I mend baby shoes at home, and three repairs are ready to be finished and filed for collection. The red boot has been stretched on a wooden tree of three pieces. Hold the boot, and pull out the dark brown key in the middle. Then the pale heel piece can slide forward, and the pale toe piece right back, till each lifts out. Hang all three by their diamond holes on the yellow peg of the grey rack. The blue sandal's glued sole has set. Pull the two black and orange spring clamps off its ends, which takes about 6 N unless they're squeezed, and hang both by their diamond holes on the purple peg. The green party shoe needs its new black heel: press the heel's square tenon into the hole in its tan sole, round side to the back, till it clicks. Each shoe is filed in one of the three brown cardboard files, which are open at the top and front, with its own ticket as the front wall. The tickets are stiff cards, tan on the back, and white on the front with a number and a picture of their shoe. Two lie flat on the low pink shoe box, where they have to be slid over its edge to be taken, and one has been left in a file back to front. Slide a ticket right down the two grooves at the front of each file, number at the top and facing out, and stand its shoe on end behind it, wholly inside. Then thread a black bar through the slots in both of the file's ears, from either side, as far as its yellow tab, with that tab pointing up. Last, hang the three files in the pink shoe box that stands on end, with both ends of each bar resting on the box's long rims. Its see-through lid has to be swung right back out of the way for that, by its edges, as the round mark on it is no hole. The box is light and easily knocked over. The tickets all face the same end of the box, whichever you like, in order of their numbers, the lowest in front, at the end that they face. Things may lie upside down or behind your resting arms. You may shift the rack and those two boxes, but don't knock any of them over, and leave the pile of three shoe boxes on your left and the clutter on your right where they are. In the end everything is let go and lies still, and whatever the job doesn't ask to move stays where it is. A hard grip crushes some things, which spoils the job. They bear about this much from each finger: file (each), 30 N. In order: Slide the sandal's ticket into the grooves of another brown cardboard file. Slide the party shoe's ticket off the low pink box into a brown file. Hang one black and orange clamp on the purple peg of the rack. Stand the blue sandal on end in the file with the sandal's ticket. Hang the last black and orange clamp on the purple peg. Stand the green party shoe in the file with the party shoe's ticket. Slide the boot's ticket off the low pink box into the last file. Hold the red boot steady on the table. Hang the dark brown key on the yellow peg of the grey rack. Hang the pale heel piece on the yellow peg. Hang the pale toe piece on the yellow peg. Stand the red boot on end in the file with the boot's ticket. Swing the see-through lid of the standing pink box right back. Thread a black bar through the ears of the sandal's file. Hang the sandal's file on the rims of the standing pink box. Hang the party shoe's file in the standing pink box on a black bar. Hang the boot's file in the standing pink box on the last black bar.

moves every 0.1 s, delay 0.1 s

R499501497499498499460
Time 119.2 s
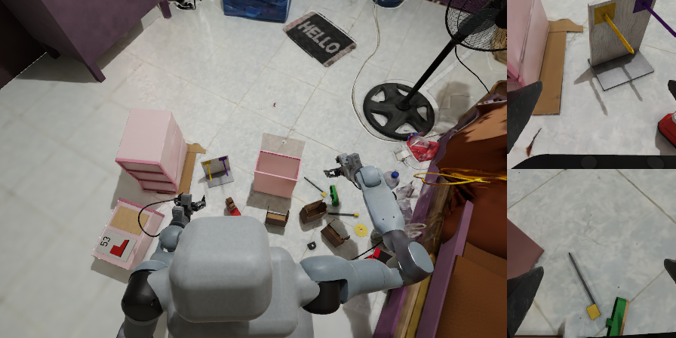C566 R597807394479583552591498541102e618720266 L429808359507558581600500491101e405754208

R498501495499496497460
R496502489498491494460
R492502483496487492460
R491503481496485491469e508480505
R491503481496484491482e507480505
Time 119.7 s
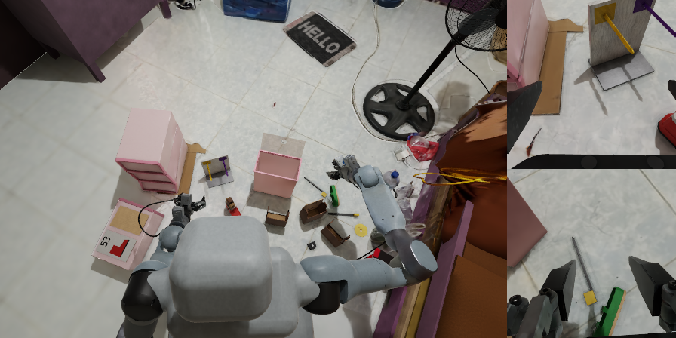C566 R595809388479587545584491554042e619716266 L429808359507558581600500491101e405754208

R492504479496484490494
R490503480496484491500
R489503480495484491500
R490502481496485490500
R490502480496485491500
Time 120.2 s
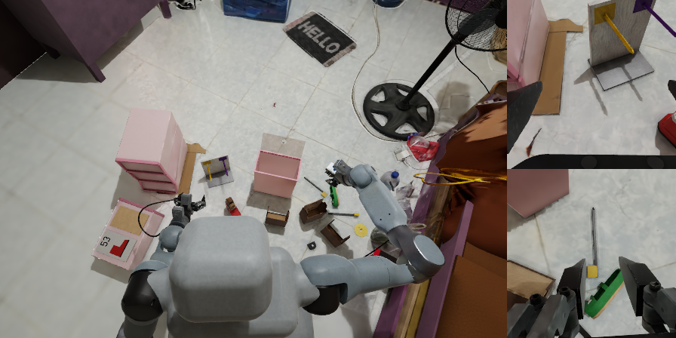C566 R591811378484593533562483577031e621710268 L429808359507558581600500491101e405754208

R490503478495484491500
R491503480496484491500
R489503481496484491500
R490503479496484491500
R489503480496484491500
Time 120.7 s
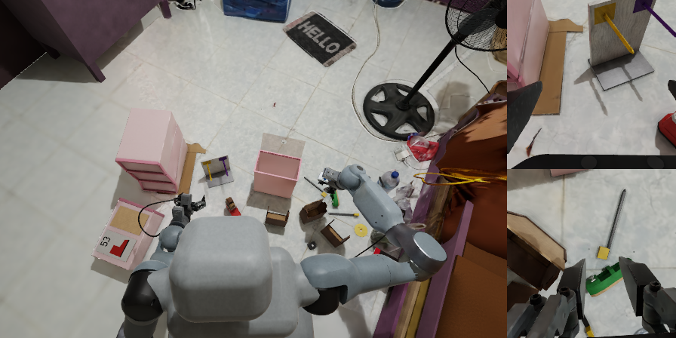C566 R586813367494597522535482592031e622707270 L429808359507558581600500491101e405754208

R490503479495484490500
R488503480496484491500
R487503480496484492500
R488504479495484491500
R488504480495484491500
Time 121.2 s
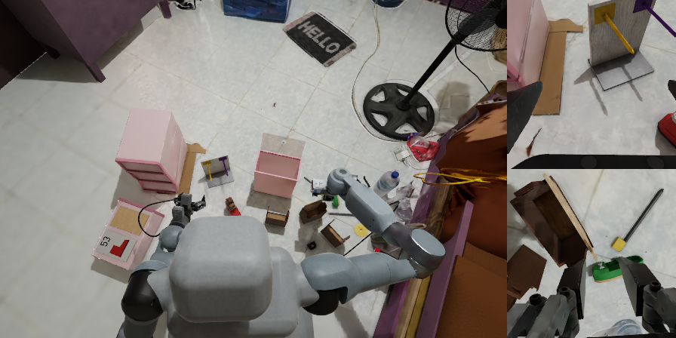C566 R583815356507599514504486599031e621706272 L429808359507558581600500491101e405754208

R487504480496484491500
R491502488498491495500
R491502488497492496500
R495502488497490494500
R491503487497490495500
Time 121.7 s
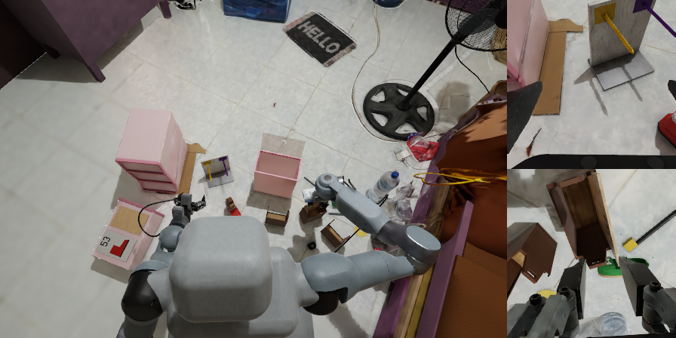C566 R580816349517598511484492598031e620707274 L429808359507558581600500491101e405754208

R494501492498494498500
R495501494499495498500
R497501494499495497500
R495502492498495497500
R495501493498495497500
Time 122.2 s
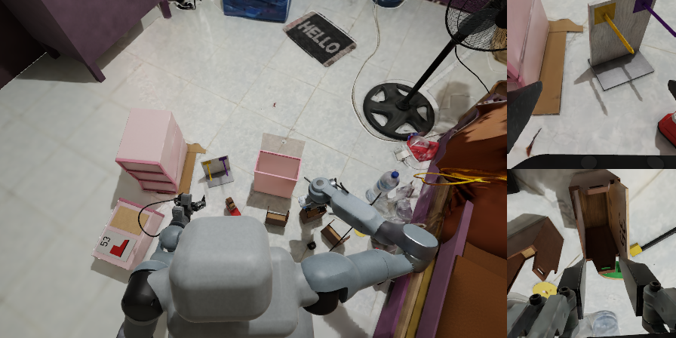C566 R578817344522597510470497595031e620708276 L429808359507558581600500491101e405754208

R495501493498494497500
R496501494499494497500
R497501496499497499500
R497501498
hold
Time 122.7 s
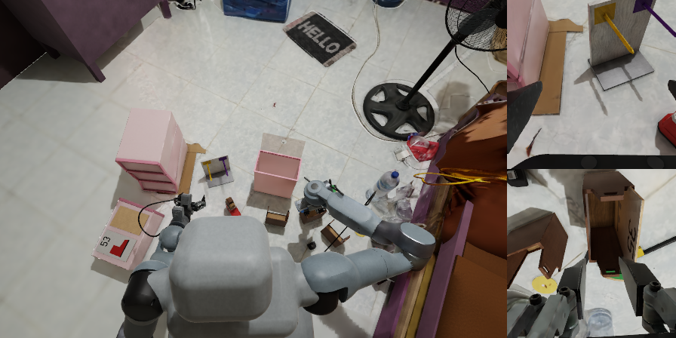C566 R576817342526596509463501593031e619709278 L429808359507558581600500491101e405754208

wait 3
R499503504
R498506508
R496512518
R495516524
R498511517
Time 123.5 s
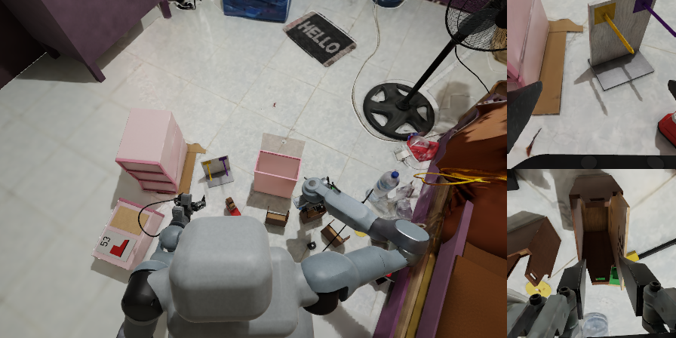C566 R574821347525596509463501593031e617712281 L429808359507558581600500491101e405754208

R503513511
R503516509
R503517507
R503511504
R503509502
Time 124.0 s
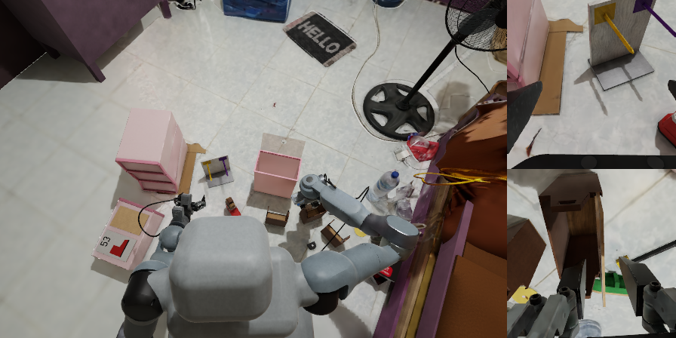C566 R574828352525596509463501593031e613717285 L429808359507558581600500491101e405754208

R503509501
R503510500
R503509501
R502508501
R502508500
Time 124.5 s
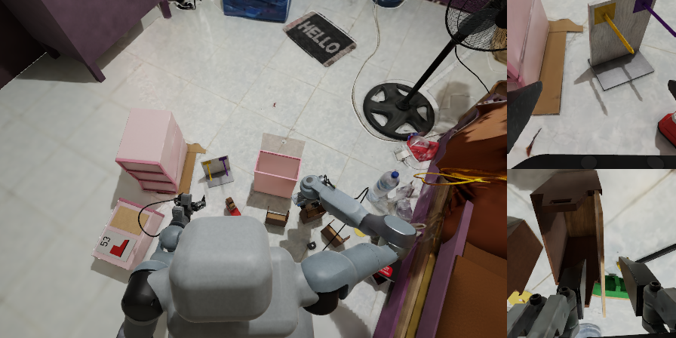C566 R575832353525596509464501593031e612719285 L429808359507558581600500491101e405754208

R502508500
R502505500500500499470
R501502500500500499470
R501501500500500500481
hold
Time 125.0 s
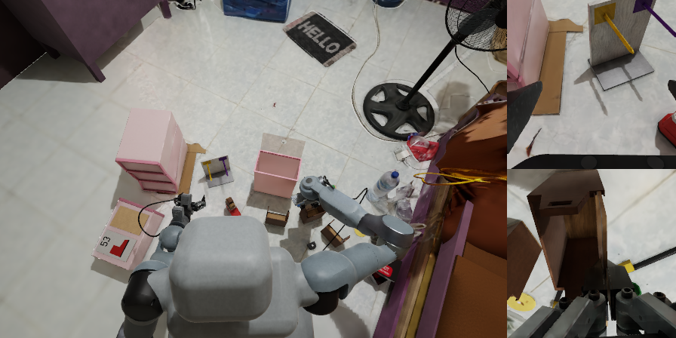C566 R576834353526596509463501593002e612720286 L429808359507558581600500491101e405754208

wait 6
R501495500 L506500498501502500500
R501490500 L511499496502504500500
R500478500 L523500491504508500500
R498469501 L532500489506510500500
R498475503 L525504489503508500500
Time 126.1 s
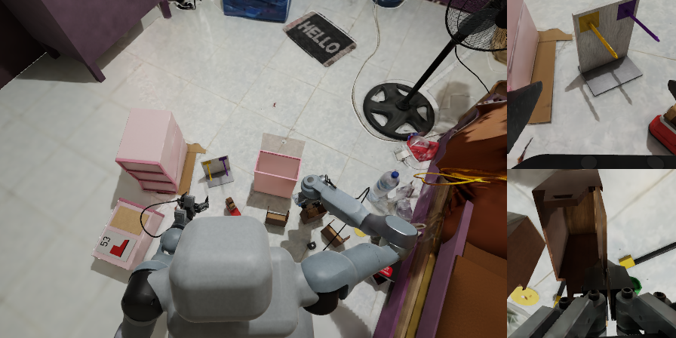C566 R577828352526596508464502593003e613717285 L435806357514553583599501483101e403752207

R497476502 L525504489503508500500e489493498
R499472500 L531500489505510500500
R499472502 L531503487504510500500
R498472502 L530502488505510500500
R498470501 L533502487506511500500
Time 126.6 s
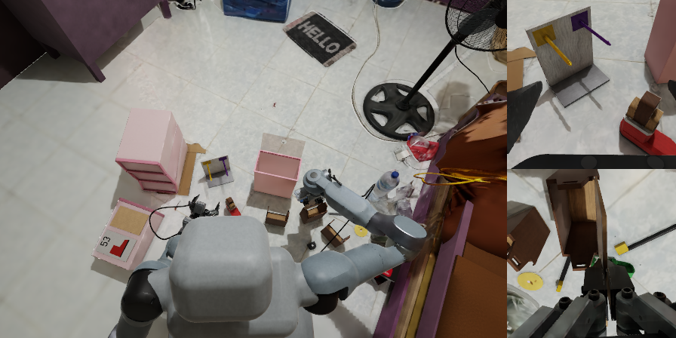C566 R576816352526596508464502593003e616711284 L450806352528546584595503467101e398749206

R498472502e505483502 L530503487504510500500
R497471502e505481503 L530503487504510500500
R497467501 L533500488506511500500
R497470501 L530502489505510500500
R493469502 L528502490504510500500
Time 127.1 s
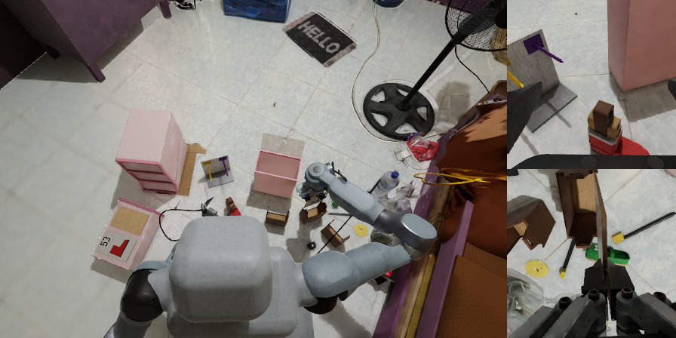C566 R575801352526596508464502593003e618704284 L466805346544537582587507451101e396749207

R490466501 L528501490505510500500
R488462503e501479509 L529501490505510500500
R492475502e501479508 L519502493503506500500
R495475503 L521501493504507500500
R492470499500498500499 L529500490505510500500
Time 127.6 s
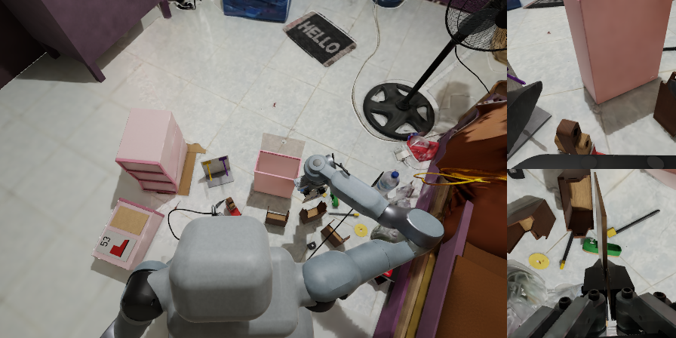C566 R571786353525596508464501593003e619696286 L479805342556530577578511439101e395750210

R492466502 L530501489505510500500
R493470502501493500499 L516501495503505500500
R493472501500489500499 L505502498
R495479500500485501499
R497486501501482502499
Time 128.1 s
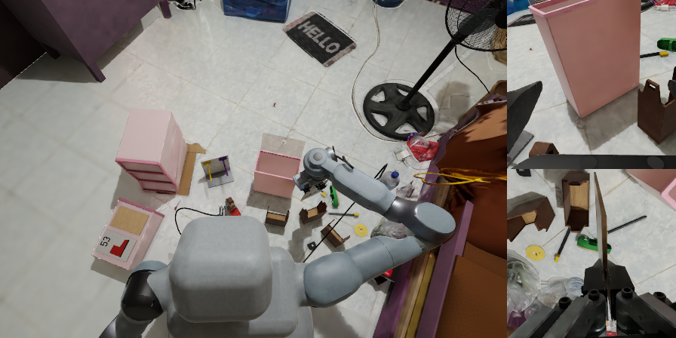C566 R567772353523597512452501588003e620685287 L488805339564526573572515432101e395752213

R497491499500482503499
R496490500500482503499e505490486
R496490501501482503499e505489487
R496491500501482502499
R494495499500481502499
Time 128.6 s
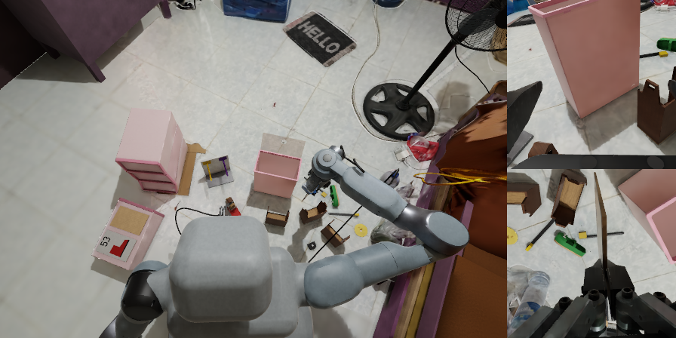C566 R565767354513597518425497566003e622681280 L488805339564526573572515432101e395752213

R492497500500481502499
R492498500500482502499
R491499501500482502499
R491499501501482502499
R491499501501482503499
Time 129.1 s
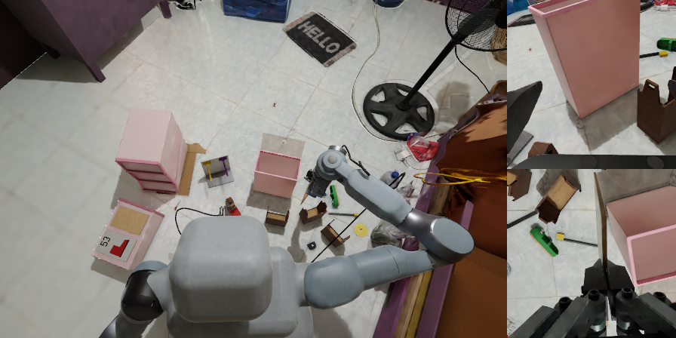C566 R560766353502598520407494536002e624681276 L488805339564526573572515432101e395752213

R491499501500481503499
R492499502500482502499
R492499502501482502499
R491500501501482502499
R492500501500482502499
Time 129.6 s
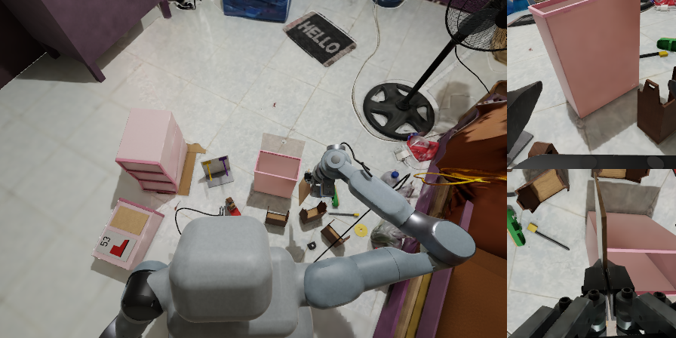C566 R555766353490598520401489502002e623679275 L488805339564526573572515432101e395752213

R492499501500482502499
R496498501500479501499e472394520
R503498499500477501499e466398518
R510497498500477500499e465414514
R512497498500478499499e471441511
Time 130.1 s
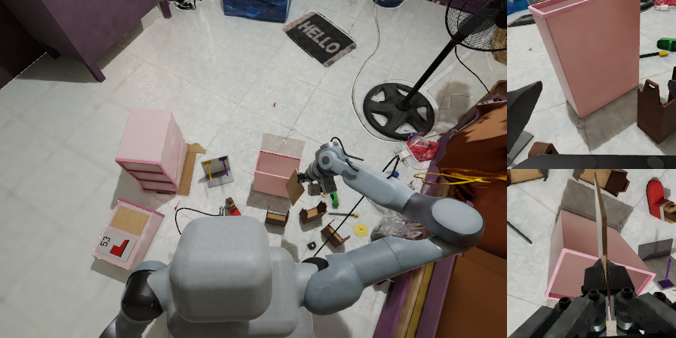C566 R546767354477596515406482470002e617657283 L488805339564526573572515432101e395752213

R506498499500480500499e480469511
R497500500500482501499
R493501502500482501499
R491501501500481502499e484489517
R493502501500482502499e479483519
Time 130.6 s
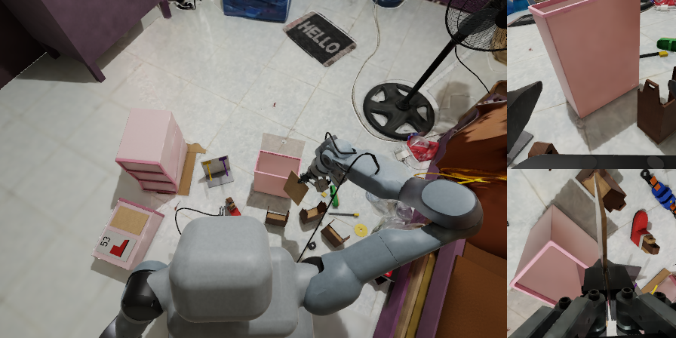C566 R545766353471595506424481438002e608643289 L488805339564526573572515432101e395752213

R498505501500482501499
R498508501500482502499
R498510500500482502499e479491521
R498509501500482502499e476491522
R502510500500481501499
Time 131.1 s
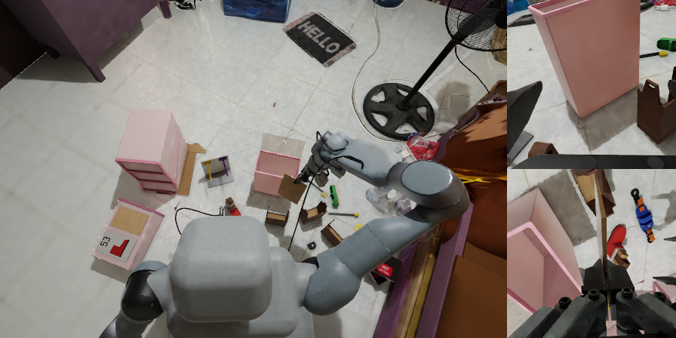C566 R542768354466594496448478417002e600638297 L488805339564526573572515432101e395752213

R500513500500482502499
R497515500500484502499
R494524501500488501499
R491532501500490501499
R494522500500494500499
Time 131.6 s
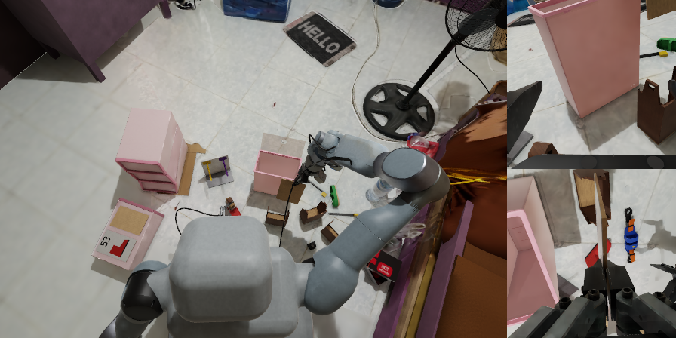C566 R541777354466593486477477405002e593641308 L488805339564526573572515432101e395752213

R494522501
R491529503
R490534499
R493522499
R493518500
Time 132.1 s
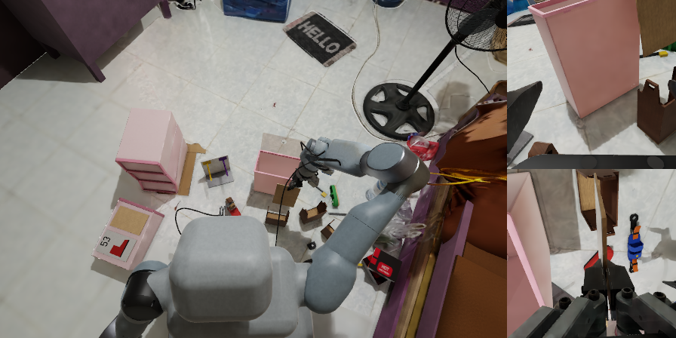C566 R538791354467593484480477405003e589649317 L488805339564526573572515432101e395752213

R493517502
R493517500
R495514501
R495511501
R496509501
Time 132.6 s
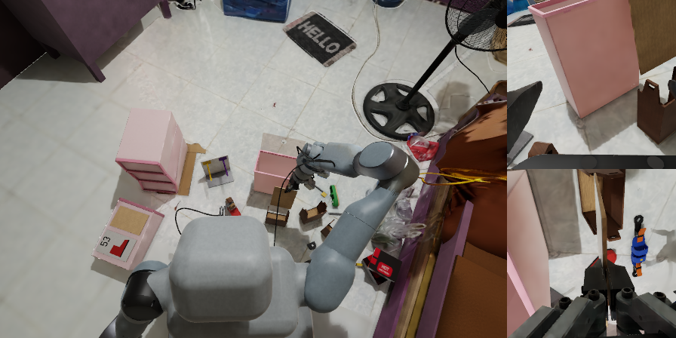C566 R536799354467593484480477405003e587655321 L488805339564526573572515432101e395752213

R496508501
R496507501
R496507501
R496507502
R497505501
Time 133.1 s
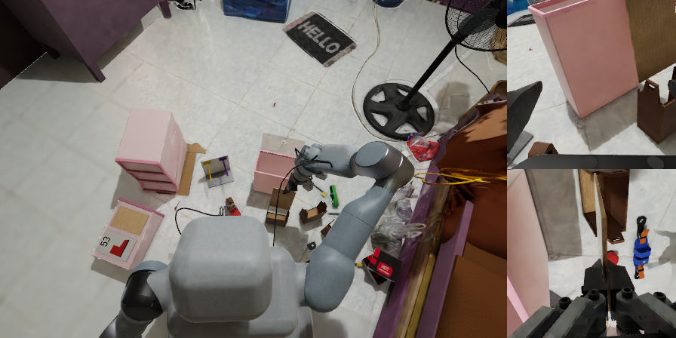C566 R535803354467593484480477405003e586658322 L488805339564526573572515432101e395752213

R497502501
R497500501
R498499501
R498499501
hold
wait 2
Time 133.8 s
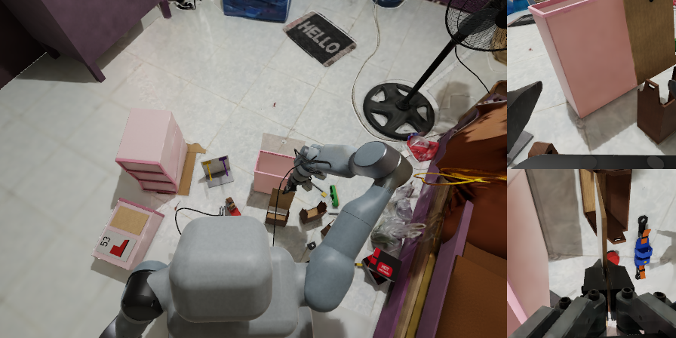C566 R534804354467593485480477405003e586658323 L488805339564526573572515432101e395752213

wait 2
R499502499
R499503497
R499504496
R500503497
R500503498
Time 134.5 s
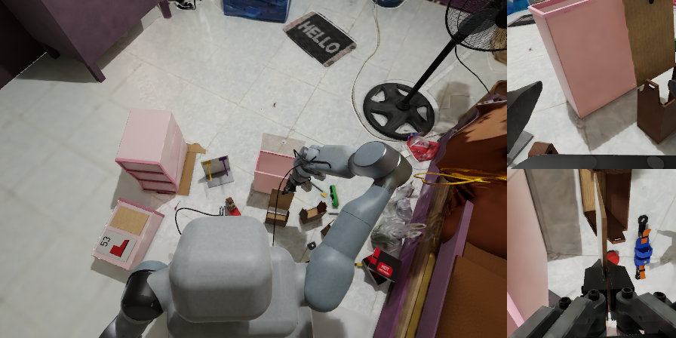C566 R534804354467593485480477405003e586659323 L488805339564526573572515432101e395752213

R500503499
R501504499
R502503499
R503503500
R504503499
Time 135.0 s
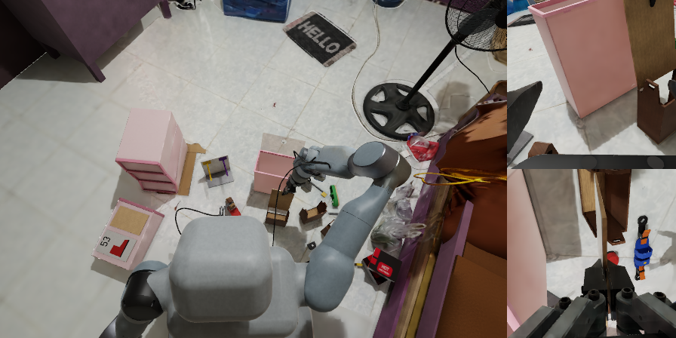C566 R534805353466593485480477405003e586659323 L488805339564526573572515432101e395752213

R504503499
R504503499
R504503502
R505503504
R504504503
R503504500
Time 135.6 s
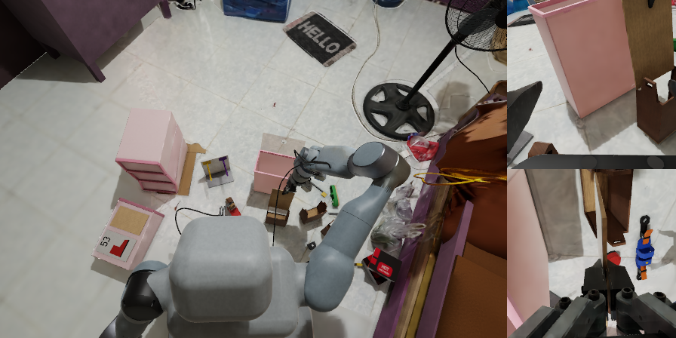C566 R534806354466593485480478405003e586660324 L488805339564526573572515432101e395752213

R500500500500500500499
R500500500
hold
hold
hold
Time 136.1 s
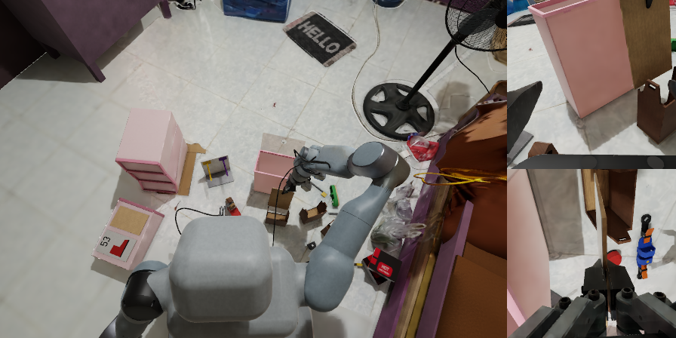C566 R534806355466593485481478404003e585660324 L488805339564526573572515432101e395752213

hold
hold
R501498500
R501495500
R501495497
R502497494498499499499
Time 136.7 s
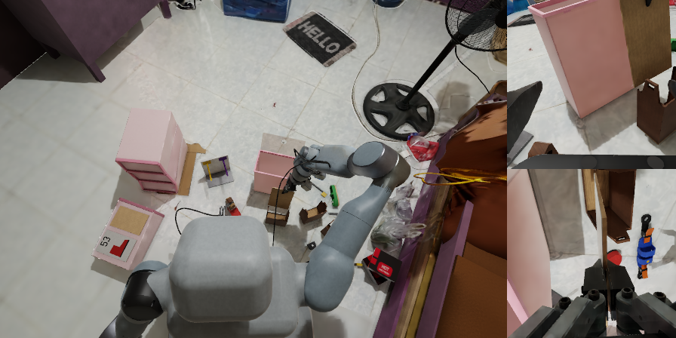C566 R534805355466593485480478404003e585660324 L488805339564526573572515432101e395752213

R503499495
hold
hold
hold
hold
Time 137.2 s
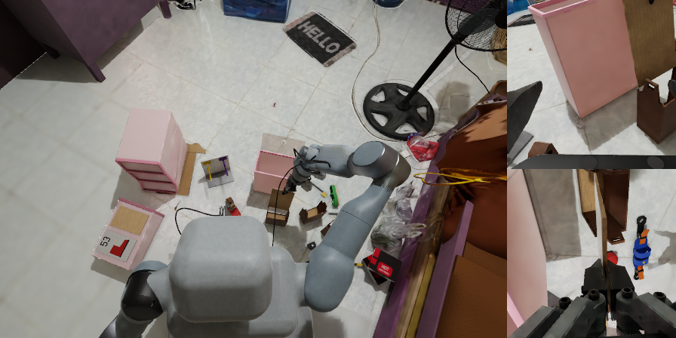C566 R534804354467593484481476405003e585659324 L488805339564526573572515432101e395752213

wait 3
R500501500
R499503500
R499503500
R499503500
R500503501
R501503500
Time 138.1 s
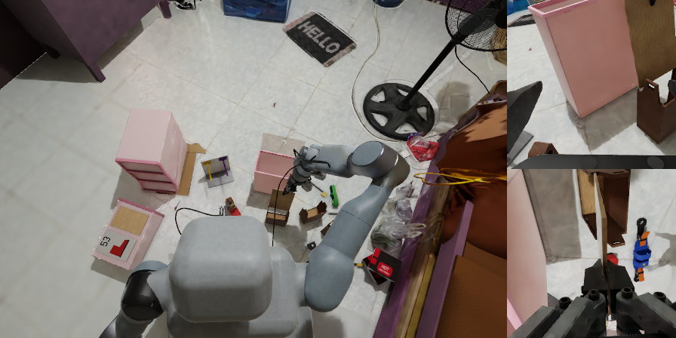C566 R535805353467593483481476405003e585660324 L488805339564526573572515432101e395752213

R501503500
R501503500
R501503500
R501502501
R501502503
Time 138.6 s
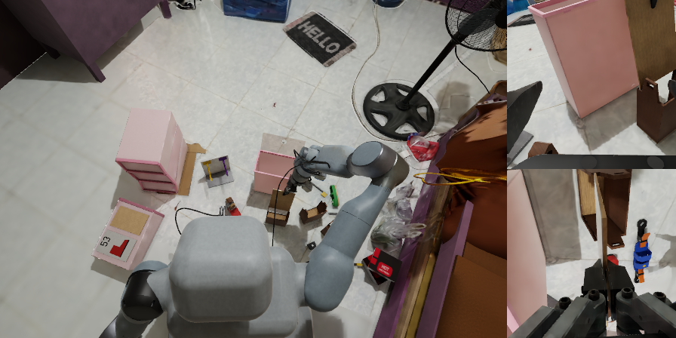C566 R535806353467593483481476405003e585660324 L488805339564526573572515432101e395752213

R501502505
R500502503
R499503501
R498503500
R498504500
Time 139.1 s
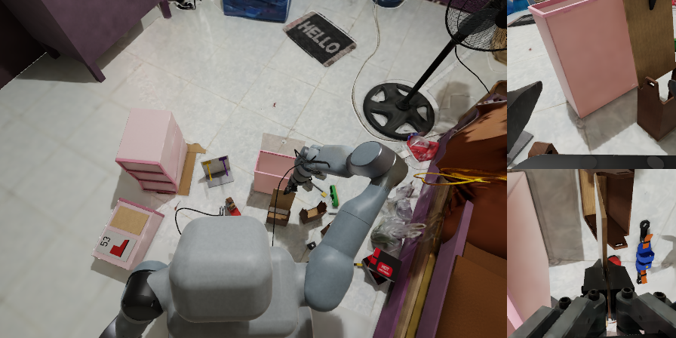C566 R536807354467593483481476405003e585661325 L488805339564526573572515432101e395752213

R498504500
R498504500
R498503500
R500500500
hold
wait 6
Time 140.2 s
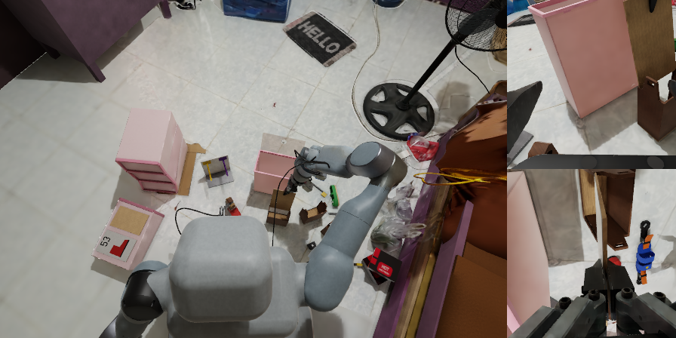C566 R536808354467593483481476405002e585662325 L488805339564526573572515432101e395752213

R499500498501500499499
R498500496503500499499
R496500490506500498499
R495500486509500497499
R494500481510500497499
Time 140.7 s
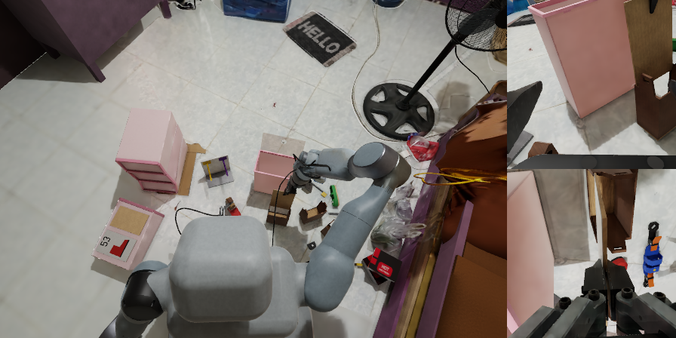C566 R535809354470595491480485403002e586660323 L488805339564526573572515432101e395752213

R495501480510500498499
R495509481507499498499
R496517485505500498499
R498528491
R499533494
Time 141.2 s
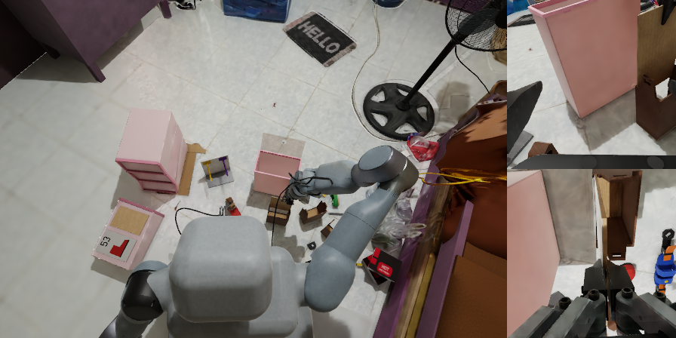C566 R534814347474596506479501402002e589660321 L488805339564526573572515432101e395752213

R499526499
R499521501
R498519501
R499517501
R499514501
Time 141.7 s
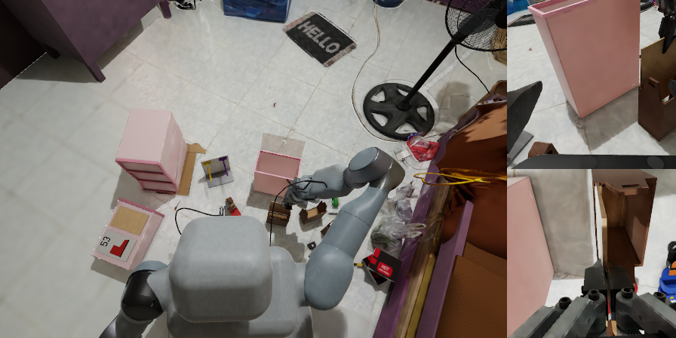C566 R534826346474596506479500402002e587670325 L488805339564526573572515432101e395752213

R498511502
R498507501
R498506501
R498507501
R498508501
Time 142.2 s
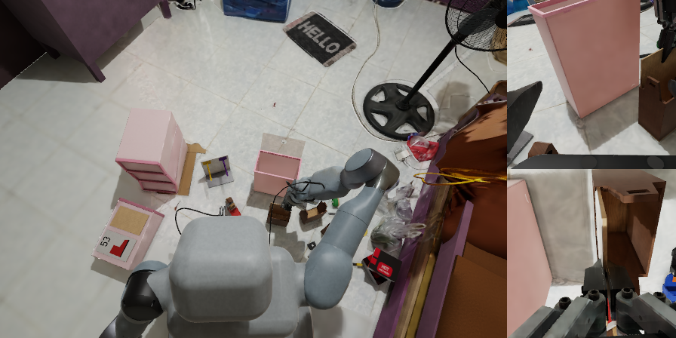C566 R534831346474596506479500402003e586674327 L488805339564526573572515432101e395752213

R498507501
R498506501
R498503501501499501514
R498501502501499501510
R499500501500500500507
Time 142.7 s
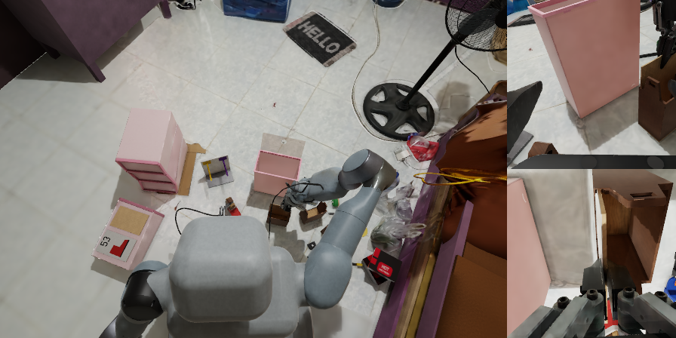C566 R534833346473596506480501402004e585677327 L488805339564526573572515432101e395752213

hold
hold
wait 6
R502493499 L492501500499500502460
R504487499 L485503500499500503460
R507478499 L474503501499500505460
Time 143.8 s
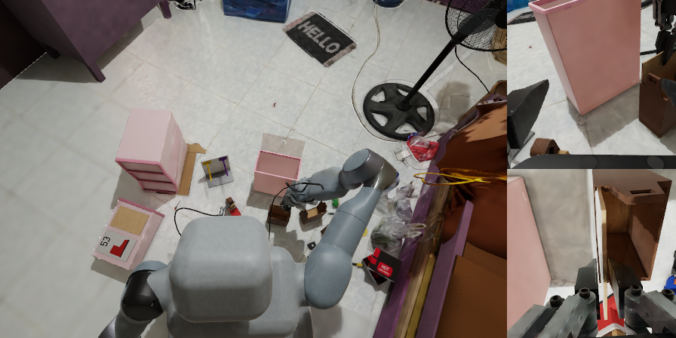C566 R533832346473596506480501402011e586675327 L486806339563527572571516432083e393751213

R509472498 L467504500498501507460
R508471498 L466503501498501507460
R505483499 L467502501499501507461
R502495499 L466504500498501507476
R502500498 L464504501498500508489
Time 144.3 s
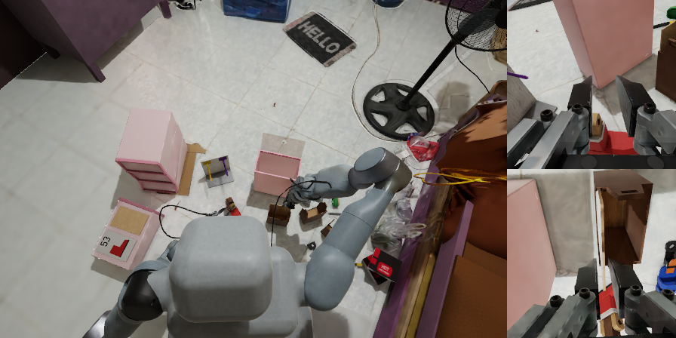C566 R536821346473596507480501402011e589666323 L472808339561536571569521430020e385745213

R502500498 L477501501499500505500
R502500499 L478501500499501504500
L470504499498501506500
L463505501498501508500
L477502500499501505500
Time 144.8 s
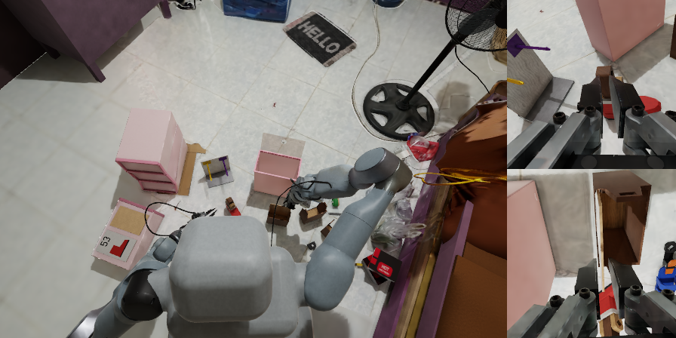C566 R536821346473596506480501402011e590666323 L454811339556546569565527429008e376737214

L477502501499500505500
L470504499498500506500
L464505501498501508500
L477504500499501505500
L476504500499500505500
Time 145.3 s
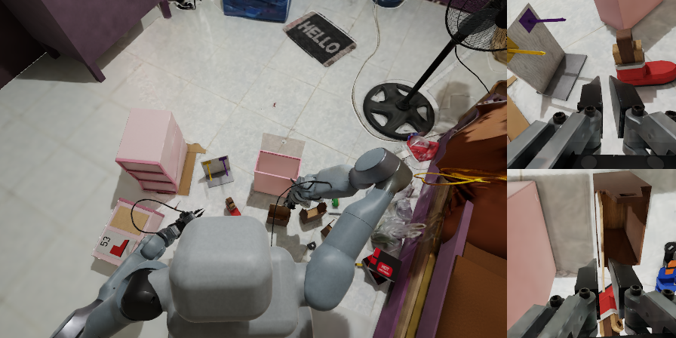C566 R537821346473596506480501402011e590666323 L440813339552553567561532427008e369730216

L469506499498500506500
L462506501498501508500
L475504500498501505500
L475504500498500505500
L469506499498500507500
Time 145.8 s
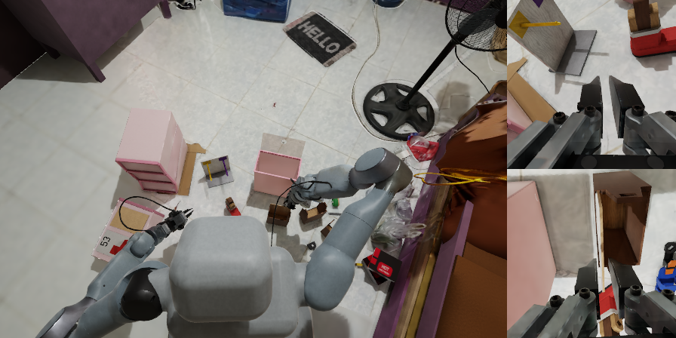C566 R537821346473596506480501402011e590666323 L427815340547560565557536426008e364724217

L462506500498500508500
L475504499498501505500
L475505500498501505500
L469506500498501506500
L462506500498500508500
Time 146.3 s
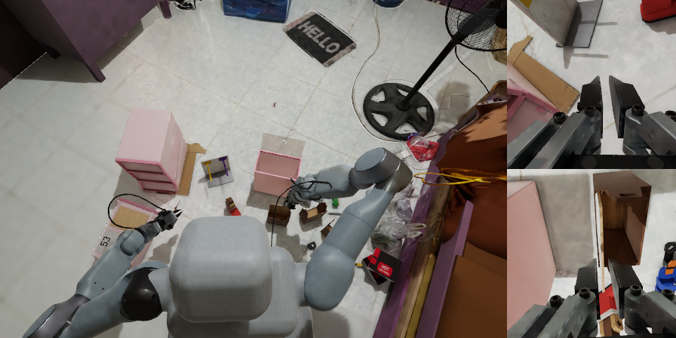C566 R537821346473596506480501402011e590666323 L414817339541566563552539424008e360719219

L475504500499500505500
L475504499498500505500
L468506499498501507500
L462506501498501508500
L475504499498500505500
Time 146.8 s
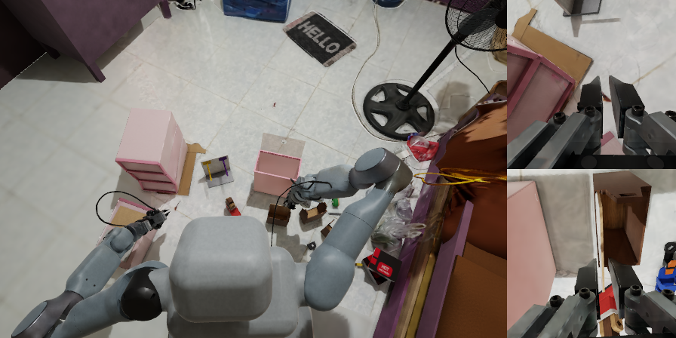C566 R537821346473596506480501402011e590666323 L396820340533573560546543422008e357713222

L475504500498500505500
L469506499498501507500
L461506501498501508500
L475503500499500505500
L474503500499500505500
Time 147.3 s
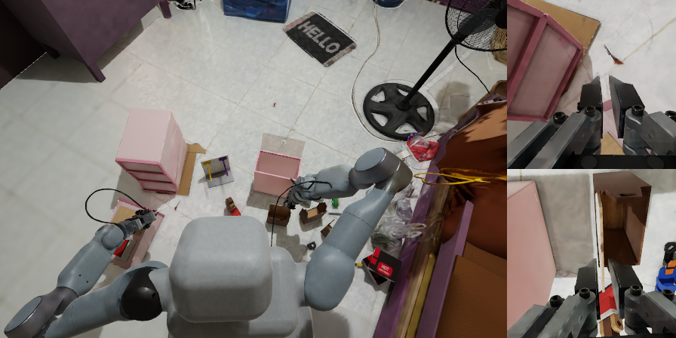C566 R537821346473596506480501402011e590666323 L382823340526578557541545421008e354709225

L469505500498501507500
L461506501498501508500
L475504501499500505500
L475504499498500505500
L469505500498501507500
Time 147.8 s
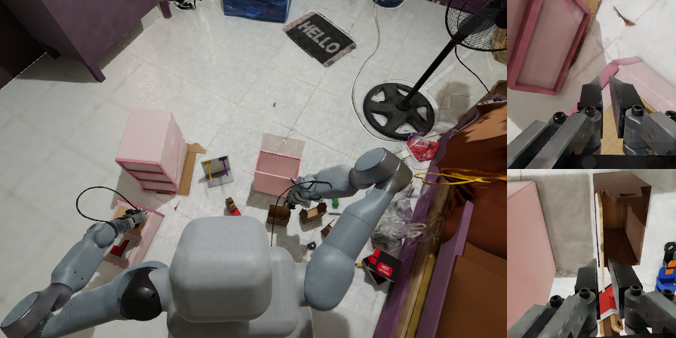C566 R537821346473596506480501402011e590666323 L368825340518581555536547419008e353707228

L461505502498501508500
L475504500498500505500
L475503500498500505500
L469505500498501507500
L462505501498501508500
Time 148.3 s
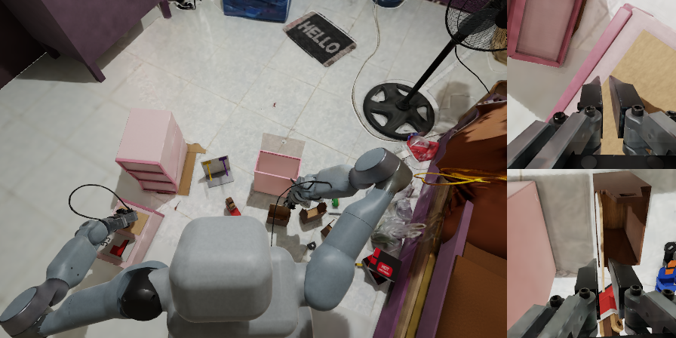C566 R537821346473596506480501402011e590666323 L353827340509585552529548417008e352706231

L475503500499500505500
L475503500499500505500
L469505500498501507500
L464505501498500507500
L475503501499500505500
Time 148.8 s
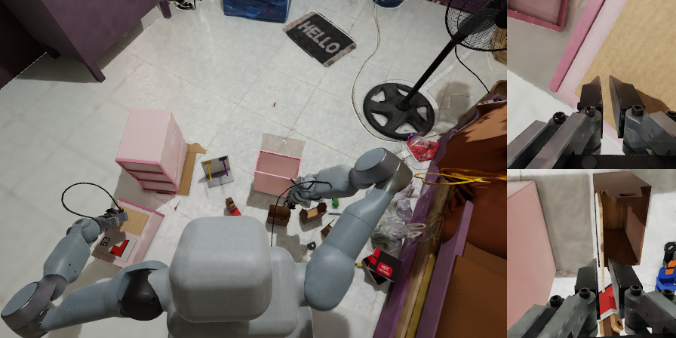C566 R537821346473596506480501402011e590666323 L338829340500587550523549416008e351706234

L479503500499500504500
L481503500498500504500
L481502500499500504500
L485502501
L489503500499500502500
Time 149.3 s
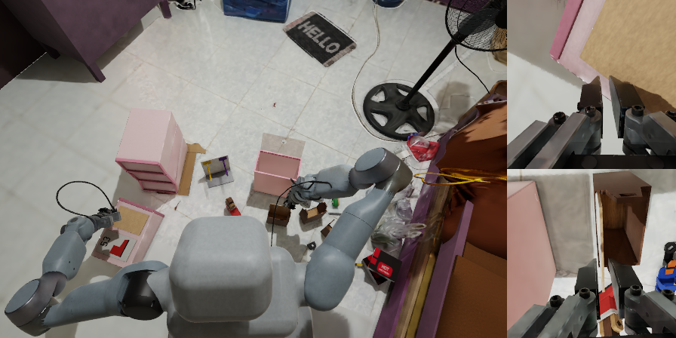C566 R537821346473596506480501402011e590666323 L328831340494587548519548415008e351708236

L490501500
L492500501500500502500
L491501499
L493502500499500502500
L492501500
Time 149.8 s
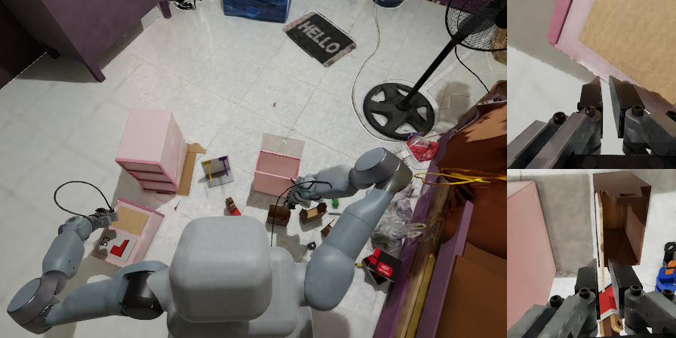C566 R537821346473596506480501402011e590666323 L323832340491588547517548414008e352710237

L496500501
L497501500
hold
hold
hold
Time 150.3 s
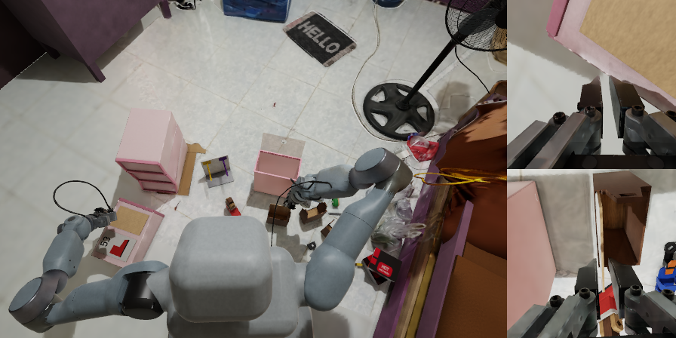C566 R537821346473596506480501402011e590666323 L321832340490588547517548414008e352711238

hold
L501505500
L501509500
L502511499
L500510500
L505507499
L509504498
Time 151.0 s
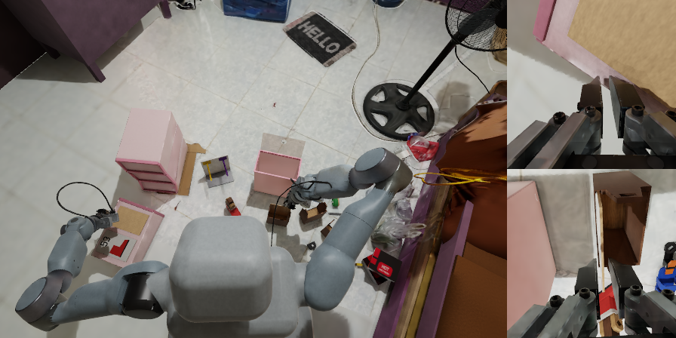C566 R537821346473596506480501402011e590666323 L322836340490588547517548414008e353714238

L518502496
L525502493
L527502492
L524502492
L520502493
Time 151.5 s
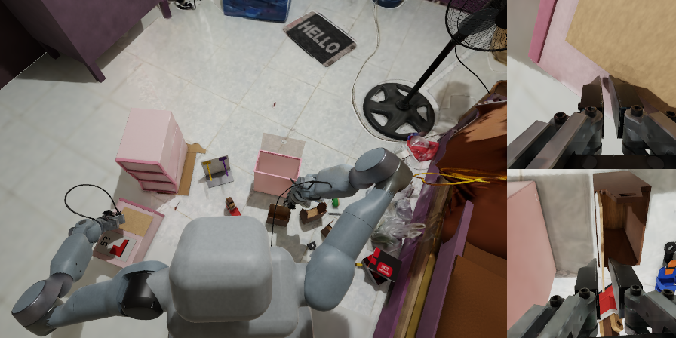C566 R537821346473596506480501402011e590666323 L330837338489587547517548414008e353712235

L513501495
L511501496
L510502496
L511502496
L511501496
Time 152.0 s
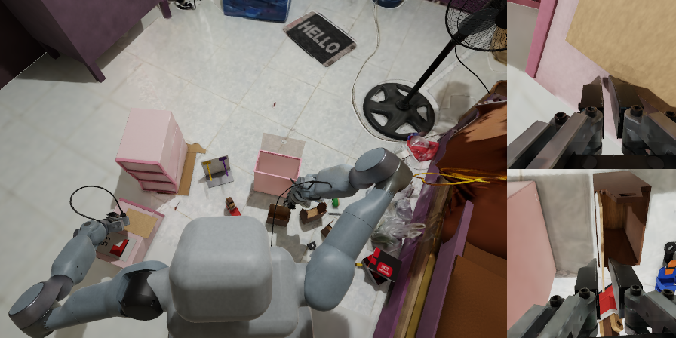C566 R537821346473596506480501402011e590666323 L334837336490588547517548414007e353710234

L511501495
L511502496
L508501497
L506501497
L504501498
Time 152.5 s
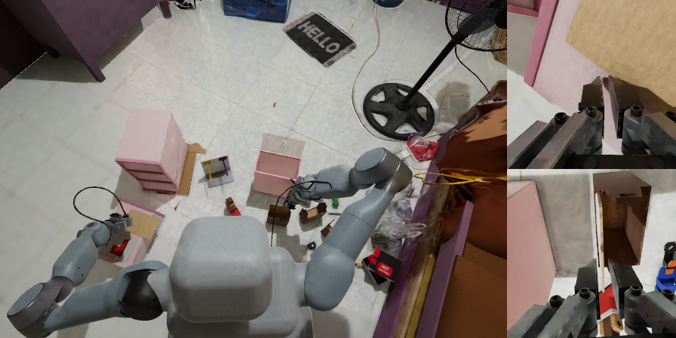C566 R537821346473596506480501402011e590666323 L338837335490588547517548414007e352710233

L502501498
L502501498
L502501499
L502501499
L502501499
L502501499
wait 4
L500492499
L500483499
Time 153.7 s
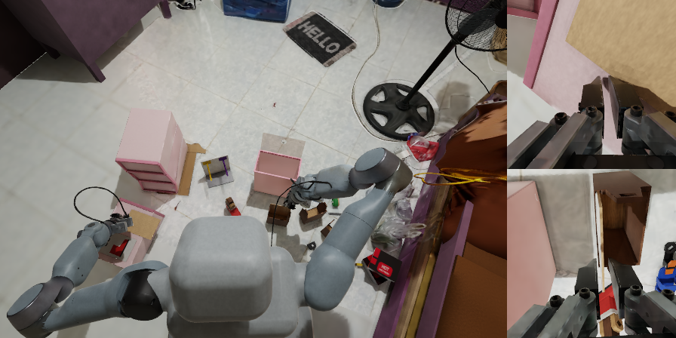C566 R537821346473596506480501402011e590666323 L339837334491588547517548414007e352708232

L499467503508500503523
L501456504515499505523
L515474486514500504516
L524489479514500503500
L522496480511499502500
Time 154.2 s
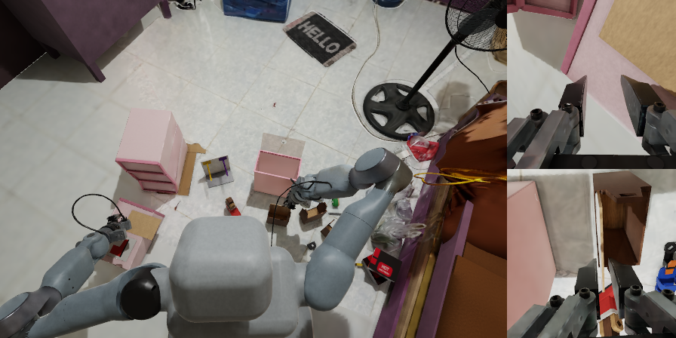C566 R537821346473596506480501402011e590666323 L342824331486577562515563424029e351697225

L521495483511499502500
L523495483513499503500
L524500478512499503500
L524499480512499503500
L524497480513499503500
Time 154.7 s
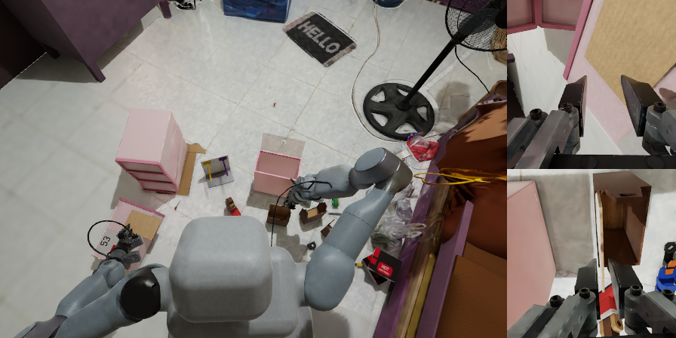C566 R537821346473596506480501402011e590666323 L354823320481562576513579440030e360703208

L523498481512499502500
L521499480512499503500
L520499479513499504500
L519501478511498503500
L517508480513498504500
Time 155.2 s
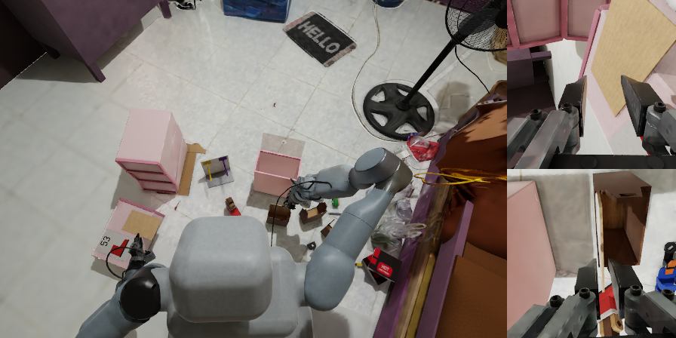C566 R537821346473596506480501402011e590666323 L367822309477542588510591459030e372713196

L518512481517498505500
L510513486509499503500
L502521493508499503500
L499522500514499504500
L500528496510498503500
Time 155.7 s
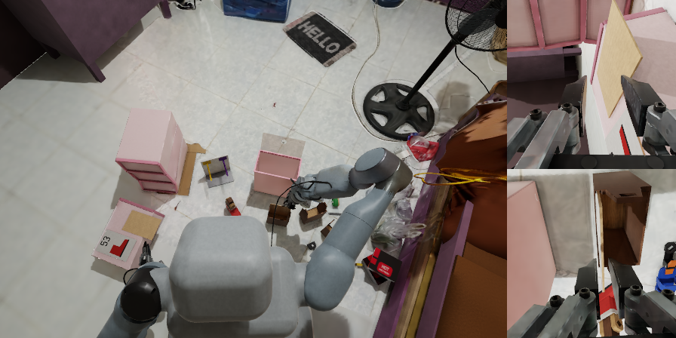C566 R537821346473596506480501402011e590666323 L374827302474519595506598482030e387729193

L495524498507499504500
L494518501507499503500
L495517501505499503500
L496513501504500503500
L495510501503500502500
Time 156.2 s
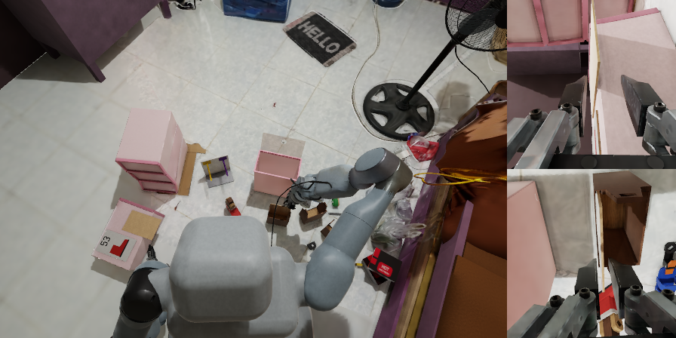C566 R537821346473596506480501402011e590666323 L375838301472506596503600495030e398746201

L495508501503500502500
L497506501503500502500
L497507501503499501500
L497506501503499501500e513513512
L497505501e512511509
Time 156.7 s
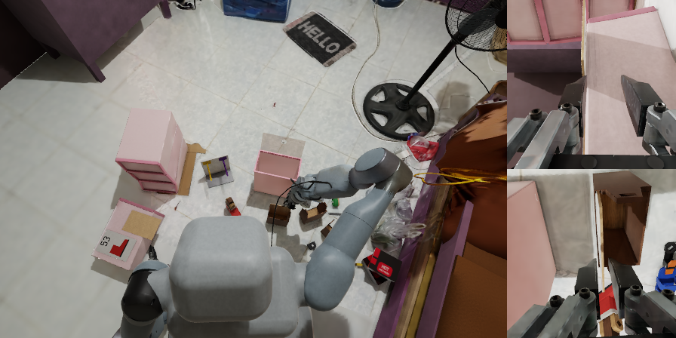C566 R537821346473596506480501402011e590666323 L375842301472500596502600500030e402752208

L493501500
L494498500
L496498501
L497498501
L497498501
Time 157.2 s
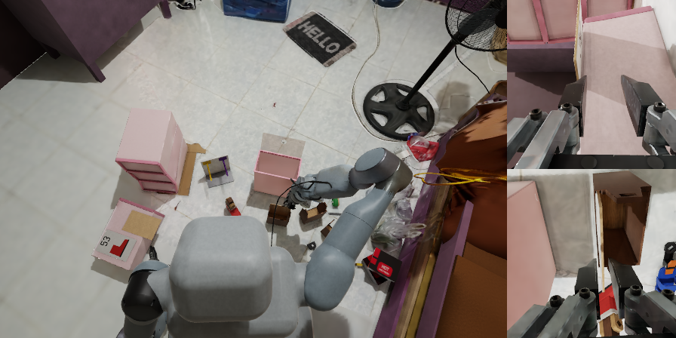C566 R537821346473596506480501402011e590666323 L375843301471500596502600501030e405754210

L498498501
L498499501
hold
hold
hold
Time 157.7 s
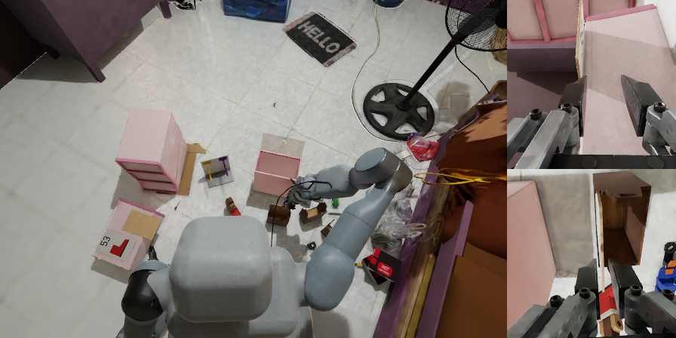C566 R537821346473596506480501402011e590666323 L374843301471499596501600501030e405755210

hold
L500497502
L500495505
L499489510
L498483515500498500500
L496484518
L498489519
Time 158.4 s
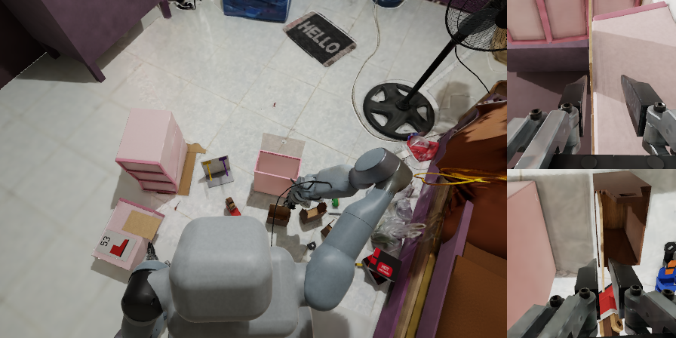C566 R537821346473596506480501402011e590666323 L373838306470500595501600501030e403752207

L496494516e502502501
L498497509e505502500
L497498507
L498500508
L498499510
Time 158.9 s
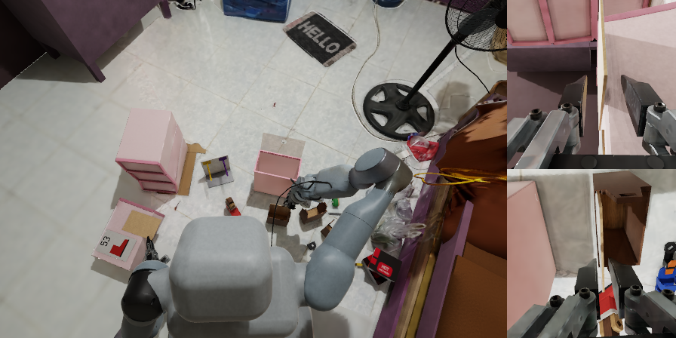C566 R537821346473596506480501402011e590666323 L372836311470499595501600501030e403752207

L498499509
L498499509
L498499508
L498499508
L499500505501499500470
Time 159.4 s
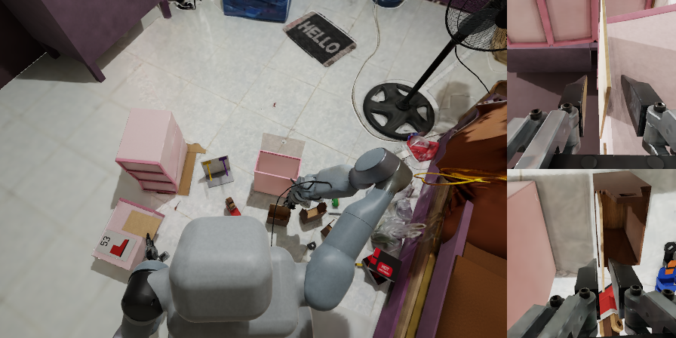C566 R537821346473596506480501402011e590666323 L371836315470499595501600501030e402753208

L500500502501499500470
L500501499500500499481
hold
hold
hold
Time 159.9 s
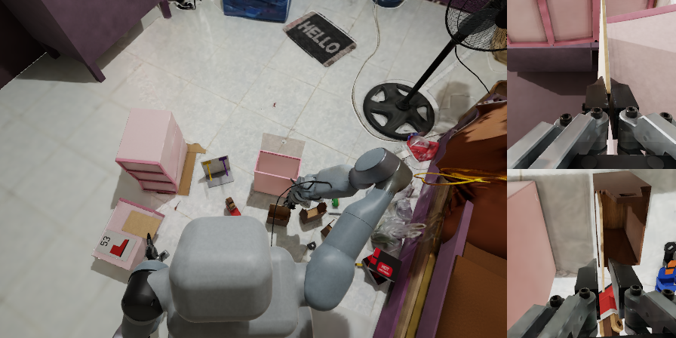C566 R537821346473596506480501402011e590666323 L370836316470498595501600502003e402753209

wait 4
L500492500
L500484500
L505474504498501501498
L512468508496503502498
L512471507498503501498
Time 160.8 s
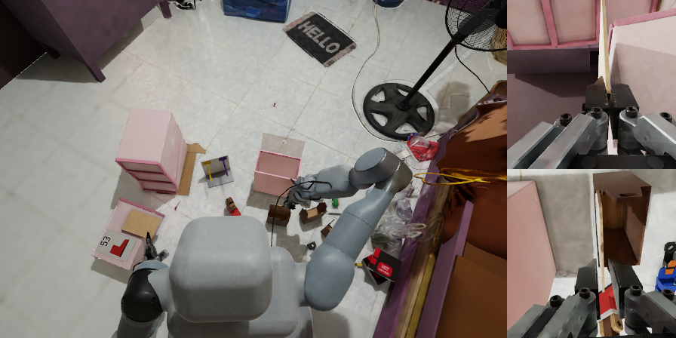C566 R537821346473596506480501402011e590666323 L372830317470502595501600498003e399748203

L517475510497504501498
L523478513493506502498
L527473516493507502498
L520480511496505501498
L521481511496505501498
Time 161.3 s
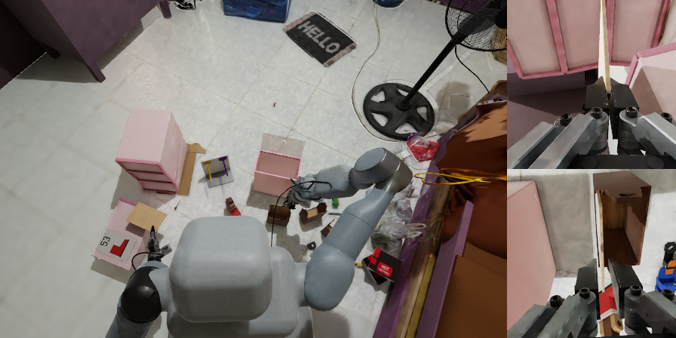C566 R537821346473596506480501402011e590666323 L381819322478511597498599488003e391736195

L524481512492505502498
L528474516493506502498
L521479512496505501498
L520480511496505501498
L523480512493506502498
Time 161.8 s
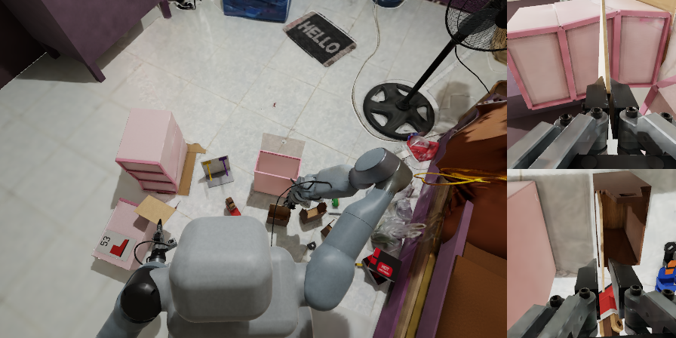C566 R537821346473596506480501402011e590666323 L392811327485523596493597476003e384728194

L528474516493507502498
L520479512496505501498
L520480512496504501498
L523480512492505502498e490491504
L529473516493507502498e490492506
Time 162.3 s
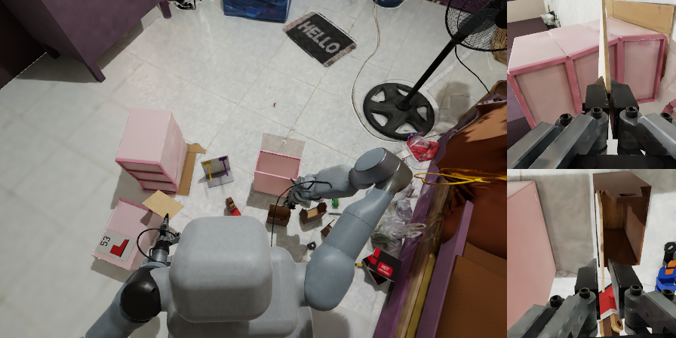C566 R537821346473596506480501402011e590666323 L402803332493536593488592463003e375721198

L518478513497505501498
L518479513496504501498
L522480513493505502498e493501510
L529471518494507502498e494506512
L518478514496504501498
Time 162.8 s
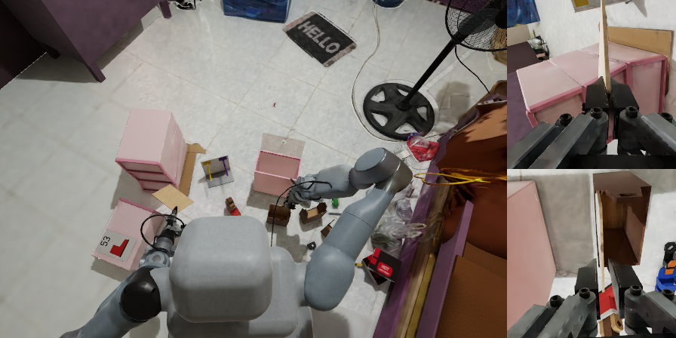C566 R537821346473596506480501402011e590666323 L414795338500548588481586453003e370719202

L519477515497505502498
L522479514494506502498e494512519
L527472518494506502498e496518524
L518477515497504501498
L520477515497505501498
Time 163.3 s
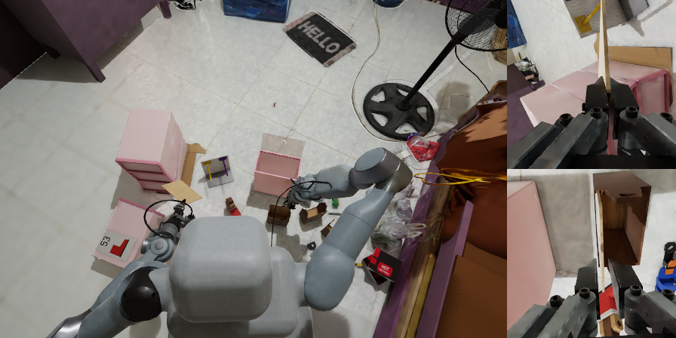C566 R537821346473596506480501402011e590666323 L424787343505559581475579444003e368723210

L523480513493505502498
R499500500 L528471519494507502498e500528544
L520478515497505501498e503522530
R490495502503504503519 L518477516497504501498
R482491505505508506519 L523479513493505502498
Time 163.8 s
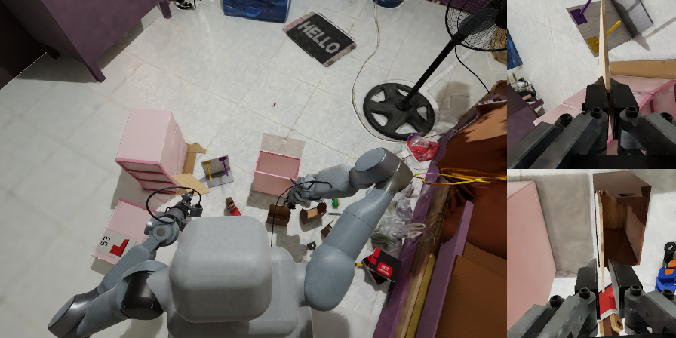C566 R536821346473596508479502402014e590666322 L435777349511569572467571438003e367734229

R477489504505508507513 L527471520495506502498
R484492503504505505500 L519479515497505501498
R482491502504506505500 L519483517496505501498e503505552
R478489505505509507500 L524487516492506502498e507502568
R475488504506508508500 L525482521493506502498
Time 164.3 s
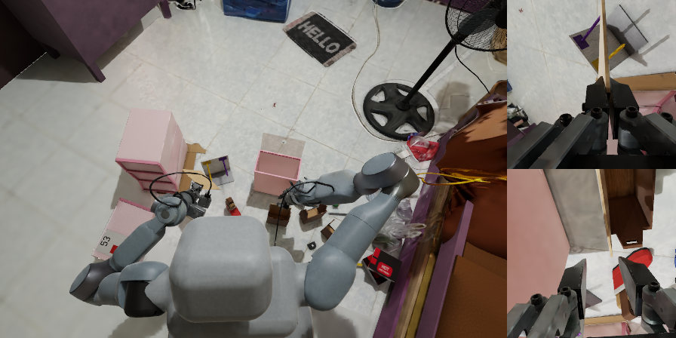C566 R527816349466592521465508407030e595668319 L447769354516578561458561432003e370741255

R475488504506508507500 L526494521493506502498
R473487504506509508500 L527505521492506503498e496467566
R475488503505508508500 L520510517492505504498e495466555
R479490502505508507500 L516514518493505504498
R478489504506508507500 L519522516492505503498
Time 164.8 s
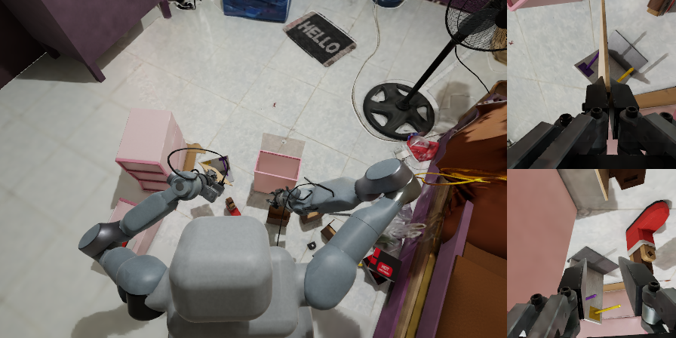C566 R515810353459583537450513414030e598673317 L461769361519587546448548430003e373734286

R477489502505508507500 L521526515491505502498e516493532
R484493501503505504500 L512517511494503502498e507487523
R484493501503505504500 L510516513495503503498
R480490505505507506500 L518521513493505502498
R476489503505507507500 L521526514491505502498e521491529
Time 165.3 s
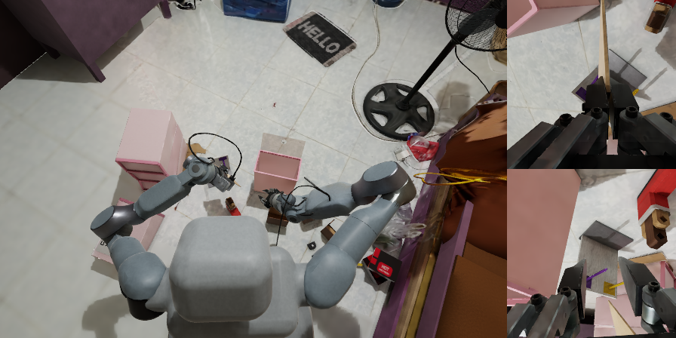C566 R506805356457575550438515423030e598679318 L471779366519593532440537430003e381731299

R484493501503505505500 L511518511494502502498e509483524
R483493501503505505500 L509517514495502503498
R481491504505507506500 L517522513493505503498
R477490502505507507500 L520525514492505503498e526488527
R483493500503504505500 L511518512494502502498e515482523
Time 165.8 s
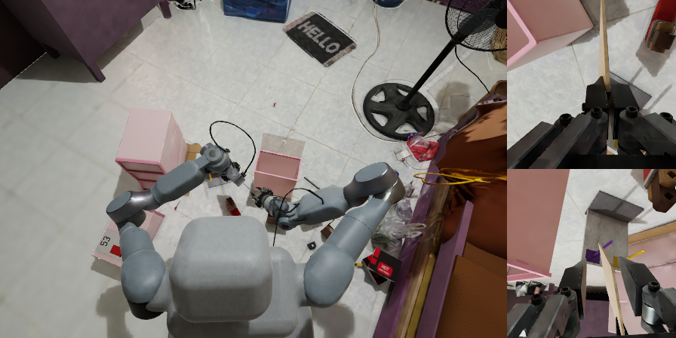C566 R497800359457566562427515433030e595685320 L482791370519597517432526431003e391729311

R491497499 L505514514496502503498
R497499501 L508514511496502502498
L509513508496502501498e514486516
Re501504499 L506510507497501501498e509481516
Re501504499 L501507510499501502498
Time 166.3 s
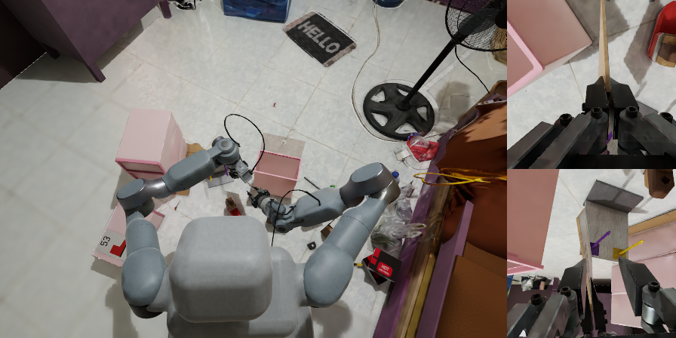C566 R494799359456563564425513435030e594688321 L488798373518598508428518433003e400723319

L503506507498501502498
L503506506e507487510
L503505506499501501498e505483511
L499505507499501501498
L501505506499500501498
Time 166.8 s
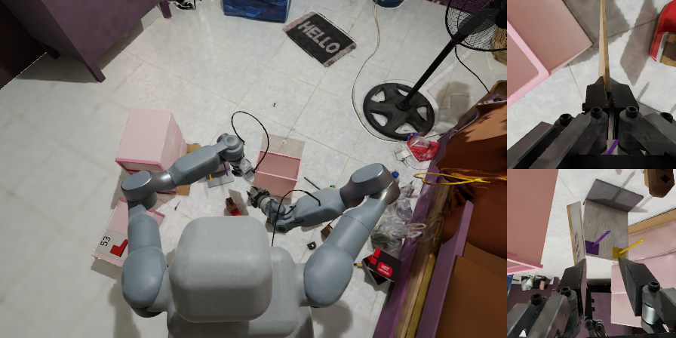C566 R494799359456563564425514435030e594689321 L491801375516599504426515434003e404717324

L501503505
L500501503e502488506
L498500503e499488505
L495499505
L497500503
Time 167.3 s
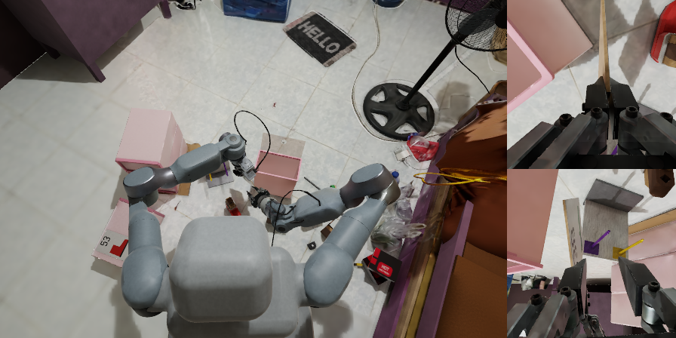C566 R494799359456563564425514435030e594689321 L492802376516599503426514435003e405714326

L498500503
L499500502
hold
hold
hold
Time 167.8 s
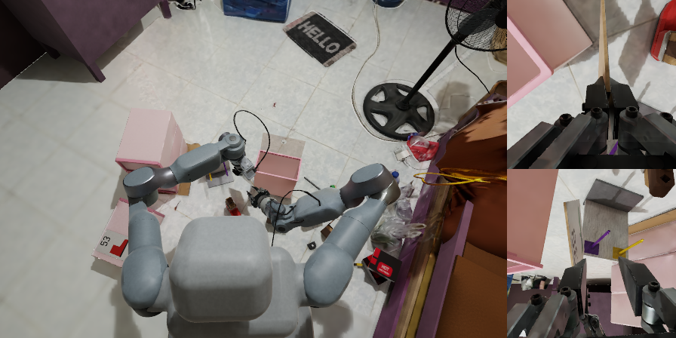C566 R494799359456563564425514435030e594689321 L491802376515599503426514434003e405714326

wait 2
R502501504
R504502509
R507505520
R508507526
R507504521
R501506516
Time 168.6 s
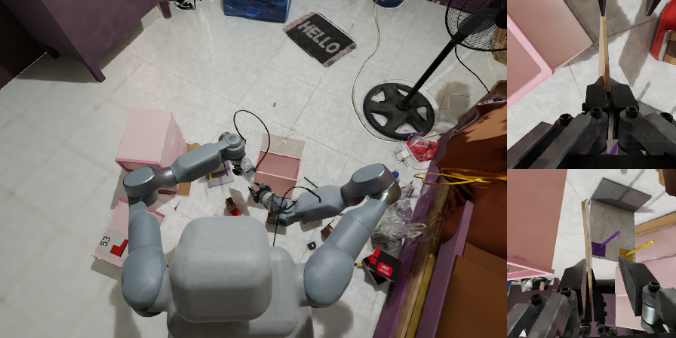C566 R496801366455563563426513434030e594689321 L491802377515599503426514434003e405714326

R496509513
R495509511
R497506507
R496505506
R495505505
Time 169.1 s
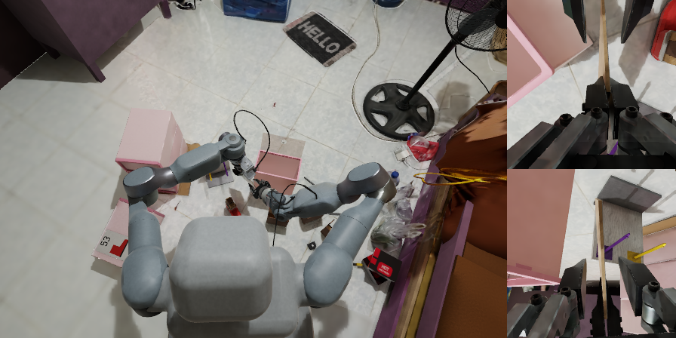C566 R495805371456563564426514435030e592690323 L491802377515599503426514434003e405714326

R495504505
R496505505
R496505505
R495504504
R496502502500500500471
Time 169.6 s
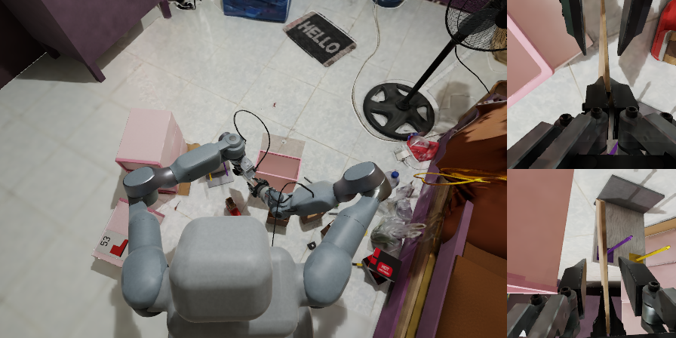C566 R494807374456563564426514435030e589692324 L491802377515599503426514434003e405714326

R498500501500500500471
R499500500500500500482
hold
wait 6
L500500500499501500524
L500500500499501500524
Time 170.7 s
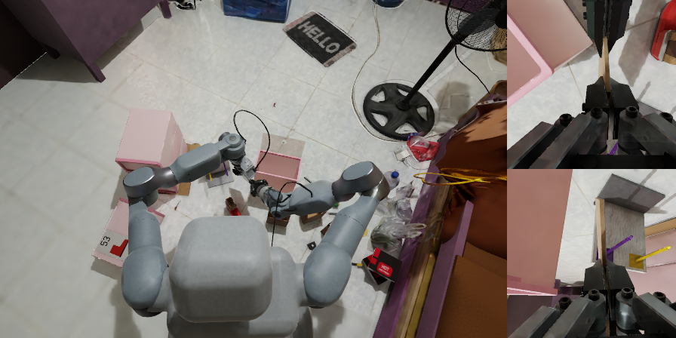C566 R493808374456563564426514435002e589692325 L491802376515599503426514434004e405714326

L499500500500500500519
L499500500500500500505
hold
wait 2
L498489500
L496477500
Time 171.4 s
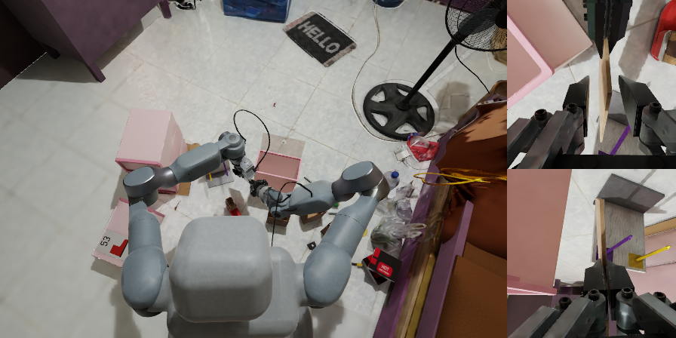C566 R493808374456563564426514435002e588692325 L491801376515599503426513435025e405713327

L499466502501499497500
L503462502500499495500e486474503
L502472501500500496500e490473504
L508483506500500491540
L516490504497499484540
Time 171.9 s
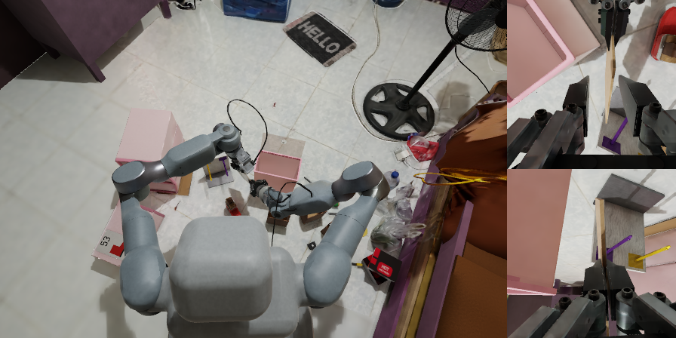C566 R493808374456563564426514435002e588692325 L492787377523597502427518434030e400705327

L518489507496498481540
L519489507496498481540
L519489507496498481535e492509493
L519489507496498481522e494511493
R502494496498503500499 L517490508496498482508
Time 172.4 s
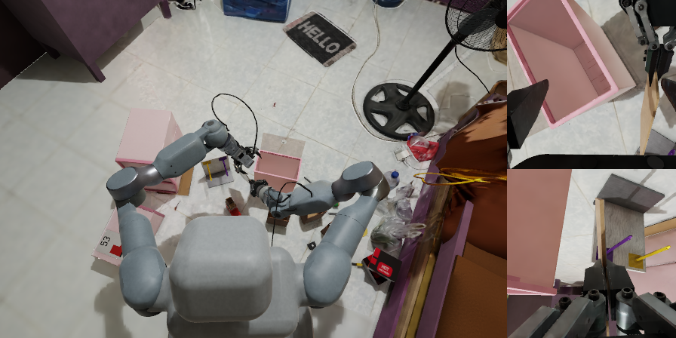C566 R493808374456563564426514435002e589692324 L503780380554584496438537431096e396710323

R504487491497506500499 L519490507496498481500
R504477485495509501499 L516491507497498483500
R505472481493511501499 L515492506497498485500
R502472483494510501499 L513493505497499487500
R501471482495510502499 L513494505497499488500
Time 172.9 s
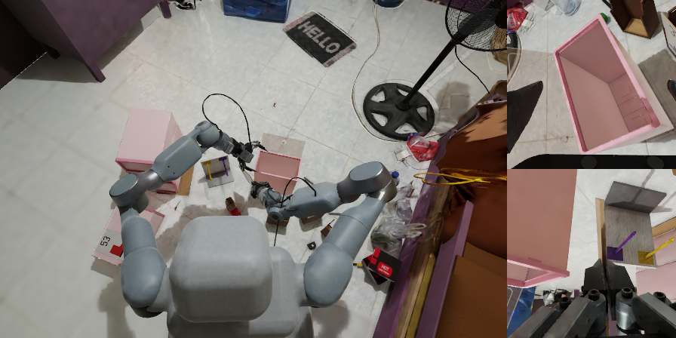C566 R497799368466569564416509446002e592688322 L513774382577563493453550428101e396718320

R504470480494511502499 L513493506497498487500
R503473482494509501499 L512493505497498488500
R502472483495510501499 L512494505497499487500
R504470482494512501499 L514492505497499486500
R502472483494510502499 L512495505497498488500
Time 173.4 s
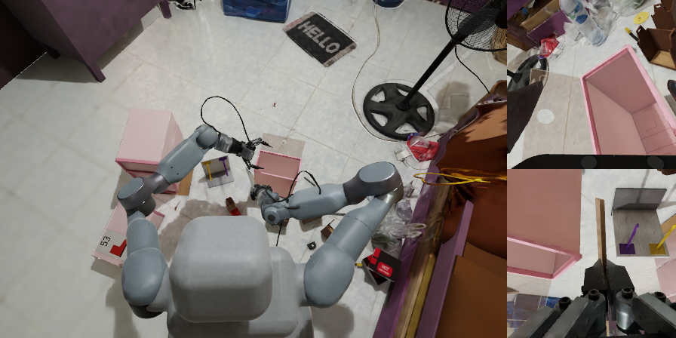C566 R501786358479576562407503464002e596684320 L520769384590543492466557425101e400724319

R502470485495509502499e505494495 L505498504498499494500
R505469482495511502499 L501500502e505508497
R502471484496510502499 Le503506497
R506473484494511502499
R510472483493513501499
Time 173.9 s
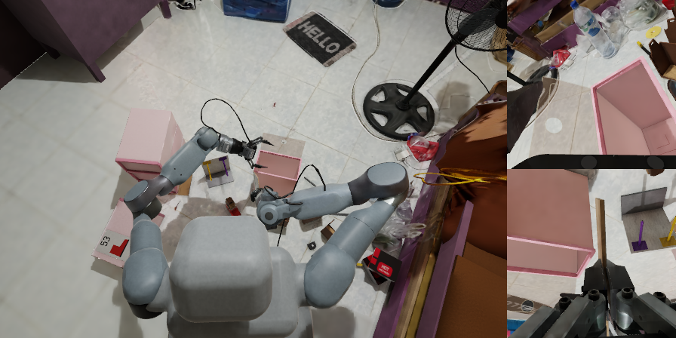C566 R504773349489582556401498484002e598680318 L522768385593535492472557423101e404728318

R507477490496509501499e498477500
R514484492496509502499e506476492
R527488491494513501499
R522492494495510501499
R522495497496509501499
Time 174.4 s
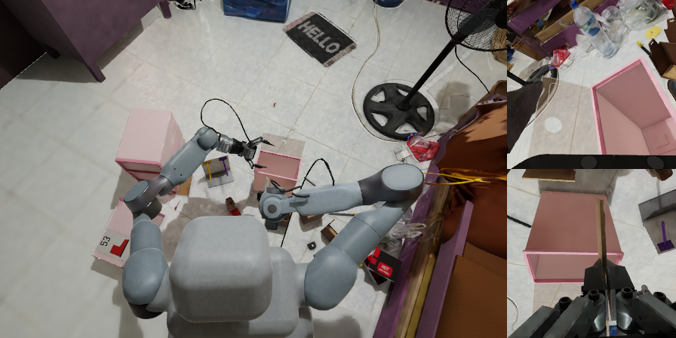C566 R514765343499588548400496506002e602672313 L522768385593535492472557423101e404728318

R530498495494511501499e517485477
R530499496494511501499e516482477 Le502506497
R532498498495511500499 Le502506497
R534499496494512500499
R531500496494511500499
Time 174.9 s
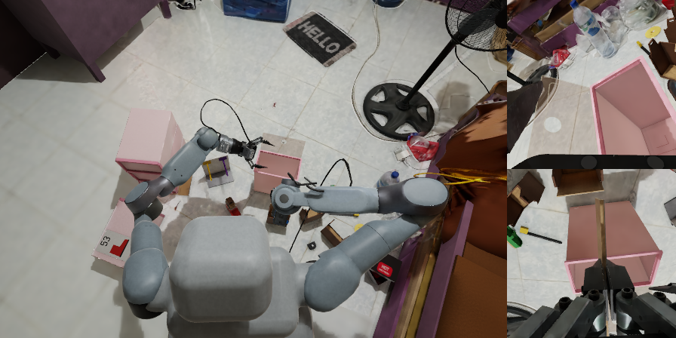C566 R528764340506592538404496526002e611668301 L522769385593535492472557423101e404729318

R531500497494511501499
R534500496494513501499e515496470
R532500497494512500499e512494475
R531503501494512500499
R534508502493514501499
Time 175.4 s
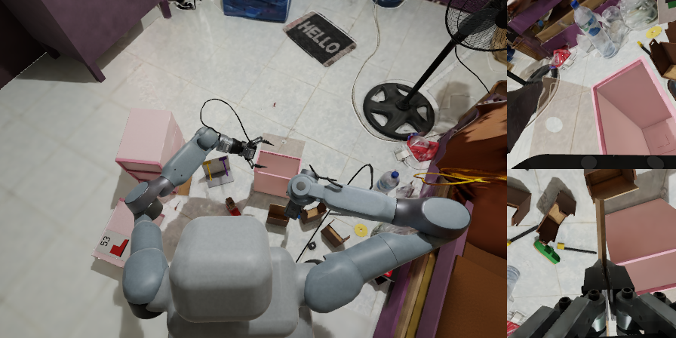C566 R543764337511596526410498544003e618668289 L522768386593535492472557423101e404729318

R525507502494511501499
R520514507494511501499e499495501
R520522512493513501499e494492511
R518519512494511500499 Le502505497
R515520514495510500499 Le502505497
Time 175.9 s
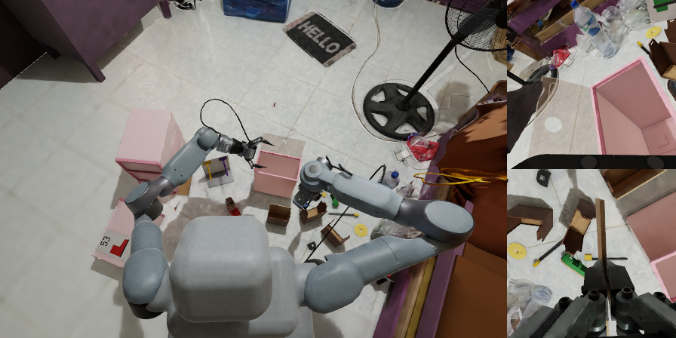C566 R556771340513599511423504564003e619668286 L522769385593535492471557423101e405730317

R513526516494512500499
R514526515493512500499
R514526515493511500499
R515528517493512501499e487500523
R514525516494511501499e487500522
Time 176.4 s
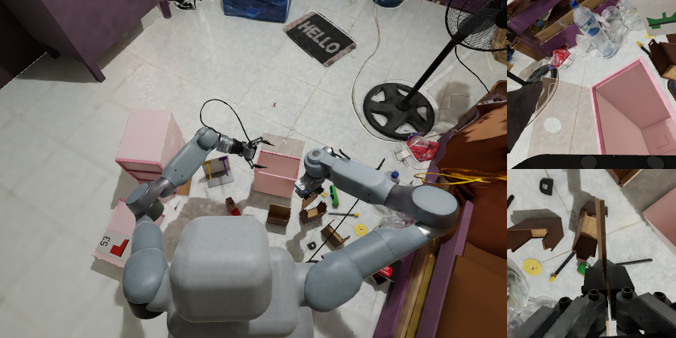C566 R562783347513599497438511577003e615669295 L522768385593535492472557423101e405731317

R516525517494511500499
R514526517494512500499
R514525516495511500499
R508515511497506500499
R505512509497505500499
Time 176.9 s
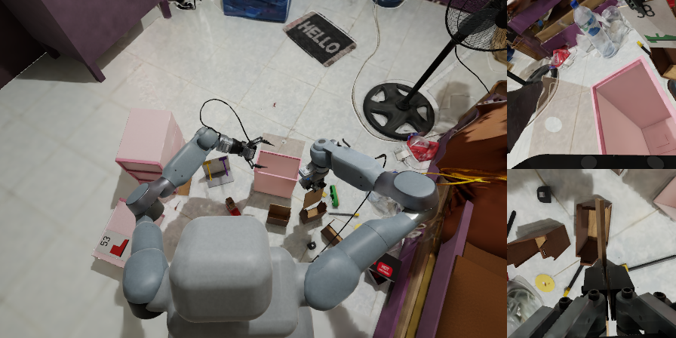C566 R569795354511598484453519586003e609672305 L522768385593535492472557423101e405731317

R503511509497505501499
R506511508497505501499
R505510506498504500499
R503508506498503500499e492500509
R501506505498503501499e492499509 Le502505497
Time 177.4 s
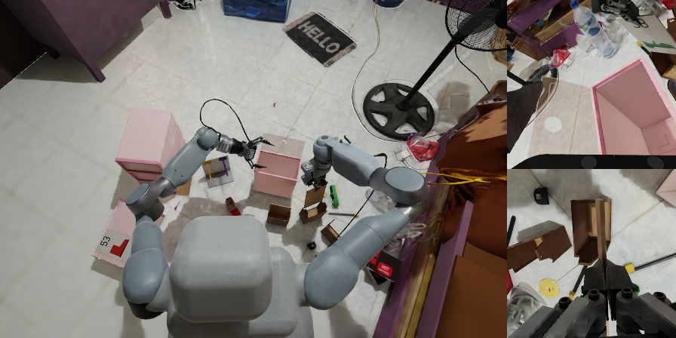C566 R572800357508597479460523589003e606675309 L522768385593535492472557423101e405731317

R504506506499503500499 Le502505497
R503506505
R501507504499502500499
R500505503
R500502502
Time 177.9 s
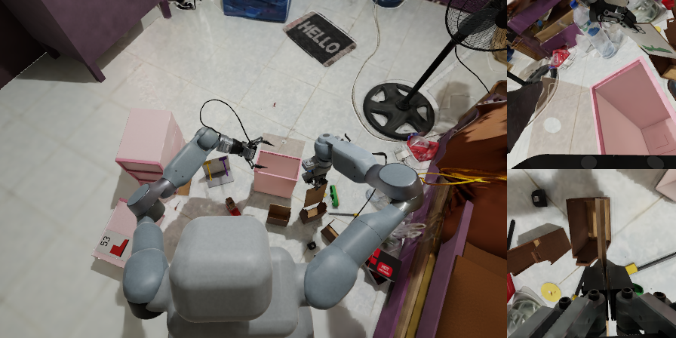C566 R573803359508597477465524590003e603676312 L522769385593535492472557423101e406732316

R498500501
R497500500
R498500500
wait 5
R499502500
R498505499
R498505499
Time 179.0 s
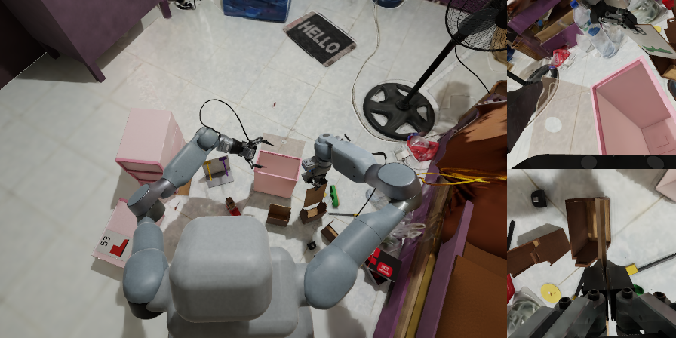C566 R573804359507597476464525590003e603677313 L522768385593535492472557423101e406732316

R500503500
R500502501
R500502501
R501503501
R503503501
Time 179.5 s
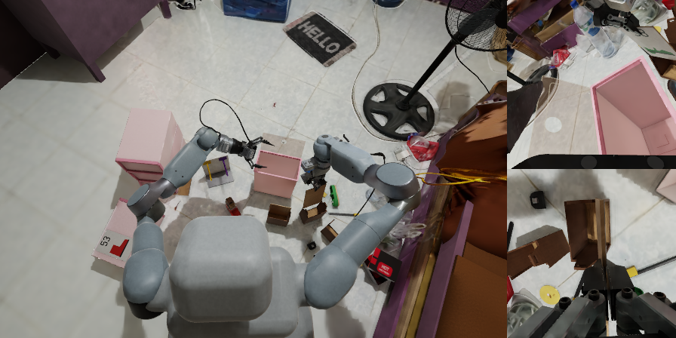C566 R572806359507597476464525590003e602677313 L522769385593535492472557423101e406732316

R503502501
R503502501e497497503
R502502501e496497503
R503502501
R502503502
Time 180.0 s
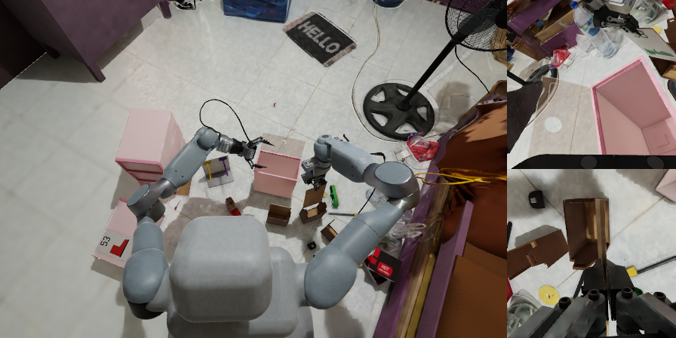C566 R573806359507597476464524590003e602677314 L522769385593535492472557423101e406732316

R501503504
R500500500
R500500500
hold
R502500501
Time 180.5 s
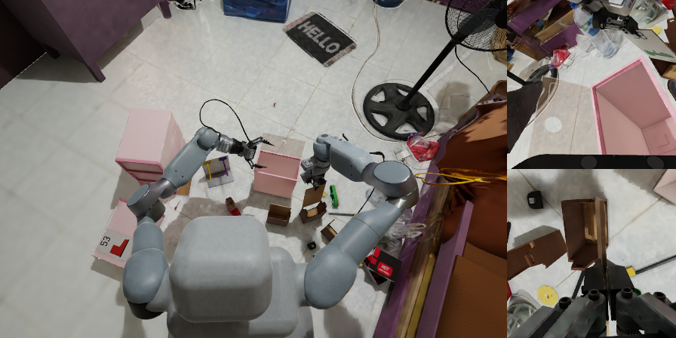C566 R572806360507597477464524590002e601677315 L522769385593535492472557423101e406732316

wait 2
R501498500
R501495500
R502495498
R503497495
R503498495
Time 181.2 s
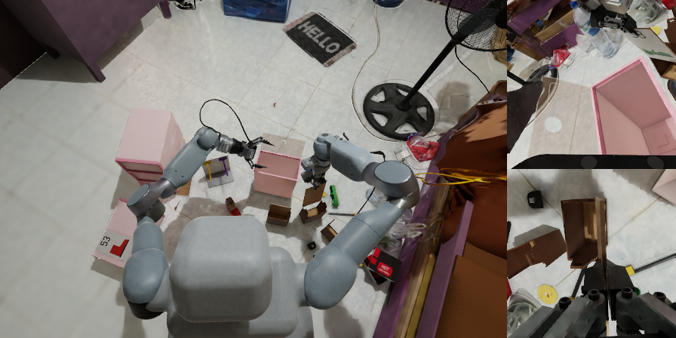C566 R572805360507597477464524590002e601676314 L522769385593535492472557423101e406732316

R502499498
hold
R502500499
R502500499
R502500499
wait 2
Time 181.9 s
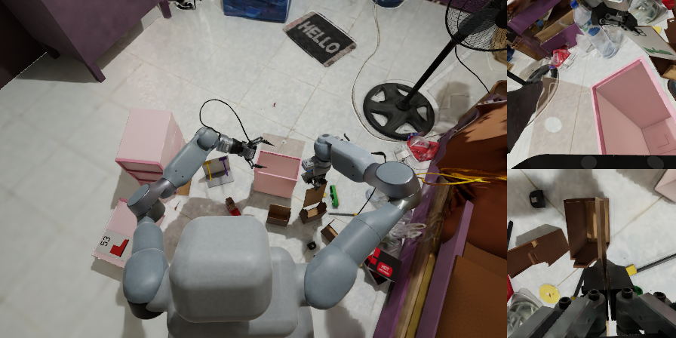C566 R573805360507597477464524590002e602676314 L522769385593535492472557423101e406732316

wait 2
R501501500
R502502500
R502503500
R501504500
R501504501
R501503501
R501503501
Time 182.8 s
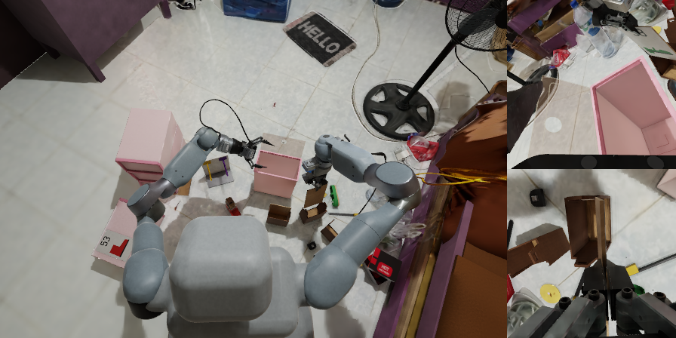C566 R574806359507597476465525590002e602676314 L522769385593535492472557423101e406732316

R501503502
R501503501
R500503501
R499503503
R498503504
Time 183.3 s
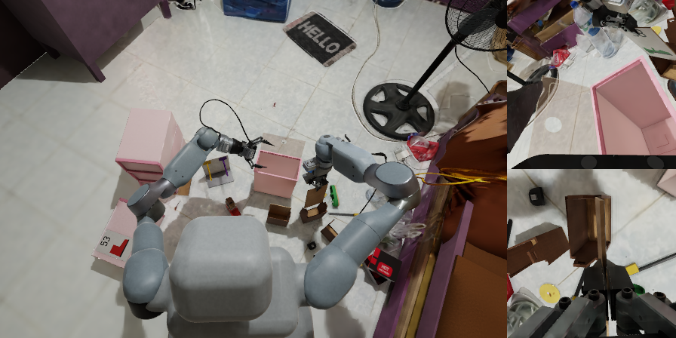C566 R575806360507597476465525590002e602677314 L522769385593535492472557423101e406732316

R500500500
R500500500
hold
R499500502
hold
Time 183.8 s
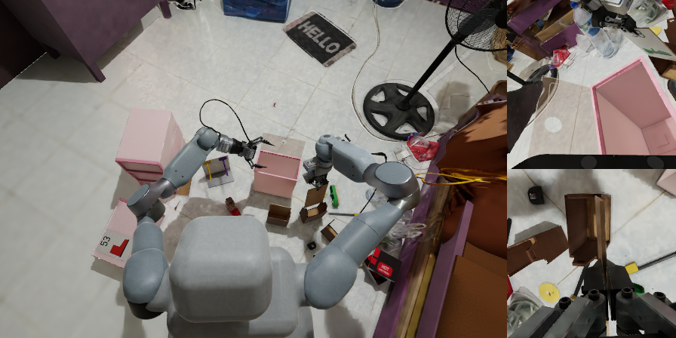C566 R575807360507597476465525590002e602677314 L522769385593535492472557423101e406732316

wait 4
R499496500
R499492500
R498494501500503499499
R497498501501505498499
R497499500500503499499
R498499500
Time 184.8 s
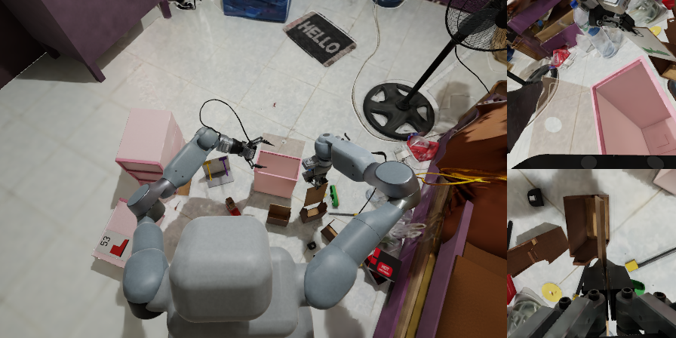C566 R574805361508597477468525592002e602676314 L522769385593535492472557423101e406732316

hold
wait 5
R500501500
R500503500
R500503500
R500503500
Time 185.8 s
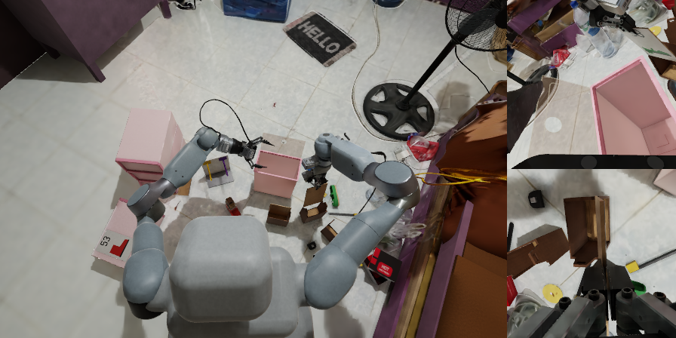C566 R574805360508597476469525592002e601676314 L522769385593535492472557423101e406732316

R500503501
R501503502
R502503502
R503502502
R502502501
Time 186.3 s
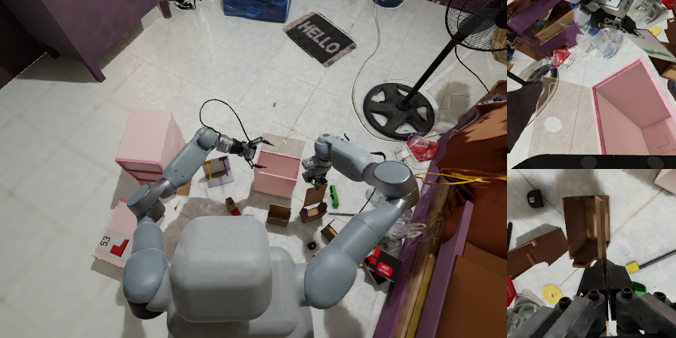C566 R574806361508597476469525592002e601677315 L522769385593535492472557423101e406732316

R501502501
R500502503
R499502505
R499502504
R500502502
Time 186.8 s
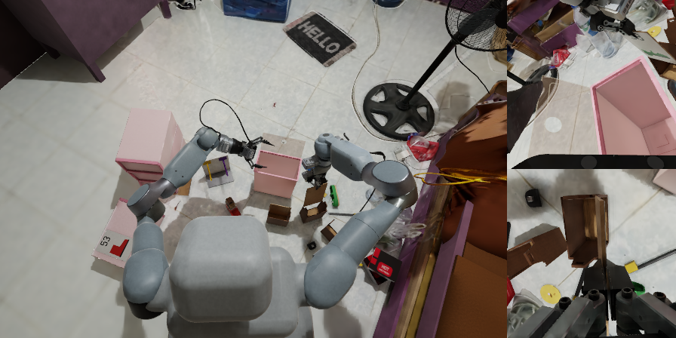C566 R574807362508597476469525592002e600678315 L522769385593535492472557423101e406732316

R500503500
R500504500
R500504500
R501504500
R501504501
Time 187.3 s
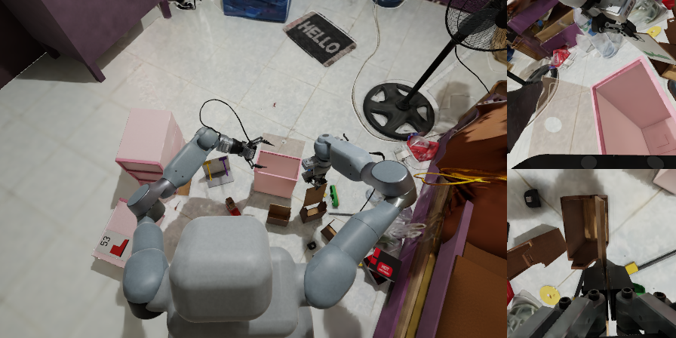C566 R574808361508597476469525592002e600678316 L522769385593535492472557423101e406732316

R500500500
R500500500
hold
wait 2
R502500498502500500499
R502500496503500500499
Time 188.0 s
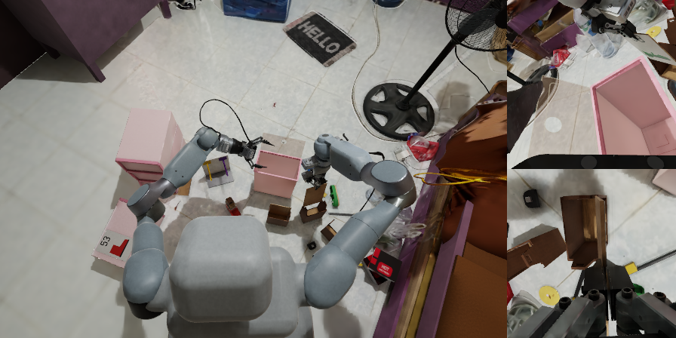C566 R574808362507597477469524592002e601678315 L522769385593535492472557423101e406732316

R502500489507500500499
R502500485510500500499
R502501480510500502499
R500502483511499503499
R501509485509500503499
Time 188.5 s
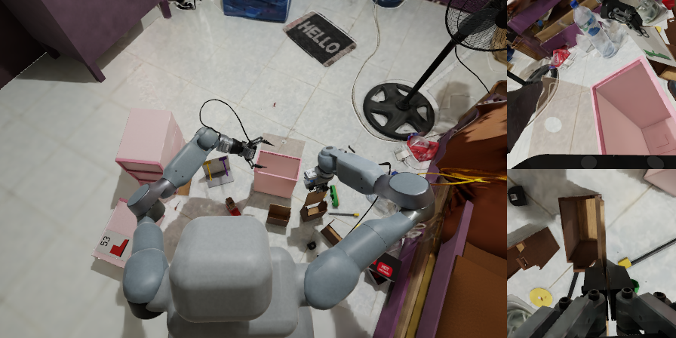C566 R576809357506600493469509595003e609676305 L522769385593535492472557423101e406732316

R500516487506500503499
R501527491503500501499
R502533494
R502526497
R502521498
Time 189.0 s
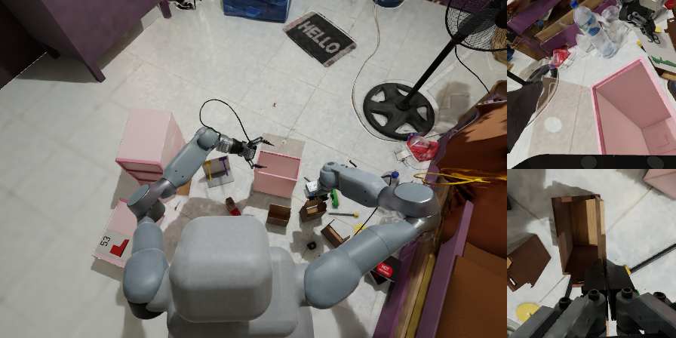C566 R576819353503600501469500595003e613680300 L522769385593535492472557423101e406732316

R500520500
R500519500
R500515500e498512503
R500511500e499510501
R501509500
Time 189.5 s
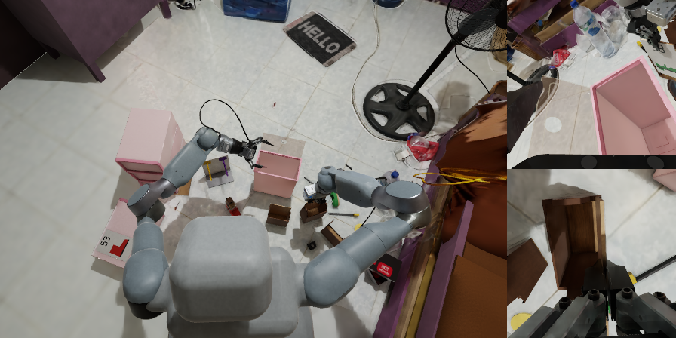C566 R576828353503600501469501595003e611685303 L522769385593535492472557423101e406732316

R501508501
R500508501
R499508501
R499507501
R499505501
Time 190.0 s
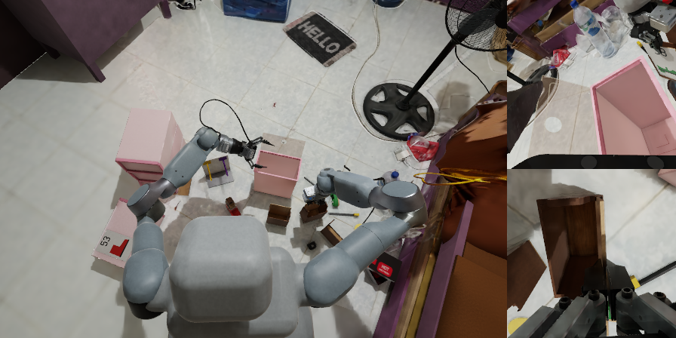C566 R576832353504600500469501595003e610687305 L522769385593535492472557423101e406732316

R499503501
hold
hold
hold
R494500503
R489500504500499500499
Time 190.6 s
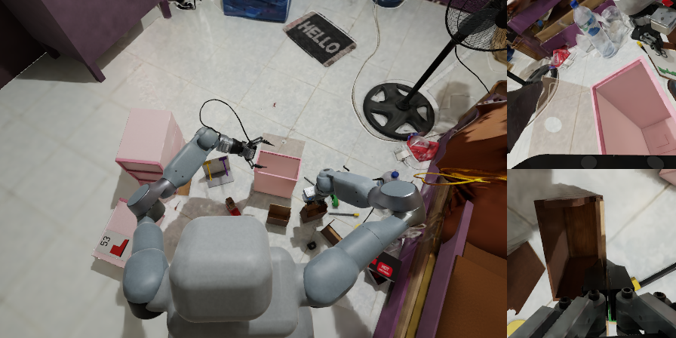C566 R576833353504600500469501595003e609688306 L522769385593535492472557423101e406732316

R483500506
R482500506500499500499
R484500505
R489500504500499500499
R491500503
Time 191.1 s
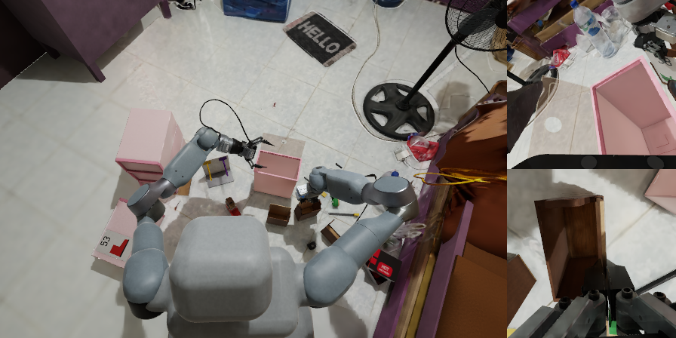C566 R568833356503600501467500594003e606689309 L522769385593535492472557423101e406732316

R493500502
R494500502
R494500502500499500499
R494500502
R494500502
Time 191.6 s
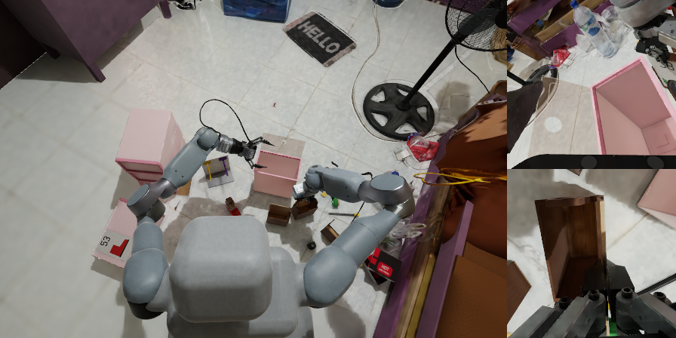C566 R564833357503600501466500594003e604690311 L522769385593535492472557423101e406732316

R496500501
R498500500499500499514
R500500500499500499510
R501500500500500500507
hold
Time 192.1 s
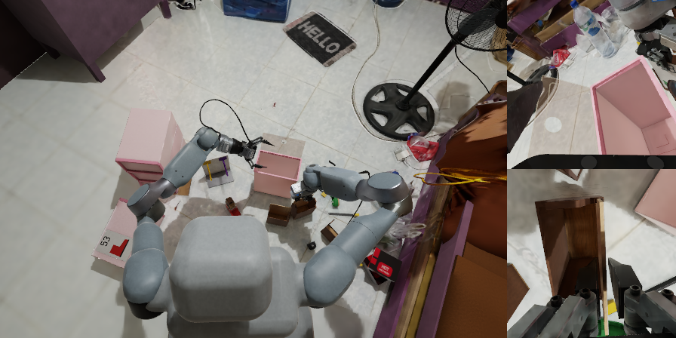C566 R562833358503600501465501594011e603690313 L522769385593535492472557423101e406732316

hold
hold
hold
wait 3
R500489500 L497505496499499502471
R500479500 L494510492499498503471
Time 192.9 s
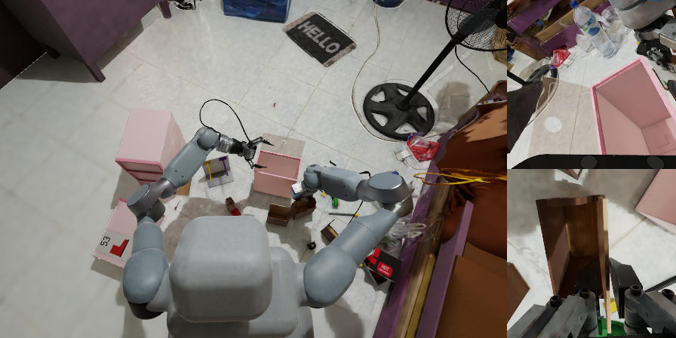C566 R563833357503600500465501594011e604689312 L522769385593536492472557423097e405732316

R495473498500501501500 L489519484498498505479
R489473494500502503500 L486524478497497506494
R487476492499502504500 L487523478497497506500
R480485488499503506535 L487523477497498506500
R473493483499505508535 L487523477497497506500
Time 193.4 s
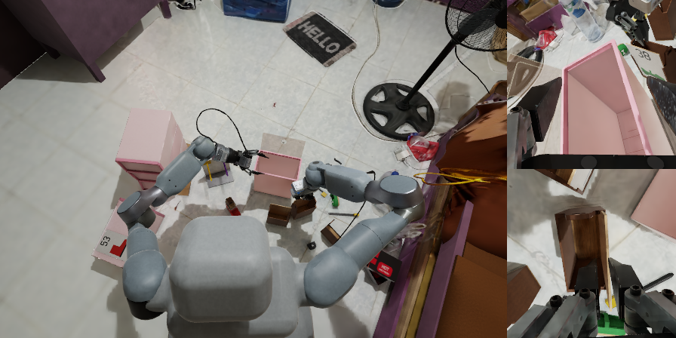C566 R559822355499600500467500594011e608684308 L516778379590544495471551419072e397734310

R469497478499505510524 L485525477496497506500
R481499486499503506508 L492515483498499504500
R481499486499503506500 L492515485498498504500
R474498484499504508500 L488520481497497506500
R470499477499505509500 L484527476496497507500
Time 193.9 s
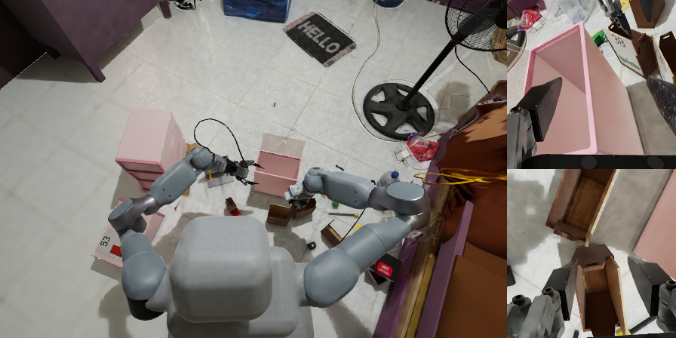C566 R546820347484599500475496597046e611686302 L509789369585553498471543415072e390736303

R481499486499503506500e506509490 L492515484498499504500e493505487
R482502485499503506500e505511491 L492515484498498504500e493505487
R476505485499504508500 L488519482497497505500
R472508478498504509500 L484526476496497507500
R483505487499503506500 L491516485498498504500
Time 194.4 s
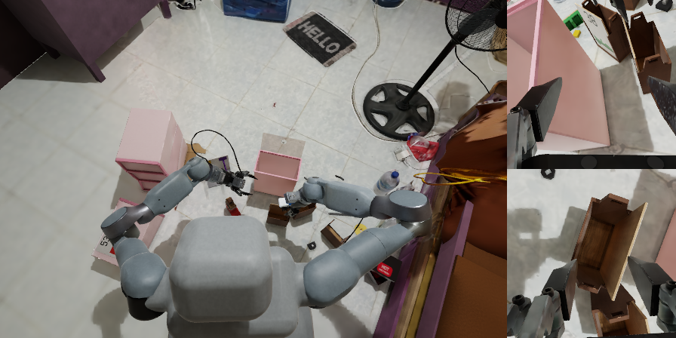C566 R535820340472596500481495598046e614690298 L503799361580560499471536411072e384737297

R484509486499503506500 L492515484498498504500
R478514486499504508500 L487520482498497506500
R476519479498505509500 L485526476496497507500
R485513488498503505500 L492516484497498504500
R486514488498503505500 L491515484498498504500
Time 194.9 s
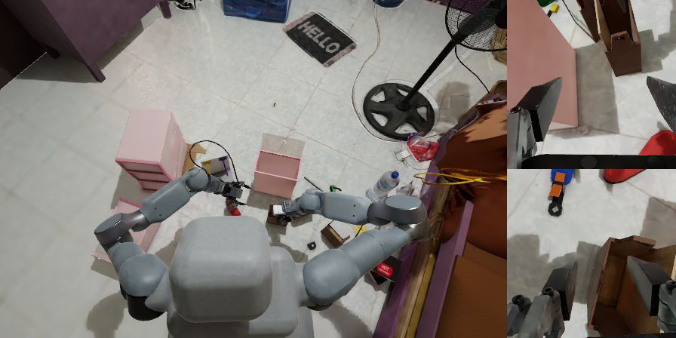C566 R523827332458591501490494599046e614696297 L496810352573569499473528408072e380738291

R479518488499504508500 L486521482498497506500
R477524480498504509500 L484526476496497507500
R486515488499503506500 L492516484497499504500
R487515489499503505500e497517497 L491515485498498503500
R480518488499505508500 L487521482498497506500
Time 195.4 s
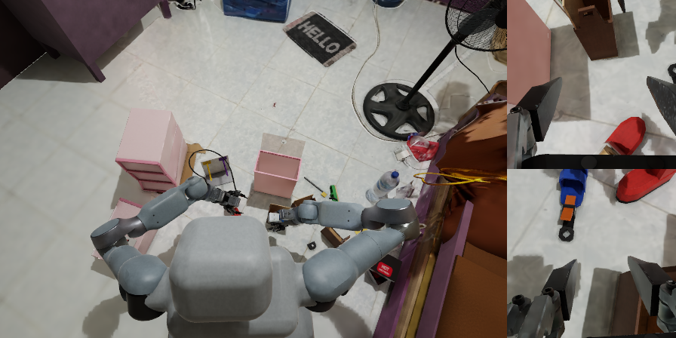C566 R514834326447585503496494600046e611704298 L491820344566575500475522406072e377738286

R476523481498505509500 L484527475496497507500
R487516487498503505500 L492515484497498504500
R487516489498503505500 L490516485498498504500
R480519489499504508500 L487521482498497506500
R477524481499504509500 L484527475496497507500
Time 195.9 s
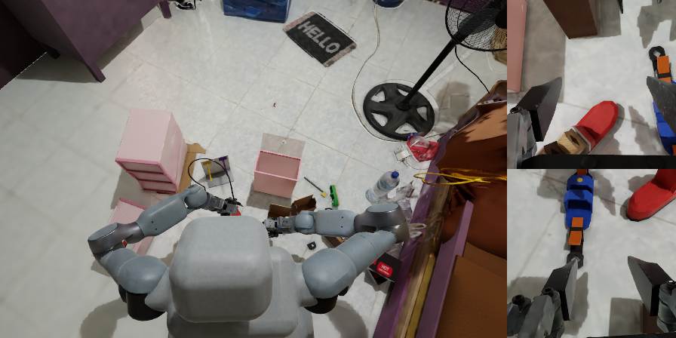C566 R504842320436577506504496600046e608714297 L484830336558581500478515404072e375738282

R488516488499503505500 L491515483497498504500
R493519492498503505500 L490515485497498504500e500505490
R490525497499505508500 L487521482497497506500e500506488
R492531492499505507500 L486524478496497506500
R497523494499503504500 L491516485498498504500
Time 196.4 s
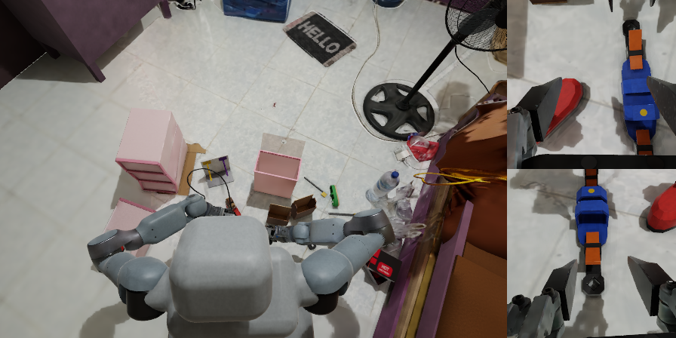C566 R497852315427567510511498599046e602725296 L478840326550587497482507402072e374740278

R500511499 L491514489499498504500
R501503503e500504496 L491514489498498504500
R499500502e501502496 L492512488498498503500
L493511491499498503500
R501502500 L493509492
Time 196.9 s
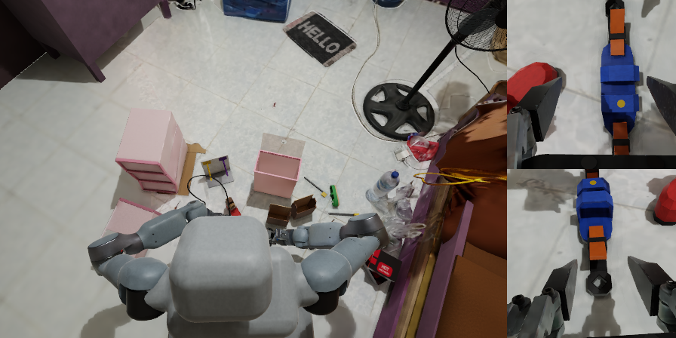C566 R496856314425565511513499599046e600730294 L474847321544590496485503401072e374741275

R501502500 L495507494499500501500
L495506495499499502500
L495506495
L497506494499500501500
L497506495499500502500
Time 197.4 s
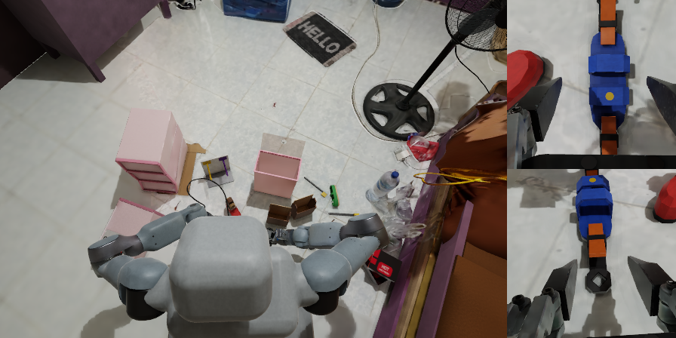C566 R496856314425566511513499599046e600730294 L471850318542591496487502401072e374741274

L497504497
L499502498
hold
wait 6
R494505500 L503508499
R487511500 L507515497
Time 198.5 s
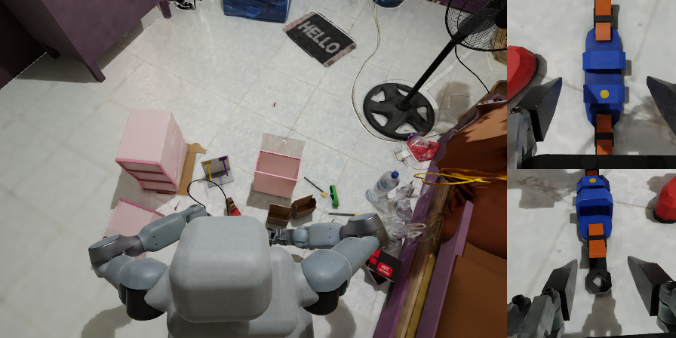C566 R496857314425566510513499599046e599731294 L471852317540591495487501401072e375742274

R485513501 L509518497
R488512502 L507516498
R491510503 L505513500501499499500
R493508502 L503511499
R496505502 L501507499
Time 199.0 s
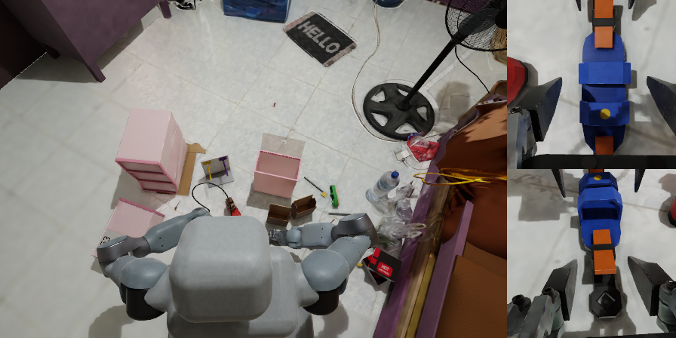C566 R489862314425565510512499599046e593736296 L474859316541591496487501401072e379746274

R497504502 L503505501
R496504503 L504506501
R495505503 L504506500
R494505502 L502507500
R495504502 L503506501
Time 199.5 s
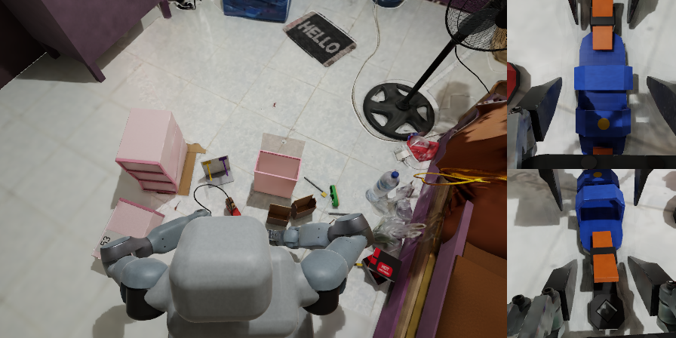C566 R487865314425566510512499599046e591739296 L476863315541591496487501401072e381748274

R498502502500501500460 L502503501500500500460
R500501502500501500460 L501501501500500500460
R501500502500501500466 L500500501500500500460
R500500502500501500480 L500500501500500500460
R500500501500500500480 L500500501500500500460
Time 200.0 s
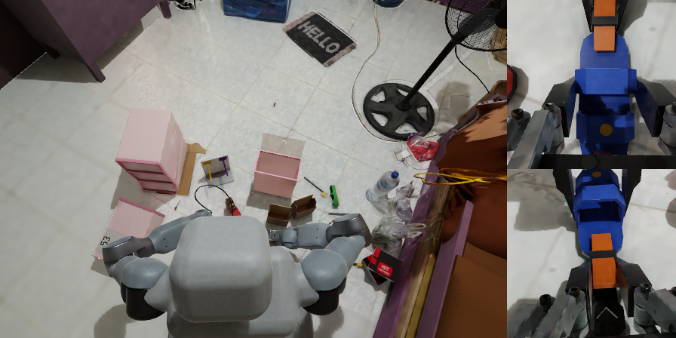C566 R486865314425565510513499599021e590740296 L476864315541591496487501401046e382748274

R501500501500500500480 L500500501500500500460
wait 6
R502500500
R503500499
R508500499
R512500498
R515501498
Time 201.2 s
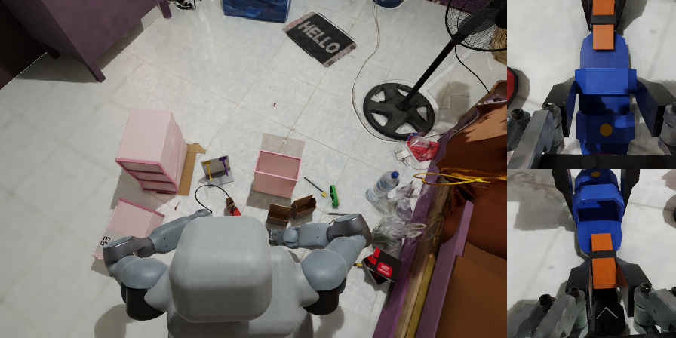C566 R487865315425565510513499599021e590739296 L477864316542591496487501401046e382748275

R515501497 L496501500
R511501497 L497500500
R505500497 L500500500
R505500497
R506500497
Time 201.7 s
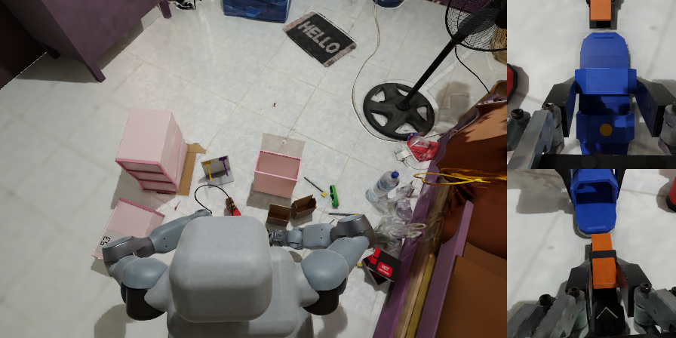C566 R492865314425565511514499599021e593738295 L476864316541591496487501401046e382748274

R508500497
R508500497
R505500497
R501500498
R500500498
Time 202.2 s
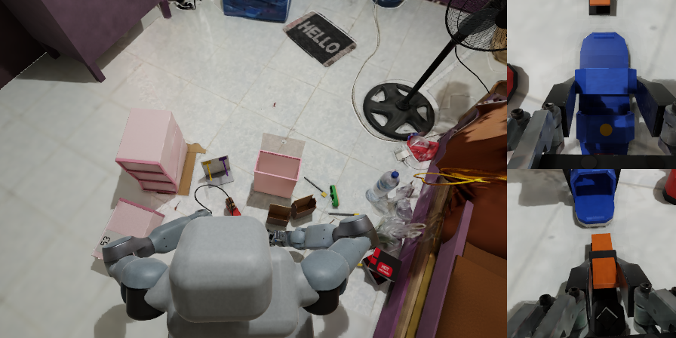C566 R495865314425566511514499599021e594737294 L476864316541591496487501401046e382748274

R500500498
R500500498
R500500498
R500500498
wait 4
L501499500500500500524
L501500500500500500524
L501500500500500500521
L500500500500500500507
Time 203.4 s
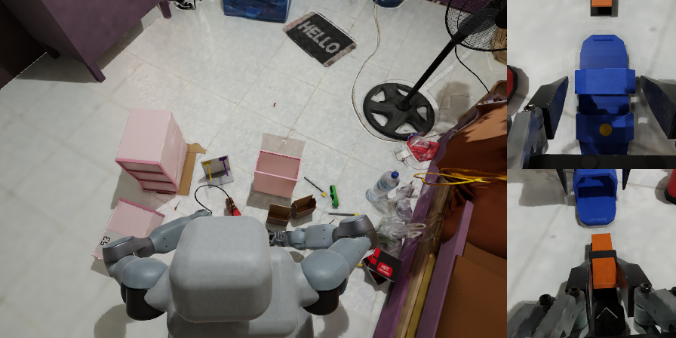C566 R495865314425565510513499599021e594737294 L476864316541591496487501401065e382748274

hold
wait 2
R499494502502498498490 L496494501
R498488504504495496490 L494489501
R494476512508492494490 L484476503
R493469515511489492490 L476465504
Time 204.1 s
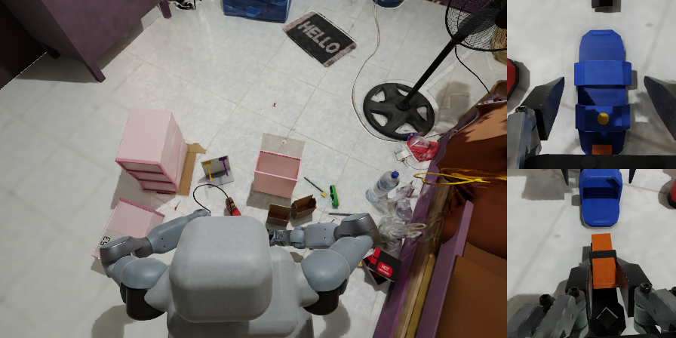C566 R496863313428569509507495600021e596734296 L474861315541591495487501401068e379746274

R491467514511489493490 L468475507
R491470512509491494490 L469488506
R493476510508492495490 L470496504
R494477510508492495490 L468498505
R496477509508492494490 L465499505
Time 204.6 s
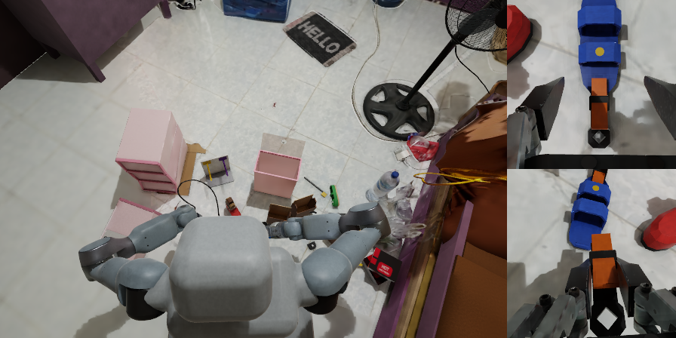C566 R493850319436577509488478597021e600723302 L458853317541591496487501401068e369737271

R494476509507492495490 L463501505
R493472511509490493490 L479501504
R494469513511488491490e503482509 L493500502
R491464514511487492490e502481509
R491464515511488492490
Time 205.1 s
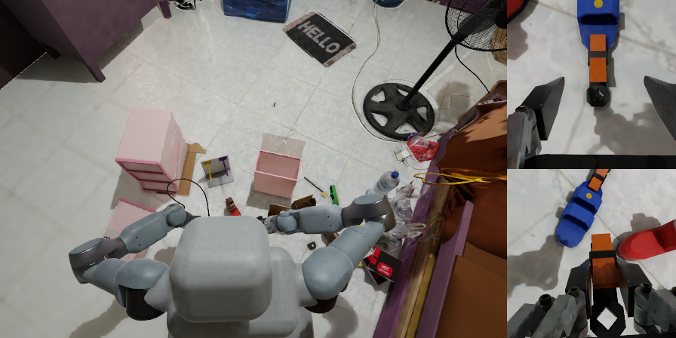C566 R492838323447584510465467588021e600714307 L448853319541591496487501401068e365733269

R491464516512488492490
R490465513512487492490
R489471515512487491490
R488476519512487491490
R487484524511487491490
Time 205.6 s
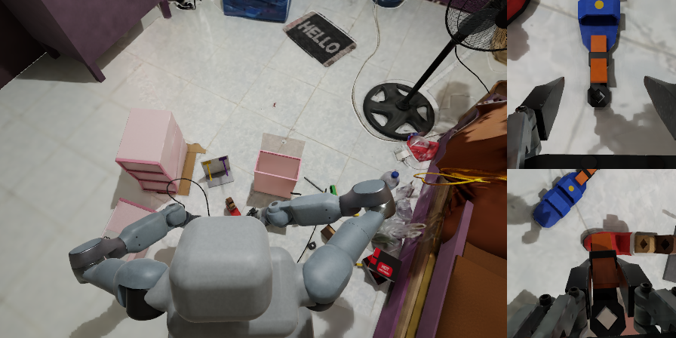C566 R489823330458589518441459569021e596704315 L448853319541591496487501401068e365733269

R486491529511488491490
R486496534512488491490
R487498535512488491490
R487499536512488490490
R487499536512488490490e467494518
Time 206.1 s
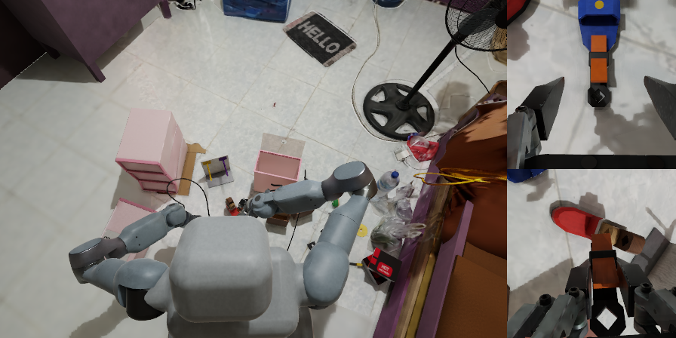C566 R482820344468591527420459545022e581698328 L448853319541591496487501401068e365733269

R486499536513488491490e468495515
R485499535512488491490
R486501533512487490490
R487503534512488490490
R489510530511488490490e472507506
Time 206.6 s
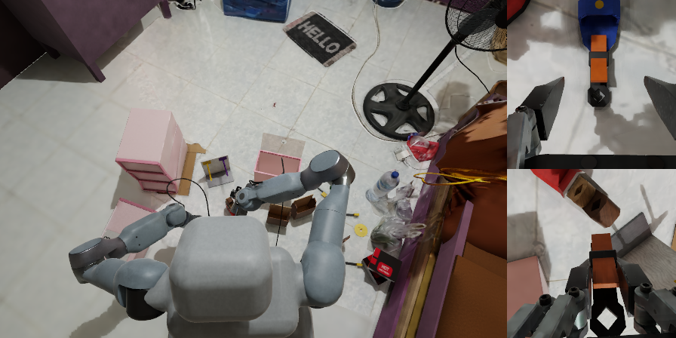C566 R475821361477589540407468516022e563694336 L448853319541591496487501401068e365733269

R489514529512488491490e476515503
R490521524511489491490
R490524522511488490490
R496515514506493494490e491520497
R497513513505494495490e500524495
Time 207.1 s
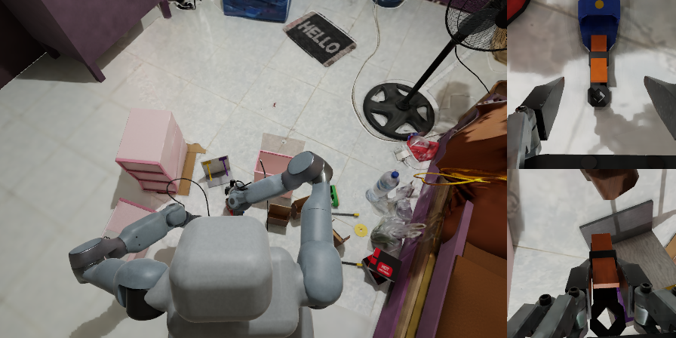C566 R470829373481583552402484490022e548700338 L448853319541591496487501401068e365733269

R494515515507494495490
R491515513507493495490
R496509507504496497490e499517495
R498506508503497498490e506518494
R497508507503497498490
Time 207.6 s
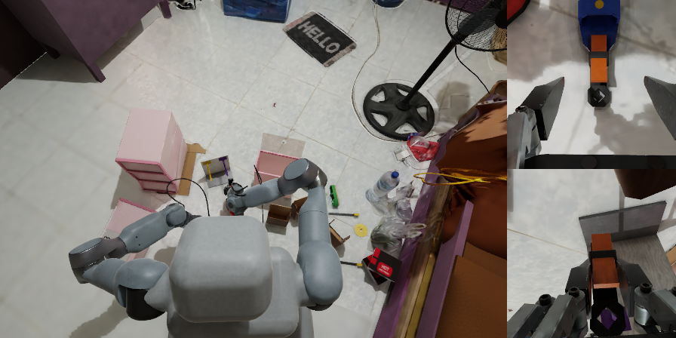C566 R469835378482579558403493478022e546709336 L448853319541591496487501401068e365733269

R495507508503497497490
R495506506503497498490e500514495
R496504506503497498490e505517493
R499506504502499498490
R497504506502498499490
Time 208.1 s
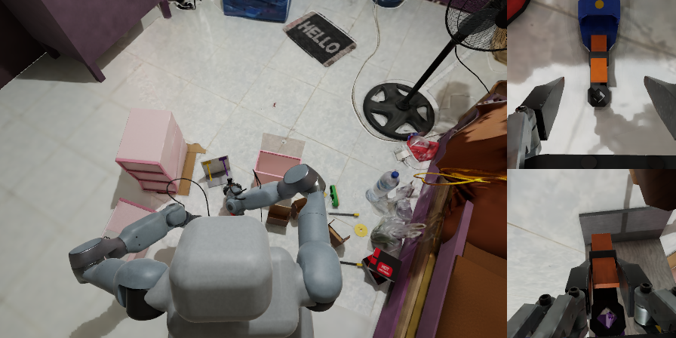C566 R468839381482577561404499472022e546715334 L448853319541591496487501401068e365733269

R496504506502498499490
R497503503e503510495
R497500501e505509496
R499500500
R499498502
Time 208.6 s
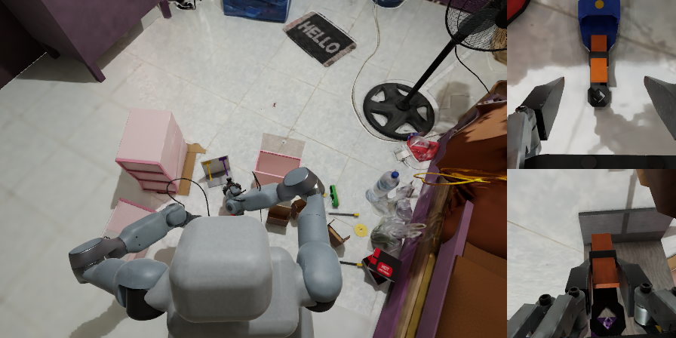C566 R467840382482576563405501470022e546719332 L448853319541591496487501401068e365733269

R499499501
R499499502
R499499501
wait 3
R499499501
R498499503
R497499505
R496499507e505510495
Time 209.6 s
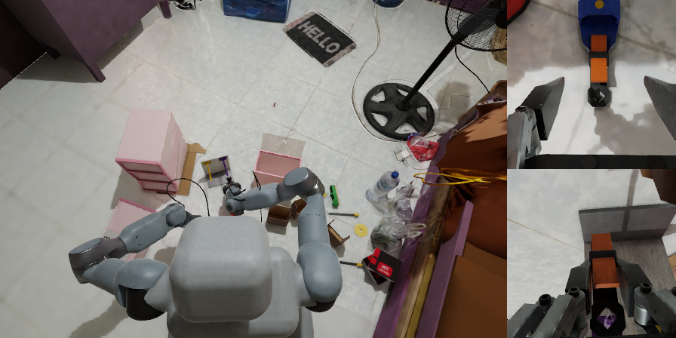C566 R467840384482576563404501471022e546719332 L448853319541591496487501401068e365733269

R496499505e508512493
R500502504
R500501506
R499500506
R497500505e503509495
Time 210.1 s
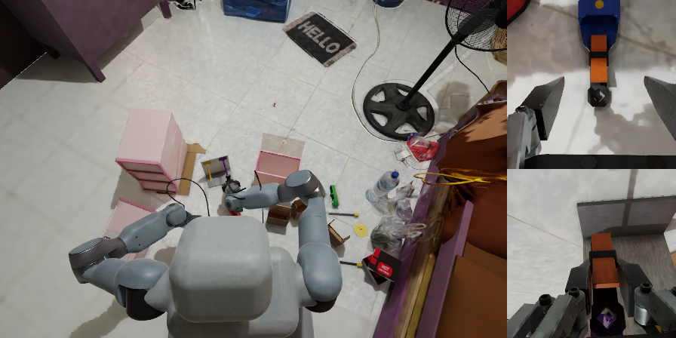C566 R466840386482576563404501471022e548722330 L448853319541591496487501401068e365733269

R496500506e504511494
R499501505
R499500506
R499501507
R498500506e502507496
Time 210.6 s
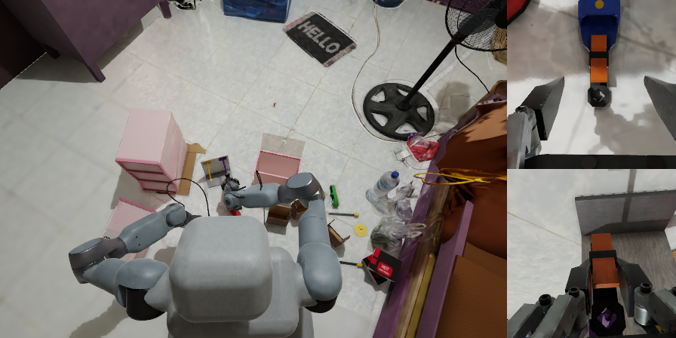C566 R464840389482576563404501470022e548725329 L448853319541591496487501401068e365733269

R498500506e503509495
R499501506
R500500506
R499500503
hold
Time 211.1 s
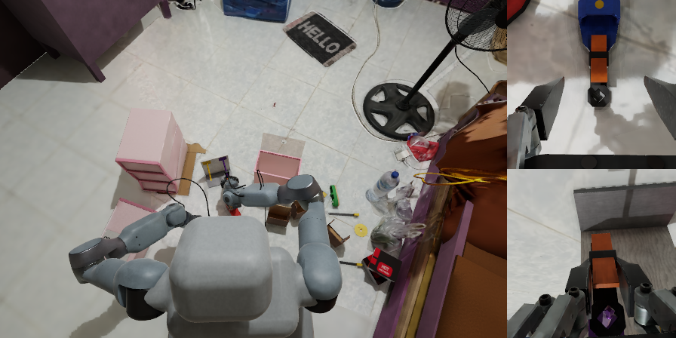C566 R464840392482576563404501470022e548727328 L448853319541591496487501401068e365733269

hold
hold
R499500504
R498500507
R496500513
R494500516
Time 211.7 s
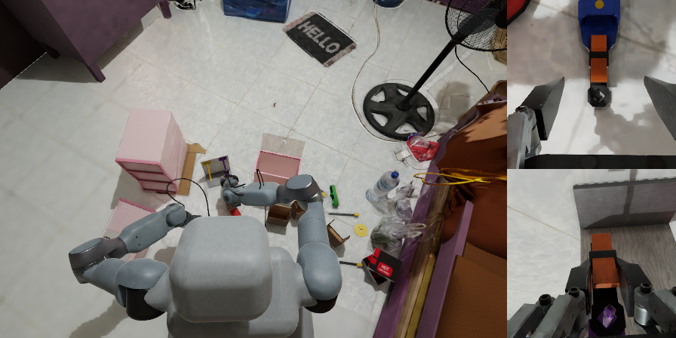C566 R463840394482576563404501470022e547727328 L448853319541591496487501401068e365733269

R495500516e494508496
R497500513e496509495
R497502509
R496501507
R497501506
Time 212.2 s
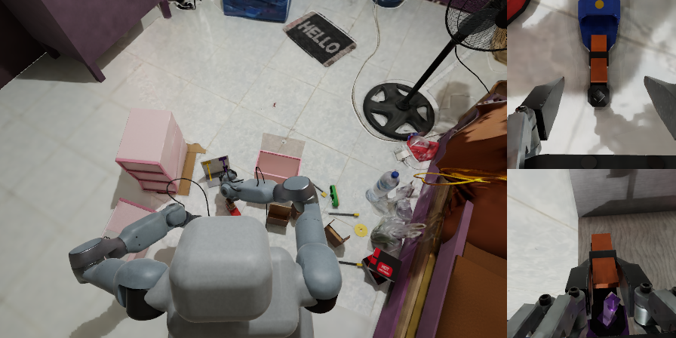C566 R461840401482576563404501471022e544729327 L448853319541591496487501401068e365733269

R498501506
R497501507e498507496
R497500506e498508495
R498501501500500500518
R499501499500500500518
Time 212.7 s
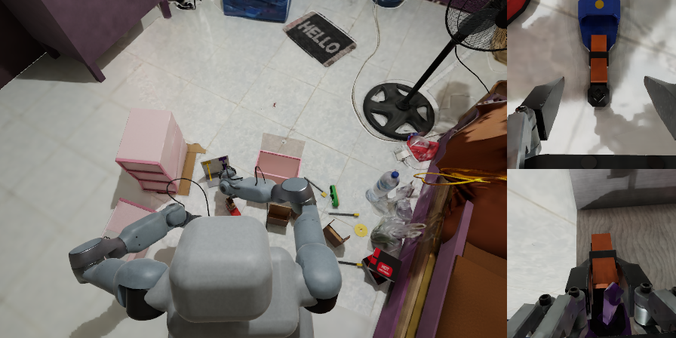C566 R460840404482576563404502471022e542731326 L448853319541591496487501401068e365733269

R499501498500500500515
R499501499500500500505
hold
hold
hold
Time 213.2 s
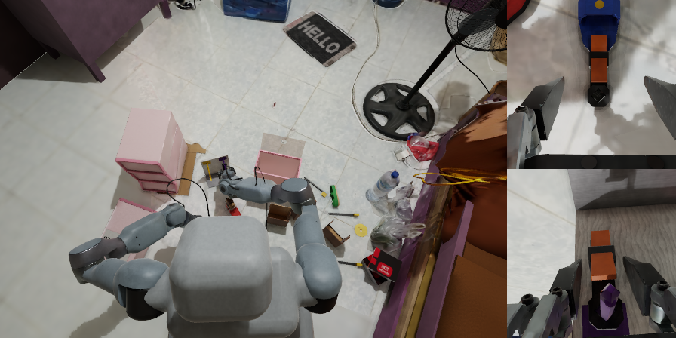C566 R460840404482576563404502471038e542731326 L448853319541591496487501401068e365733269

hold
hold
hold
hold
hold
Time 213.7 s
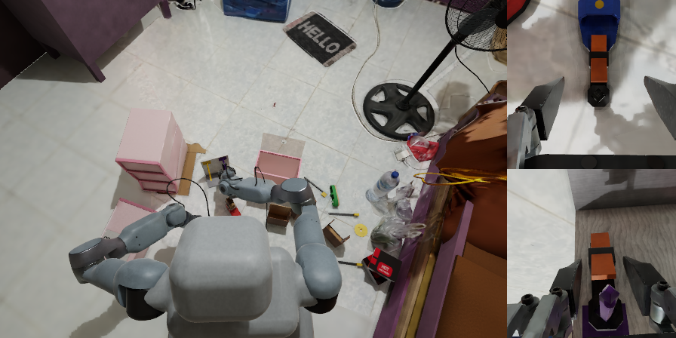C566 R460840404482575563404501471038e543731326 L448853319541591496487501401068e365733269

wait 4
R503489491 L500501500499500498478
R505478482 L499502500499500495478
R506476475500496501530 L497504502499500493484
R505478470499492501530 L496505501498500491495
R509481468499491500521 L495506501497499490500
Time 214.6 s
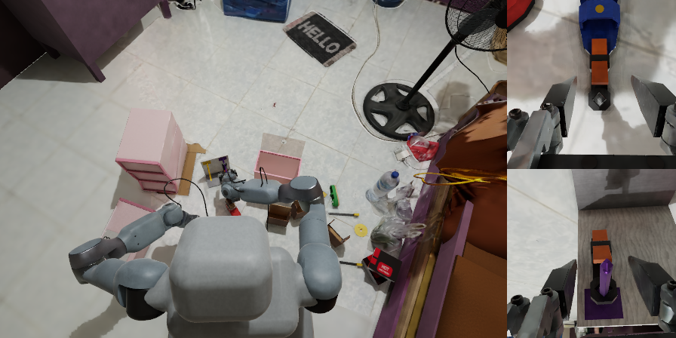C566 R462833396480575563405502468055e551728327 L448853319549587494487501401047e365733269

R505487478500494500506e525496497 L496505500498499494500
R505490476500492500500e525497495 L495505500498499494500
R508490469499490501500 L499503501497500489500
R512489466499489501500 L494507502497500489500
R506491476500492500500 L493506502498499494500
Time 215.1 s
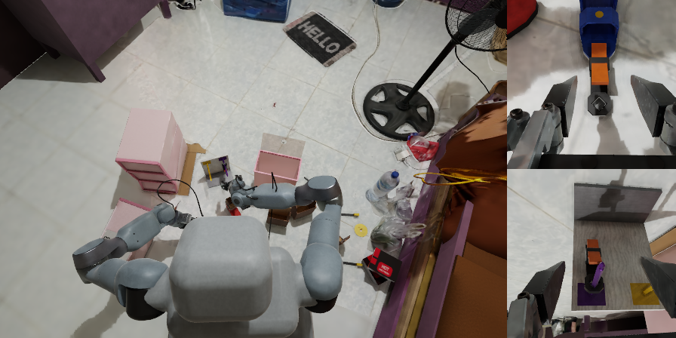C566 R467827383471575559411502454068e566724325 L447855320563577490487499401046e367736270

R506494475500492500500 L494505503498499494500
R509494469500490500500 L498503502498500490500
R514496464499489500500 L495507503498500489500
R508497474499492500500 L493506503498499493500
R509499475499492500500 L494504503
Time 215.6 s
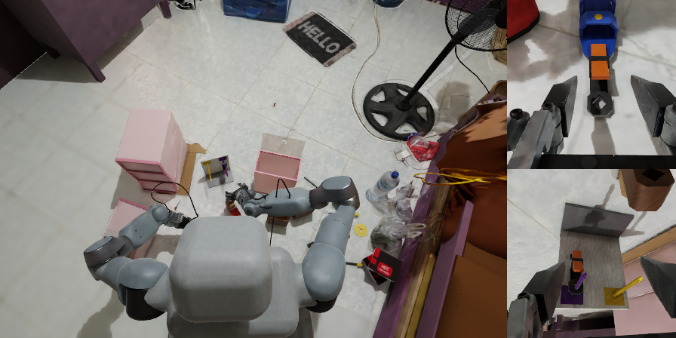C566 R471824370462575554419502441068e577719323 L446856320574566487486497401046e372740272

R510498469500490500500 L498500502
R514500464499490499500 L502499501
R508500473499492500500 L502499501
R509500475499492500500 L502499501
R511500470500490500500
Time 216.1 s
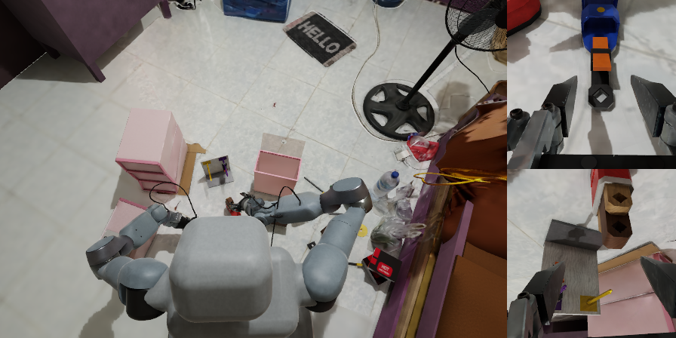C566 R476824354454575547430502428068e585715320 L444857320575565488487496401046e374742273

R513500465500489500500
R509500474499493500500
R509505476499493500500 Le502503496
R510508472500489500500 Le502504495
R514513468499489499500
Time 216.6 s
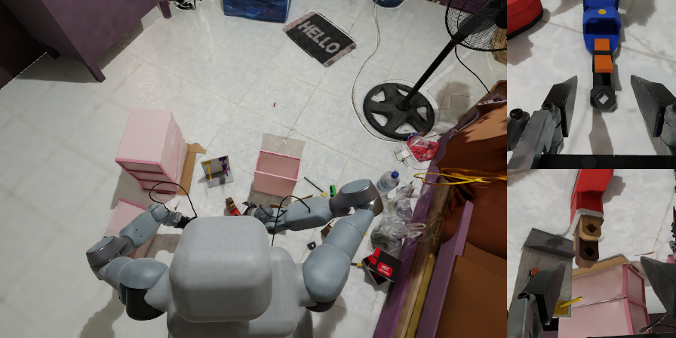C566 R480825340446575538444502417068e591711317 L445857321575565488487497401046e374742272

R512518472499489499500 L499501498
R510524475499489500500
R512529478500490499500
R509520486500494499500
R506520486499493500500
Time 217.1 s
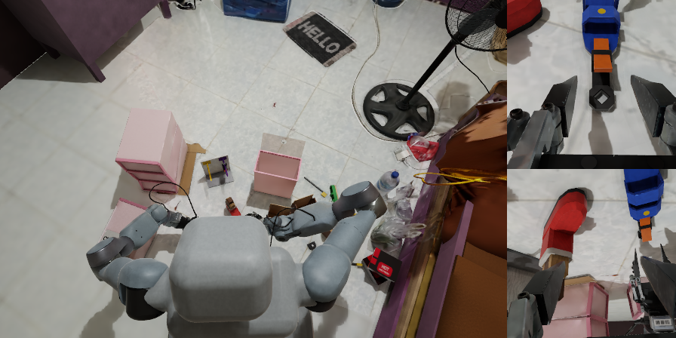C566 R485835327440576527461502408068e593712316 L445857321575565488487496401046e374742271

R505525484500490500500
R510531481499490499500
R508523486499493499500
R507519490500495499500
R504517490500494500500
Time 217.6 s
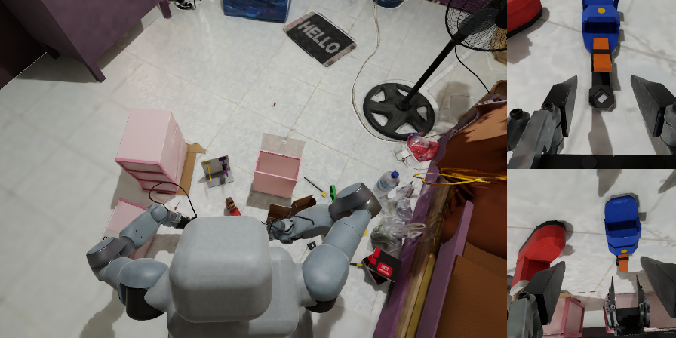C566 R488846320437576518474501403068e590716316 L444857321575565488487496401046e374743271

R505517489500495499500
R505513492500496499500
R503510493500496500500
R503509495
R502508496499498500500
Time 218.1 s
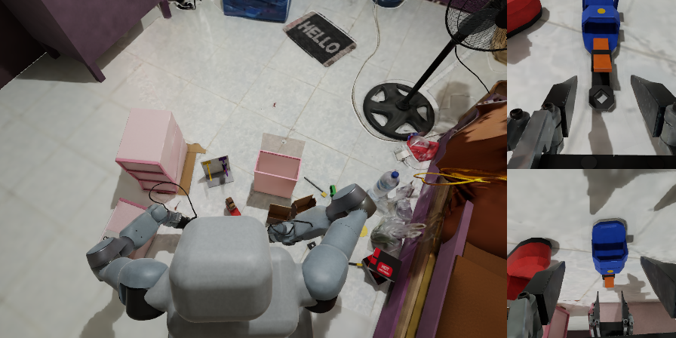C566 R490853316436576513482502402068e587719316 L445857321575565488487496401046e374743271

R502506495499498500500
R502506497500498500500 Le502504496
R502507495500497500500 Le502504496
R501505496
R501502499
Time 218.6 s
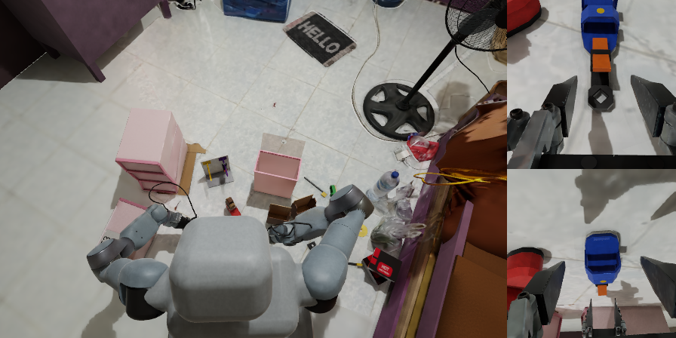C566 R490856313435576510486501401068e586721316 L445857320575565488487496401046e374743270

hold
hold
hold
hold
hold
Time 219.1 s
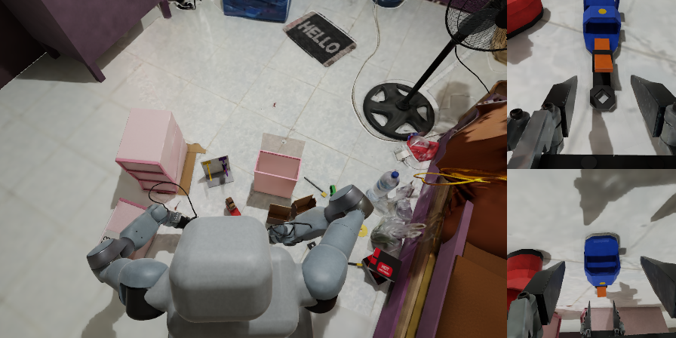C566 R490856313435576510486501401068e585721316 L445857321575565488487497401046e375743270

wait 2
R495507500 L507505499501500501500
R489514501501500502500 L514510498503500502500
R487516501 L519510496
R491515502 L516509495501501500500
R491511503 L511509498
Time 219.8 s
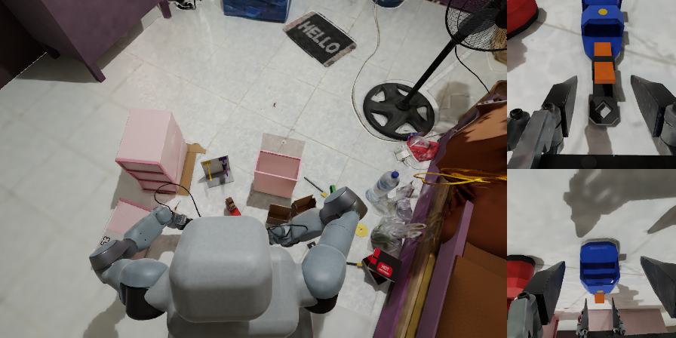C566 R487861313434574510487502401068e582726316 L450860320574567489487499401046e376745270

R492508502 L506508499
R495505501500500501500 L503505499500499501500
R496505501 L502505500
R496506502 L504505499
R494505502 L505505499
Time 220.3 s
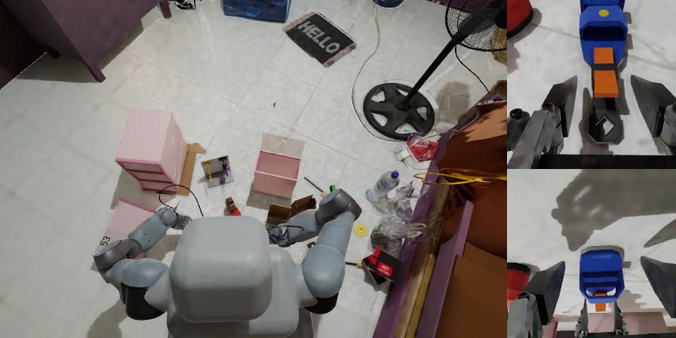C566 R484865314433574510487502401068e578729316 L453863319573567490487499401046e378747270

R494505502 L504505499
R495504502 L503505499
R497502501500501500460 L501504499500500500460
R499501501500501500460 L499502500500500500460
R499500501500501500460 L498501500500500501465
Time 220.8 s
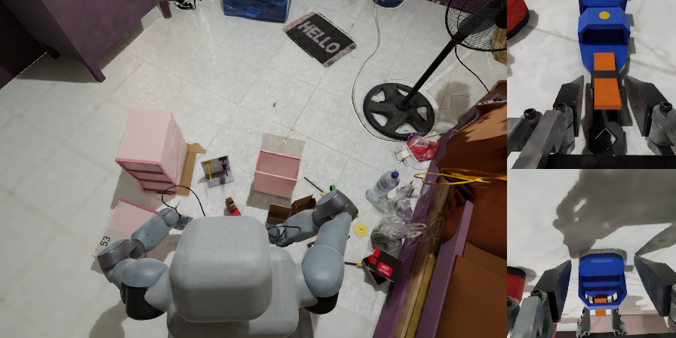C566 R482867314433574510488502401049e576731316 L456865319574567490487500401028e380748270

R499500501500501500461 L499501500500500501479
R500500501500501500461 L499501500501500500479
R500500501500501500461 L499501500501500500479
hold
hold
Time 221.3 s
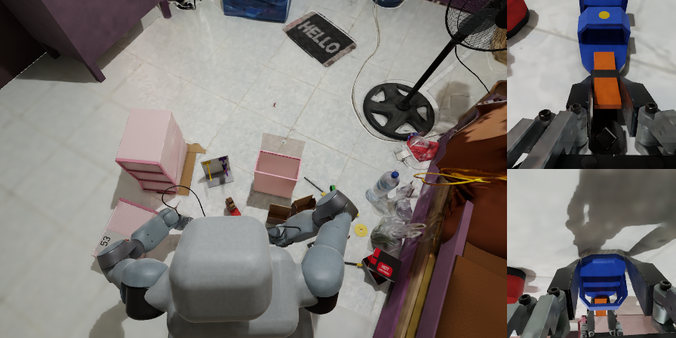C566 R482867314433574510487502401040e576731316 L456865319573567490486500401022e380748270

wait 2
L497501500
L494501500
L488500501
L483500502
L479501503
R502501500 L477500505
L485490507503502504490
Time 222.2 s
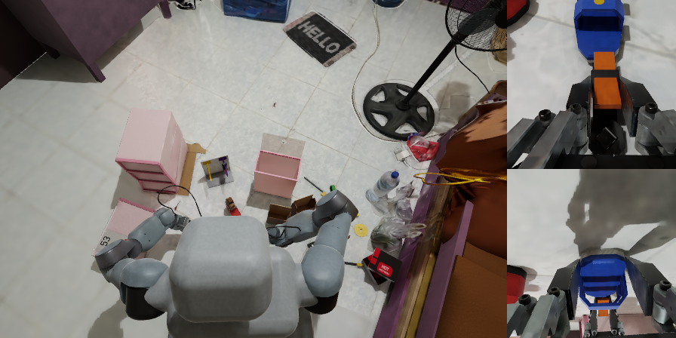C566 R481867314433574511486502401040e576731315 L450865319573567490486500401022e378746270

L491481509506505507490
L504466513510508508490
L512458515512510510490
L515454515512511510490
L515454514512511510490
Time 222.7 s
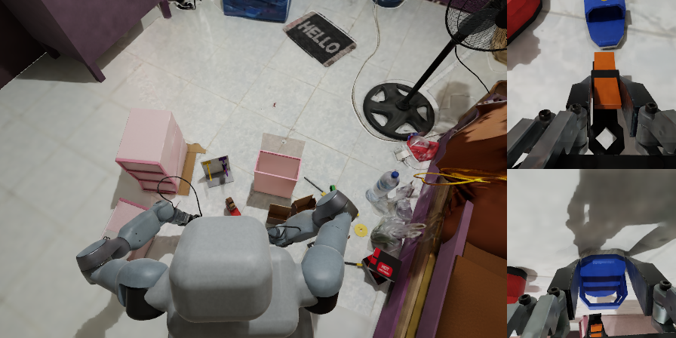C566 R482867314433574511486502401040e576731315 L445854325559581493475509404022e368737269

L513455513512511511490
L513455513512512511490
L514455513512512510490
L512456513512511511490e496492505
L511460515512511511490e500497508
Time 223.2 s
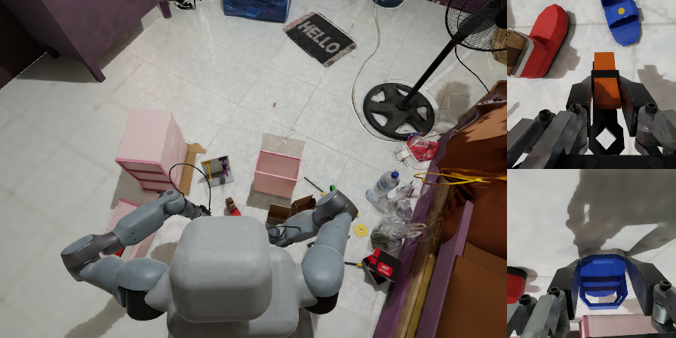C566 R482867314433574511486502401040e576731315 L447834332537593502454520413022e363729272

L514462518512510511490
L515471524512510511490
L518479527511511511490
L517490531511510511490
L517495534511510510490
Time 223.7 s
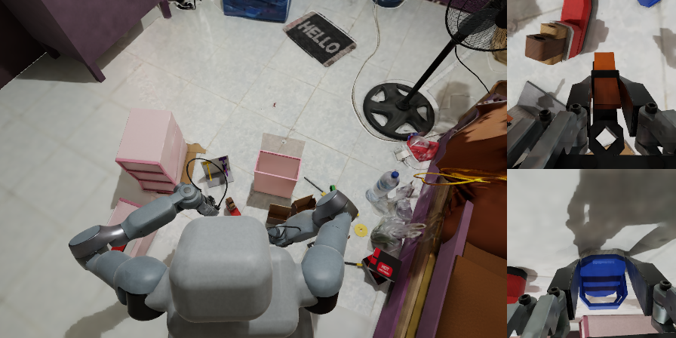C566 R482867314433574511486502401040e576731315 L452821343517597517435524428022e367730280

L510499523506506507490
L509499524506505508490
L509500531509507511490
L512499523507507507490
L508503523507507508490e517497524
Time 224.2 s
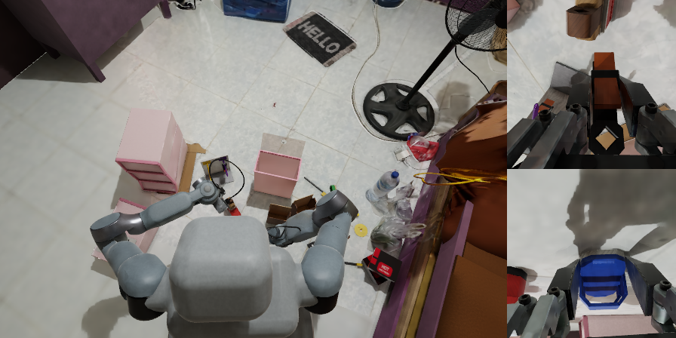C566 R482867314433574511486502401040e576731315 L458820358504595530423522441022e378734293

L508507530509508512490e523498529
L509504522506506508490
L506512518506505508490
L504519524509507511490
L507516513505506508490
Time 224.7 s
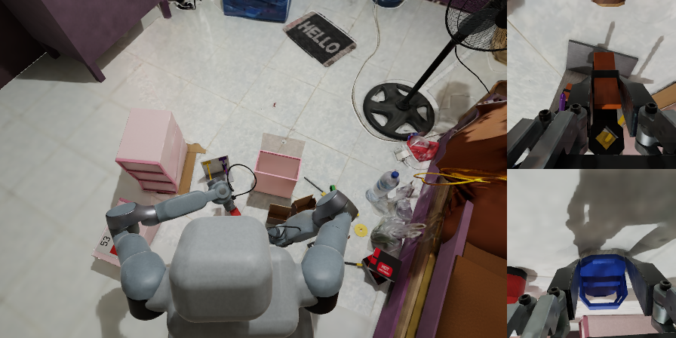C566 R482867314433574511486502401040e576731315 L462824370493590544413516453022e387735302

L503517513505505508490
L503519518508506509490e520502512
L505521513506506508490e520502512
L500512508503504505490
L501508509503503504490
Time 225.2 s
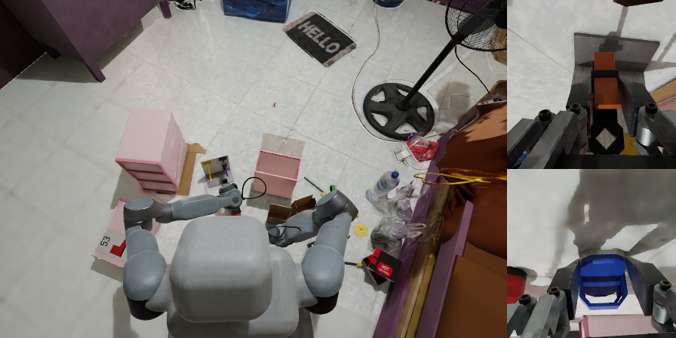C566 R482867314433574511486502401040e576731315 L465833377486583554407509463022e397737307

L502509510504503504490
L504510508503503504490
L501509505502502504490
L502507505502502503490
L502507504502502502490
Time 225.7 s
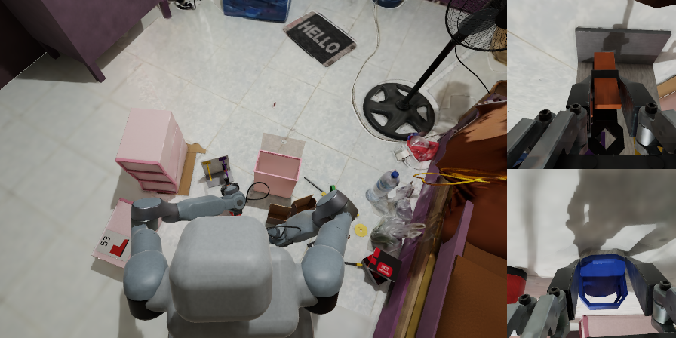C566 R482867314433574511486502401040e576731315 L466837381483579560405504468022e402739309

L501506504502502502490
L501506504502502503490
L502505504502502502490
L501504501
hold
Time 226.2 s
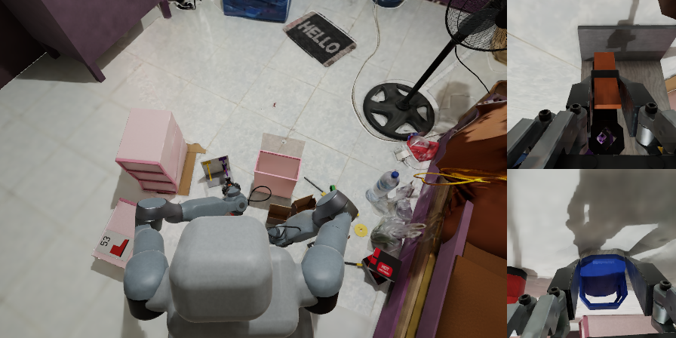C566 R482867314433574511486502401040e576731315 L467839383483576563404502471022e405740309

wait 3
L500500502
L500500503
L501499506
L502499508
L501498507
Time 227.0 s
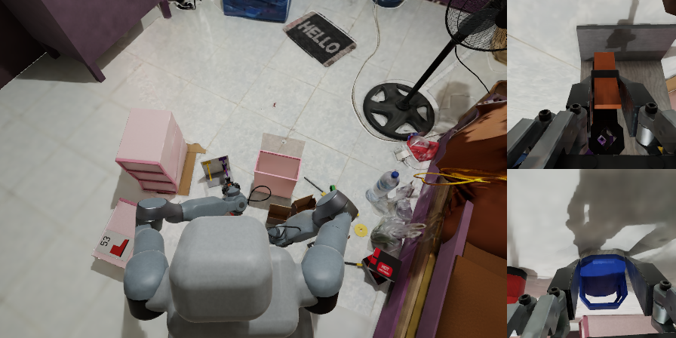C566 R482867314433574511486502401040e576731315 L466840383483576563404502471022e405740309

L499499506
L499499506
L499499506
L500499506
L500499507
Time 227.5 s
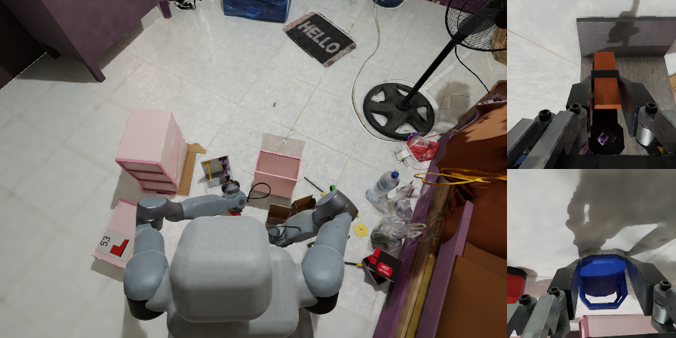C566 R482867314433574511486502401040e576731315 L466840387483576563404502471022e406740310

L500499506
L499498506
L499499506
L500499506
L499499506
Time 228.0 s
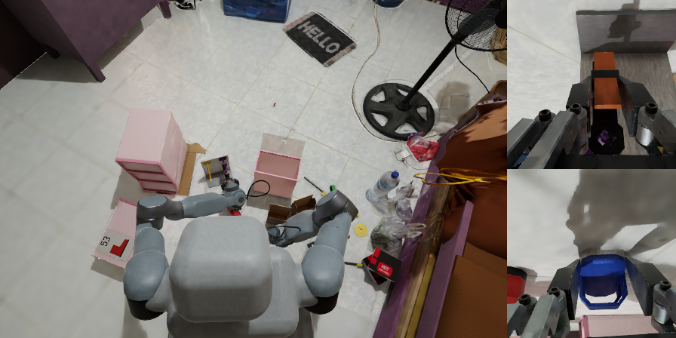C566 R482867314433574511486502401040e576731315 L465840389483576563404502471022e406739310

L500499507
L500498506
L501499503
L502499501
hold
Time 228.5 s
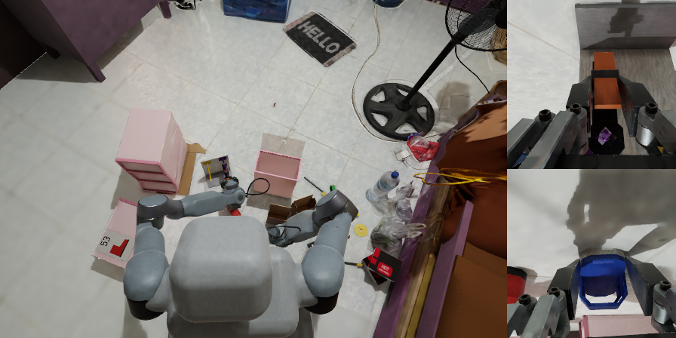C566 R482867314433574511486502401040e576731315 L464839391482576563404502471022e407739311

hold
L500500503
L500501506
L499501506
L499500503500499500518
L500500501500499500518
L500500501500500500516
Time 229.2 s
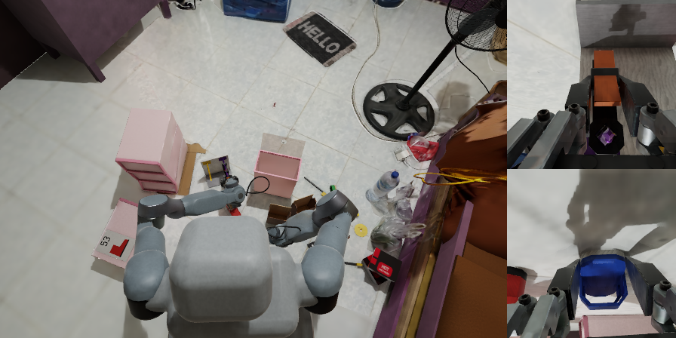C566 R482867314433574511486502401040e576731315 L464840393482576563404502471028e407739311

L499500500500500500505
hold
hold
hold
hold
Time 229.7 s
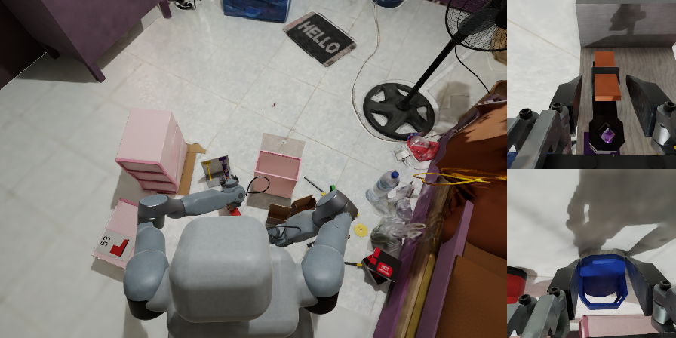C566 R482867314433574511486502401040e577731315 L464840393482576563404502471039e407739311

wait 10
R501497501498501502490 L502495497
R502494501496502503490 L503491493
R504488506493506506490 L506483487
R504481507490508508490 L508476481
R507479508488509509490 L508483488
R506477508488510510490 L507494496
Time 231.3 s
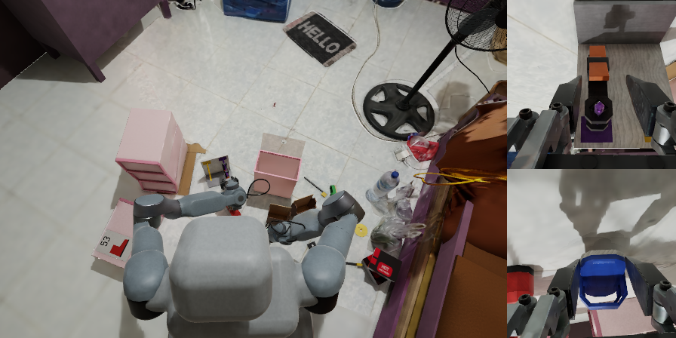C566 R484861314427568507479487403040e582729313 L465833388482576563405502470039e404737311

R507477509488510510490
R507477507488510511490
R507478507488510511490
R508480507487510510490
R507479508488509510490
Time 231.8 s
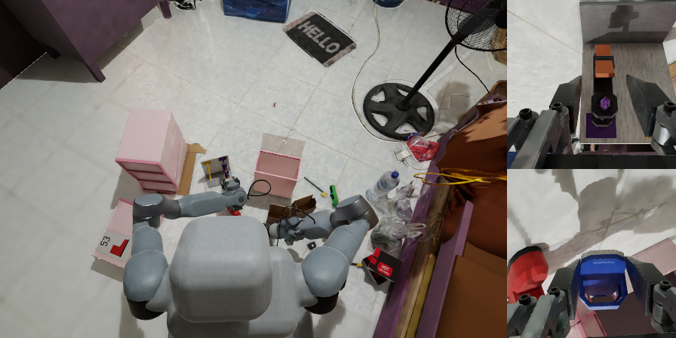C566 R487849316416555506468459415040e592726308 L466832387482576563404502471039e404737311

R507479508488509510490e517501482
R508479507488509510490e516502480
R508479507488510511490
R508480507487510511490
R509481506487509510490
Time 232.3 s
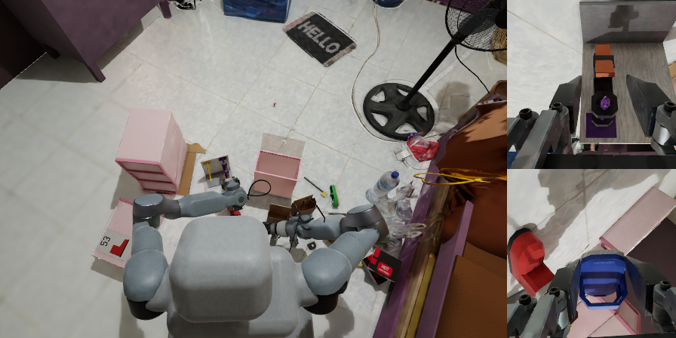C566 R490837319408538509466434433040e599726300 L466832387482576563404502471039e404737311

R509480507488509510490
R508480506488509510490
R508480505487509510490
R508480505487509510490 Le501496504
R508479505488509511490 Le501495504
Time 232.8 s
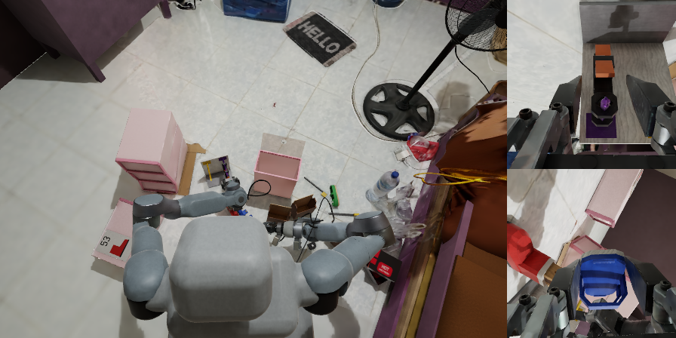C566 R494826322404523517471415457040e603726294 L466832387482576563404502471039e404737311

R507479505488510511490 L501499502
R508479505488510510490
R507478504487509511490
R507478504487509511490
R507478504488509511490
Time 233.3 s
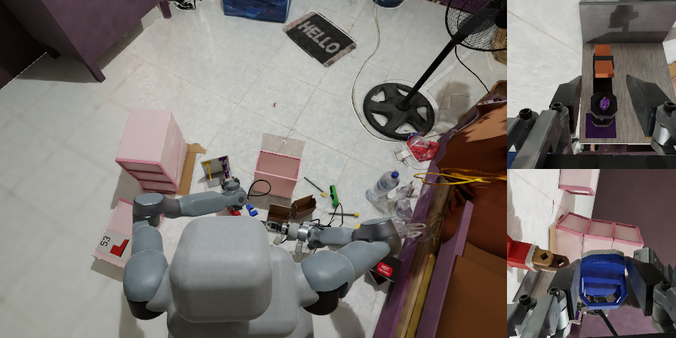C566 R498814325405510530484403482040e607725288 L466832387482576563404502471039e404736312

R507478504488510511490
R507478504488510511490
R507477503488510511490
R507477505488510511490
R506476504488510511490
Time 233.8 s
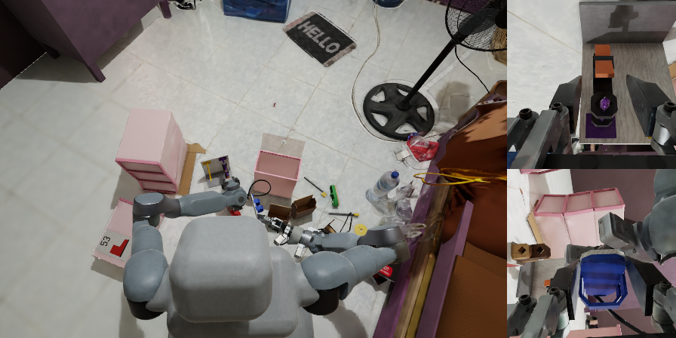C566 R503802328412500547503400506040e611723282 L466832387482576563404502471039e404736312

R507476504488510511490
R507476503488510511490
R507477504488510511490
R506476504488510511490
R506475504488510511490
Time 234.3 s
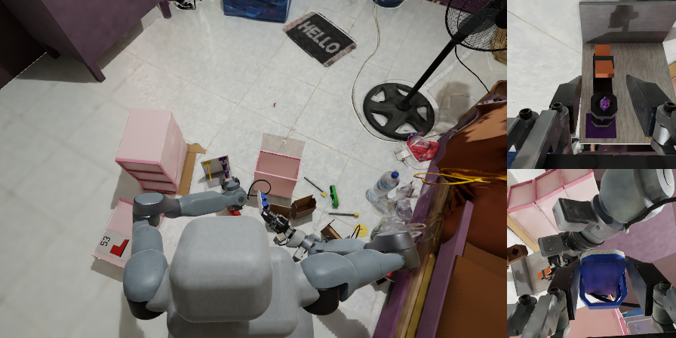C566 R508791331423496563525406525040e615719276 L466832387482576563404502471039e404736313

R506475504488511511490 Le501496504
R507475504488511510490 Le501495504
R507474504489511510490
R506474504489511511490
R506474504488511511490
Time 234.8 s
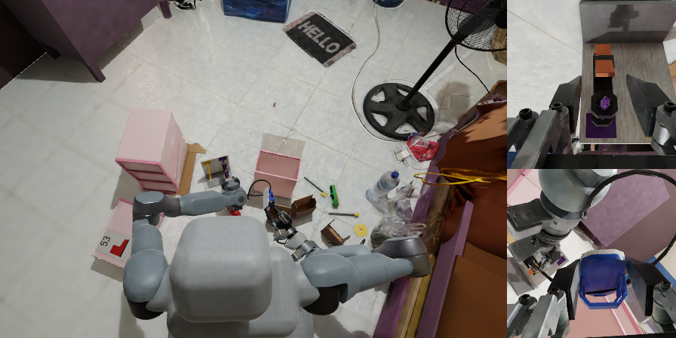C566 R513779335438499578547420536040e619713271 L466832387482576563404502471039e404735313

R507475504488511510490
R506475504489511510490
R506475504489511510490
R507475504489511510490e505490488
R507475505489512510490
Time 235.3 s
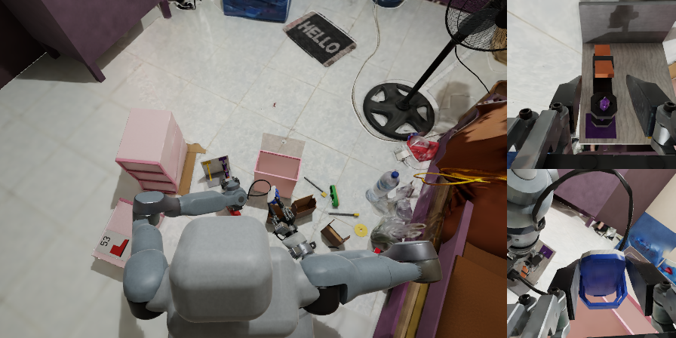C566 R517769337454506588567437540040e622707268 L466832387482576563404502471039e404735313

R506477504489512510490
R506475504489512510490
R507483504489512509490
R506489505489512509490
R505503505489512509490
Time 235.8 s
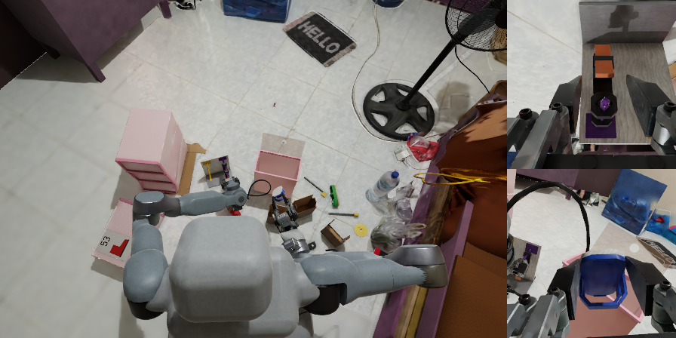C566 R523759340475522594586459532040e623705265 L466832387482576563404502471039e404734314

R503511505490512509490
R504521504490512508490
R504525504490512508490 Le501496504
R505528505490513508490e488529498 Le501495504
R506528505490513508490e488529494
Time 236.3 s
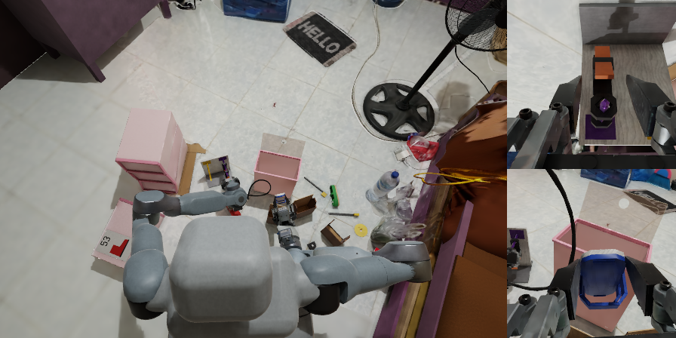C566 R527769342492538592596479517040e619715268 L466832387482576563404502471039e404734314

R508530505489514508490
R508529506489514508490
R506526506491513507490
R505522506493511505490e488522493
R504518505495508504490e490519488
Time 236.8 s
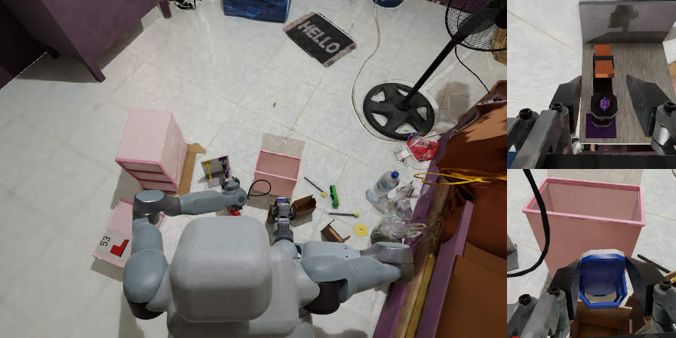C566 R531785344507556583600493496040e613727268 L466832387482576563404502471039e404733314

R503512502497505502490
R502510502497504502490
R502511502496504503490
R502509503497504502490e494511490
R501507503498504502490e493512488
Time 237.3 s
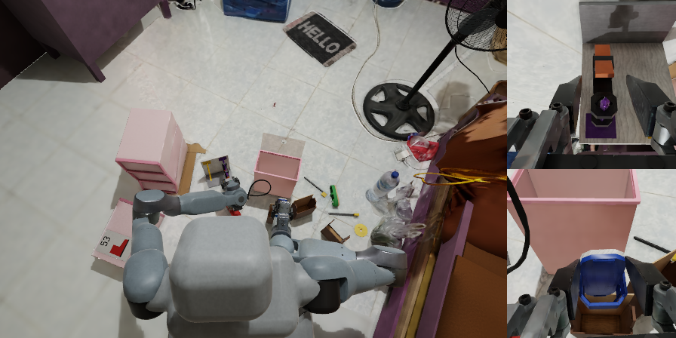C566 R533791345512562578599497487040e610732266 L466832387482576563404502471039e404733315

R501509500497504502490
R502508501497503502490
R502507502498503502490
R501506502499503501490e494510489
R499504501e494509489
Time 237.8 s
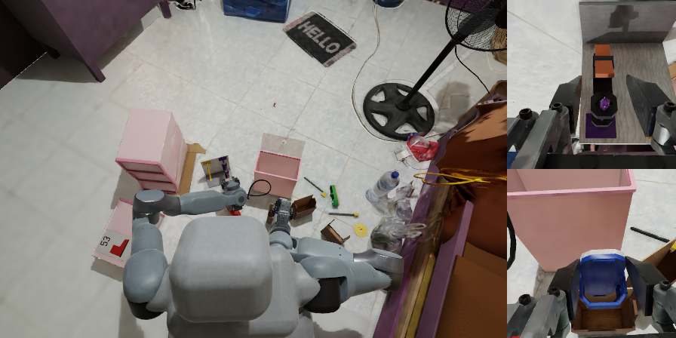C566 R534795345515565574598499481040e608736263 L466832387482576563404502471039e404733315

R499503500
hold
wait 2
R499506499
R500511496
R501524496
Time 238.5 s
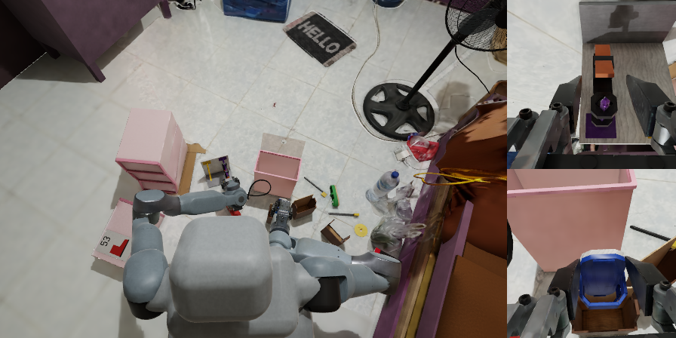C566 R534796345515565574598499480040e606738260 L466832387482576563404502471039e404733315

R500535497e493510485
R501526498e493510484
R503527497
R501531501
R502526499
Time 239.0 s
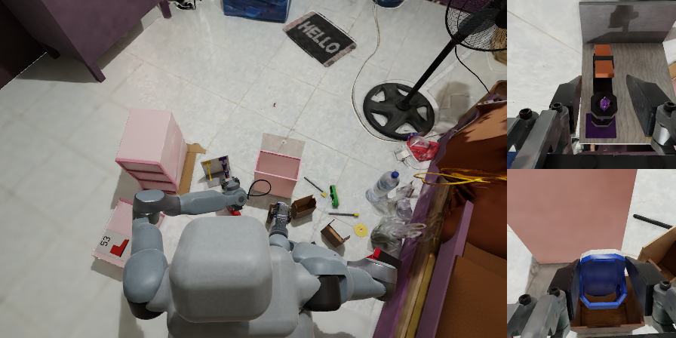C566 R533810345515565574598500480040e604742256 L466832387482576563404502471039e404733315

R501526498e492508489
R499531499e489511488
R503526497
R503523500
R500524501
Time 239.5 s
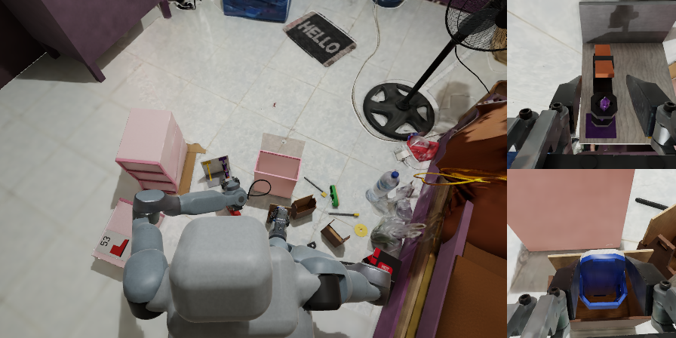C566 R534823345515566574598500480040e600746253 L466832387482576563404502471039e404733315

R501525499
R501515499
R500512499
R499513499
R500513499
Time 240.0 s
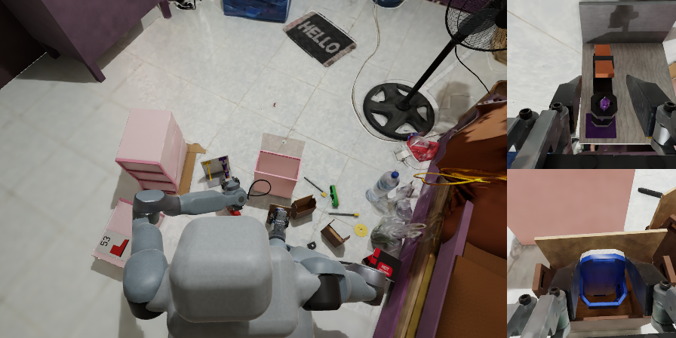C566 R534832345515565574598499480040e597748252 L466832387482576563404502471039e404733315

R500511499
R499509499e496504495
R499506499e497503495
R501506499
R500507501
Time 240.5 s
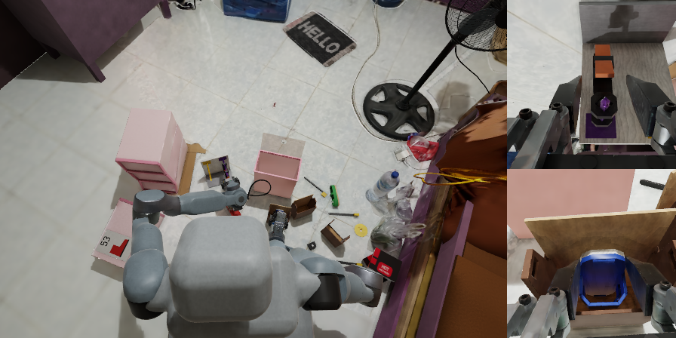C566 R534836344515566574598499480040e595750251 L466832387482576563404502471039e404733315

R500507501
R500505501
R500502501500500501514
R499500501500500501509
R500499500500500500507
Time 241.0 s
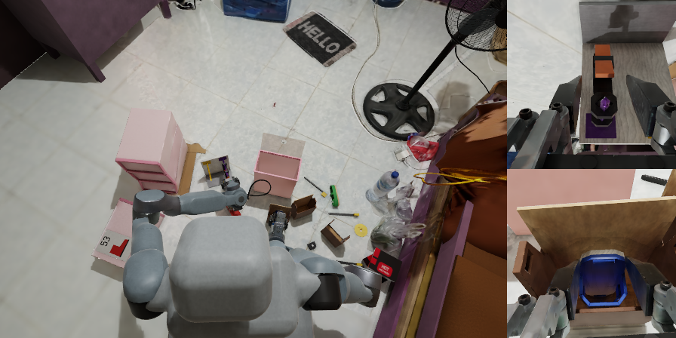C566 R534839344515566574598500481044e594751251 L466832387482576563404502471039e404733315

hold
hold
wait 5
R499497496
R499493492
R496486482
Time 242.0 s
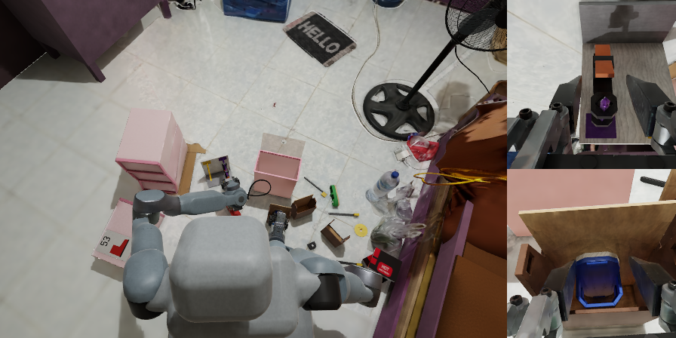C566 R534837344515566574598500480048e595750251 L466832387482576563404502471039e404733315

R494480475
R499475478498499501500
R507471485497498501500
R521466500497498501512
R529463510496497501512e533462502
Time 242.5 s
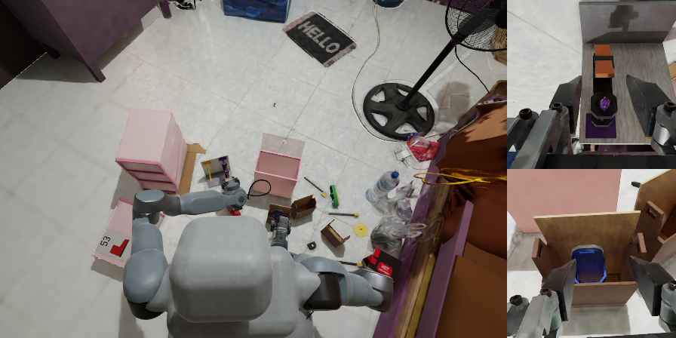C566 R535827336514567573598499482048e601744248 L466832387482576563404502471039e404733315

R536461520496496501508e535454505
R538463521496496501500
R536473521497497500500
R531483519497497500500
R530488517497498500500
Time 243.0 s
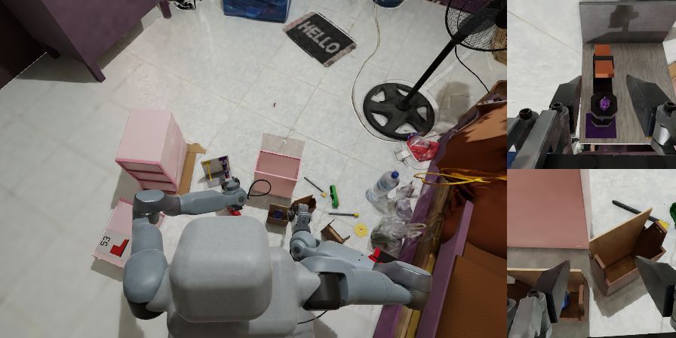C566 R554811343509574566599498488059e619719251 L466832387482576563404502471039e404733315

R533492518498498500500
R533496518497497500500
R536499517497498499500
R525498514
R525499512498499500500
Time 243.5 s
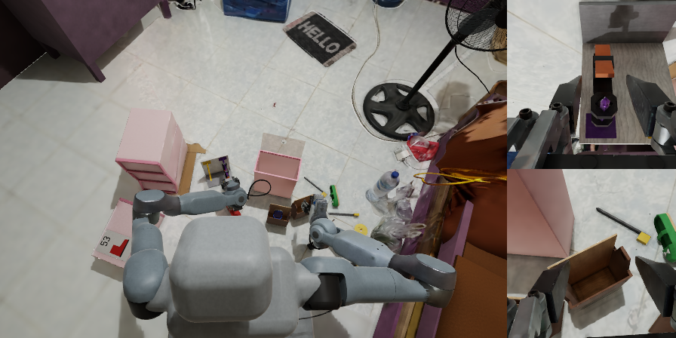C566 R570809350506578562600498493059e624702254 L466832387482576563404502471039e404733315

R528501513496498501500
R538498519497498499500
R525499513
R525502513499499499500
R527507513497498501500
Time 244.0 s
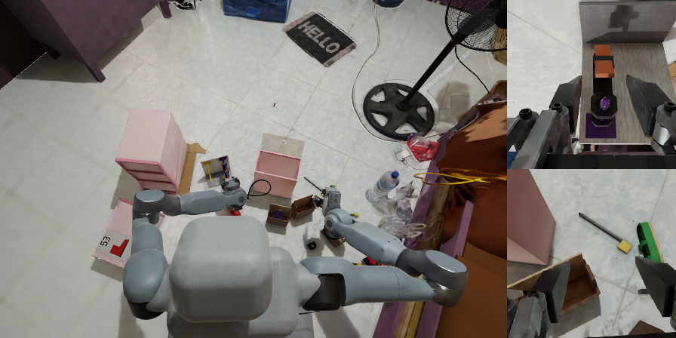C566 R582809356503581558600498497059e626695255 L466832387482576563404502471039e404733315

R536507517496499500500
R532514516496499499500
R527521514497498500500
R523524511497498501500
R523527510497499500500
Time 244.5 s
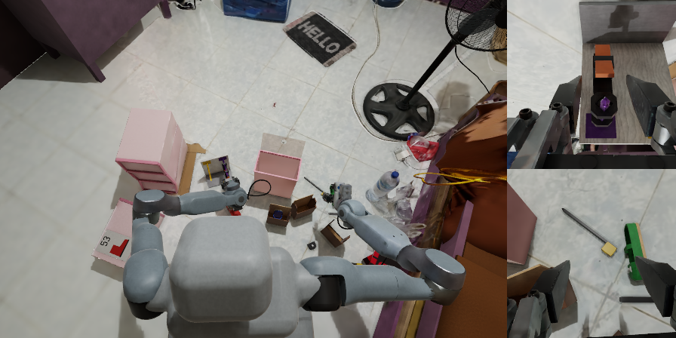C566 R595817362500585553600499502059e625698256 L466832387482576563404502471039e404733315

R519531509497499500500
R517533507496499500500
R513522505
R513522505498499500500
R514529506497498501500
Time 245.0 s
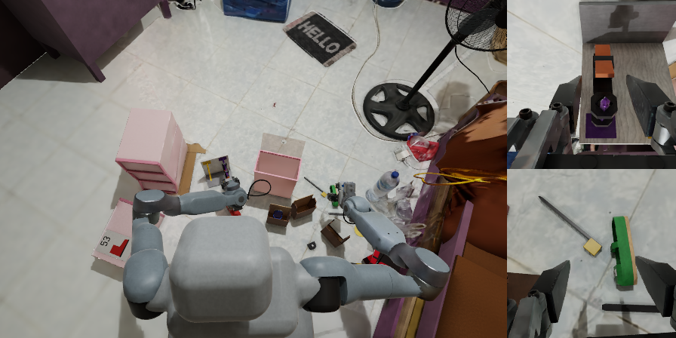C566 R604830366499587548600498505059e622709258 L466832387482576563404502471039e404733315

R517532506496499501500
R514522505
R512518504498500500500
R509518503498499500500
R508517504498499500500
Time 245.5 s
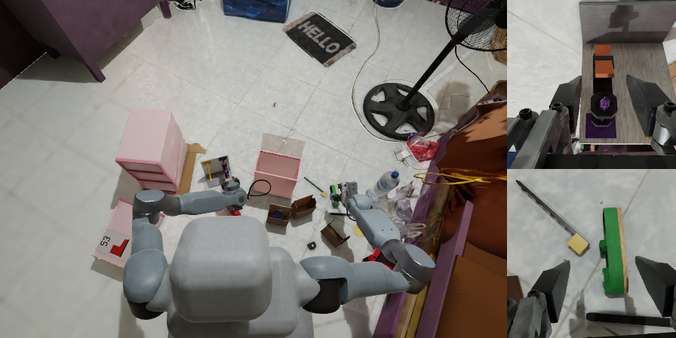C566 R610842369497590544600499508059e619718262 L466832387482576563404502471039e404733315

R506514503
R505511502499500500500
R504509501498499500500e498502509
R502508502e498500510
R502507502
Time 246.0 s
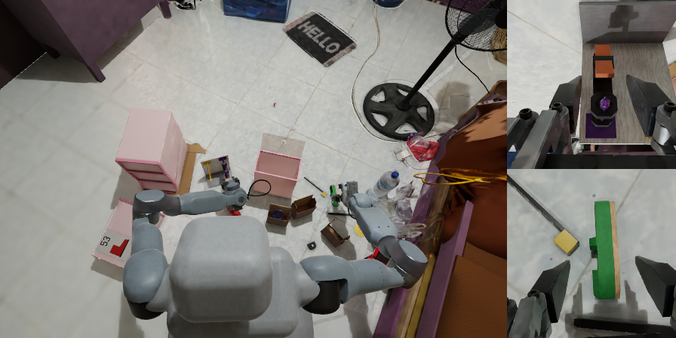C566 R613848370497591542600499509059e616722266 L466832387482576563404502471039e404733315

R501508501
R502508501
R501505502
R499502501
R498501501
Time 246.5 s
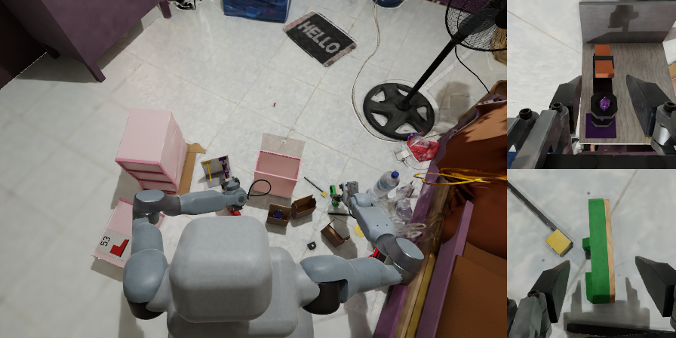C566 R614850370497591541600499509059e615723268 L466832387482576563404502471039e404733315

R498501500
R497501500
R497501500
R498501500
hold
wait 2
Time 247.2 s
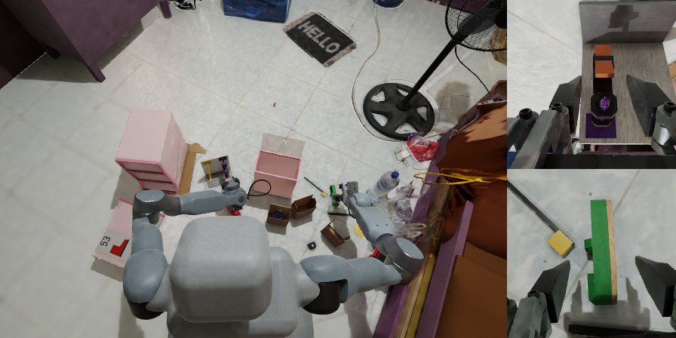C566 R614850371497591542600499509059e615724269 L466832387482576563404502471039e404733315

R499508503499500501500
R499516507
R500518509499501500500
R502516508
R502512507
R502510505
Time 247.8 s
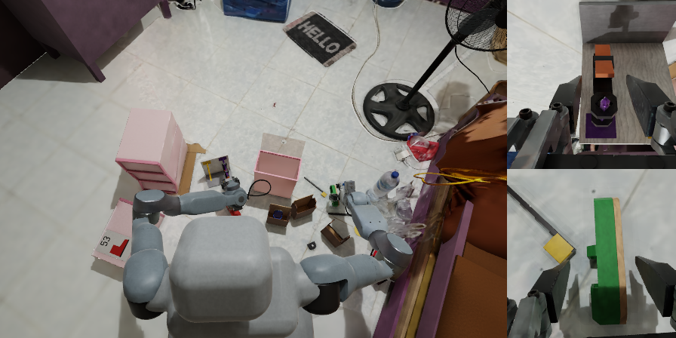C566 R613858374496591540600500509059e611729273 L466832387482576563404502471039e404733315

R502506504
R502505503
R502505504
R501506504
R500506504e496501510
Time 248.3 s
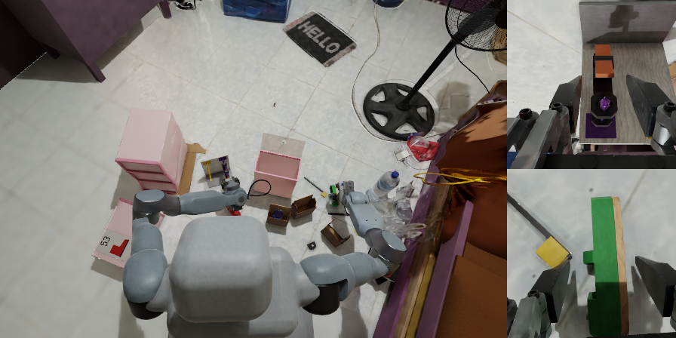C566 R613862375496591540600500509059e608732276 L466832387482576563404502471039e404733315

R501505504e496501510
R502503503499500500460
R501501501499500500460
R501499501500501500460
R501499500500501500469
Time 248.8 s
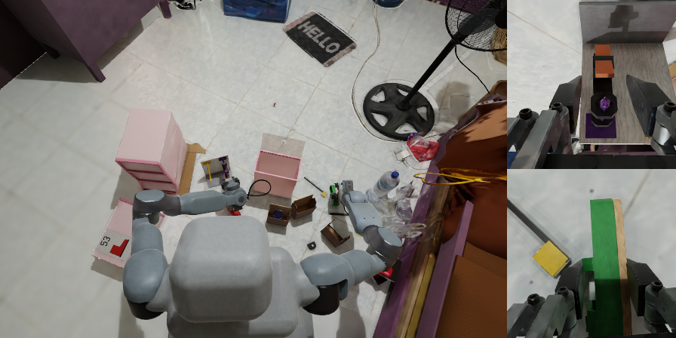C566 R613864376496592540600501509032e606733278 L466832387482576563404502471039e404733315

R501499500500500500469
R501499500500500500469
hold
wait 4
R500492500 L503497496500500498529
R500484500 L505495492499500495529
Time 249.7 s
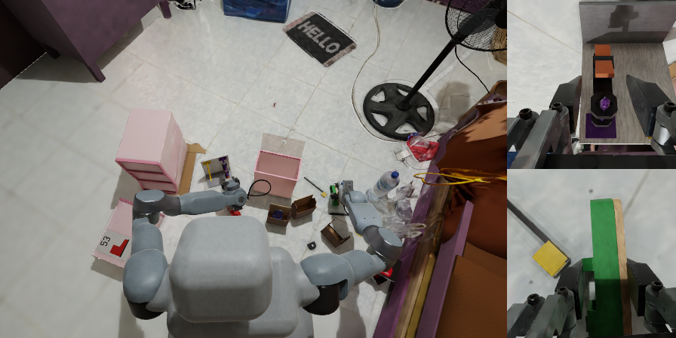C566 R613863376496592540600501509033e607732278 L466832387483576563404503471043e404733314

R500473497501501501490 L510492484498501491520
R498467494501502502490 L513490479498501489506
R498470493 L513491479498501490500
R495471492502501503490 L513491479498501490500
R496469487503503504490 L513490479498501489500
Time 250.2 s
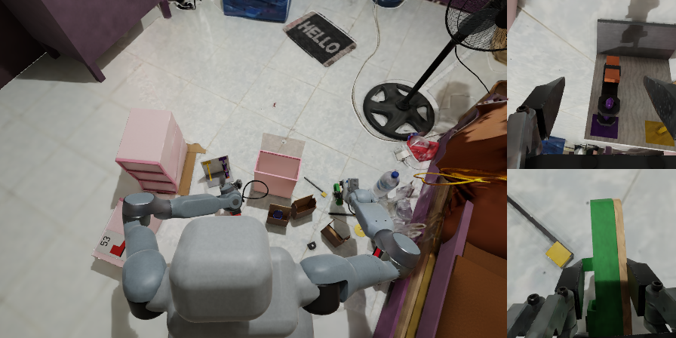C566 R614849374495591541600502506033e615723271 L471828379495579561406516471067e396732311

R500467485503504504490 L514489478498501488500
R497478491502502503490 L510492484498500492500
R496478491501501502490 L510492483498500492500
R495472488501503504490 L513489480498501489500
R498466487502504504490 L513489477498501488500
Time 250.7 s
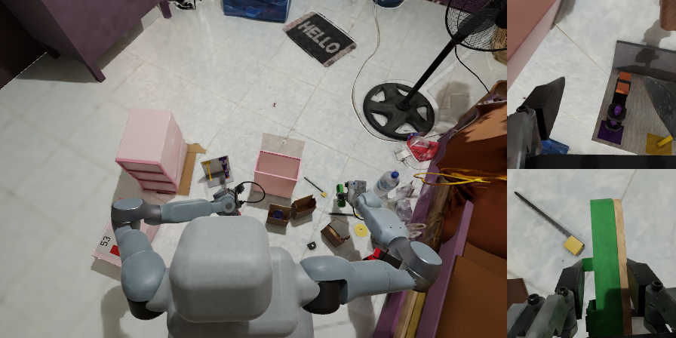C566 R614835367492590544600509500033e622711263 L477823370510581558410532471067e388732306

R497480492502502502490 L509493485499501493500
R483487493501501502490 L509493484498501493500
R471486493500503504490 L512489480498500489500
R466483494501503505490 L513488477498500488500
R465484495501503504490 L514489476497501489500
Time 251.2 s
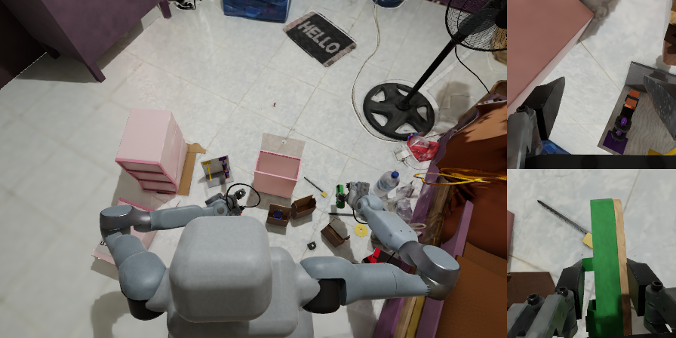C566 R607825363490588546599514494033e625700258 L482819361525579556416546471067e380731299

R464486493500503504490 L513488478498501489500
R462485495500503505490 L513488478498501488500
R475490497500502503490 L508493483498501492500
R475490497500501502490 L508493485498501493500
R471488496499503503490 L511490482498500490500
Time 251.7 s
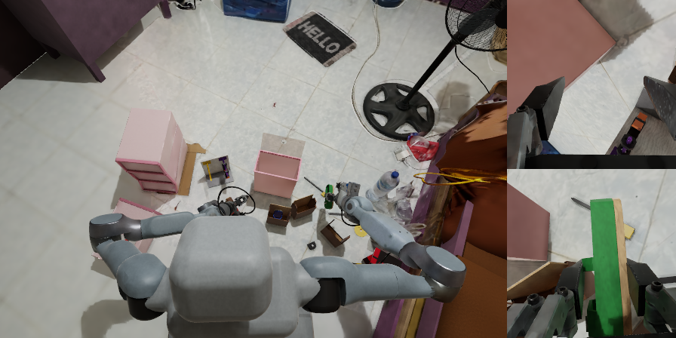C566 R592819360487588546597520488033e626696257 L488814351539576552425560470067e374731291

R463485496499503505490 L512489478498500489500e489503479
R475489498500501503490 L508493483498501493500e493503484
R476489498499501503490 L509493483498501493500
R472487497498503503490 L511489482498500490500
R464484497499502504490 L511489478498501489500
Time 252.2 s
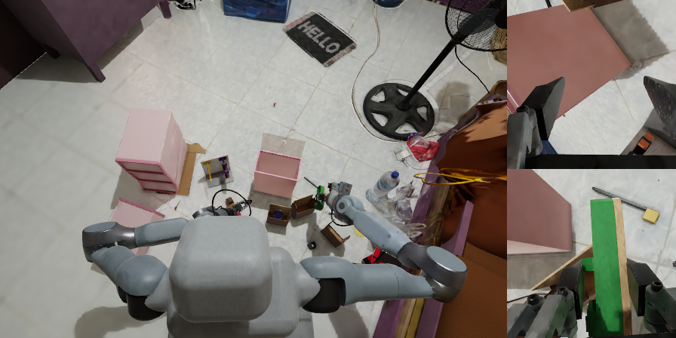C566 R579814357485589544595525482033e626695257 L493809343552570550436570469067e370731284

R472489499500501504490 L507493485499501493500
R474489498499501503490 L507494484498500493500
R470487497498502503490 L511490481498500490500
R461484497498502505490 L512490477497501489500
R473489499499501504490 L508493484498501492500
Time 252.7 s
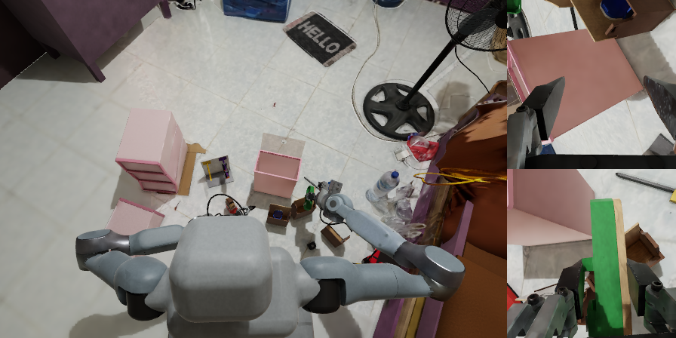C566 R564808354481589541593529478033e625698258 L499804334564561547448579467067e367731278

R474489499499501503490 L502497494
R471487497497502503490
R462484497497501505490
R474488500499500503490
R474489498498500503490
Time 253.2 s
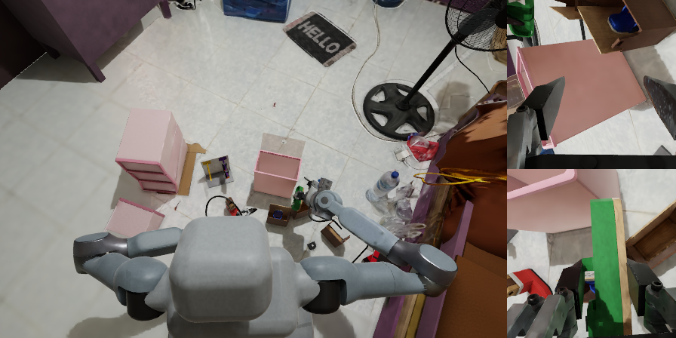C566 R550802352477590537591533474033e624704260 L500803331567559546452581467067e366731276

R470487496496501503490
R463484497496500504490
R474488499498500503490
R475488499498500503490
R470487497497501503490
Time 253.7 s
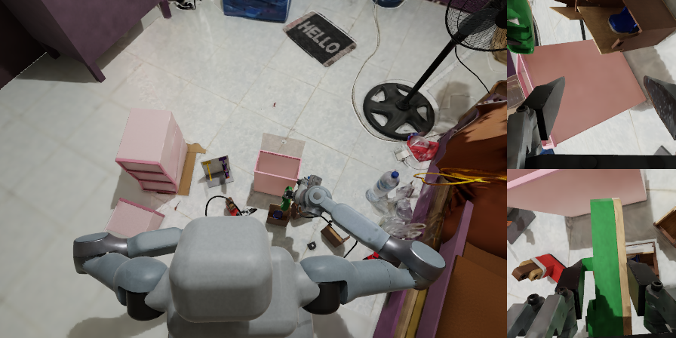C566 R537797349474591531589535471033e621711265 L500803331567558546452581466067e366731276

R463484497497500504490
R474489498497500503490
R475500500496499504490
R470510499494499504490
R476510499495499503490
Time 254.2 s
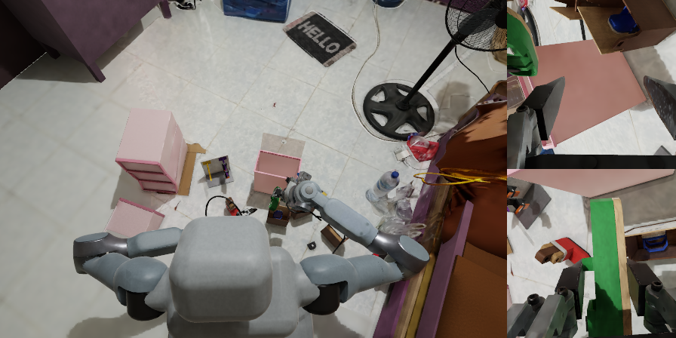C566 R522794348468592524587538468033e616721271 L500803331567558546452581466067e366731276

R483518501495499502490
R487529503494499502490
R487534502494499503490
R491524503496499502490
R493521501497499501490
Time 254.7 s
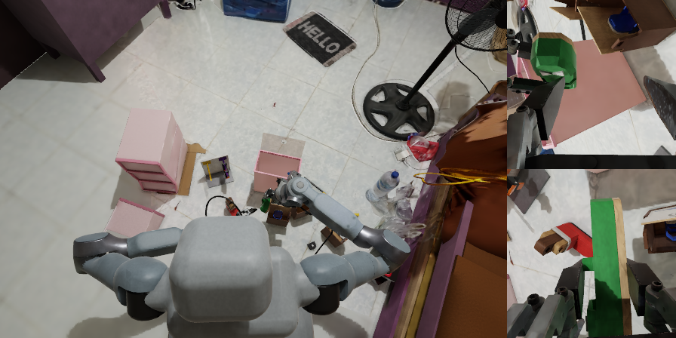C566 R514805348463592514586539467033e609730277 L500803331567558546452581466067e366731276

R492519502497499501490
R493518501497499501490
R493514502497500501490
R495511502
R495509501499499501490
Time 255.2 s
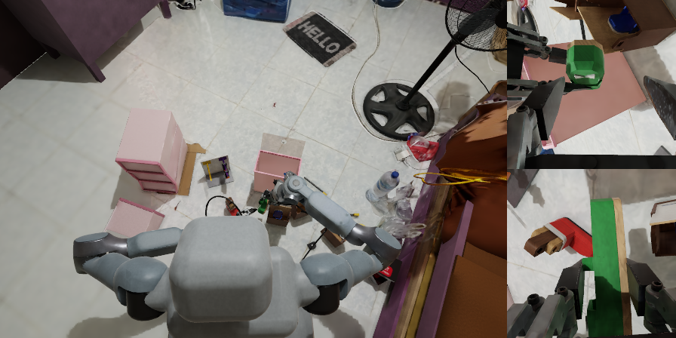C566 R510813348462592509586539466033e605734279 L500803331567558546452581466067e366731276

R496508501
R496508501498500500490
R496508501
R496507501499499501490e498498507
R497505500e501496506
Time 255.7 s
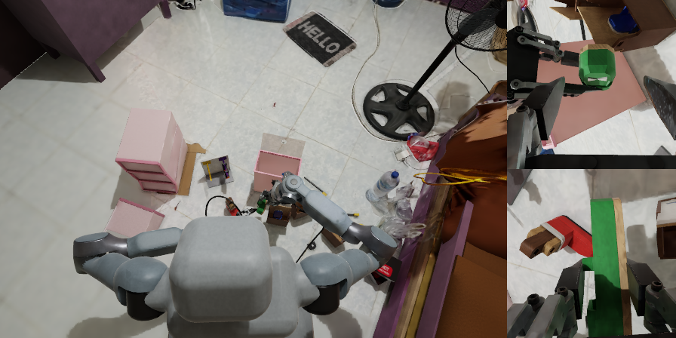C566 R508817349461592507586539466033e603736280 L500803331567558546452581466067e366731276

R500502501
hold
hold
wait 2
L506505503
L513509507499499500500
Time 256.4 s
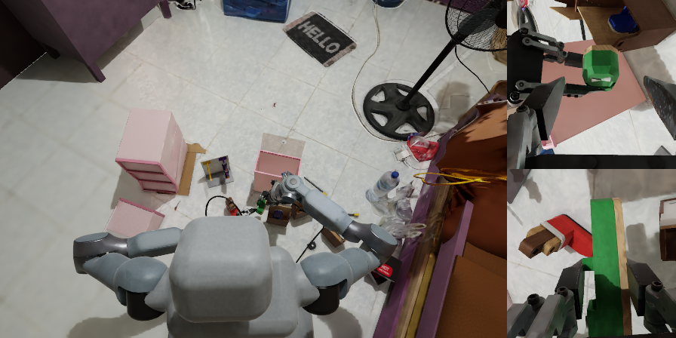C566 R508818349460592506586539467033e603735282 L500803331567558546452581466067e366731276

L514513510
L510512510
L507511509
L506509507
L504506505
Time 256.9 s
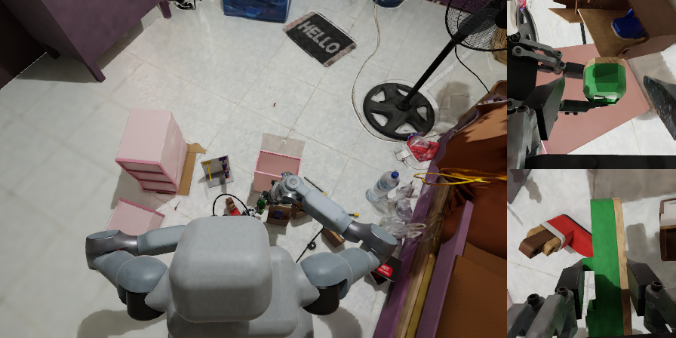C566 R508818349460592506586539467033e603735282 L507808334567558546453581465067e372736279

L502505505
L503505505
L504506505
L504506505
L503506505
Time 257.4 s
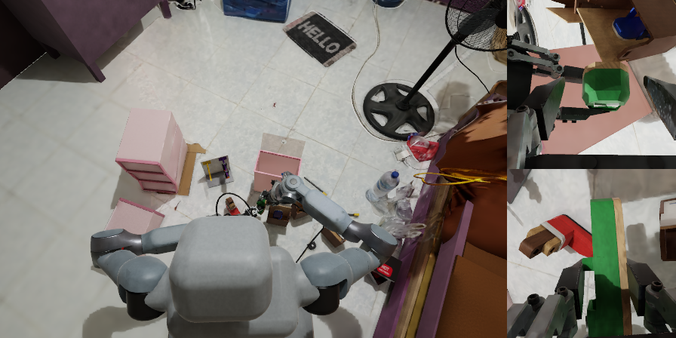C566 R508818349460592506586539467033e603735282 L509810336567559546453581465067e374738281

L502504504499500501460
L500502502499500501460
L499500502500500500460
L500500502501500500460
L500500502501500500460
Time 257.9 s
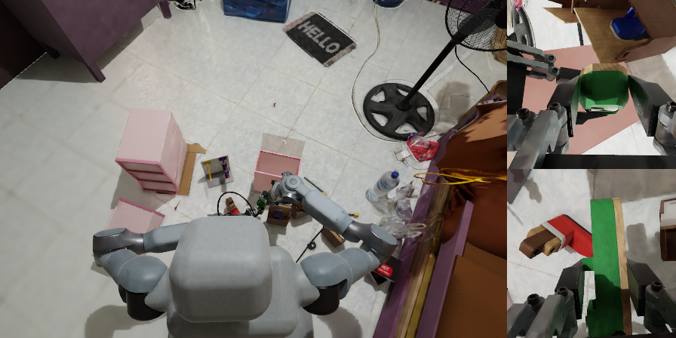C566 R508818349460592506586539467033e603735282 L510811337566560545452580464041e375739282

L500500502501500500460
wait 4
R500500499499500500524
R500500499499500500524
R500501499500500500520
R501501501500500500507
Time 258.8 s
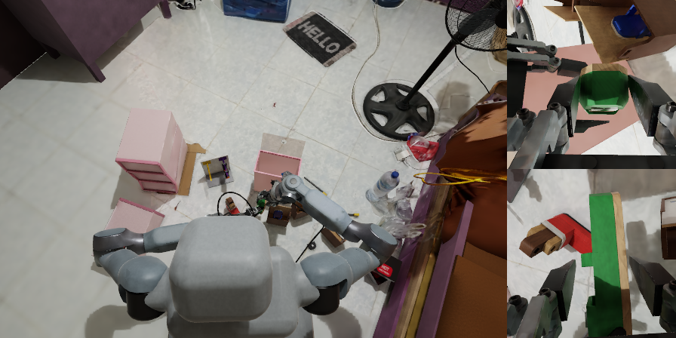C566 R508818349460592506586539466051e603735282 L510811337566559546452581465041e375739282

hold
hold
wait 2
R504490500
R508480499
R515471499502499500500
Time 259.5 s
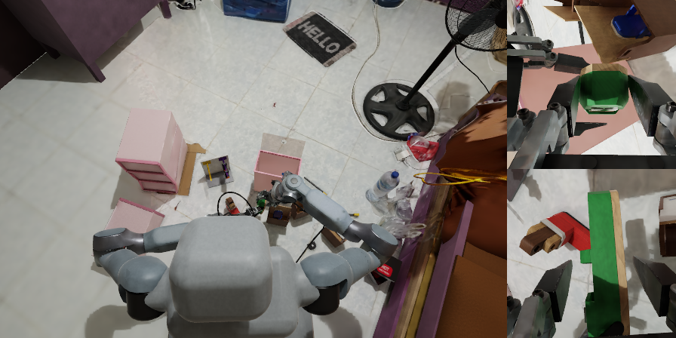C566 R509816348460591505585539466055e604734281 L510811337566559546452581465041e375739282

R517468496503497500500
R514475497503497500500
R512488492505491502513
R513496485508485504513
R519501481508485503509e523468481 L501498498501502500490
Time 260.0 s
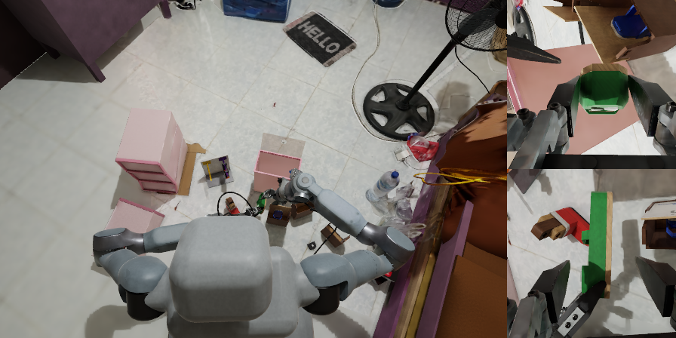C566 R515805346457590507587544479062e612724277 L510811337566559546452581465041e375739282

R517501480508485504500e521466483 L501496497503504499490
R518501480508484503500 L502491494508510498490
R518502478507484503500 L503489492511514498490
R517502478507484503500 L502490492511515498490
R517502479507484503500 L502490492511515498490
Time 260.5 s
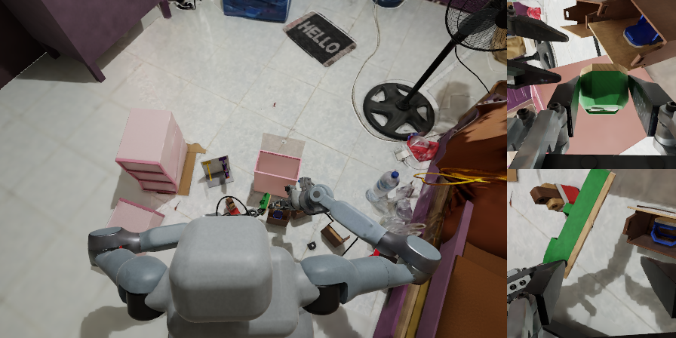C566 R523805337448585507585551512068e621710267 L512806334576551541451586484041e372736282

R518501480508484503500 L500492492511514498490
R519501480508484504500 L501493491511514498490
R518502480507484504500 L502498490511514498490
R519503481507485503500 L503499489511515498490
R518502482508485503500 L503503488511515499490
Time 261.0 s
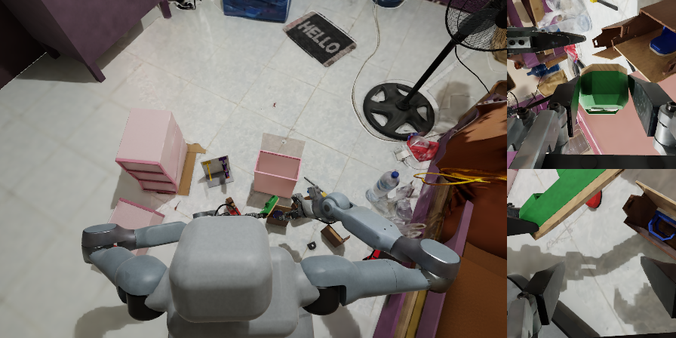C566 R531804327440580503572553546068e625697262 L514801328588539528456588515041e370731284

R519502481508485503500 L503503488511514498490
R518502481507485504500 L504504487511514498490
R519502481507484504500 L504504487511515499490
R519502482508484503500 L503505488511515498490
R519502482508485503500 L503507490511514498490e508504508
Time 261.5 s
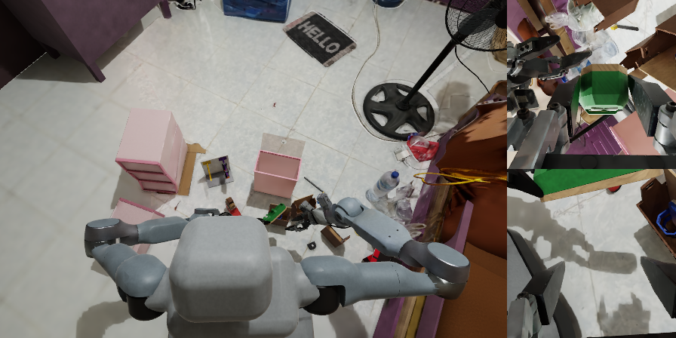C566 R539804318434575496550548572068e626691259 L517801320595531509468584545041e372730288

R518502481508485504500 L501514493511514499490
R519502481508485503500 L501514495511514498490
R513502488504491501500 L499518498511514498490
R505501496 L499519498511515498490
L499520499511514499490
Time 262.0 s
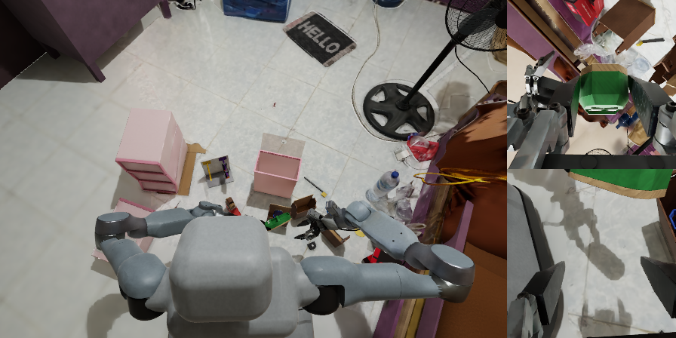C566 R545804310432573490530540586068e627688257 L519806315596526489488573567041e378733295

L499519500512514499490
L499519498512515498490
L499519499511514498490
L498519499510513499490
L498516499509511499490
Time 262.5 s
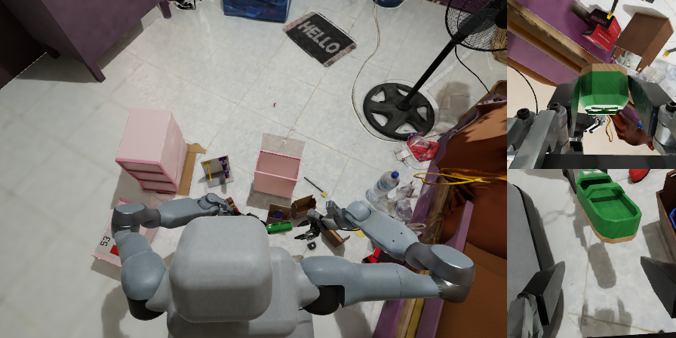C566 R545804310432573489530540586068e627688257 L519813313591526468512557581041e388735303

L499512500507508499490
L498508500503504500490
L499508500503504500490
L499509499505507499490
L500509499506507499490
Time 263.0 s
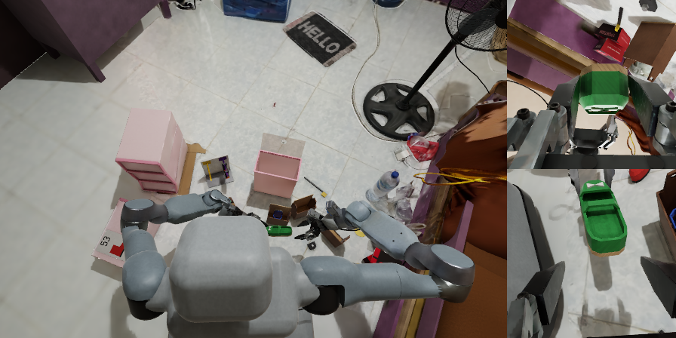C566 R545804310432573489530540587068e627688257 L519818312587527459524548584041e395736307

L499510500506507500490
L498507499504505500490
L499504501
L497503500
L498502499
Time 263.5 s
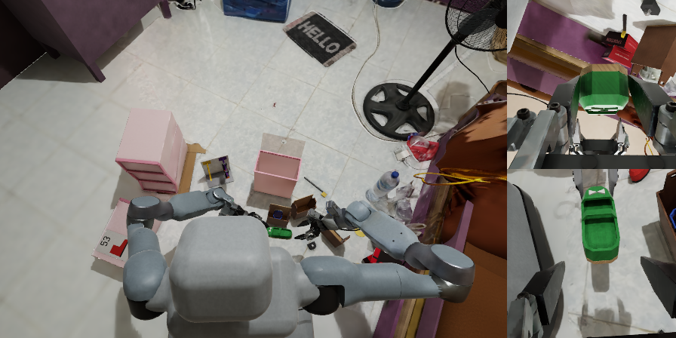C566 R545804310432573489530540587068e627688257 L520820312584529455531542585040e399736309

L499502499
L499502499
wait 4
R493508499
R488514499501500499500
R487515498
R492508498
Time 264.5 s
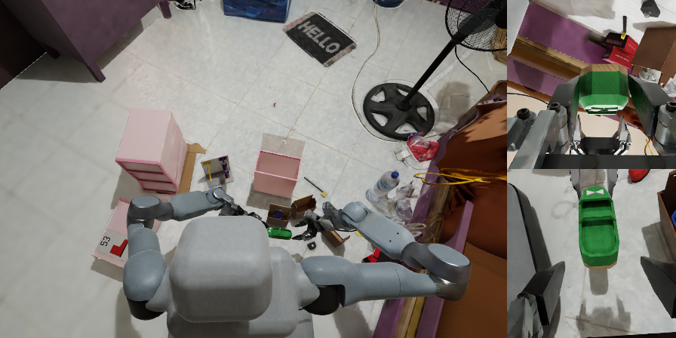C566 R542808310432573490530539587068e626691258 L519820312584529454532542585040e399736309

R494506498
R494507499
R493508498
R495507499
R497506499
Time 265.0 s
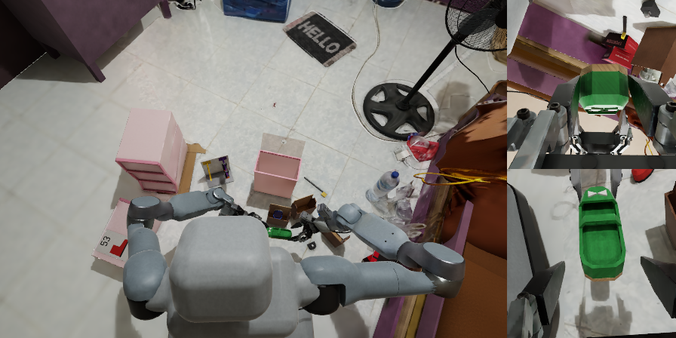C566 R539811310432573490529539587068e626694260 L519820312584529454532542585040e399736309

R497506500
R496507499
R497505499
R499503499500499499460
R501502500500500499460
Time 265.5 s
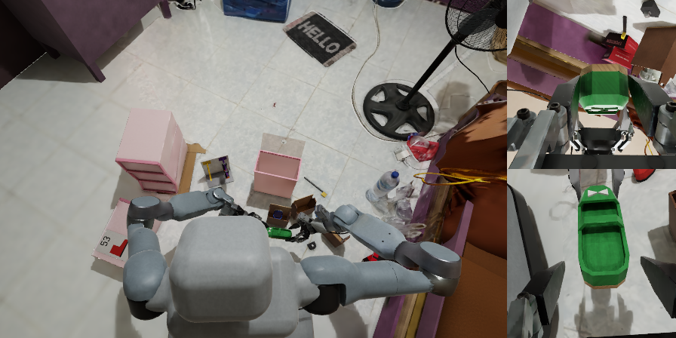C566 R537813309433573490529539587063e625696261 L519820312584529454532542585040e399736309

R500500501500500500460
R500500501500500500460
R500500501500500500460
R500500501500500500460
hold
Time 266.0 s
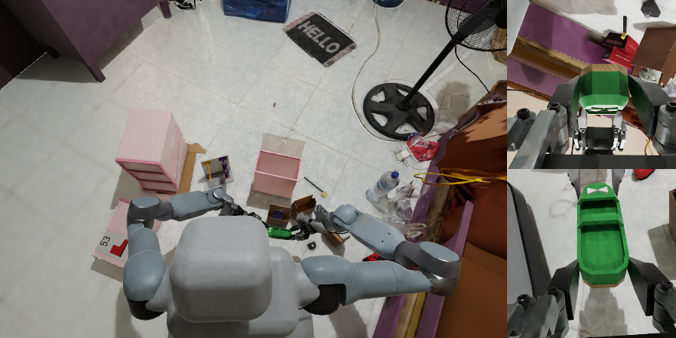C566 R537814309433573489529539587042e625697261 L519821311584529454532542585040e399736309

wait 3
L500499500500500500524
L500499500500500500524
L500499500500500500521
L499500500500500500508
hold
hold
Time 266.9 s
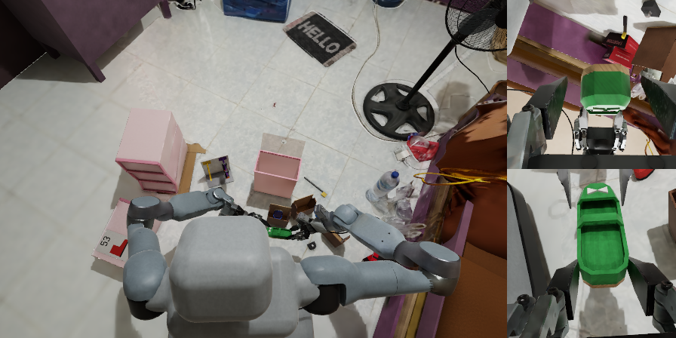C566 R537814309433573489529539587042e625697261 L519820311584529454532542585063e399736309

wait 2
L495498503
L490496505
R505499500501502500490 L480493512
R511499500502504500490 L474489515
R514499498503505499490 L472489518
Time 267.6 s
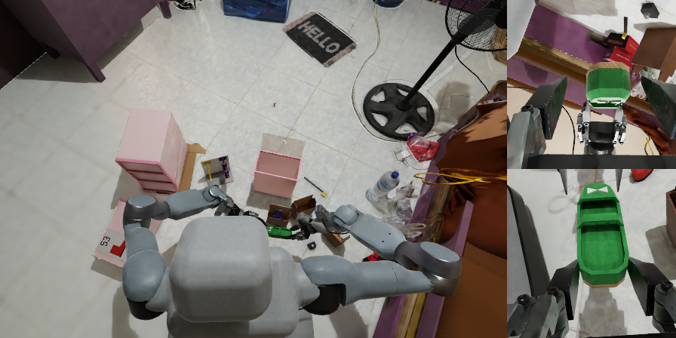C566 R538813310433573492531538587042e626695260 L513819314584529454532542585064e396734309

R523499496505509499490 L485493511
R531498495507512500490 L497497504
R528501493505509499490
R525508493505510499490
R527514497508514500490
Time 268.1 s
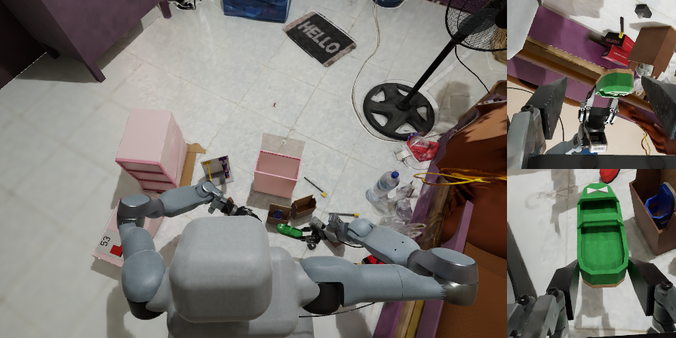C566 R550813311433574512545528585042e627684255 L507817318584530454532542585064e393732309

R529526492508515499490
R525532492507514499490
R515526492504510500490
R515526494504510499490
R517529498507512499490
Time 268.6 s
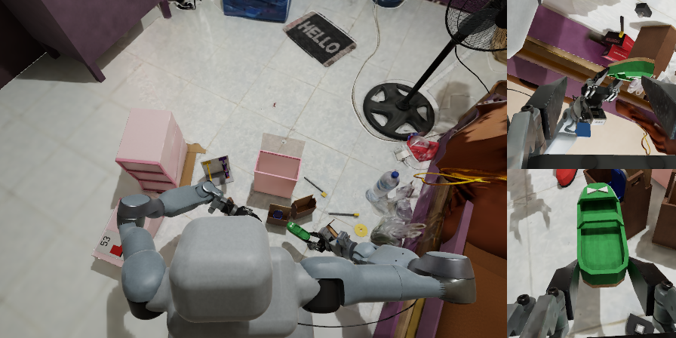C566 R561824310439570537565516575042e627687256 L508816318584530454532542585064e393732309

R514526494505509500490
R515527493505509499490
R518530498507513499490
R513526493504509500490
R515526493505509499490
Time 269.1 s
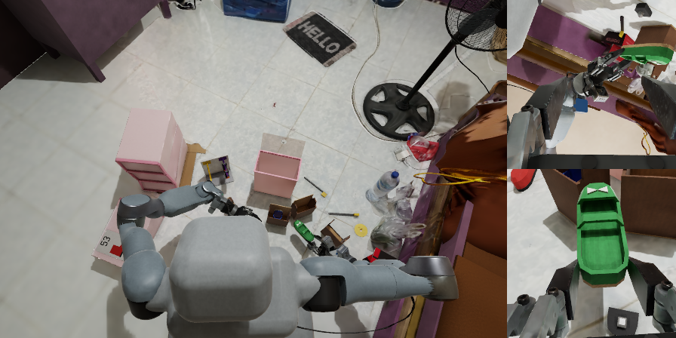C566 R567836311449565556578508562042e625700256 L508816318584529454532542585064e393732309

R518525499507511499490
R512526493505509500490e490532480
R510516496503505499490e494518480
R509512498502505499490
R506511501503505499490
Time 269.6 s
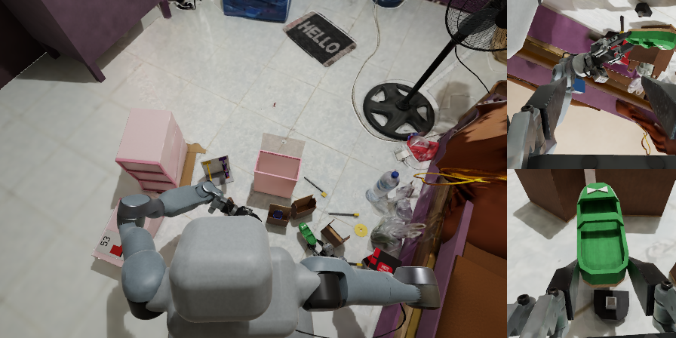C566 R573848309459560569587502550042e620715249 L508816318584529454532542585064e393732309

R503512499504505500490
R505510500503505500490e490516476
R506508500502504499490
R504507500502502499490
R502507500502503500490
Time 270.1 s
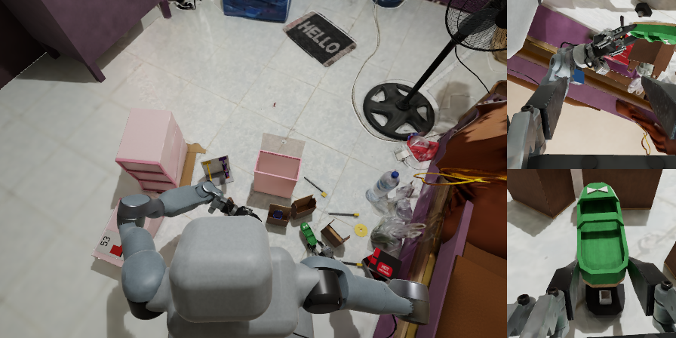C566 R575853310465556575590500543042e616723240 L508816318584529454532542585064e393732309

R502507499502503500490
R502505500502502500490
R503502500
R502500500
hold
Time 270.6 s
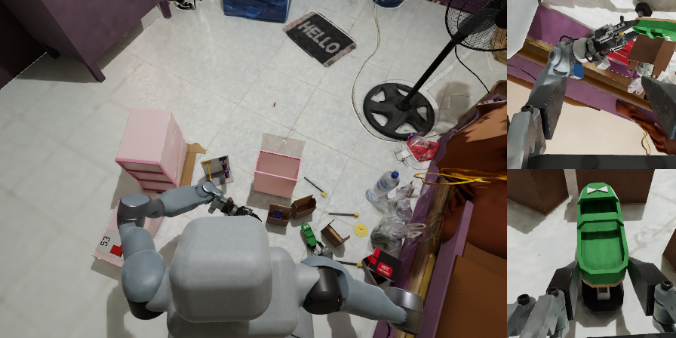C566 R576855310468555577592499539042e612727234 L508816318584529454532542585064e393732309

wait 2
R499500499
R500501498
R501502496
R502503495
R502503496e494503486
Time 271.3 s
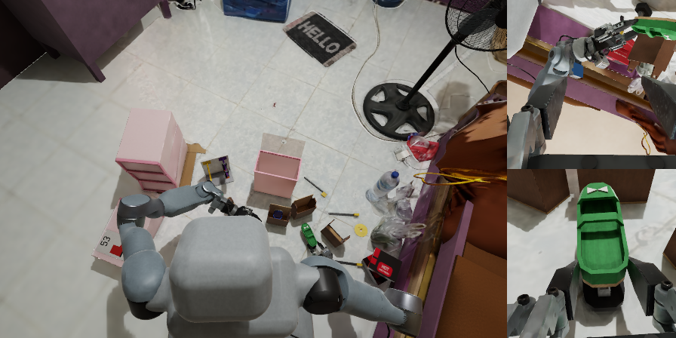C566 R575856309467554577592499540042e611728233 L508816318584529454532542585064e393732309

R503503496e493504485
R505504495
R504504496
R501505498
R500506499e490508487
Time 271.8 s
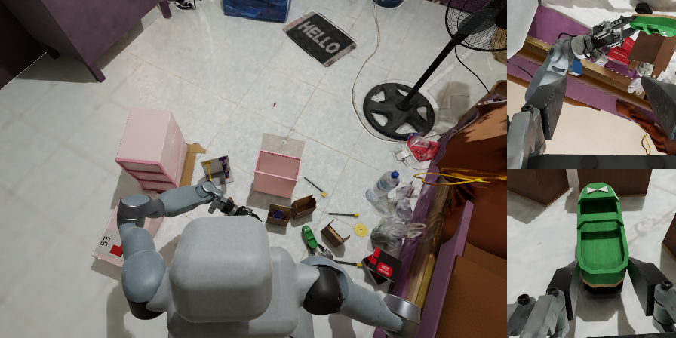C566 R576857306468554577592499540042e609730228 L508816318584529454532542585064e393732309

R500504501e489507485
R504505500
R504507500
R501505500
R501506501e490507489
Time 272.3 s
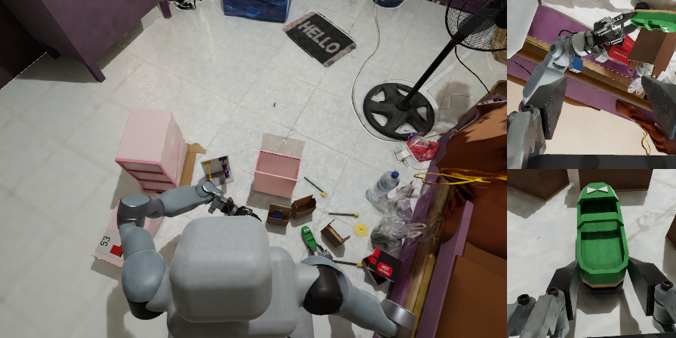C566 R576860306467554577592499540042e605733224 L508816318584529454532542585064e393732309

R500507500e487509487
R503505499
R504507499
R500500500500500500490
hold
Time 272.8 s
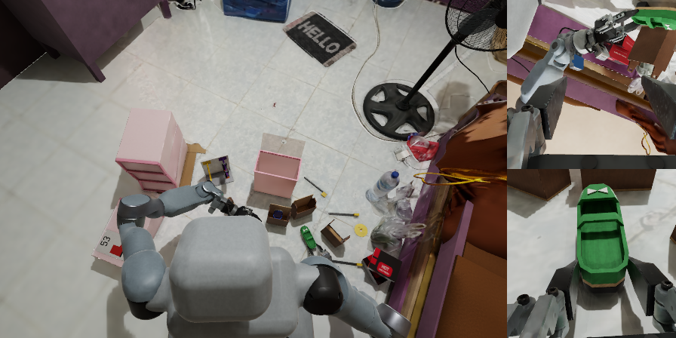C566 R575861307466553578592499540042e601736222 L508816318584529454532542585064e393732309

hold
hold
hold
R501495500 L494501500500497501460
R501489500 L489501500500495501460
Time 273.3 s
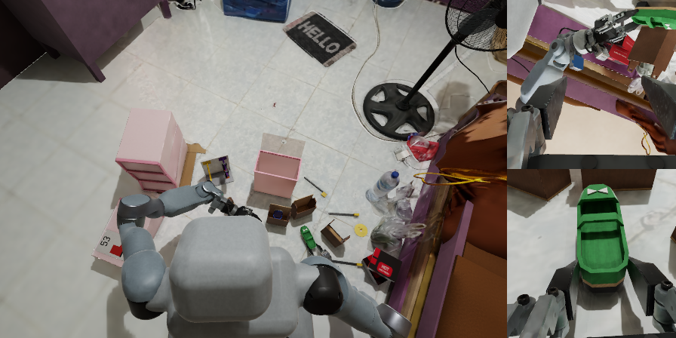C566 R575861307467553578592499540042e602735221 L508816318584530455531542585059e391731308

R499479501501498499490 L476503498500490503460
R498473501502497498490e508480486 L468503498500485504474
R498481500e500488484 L475502495499490503486
R499485500502496496490 L478500493499491502495
R498485501503491492490 L473500498501486502500
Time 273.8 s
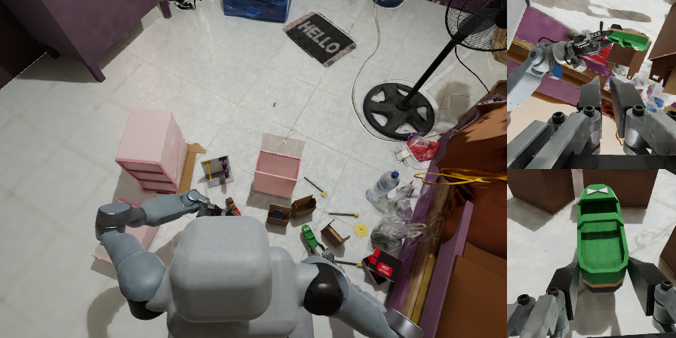C566 R575852306466553577590495544042e605728217 L496817318590534471513543589009e377727299

R500486502503492494490 L472503497500488503500
R500487503504492493490e502492494 L475501494499489502500
R498486503504490491490e502491492 L471500497500486502500
R501488505503494493490 L473503496500489503500
R499488507504492493490 L476501495500488502500
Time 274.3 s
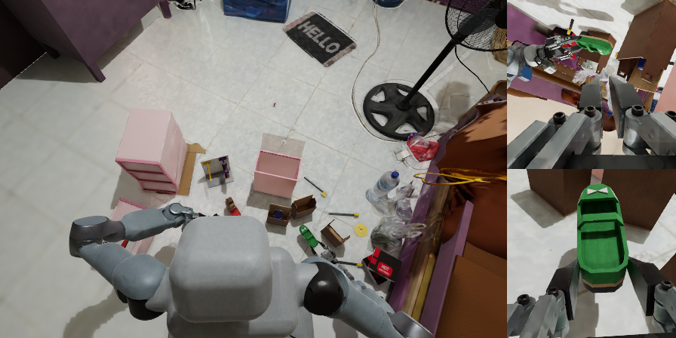C566 R575846307461555574580479557042e608722216 L481819318592539493489542590008e364720286

R497487508504489490490 L471500498500485502500
R500489508503493493490 L473504495499489502500
R498488508504492494490 L477502496500489501500
R497488506504489490490 L470502498500484502500
R499489508503493493490e504492501 L474504495499488502500
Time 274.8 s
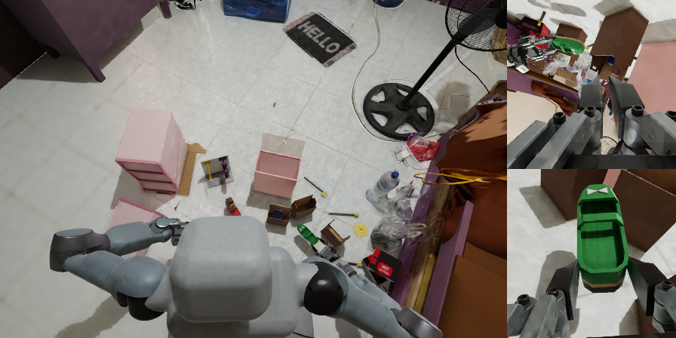C566 R574841310457557571564464568042e612717218 L468819318590541516467541585008e357714275

R497488508504492494490e504492502 L477502494499489501500
R497488507504489490490 L470501499500484502500
R499490508503492493490 L474504496499489502500
R497488508503492494490 L478503494499489501500e495495481
R497487507504489490490 L469502499501484501500e494493478
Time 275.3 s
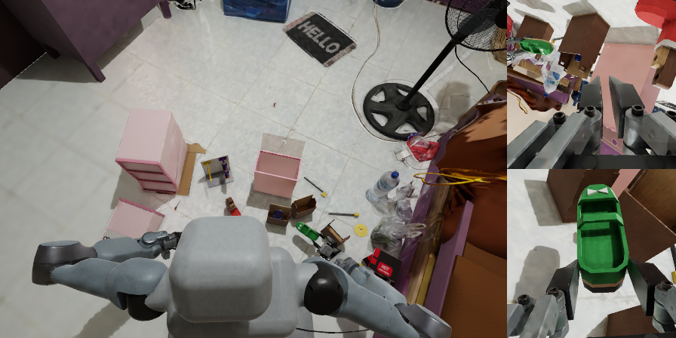C566 R573835313455559567547452574042e616711221 L454820317583543536447540575008e352709266

R498488508504492493490 L476504495499489501500
R496489507503492494490 L477503496499489501500
R497488506504489490490 L469501501500483500500
R498488508504493493490 L476505495499489501500
R497489507503492493490 L478505493499490501500
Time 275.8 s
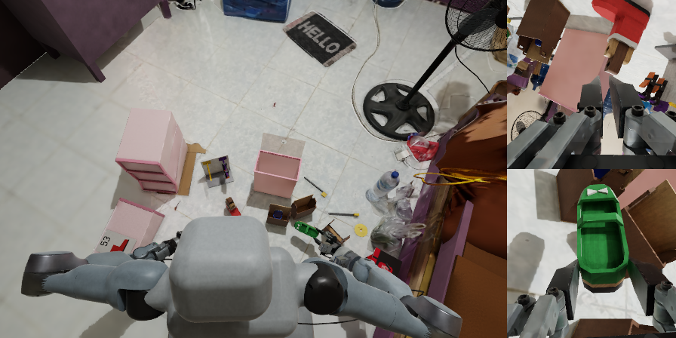C566 R572830316453562563525441577042e620704226 L440821317571544555430539559008e350706259

R497488506504488490490 L469502499500484500500e498498485
R498488509504492494490 L477504494499489500500e499499485
R497490506503492494490 L477503496499489500500
R497488506504489489490 L467502500500483500500
R496483512505487488490 L462504496499480499500
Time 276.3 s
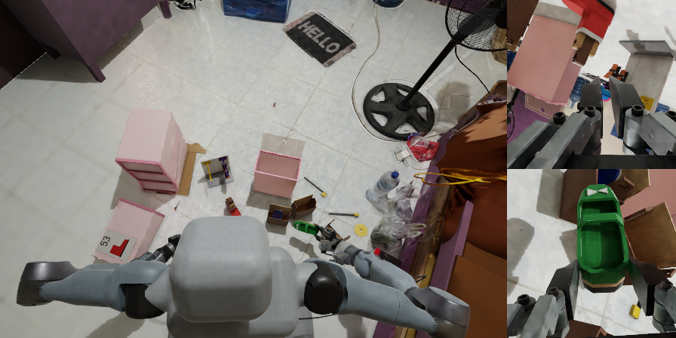C566 R572825319453566559502434575042e623697233 L428822317557544570418540542008e350706251

R494483509505486489490e509469540 L460504495499479499500e508507443
R496484509505486488490e507468541 L456504496499479499500e510506445
R494485506504486488490 L455504496499479499500
R493485506504487489490 L457504496499480498500
R498483510505488489490 L461504497499480497500e515506462
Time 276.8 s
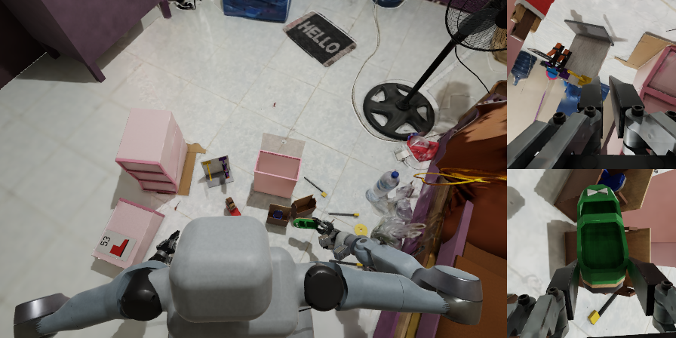C566 R570818323455572553468432566042e626685244 L409823316530543585410543510008e354709228

R497482513505487489490 L462504497499481497500e515507465
R497482512505487489490 L461503497499481496500
R497482511506487489490 L461503498499481496500
R497483511506488488490 L464503497499482496500e516507473
R496483510505488488490 L464503497499482495500e519507470
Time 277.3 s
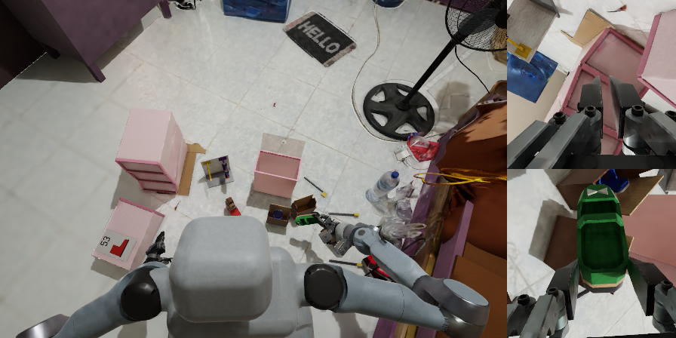C566 R570810328459577549439437548042e625685235 L390825315502543590416550478008e360712213

R495482510505487489490 L462502497499482495500
R497483511505487489490 L463501499499482494500
R497483511505487488490 L466502499499482493500e520508477
R497483510505487488490 L467502499499483493500e525510473
R496483510505487489490 L463501498499482492500
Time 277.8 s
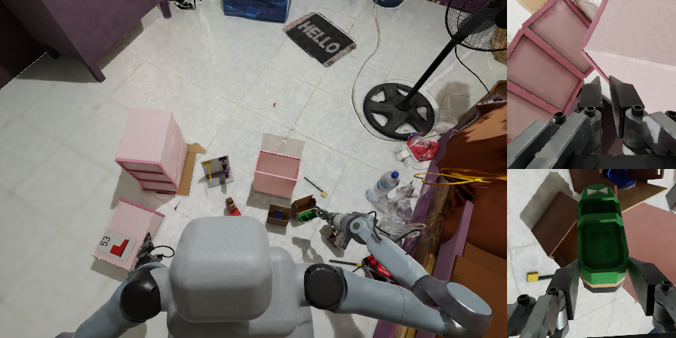C566 R569802333465581547417450525042e625685233 L372827313478547585435558451008e369715202

R497485510505487488490 L463499499499483492500
R497487511505487488490 L465500499499484492500e520510485
R495490514505486488490 L466501499499484491500e523513484
R496494515505486488490 L464500499499483490500
R495498517505487488490 L464499502499484490500
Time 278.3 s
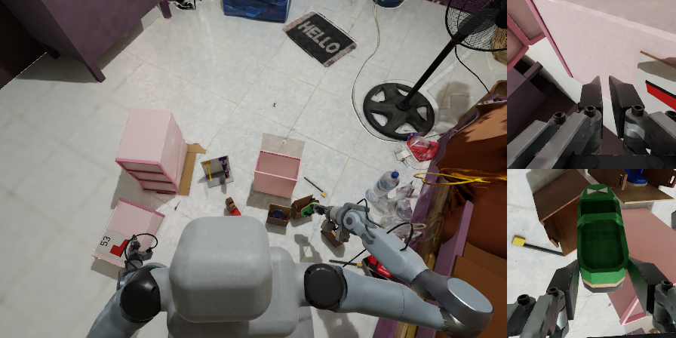C566 R568797339473584546405470499042e625685237 L354829311462555574464565433008e378720194

R496501517505487488490 L466500501499485490500
R495501518505486488490 L466500500499485489500
R497503517504487488490 L464501499499485489500e504509503
R498504516504487488490 L463500499499486489500e502509505
R498504516504487487490 L463501499499486488500
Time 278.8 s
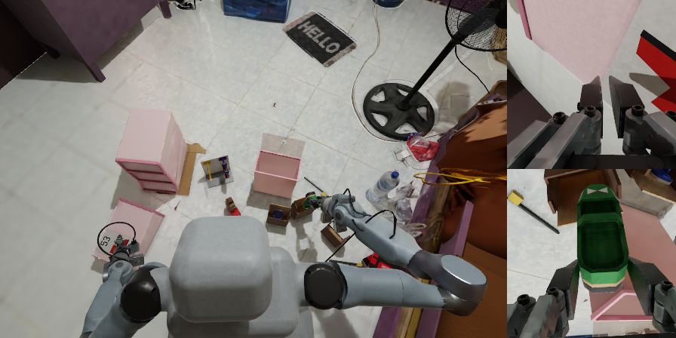C566 R566797348480585548404492473042e627683251 L337830311456566560499567426008e379723195

R500503508502493493490 L463500499499486488500
R500502501 L463500500499487488500
R503502499 L476500500500493493500
R502501500 L478499500500494494500
L480503497499492491500
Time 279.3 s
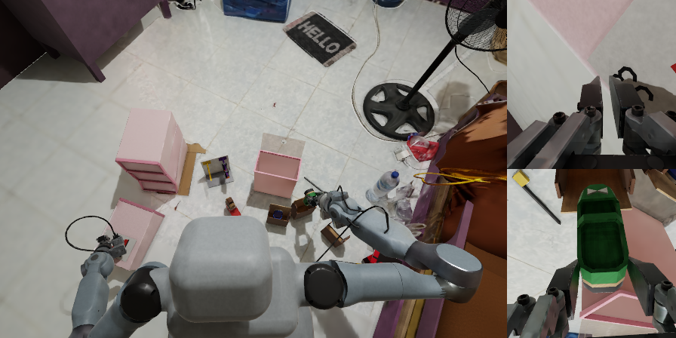C566 R565798351482585549407501464042e627683257 L323831310459576551527563427008e377725199

L475499500499492493500
L485500500499496496500
L488500499500496497500
L489502498500496495500
L487501499500496496500
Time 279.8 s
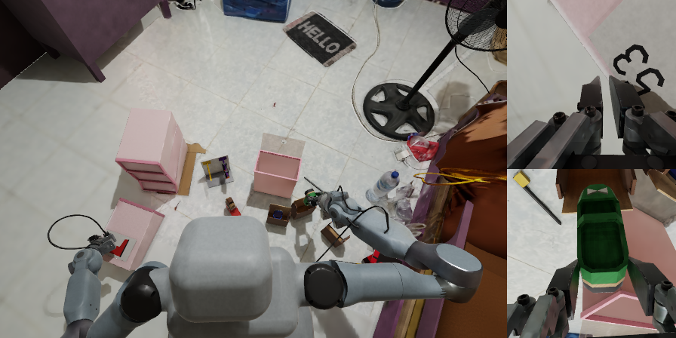C566 R565798351482585549407501464042e627683257 L316831310463581546542558430008e375727202

L488500499499496497500
L491501500499497497500
L490500500500497497500
L491500499500497497500
L492500499499498497500
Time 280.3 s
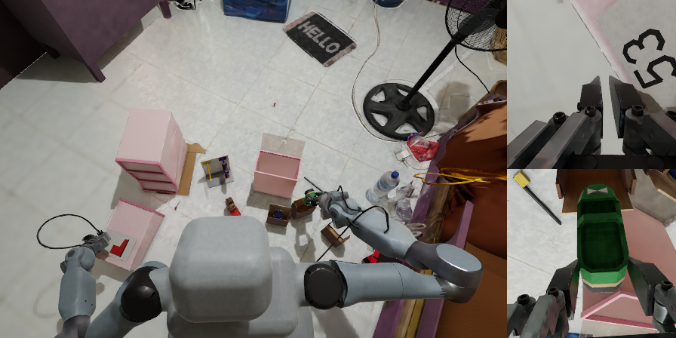C566 R565798351482585549407501464042e627683257 L311831309466583543549555433008e374728205

L495500500
L496500500
hold
hold
hold
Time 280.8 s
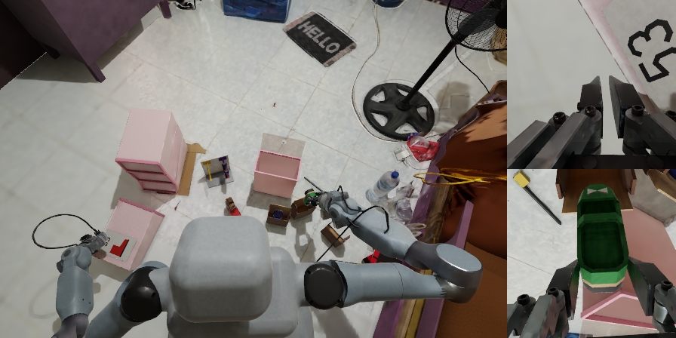C566 R565798351482585549407501464042e627683258 L310831309467584542551554433008e373728206

R500509500
R500518500
R501527497
R501532497
R501532497
R501527497
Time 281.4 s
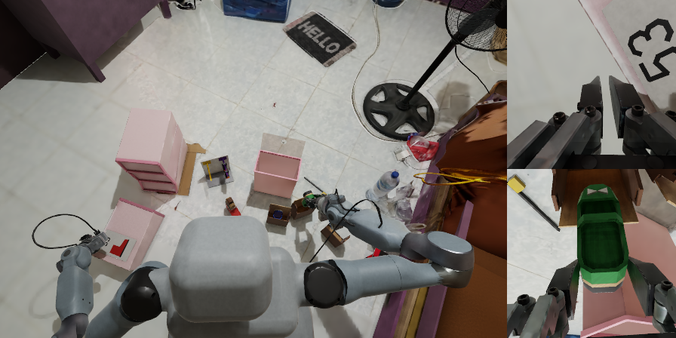C566 R565807352482585550406501465042e626683266 L309831309467584542551554433008e373728206

R502521497
R501513498
R500511498e496498515
R499510500e495497517
R501510500
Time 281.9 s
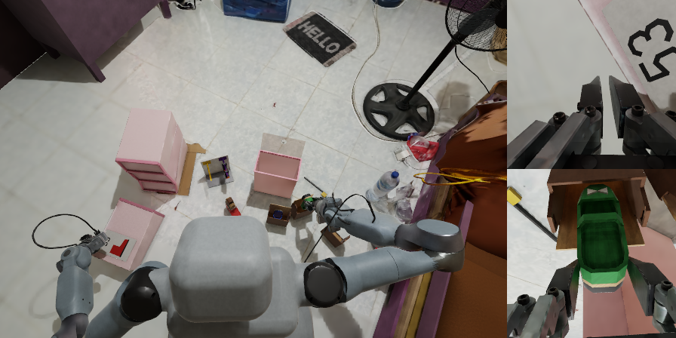C566 R565817351482585549406501465042e624683275 L309831309467584542551554433008e373728206

R501509500
R500509499
R500508498
R500508499
R499507499e495498514
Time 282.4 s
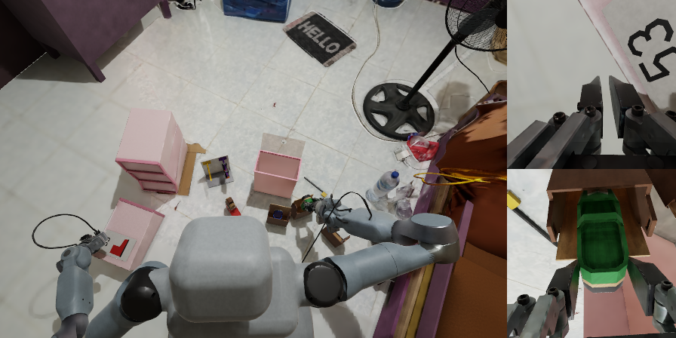C566 R566820351483585549406501465042e623683280 L309831309467584542551554433008e373728206

R499504499e496497511
hold
hold
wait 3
R499506500
R500511499
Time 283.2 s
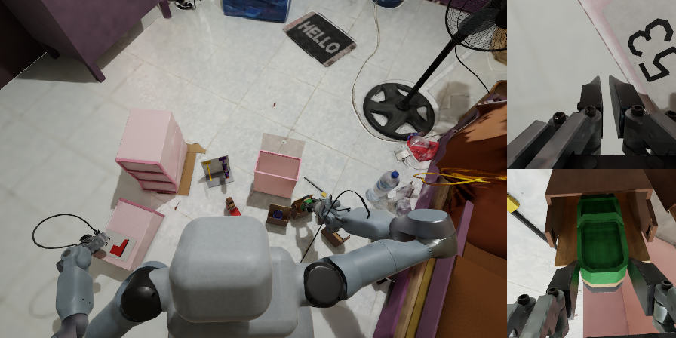C566 R565822351482585549407501465042e621683284 L309831309467584542551554433008e373728206

R501523498
R501528499e485508532
R501524498e485506531
R502520497
R502518497
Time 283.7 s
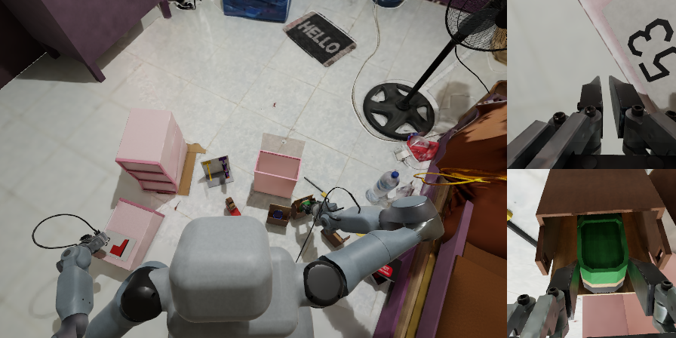C566 R565832352483585550406501465042e616686295 L309831309467584542551554433008e373728206

R501516497
R500512499e487503520
R499509500e486500521
R501506499
R502506499
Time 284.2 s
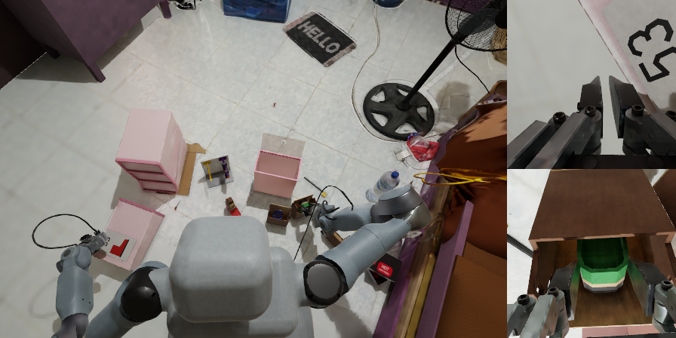C566 R565838351483585549407501465042e611689303 L309831309467584542551554433008e373728206

R500507498
R499508499e489502515
R499507500e487501517
R501503499500499499514
R502501499500500499509
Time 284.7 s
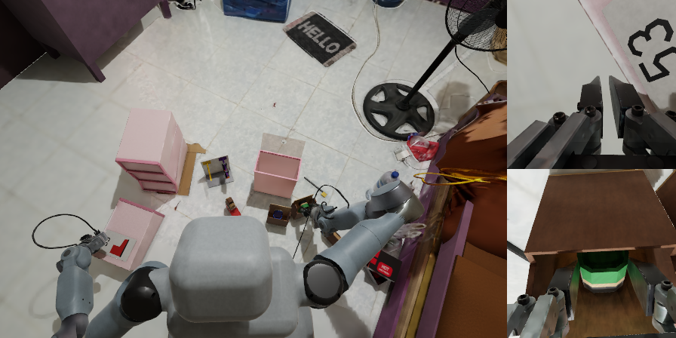C566 R565841351483585549407501465042e607690307 L309831309467584542551554433008e373728206

R500500500500500500507
hold
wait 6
R500496498 L502505500
R501493496 L503509501
R504484490 L503512500
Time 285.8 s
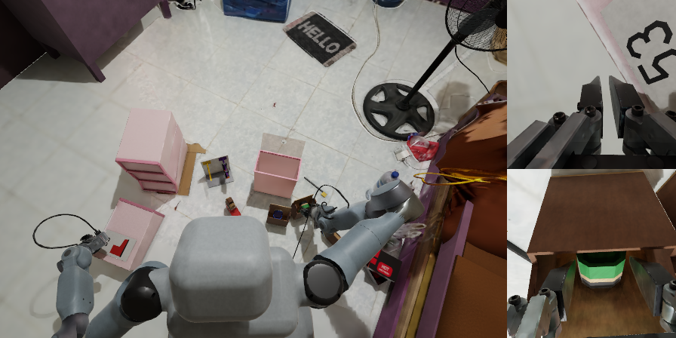C566 R565841351483585549407502464049e608688307 L310833310467584542551554433008e373728207

R506478486e508478492 L502512500
R506473483e509473488 L506509497
R506470483 L511505496
R504482488 L519502494
R500494496 L526502492
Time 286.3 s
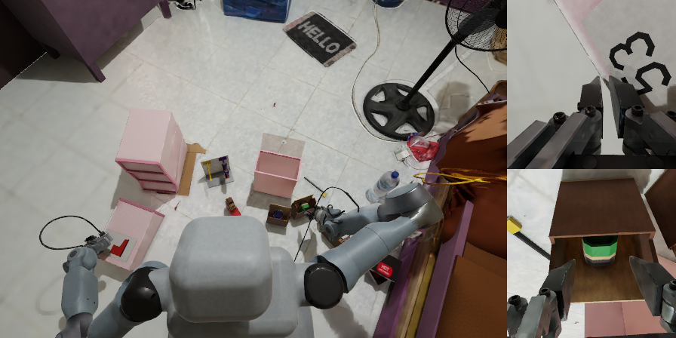C566 R568829344483585549407502464049e612679301 L313836309467584542551554433008e375730206

L527502491
L523502492
L519502493
L512501496
L510501496
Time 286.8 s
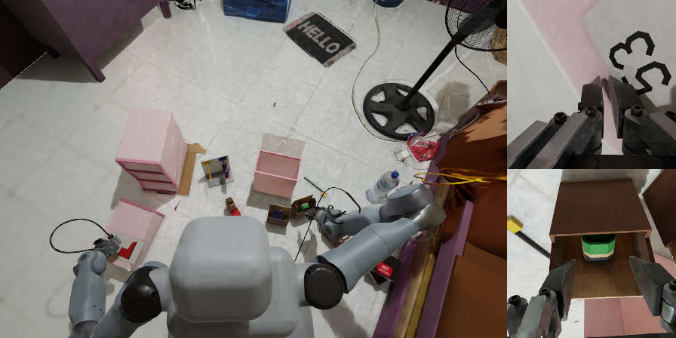C566 R568828344483585549407502464049e613678300 L323836306467584543551554433008e379729201

L510501496
L510501496
L510501496
L509501496
L509502496
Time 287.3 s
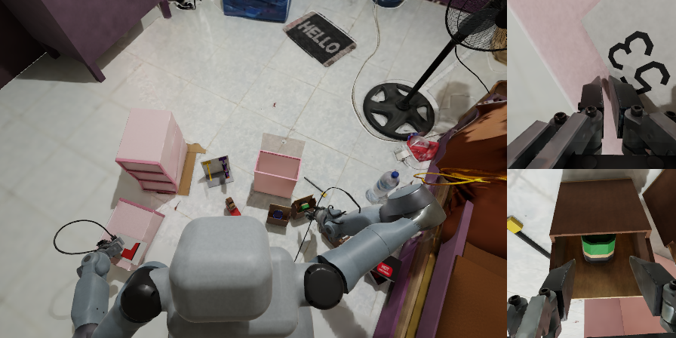C566 R568828343483585549407502464049e613678300 L326837304467584542551554433008e380729199

L508502497
L506501498
L504501498
L502501498
L502501498
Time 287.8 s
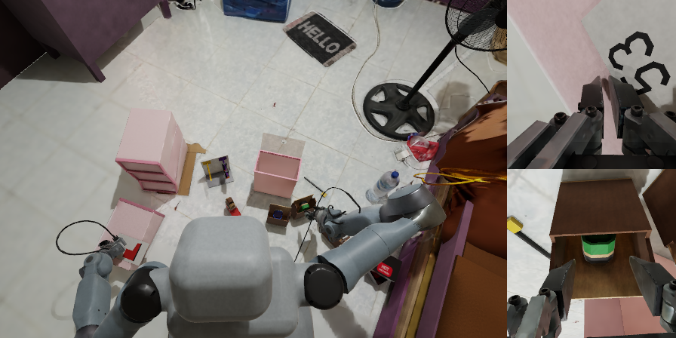C566 R568828343483585549407502464049e613678300 L328837304467584543551554433008e381729198

L502501498
L501501498
L501501498
L501501499
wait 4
L500492499
L500483500
L500467503507503504522
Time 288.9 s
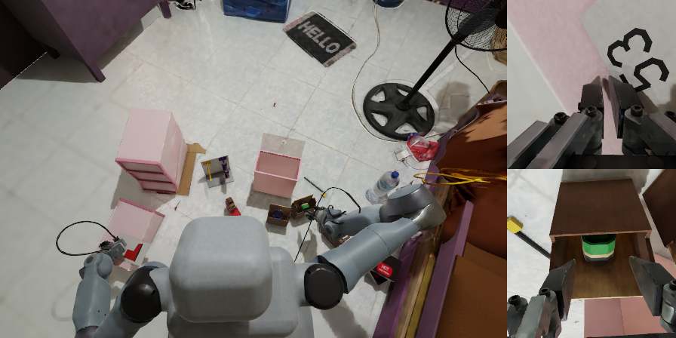C566 R568828343483585549407502464049e613678300 L329836302467585541552553433008e382728196

L501456505513505507522
L513471489513505507516
L521484484513505507500
L522495482509504504500
L522496483509504504500
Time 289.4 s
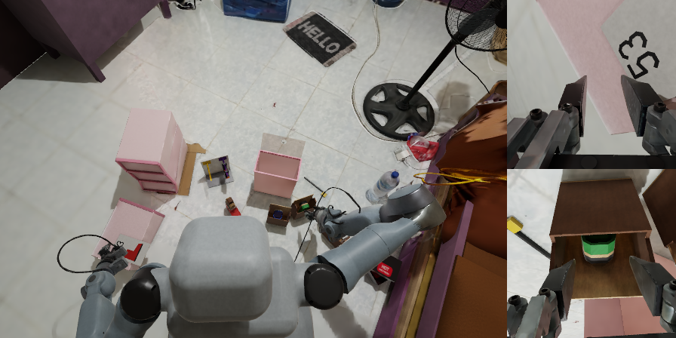C566 R568828343483585549407502464049e613678300 L335824298463572559541570441030e394721183

L523494483511504506500
L525500478510503505500
L524500479510504505500
L524500477510504505500e515490490
L522501477509503505500e509490492
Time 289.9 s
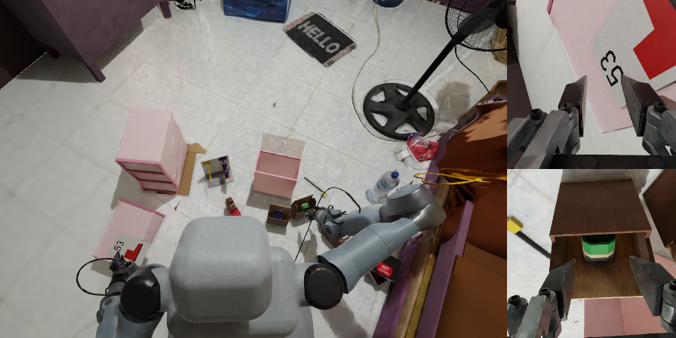C566 R568828343483585549407502464049e613678300 L348822289462555575529584453030e407718174

L524502477509504505500
L526501477511505505500
L522502476509504505500
L519510479510504506500e498511506
L517513484512504506500e491521512
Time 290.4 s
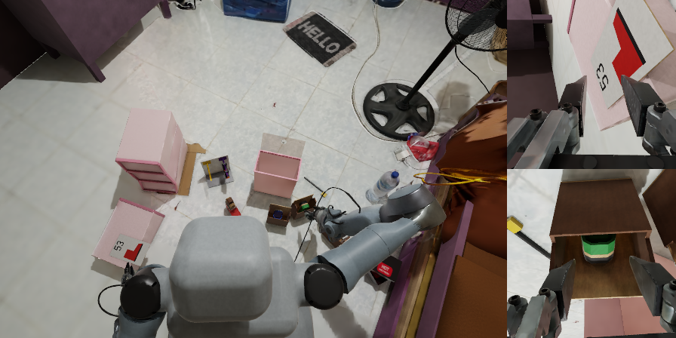C566 R568828343483585549407502464049e613678300 L361821277464535586517593469030e414717172

L513517487508503504500
L504517494506503503500
L499516500506502503500
L496515501504502503500e488521517
L497512501503501502500e487516515
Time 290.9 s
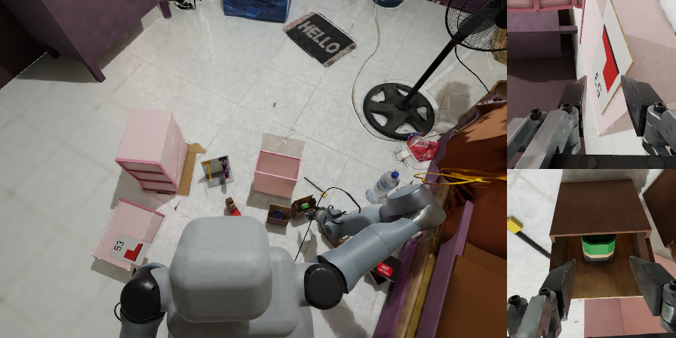C566 R568828343483585549407502464049e613678300 L366829273467521592509598481030e412728178

L497509501503501502500
L499508501503501502500
L497506502503501502500
L497506502503501502500
L498506502503501501500
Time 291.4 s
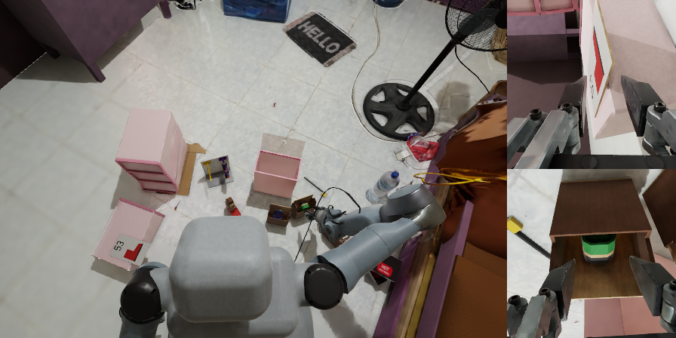C566 R568828343483585549407502464049e613678300 L366834273468515594506599486030e409734184

L498504501
L497501501
L497498502e494501503
L498497503e494501503
L498497503
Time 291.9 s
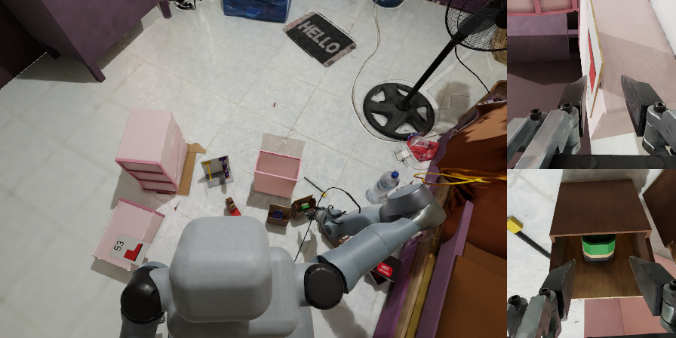C566 R568828343483585549407502464049e613678300 L366836272468514594506599487030e409737187

L497497502
L498498502
L499499501
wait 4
L497501508
L495501517501500501500
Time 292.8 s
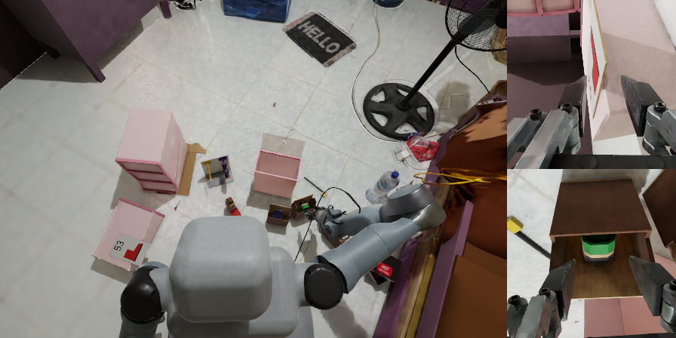C566 R568828343483585549407502464049e613678300 L365835273469513594506599488030e408738187

L494501521
L495502518
L495502513
L496501511
L497500508
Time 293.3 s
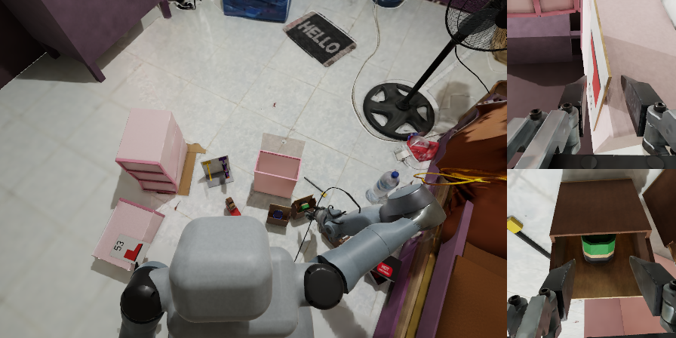C566 R568828343483585549407502464049e613678300 L363836281469512594505599489030e406740190

L498500507
L498500507
L497500508e493500503
L497500509e493500503
L500500508
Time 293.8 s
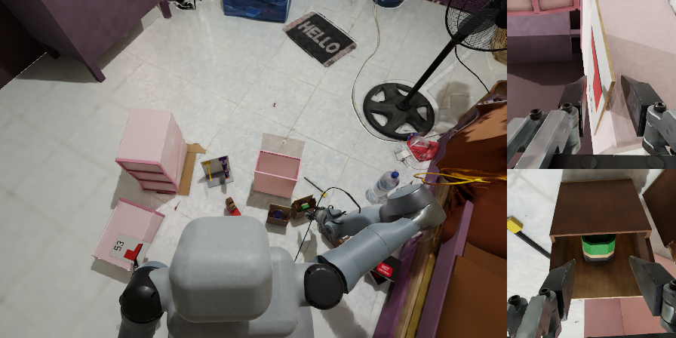C566 R568828343483585549407502464049e613678300 L361837284468512594505599489030e405741192

L501501504500500500470
L501500502500500500470
L501500501500500499481
L501503500499501499495
L501504499498501499496
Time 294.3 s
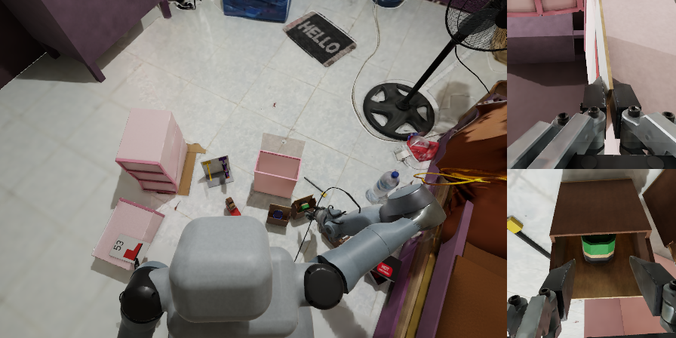C566 R568828343483585549407502464049e613678300 L361836286468511594504599490005e404741192

L501504498498500500496
L502503498
L502503498
L502503498
L502503498
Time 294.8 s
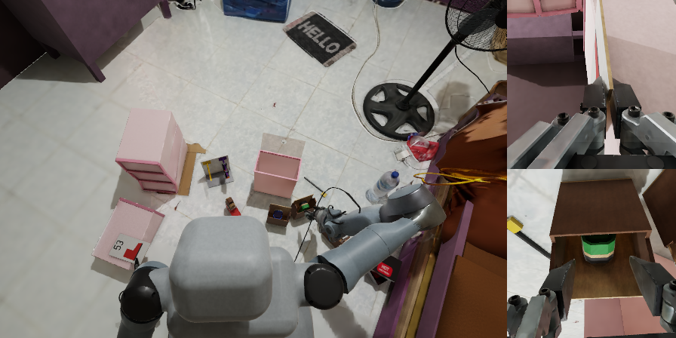C566 R568828343483585549407502464049e613677300 L361836287469511594504599489005e404741192

L501504498
L501504498
L502503498
L502503498
R499488500497504500481 L501498498
R498476500494508500481 L501493499
R483468503492511502487 L501480499500501500495
R471467502490513502500 L501469501501501501496
R462465503490513502500 L508461503503503505500
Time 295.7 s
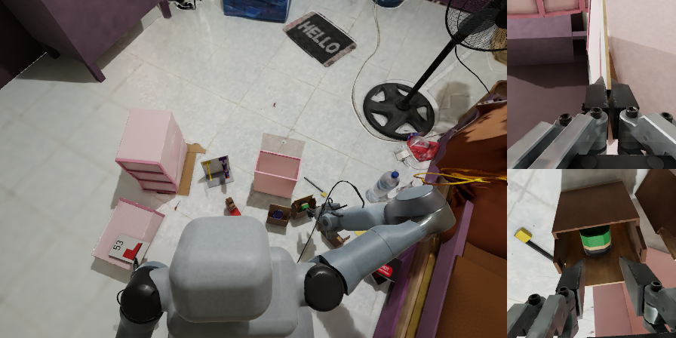C566 R566820342489591541402498478031e614671297 L361831286469513594504599488003e403737189

R460465504490512503500 L514456509506506508500
R460466504490512503500 L521456511507509510500
R462467505491512502500e483483518 L525457512508510512498
R461467504491512501500e480482520 L528458512509511513498
R463468503490512501500 L528459512509511513498
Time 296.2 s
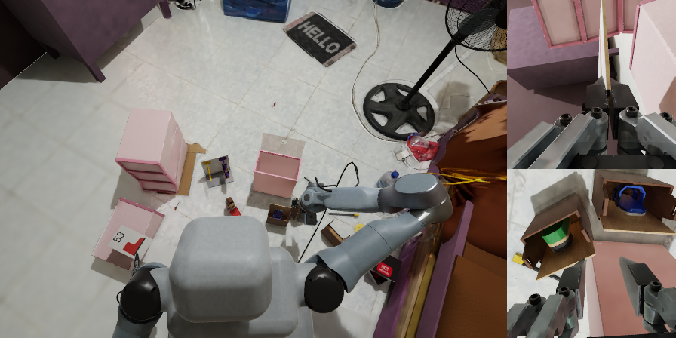C566 R548804341495597523400493506031e608662302 L371811290481499598485599498003e401728183

R462468504490512502500 L528460511508511513498
R464468506491513502500 L528459511508511513498
R464468506491513501500 L530464513509512513498
R465468506491513501500 L533470514509512513498
R467470507492512501500 L534480514508510512498
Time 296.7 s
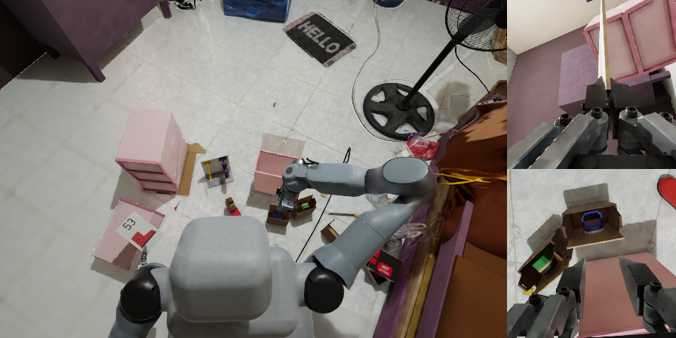C566 R530788339496600502405495532031e599656311 L386794295504484599463591516003e397724182

R471473507492511501500 L536488514507509511498
R478480506494508501500 L528492512506507508498
R479481506495508501500e484490508 L528493512506508507498
R476479503493510501500e482489509 L533496512506509509498
R478480506495509500500 L529497511506507508498
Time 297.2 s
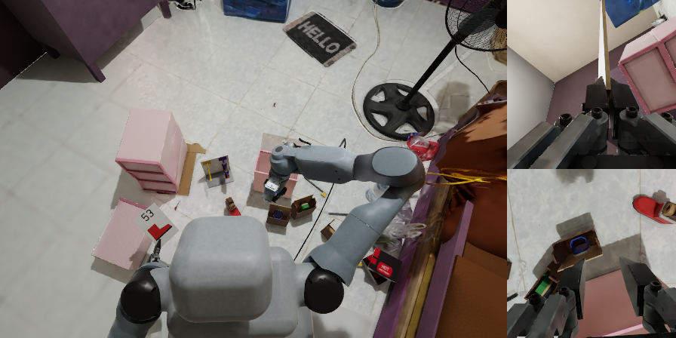C566 R516777340493599488413500549031e591652317 L403790301523477595451581532003e395728186

R477482505494509501500 L528497511506507508498
R473482502492510501500 L532498512506509509498
R476486504494509501500 L529497511505508508498e505512507
R474491503494509501500 L529497511505507508498e508513506
R470494501492511501500 L531496513507507509498
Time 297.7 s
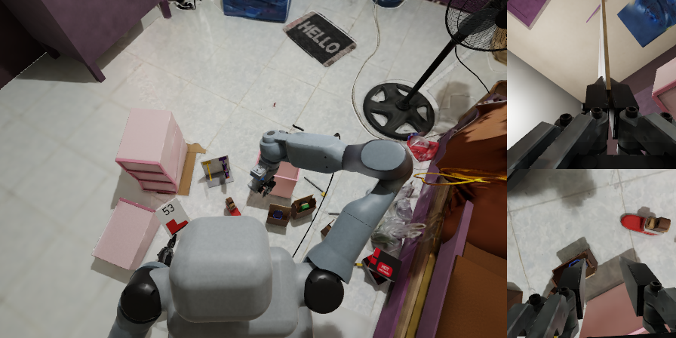C566 R504768340488597477423506563031e583651321 L419791306540474588444569546003e395733190

R472496502493509501500 L528495513507507508498
R471499502493509500500 L529497512506508508498
R467501501492510500500 L533498512506509510498e507513508
R470502501493508501500 L529497512506507508498e512514506
R470503501493509501500 L526498513506506507498
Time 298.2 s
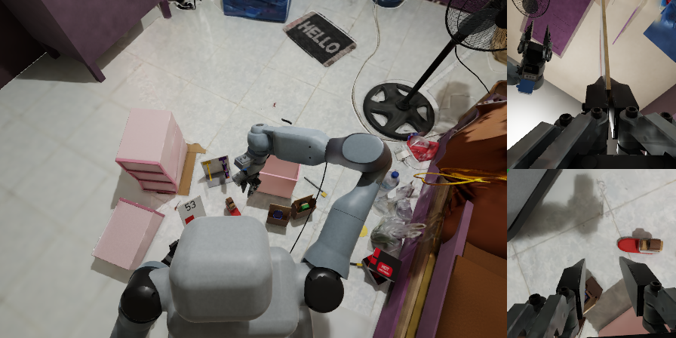C566 R489767340482592466435515574031e574655328 L435791312556474579441554560003e397739195

R466503500492511501500 L530503513506508509498
R470502501493509501500 L527502511506508508498
R485502502497505501500e489504505 L527504511506507508498e512516511
R495501502 L528507510505507509498e516517511
L525505511505506507498
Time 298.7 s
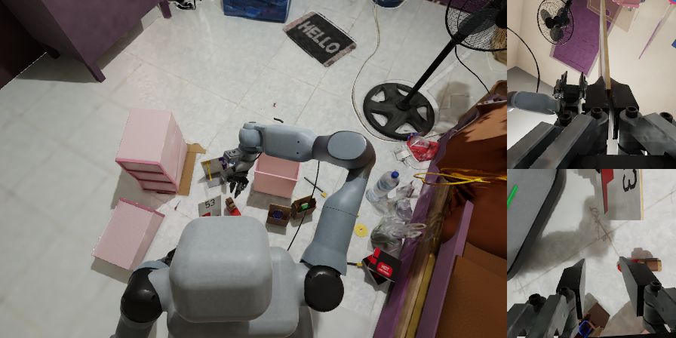C566 R477768340476588459445522580031e567659333 L449795317570477568442538572003e400746200

L513501508503504504498
L512502506503504503498
L514504504503504504498e511509506
L513502505503504504498e513509505
L510501504502503503498
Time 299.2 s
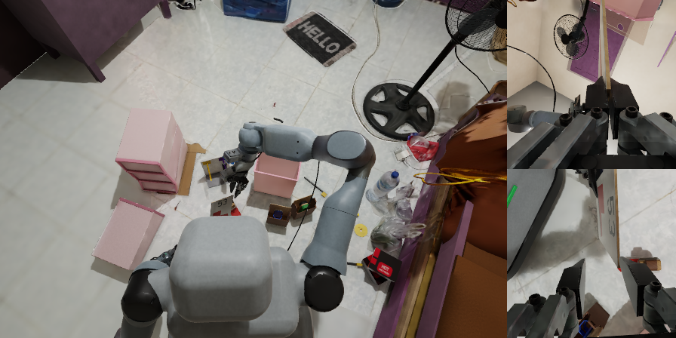C566 R477768340476588460445522581031e567659333 L458797320576480561445529578003e403751205

L507501504502502503498
L507500503502502502498
L508500502502502502498
L508501502501502502498
L508500502501502502498
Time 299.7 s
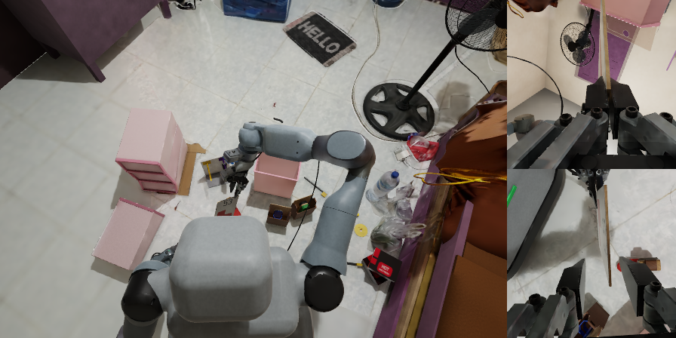C566 R477768340476588460445522581031e567659333 L461798322579483559446525580003e405753207

Re503505501 L506499502e507504503
Re503505501 L503497501e507504502
L501498500
hold
L501498499
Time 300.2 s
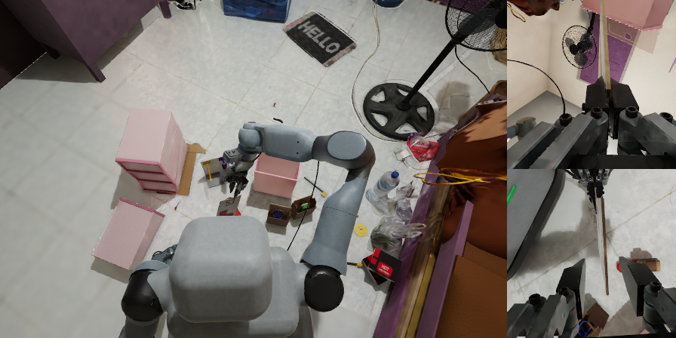C566 R476768340475588460445522581031e567660333 L463799323580484558446524581003e407754207

L501498499
hold
hold
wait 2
R498507497500499500500
R495515495
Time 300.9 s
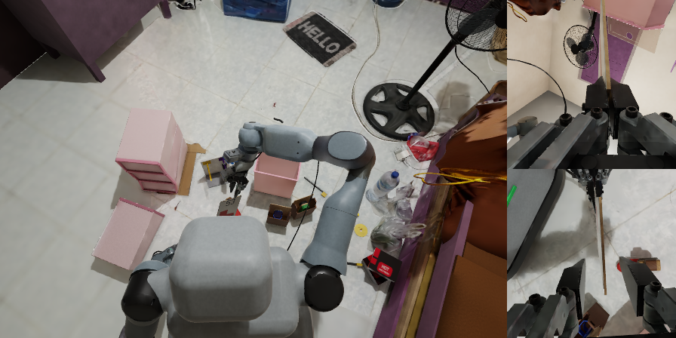C566 R477768340476588460445522581031e567661333 L463799322580483557447523581003e407754207

R493519492
R494518492
R496515493500499499500
R497512494
R498508496
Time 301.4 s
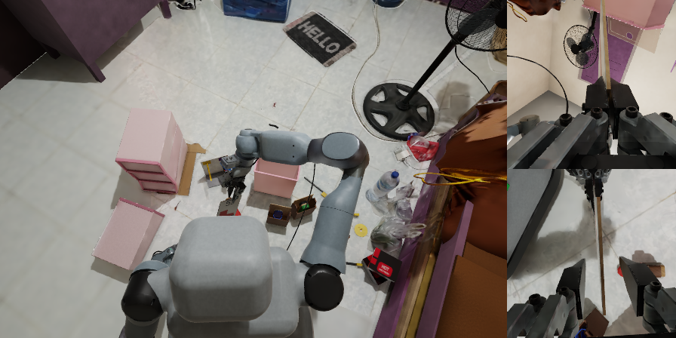C566 R474775337476588459444522580031e565665335 L463799322580483557447523581003e407754207

R498507497
R498507496
R498508496e500510502
R498508496e501511502
R497506495
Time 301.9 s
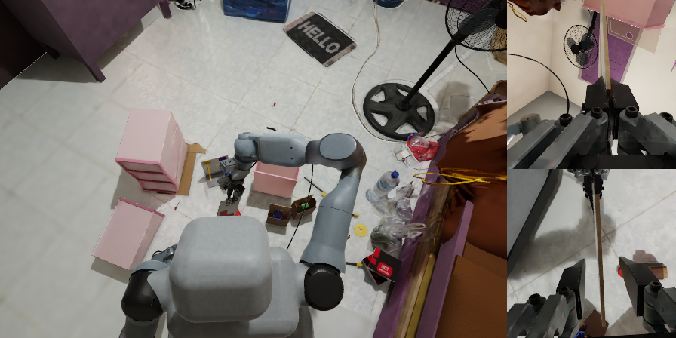C566 R473779336477589460444522580031e564667335 L463799322580483557447523581003e407754207

R498503497
R499502498500499500469
R499501499500499500469
R499500499500500501481
hold
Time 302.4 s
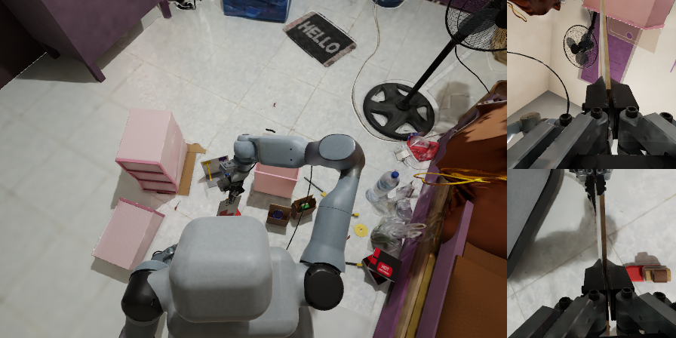C566 R473780335477588459444522580002e564669336 L463799322580483557447523581003e407754207

hold
hold
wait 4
L500500500500501500524
L500500500500501500524
L500501500500500500519
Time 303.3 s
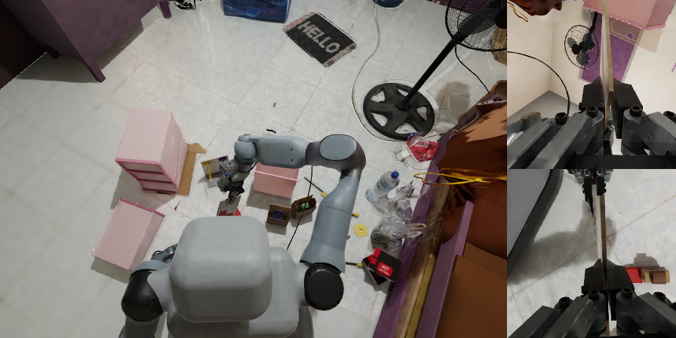C566 R472780335476588459444521580002e565669336 L463798322581483557447523582014e407754207

L499501501500500500505
hold
hold
hold
L491502493
L482503487
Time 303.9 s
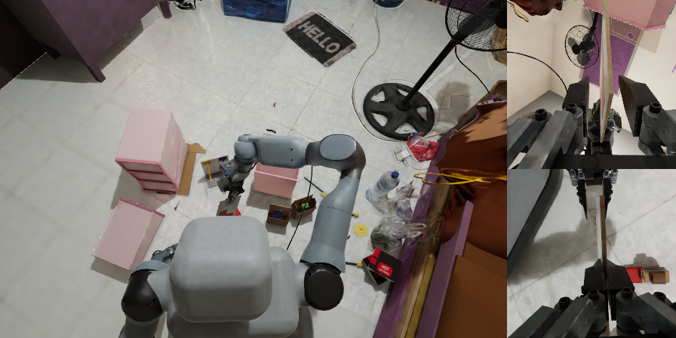C566 R472780335476588459444522580002e565669335 L463798322581483556448523582025e406753207

R507501500501497500499 L474499482498499501500
R514501499501495501499 L472492480496499502500
R513501500501497501499 L481491485
R521501499502494501499 L493480494497501502540
R530501498504490502499 L500468499494501502540
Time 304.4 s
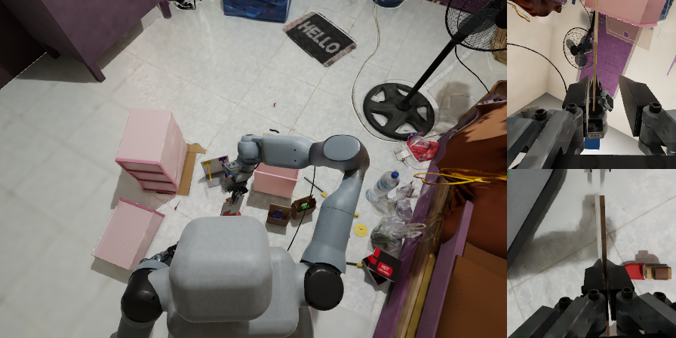C566 R477780335477589459439520577002e568668334 L452796315581487558447526580031e400747201

R536502498504490502499 L501460499495501502540
R523501497502493502499 L502473498498501501540
R523501497502493502499 L502474499497501501535
R531501498504490502499 L502468500494501502522
R537502498504490502499 L503459500494502503508
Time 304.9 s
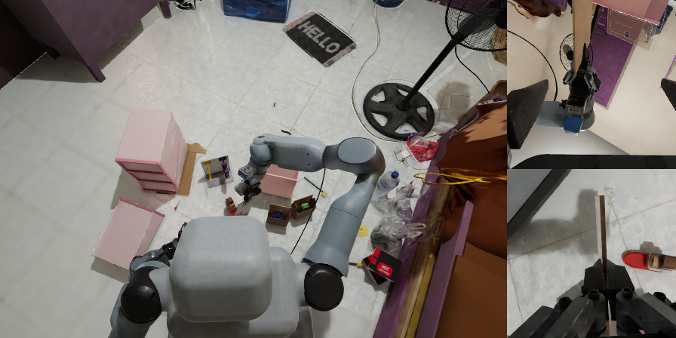C566 R491781334480590462427512567002e577665330 L452782315582495558447533578096e395737194

R522501497502494502499 L503473499497501502500
R523501497502493502499 L509480500497501501500
R531501498504489503499 L515482501493501502500
R537501498504489502499 L519475501494501502500
R536501496504490503499 L527481501495502502500
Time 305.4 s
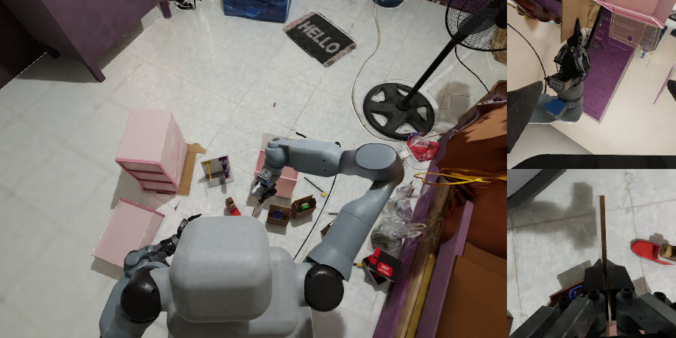C566 R507781333482592464416504554002e587663323 L456770315582505557446540574101e390729190

R536501496504489503499 L534490501494502502500e491496503
R536501497504489503499e521493481 L538492502493502502500e491500506
R534501497504490503499e519493480 L539494501494502502500
R535501497504490503499 L539493502495502502500
R534501497503490503499 L539495502494501501500
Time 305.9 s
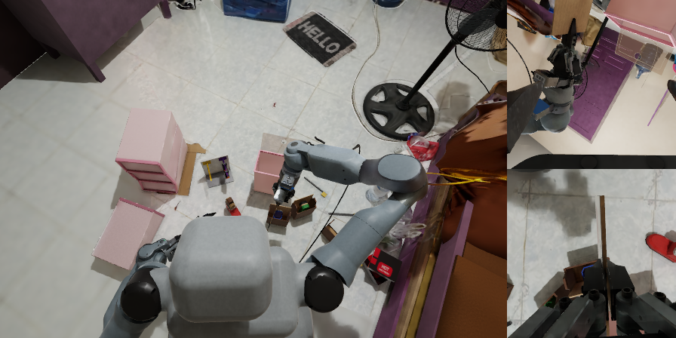C566 R526782332484594468407496536002e599661313 L472768316583516554446547570101e388728191

R521500498502494502499 L527494502497501500500
R521501498503494502499 L527494502497501500500e500512511
R528501497504490503499 L532498504495501502500e502517515
R533501497503490503499 L539495502494502502500
R521500498502494502499 L527494502497501501500
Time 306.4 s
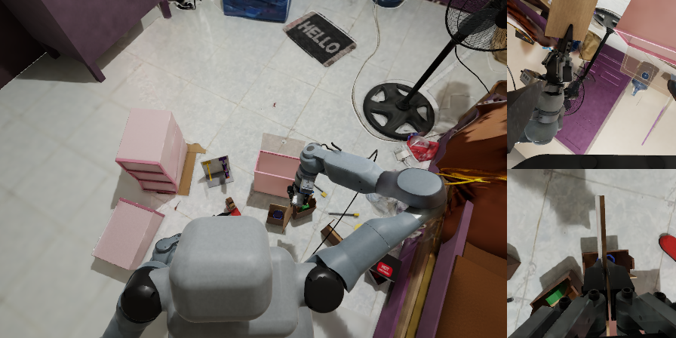C566 R541782331485595472402491519002e608662303 L488768317583525550445552565101e390736197

R521501498503494502499 L527493502497501500500
R528501498503490503499 L532498503494501501500
R533501497503490504499 L538494504495501501500e509526527
R523500498502493503499 L526494503497501501500e497516524
R544496497502492500499e435414522 L528495500497502501500
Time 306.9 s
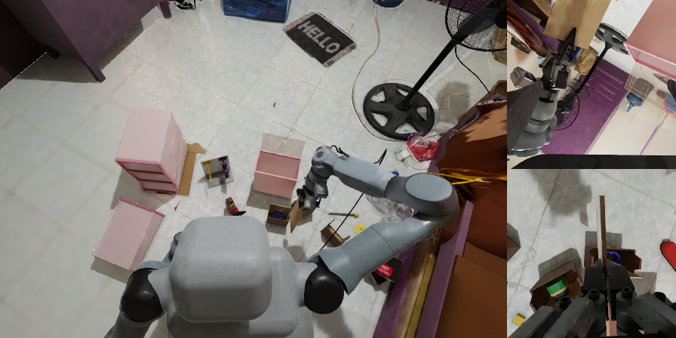C566 R548784330482595475402483505002e609656298 L503768319582531547444557560101e396747205

R558495497504491499499e458443504 L533498503495501501500
R556496496504490500499e485471492 L538495504494501500500e521527531
R533499496502495500499 L525497503496501501500e503517530
R526500498502495501499 L523501501497502502500
R531500499504490503499e510499487 L527507502494502502500
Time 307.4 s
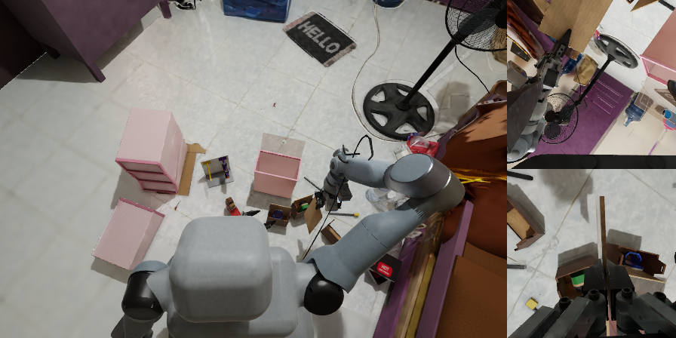C566 R568783329485596478402482488002e596635300 L517767319582538542443561556101e402757217

R537501498504490503499e508498487 L532507503493501501500e501516546
R539501498504491502499 L522517502494501503500
R538501498504491503499 L515525500493502503500
R537500499504490503499e498495497 L511529501492501503500e498505524
R536500499504491503499e488490507 L506533502494501503500e490501524
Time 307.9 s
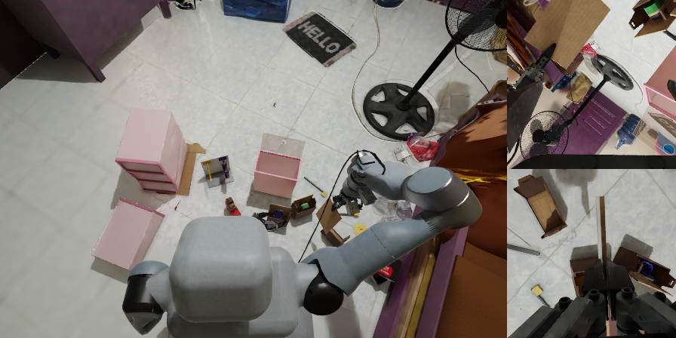C566 R585784328482597482408477467002e602636293 L528775320582546535442566548101e406763231

R540500497503491501499 L502537501494502503500
R539501495503491501499 L499540500493501503500
R525501498503494501499 L499526501495500501500e485497520
R524501499502494502499e501502501 L500525501495500501500e481495526
R529502498503492503499e502504502 L498533502495501503500
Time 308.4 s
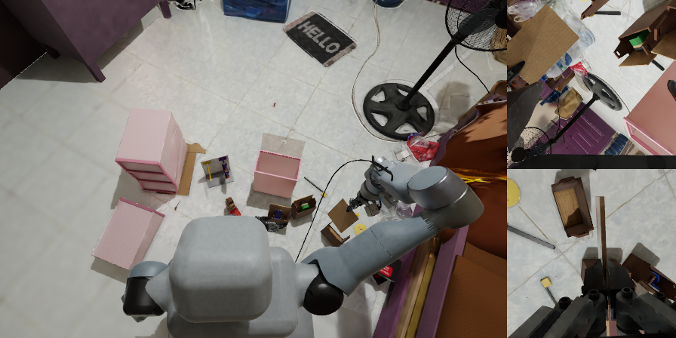C566 R601785327481597486416476451002e601635293 L530791320581551528441570541101e401763241

R538503497503491501499 L499539500493501503500
R525502497502494501499 L499527500495501502500e490496522
R518509498501497500499 L500526500495501502500e487495528
R515516498501496501499 L498533502495501503500
R515519497501496501499 L499537501494501503500
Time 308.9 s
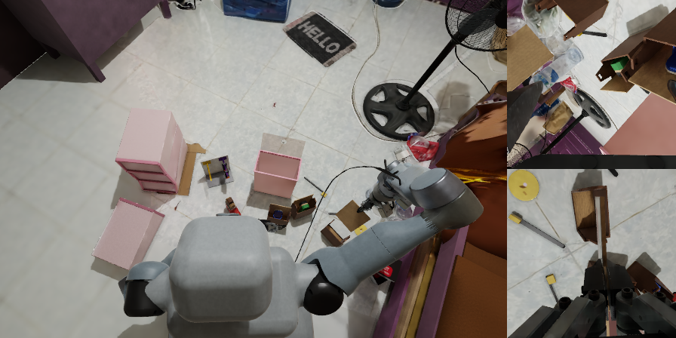C566 R613787327480597488424477440002e604639293 L529806320579557521439571535101e397762251

R511514499 L500527500495501502500e495496522
R506515499 L500512500e489493523
R502518500 L498504502
R501518499
R501514500
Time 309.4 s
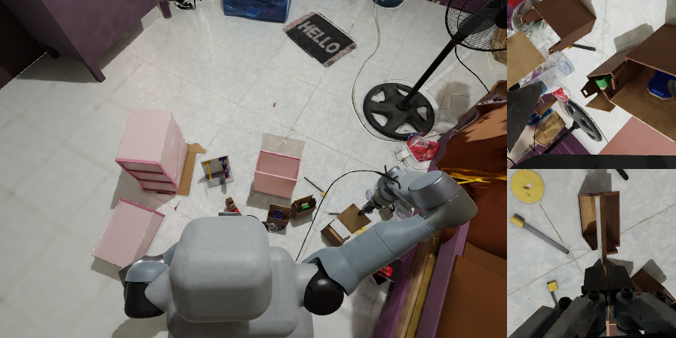C566 R616796326479597488425477438003e607646295 L529815319578560517438572532101e395760259

R502511500 Le491494514
R501509500 Le490492517
R501508500 L498501501
R501507500
R502507500
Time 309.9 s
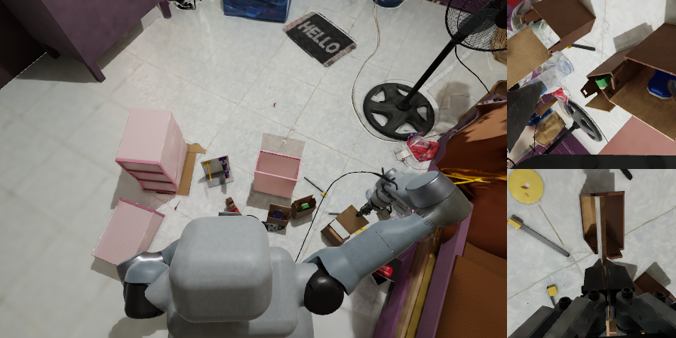C566 R616801326479597488425477438003e608650297 L529815320578560517438572532101e393759262

R501508500 Le493494513
R501505500 Le493494512
hold
hold
hold
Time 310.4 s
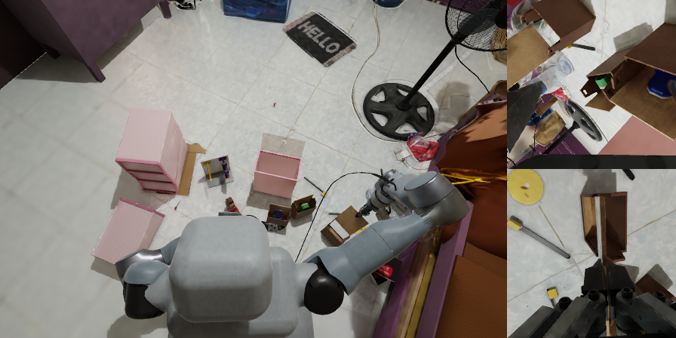C566 R616803326479597488425477438003e608652297 L529815320578560517438572532101e392758264

hold
hold
hold
hold
hold
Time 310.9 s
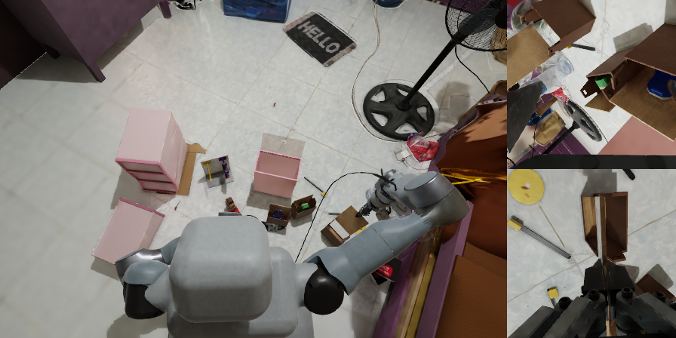C566 R616803326479597488425477438003e608652297 L529815320578560517438572532101e392758265

R499501500
R499503499
R499504499
R499504500
R499504501
R500503500
R501502499
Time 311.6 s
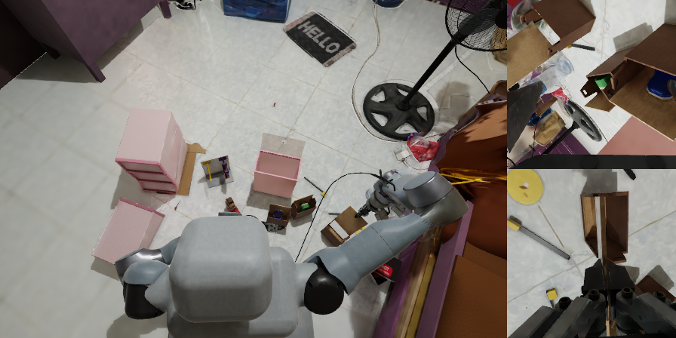C566 R616805326479597488425477438003e608653298 L529815320578560517438572532101e392758265

R501502499
R502502499
R501501499
hold
hold
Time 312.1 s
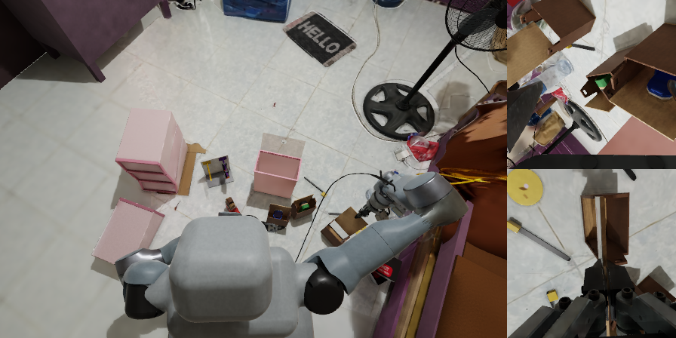C566 R616806326479597488425477438003e609654298 L529815320578560517438572532101e392758265

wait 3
R499501499
R500502499
R500502498
R500502499
R500502500
R502502501
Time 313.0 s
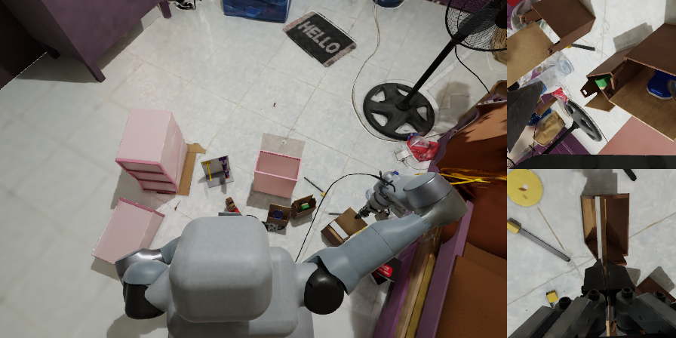C566 R616807325479597488425477438003e609654298 L529815320578560517438572532101e392758265

R504502503
R503502502
R501502501
R499503500
R499503500
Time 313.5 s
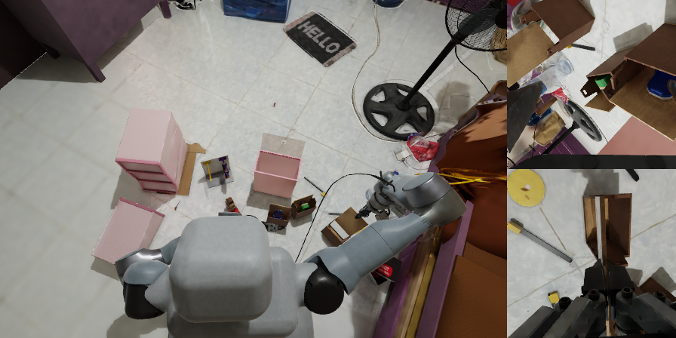C566 R617808326480597488425477438003e609655298 L529815320578560517438572532101e392758265

R500504500
R500504501
R500503501
R500500500
R500500500
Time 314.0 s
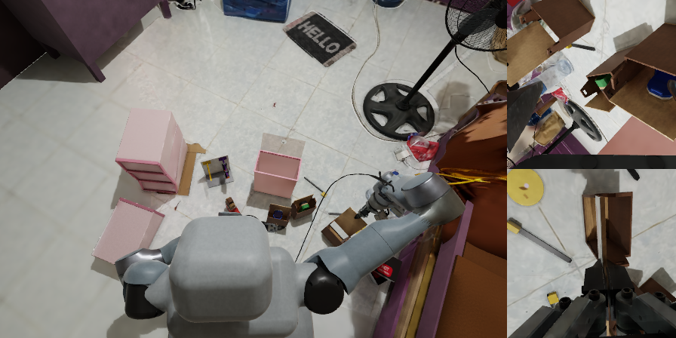C566 R617809326479597488426477437002e609656299 L529815320578560517438572532101e392758265

hold
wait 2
R497500498501500498499
R495500497502500496499
R489500492505500493499
R485500490507500491499
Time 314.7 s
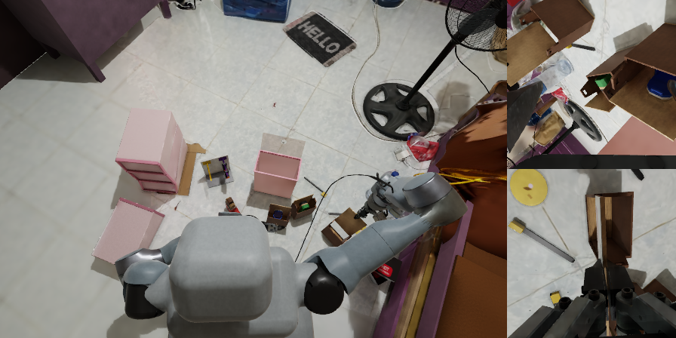C566 R617809326485598492424483437002e609654298 L529815320578560517438572532101e392758265

R480502486506500492499
R483505487506500492499
R488518490504500495499
R492531493
R497526496
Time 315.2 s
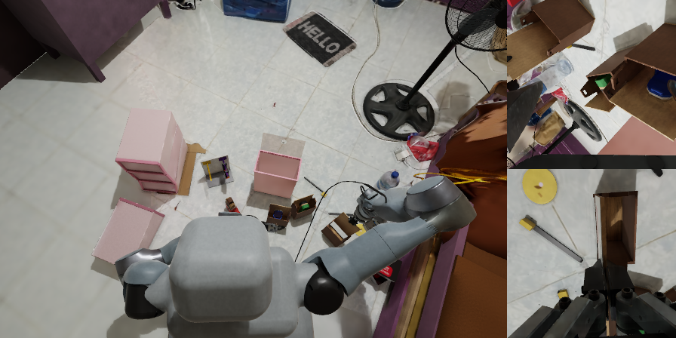C566 R611814322498600503423500436002e610651294 L529815320578560517438572532101e392758265

R500523500
R500523502
R500522500
R500518500e497515511
R501513501e497511509
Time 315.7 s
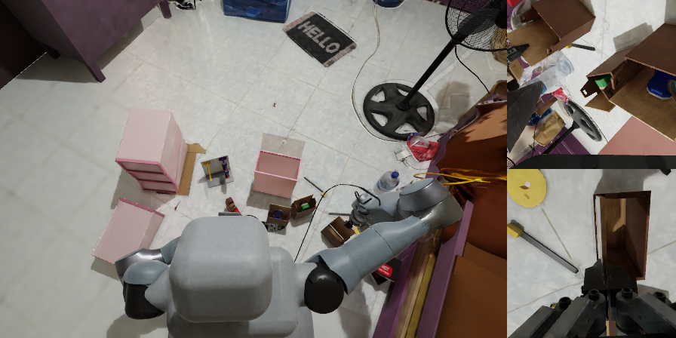C566 R610826321498600502423500436002e612662298 L529815320578560517438572532101e392758265

R501510501
R501509502
R500508502
R500507502
R500507502
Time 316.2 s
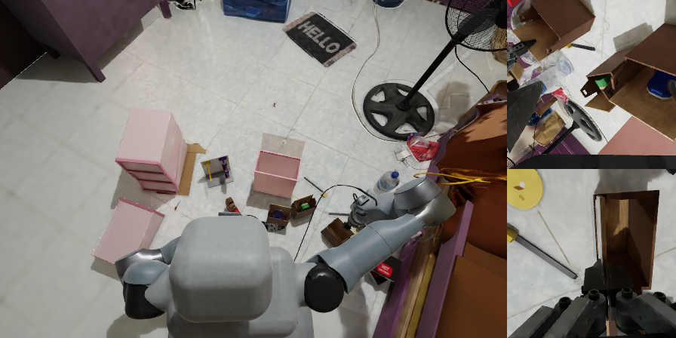C566 R610831321498600502423500436002e611667301 L529815320578560517438572532101e392758265

R500508502
R500506502
R500503502
R500500502
R500500502
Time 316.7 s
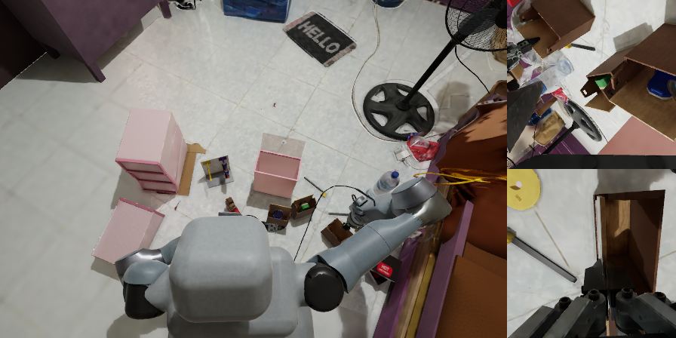C566 R610834321498600502423500436002e611669302 L529815320578560517438572532101e392758265

R500500502
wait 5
R496500500500498500499
R491500499500496500499
R479500495500492500499
R471500493500489500499
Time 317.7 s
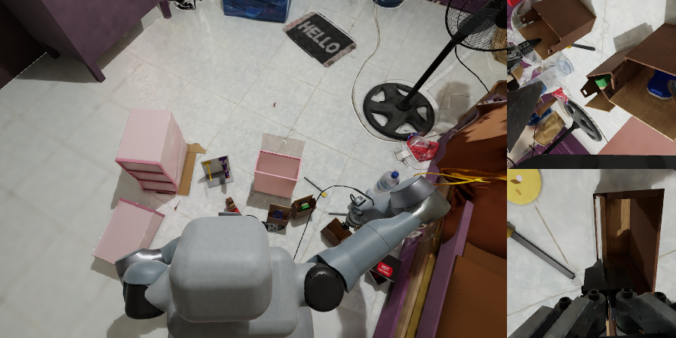C566 R608834322499600503426501433002e610669303 L529815320578560517438572532101e392758265

R464500491499487501499
R462500490499486501499
R461500490499485501499
R462500489499485501499
R463500489499486500499
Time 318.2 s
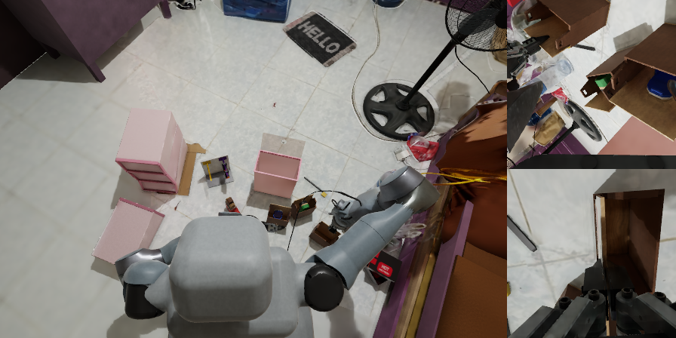C566 R592833319498600503444501417002e604668310 L529815320578560517438572532101e392758265

R463500488499486500499e478502522
R462500489499486501499e477502522
R463500488499486500499
R464500488499486500499
R463500488499486501499
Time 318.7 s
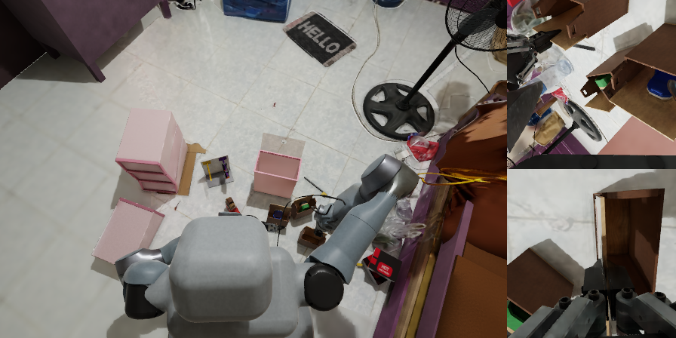C566 R574833316498600502466502406002e594669320 L529815320578560517438572532101e392758265

R479500492499491500499
R482500492499492500499
R481500493499491500499
R478500492499492500499
R487500495500495500499
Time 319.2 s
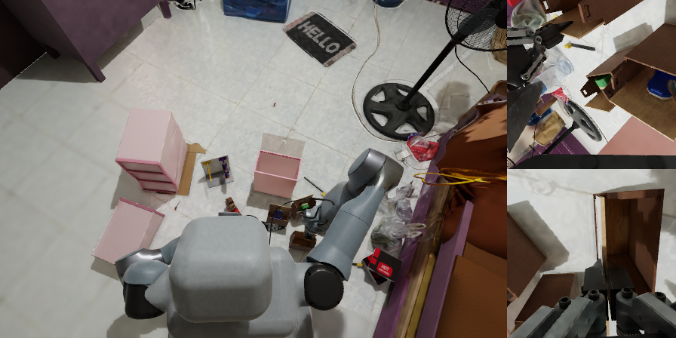C566 R562834313497600501483501401002e586671326 L529815320578560517438572532101e392758265

R489500495499496500499
R490500496499495500499
R489499496500495500499
R492500495500496500499
R492500495499497500499
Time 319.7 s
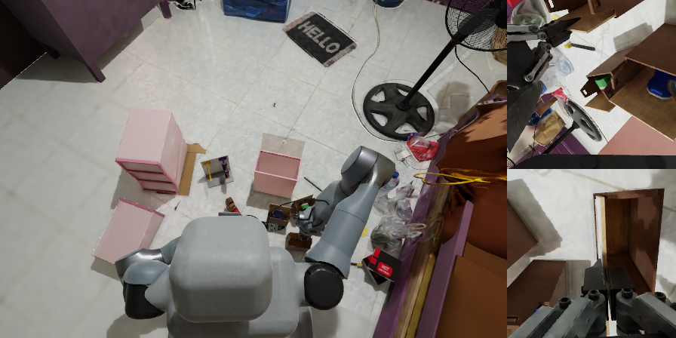C566 R556834312497600501491501400002e582672328 L529815320578560517438572532101e392758265

R493500497499497500499
R493499497500497500499
R495500496
R497500496499498500514e494500503
R499500498499499500510e494499503
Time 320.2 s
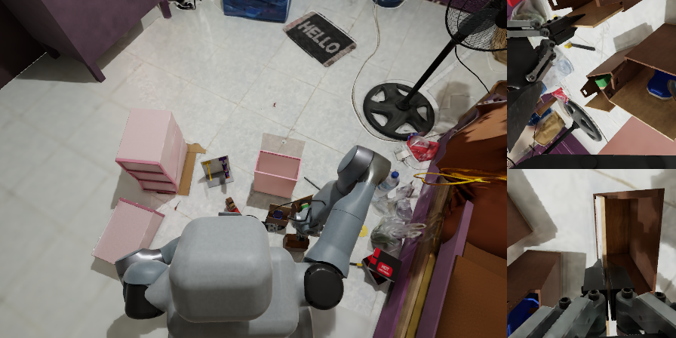C566 R553834311497600501495501400003e580673330 L529815320578560517438572532101e392758265

R501500498500500500507
R502500499
R502499498
R502500497
R501500498
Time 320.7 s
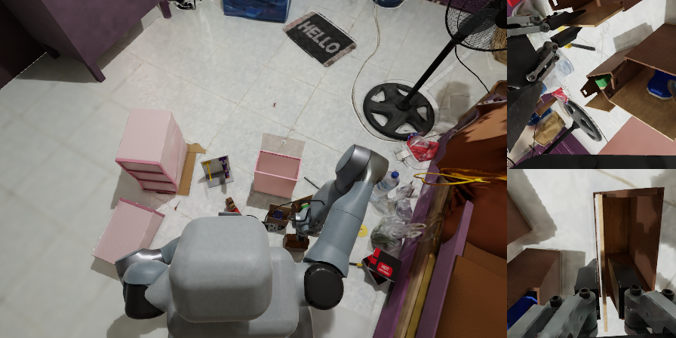C566 R553834311497600501495501400011e579672330 L529815320578560517438572532101e392758265

hold
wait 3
R500489500 L496501502500498502460
R501477500 L493502505500496503460
R500468500501501502500 L487502508499493505461
R499464499502503504500 L481503511497491507480
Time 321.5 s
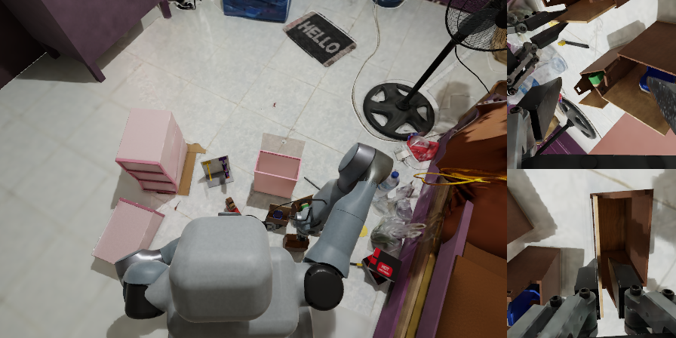C566 R553828310496600501495501400011e581667328 L527816321575563521434569529066e391758264

R499471498501503504500 L485500509498493506492e497498503
R497475495503506508500 L482500512498491507500e498498503
R495474492505510513500 L475503515498489510500
R496472489505512514500 L472502517497487511500
R497472491506511514500e528480465 L474502516497487510500
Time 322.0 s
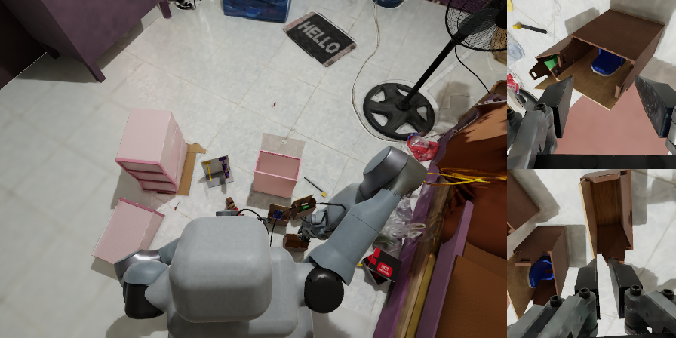C566 R551813308480598508483505402011e592654316 L514818328558575530419558512053e392758264

R497472491506511514500e524481466 L474501517497487510500
R499473489505512513500 L473503517497487511500
R498473490505512514500 L474502518497487511500
R498473491505512514500 L473503518497486511500
R499474491505512513500 L472504519497486511500
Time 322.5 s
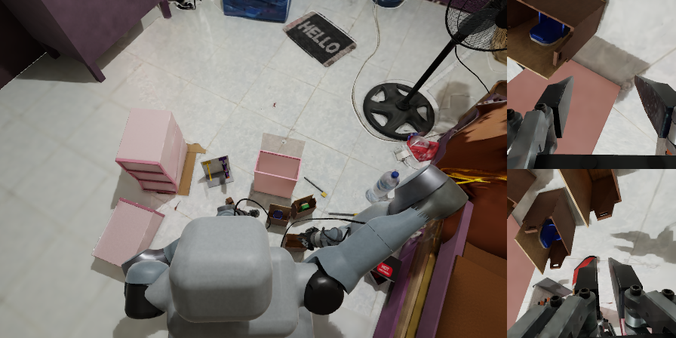C566 R547799303458587524462507408011e604646299 L499820337533587536409539488053e398761265

R498474490505511513500 L472505518497487511500
R498474490505511514500 L471504519497487511500
R499475491505512514500e517500467 L471505519497487512500
R496484494504511511500e522508463 L471505520497486512500e513499523
R491491500504511509500 L471505519497486511500e476456585
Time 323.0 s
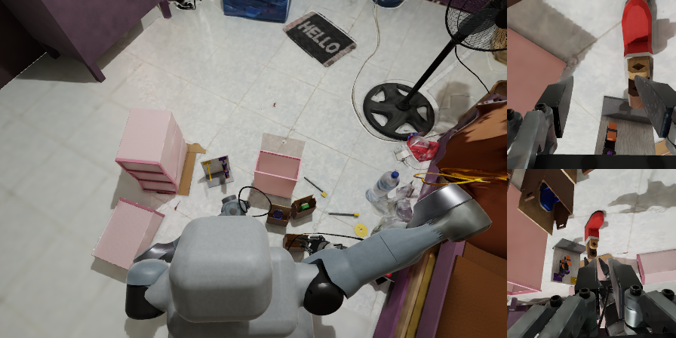C566 R544786298443571541444503417011e611645285 L484822345504593536409518463053e405761273

R483505508503509506540 L470504520498488512500e468426613
R478518512501506503540 L461501528500490515500
R483514513501504502540e519532472 L474500522501494511500
R485515513501503501534e516533470 L488501510501498505500e502477524
R483522516500503499523 L498501502
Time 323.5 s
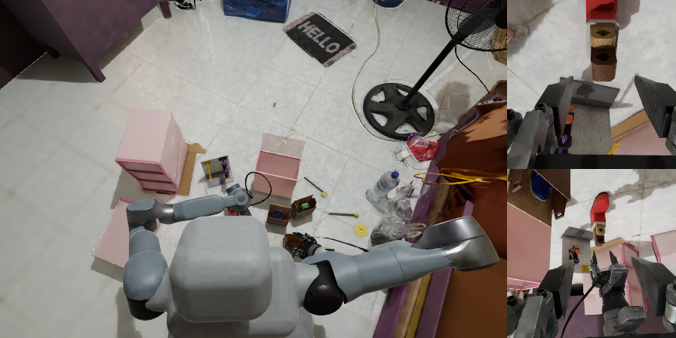C566 R535790301443565550434501425058e622660271 L472824353483594530416502446053e400738308

R479524518500503500511 L499500502
R486514515 Le500487511
R488515515501503500500 Le501484514
R484521516500503499500 L498499504
R479523518500503500500
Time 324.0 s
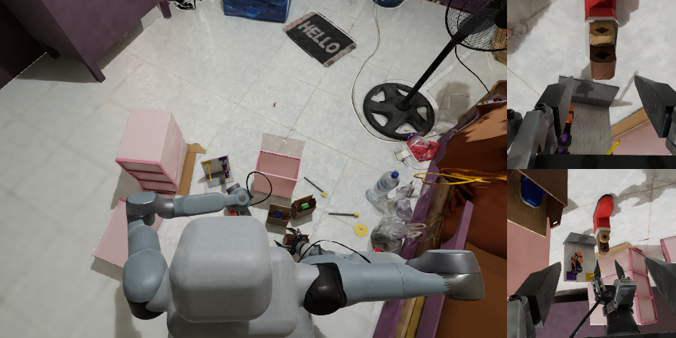C566 R526801307446566552431500428074e626682256 L472824353482593531416502446053e400733313

R488515515 Le501486511
R488515514501503499500 Le502482514
R484522516500503498500 L499498503
R479524517500504500500
R488516513
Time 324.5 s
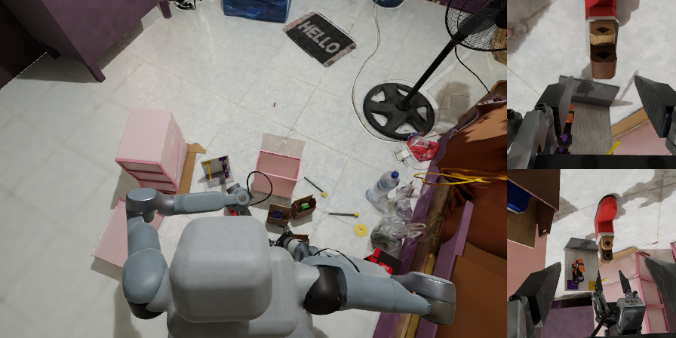C566 R516811314449567554428501431074e622707242 L472824353482593531416502446053e400729315

R488518511500502500500 Le502484512
R484523514500503499500 Le503483513
R480526515499503499500 L498498503
R488517511
R488518512500502499500
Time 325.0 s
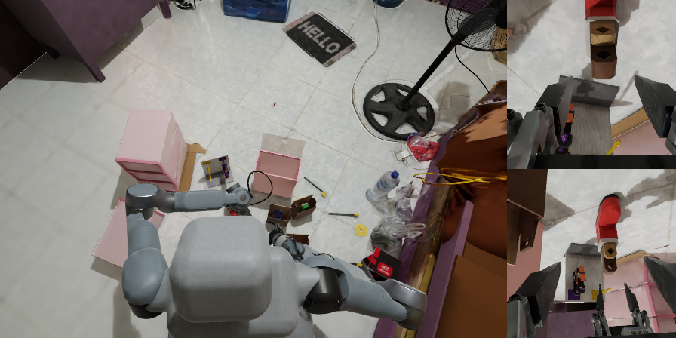C566 R508821320452567556425501434074e613727238 L472824353482593531416502446053e401726318

R483524513499503499500e481530510 Le503488509
R480527515499504499500e478532513 Le503486510
R488518511 L500499503
R488518510500502499500
R485524514500503499500
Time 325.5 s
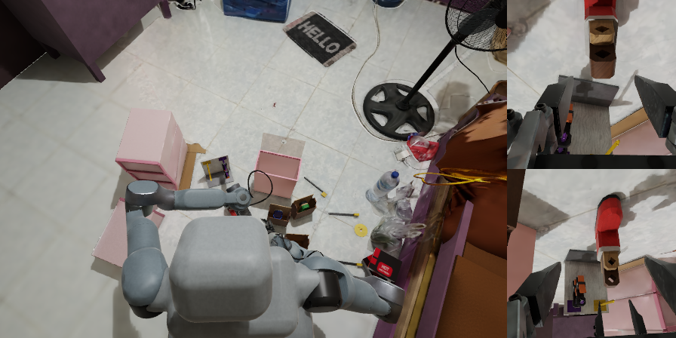C566 R500829325454568558422500437074e605739241 L472824353482593531416502446053e401723320

R480527515499503499500
R489519511e486515516 Le503489508
R489519511499502499500e487513518 Le504488508
R485524514500503499500 L499499502
R481525514500503499500 L499500499
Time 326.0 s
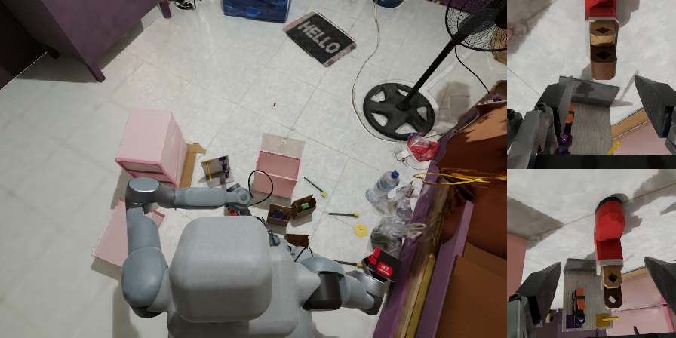C566 R490841332458569559419501441074e594750246 L472824353482593531416502446053e402720322

R489519510
R492516510499502499500e488509515
R492515509e488508516
R491513509500501499500 Le503492505
R494512507 Le504492506
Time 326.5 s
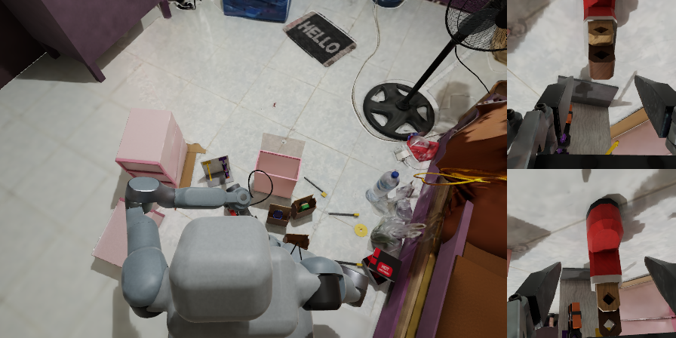C566 R483849337460569560417501444074e585757251 L471824353482594530416502446053e402720322

R495510505500502499500
R497507505
R497506504e496502510
R498506505e497501511
R498506505
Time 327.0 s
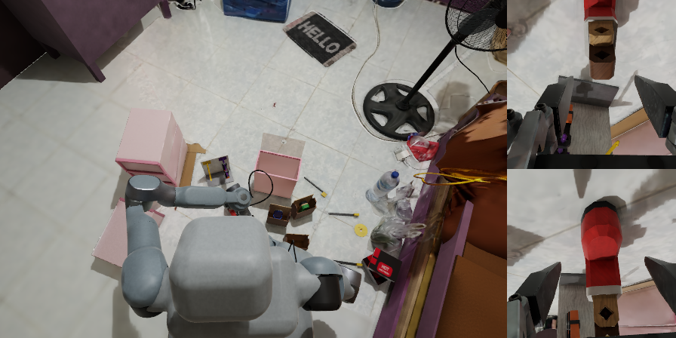C566 R480853339461570561416501445074e580760254 L471824353482593531416502446053e403718323

R497506504499501500500
R498505503 Le503494504
R500502502 Le503495504
R502501501
R502501501
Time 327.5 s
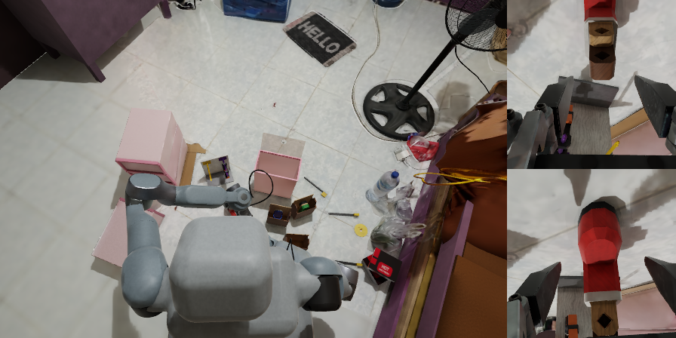C566 R478855340462570560416501446074e578761256 L472824353482593531416502446053e403717324

R502501501
R502501501
R502501501
R502501501
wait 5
R497506505 L499508503
R493512510 L497517505
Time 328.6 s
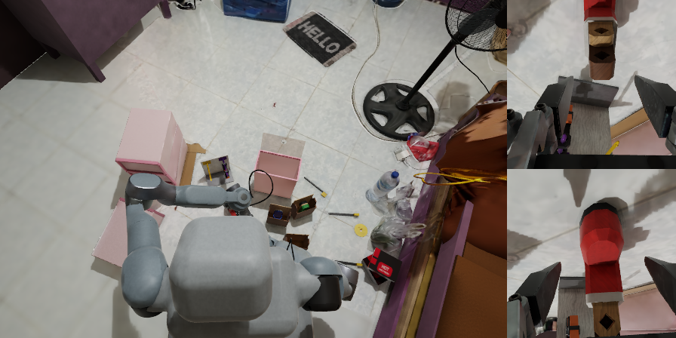C566 R479855341462570560416501446074e578761256 L472824353482593531416502446053e403717324

R490513512 L494521505499500500500
R492512510 L494518505
R493510507 L495514504
R494508505 L496512503
R494505503 L498508501
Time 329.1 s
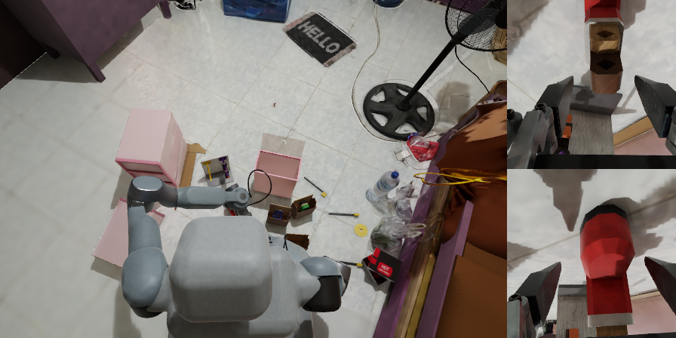C566 R476861345462570560416501446074e573763259 L470832356483594530416502446053e404720323

R495504503e496501509 L497507502
R495504503e496501509 L498507502
R495504504 L497508502
R495505503 L498508502
R494504502 L497508502
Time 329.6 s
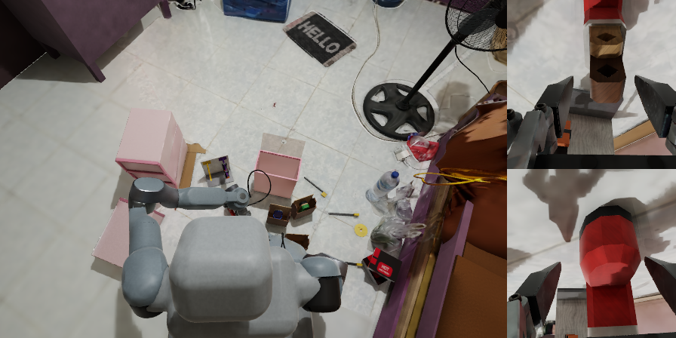C566 R475864348462570560416501446074e571764263 L470836357483594530416502446053e404722322

R496502501500500500460 L498505501500500500460e498506496
R497500500500500500460 L498502500500500500460e497505496
R497500499501500500460 L498501500499499500460
R498500499501500500460 L499500500499500500472
R498500499500500500460 L499500500500500500472
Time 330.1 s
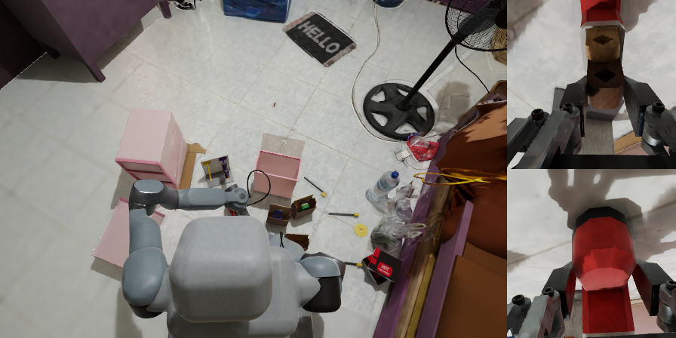C566 R474864349462570561416501446046e569764263 L470837357483594530416502446028e404723321

R498500499500500500460 L498501500500500500472
R498500499
R498500499
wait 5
L500497500
L500493500
L500484500
L501476501
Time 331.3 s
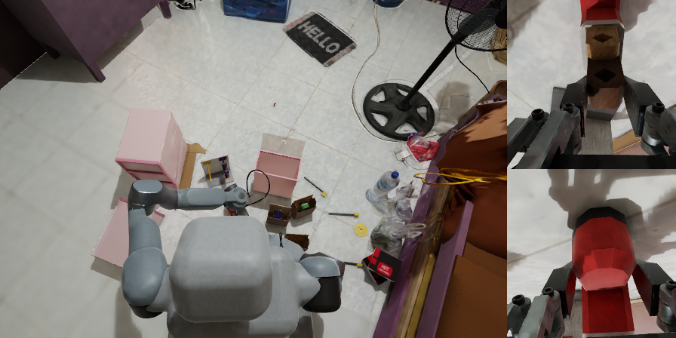C566 R473864348462570561416501446046e569764263 L469836357483594530416502446028e403722321

R503502499 L503465502
R504502500 L503458503
R504501500 L503453503
R503501500 L503452503
R502501500 L496462514501503499490
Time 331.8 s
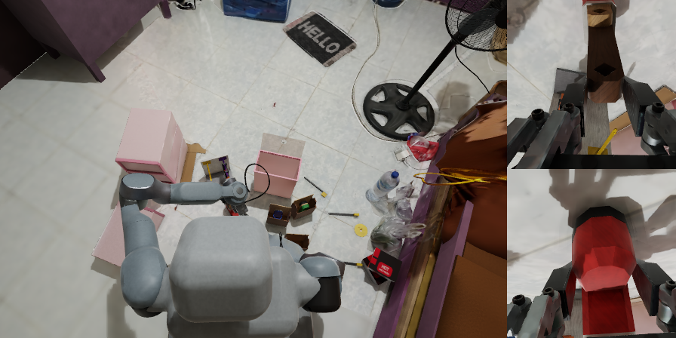C566 R473864348462570561416501446046e569764263 L468818356483594529416501446028e399714323

L489473524501505499490e488470504
L480493527501506500490e488475502
L476506529502507501490
L474514523500505502490
L475518520500505502490
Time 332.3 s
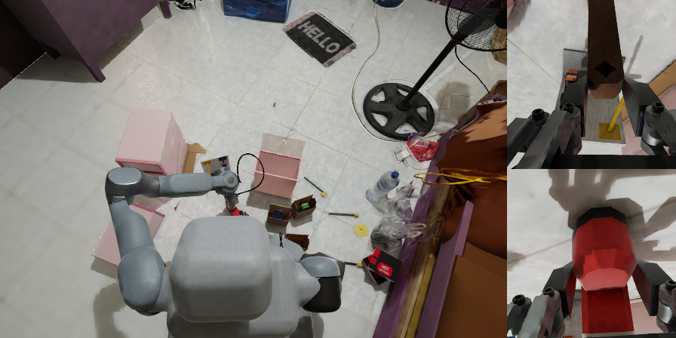C566 R474864348462570561416501446046e569764263 L462812366488594531410503456028e392704324

L476523518501505501490
L474525514501504501490
L481516508
L481516505499502502490
L480519504499503502490
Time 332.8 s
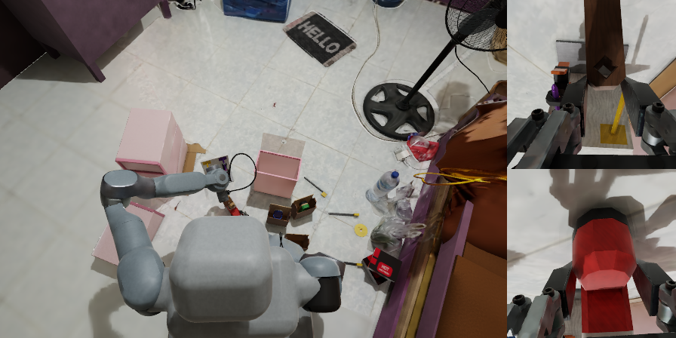C566 R473864348462570561416501446046e569764263 L456820374491594534406504465028e389705321

L478520502499502502490
R501502499 L478520498498501503490
R501503499 L479520496497500503490
R502504499 L479519493497500503490
R502504498 L480519492497500503490
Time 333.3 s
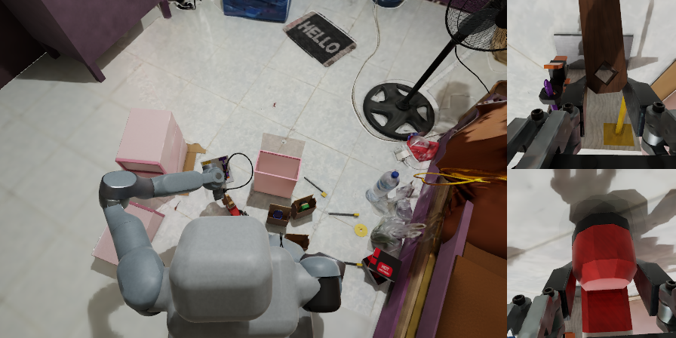C566 R473863349462569562416501446046e569764263 L453824379494593536405506470028e388706321

R502504498 L480519491497500504490
R502504498 L479519491497500504490
R502505498 L480519490497500503490
R502505498 L486515489497500502490
R502504498 L497503499
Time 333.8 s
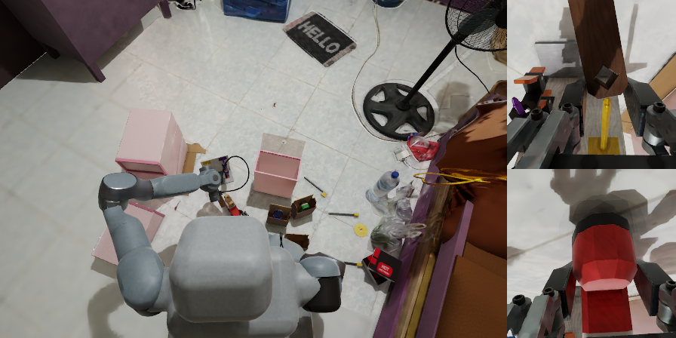C566 R473863349462569561416501446046e569764263 L446830377492594533404502471029e387707320

R501503499 L501498503
R501503499 L501498503
R501502499 L501499502
R501502499
R501502499
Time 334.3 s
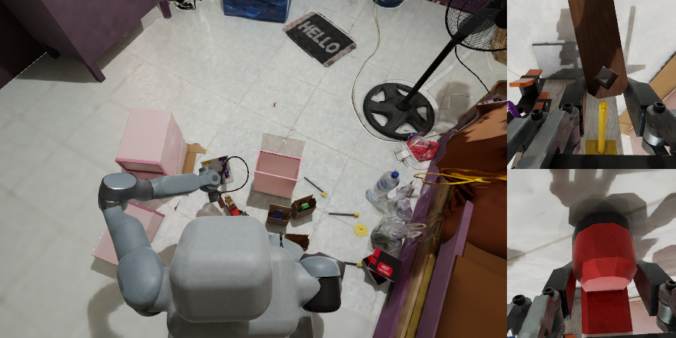C566 R473864349462569561416501446046e569764263 L446830377492594533404502471029e387708319

R501502499
Le496512493
Le492524485
L499502497e491530480
L500501498e493532478
Le494534476
L496500501
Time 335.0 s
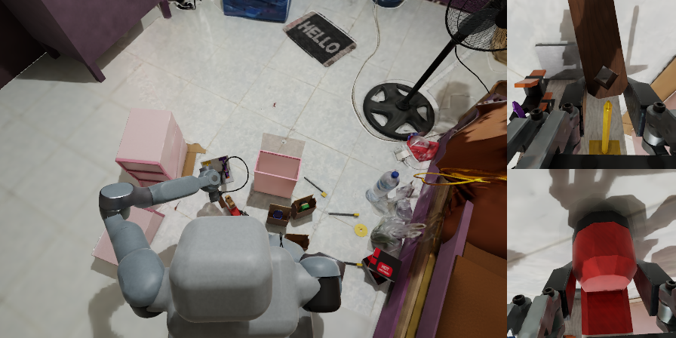C566 R474864349462570561416501446046e569764263 L448830377492594533404502471029e384716313

L494500501
L493498502
L495499501
L498500500
hold
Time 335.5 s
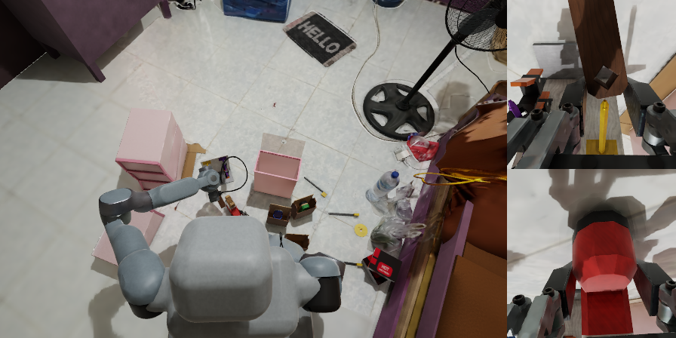C566 R474864348462570561416501446046e569764263 L447830377492594533404502471029e383721310

hold
hold
hold
R502499500 L499499501502500504490
R504499501501500500490 L499499501505500508490
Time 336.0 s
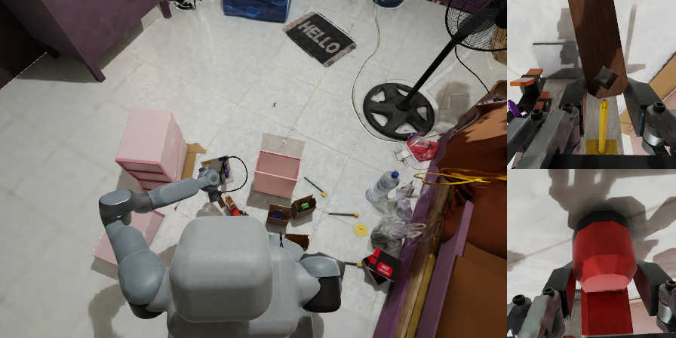C566 R474864348462570561416501446046e569764263 L446830377490594534404501470029e384722310

R510499502502500501490 L503499499508500510490
R514498504503500502490 L502499498510500513490
R515499505504500502490 L502499498511501512490
R511499505503500502490 L503500498509502509490
R510500505503500501490 L500501497507501507490
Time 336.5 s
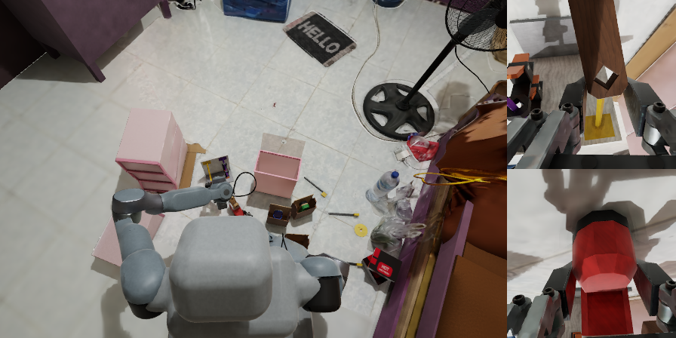C566 R478865349460567563416501446046e572763262 L445828379473582550406487469029e391726313

R509500505 L501500499504500504490e510497509
R507501503 L500500500508501506490e514498510
R506501503 L498495506514502510490
R506501503e503498505 L499501499515502510490
R506501503e504498505 L498502500516502509490
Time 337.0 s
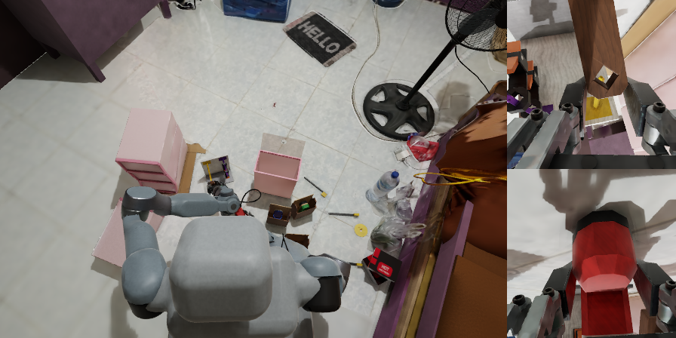C566 R479865349459565564416500446046e573763262 L445826380464567564407481468029e398728315

R506501503 L496504500516502508490
R506501503 L496503502516503507490
R506501503 L495503502517503505490
R506500503 L494504500517502503490e493552445
R506500503 L489512491507498501490e498528468
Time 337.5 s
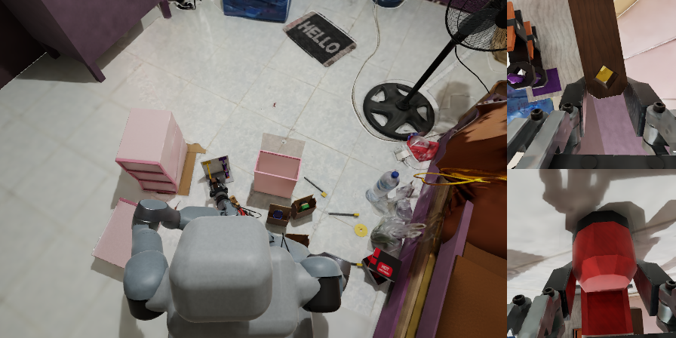C566 R479865349459565564416501446046e574762263 L446824383464537585407482468029e403740308

R506501503 L493507496
R506501503 L499499502
R506500503
R506500503
R506501503
R506501503
R506500503
R506500503 L500500503
R506501503 L501501505
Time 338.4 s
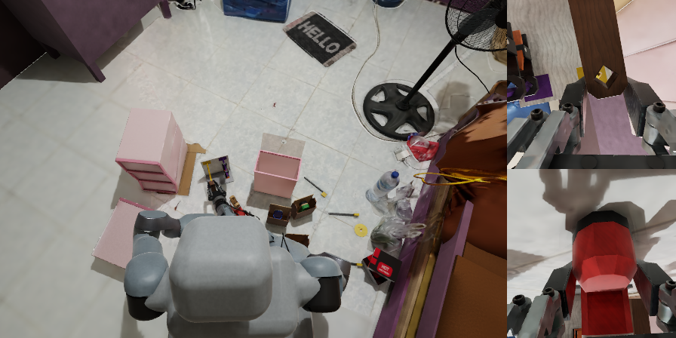C566 R479865349459565564416501446046e574762263 L444826381462534586408483466029e403747300

R506501503 L500501507e499508489
R506500503 L499500507e497510485
R506500503 L495503503
R506501503 L496502504
R506501503 L497501506
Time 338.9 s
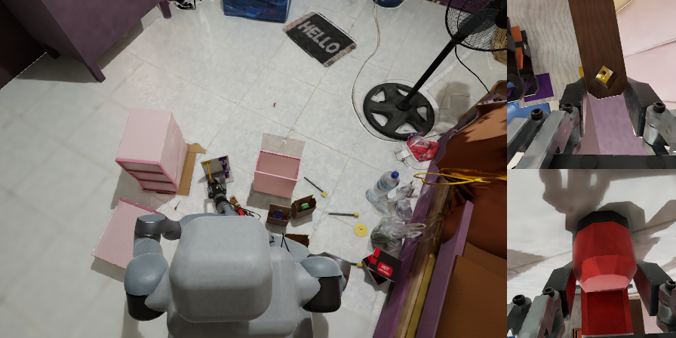C566 R479865349459565564416501446046e574762263 L444826384462534586407483466029e403749297

R506500503 L498501505e498507489
R506500503 L498500506e499508487
R506501503 L496503504
R506501503 L496501505
R506500503 L497500505
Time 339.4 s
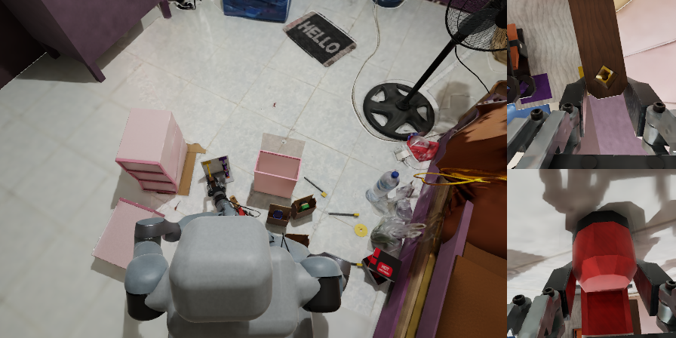C566 R479865349459565564416501446046e574762263 L443827387462534586408483466029e403751294

R506500503 L497500507e500505492
R506501503 L498500506e500506490
R506501503 L497502504
R506500503 L499501506
R506500503 L498501505
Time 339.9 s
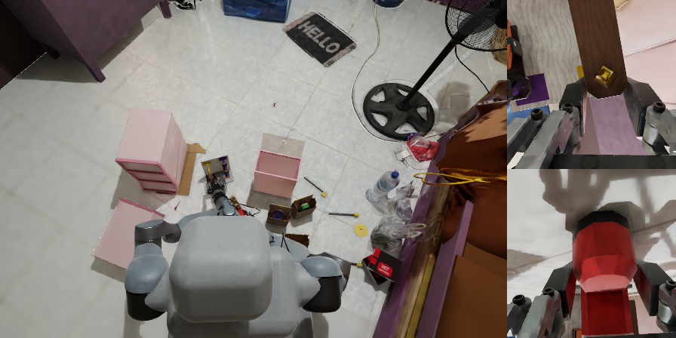C566 R479865349459565564416501446046e574762263 L442827390462534586408483466029e403753292

R506501503 L498500506e501504494
R506501503 L498500507e501505492
R506500503 L498502504
R506500503 L499501501
R506501503
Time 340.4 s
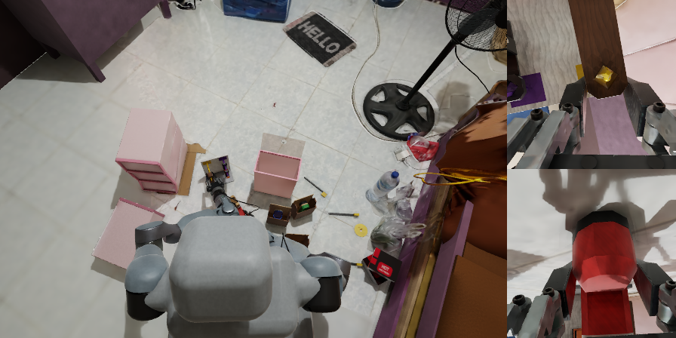C566 R479865349459565564416501446046e574762263 L441826393462534586408483466029e403754290

R506501503
R506500503
R506500503
R506501503
R506501503
R506500503
R506500503 L500501503
R506501503 L499501505
R506501503 L496500511
R506500503 L494499517
R506500503 L493499519e504501501
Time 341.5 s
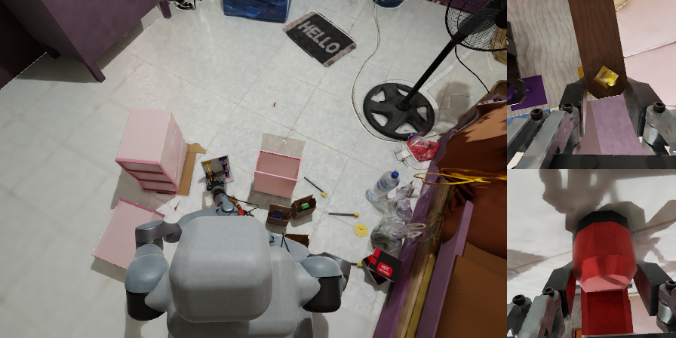C566 R479865349459565564416501446046e574762263 L441827395463534586407483467029e404754291

R506501503 L494500516e505502500
R506501503 L495501511
R506500503 L497500507
R506500503 L497499507
R506501503 L497500508
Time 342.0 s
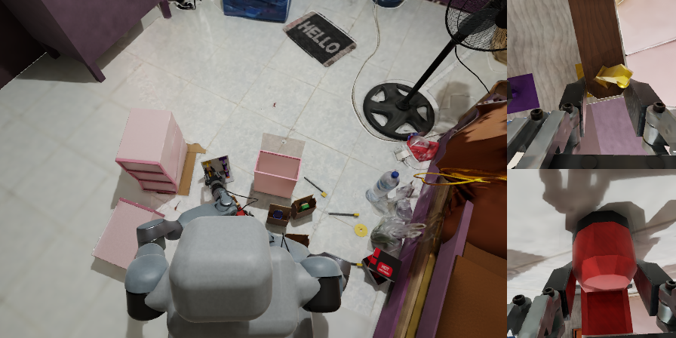C566 R479865349459565564416501446046e574762263 L439827401462534586407483466029e405754292

R506501503 L497500508
R506500503 L497500508
R506500503 L497500508
R506501503 L497500506
R506500503 L498500503500500500518
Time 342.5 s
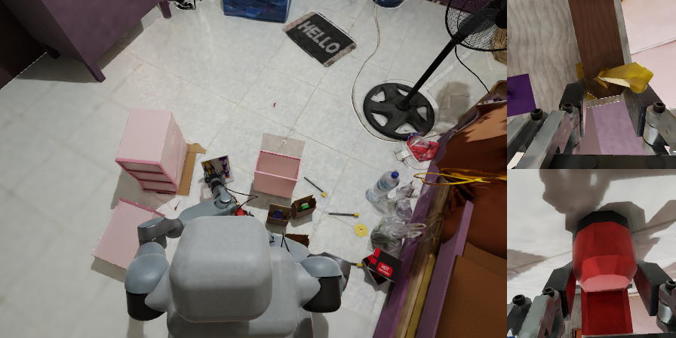C566 R479865349459565564416501446046e574762263 L438827405462534586407483466029e406753293

R506500503 L500500501500500500518
R506501503 L500500500500500500515
R506500503 L499500500500500500505
R506500503
R506500503
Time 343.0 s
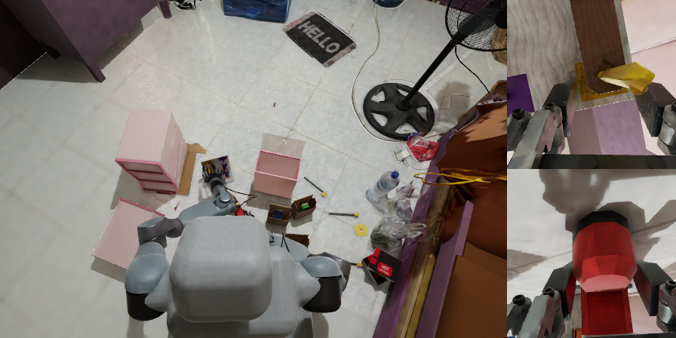C566 R479865349459565564416501446046e574762263 L437827405463534586407483467045e406753293

R506500503
R506500503
R506500503
R506500503
R506500503
R506500503
R506500503
R505500503
R505500503
R506500503 L505495489
R506500503 L510491479
R505500503 L518489472496502497507
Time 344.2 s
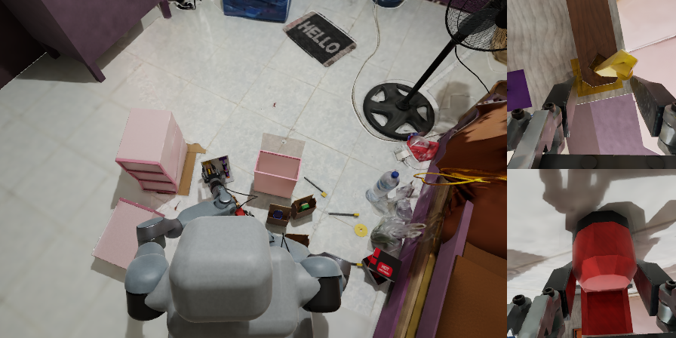C566 R479865349459565564416501446046e574762263 L438825403462534586408483466045e404753293

R505500503 L520487471492504495507
R505500503 L518485479489505492505
R505500503 L517485485487506489500
R505500503 L515482490487506489500e475489492
R505500503 L515481491486506490500e479490494
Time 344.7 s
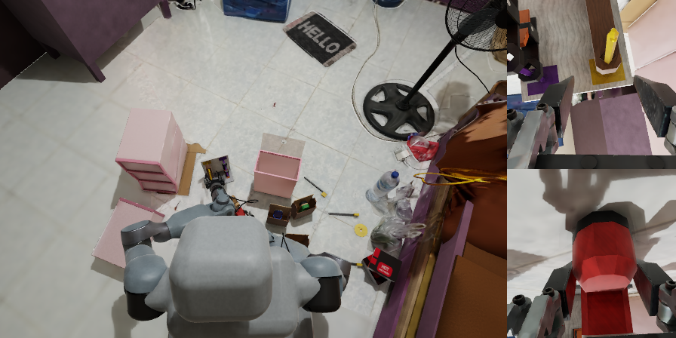C566 R479865349459565564416501446046e574762263 L445821391473554580404488476052e393749289

R505500503 L516485488485505490500
R505500503 L515485488485505491500
R505500503 L517489487485504492500
R505500503 L517493487485503492500
R505500503 L518496485484502493500
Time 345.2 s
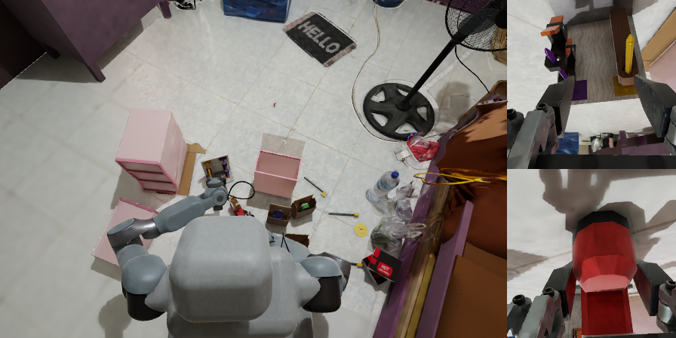C566 R479865349459565564416501446046e574762263 L452817383489577563401497486052e386745289

R505500503 L516496485484501495500
R505500503 L519496484484498495500
R505500503 L517498483484496496500
R505500503 L517503485484494497500e514492524
R505500503 L515507486484492497500e514487528
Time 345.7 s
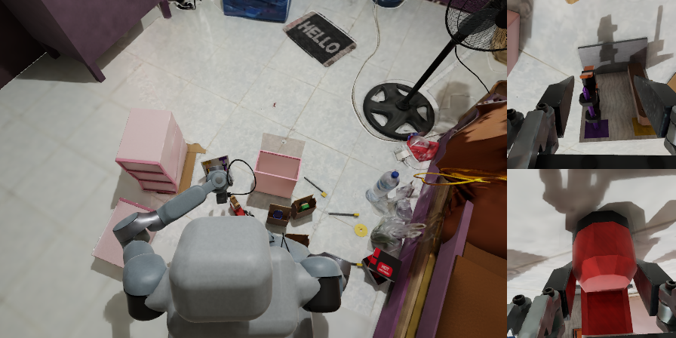C566 R479865349459565564416501446046e574762263 L464816371499595532401504484052e392744295

R505500503 L509513490486490499500
R505500503 L507520491487488499500
R505500503 L504515494492492499500e507492514
R505500503 L502513495495491500500e502488514
R505500503 L501513496496490501500
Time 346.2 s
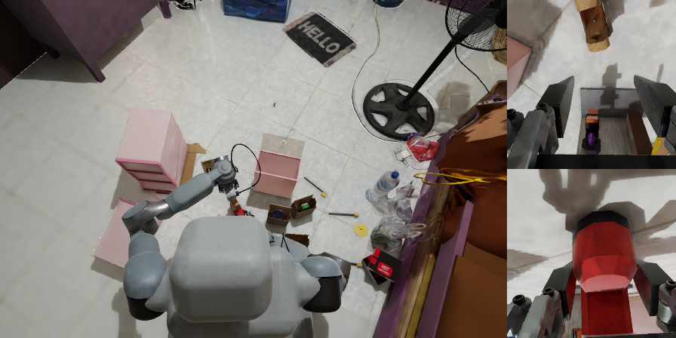C566 R479865349459565564416501446046e574762263 L470823365500599511406503467052e399741304

R505500503 L505514494495491500500
R505500503 L502510495496494500500e502491510
R505500503 L501508496497494500500e498486512
R505500503 L498506500499494501500
R505500503 L500507498499495500500
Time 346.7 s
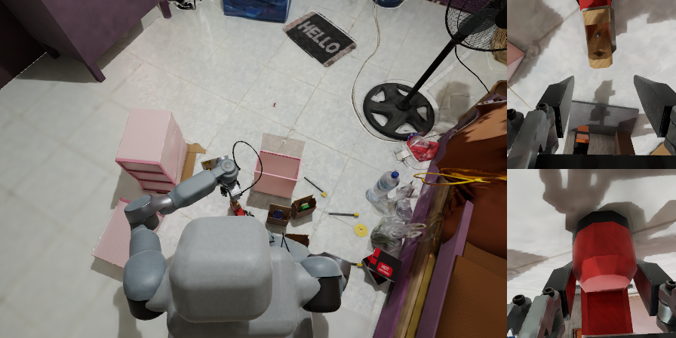C566 R479865349459565564416501446046e574762263 L472827363499600504411501454052e400738309

R505500503 L503507496498495499500e500493507
R505500503 L503508496498494499500e500490510
R505500503 L499506500499495501500
R505500503 L499505499499496501500
R505500503 L500503499
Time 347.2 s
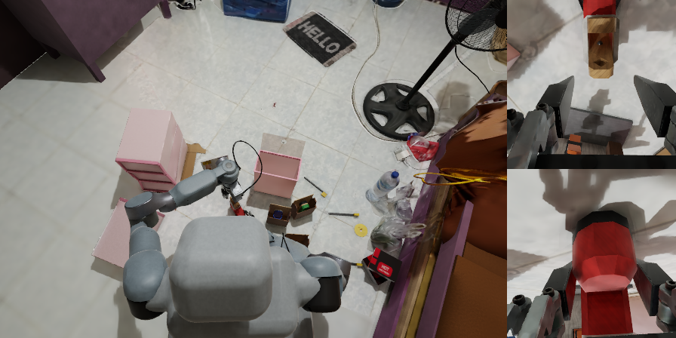C566 R479865349459565564416501446046e574762263 L473830361500600502416501446052e401735311

R505500503 L500502499e499494504
R505500503 Le499494505
R505500503 L497500502
R505500503 L498501500
R505500503 L498501499
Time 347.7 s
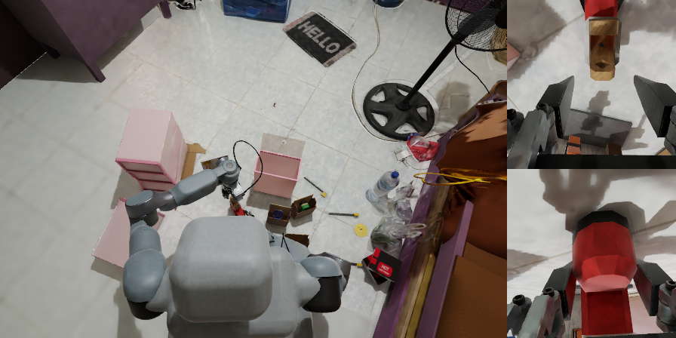C566 R479865349459565564416501446046e574762263 L473831361500600502417501445052e401734312

R505500503 L499501500
R505500503
R505500503
R505500503
R505500503
R505500503 L500501501498500499500
R505500503 L500503501497500498500
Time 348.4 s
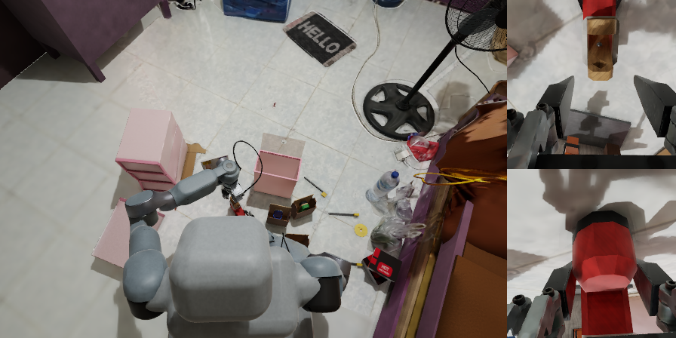C566 R479865349459565564416501446046e574762263 L473831361500600501417500445052e401734313

R505500503 L499507504494500495500
R505500503 L499511503489500493500e506490511
R505500503 L495514506487499493500e510489514
R505500503 L492514510487500493500
R505500503 L494516506490499494500
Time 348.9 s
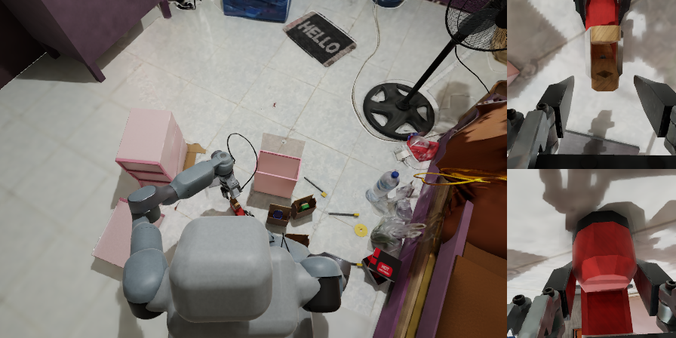C566 R479865349459565564416501446046e574762263 L474835361511598484416501446052e404731316

R505500503 L495516504493498496500
R505500503 L499513500494499497500e514497507
R505500503 L500510499497499498500e509495507
R505500503 L497508501
R505500503 L499507498
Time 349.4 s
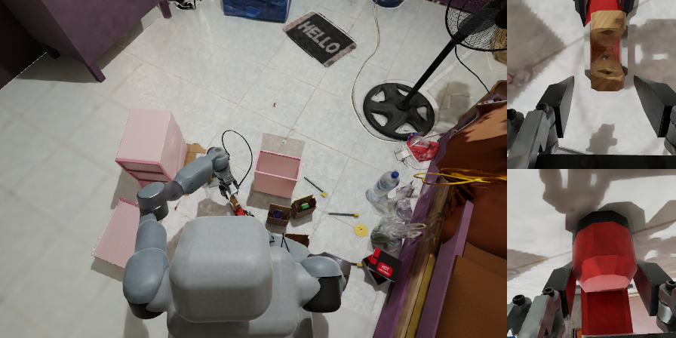C566 R479865349459565564416501446046e574762263 L473842363518595474417501445052e411731319

R505500503 L502507496
R505500503 L502508496
R505500503 L501506497e505497504
R505500503 L500503498499501500460e503496504
R505500503 L498501500499501501460
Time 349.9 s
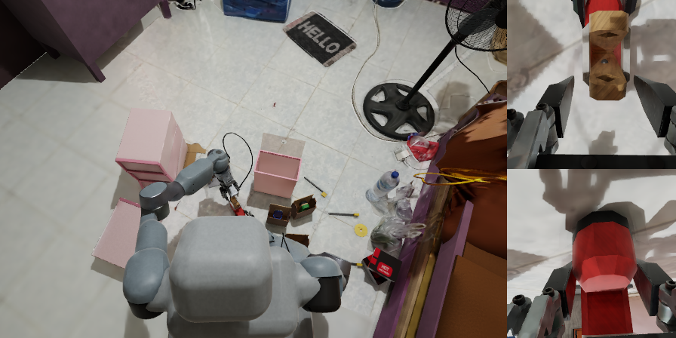C566 R479865349459565564416501446046e574762263 L473844361518595474417501445052e412731319

R505500503 L500500500500500500460
R505500502 L501500499500500500473
R505500502 L501500499500500500473
R505500503 L501500499500500500473
R505500503
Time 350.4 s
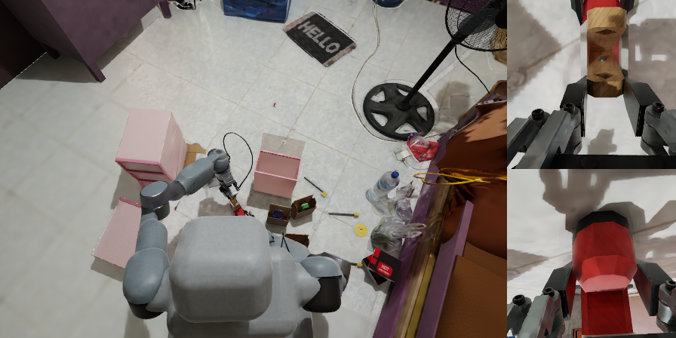C566 R479865349459565564416501446046e574762263 L473845362517595474417500445028e412731319

R505500502
R505500502
R505500503
R505500503
R505500502
R505500502
R505500502
R505500503
R505500503 L500500500501500501490
R505500502 L501499499503500502490
R505500502 L502498497507501504490
R505500503 L503497495510501506490
R505500502 L505496493511501507490
R505500502 L506495492512501507490
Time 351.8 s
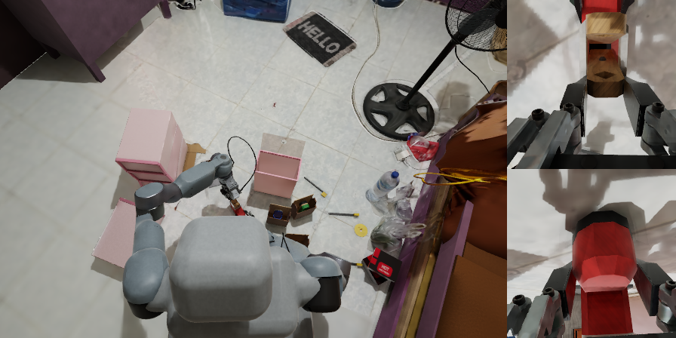C566 R479865349459565564416501446046e574762263 L473844361511598483417500444028e408730318

R505500503 L506492492511502507490
R505500502 L506489492510502506490e494492503
R505500502 L504475495506501504490e491485506
R505500503 L502463498503501502490
R505500503 L500456502
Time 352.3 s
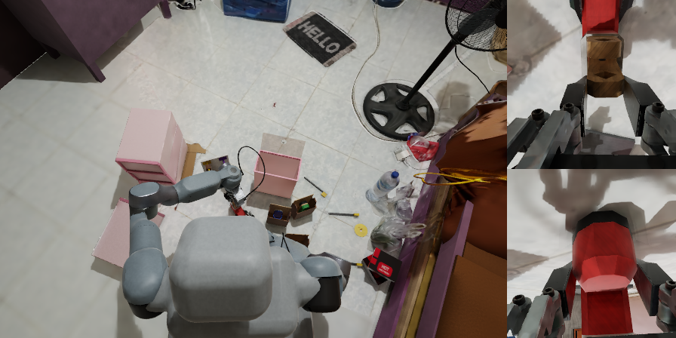C566 R479865349459565564416501446046e574762263 L475837358500600501416500445028e403726319

R505500502 L501455501
R505500503 L496463510
R505500503 L491472518e492473510
R505500503 L480489523501502500490e492475508
R505500503 L472502528502505501490
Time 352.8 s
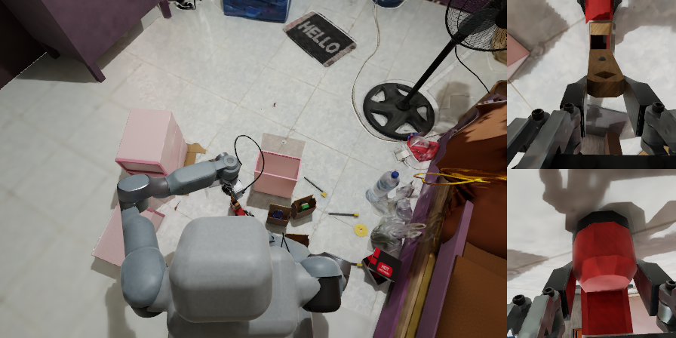C566 R479865349459565564416501446046e574762263 L473820362500600501416501446028e398717322

R505500503 L472508521500503501490
R505500503 L473510517500505501490
R505500503 L470513516501508500490
R505500503 L468514515501507501490
R505500503 L477509510500504501490e495494500
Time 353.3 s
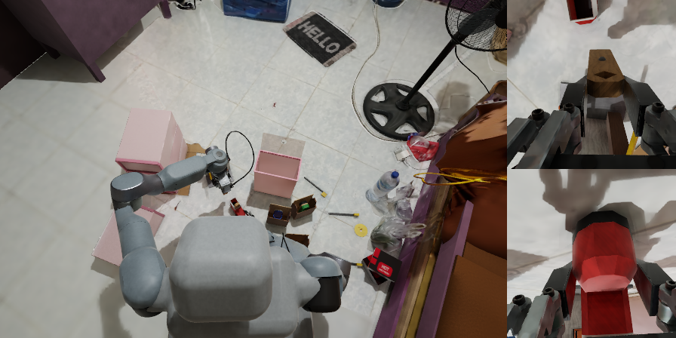C566 R479865349459565564416501446046e574762263 L460824371501600502410501457028e394713321

R505500503 L484507507500504500490e497494501
R505500503 L483506509501504500490
R505500503 L481507509501503501490
R505500503 L485505507500503501490
R505500503 L489504506
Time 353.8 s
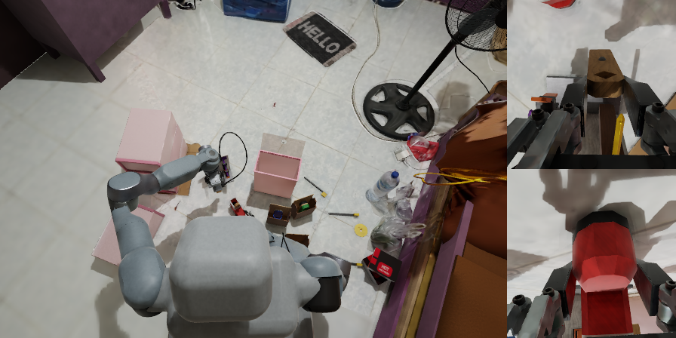C566 R479865349459565564416501446046e574762263 L452828374501600502406501465028e392712321

R505500503 L490503506501502501490
R505500503 L491503505
R505500503 L491503504500501500490
R505500503 L491503505500502500490
R505500503 L490503505
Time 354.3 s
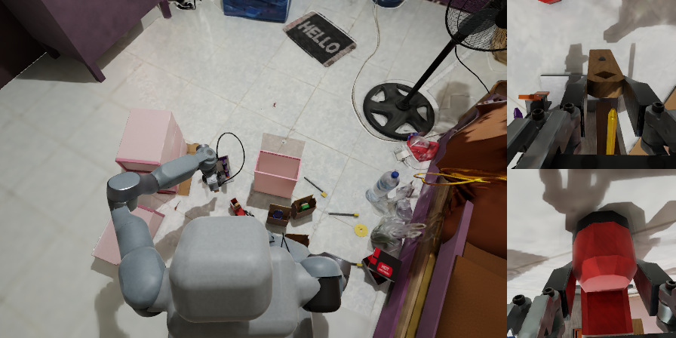C566 R479865349459565564416501446046e574762263 L449830376501600502405501469028e392711321

R505500503 L494502503
R505500503 L496501502
R505500503 L498500502
R505500503 L498500502
R505500503
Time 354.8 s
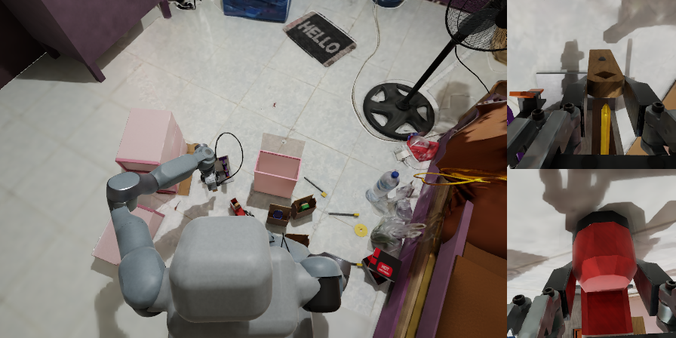C566 R479865349459565564416501446046e574762263 L447830376501600502405501469028e391711321

R505500503
R505500503
R505500503
R505500503 L500500502
R505500503 L499500503
R505500503 L499500505
R505500503 L498499506
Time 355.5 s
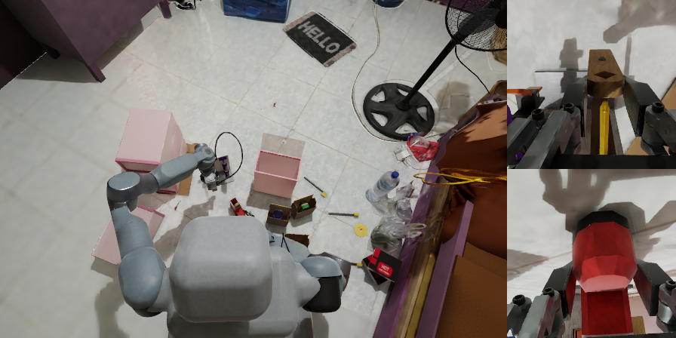C566 R479865349459565564416501446046e574762263 L446830377501600502405501469028e392711321

R505500503 L499499505
R505500503 L498500506
R505500503 L499500507
R505500503 L499499506
R505500503 L499499506
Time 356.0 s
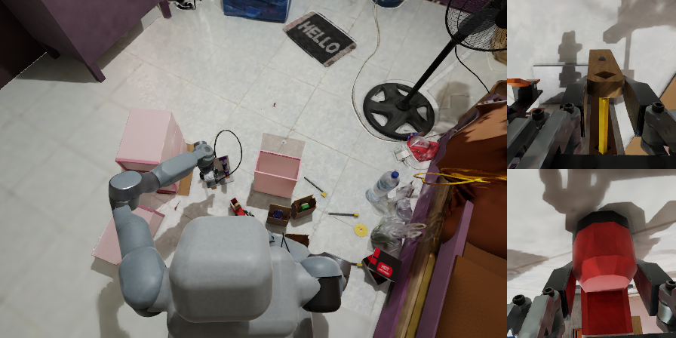C566 R479865349459565564416501446046e574762263 L445830380500600502405501469028e393711322

R505500503 L499500506
R505500503 L499500506
R505500503 L499499506
R505500503 L499499507
R505500503 L499499506
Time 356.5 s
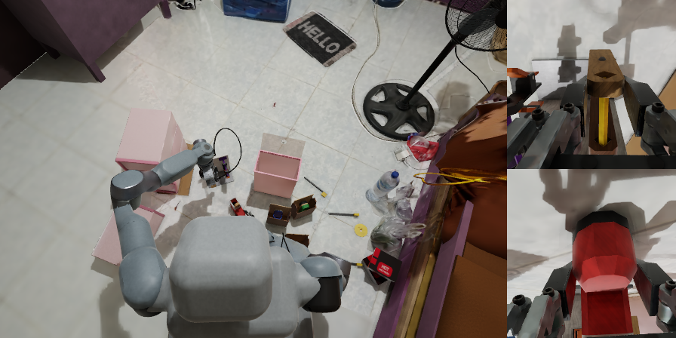C566 R479865349459565564416501446046e574762263 L445830382500600502405501469028e394711322

R505500503 L498499506e504494504
R505500503 L499499507e505494505
R505500503 L497499506
R505500503 L498501505
R505500503 L498501506
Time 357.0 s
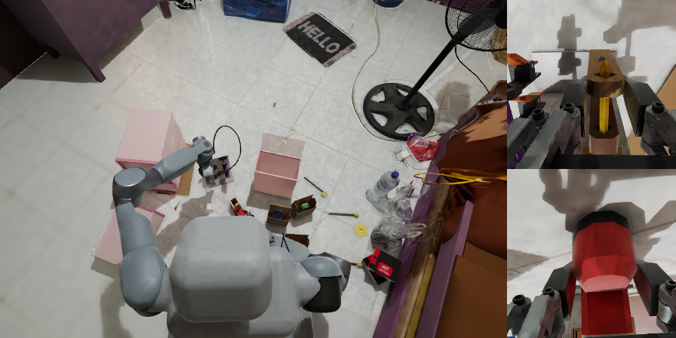C566 R479865349459565564416501446046e574762263 L444830386500600502405501469028e396710324

R505500503 L499500505
R505500503 L499500502
R505500503
R505500503
R505500503
R505500503
R505500503
R505500503
R505500503
R505500503 L500500502
R505500503 L499500505
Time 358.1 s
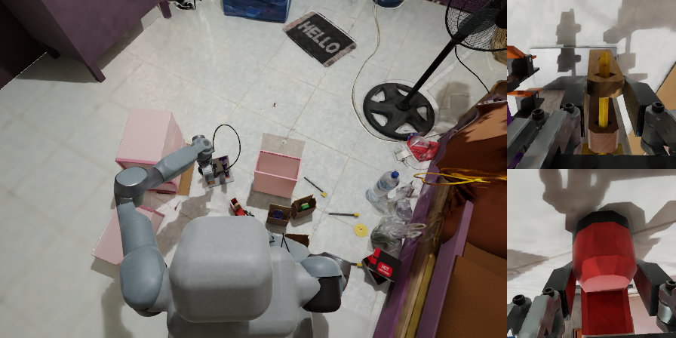C566 R479865349459565564416501446046e574762263 L443830387500600502405501469028e397710324

R505500503 L497500509
R505500503 L496501511
R505500503 L495501511
R505500503 L496500507
R505500503 L496501506
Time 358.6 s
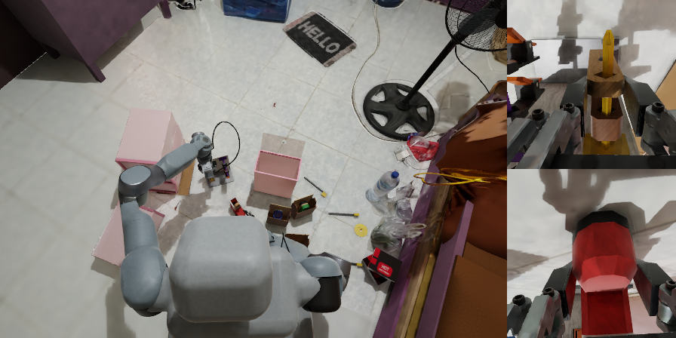C566 R479865349459565564416501446046e574762263 L443830391501600502405501469028e400710326

R505500503 L497501506e506494505
R505500503 L496501507e506494505
R505500503 L493500508
R505500503 L495500506
R505500503 L497500503500500501518
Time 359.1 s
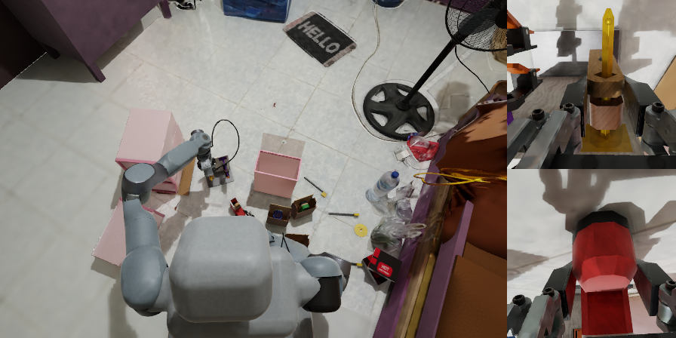C566 R479865349459565564416501446046e574762263 L441830395501600502405501469028e403709327

R505500503 L499501501500500501518
R505500503 L499501500500500500516
R505500503 L498501499500500500505
R505500503 L497501499
R505500503 L498501499
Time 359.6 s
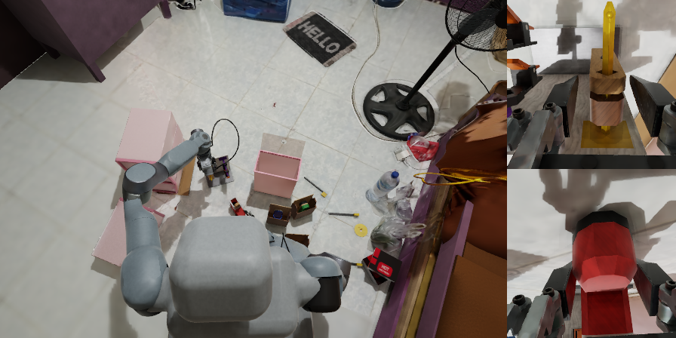C566 R479865349459565564416501446046e574762263 L441830395501600502405501469045e403709327

R505500503
R505500503
R505500503
R505500503
R505500503
R505500503
R505500503
R505500503
R505500503
R505500503 L501486500
R505500503 L501472499
R505500503 L513475492501498500507
R505500503 L524486481501496500507
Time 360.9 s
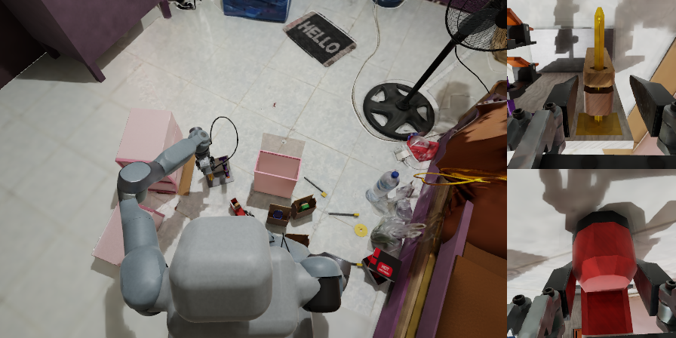C566 R479865349459565564416501446046e574762263 L440825394500600502405500468045e400706327

R505500503 L525495477499498499505
R505500503 L522499478500498499500
R505500503 L522503477500496500500
R505500503 L528506470499497499500
R505500503 L521504479
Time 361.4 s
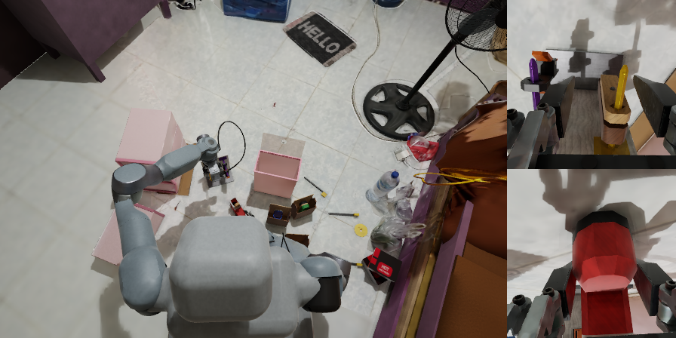C566 R479865349459565564416501446046e574762263 L451824383499600503408500461051e397706326

R505500503 L519504479500498499500
R505500503 L521505477500495500500
R505500503 L527506470499496500500
R505500503 L521504479
R505500503 L520504479500498499500
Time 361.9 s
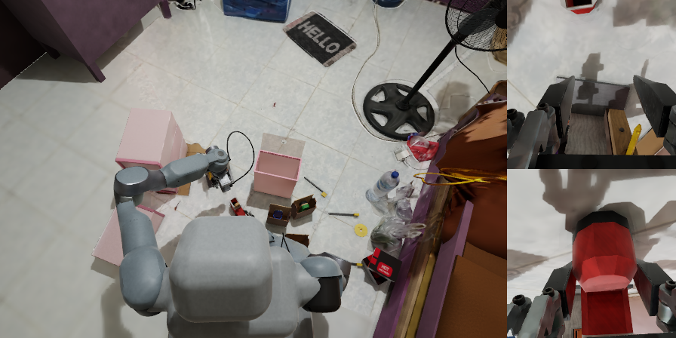C566 R479865349459565564416501446046e574762263 L461826372499600503411500455051e398709325

R505500503 L521505477500496500500
R505500503 L525506472499497500500
R505500503 L520504479499497499500
R505500503 L516503482
R505500503 L514502485500498500500
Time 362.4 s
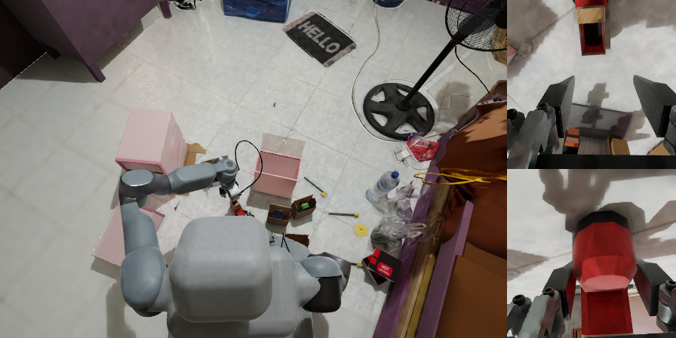C566 R479865349459565564416501446046e574762263 L470829362499600503413501450051e400712325

R505500503 L515502485500498500500
R505500503 L512502488
R505500503 L508502491500499500500
R505500503 L507501493
R505500503 L506501493500499500500
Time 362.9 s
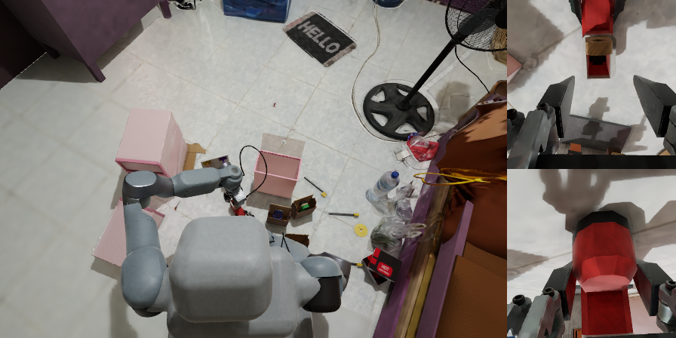C566 R479865349459565564416501446046e574762263 L476830356499600503415501447051e402714325

R505500503 L506501494
R505500503 L506501494
R505500503 L506501494500499500500
R505500503 L504501495
R505500503 L503500497
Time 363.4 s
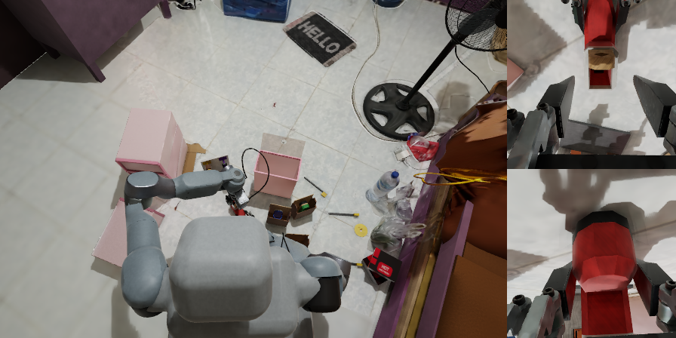C566 R479865349459565564416501446046e574762263 L478831353499600504417501445051e403715325

R505500503
R505500503
R505500503
R505500503
R505500503
R505500503
R505500503
R505500503 L500509501499500500500
R505500503 L499517501
R505500503 L498521501
R505500503 L497520500499500500500
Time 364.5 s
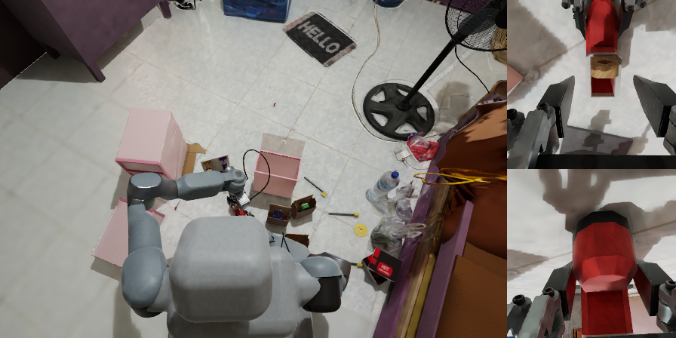C566 R479865349459565564416501446046e574762263 L479835353499600503416501445051e405718324

R505500503 L498516500
R505500503 L497513501
R504500503 L499509501
R505500503 L499508501
R505500503 L499508501
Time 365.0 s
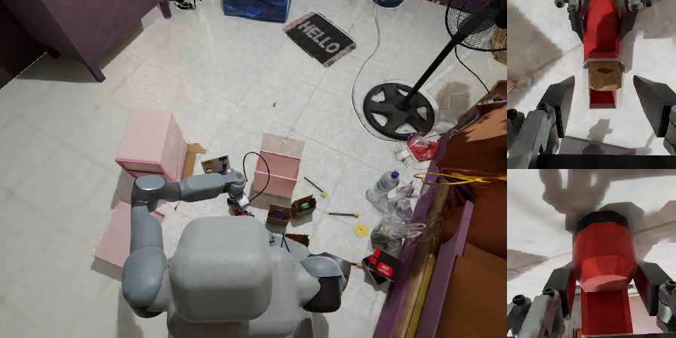C566 R479865349459565564416501446046e574762263 L479841353499600502416500445051e407721324

R505500503 L498509500
R505500503 L498509500
R504500503 L499508500
R504500503 L499505500500500500460
R505500503 L499503500500500500460e498505497
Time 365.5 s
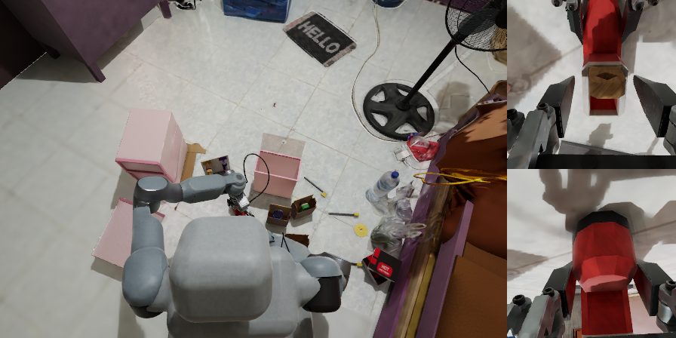C566 R479865349459565564416501446046e574762263 L479844353499600502416500445046e408722323

R505500503 L498502501500500500460e498504497
R504500502 L499501500500500499473
R504500502 L499501500500500500473
R504500502 L499501500500500500473
R504500502
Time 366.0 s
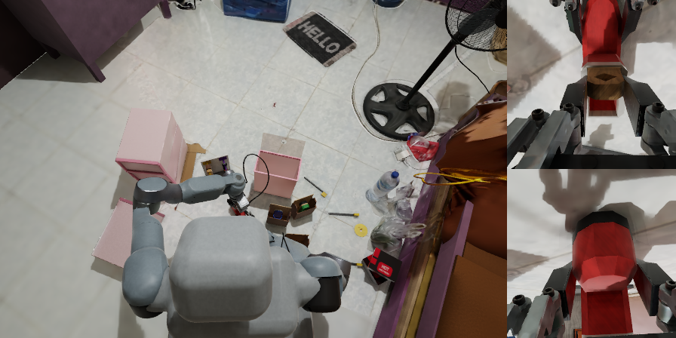C566 R480865349460566564416501446046e574762263 L479844353500600502416501446028e407723322

R504500502
R504500502
R504500502
R504500502
R504500502
R504500502
R504500502
R504500502 L497500502501500501490
R504500502 L495499504502500502490
R504500502 L494498506
R504500502 L494498507
R504500502 L495499507
R504500502 L494499508
R504500502 L494498508
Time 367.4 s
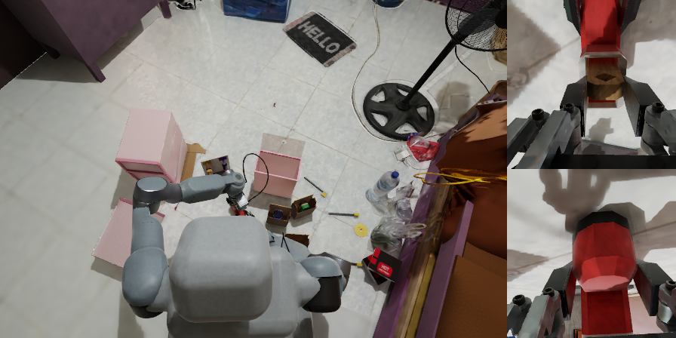C566 R480865349460566564416501446046e574762263 L477844355498600503416501446028e407723323

R504500502 L494498508500499500490
R504500502 L495498507499499499490
R504500502 L495498507
R504500502 L494498508499500500490
R504500502 L496498505
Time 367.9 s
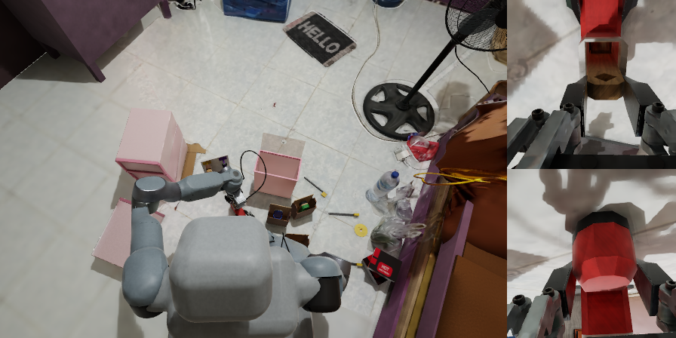C566 R480865349460566564416501446046e574762263 L475844358500600502416501446028e406722323

R504500502 L497499504
R504500502 L499499501
R504500502
R504500502
R504500502
R504500502
R504500502
R504500502
R504500502
R504500502 L499498501
R504500502 L498496503
R504500502 L498488504
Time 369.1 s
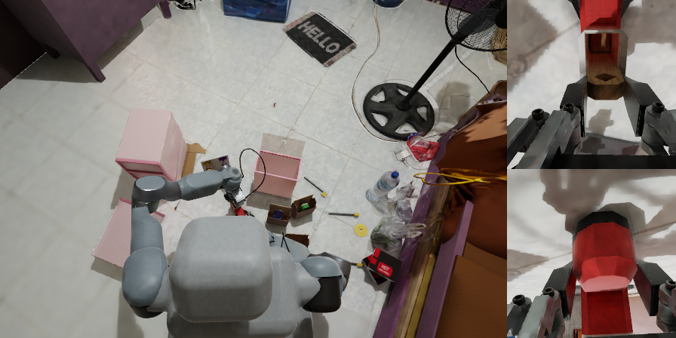C566 R480865349460566564416501446046e574762263 L474844359499600502416500446028e407722323

R504500502 L498481504
R504500502 L499469503
R504500502 L500460501
R504500503 L501456501
R504500503 L501457501
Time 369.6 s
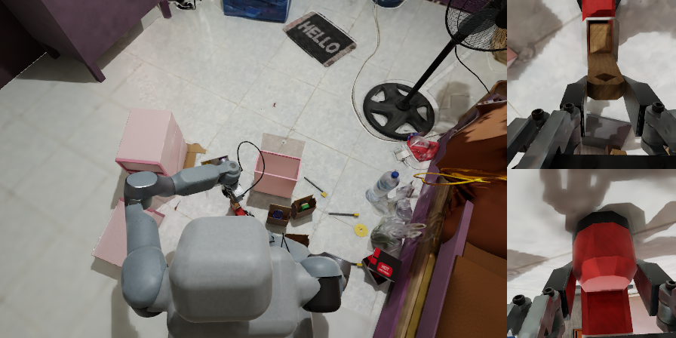C566 R479865349459566564416501446046e574762263 L473830361499600502416500445028e402715324

R504500503 L493470513
R504500503 L488482525
R504500503 L489493520
R504500503 L484497517501501499490
R504500503 L477500517500505499490
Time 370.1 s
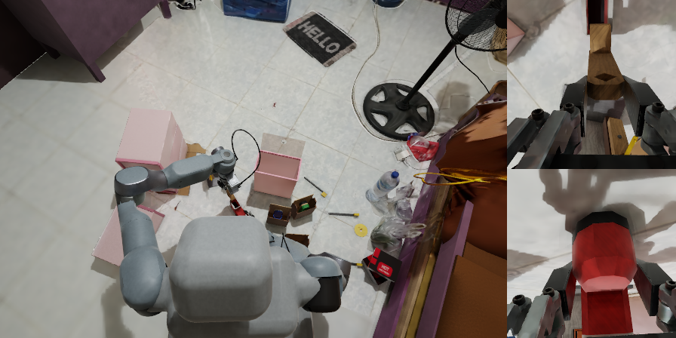C566 R479865349459566564416501446046e574762263 L468819367499600502416500447028e398708325

R504500503 L473500521501504500490
R504500503 L473504517501506500490
R504500503 L472507512500509499490e490492497
R504500503 L470508510500508500490e490493496
R504500503 L483504507501504501490
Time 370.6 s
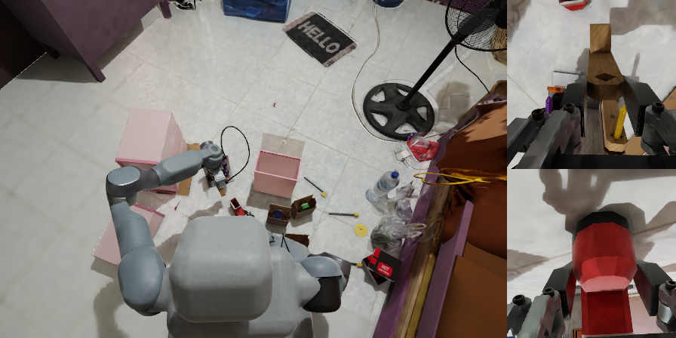C566 R479865349459566564416501446046e574762263 L455821374500600501409501458028e393706324

R504500503 L493509503501503500490
R504500503 L496513503501505499490
R504500503 L493515501500504499490
R504500503 L494512501500503500490
R504500503 L495509501500503500490
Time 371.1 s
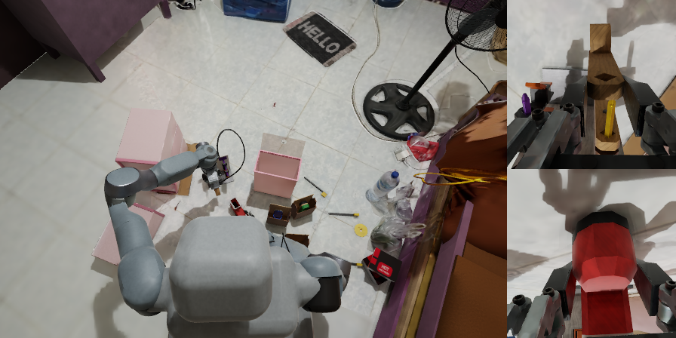C566 R479865349459566564416501446046e574762263 L449825376500600502407501464028e392706323

R504500503 L498508501
R504500503 L498508501500502499490
R504500503 L498508501
R504500503 L497507501500502500490
R504500503 L498506501
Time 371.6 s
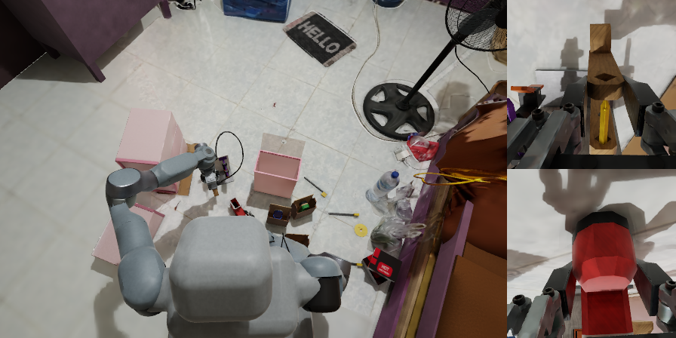C566 R479865349459566564416501446046e574762263 L447829377500600502405501467028e392707322

R504500503 L501504500
R504500503 L502502500
R504500503 L503501500
R504500503 L502501500
R504500503 L502501500
R504500503 L502501500
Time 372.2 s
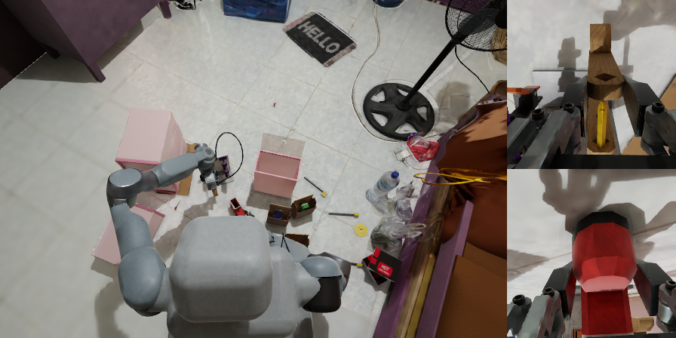C566 R479865349459566564416501446046e574762263 L446830377500600502405500468028e392708323

R504500503
R504500503
R504500503
R504500503
R504500503 L500500502
R504500503 L499499504
R504500503 L498499506
R504500503 L497499508
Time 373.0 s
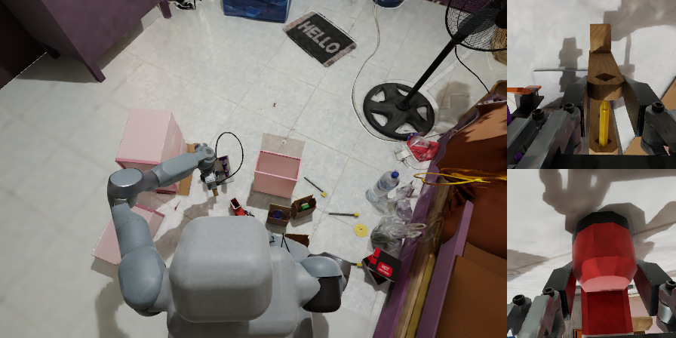C566 R479865349459566564416501446046e574762263 L446830378500600502405501469028e393708323

R504500503 L498499507
R504500503 L498499508
R504500503 L499498508
R504500503 L499498507
R504500503 L499498507
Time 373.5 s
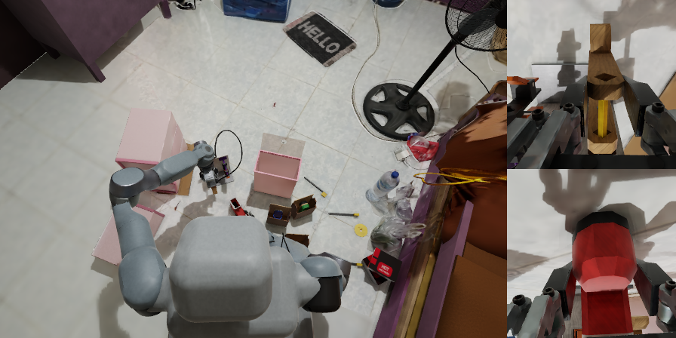C566 R479865349459566564416501446046e574762263 L445831381500600502405500469028e394708323

R504500503 L499499508
R504500503 L499499507
R504500503 L499498507
R504500503 L499498508
R504500503 L499498508
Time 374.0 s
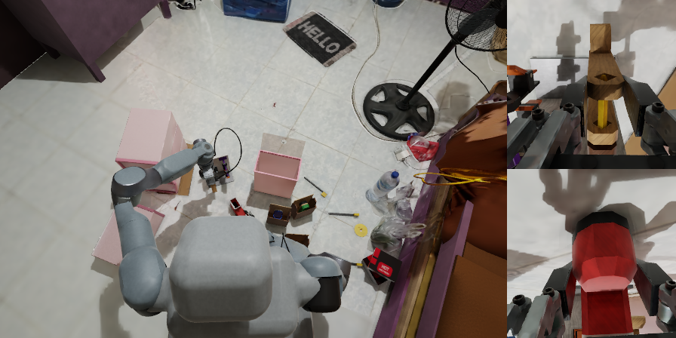C566 R479865349459566564416501446046e574762263 L444831383500600502405500469028e396708324

R504500503 L498498507
R504500503 L498499508
R504500503 L499499507e505495504
R504500503 L500498504e503494504
R504500503 L499498502
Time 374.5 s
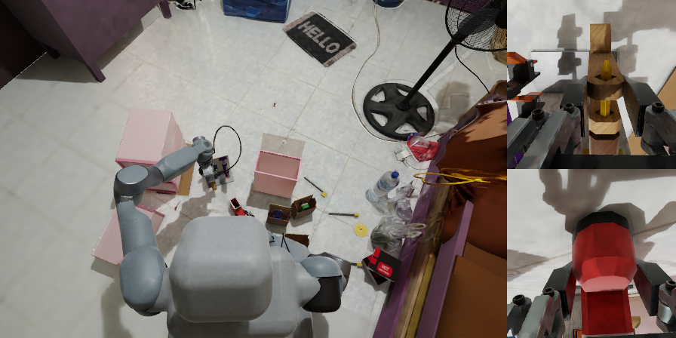C566 R480865349459566564416501446046e574762263 L444831386500600502405501469028e398708325

R504500503
R504500503
R504500503
R504500503
R504500503
R504500503
R504500503
R504500503 L499501503
R504500503 L498502505
R504500502 L498502504500501500518
R504500502 L498502501500501500518
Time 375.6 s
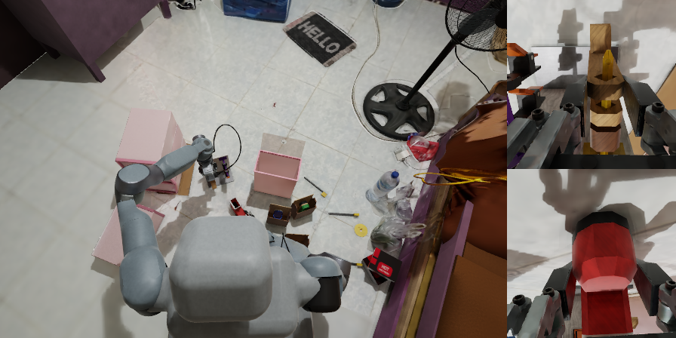C566 R480865349459566564416501446046e574762263 L444830388501600502405501469028e398707326

R504500503 L499502499500500500516
R504500503 L499501498499500500505
R504500502 L499501498
R504500502
R504500503
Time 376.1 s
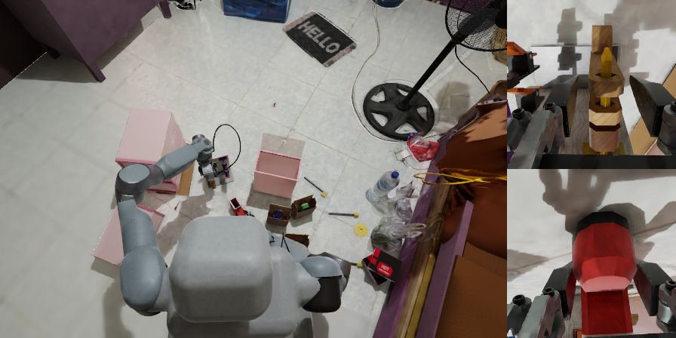C566 R480865349459566564416501446046e574762263 L443830388501600502405501469045e399707326

R504500503
R504500502
R504500502
R504500503
R504500502
R504500502
R504500503
R504500502
R504500502500501500524
R504500502500501500524
R502499503501501500521
R494494503501500501507
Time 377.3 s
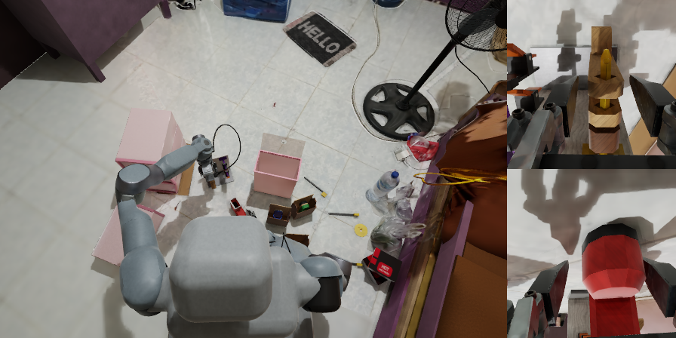C566 R482866349461567564415502447064e574762263 L443831388501600502405501469045e399707326

R494495502
R496496502
R497497502
R497498501
R500496497 L500493500
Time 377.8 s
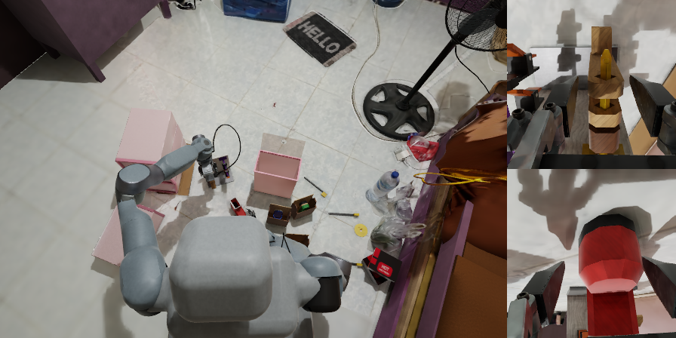C566 R481865350461566564415501447068e575762263 L443831388501600502405501469045e398707326

R503494494 L500486500
R510487485 L505482498
R514480477499499500500 L510481494501498500500
R511479476 L512483492
R505487487 L518496486500498499527
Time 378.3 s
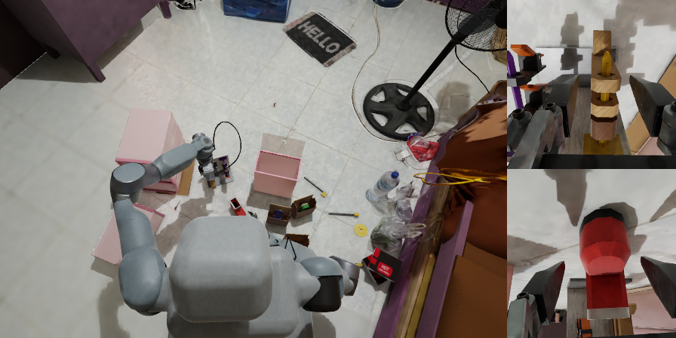C566 R484859344460566564416501446068e581759259 L445824386500600502406501467045e396705326

R500496495 L522508480500495500527
R502500499 L525514474499495500519
R503502499 L527514474499496499505
R503502499 L526514475500496499500
R503502499 L525514475500496500500
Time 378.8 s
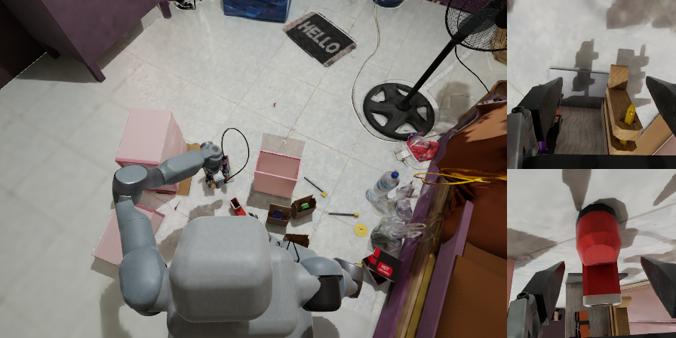C566 R484856342459565564416501446068e583758258 L456828376500600502409501458071e397707325

R503502499 L526514475500496500500
L526514476500495499500
L524513477499496499500
L516508484
L513506488500498500500
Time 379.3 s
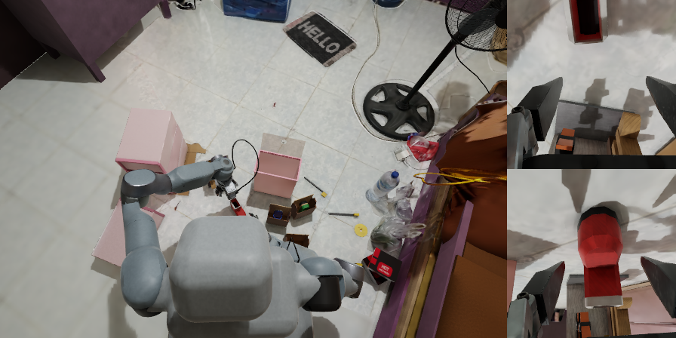C566 R485857341459566563416501446068e584758258 L467835365500600502413501451071e401713325

L511506489500497500500
L513506487500498500500
L510505491
L508504492500499500500
L506503494
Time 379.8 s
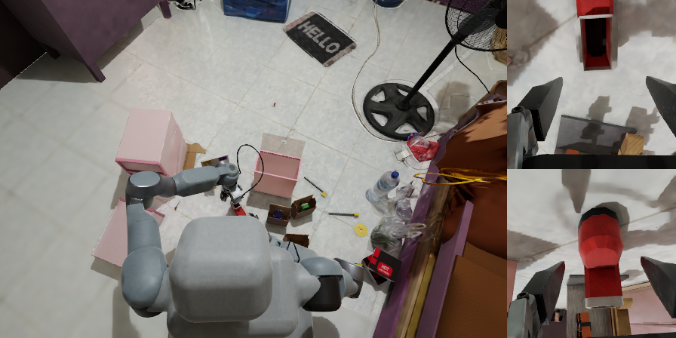C566 R485857341460566563416501446068e584758258 L472837361500600502415501448071e404716325

L505503494500499500500
L506503495
L506503494500499500500
L505502495
L503501497
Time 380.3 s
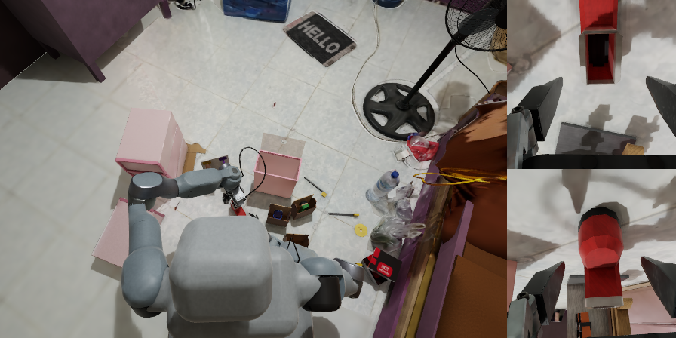C566 R485857341460566563416501446068e584758258 L475839358500600502416501446071e405718325

L502500499
hold
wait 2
L501508499
L501517499500499500500
L499521499
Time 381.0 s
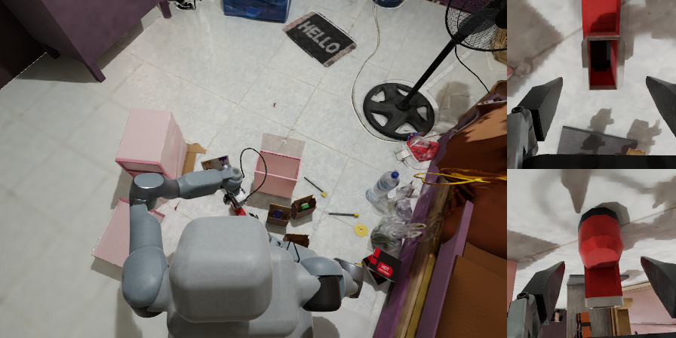C566 R485857341460566563416501446068e584758258 L476841357500600502416501445071e406719324

L497519501
L498515501
L499512501
L499508501
L499507501
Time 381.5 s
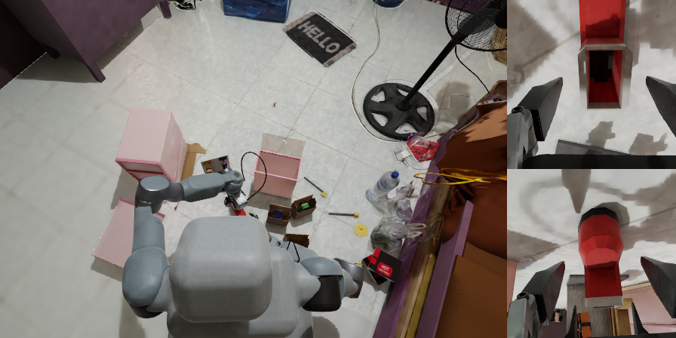C566 R485857341460566563416501446068e584758258 L476849357500600502417501445071e409723323

L499507502
L499508501e501509495
L499508501e500509495
L499507499
L499504501500499500460
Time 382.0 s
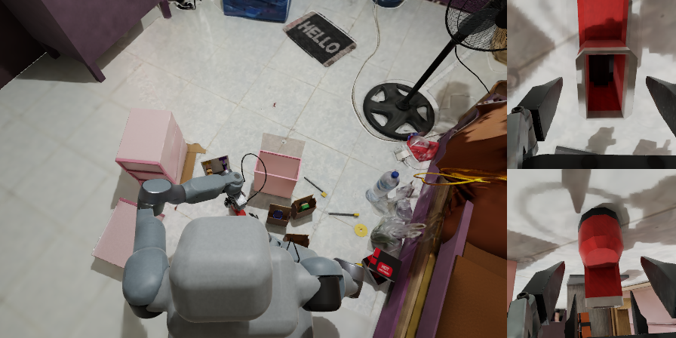C566 R485857341460566563416501446068e584758258 L476852357500600502417501445071e410726322

L500501502500499500460
L500500502500500500460
L500500501500500500460
L499500501500500500460
L500500501500500500460
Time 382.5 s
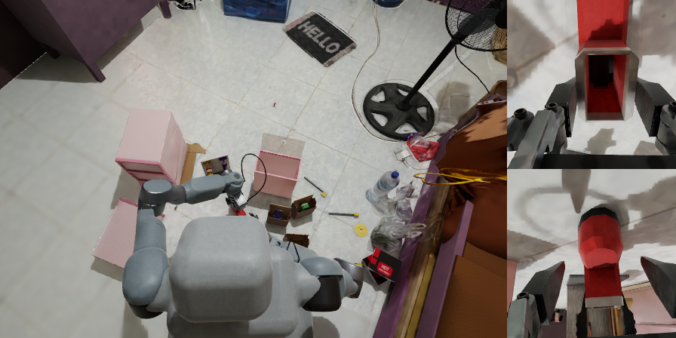C566 R485857341460566563416501446068e584758257 L476853357500600501417501444043e411727322

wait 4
R505492493498502502500
R509484485497505505500
R513475483496507507500 L500495500
R513471483495507508500 L500491500
R515468487495507508500 L500488499
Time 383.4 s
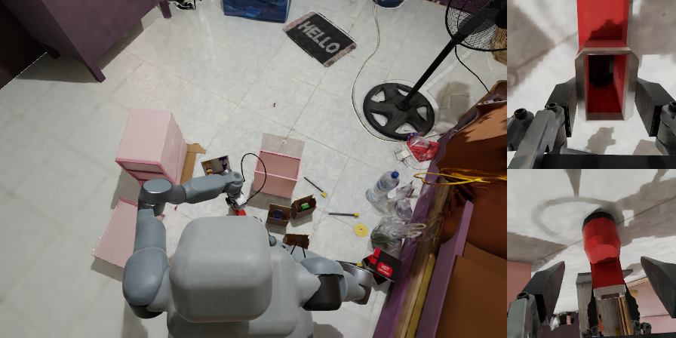C566 R490851335460567563412492453068e590754252 L476852358500600502417501444043e410726322

R508478492497505506500 L501492499
R514469495497507508500 L503481498499500497490
R525456493494510511500 L504468497497499495490
R532448493493511512500e539458491 L508462499496497489490
R529446493493512513500e538454494 L513463498494496484490e468493489
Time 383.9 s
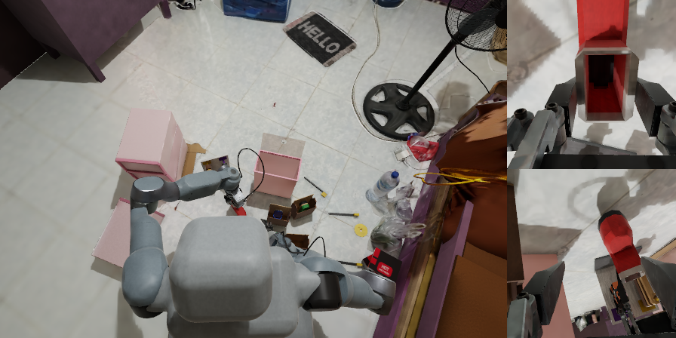C566 R501835330460568561409474468068e603741246 L476842357506600498418504443043e404722322

R529447493493511512500 L510466497493495483490
R529447493493511512500 L512466497493495483490
R529447493494511512500 L513467497494495483490
R528447492494511512500 L514468497494495483490
R523456494493510511500 L515476496494496484490
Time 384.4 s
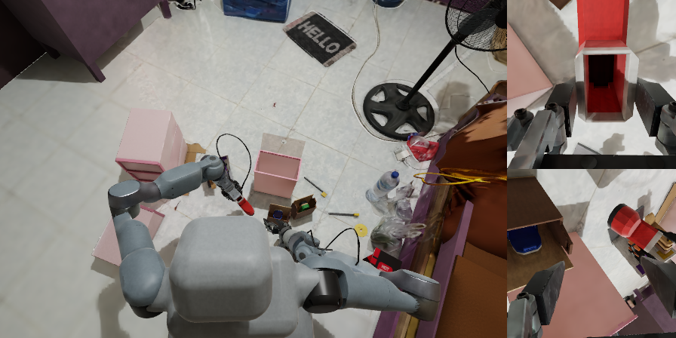C566 R519809326459568561413451495068e620714245 L482825356536593488428520434043e390719316

R518464497494509510500 L518483496494496486490
R512474499496506507500 L513491496496496490490
R499496507496505506500 L514496497496497491490
R489511515496506507500 L517498495495497490490
R489514519497507507500 L518499496496497491490
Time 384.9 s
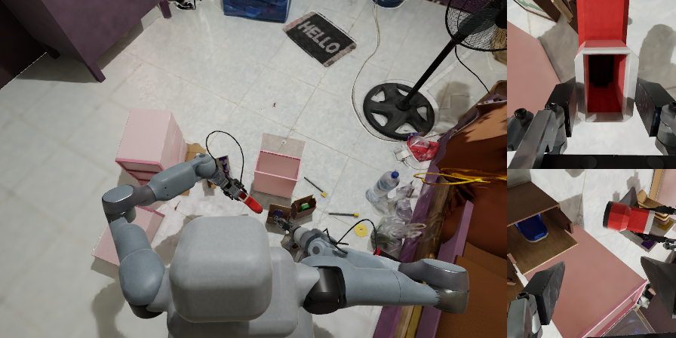C566 R524799326457568559422439513068e626694250 L491818354557581483438529427043e387722312

R493510516498505505500 L512500496497498493490
R497504509499503502500 L512500496498498494490
R499500504 L512500497498498494490
R498499502 L512500496497499495490
R498498502 L509500498498499496490
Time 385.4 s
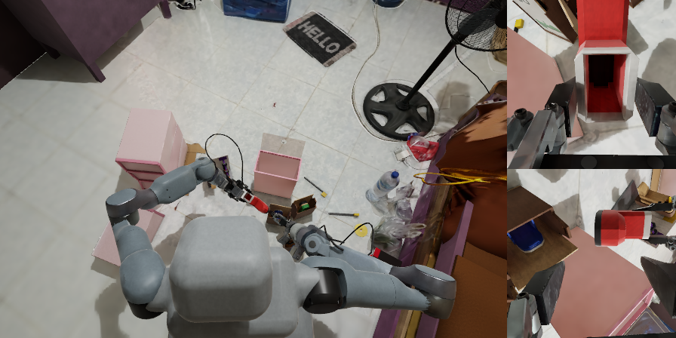C566 R522803330457568560426436520068e624705247 L497817353566573482444532424043e388725311

R499498502 L508500498498499496490
R499498501 L507500497498499496490
L508500497499499496490
L507499498499499497490
L505499498
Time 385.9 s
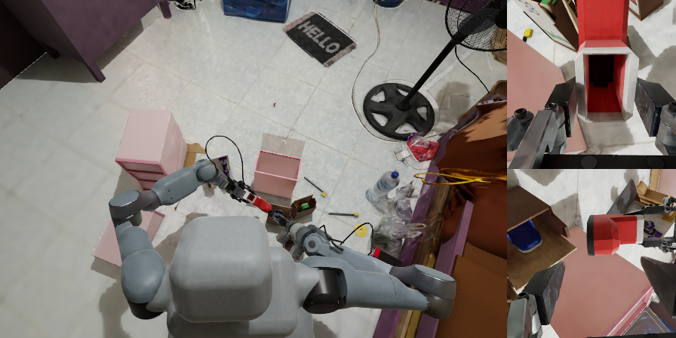C566 R522802331457567560426435520068e624705247 L501817352572567482448534422043e390728310

L502499499
hold
hold
R496506506
R492511511501499501500
R492515511
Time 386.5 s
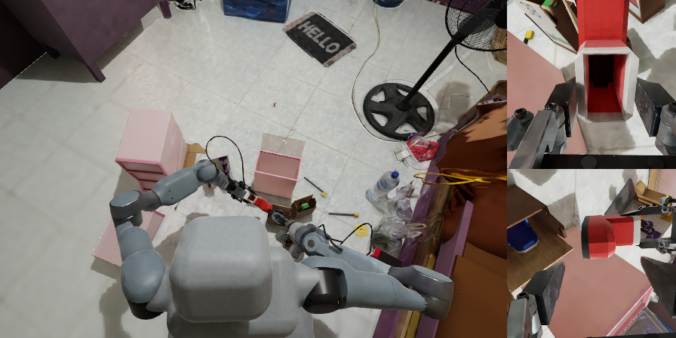C566 R520803333456567560427435519068e623708246 L502817352572567481448534421043e390729310

R493514510
R494512508
R496510506
R498508503
R498507502
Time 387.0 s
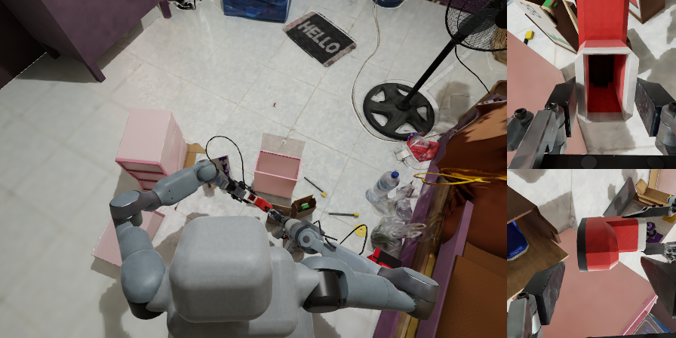C566 R517808337456566561427434518068e619718245 L502817352572567481448534421043e390729310

R497507502
R497507503
R497507503
R497508503
R499506501
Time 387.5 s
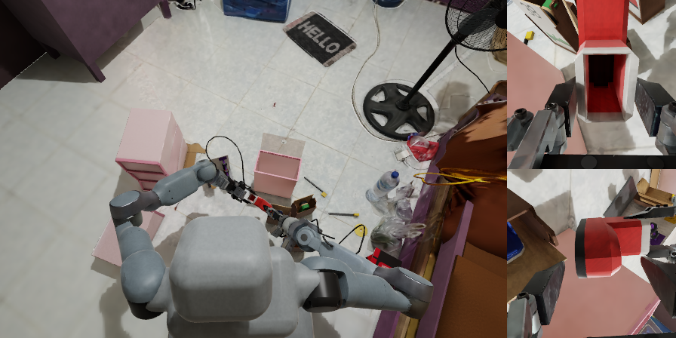C566 R515810340456566561427434518068e617722245 L502817352572567481448534421043e390729310

R500504499500500499460
R500503498500500499460
R500502498500500500460
R500501498500500500461
R499501498500500500464
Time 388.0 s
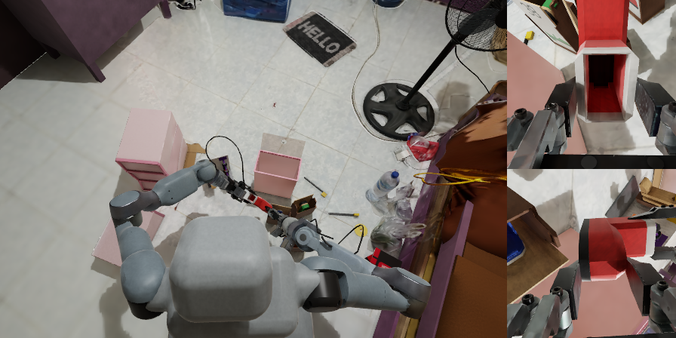C566 R516812340457566561426435518038e616724245 L502817352572567481448534421043e390729310

R499500499500500500464
R499500499500499500464
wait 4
L501500500500500500524
L501500500500500500524
L501500500500500500521
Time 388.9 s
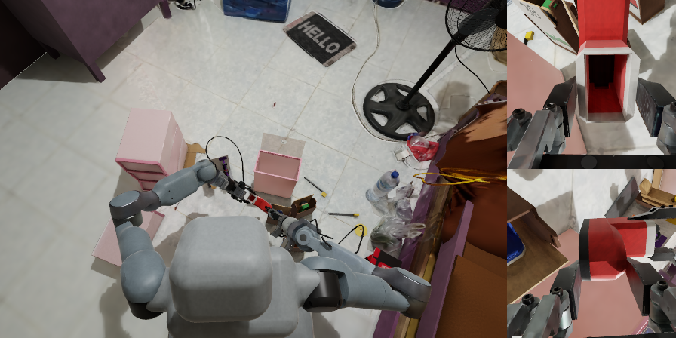C566 R515812339456566561426435518038e616723245 L502817351572567481448534421052e390729310

R502500502 L499500501500499500507
R502500502
R502500502
R502500501
R504494499498500498490 L495496501
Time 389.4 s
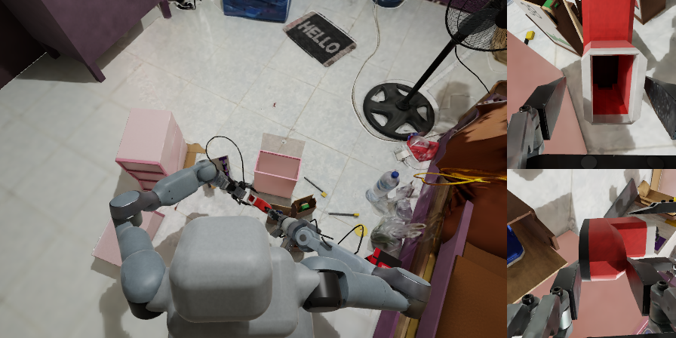C566 R515812339456566561426435517038e617723246 L502817352572567482449534421065e389728309

R507488496496499495490 L491492502
R509471493494496491490 L477480507
R511461489491494488490 L467468510
R509456491492493489490 L477478510
R508460492493493490490 L495492503
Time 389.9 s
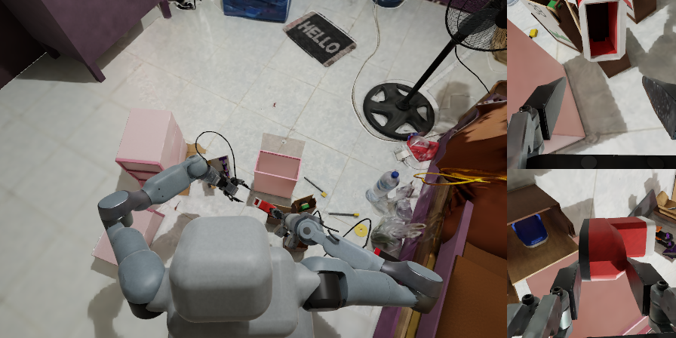C566 R521802334465580549416450522038e621714250 L492809354572567482449534421065e383724308

R507471495495495492490 L503499496
R511475493495495492490 L501500498
R518477485492494489490
R513482492496496492490
R514489491496496493490
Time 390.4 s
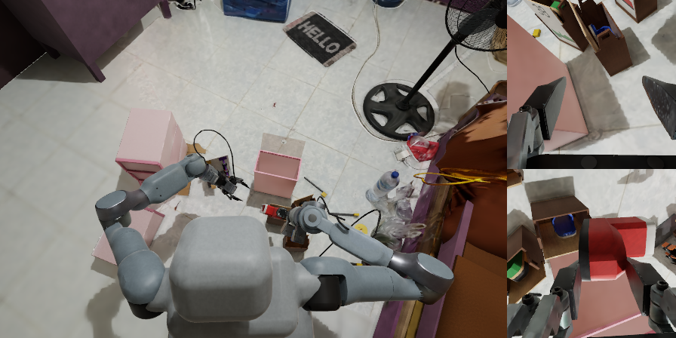C566 R528789328476591534407468520037e623707255 L492808354573566482449534421065e382723308

R523496479492495490490
R520496486495496492490
R519498485495496492490
R524500479492496490490
R520500482493496492490
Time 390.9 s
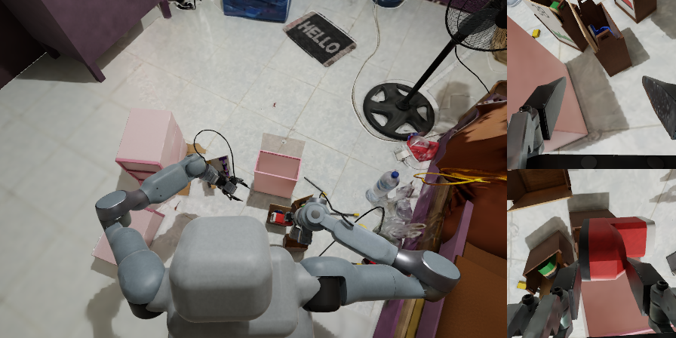C566 R539788319488597521402485516037e624703257 L492808354572566482449534421065e382723308

R519505483494496491490
R521510481493495490490
R515510481493496493490e500499507
R509506491496498496490e501494507
R509506493497498496490
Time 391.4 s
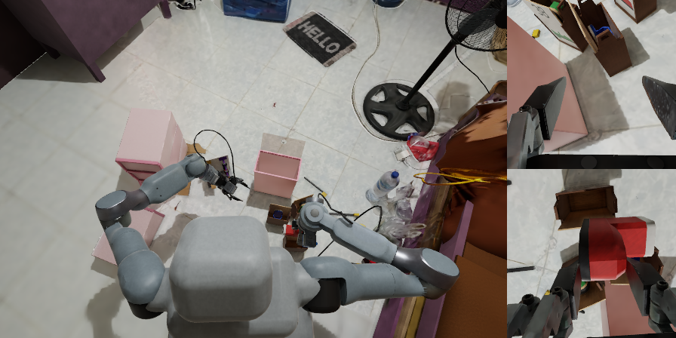C566 R548791310502600510400501510037e624703258 L492808354572566482449534421065e382723308

R510508492496498496490
R508509492496498496490
R506507494497499497490
R505506494498499498490e500498506
R505505495498498497490e500496507
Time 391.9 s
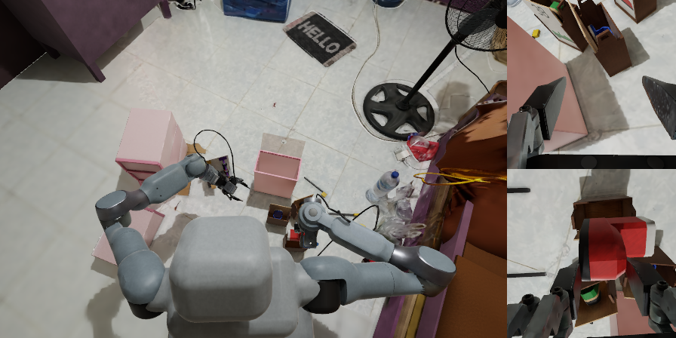C566 R552794306508600504401507507037e624704260 L492808354572566482449534421065e382723308

R506505496498499497490
R504505496498499498490
R505505496498499498490
R503503497
R501502499
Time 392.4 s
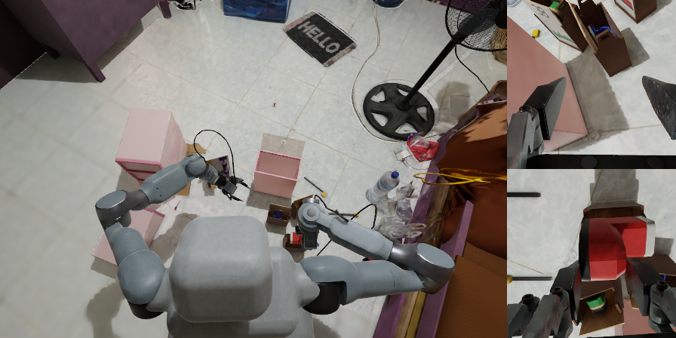C566 R555796304512599501401512505037e624704262 L492808354572566482449534421065e382723308

Re500497505
Re500496505
hold
hold
hold
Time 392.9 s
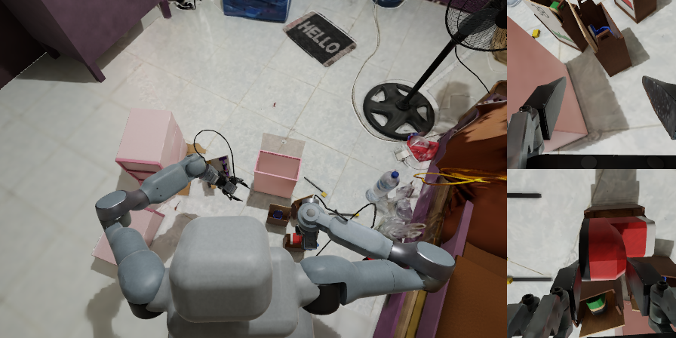C566 R555796304512599501401512505037e624703263 L492808354572566482449534421065e382723308

hold
hold
hold
R500510500
R501520501
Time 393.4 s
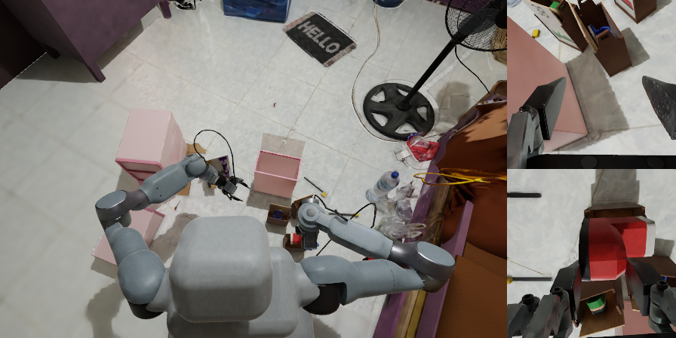C566 R555797305512599502401512504037e624703263 L492808354572566482449534421065e382723308

R499530498
R499536497
R499524495
R500524496e497505507
R499531500e496509509
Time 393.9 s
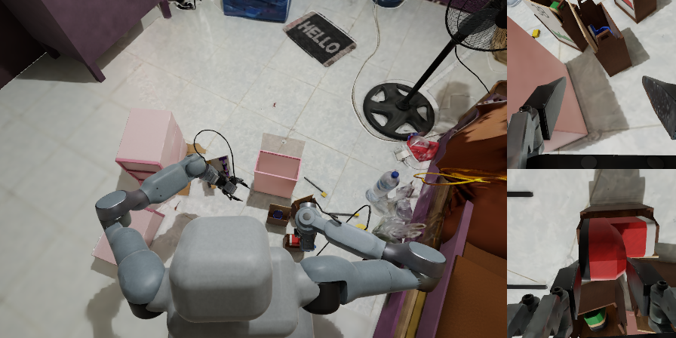C566 R555810305512599502401512505037e622709263 L492808354572566482449534421065e382723308

R500522498
R500523497
R499531499
R499524496
R500521496
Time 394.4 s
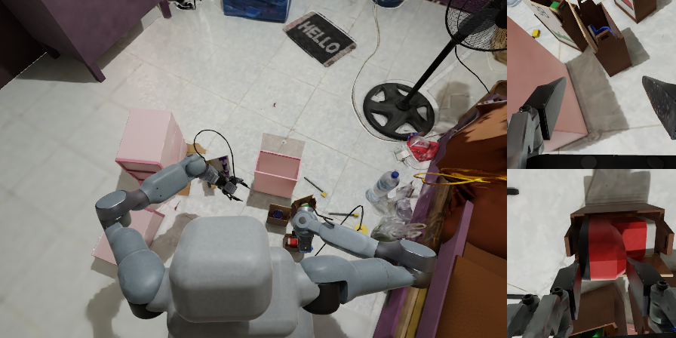C566 R556823305512599502401512504037e620714266 L492808354572566482449534421065e382723308

R499523499
R499524497
R499514498
R499511498e498503506
R499512499e497503507
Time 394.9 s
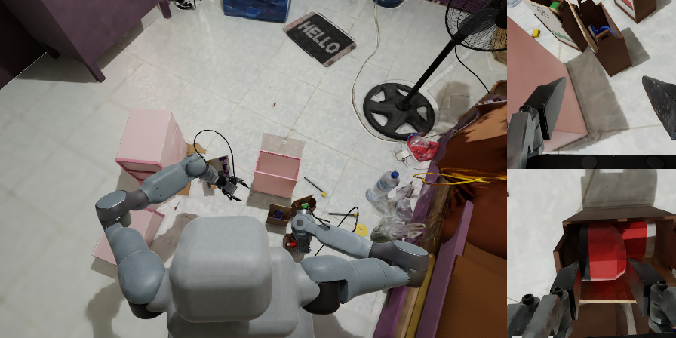C566 R556832305512599501401512505037e618718266 L492808354572566482449534421065e382723308

R499512500
R499510499
R498508499
R498505498
R498506499
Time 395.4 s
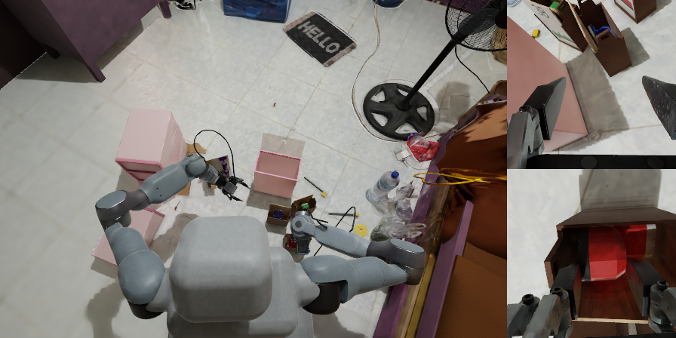C566 R556837305512599501401512505037e617720268 L492808354572566482449534421065e382723308

R499507499
R499508498
R498505498499500500514
R498502499499500500509
R498500499500500500507
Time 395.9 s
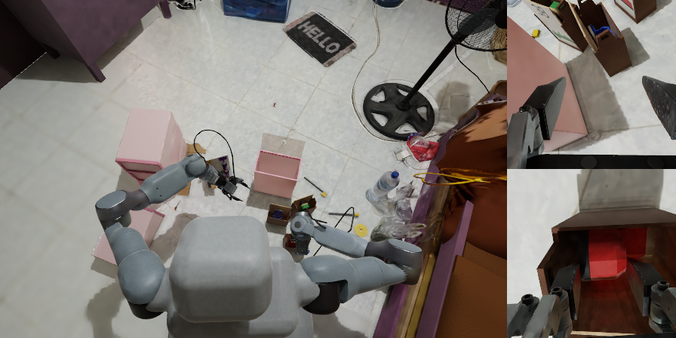C566 R556840305512599501401512505041e617721268 L492808354572566482449534421065e382723308

hold
hold
hold
hold
hold
hold
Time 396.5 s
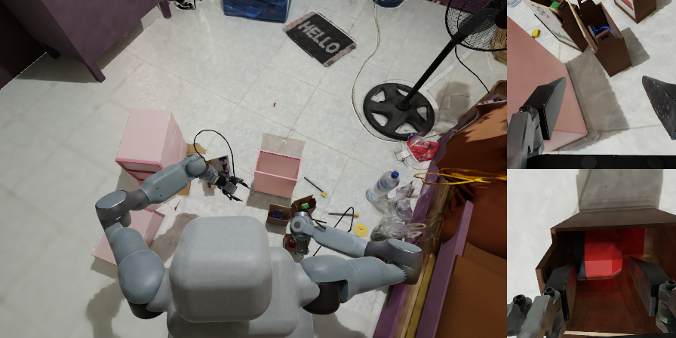C566 R555840305512599501401512505045e616721268 L492808354572566482449534421065e382723308

hold
hold
R500496500 L501499504502502501460
R499492500 L502497507505503501460
R499481501 L506491516511505502460
R498472503 L508488521514507503470
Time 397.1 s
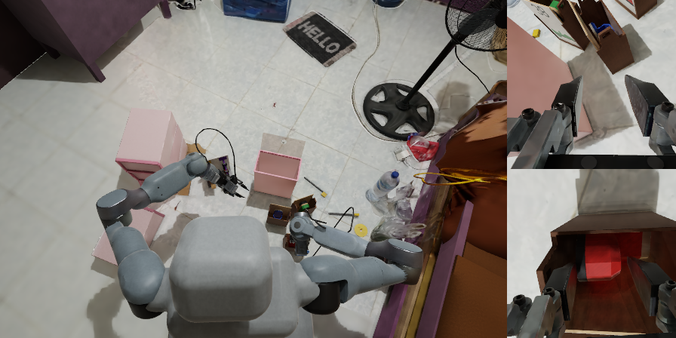C566 R555838304512599501401512504045e617721268 L493808355571568482447536423036e383723309

R496466505 L513483524516508503482
R495464504 L511484525517509504493
R498478504 L511484525517509504500
R499492504 L512484525517509503500
R501499502 L512485524517509503500
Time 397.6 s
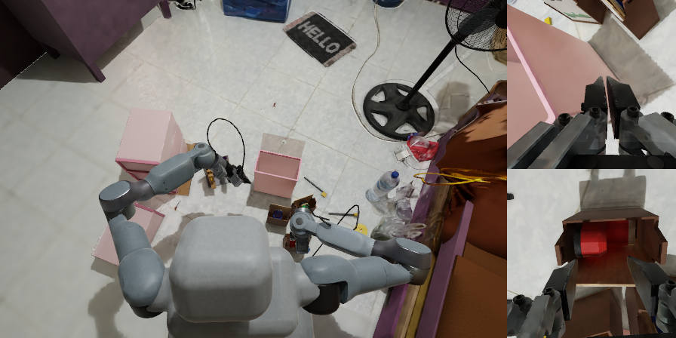C566 R553825304512599501401512504045e619715268 L498801369563577495432552448004e387717315

R501499502 L511485524517508503500
R501499502e501495506 L512484524517509503500
R501499502e501494506 L511485523517509504500
L512485524517509504500
L512485524517509504500
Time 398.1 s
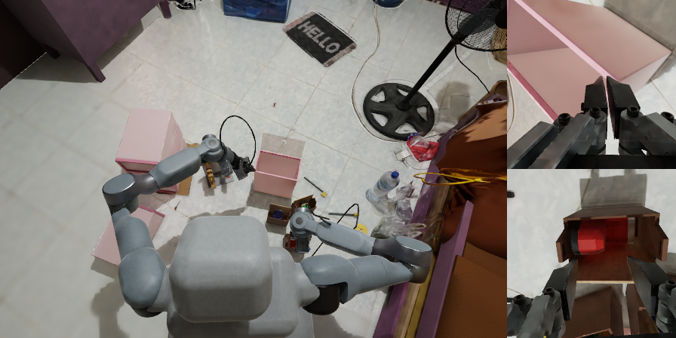C566 R553824305512599501401512504045e619714269 L502795381559581509423559475004e391713319

L511484524517508504500
L511485523516508503500
L511485523516509503500
L510486524517509504500
L509486525517508504500
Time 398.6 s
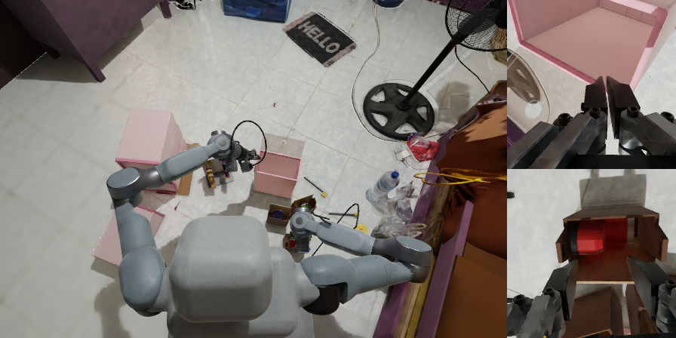C566 R553824305512599501401512504045e619714269 L508787393556579525418556506004e395709324

L510487525516508504500
Re501495506 L505492515509504502500
Re501495506 L504493514508503502500
L504493516511505503500e505489506
L506491515510505502500e506488506
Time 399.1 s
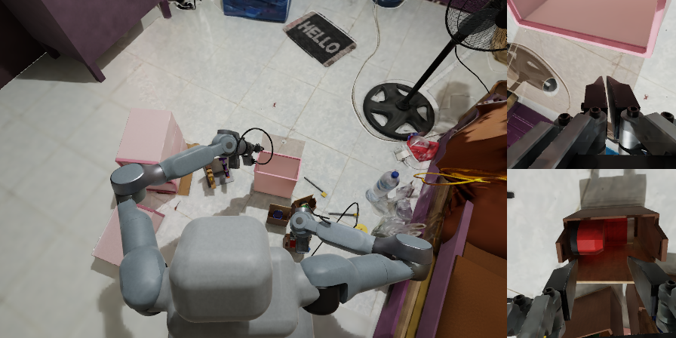C566 R553824305512599501401512505045e620713271 L513781404555574539417546531004e398706326

L501495510505503502500
L501497509504502502500
L502496510506503502500
L502496509505502501500
L501496508504502501500
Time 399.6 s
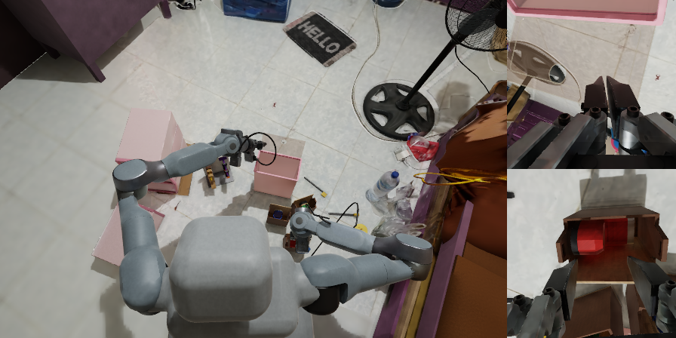C566 R553824305512599501401512504045e620713271 L515779409555571544418539541004e401702328

L501496508505502501500
L501496508505502501500
Re500496505 L501497507504502501500
Re500495506 L501498505
L499499503
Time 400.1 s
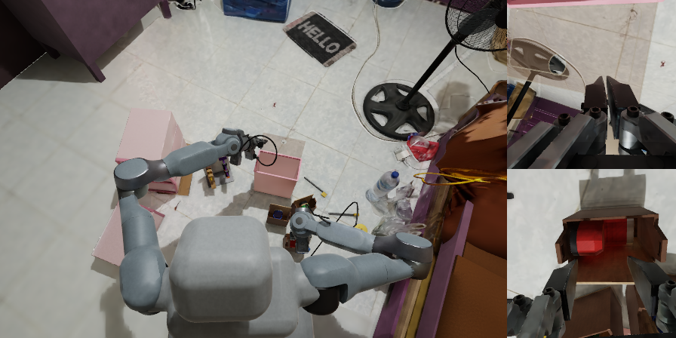C566 R553824305512599501401512505045e620712272 L516777412556568547419535547004e402701329

L499500502
L499500502
L499500502
L499500502
hold
hold
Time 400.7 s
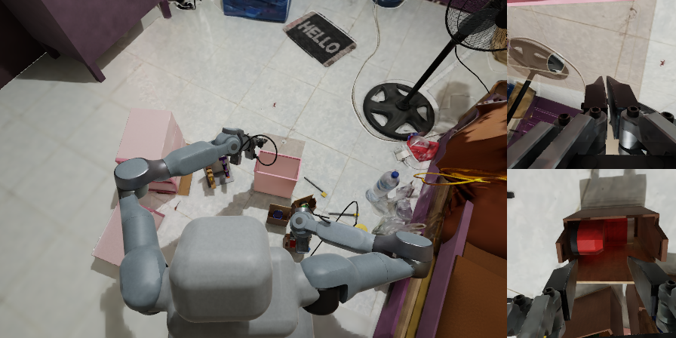C566 R553824305512599501401512504045e620711272 L516777412556568547419534547004e402701329

hold
hold
L502501506
L503502511
L504506519
L504510525
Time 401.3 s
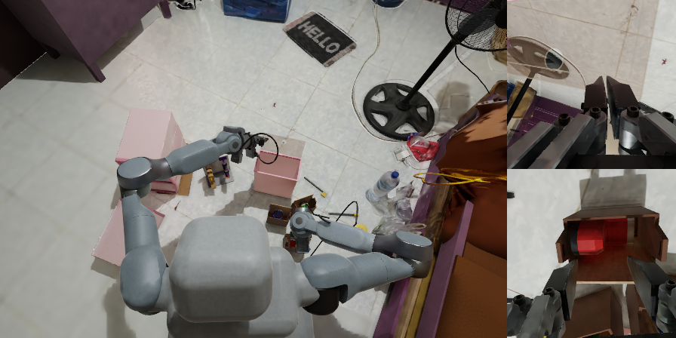C566 R553824305512599501401512505045e620711272 L518777415556568547419535548004e405702330

L503515526
L501519525
L500523522
L500525520
L499528516
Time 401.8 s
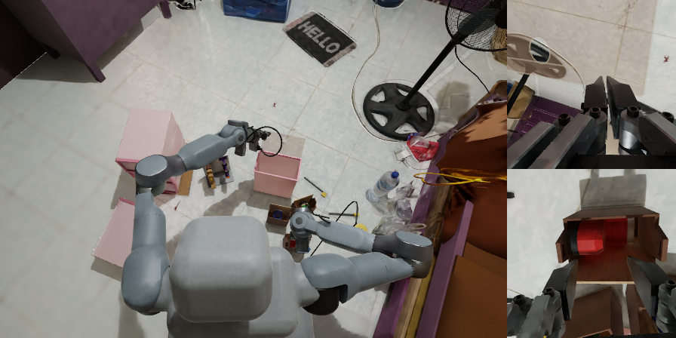C566 R553824305512599501401512505045e620711272 L521783426557568547419535548004e415704333

L498529514
L497529510
L496525506
L497521503
L498512502
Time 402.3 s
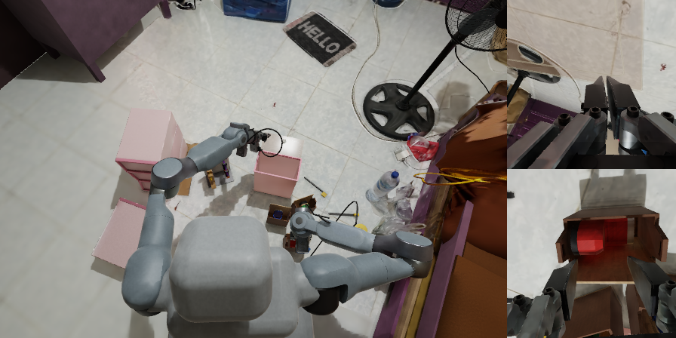C566 R553824305512599501401512505045e620711272 L522797432556568547419534547004e426710332

L498510500
L498510500
L499511498
L500510498
L500509499
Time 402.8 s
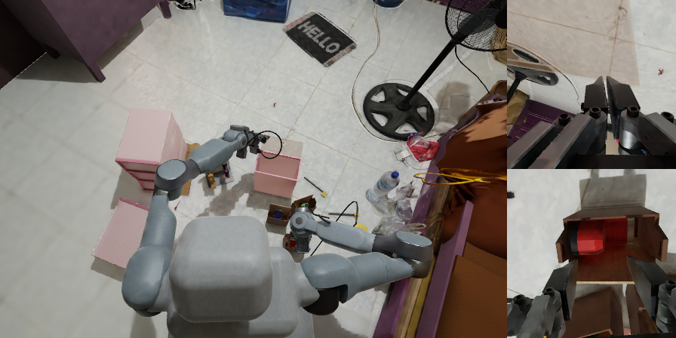C566 R553824305512599501401512505045e620711272 L521801432556568547419534547004e428713332

L499509499
L499509499e501510496
L499506499e500509497
L501503498
hold
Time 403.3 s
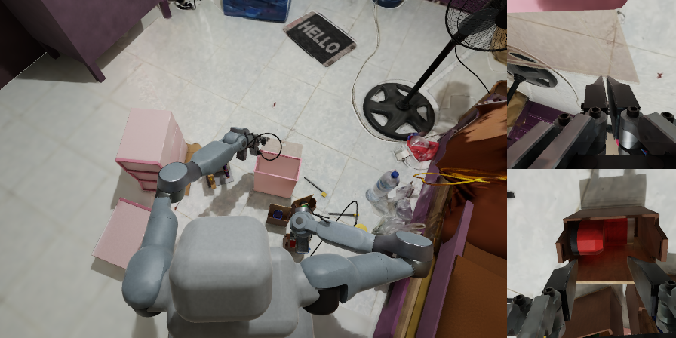C566 R553824305512599501401512505045e620711272 L521805432556568547419534547004e429715331

hold
hold
R504500499499498500481 L500496500
R508499497499495500481 L500491500
R518498494498490499487 L500478501
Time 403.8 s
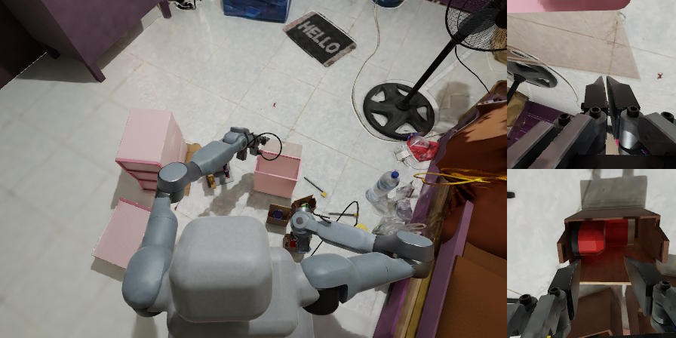C566 R554824304512599501401512502035e620710272 L521804431556568547419534547004e429715331

R524497491497486499500 L501470500
R529497490497484498500 L503478501
R530497489497482498500 L504491499
R529501488496482499500 L502500498
R529504488496483499500
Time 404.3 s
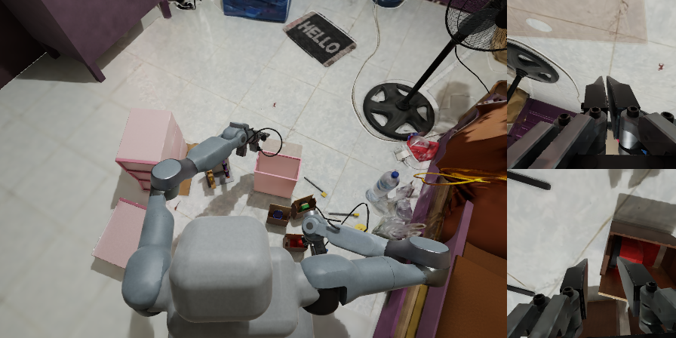C566 R567823300514599499404513474027e624700266 L521796432556568547419534547004e425711332

R530510488496483498500
R530514487495483498500
R529516487495483498500
R532515491496482498500
R532516490496482498500
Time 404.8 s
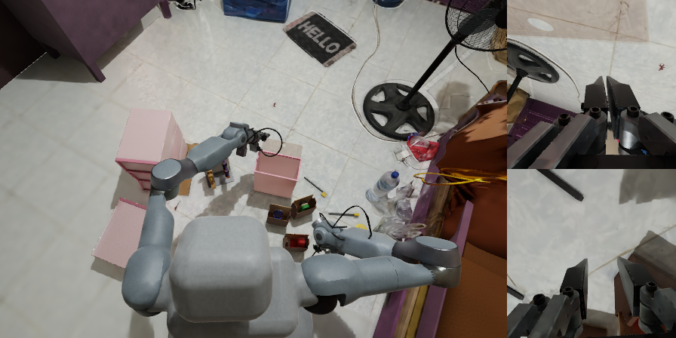C566 R581829294515599497418511444027e625692266 L521796432556568547419534547004e425711332

R531516490496483497500
R530516489496483497500
R529516491496482498500
R528517490496483498500
R529517490496483498500
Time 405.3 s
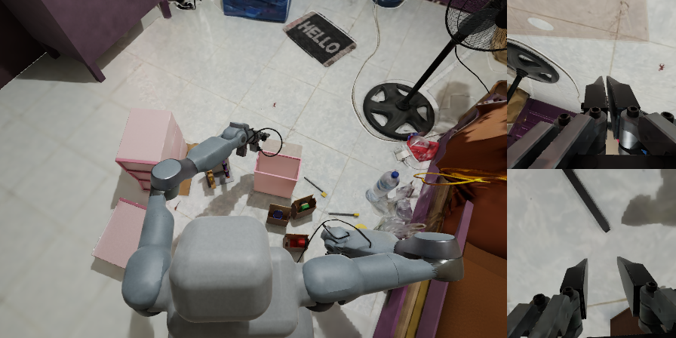C566 R596837289519598497441509419027e625689269 L521796432556568547419534547004e425711332

R528517489496483499500
R528517490496483498500
R518510494497490498500e497500513
R514509495498491499500e497500515
R515511498498489499500
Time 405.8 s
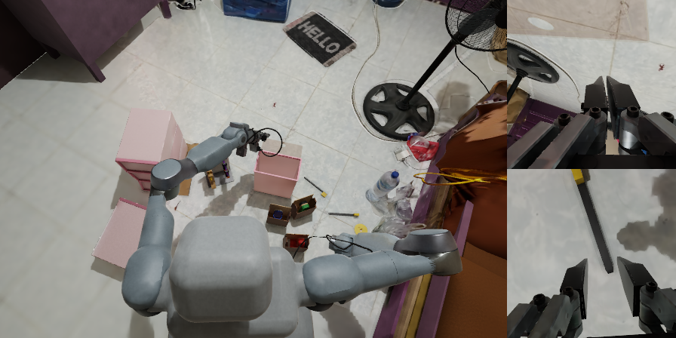C566 R608845285522597496464504407027e624689272 L521796432556568547419534547004e425711332

R517511494497490499500
R510506498499493499500
R506507498499494499500
R502510500499493499500e492505524
R502510501499494499500e491505526
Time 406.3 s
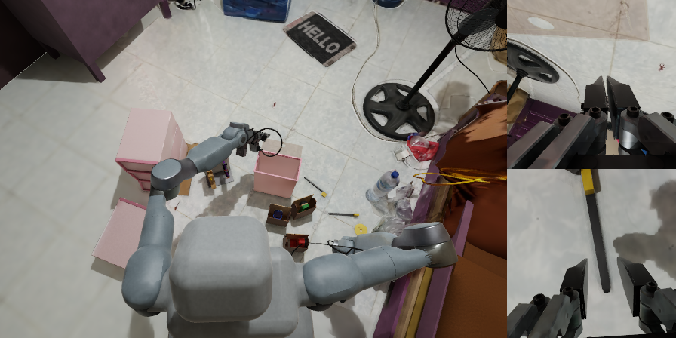C566 R612849283523597496478502402027e623691278 L521796432556568547419534547004e425711332

R503507501499495499500
R503507501499495500500
R502508500499495500500
R502508500499495499500e491506520
R501506500500496500500e491504520
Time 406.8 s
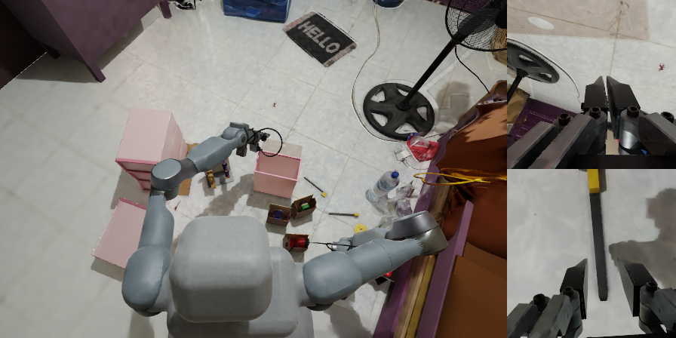C566 R613853283524597496486500401027e620693286 L521796432556568547419534547004e425711332

R501502501
R502500501
R500500503
R499500503
R499500502
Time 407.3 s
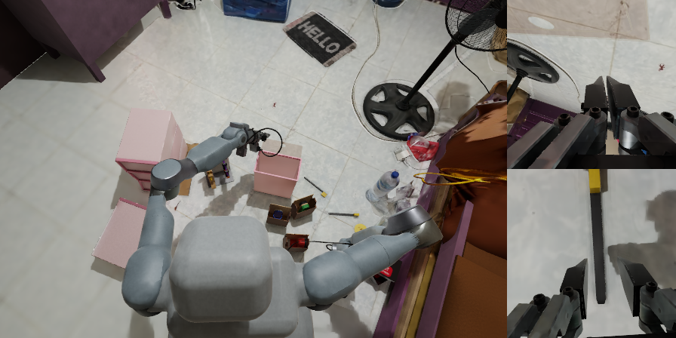C566 R614854283524597497488500401027e618694290 L521796432556568547419534547004e425711332

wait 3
R501509500
R503517500
R504520500
R505517500
R504514500
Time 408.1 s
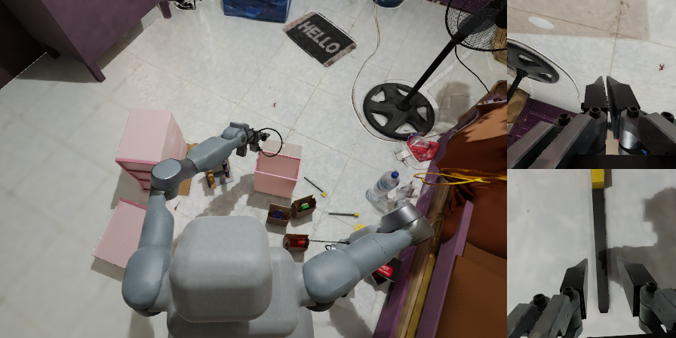C566 R614860283524597497489500401027e615699293 L521796432556568547419534547004e425711332

R504512500e492511509
R502508500e493508509
R503506499
R503506498
R503507499
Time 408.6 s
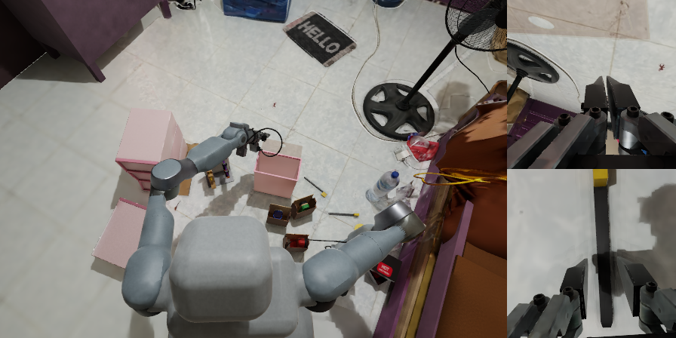C566 R616865283524597497489500401027e612703296 L521796432556568547419534547004e425711332

R502508500
R501507500
R501504500500500499473
R500502501500500499473
R500501502500500500484
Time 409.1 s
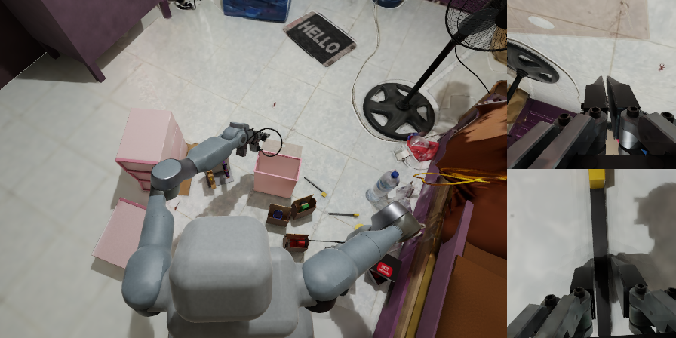C566 R617867283525597497489500401014e611706297 L521796432556568547419534547004e425711332

R500500501500500500490
R500500501500500500490
R500500501500500500490
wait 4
R500492501 L497497494501502501528
R500484501 L495495488501504501528
R493481502 L491491479502506502520
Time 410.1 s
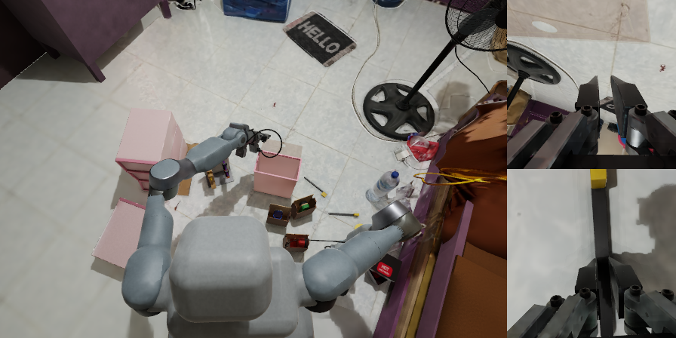C566 R617865284525597497489500401011e612704297 L521796430556569546419534549019e423711332

R486482504 L489487471502509503505
R484485506 L492487472502509502500
R481490507499501500490 L492488472502509502500
R475494509499502500490e491498515 L490490468502509503500
R469496515500502501490e488500519 L488489467502509503500
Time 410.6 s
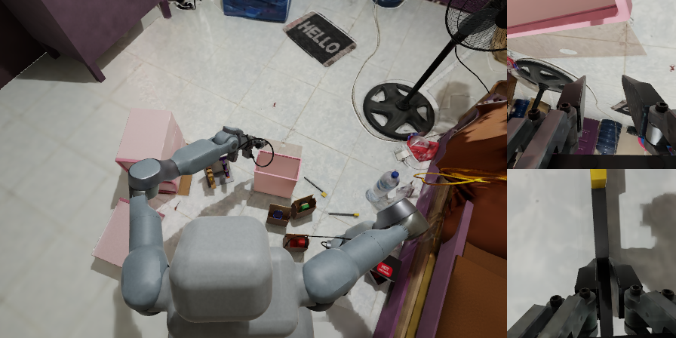C566 R610858287526597496487499401011e613698297 L514791417559570541425528560031e408706330

R480489510500506500490 L490491466502510503500
R490484503500511500490 L489493465502510503500
R494482502500512500490 L488495466502510503500
R491484505500512500490e501485502 L488497465502510502500
R487485507501513501490e497487507 L488498465502510502500
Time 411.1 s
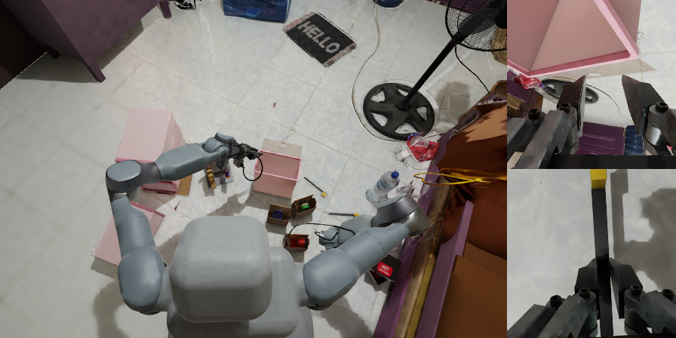C566 R602852290525596492472499404011e613695299 L508788400561572533435522573031e394699326

R486486509501512501490 L487499465502509503500e481483492
R487486507500512500490 L488498466502509503500e483482492
R486486508500513500490 L487499465502510503500
R485487510501513500490e495488509 L487500466502510503500
R485487510501512500490e492486514 L487500466502509503500
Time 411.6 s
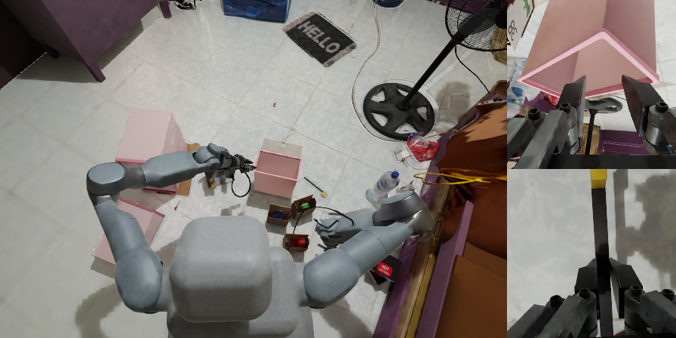C566 R596846294523597487452499412011e613690299 L501788384562574526446516583031e385693322

R487486510500511500490 L488501465502509503500
R488486507500512500490 L488502466502509502500
R486486509501513500490e495487507 L488506467502510502500
R485486509501513501490e491485512 L487510468502510503500
R488486510500511500490 L488512470501509503500
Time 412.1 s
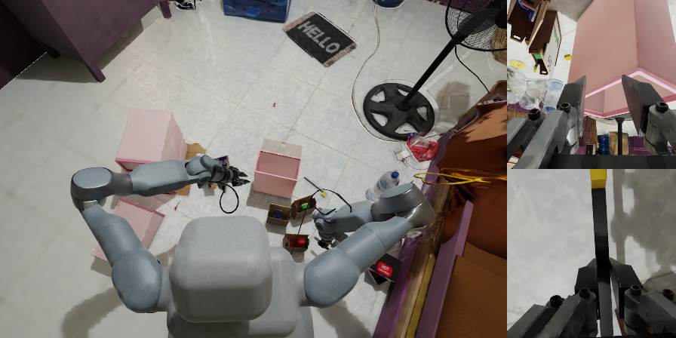C566 R588839297518597482432499427011e611685303 L494789368562576519460510591031e377689316

R489487507500512499490 L489515471501509503500
R486487508500512500490 L489519472502509503500
R486487508500512501490e490484512 L489520472502509503500
R486487509501512500490e485481517 L489522471501509503500
R489485509501511499490 L489522471501509503500
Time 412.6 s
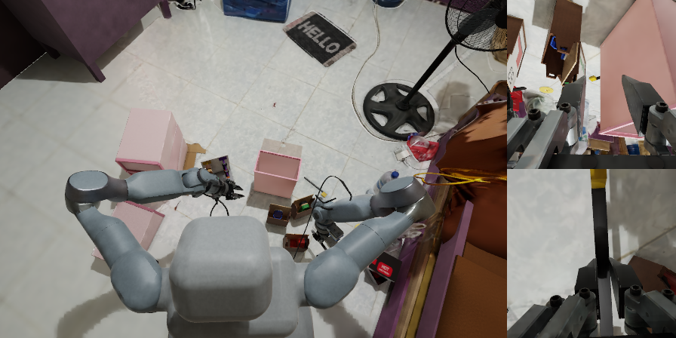C566 R580832303513597478416499446011e608678306 L488799352560580511477504597031e374689313

R489486507500512500490 L488522471501509503500
R484484509500515500490e492484507 L493513483500505501500
R481481512500518500490e489481510 L497505494
R482480514501518499490
R483481513501518499490
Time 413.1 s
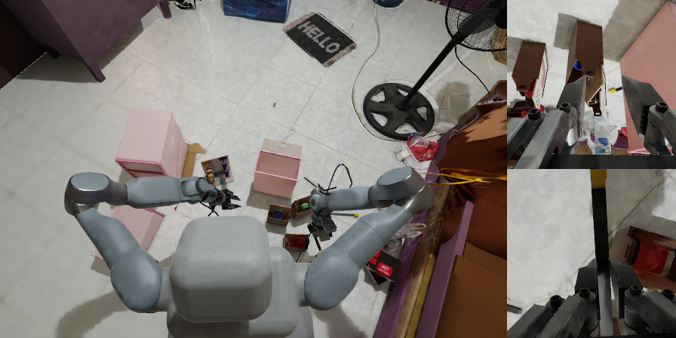C566 R572823307507597475404500473011e605671310 L485806343558581506487502599031e373690313

R479483513500518500490
R478486515501519500490e493489505
R477492517501518500490e490493509
R478496516500518500490
R477500516500519500490
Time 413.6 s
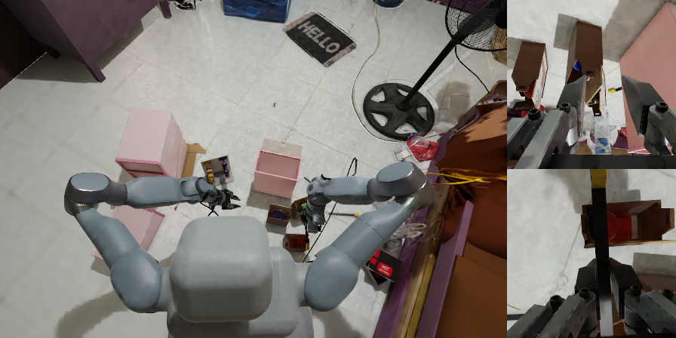C566 R561817313499597474400500504011e602666311 L485806343558581506487502599031e373690313

R476501516500518499490
R475502516500518499490
R475502516501518500490
R475502515500518500490
R475501515500519500490
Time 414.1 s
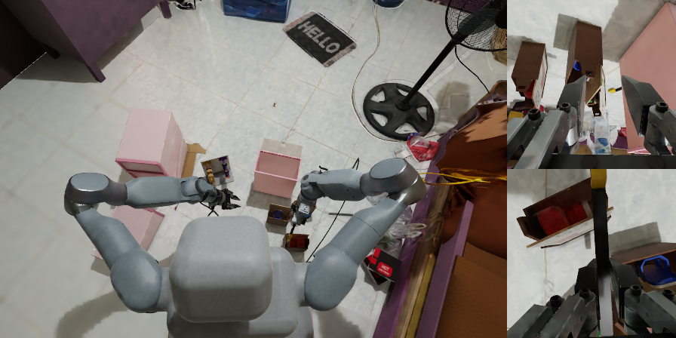C566 R546817323489597477409500542011e599669315 L484806343558581506487502599031e373690313

R475501516500519500490e499512503
R475502514500518500490e500513502
R474502515500518500490
R474501514500519500490
R474501515500519500490
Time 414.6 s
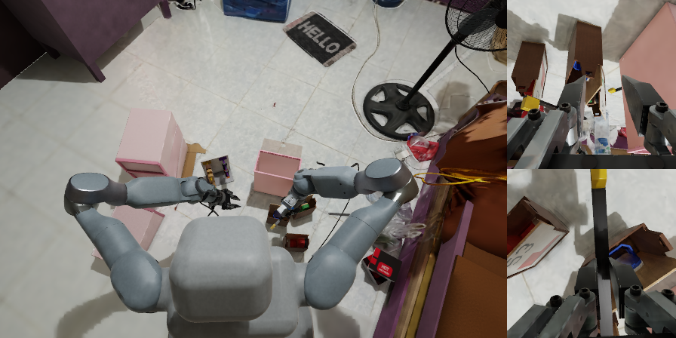C566 R533817332482597482430500571011e597674318 L484806343558581506487502599031e373690312

R473502515500518500490
R473502516500518500490
R473501515500519501490e498516503
R476501513500517501490e499516501
R479501510500514500490
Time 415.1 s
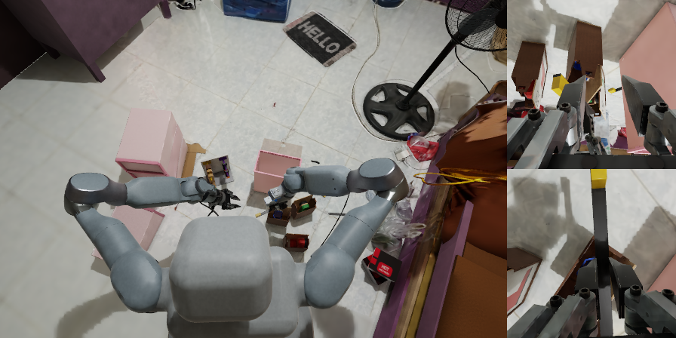C566 R520818341477597489459500591011e595679320 L484806343558581506487502599031e373690312

R483501509500511500490
R489500505500506501490
R493501504500505500490
R492501504500506500490
R491501504500506500490
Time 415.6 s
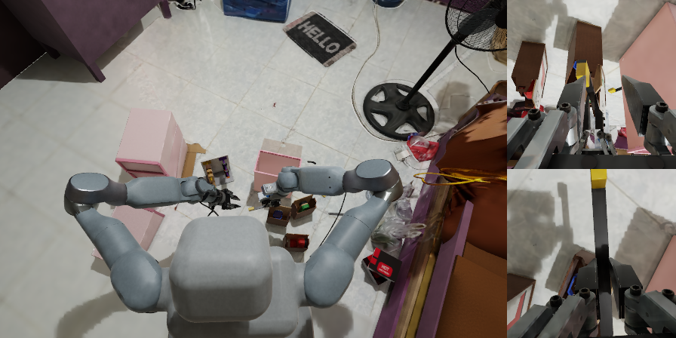C566 R513818345476597493474500597011e594683321 L484806343558581506487502599031e373690312

R493501503500505500490
R493501503500505500490
R494501503500505500490
R493500503500504500490
R495500502500503500490e494496505
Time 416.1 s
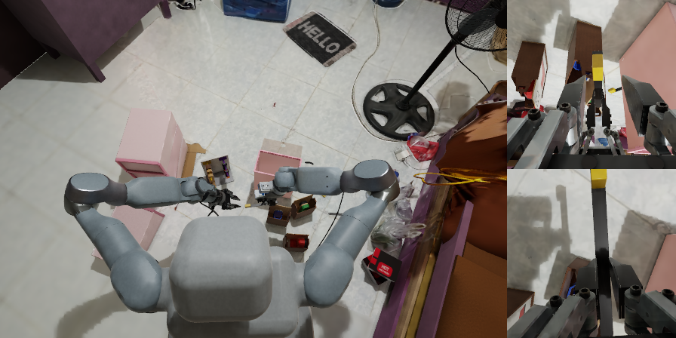C566 R510818347476597496483500599011e593685322 L484806343558581506487502599031e373690312

R497500501e495495504
hold
hold
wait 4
L505507501
L510514502498499500500
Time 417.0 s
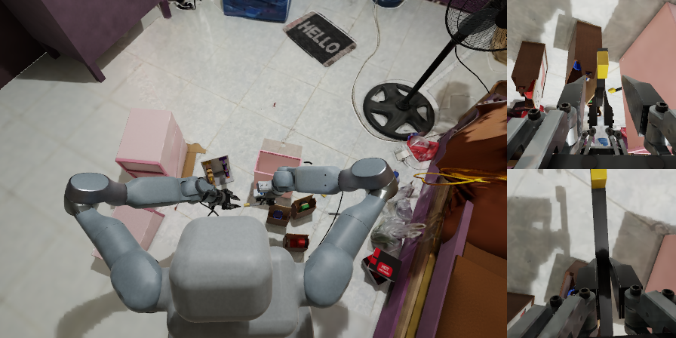C566 R509818347475597496485500599011e591684323 L485806343558581506487502599031e374690313

L513516502
L511513504
L508511503
L507509502
L505505501499500500500
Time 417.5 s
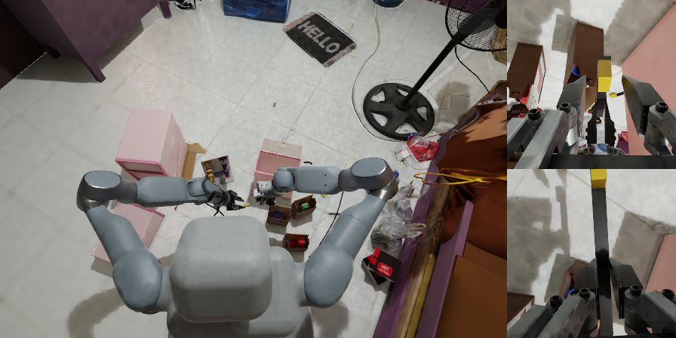C566 R509818347475597496485500599011e591684323 L489813344558581505486504599031e379695317

L505504501
L505504502
L505505501
L506505501
L505505502
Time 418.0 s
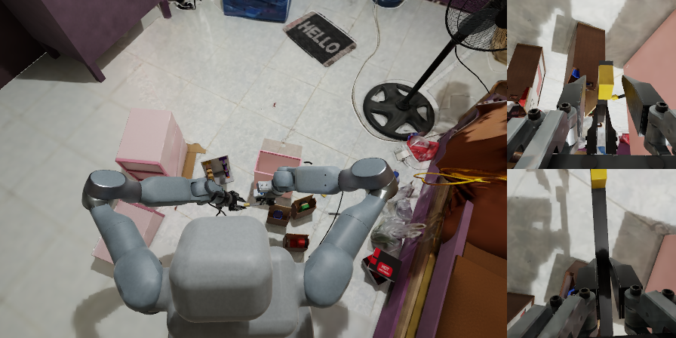C566 R509818347475597496485500599011e591684323 L491816344558581504486505599031e381697318

L504502501500500499469
L502500501500499499469
L501500501500499500479
L501500500500500500489
L500499500500500500489
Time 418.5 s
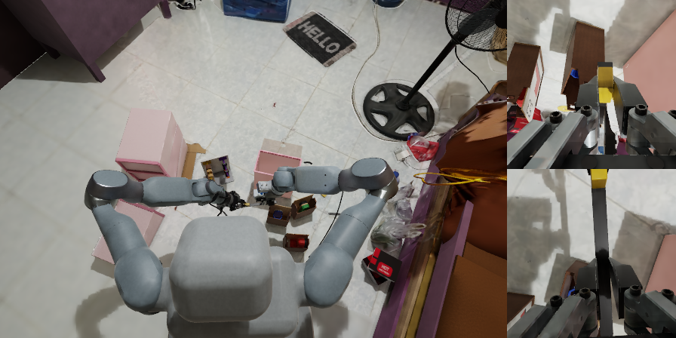C566 R509818347475597496485500599011e591684323 L492817344558581504486505599012e382698319

L500499500500500500489
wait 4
R500500500500500500524
R500500500500500500524
R500500500500500500519
R500500500500500500506
hold
hold
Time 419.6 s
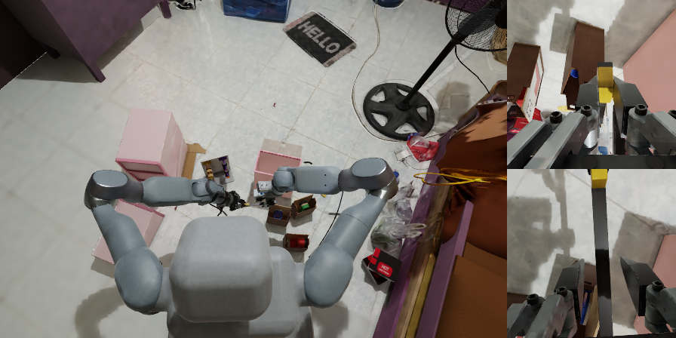C566 R509818347475597496485500599033e592684323 L492817345558581504486505599012e382698319

hold
R503489500 L492500505500504500490
R506478501 L482500510501508500490
R512471502499502500500 L471507521503511501490
R515470500498505501500 L467512521502513501490
R512478500499505501500 L473511519502510502490
R512490498497507501473e508488492 L484521513502510502490
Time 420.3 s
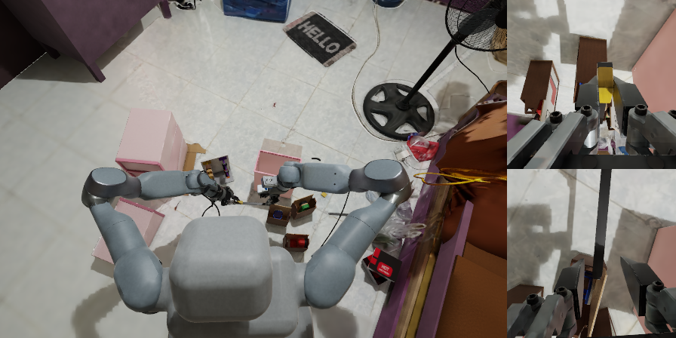C566 R513807348474596496489501599033e598678318 L483819349559581494505504600012e383695320

R514497495495511501473e508491492 L495532505502512500490
R517500498496511501483 L495537502501511501490
R519501496495513502500 L493523502500506502490
R521501495493517503500 L496508504
R523502495493519502500 L498502503
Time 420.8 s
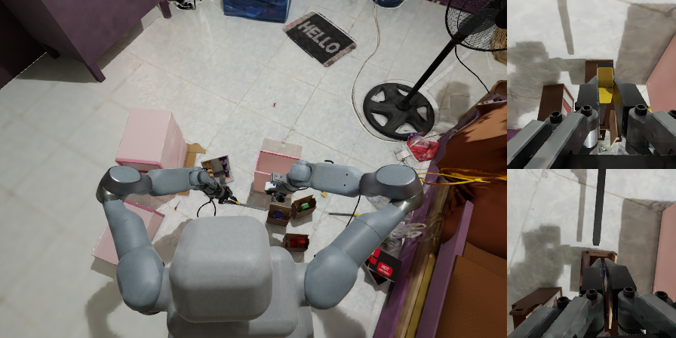C566 R520805346469595493509510599004e604675312 L480830351557581486521502598012e390700323

R523501496493518502500e514497482
R521501495493518503500e512495484
R524503497494518502500
R522507496493518502500
R519511496493518503500
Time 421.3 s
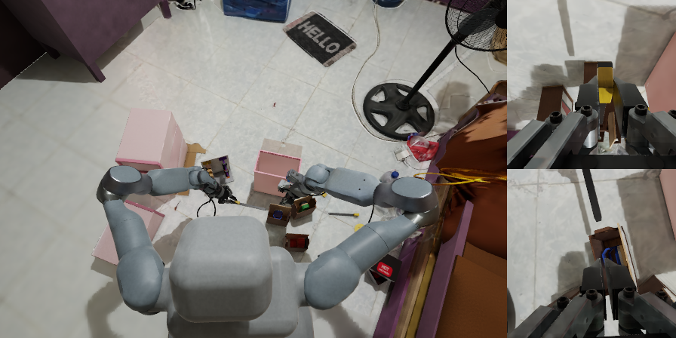C566 R529805343462592493537522590004e611676303 L480830351557581486521502598012e390700323

R517516496493518503500
R515518497493518503500e504505494
R515519497493518502500e502504497
R517520495493517501500
R516520494493517502500
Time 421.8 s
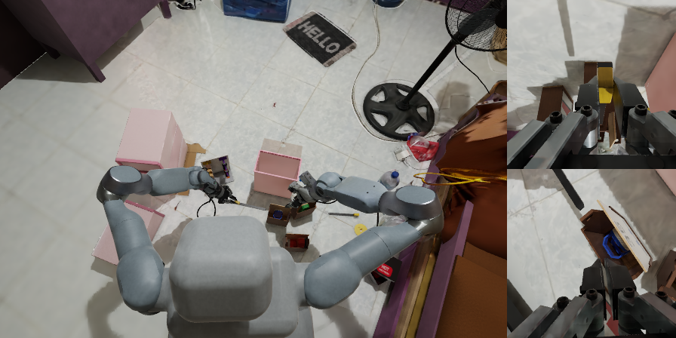C566 R537813342454589495564537567004e615680297 L480830351556581486521502598012e390700323

R516520494493518503500
R515520496493518503500
R515520496493518502500
R515519497493518502500
R515519496493518503500
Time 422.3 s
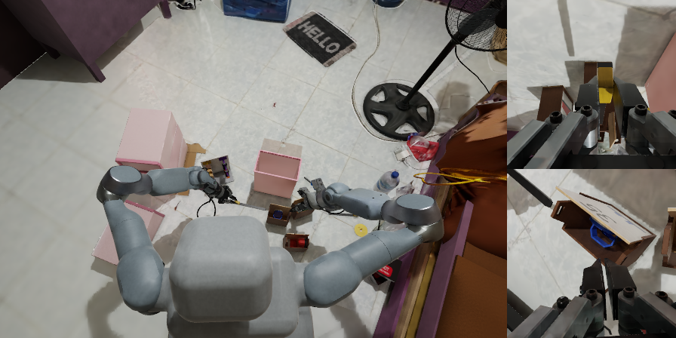C566 R544822339448585499579548538004e617685293 L480830351556581486521502598012e390700323

R516520496493518503500
R517520495493518502500
R511513497496510500500
R509511497496508501500
R508511499496511502500
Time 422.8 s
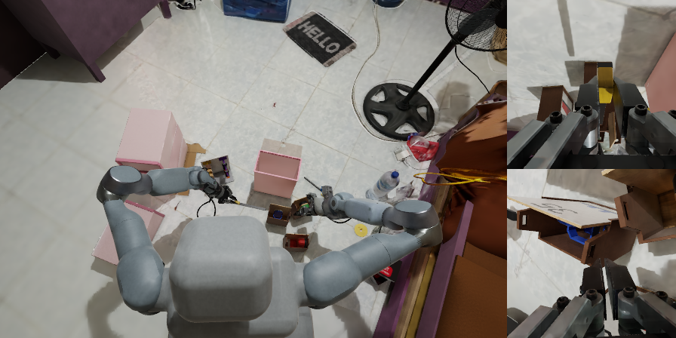C566 R550830337445583505583555510004e618690291 L480830351556581486521502598012e390700323

R510513497496511501500
R507507497497506500500
R507506499498505500500
R506506500498506501500
R506507498497506501500
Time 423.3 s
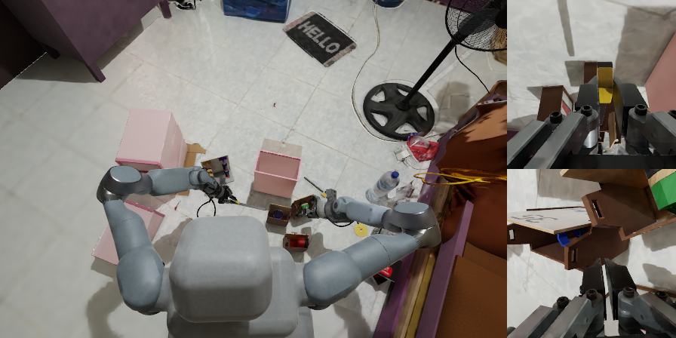C566 R553834337444582508582557495004e618692290 L480830351556581486521502598012e390700323

R505507498497506501500
R505507498498506501500
R504506498498506501500
R503503499499503501500
R502501501
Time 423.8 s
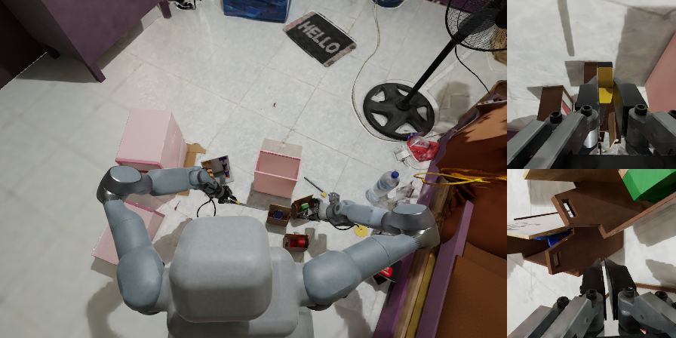C566 R555837336443581510580558485004e618694290 L480830351556581486521502598012e390700323

R502501501
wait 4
L501500500
L503500499501500500490
L506500499502500500490
L509499497
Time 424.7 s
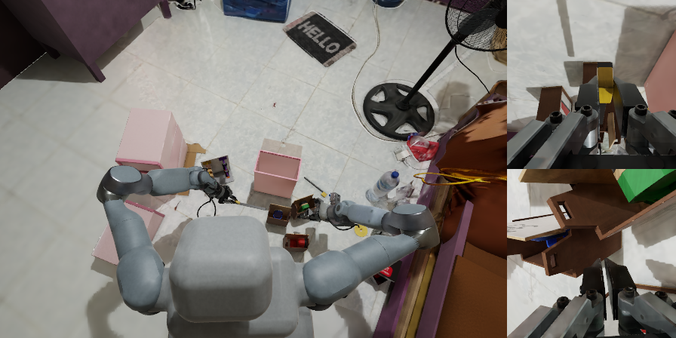C566 R555837336443581511580558485004e618694290 L480830352556582487521501598012e390700323

L510499497
L510499498
L508499498
L507499498
L508499498
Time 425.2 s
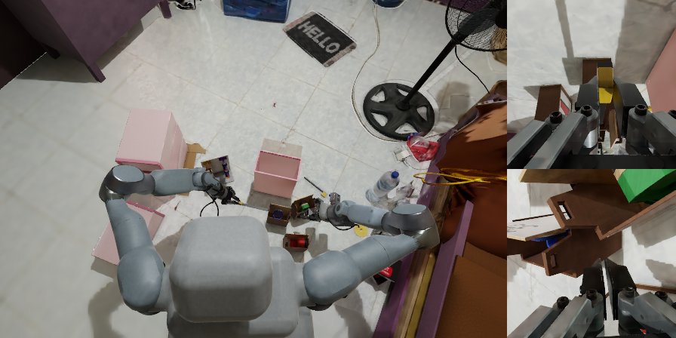C566 R555837336443581511580558485004e618694290 L484830351556582488521500598012e392701324

L508499498
L505499498
L502499499
L502499499
L502499499
hold
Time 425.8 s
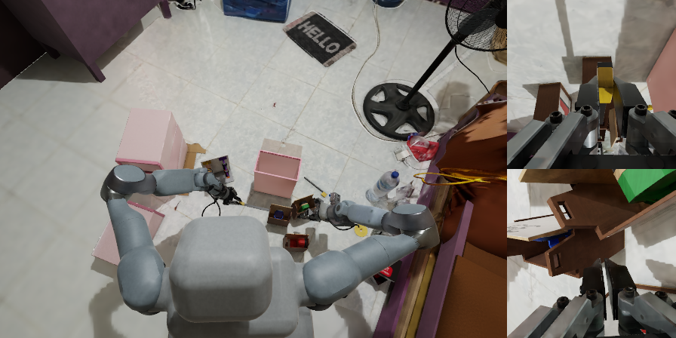C566 R555837336443581511580558485004e618694290 L486830350556582488521500598012e392701325

hold
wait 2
L500500500501499500490
hold
L499500498
L498500498500499499490
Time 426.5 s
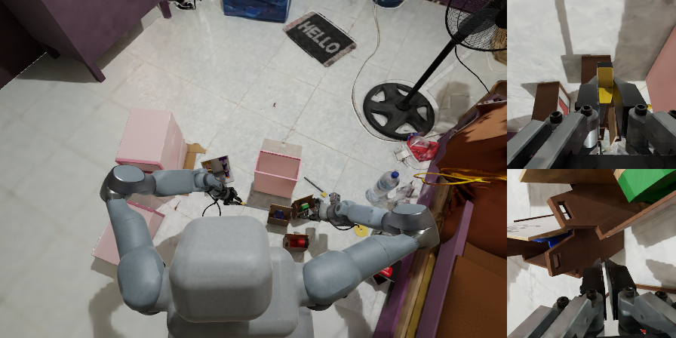C566 R555837336443581511580558485004e618694290 L486830350557582489520500598012e392701324

L498500498
hold
hold
hold
hold
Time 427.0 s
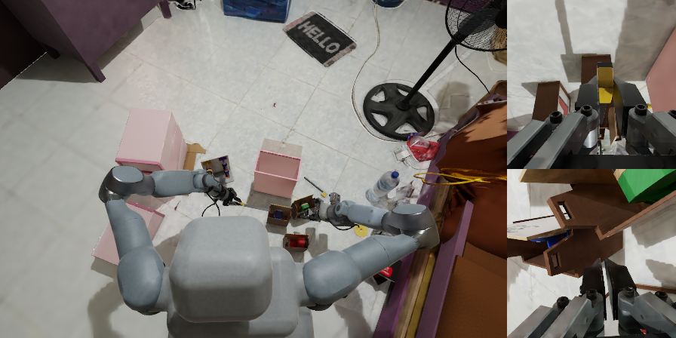C566 R555837336443581511580558485004e618694290 L486830349557581489519500598012e391701324

hold
R498503500 L503500500
R496507501 L506500499
R491515502 L513500497
R487521503499500499500 L519500496
R485525502499499499500 L524499495
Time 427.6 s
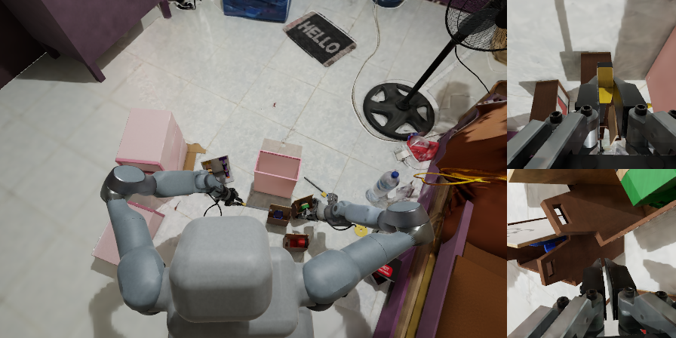C566 R552841337443581511580558485004e616697293 L489830349557581489519499598012e393702325

R487525502 L522499495
R492518500 L515499496
R498508500 L514500497
L515500497
L516499497
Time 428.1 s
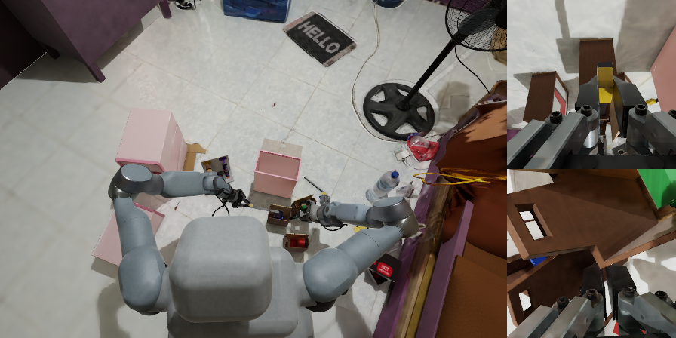C566 R548850337443582510581557486004e611703299 L497830347557581489519499598012e397703326

L509499499
L508500499
L507500499
L508500499
L508500499
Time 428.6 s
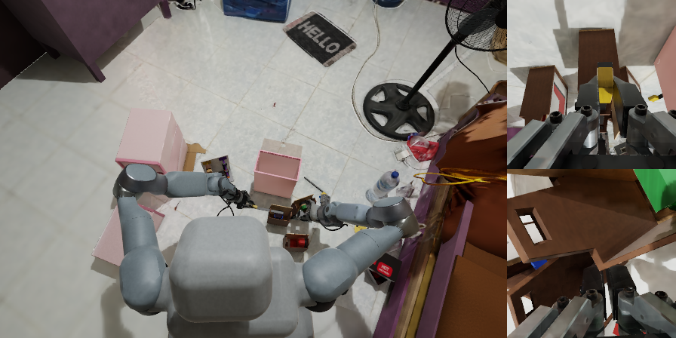C566 R548850338443582510581557485004e611703299 L502830346557581489520499598012e400704327

L508500499
L508500499
L505500500
L502500501
hold
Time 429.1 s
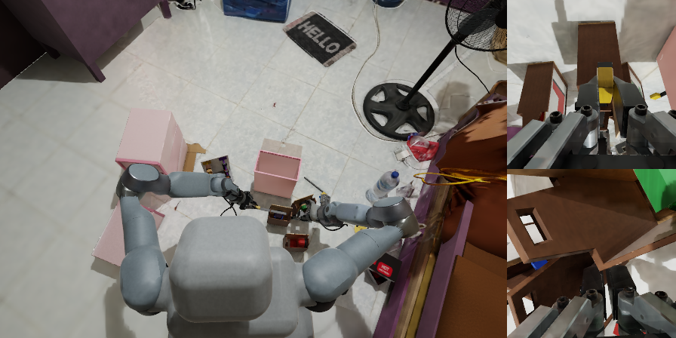C566 R548849338443582510581557485004e611703299 L505830345558581489520499598012e402705328

hold
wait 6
L498500499500499500490
L497501499
L498501498
hold
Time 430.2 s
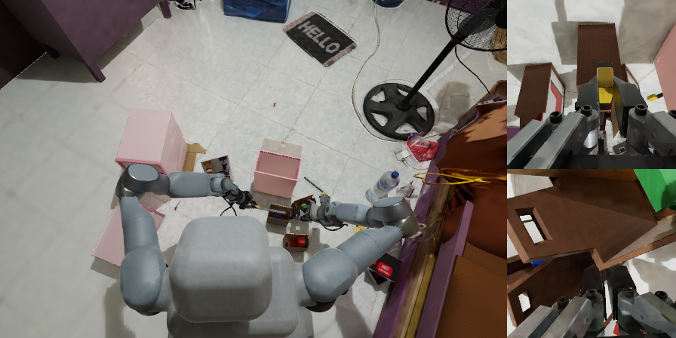C566 R548849338443582510580557485004e611703299 L505830346557581490518499598012e401705328

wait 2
L501500498
L502500499
L505500499
L508500499
L507500500
L506500501
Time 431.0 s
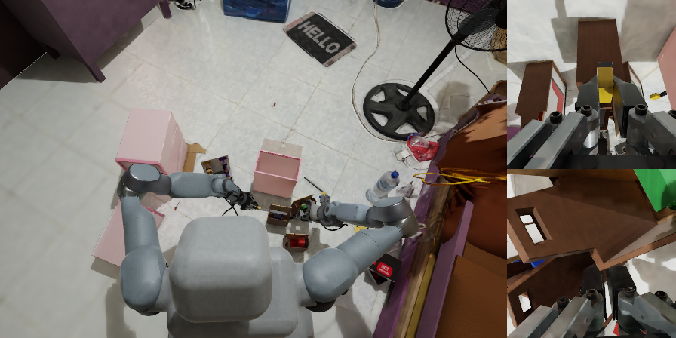C566 R548849338443582510580557485004e611703299 L507830344558581489519500598012e402705328

L507500502
L508499501
L508500501
L507500501
L508500501
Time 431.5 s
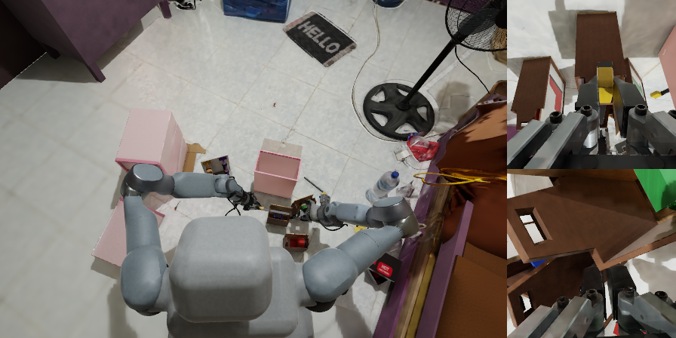C566 R548849338443582510580557485004e611703299 L510830344557581489519500598012e405706329

L505500502
L505500501
L507499501
L509499500
L509499500e501507498
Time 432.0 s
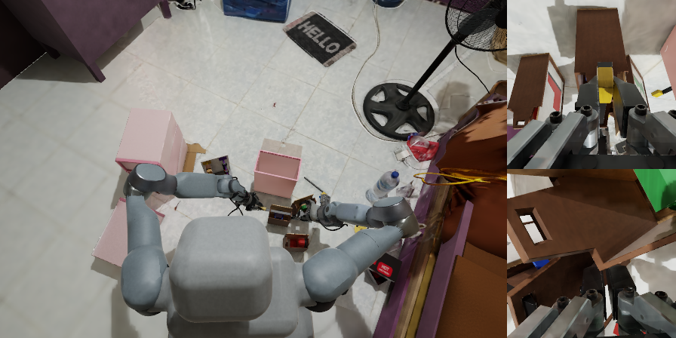C566 R548849338443582510580557485004e611703299 L513830344557581489519500598012e406707329

L505500501e498507497
L505499501
L506500501
L508500500
L509499500
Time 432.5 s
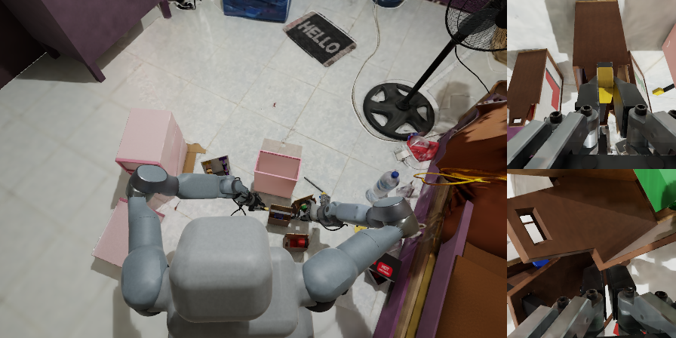C566 R548849338443582510580557485004e611703299 L516830343557581489519500598012e407709329

L506499501
L504499501
R498499499 L504499500
R498499499 L504499500
R498499499 L503499501
R498499499 L503499501
R498499499 L503499501
R498499499 L503499501
L503499501
L503499500
L506499500
L508500499
L507500499
R497499501 L500500500
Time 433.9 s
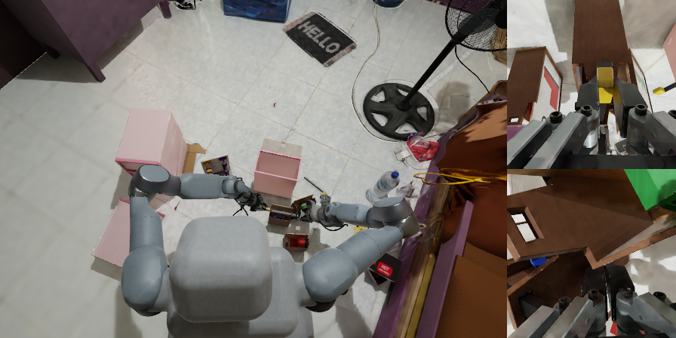C566 R549850337444582510581557485003e611703299 L518830343557581490519500598012e409710329

R497498501 L500500500
R497499501
R498499501
R498499501
R498499501 L504500499
R498499501 L507500499
R498499501 L509500498
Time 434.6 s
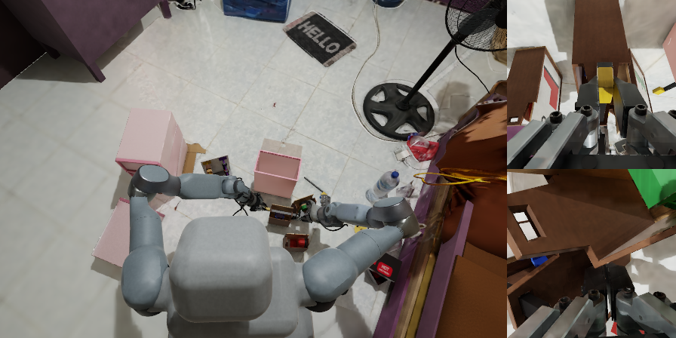C566 R548850337444582510581557485002e611703299 L518830343557581490518500598012e409710329

R498499501 L500500500
R497499501500499501505 L500500500
R497499501500499501505
R499499501500500500505 L502500499
R499499501500500500505 L502500499
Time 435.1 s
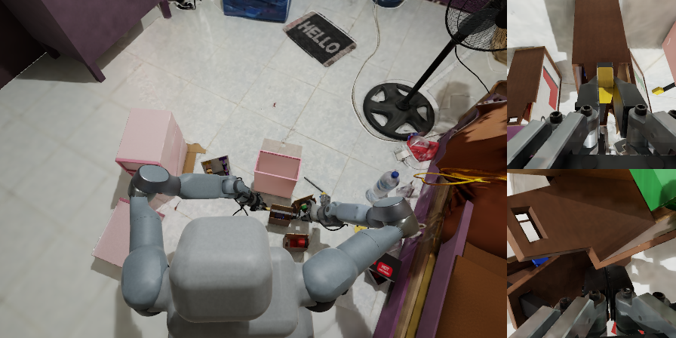C566 R548850337444582509581557485002e611703299 L518830343557581490518500598012e409710329

R499499500500500500505 L502500499
R499500500500500501505 L505500499
R499500500500500501505 L508500498
R499499500500500500505 L509500498
R498499500500500500505 L500500500
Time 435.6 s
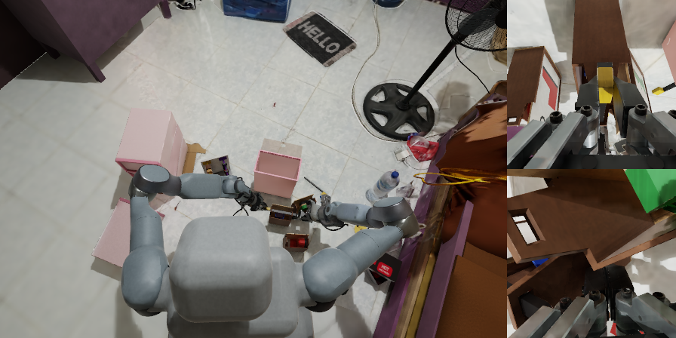C566 R549850337444582510581557485002e611703299 L518830343557582490518500598012e409710329

R496499500500500501505 L500500500
R497499500500500501505
R498500500500500500505 L502500500
R498500500500500500505 L502500500
R498500500500500500505 L505500499
R498499500500500501505 L508500498
R498499500500500501505 L509500498
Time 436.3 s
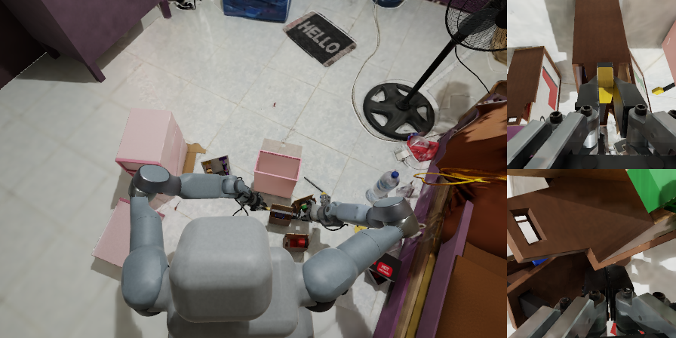C566 R549850337444582510581557485002e611703299 L518830344557581490518500598012e409710329

R497499500500500501505 L500500500
R496499499500499501505 L500500500
R497499499500499501505
R498500499500500500505 L502500499
R498500499500500500505 L502500499
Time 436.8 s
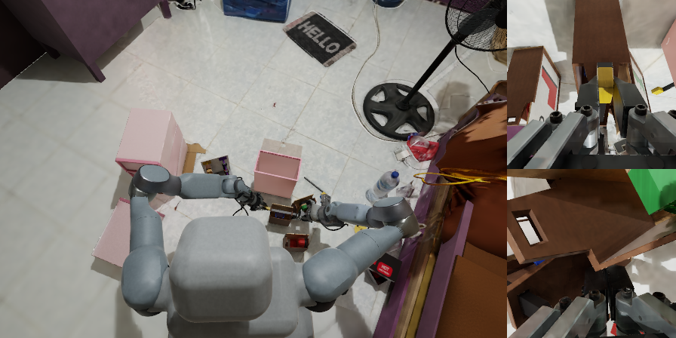C566 R548850338443582510581557486002e611703299 L518830344557581490518500598012e409710329

R498500499500500500505 L505500499
R498499499500500500505 L508500498
R498499499500500501505 L509500498
R497499499499500501505 L500500500
R496499499499500501505 L500500500
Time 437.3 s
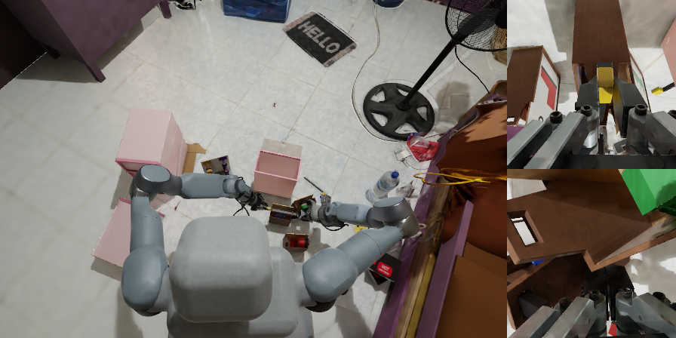C566 R549850338444582510581557485002e611703299 L519830344557581490518500598012e410710329

R496499500500499501505
R498499500 L502500499
R498500499 L502500499
R498500499 L502500499
R498500499 L502500499
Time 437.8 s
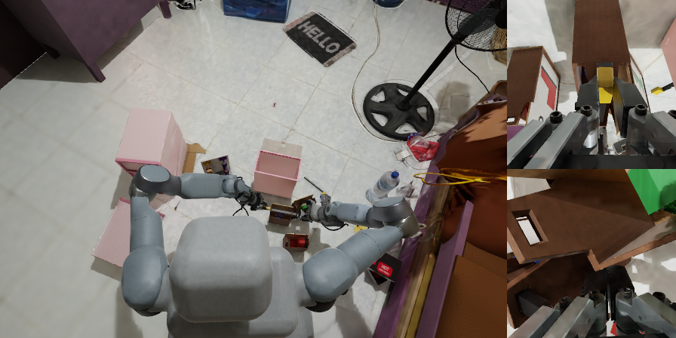C566 R548850338443582510581557486002e611703299 L518830344557581490518500598012e409710329

R501496499 L502500499
R503493498 L502500499
R511483497 L502495499
R518476496 L502491499
R526470497 L501477499500497501490
R531468495 L499466500500493501490
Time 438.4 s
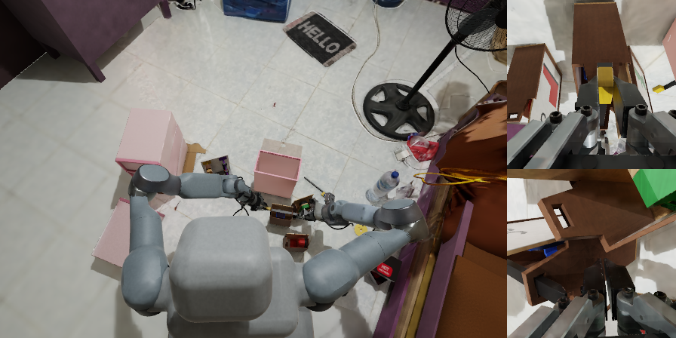C566 R552841337442581509580559487003e614698295 L518828343557582490517500598012e408709329

R522482497 L500460497501491499490e474488494
R510496499 L499461493500489499490e472491491
R506503496 L501467491499491499490
R507504497 L502466492500491499490
R508504497 L499464493500488499490
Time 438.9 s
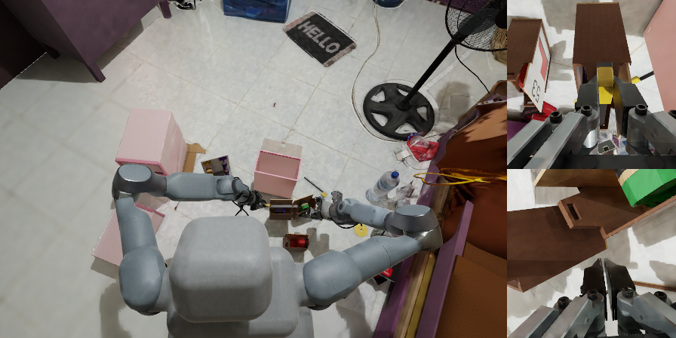C566 R556834336442581510579559487004e619692289 L516811342557582501499500600012e397703327

R508504497 L499467493500491499490
R506503498 L500467492500491499490e490485498
R504502498 L499464494501489499490e491481500
R503501499 L498468494501492500490
R502501499 L498468493500491500490
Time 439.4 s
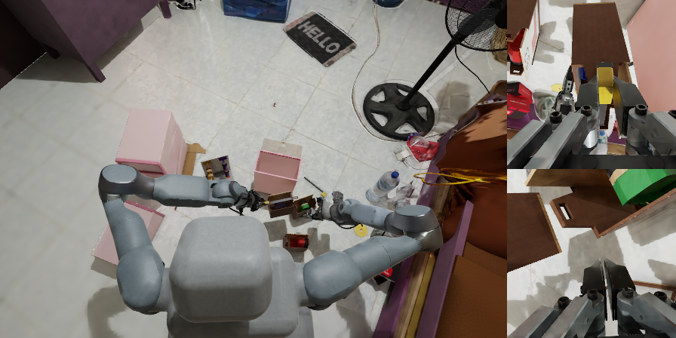C566 R558835336443581510580558486004e619692288 L514795340556582513478500598012e390698324

L498464495501489500490e496481501
L500467493501491499490e500474504
L499467495501491500490
L497466494500489500490
L499467495501491499490e502477503
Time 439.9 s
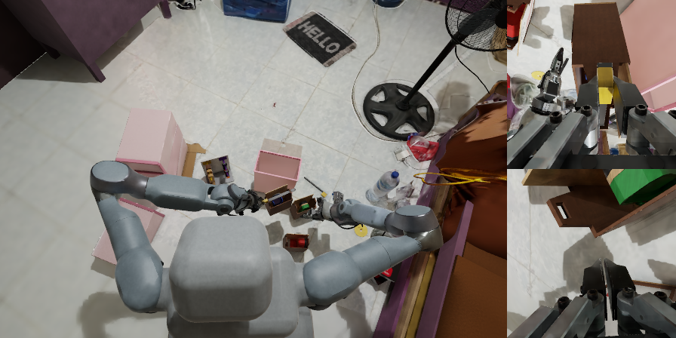C566 R558835336443581509580558486004e619692288 L512780338551583523458500591012e389690324

L499467495501491499490e505471505
L496465496502490501490
L499468495502492500490
L501467497501490499490
Re498497505 L498464500500486499490
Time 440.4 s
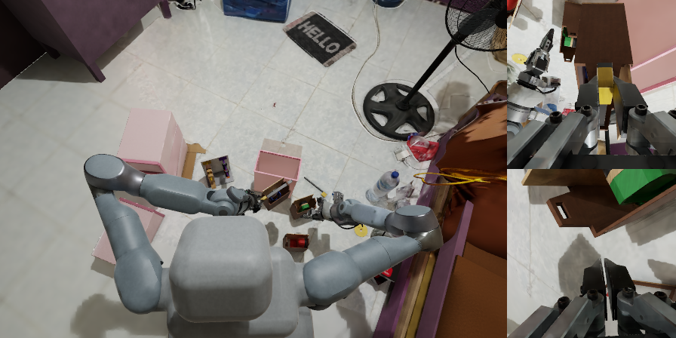C566 R558835336443581509580558486004e619692288 L510765335545583533441500581012e391681326

Re498496505 L502472501502492499490e509483504
R498498502 L503480510502492500490e512486505
R498498502 L500483519500486500490
R498499502 L503487532501485499490
L504494538502486500490
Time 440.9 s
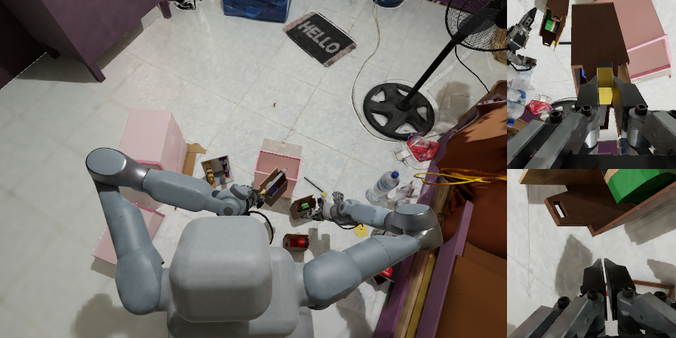C566 R559835335443582509580558486004e618692289 L509754340537583542424500565012e397675328

L502499530501489500490e515491506
L503501529500490500490e515490505
L502502535500488501490
L503501534501489500490
L503502534501489500490
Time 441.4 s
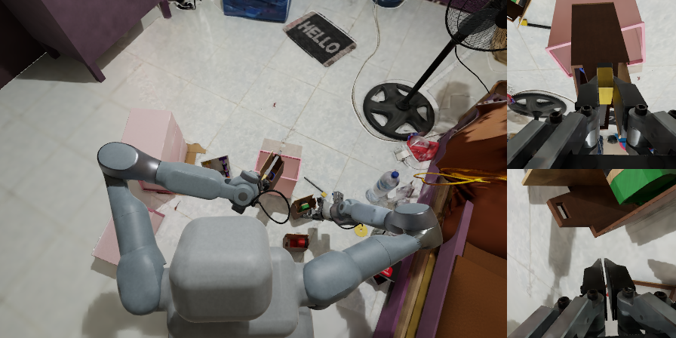C566 R558835336443581509580558486004e618691290 L510754355527583549412500548012e404672332

L502503533500488500490e518493505
L502503531500489500490e518490504
L501499522501494500490
L501500517501495500490
L501500516500494500490
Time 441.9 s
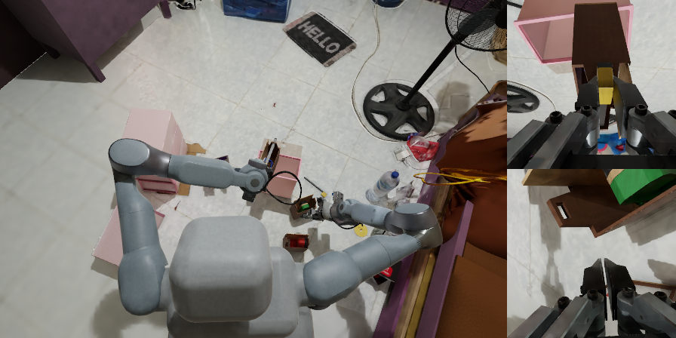C566 R558835336443581509580558486004e618691290 L511755368519583553406500534012e411670334

L501501516500495500490e511493502
L501500515501496500490e510491501
L501499513501496500490
Re498497504 L501500510500497500490
Re498497505 L500500510500497500490
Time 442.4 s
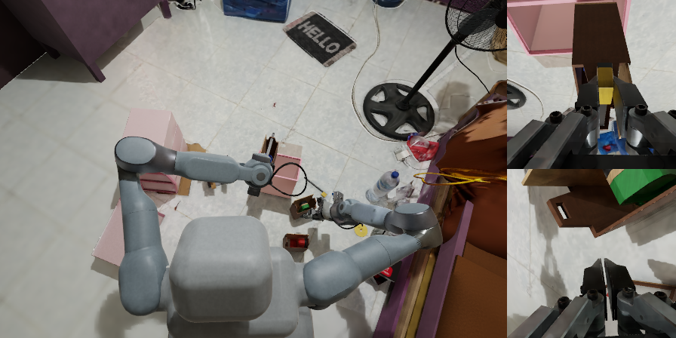C566 R558835336443581510580558486004e618691290 L512756374514583554404500526012e415669334

L501500509500497500490
L501500509500497500490e508494501
L501499507e506492500
L500497505
L501498503
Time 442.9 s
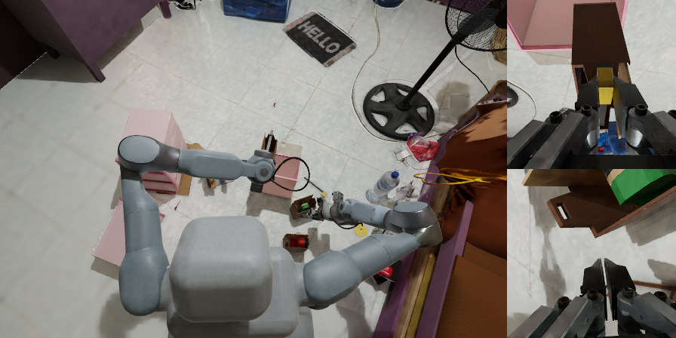C566 R558835336443581509580558486004e618691291 L512757377512583554403500522012e418668335

L501499502
L501499502
hold
hold
hold
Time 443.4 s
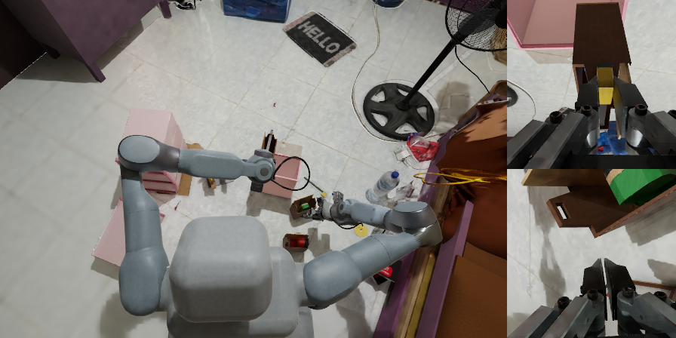C566 R558835336443582509580558486004e618691291 L512756377512583555403500522012e418667334

hold
hold
hold
hold
hold
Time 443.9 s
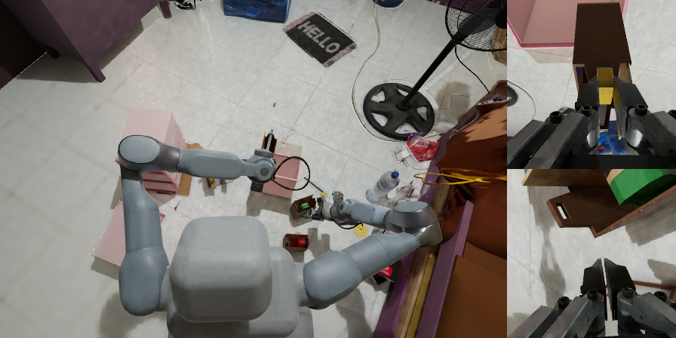C566 R558835336443581509580558486004e618691291 L512756377512583555403500522012e418667334

hold
hold
hold
hold
hold
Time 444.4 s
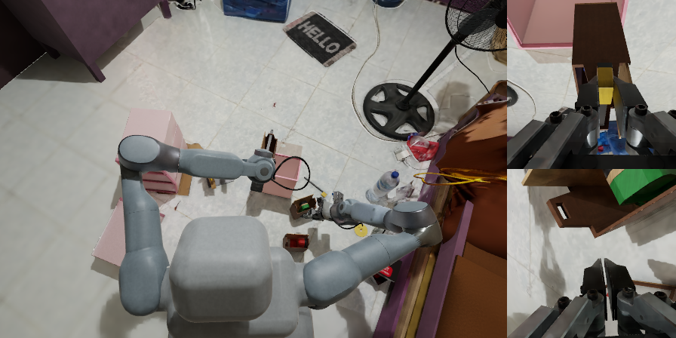C566 R558835336443581509580558486004e618691291 L512756377512583555403500522012e418667334

hold
hold
hold
hold
hold
hold
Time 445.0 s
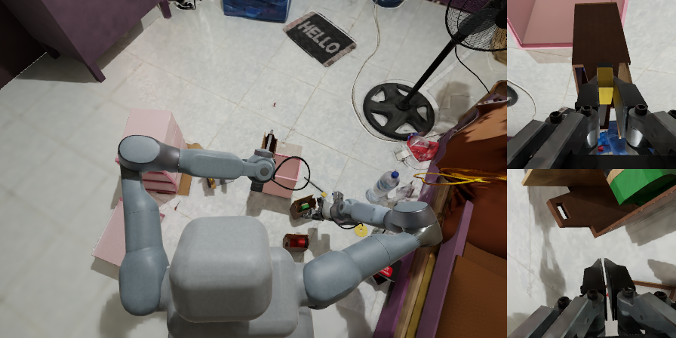C566 R558835336443581509580558486004e618691291 L512756377512583555403500522012e418667334

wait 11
L499500500
L499500500499500501490
L499499500498500501490
L499499500498500501490
L499499500497501501490
hold
Le502495499
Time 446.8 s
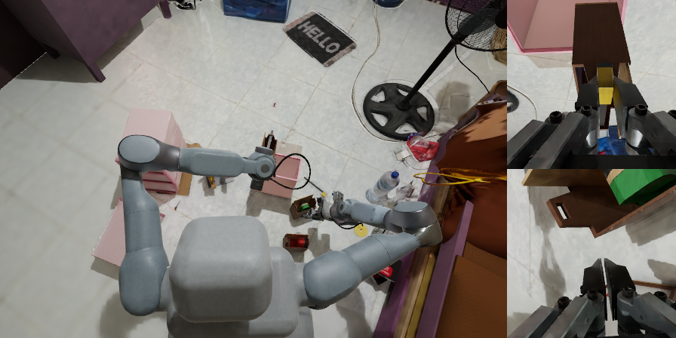C566 R558835336443581509580558486004e618691291 L512756377511585552403499524012e418667334

Le503495500
hold
hold
hold
hold
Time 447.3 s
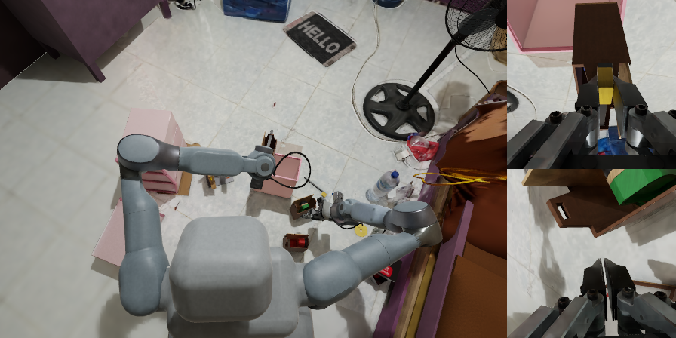C566 R558835336443581509580558486004e618691291 L512756378511585552403499523012e418666334

hold
hold
hold
hold
hold
hold
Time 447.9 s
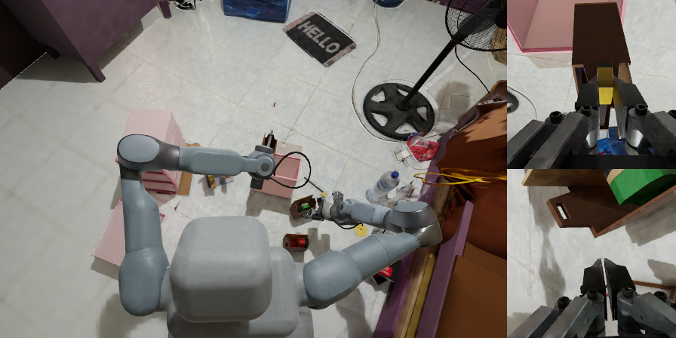C566 R558835336443581509580558486004e618691291 L512756377511585551403499523012e418665334

hold
hold
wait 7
L500501501
L500503502
L499505502
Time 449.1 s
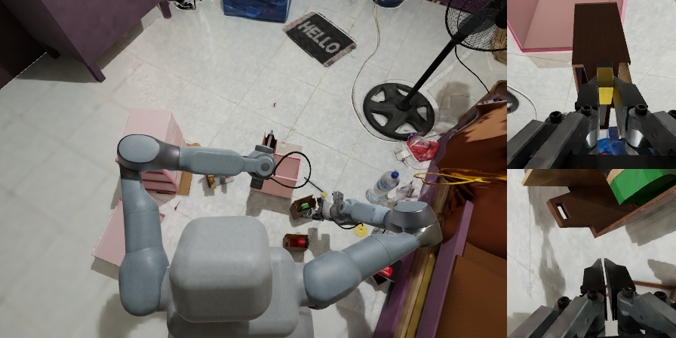C566 R558835336443581509580558486004e618691291 L512756378511585551403499523012e418665334

L499507501
L500508500
L500508500
L500505500
hold
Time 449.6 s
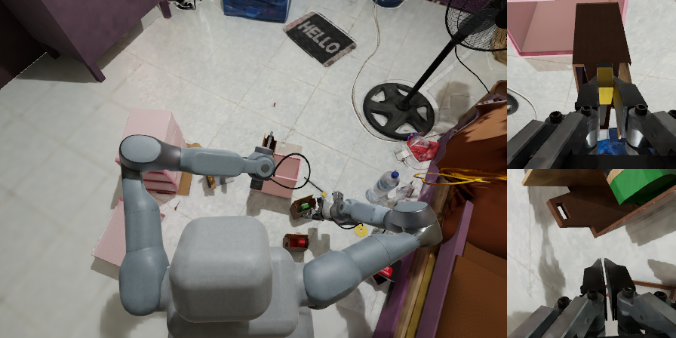C566 R558835336443581509580558486004e618691291 L512759378511585551403499524012e419667335

hold
hold
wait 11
L500503499
L500506499
L500505498
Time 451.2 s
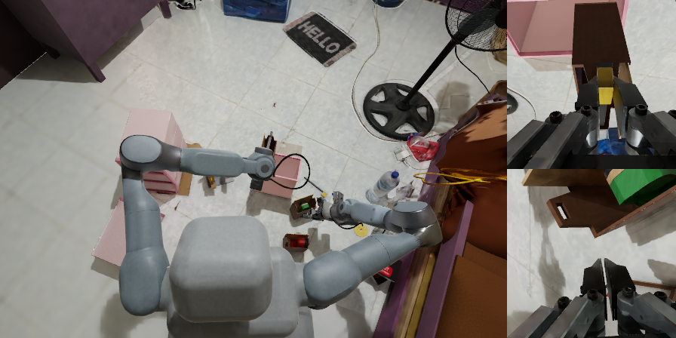C566 R558835336443581509580558486004e618691291 L512760378511585551403499523012e419667335

L500505499
L500506500
L500506499
L500506499
L500507500
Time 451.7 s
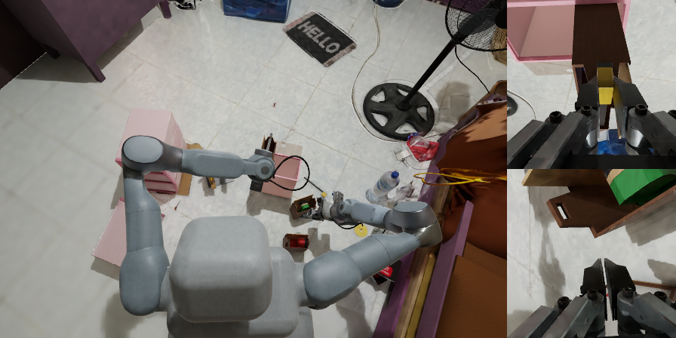C566 R558835336443581509580558486004e618691291 L512763378511585551403499523012e419669335

L499506500
L500503499
Le500506501
Le500505501
hold
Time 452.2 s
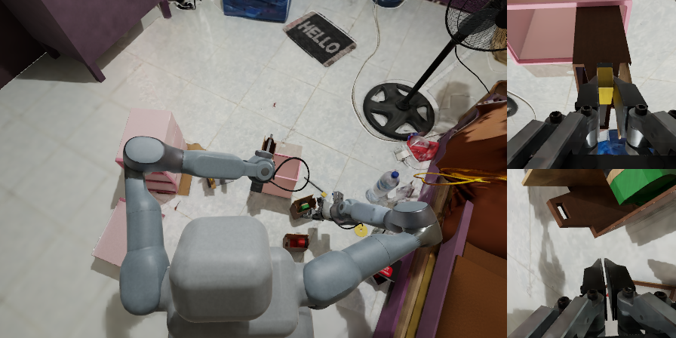C566 R558835336443581509580558486004e618691291 L512765378511585552403499524012e419671335

hold
hold
hold
hold
L499505500
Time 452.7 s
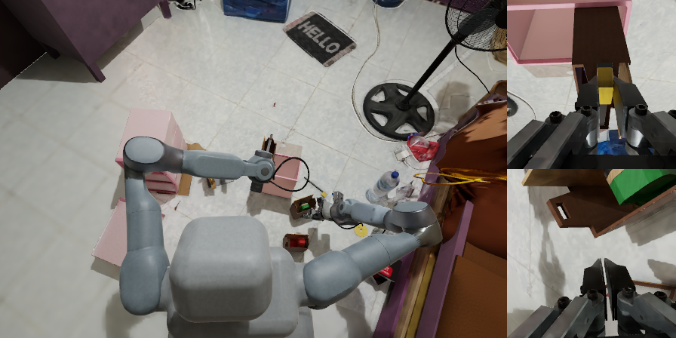C566 R558835336443581509580558486004e618691291 L512765378511585551403499524012e419671335

L500510500
L500521500
L501530499
L499535498
L498536499e502531502
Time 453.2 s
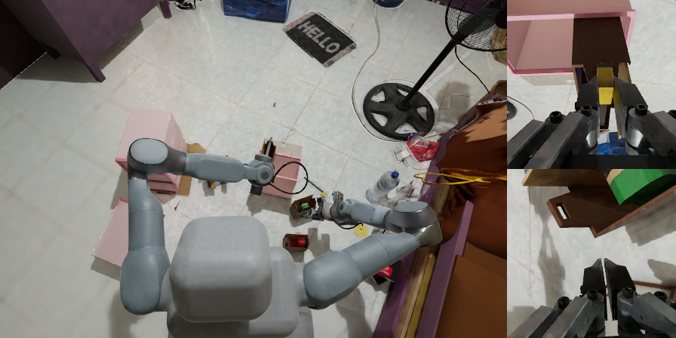C566 R558835336443581509580558486004e618691291 L512773378512585552403499524012e420676336

L497534500e500533501
L496532498
L498518499
L498515500
L499516502e498521498
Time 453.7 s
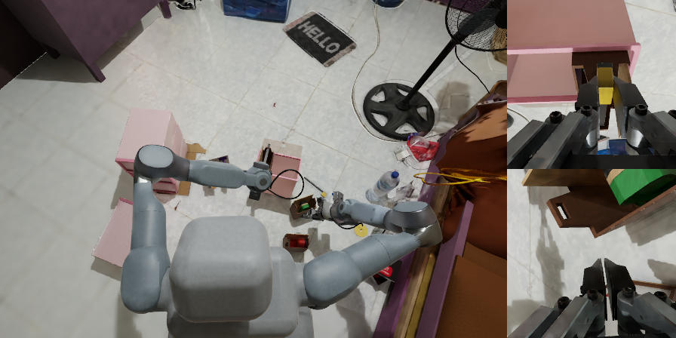C566 R558835336443581509580558486004e618691291 L510787378511585551403499523012e420687336

L498516500e497524498
L499513500
L501510502
L501508502
L501507501e500514498
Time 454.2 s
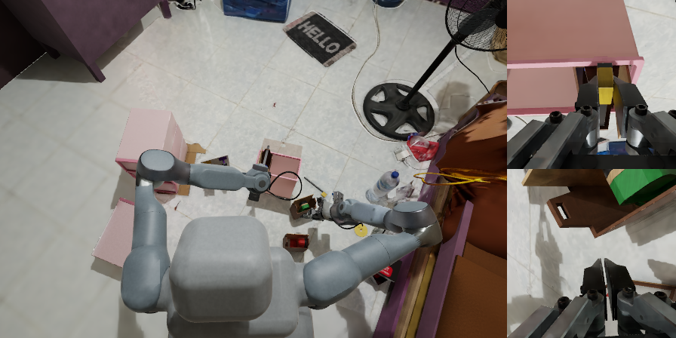C566 R558835336443581509580558486004e618691291 L510793379511585551403499523012e419694335

L502507501e499516497
L501506500
L500506501
L500506501
L501505500501500500514e500510498
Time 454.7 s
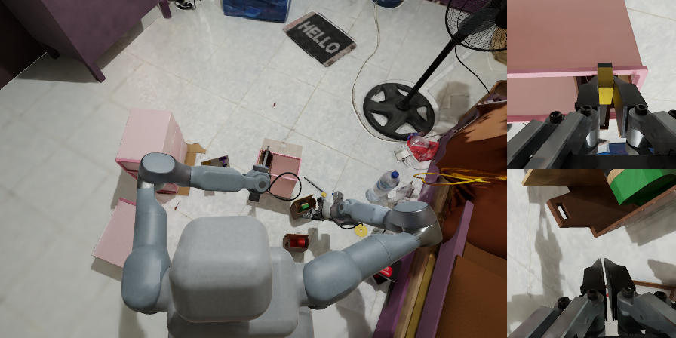C566 R558835336443581509580558486004e618691291 L510796379511585551403499523012e419698335

L501502500501500500512e500508498
L501501499499500500510
hold
hold
hold
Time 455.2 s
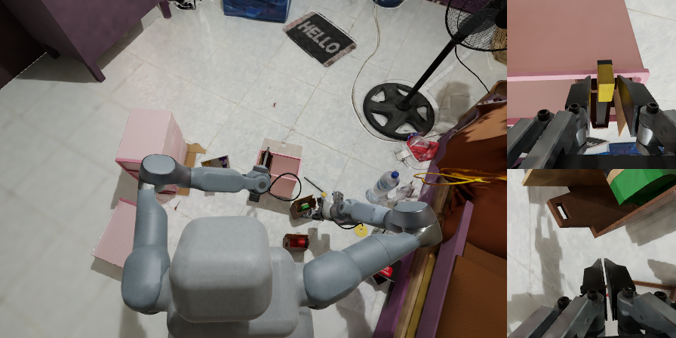C566 R558835336443581509580558486004e618691291 L510797379511585551403499523023e419700334

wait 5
R504501500500498498529 L500495499
R508502500500496497529 L500490499
R516504502501490496519 L500479493
R524506503501486494505 L498471486
R519504505501491495500 L500477488
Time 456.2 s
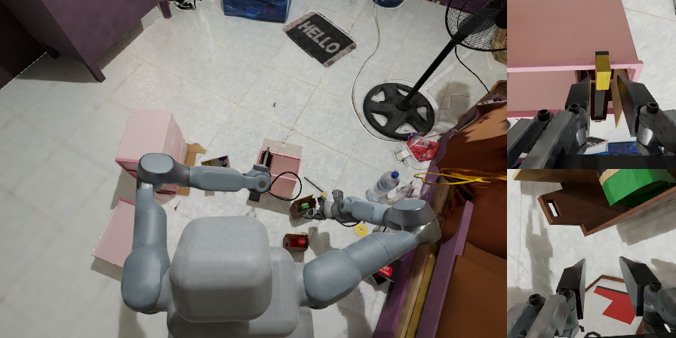C566 R562836335446584504584554495031e617690293 L509792377510585551403498523023e418698334

R520504505501490495500 L501490495
R526506502501485493500
R531507506502483492500
R531507506502483492500
R532508505502483491500
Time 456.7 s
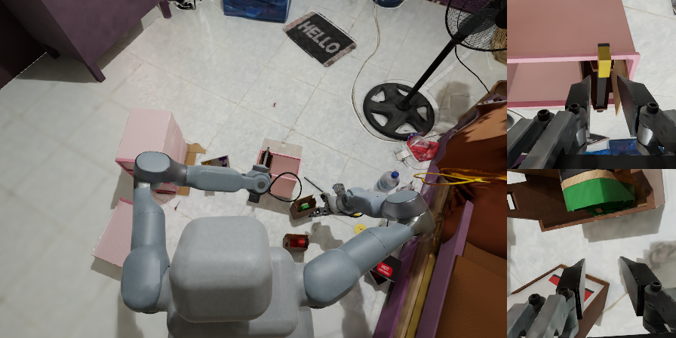C566 R574839337456590493587544519032e613690300 L510788375511585551403499524023e417695335

R531507505502483492500
R530507506501483492500
R532507506501484492500e486499518
R531506506502483492500
R533507504502483491500
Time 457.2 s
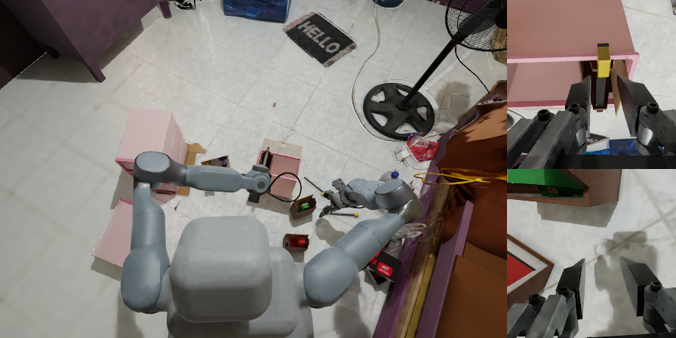C566 R589843339473595485582531548032e607690308 L510787375511585551403499524023e417695335

R530507505502483492500
R530507505501483492500
R531507503501483492500
R531507503501482492500
R531507503501483492500
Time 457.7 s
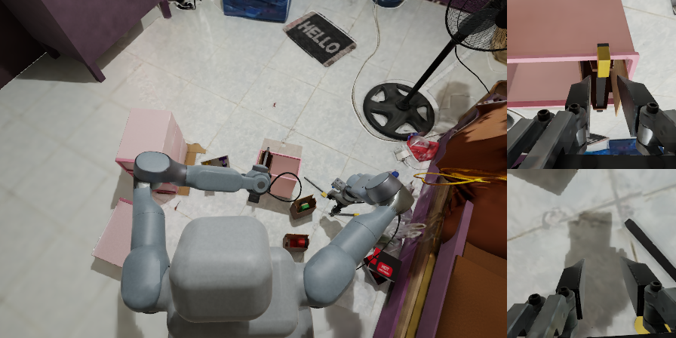C566 R604846342492598482566519573032e602690314 L510787375511585551403499524023e417695335

R531507504502483492500e495505504
R532507503502483492500e497506502
R529508503502483492500
R529508504502483492500
R529507503501483492500
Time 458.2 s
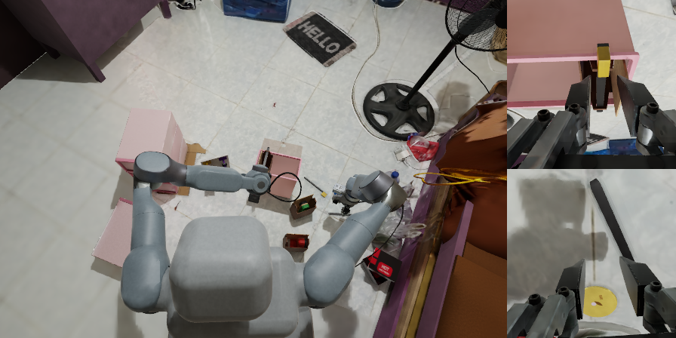C566 R619850344512598486541508591032e598693317 L510787375511585551403499524023e417695335

R529506502501484492500
R523506502501487494500
R519505501500490495500
R512502500500494497500
R509502501501495498500
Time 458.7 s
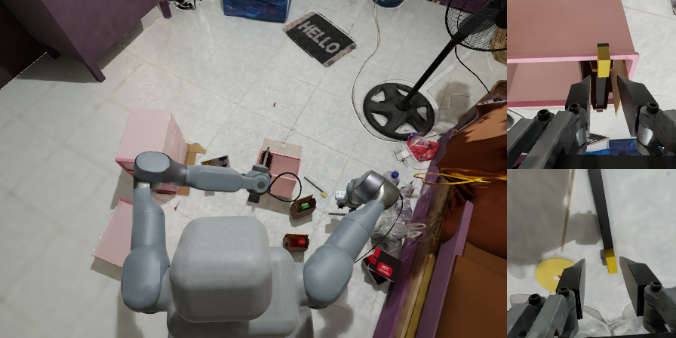C566 R631852345525596492519503598032e595696319 L510787375511585551403499524023e417695335

R510502501501494497500
R510503499500494497500
R508503500500495498500
R508502500500496498500e503503497
R508501501500496498500
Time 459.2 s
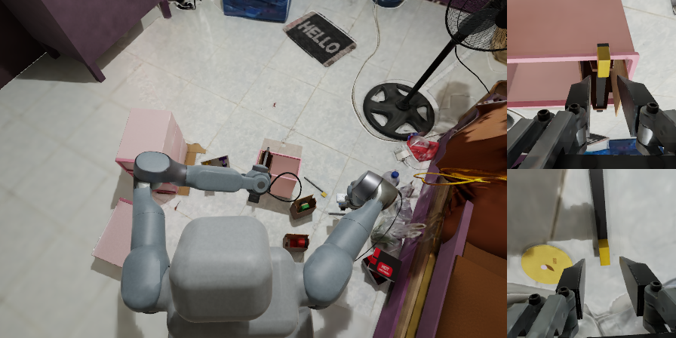C566 R635853346530595496510502600032e595697319 L510787375511585551403499523023e417695335

R508502501501496498500
R506501501501497499500
R503501498
R502500499
R503500499
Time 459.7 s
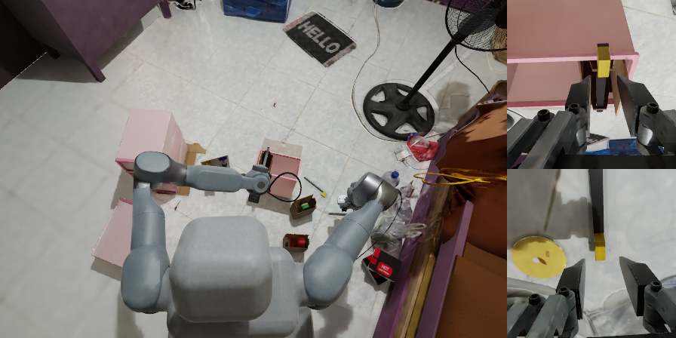C566 R637854347532595498505501600032e595698319 L510787375511585551403499523023e417695335

R502500499
R502500498
R502500499
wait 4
R503508500500499500500
R505516500
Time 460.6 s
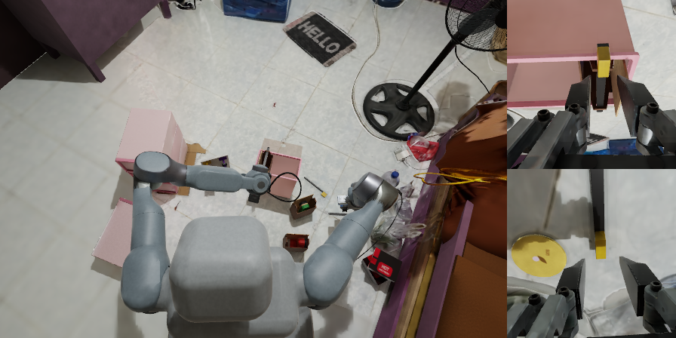C566 R638854346532595498505501600032e595699318 L510787375511585551403499523023e417695335

R504520501500498500500
R503518502
R503514502
R502511502
R499508502
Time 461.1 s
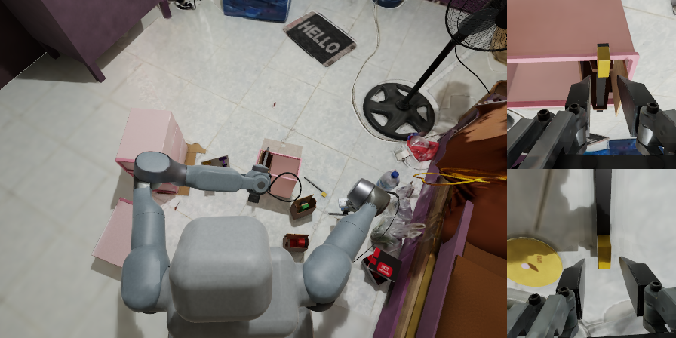C566 R641862346532595498503501600032e593708317 L510787375511585551403499523023e417695335

R499507502
R499507502
R499507502
R499508501
R499508501
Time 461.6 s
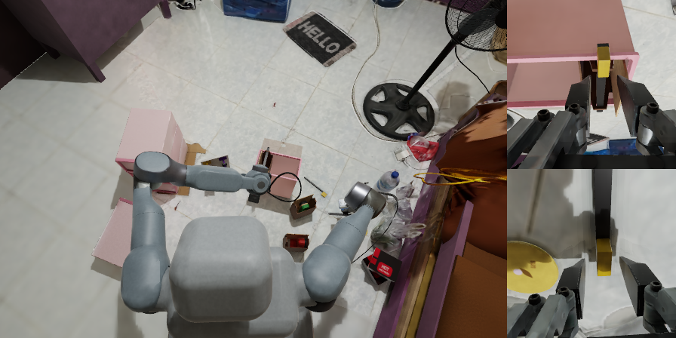C566 R642866346532595498503501600032e592712316 L510787375511585551403499523023e417695335

R498505501500500500469
R497501502500500500469
R497500502500500500480
R497500501500500500490
R497501501500500500490
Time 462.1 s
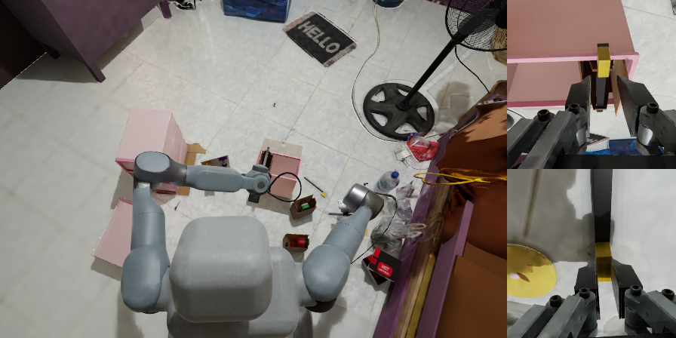C566 R642867346532595498502501600011e591714316 L510787375511585551403499523023e417695335

R498500502500500500490
hold
hold
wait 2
R500494500 L504499496499500498484
R500488500 L507499492499499496484
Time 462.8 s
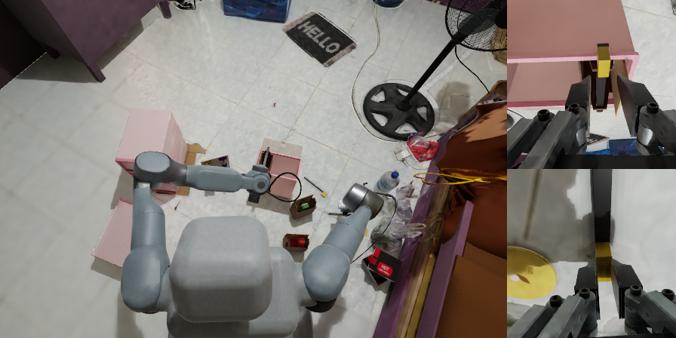C566 R642867346532595498502501600011e591713316 L510787375511585551403499523020e416696334

R499477502500499500490 L516498483497498490489
R496469504500497500490 L523497476495498486500
R488470512500494500490 L521503477494498486500
R483474515500492500490 L518509479494499487500
R482480515500493500490 L513511483495498489500
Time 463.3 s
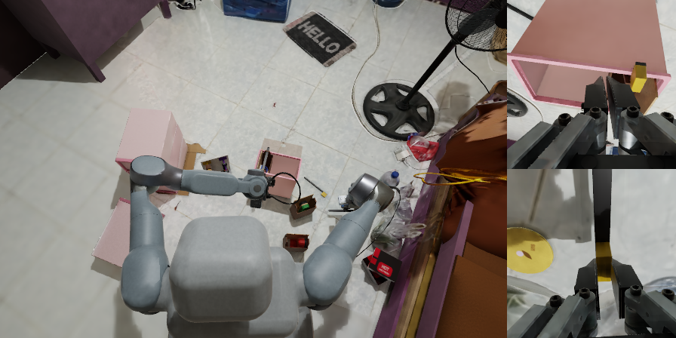C566 R639854350533594500496501600011e594700319 L518787367526585546404519519004e412701332

R482480516500493500490 L512514486496498489500
R481478518499491500490e499478504 L512520487496498488500
R481479518500491500490e500479503 L508523488496498489500e487528486
R479480519501493501490 L508523487495498489500e487528485
R479479518500492501490 L510523488495498488500
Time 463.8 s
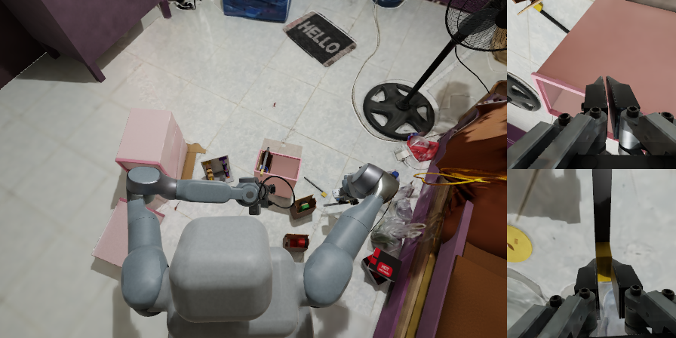C566 R629844360533594505482501598011e592688322 L524796360542581541410540514004e405712327

R481479518500491500490 L509523491496498489500
R481479517499491500490 L507524490496497490500
R481478517499491500490 L508525489495497489500
R481479518500492501490 L508525489495498490500
R490489509500496501490 L508528489495497488500
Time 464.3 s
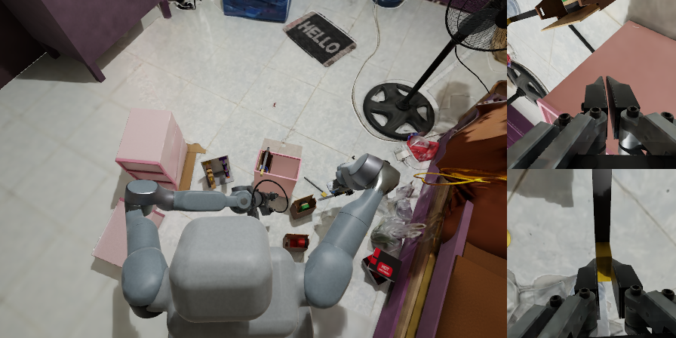C566 R619833370531594510467501595011e588679325 L530807354558573536420559507004e401723319

R498497500 L511530488495496485500
R501501496 L504525491496497491500
R500501497 L504524491496498491500
R501501498 L511525489495497486500
R501501498 L504526490495497492500
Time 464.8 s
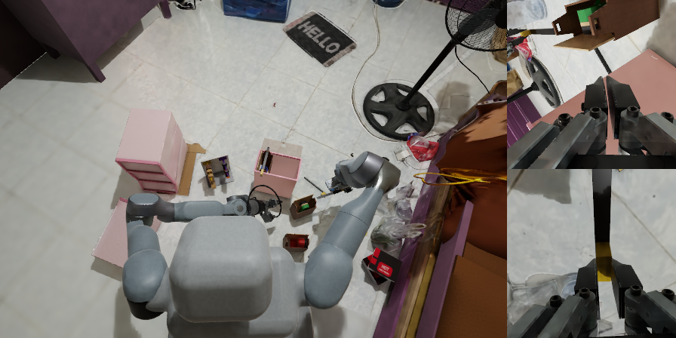C566 R618831371531595511465501594011e588676326 L536817348572561534436577499004e399734311

R501500498 L504524492496498493500
L510519492496498489500
L505526490495498491500
L502517495497498495500
L501513500498498496500
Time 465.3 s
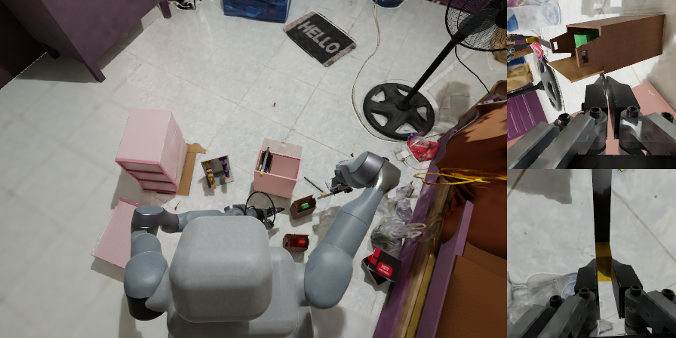C566 R618831371531595510465501594011e588676326 L539828343580551532449586491004e401744303

L502511500498499495500
L500514499498499495500
L499512501499499496500
L500511500498499497500
L500509501498499497500
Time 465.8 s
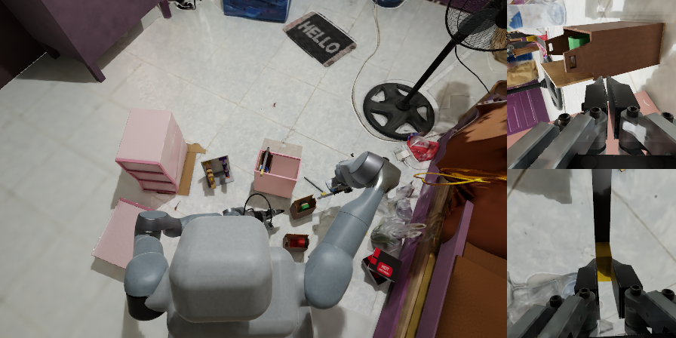C566 R618831371531595510465501594011e588676326 L539833342584545532457589487004e404748300

L501508500499499497500
L500509500499499497500
L500507499
L499504501
hold
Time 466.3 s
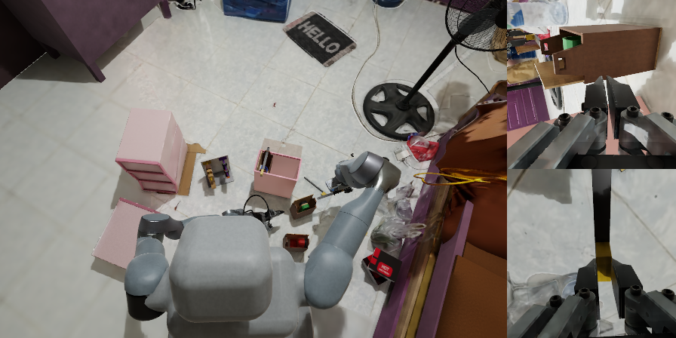C566 R618831371531595510465501594011e588676326 L540836342585542532461591485004e405750298

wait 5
R499500499
R498500499501499500490
R496500498503499500490
R495500497504499500490
R493500496
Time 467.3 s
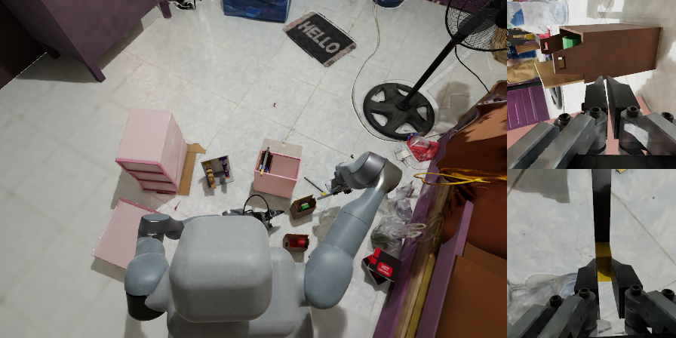C566 R617831370531594513464499593011e588675325 L540836342585542532461591485004e406750298

R492500497
R493500500
R492500500
R491500500
R491500501
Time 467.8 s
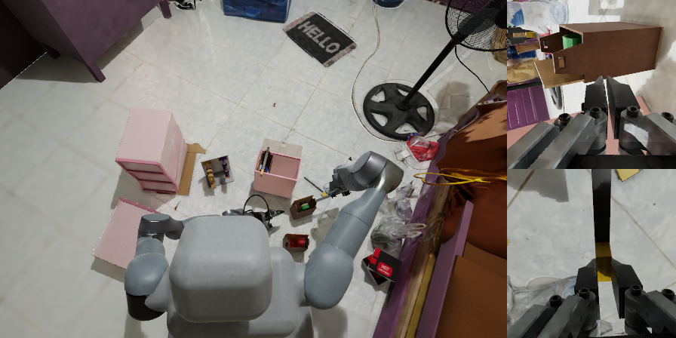C566 R615831368531594514464498593011e589674325 L540836342585542532461591485004e406750298

R493500502
R495500502
R496500502
R497500502
R497500502
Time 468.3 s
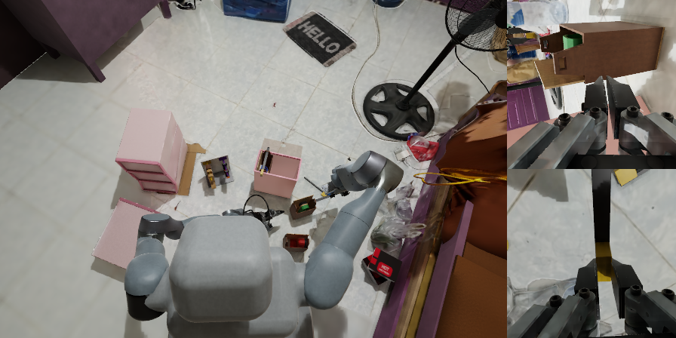C566 R613831368531594514464498593011e588674325 L540836342585542532461591485004e406750298

hold
hold
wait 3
R501500499
R501500498500501500490
R501500497
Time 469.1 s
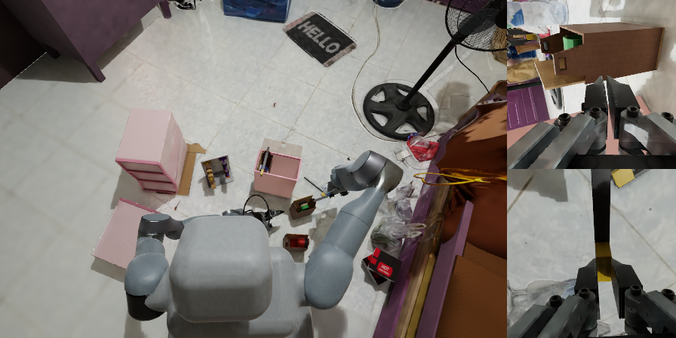C566 R612831368530594514464497593011e588674325 L540836342585542532461591485004e406750298

R501500496500502500490
R502501496500503501490
R501501497
R501500498
hold
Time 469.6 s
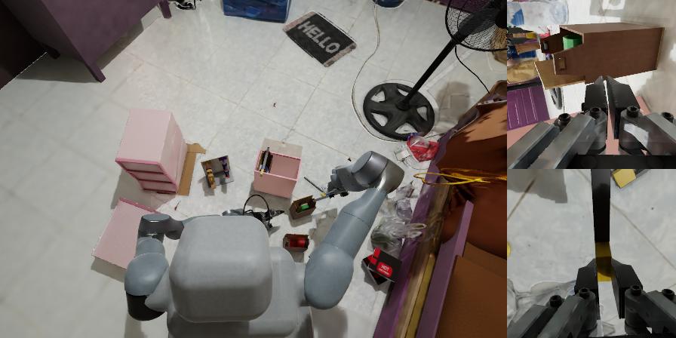C566 R613831367530594514467497594011e589674325 L540836342585542532461591485004e406750298

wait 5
R498500499 L503502501
R495500498 L507504502
R488500496 L515508505
R482500495 L520512509500501500500
R476501495 L523514511500502500500
R478500495 L520516512
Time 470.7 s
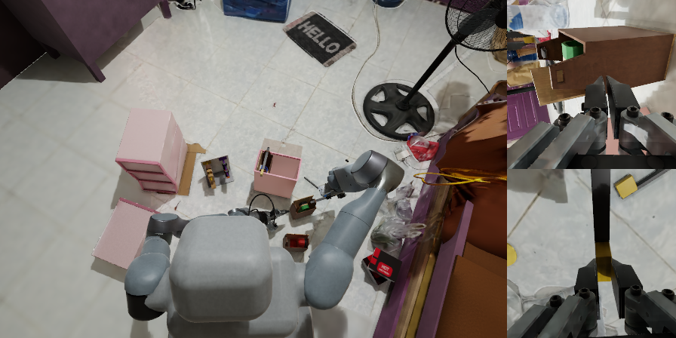C566 R608831365530594513467497594011e588673325 L548839344586541530462591485004e414752299

R484500497 L512512510
R486500498 L503507504
R485500497 L498503502
R484500497
R490500499
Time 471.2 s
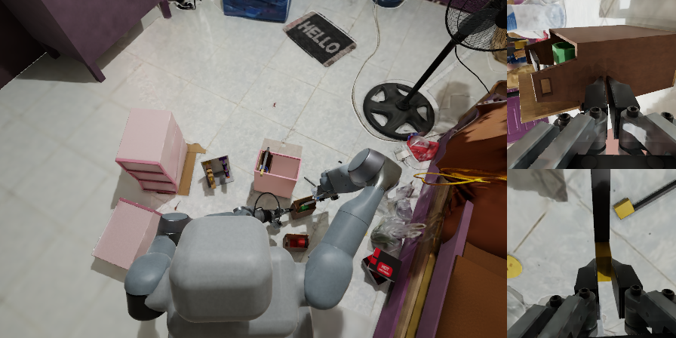C566 R600831363530594513467497594011e586672326 L552843347586541530461591486004e421753299

R492500500
R492500500
R491500499
R492500499
R492500500 Le499503495
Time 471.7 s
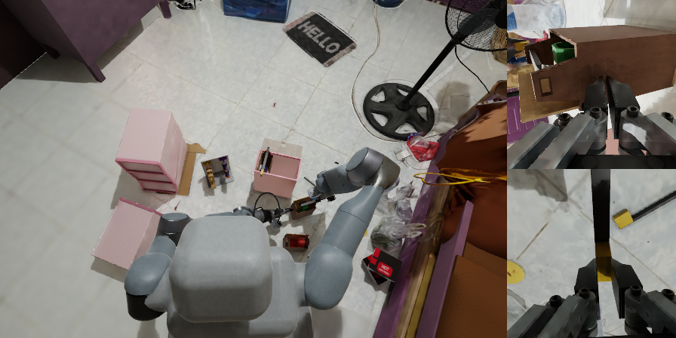C566 R596831361530595513467498594011e585672327 L552843347586541530461591486004e421754299

R492500500 Le499503495
R494500500
R497500501
hold
hold
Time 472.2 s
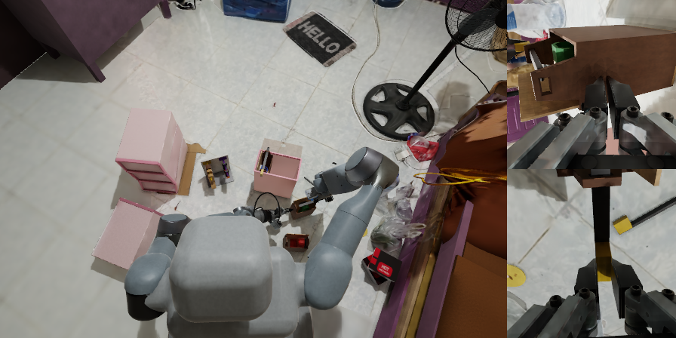C566 R594831361530595513467497594011e585672327 L552843347586541530461591486004e421754298

hold
hold
hold
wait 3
R499500499
R497500499
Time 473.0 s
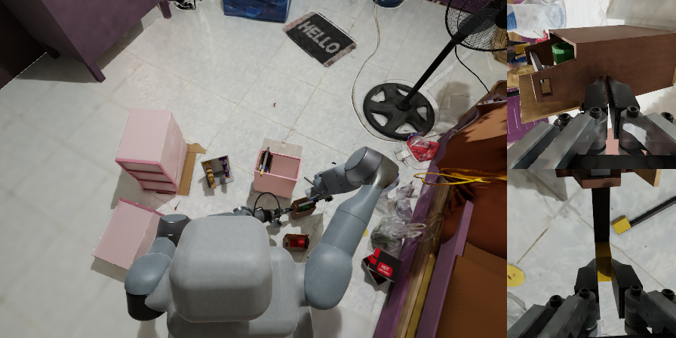C566 R593831361530594513467497594011e584672327 L552843347586541530461591486004e421754298

R494500497
R492500497
R492500496
R492500497
R492500496
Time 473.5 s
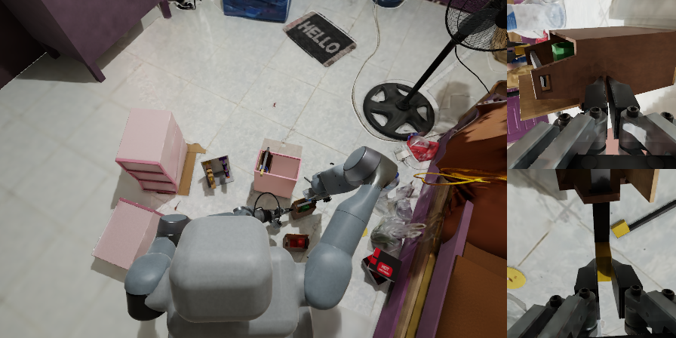C566 R591831361530594514467497594011e584672328 L552843347586541530461591486004e421754298

R492500496
R494500497
R494500498e492499504
R493500497e491499505
R493500496
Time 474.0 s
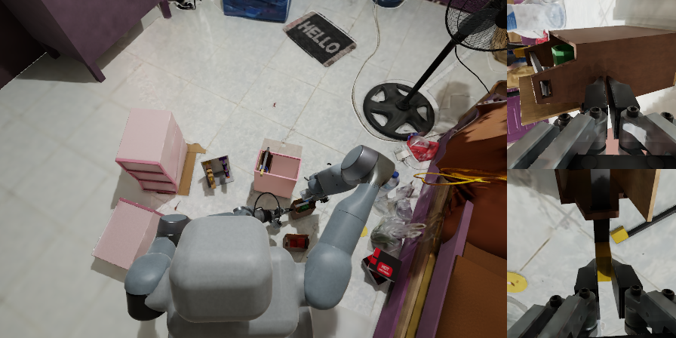C566 R587831360530594514467497594011e582672329 L552843347586541530461591486004e421754298

R494501495
R495500497
R493500496
R493500496
R492501496e491499505
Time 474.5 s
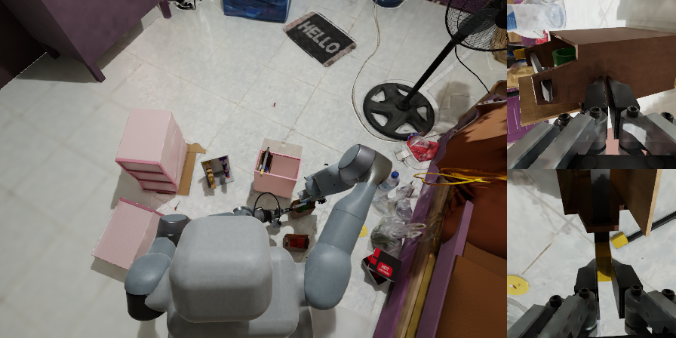C566 R585831358530594514467497594012e580671330 L552843347586542530461591486004e421754298

R492501496e489498505
R495500496
R498500497
R500500498
R500500498
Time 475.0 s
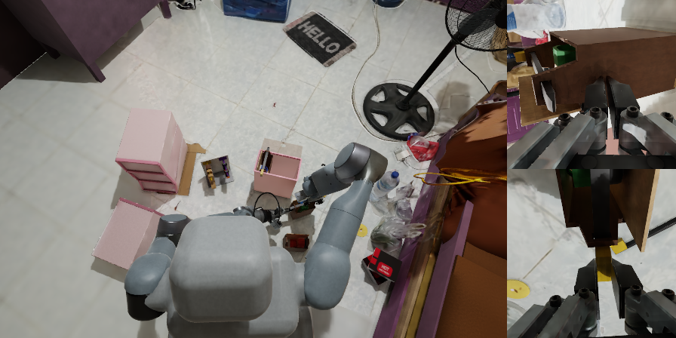C566 R582831358530594514467497594012e577671331 L552843347586542530461591486004e420754298

R500500498
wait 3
L492496498
L484492495
R500497500 L475488493
R500493500 L472484490
R501491501e493490502 L471483488
R501494501e491493503 L483488491
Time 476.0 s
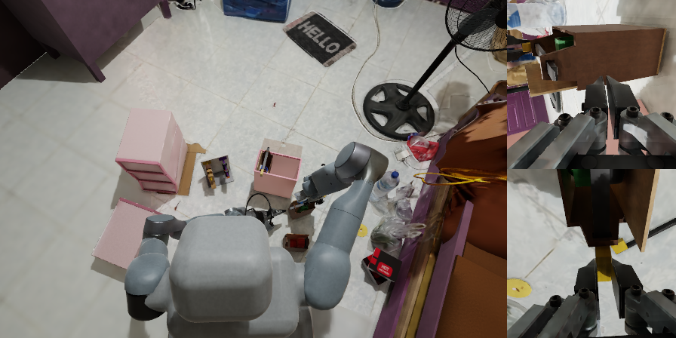C566 R582830357530595513467497594012e577669331 L541838344586542530461591485004e409752297

R501483505500497499490 L496494496
R501470507500496500490 L502498498
R501476508 L500500500
R501477509501496500490
R501472509500493500490
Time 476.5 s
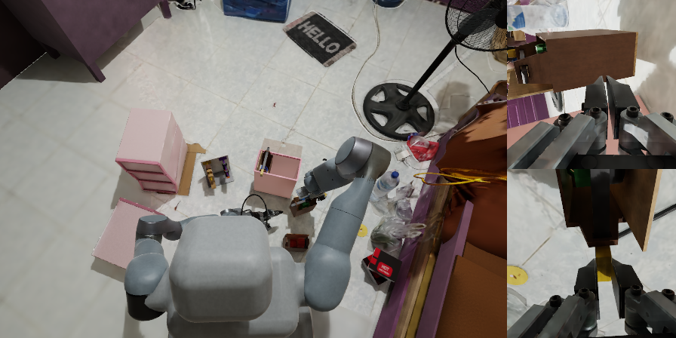C566 R582820359529595515463497593012e575660330 L538836342586541530461591486004e404750297

R501469512500493499490
R501468512500494499490
R500466512500493500490e507473485
R501468513501493500490e511476483
R499469512501494500490
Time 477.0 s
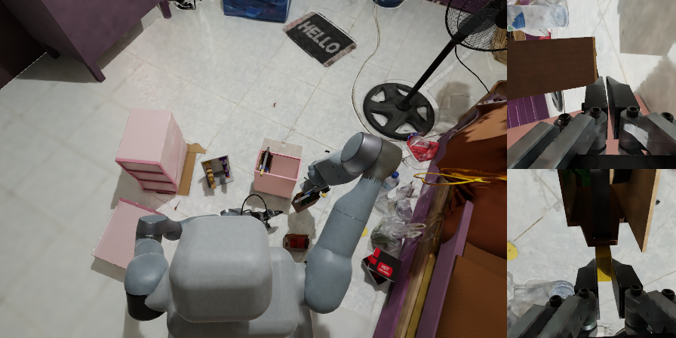C566 R582805364528594518451498587012e574647325 L538836342586541530461591486004e404750297

R499466512500493500490
R501468513501494500490
R502468513501494499490e511481481
R501466511500493499490e513481479
R498468513501494501490
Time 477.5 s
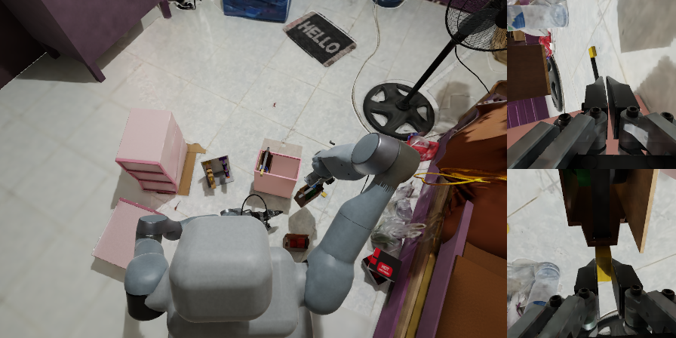C566 R582789369526594520441499581012e577636317 L538836342586541530461591486004e404750297

R498468514501493501490
R501467512501493500490
R502468513501494499490e511487480
R502468512500494499490e514489479
R498466515501493501490
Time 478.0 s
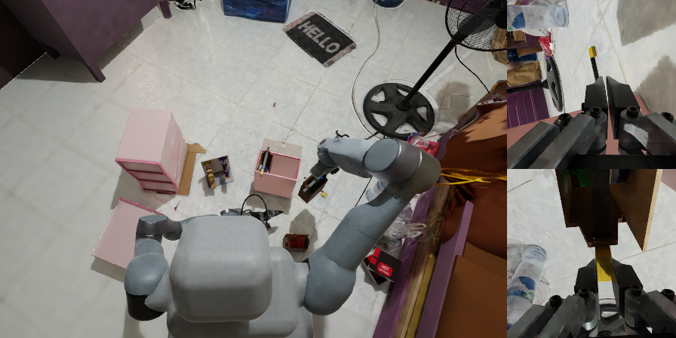C566 R581774374523595523431499573012e579627307 L538836342586541530461591486004e404750297

R499466516502493500490
R501467515501494500490
R501466514501493500490e510492482
R502468515502494499490e512495483
R493471517501493500490
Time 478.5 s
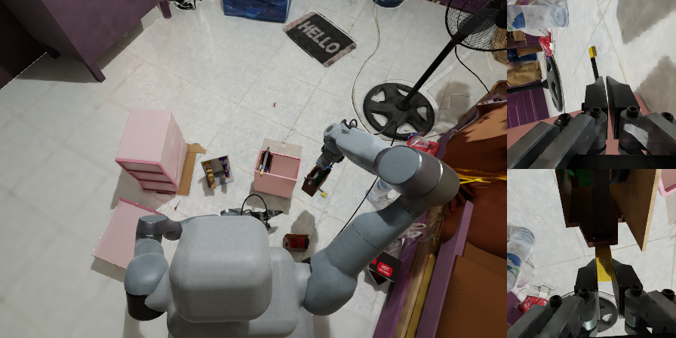C566 R581758380520595526423499563012e582622299 L538836342586541530461591486004e404750297

R486471520501491500490
R491480516502494500490
R486490516501494500490
R476495518500492500490
R478495517501494500490
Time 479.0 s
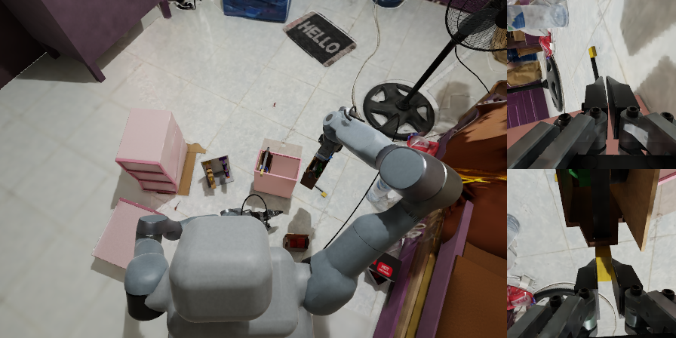C566 R574749386516595528415498553012e581620298 L538836342586541530461591486004e404750297

R478498517501494500490
R473502518500493500490e494508515
R471502518501493500490e494509515
R471502518501493500490
R469502519500493499490
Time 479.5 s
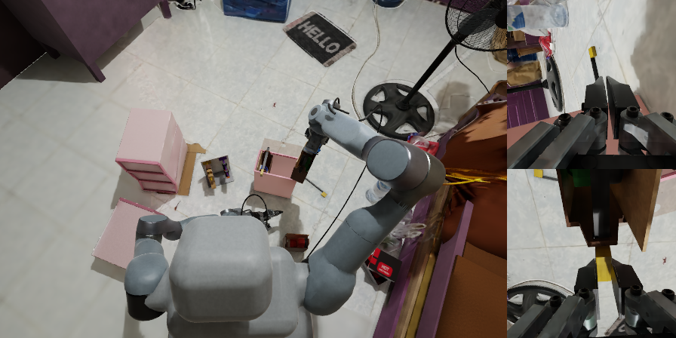C566 R561750394512595530410498543012e577623305 L538836342586541530461591486004e404750297

R472502518500493500490
R472502518501493500490e491509514
R473502519501493500490
R472501517500494500490
R484500512501496500490
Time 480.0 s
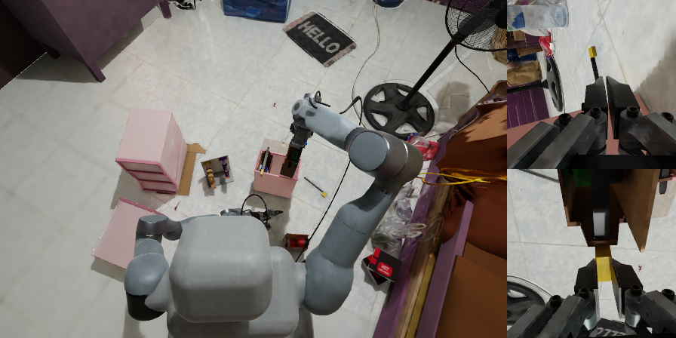C566 R547751402509595531405499531012e570626312 L538836342586541530461591486004e404750297

R487500510501497500490
R488500509500497500490
R486500509500497500490e499508507
R489499509501497500490e503508506
R491500507
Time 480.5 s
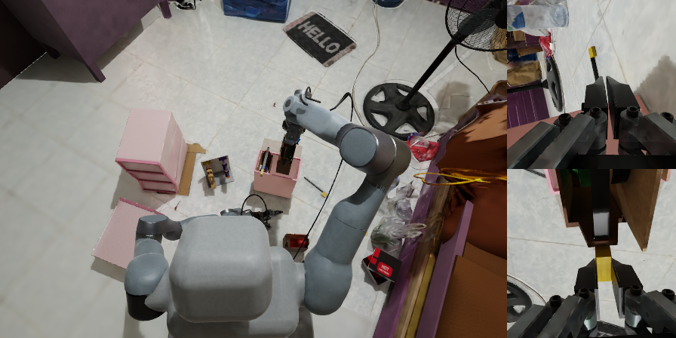C566 R540752406507595532403499526012e567628316 L538836342586541530461591486004e404750297

R493500506500499500490
R494500505500498500490
R493499505
R493499506
R494499505501499500490e505506503
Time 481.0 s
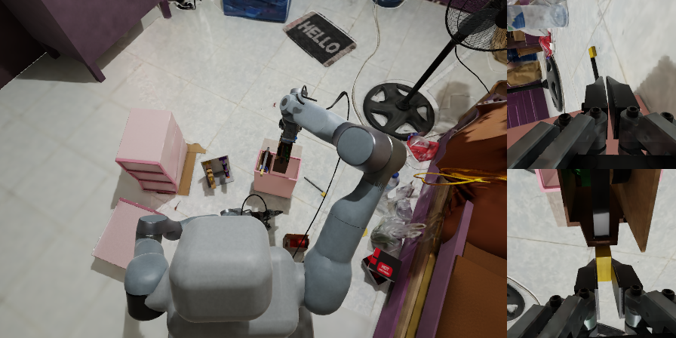C566 R536752408506595532403499523012e566630318 L538836342586541530461591486004e404750297

R498499503e507505501
R500499502
R500498502
R501498502
R501499502
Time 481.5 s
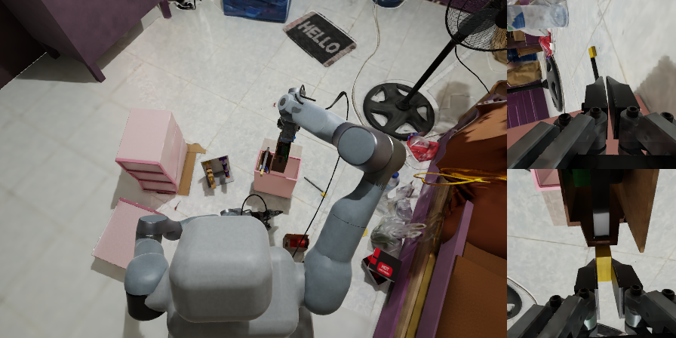C566 R535752409506594532403499522012e567631318 L538836342586541530461591486004e404750297

R501499502
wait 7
R501500499
hold
R501501498
R501501498
R501503499e506504501
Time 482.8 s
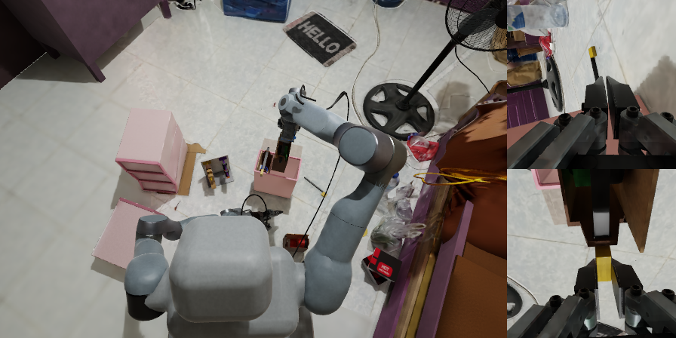C566 R535752409506594533403499523012e567632318 L538836342586541530461591486004e404750297

R501505499e506506502
R499508498
R499508499
R499507499
R499506499
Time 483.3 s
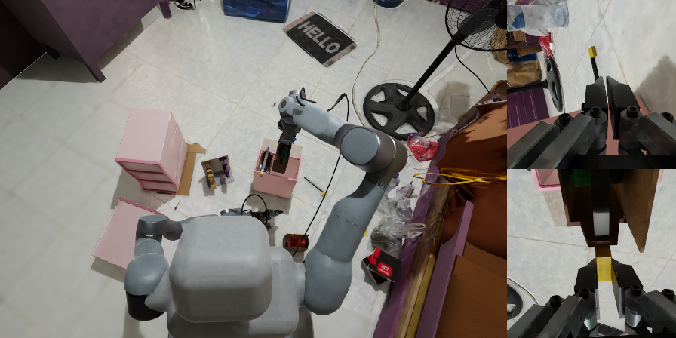C566 R536755409507594533403499523012e569634319 L538836342586541530461591486004e404750297

R499507500
R499507499
R499507499
R499507500
R500507499
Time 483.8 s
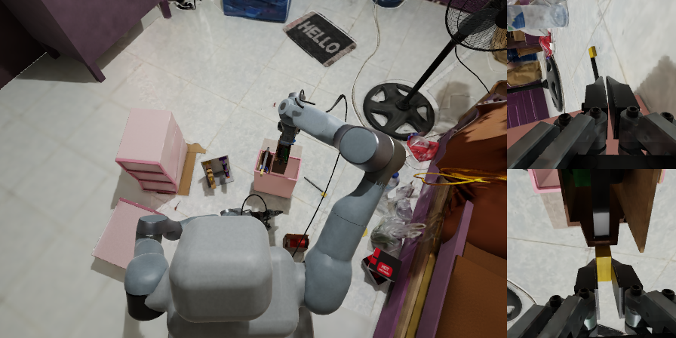C566 R536758409506594533403499523012e569635320 L538836342586541530461591486004e404750297

R500506500
R500507500
R500507500
R500504499e503504501
Re503503501
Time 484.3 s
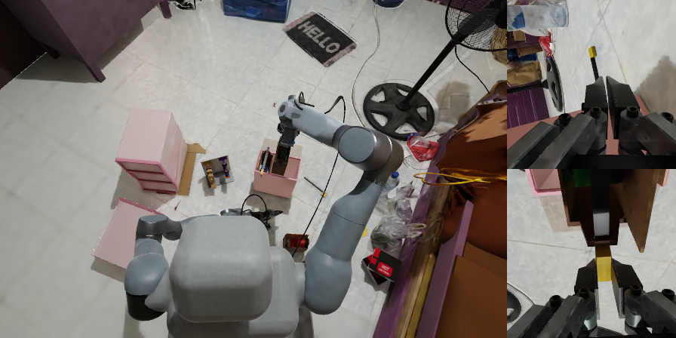C566 R536761409506594533403499523012e569636321 L538836342586541530461591486004e404750297

hold
hold
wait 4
R500503501
R500505502
R500507502
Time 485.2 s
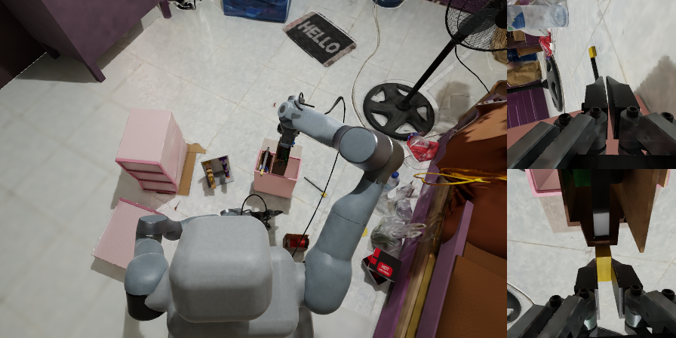C566 R536762408506594532403499523012e569637322 L538836342586541530461591486003e404750297

R499507502
R499505501
R499505500
R500506501
R500506500
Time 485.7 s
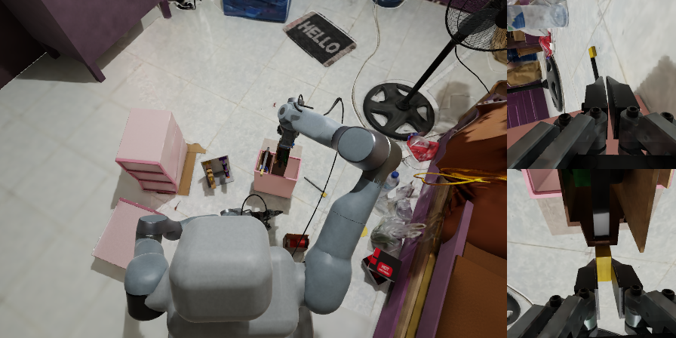C566 R536764409506594533403499523012e569639323 L538836342586541530461591486003e404750297

R500503500
hold
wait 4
R500505501
R499510501
R499521499
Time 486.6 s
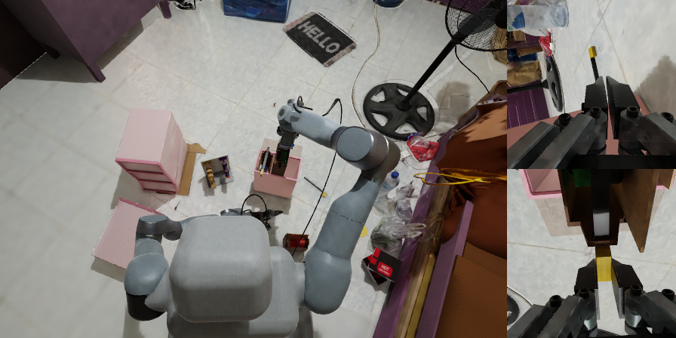C566 R536767409506594533403498522012e569641324 L538836342586541530461591486003e404750297

R499529499
R499535498
R498535499
R497533499e501525511
R497530500e502525510
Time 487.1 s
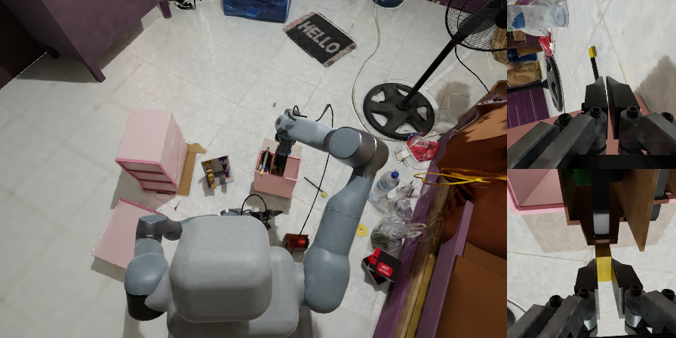C566 R535780409506594533403498522012e567648328 L538836342586541530461591486003e404750297

R497519499
R497515499
R496515501
R496515499
R498512499
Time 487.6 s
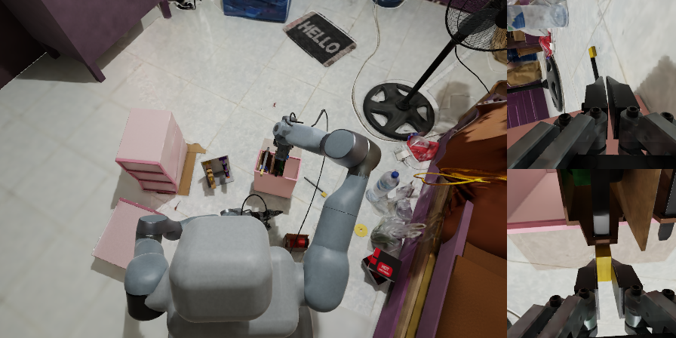C566 R534791409506594533403499523012e567656332 L538836342586541530461591486003e404750297

R498509499
R498508498e505509501
R498507498e506509501
R499507497
R500505498
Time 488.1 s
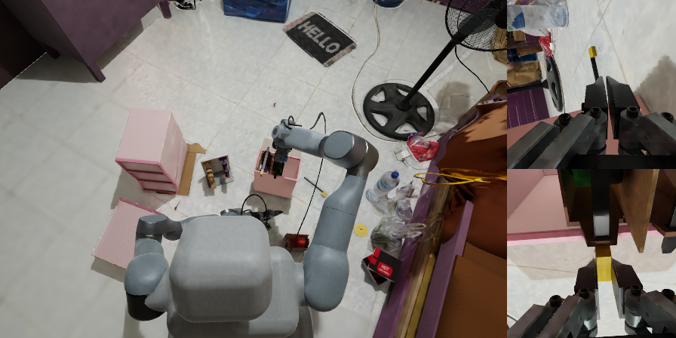C566 R533796409506594533402499522012e567660333 L538836342586541530461591486003e404750297

R500506498
R500507499
R500505499499500501514
R499502499499500501512
R499501499500500500510
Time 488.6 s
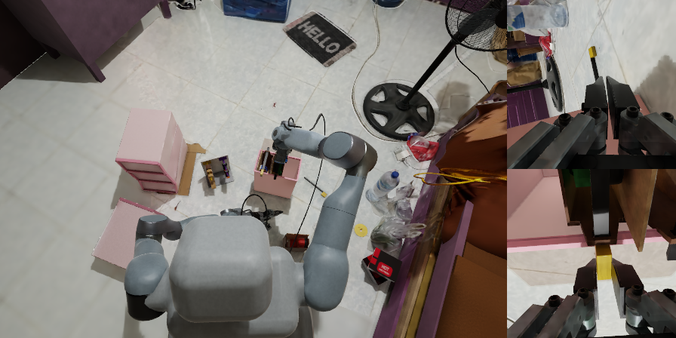C566 R533798409506594533403499522016e567662333 L538836342586541530461591486003e404750297

R499501498
R499501498
R499501498
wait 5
R500492499
R500485498
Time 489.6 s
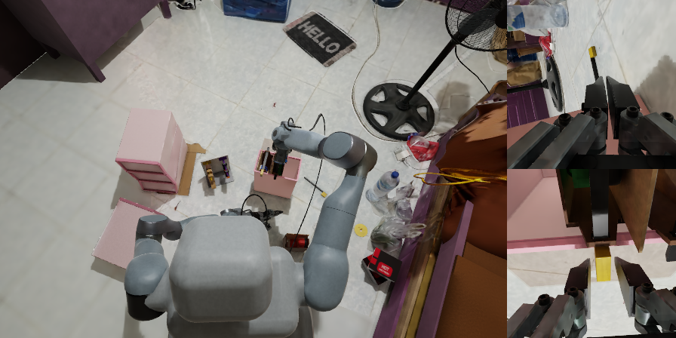C566 R533798408506594533403499522023e568661333 L538836342586541530461591486003e404750297

R507474492501501500500
R515468484502502499500
R525478481502503499523
R530491481502503499523
R534498480503504498515e528495484
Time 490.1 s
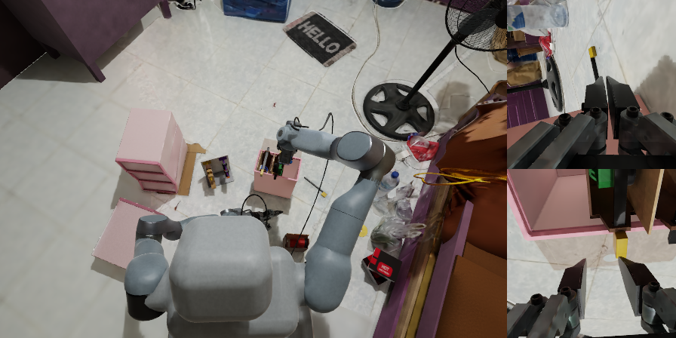C566 R540787402508593535403499525035e575652327 L538836342586541530461591486003e404750297

R519499487502503499500e519499489
R518499486501502500500
R526496486503503499500
R534497482503504498500
R520499487
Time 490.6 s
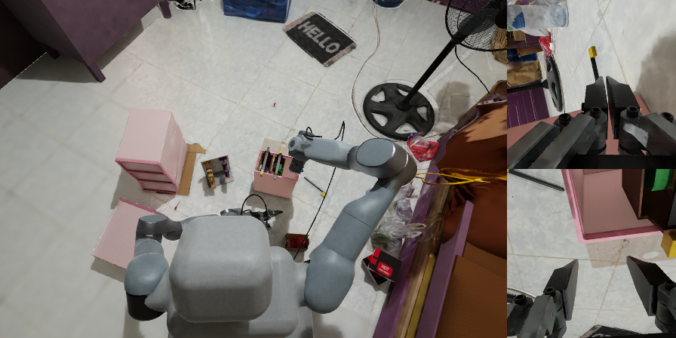C566 R553786395513591539405500530044e585650320 L538836342586541530461591486003e404750297

R520502488502503499500
R527505486503504498500
R529508482502504498500
R523515485503504498500e515511493
R521522487504505498500e513517498
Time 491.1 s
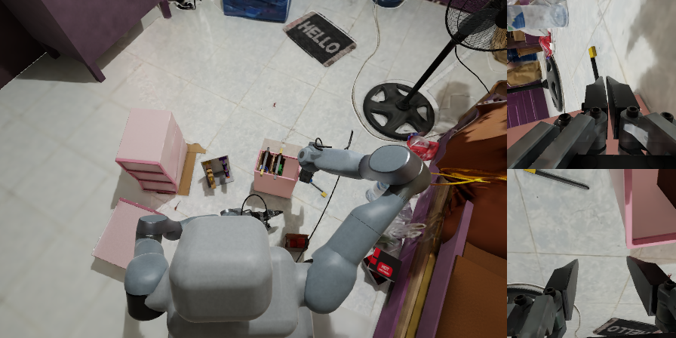C566 R565788388518589542407502536044e592651315 L538836342586541530461591486003e404750297

R518526484502505499500
R516528486502504499500
R515531489503504498500
R515535488503505498500
R509522493502503499500
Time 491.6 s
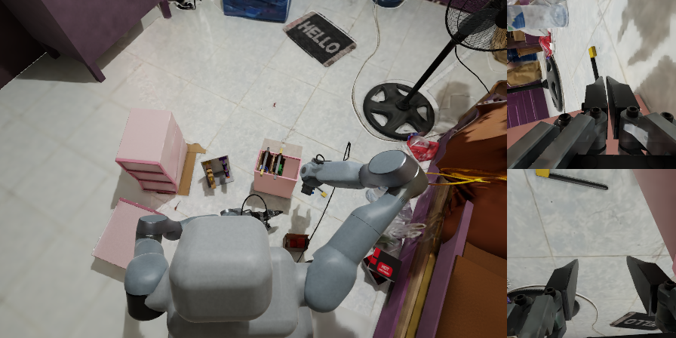C566 R572800383524586545410502543044e595659316 L538836342586541530461591486003e404750297

R509522493502503498500
R512526495504504498500
R513535489503504498500
R509521494502502499500
R508521494502502499500e505523499
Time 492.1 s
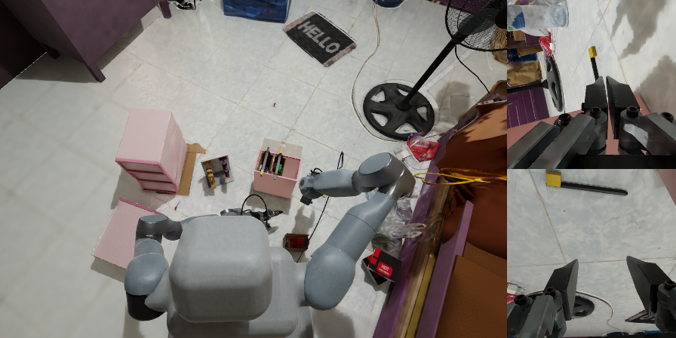C566 R579815378530583548413503549044e594671321 L538836342586541530461591486003e404750297

R512526496504504498500e505531499
R516535487502506498500
R509522493501503499500
R508521495502503499500
R511526496504504498500e503533496
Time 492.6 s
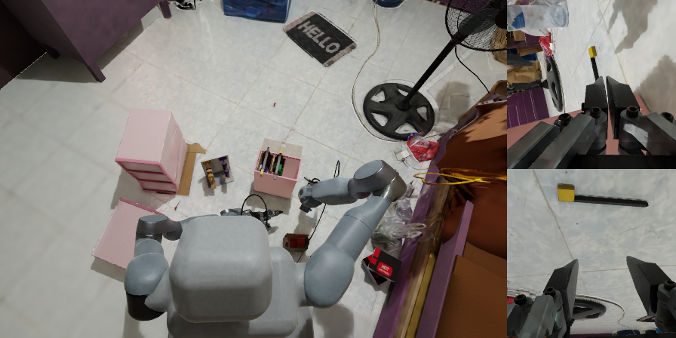C566 R583827375535580549416503554044e594684321 L538836342586541530461591486003e404750297

R515534489503504497500e504540493
R511522492502504499500
R511521493503504499500
R513525495504504498500
R514532489503504498500
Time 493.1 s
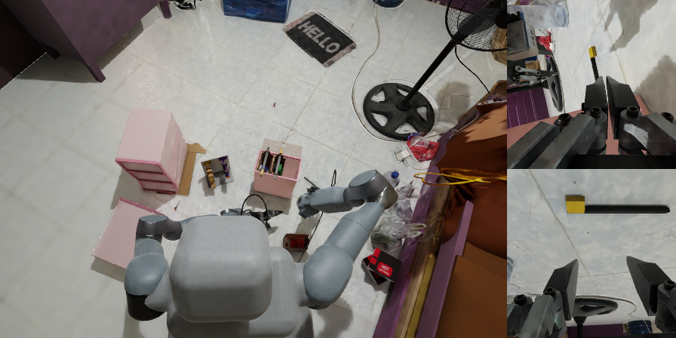C566 R588839372540575552420502559044e595698318 L538836342586541530461591486003e404750297

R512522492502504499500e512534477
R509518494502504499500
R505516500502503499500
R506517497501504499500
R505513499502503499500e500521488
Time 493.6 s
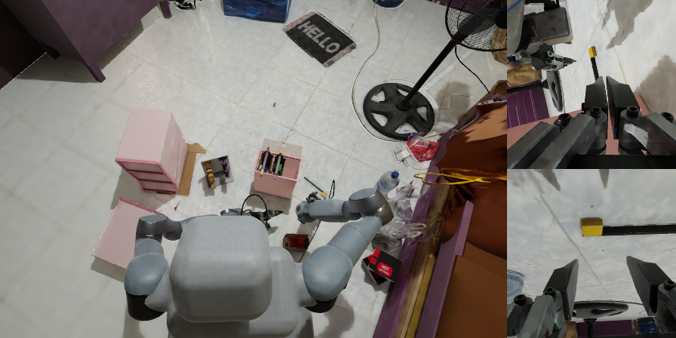C566 R592850369545573552423502563044e598714310 L538836342586541530461591486003e404750297

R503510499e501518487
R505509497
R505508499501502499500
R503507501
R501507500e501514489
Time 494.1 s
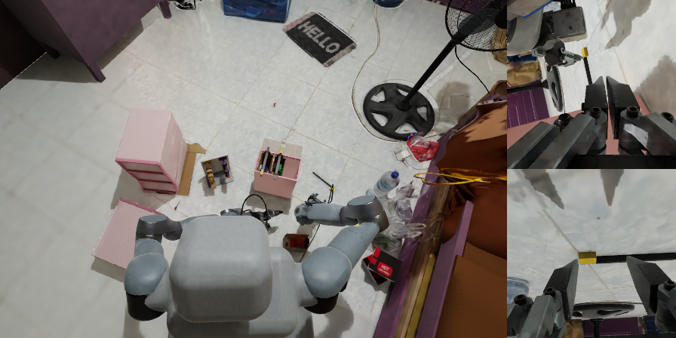C566 R593855369547571552425502566044e597721306 L538836342586541530461591486003e404750297

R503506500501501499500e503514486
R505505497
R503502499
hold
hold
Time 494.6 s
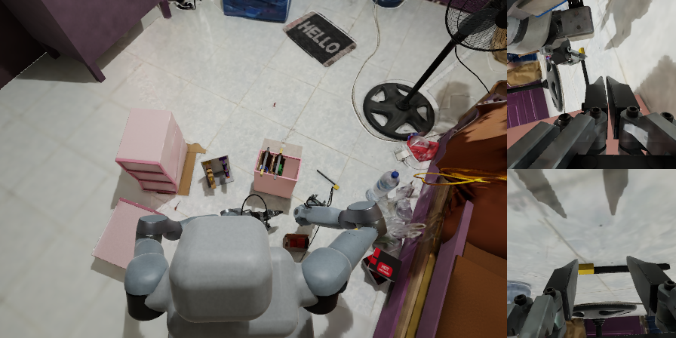C566 R593857368548570552425502567044e597725302 L538836342586541530461591486003e404750297

hold
R505500504
R510501508
R522501514500502500500
R529501517500503499500e504506490
R529500516501503499500e504508489
R524502510500503500500
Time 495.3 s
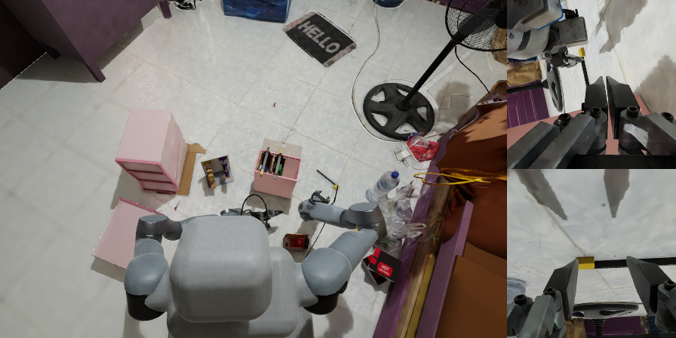C566 R601858375549570552426502567044e598726301 L538836342586541530461591486003e404750297

R520501509500502499500
R517500510
R511501508
R509501506e501505494
R508501504500501500500e501506493
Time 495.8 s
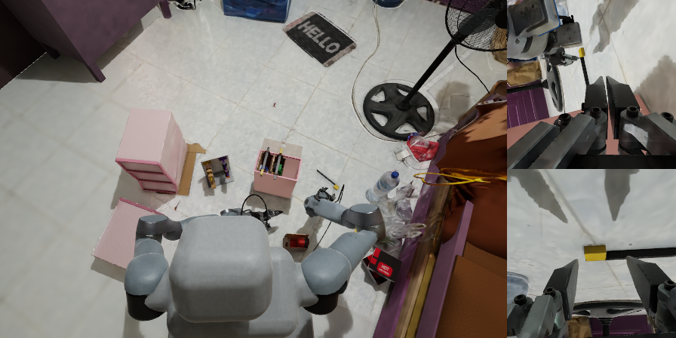C566 R608858379550570551427503568044e598727300 L538836342586541530461591486003e404750297

R510501502
R510500503
R508500504500501500500
R506500503
R503500503
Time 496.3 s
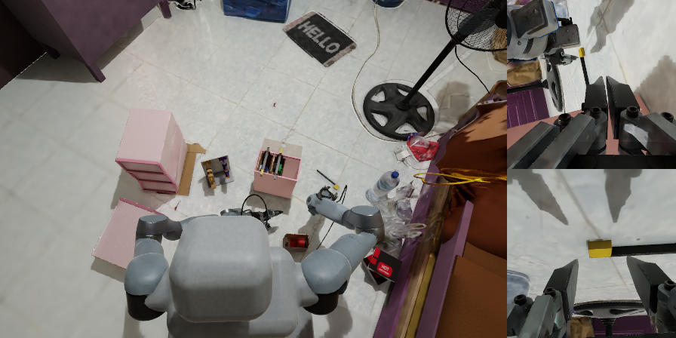C566 R612859381551570550428503570044e598729299 L538836342586541530461591486003e404750297

hold
hold
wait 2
R504506505
R508510509501499500500
R510508506
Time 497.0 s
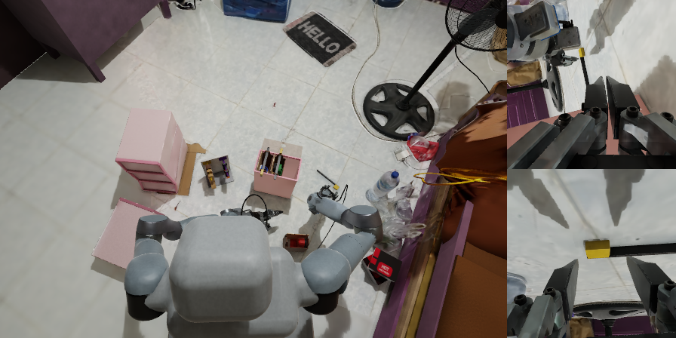C566 R613860383550570550428502569044e596730299 L538836342586541530461591486003e404750297

R510508503
R507508504
R506507504
R507506503
R505504501
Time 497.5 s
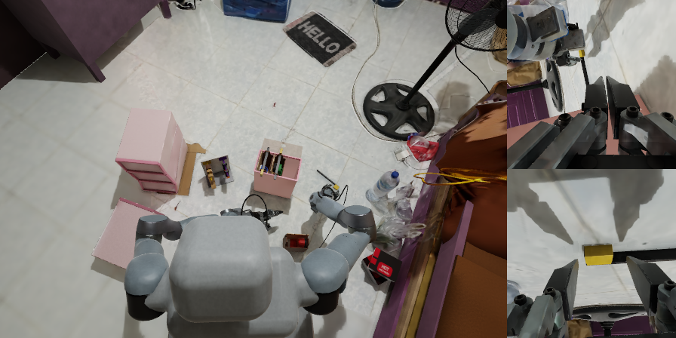C566 R616864386550570551428502569044e593734300 L538836342586541530461591486003e404750297

R504504501
R504505502
R504506503
R505504501
R503502499500500500460e501503496
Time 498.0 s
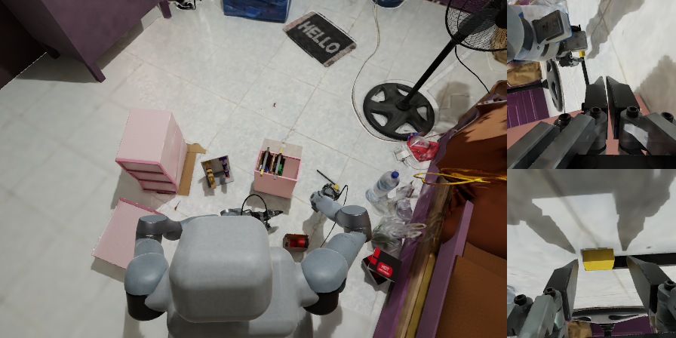C566 R618866387551570551428502569044e590736301 L538836342586541530461591486003e404750297

R502501499500499500460
R502501498500500500468
R503500497499500500475
R502500497499500500475
R502500498500500500475
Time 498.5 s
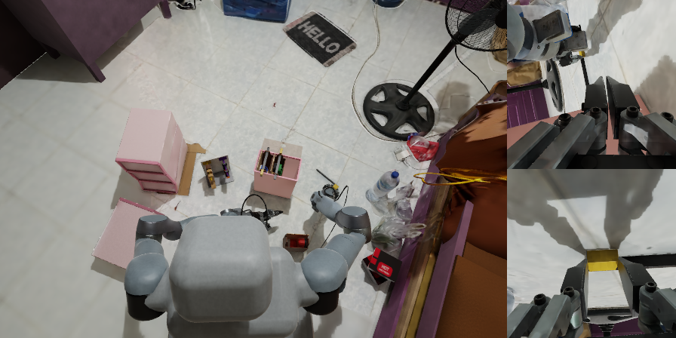C566 R618866388550570551427502569026e590736300 L538836342586541530461591486003e404750297

hold
hold
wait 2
R500493500
R500485500
R500474501498498499490
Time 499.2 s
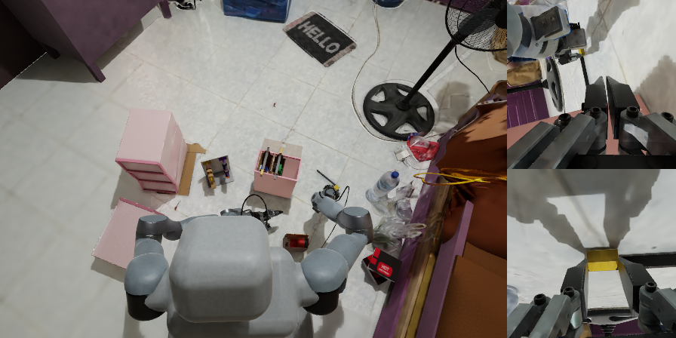C566 R619865386550570551427502569026e592734299 L538836342586541530461591486003e404750297

R498468500495495499490
R496472496491491499490
R495477492488488498490
R496480490486488497490
R497479490486488497490
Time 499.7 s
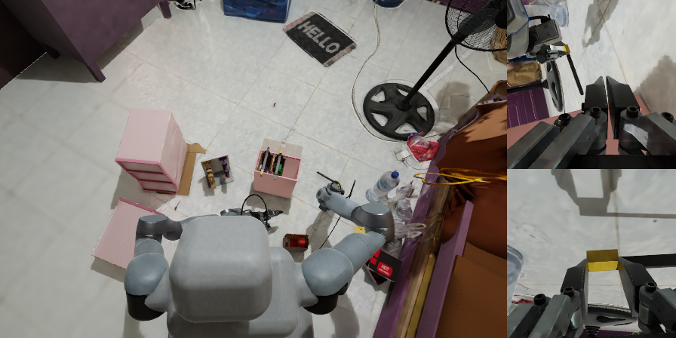C566 R619853382546576545419515557026e604721298 L538836342586541530461591486003e404750297

R498478491486487497490
R499479490486488497490
R499479491487488497490
R499479491487488497490
R500481488486488497490
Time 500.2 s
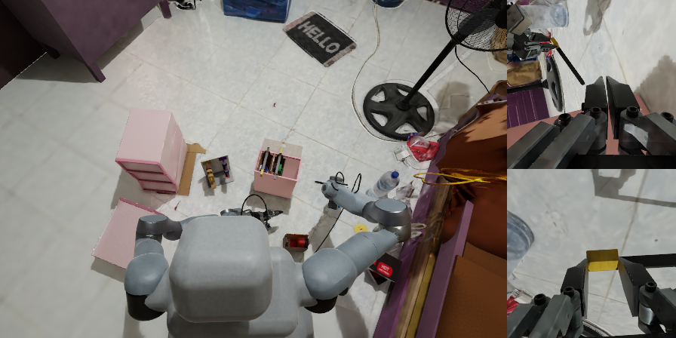C566 R618843375541585533410531531026e610709298 L538836342586541530461591486003e404750297

R499483488486488497490
R500489485487488497490
R500493483487487497490
R500497479486488497490
R500498479486488497490
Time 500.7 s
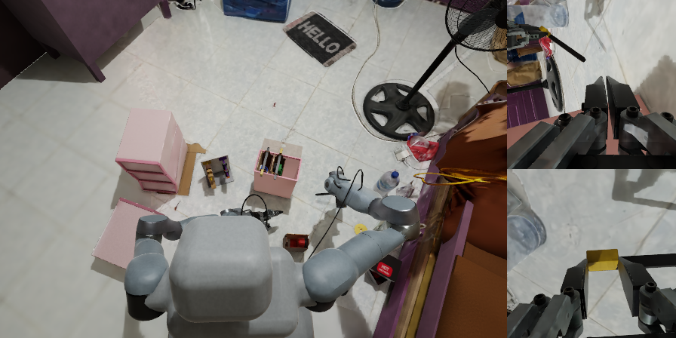C566 R619838365540590519409541501026e612702298 L538836342586541530461591486003e404750297

R499499479486488497490
R499499479486488497490
R498499480486487498490e492486517
R499499480486487498490e489484521
R502497481485487496490
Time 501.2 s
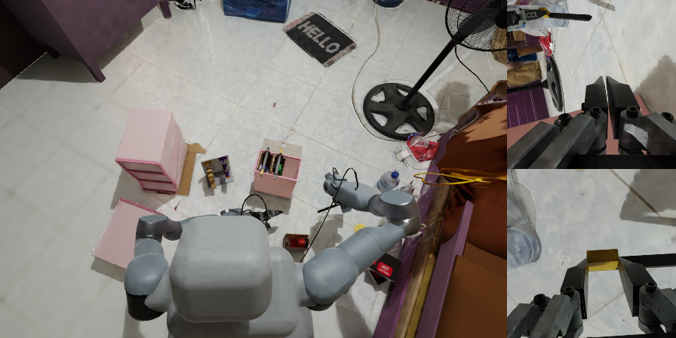C566 R618838353541591504414540470027e610697302 L538836342586541530461591486003e404750297

R502498480485488496490
R502501482486487496490
R505503483486487495490
R505509485486487495490e462498535
R506512488486487496490
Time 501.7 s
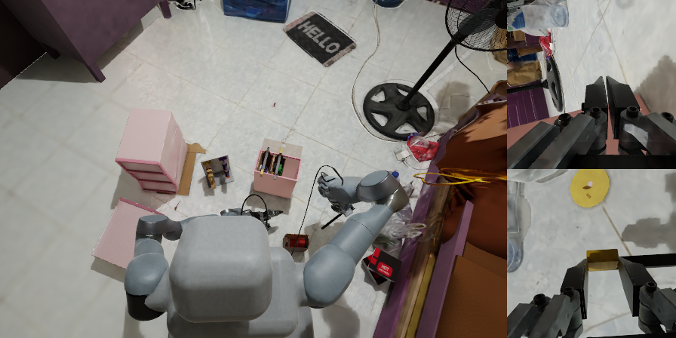C566 R618840341547588489425532442027e598692317 L538836342586541530461591486003e404750297

R507514489486487496490
R506516487486488495490e457519525
R504517489485487496490e454523522
R505517490486486496490
R506517491487487495490
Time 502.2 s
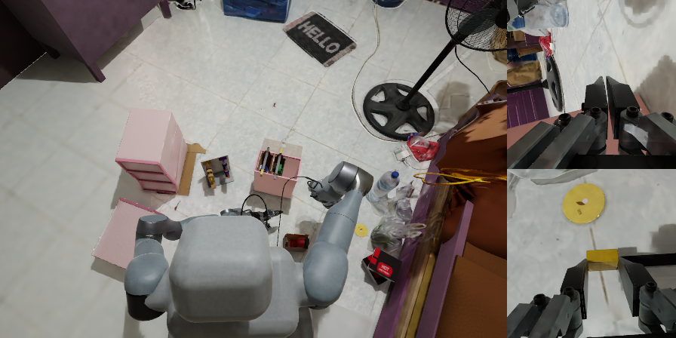C566 R619848334555581478443517419027e577700330 L538836342586541530461591486003e404750297

R503518488486488496490e454533508
R503518492488489497490e456532504
R505515496491490497490
R505509499495495498490
R501509501498498499490
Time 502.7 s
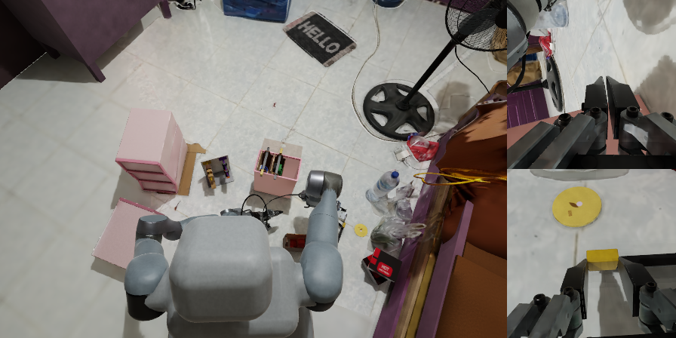C566 R620856328563573472459501409027e560715332 L538836342586541530461591486003e404750297

R501510504499498499490
R500510502
R500506503
R500505504
R499506504
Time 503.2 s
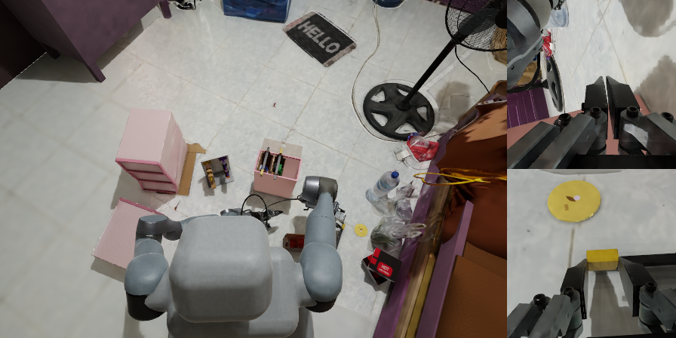C566 R620860328564571472460499408027e558721329 L538836342586541530461591486003e404750297

R499508502
R499508503
R499506503
R499502504500498500518
R499500504500498500518
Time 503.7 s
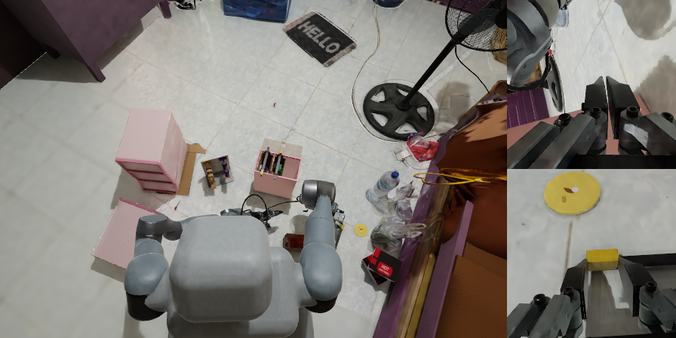C566 R620863328564571472460499408027e558724328 L538836342586541530461591486003e404750297

R499500503500499500515
R499500503500499500505
R499500503
R499500502
hold
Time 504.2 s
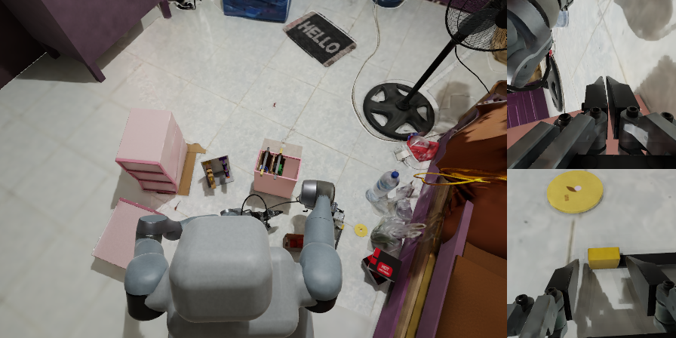C566 R620863329565571472462499408043e557724328 L538836342586541530461591486003e404750297

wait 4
R500500500501500503500
R500500500502500505500
R503498498505501509500
R501499496506501514500
R502496494506502516500
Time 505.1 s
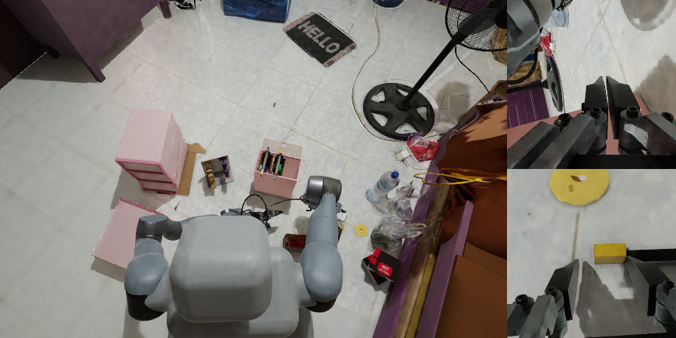C566 R620864330557579477463500407043e563718329 L538836342586541530461591486003e404750297

R500496495507501517500
R500497496507501517500
R501498495507502517500
R502499496507502516500
R504498496507501515500
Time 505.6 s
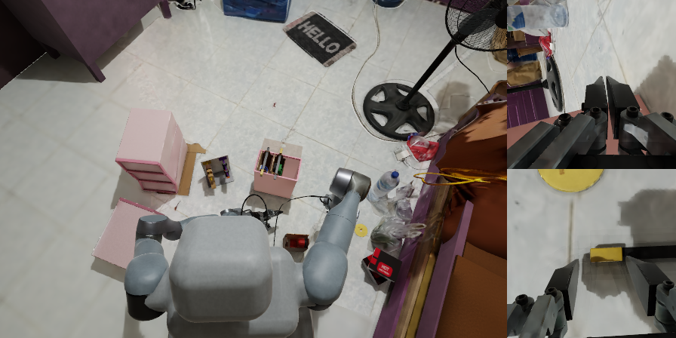C566 R620864329528595488462500408043e580704327 L538836342586541530461591486003e404750297

R502499497504501509460e524493486
R503499498501501502460e512497492
R497501501500501500469
R498501501500500500475
R499501500500500500475
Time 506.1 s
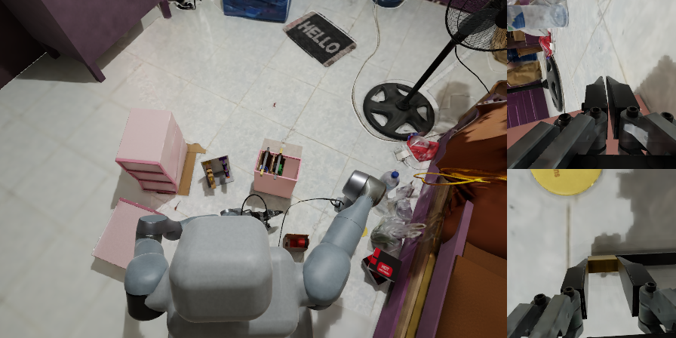C566 R621863328519598492461500408026e589701323 L538836342586541530461591486003e404750297

R499501500501500500475
hold
hold
hold
hold
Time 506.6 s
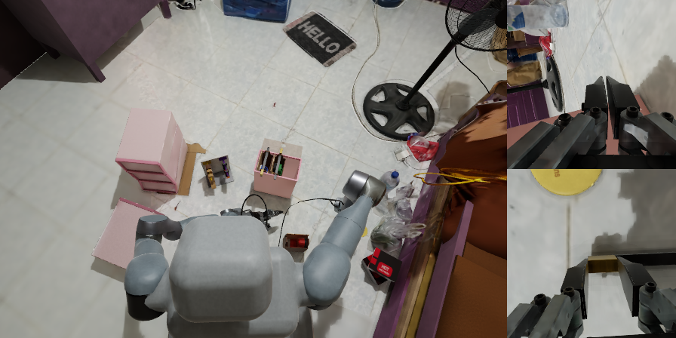C566 R621863328519598493461501408026e589701323 L538836342586541530461591486003e404750297

R499493500 L497500494500502500500
R499485500 L495500487500504500500
R501478498500503500490 L490501476500508500500
R502477495499505499490 L489500468500510500500
R500480494499506499490 L488500470500509500500
R497485491500509500490e516484490 L489499468500510500500
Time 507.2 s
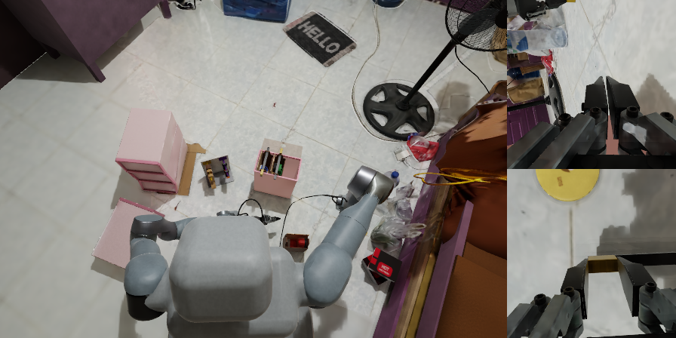C566 R620855328519598492458501409026e591693323 L534836331589542520460591490003e399748297

R497488488500512500490e519487487 L488499467500511500500
R494489488500513501490 L487499466500511500500
R494493495500508501490 L493499479500506500500
R496493493500508500490 L493500478500506500500
R495491490500511500490 L490499470500510500500
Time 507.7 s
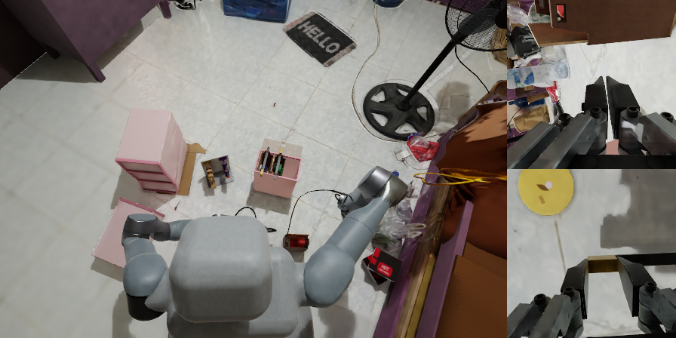C566 R619850323517598489443501418026e597686318 L529836317591541506459591497003e394745297

R494490488500513500490 L485501465499511500500
R496494494500508500490 L492499481500506500500
R495491491500511500490 L497500494
R493486486500517500490
R491484483500519500490
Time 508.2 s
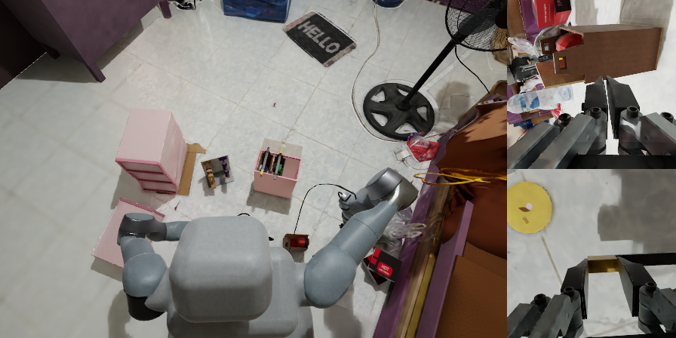C566 R616845318514598486427501432026e602682314 L525836307591542495458591501003e391743297

R490484484500519500490
R490484484500520501490
R491484484500520501490
R491484484500519500490
R491484484499519500490
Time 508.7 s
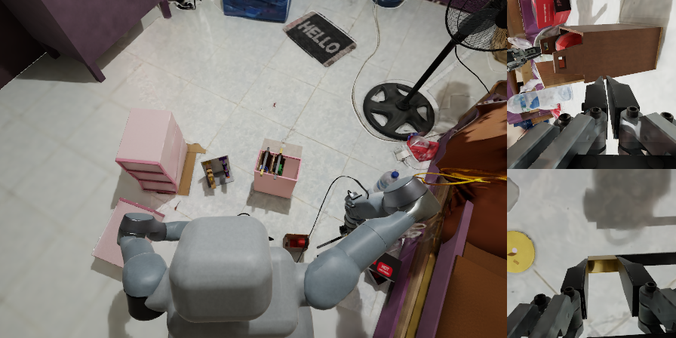C566 R612838311509598482409500459026e609676305 L525836307591542495458591501003e391743297

R494490489499511501490
R496491491500509500490
R495490489500512500490e504490491
R494490487499512500490e504490492
R499494493500506500490
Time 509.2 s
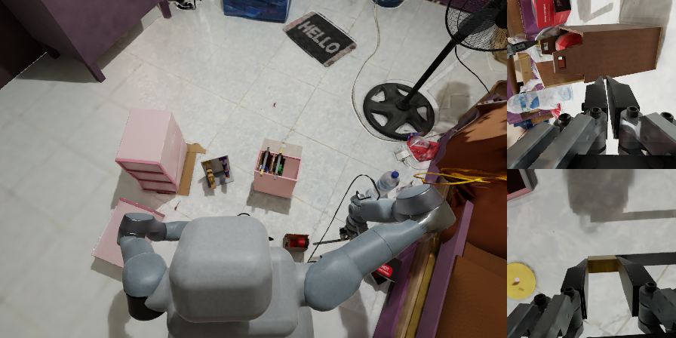C566 R609832305503598480401500486026e614671297 L525836307591542495458591501003e391742297

R498495494500505500490
R497495492499506500490
R496495492499507500490
R497495493500507500490
R497495492500506501490
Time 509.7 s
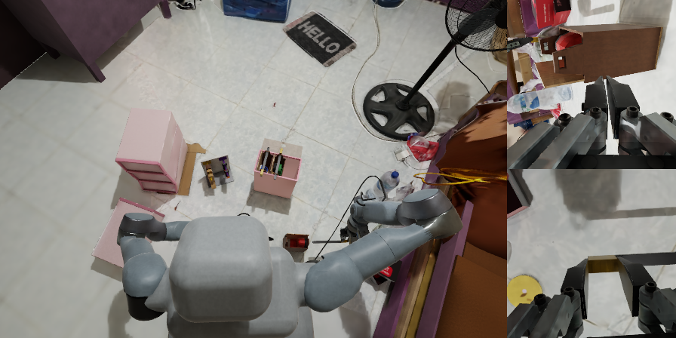C566 R607829302501598480400501497026e616669293 L525836307591542495458591501003e391742297

R497495492499506501490
R498496494499504500490
R499498497
R499500497
R499500497
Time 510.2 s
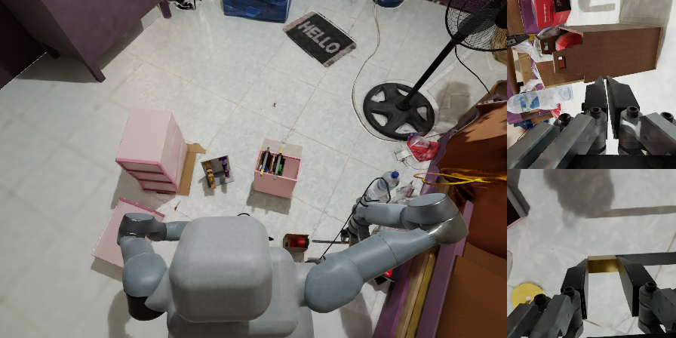C566 R607827301500598480400500503026e618668289 L525836307591542495458591501003e391742297

R499500497
R499500498
hold
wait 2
R498500500 L504502499
R496500500 L508504499
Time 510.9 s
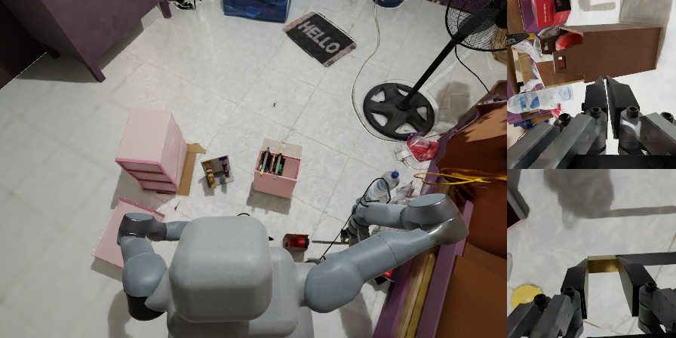C566 R606827300499598479400500503026e618668289 L525836307591542495458591501003e391742297

R492500501 L517509498
R489500502 L523513498
R488500503 L528515498
R488500502 L529516499
R484500502 L516511501
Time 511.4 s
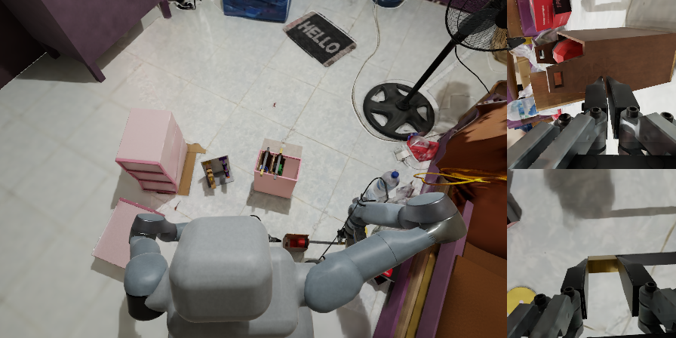C566 R602827300499598479400500504026e617668291 L536840305591541495459591502003e400747298

R480500503 L503506502
R476500503 L497504503
R474500503 L499502501
R474500502
R477500502
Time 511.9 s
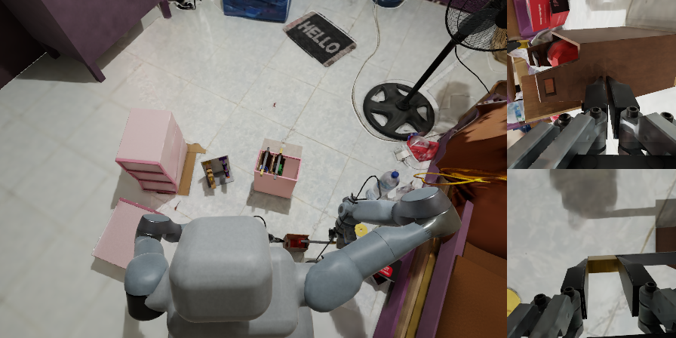C566 R592827301500598479400500504026e615669294 L539842306591541495459591502003e404749298

R482500502
R490500502
R492500502
R491500502
R490500502
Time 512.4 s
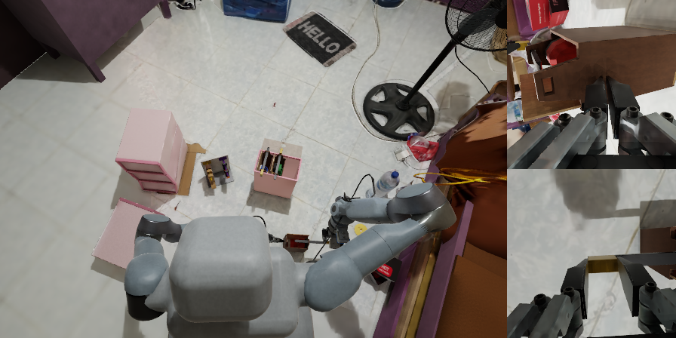C566 R585827301499598479400500504026e613670298 L538842306591542496458591501003e404749298

R491500502
R491500502
R491500502
R492500502
R496500501
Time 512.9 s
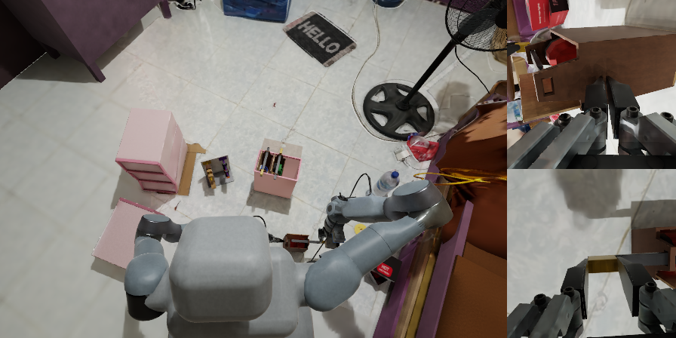C566 R581827301499598479400500504026e612670300 L538842306591542496458591501003e404749298

R498500501
hold
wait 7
R500500499501501500490
R500501498502502500490
R501501497
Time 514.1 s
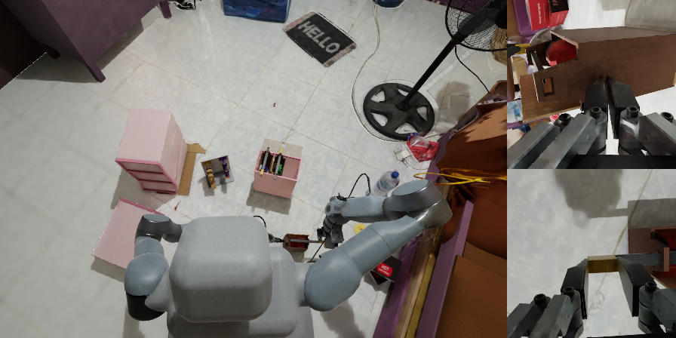C566 R580827302499598480400500504026e612670300 L538842306591542495458591501003e404749298

R501500498
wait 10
R498500500
R495500500
R492500501
R492500500
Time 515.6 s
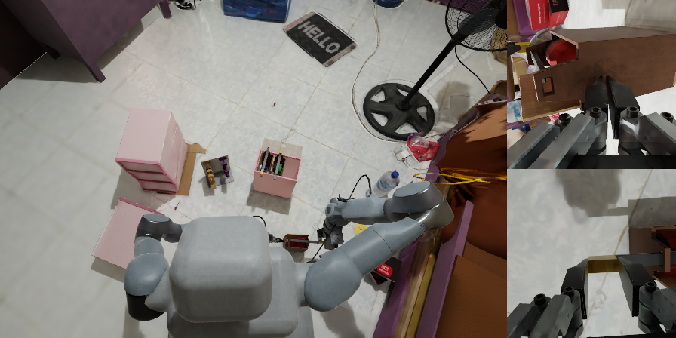C566 R580827301500598481400501505026e613670299 L538842306591542495458591501003e404749298

R493500500
R492500501
R490500501
R491500501
R491500501
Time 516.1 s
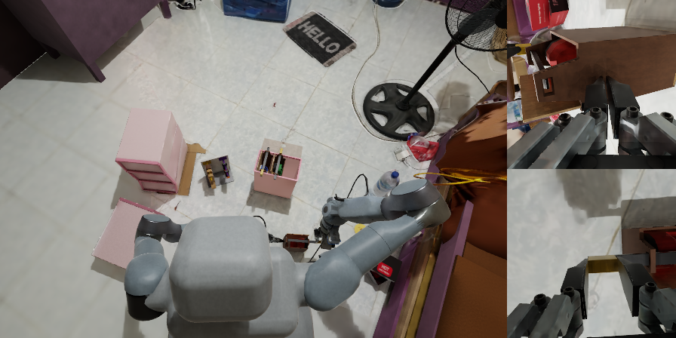C566 R577827301499598481400500505026e612671301 L538842306591542495458591501003e404749298

R490500501
R493500501
R493500501
R492500500
R490500501
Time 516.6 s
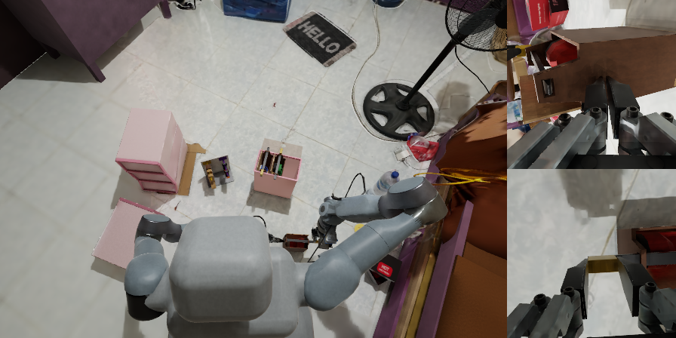C566 R574827302500598481400501505026e611671303 L538842306591542495458591501003e404749298

R491500501
R491500501
R490500500
R490500501
R491500501
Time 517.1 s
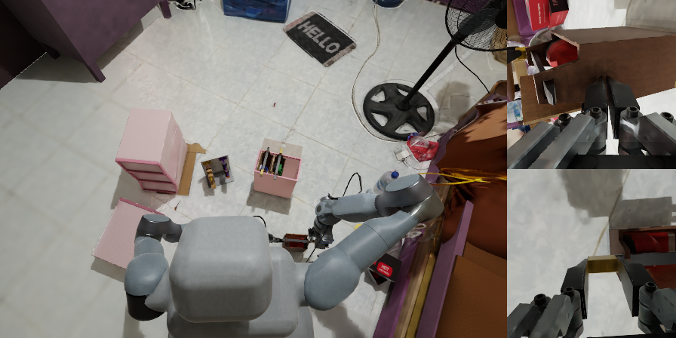C566 R570827302499598481400500505026e609672305 L538842306591542495458591501003e404749298

R494500501
R497500500
R498500500
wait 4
L492496500
L484492501
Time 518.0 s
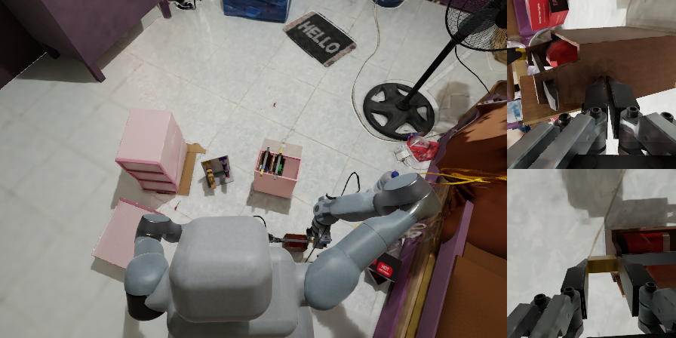C566 R568827302499598481400500505026e608672306 L538842306591542495458591501003e403749297

R499497500 L474488502
R500494500 L470484501
R501492500 L468482500
R502494499 L481487500
R501484504500498500490 L495493499
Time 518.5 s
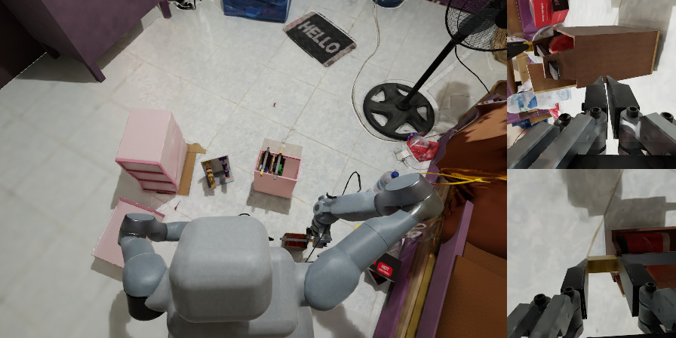C566 R568826303499598481400500505026e609671305 L525837307591542496458591501003e392743297

R501472508499495500490 L502496498
R500468517500492500490 L500498498
R500469521501491500490
R501474520501491499490
R501474520500491499490
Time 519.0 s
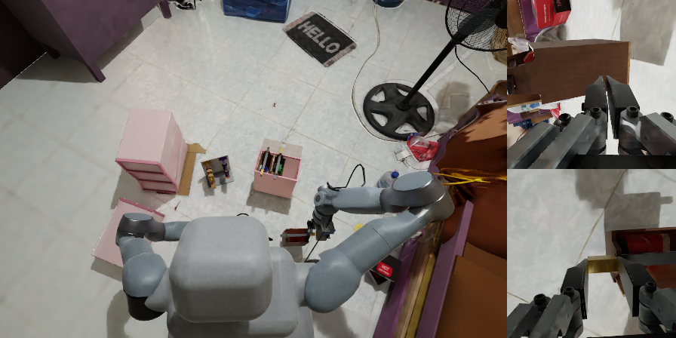C566 R568812309501598481400500494026e608661302 L524836307591542496458591501003e390742297

R501472521500490500490
R500474521501492500490
R500474522501492500490e483472506
R499472522501490500490e477467508
R504474521501491499490
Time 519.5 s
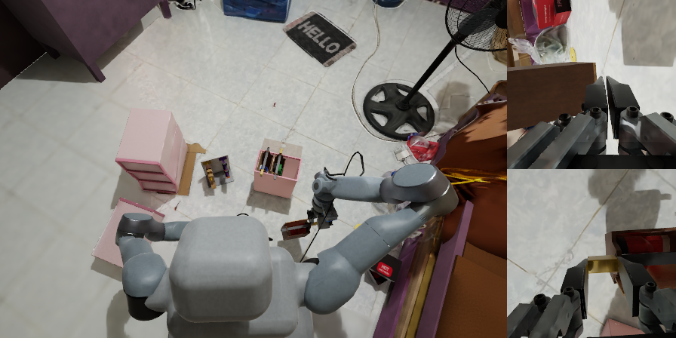C566 R567799318504598481403499477027e603650303 L524836306591542495458591501003e390742297

R503474519500492499490
R502472522500491499490e478472502
R500473523501491500490e474470504
R504473521501491499490
R503472521500491499490
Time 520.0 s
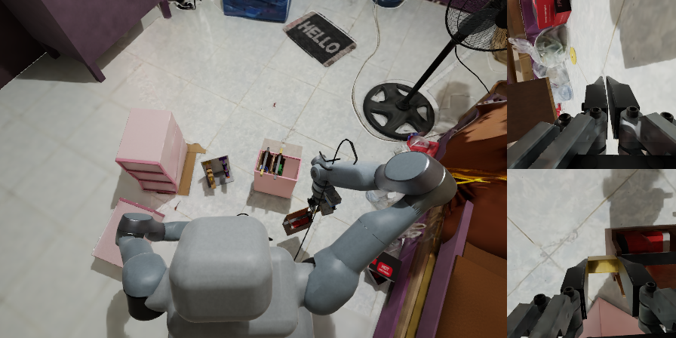C566 R567786328507598482408499461027e592636305 L524836306591542495458591501003e390742297

R501474521501492499490e461468505
R505473521501492498490e459469502
R505471521500491499490
R504473522501492499490
R503473521501493499490e471481496
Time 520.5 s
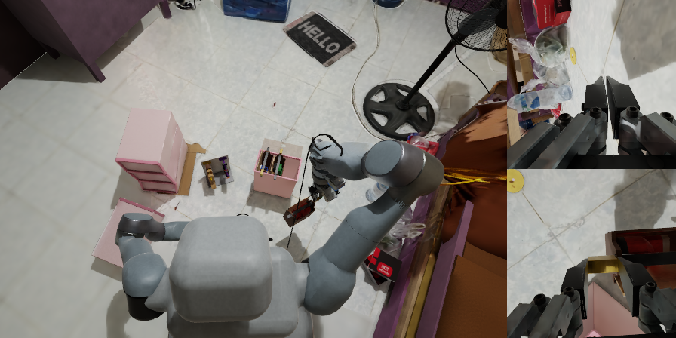C566 R566772337510598483415499447027e577623305 L524836306591542495458591501003e390742297

R503471521500491499490e470481496
R504473523501492499490
R503473522502493499490
R502471522501491499490e474486494
R500472522501492500490e468486497
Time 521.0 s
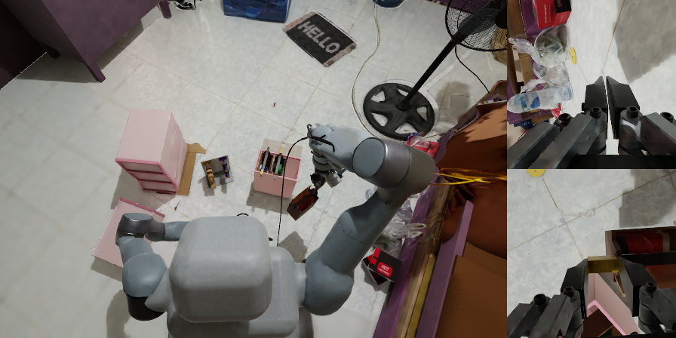C566 R566759347512598485425499434027e567616303 L524836306591542495458591501003e390742297

R503474524501492499490
R502474526501491499490
R500479524501492499490
R496485528501492500490
R493488533501490500490
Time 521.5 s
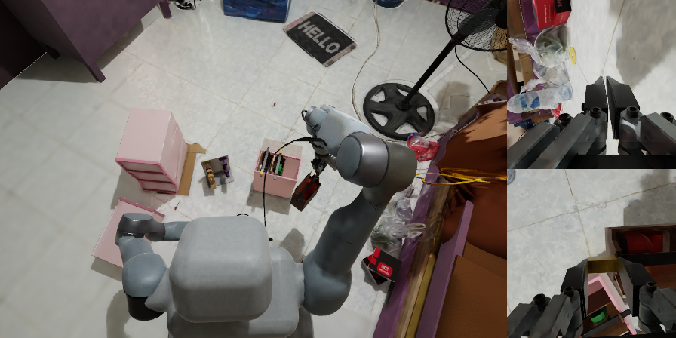C566 R566747358515598487436499423027e557613303 L524836306591542495458591501003e390742297

R494492527501492499490
R493497527501493500490
R491501531500491500490
R491501531500492499490
R490502532501492500490
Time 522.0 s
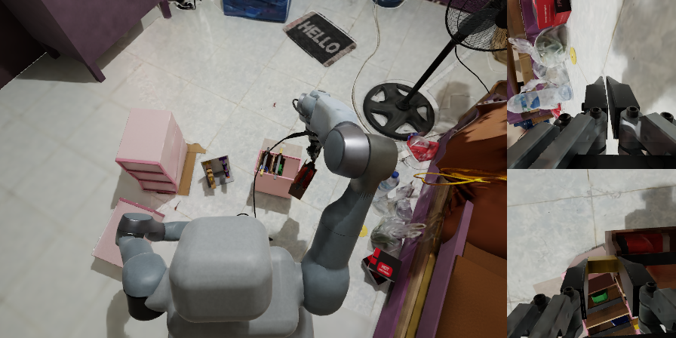C566 R562746372517598489449499414027e552617310 L524836306591542495458591501003e390742297

R490502535501490500490e500517518
R491502532501491499490e502517517
R488503532501492501490
R490503532500492501490
R491502531500493500490
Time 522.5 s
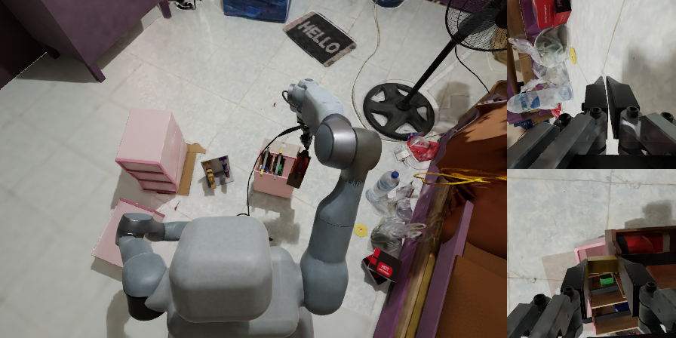C566 R556747387518598492464499407027e550625318 L524836306591542495458591501003e390742297

R495500520501496499490
R497500516501496499490e508511507
R497500516500496500490e511512508
R494501515500497501490
R496500514501497500490
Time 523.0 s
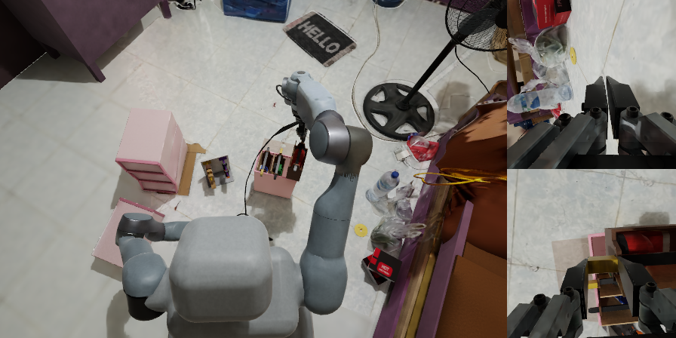C566 R553748397519598494472499404027e550632324 L524836306591542495458591501003e390742297

R498499511
R499499509500498500490e507508504
R499499509500497500490e509508504
R497500508
R498500508501499500490
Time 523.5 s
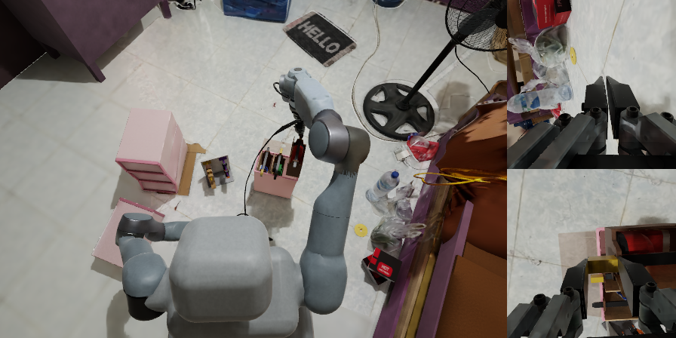C566 R552749401519598495477499403027e550636326 L524836306591542495458591501003e390742297

R500499507
R501499504
R502498502e506502500
R502498501e506502500
hold
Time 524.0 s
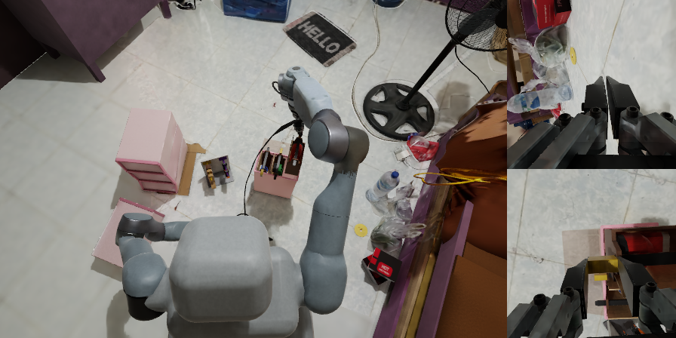C566 R551749403519598496478500402027e551637327 L524836306591542495458591501003e390742297

R502499501
R502499501
hold
hold
hold
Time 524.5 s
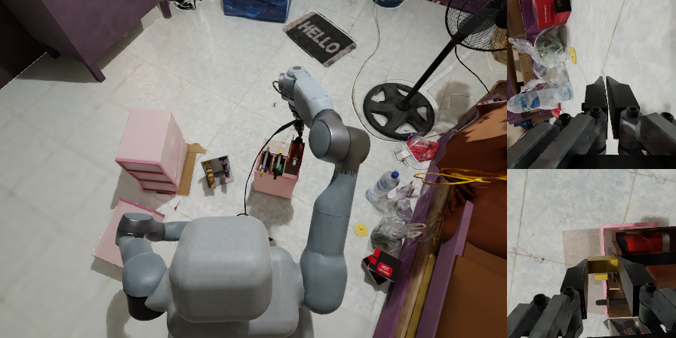C566 R551749403519598496478500402027e551638327 L524836306591542495458591501003e390742297

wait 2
R500503499
R500506498
R500508499
R499508499
R499506500
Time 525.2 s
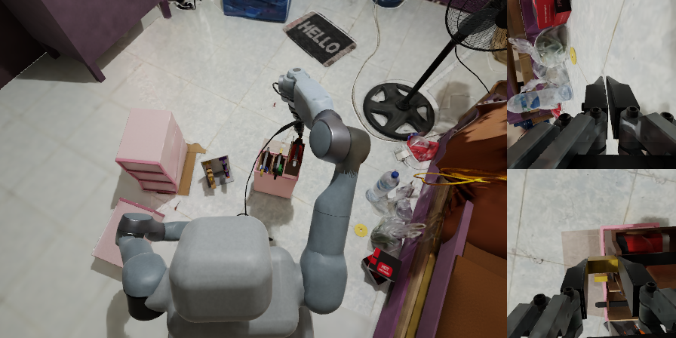C566 R552751403520598496478500402027e552638327 L524836306591542495458591501003e390742297

R499507500e507506502
R499508500e508507502
R498507499
R499506500
R500507500
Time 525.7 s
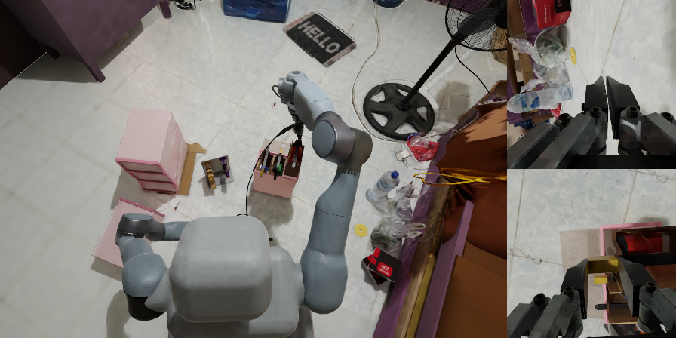C566 R551753403519598495478500403027e554640328 L524836306591542495458591501003e390742297

R500506500
R500506500
R500507501
R500507500
R499503500
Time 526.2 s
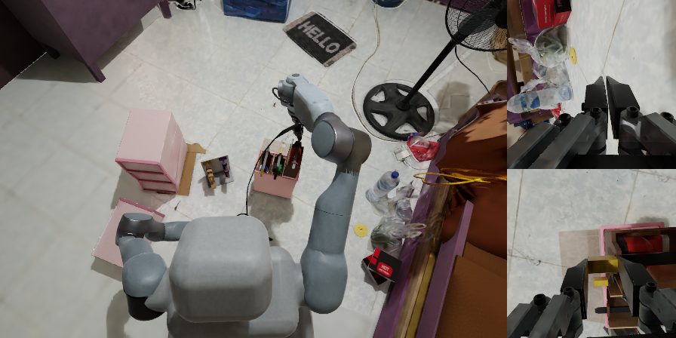C566 R552757403520598495478500402027e554642329 L524836306591542495458591501003e390742297

hold
Re504503500
Re504503500
hold
hold
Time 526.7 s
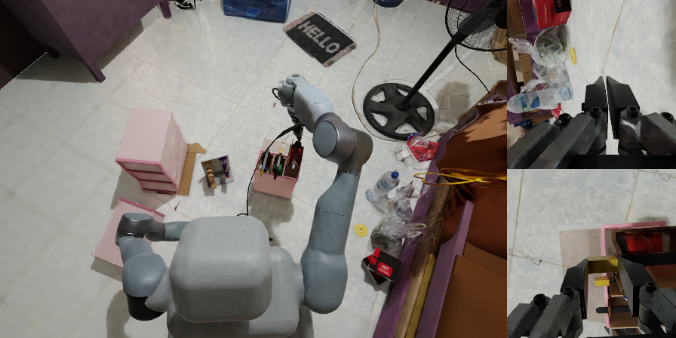C566 R551757403519598496478500403027e555642329 L524836306591542495458591501003e390742297

hold
hold
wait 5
R501503500
R502506500
R501508501
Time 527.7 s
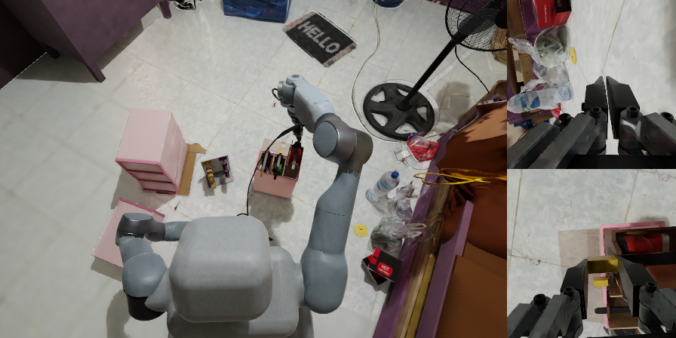C566 R551758403519598495478500403027e555643329 L524835306591542495458591501003e390742297

R500508501
R500505502
R500505502
R500506502
R500505501
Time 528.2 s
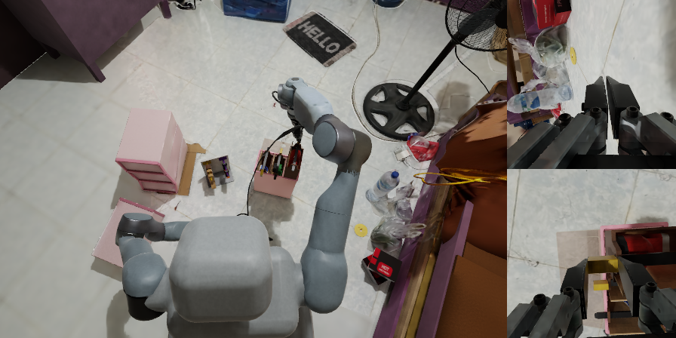C566 R552761403520598495478500402027e555645330 L524835306591542495458591501003e390742297

R500502501
hold
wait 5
R499505500
R499509500
R500521500
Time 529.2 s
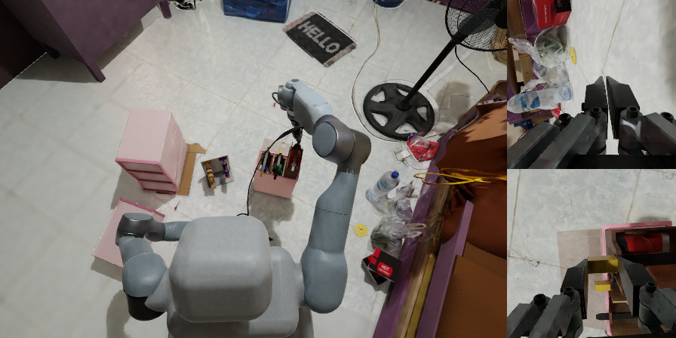C566 R552763403519598496478500402027e556646331 L524835306591542495458591501003e390742297

R500529500
R500534499
R500534499
R500532500
R499529499
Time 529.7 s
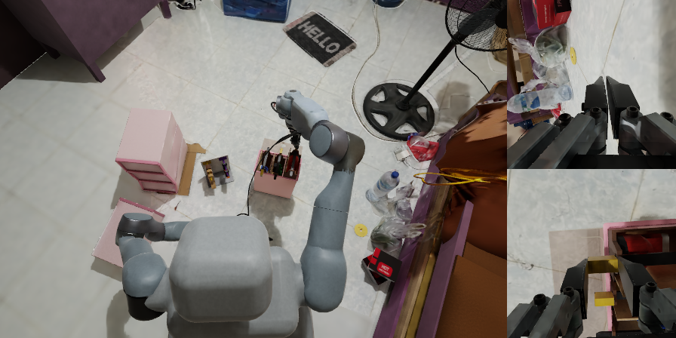C566 R552778403519598496478500402027e555654334 L524835306591542495458591501003e390742297

R499518500
R499514500
R499514501
R498514500
R498512499
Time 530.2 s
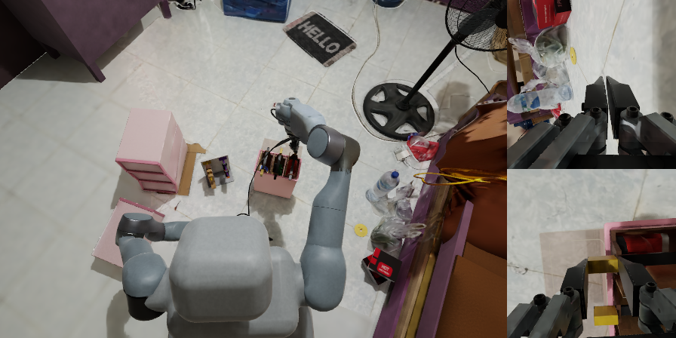C566 R552788402519598496477500403027e555661336 L524835306591542495458591501003e390742297

R498509499
R498507498
R498506498
R498507498
R499506498
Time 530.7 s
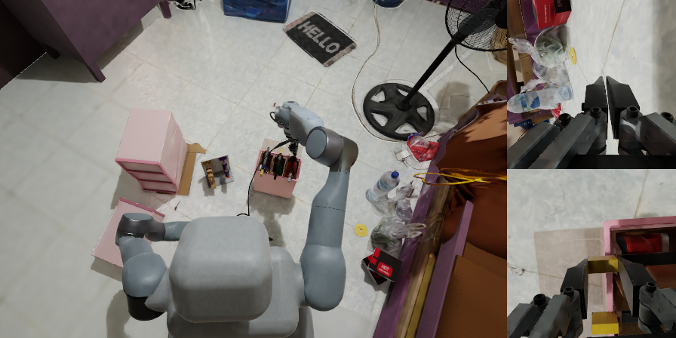C566 R552791402519598496478500403027e555663337 L524835306591542495458591501003e390742297

R499506498
R499507499
R499505499500499500514e504506501
R499502500500499500512e504504500
R499500500499500500510
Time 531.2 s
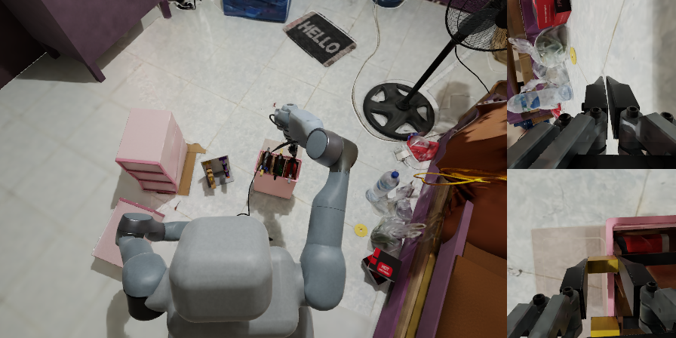C566 R551794402520598496478501402031e556665337 L524835306591542495458591501003e390742297

hold
hold
hold
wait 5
R500493500
R499487500
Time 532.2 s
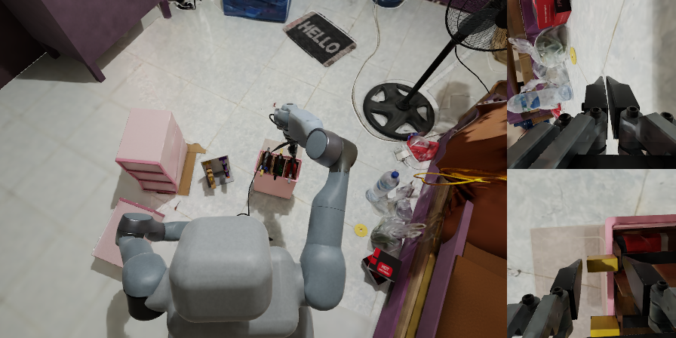C566 R551794401520598495478500402037e556665337 L524835306591542495458591501003e390742297

R495469502
R493456502
R490448506
R489447505
R494468503
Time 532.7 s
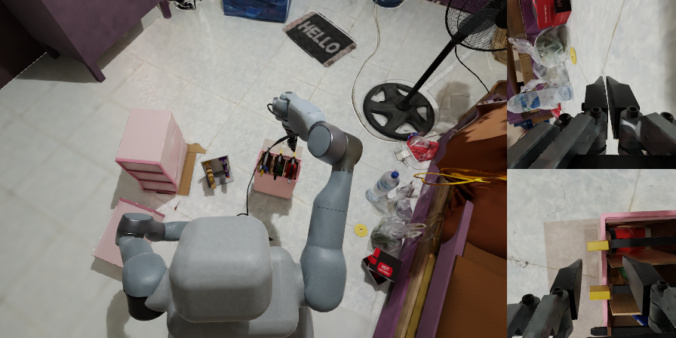C566 R548776402519598495478499402037e555655335 L524835306591542495458591501003e390742297

R499489502
R501501498
hold
hold
hold
L500500500500500500540
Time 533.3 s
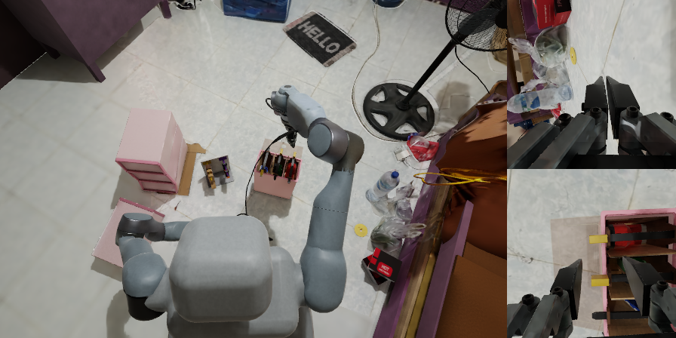C566 R547771403520598495479500402037e554651333 L524835306591542495458591501003e390742297

L500500500500500500540
L500500500500500500540
L500500501500500500537
L500500500500500500525
L500500500500500500513
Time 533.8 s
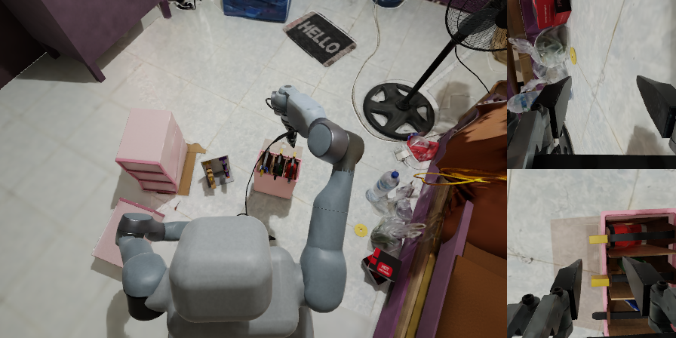C566 R547771403520598495478500402037e554651333 L524835306591542495458591501061e390742297

hold
hold
hold
hold
hold
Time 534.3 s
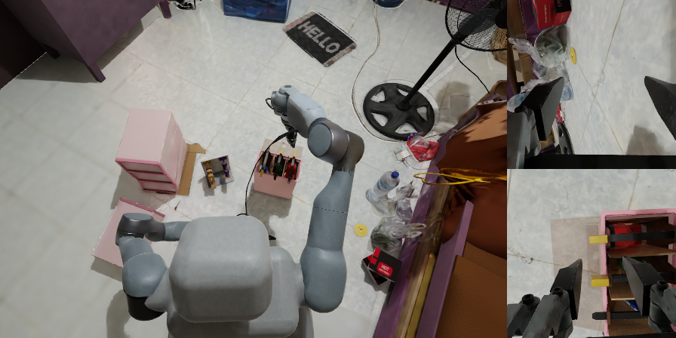C566 R547771403520598495478500402037e554651333 L524835306591542495458591501069e390742297

hold
hold
hold
hold
hold
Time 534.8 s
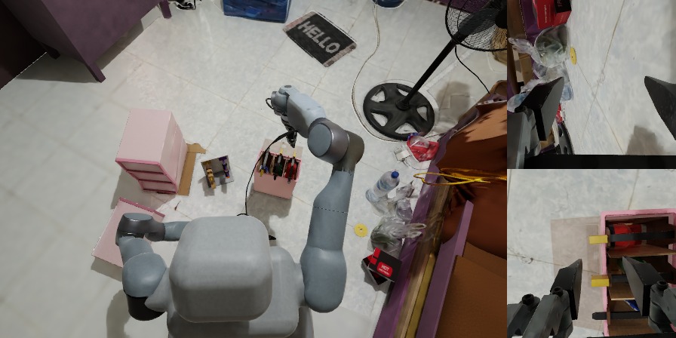C566 R547771403520598495478500402037e554651333 L524835306591542495458591501069e390742297

hold
hold
hold
hold
hold
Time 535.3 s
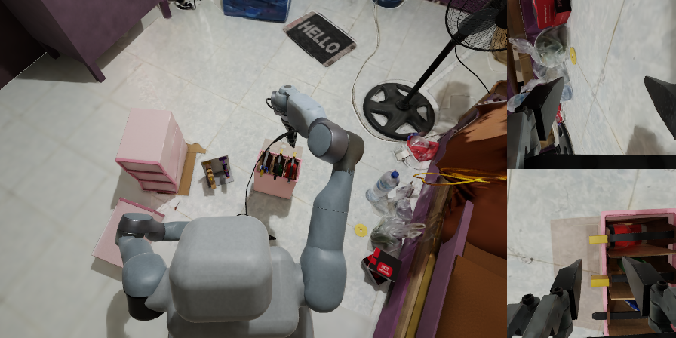C566 R547771403520598495478500402037e554651333 L524835306591542495458591501069e390742297

done
